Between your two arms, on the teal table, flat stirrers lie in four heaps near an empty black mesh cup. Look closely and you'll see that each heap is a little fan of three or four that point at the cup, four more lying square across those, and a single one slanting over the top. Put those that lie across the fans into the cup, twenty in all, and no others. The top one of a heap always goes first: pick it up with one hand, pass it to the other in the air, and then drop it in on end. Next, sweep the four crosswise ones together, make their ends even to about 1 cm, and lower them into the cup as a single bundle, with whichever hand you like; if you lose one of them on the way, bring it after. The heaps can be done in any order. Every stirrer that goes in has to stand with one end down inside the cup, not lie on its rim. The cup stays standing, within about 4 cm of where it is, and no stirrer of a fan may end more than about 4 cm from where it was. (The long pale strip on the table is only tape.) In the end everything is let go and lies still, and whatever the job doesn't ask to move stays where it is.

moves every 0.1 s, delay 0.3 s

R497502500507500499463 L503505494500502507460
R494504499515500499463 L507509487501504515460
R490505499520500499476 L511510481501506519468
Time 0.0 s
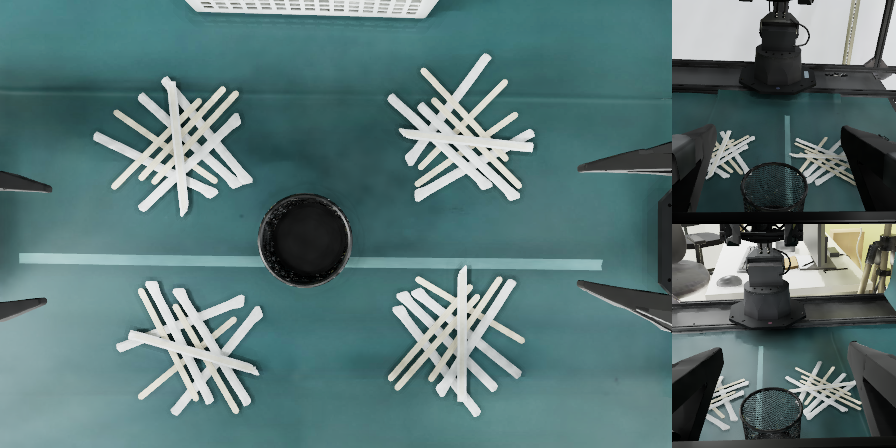C589 R538600252400497505505500600061 L452604249600503499499495400061

R489507499521501498494 L513510477501507520488
R487507498521500498500 L515511474502508520500
R487507496520500499500 L516512472503508520500
R485508496520499499500 L517513471504509519500
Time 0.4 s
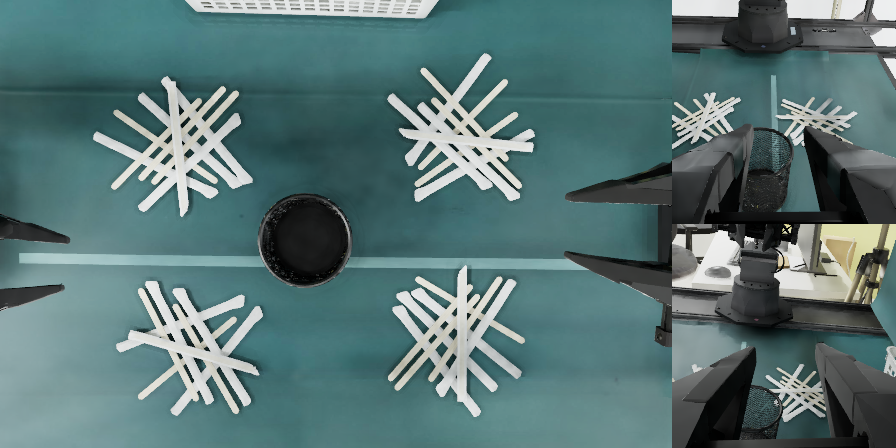C589 R535602252400498505505479598031 L454609244597523492494494400024

R484506495520499500500 L518513470504509519500
R484507496520499499500 L519515470504509518500
R484505496519499500500 L519516469503508518500
R488501496512499501500 L513509478502506511500
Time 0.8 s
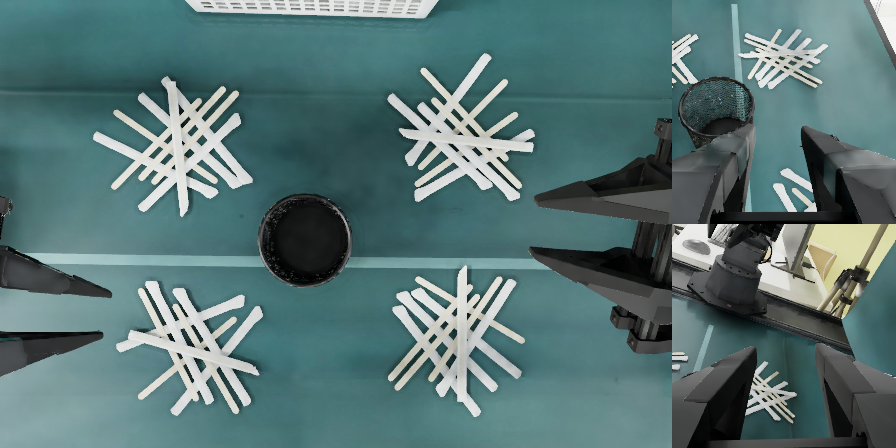C589 R530607252400500504504451587031 L460617233584551483484495401024

R487499495513499501500 L512511479503505511500
R485498495515498501500 L514516478504505513500
R487497496512499502500 L512511481503505510500
R487496497513499502500 L511515482503504511500
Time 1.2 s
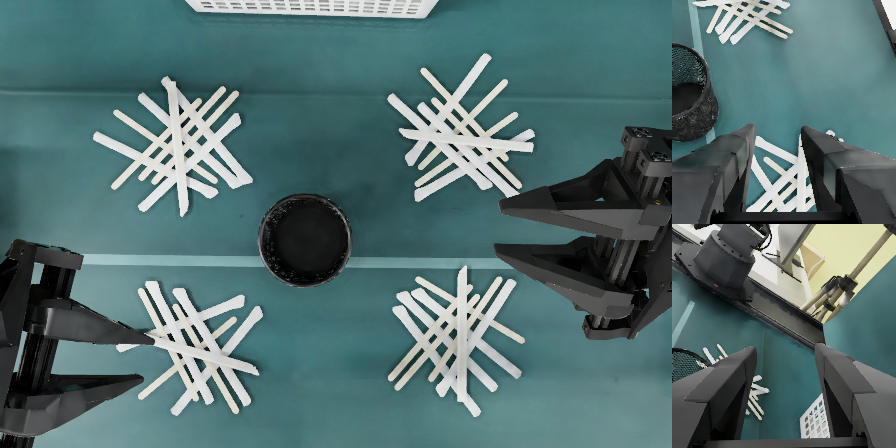C589 R526611251400502503501435576031 L464625225572567480477495403024

R485497497515499502500 L513519482504504513500
R488496496512499502500 L510515485503503510500
R487496496513499503500 L510517485504503511500
R485498496516499503500 L510521485505503513500
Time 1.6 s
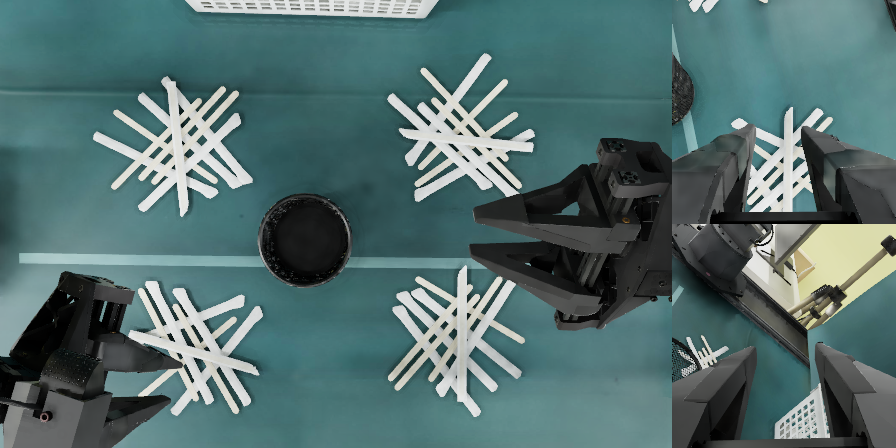C589 R522613251400503502499423563031 L467633219558579480474495404024

R487496496512499503500 L508516488504502510500
R487496496512499502500 L507517490504502511500
R485497495516498502500 L507522491504501513500
R483498495519498502500 L506527491506501516500
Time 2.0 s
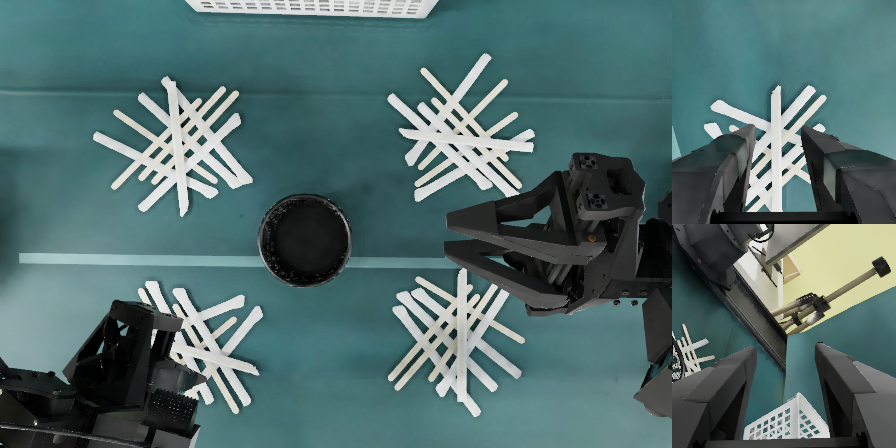C589 R518616250400503502498414551031 L469642215545588483472497404024

R484498495518499502500 L505525493506501515500
R489495496513499503500 L504515494504501510500
R490494496511499503500 L504510497503500509500
R491493497511499503500 L504508497503500508500
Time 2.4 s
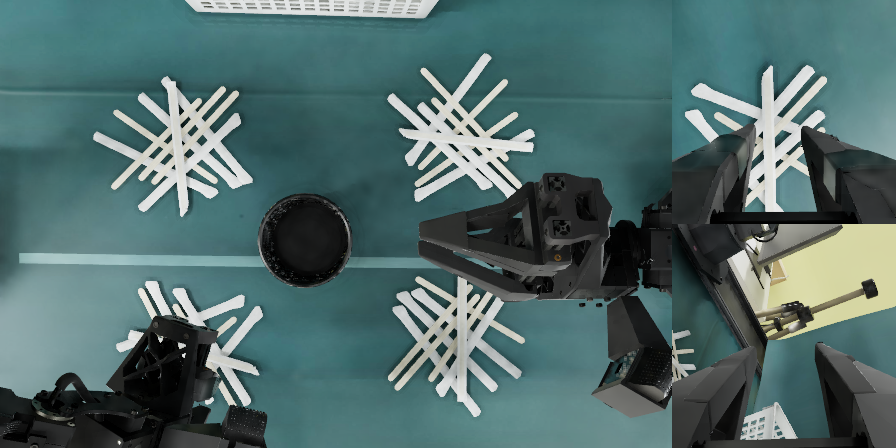C589 R514618250400504501496405530031 L470653212527596490471498404024

R491493497510499503500 L503507497503499508500
R492492497508499503500 L504502497502499506500
R493492497508500503500 L504500498502500505500
R494492497508500503500 L504499498502500505500
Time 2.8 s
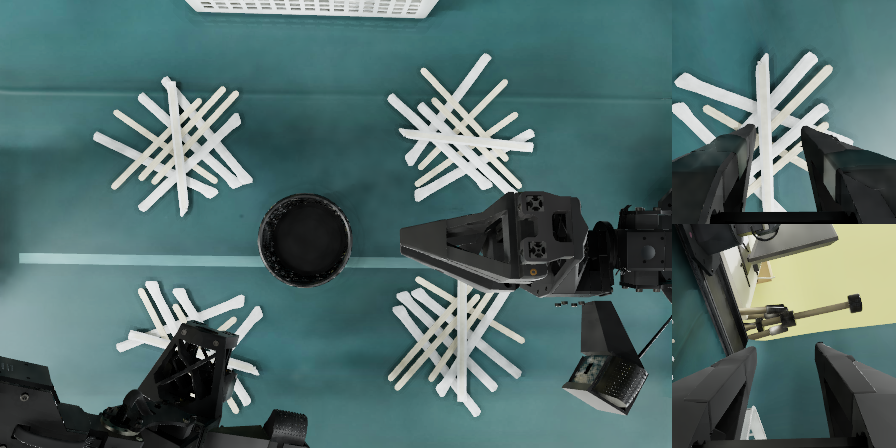C589 R511620249400504500496402517031 L470660212514599495472499404024

R495492497507500503500 L503499498502500505500
R495492497507499503500 L503498498502500505500
R494491497507499503500 L503498498502499505500
R495491497505499503500 L504496499501499503500
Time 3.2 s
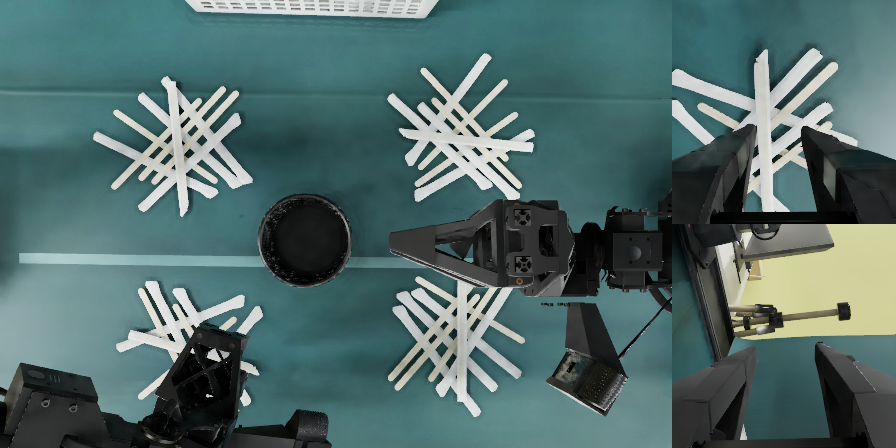C589 R509621249400504501496400507031 L470663212504600499472500404024

R496490498502500503500 L504493499
R498490498 L504490498
R498489498500500503500 L504490498
R498490497 L504490498
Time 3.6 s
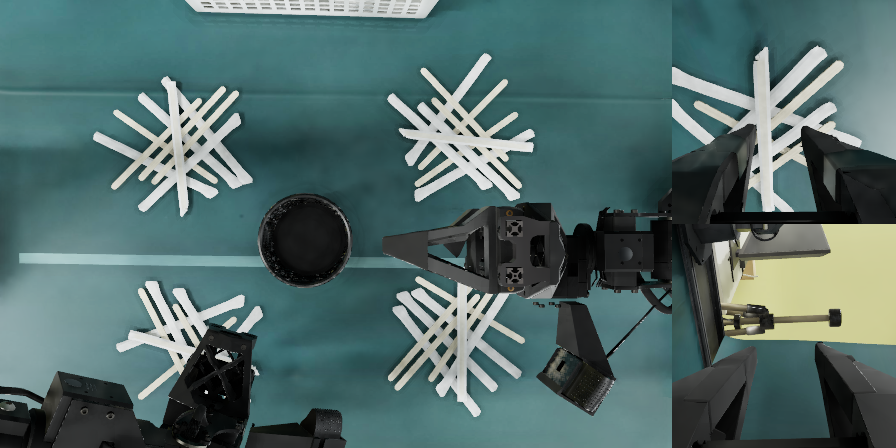C589 R508621249400505500495400500031 L470666212498600502473501404024

R498490497 L504491498
R499491498 L502492499
R500492499 L502493499
R500495500 L502494499
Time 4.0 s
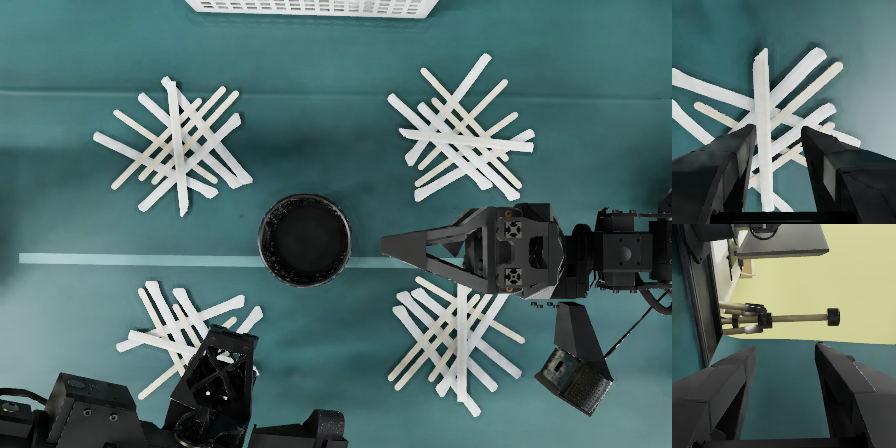C589 R508621249400504500496400500031 L470665212498600502473501404024

R500497500 L501496500
L501498500
hold
hold
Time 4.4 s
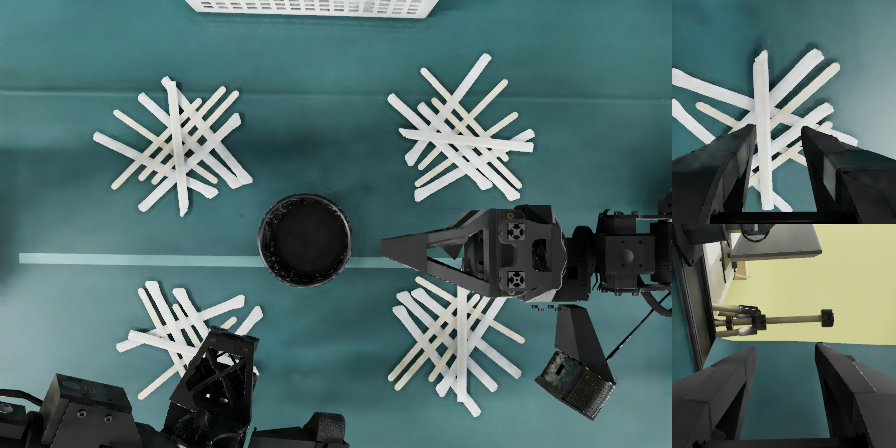C589 R508619248400502500498400500031 L471663212499600501473501404024

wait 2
L501502502
L504503504
L504504505500499499500
L504506506
L504508507
L504509508500498501500
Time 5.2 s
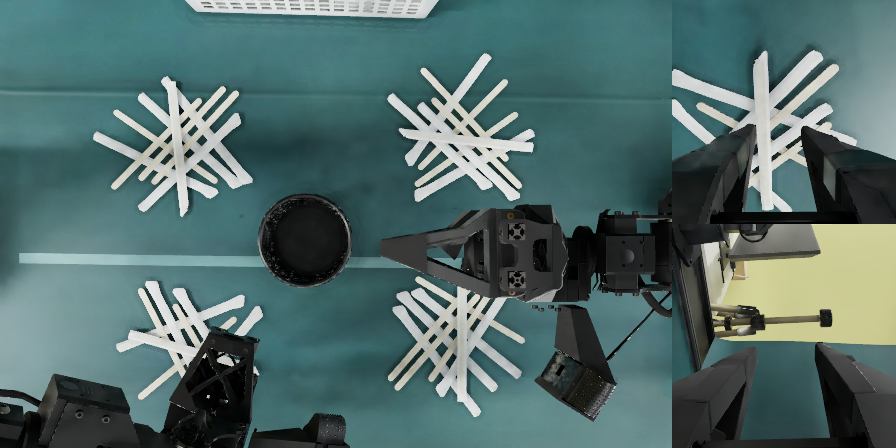C589 R508619248400502500498400500031 L471663211500600501473501404024

L502512508
L502514507
L500515506
L499517505
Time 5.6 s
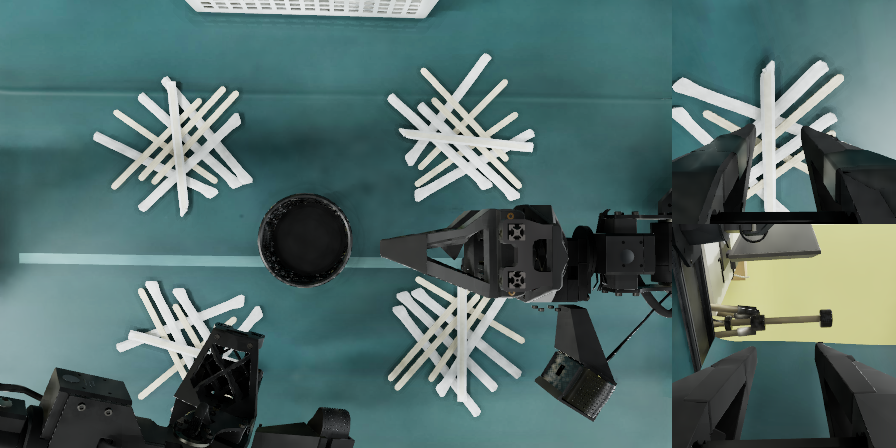C589 R508619248400502500498400500031 L473663213502600500475500403024

L498518505
L496518505501501502500
L496518505
L495519505501501502500
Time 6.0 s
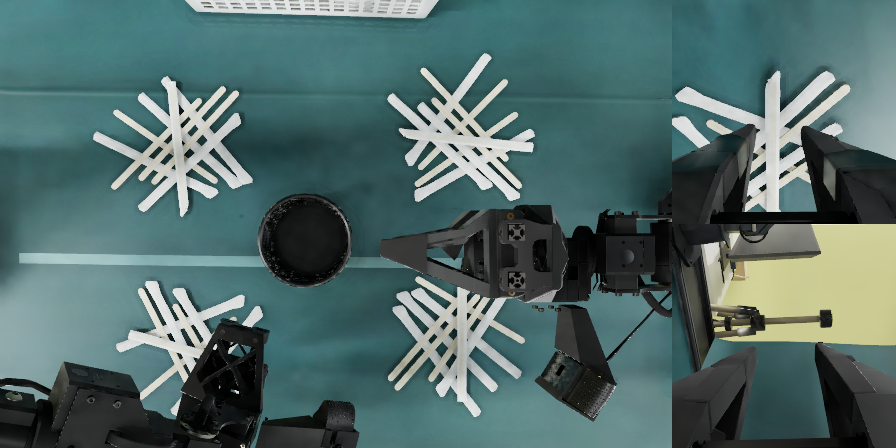C589 R508619248400502500498400500031 L474665213503600500475500403024

L494519505501501503500
L494519506502501503500
L494519506502502503500
L494518506501501503500
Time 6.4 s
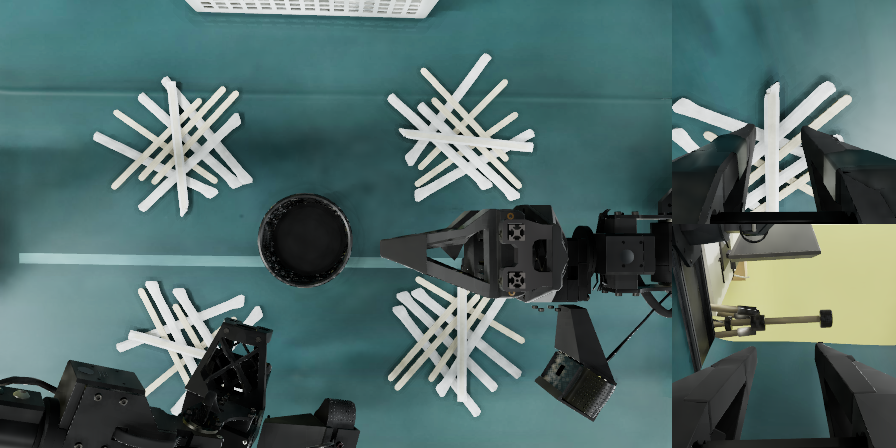C589 R508619248400502500498400500031 L475668213504600499474500403024

L494518505501501503500
L494519505501501503500
L493518506502501504500
L492518506502501505500
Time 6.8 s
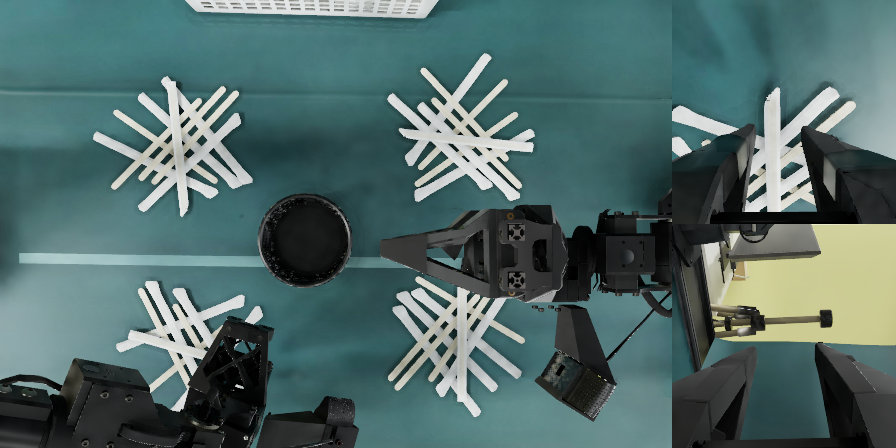C589 R508619248400502500498400500031 L475670213505600499473500404024

L492517506502501504500
L492516506502500504500
L493516506502500504500
L492516506502500505500
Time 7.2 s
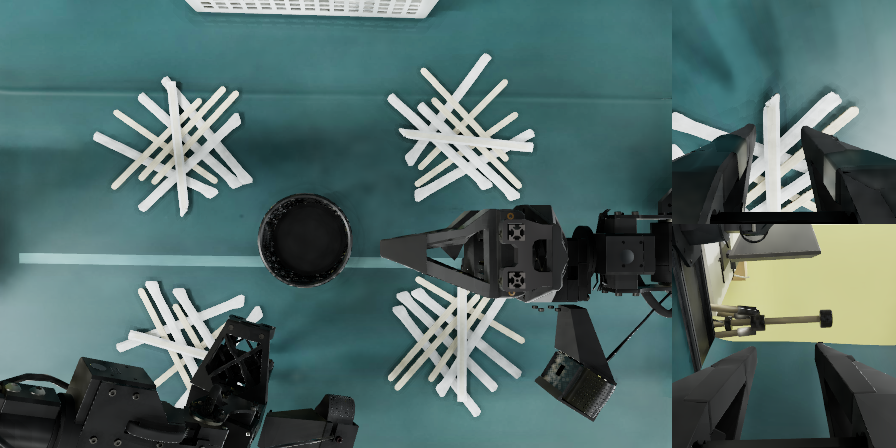C589 R508619248400502500498400500031 L474672213504600499473500404024

L492516506502500505500
L492515506502500505500
L492515506502500505500
L492515506502500504500
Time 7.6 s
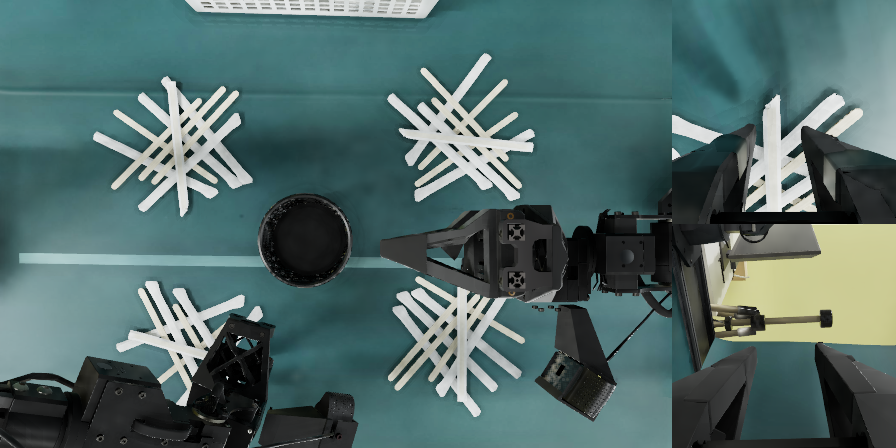C589 R508619248400502500498400500031 L474674213502600500473501404024

L493515506501500504500
L493515506501500504500
L492515506502500505500
L492515507502500505500
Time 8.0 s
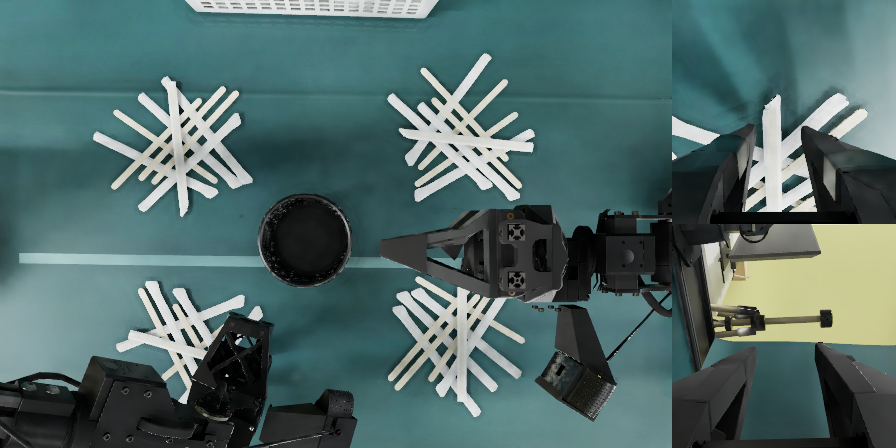C589 R508619248400502500498400500031 L473675213501600501473501404024

L492515507502500505500
L493514506502500504500
L500500500500500500500
hold
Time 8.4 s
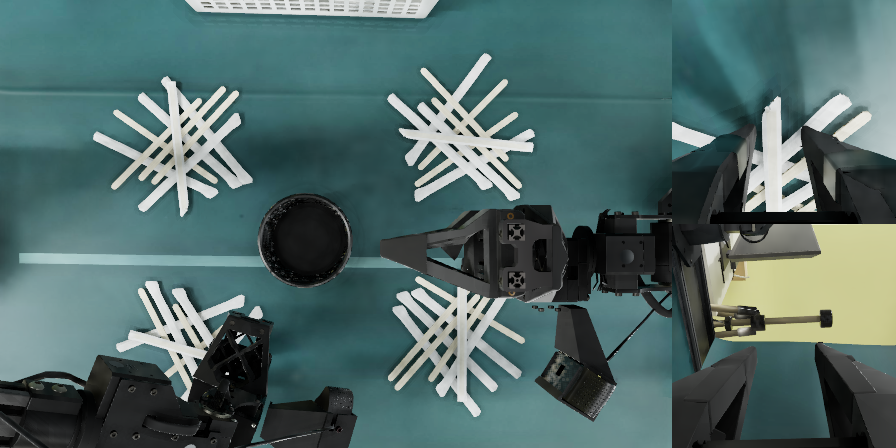C589 R508619248400502500498400500031 L473677213499600501473501404024

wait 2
L499502501500500500482
L499501501500500500482
L499502501500500500491
L499502502
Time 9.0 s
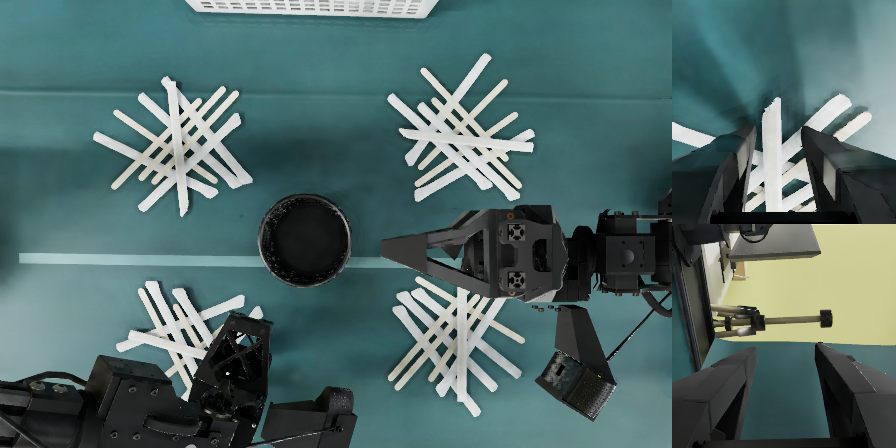C589 R508619248400502500498400500031 L473677213499600501473501404015

L498502502
L498502501
L499495501
L499489501
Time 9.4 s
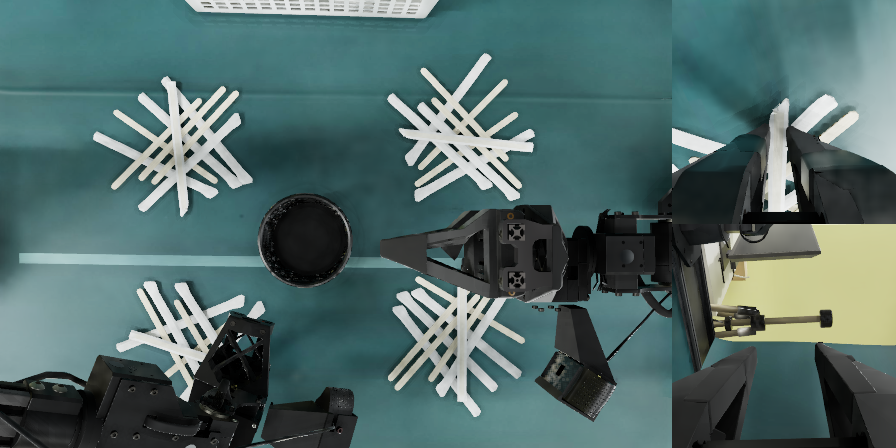C589 R508619248400502500498400500031 L473677213500600501473500404007

L501480500
L503474499
L505479499
L504487499
L504493499
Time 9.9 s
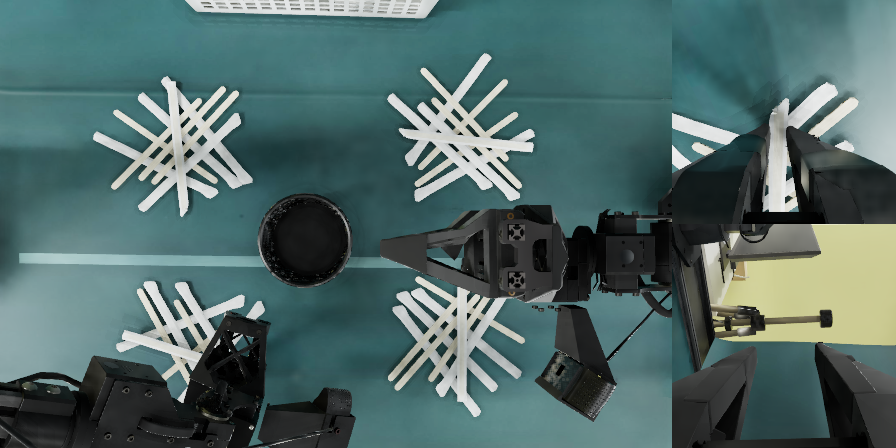C589 R508619248400502500498400500031 L472672214498600501473501404007

L504494499
L504494499
L504494499
L504495499
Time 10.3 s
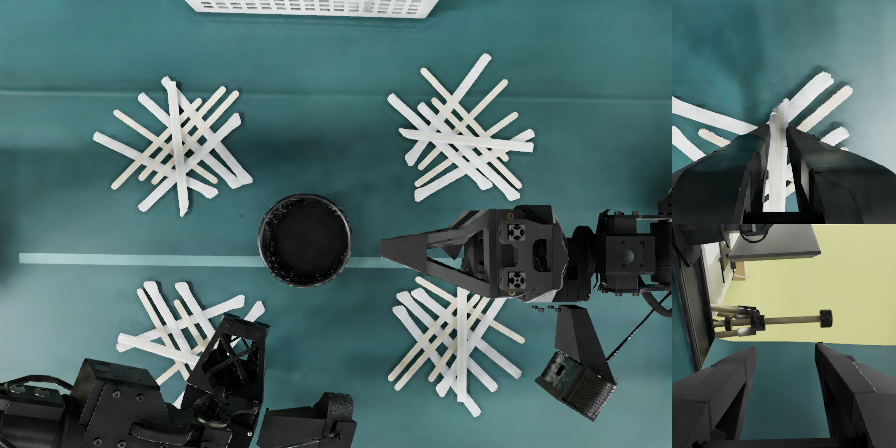C589 R508619248400502500498400500031 L472671214498600501473501404007

L502497499
L501499500
hold
hold
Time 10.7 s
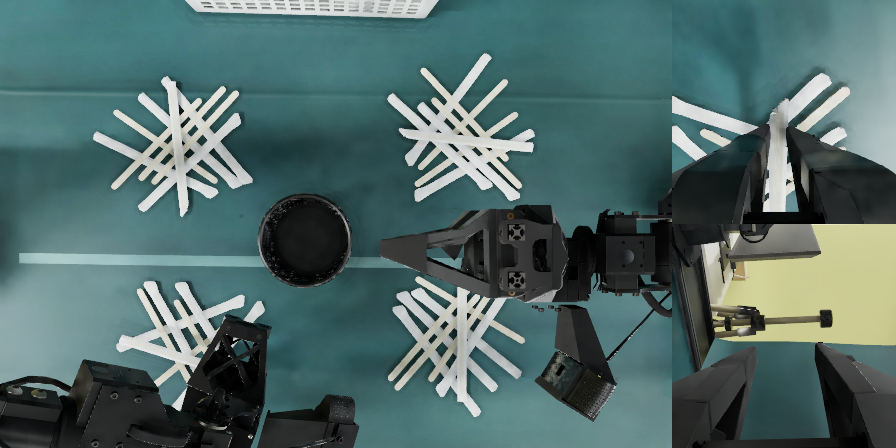C589 R508619248400502500498400500031 L473670213499600501473501404007

hold
R499502500 L501489505501495501500
R498502500 L503477509501490500500
R497503500 L505467513500486500500
R496504500 L506463515500485500500
R495504500 L505461517500484500500
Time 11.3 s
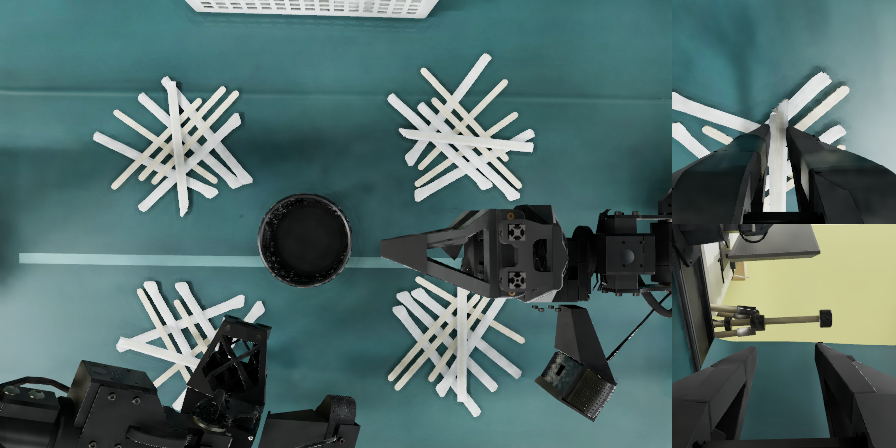C589 R508619248400502500498400500031 L473667214498600502477501403007

R494503500 L505462517500484500500
R495501500 L504472513500488500500
R496502500 L505474515500488500500
R495502500 L506472518500487500500
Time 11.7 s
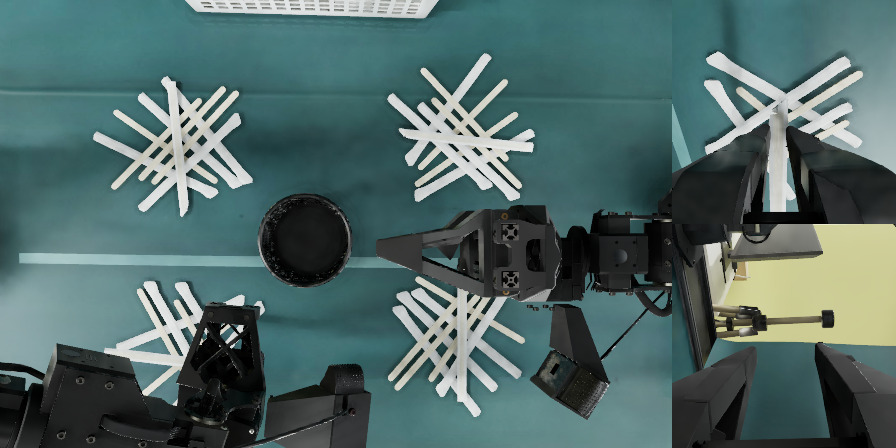C589 R507620248400502500498400500031 L475653220499600501495501400007

R495502499 L506474517500488500500
R495502500 L507474521500486500500
R494502500 L508474525500484500500
R495501500 L508477523500486500500
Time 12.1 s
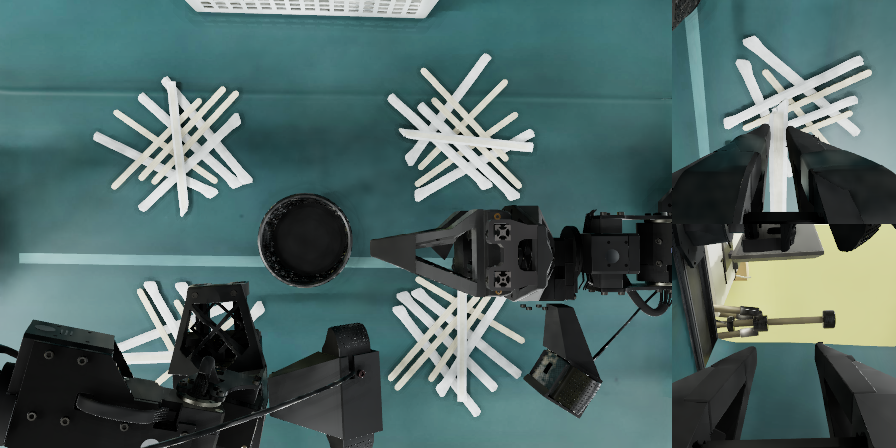C589 R506621248400502500498400500031 L477643226499600501512502401007

R495501500 L509478527500485500500
R494502500 L509479529500483500500
R495503500 L509483527500485500500
R495502500 L509485530500484500500
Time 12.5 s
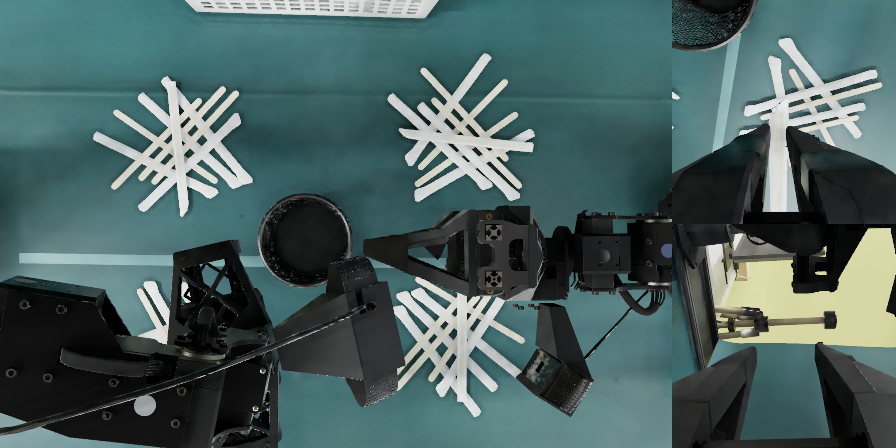C589 R505622248400502500498400500031 L479636233498600501526502404007

R494502500 L511487533500482500500
R495501500 L509491529500484500500
R495501500 L510496532500484501500
R494502500 L512499533500482502500
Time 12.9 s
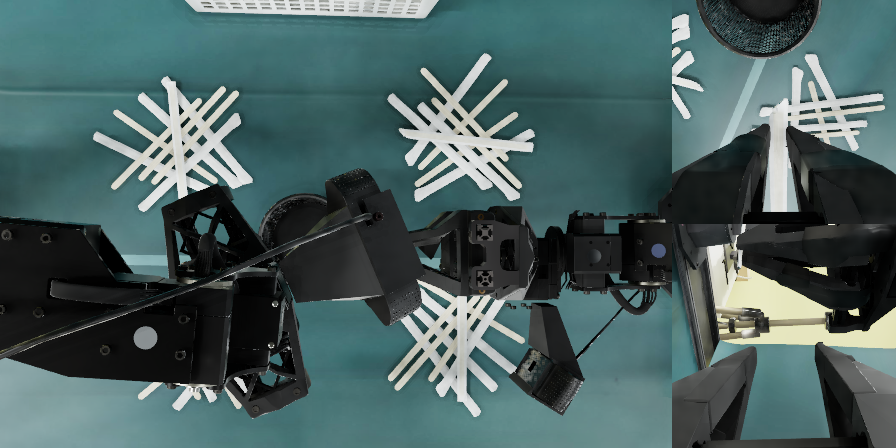C589 R503623248400502500498400500031 L482629243500600501545501411007

R495502500 L510503527500485503500
R494501500 L510504530500484503500
R494501500 L511504531500484502500
R495501500 L509506524500487502500
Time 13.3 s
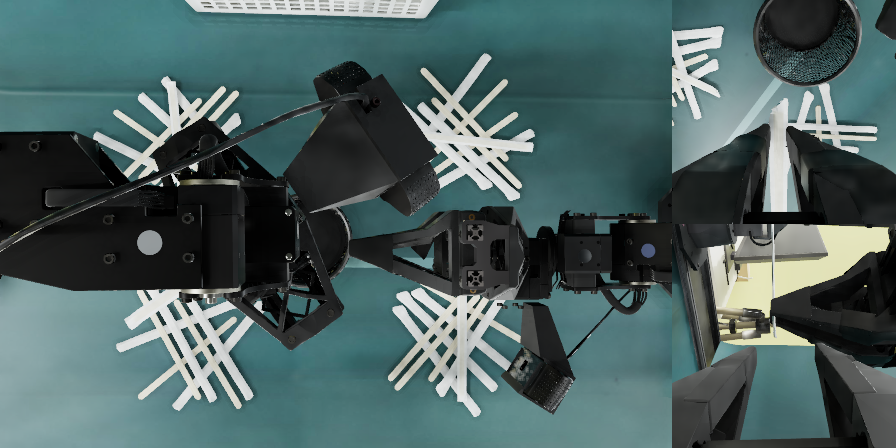C589 R502624248400502500498400500031 L485625255501600501562500421007

R495501500 L508506524500488502500
R495501500 L508506520500488503500
R495501500 L507506520500488502500
R496500500 L505507515500492502500
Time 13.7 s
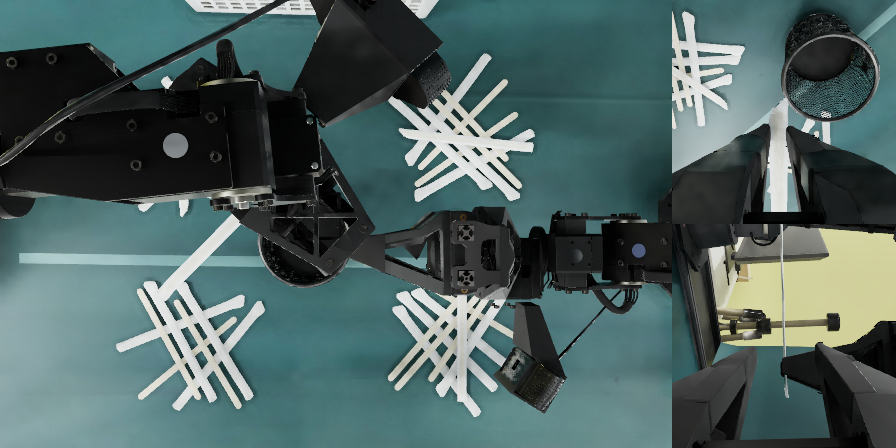C589 R501624248400502500498400500031 L488624264501600501574500432007

R497500500 L505507513500493502500
R497500500 L504507510500493502500
R497499500 L505507510500493502500
R496499500 L504507510500493502500
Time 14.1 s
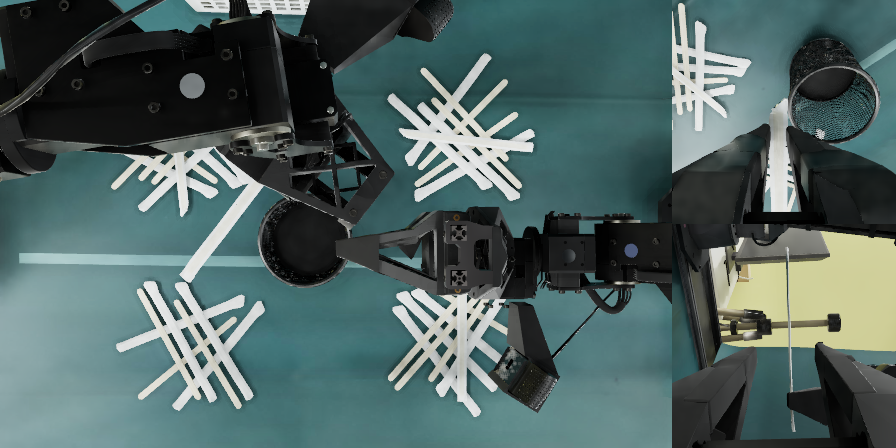C589 R500625248400502500498400500031 L490623269501600501581500441007

R497500500 L504507510500493503500
R497499500 L503507508500495502500
R496500500 L502508505500482502500
R495500501 L502508503500468502500
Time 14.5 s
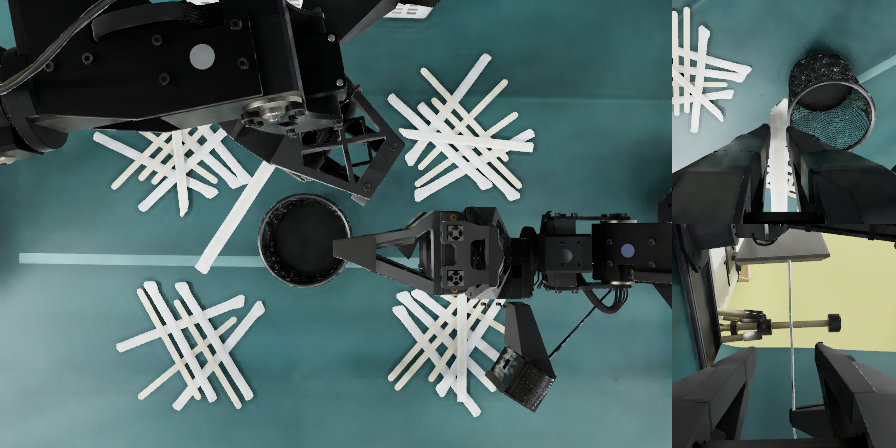C589 R499625248400502500498400500031 L491623272501600501585500447007

R495499501 L502508502500460502500
R495499501 L502508502500458502500
R496499501 L501508502500474502500
R498500501 L501508502500489502500
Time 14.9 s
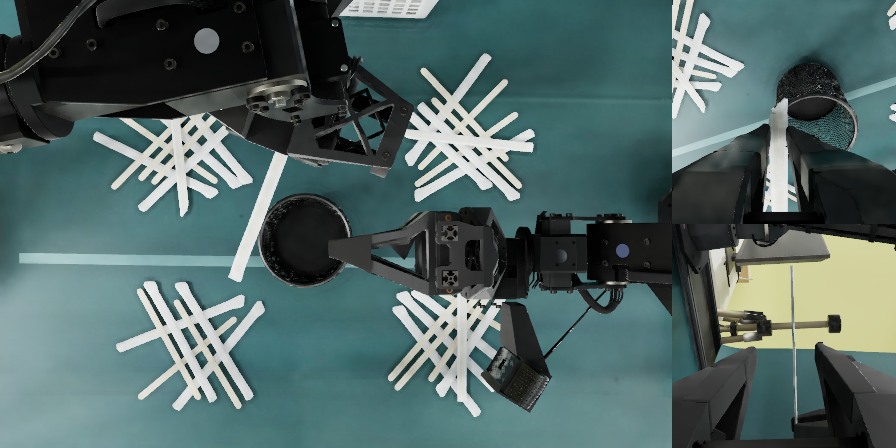C589 R498625248400502500498400500031 L491623272500600501597500477007

R499500501 L501509502499497502500
L501509502
L501509501
L501509501
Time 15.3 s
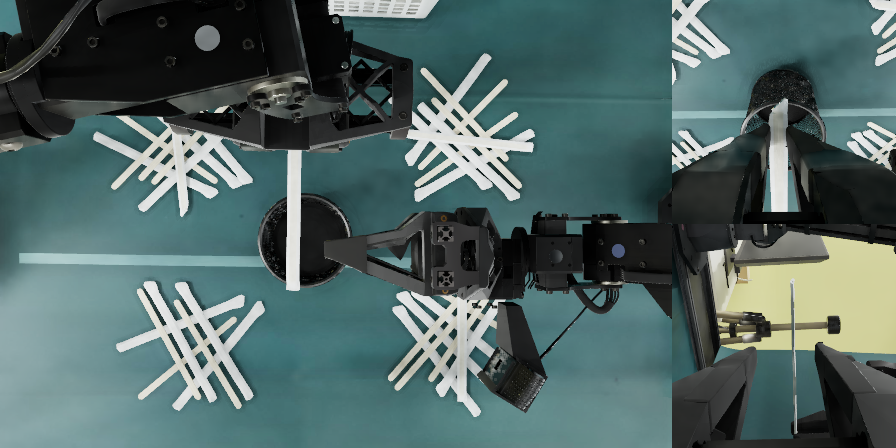C589 R498625248400502500498400500031 L491623273500600501600500499007

L501507500
L500504500
hold
hold
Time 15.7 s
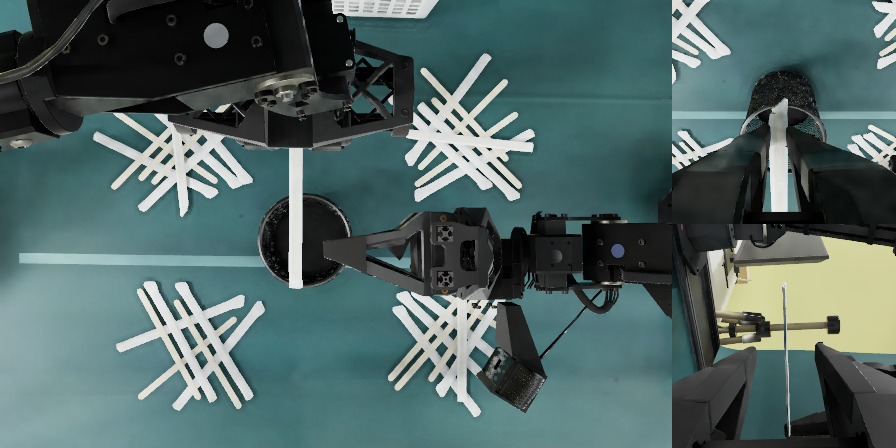C589 R498625248400502500498400500031 L491625273499600500600501500007

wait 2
R494501499
R489500497
R485501495500499500500
R484500494
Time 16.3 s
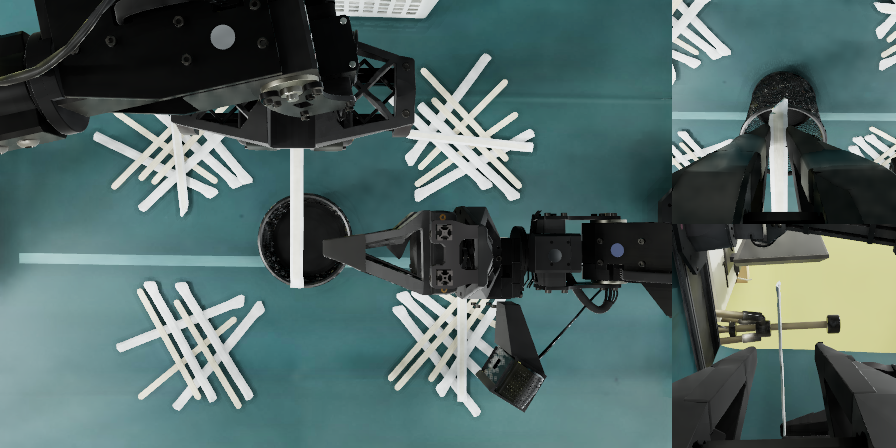C589 R497625248400502500498400500031 L491625273499600500600501500007

R486499493501498500500
R489500493
R494499493501498500470
R498500494500498500470
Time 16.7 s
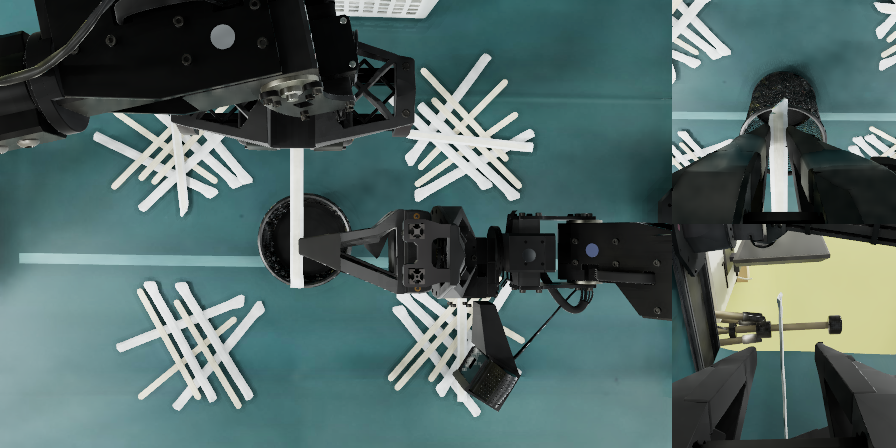C589 R492625248400502500498400500031 L491625273499600500600501500007

R499499494501498500483
R500499494
R500499495
R500499495
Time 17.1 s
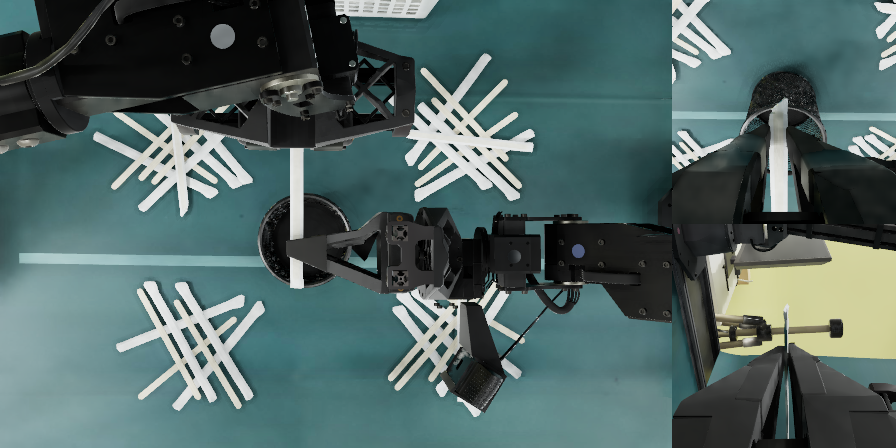C589 R490625248400502500498400500000 L491625273499600500600501500007

R500499495 L500500500500500500517
R500499495 L500500501501500500517
R500499496 L500500501501500500512
hold
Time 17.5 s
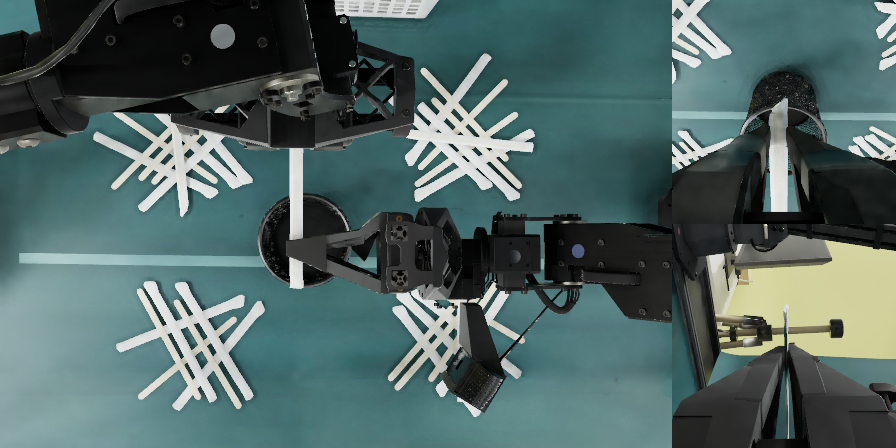C589 R490625248400502499498400500000 L491625273499600500600501500011

R500499502
R500499503
R500499502
R500499502 L500489509500498500500
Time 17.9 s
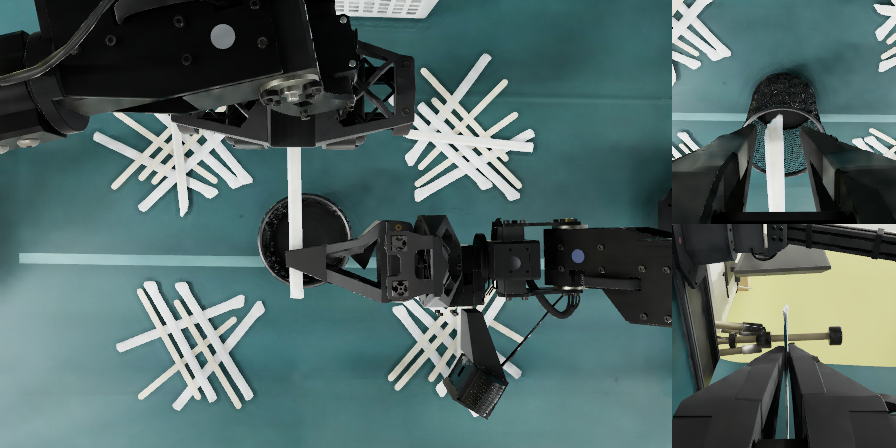C589 R490625246400502498498400500000 L492625273499600501600501501023

L501477519500496500500
L501475521500495500500
R500497500492500499500 L491484506500502500500
R499495499484500498500 L482493488500511500500
R499491498479500498500 L474496473500517499500
R499489497479500498500 L471492465500519498500
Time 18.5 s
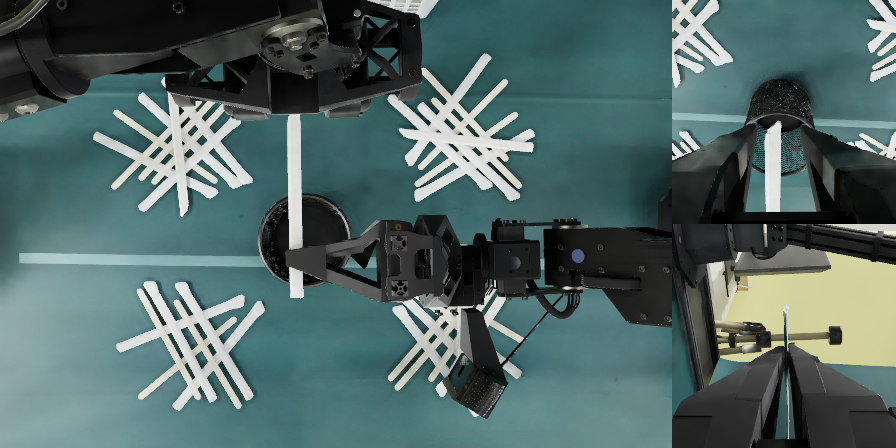C589 R490625246400503498497400502000 L491620279497600501600502504023

R500492497486500498500 L480493473500514498500
R500492496487499498500 L479495475500513499483
R499491494485499498500 L475496473500515499483
R499492495486499499500 L477495474500514498491
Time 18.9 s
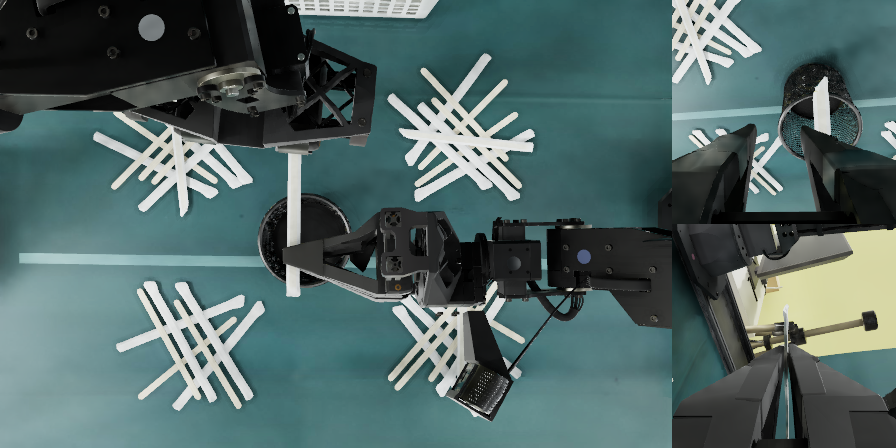C589 R490623246400507498493404526000 L482620270497600501599503485019

R499491493486499499500 L476497471500515498500
R499490494485500499500 L473499470500517499500
R499490493486500499500 L475500472499516499500
R499490494486500499500 L475503471499516499500
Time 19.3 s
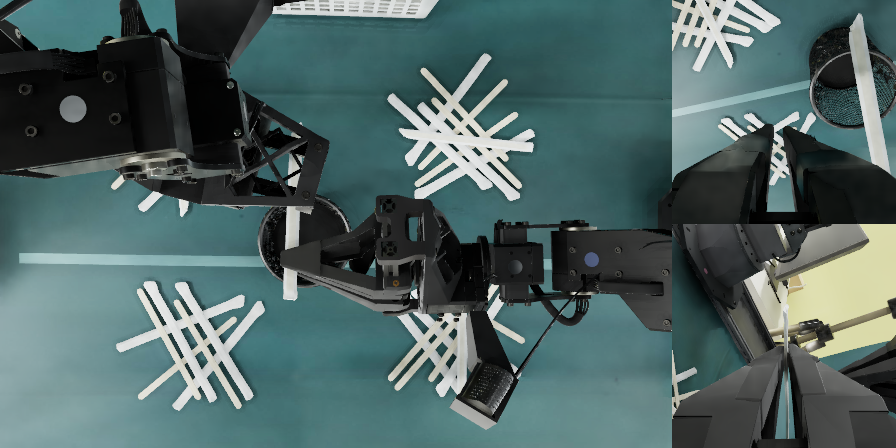C589 R489622245400509498491410542000 L474620262498600501595503469004

R498491493485499498500 L473508470500518499500
R499492493486499498500 L475508472500517499500
R498492493486500498500 L476513472500517500500
R498492493484500498500 L475518473500518500500
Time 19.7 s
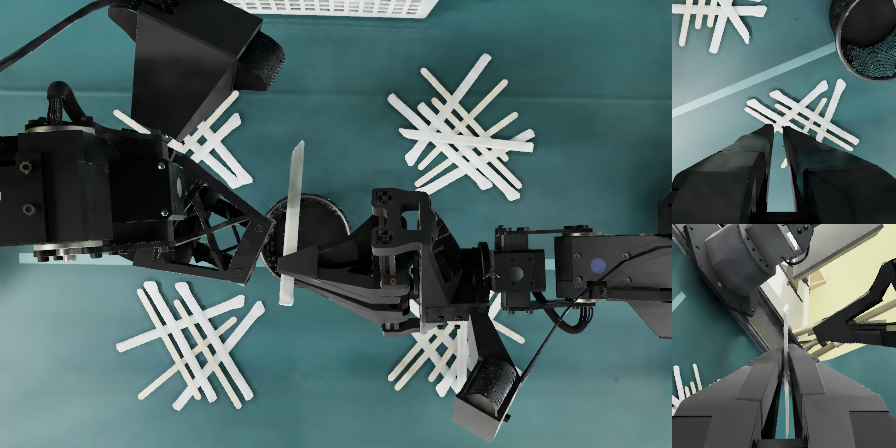C589 R489620244401511497489418555000 L467622254498600501589502454004

R498492492485500499500 L477519476500517500500
R498493492486500499500 L479523478500517500500
R498493492485500498500 L480528479500517500500
R498494492486500498500 L483526482500516500500
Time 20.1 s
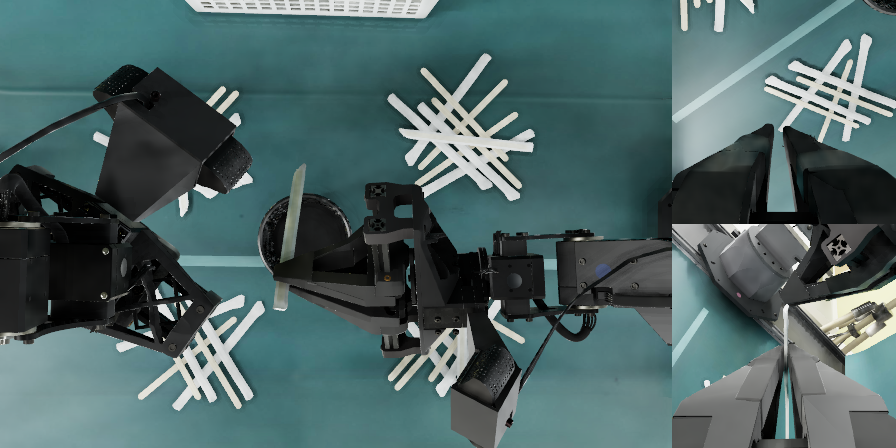C589 R488618243401514496487429569000 L459627245498600501578502437004

R498494493485500498500 L485529484500515500500
R498495492484500498500 L486533485499516500500
R499495493487500498500 L489529488500513500500
R498495492486501498500 L490532489500513500500
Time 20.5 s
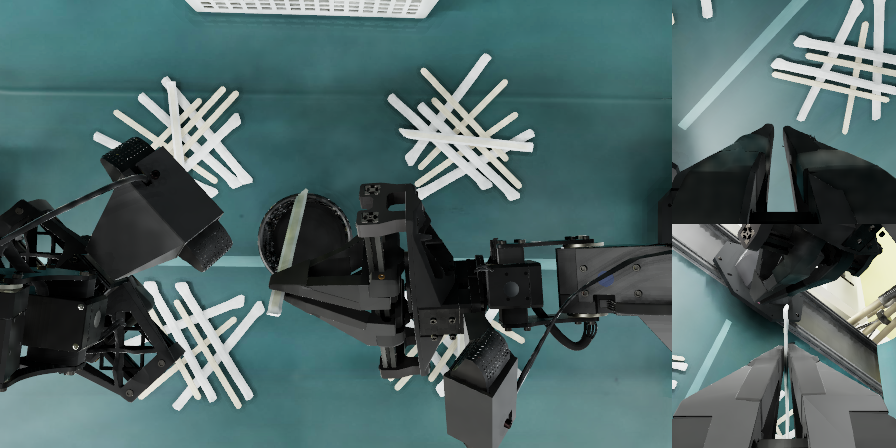C589 R488618241402517495486443581000 L453636239499600502565502424004

R498495492484501498500 L491534490500514501500
R499496493487500499500 L492529492500512501500
R499496496493500500500 L493528494500510502500
R500495497 L493526494500510502500
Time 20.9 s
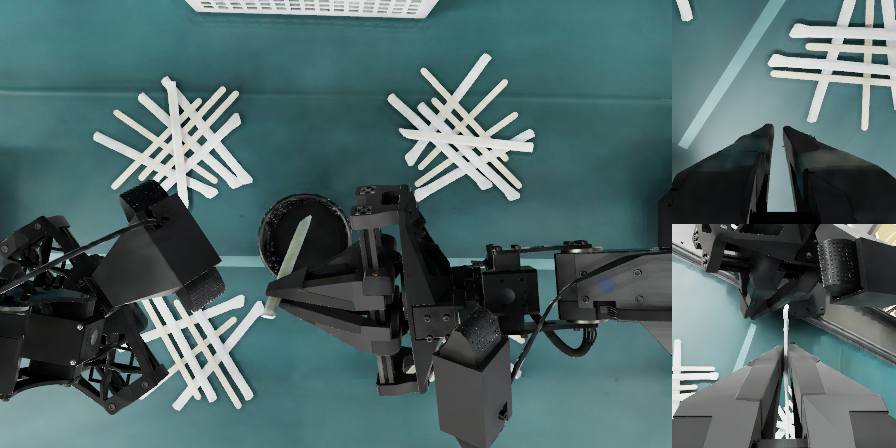C589 R487618239402519494486459590000 L450646236500600501553501415004

R500496497 L493525495500509502500
R500496497 L494521495500508502500
R500495497 L495518496500507502500
R500497498 L495516496500506502500
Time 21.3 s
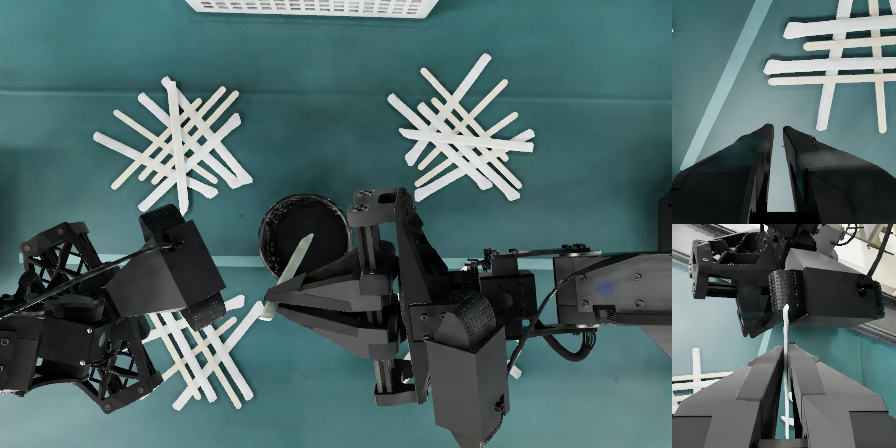C589 R487618239402520493486465592000 L449654235501600501543501410004

R500497498 L495514496500506502500
L494514496500506502500
L494514496500506502500
L495514496500506502500
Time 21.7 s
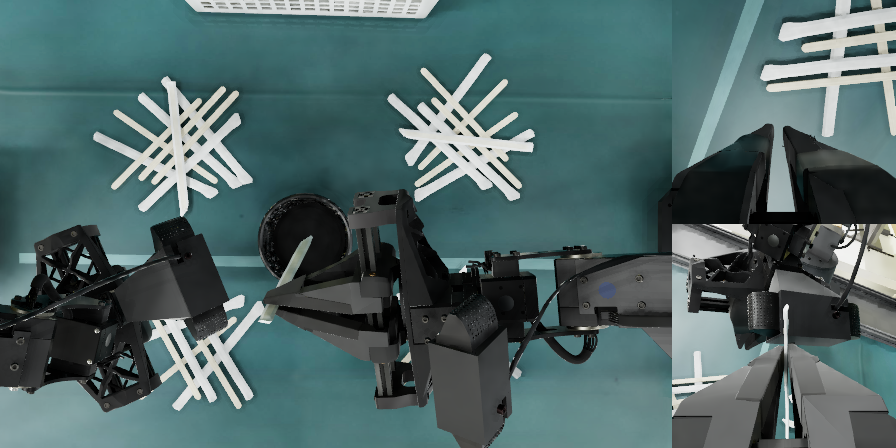C589 R487617238402519493486465593000 L448658234501600501538501407004

L495512496500505502500
L495508497500503502500
L495506497
L496505497
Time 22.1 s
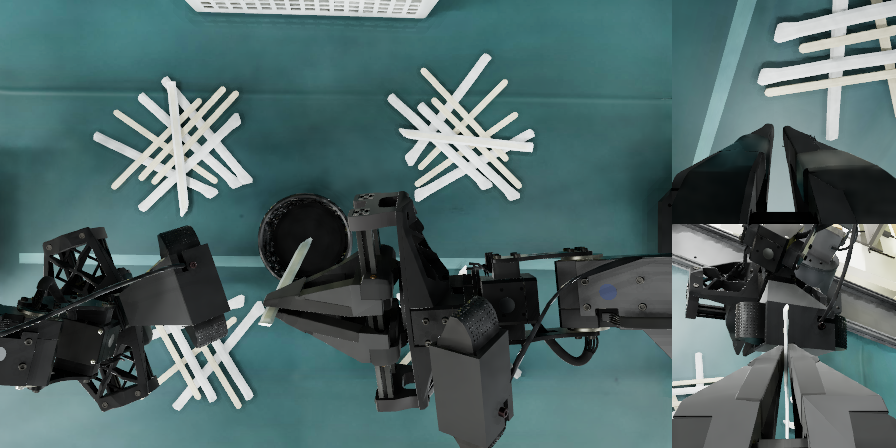C589 R487617238402519492486465593000 L448661234501600501533501406004

L496505498
L496505498
L497504498
L497503499
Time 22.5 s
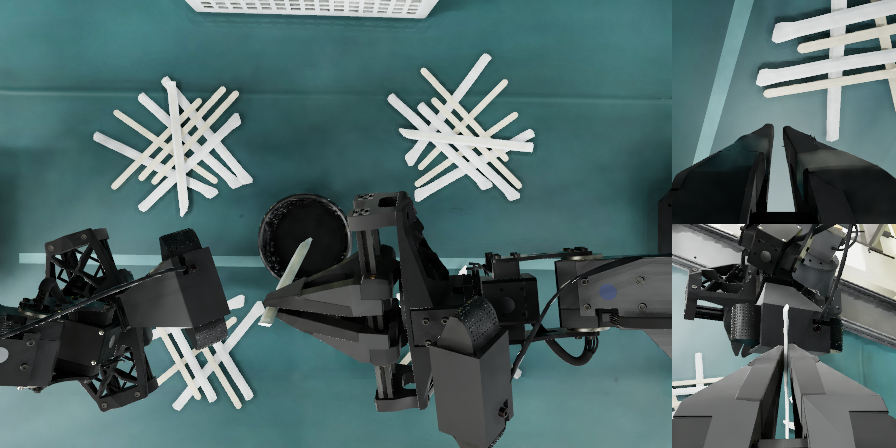C589 R487617238402519492486465593000 L448661233500600501532501405004

L499501500
L500500500
hold
hold
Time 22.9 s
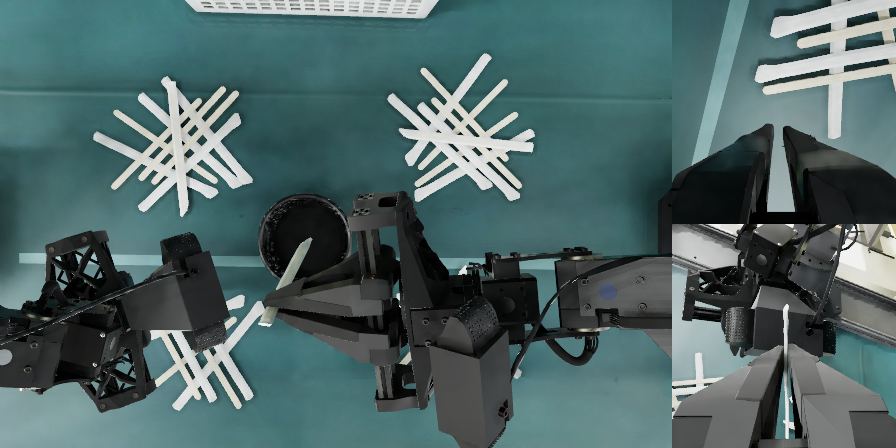C589 R487617238402519492486465593000 L447662233499600501531501405004

R500510501 L500500500500523500500
R500520502 L500500500500547500500
R500534504 L500500500500560500500
R501546505 L499500500500562500500
R502551506500502497500 L498503503500545500500
R502552509500503497500 L496508506500528500500
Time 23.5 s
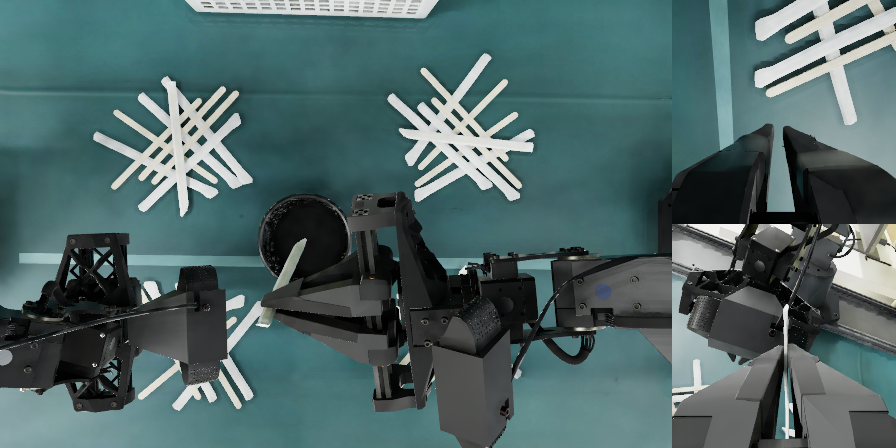C589 R486620238402516492486464592000 L447662233499600501474501403004

R503550509500502497500 L496512509499518499500
R504547508501502497500 L495514512499516499500
R504539508501502497500 L495516513500515500500
R505533506500501497500 L495518512500515501500
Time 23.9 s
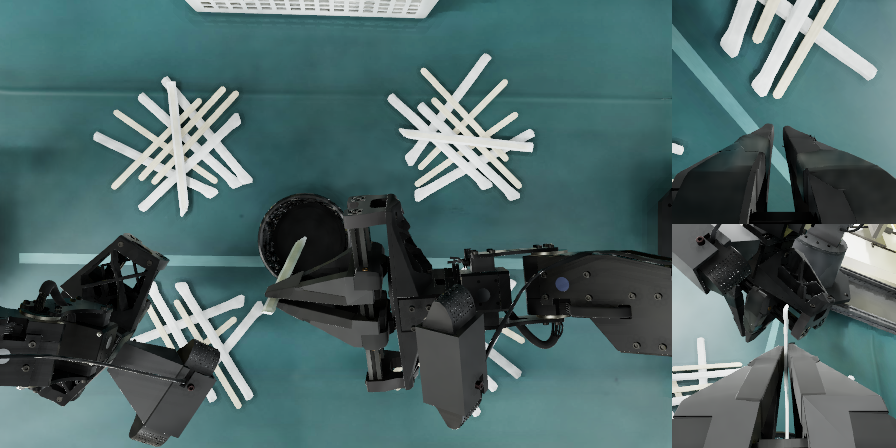C589 R486632239402516493487465593000 L446665234499600501440500420004

R505523506500501497525 L497518509500516500500
R505516505500501497525 L497517508500516500500
R517503505500501497518 L498513506500517500500
R528492505500500497500 L499510504500517500500
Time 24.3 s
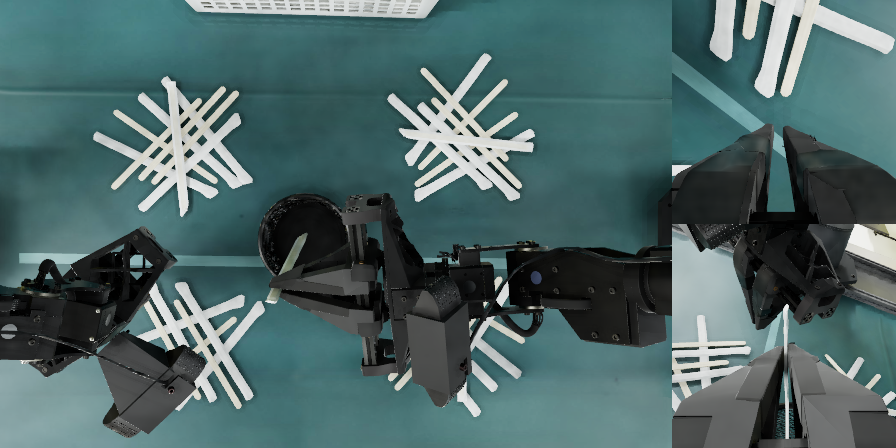C589 R486640239402516494488465593007 L444670237499600501424500435004

R524491504 L499506503500511500500
R527490505 L499503503500504500500
R531491506500501497500 L499502503
R533489505 L499501503
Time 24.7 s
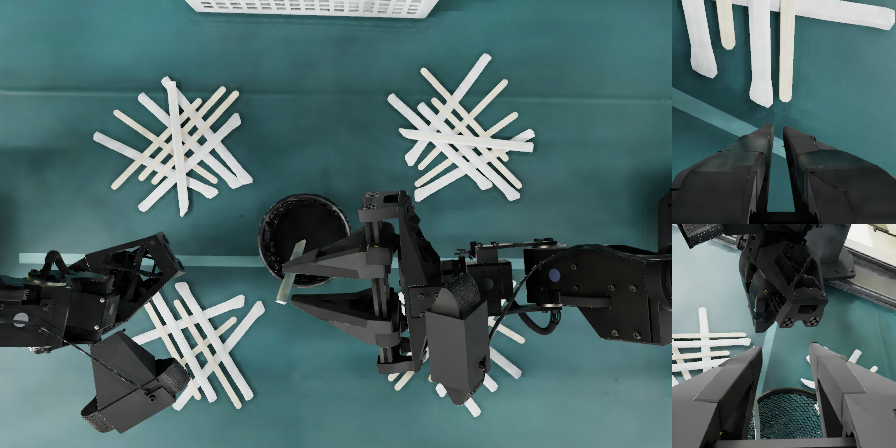C589 R491637240402516493488465593025 L444674238500600501412500452004

R526494504 L499501503
R523499504 L499501503
R521502503500501497500
R519502503
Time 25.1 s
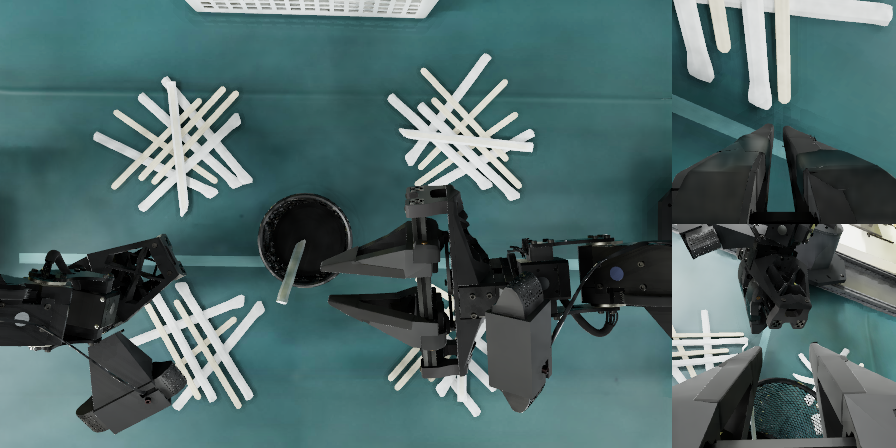C589 R500630241402516494488465593025 L444674239500600501412500453004

R516504503
R514506502501500497500
R513507502501500497500
R512507502501500497500
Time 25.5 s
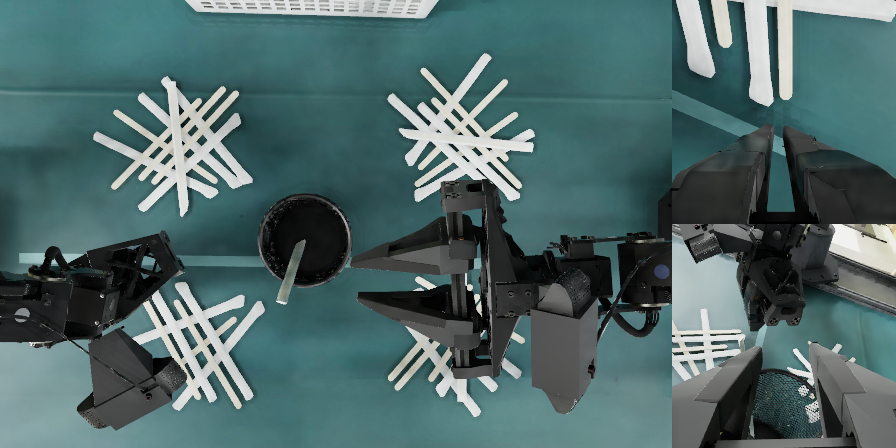C589 R504627241401516494489465593025 L444674239500600501412500452004

R512507502501500497500
R511507502501500497500
R509509501501500496500
R506511501501500496500
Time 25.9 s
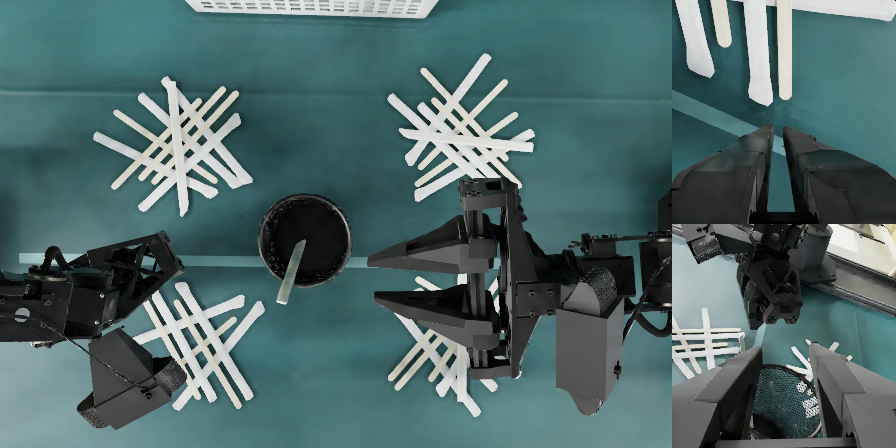C589 R507626242401516494489465593025 L444674239500600501412500452004

R504512501501500497500
R504512501501500497500
R504513501501500497500
R504513501501500496500
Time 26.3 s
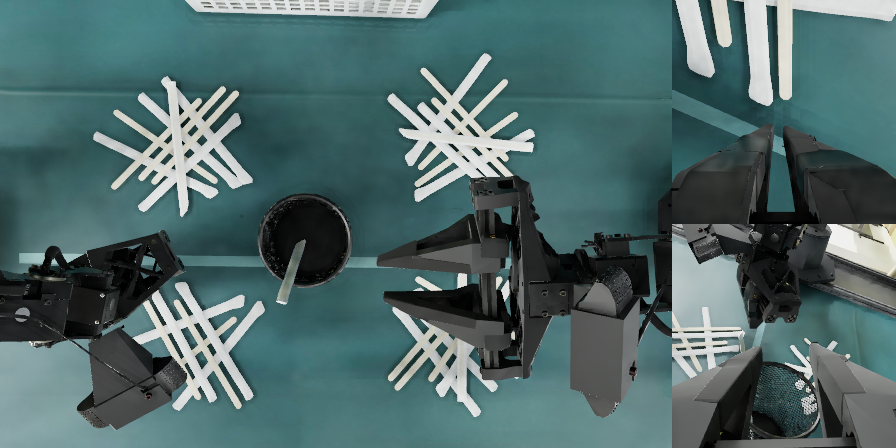C589 R508625242401516494489465593025 L444674239500600501412500452004

R503510501
R501507500
R501505500
R500503501
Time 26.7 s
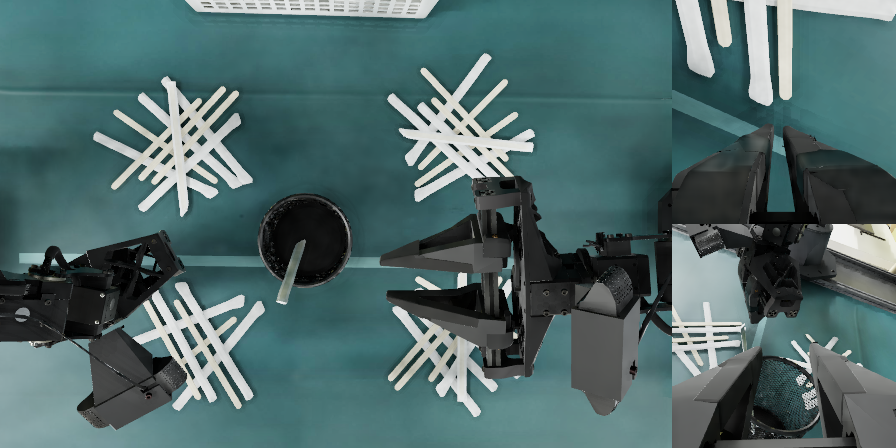C589 R509627242402518494488465593025 L444674239500600501412500452004

hold
hold
hold
hold
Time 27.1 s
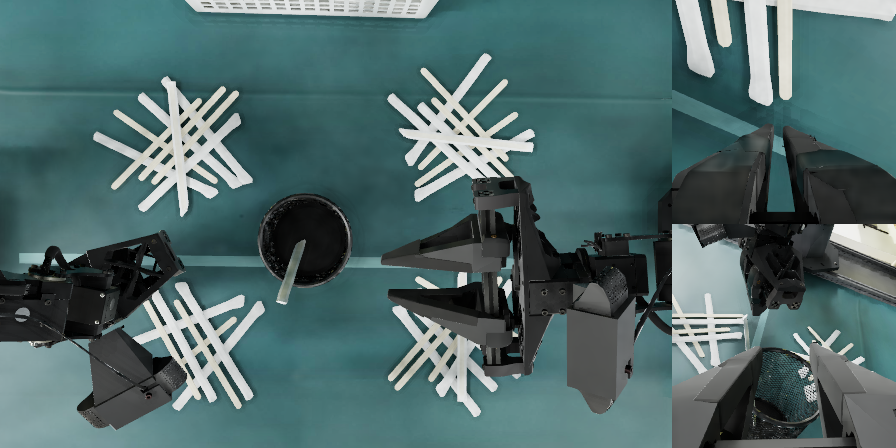C589 R509628242402519494488465593025 L444674239500600501412500452004

L500502498500499499500
L500504497499498498500
L498505497
L497505498
L497505499500500501500
L496505499501500502500
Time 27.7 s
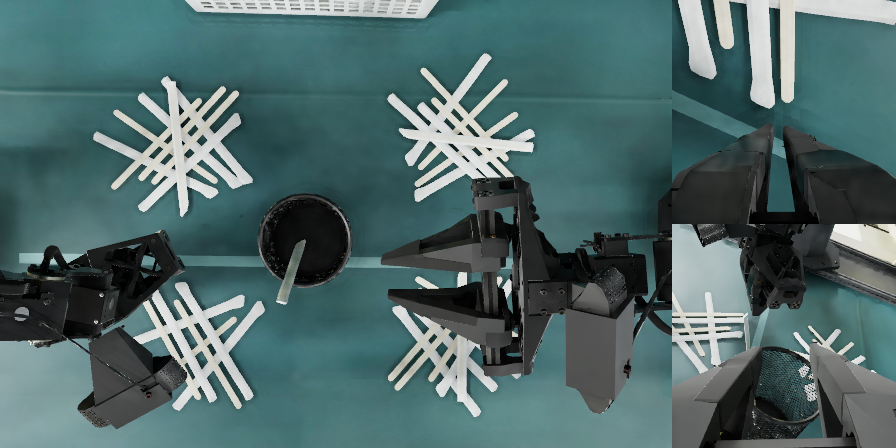C589 R509628242402519494488465593025 L444675239502600500413502451004

L497505499
L497505499500500502500
L497504498
L497504498500500502500
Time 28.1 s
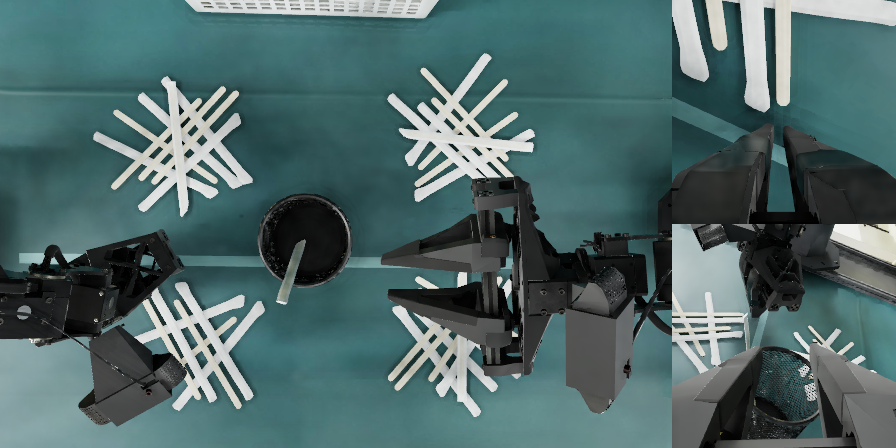C589 R509628242402519494488465593025 L443677239500600501413501451004

L496504499
L500500500500500500500
hold
L500499499
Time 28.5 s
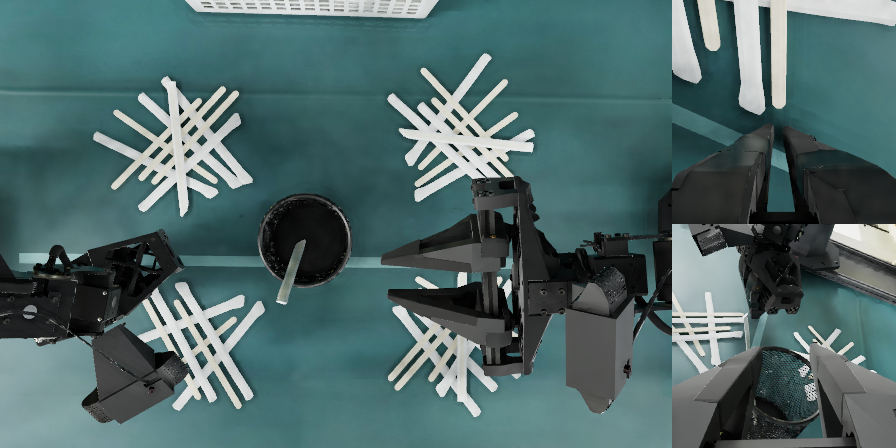C589 R509628242402519494488465593025 L442678239499600501413499450004

L500498499
L500497499
L499498499
hold
L501499499
hold
L501498499
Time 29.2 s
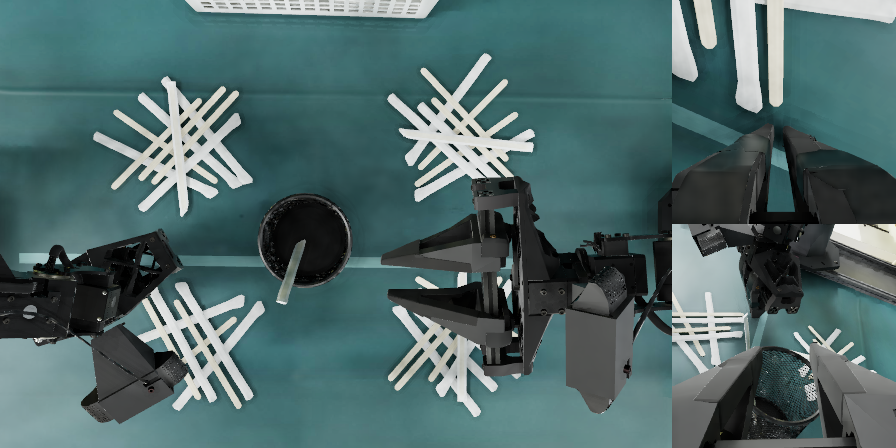C589 R509628242402519494488465593025 L442678239498600501413499450004

L501498499
hold
L501498499
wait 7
L500501500
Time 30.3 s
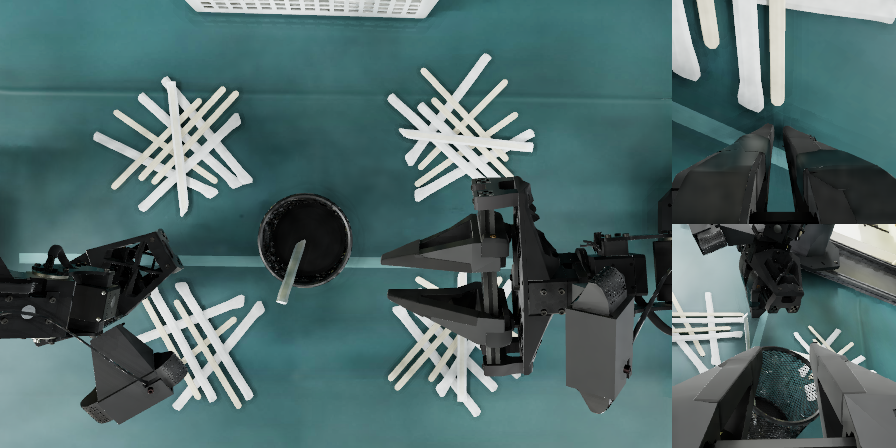C589 R509628242402519494488465593025 L442677239499600501413499450004

L500503500
L500504500
L499505500
L498506500
L497507500
L499507495
L500507491
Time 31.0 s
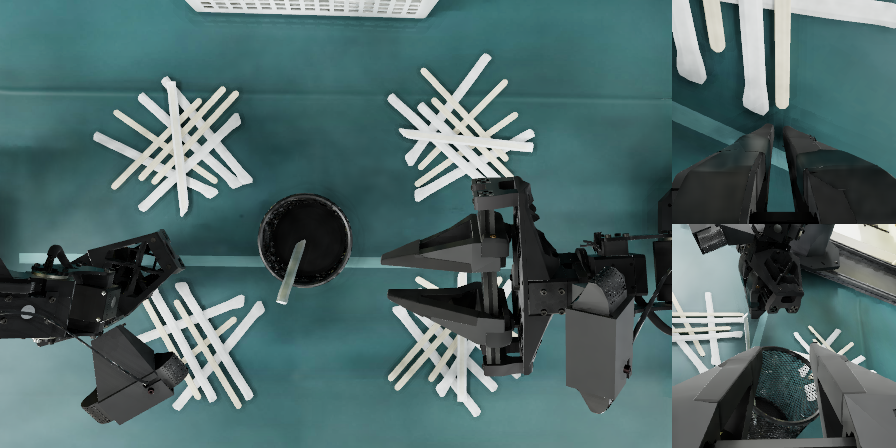C589 R509628242402519494488465593025 L443677239500600500413500450004

L502505486500502501500
L505502482
L506501480
L507502482
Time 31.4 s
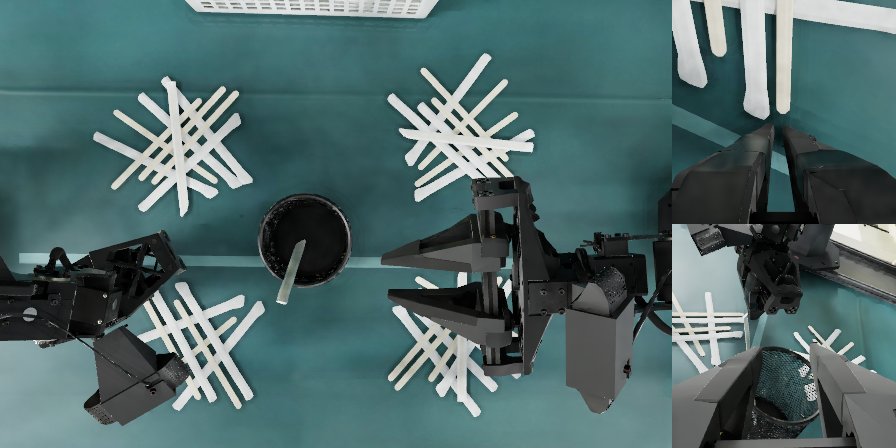C589 R509628242402519494488465593025 L444678237501600501413501450004

L508503484
L508504486
L506506488500498500500
L506505489
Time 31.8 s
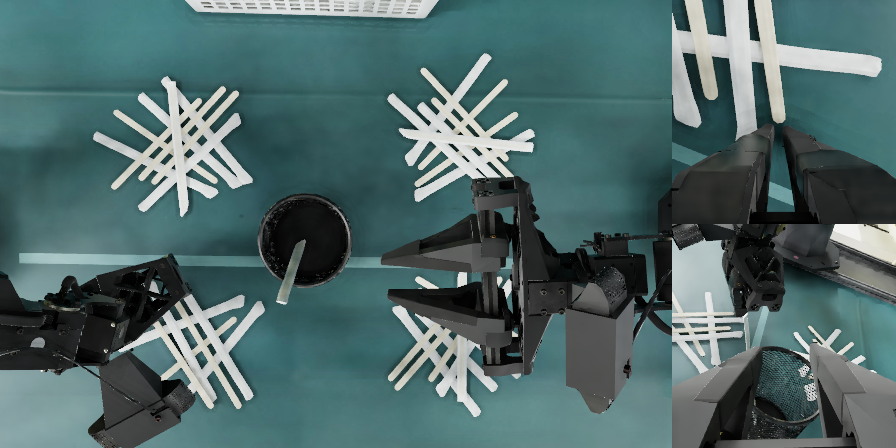C589 R509628242402519494488465593025 L446678232500600500413500451004

L503503493
L505503492
L500504503
L494504515
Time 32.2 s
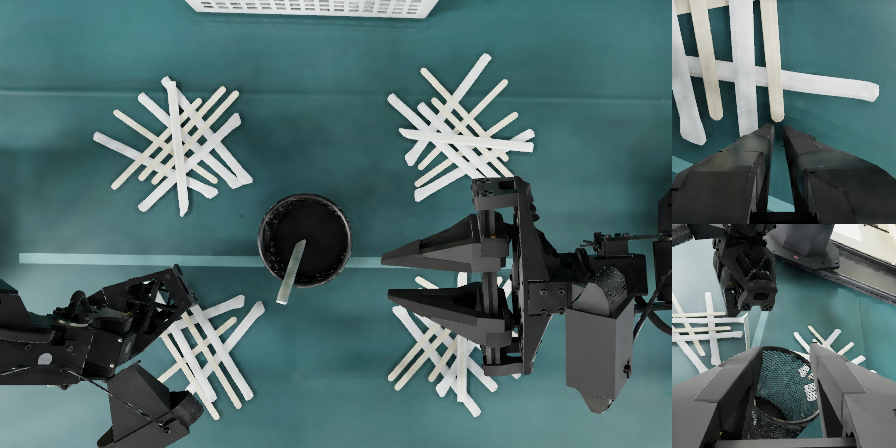C589 R509628242402519494488465593025 L446678230500600501413501450004

L488504525
L485504531
L494505526
L504507520
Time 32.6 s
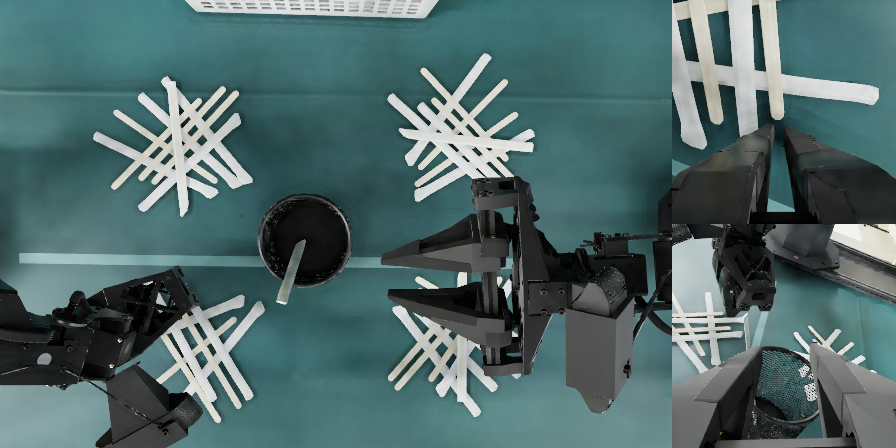C589 R509628242402519494488465593025 L445678233502600500413501451004

L507504507
L508502498
L508501490
L509501486
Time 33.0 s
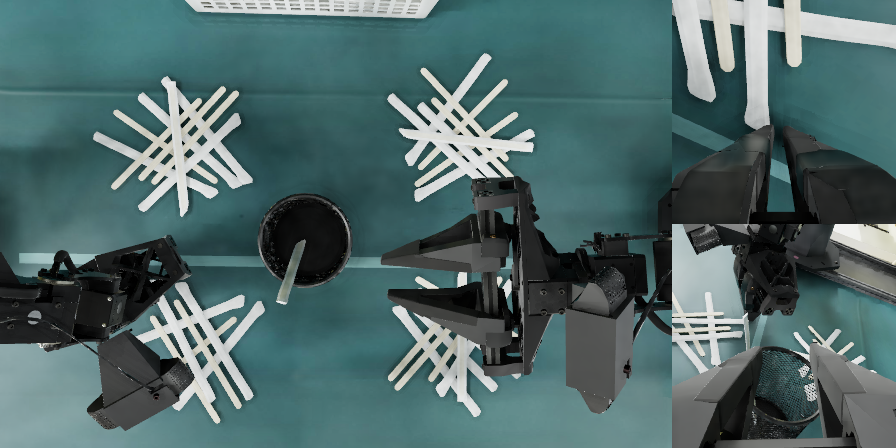C589 R509628242402519494488465593025 L446678238502600500413501450004

L509502483
L509503484
L508503487
L507504488
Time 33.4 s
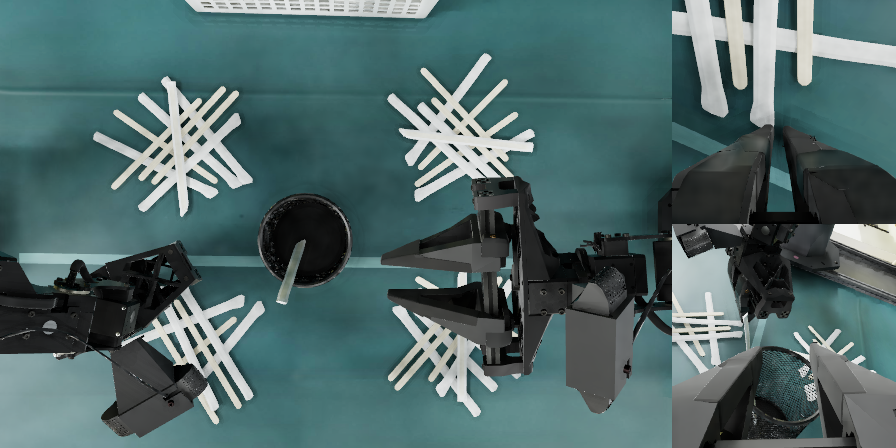C589 R509628242402519494488465593025 L448678234501600500414501449004

L505506492
L503505495
L499502503
L497501509
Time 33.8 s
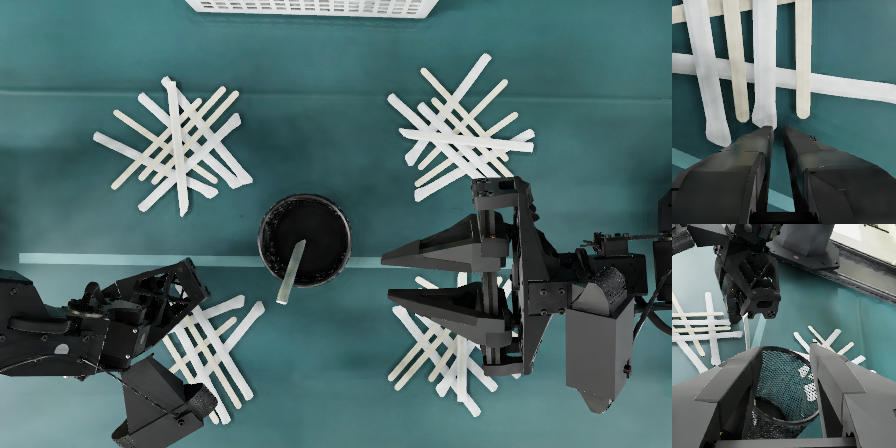C589 R509628242402519494488465593025 L450678231501600500414501450004

L496500514
L494499519
L501499517
L509500514
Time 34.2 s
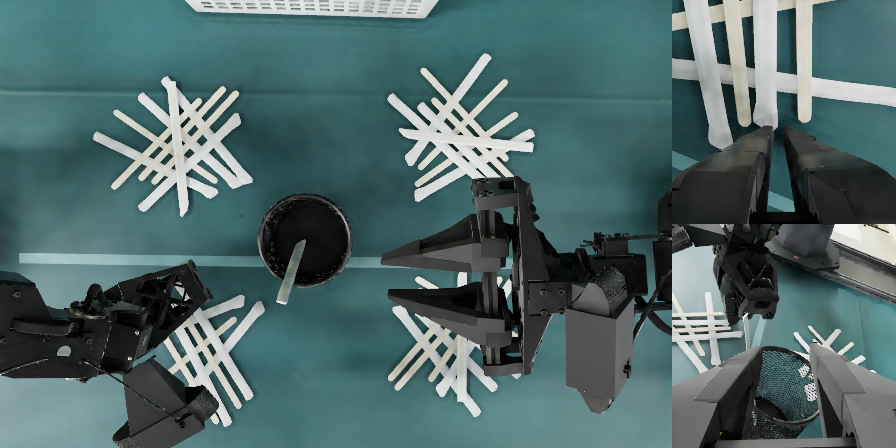C589 R509628242402519494488465593025 L449678233501600500413501450004

L515501512
L519503511
L513505508
L507506504
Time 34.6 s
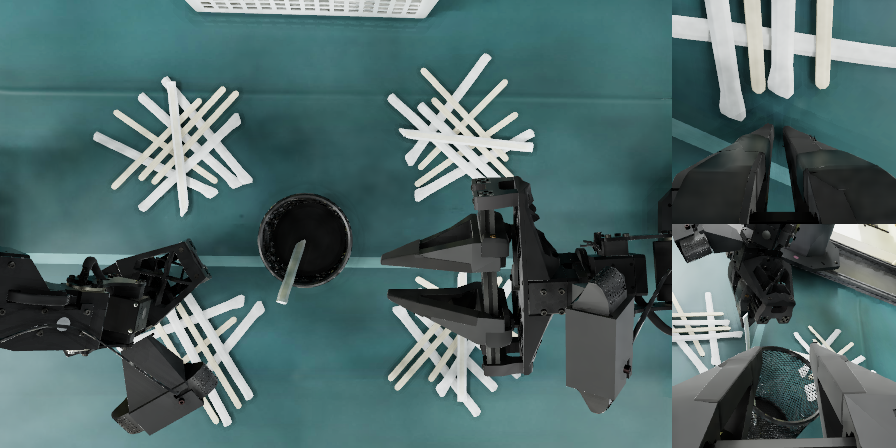C589 R509628242402519494488465593025 L452677238500600500413500450004

L505505498
L507504493
L507503490
L507502487
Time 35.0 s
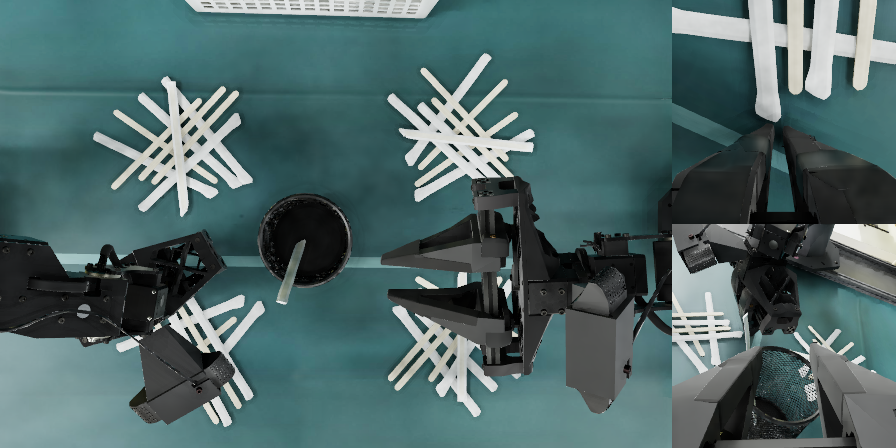C589 R509628242402519494488465593025 L454678239501600500414501450003

L508501486
L509502485
L505504492
L503504496
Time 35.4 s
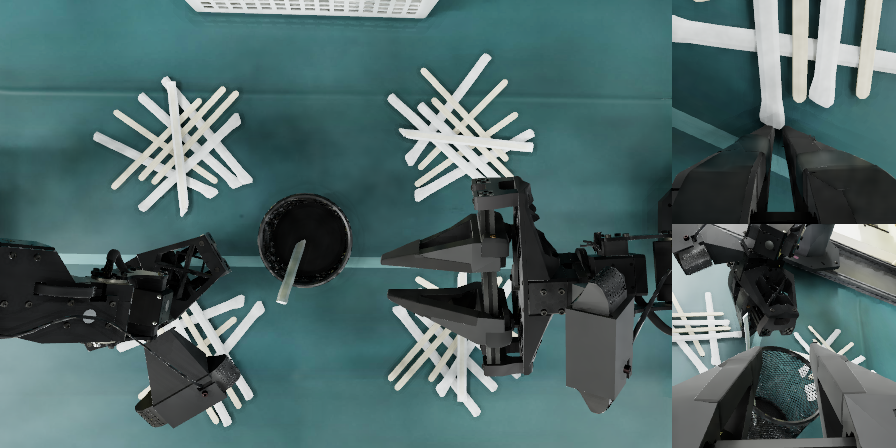C589 R509628242402519494488465593025 L455678236501600500414501449003

L501503500
L500503503
L498503506
L498502508
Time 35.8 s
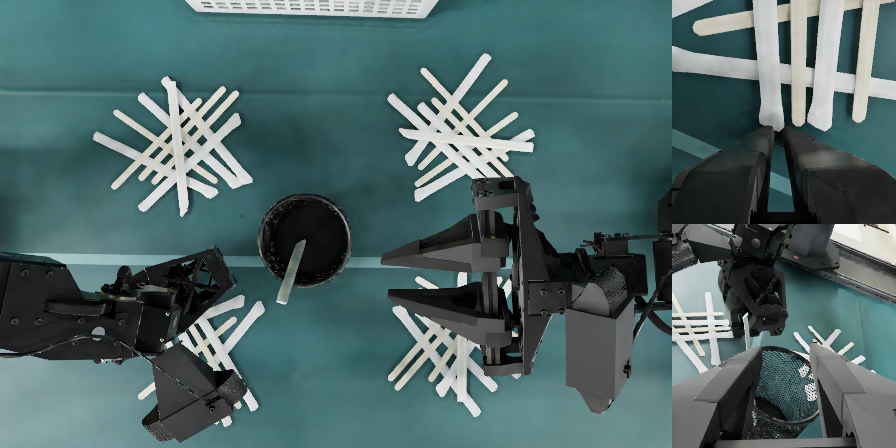C589 R509628242402519494488465593025 L456678235501600500413501450003

L497501510
L497501509
L498501507
L498503505
L498502504
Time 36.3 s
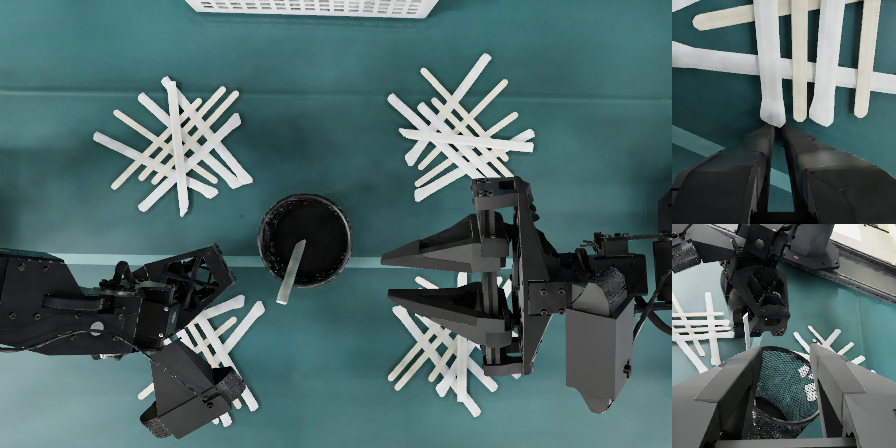C589 R509628242402519494488465593025 L456678236501600500413501450003

L498502504
L500500500500500500500
hold
hold
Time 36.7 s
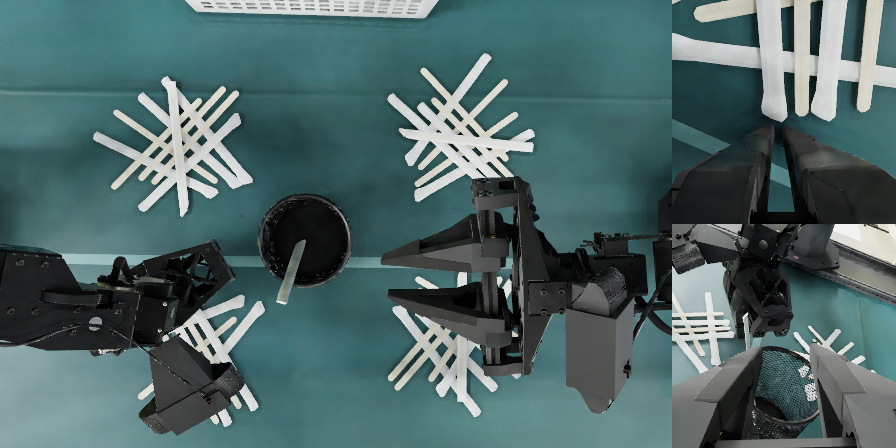C589 R509628242402519494488465593025 L456678236501600500413501450003

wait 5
L500494501
L499488502
L504483492500500500540
L511481481500499500540
L517485468500500499540
L519489458500503498531
L514496467500503499519
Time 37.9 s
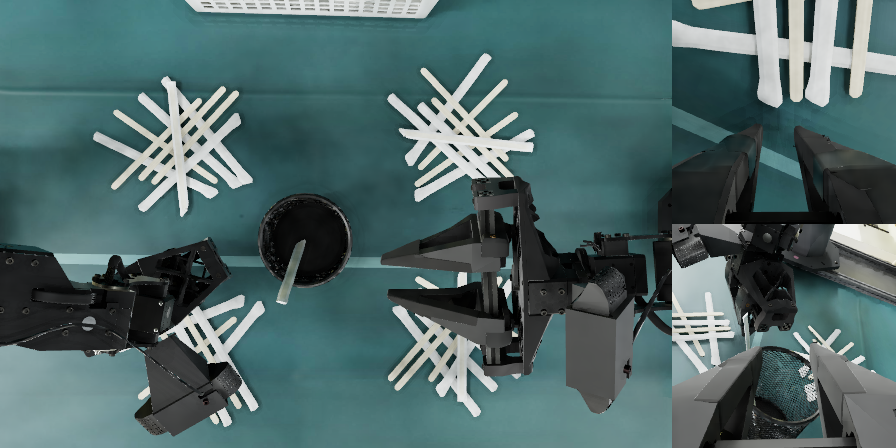C589 R509628242402519494488465593025 L456674236499600500414499449035

L512500467500503500507
L515500465
L513500468
L512501469
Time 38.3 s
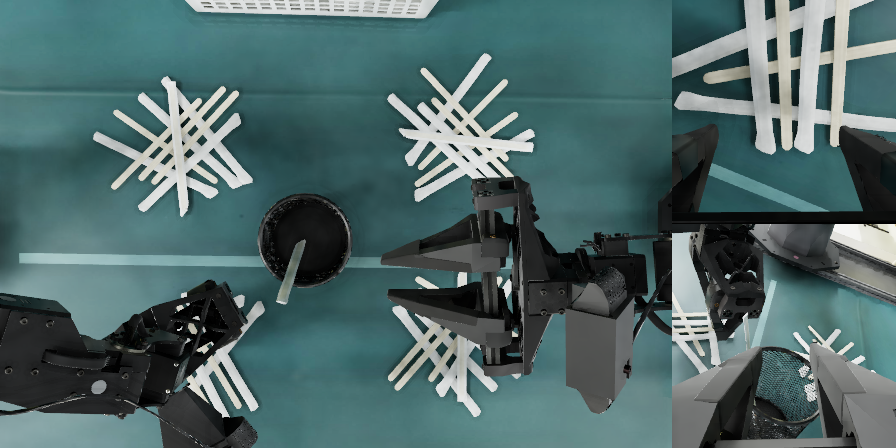C589 R509628242402519494488465593025 L460672225500600501413500451066

L512501473
L512501474
L509502477
L507500484
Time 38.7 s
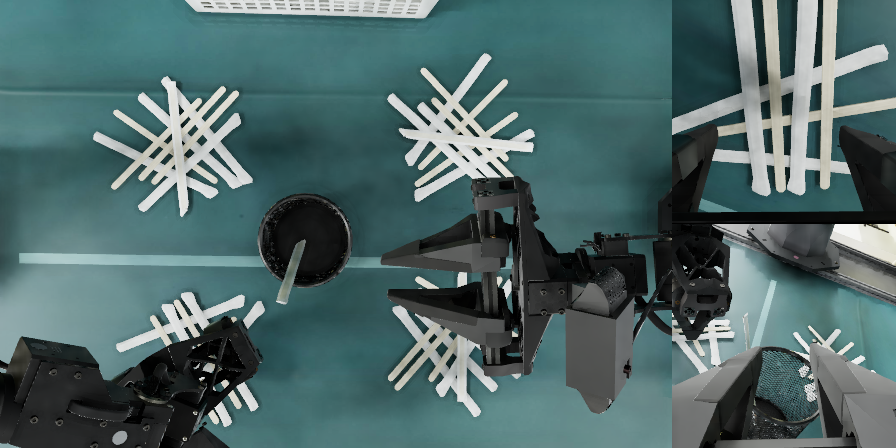C589 R509628242402519494488465593025 L464672215500600501413500451066

L506501486
L507502488500499500500
L507502486
L506502486500499500500
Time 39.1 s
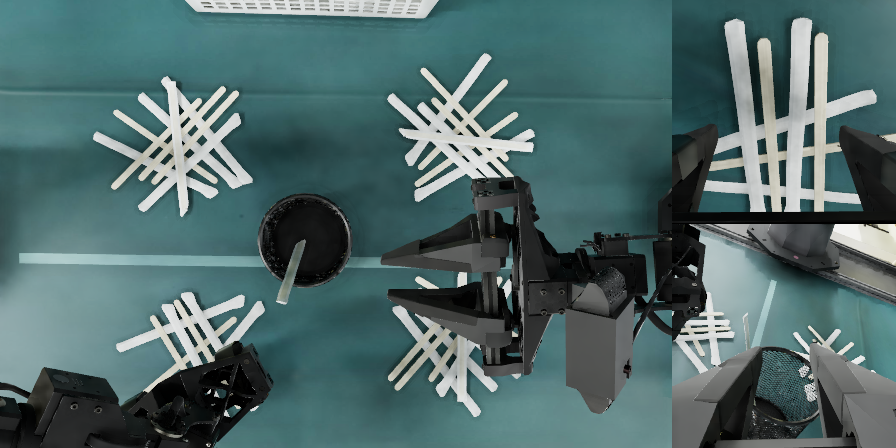C589 R509628242402519494488465593025 L466673211500600501413500451066

L507501486
L507501486499499499500
L506501488
L504500491
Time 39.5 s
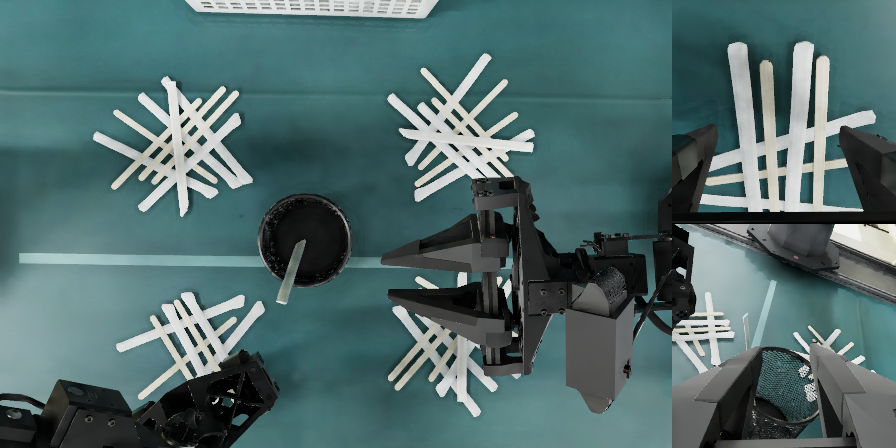C589 R509628242402519494488465593025 L467674208499600501414500449066

L504499492
L504499493
L504499493
L503499493
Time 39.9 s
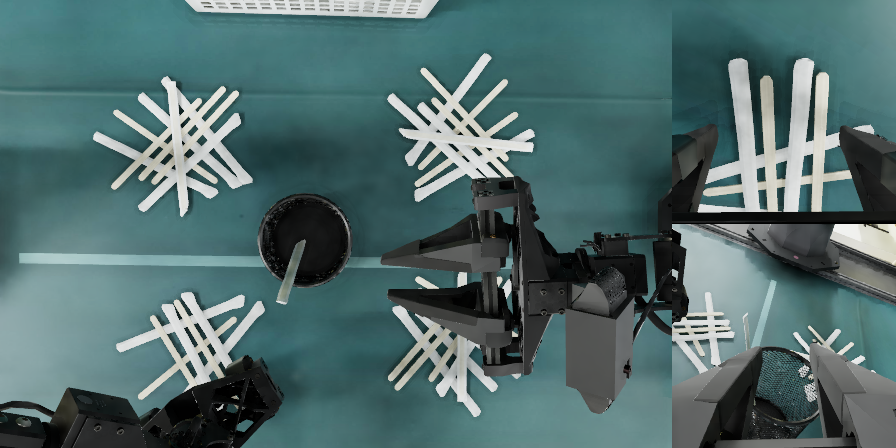C589 R509628242402519494488465593025 L468674208499600501414500449066

L502499494
L501500497
hold
hold
hold
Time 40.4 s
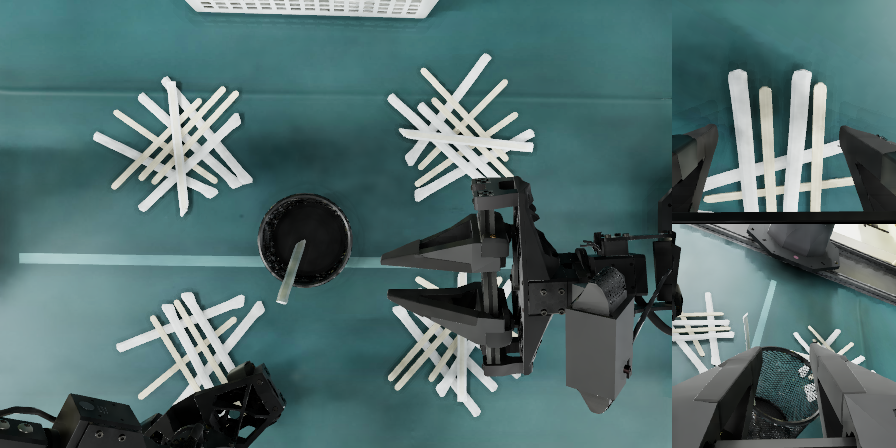C589 R509628242402519494488465593025 L468674206500600501414500449066

hold
L499502499
L499503499
L498505499
L498507500500501499500
L498507501
L496507502501500501500
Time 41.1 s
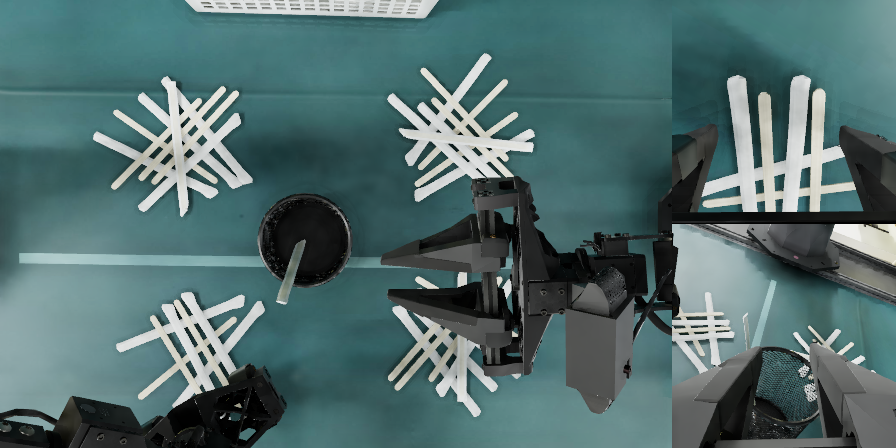C589 R509628242402519494488465593025 L469675205501600500414501449066

L494507504
L494507504501500503500
L494507504501501503500
L495506504
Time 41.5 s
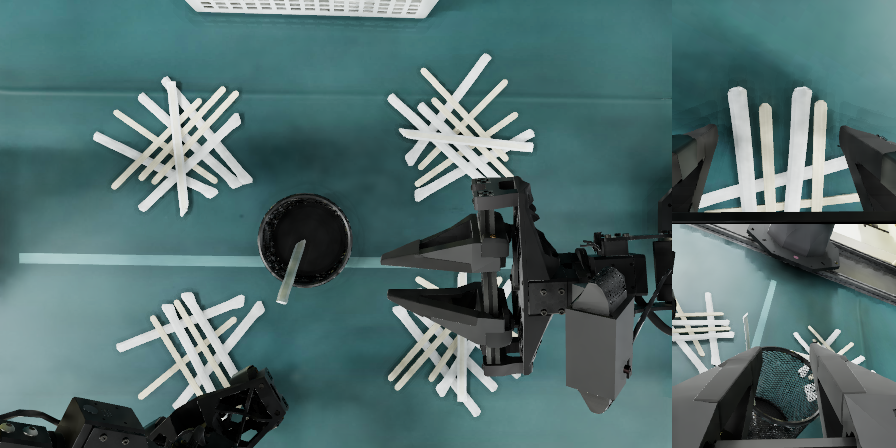C589 R509628242402519494488465593025 L469676205501600500414501449066

L495506504
L495506504501500502500
L495507504
L500500500500500500500
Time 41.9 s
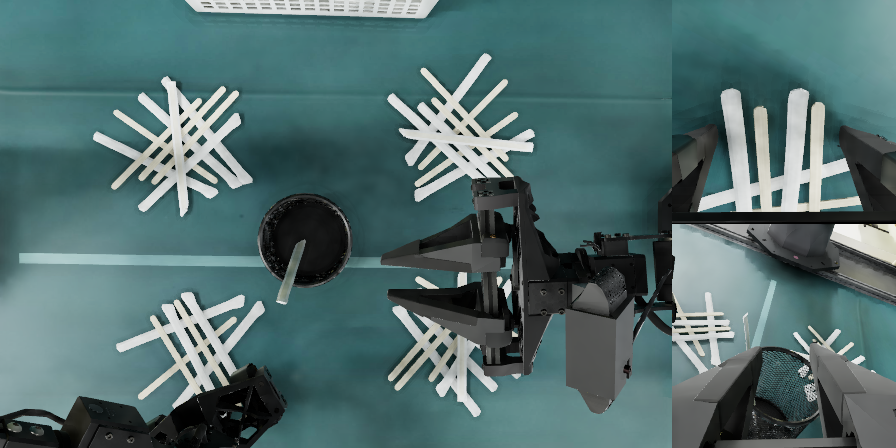C589 R509628242402519494488465593025 L468678205500600500414500449066

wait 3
L499501500500500500460
L499501500500500500460
L499501501500500500469
L499500501500500500488
L499500501500500501495
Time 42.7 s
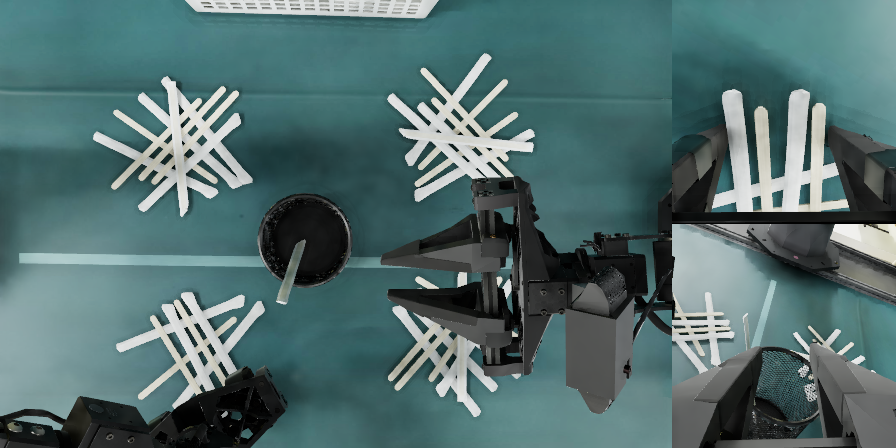C589 R509628242402519494488465593025 L469678205501600500414501449031

L499500501500500501495
L499500501500500500495
L500493501500500500505
L500486501
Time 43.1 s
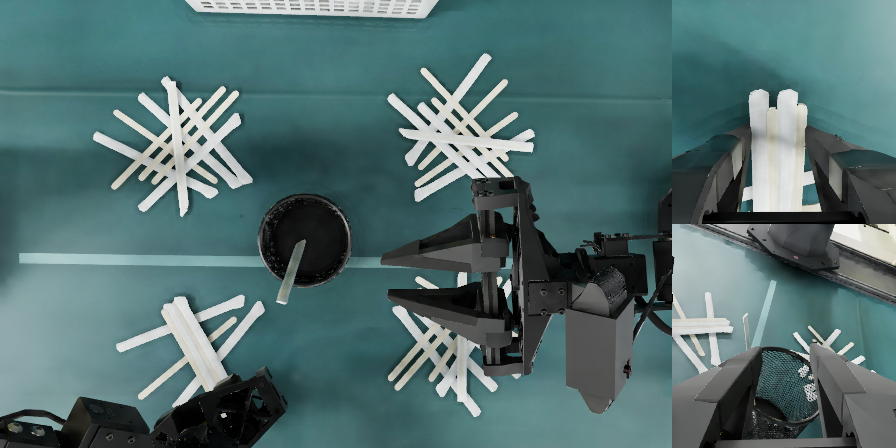C589 R509628242402519494488465593025 L468678205500600500414500449027

L501476500
L505467499
L507471497
L506481498499500497500
L506488498
L506489498
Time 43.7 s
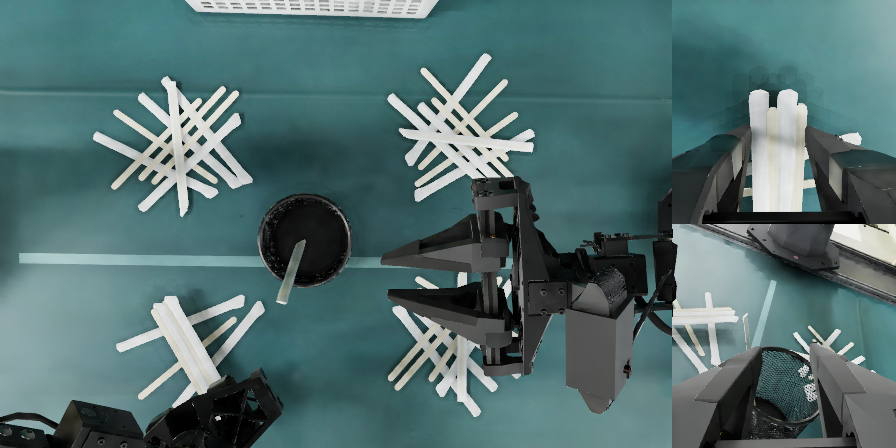C589 R509628242402519494488465593025 L467672205498600501414499449027

L506489498
L505490498
L505491498
L503495499
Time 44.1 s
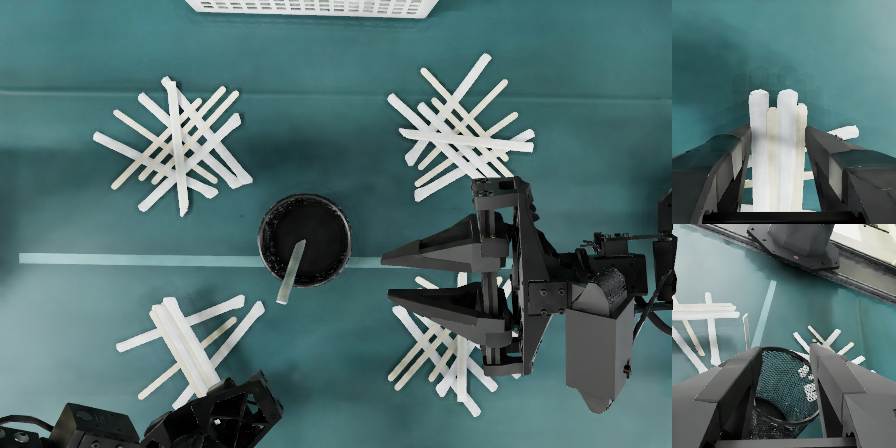C589 R509628242402519494488465593025 L468671205498600501414499449027

L502497500
hold
hold
hold
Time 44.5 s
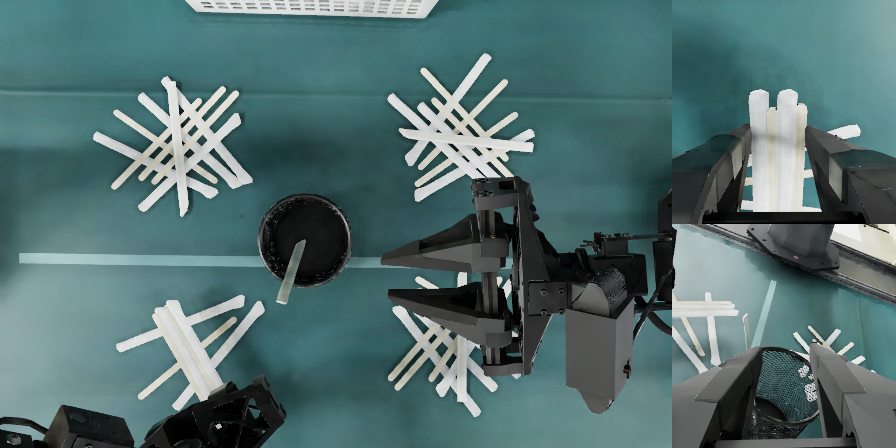C589 R509628242402519494488465593025 L469669205500600501414500449027

hold
R506500504499501493500 L500486503493504502500
R512502508499502486500 L500471506487509504500
R510498509498503489500 L501474507489507503500
R513498511498504488500 L502472510488505503500
R516499513498505486500 L500469508486508504500
R513498512498504488500 L501472506488507503500
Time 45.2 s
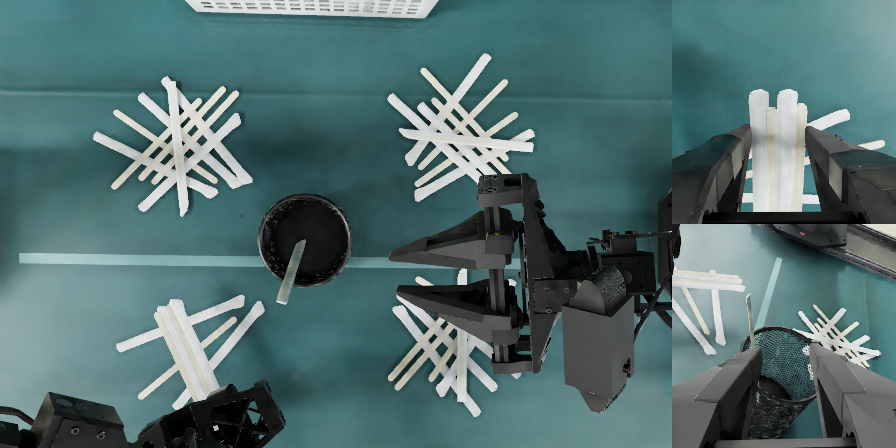C589 R513629244405532496485467593025 L469662206496599489410492458027

R515498513498505488500 L502471510487506503500
R519499515498506486500 L500467509485508502500
R517498514498506488500 L501471508486506502500
R519499516498507487500 L502470511486505501500
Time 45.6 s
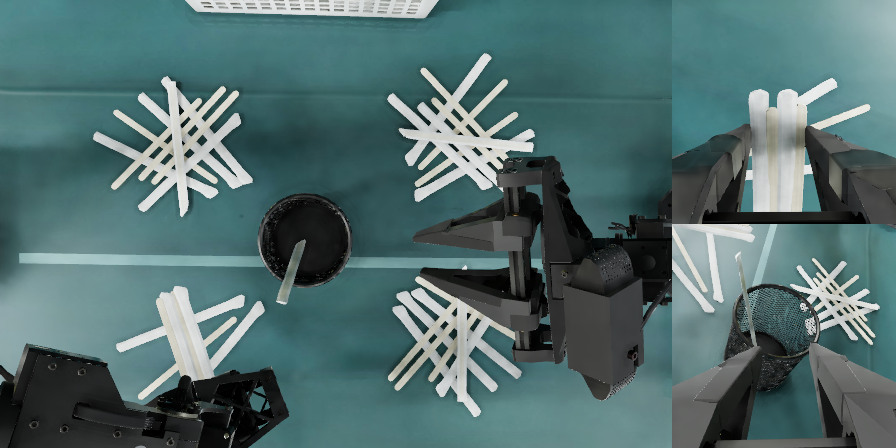C589 R518630248412547500484471594025 L469651208491597475406484469027

R522500518499508485500 L501467512484506500500
R519500516499506488500 L501472510486505500500
R520501517498507487500 L502471514485504499500
R523504519497509485500 L502469515483506499500
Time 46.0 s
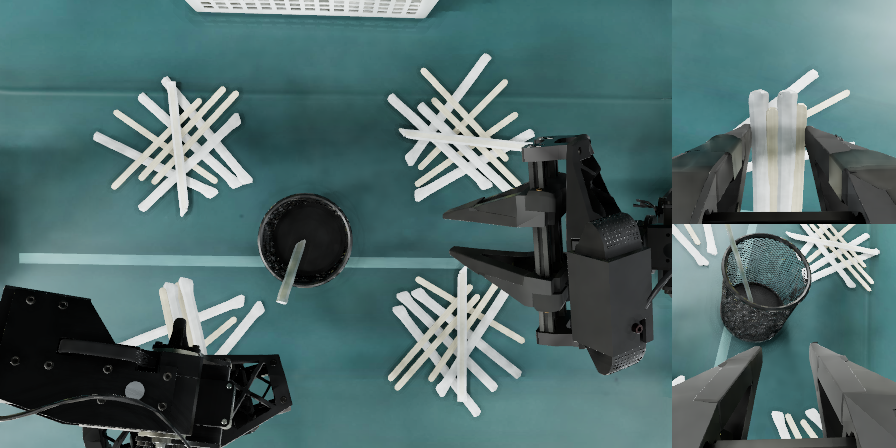C589 R526631253421562505487475596025 L469640212488591461404479480027

R519503515497508488500 L502474513485504499500
R521507516496509487500 L502475518484503498500
R525510518496510484500 L502473520481504497500
R519507515497508488500 L502479515485503497500
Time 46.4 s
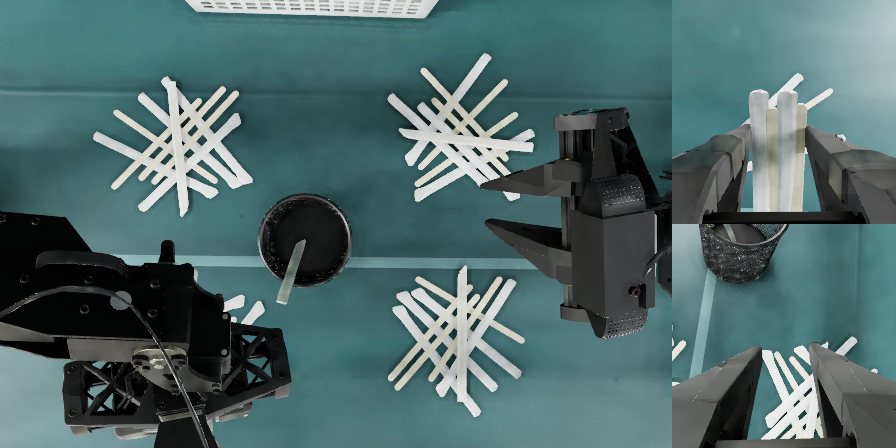C589 R532632258432573510491479597025 L469631217487584448403478488027

R518512515496509487500 L503482520485501496500
R520518515494510485500 L502481523482501494500
R521526516493511481500 L502482528478501492500
R520529515493511481500 L504486533477499491500
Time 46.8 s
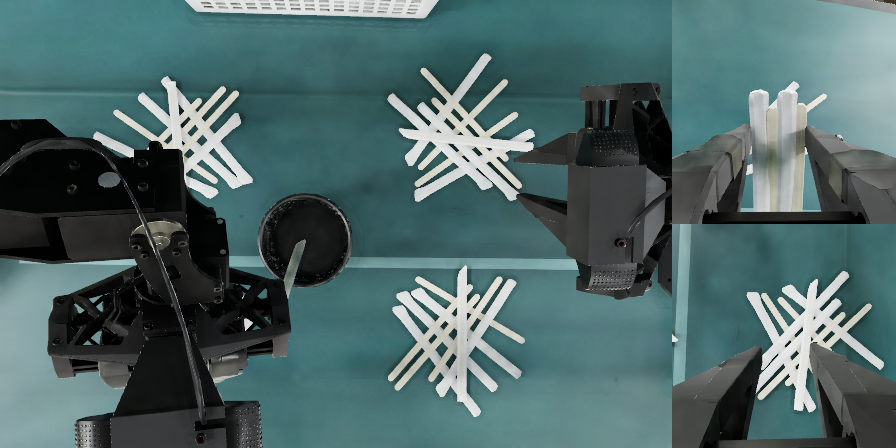C589 R540636264448584513498484599025 L470623224489574433402482497027

R515530510493509481500 L502493529477500490500
R511528506493507482500 L501500523479500492500
R507520503494504487500 L501505514483500496500
R504516502495503488500 L501506506489500500500
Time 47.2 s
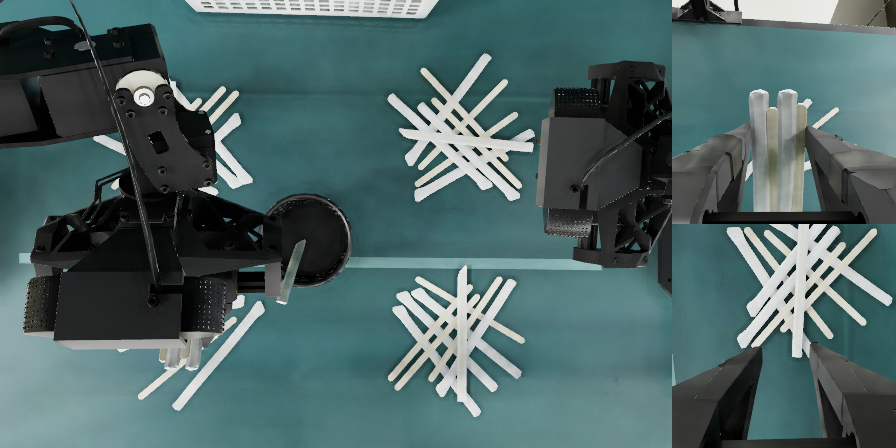C589 R547645268467594512506490599025 L471617233497559420400495500027

R503515502495503489500 L500508501494500502500
R503515501496503489500 L500508499496500502500
R502512501496503491500 L500508499496500503500
R501509501497502492500 L500507499496500503500
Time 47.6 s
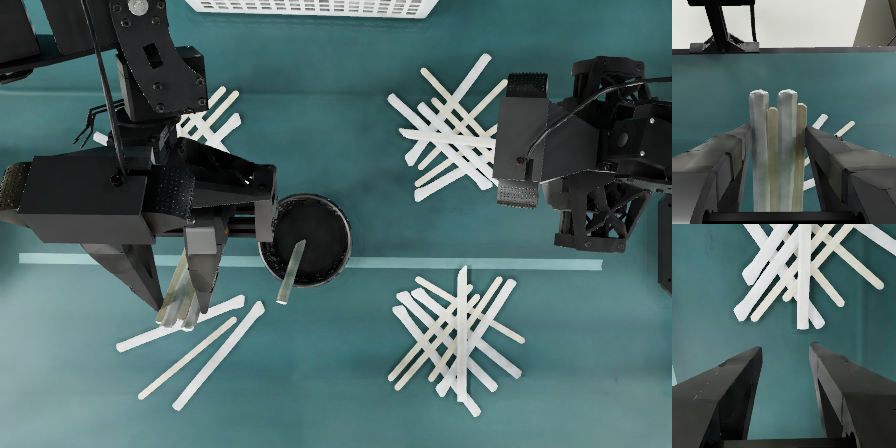C589 R549652269483598507509495599025 L471616237500550413400501501027

R502508501497502492500 L500507499496500503500
R502508501497502492500 L501506499497500502500
R502508501497502491500 L500504500
R502508500497502492500
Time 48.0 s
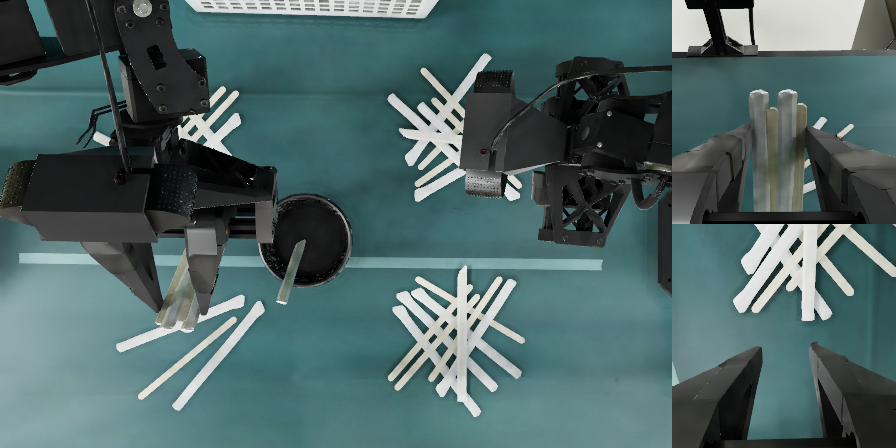C589 R549656269494600503510497599025 L471617237499548412400499501027

R501504501498502495500
R501501501499502498500
hold
hold
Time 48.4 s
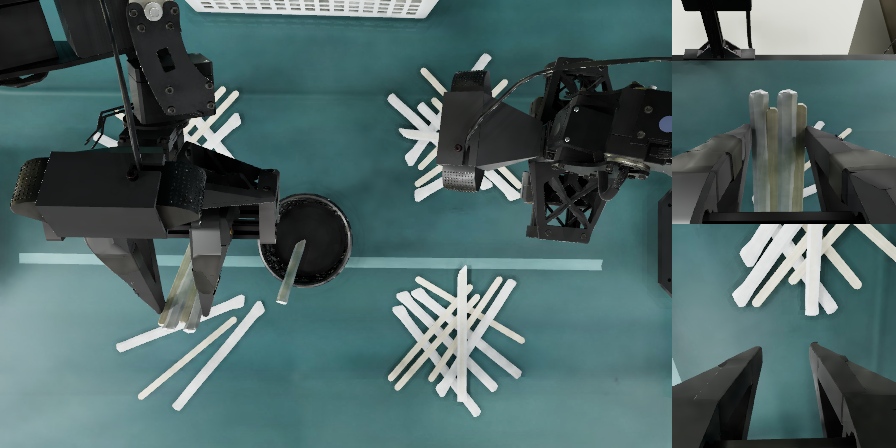C589 R549658269501600501511499599025 L471618237499547412400498501027

hold
hold
hold
hold
hold
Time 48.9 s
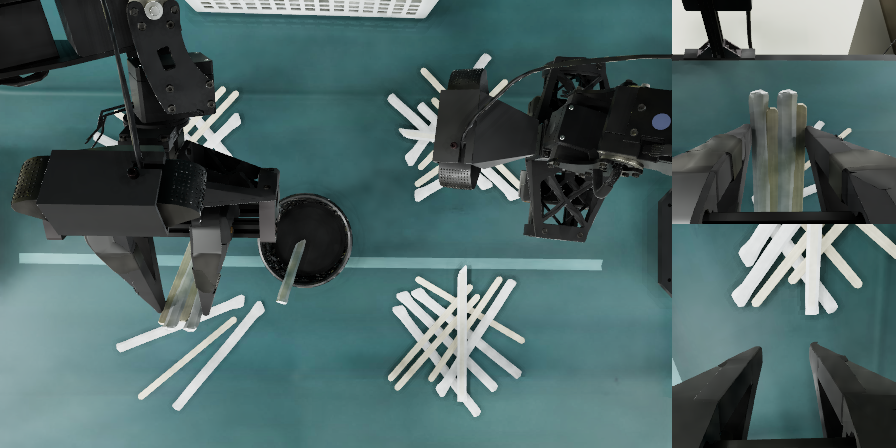C589 R550658269502600501512499599025 L471618237499547412400498501027

hold
L513501498
L526501497501501500500
L538500495
L542498491
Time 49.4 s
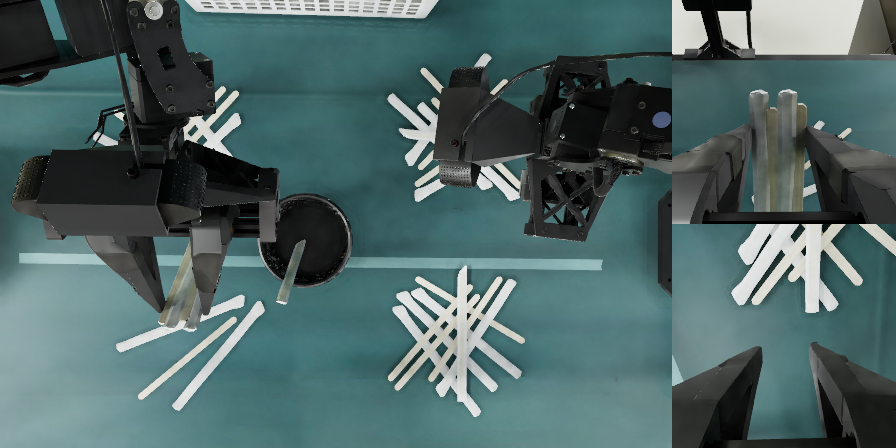C589 R550658269502600500513499599025 L471619237499546411400498501027

L536497491
L534505493
L533514495
L528514495
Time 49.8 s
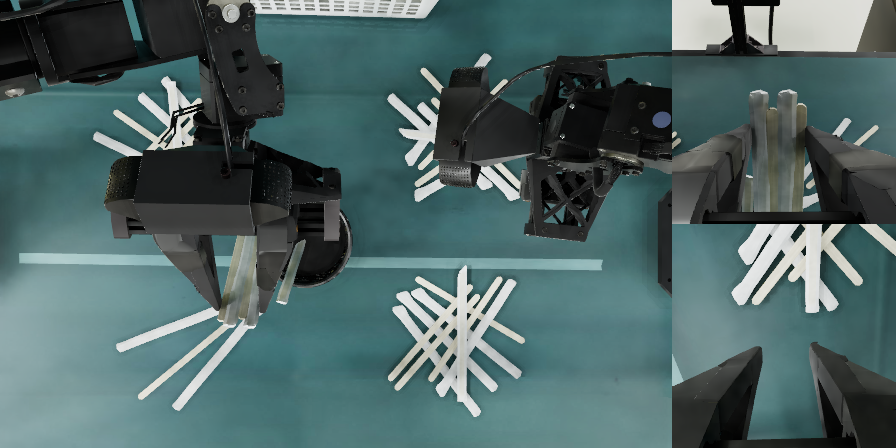C589 R550658269502600500513499599025 L485620236498547412400497501027

L517520497
L507528500
L503528502
L500532503
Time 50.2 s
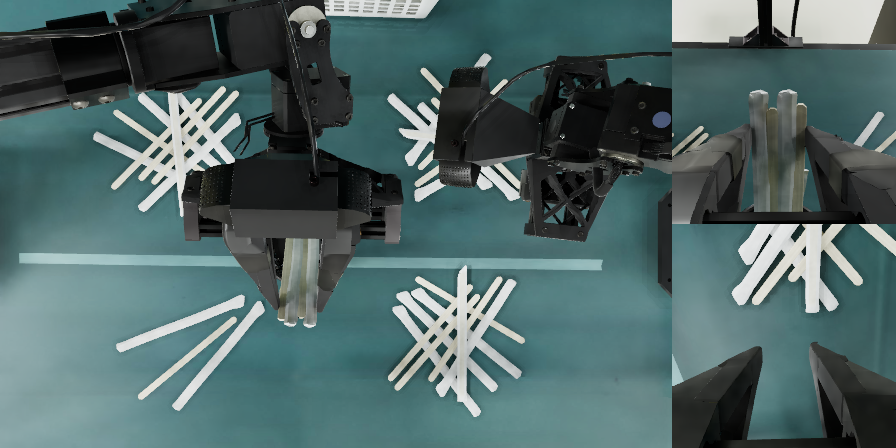C589 R550658269502600500513499599025 L493627236498547412400497501027

L499534505500499499500
L499530505
L500523505
L500511503501500500518
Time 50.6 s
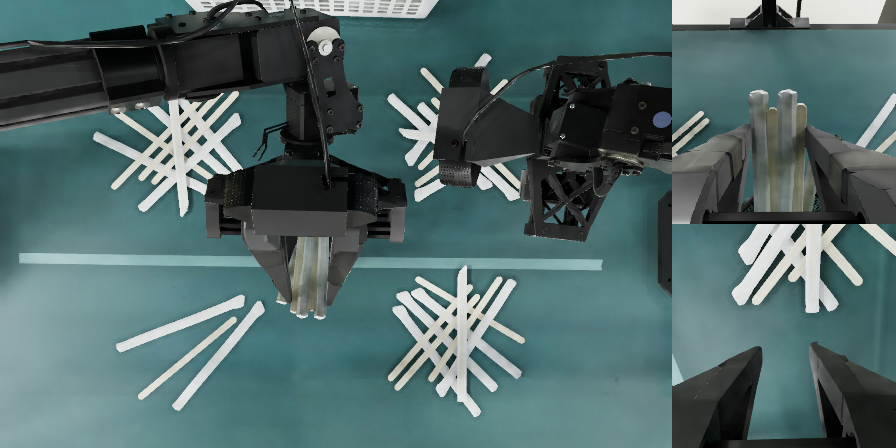C589 R550658269502600500513499599025 L493640237498546411400499502027

L499503500501500500518
L500499500501500500513
hold
hold
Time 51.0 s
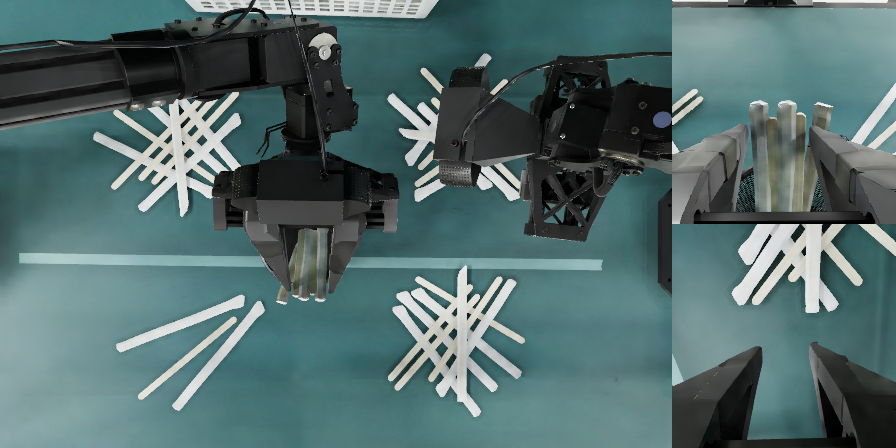C589 R550658269502600500513499599025 L493645238498546411400498501044

L500497500
L500497500
L500495503
L500492506501499499500
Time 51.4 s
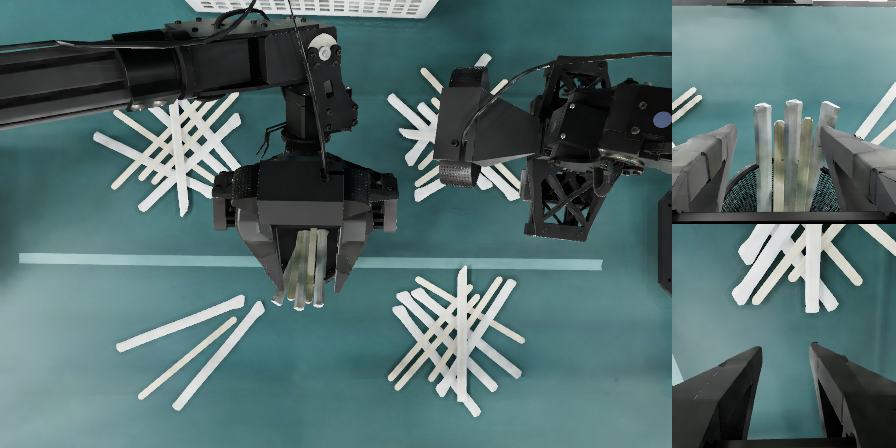C589 R550658269502600500513499599025 L493645238498547411400498501045

L501488511507496495500
L501486514514493491500
L500481516518491488500
L499480516519491488500
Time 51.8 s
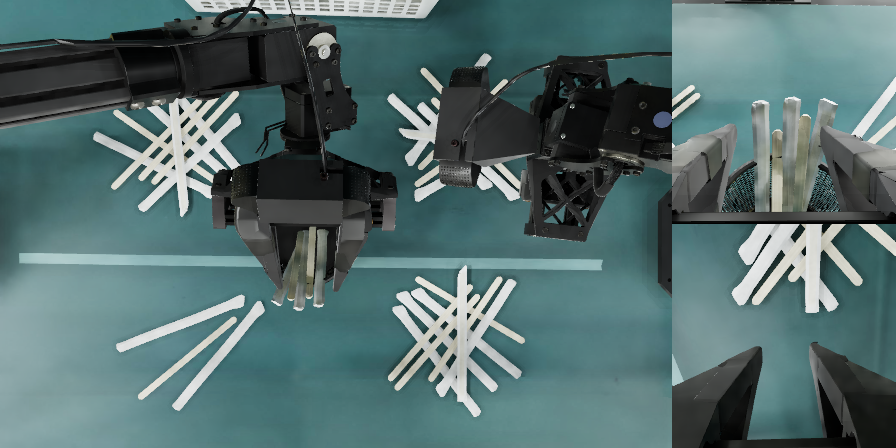C589 R550658269502600500513499599025 L493645239499548412400498500045

L497480517520491488500
L496480518520490488500
R487500504 L495479518520490488500
R474500509 L494480518520490488500
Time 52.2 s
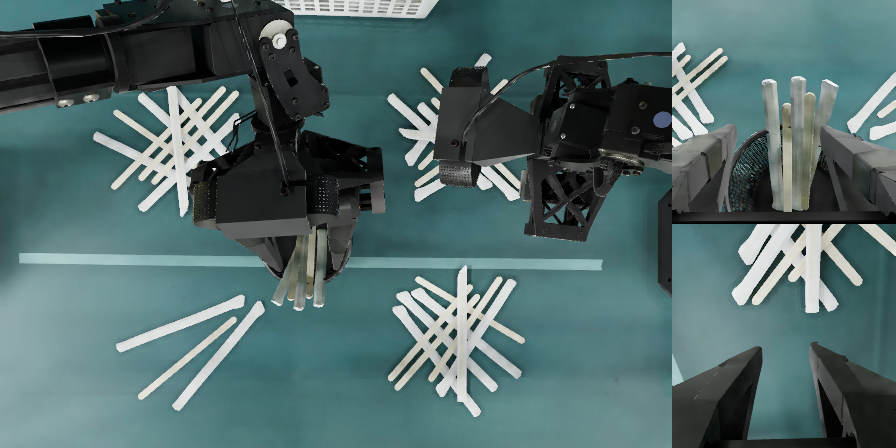C589 R550658269502600500513499599025 L493640245515565426401512491045

R465503513 L494481515518491490500
R462505513 L494483513517492491500
R465505512 L495486509514494492500
R465507513 L495486507514495493500
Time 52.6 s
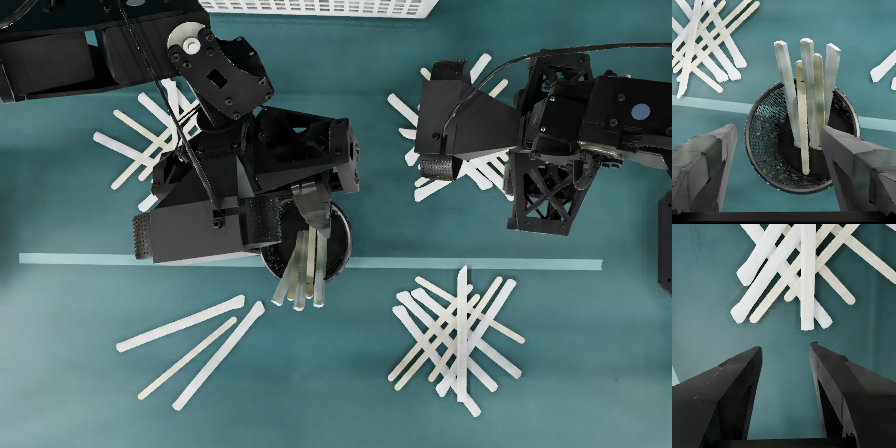C589 R541658272501600501513499599025 L490634253533578448406529483045

R464510513 L494486508514494493500
R466510513 L494487507513494493500
R474515510 L494488507514494493500
R482518508 L495489506514495493500
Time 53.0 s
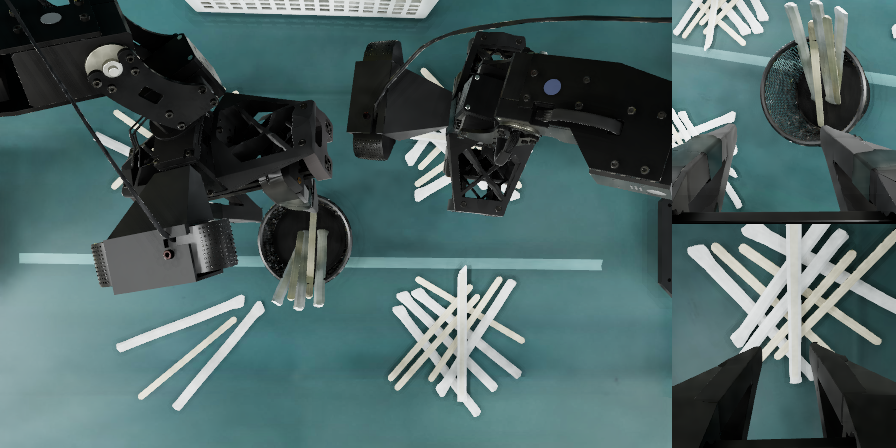C589 R530660275502600501513499599025 L488631256542582462409538482045

R487518505 L496489505513496493500
R491512504 L498493503509497495500
R495506503 L497492504510496495500
R498502502 L497492505511495495500
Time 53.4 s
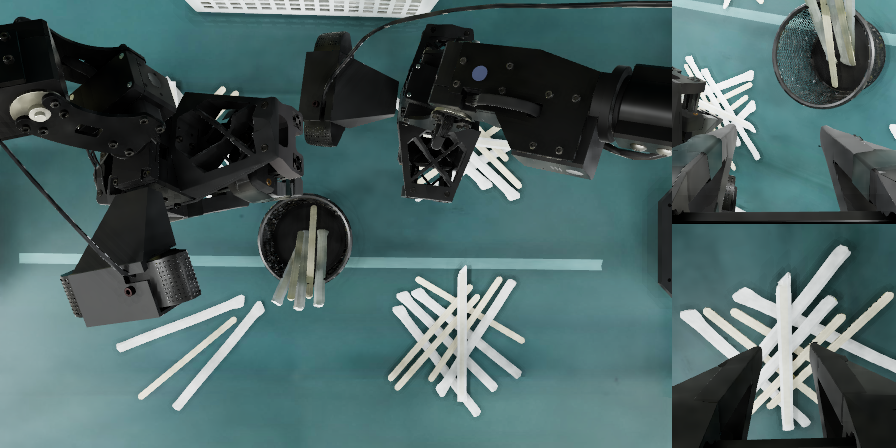C589 R523666278502600500513499599025 L486627259550584478413547483045

L497491505511496494500
L499493503509497495500
L499494504510497495500
L499493503511496495500
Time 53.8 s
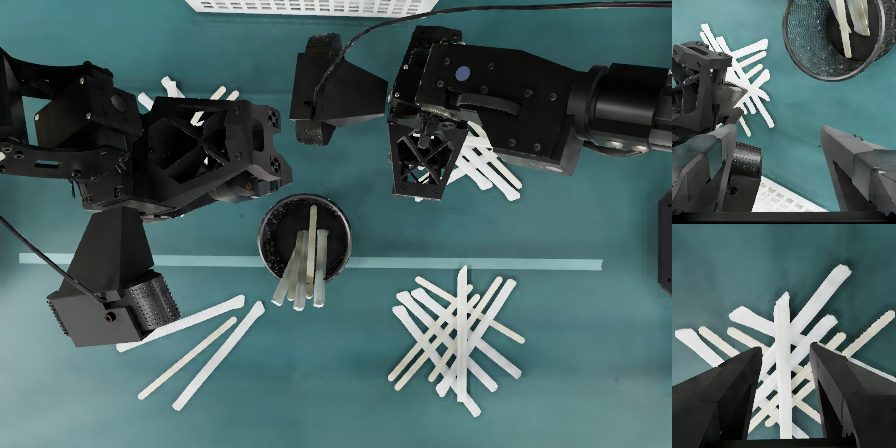C589 R522667278502600500513499599025 L484625261555583492417554485045

L499492503513496494500
L500493502510498495500
L501496500506500496500
L502497500503500498500
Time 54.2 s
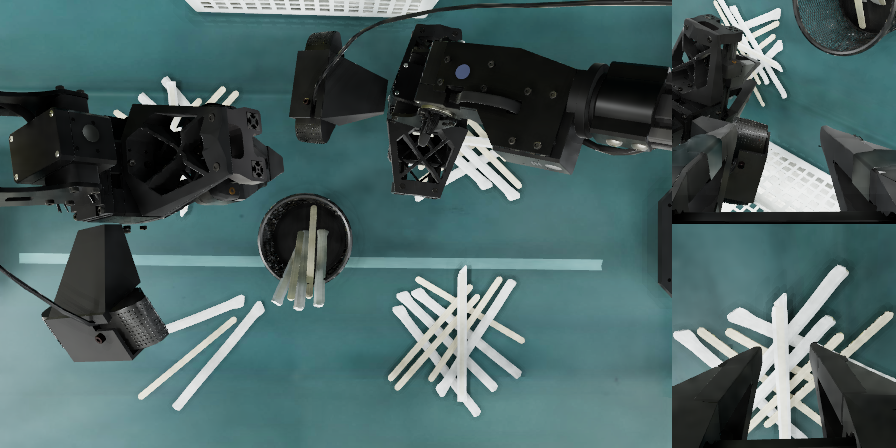C589 R521667279502600500513499599025 L483623263559580505420559487045

L502497499
L503498498
L503498498
L502498498
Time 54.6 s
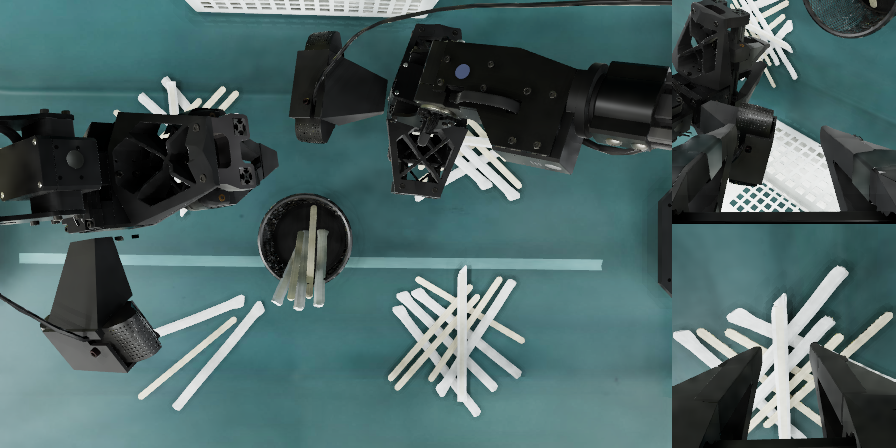C589 R521667279502600500513499599025 L483622264560579508421561489045

L502499499
L502498500
L502499500
hold
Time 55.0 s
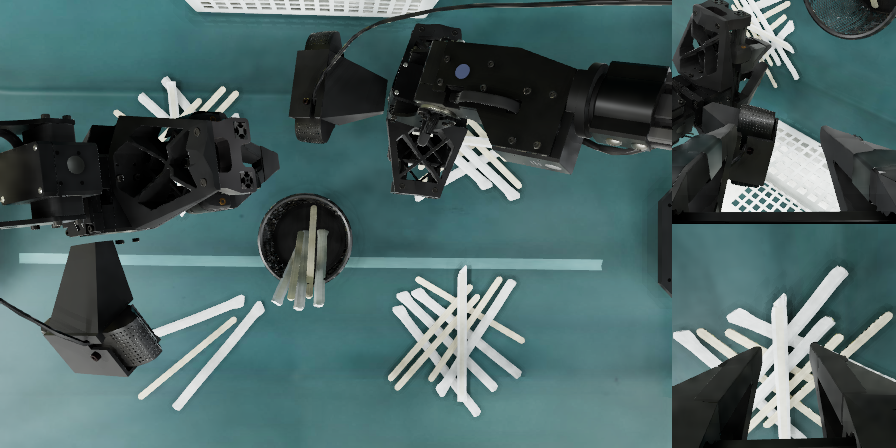C589 R521667279502600500513499599025 L483622263561579508422561490045

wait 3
R499503498
R499506498500499500500
R499506497
R500507497
R501508498
R501508498
R503510497
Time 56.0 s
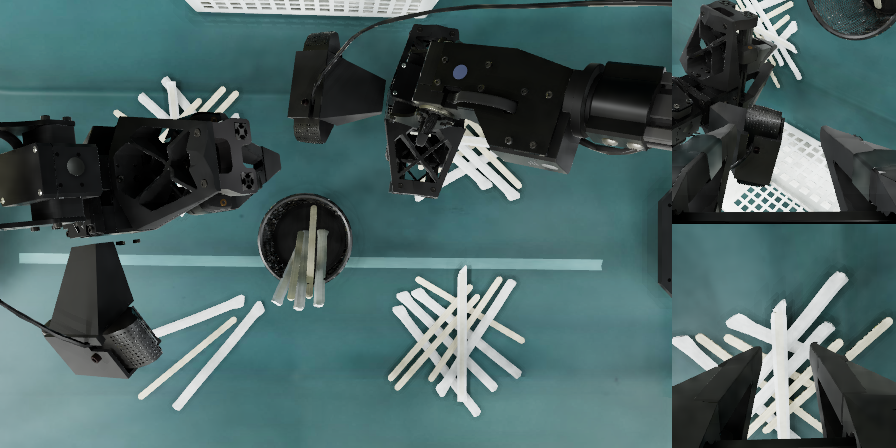C589 R521668279501600501513499599025 L483622263561579508422562490045

R503510497
R504509497
R505510496499500499500
R505512496
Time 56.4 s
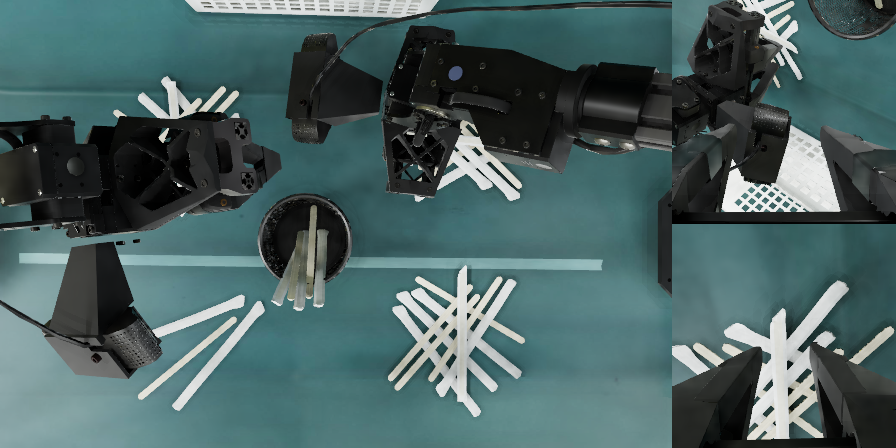C589 R520670279500600501513499599025 L483622263561579508422562490045

R505511497
R505511496500499499500
R505511496
R506510496
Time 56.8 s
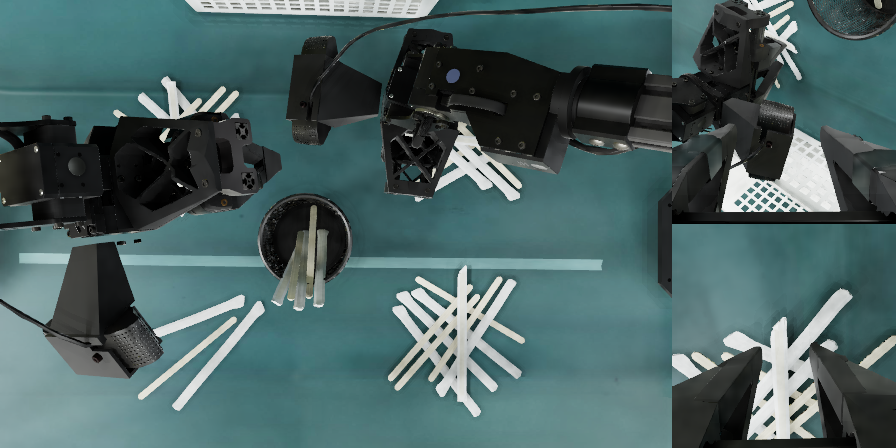C589 R520672279500600501513499599025 L483622263561579508422562490045

R506509496
R506509496
R507509496499500497500
R507509496499500497500
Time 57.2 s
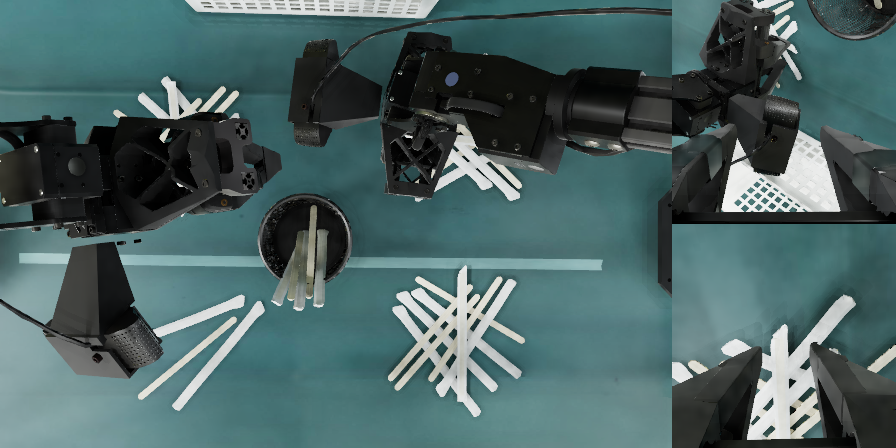C589 R520674279499600501513499599025 L483622263561579508422562490045

R507509496499500497500
R507509497499500497500
R508509496499499497500
R507508496499499497500
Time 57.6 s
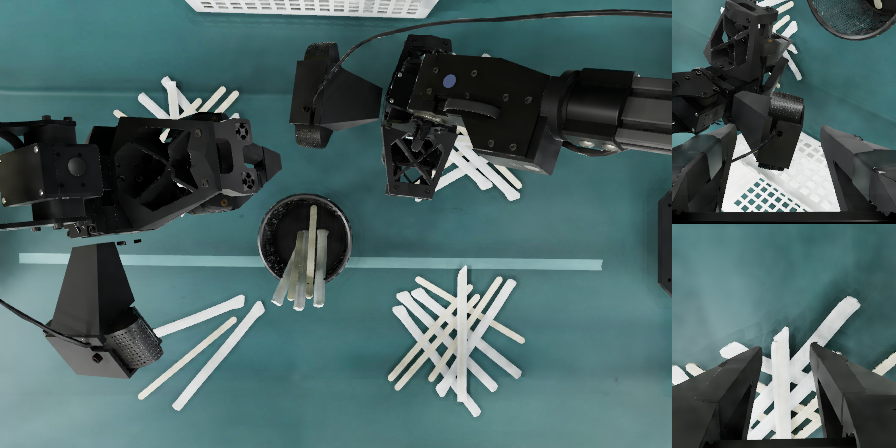C589 R520676279500600501513499599025 L483622263561579508422562490045

R507508496499499497500
R507509496499500497500
R507508496499500497500
R500500500500500500500
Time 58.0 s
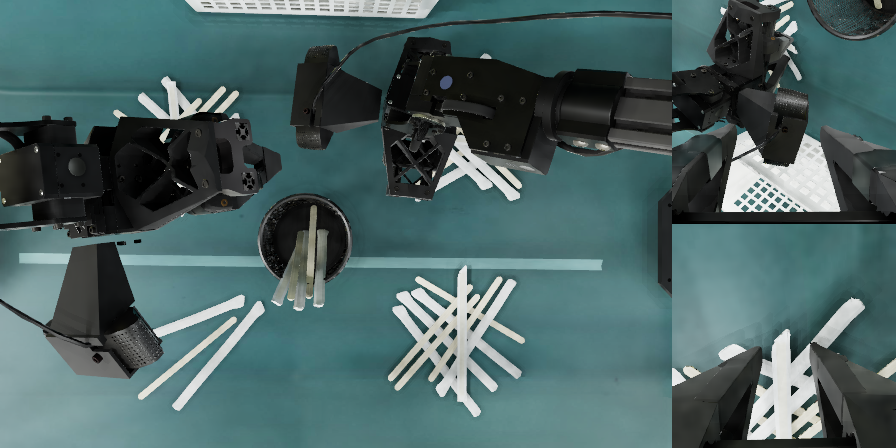C589 R521677278502600500512500599025 L483622263561579508422562490045

hold
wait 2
R500501499500500500481
R501501500500500500481
R501501498500500500491
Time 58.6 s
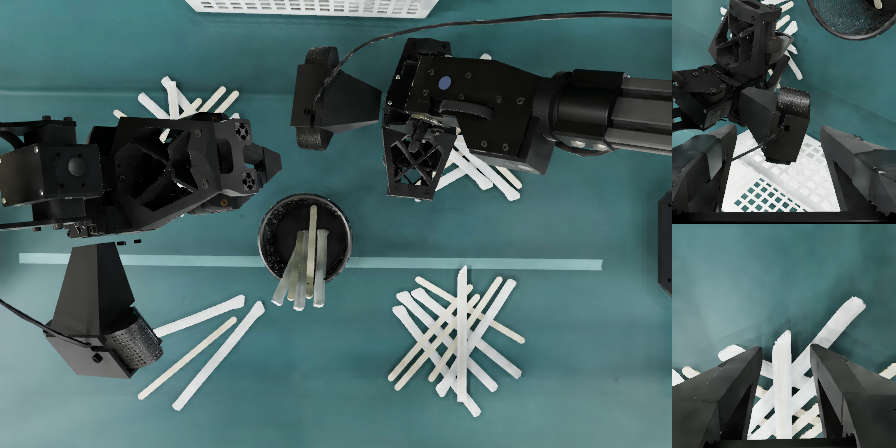C589 R521677279502600500512500599021 L483622263561579508422562490045

R501501497
R501501497
R501501497
R501495498
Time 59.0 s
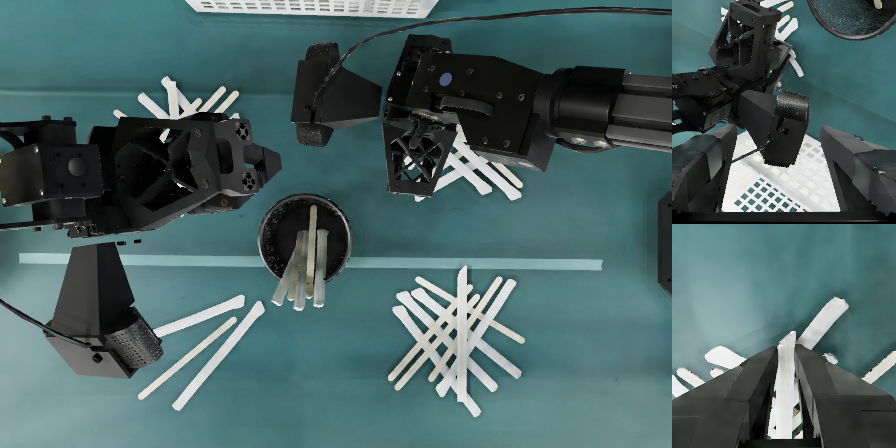C589 R521677279502600500513499599007 L483622263561579508422562490045

R500488498
R500481499
R497473501
R495477502
R495484502
R495490502
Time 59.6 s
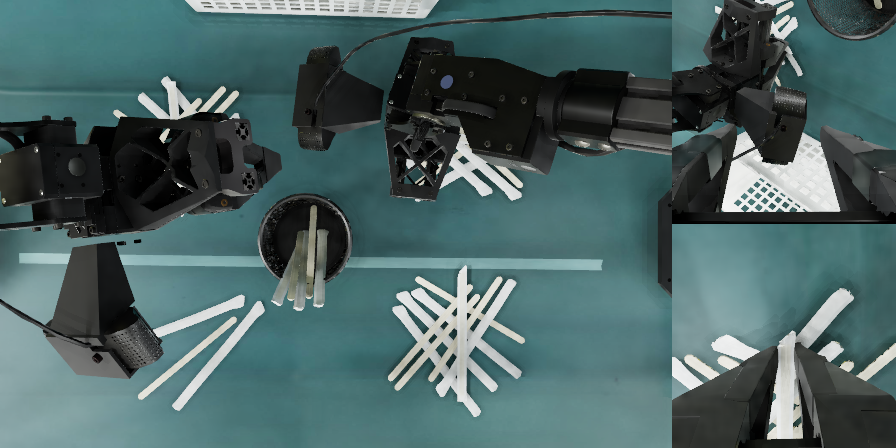C589 R522674278504600499512500599007 L483622263561579508422562490045

R494492503
R494492503
R496494503
R498496501
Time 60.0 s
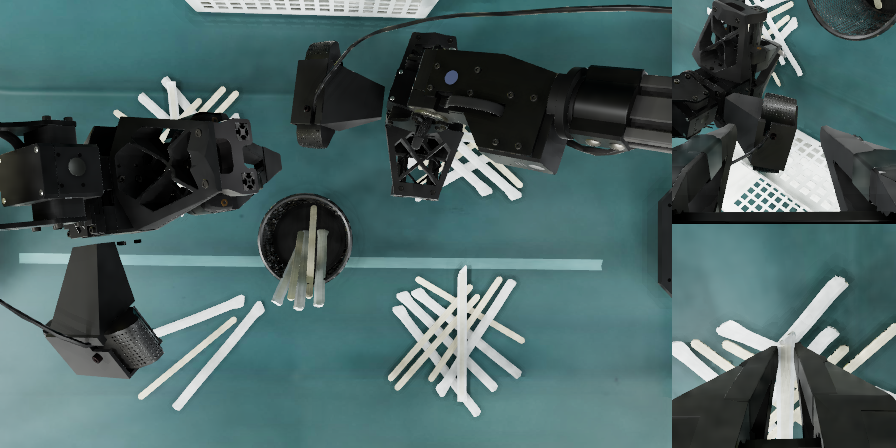C589 R521672278503600500512500599007 L483622263561579508422562490045

R499498501
hold
hold
hold
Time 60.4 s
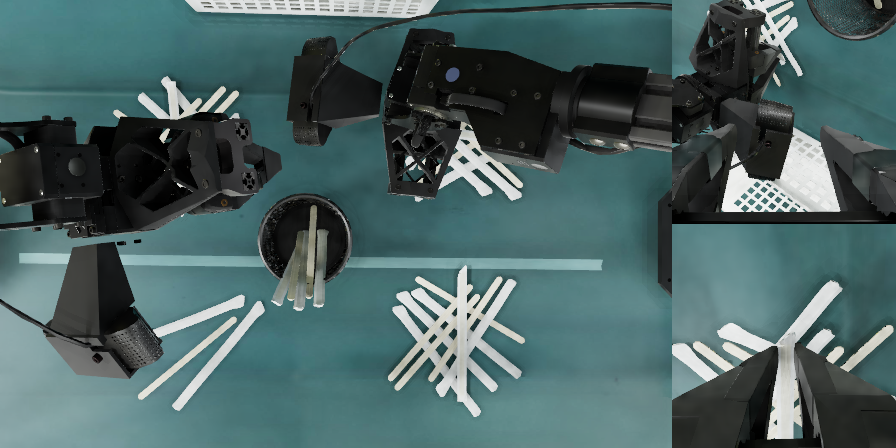C589 R521671279502600500512500599007 L483622263561579508422562490045

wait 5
R499491501500508500500 L501500500500500494485
R497482502500515500500 L503500500501500489485
R497475503500519500500 L503501500502500486490
R496472503500520500500 L503500501502500485500
R495469504500520500500 L504499500502500485500
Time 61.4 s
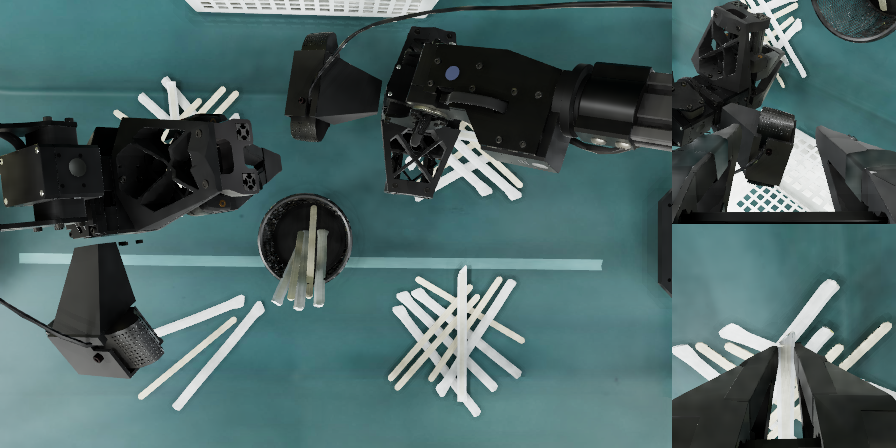C589 R520667279502600500524499597007 L485623263567574508427567490031

R495467504500520500500 L504500500502501485500
R495466506500521500500 L504499500502501485500
R493465507500521500500 L505500500502500485500
R491464509500521500500 L505500501502500485500
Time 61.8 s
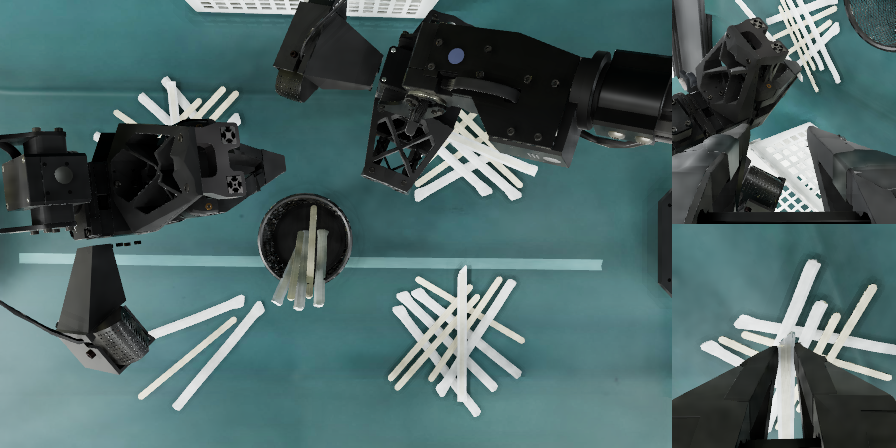C589 R518658279502600500544499590007 L487623263577563509438578491030

R491464510500521500500 L506501500503500485500
R488465511500522500500 L506503500503500486500
R487467513500522500500 L505505501501499486500
R485472514500521499500 L505505501500499486500
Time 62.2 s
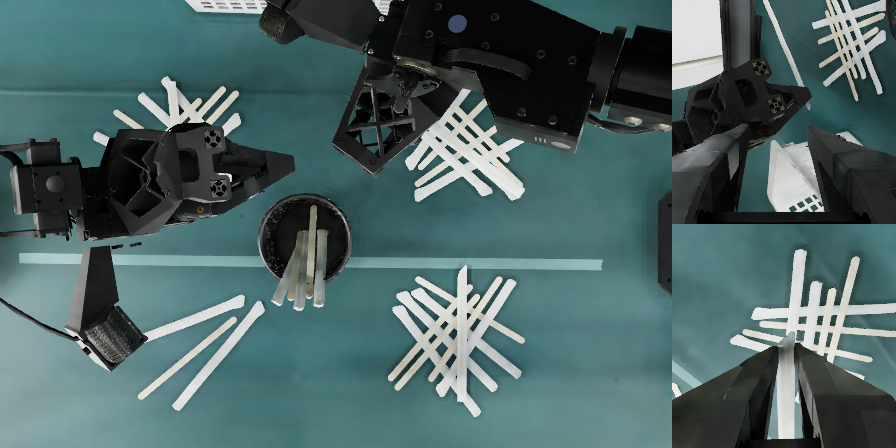C589 R514643281502600500569499573007 L490622263589545510456590495030

R484478515499522498500 L505505500501500486500
R482483516499522498500 L505504500502500486500
R482487516499520499500 L504504500502500487500
R487494513500514499500 L502503499501500491500
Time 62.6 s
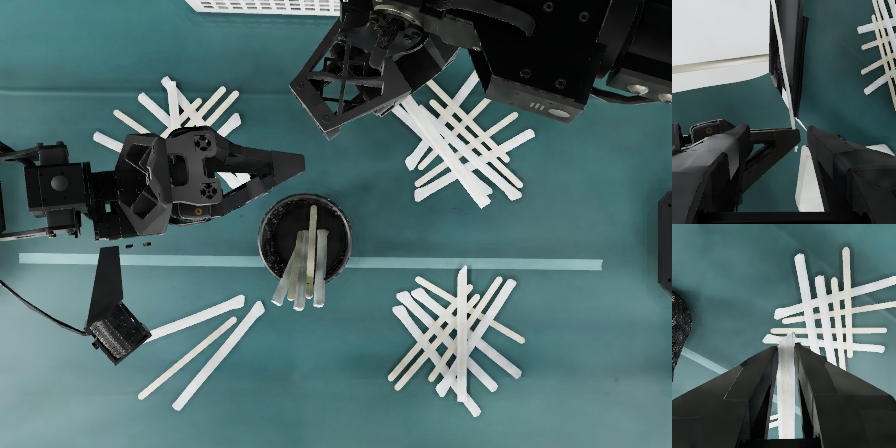C589 R509633285501600500584499555007 L492622264595530511470595496030

R489497511500512499500 L501504498501501493500
R489499510500512498500 L501504498501501493500
R490500510499512498500 L501504499501501493500
R492501510499510498500 L500504499500500495500
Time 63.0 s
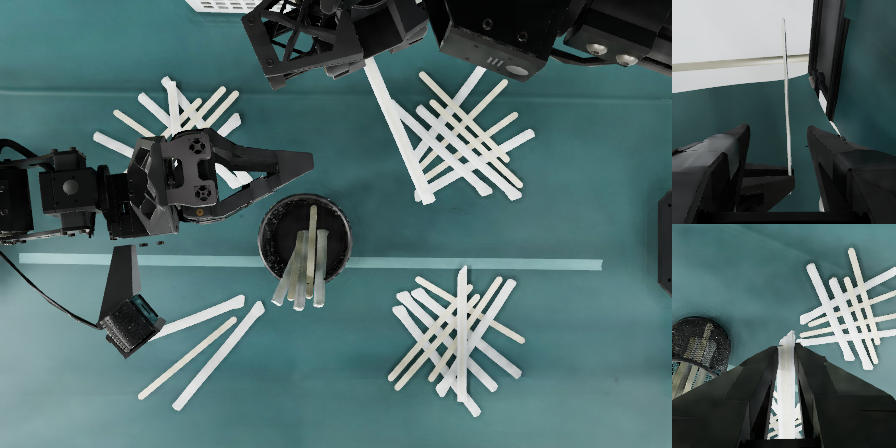C589 R503627289501600500594499535007 L494622264598515512485599498030

R493502510500509499500 L499505500500500495500
R493503508500509499500 L499504499500500495500
R493503507500510499500 L499504499500500495500
R494504508500510498500 L499504499500500495500
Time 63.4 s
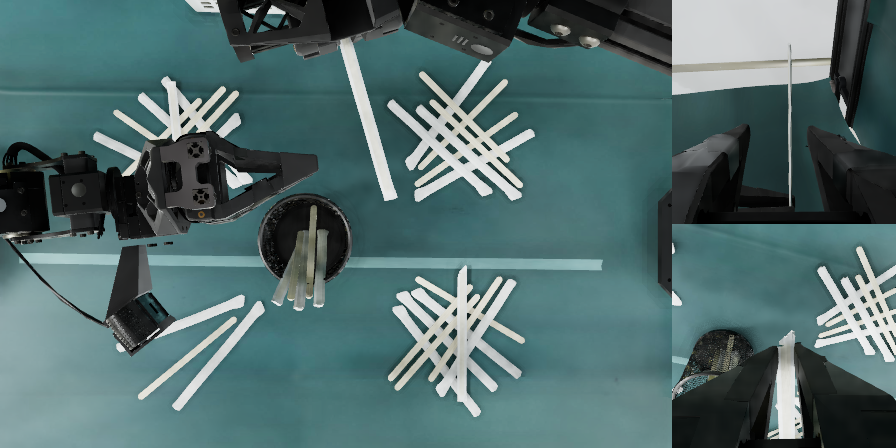C589 R500626291502600500597498525007 L495622264599508512492600499030

R495503508500509499500 L498504499500500495500
R498504507500505499500 L498504498
R499505505 L497503498
R500505504 L497504499
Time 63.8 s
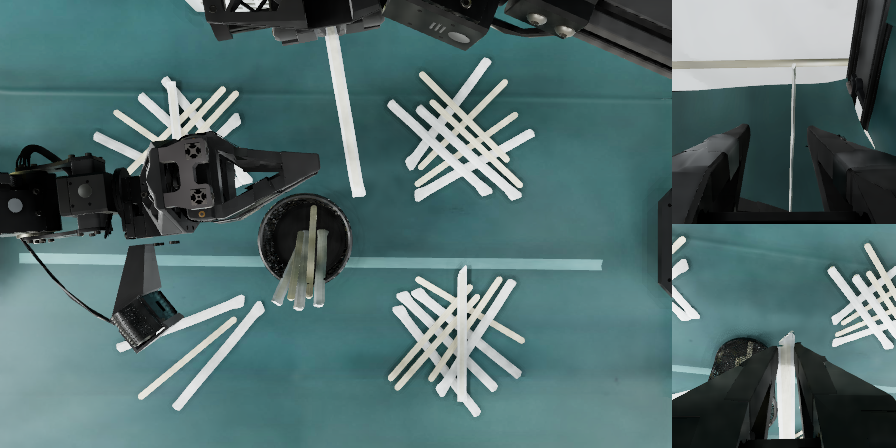C589 R498625292501600500599499514007 L496622264599501512499600499030

R500506503 L497504498
R500505504 L497505498
R500505504 L498503499
R501505503 L499502499
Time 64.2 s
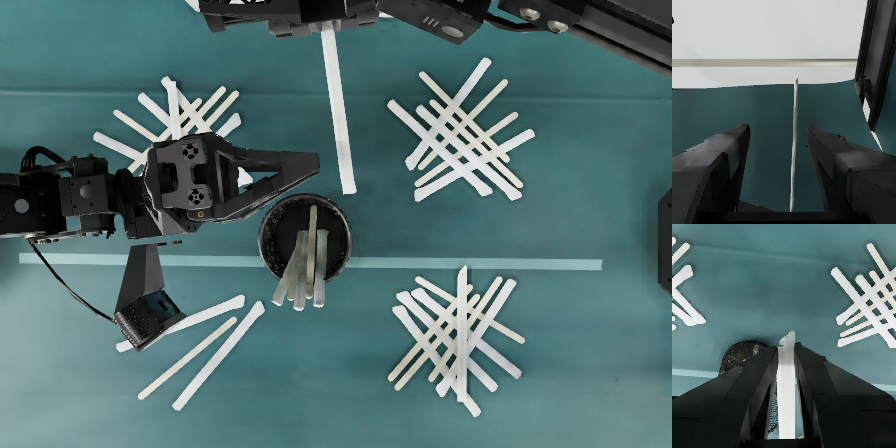C589 R497625292501600500599499513007 L495622264599499512501600499030

R501502502
hold
hold
hold
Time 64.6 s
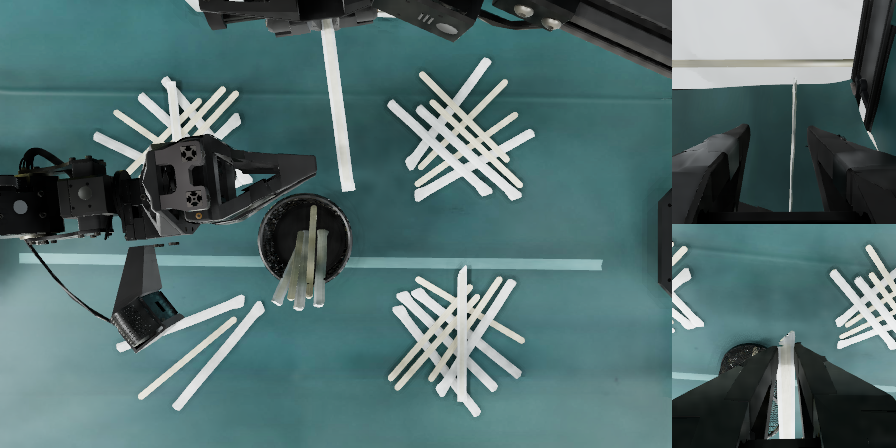C589 R498626293502600500599498512007 L495623264599500512500600499030

L506500501501500500495
L512500501501500500495
L518497502
L521495503
L519496503
L515496502
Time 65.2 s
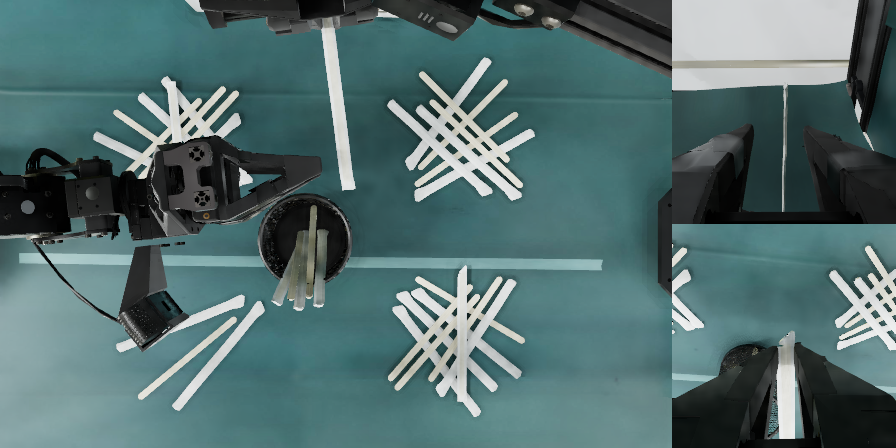C589 R498626293502600500599498512007 L497624264599501512499600499026

L510496501501500500474
L506494501501500499474
L504495501501500499486
L503494501
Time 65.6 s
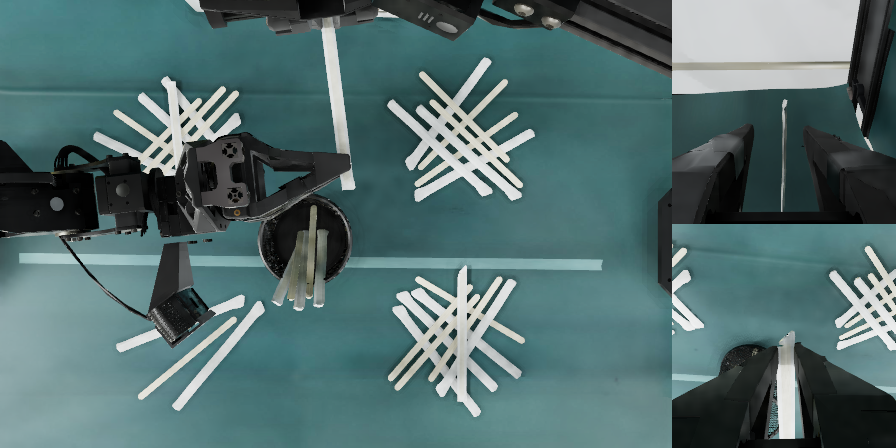C589 R498626293502600500599498512007 L502624264599501512499600499013

L503494501
L503494501
R500501499500500500518 L503494501
R499500500500500500518 L503494501
R499500500500500500511 L501497501
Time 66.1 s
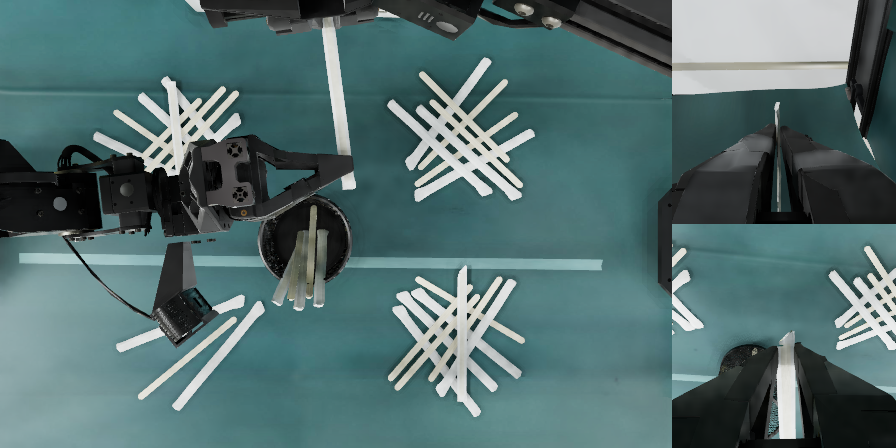C589 R498626293502600500599498512010 L503624264599501512499600499000

hold
hold
hold
hold
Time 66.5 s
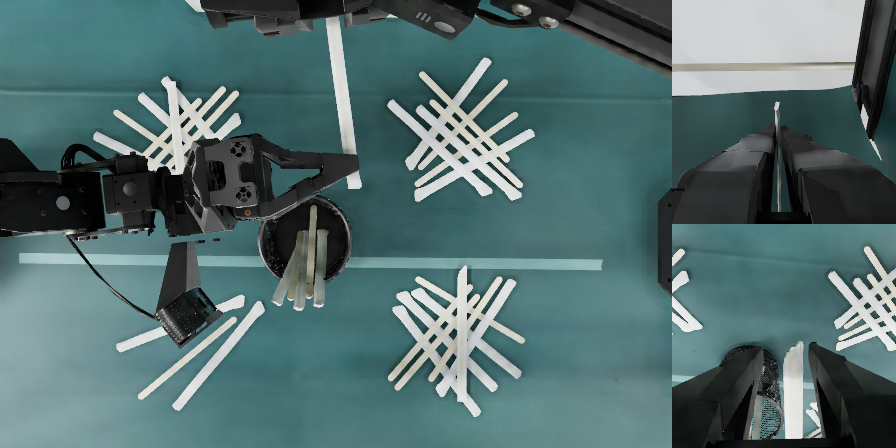C589 R498627293503600500599497512024 L503623264599500511500600499000

R498487509500502500500
R497475519500504500500
R498474522500505500500
R512484508500500501500 L499496495492501500500
R525494491500494501500 L498493491484502501500
R533496479501490501483 L497489487480503501500
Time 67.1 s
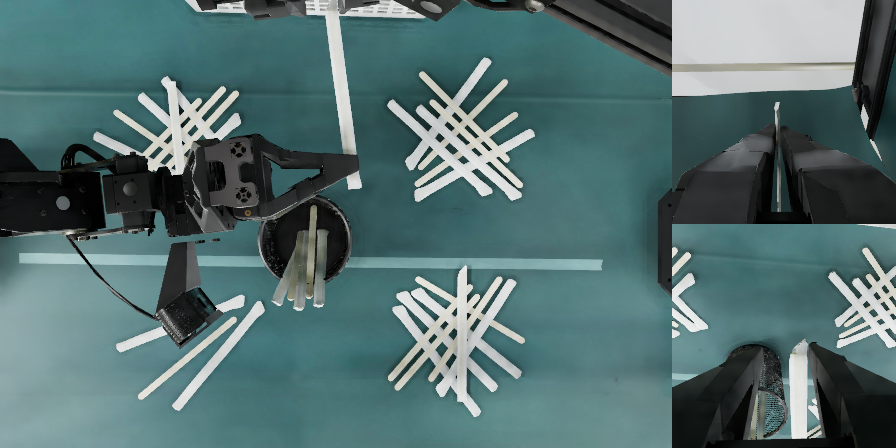C589 R497621297503600499600497509024 L503623264599500511500600499000

R536494474500489502483 L496486484481503500500
R529495477500491501491 L497489485486503500500
R529497477500491501500 L497490486487503500500
R532499475500490501500 L497491486485503500500
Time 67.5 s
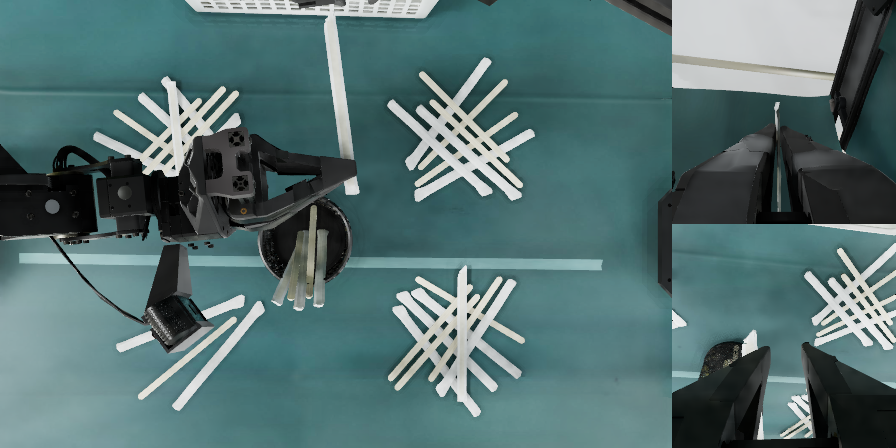C589 R506621294504600499599496515005 L502621262599504509498598479000

R532499476500491501500 L497491485486503500500
R532503475500491501500 L497490484486503501500
R533507475500490500500 L497491483486503501500
R533509474500490500500 L497492483486503501500
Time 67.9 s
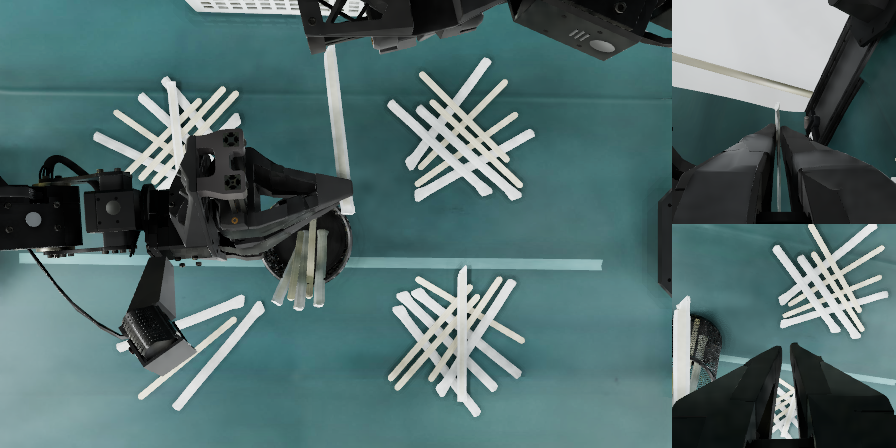C589 R517620287503600499597497524003 L502619258600506506497593463000

R532514475500490500500 L497491483486503501500
R532519476500489500500 L497492483485503501500
R531522477500489500500 L497491484486502501500
R528527480500490500500 L497492483486502501500
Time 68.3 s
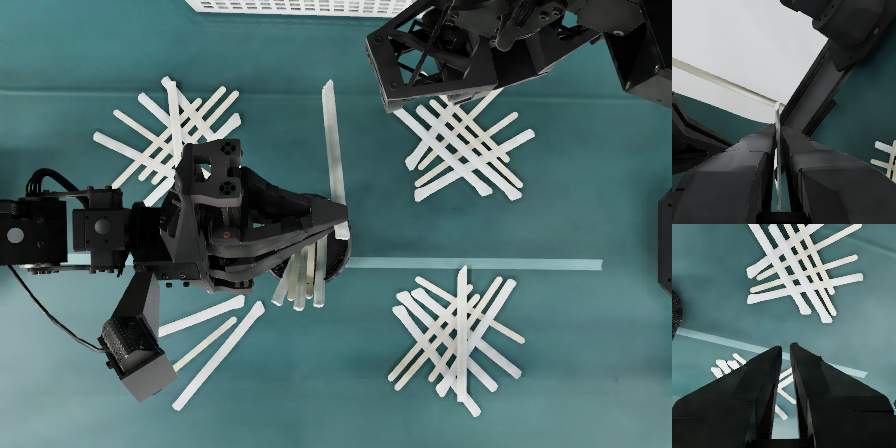C589 R528623279503600500594498534003 L501617253600509502493585448000

R525533481500490499500 L497493483485502501500
R523535483499490499500 L498494484485502501500
R520537485499490499500 L498494484485502502500
R518540487500490499500 L498494483485502502500
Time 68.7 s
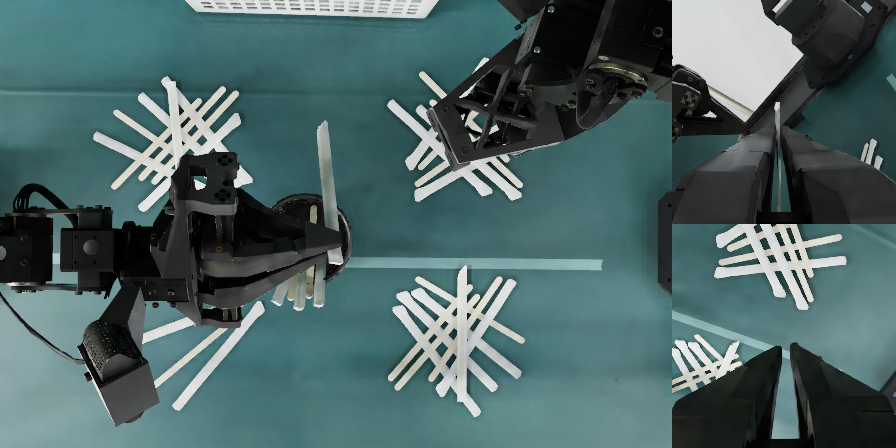C589 R537631273502600500590498544003 L499616248599511498490574433000

R515539489500491499500 L498493484487502502500
R512541490500490499500 L498494485486502502500
R511543492499490499500 L498494485484502502500
R509537493499492498500 L499493487486501501500
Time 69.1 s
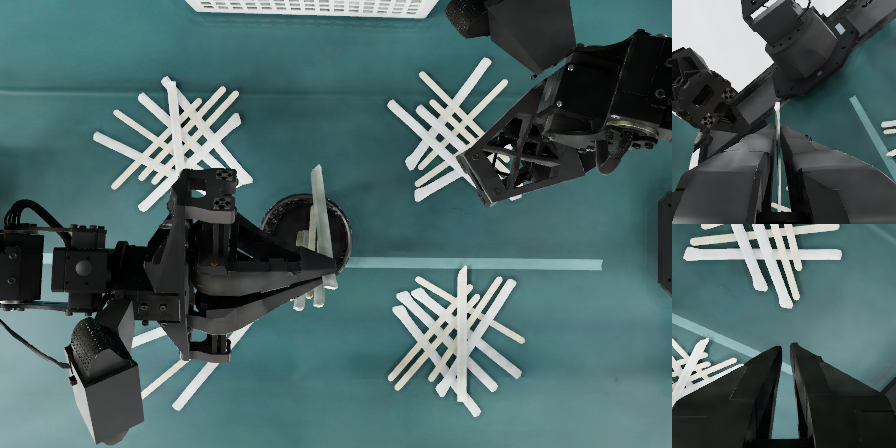C589 R544644269501600500584499554003 L498616243599515494486559420000

R509535493499493498500 L499493488488501501500
R508533493499493498500 L500494489488501501500
R508531493499493498500 L500494491489500501500
R508526494499494497500 L500494492492500501500
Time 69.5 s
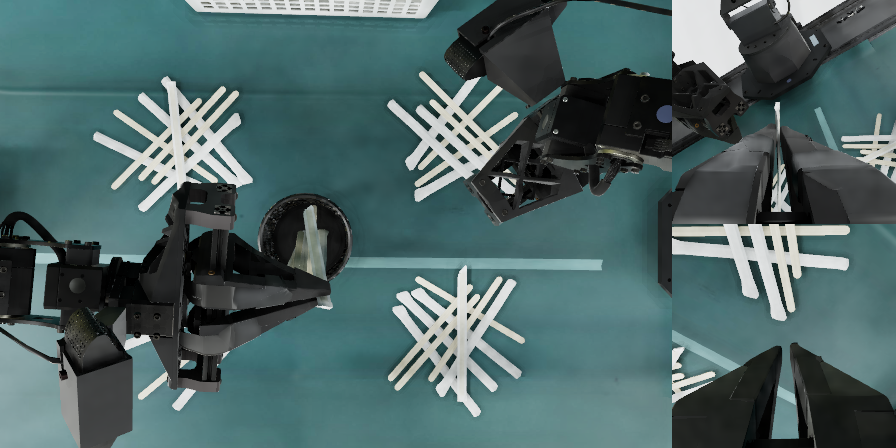C589 R546654268500600501579500561003 L497616239598517491484543411000

R507523494499494497500 L501494494495501500500
R507520495499495497500 L501494496
R507518495499495497500 L501494497
R508517495499495497500 L501495499
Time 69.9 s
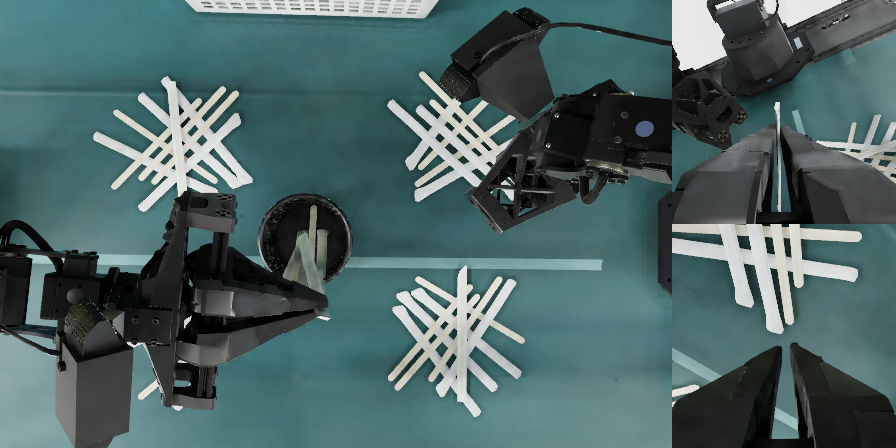C589 R546660267500600501576500565003 L497616237598519490484535408000

R507516495499495497500 L501493499
R507516495499496497500 L501496499
R507515495499496498500 L501497499
R507512495499497497500
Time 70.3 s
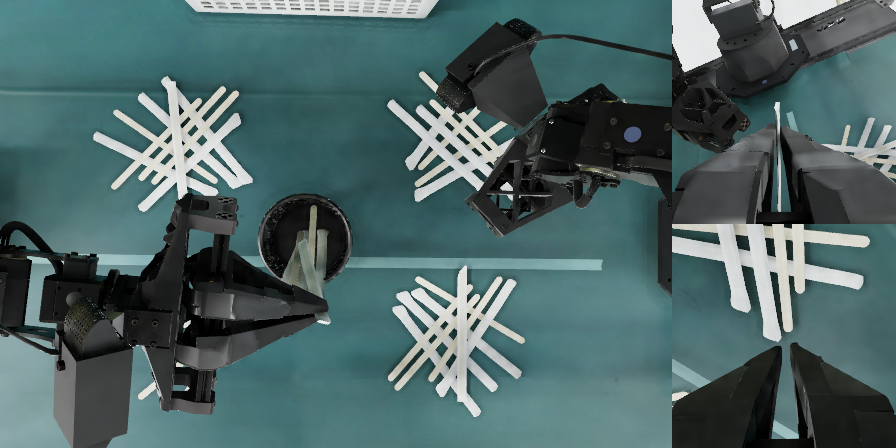C589 R547664266500600500573499568003 L497615237598518489483534408000

R506509495499498497500
R506508495499498497500
R506507496499498497500
R506507496499498497500
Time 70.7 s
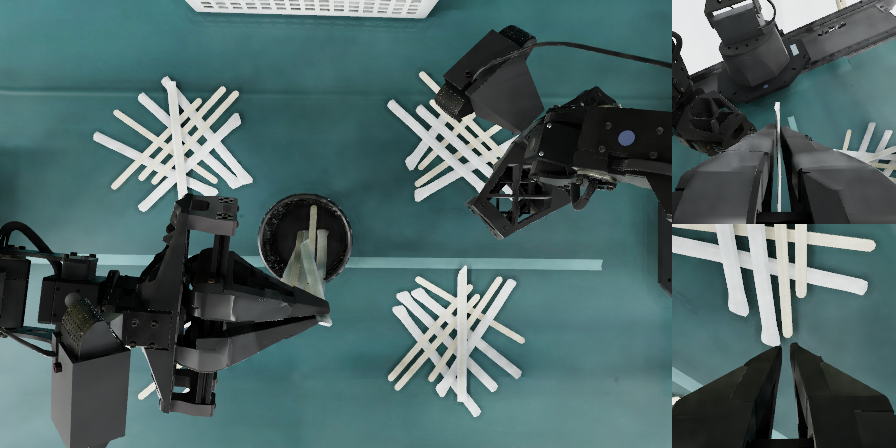C589 R547666266500600501572499569003 L497615237598517489484534408000

R506507497499499497500
R505506497
R503503498
R502502499
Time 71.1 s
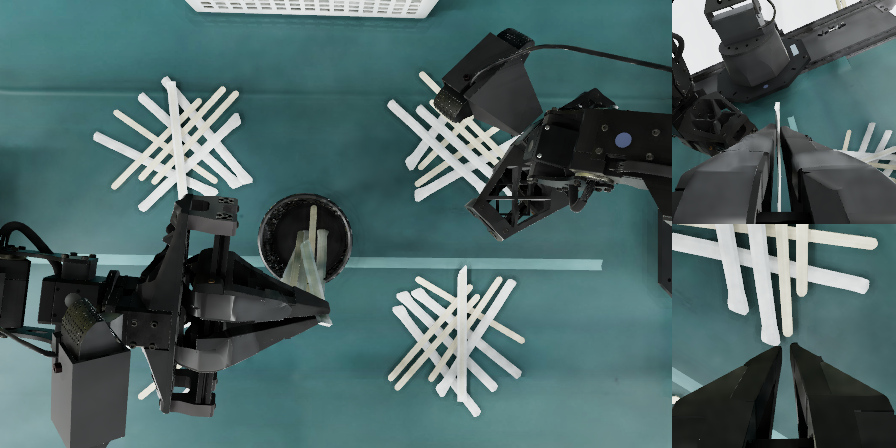C589 R548667266502600500572499570003 L497615237598517489484534408000

hold
hold
hold
hold
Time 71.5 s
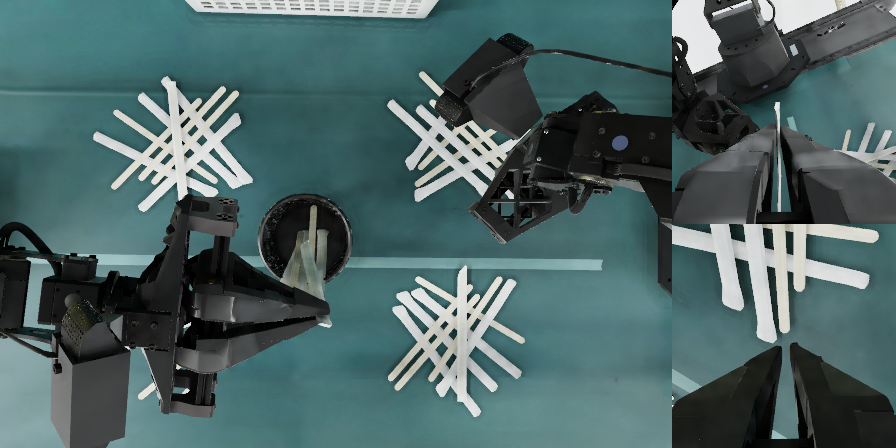C589 R549668265503600500571498570003 L497615237598517489483534408000

R502502498500499501500 L501511501
R504504496 L501523503500499500500
R506505494500498500500 L502538505
R507505492 L501550508500498503500
R505503494 L500540507501498503500
R505504494500499501500 L499540510500497502500
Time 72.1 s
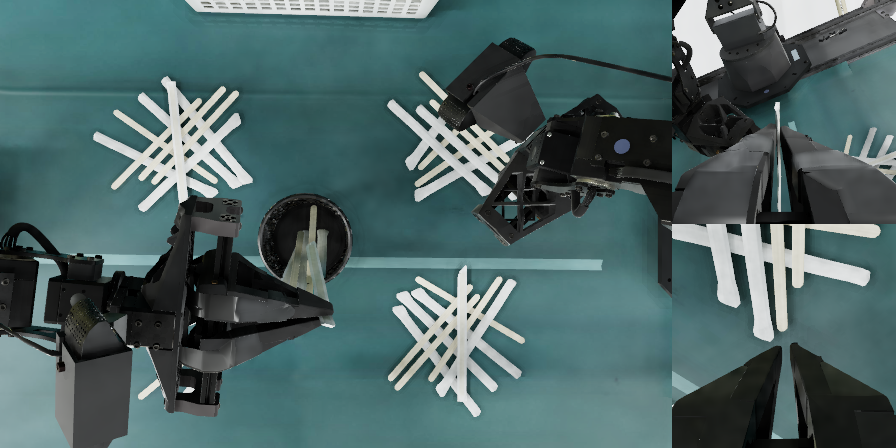C589 R550669264503600500570498571003 L498618236598515489484534407001

R505505494 L499544511500497502500
R506508494500499501500 L499543511501498502500
R504509495 L498536511501498503500
R503509497 L497525508501498503525
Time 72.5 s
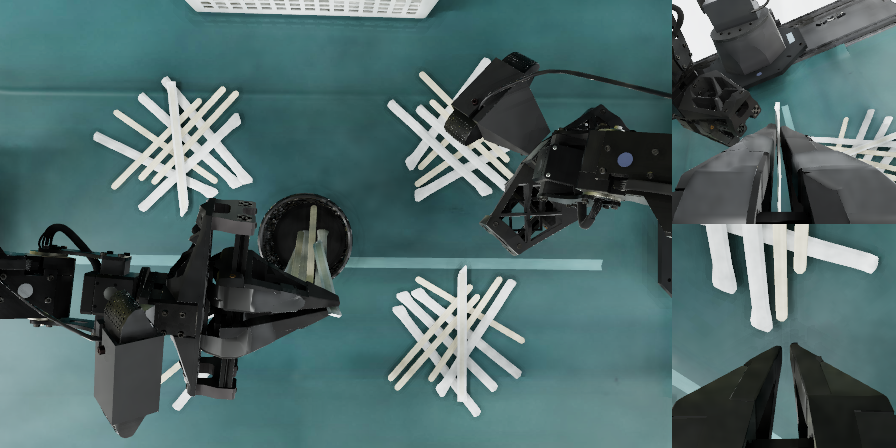C589 R553672262504600499569498573003 L500630237598515490485534407001

R502509498 L496517506500499503525
R501506499 L484503506500499503518
R501503499 L473492507
L476490507
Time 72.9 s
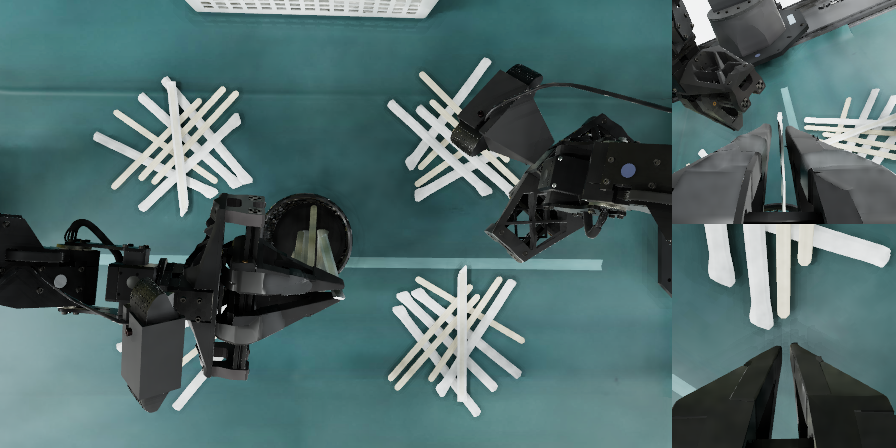C589 R554674261502600500568499573003 L500636239598515491486535407022

L473488507
L469489507
L468488507
L474493506
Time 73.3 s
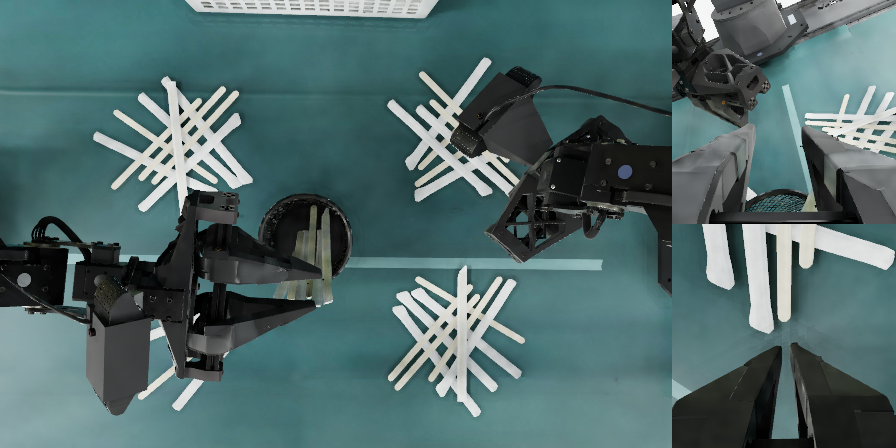C589 R554675261502600500568499573003 L492631239598516491486535407024

L477497505
L480500505
L482501505
L484503504
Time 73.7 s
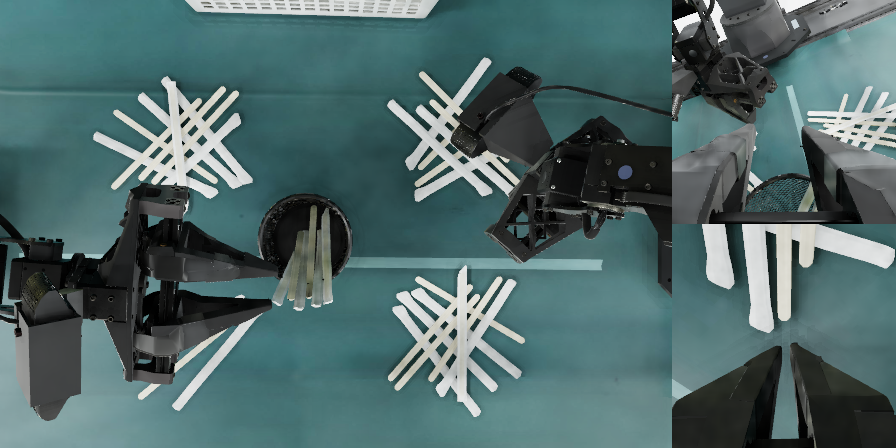C589 R554675261503600500568499573003 L485625240598515491486534407024

L486504504
L488505504
L489506503
L489506503
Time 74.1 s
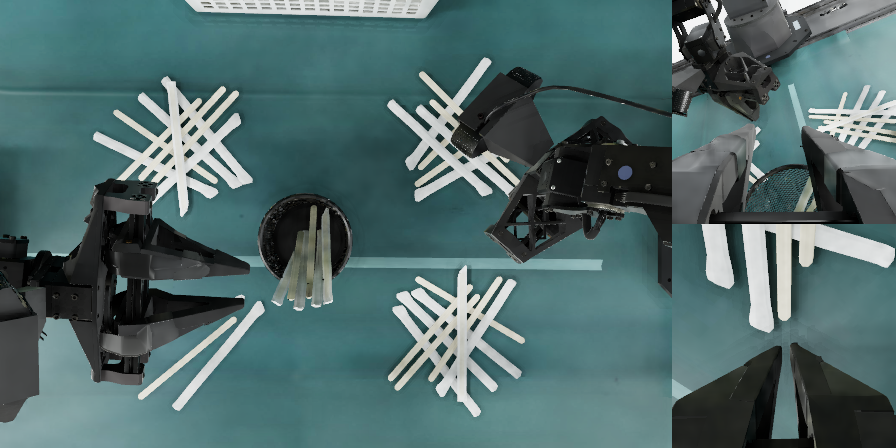C589 R554675261503600500568499573003 L480623241598515491486534407024

L489506504
L492507504
L494509504
L496511502
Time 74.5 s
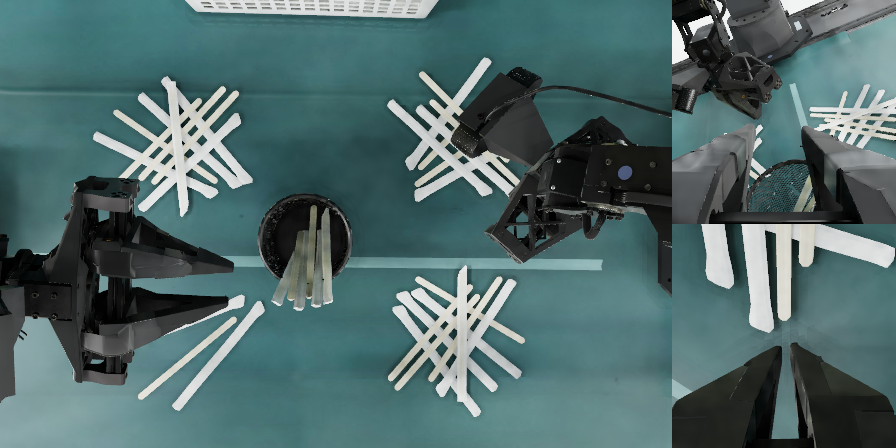C589 R554675261503600500568499573003 L478622241598515492487534407024

L496511502
L497510503
L497510503
L498508502
L498506502
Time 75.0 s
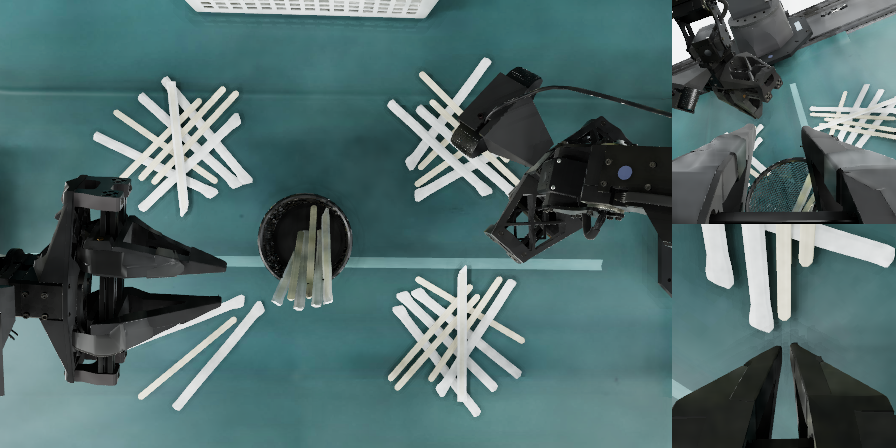C589 R554675261503600500568499573003 L477622241598516492487534407024

L500505502
L500503502
L500502501
hold
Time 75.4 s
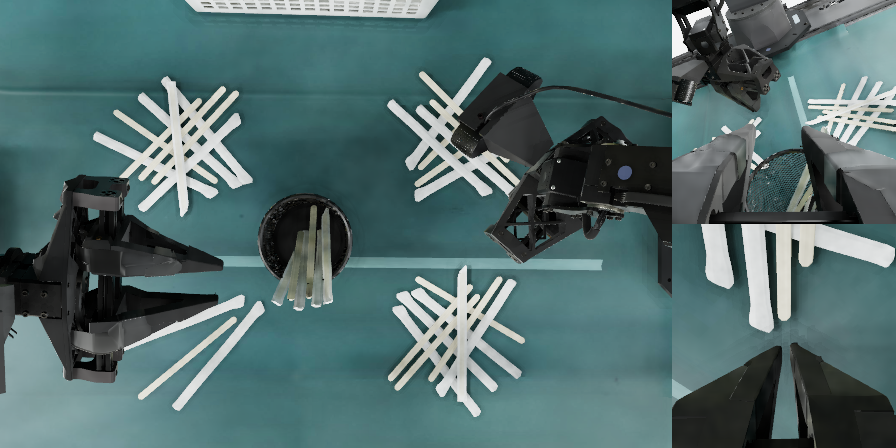C589 R554675261503600500568499573003 L477623242598517492486534407024

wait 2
R498502501501500501500
R495503502501500503500
R496503501
R499504500500500501500
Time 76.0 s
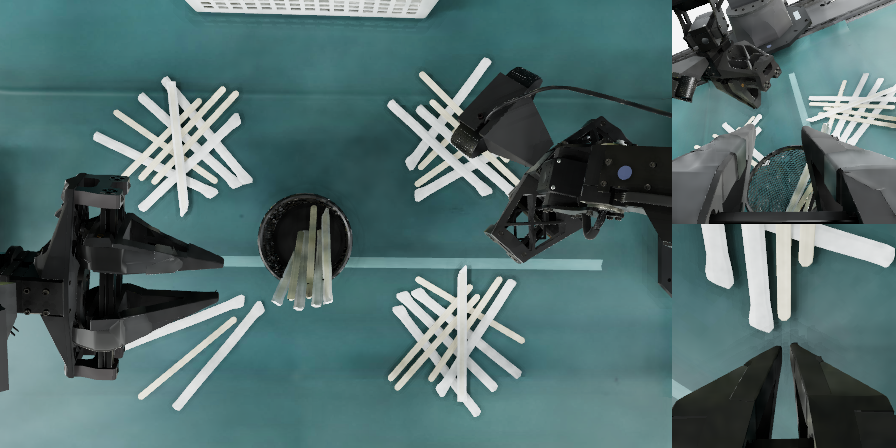C589 R554675261502600500569499573003 L477624242598517492486534407024

R502504500500500499500
R502504500
R502504499500500498500
R502504499
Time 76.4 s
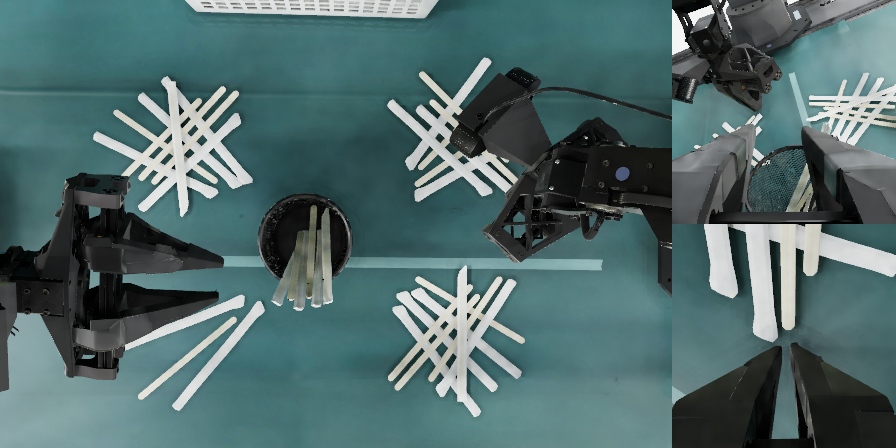C589 R553677261501600500569499573003 L477624242598517492486534407024

R502504500499500498500
R503504500
R503504500500500498500
R500500500500500500500
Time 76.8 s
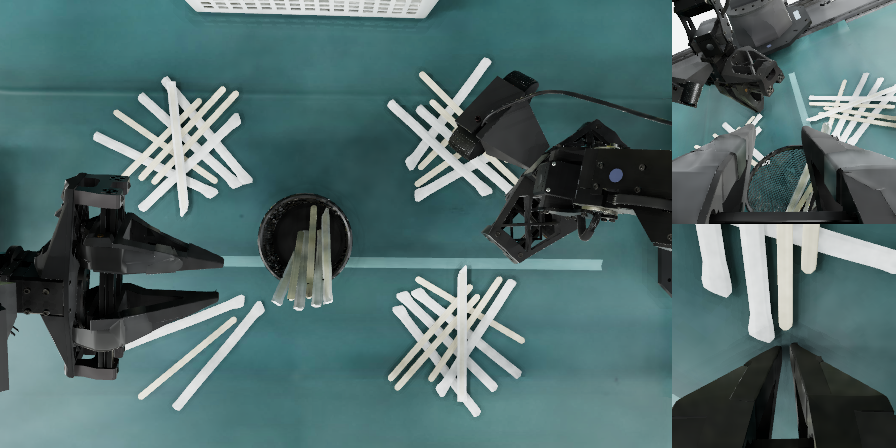C589 R554678260503600500569498573003 L477624242598517492486534407024

R500500500
R500500500
R501499500
R501498500
hold
hold
R500499500
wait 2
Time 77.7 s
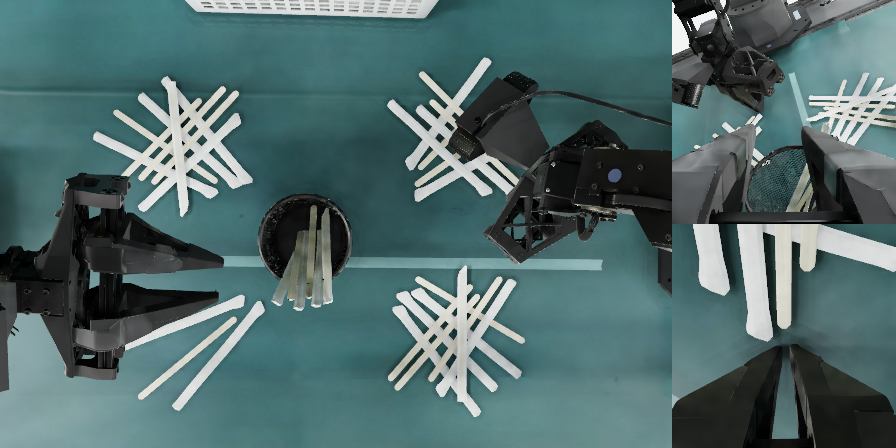C589 R554678260504600499568498573003 L477624242598517492486534407024

hold
hold
hold
hold
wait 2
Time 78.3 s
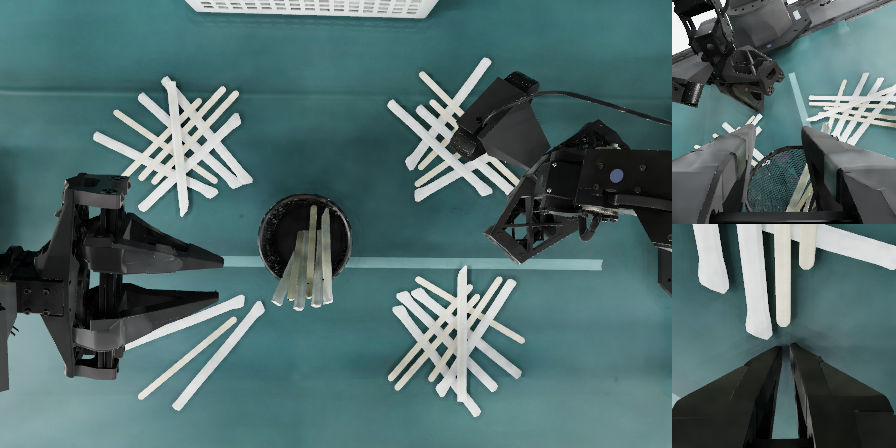C589 R554678260503600500568498573003 L477624242598517492486534407024

R500501500
R500504500
R500505500
R500506500
R502507500
R502505500
R498502504
R495500507
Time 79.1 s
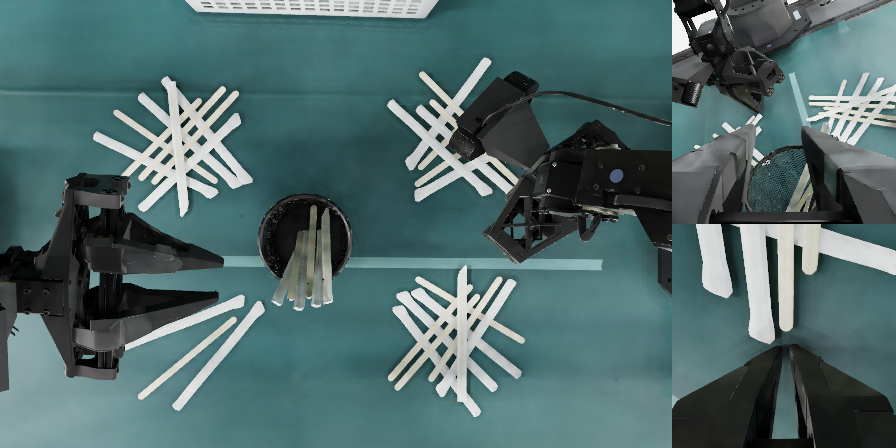C589 R554678260502600500568499573003 L477624242598517492486534407024

R490498511500501499500
R487498514
R486500515
R485502515
R486504514
R486505513
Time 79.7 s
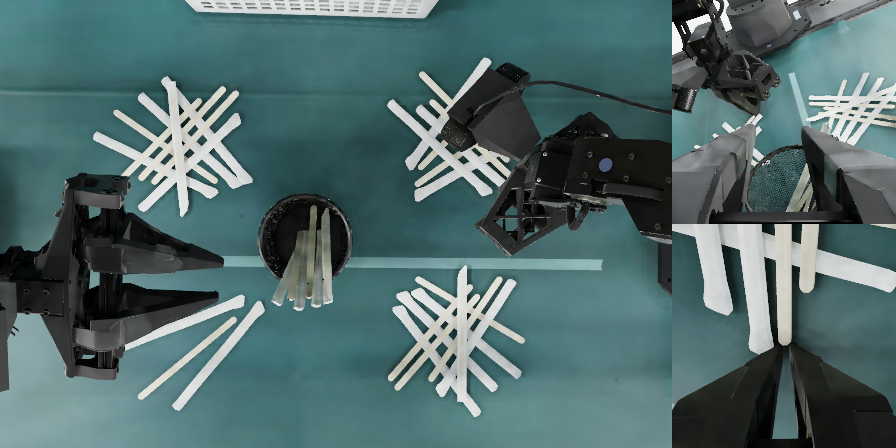C589 R551678263503600499569498572003 L477624242598517492486534407024

R489504512501500501500
R490505511
R489505512
R491503510
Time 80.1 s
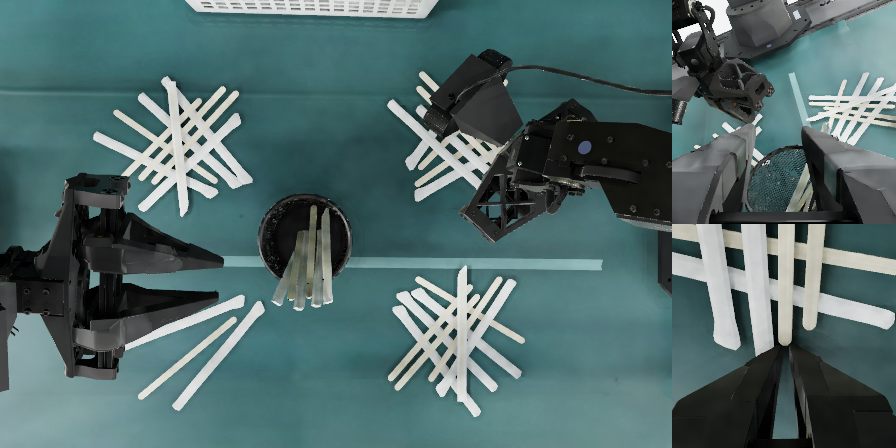C589 R548678266503600499569498573003 L477624242598517492486534407024

R494501505
R499498498
R509500491
R514501486
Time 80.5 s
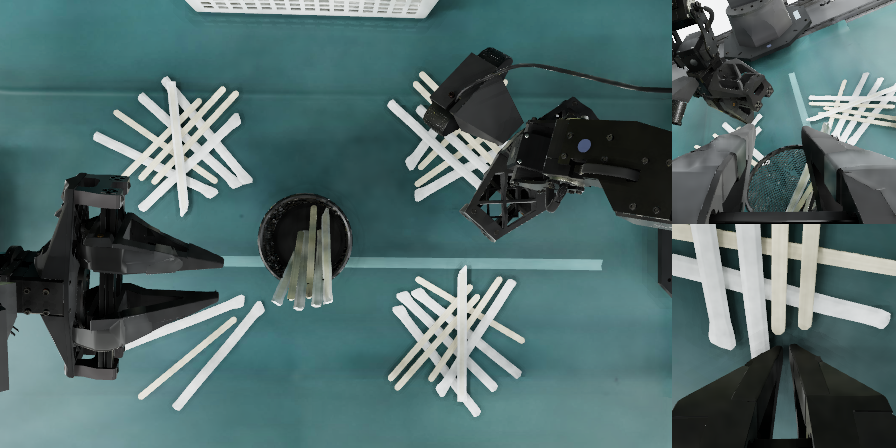C589 R548678266503600500569498573003 L477624242598517492486534407024

R515502484
R515502484
R506501485
R497503486
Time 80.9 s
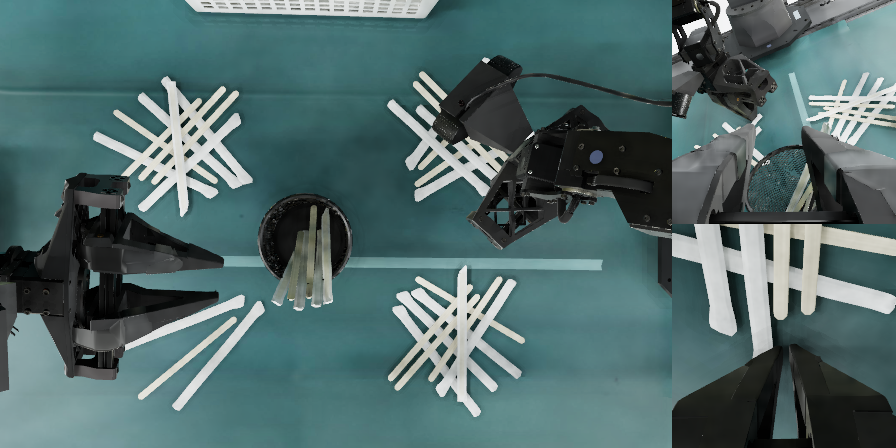C589 R551678263502600500569499572003 L477624242598517492486534407024

R492503496
R489501505
R486499510
R482496514500501500505
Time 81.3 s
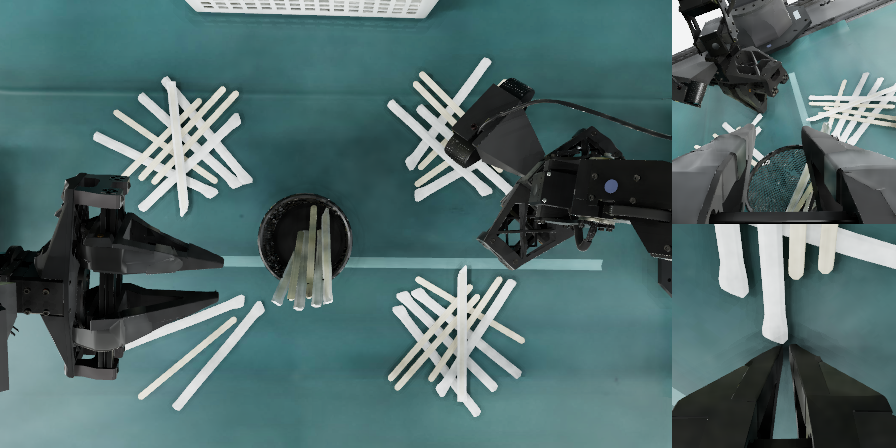C589 R552678259502600501569498573002 L477624242598517492486534407024

R480497517
R482499516
R488502511
R489503510
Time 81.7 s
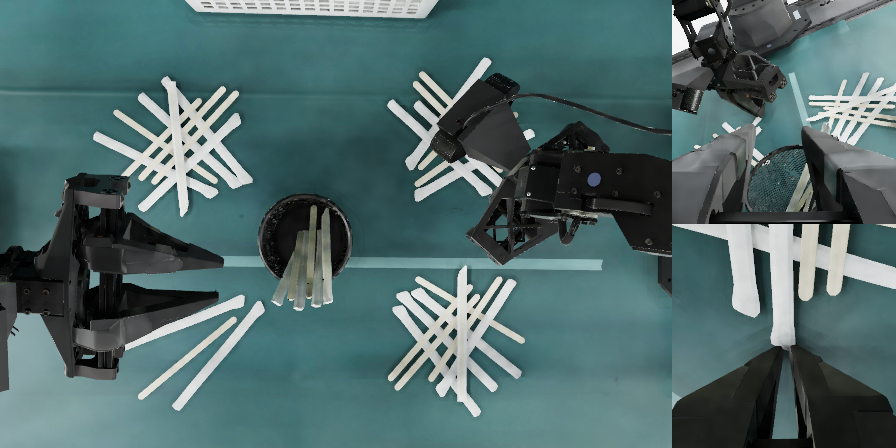C589 R549677262503600500569498573004 L477624242598517492486534407024

R489503510500499501500
R490500509
R492497508
R494495505
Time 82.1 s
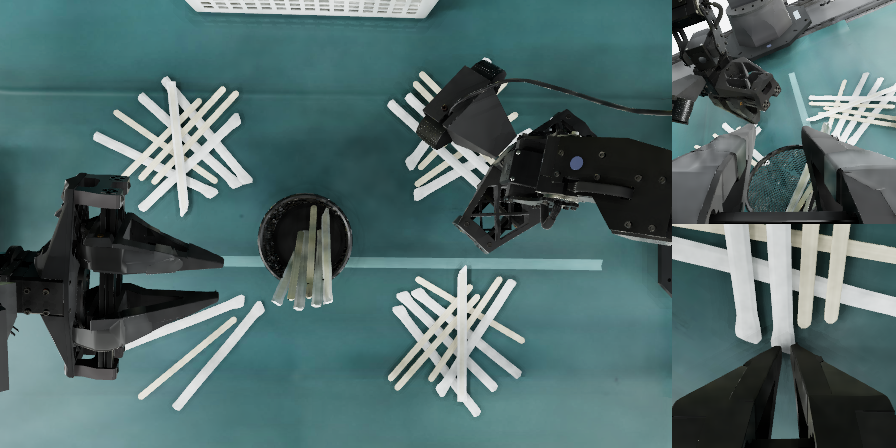C589 R547678263504600500568498573004 L477624242598517492486534407024

R497496502
R499498499
R500500497
R503502495
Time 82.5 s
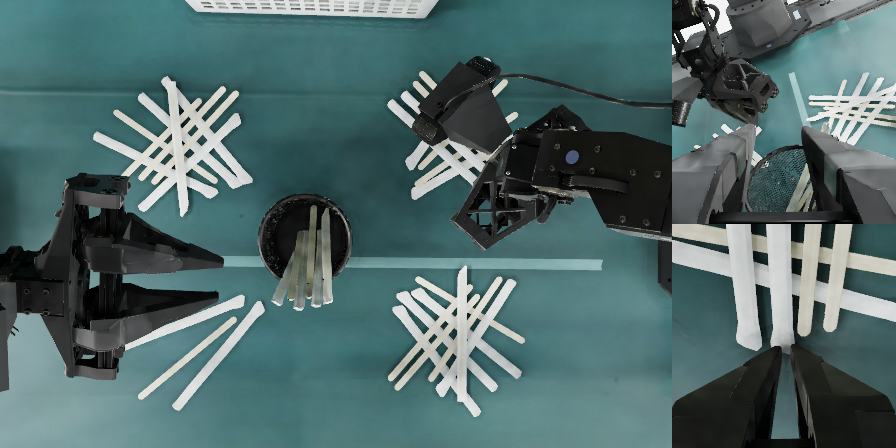C589 R546677264503600500568498573004 L477624242598517492486534407024

R502503496
R501502498
R500502500
hold
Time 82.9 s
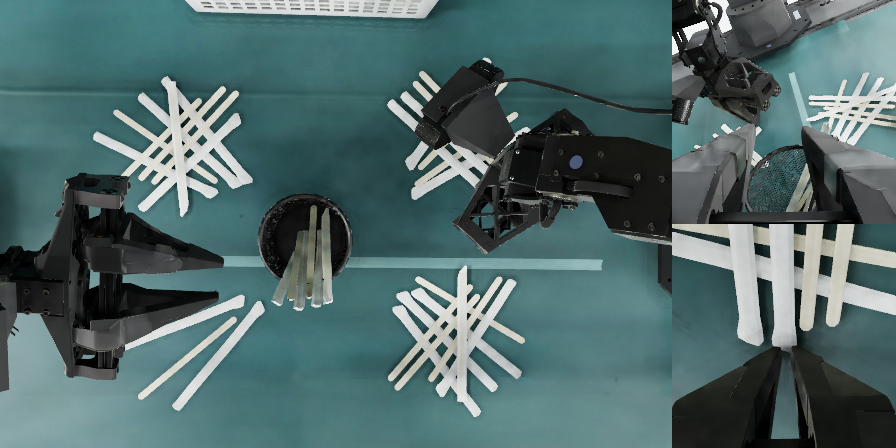C589 R547678263502600500568498573004 L477624242598517492486534407024

hold
R500500500
hold
hold
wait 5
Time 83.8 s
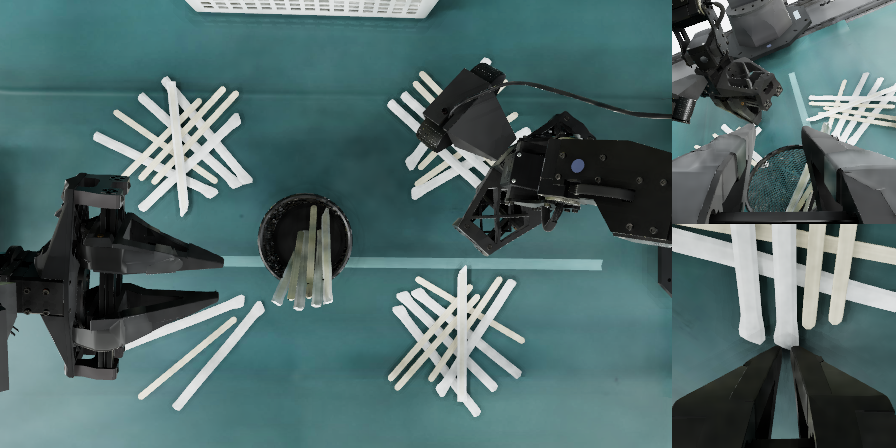C589 R546678263502600500568498573004 L477624242598517492486534407024

R500494499
R501488499
R493484506500492501540
R488485512500486501540
R485488514500487502540
R485491515500489502531
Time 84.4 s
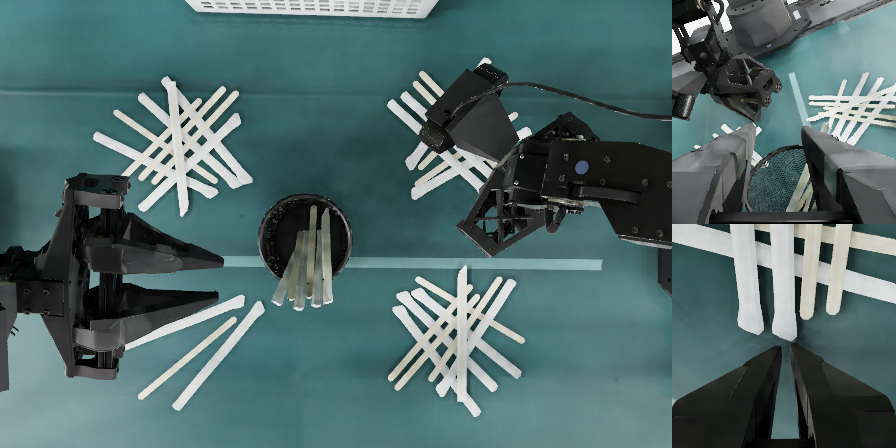C589 R547675263504600500564498577027 L477624242598517492486534407024

R486495515500490502519
R488497514500491501507
R490498513500493501500
R490498511500494501500
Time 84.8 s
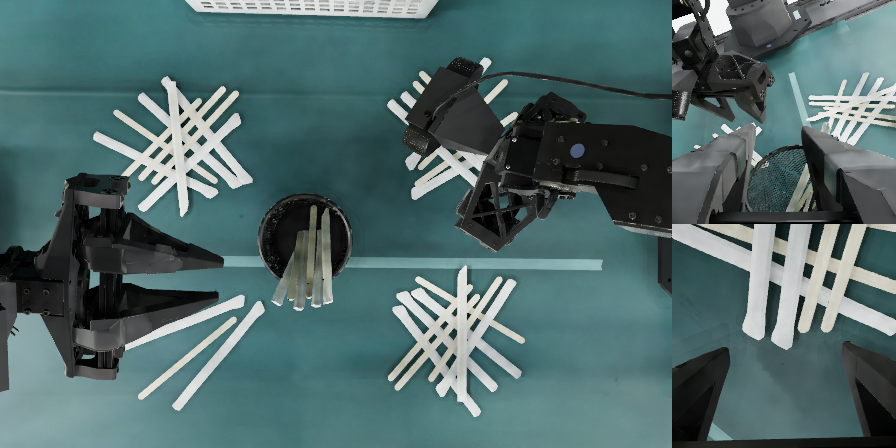C589 R543673266502600500551499586067 L477624242598517492486534407024

R493498508500474501500
R495498506500454501500
R495498504500443501500
R496498504500442501500
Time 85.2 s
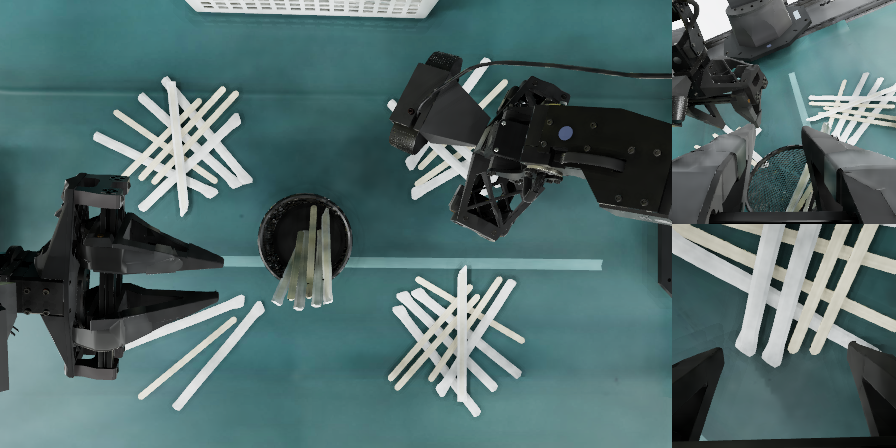C589 R542673269503600500537499593067 L477624242598517492486534407024

R496498503500442501500
R497498503500441501500
R497498503500441501500
R498498503500441501500
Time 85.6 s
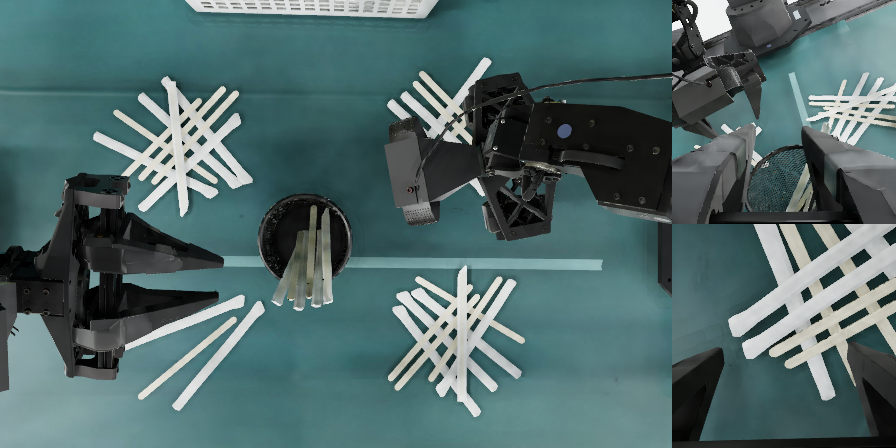C589 R541673269503600500463501593067 L477624242598517492486534407024

R499498503500442501500
R499498504500442501500
R500498504500442501500
R501498503500442501500
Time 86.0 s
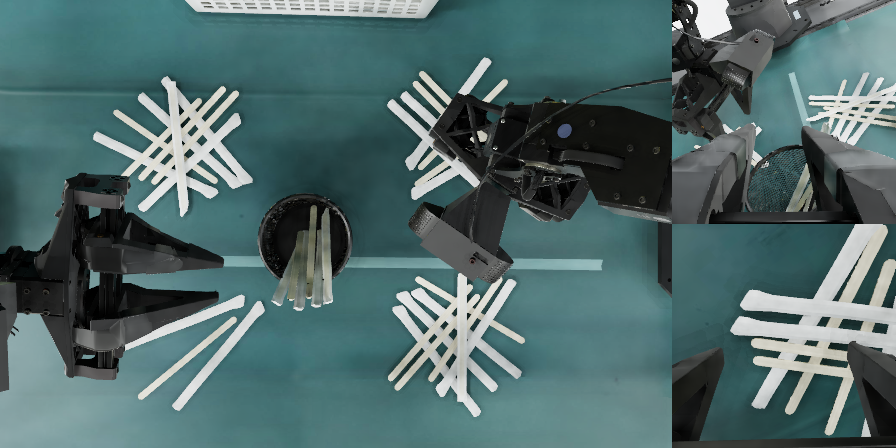C589 R541673270502600500405502531067 L477624242598517492486534407024

R501499502500442500500
R501498502500442500500
R502502502500458500500
R501505503499476500500
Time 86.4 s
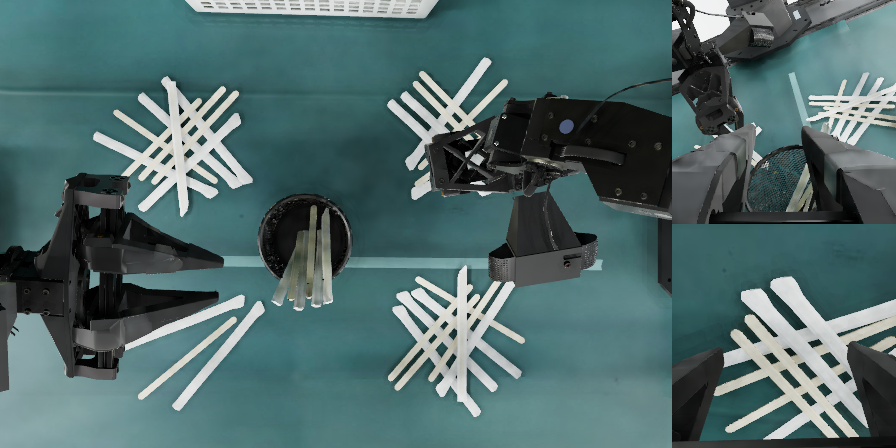C589 R540673270502600500410502456067 L477624242598517492486534407024

R502508503499486500500
R503507502499492499500
R503505501499497499500
R504504501
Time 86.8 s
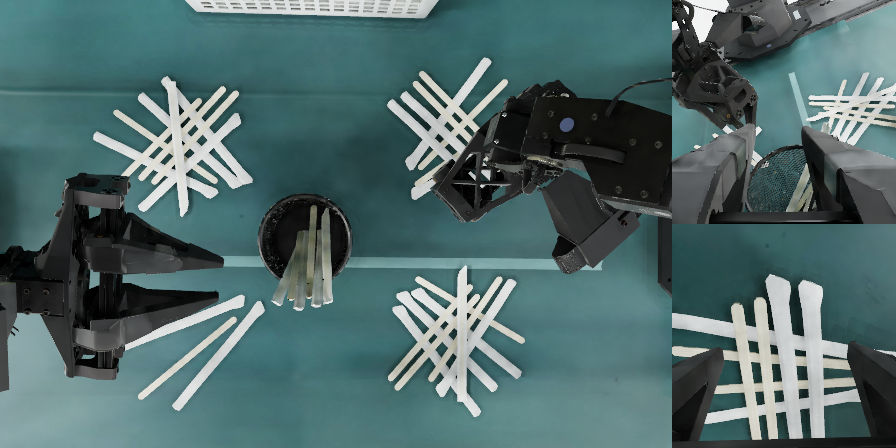C589 R539673271500600501429500430067 L477624242598517492486534407024

R504503501
R504503501
R504503501
R504503501
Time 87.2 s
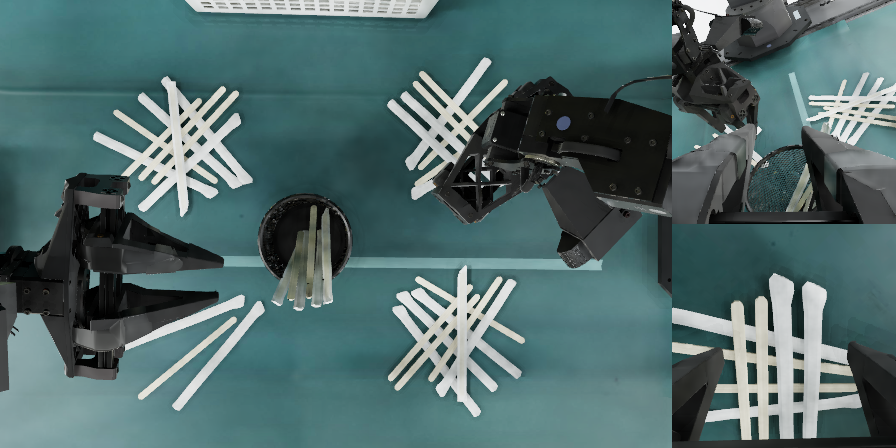C589 R539674271500600500431500428067 L477624242598517492486534407024

R503502501
hold
hold
hold
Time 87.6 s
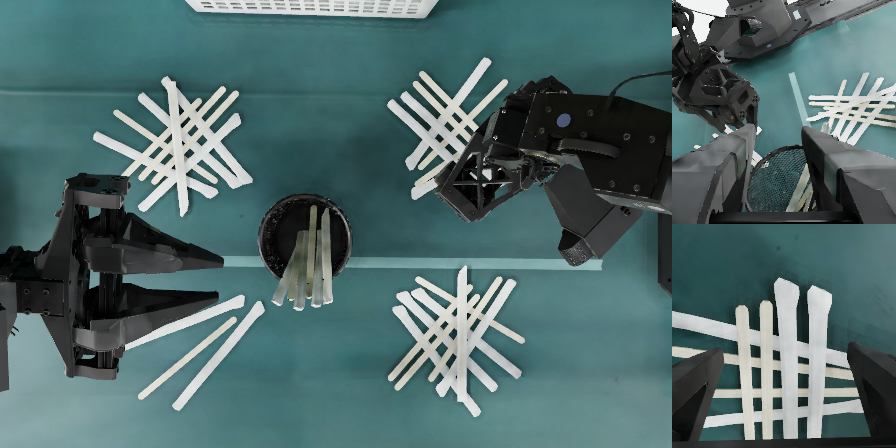C589 R540675271501600500431501428067 L477624242598517492486534407024

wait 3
R501502499
R503503499
R503505499501501501500
R502507499
R502506499
R502505499
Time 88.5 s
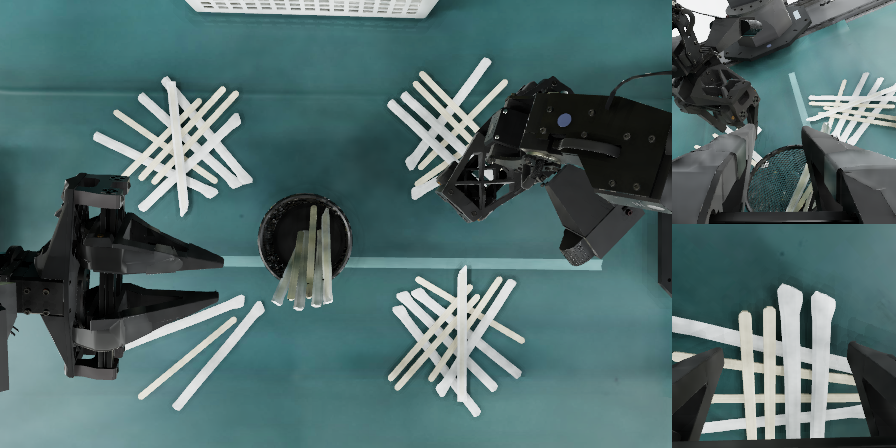C589 R541675271501600500431500428067 L477624242598517492486534407024

R502505498500500499500
R502505499
R502504499500500498500
R502504499
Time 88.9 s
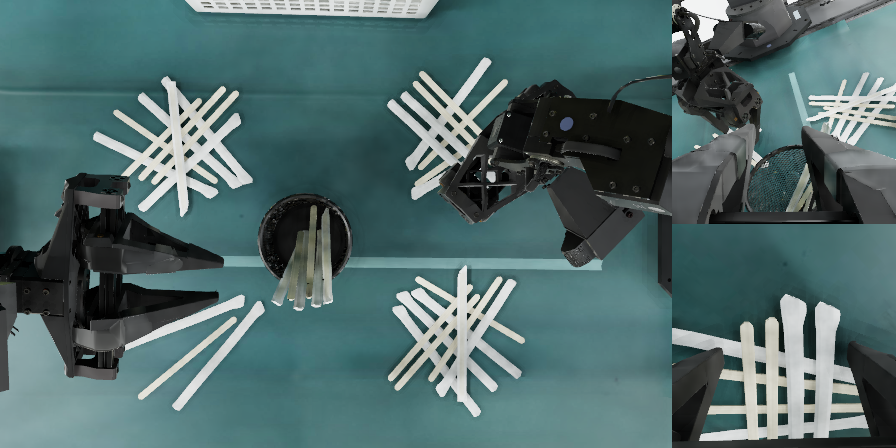C589 R541677270501600500430500428067 L477624242598517492486534407024

R500500500500500500500
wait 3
R501500500500500500460
R501500500500500500460
R499500498500500500468
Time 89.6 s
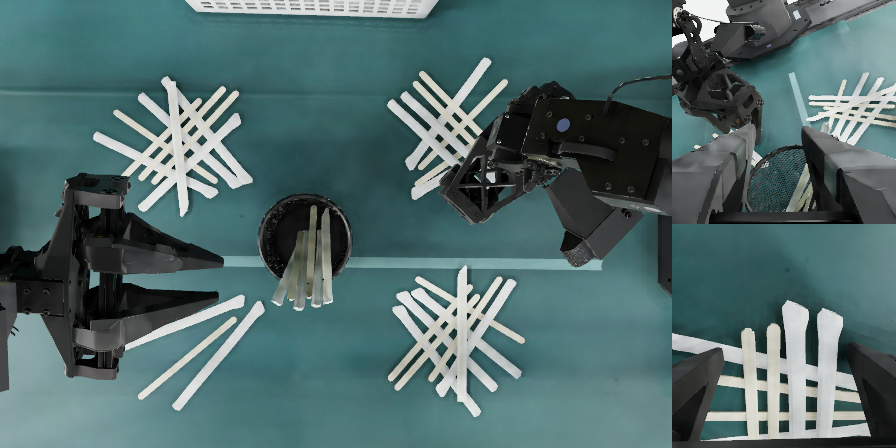C589 R542678270501600500431501428067 L477624242598517492486534407024

R498501496500499500487
R498501496500499500495
R498501497500499500495
R498501497500499500495
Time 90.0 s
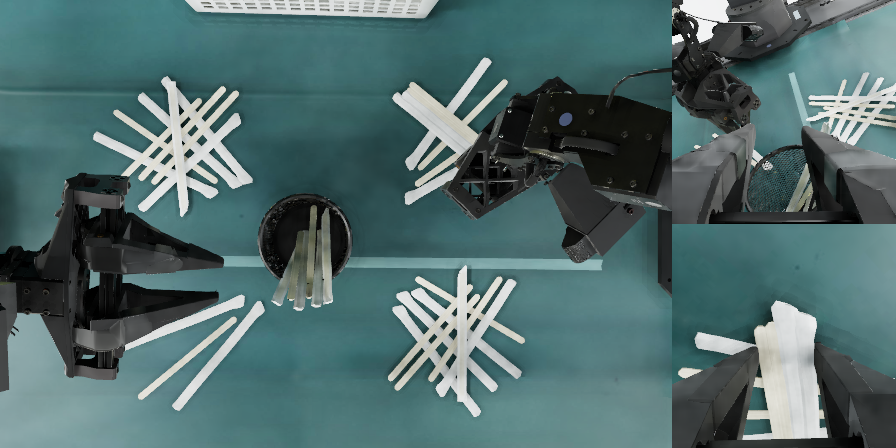C589 R542678271502600500430501429028 L477624242598517492486534407024

R497493497500499501505
R496486497
R495477498
R493469501
R492476501
R493485501
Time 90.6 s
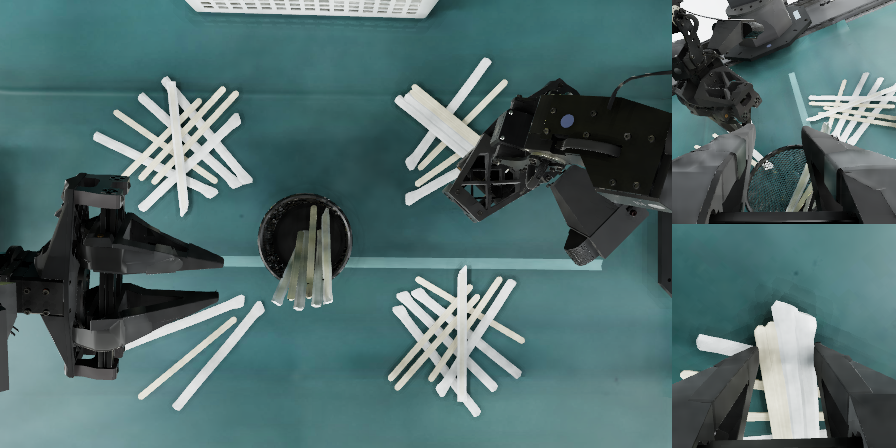C589 R543674270504600499430502428028 L477624242598517492486534407024

R493491501
R493493501
R493493501
R493493501
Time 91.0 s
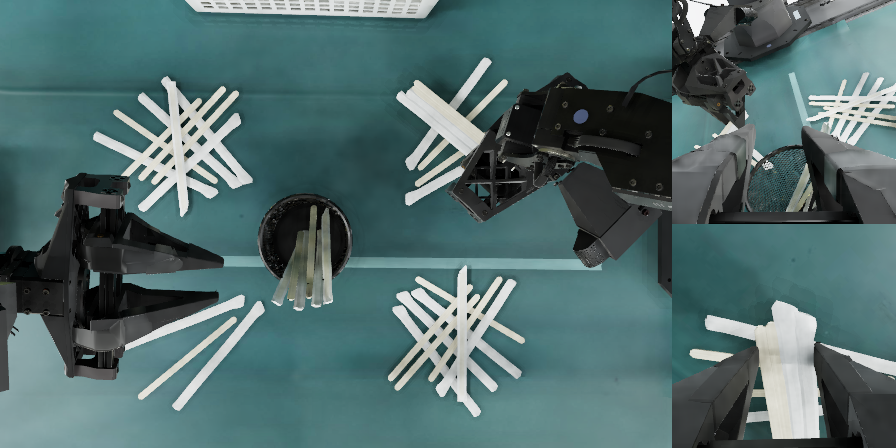C589 R543671270504600499430502428028 L477624242598517492486534407024

R495495501
R496497501
R498499500
hold
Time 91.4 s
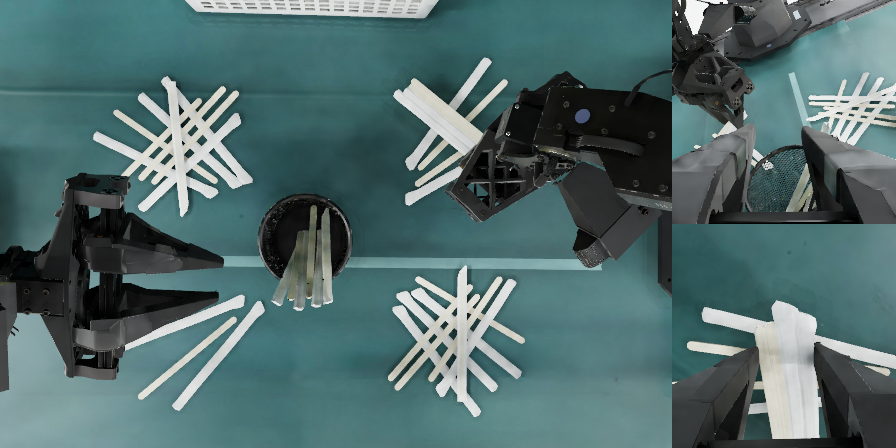C589 R541670271502600500430501428028 L477624242598517492486534407024

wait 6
R497487497495505501500 L495502502506501505500
R495475494489510503500 L490502504511501511500
R493465493486514504500 L485501507514501515500
R493461494484515504500 L484499508514502515500
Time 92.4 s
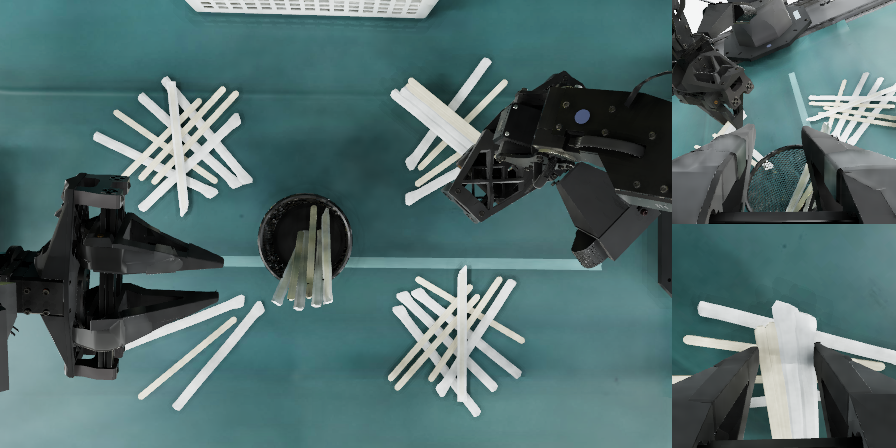C589 R541669270501600498430500429028 L476625242598520492485536408024

R492460492483515503500 L483499509514503515500
R491460490483514502500 L481499511514503515500
R490460489483513501500 L479501512513503516500
R488459489482513500500 L479501512513503516500
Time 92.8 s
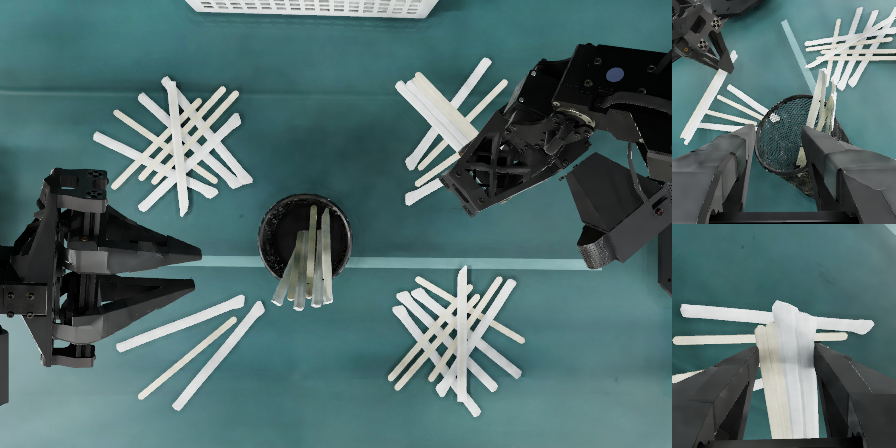C589 R538655266495598479419484444028 L469627245590542495472550418024

R487460487482513499500 L478505512513503516500
R486460486482513498500 L478506513513504516500
R485462484482511497500 L477510513512505516500
R484464483481510496500 L478512512510505517500
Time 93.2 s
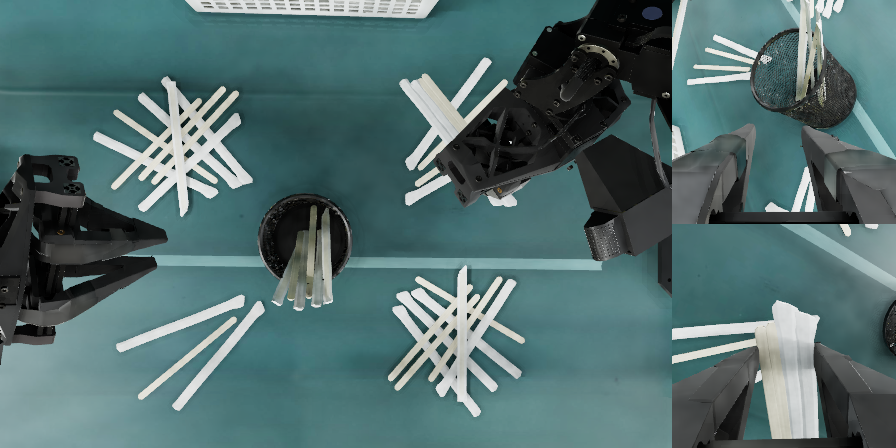C589 R535643262492593463412476459028 L462630248581559498459555427024

R482469481480509494500 L480514511509505517500
R481472480480508493500 L481516510508506517500
R479475479480507492500 L483520509507507517500
R478477477481507491500 L485523508507508517500
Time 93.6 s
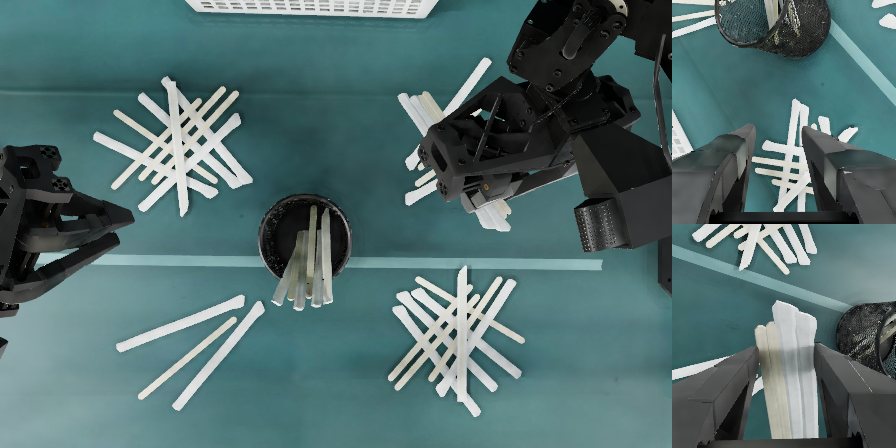C589 R529629255491582444406474477028 L452636253565576503440554440024

R478482475481506490500 L488525506506509518500
R478485474481505490500 L491525505505510518500
R479489476481505488500 L493525504504510518500
R480491477481505488500 L495525503503511518500
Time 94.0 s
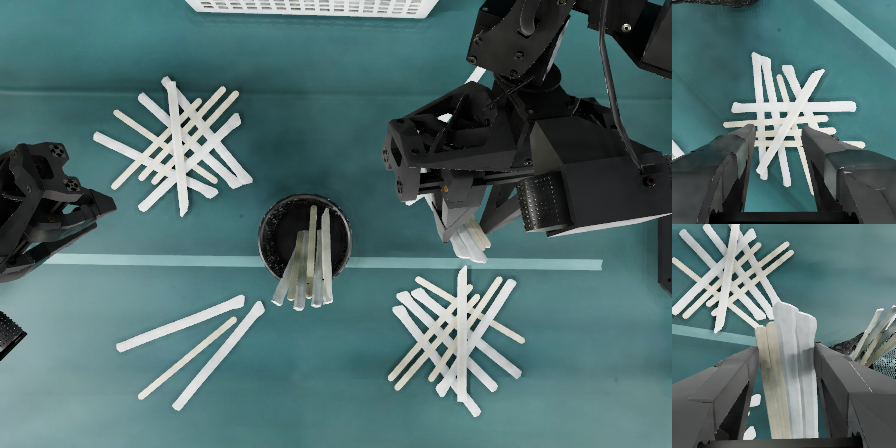C589 R522622248494570429402482490028 L446645256548588504424544453024

R482494478481505487500 L496524502503512518500
R484495481482504487500 L498521502502511516500
R488496487487503491500 L499514501501508511500
R493496494493502496500 L500511501500507510500
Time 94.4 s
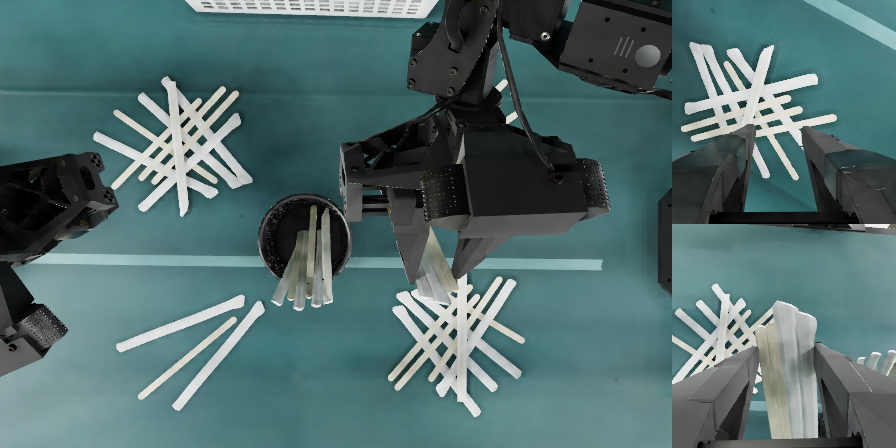C589 R517620241498557418400495498028 L444653257530595503411530465024

R496497497496501499500 L501510500500508510500
R497497498 L501510500500507510500
R497497499 L501507500500505508500
R498497499 L500506500500506508500
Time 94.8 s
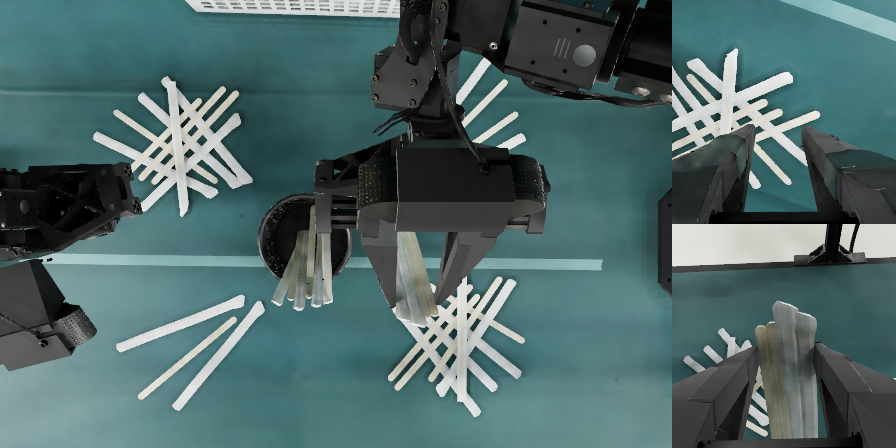C589 R515620238501549413400503501028 L443658257516599502404516477024

R498498499 L500506500499508509500
R499499499 L499508500499508510500
L500506500499507508500
L500503500499504505500
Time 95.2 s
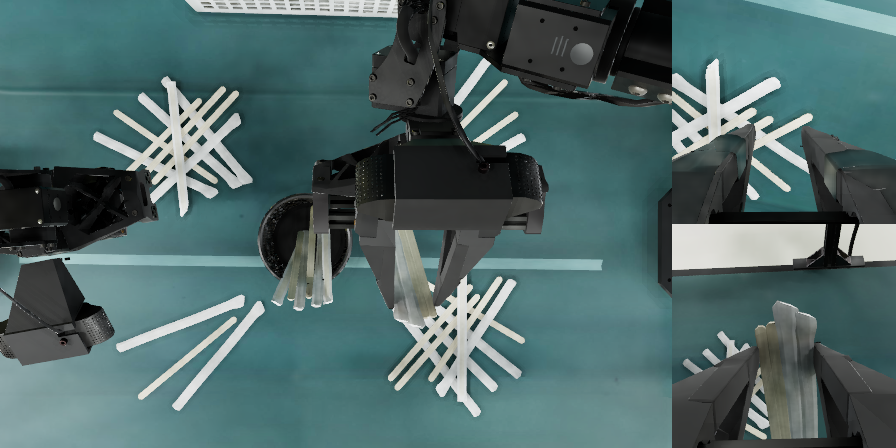C589 R514619238500548412400503501028 L443661257506600501401506485024

hold
hold
L501498500
L501498500
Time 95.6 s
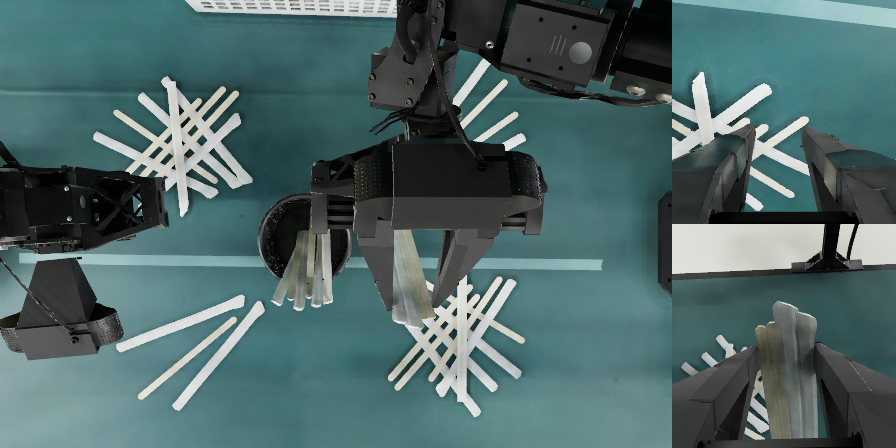C589 R514619238500547412400503501028 L443663257500600500401500490024

hold
hold
hold
hold
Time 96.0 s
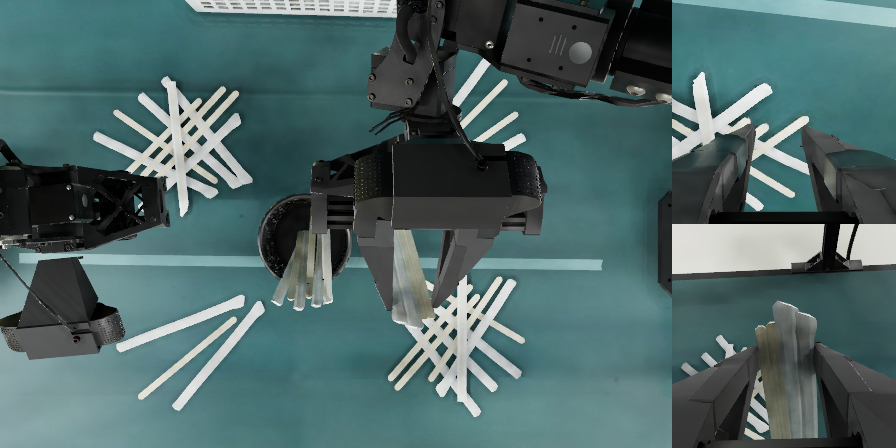C589 R514619238500547412400503501028 L443662257500600500401500490024

R487500499
R474501498
R464501496500498501500
R459500495
R466500495
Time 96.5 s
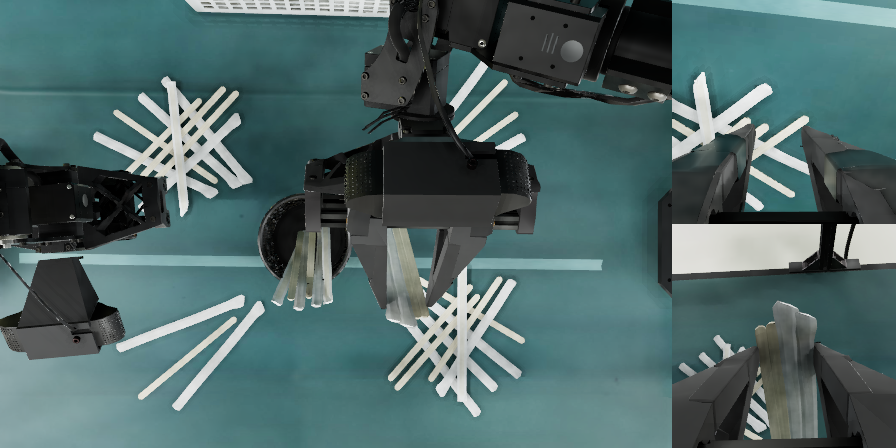C589 R510620238500547412400504502028 L443662257500600500401500490024

R469507497
R469515499
R473515500
R485522503
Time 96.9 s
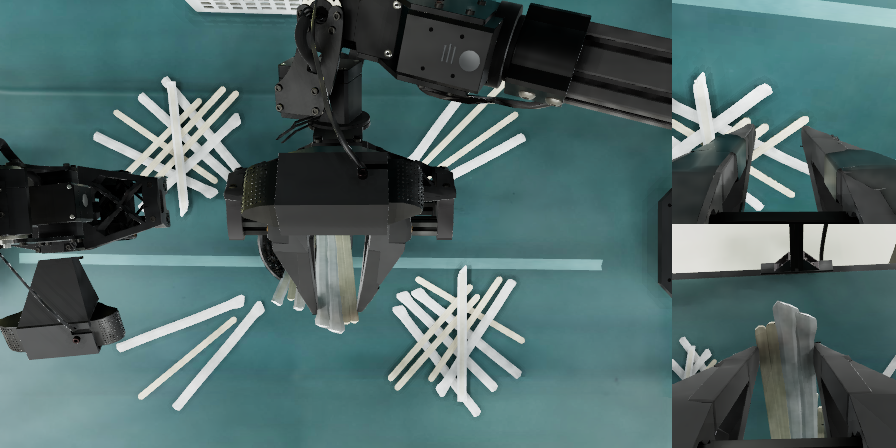C589 R498621237501547412400503500028 L443662257500600500401500490024

R494529505501501501500
R499529506
R502534507
R503536510
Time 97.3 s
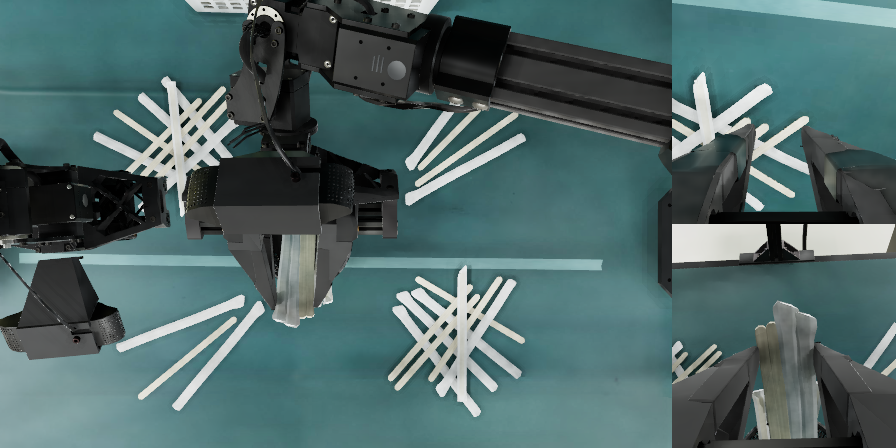C589 R491630237501547412400503500028 L443662257500600500401500490024

R503533510
R503526509
R503514506500501500519
R503506505500501500519
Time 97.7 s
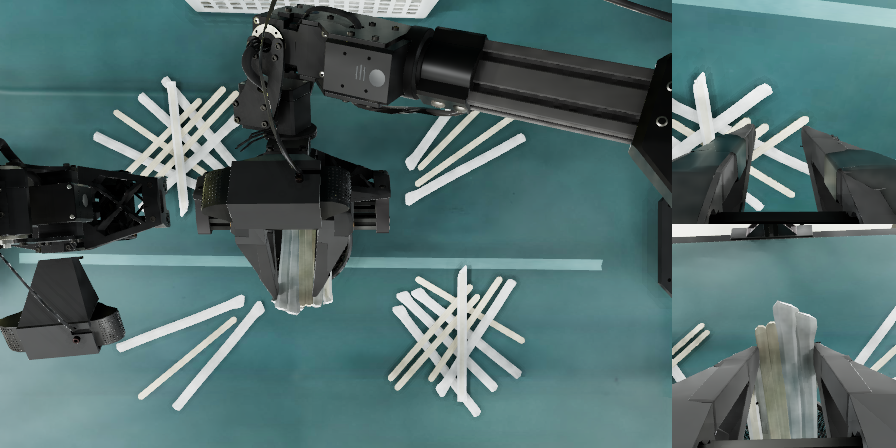C589 R491641239501547412400503500028 L443662257500600500401500490024

R503501504500501501512
R503501503
R502500503
R502499503
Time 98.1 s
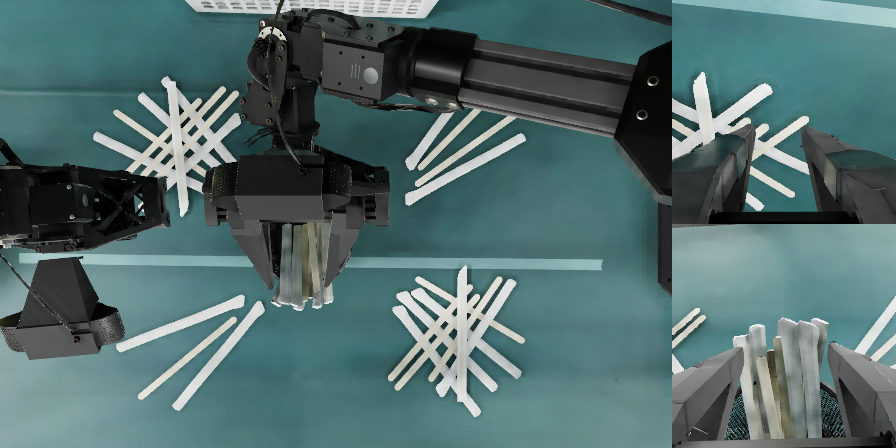C589 R492645239501547412400504501046 L443662257500600500401500490024

R502498503
R501495505
R500491508501501501500
R501487511508504504500
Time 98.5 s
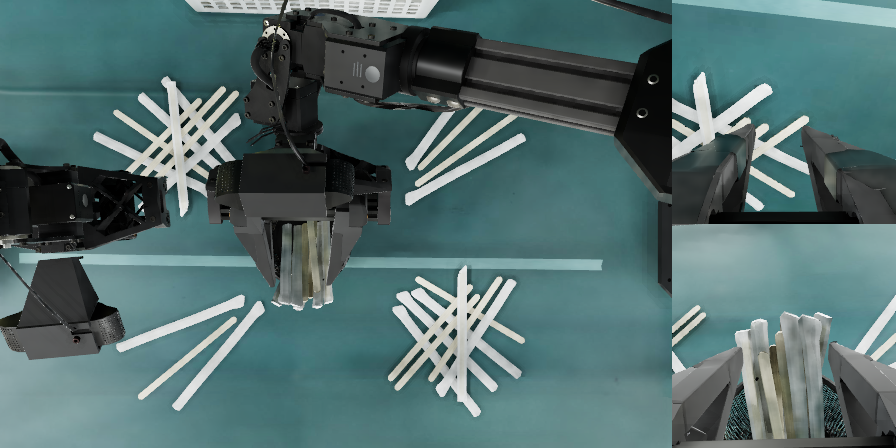C589 R492646240500547412400504502046 L443662257500600500401500490024

R500484514514507508500
R501481515518508510500 L516501502
R503483514519508510500 L530502503
R503487511514506508500 L528502503
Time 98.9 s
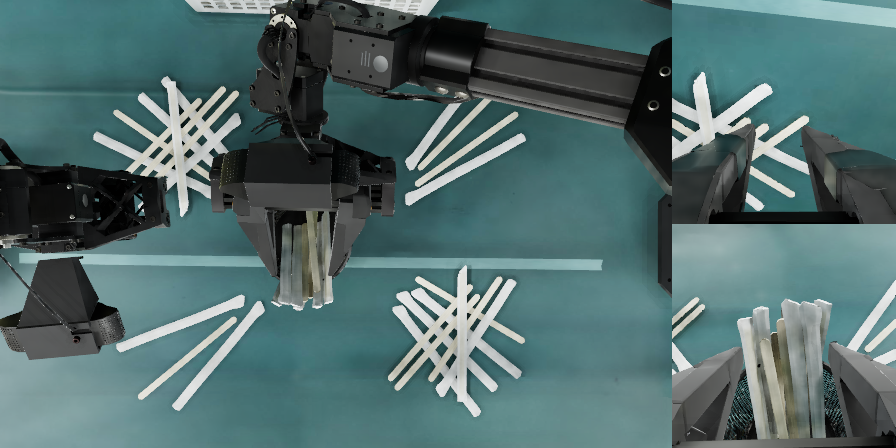C589 R492644243495553415400500506046 L443662257500600500401500490024

R504487512514506508500 L529509503
R506486514517507508500 L531515504
R505487511513505507500 L524513503
R507487511514506507500 L513506502
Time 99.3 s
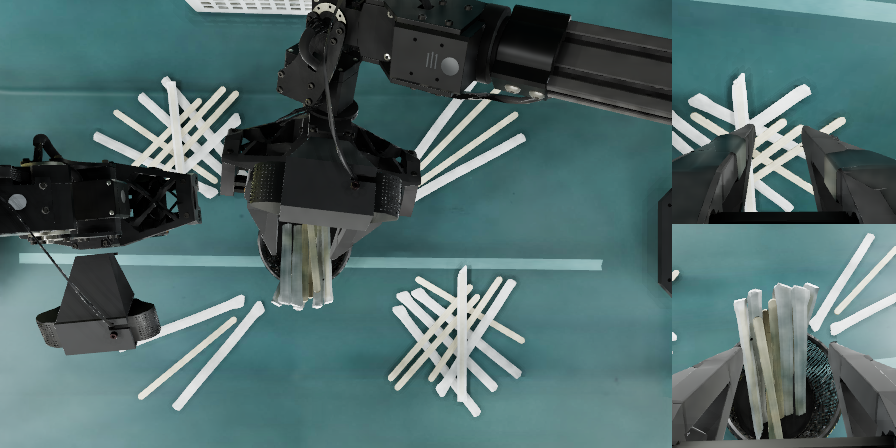C589 R493640247483566427401489513046 L452664258499600500401499490024

R509487513516507507500 L504501501
R512484514520508509500 L502499500
R513483514520509509500 L502499501
R514485512521509509500
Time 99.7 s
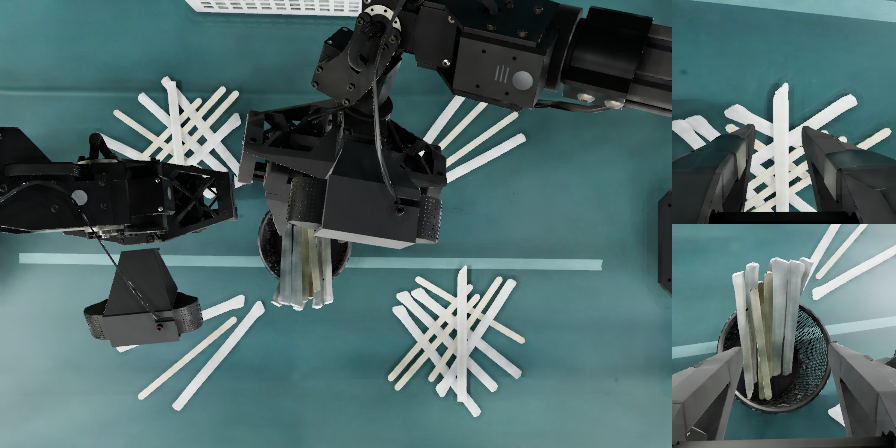C589 R496636252471576441404477517046 L458667259499600500401499490024

R514485510521509509500
R513486509521508509500
R512488509519507508500
R508493506514505505500
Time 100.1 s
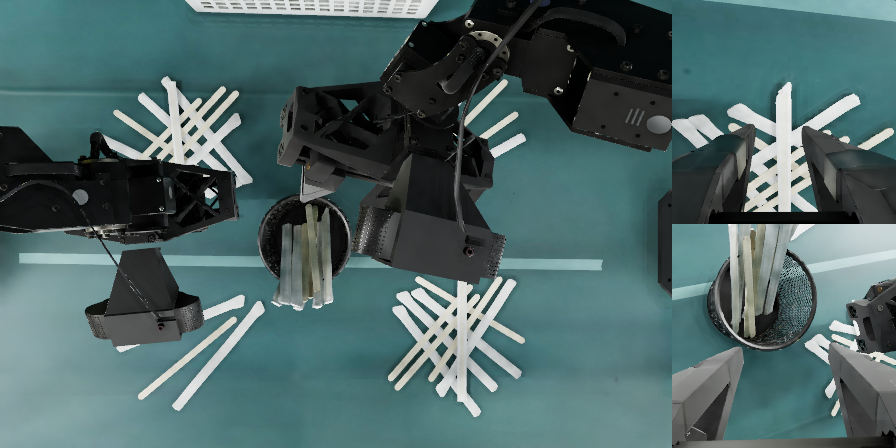C589 R501630258457583465410462520046 L458667259500600500401500490024

R506495505512505504500
R505496505512504504500
R504495504512504505500
R503497503510503504500
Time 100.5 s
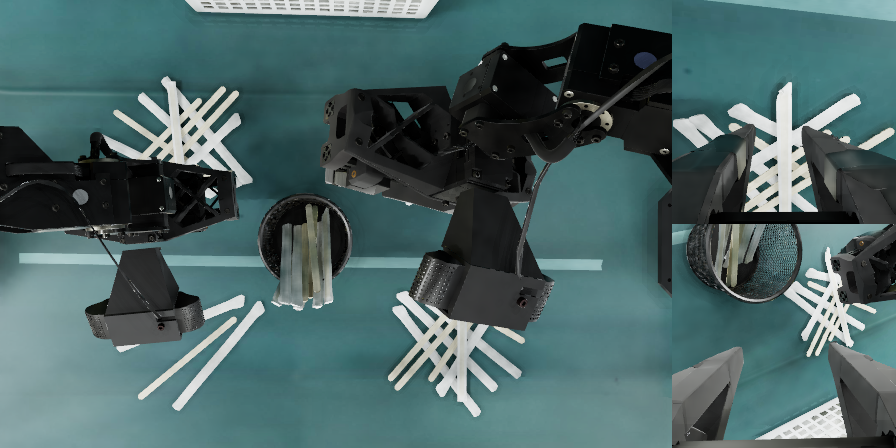C589 R505626262448584487415451518046 L458667259500600500401500490024

R502497502510503504500
R502497503511503504500
R502496503512504504500
R501497501510503504500
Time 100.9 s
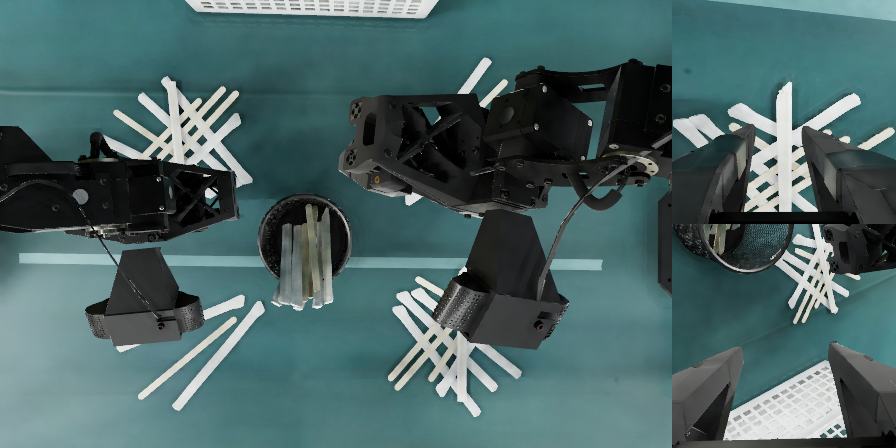C589 R507624264444583499418444516046 L458667259500600500401500490024

R499499500507501502500
R497500500504499501500
R497501499
R497502498
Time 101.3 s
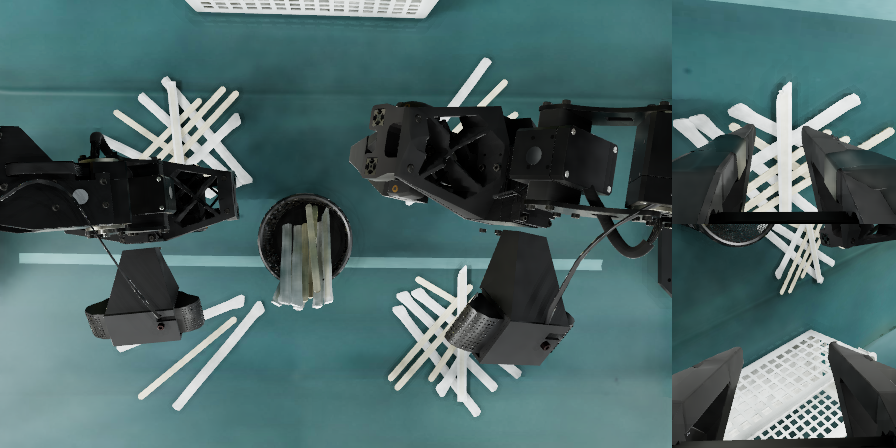C589 R508623265441580509421440513046 L458667259500600500401500490024

R496502498
R496501498
R497502498
R498503499
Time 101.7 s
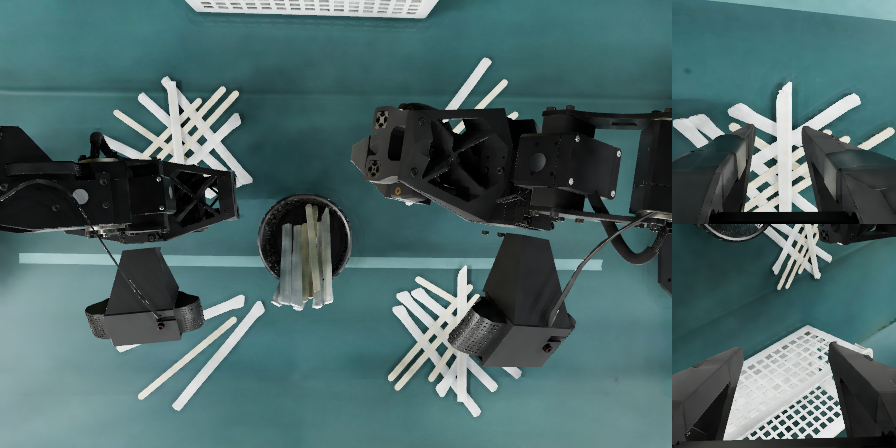C589 R508623265440580510421440512046 L458667259500600500401500490024

R498502499
R499502500
hold
hold
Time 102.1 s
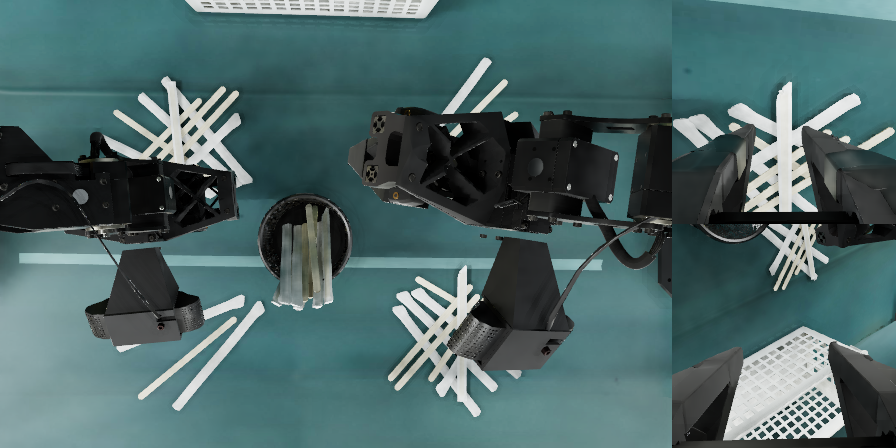C589 R508623265440580510421439511046 L458667259500600500401500490024

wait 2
L498502500
L496504501
L495504501500499500500
L494506501
L495508501
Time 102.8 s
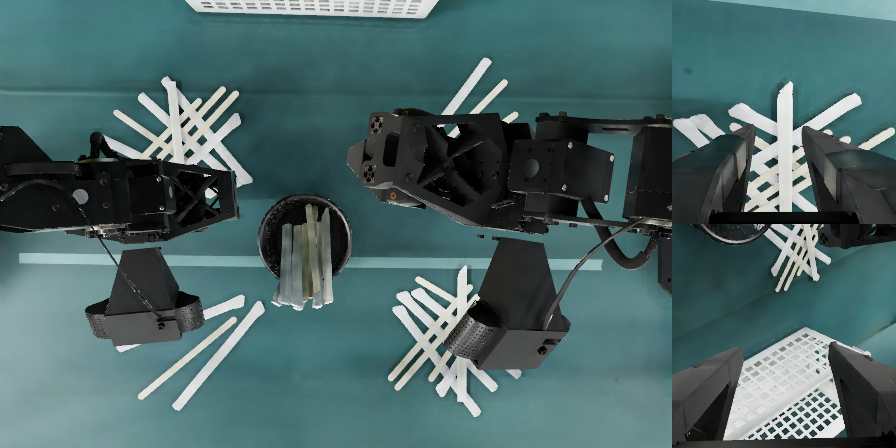C589 R508623265441580510421440512046 L458667259500600500401500490024

L495508500
L495510500
L495512500
L495511500
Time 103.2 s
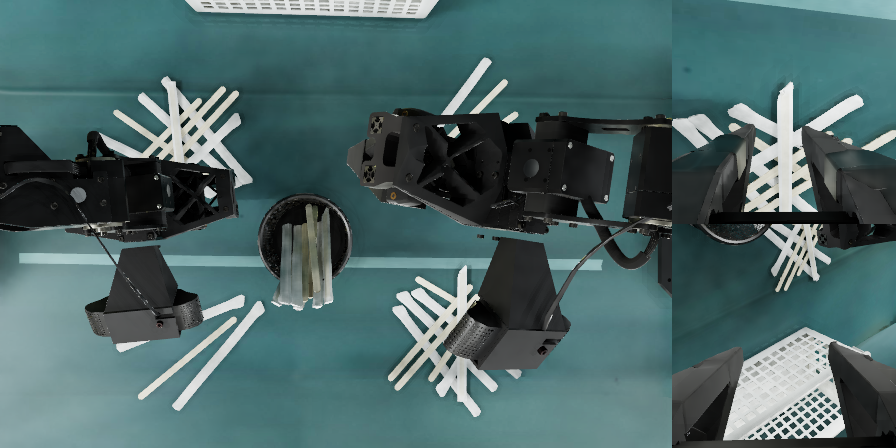C589 R508623265441580510421440512046 L458668259502600500401502489024

L495511499500500501500
L495512499
L494511500
L494511500
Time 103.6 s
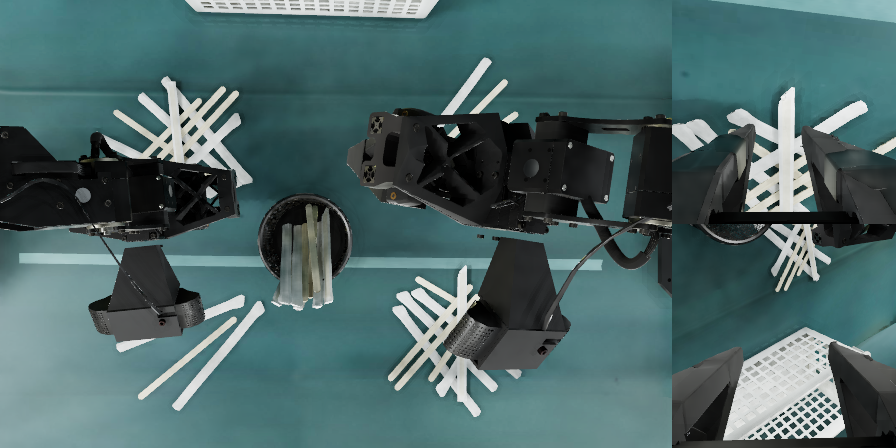C589 R508623265441580510421440512046 L458670259502600500401502489024

L495512500
L494510500
L494510499
L494511499500501501500
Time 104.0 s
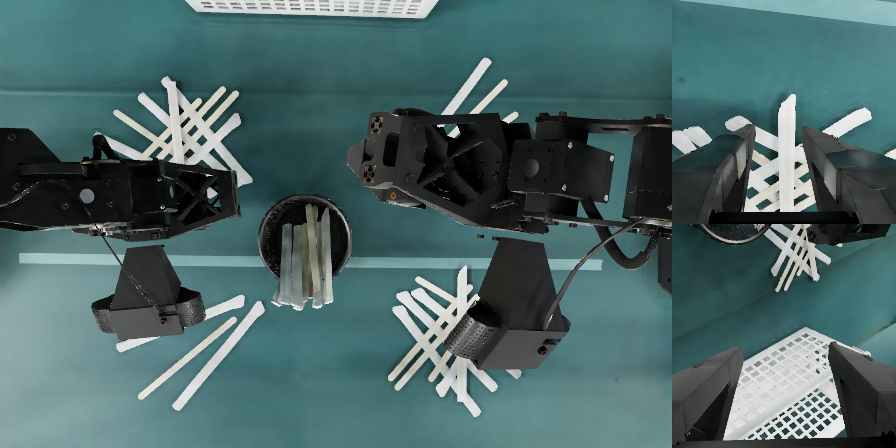C589 R508623265441580510421440512046 L458673259503600500401502489024

L493511499
L493510499500500502500
L493509499500500503500
L492509499500500504500
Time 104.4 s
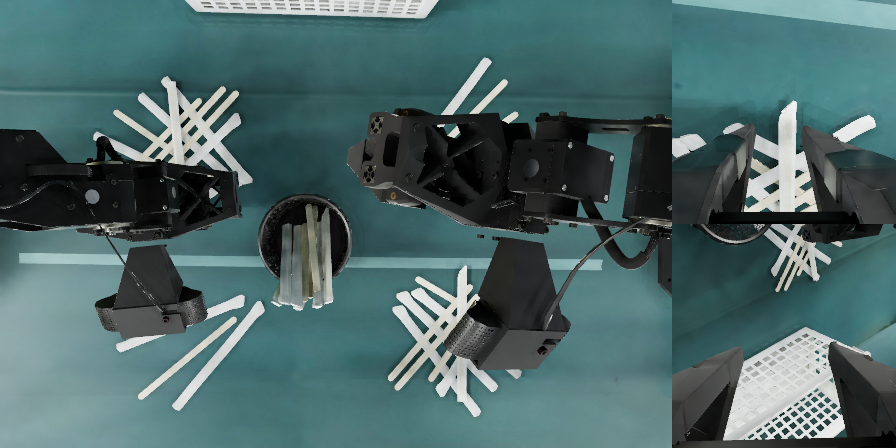C589 R508623265441580510421440512046 L458675259503600500401503489024

L492508499500500504500
L493508499500500504500
L493507498499500503500
L493507499499500503500
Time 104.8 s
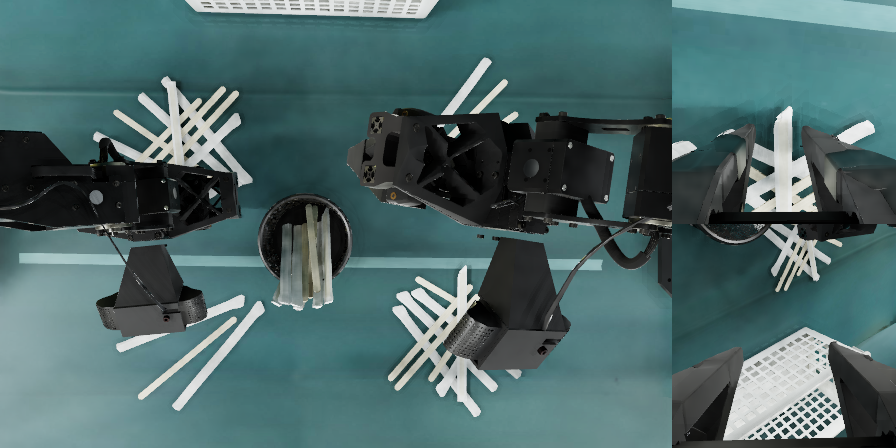C589 R508623265441580510421440512046 L457676259501600500401502490024

L493508499499500503500
L493508499500500503500
L500500500500500500500
hold
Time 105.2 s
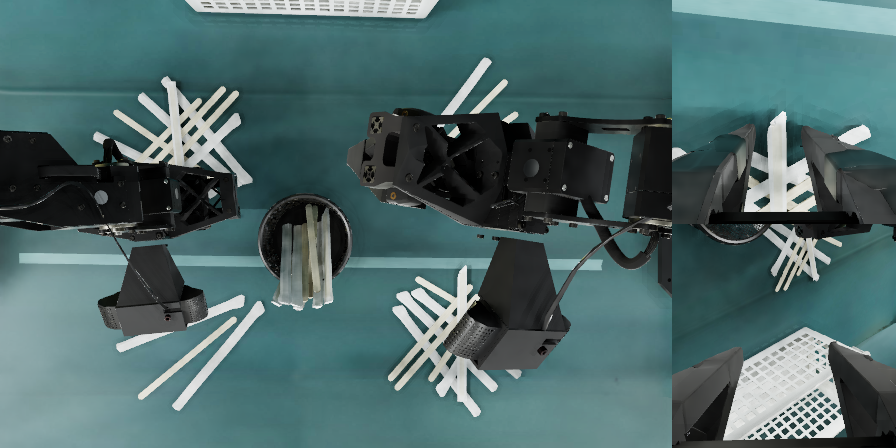C589 R508623265441580510421440512046 L457678259500600500401500490024

L499500499
hold
L499500500500500500481
L499500500500500500481
L499500500500500500490
hold
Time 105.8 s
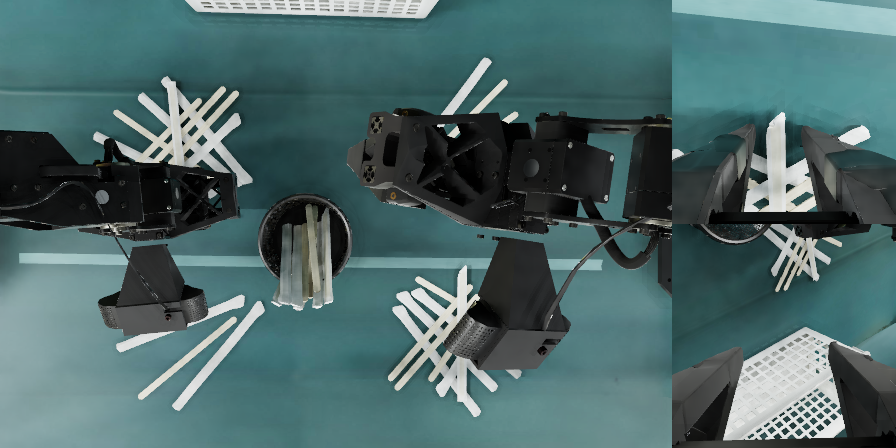C589 R508623265441580510421440512046 L457678259500600500401500490011

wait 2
L500493500
L501487500
L502479500
L504475501
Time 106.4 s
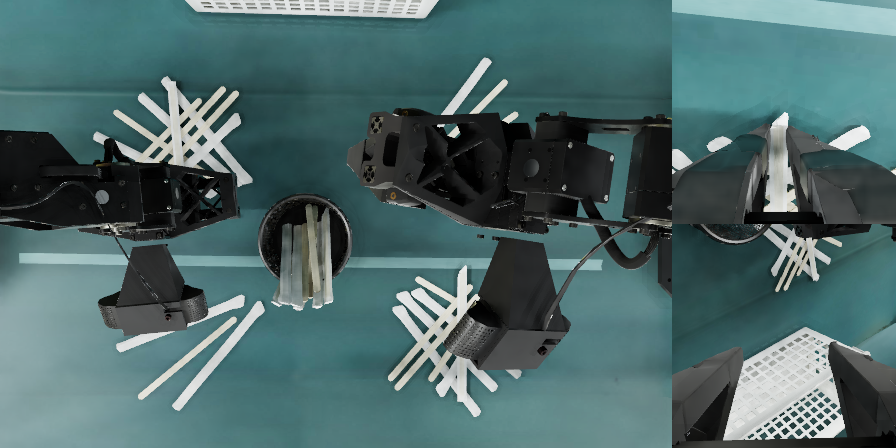C589 R508623265441580510421440512046 L457677259500600500401500490006

L505481501
L504490500
L503496500500500499506
L503497500
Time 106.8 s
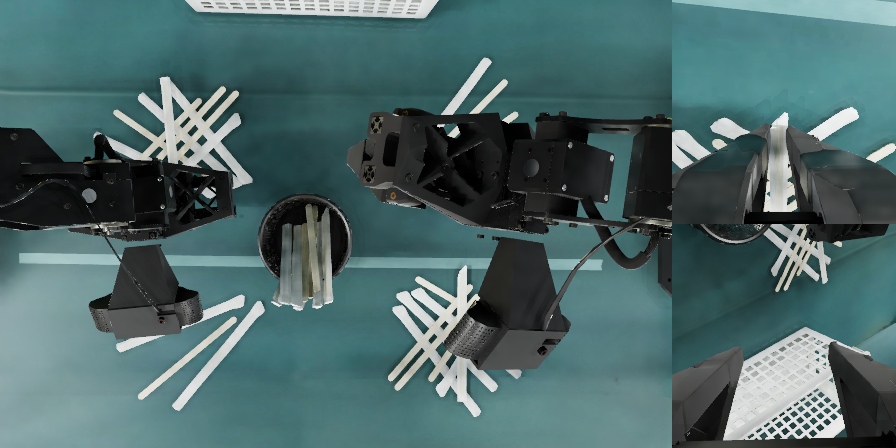C589 R508623265441580510421440512046 L456671259499600500401499490006

L503497500
L503497500
L503497500
L502498500
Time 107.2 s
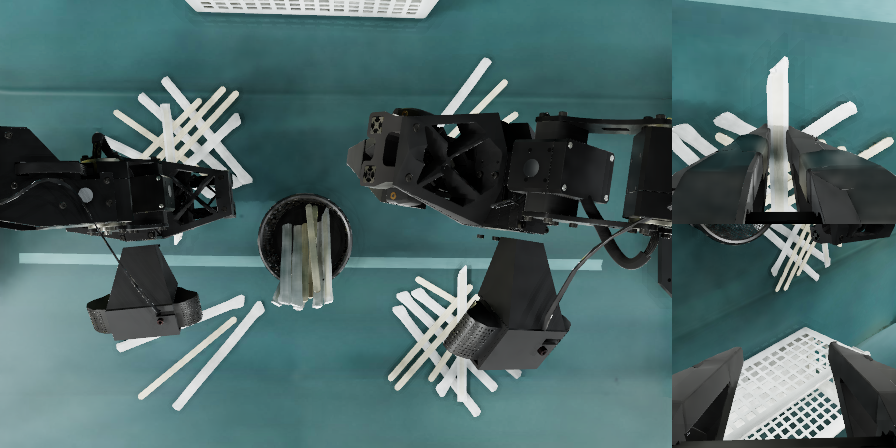C589 R508623265441580510421440512046 L456671259499600500401499490006

hold
hold
hold
hold
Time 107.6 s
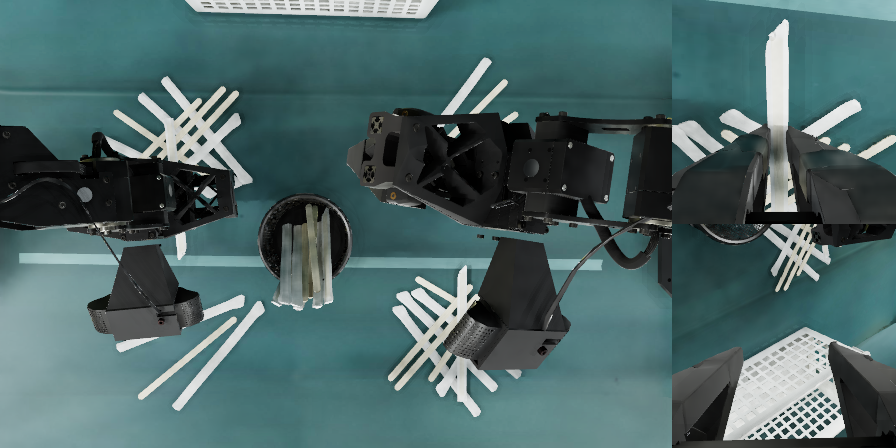C589 R508623265441580510421440512046 L457670259500600500401500490006

R499499500501500507484 L503488503500493500500
R499499501502500514484 L506475505500486500500
R501500500503500519491 L508464508500481500500
R503501500503500519500 L509460509500481500500
R503502500502501513500 L506472507500487500500
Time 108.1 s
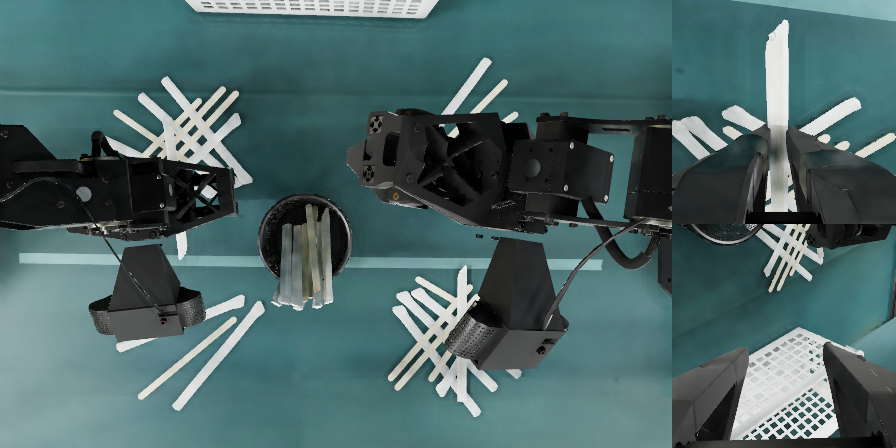C589 R506622265432573511428431510031 L458665260500600500402500480006

R503502500502500512500 L508472508500487500500
R503503500502500514500 L510468510500484500500
R503504499502500512500 L510470510500486500500
R503503500502500513500 L512470512500486500500
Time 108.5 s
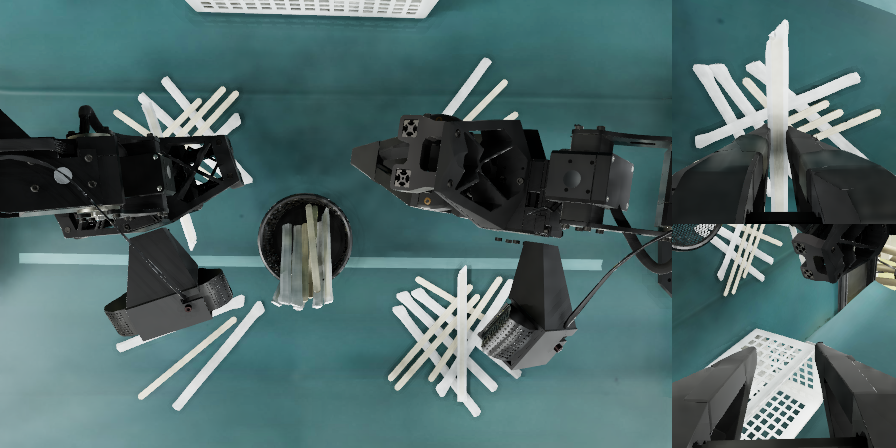C589 R506622265421560513440420509031 L461656262500600500406500465006

R503503500502500514500 L516468515500484500500
R503503500502500513500 L515472515500484500500
R504503500502501513500 L518475517500484500500
R504504501502501513500 L521477519500483501500
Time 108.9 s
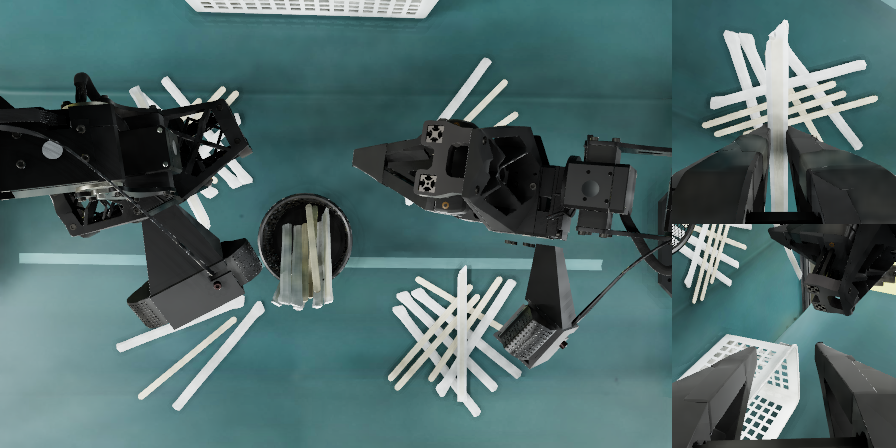C589 R505621264412545513455411506031 L465644266500600500414500449006

R503506500502501512500 L521481519500484501500
R503507499502500512500 L522483522500483501500
R503508499502500513500 L525484524500482501500
R503508498502499511500 L523488522500484501500
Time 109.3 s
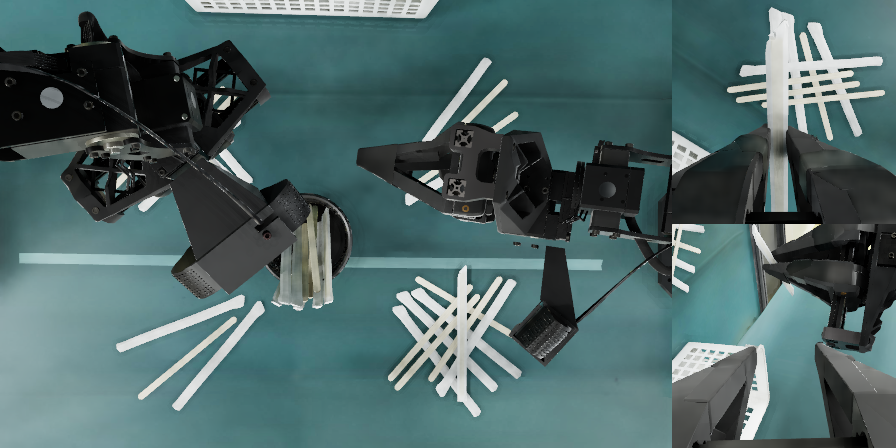C589 R505620265405529515471404504031 L471634272500600500426501433006

R503506499502499513500 L525490524500484501500
R503506499502500515500 L527491526500482501500
R504507499502500511500 L522494521500485501500
R503508500501500505500 L522495522500484500500
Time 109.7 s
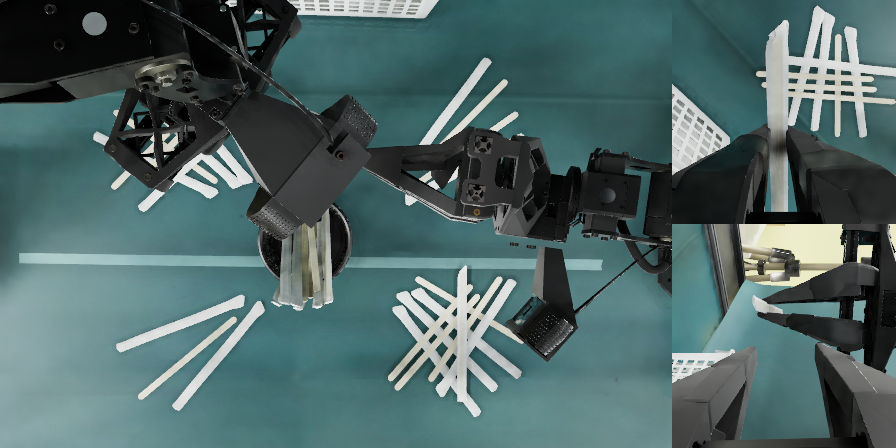C589 R505620264402512515488401501031 L479628279500600500440500420006

R501510500 L525496523500482500500
R501509500 L519499518500487500500
R499508500 L517499517500486500500
R497508500 L517498516501485500500
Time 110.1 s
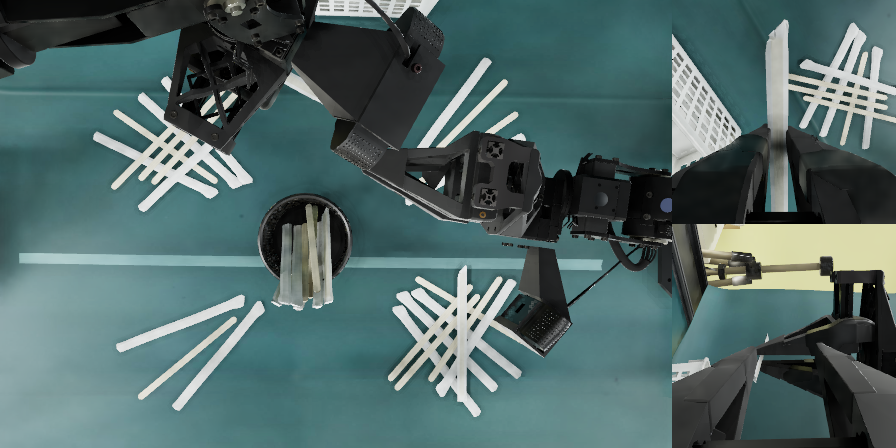C589 R504620264401501515499400500031 L487626286499600500458500409006

R497506501 L514499513500487500500
R495505501 L507500508500474500500
R493505501 L503501505501459500500
R491504501 L502501503501449500500
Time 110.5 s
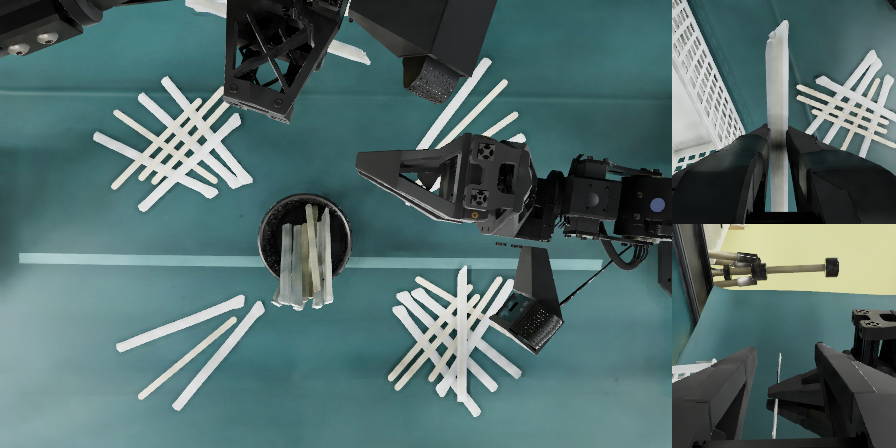C589 R503622264401503515497400500031 L492625291499600500473500404006

R491504501 L501501502501448500500
R491504501 L501501502501448500500
R491504500 L501500503501451500500
R494502500 L501501503500467500500
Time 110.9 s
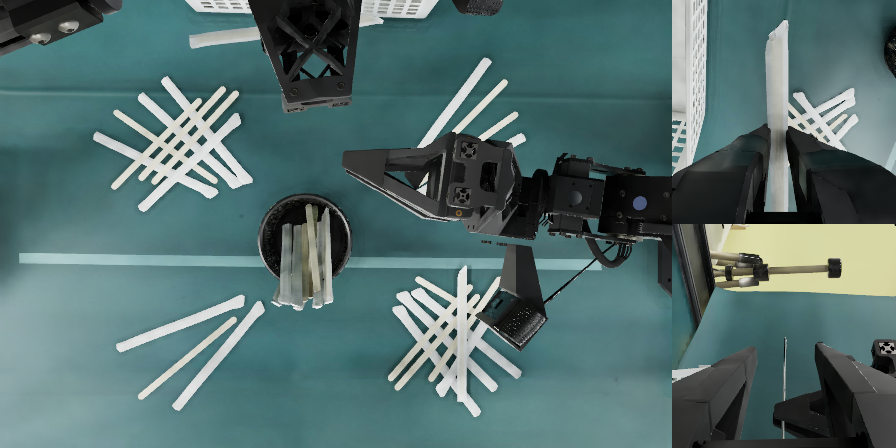C589 R500623265401503515497400500031 L493625291499600500530500404006

R494501500 L501501503500466500500
R494503500 L501501503501457500500
R496501499 L501501503501468500500
R496501499 L501501503501466500500
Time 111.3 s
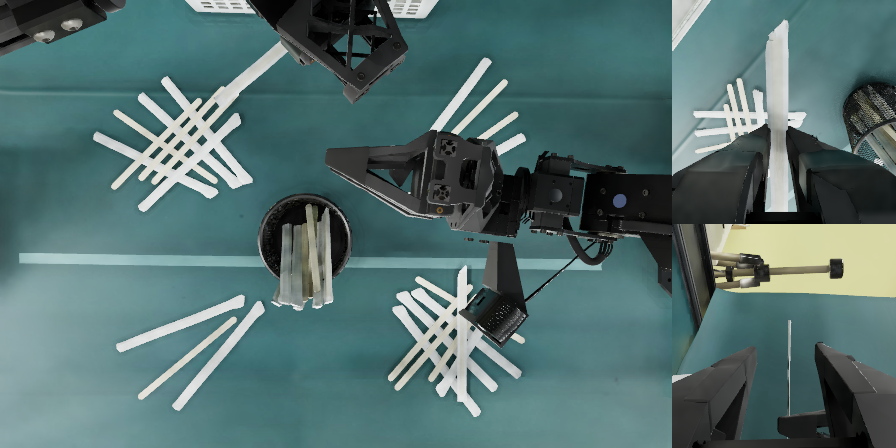C589 R498624265401503515497400500031 L493625291499600500573501431006

R496500499 L500501504501457501500
R497501499 L500501504501468501500
R499501499 L500502504501486500500
L501501504501497500500
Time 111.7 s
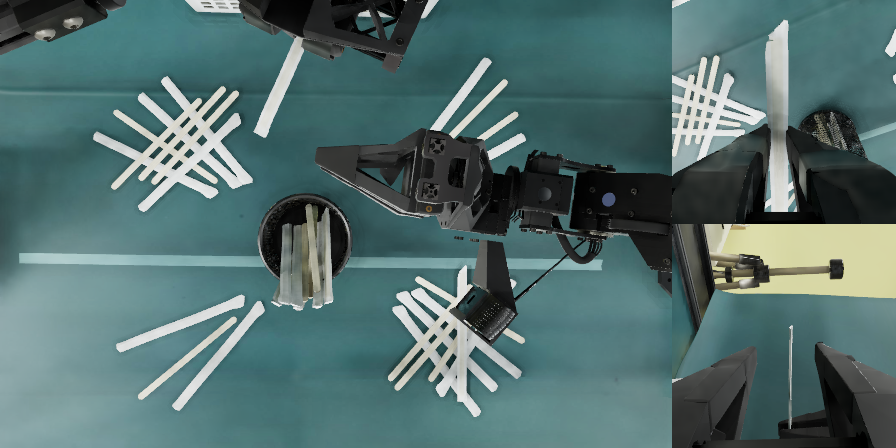C589 R496624266401502515498400500031 L493625291499600500598501479006

L500502503
L500502503
L500502503
L500501503
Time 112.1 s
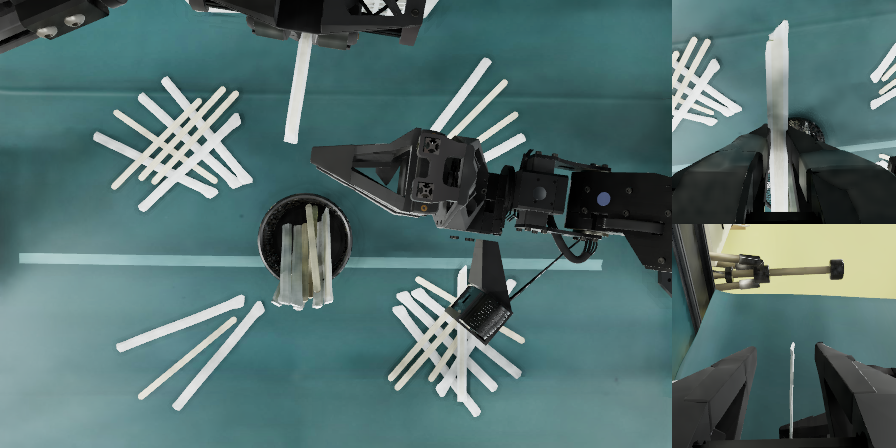C589 R495624266401503515497400500031 L494625291499600500599501485006

L500500502
hold
hold
hold
hold
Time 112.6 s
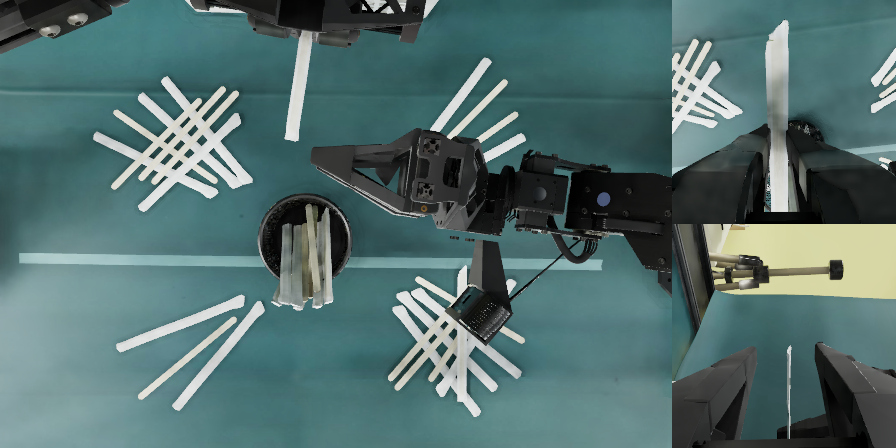C589 R495624265401502515498400500031 L494625291499600500599502486006

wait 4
R496501506500501500500
R492502513500502500500
R489499520499504500500
R487496525499506501500
R489496523499505501500
R491497520499504501500
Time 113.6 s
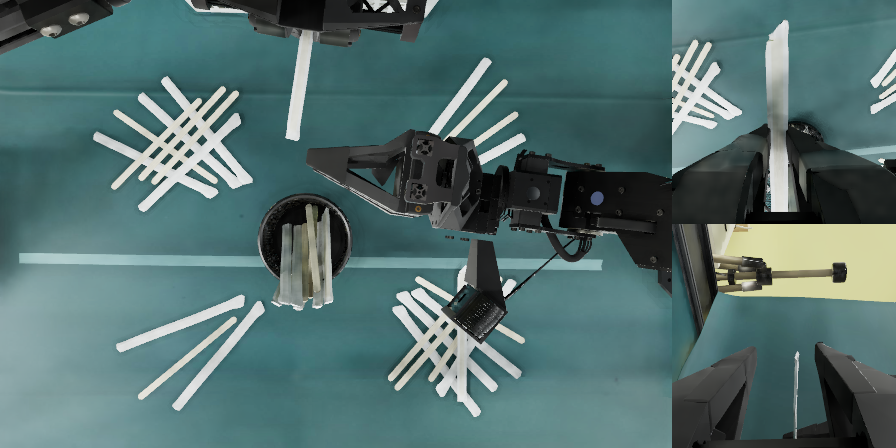C589 R493625268401503516497400500031 L494625292498600500599502486006

R494496513500503501470
R497495509500502501470
R498496506500501501483
R499497506
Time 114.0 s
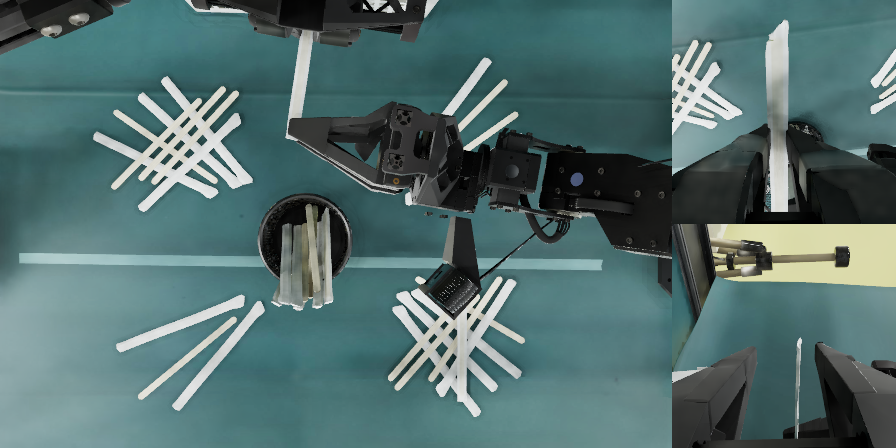C589 R491626272402503519496400500018 L494625292498600500599502486006

R499496505
R499497506
R499497505 L499499500500500500518
R499498505 L500499500500500500518
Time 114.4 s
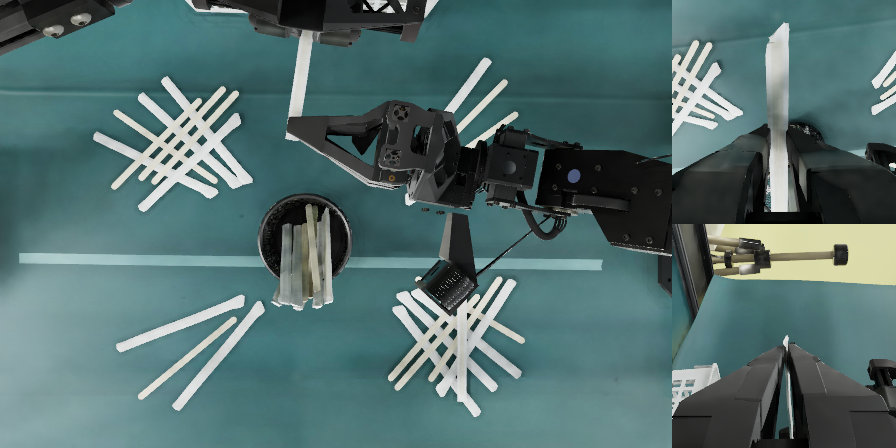C589 R491625272402503519497400500001 L494625292498600500599502486006

R500498504 L500499499500500500512
hold
hold
hold
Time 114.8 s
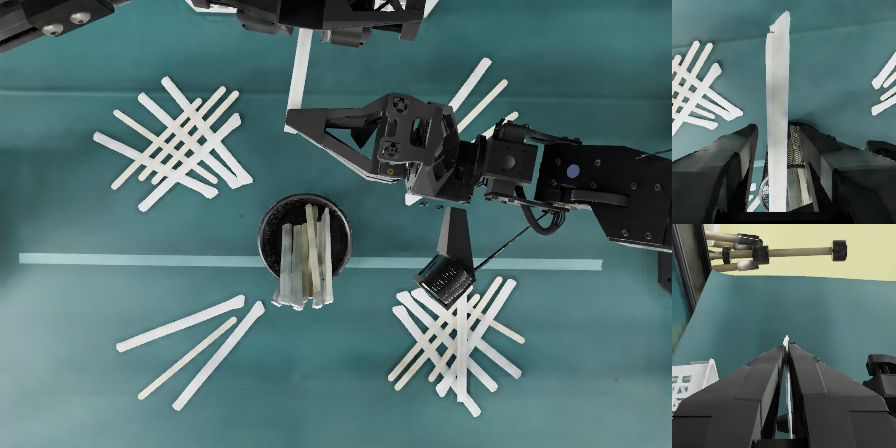C589 R490625274402503520497400500001 L494625292498600500599502486022

hold
L501489509500498500500
L503477520500496500500
L503478522500496500500
R499496492492499501500 L487490509500500500500
R498492487484498501500 L474499492500505500500
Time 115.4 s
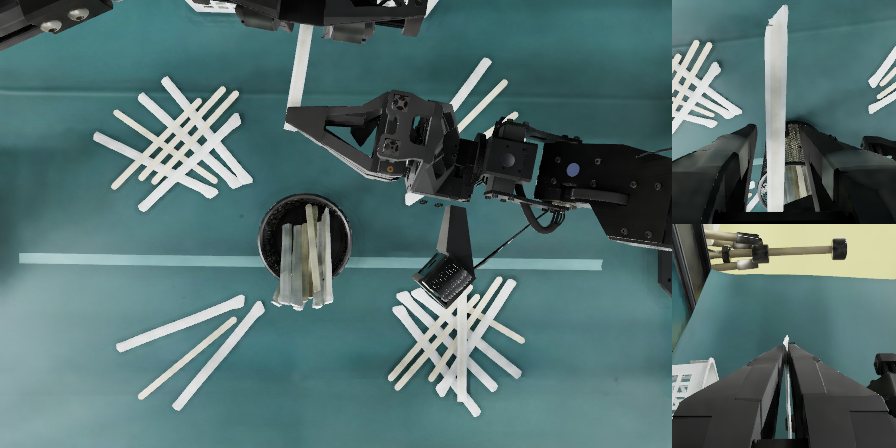C589 R490625274402503520497400500001 L495620294499600501599501488022

R499491488488498501500 L478499488500506500500
R499487486488497502500 L476495484500507499483
R499487486486497501500 L471499479500508500483
R498487485487497501500 L472499479500508499492
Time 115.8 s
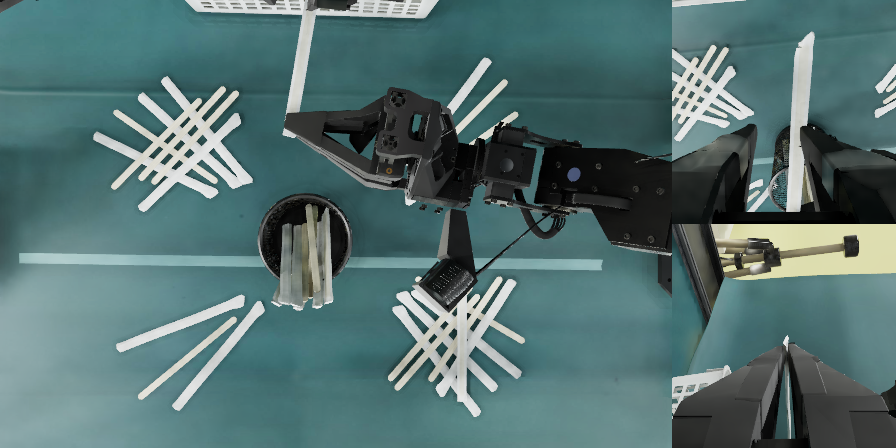C589 R490624271402505518497401514000 L488619295498600500599502486018

R498487483488497501500 L470499478500508499500
R498489482487497501500 L467501477500509500500
R498488482487497501500 L467501477500509500500
R498488481486496501500 L466504476500509500500
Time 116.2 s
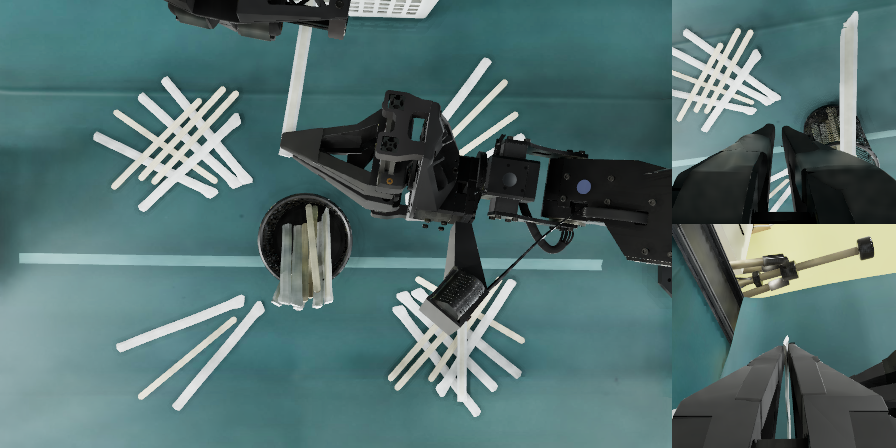C589 R489622266401508515497405531000 L478619289498600500598502478003

R498488481486496501500 L465508476500509500500
R498489481486497500500 L464510476500509500500
R498489479487497500500 L466515477500510500500
R498489479487497500500 L467520477500510501500
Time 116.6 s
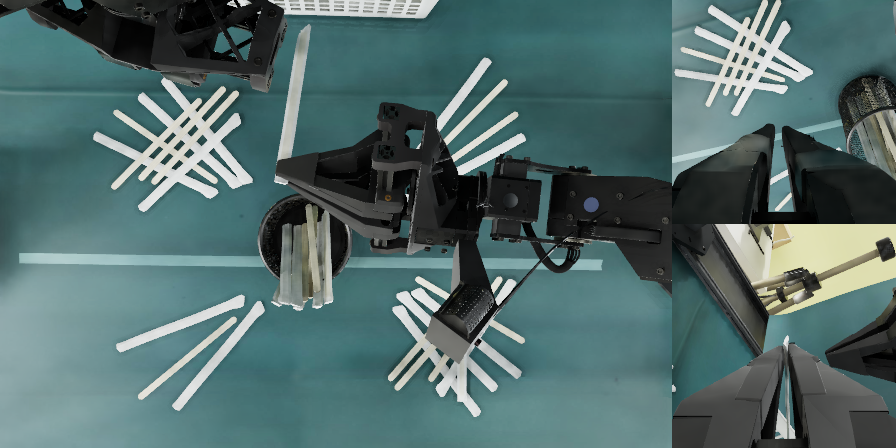C589 R489620261401510510496411545000 L468620282499600500596501470003

R498490480486497500500 L467524478500510501500
R499492487491498501500 L478518485500507501500
R499492487491498501500 L481522487500507501500
R499493485489497500500 L479529486500508502500
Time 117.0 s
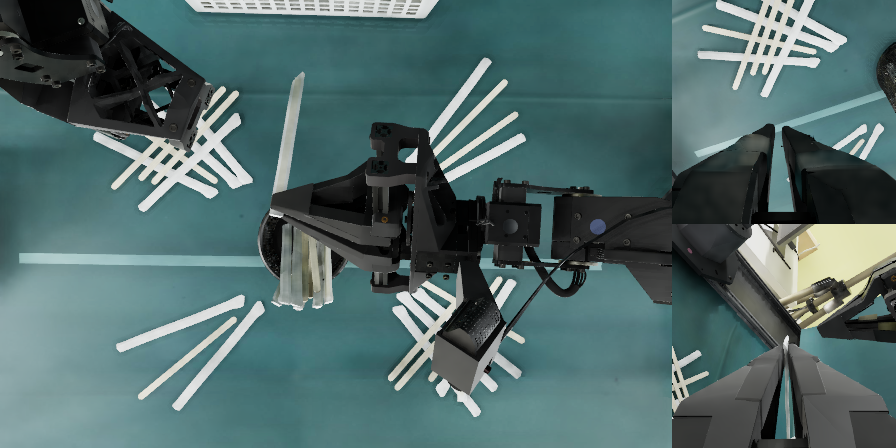C589 R488618255401513506493420560000 L456624275500600501592501461003

R498492481487497500500 L476535484500509502500
R498492480487497499500 L478540486500510502500
R498493480486497499500 L481542488500510501500
R498492482486498499500 L484542490499509502500
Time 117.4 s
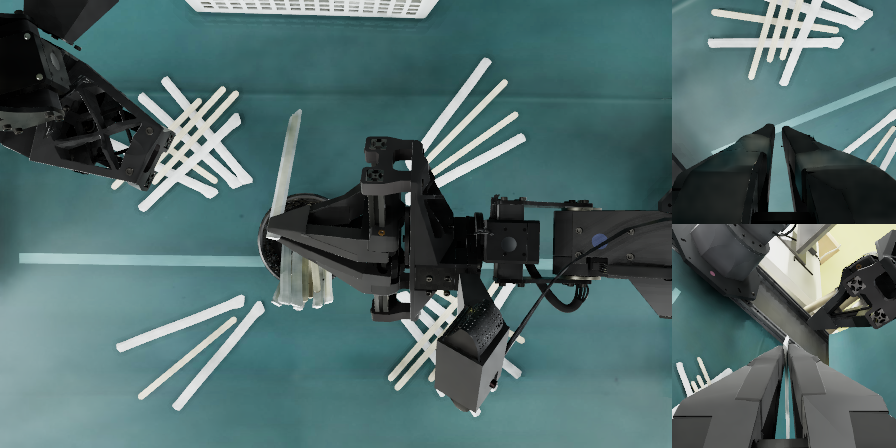C589 R487618251401514502491429570000 L449631271500600501589500454003

R499493483486498499500 L487543491499508502500
R499494483485498498500 L488545492499508502500
R499494484488498499500 L489541493500508502500
R499493486488499499500 L490539493500508503500
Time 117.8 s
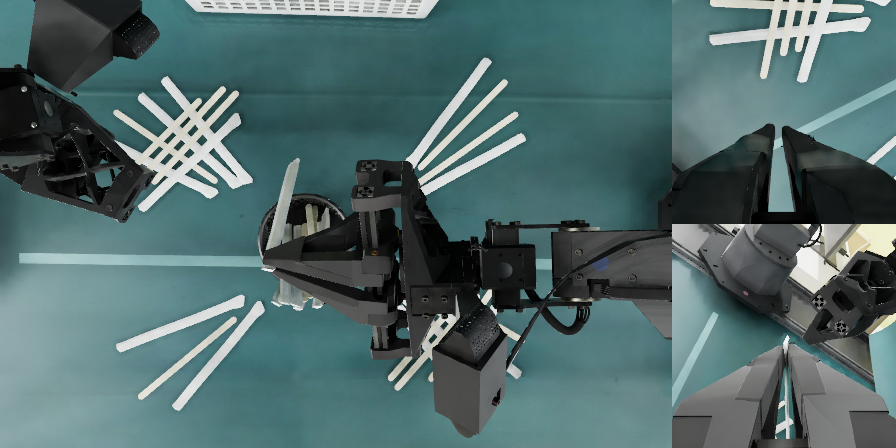C589 R486618244402517497488446583000 L444645268501600501584500445003

R499493488489499499500 L491537494499507504500
R499494490489500499500 L491534495499507504500
R500494492492500499500 L492529496499506503500
R500493493496499500500 L492525495499505503500
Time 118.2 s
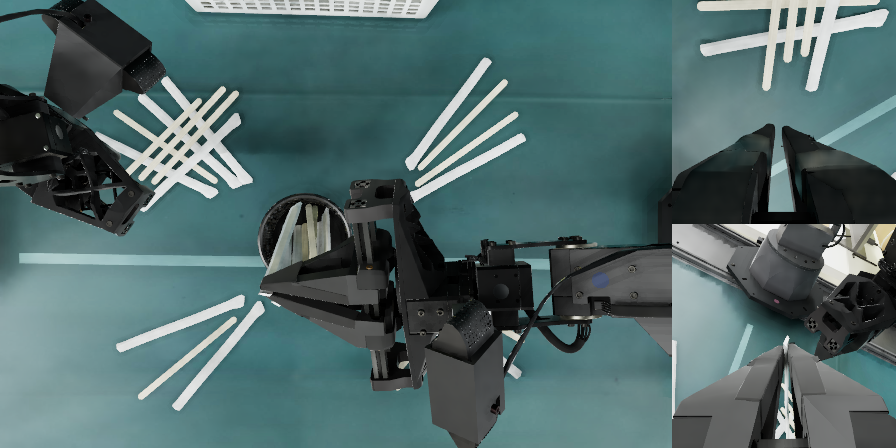C589 R486618240402520494486458590000 L442654266502600501580499440003

R500494496 L491522495499505504500
R500493498 L492520495499504504500
R500493498 L492519495499504504500
R500493499 L492519495499504504500
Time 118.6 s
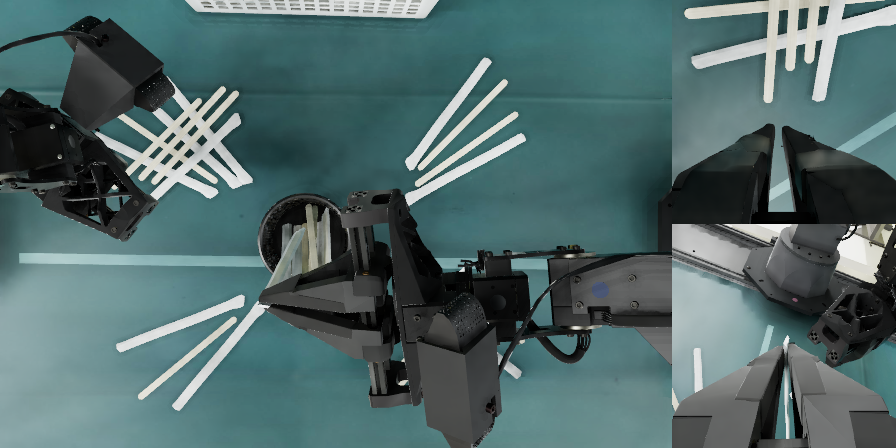C589 R486618238403521493485465593000 L442660266502600501577499436003

R501493499 L492518496499504503500
R500494499 L492517496499504503500
R500497499 L492514496499503504500
L493512496499502504500
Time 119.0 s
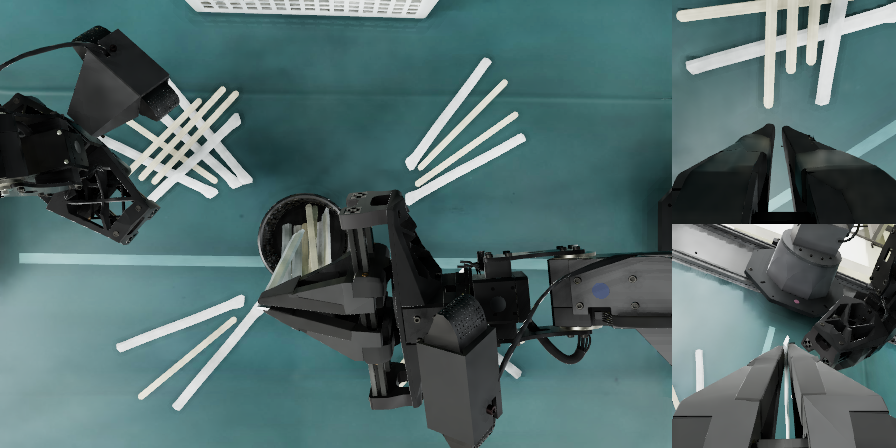C589 R486617238402520492485465593000 L441664265502600501575499434003

L493510496499502504500
L493509496499502504500
L493509497499502504500
L493509497499502504500
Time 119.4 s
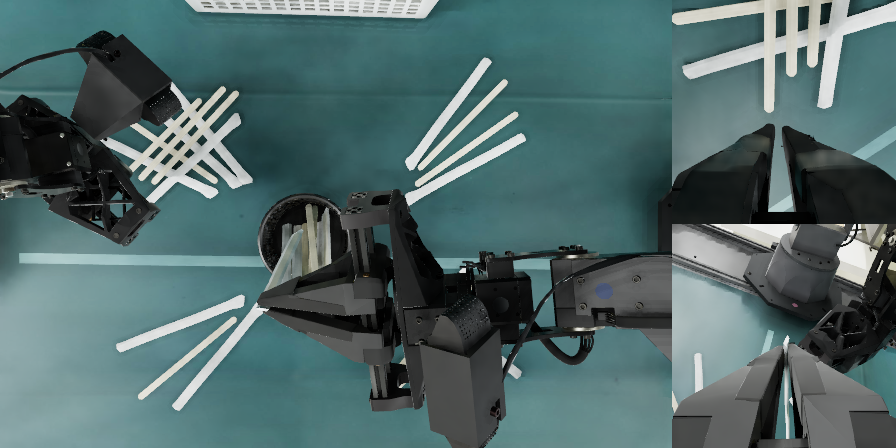C589 R486616238402520492485465592000 L441665265502600501574499433003

L494507497
L496504498
L498502499
hold
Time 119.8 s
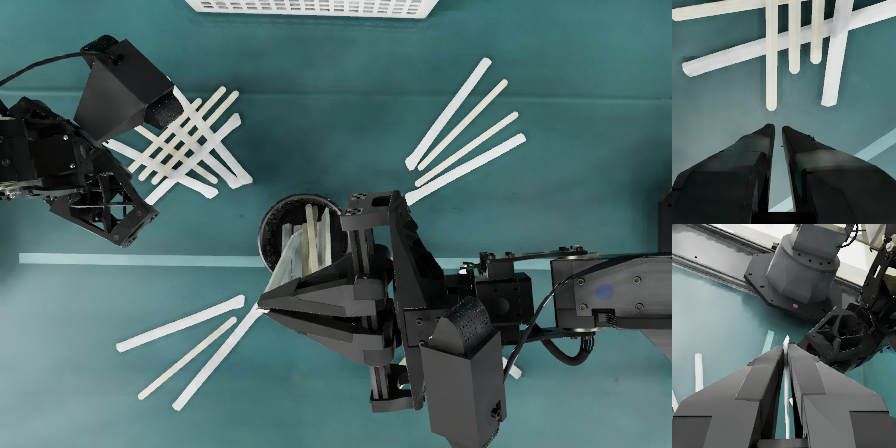C589 R486616238402520492485465592000 L440667265499600500573501432003

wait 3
R499511501 L497503498
R498521502 L494506496
R498536504500502500500 L492509494500501500500
R499548507499502498500 L491510493
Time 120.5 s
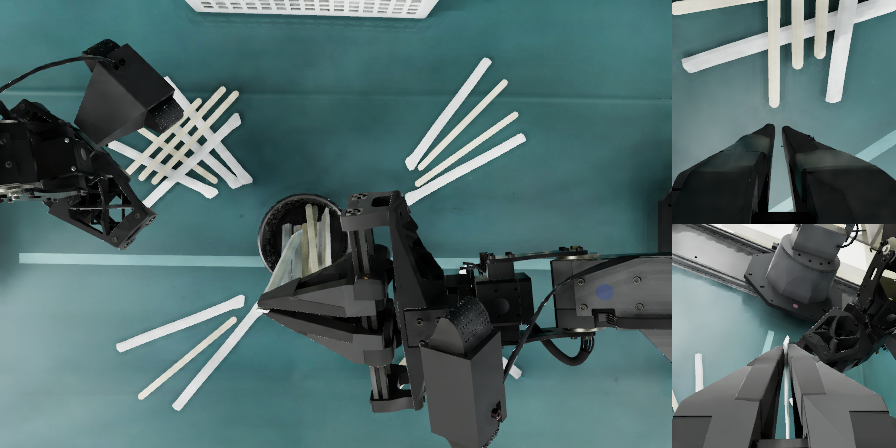C589 R485616238402518492486464592000 L439668264498600500573501431003

R500551509499503497500 L492511494
R500551510500502497500 L493512494
R501543511500503497500 L495512496
R502535511499503498500 L497512498
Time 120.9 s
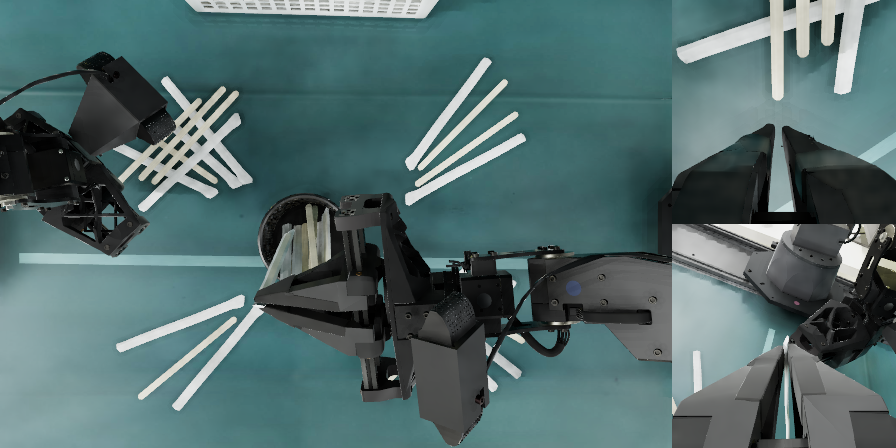C589 R484626238402517492487464592000 L436671262499600500571501430003

R503524509499502498525 L499508499
R504516507500501497525 L500503500
R504512506499501497518
R504512505499501497500
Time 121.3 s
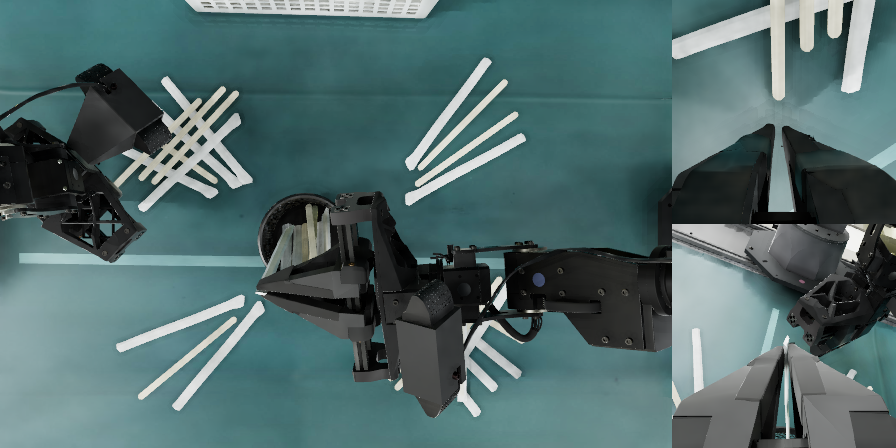C589 R483635240402517494488464593007 L435675261499600500571501430003

R504512506499502497500
R504512506499502497500
R503509505
R513496504
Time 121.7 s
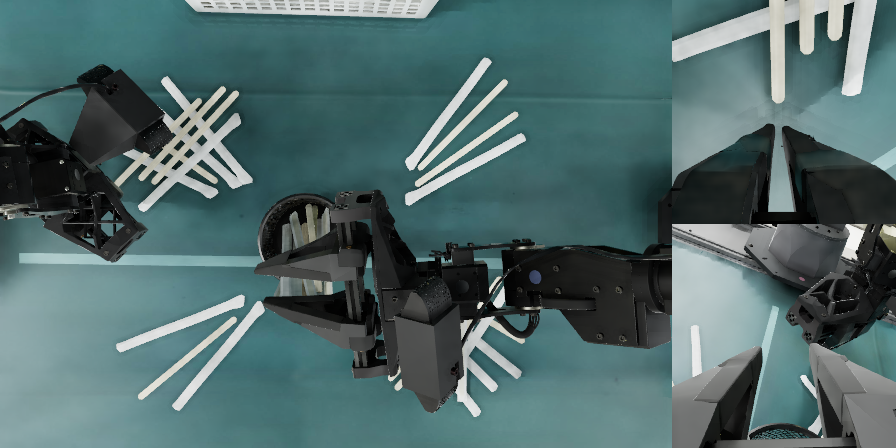C589 R484636240402518494488464593025 L435675261499600500572501430003

R523482503
R519479501
R522477500
R526479501
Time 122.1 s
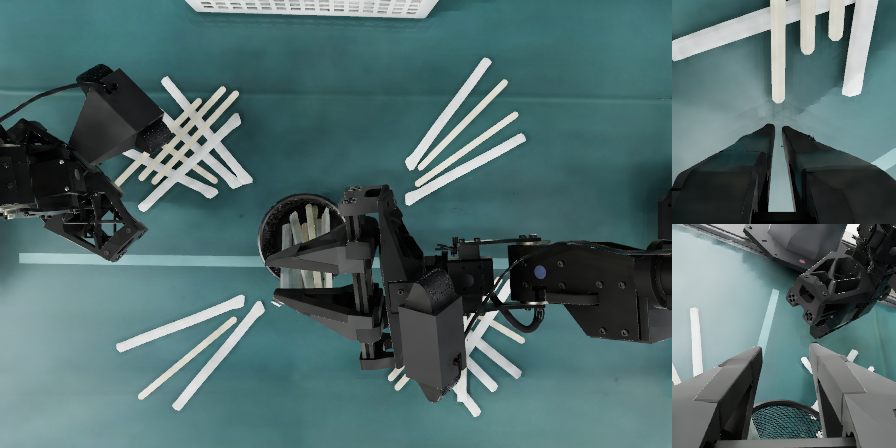C589 R488637241402521495488465593025 L435675261499600500572501431003

R529478501
R522481500
R519487500
R516489499
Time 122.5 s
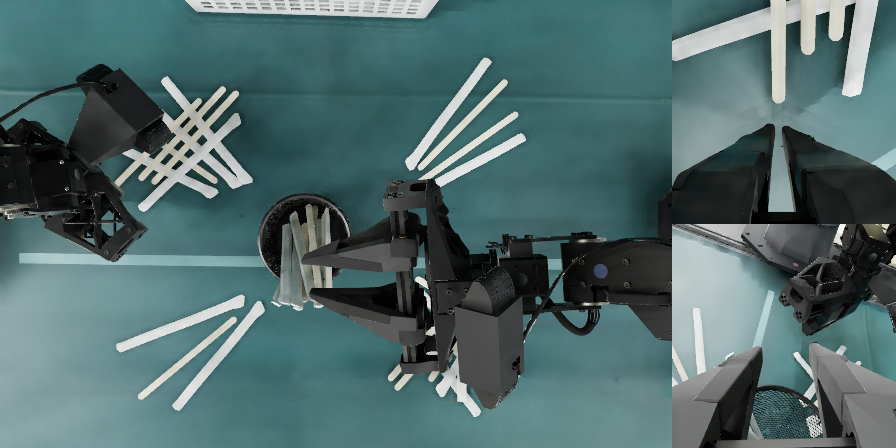C589 R496629242402520495488465593025 L435675261499600500572501431003

R514491499
R512493499
R510494499
R509494498
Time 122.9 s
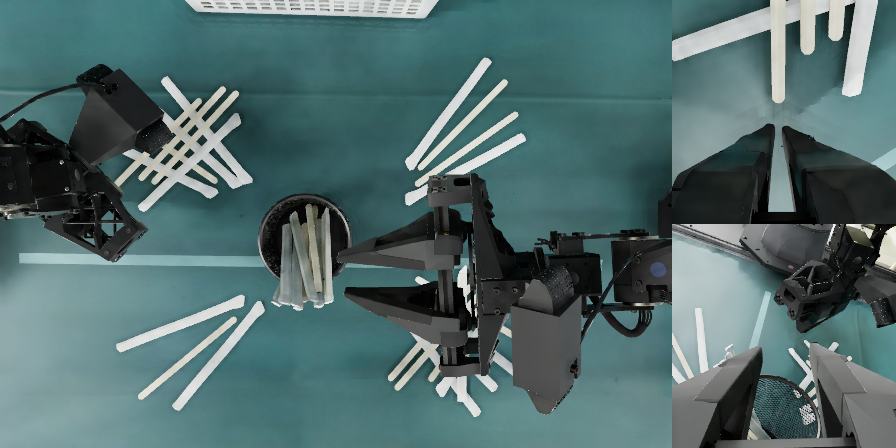C589 R502626243402519496489466593025 L435675261499600500572501431003

R508495497
R508495498
R507496498
R505497498
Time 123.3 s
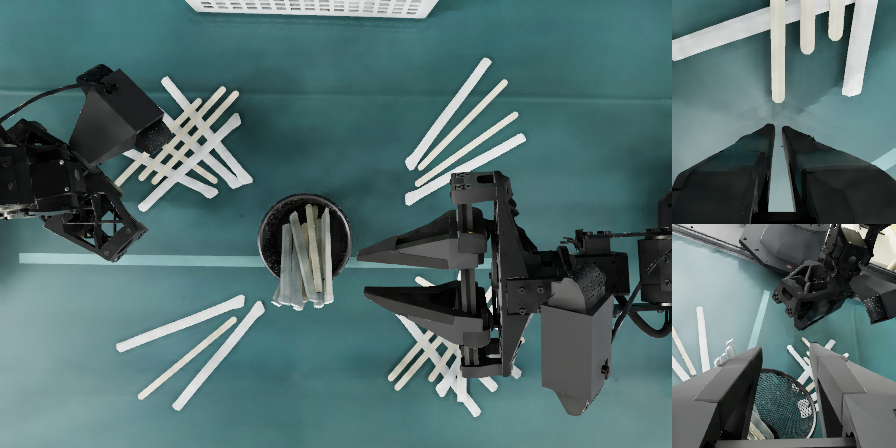C589 R505624243402519496489466593025 L435675261499600500572501431003

R502499498
R501500498
R500500498
R500500498
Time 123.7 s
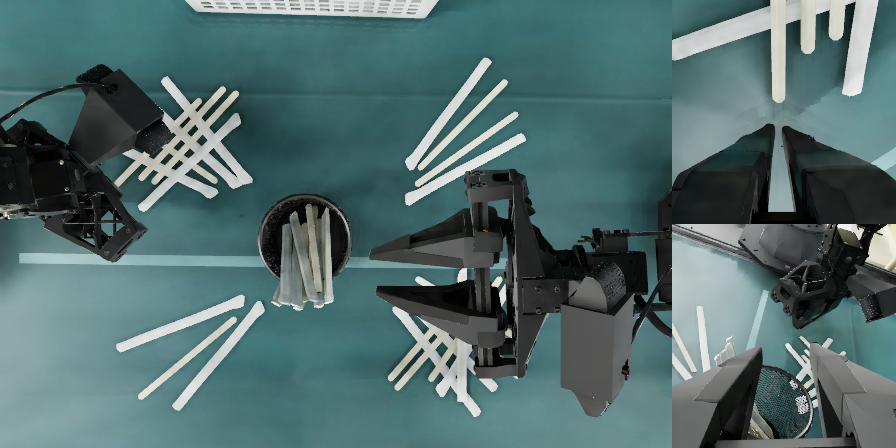C589 R507623243402519496489466593025 L435675261499600500572501431003

R500499497
R500500498
R500500498
R499499498
R499499498
R499499498
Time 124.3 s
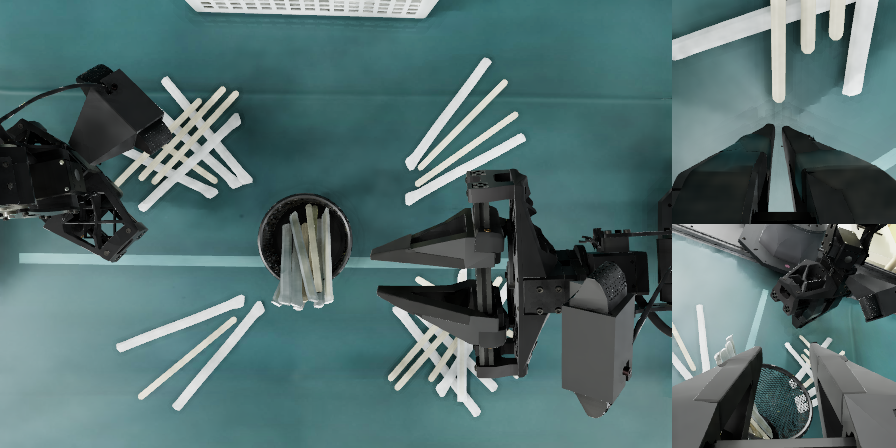C589 R507623243402519496489465593025 L435675261499600500572501431003

hold
hold
hold
L502502500500500498500
L504504500501499497500
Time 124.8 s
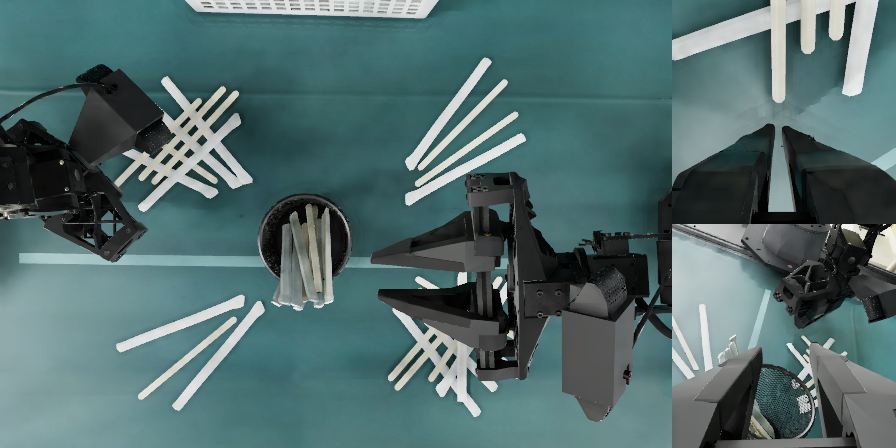C589 R507623242402520495489465593025 L435675261499600500572501431003

L502505500
L499505500500500501500
L497505500
L497505499
L497504500499500502500
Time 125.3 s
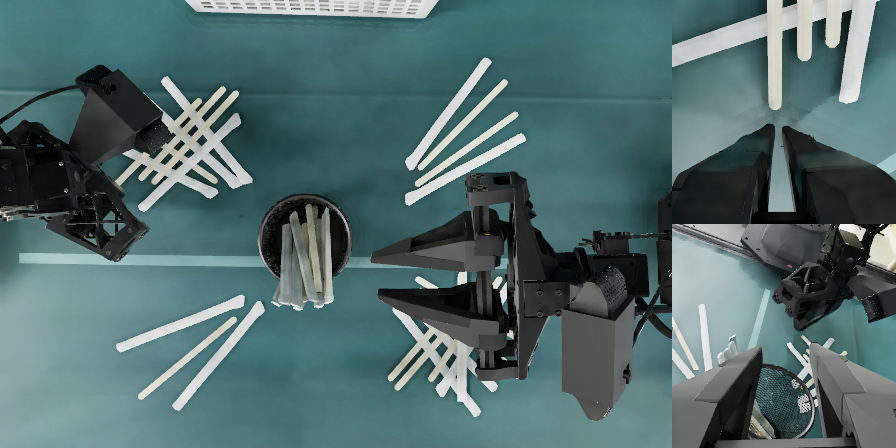C589 R507623243402520495489465593025 L435676261501600501572500431003

L497505499499500503500
L497505500499500503500
L498504500
L500500500500500500500
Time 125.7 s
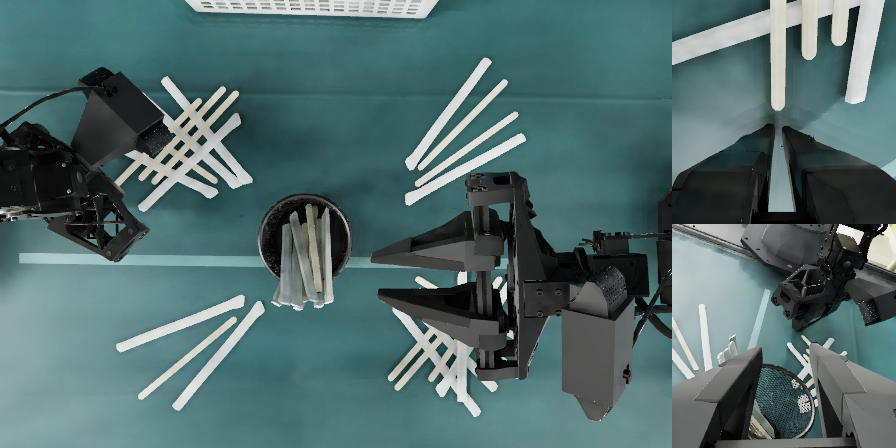C589 R507623243402520495489465593025 L434678261499600500572501431003

hold
L500499500
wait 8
L503500504
L507500508
L512502512500499499500
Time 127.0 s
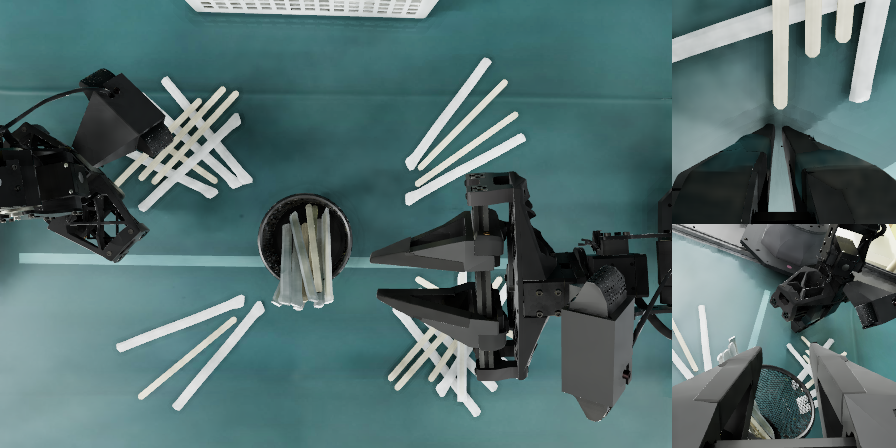C589 R507623243402519495489465593025 L434678261498600500572502431003

L515502514
L514504515
L514503515
L512503515
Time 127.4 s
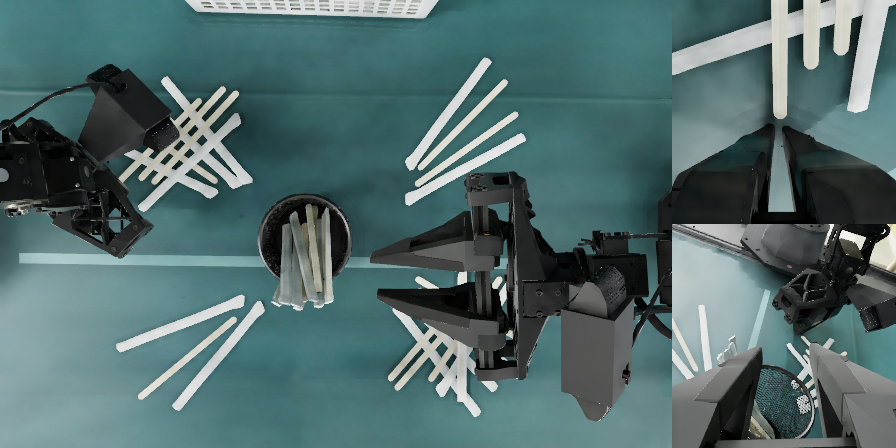C589 R507623243402520495489465593025 L436678263498600500572502431003

L516501517
L515502518501499498500
L516503518
L515504517
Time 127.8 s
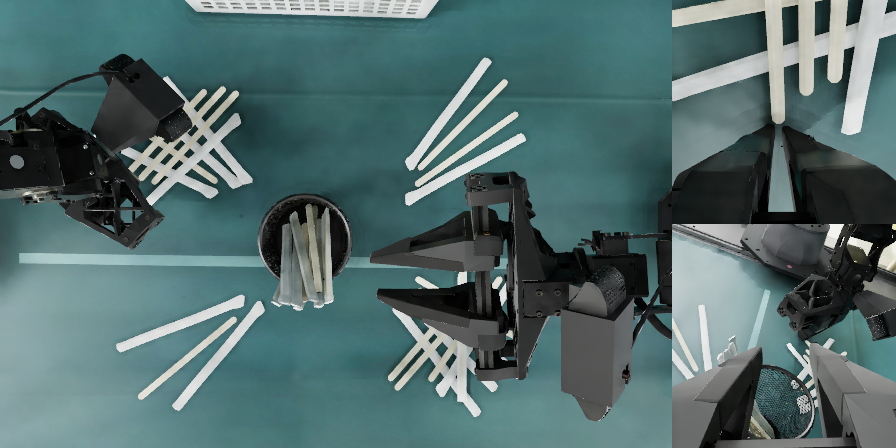C589 R507623243402520495489465593025 L439678265497600500572502430003

L518506518501499496500
L509506510501498496500
L502506500501498496500
L489504487
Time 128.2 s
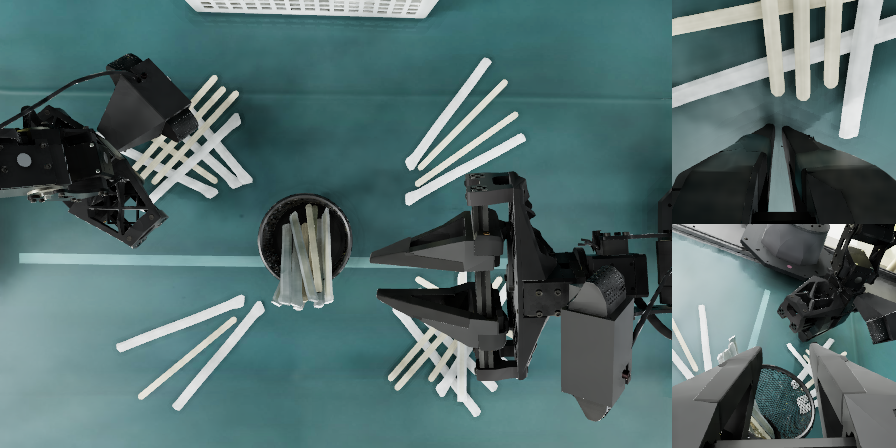C589 R507623243402520495489465593025 L439678265496600500570503429003

L482501479
L490500475
L503501476
L512500479
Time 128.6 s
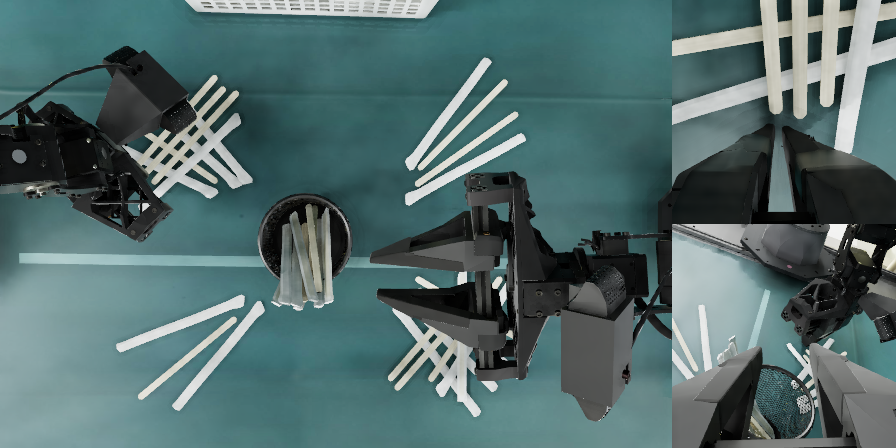C589 R507623243402520495489465593025 L439678263501600501572500431003

L517498481
L520499482
L517500485
L511501501
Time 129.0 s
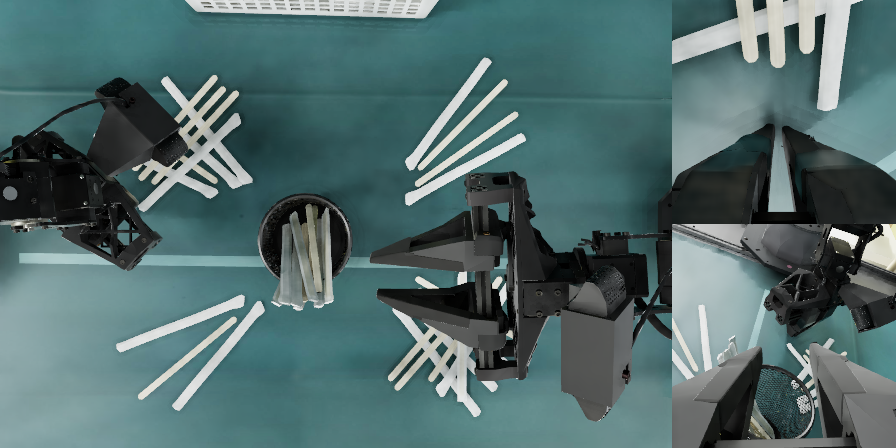C589 R507623243402520495489465593025 L438678259499600501573501431003

L513501511
L516502515500498500500
L516501517
L511500513
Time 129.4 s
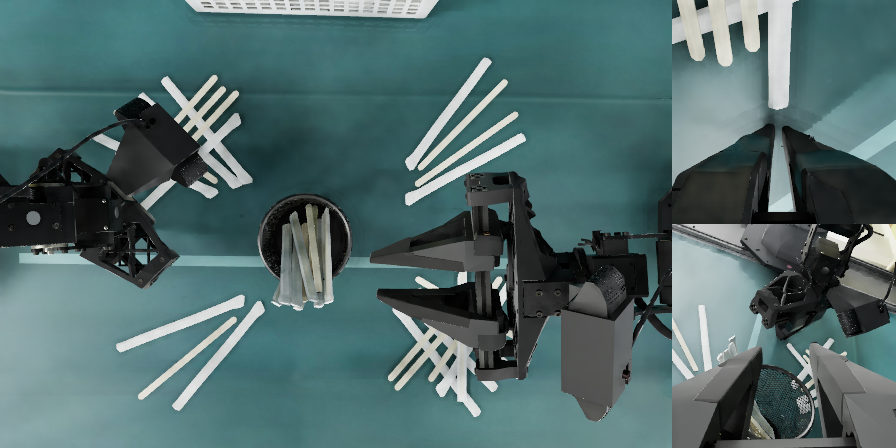C589 R507623243402519495489465593025 L443678255499600501571501430003

L513498515
L514498516
L510498511
L506501505
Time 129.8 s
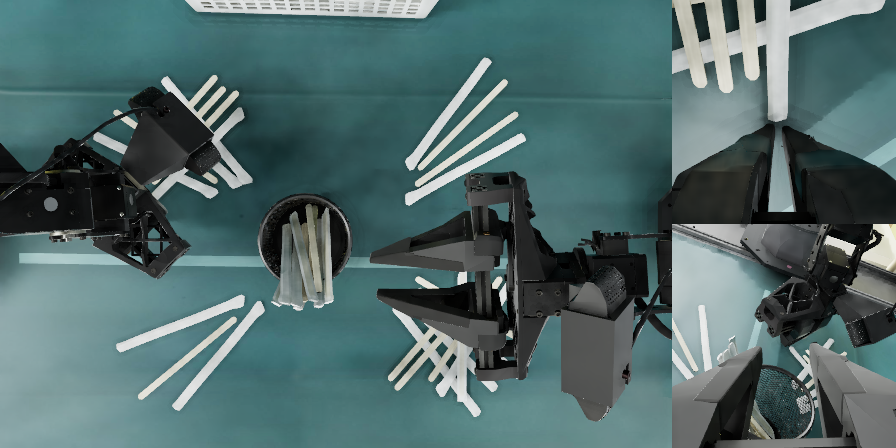C589 R507623243402519495489465593025 L446678259498600500572502430003

L505503504
L503502501
L501501498
L499498496
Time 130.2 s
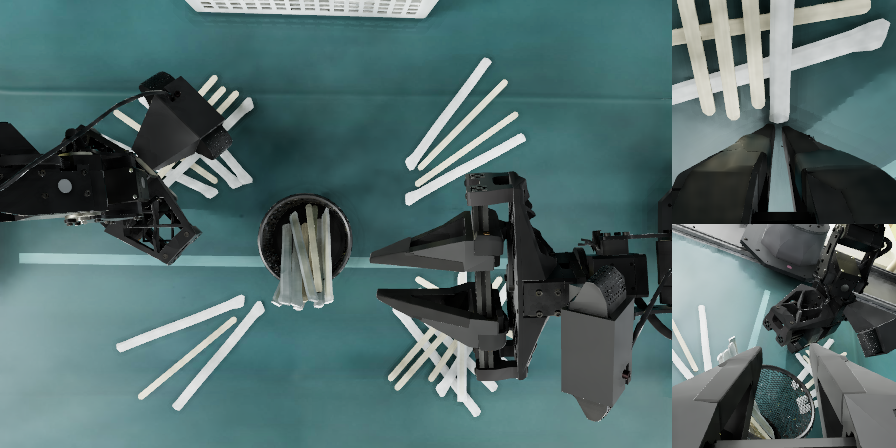C589 R507623243402519495489465593025 L447678260498600500572502431003

L497497494
L496496492
L497496494
L499496497
L500498499
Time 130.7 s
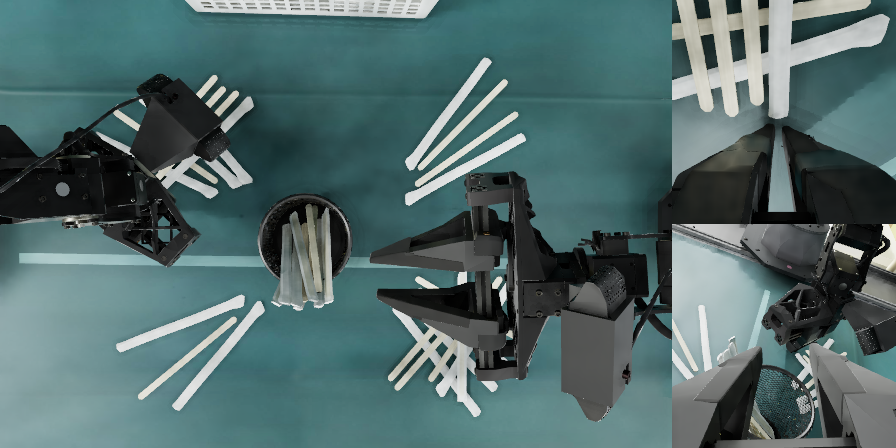C589 R507623243402519495489465593025 L447678259498600501572502431003

L501500500
hold
L500500500500500500500
hold
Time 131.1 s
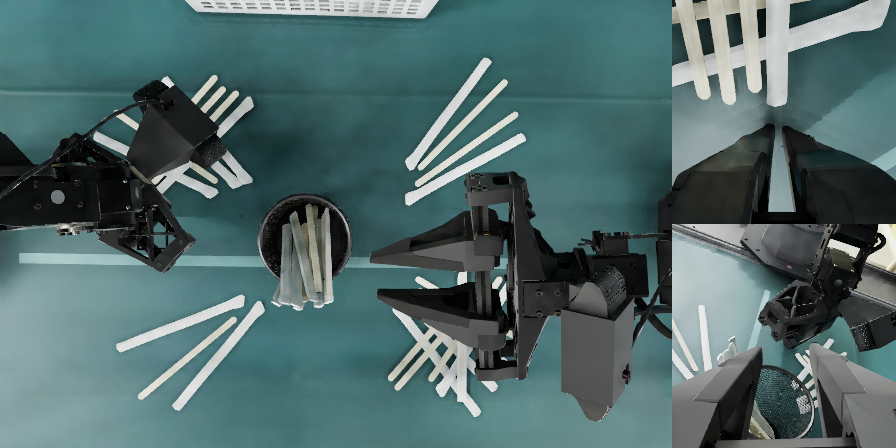C589 R507623243402519495489465593025 L446678259498600501572502431003

hold
hold
hold
hold
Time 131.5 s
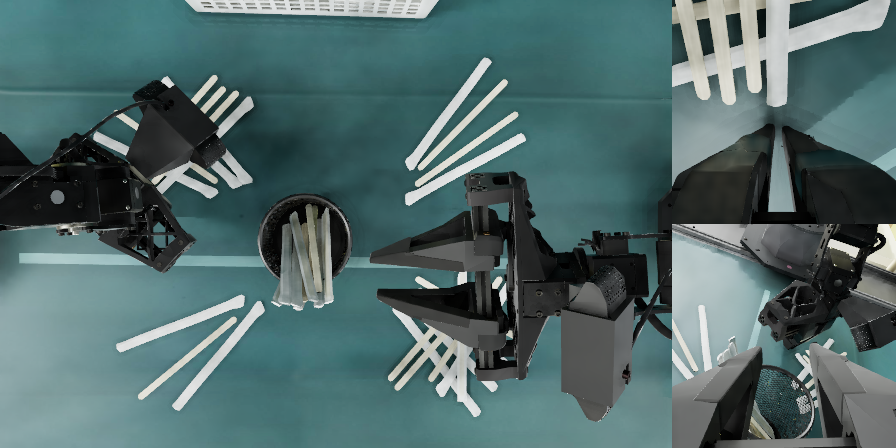C589 R507623243402519495489465593025 L446678258498600501572502431003

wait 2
L501501500
L501503500
L501503500
L500504500
L500503500
L500501500
L495500506
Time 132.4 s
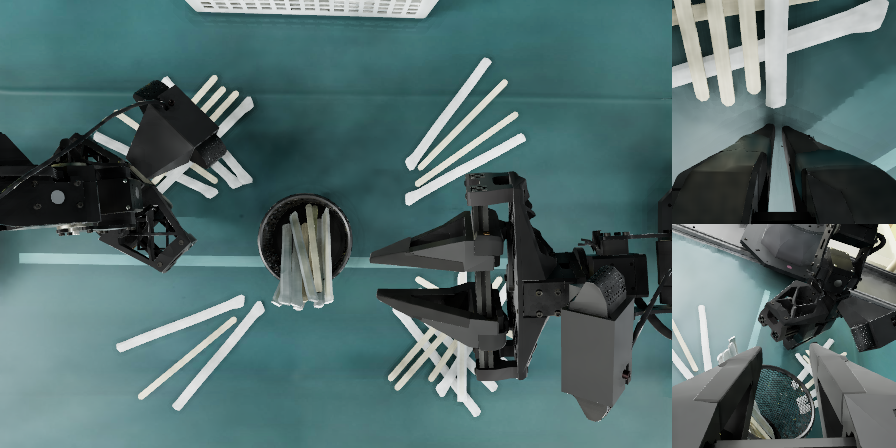C589 R507623243402519495489465593025 L446678259498600501572502430003

L491500512500499499500
L488500517
L487502521
L490501515
L494500508
L499500506
L503500507500499500500
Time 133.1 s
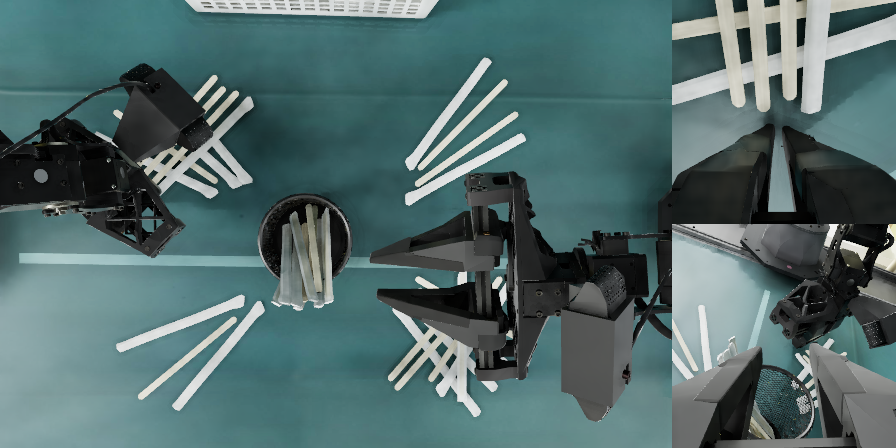C589 R507623243402519495489465593025 L443678263500600501572501431003

L505500508
L509500510
L508500509
L509501508
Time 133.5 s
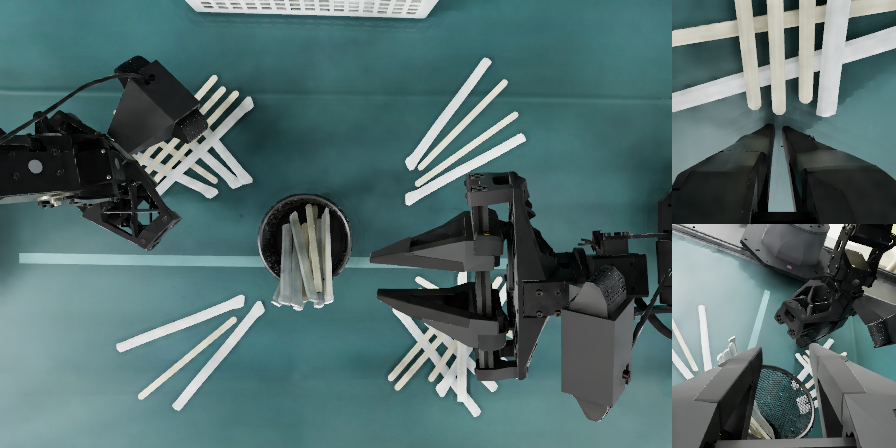C589 R507623243402519495489465593025 L443678265499600501573501432003

L506503506
L504505504
L500504502
L497502500
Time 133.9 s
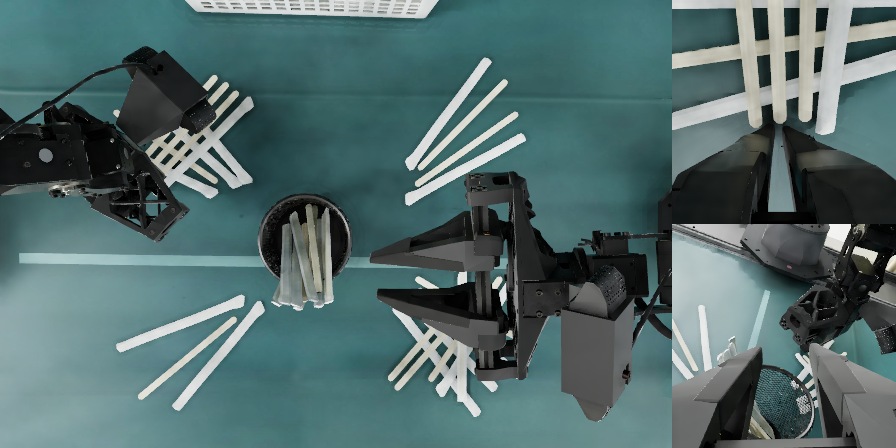C589 R507623243402519495489465593025 L445678266499600501573501432003

L495500498
L492498496
L491497496
L494497497
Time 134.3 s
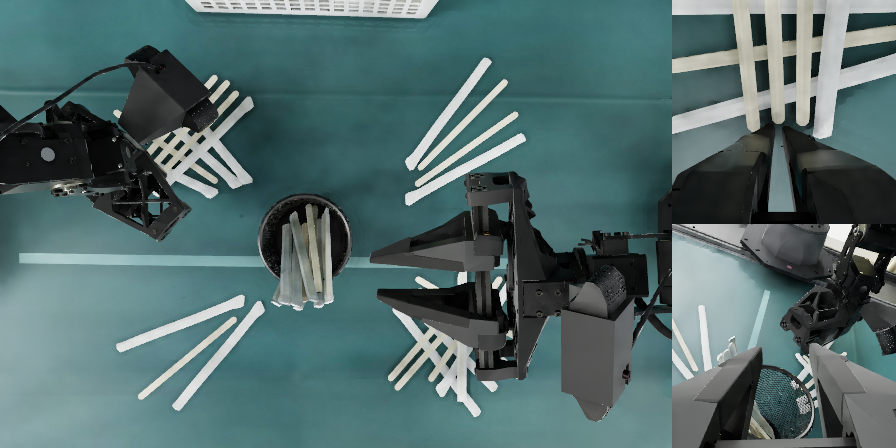C589 R507623243402519495489465593025 L444678266500600501573501432003

L498499498
L500501499
L500503499
L500500500
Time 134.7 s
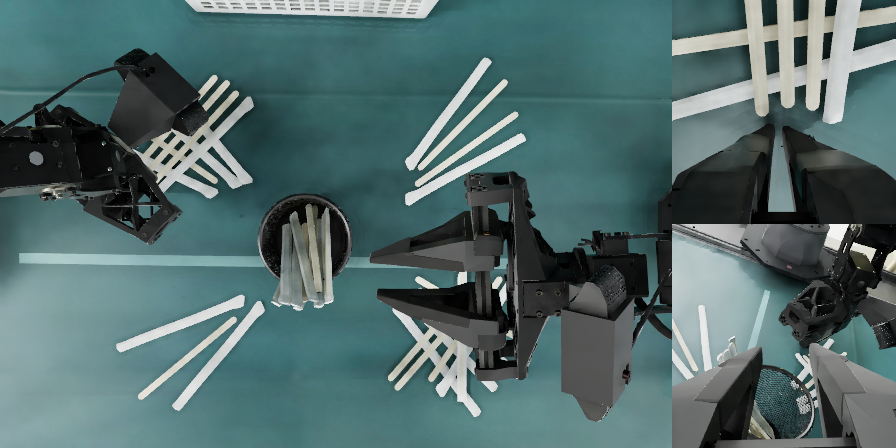C589 R507623243402519495489465593025 L442678265499600500573501432003

L500500500
hold
hold
hold
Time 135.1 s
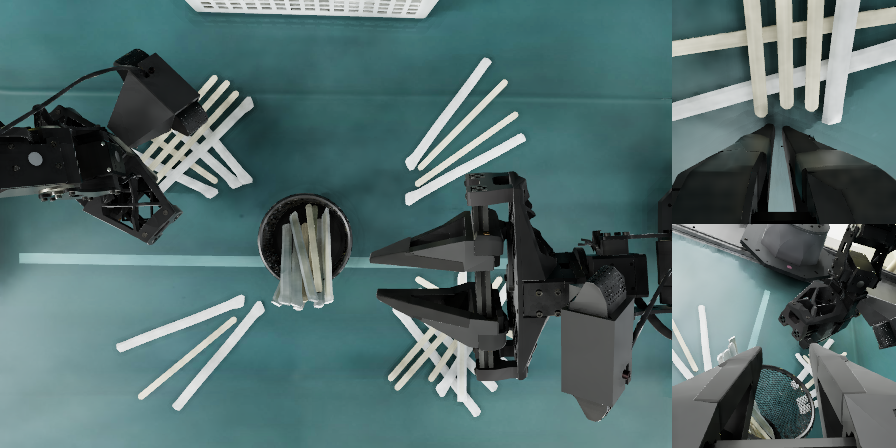C589 R507623243402519495489465593025 L443678265499600501573501432003

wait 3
L499494499
L498488498
L504485502500506500540
L510486507500511499540
L517489511500515498540
L519490512500514498531
L516493511500510499519
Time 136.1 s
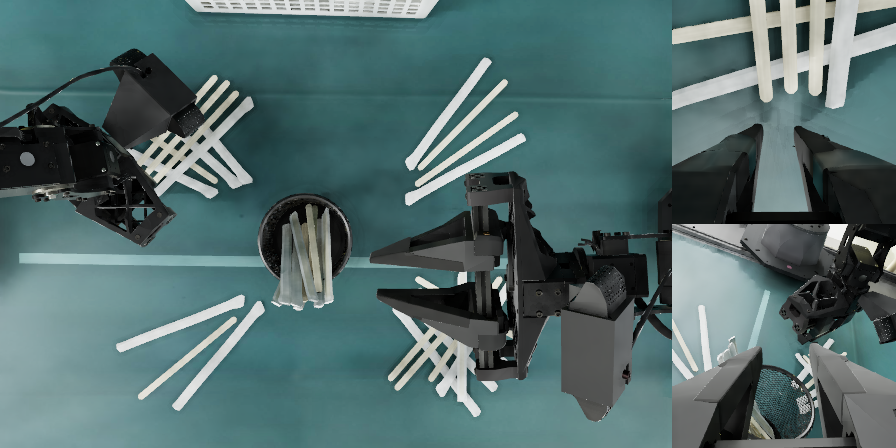C589 R507623243402519495489465593025 L442675265497600500568502427035

L514496508500509499508
L513498507500509499500
L513499507500510499500
L510499506500507500500
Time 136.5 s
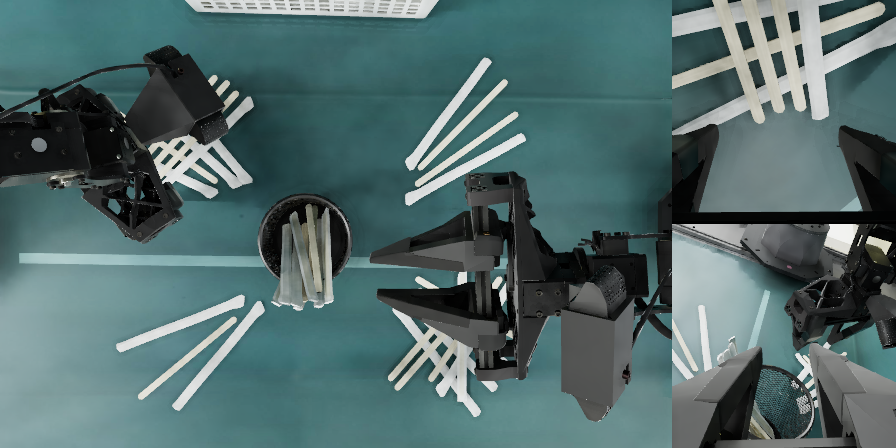C589 R507623243402519495489465593025 L447672268499600500556501417066

L507499505500525500500
L505499504500544499500
L505498504500556499500
L504498504500558499500
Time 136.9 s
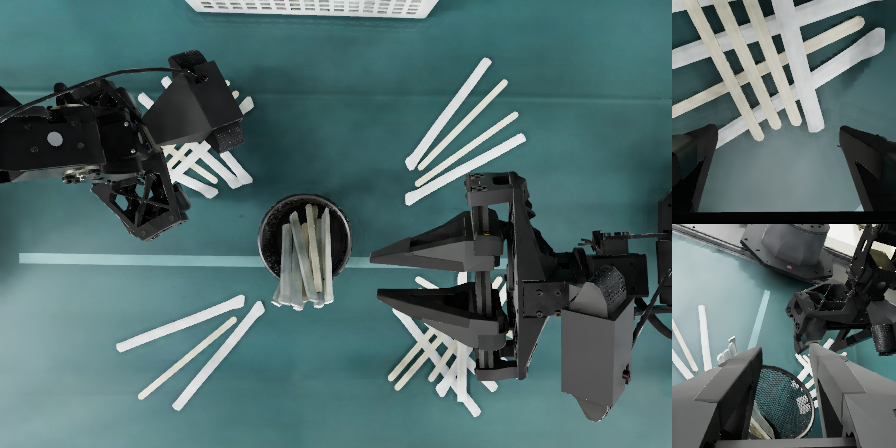C589 R507623243402519495489465593025 L449672269498600500532501405066

L504498503500558499500
L503498503500558499500
L503498502500558499500
L502498502500558499500
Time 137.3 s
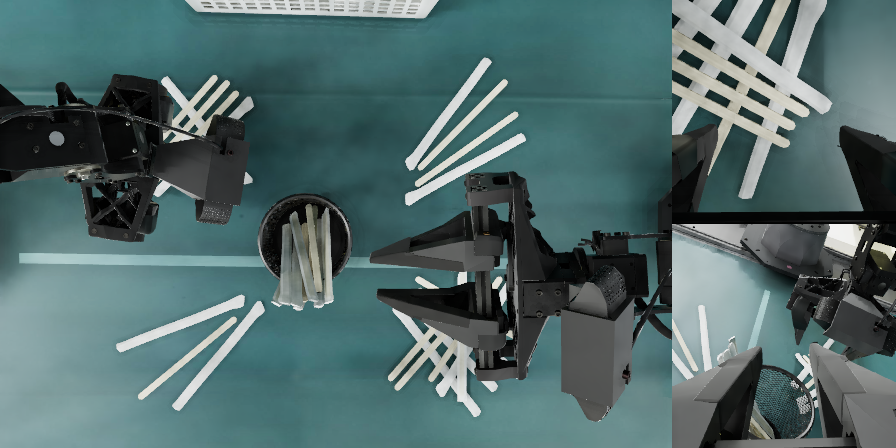C589 R507623243402519495489465593025 L450672269499600500467500406066

L502499502499558499500
L501499502499558499500
L501498502499557499500
L500499502500557499500
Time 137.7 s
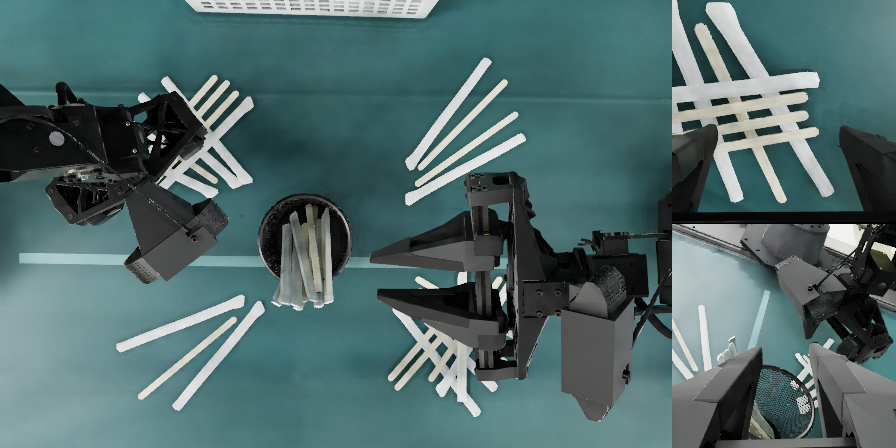C589 R507623243402519495489465593025 L450672270499600500410499456066

L500499502500557499500
L500499502500558499500
L499501502500541500500
L499504502500524500500
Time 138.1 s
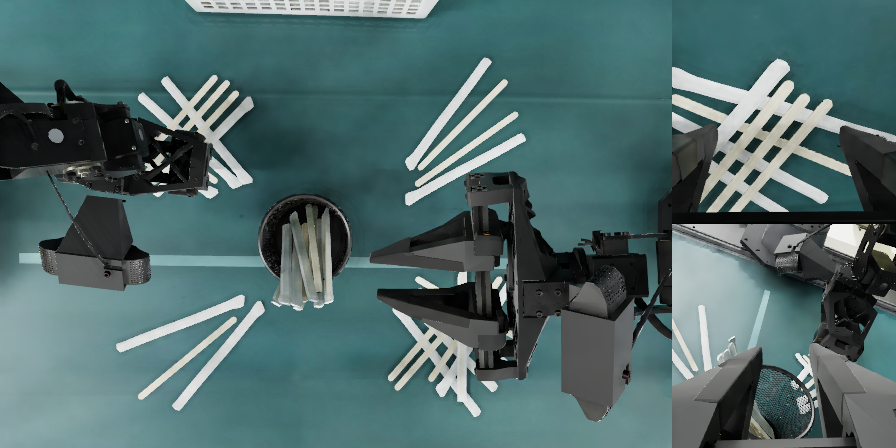C589 R507623243402519495489465593025 L451672270499600500405499530066

L499507502499514500500
L499506502499508500500
L497505502
L497503502
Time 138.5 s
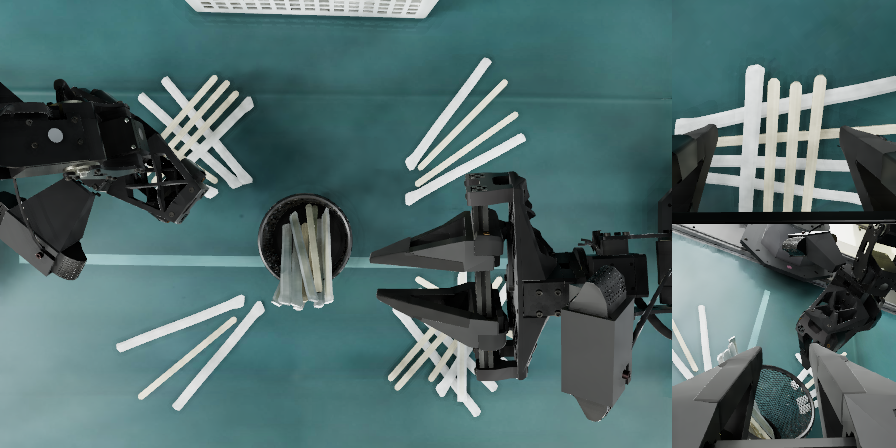C589 R507623243402519495489465593025 L451673270500600501425500566066

L497503501
L497503501
L497503501
L497502501
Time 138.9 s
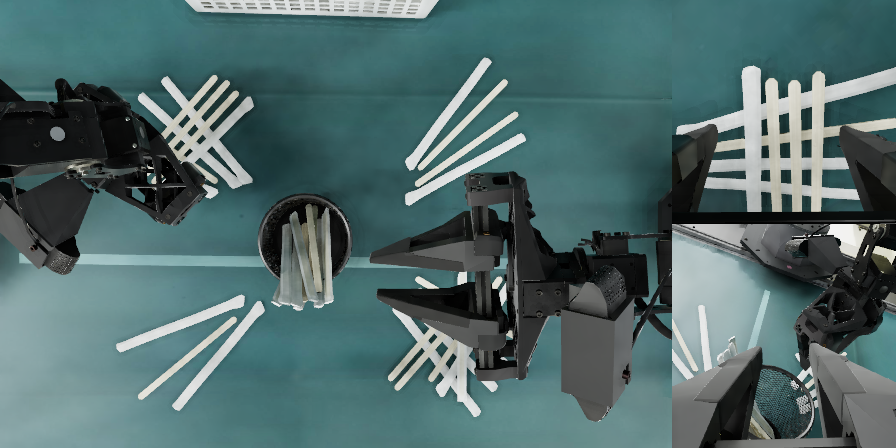C589 R507623243402519495489465593025 L451674270500600500427500568066

hold
hold
hold
L498502499
L496504497
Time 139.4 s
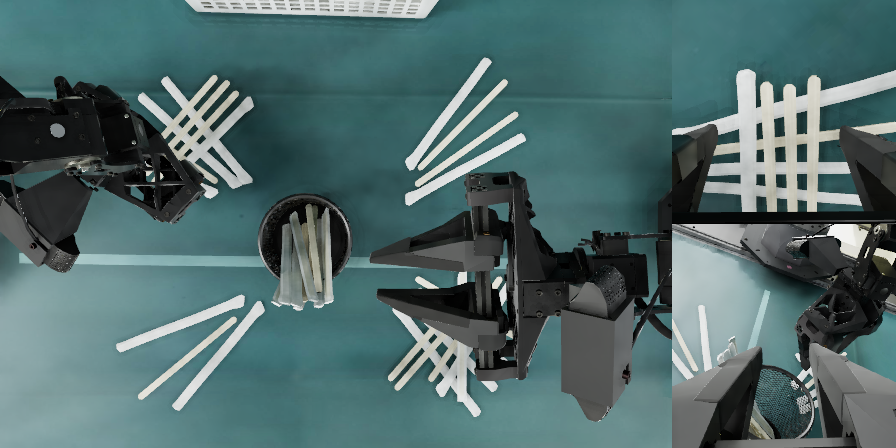C589 R507623243402519495489465593025 L451674270500600500427500568066

L496504497
L497504497501500499500
L498505496
L498505497
L498505496
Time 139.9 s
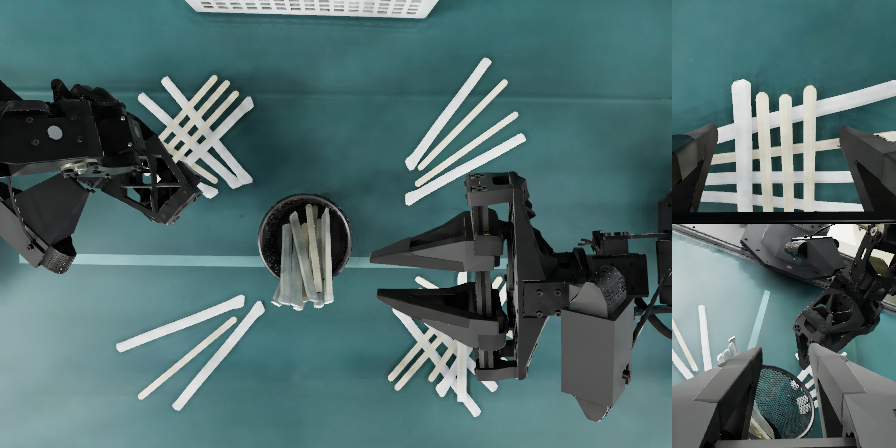C589 R507623243402519495489465593025 L449676270500600500426500568066

L498504496499500501500
L498504496
L499504497500501502500
L498504498
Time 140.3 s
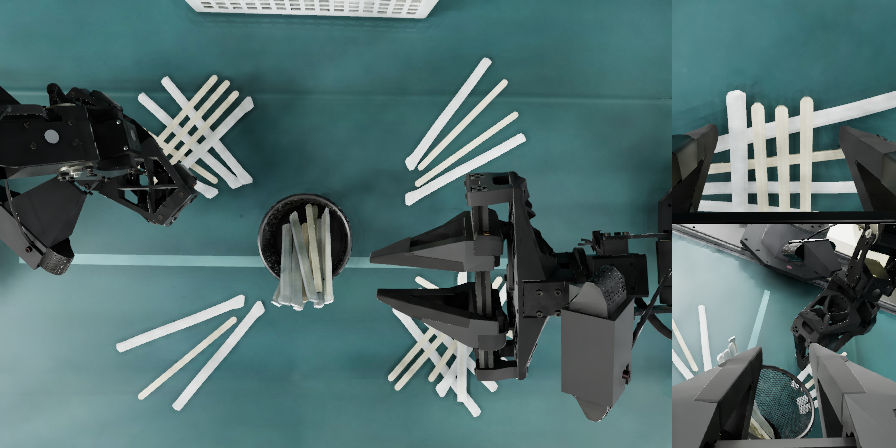C589 R507623243402519495489465593025 L449677270501600500426500567066

L500500500500500500500
hold
hold
hold
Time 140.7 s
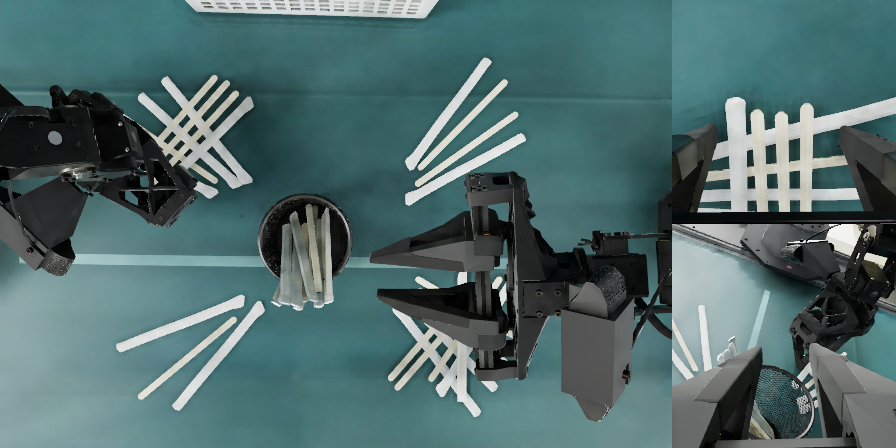C589 R507623243402519495489465593025 L448677269500600500426500568066

L500500499500500500460
L500500499500500500460
L501500498500500500467
L501501497500500500485
L501501498500500500494
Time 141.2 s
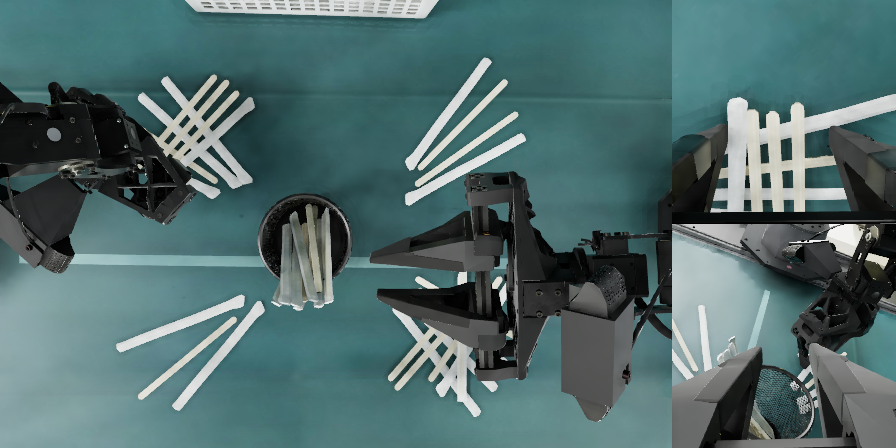C589 R507623243402519495489465593025 L448677270499600500426499568036

L501501498500500500495
L501501498500500500495
L501500499500500500495
L501494499500500500505
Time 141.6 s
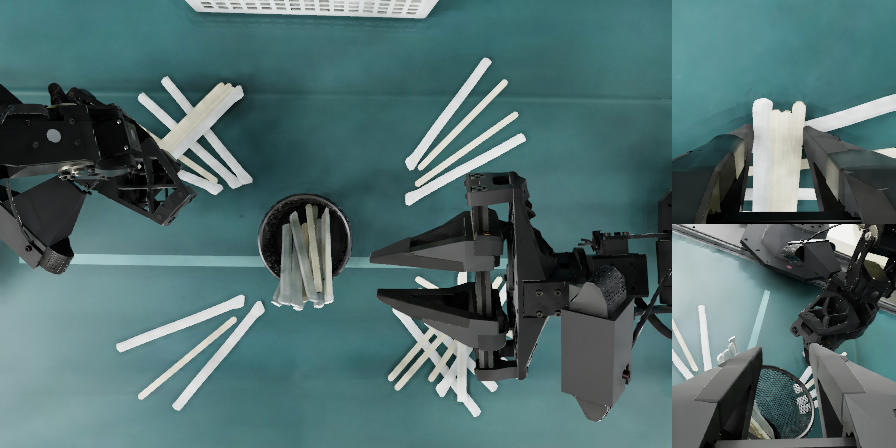C589 R507623243402519495489465593025 L448677270499600500426500568025

L503486499
L503477499
L507468500
L508474500
L508484500
L506491500
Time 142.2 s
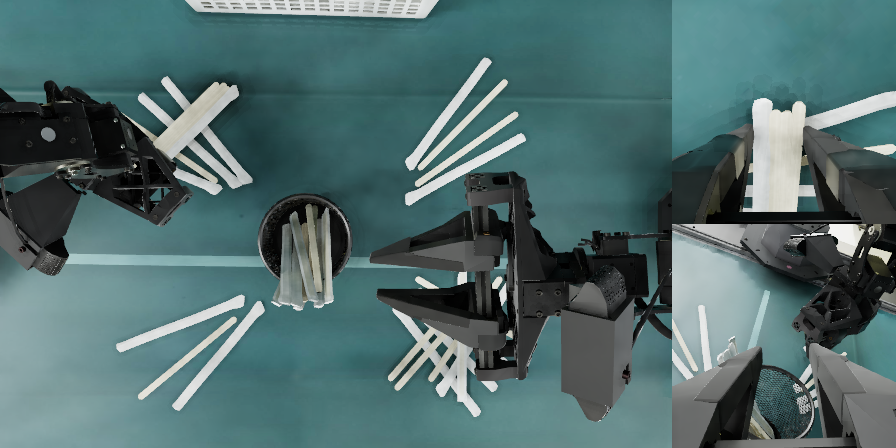C589 R507623243402519495489465593025 L447672270497600499426498567025

L507492500
L507492500
L506493500
L505495500
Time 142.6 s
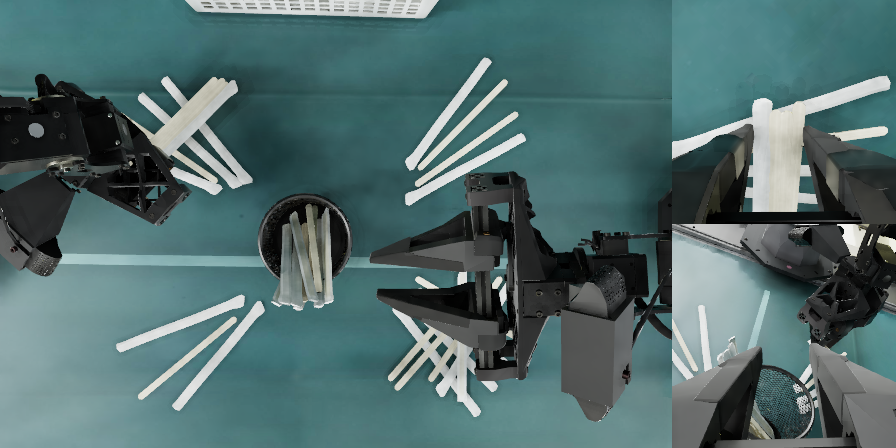C589 R507623243402519495489465593025 L448671270497600499426499567025

L503496500
L501498500
hold
hold
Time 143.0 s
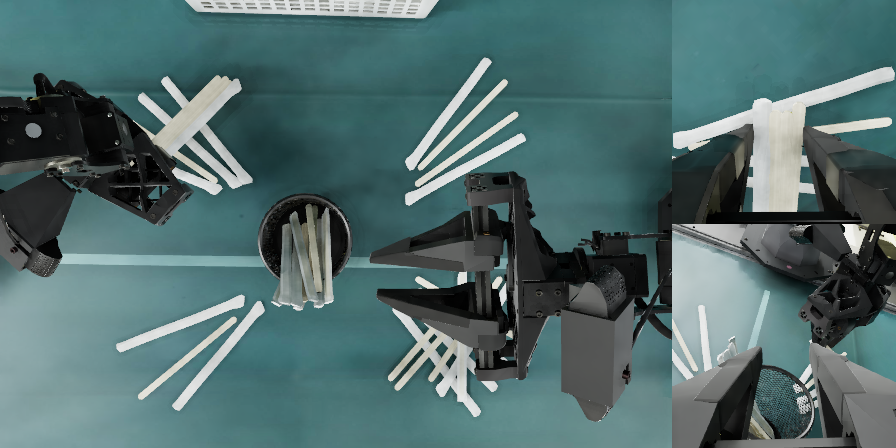C589 R507623243402519495489465593025 L449669270499600500426499567025

hold
R504501500494501495500 L502486496494495498500
R508503499487502490500 L504472493488490496500
R511502499483504488500 L506462492484487496500
R511500498482504487500 L506459493483485496500
R507499498488503492500 L504473496488490498500
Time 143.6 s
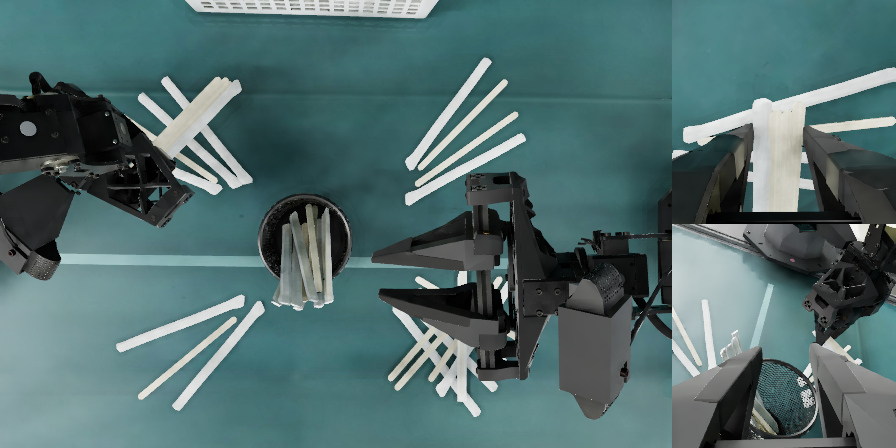C589 R509625242404527495488475596025 L450663267502600491422507562025

R508499498489503492500 L505472494488491498500
R509501497487505490500 L506468492486490499500
R507500497490504492500 L505473495489492499500
R509500496489504492500 L506472494488492500500
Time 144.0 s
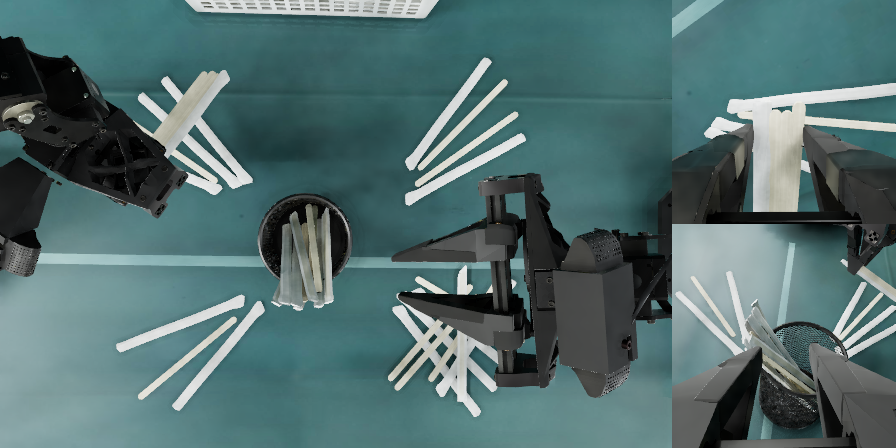C589 R513626242408539495491492599025 L452652264507597476415518549025

R511501495487505491500 L508468491485490501500
R508501496489504493500 L506473492488492501500
R509503496489506492500 L507472491487492501500
R511504497488508490500 L510468488485492503500
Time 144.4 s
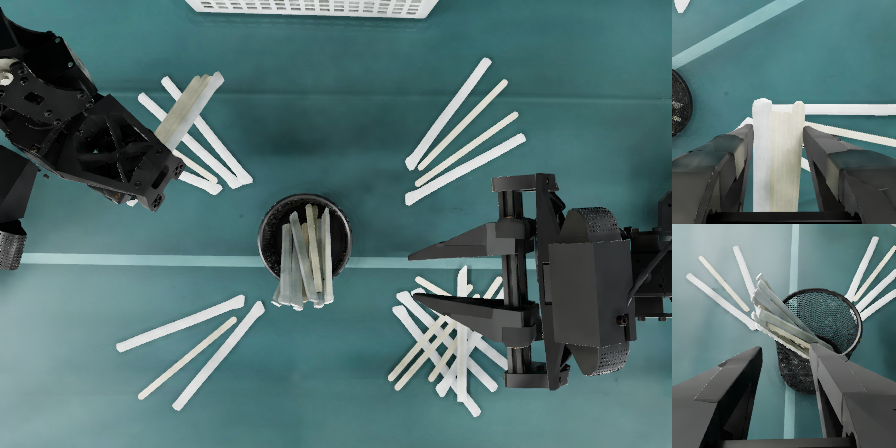C589 R516628241413549494497507600025 L454642261509592463411524538025

R508502498492505492500 L508474491488493502500
R509504497494504491500 L510475488486494503500
R511507496491507490500 L513473485483493505500
R508504497492505493500 L510481489487495505500
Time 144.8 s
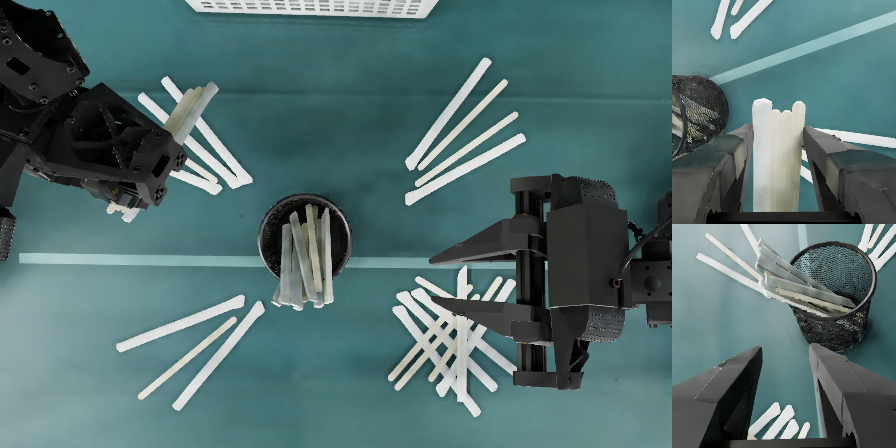C589 R520631241418557494507520598025 L456633257511587452408527528025

R508505497493505492500 L512482486486496506500
R509508497490508490500 L515481481484495508500
R510513497488511487500 L518480476481495510500
R511516496488512486500 L519482472480496511500
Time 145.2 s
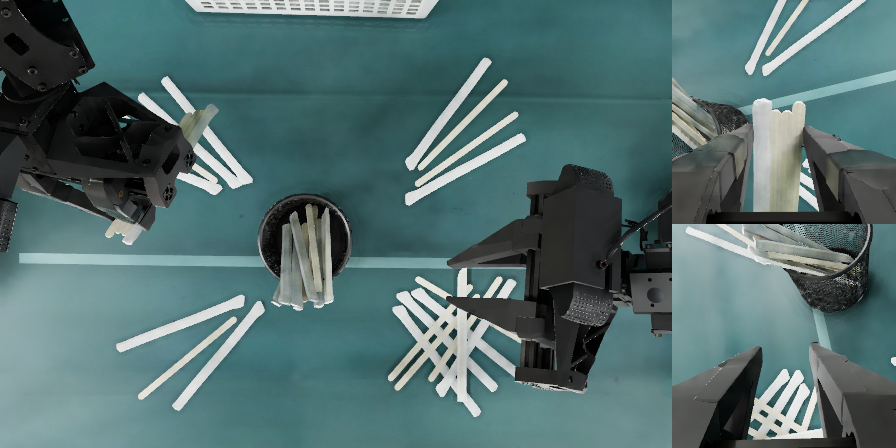C589 R524634240424565494517528595025 L459625253510580440405525518025

R510519496488512486500 L519487472479497512500
R509520496489512486500 L519490473480497513500
R507520497490513486500 L517494476480496514500
R506520497490514485500 L516496477480496515500
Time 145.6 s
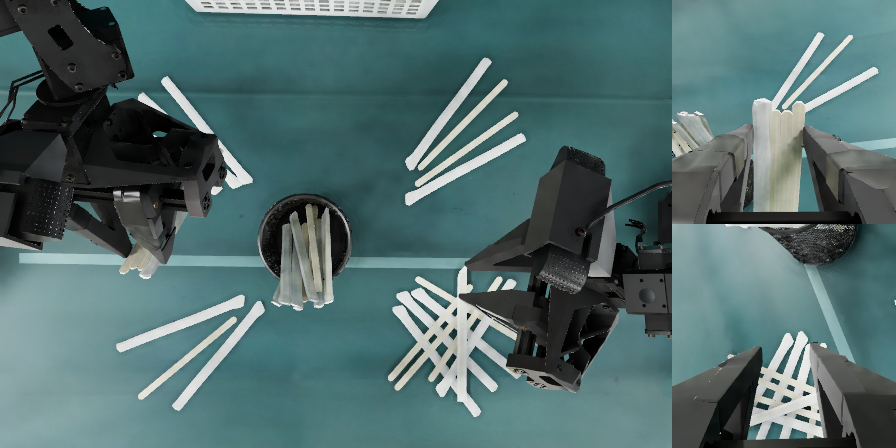C589 R529640240437577494539538584025 L465619243504564423401513506025

R506521497491514485500 L511498486486498509500
R505521497492515486500 L506499493493499504500
R504521498493516486500 L503499498497500501500
R503520498494515486500 L503500499
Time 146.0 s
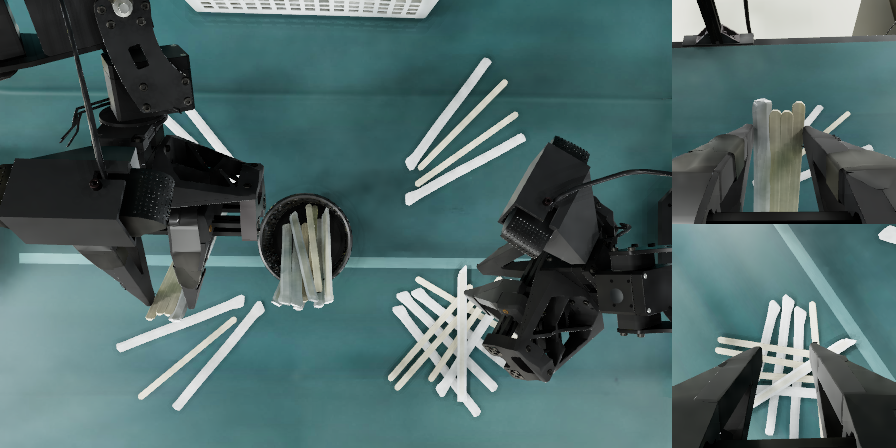C589 R531648239450587495561539569025 L469618237499549413400499501025

R502519498494515486500 L503500499
R501519499495516486500 L502500499
R501519499495517486500
R501518500496517486500
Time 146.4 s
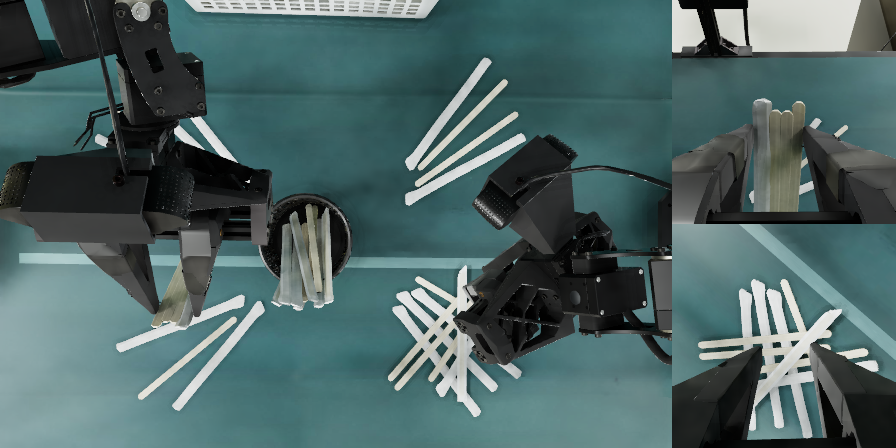C589 R533654239463593496578533553025 L470617237498548412400499501025

R501516500497518486500
R501515500498517487500
R501510501499511491500
R500507501500510492500
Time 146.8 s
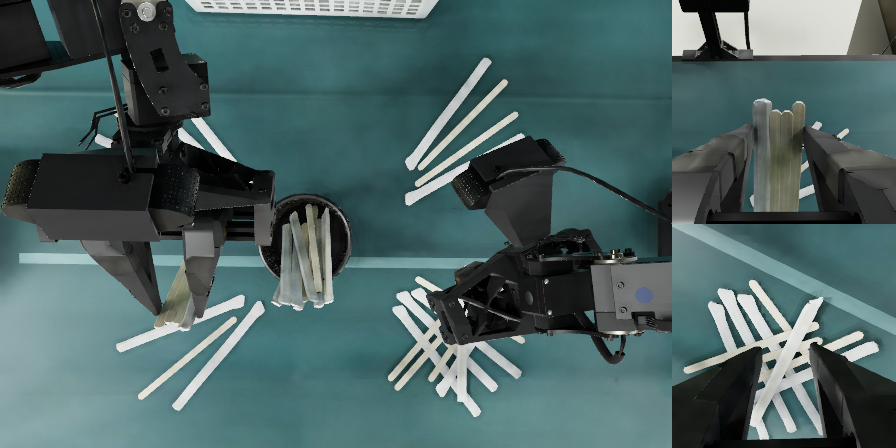C589 R533661239478598498592521532025 L470617236498547412400499501025

R500507501500510492500
R500507501500511491500
R501505501500507494500
R501504501501509493500
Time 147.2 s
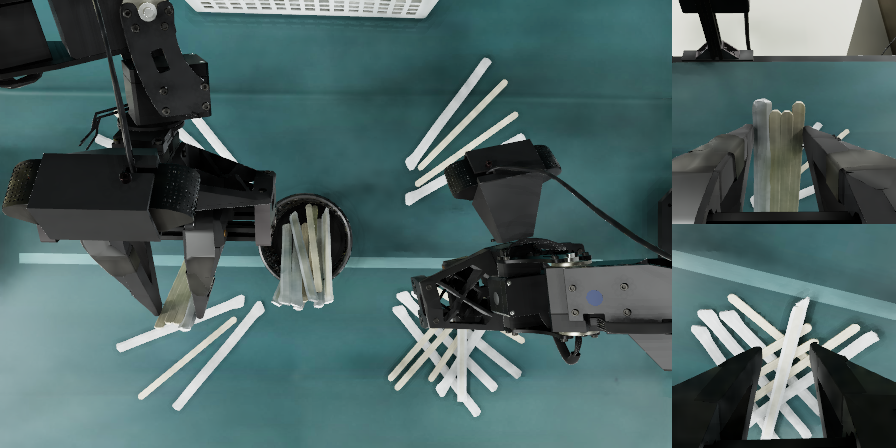C589 R533664239489599499598511517025 L470617236498547412400499501025

R501506501501512491500
R501506501501512491500
R501503501501507494500
R501500501501502497500
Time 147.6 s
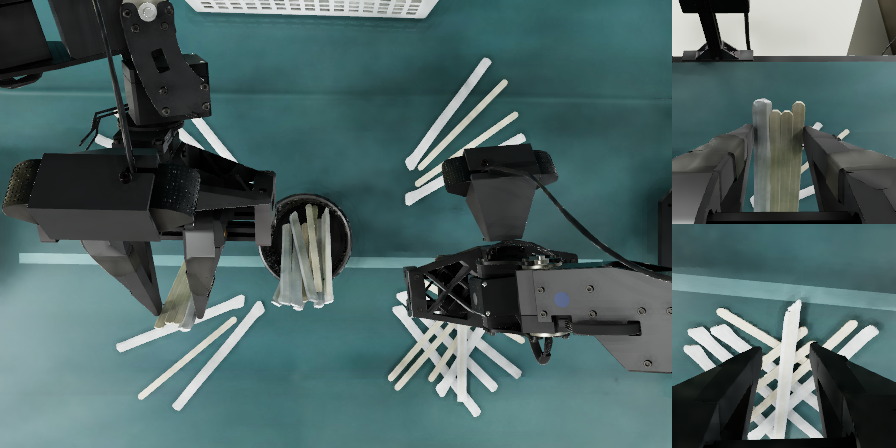C589 R533667239497600500600503504025 L470617236498547412400499501025

hold
R501498501
R500498501
R500498501
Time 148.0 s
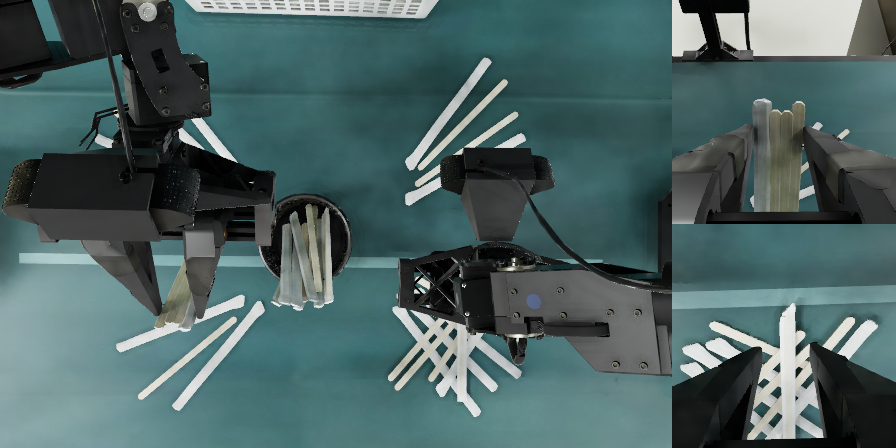C589 R533668239502600500600498499025 L470617236498547412400499501025

hold
hold
hold
hold
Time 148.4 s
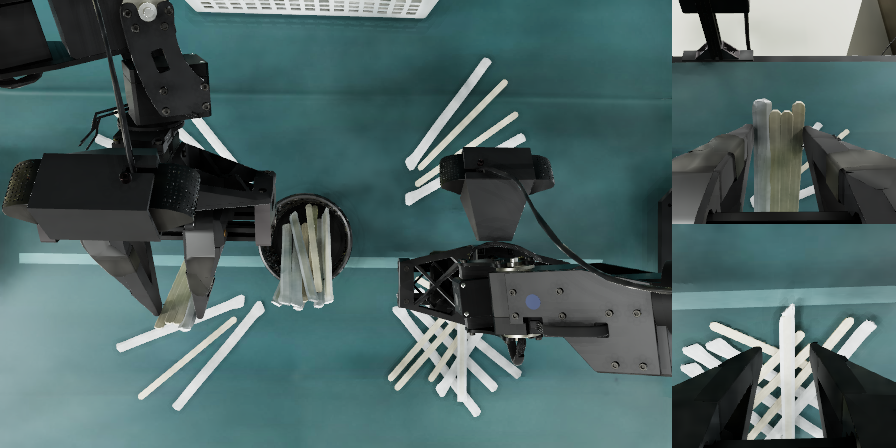C589 R533668239503600501600497499025 L470617236498547412400499501025

R501504499 L513501498
R500508498 L525501497
R501512497 L536501494
R503515497 L540501494500501499500
R505513497 L534501495
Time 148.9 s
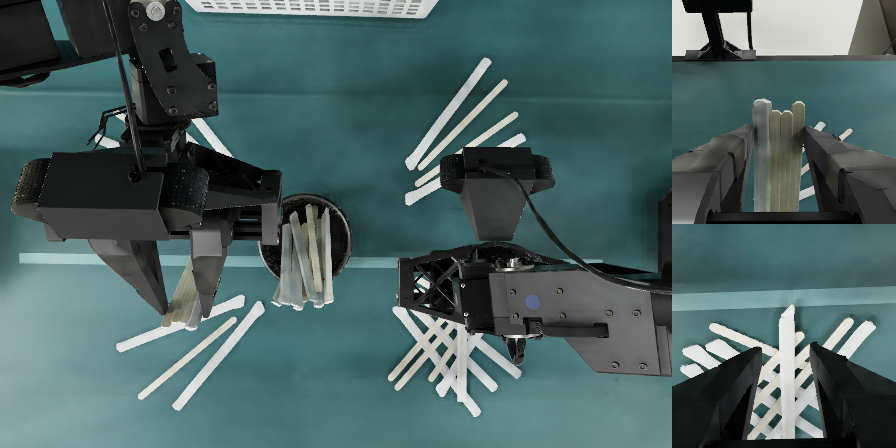C589 R533668239502600501600498498025 L475618236498547412400498501025

R507513498 L532508497
R507513498 L532515499
R507512499 L527515500
R507508499 L515521503
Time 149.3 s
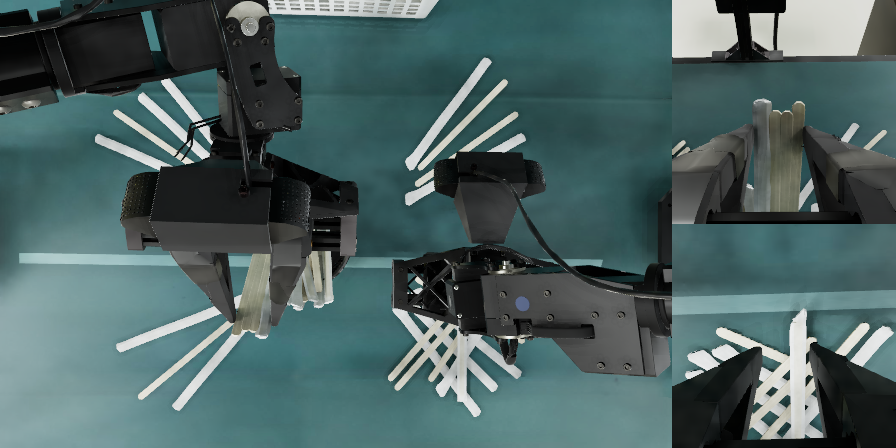C589 R532672238501600501600499498025 L487620235497547412400499503025

R507505499 L506529506
R507505499 L502530507501498499500
R507505499 L499534509
R507504499 L498536511
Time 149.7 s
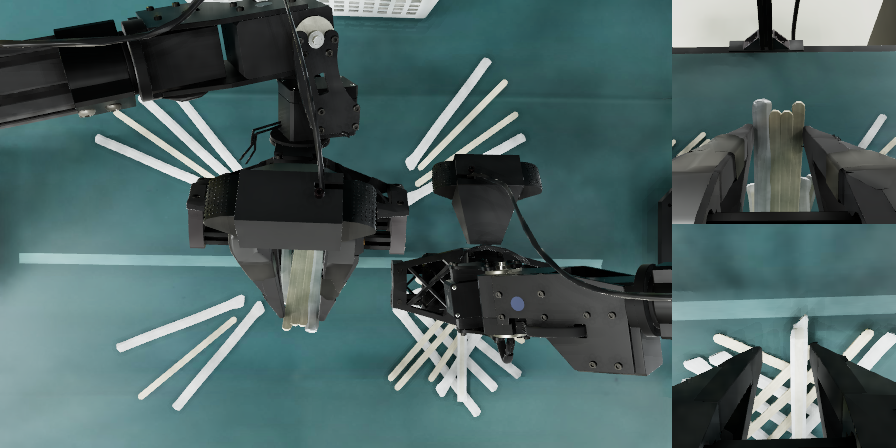C589 R532673238501600501600499498025 L493627235497547412400499503025

R505503500 L498532511
R503502500 L498525511
L498513508500499500520
L497506505500499500520
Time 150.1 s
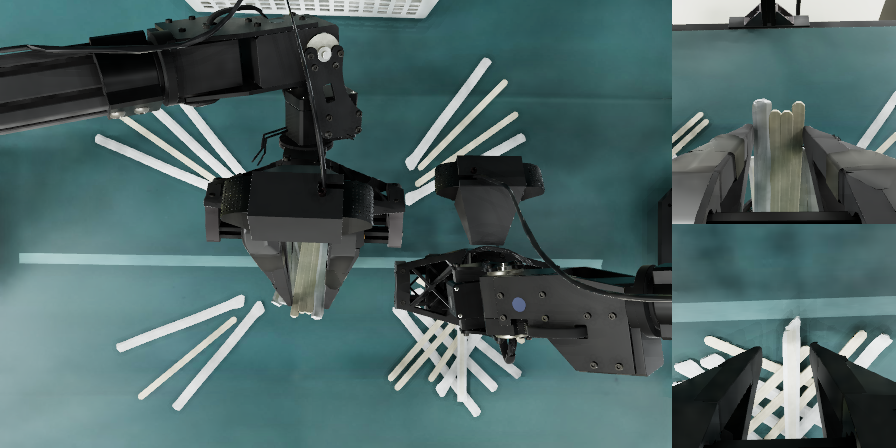C589 R533674238502600501600498499025 L493639237498547412400499502025

L497502504500499500514
L498501504
L498500504
L498500504
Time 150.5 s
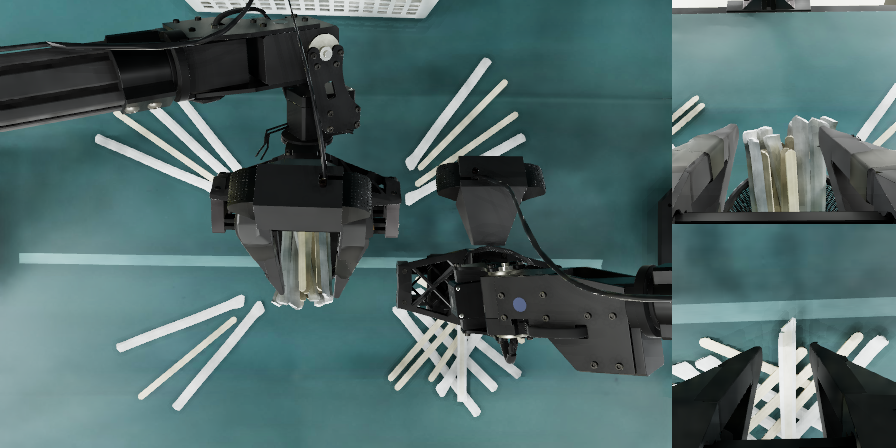C589 R534674238503600501600497499025 L493642237498547412400499502044

L498500503
L499496505
L499493507500498500500
L500490510507495496500
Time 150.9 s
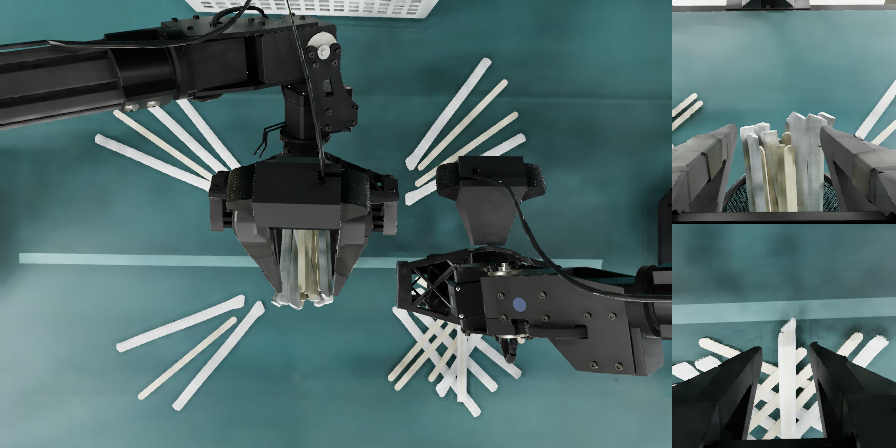C589 R534674238503600501600497499025 L492643238498547412400499502044

L500486513514493492500
L500482514518492488500
L499481514519491488500
L498481515520491488500
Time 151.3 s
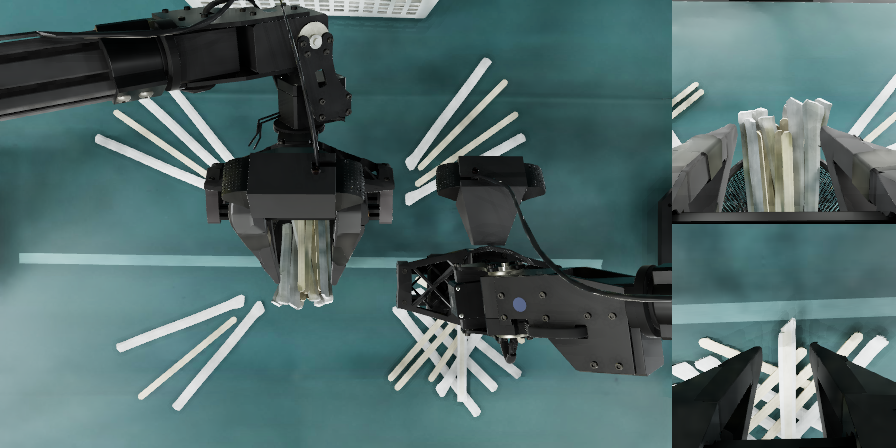C589 R534674238503600501600497499025 L492642242505555417400503496044

L497481516520491488500
L496480516520491488500
L495481516520490489500
L493481516520490489500
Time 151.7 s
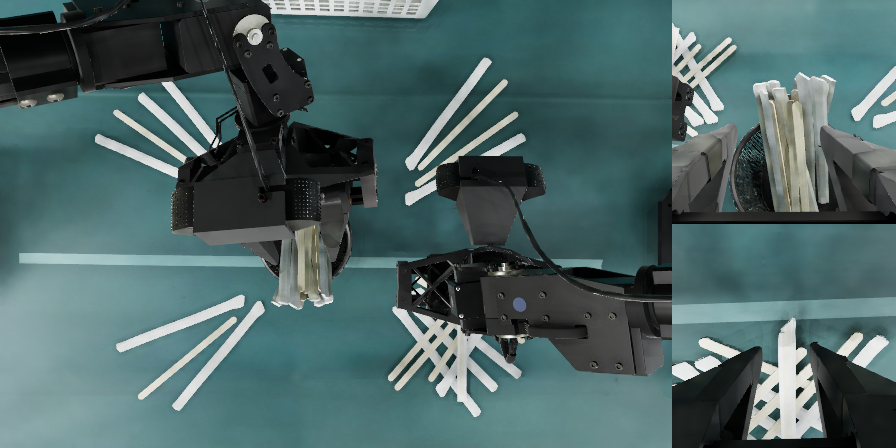C589 R534674238503600501600497499025 L492637248522571433402519488044

L493481514520490490500
L492482512520491490500
L492483511520491490500
L492484511520491490500
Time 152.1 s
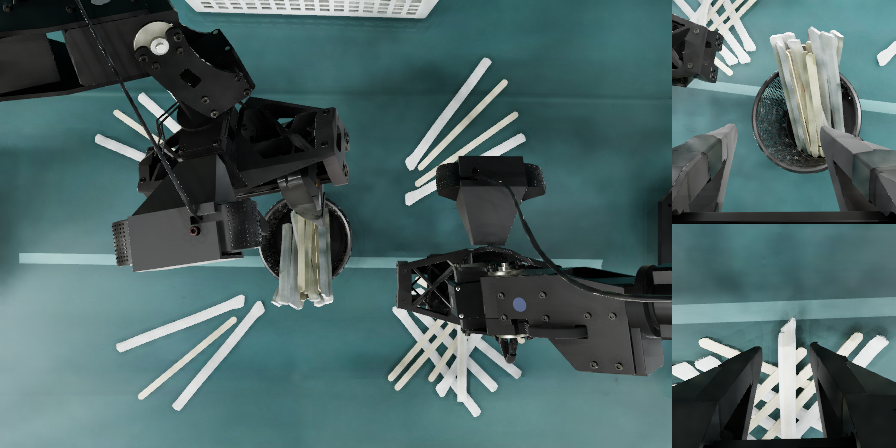C589 R534674238503600501600497499025 L489632254536580452407532483044

L493485511519492490500
L496489506513495493500
L497491505512496494500
L497493505512495494500
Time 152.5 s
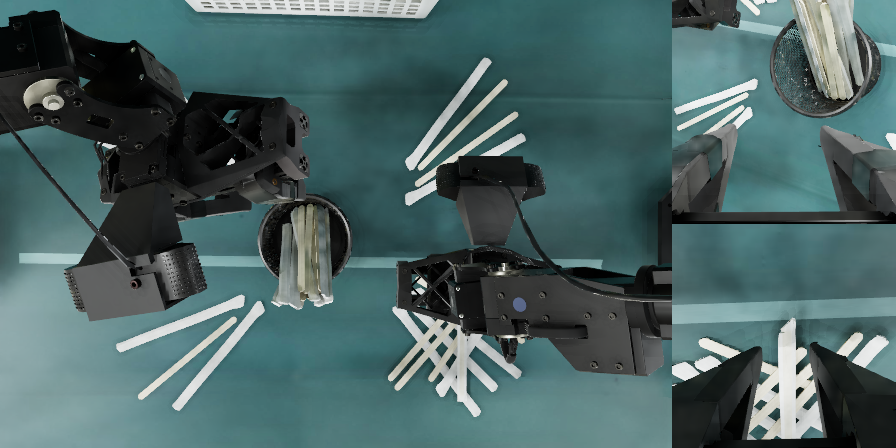C589 R534674238503600501600497499025 L486627259550584478413547483044

L498491504512495494500
L499493502509497495500
L499493503510497495500
L499493504511496494500
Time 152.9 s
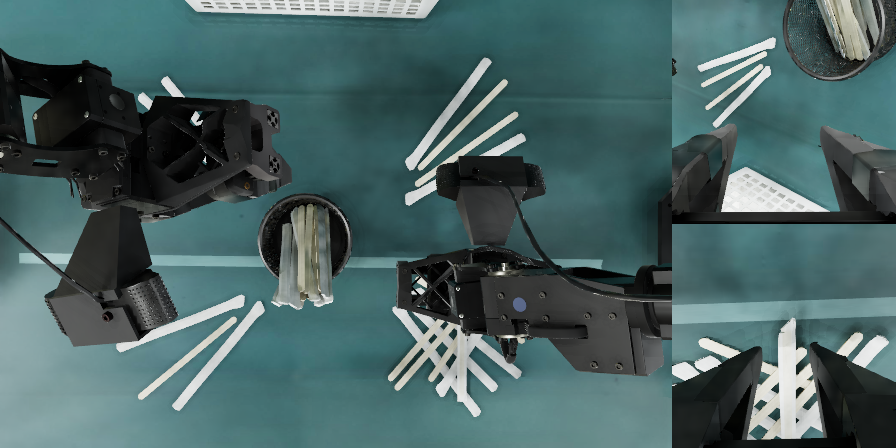C589 R534674238503600501600497499025 L484624261556583492417554485044

L499492503513496493500
L500494501510498495500
L502496499505500497500
L503497499
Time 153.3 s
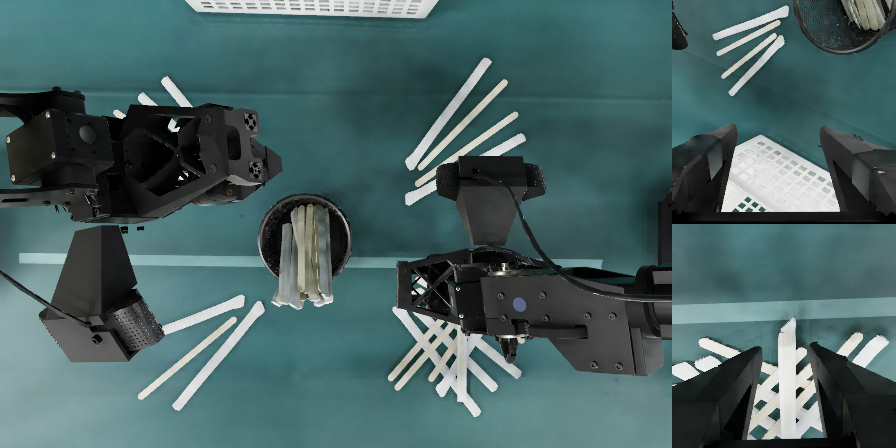C589 R534674238503600501600497499025 L483623263560580505421560488044

L503497499
L503498499
L503497499
L502498498
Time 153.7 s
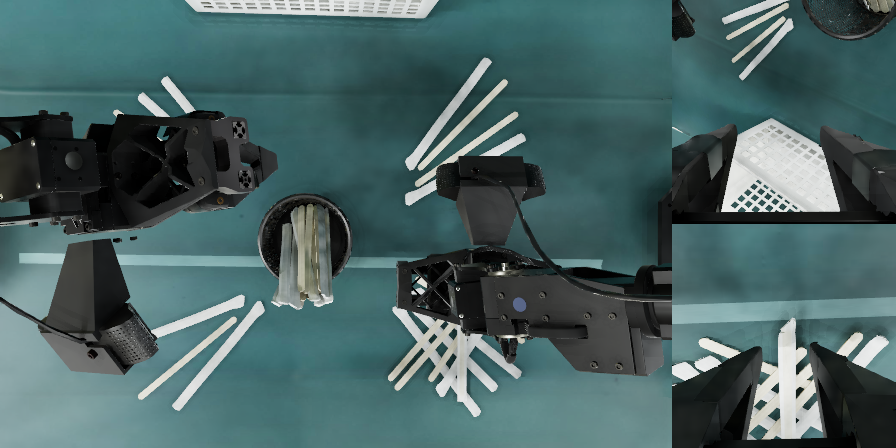C589 R534674238503600501600497499025 L483622264561579507422561490044

L502498498
L502499498
hold
hold
hold
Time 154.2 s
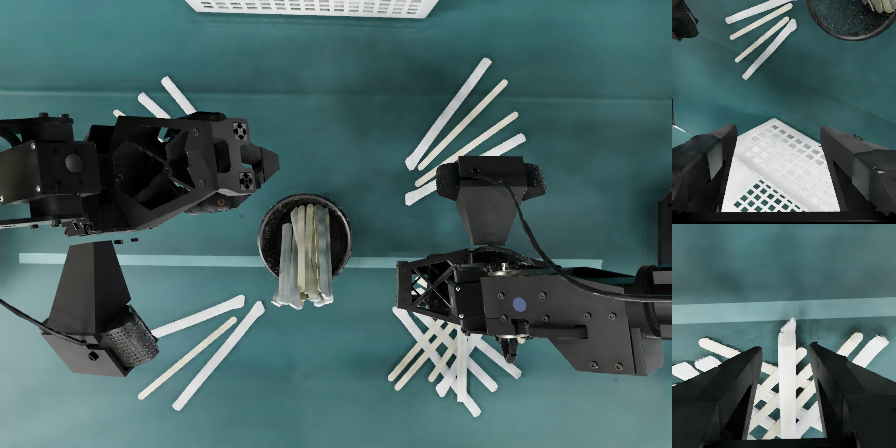C589 R534674238503600501600497499025 L483622263561579507422562490044

hold
R499502500500500501500
R499505499
R499506499499500502500
R500507499
R500507500
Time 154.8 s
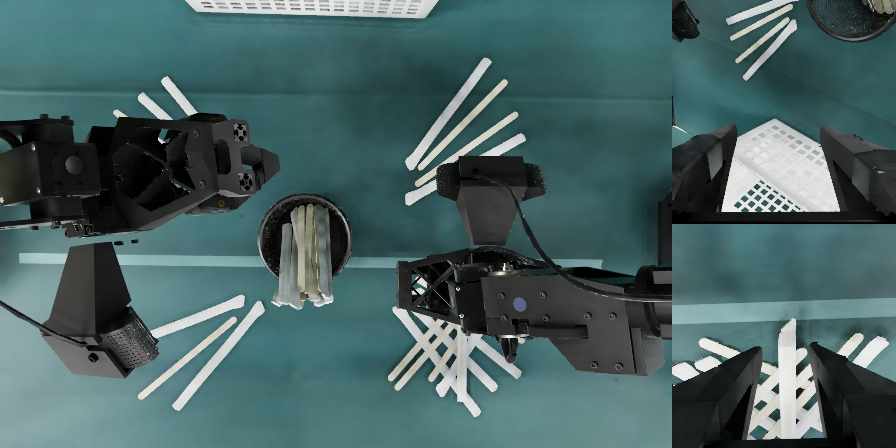C589 R533674238502600501600498499025 L483622263561579507422562490044

R501506500
R502506500500500498500
R503506500
R503505500
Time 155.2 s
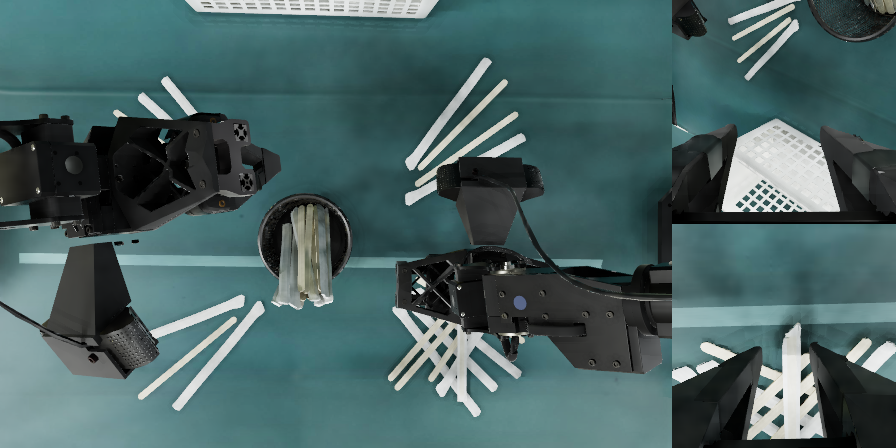C589 R533676238500600500600500499025 L483622263562578507422562490044

R501504500500501498500
R503505500
R502505500
R500500500500500500500
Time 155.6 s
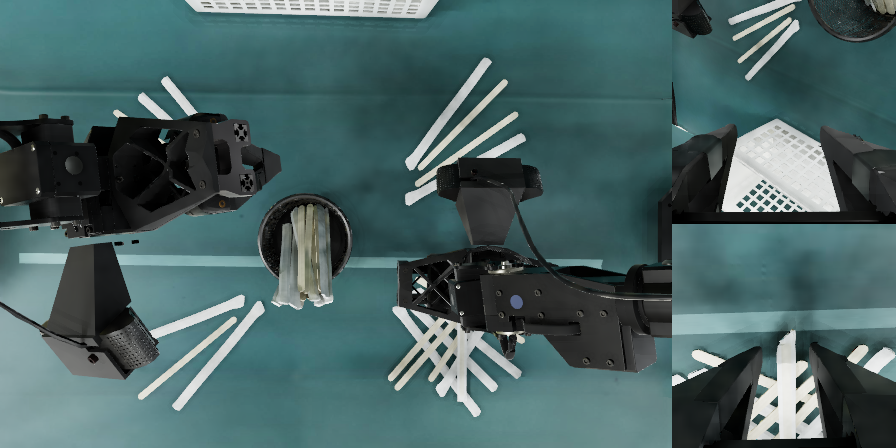C589 R534678238502600501600498499025 L483622263562578507422562490044

hold
R500499500
hold
R500499500500500500481
R500499500500500500481
R500500500500500500491
hold
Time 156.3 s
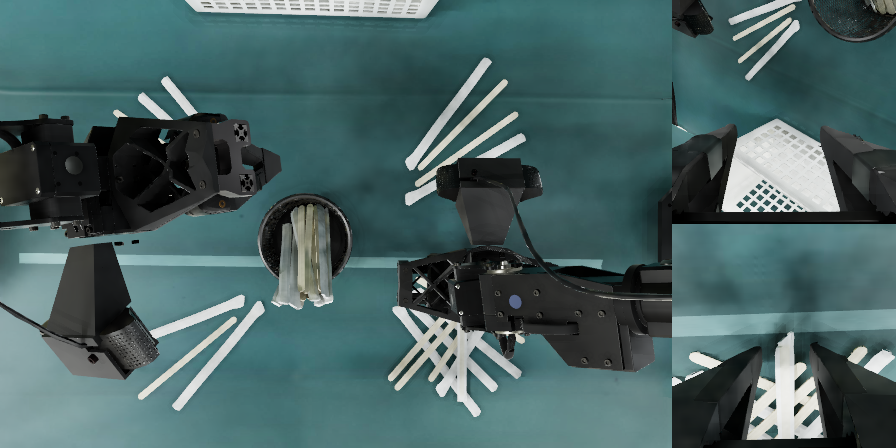C589 R534678238502600501600498499016 L484622263562578507422562490044

hold
hold
R499493500500500500506
R498487500
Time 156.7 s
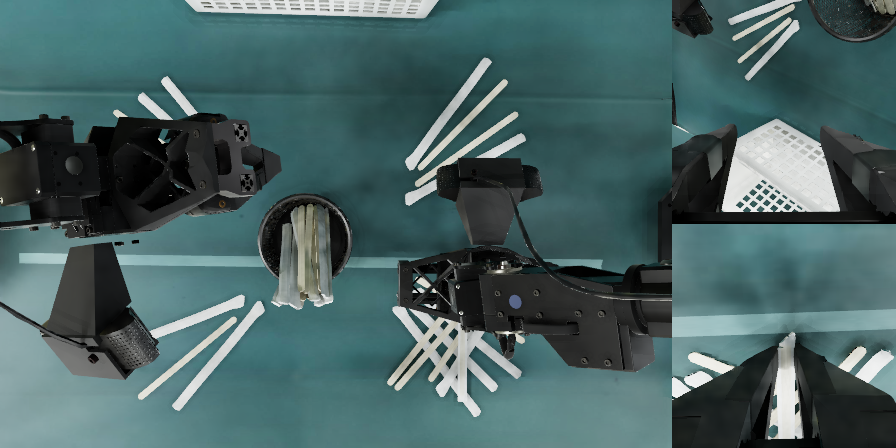C589 R534678238503600501600497499006 L483622263562578507422562490044

R496479499
R493474499
R492479499
R493488500
R493494499
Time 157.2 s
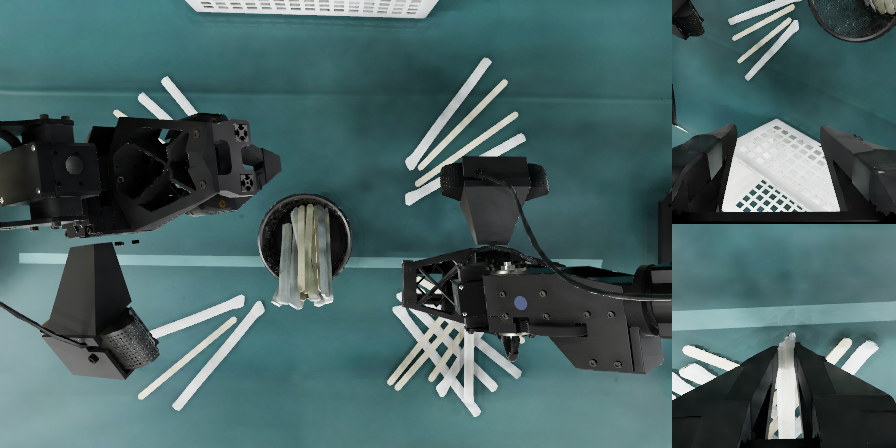C589 R535674238505600501600495499006 L483622263562578507422562490044

R493495499
R493495499
R494496499
R494496500
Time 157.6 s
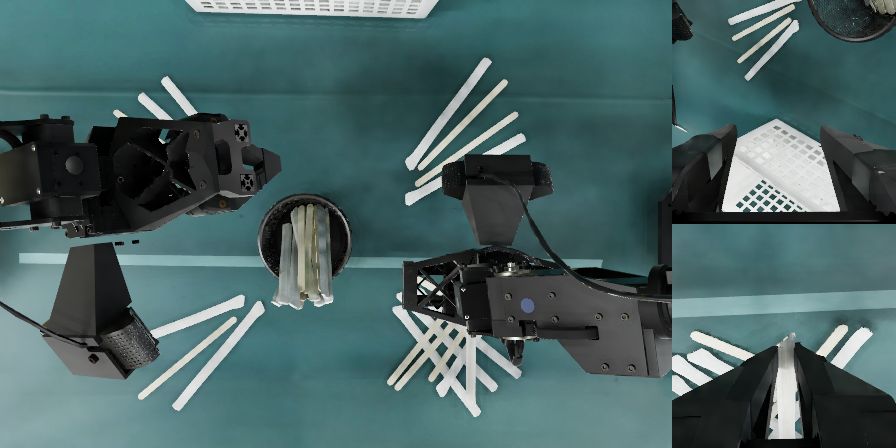C589 R535672238504600501600496499006 L484622263562578507422562490044

R496497500
R498498500
hold
hold
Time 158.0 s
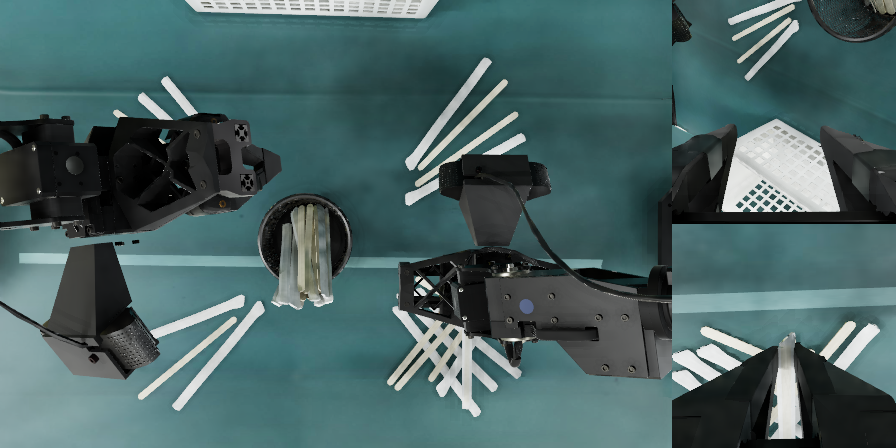C589 R534671238503600501600497499006 L484622263562578507422562490044

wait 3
R497487505500498500500 L502500500501500494485
R494473510500496500500 L504501500501500489485
R495475509500497500500 L501501500501500491490
R494473511500498500500 L500500500502500490500
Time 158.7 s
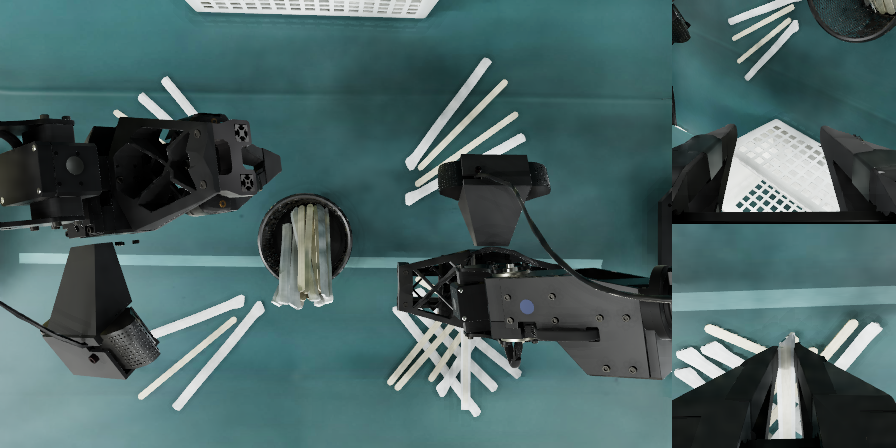C589 R533668238503600501600497500006 L485622263564576508425565490035

R493469512500497500500 L500501499502500489500
R493468513500497501500 L500501499501500490500
R491468516 L500500499501500490500
R490467518500498500500 L501501499502501489500
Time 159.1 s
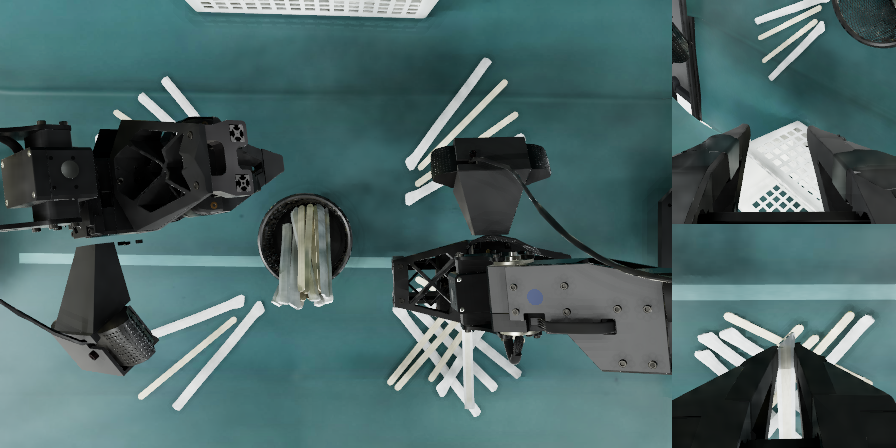C589 R531659241503600501600497504006 L486622264572569509432573491030

R488465519 L501500499502501489500
R487466522 L501501499502501489500
R485468524 L501501499502500489500
R484469527 L502501499502500489500
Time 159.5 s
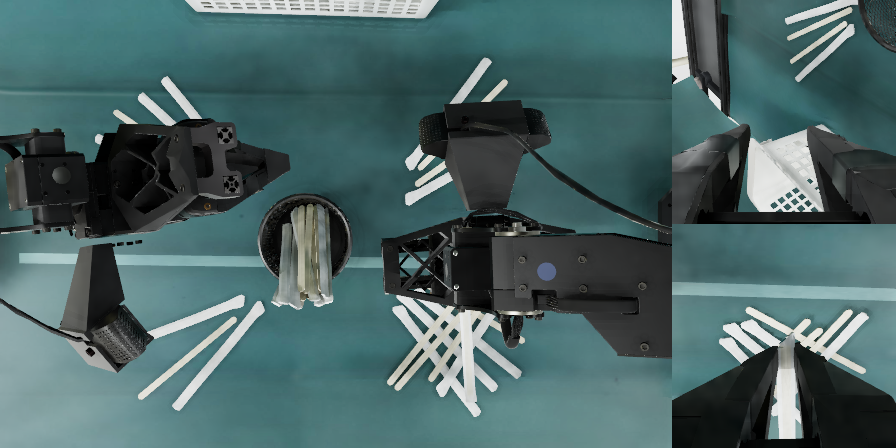C589 R528648247503600500600497506006 L488623264580559510442581492030

R489481519 L500502498501501493500
R487486521 L500504499501501494500
R484486525500501499500 L502506499501500493500
R480482531 L503507500501500491500
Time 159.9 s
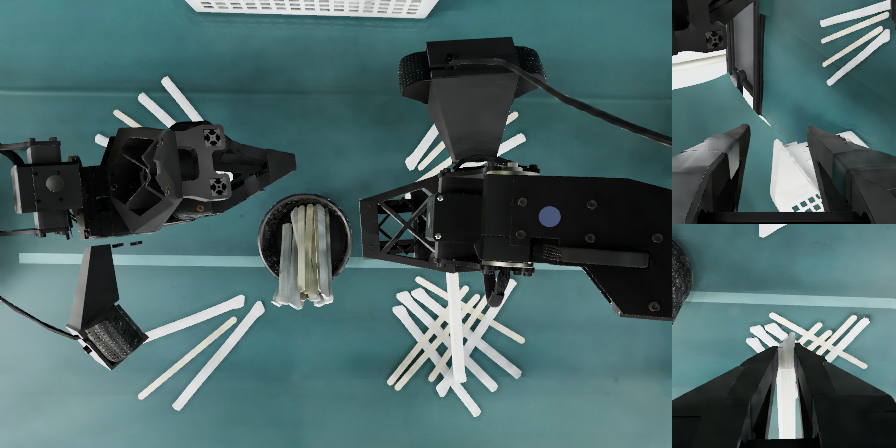C589 R523637254501600500600499505006 L489621264587548510453588494030

R486489524 L501507500500499494500
R485492524 L500506500501500494500
R482493528 L501507499501500493500
R479491534 L502506499501500491500
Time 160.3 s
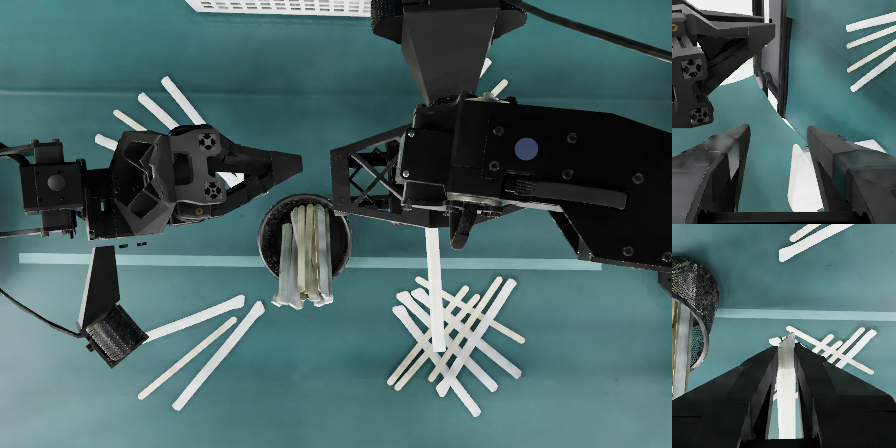C589 R517631263502600500600498504006 L491622264592538511463593495030

R478493538 L502506499501500490500
R477495537 L502506498502501489500
R479497533 L502505498502501490500
R481497530500498500500 L501506498501501491500
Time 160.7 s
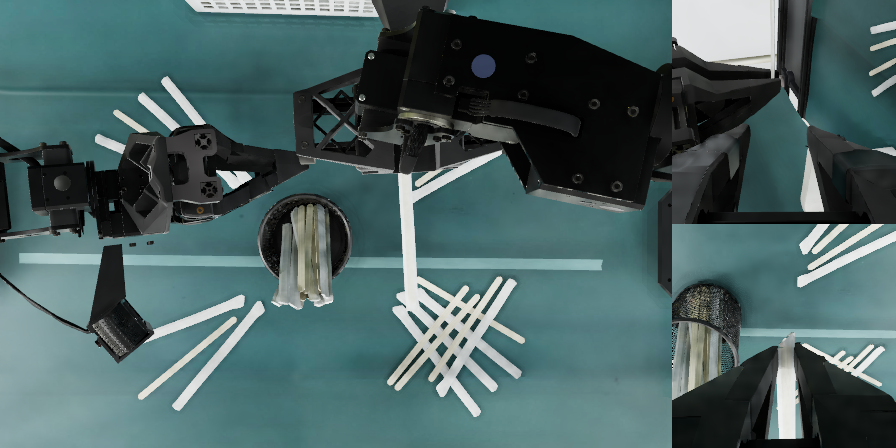C589 R510628274502600500600498504006 L493622264596526511474596496030

R483498527 L500505498501500492500
R485498524500498500500 L499505498501500492500
R489498519 L499505498501500494500
R491499516500498500500 L498505498501501495500
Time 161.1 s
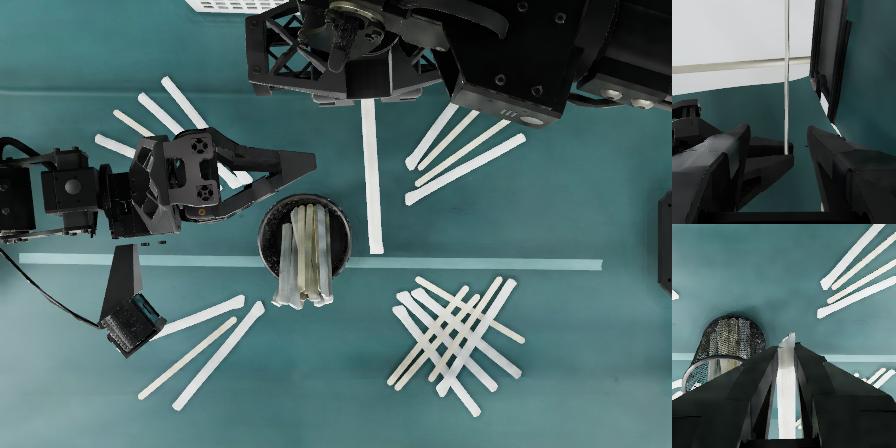C589 R504627283502600500600498506006 L495622264598515511485599497030

R492499513500497501500 L498505498501501496500
R493499511 L497505498501501496500
R494499511 L497505499501500496500
R495499510500498500500 L497505500500500497500
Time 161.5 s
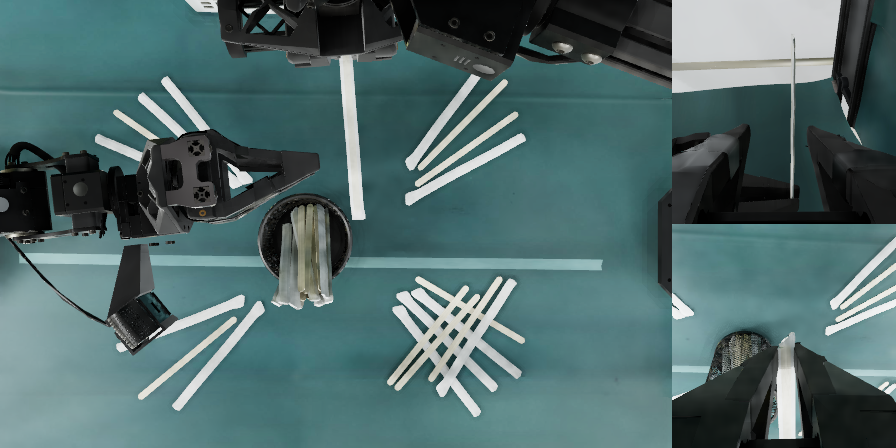C589 R500626289502600500600498508006 L496622264599506511494600499030

R495499509 L497505499500500497500
R495499509 L497505499500500497500
R496499507 L496505499
R498499505 L496505499
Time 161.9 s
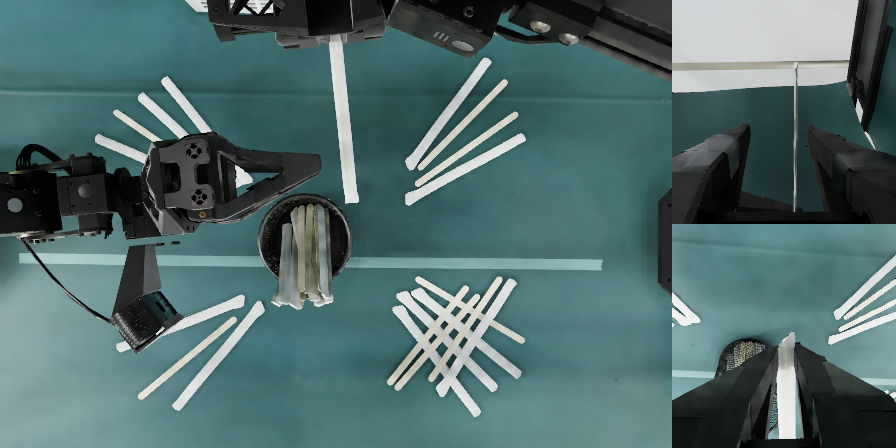C589 R499626291503600499599498510006 L496621264599501511499600499030

R499500503 L496505498
R499499502 L496505499
R499499502 L496505498
R499499502 L497503499
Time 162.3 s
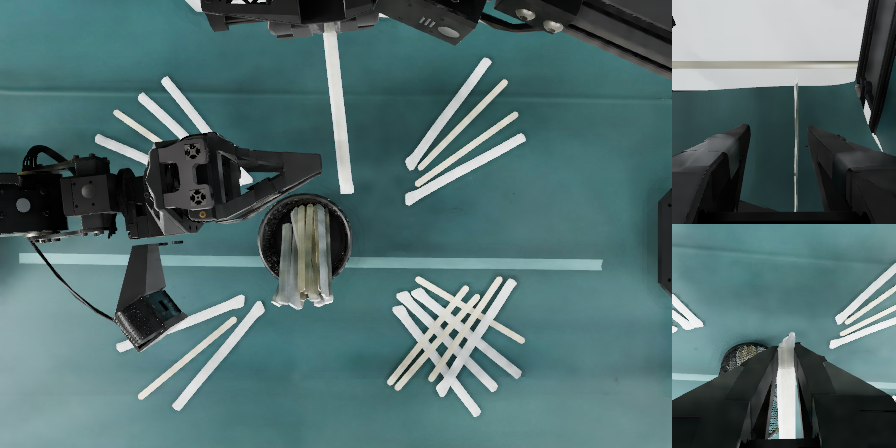C589 R498626292503600499599497510006 L496622264599499511501600499030

L498502499
L498501499
hold
hold
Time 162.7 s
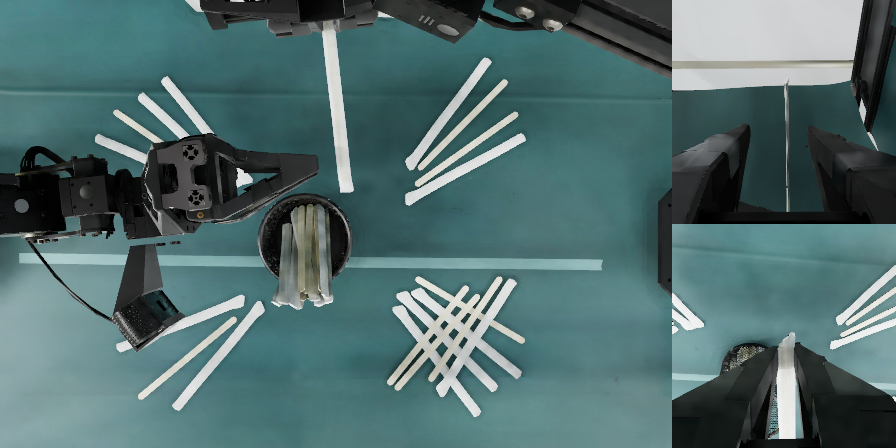C589 R498626293502600499599498510006 L495623264599500511500600499030

hold
hold
hold
hold
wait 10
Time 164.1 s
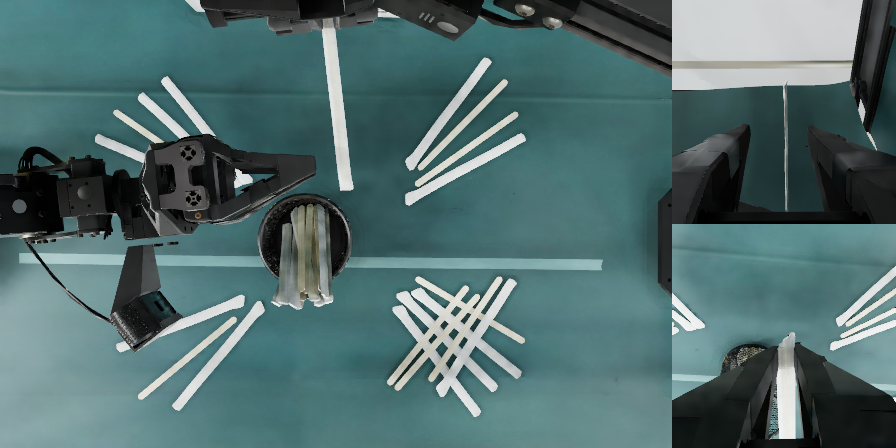C589 R498626293502600500599498510006 L495623264599500511500600499030

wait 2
L506500501
L512500501
L518500501
L521502501
L519502502
L516501501
L511501501501500500470
L507501501500500500470
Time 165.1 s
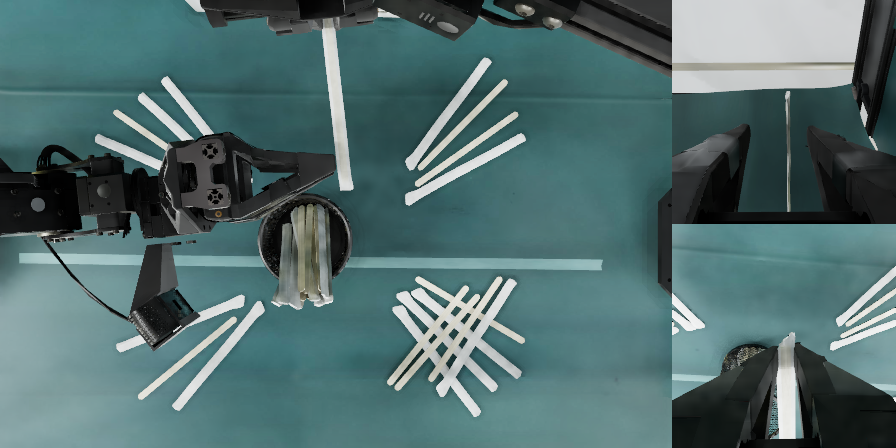C589 R498626293502600500599498510006 L500623264599500511500600499030

L505501501500500500483
L504501501
L504500501
L504501501
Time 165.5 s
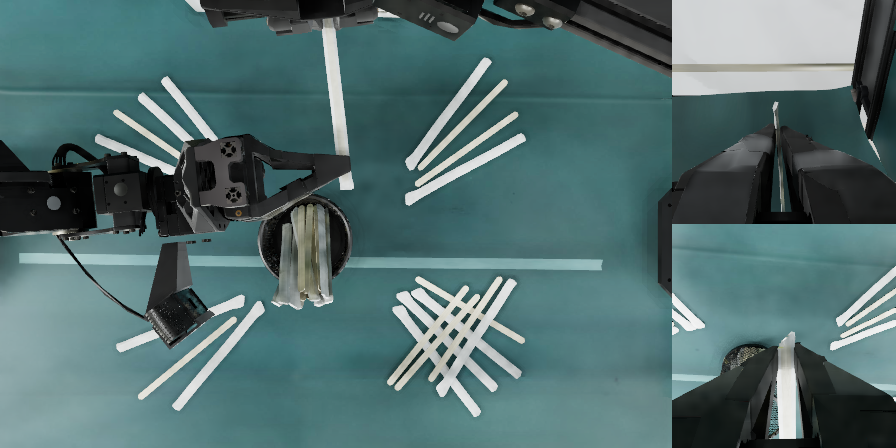C589 R498626293502600500599498510006 L502623264599500511500600499001

R500501499500499500518 L503500501
R500500499500499500518 L503500501
R500501499500499500512
hold
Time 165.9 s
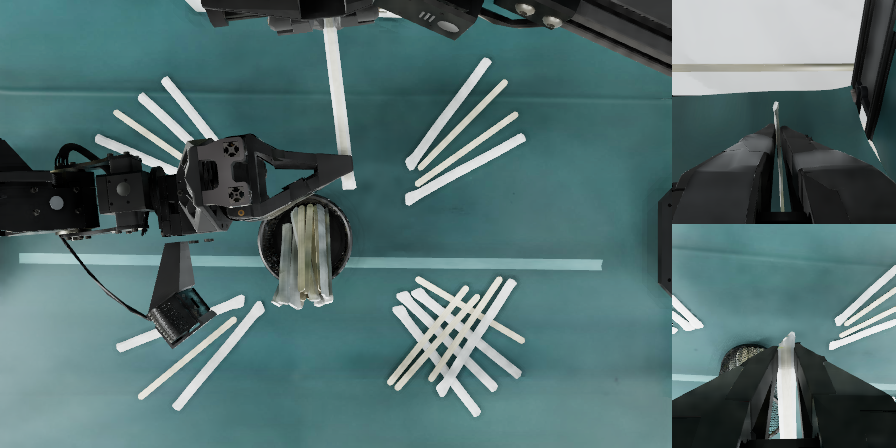C589 R498626293502600499599498510012 L502623264599500511500600499001

hold
hold
hold
R500489509500502500500
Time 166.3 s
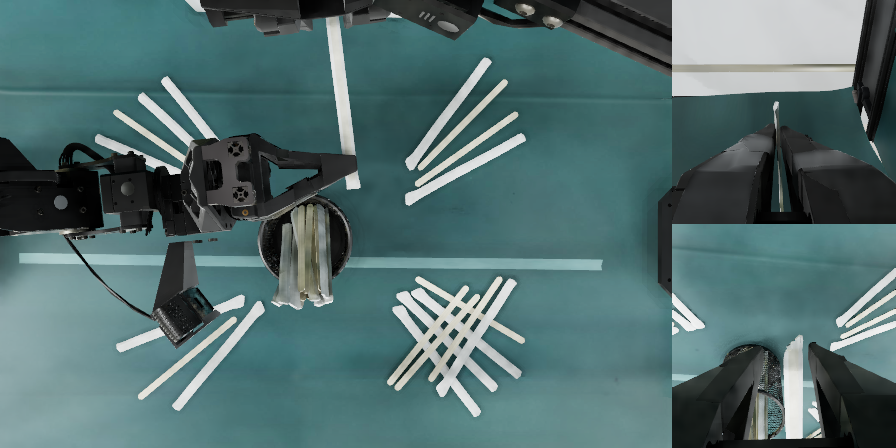C589 R498626293502600500599498511024 L503623264599500511500600499001

R499477519500504500500
R498475522500505500500
R508485507500499500500 L499496496493501500500
R516494487500492501500 L498493491485502501500
R521496472501487501500 L496488486480503501500
R524493464501486502500 L496483482480503499500
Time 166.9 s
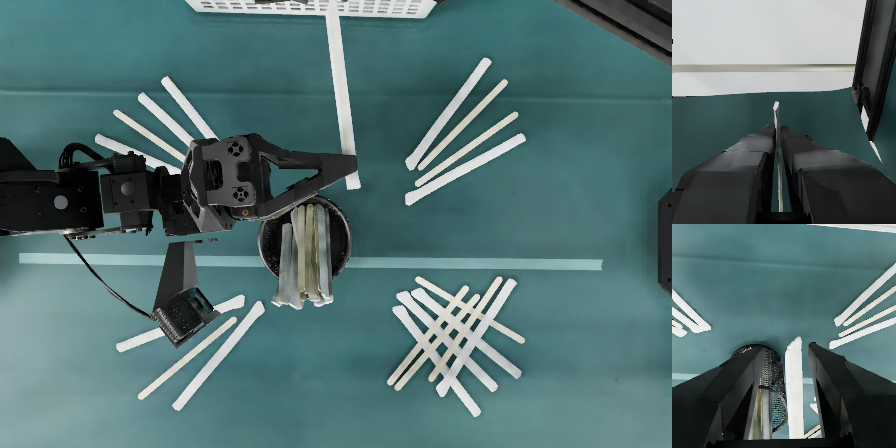C589 R498621298503600499600497508024 L503623264599501511499600497001

R517494472501490502500 L497486485487503499500
R518496473501490502483 L497487486487503499500
R522498472501489501483 L496487486485503500500
R521497473500489501491 L496487485487503500500
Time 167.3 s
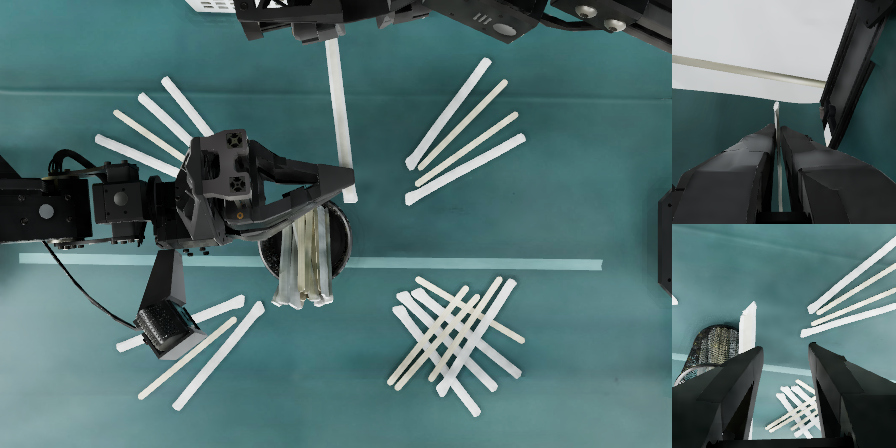C589 R506621287503600499597497524020 L502621260600505508497596473001

R521497469500488501500 L496487483487503500500
R523499469500487501500 L496488483486503500500
R521499470500488501500 L497487484487503500500
R522500468500487501500 L496488484486502500500
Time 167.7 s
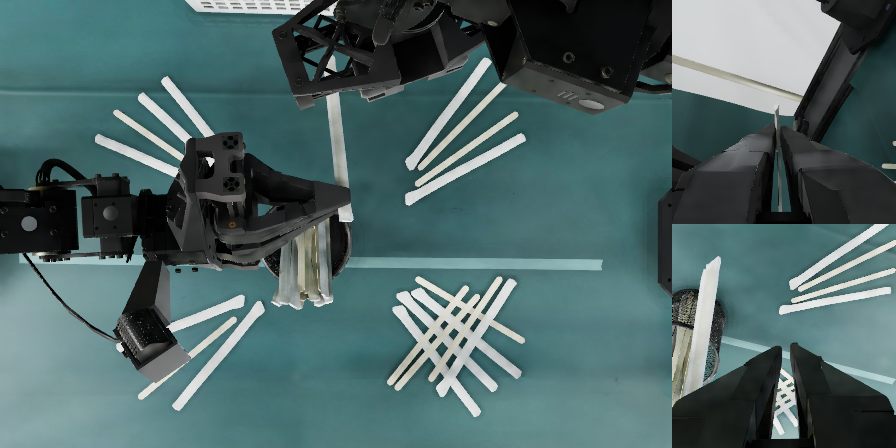C589 R513620280503600499593498535003 L501619256600508505495591459000

R523502467500486500500 L496488483485502500500
R523502468500487500500 L496489483486503500500
R523505467500486500500 L496491483486503501500
R524509468500485500500 L496491484486502501500
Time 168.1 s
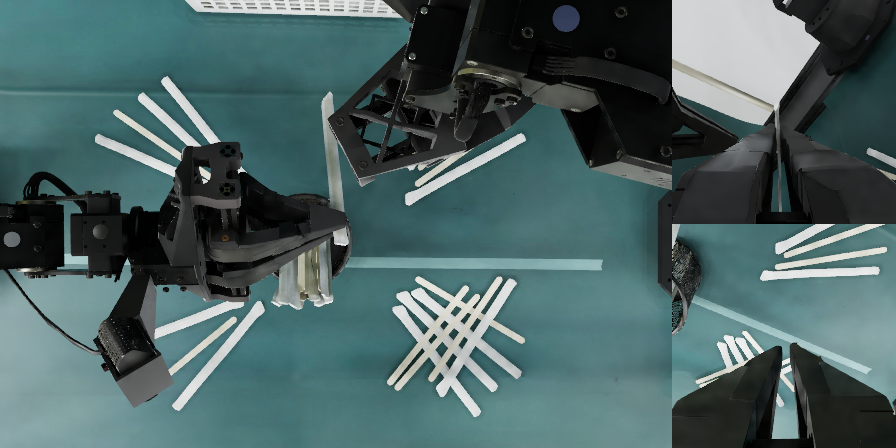C589 R522620268502600500586498552003 L500617251599510501492581441000

R522511469500485500500 L497491484487502501500
R522515470500484500500 L497492483486502501500
R522520470500484499500 L497492484485502501500
R520521472500485499500 L497492485486502501500
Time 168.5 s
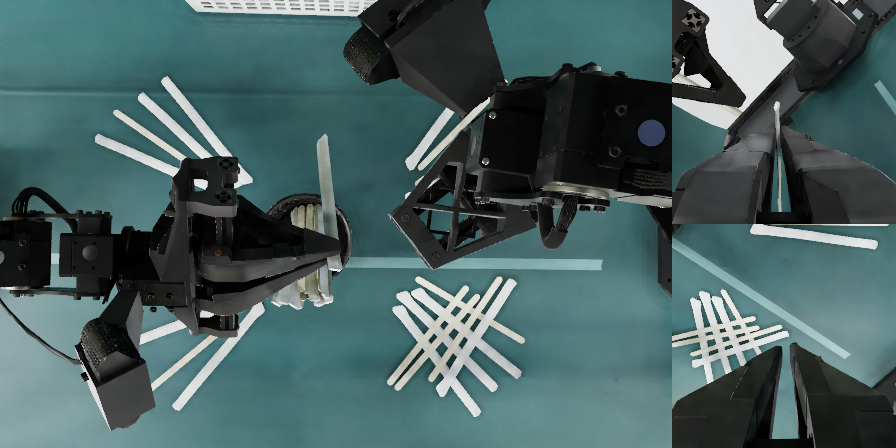C589 R530623257502600500575499566003 L499617246599513497489569429000

R518526474500485500500 L497492486486502501500
R517530475500484500500 L496493485486502501500
R515529479500486499500 L497493486488502501500
R513532481500486499500 L497493486487501502500
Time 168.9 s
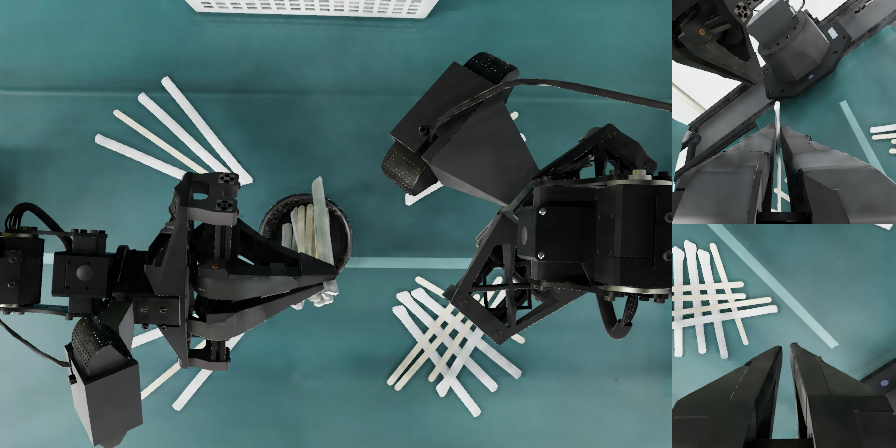C589 R536628249501600500563499578003 L498616242599515494486556418000

R513537483500486499500 L497494488485500503500
R510532486500489499500 L497494489487500502500
R509534488500489499500 L498493493493501500500
R508537489500488499500 L499493496
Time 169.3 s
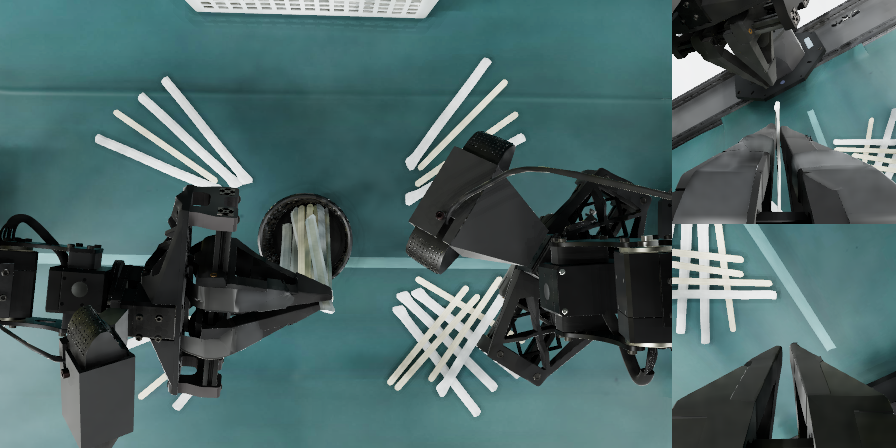C589 R542639242501600500548499588003 L498616238598518491484540410000

R507532491500490498500 L500493497
R507530492500492497500 L500493498
R506528493501493498500 L499493498
R506527494501493498500 L499493498
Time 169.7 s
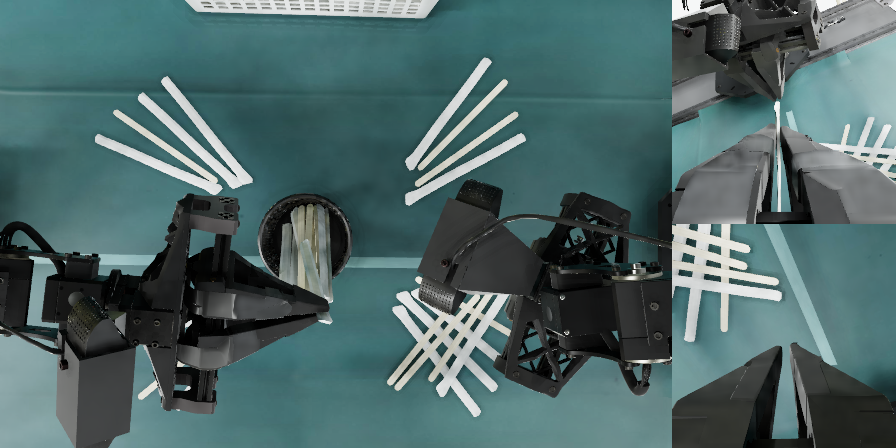C589 R544648239500600500536500593003 L497616237598519489483534407000

R505523495500494498500 L500495498
R504520496500494497500 L500497498
R504517497500495497500
R505516496501496497500
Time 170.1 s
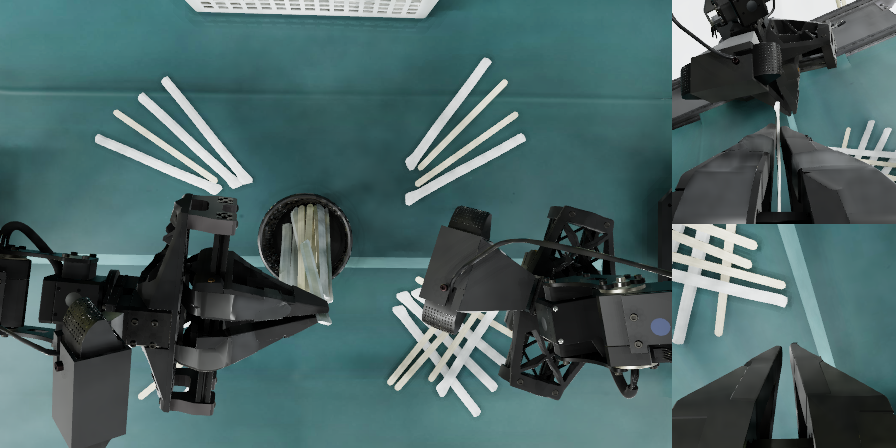C589 R545655237499600501528500596003 L497615237598518489484534407000

R504515496500496498500
R504515497500496498500
R504515497500496498500
R505514497501497497500
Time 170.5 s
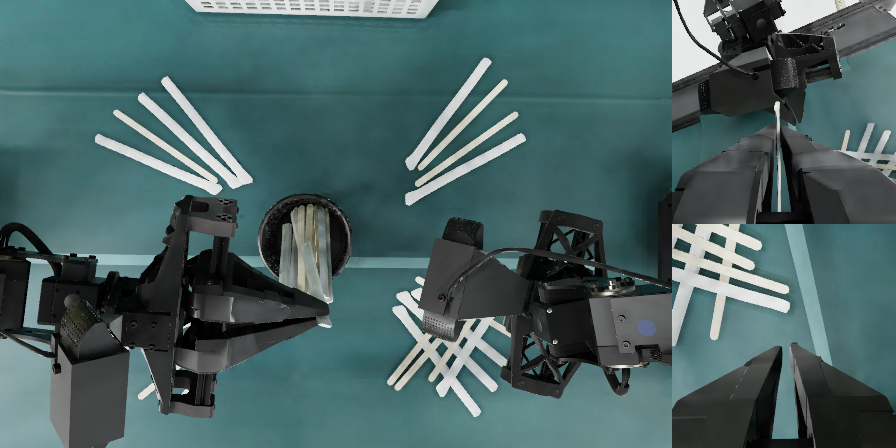C589 R546659236500600501523500597003 L497615236598517489483534407000

R504510498500498497500
R504508499
R503507499
R503507499
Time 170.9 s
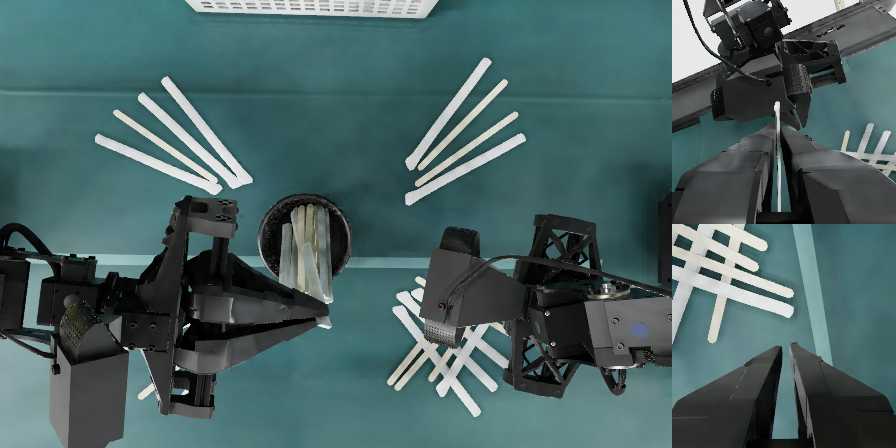C589 R546661236500600501519499598003 L497615236598517489483534407000

R503506500
R503505500
R502503500
hold
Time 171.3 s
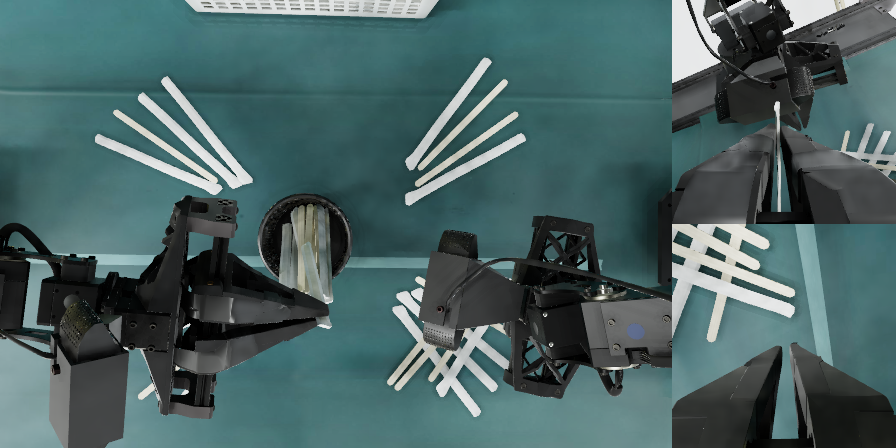C589 R547662236501600501519499598003 L497615236598517489483534408000

hold
hold
hold
R501503502501492500500 L500512502
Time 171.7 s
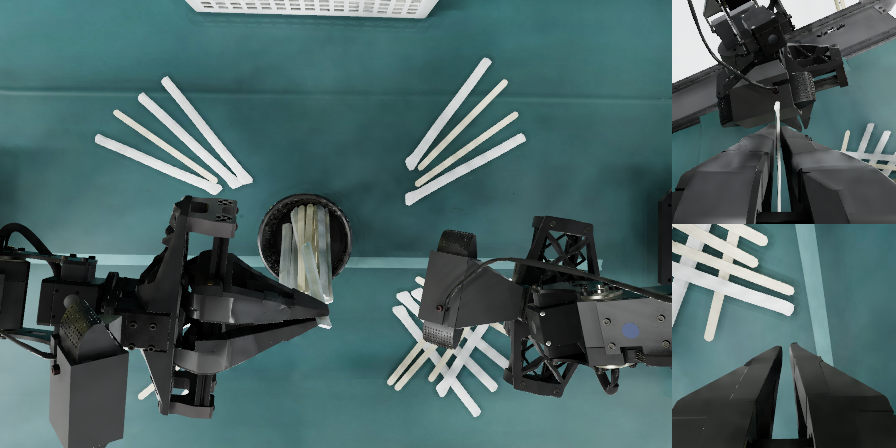C589 R547663236502600501519499598003 L497615236598517489483534408000

R503506504501485500500 L501521504500499500500
R503507505500480500500 L502538507
R504508506500480500500 L502549509500497502500
R502505505500487501500 L501539510500497503500
R502506506500488501500 L500538511500497502500
R503508507500484500500 L500542512500497502500
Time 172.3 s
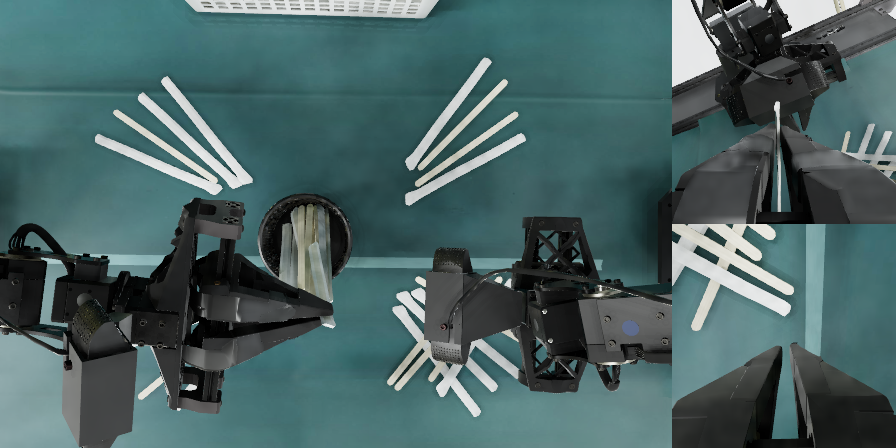C589 R548665237502600501496499600003 L499621237598515489484535408000

R504510508500481500500 L500541512500497502500
R504511507500480500500 L499535511500497503500
R504511507500480500500 L498524509500498503525
R503511506500480500500 L497517507500498503525
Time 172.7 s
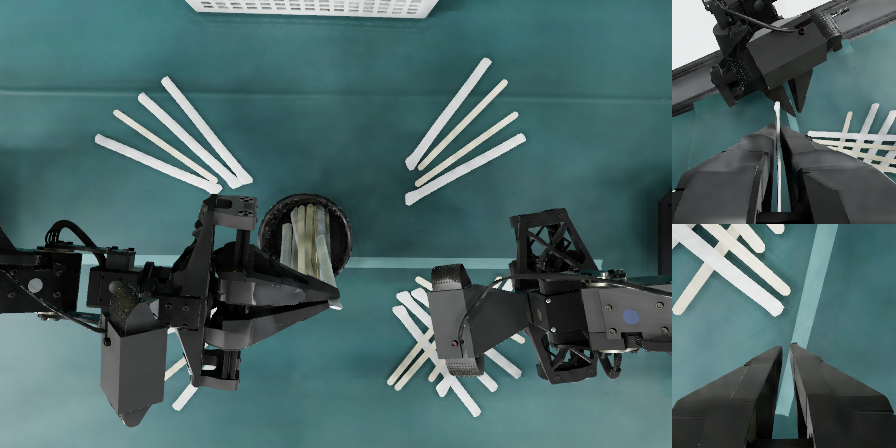C589 R550668239502600501476500597003 L500632239599514491486535407000

R502511505500479500500 L487503507500499503518
R502511504500479500500 L477493506
R501508503500480500500 L468484507
R501507503500482500500 L464479507
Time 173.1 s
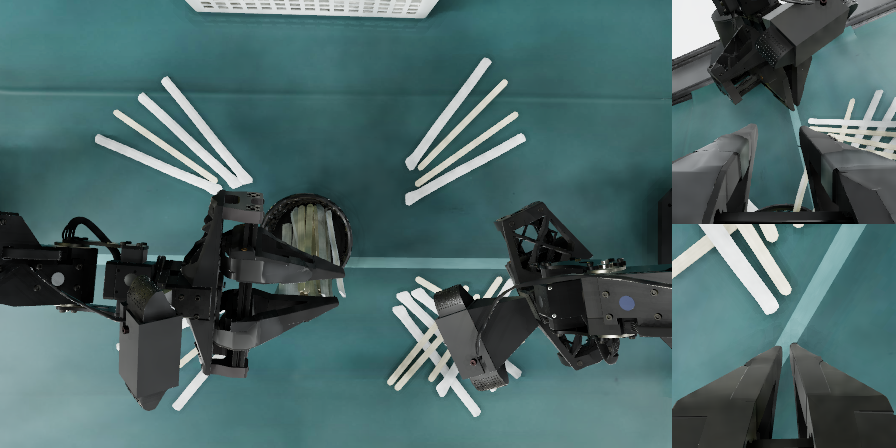C589 R551671240502600501450500587003 L499636239598516492487535407024

R501505502500486500500 L468485507
R501504502500487500500 L467487507
R501503502500486500500 L464488507
R501503502500485500500 L462488507
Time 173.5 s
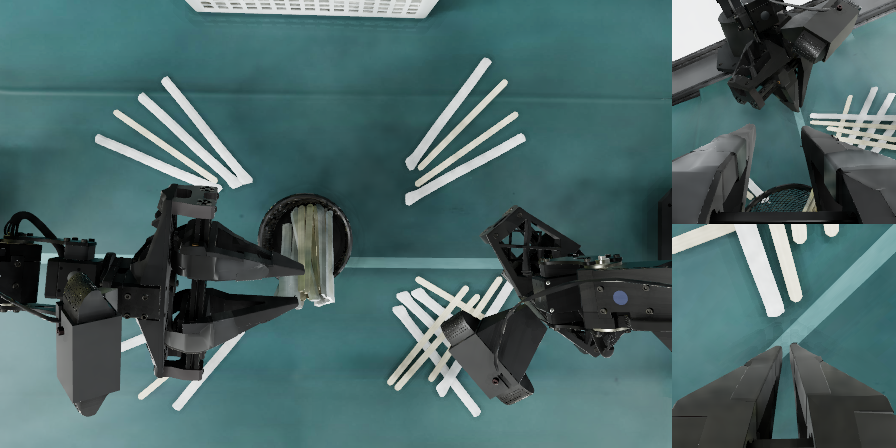C589 R551674241502600501431501573003 L489627240598515491487535407024

R501502502500491500500 L461488507
R501501502 L461489507
R501501502 L461490506500498503500
L461491506500498503500
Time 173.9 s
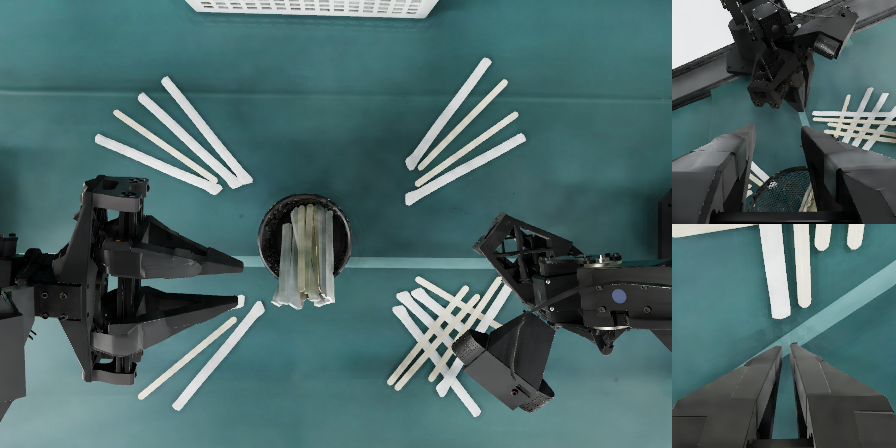C589 R551675241501600501420501560003 L478619241599515491487535407024

L464494504499499503500
L469497502499500503500
L478500502499500504500
L482504501500500504500
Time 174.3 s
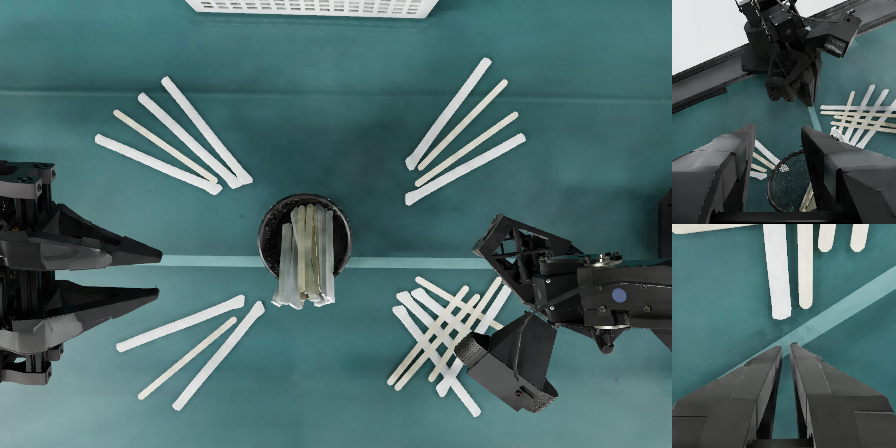C589 R551675241501600501420501559003 L464612244599513493489535407024

L486506501500500504500
L488506500500500504500
L491507500499500505500
L492508500500500505500
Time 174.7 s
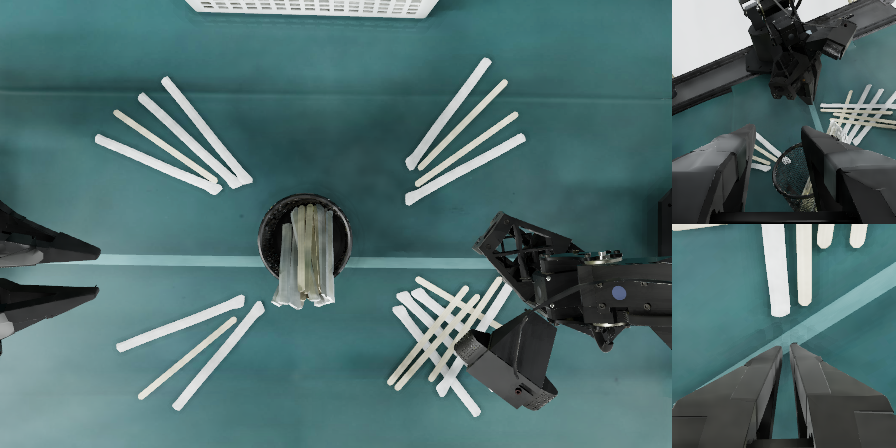C589 R551675241501600501420501560003 L457608244599513493489536407024

L493508500500500504500
L494508501500499504500
L495509502499499504500
L497510501499499505500
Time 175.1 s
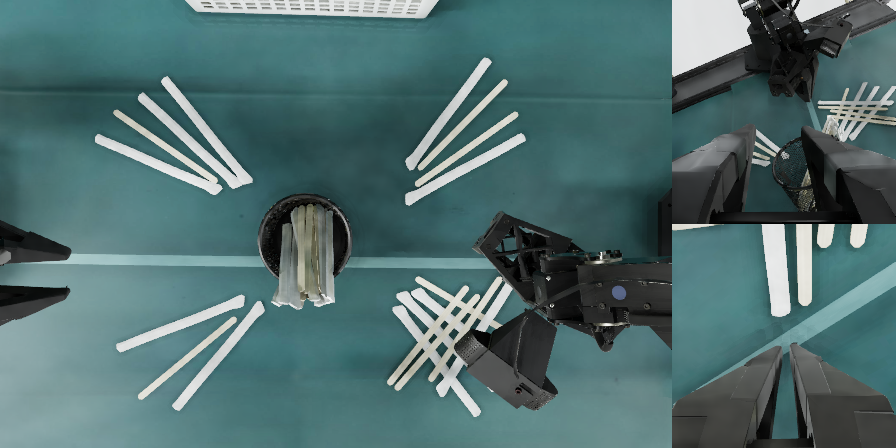C589 R551675241501600501420501560003 L453606244599513492488536407024

L499511502500498504500
L501512502500498504500
L502512502500498504500
L503513502500498504500
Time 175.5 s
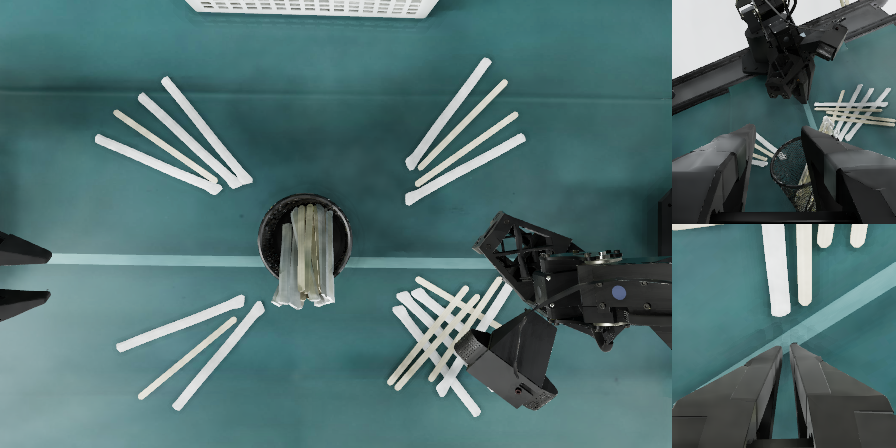C589 R551675241501600501420501560003 L451605244599513491487535407024

L503513502501498504500
L502510501501499504500
L501506501
L501504501
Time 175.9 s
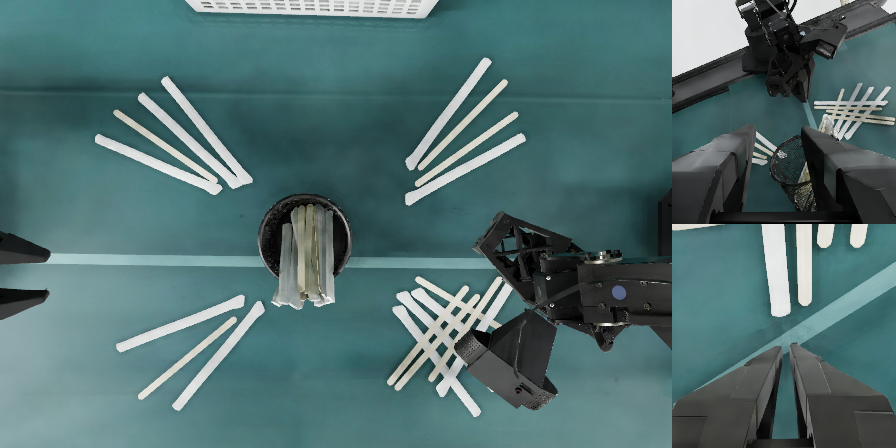C589 R551675241501600501420501560003 L451607244599515492487535407024

hold
hold
hold
hold
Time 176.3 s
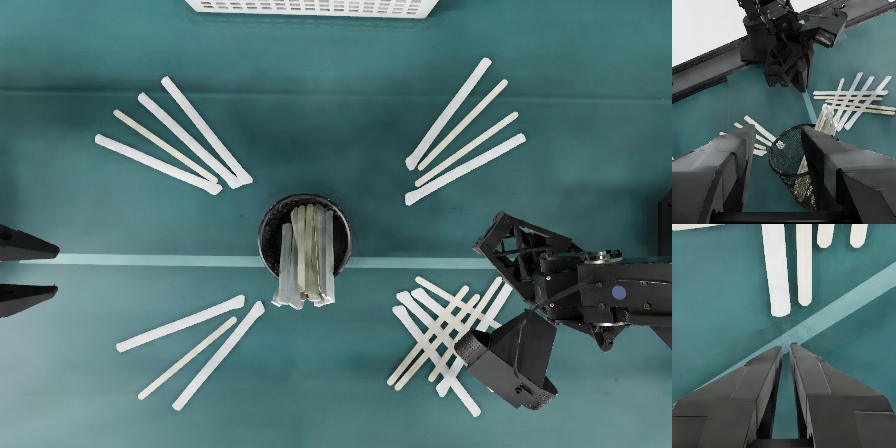C589 R551675241501600501420501560003 L452608244598517492487535407024

R498502498
R497504497500501501500
R497506496
R499505496
R502505497
R503505497500500499500
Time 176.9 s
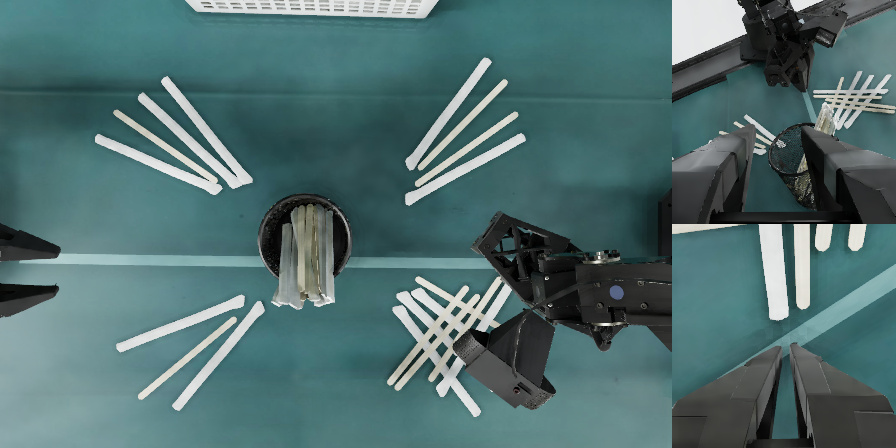C589 R551676241500600500420500560003 L452608244598517492487535407024

R504505498500500498500
R505505498501500497500
R505506499501500497500
R505505499
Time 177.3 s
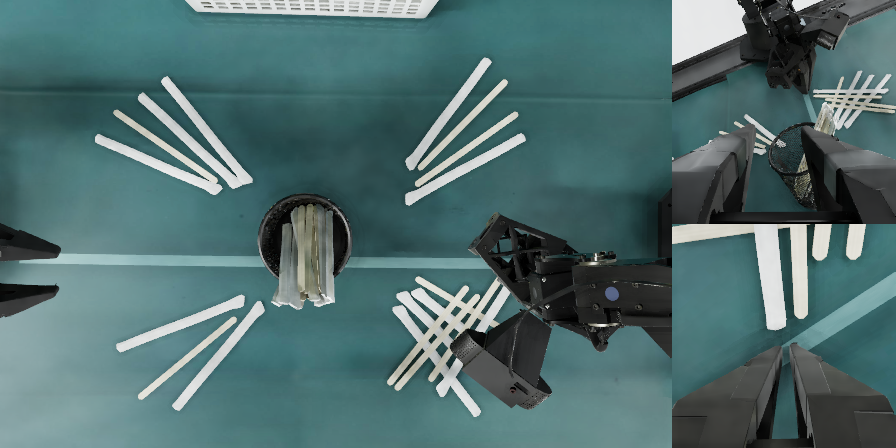C589 R551677241501600500421500561003 L452608244598517492487535407024

R504505499500499498500
R500500500500500500500
hold
R500499500
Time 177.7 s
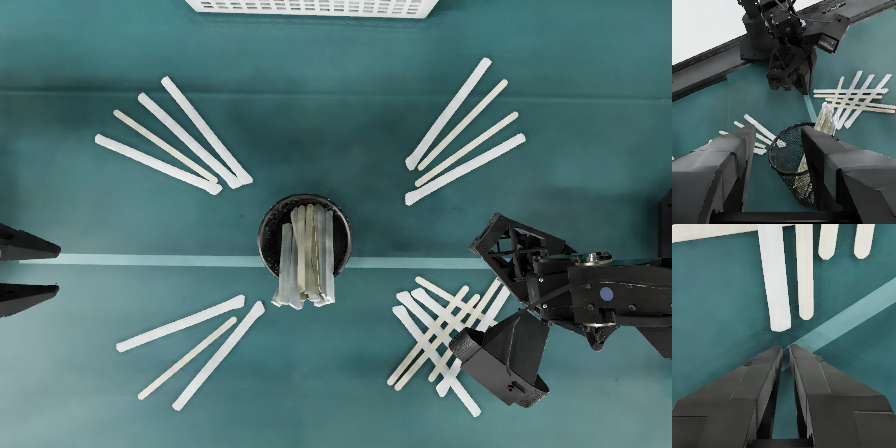C589 R551678241502600501421501561003 L452608244598517492487535407024

hold
hold
R500500500
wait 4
R498500494
R497500489500498500500
R494500485
R491502482
R489503483
R489505483
R486502480
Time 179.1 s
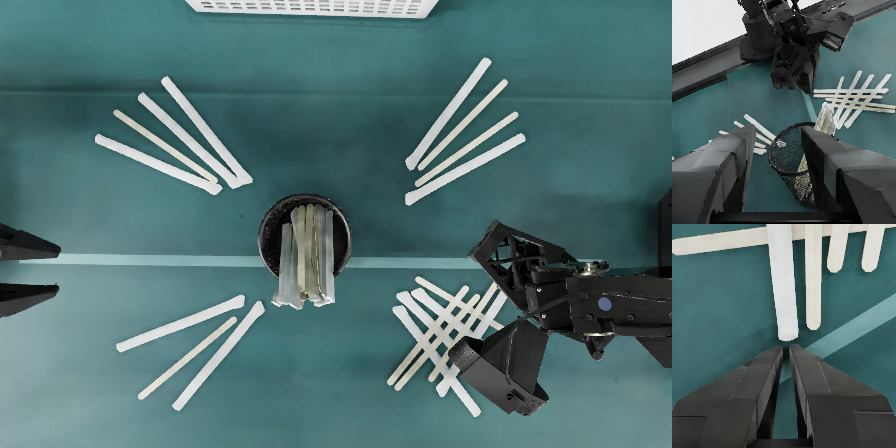C589 R550678238502600501420501560003 L452608244598517492487535407024

R485501478
R491503483
R493500487500500501500
R491499485
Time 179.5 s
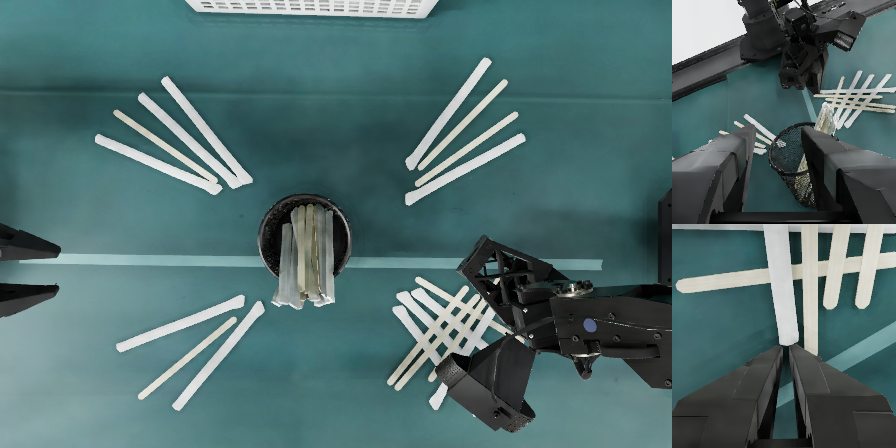C589 R547678234502600501420501560003 L452608244598517492487535407024

R493499486
R501501501
R506502512
R511504520
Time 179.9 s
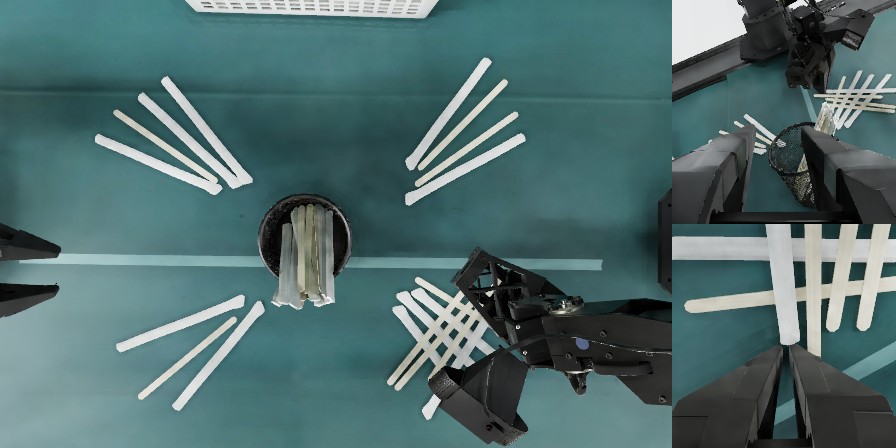C589 R547678232502600502420501560003 L452608244598517492487535407024

R515503525
R507503522
R500501523
R496500514
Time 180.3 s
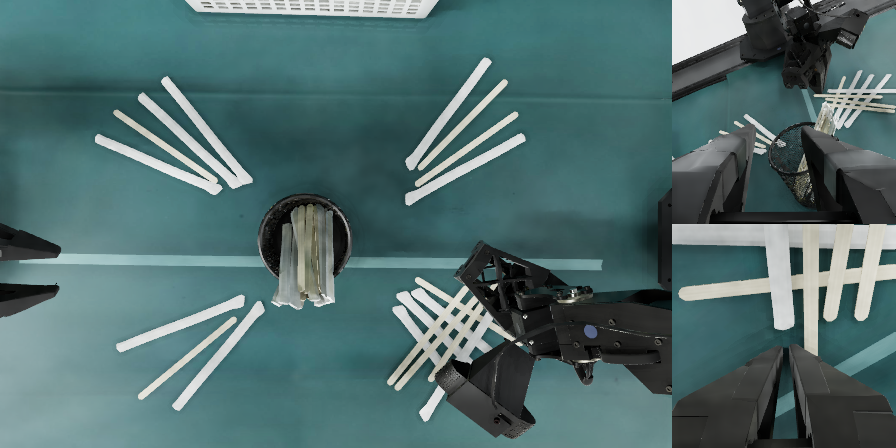C589 R548678235500600501421500561003 L452608244598517492487535407024

R494499499
R491499486500498499500
R489499482
R487500482
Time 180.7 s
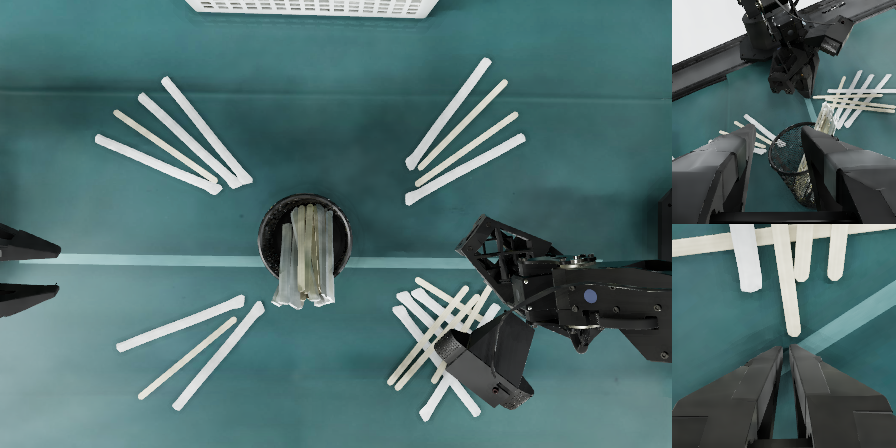C589 R547678240501600501421500561003 L452608244598517492487535407024

R488502483
R491502488
R493503488
R494500488
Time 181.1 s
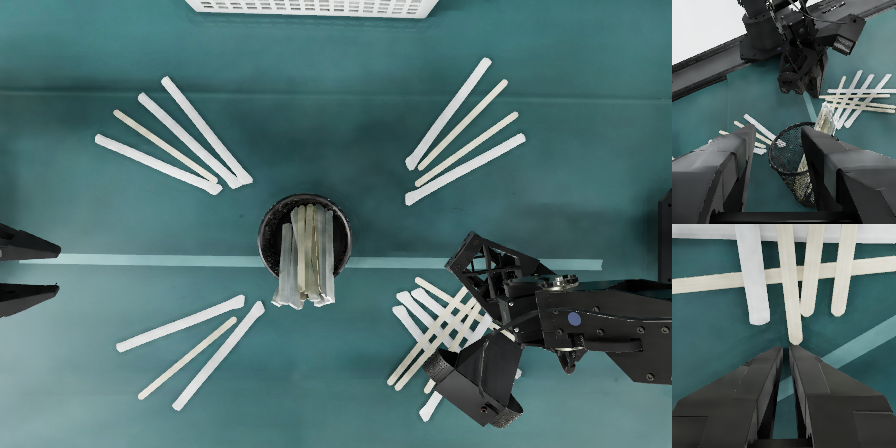C589 R544678235502600501420501560003 L452608244598517492487535407024

R495500490
R495497490
R497496494
R499498499
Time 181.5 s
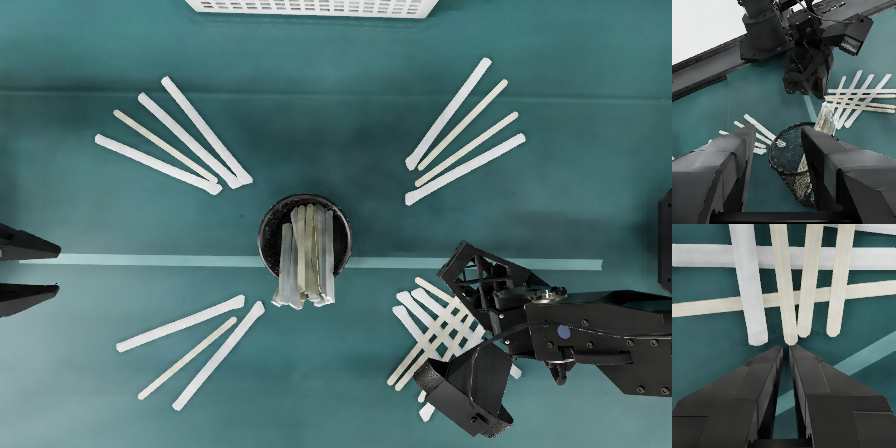C589 R543678234502600501420501560003 L452608244598517492487535407024

R499500503
R501501505
R504503507
R503503506
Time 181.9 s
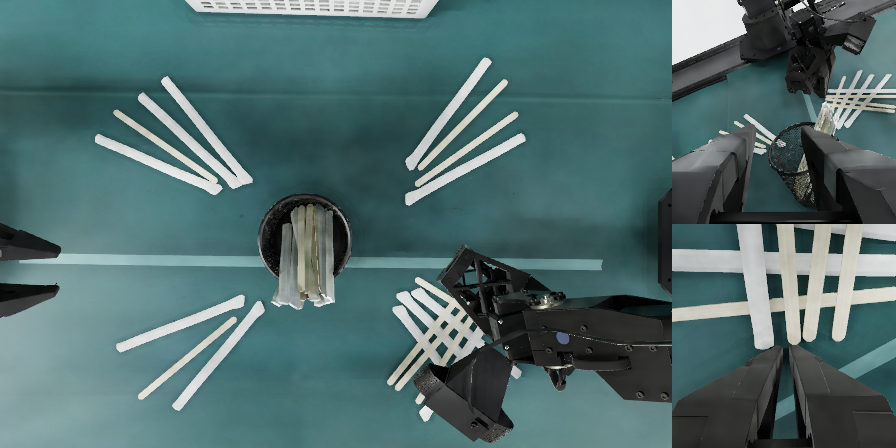C589 R543678234502600501420501560003 L452608244598517492487535407024

R503503504
R503501503
R503499503
R503499503
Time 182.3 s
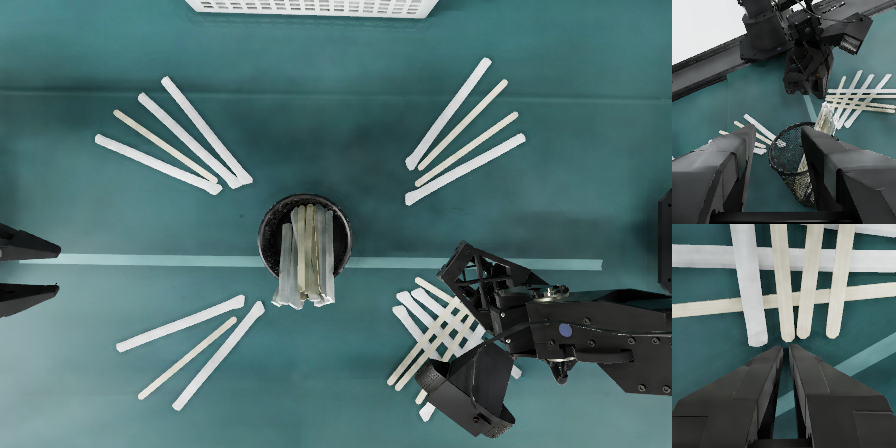C589 R543678234501600500420501560003 L452608244598517492487535407024

R500500500
R500500500
hold
hold
hold
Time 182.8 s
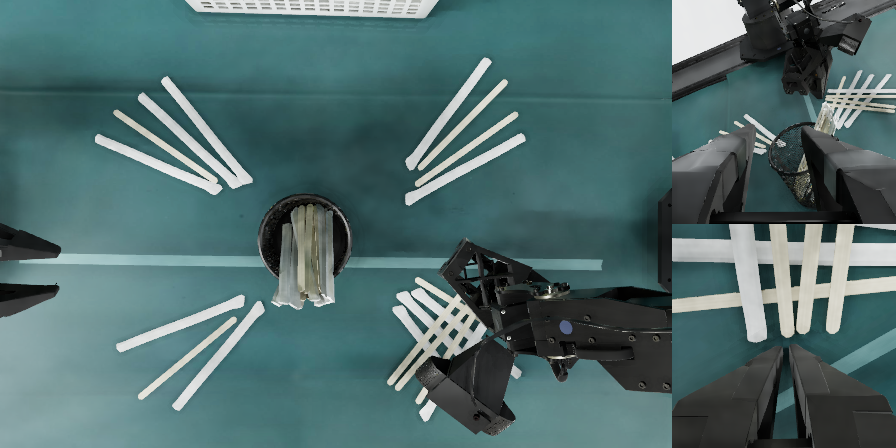C589 R543678235502600501420501560003 L452608244598517492487535407024

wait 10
R500494501
R501488501
R493483493500500501540
R484479484499500502540
R476484473499499502540
R472489467499498502533
R480495475500499501520
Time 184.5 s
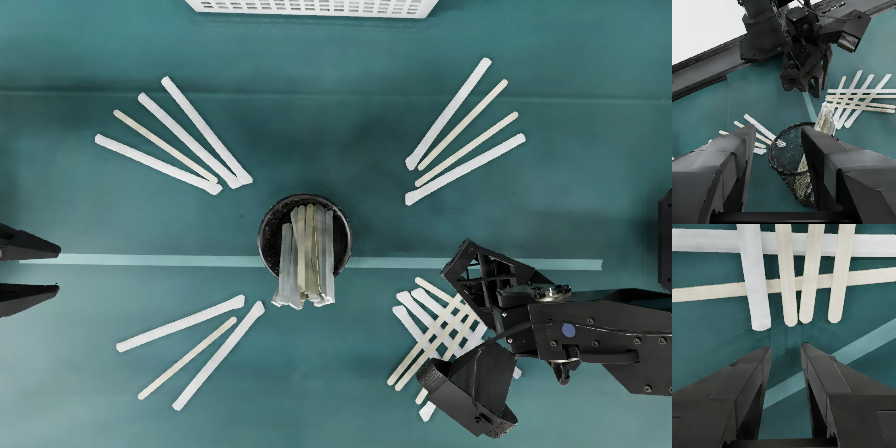C589 R542675234503600501420502560035 L452608244598517492487535407024

R479497475500499501508
R476497473
R478497476
R482498477
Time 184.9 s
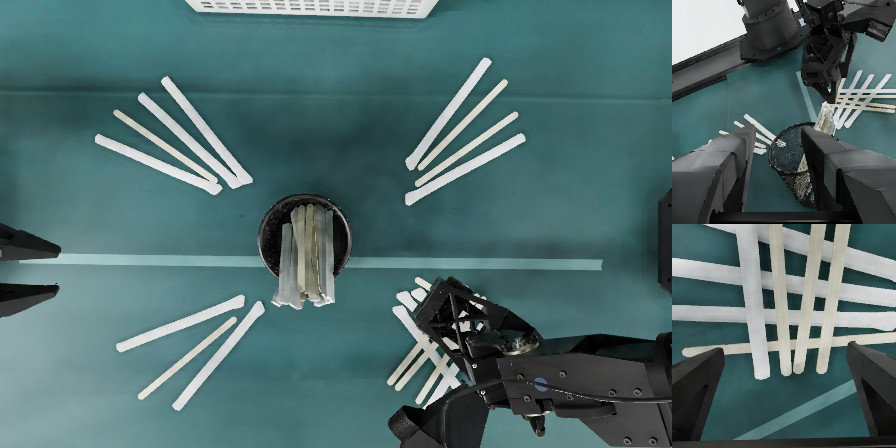C589 R535673225503600501419501558067 L452608244598517492487535407024

R482498480
R482498481
R485498484
R490497490
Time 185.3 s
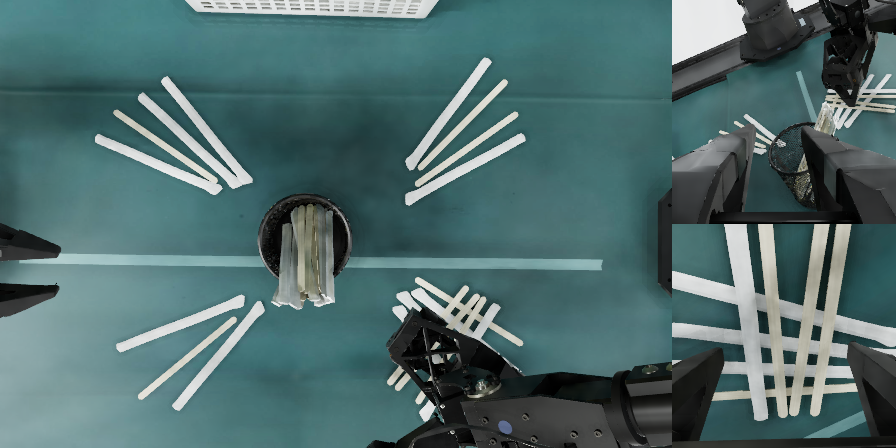C589 R529673217503600502419501558067 L452608244598517492487535407024

R491497491
R491498491
R491498490499502502500
R491498491
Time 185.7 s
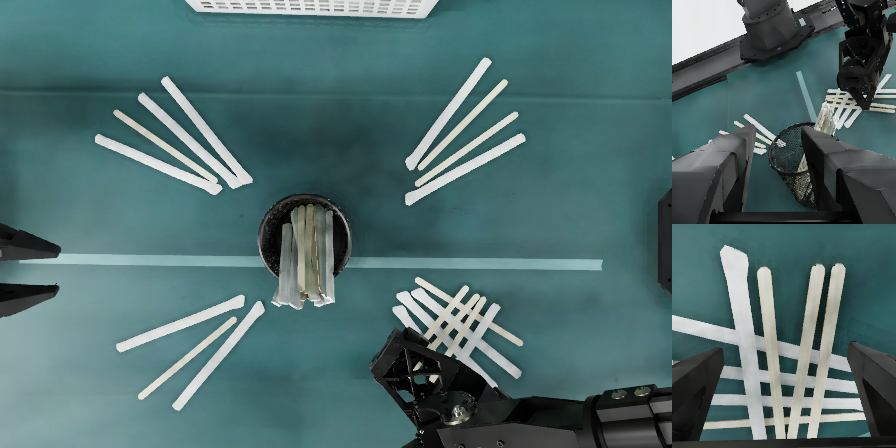C589 R526674213503600502418501558067 L452608244598517492487535407024

R491498491
R491498491
R493497492
R494496494
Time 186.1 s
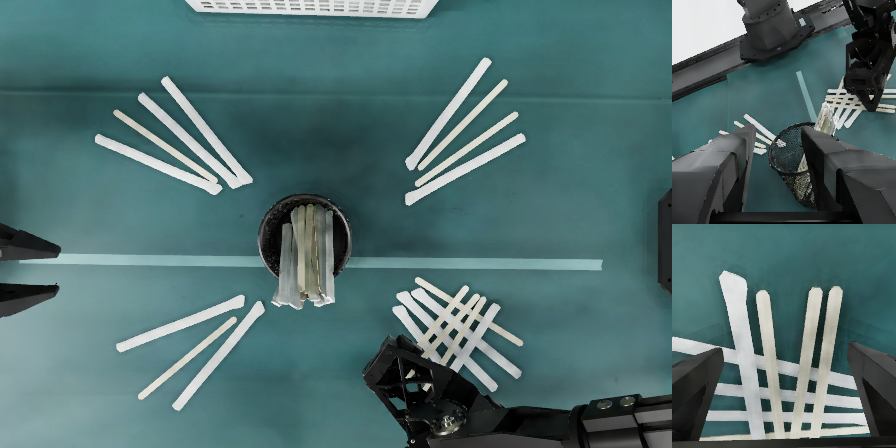C589 R524675211503600502419501559067 L452608244598517492487535407024

R495496496
R496495497
R497495497
R497495497
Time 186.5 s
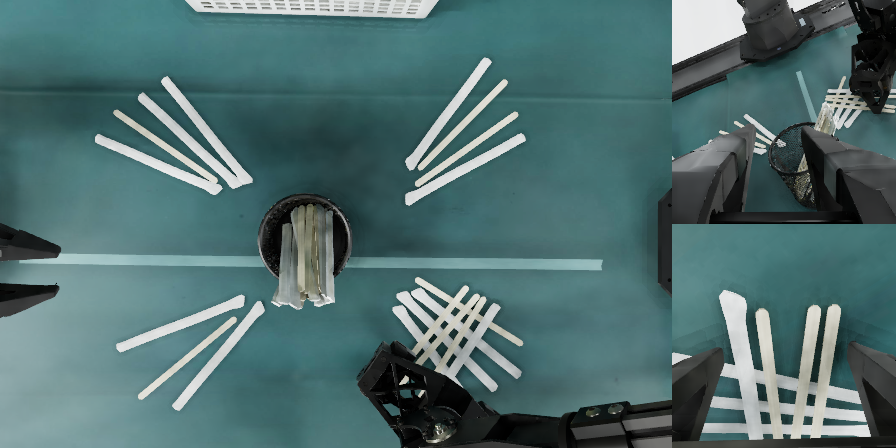C589 R523676210503600502419501559067 L452608244598517492487535407024

R497495497
R497495498
R498496499
R499497499
R499497500
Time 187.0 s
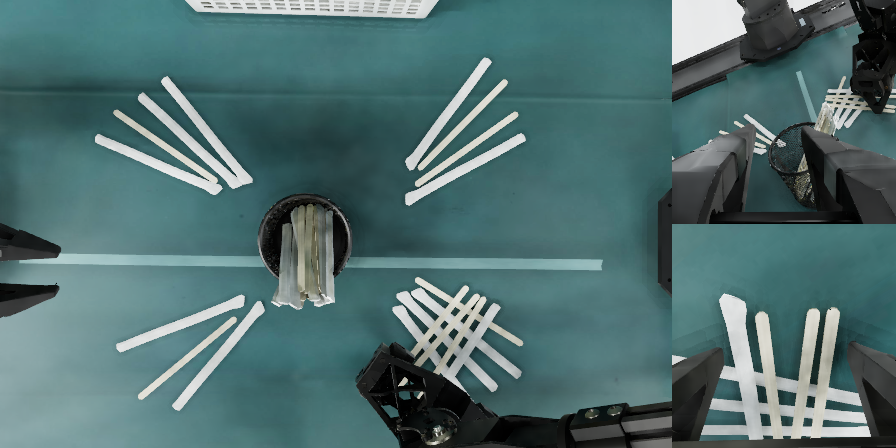C589 R523676210502600502419501559067 L452608244598517492487535407024

R499497499
hold
hold
hold
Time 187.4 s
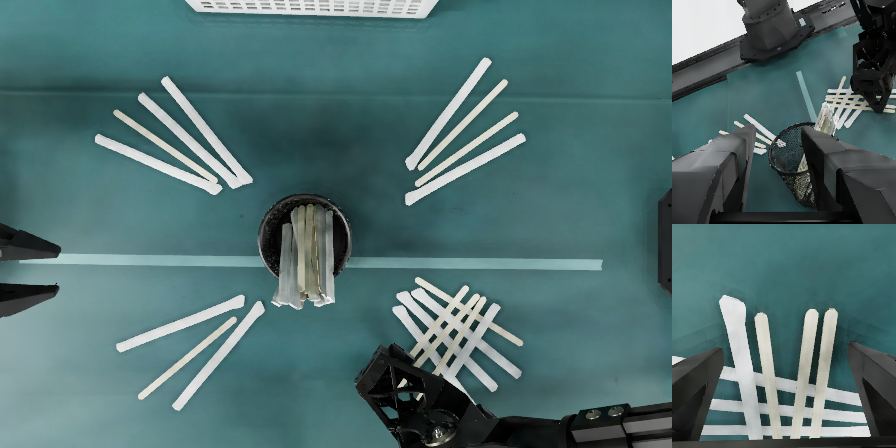C589 R522675209502600501419500559067 L452608244598517492487535407024

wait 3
R501503500500501501500
R502506501
R503507501499500501500
R505508503
R507508503
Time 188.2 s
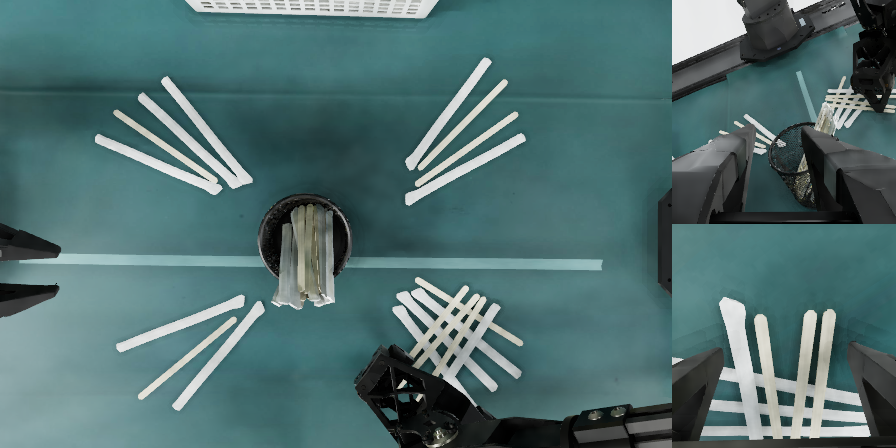C589 R522675209499600500420499560067 L452608244598517492487535407024

R507508504502500497500
R506508504502500497500
R507510504502499497500
R506511504502499497500
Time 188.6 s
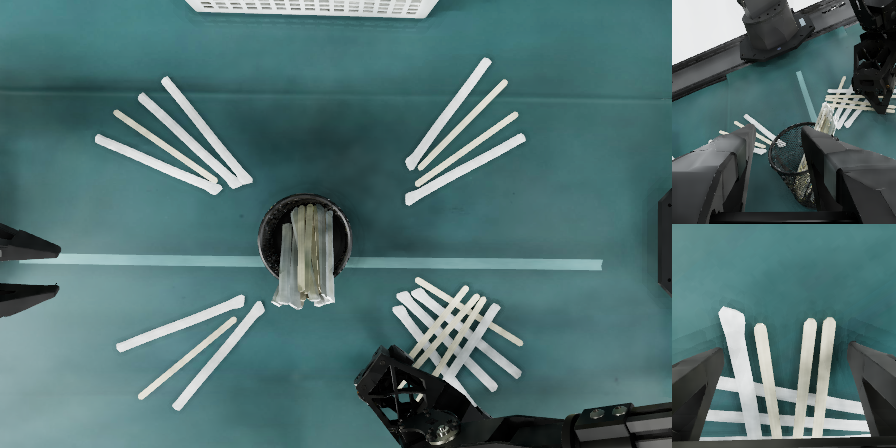C589 R522676208499600500420499560067 L452608244598517492487535407024

R507513504502499497500
R507513504502499496500
R508514504502500496500
R508514504502499496500
R508514504502499496500
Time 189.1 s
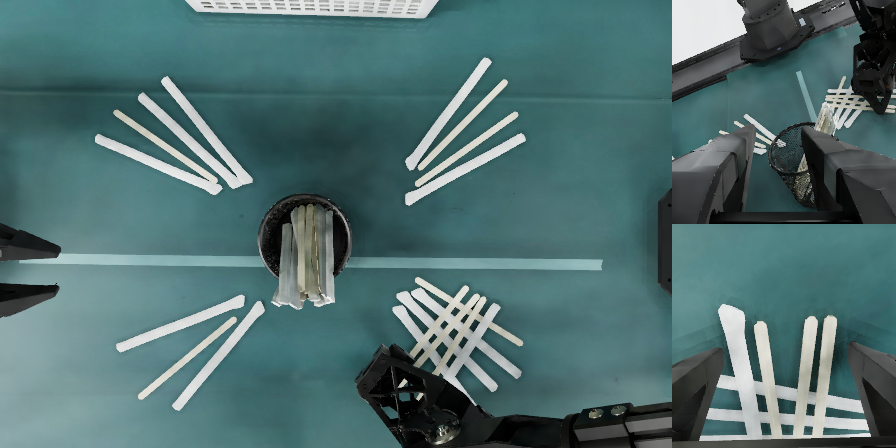C589 R522676209500600500420499560067 L452608244598517492487535407024

R508514504502499496500
R508514504502500496500
R508514504502500496500
R500500500500500500500
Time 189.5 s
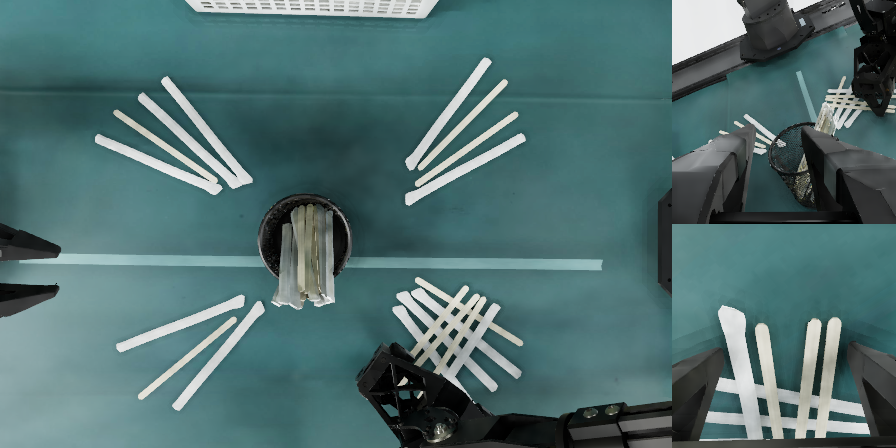C589 R523678209501600501420500560067 L452608244598517492487535407024

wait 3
R501502500500500500460
R501502500500500500460
R501502501500500499468
R502502501500500499487
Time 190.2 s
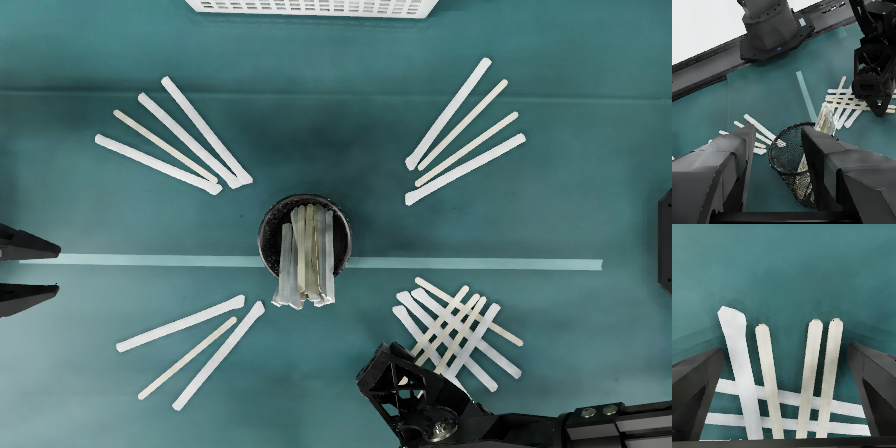C589 R523678209501600501420500560054 L452608244598517492487535407024

hold
R501502500
hold
R501501501500500500507
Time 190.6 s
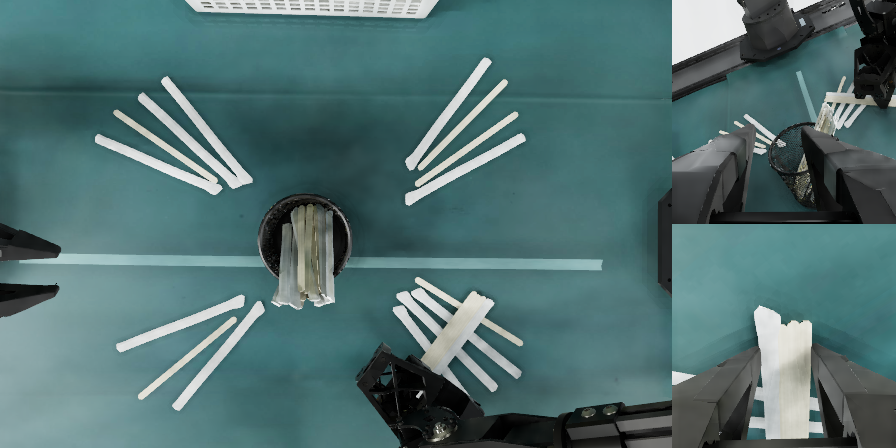C589 R523678209501600501420500560025 L452608244598517492487535407024

R500493501
R500486500
R498477500
R496470499
R495477498
R496487499
R496494499
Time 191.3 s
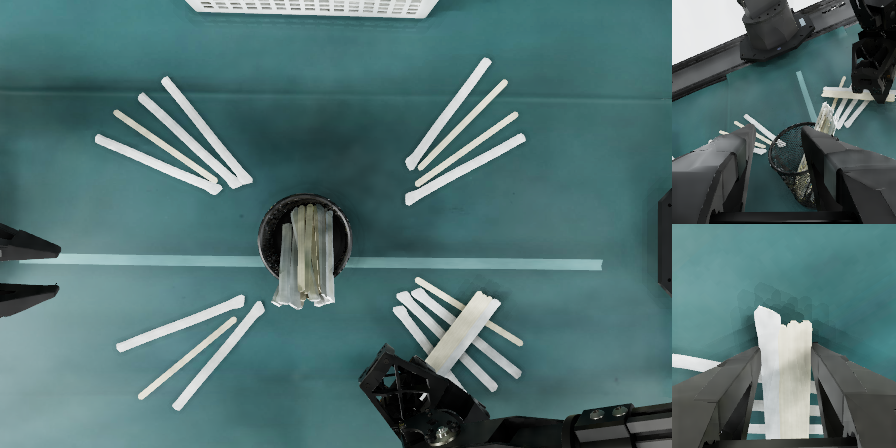C589 R523673209502600501420501561025 L452608244598517492487535407024

R496495499
R496495499
R497496499
R498498500
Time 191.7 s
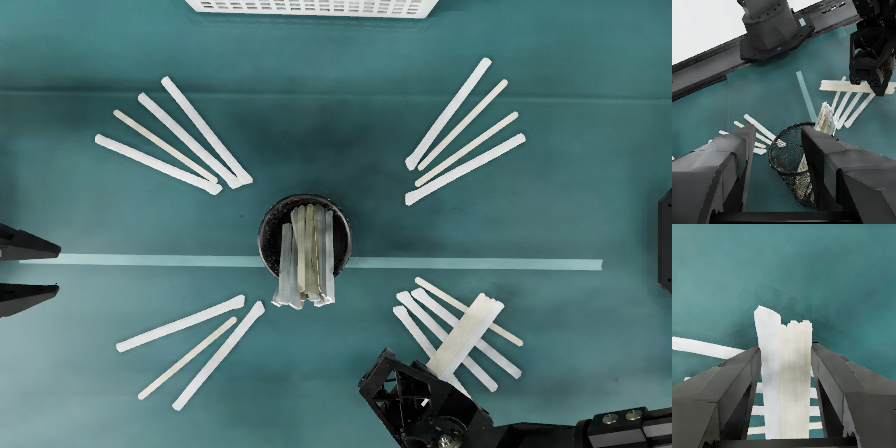C589 R523670209502600501420501561025 L452608244598517492487535407024

hold
hold
hold
hold
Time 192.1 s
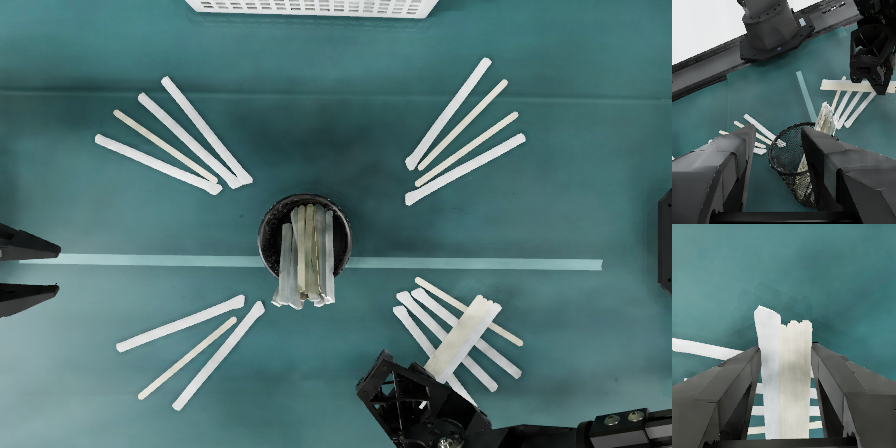C589 R522670209501600501420500561025 L452608244598517492487535407024

R499487502495495498500
R499474505489490496500
R498464508484489496500
R497460510482490497500
R497460510482491498500
R498459509482490498500
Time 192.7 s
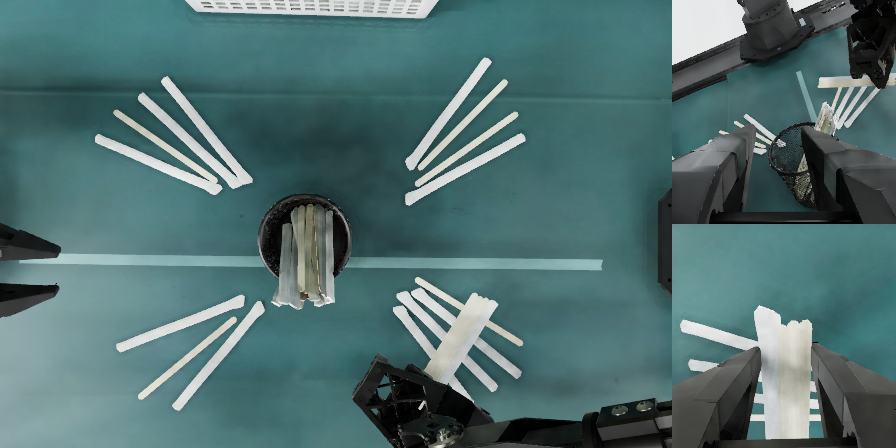C589 R522661210506599488413511549025 L452608244598517492487535407024

R498459510481490499500
R497459510481490500500
R496460512480492501500
R497460513480492501500
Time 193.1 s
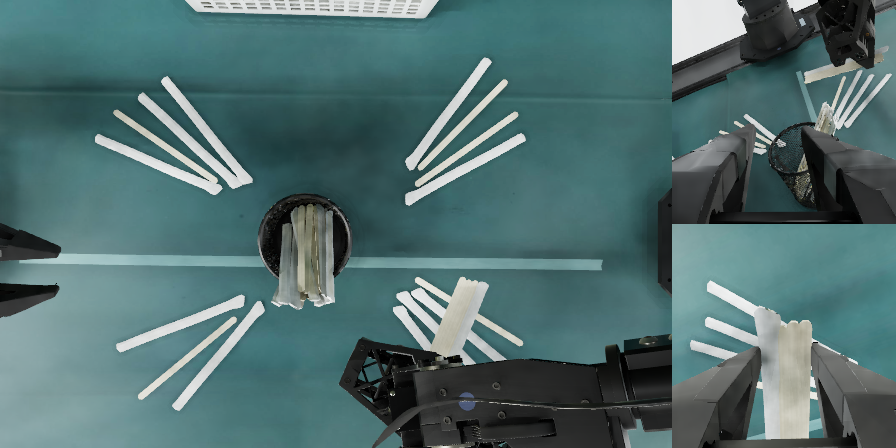C589 R521648213510595471409520535025 L452608244598517492487535407024

R496463516480493502500
R495463517480494504500
R494467520480495505500
R494469521480496506500
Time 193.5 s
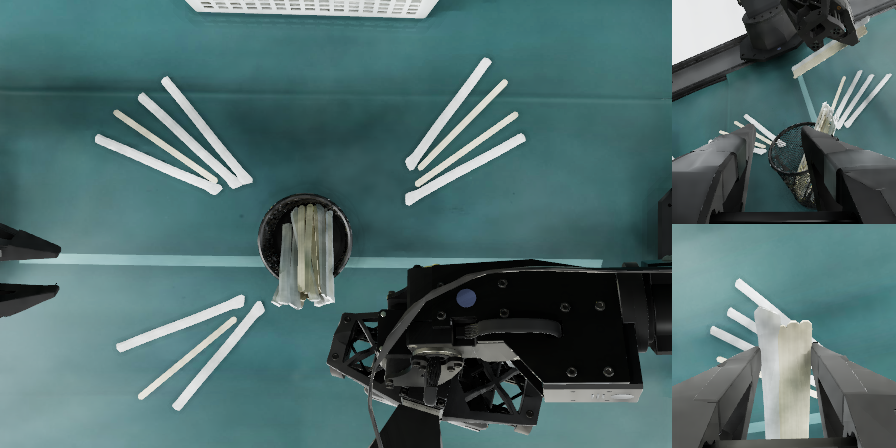C589 R520635218513586451405525520025 L452608244598517492487535407024

R494474523479497507500
R493479524479497508500
R493487522481498507500
R493494518484499506500
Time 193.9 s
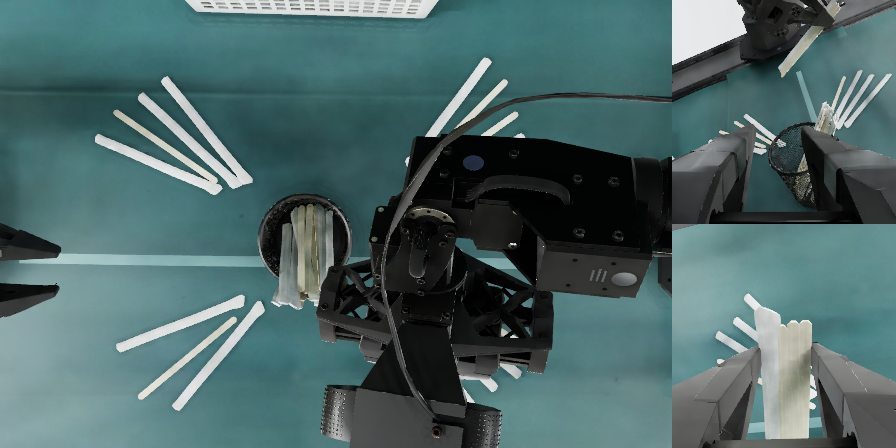C589 R518624226509574433402520508025 L452608244598517492487535407024

R494497512487499505500
R496500509490499503500
R496502507490499502500
R496503507490499502500
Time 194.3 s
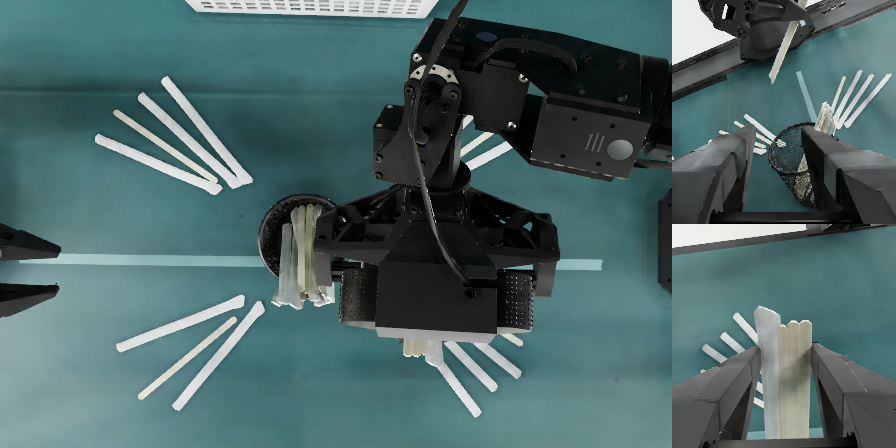C589 R515619233503561421401510503025 L452608244598517492487535407024

R496503508490500503500
R497503508491500503500
R497504508490500503500
R499505505492500500500
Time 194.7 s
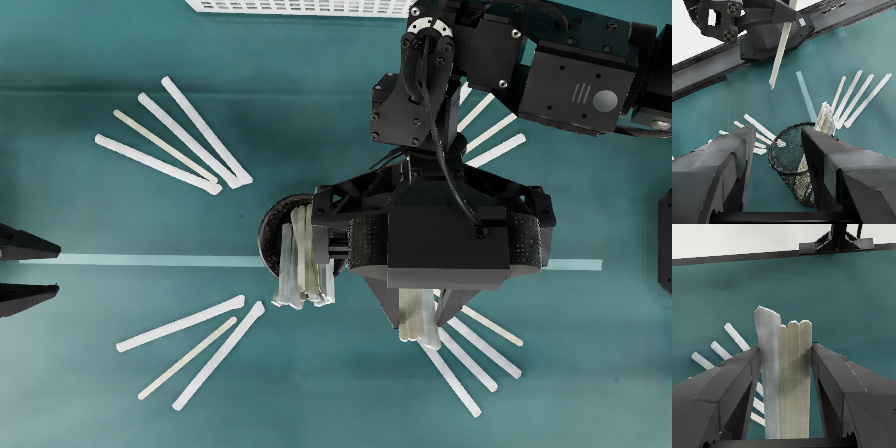C589 R514618236501554416400504501025 L452608244598517492487535407024

R500506502494500498500
R501507499496500497500
R501507498497500497500
R501507498496500497500
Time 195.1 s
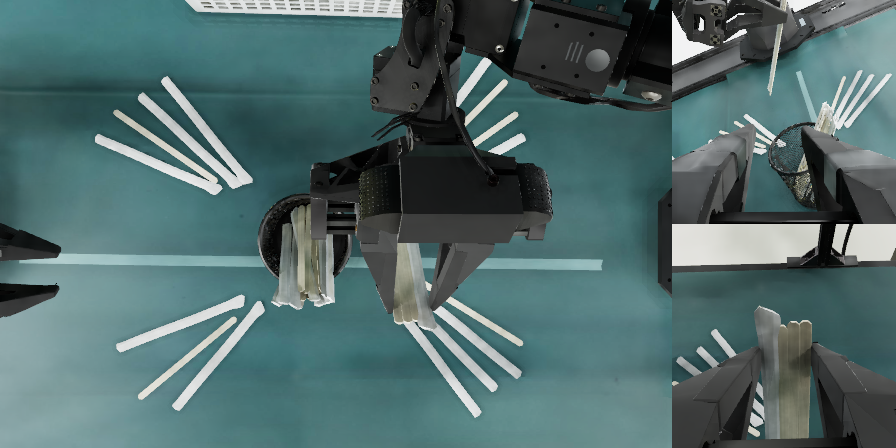C589 R514617238499550414400500501025 L452608244598517492487535407024

R501507498496500497500
R500505499498500498500
R500503500
hold
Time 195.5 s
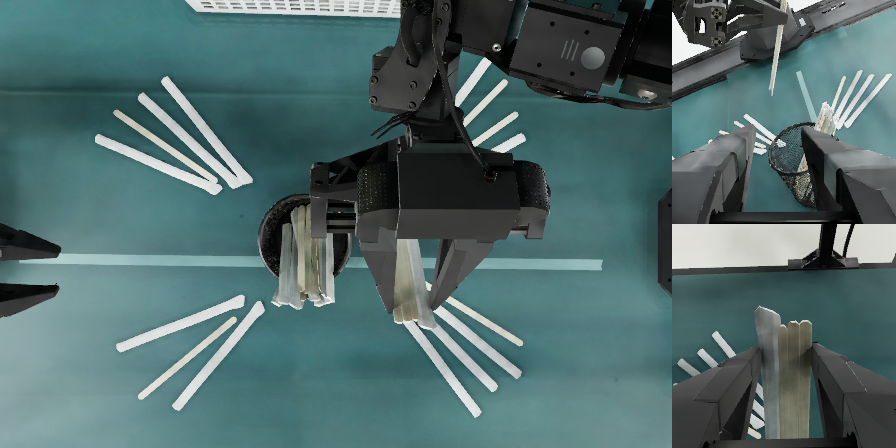C589 R514618237500549413400501501025 L452608244598517492487535407024

hold
hold
hold
hold
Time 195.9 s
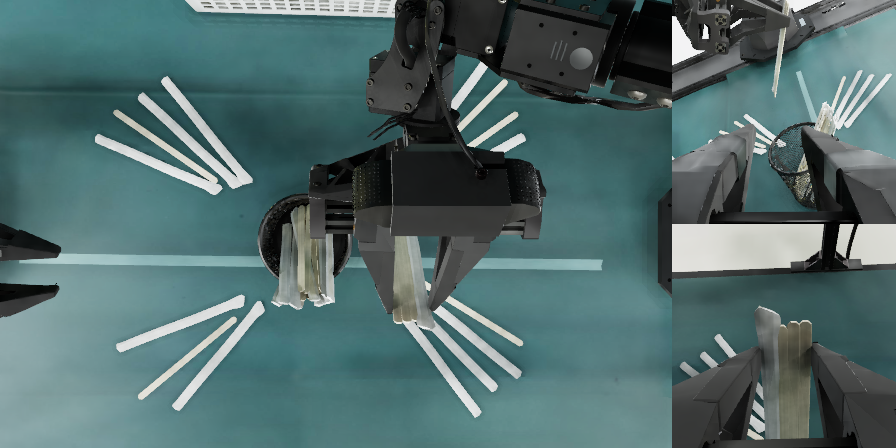C589 R514619237500548412400502501025 L452608244598517492487535407024

R488500499
R475501498500499500500
R463499496
R458498493
R466497492
R468503494
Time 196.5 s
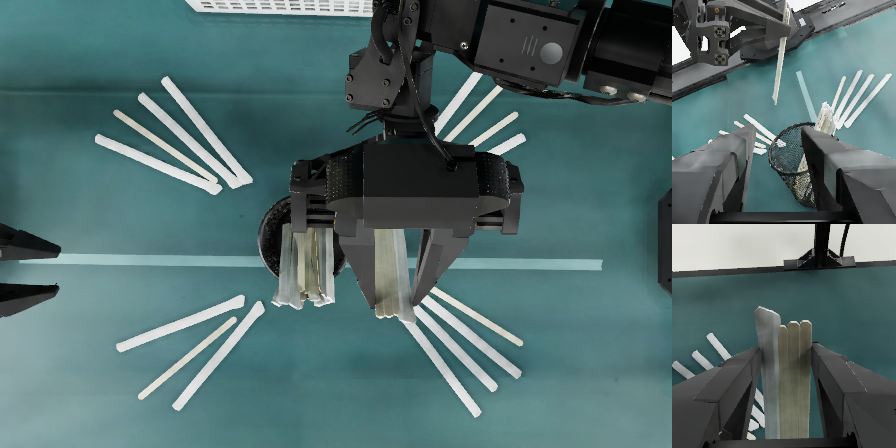C589 R505621238501547412400504501025 L452608244598517492487535407024

R466509497
R471509497
R482517500
R492525503
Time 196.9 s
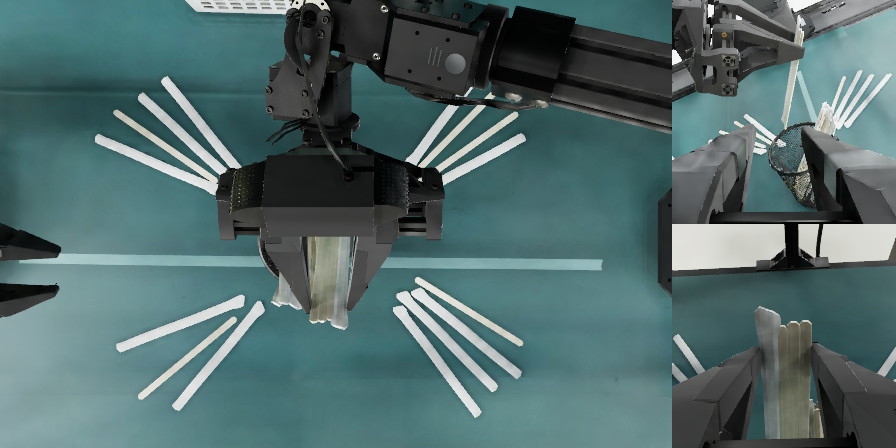C589 R496624237501547412400504501025 L452608244598517492487535407024

R496524504
R499528506
R501532508501501501500
R501528509
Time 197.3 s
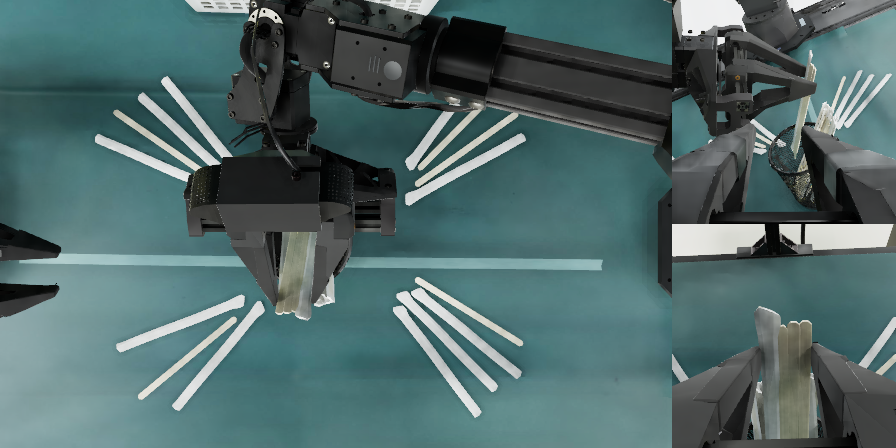C589 R491632237502547412400503500025 L452608244598517492487535407024

R501521508
R500511504501500500521
R501504501501500500521
R501500500501500501514
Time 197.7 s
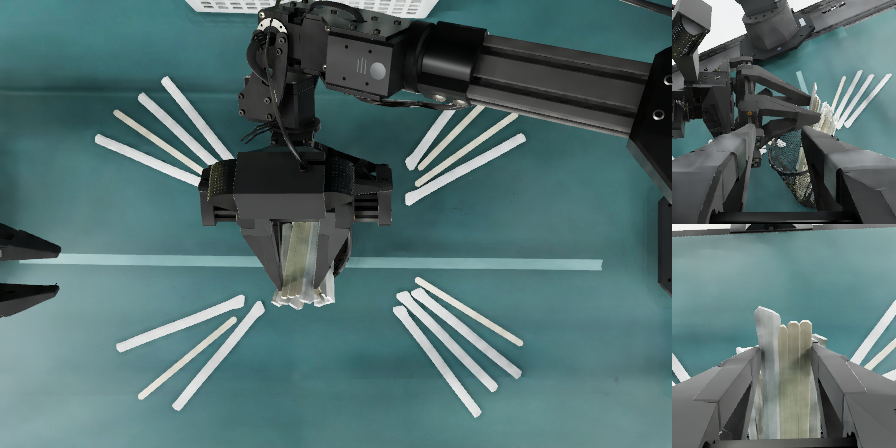C589 R492642240501547412400503501029 L452608244598517492487535407024

hold
R500497501
R500496501
R500496500
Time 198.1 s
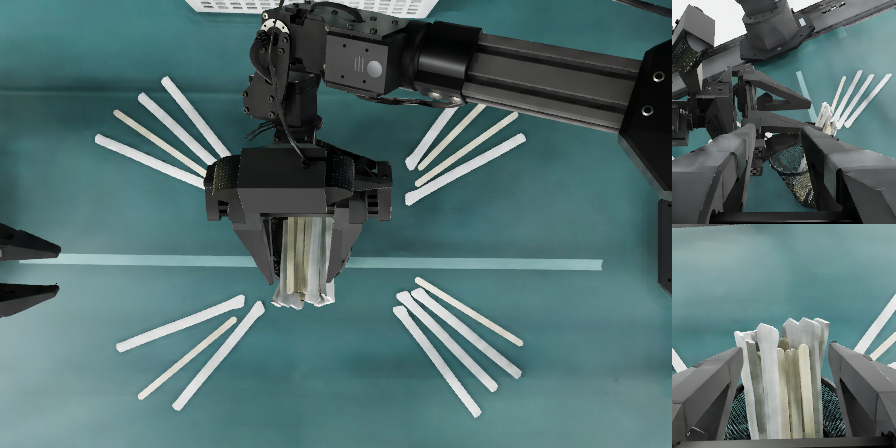C589 R492644240501547412400503501046 L452608244598517492487535407024

R500487509
R500479519501501501500
R498466531501503501500
R497457539501505502500
R513454535501504502500
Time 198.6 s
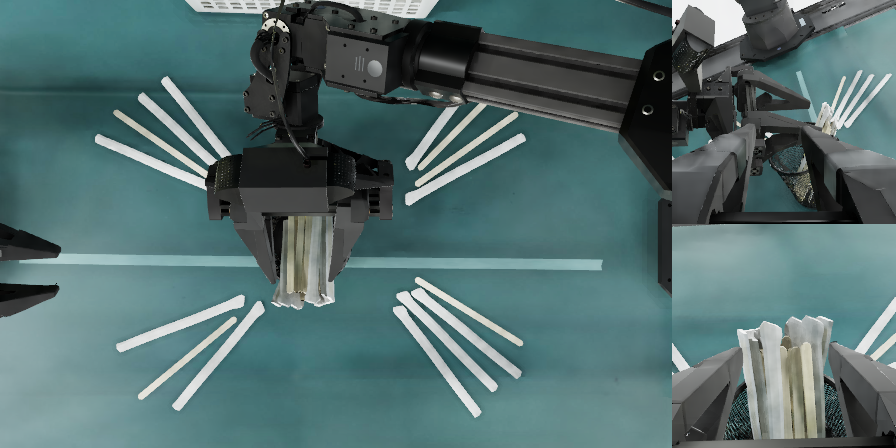C589 R493643242502547412400504500046 L452608244598517492487535407024

R528454528501503503500
R538465516
R542478506501500501500
R543488501
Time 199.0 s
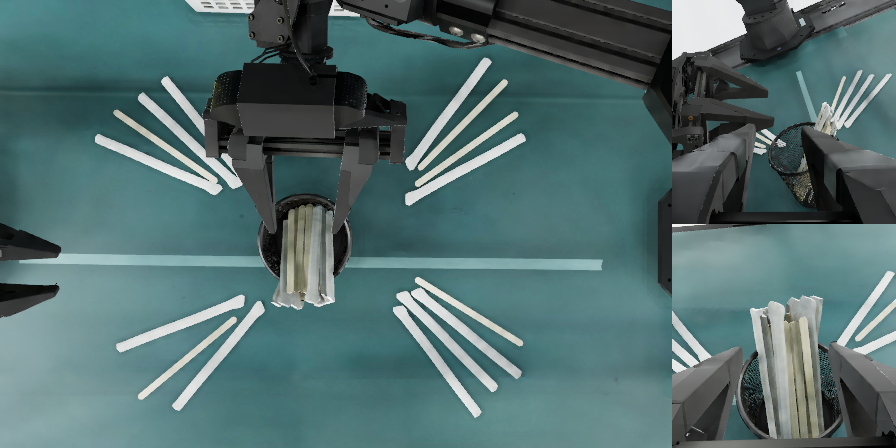C589 R498629255496547412400503506046 L452608244598517492487535407024

R530492499
R530493500500498500500
R535494500
R539493500
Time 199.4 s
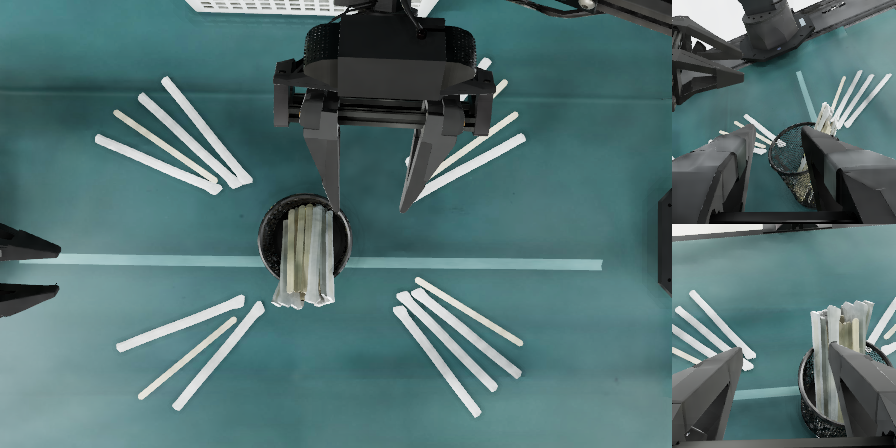C589 R510624256496547412400502505046 L452608244598517492487535407024

R536492501
R532494501500499500500
R526496500
R521498500
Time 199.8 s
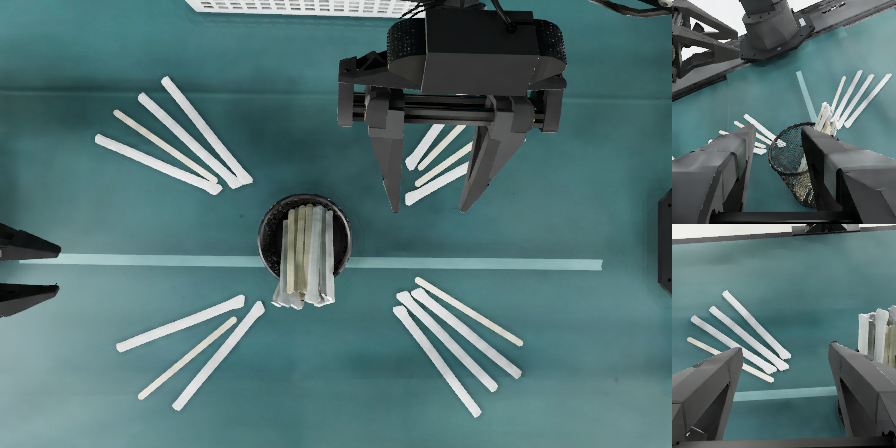C589 R521622256497547412400502504046 L452608244598517492487535407024

R515499500500499499500
R512499500
R511499500
R510499501500498499500
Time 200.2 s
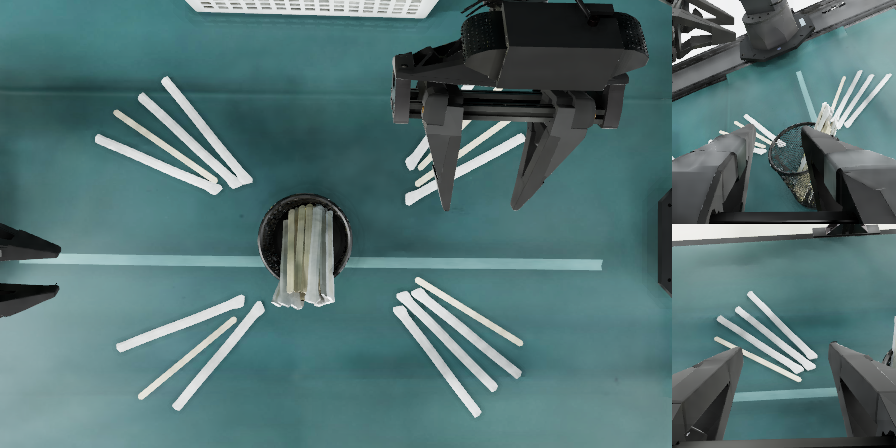C589 R529620256498547412400502503046 L452608244598517492487535407024

R510499501
R510500501
R510500500
R507500501
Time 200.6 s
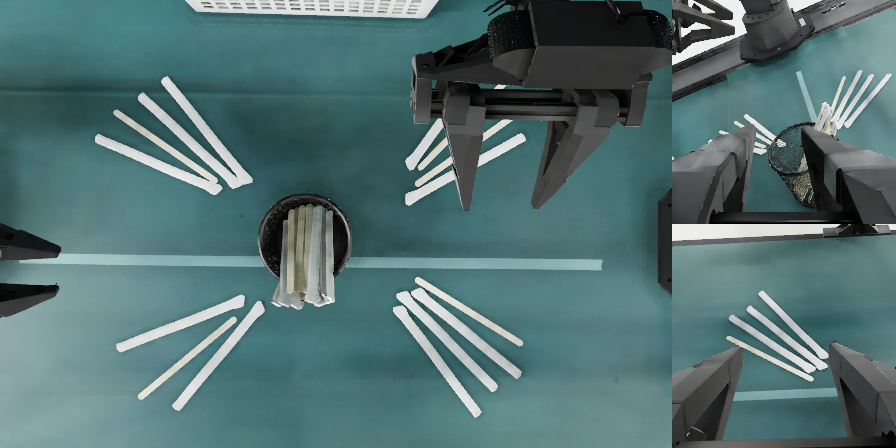C589 R532620256500548412400502502046 L452608244598517492487535407024

R504501501
R502501500
hold
hold
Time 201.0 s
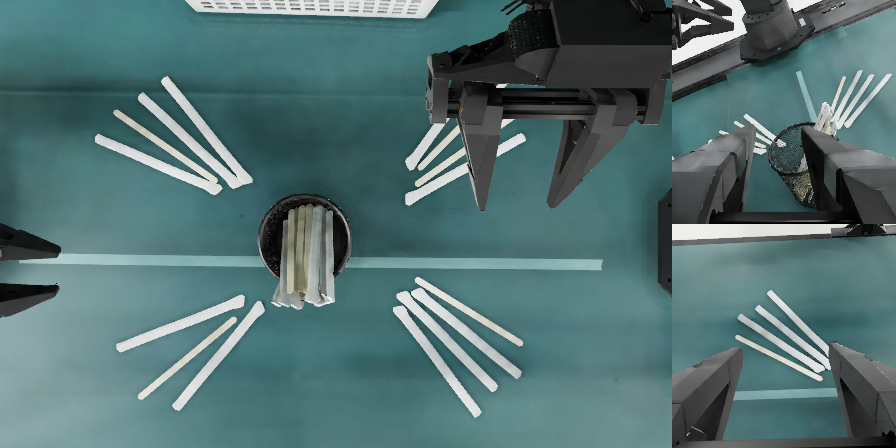C589 R534619256500548412400502502046 L452608244598517492487535407024

hold
hold
hold
hold
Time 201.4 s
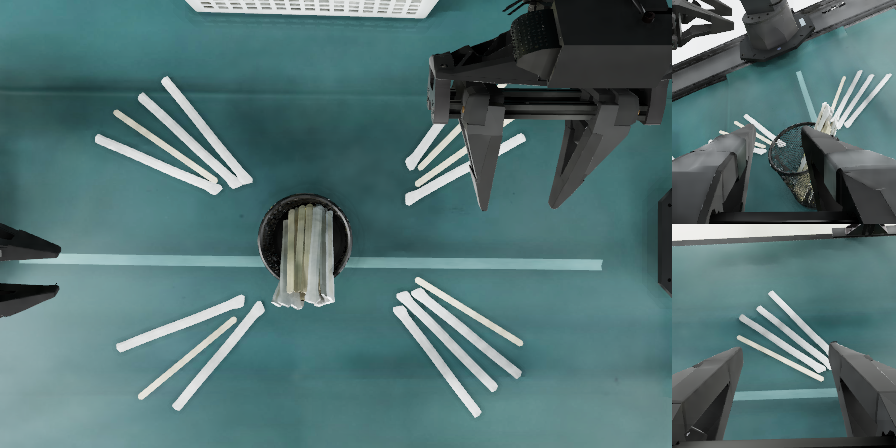C589 R534620256500548412400502501046 L452608244598517492487535407024

hold
hold
hold
hold
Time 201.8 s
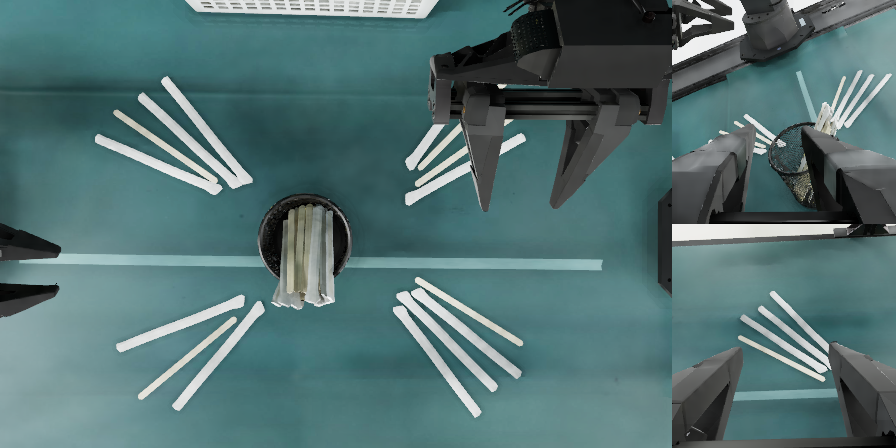C589 R534620256500548412400503501046 L452608244598517492487535407024

hold
hold
hold
hold
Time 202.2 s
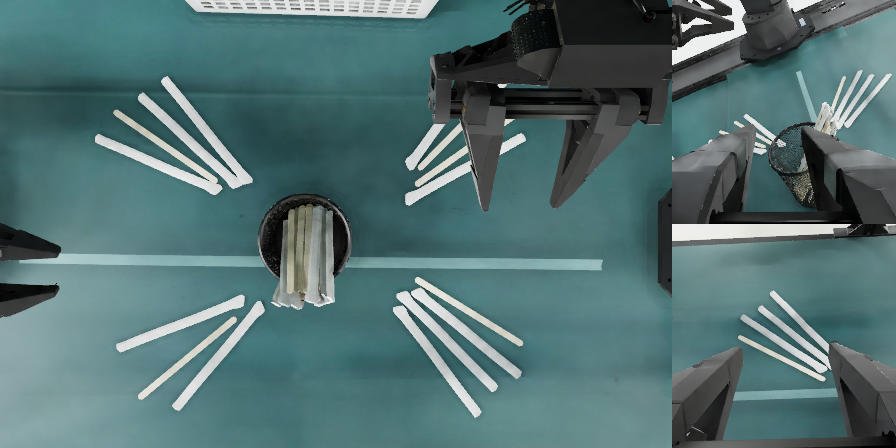C589 R534620256500548412400503501046 L452608244598517492487535407024

done
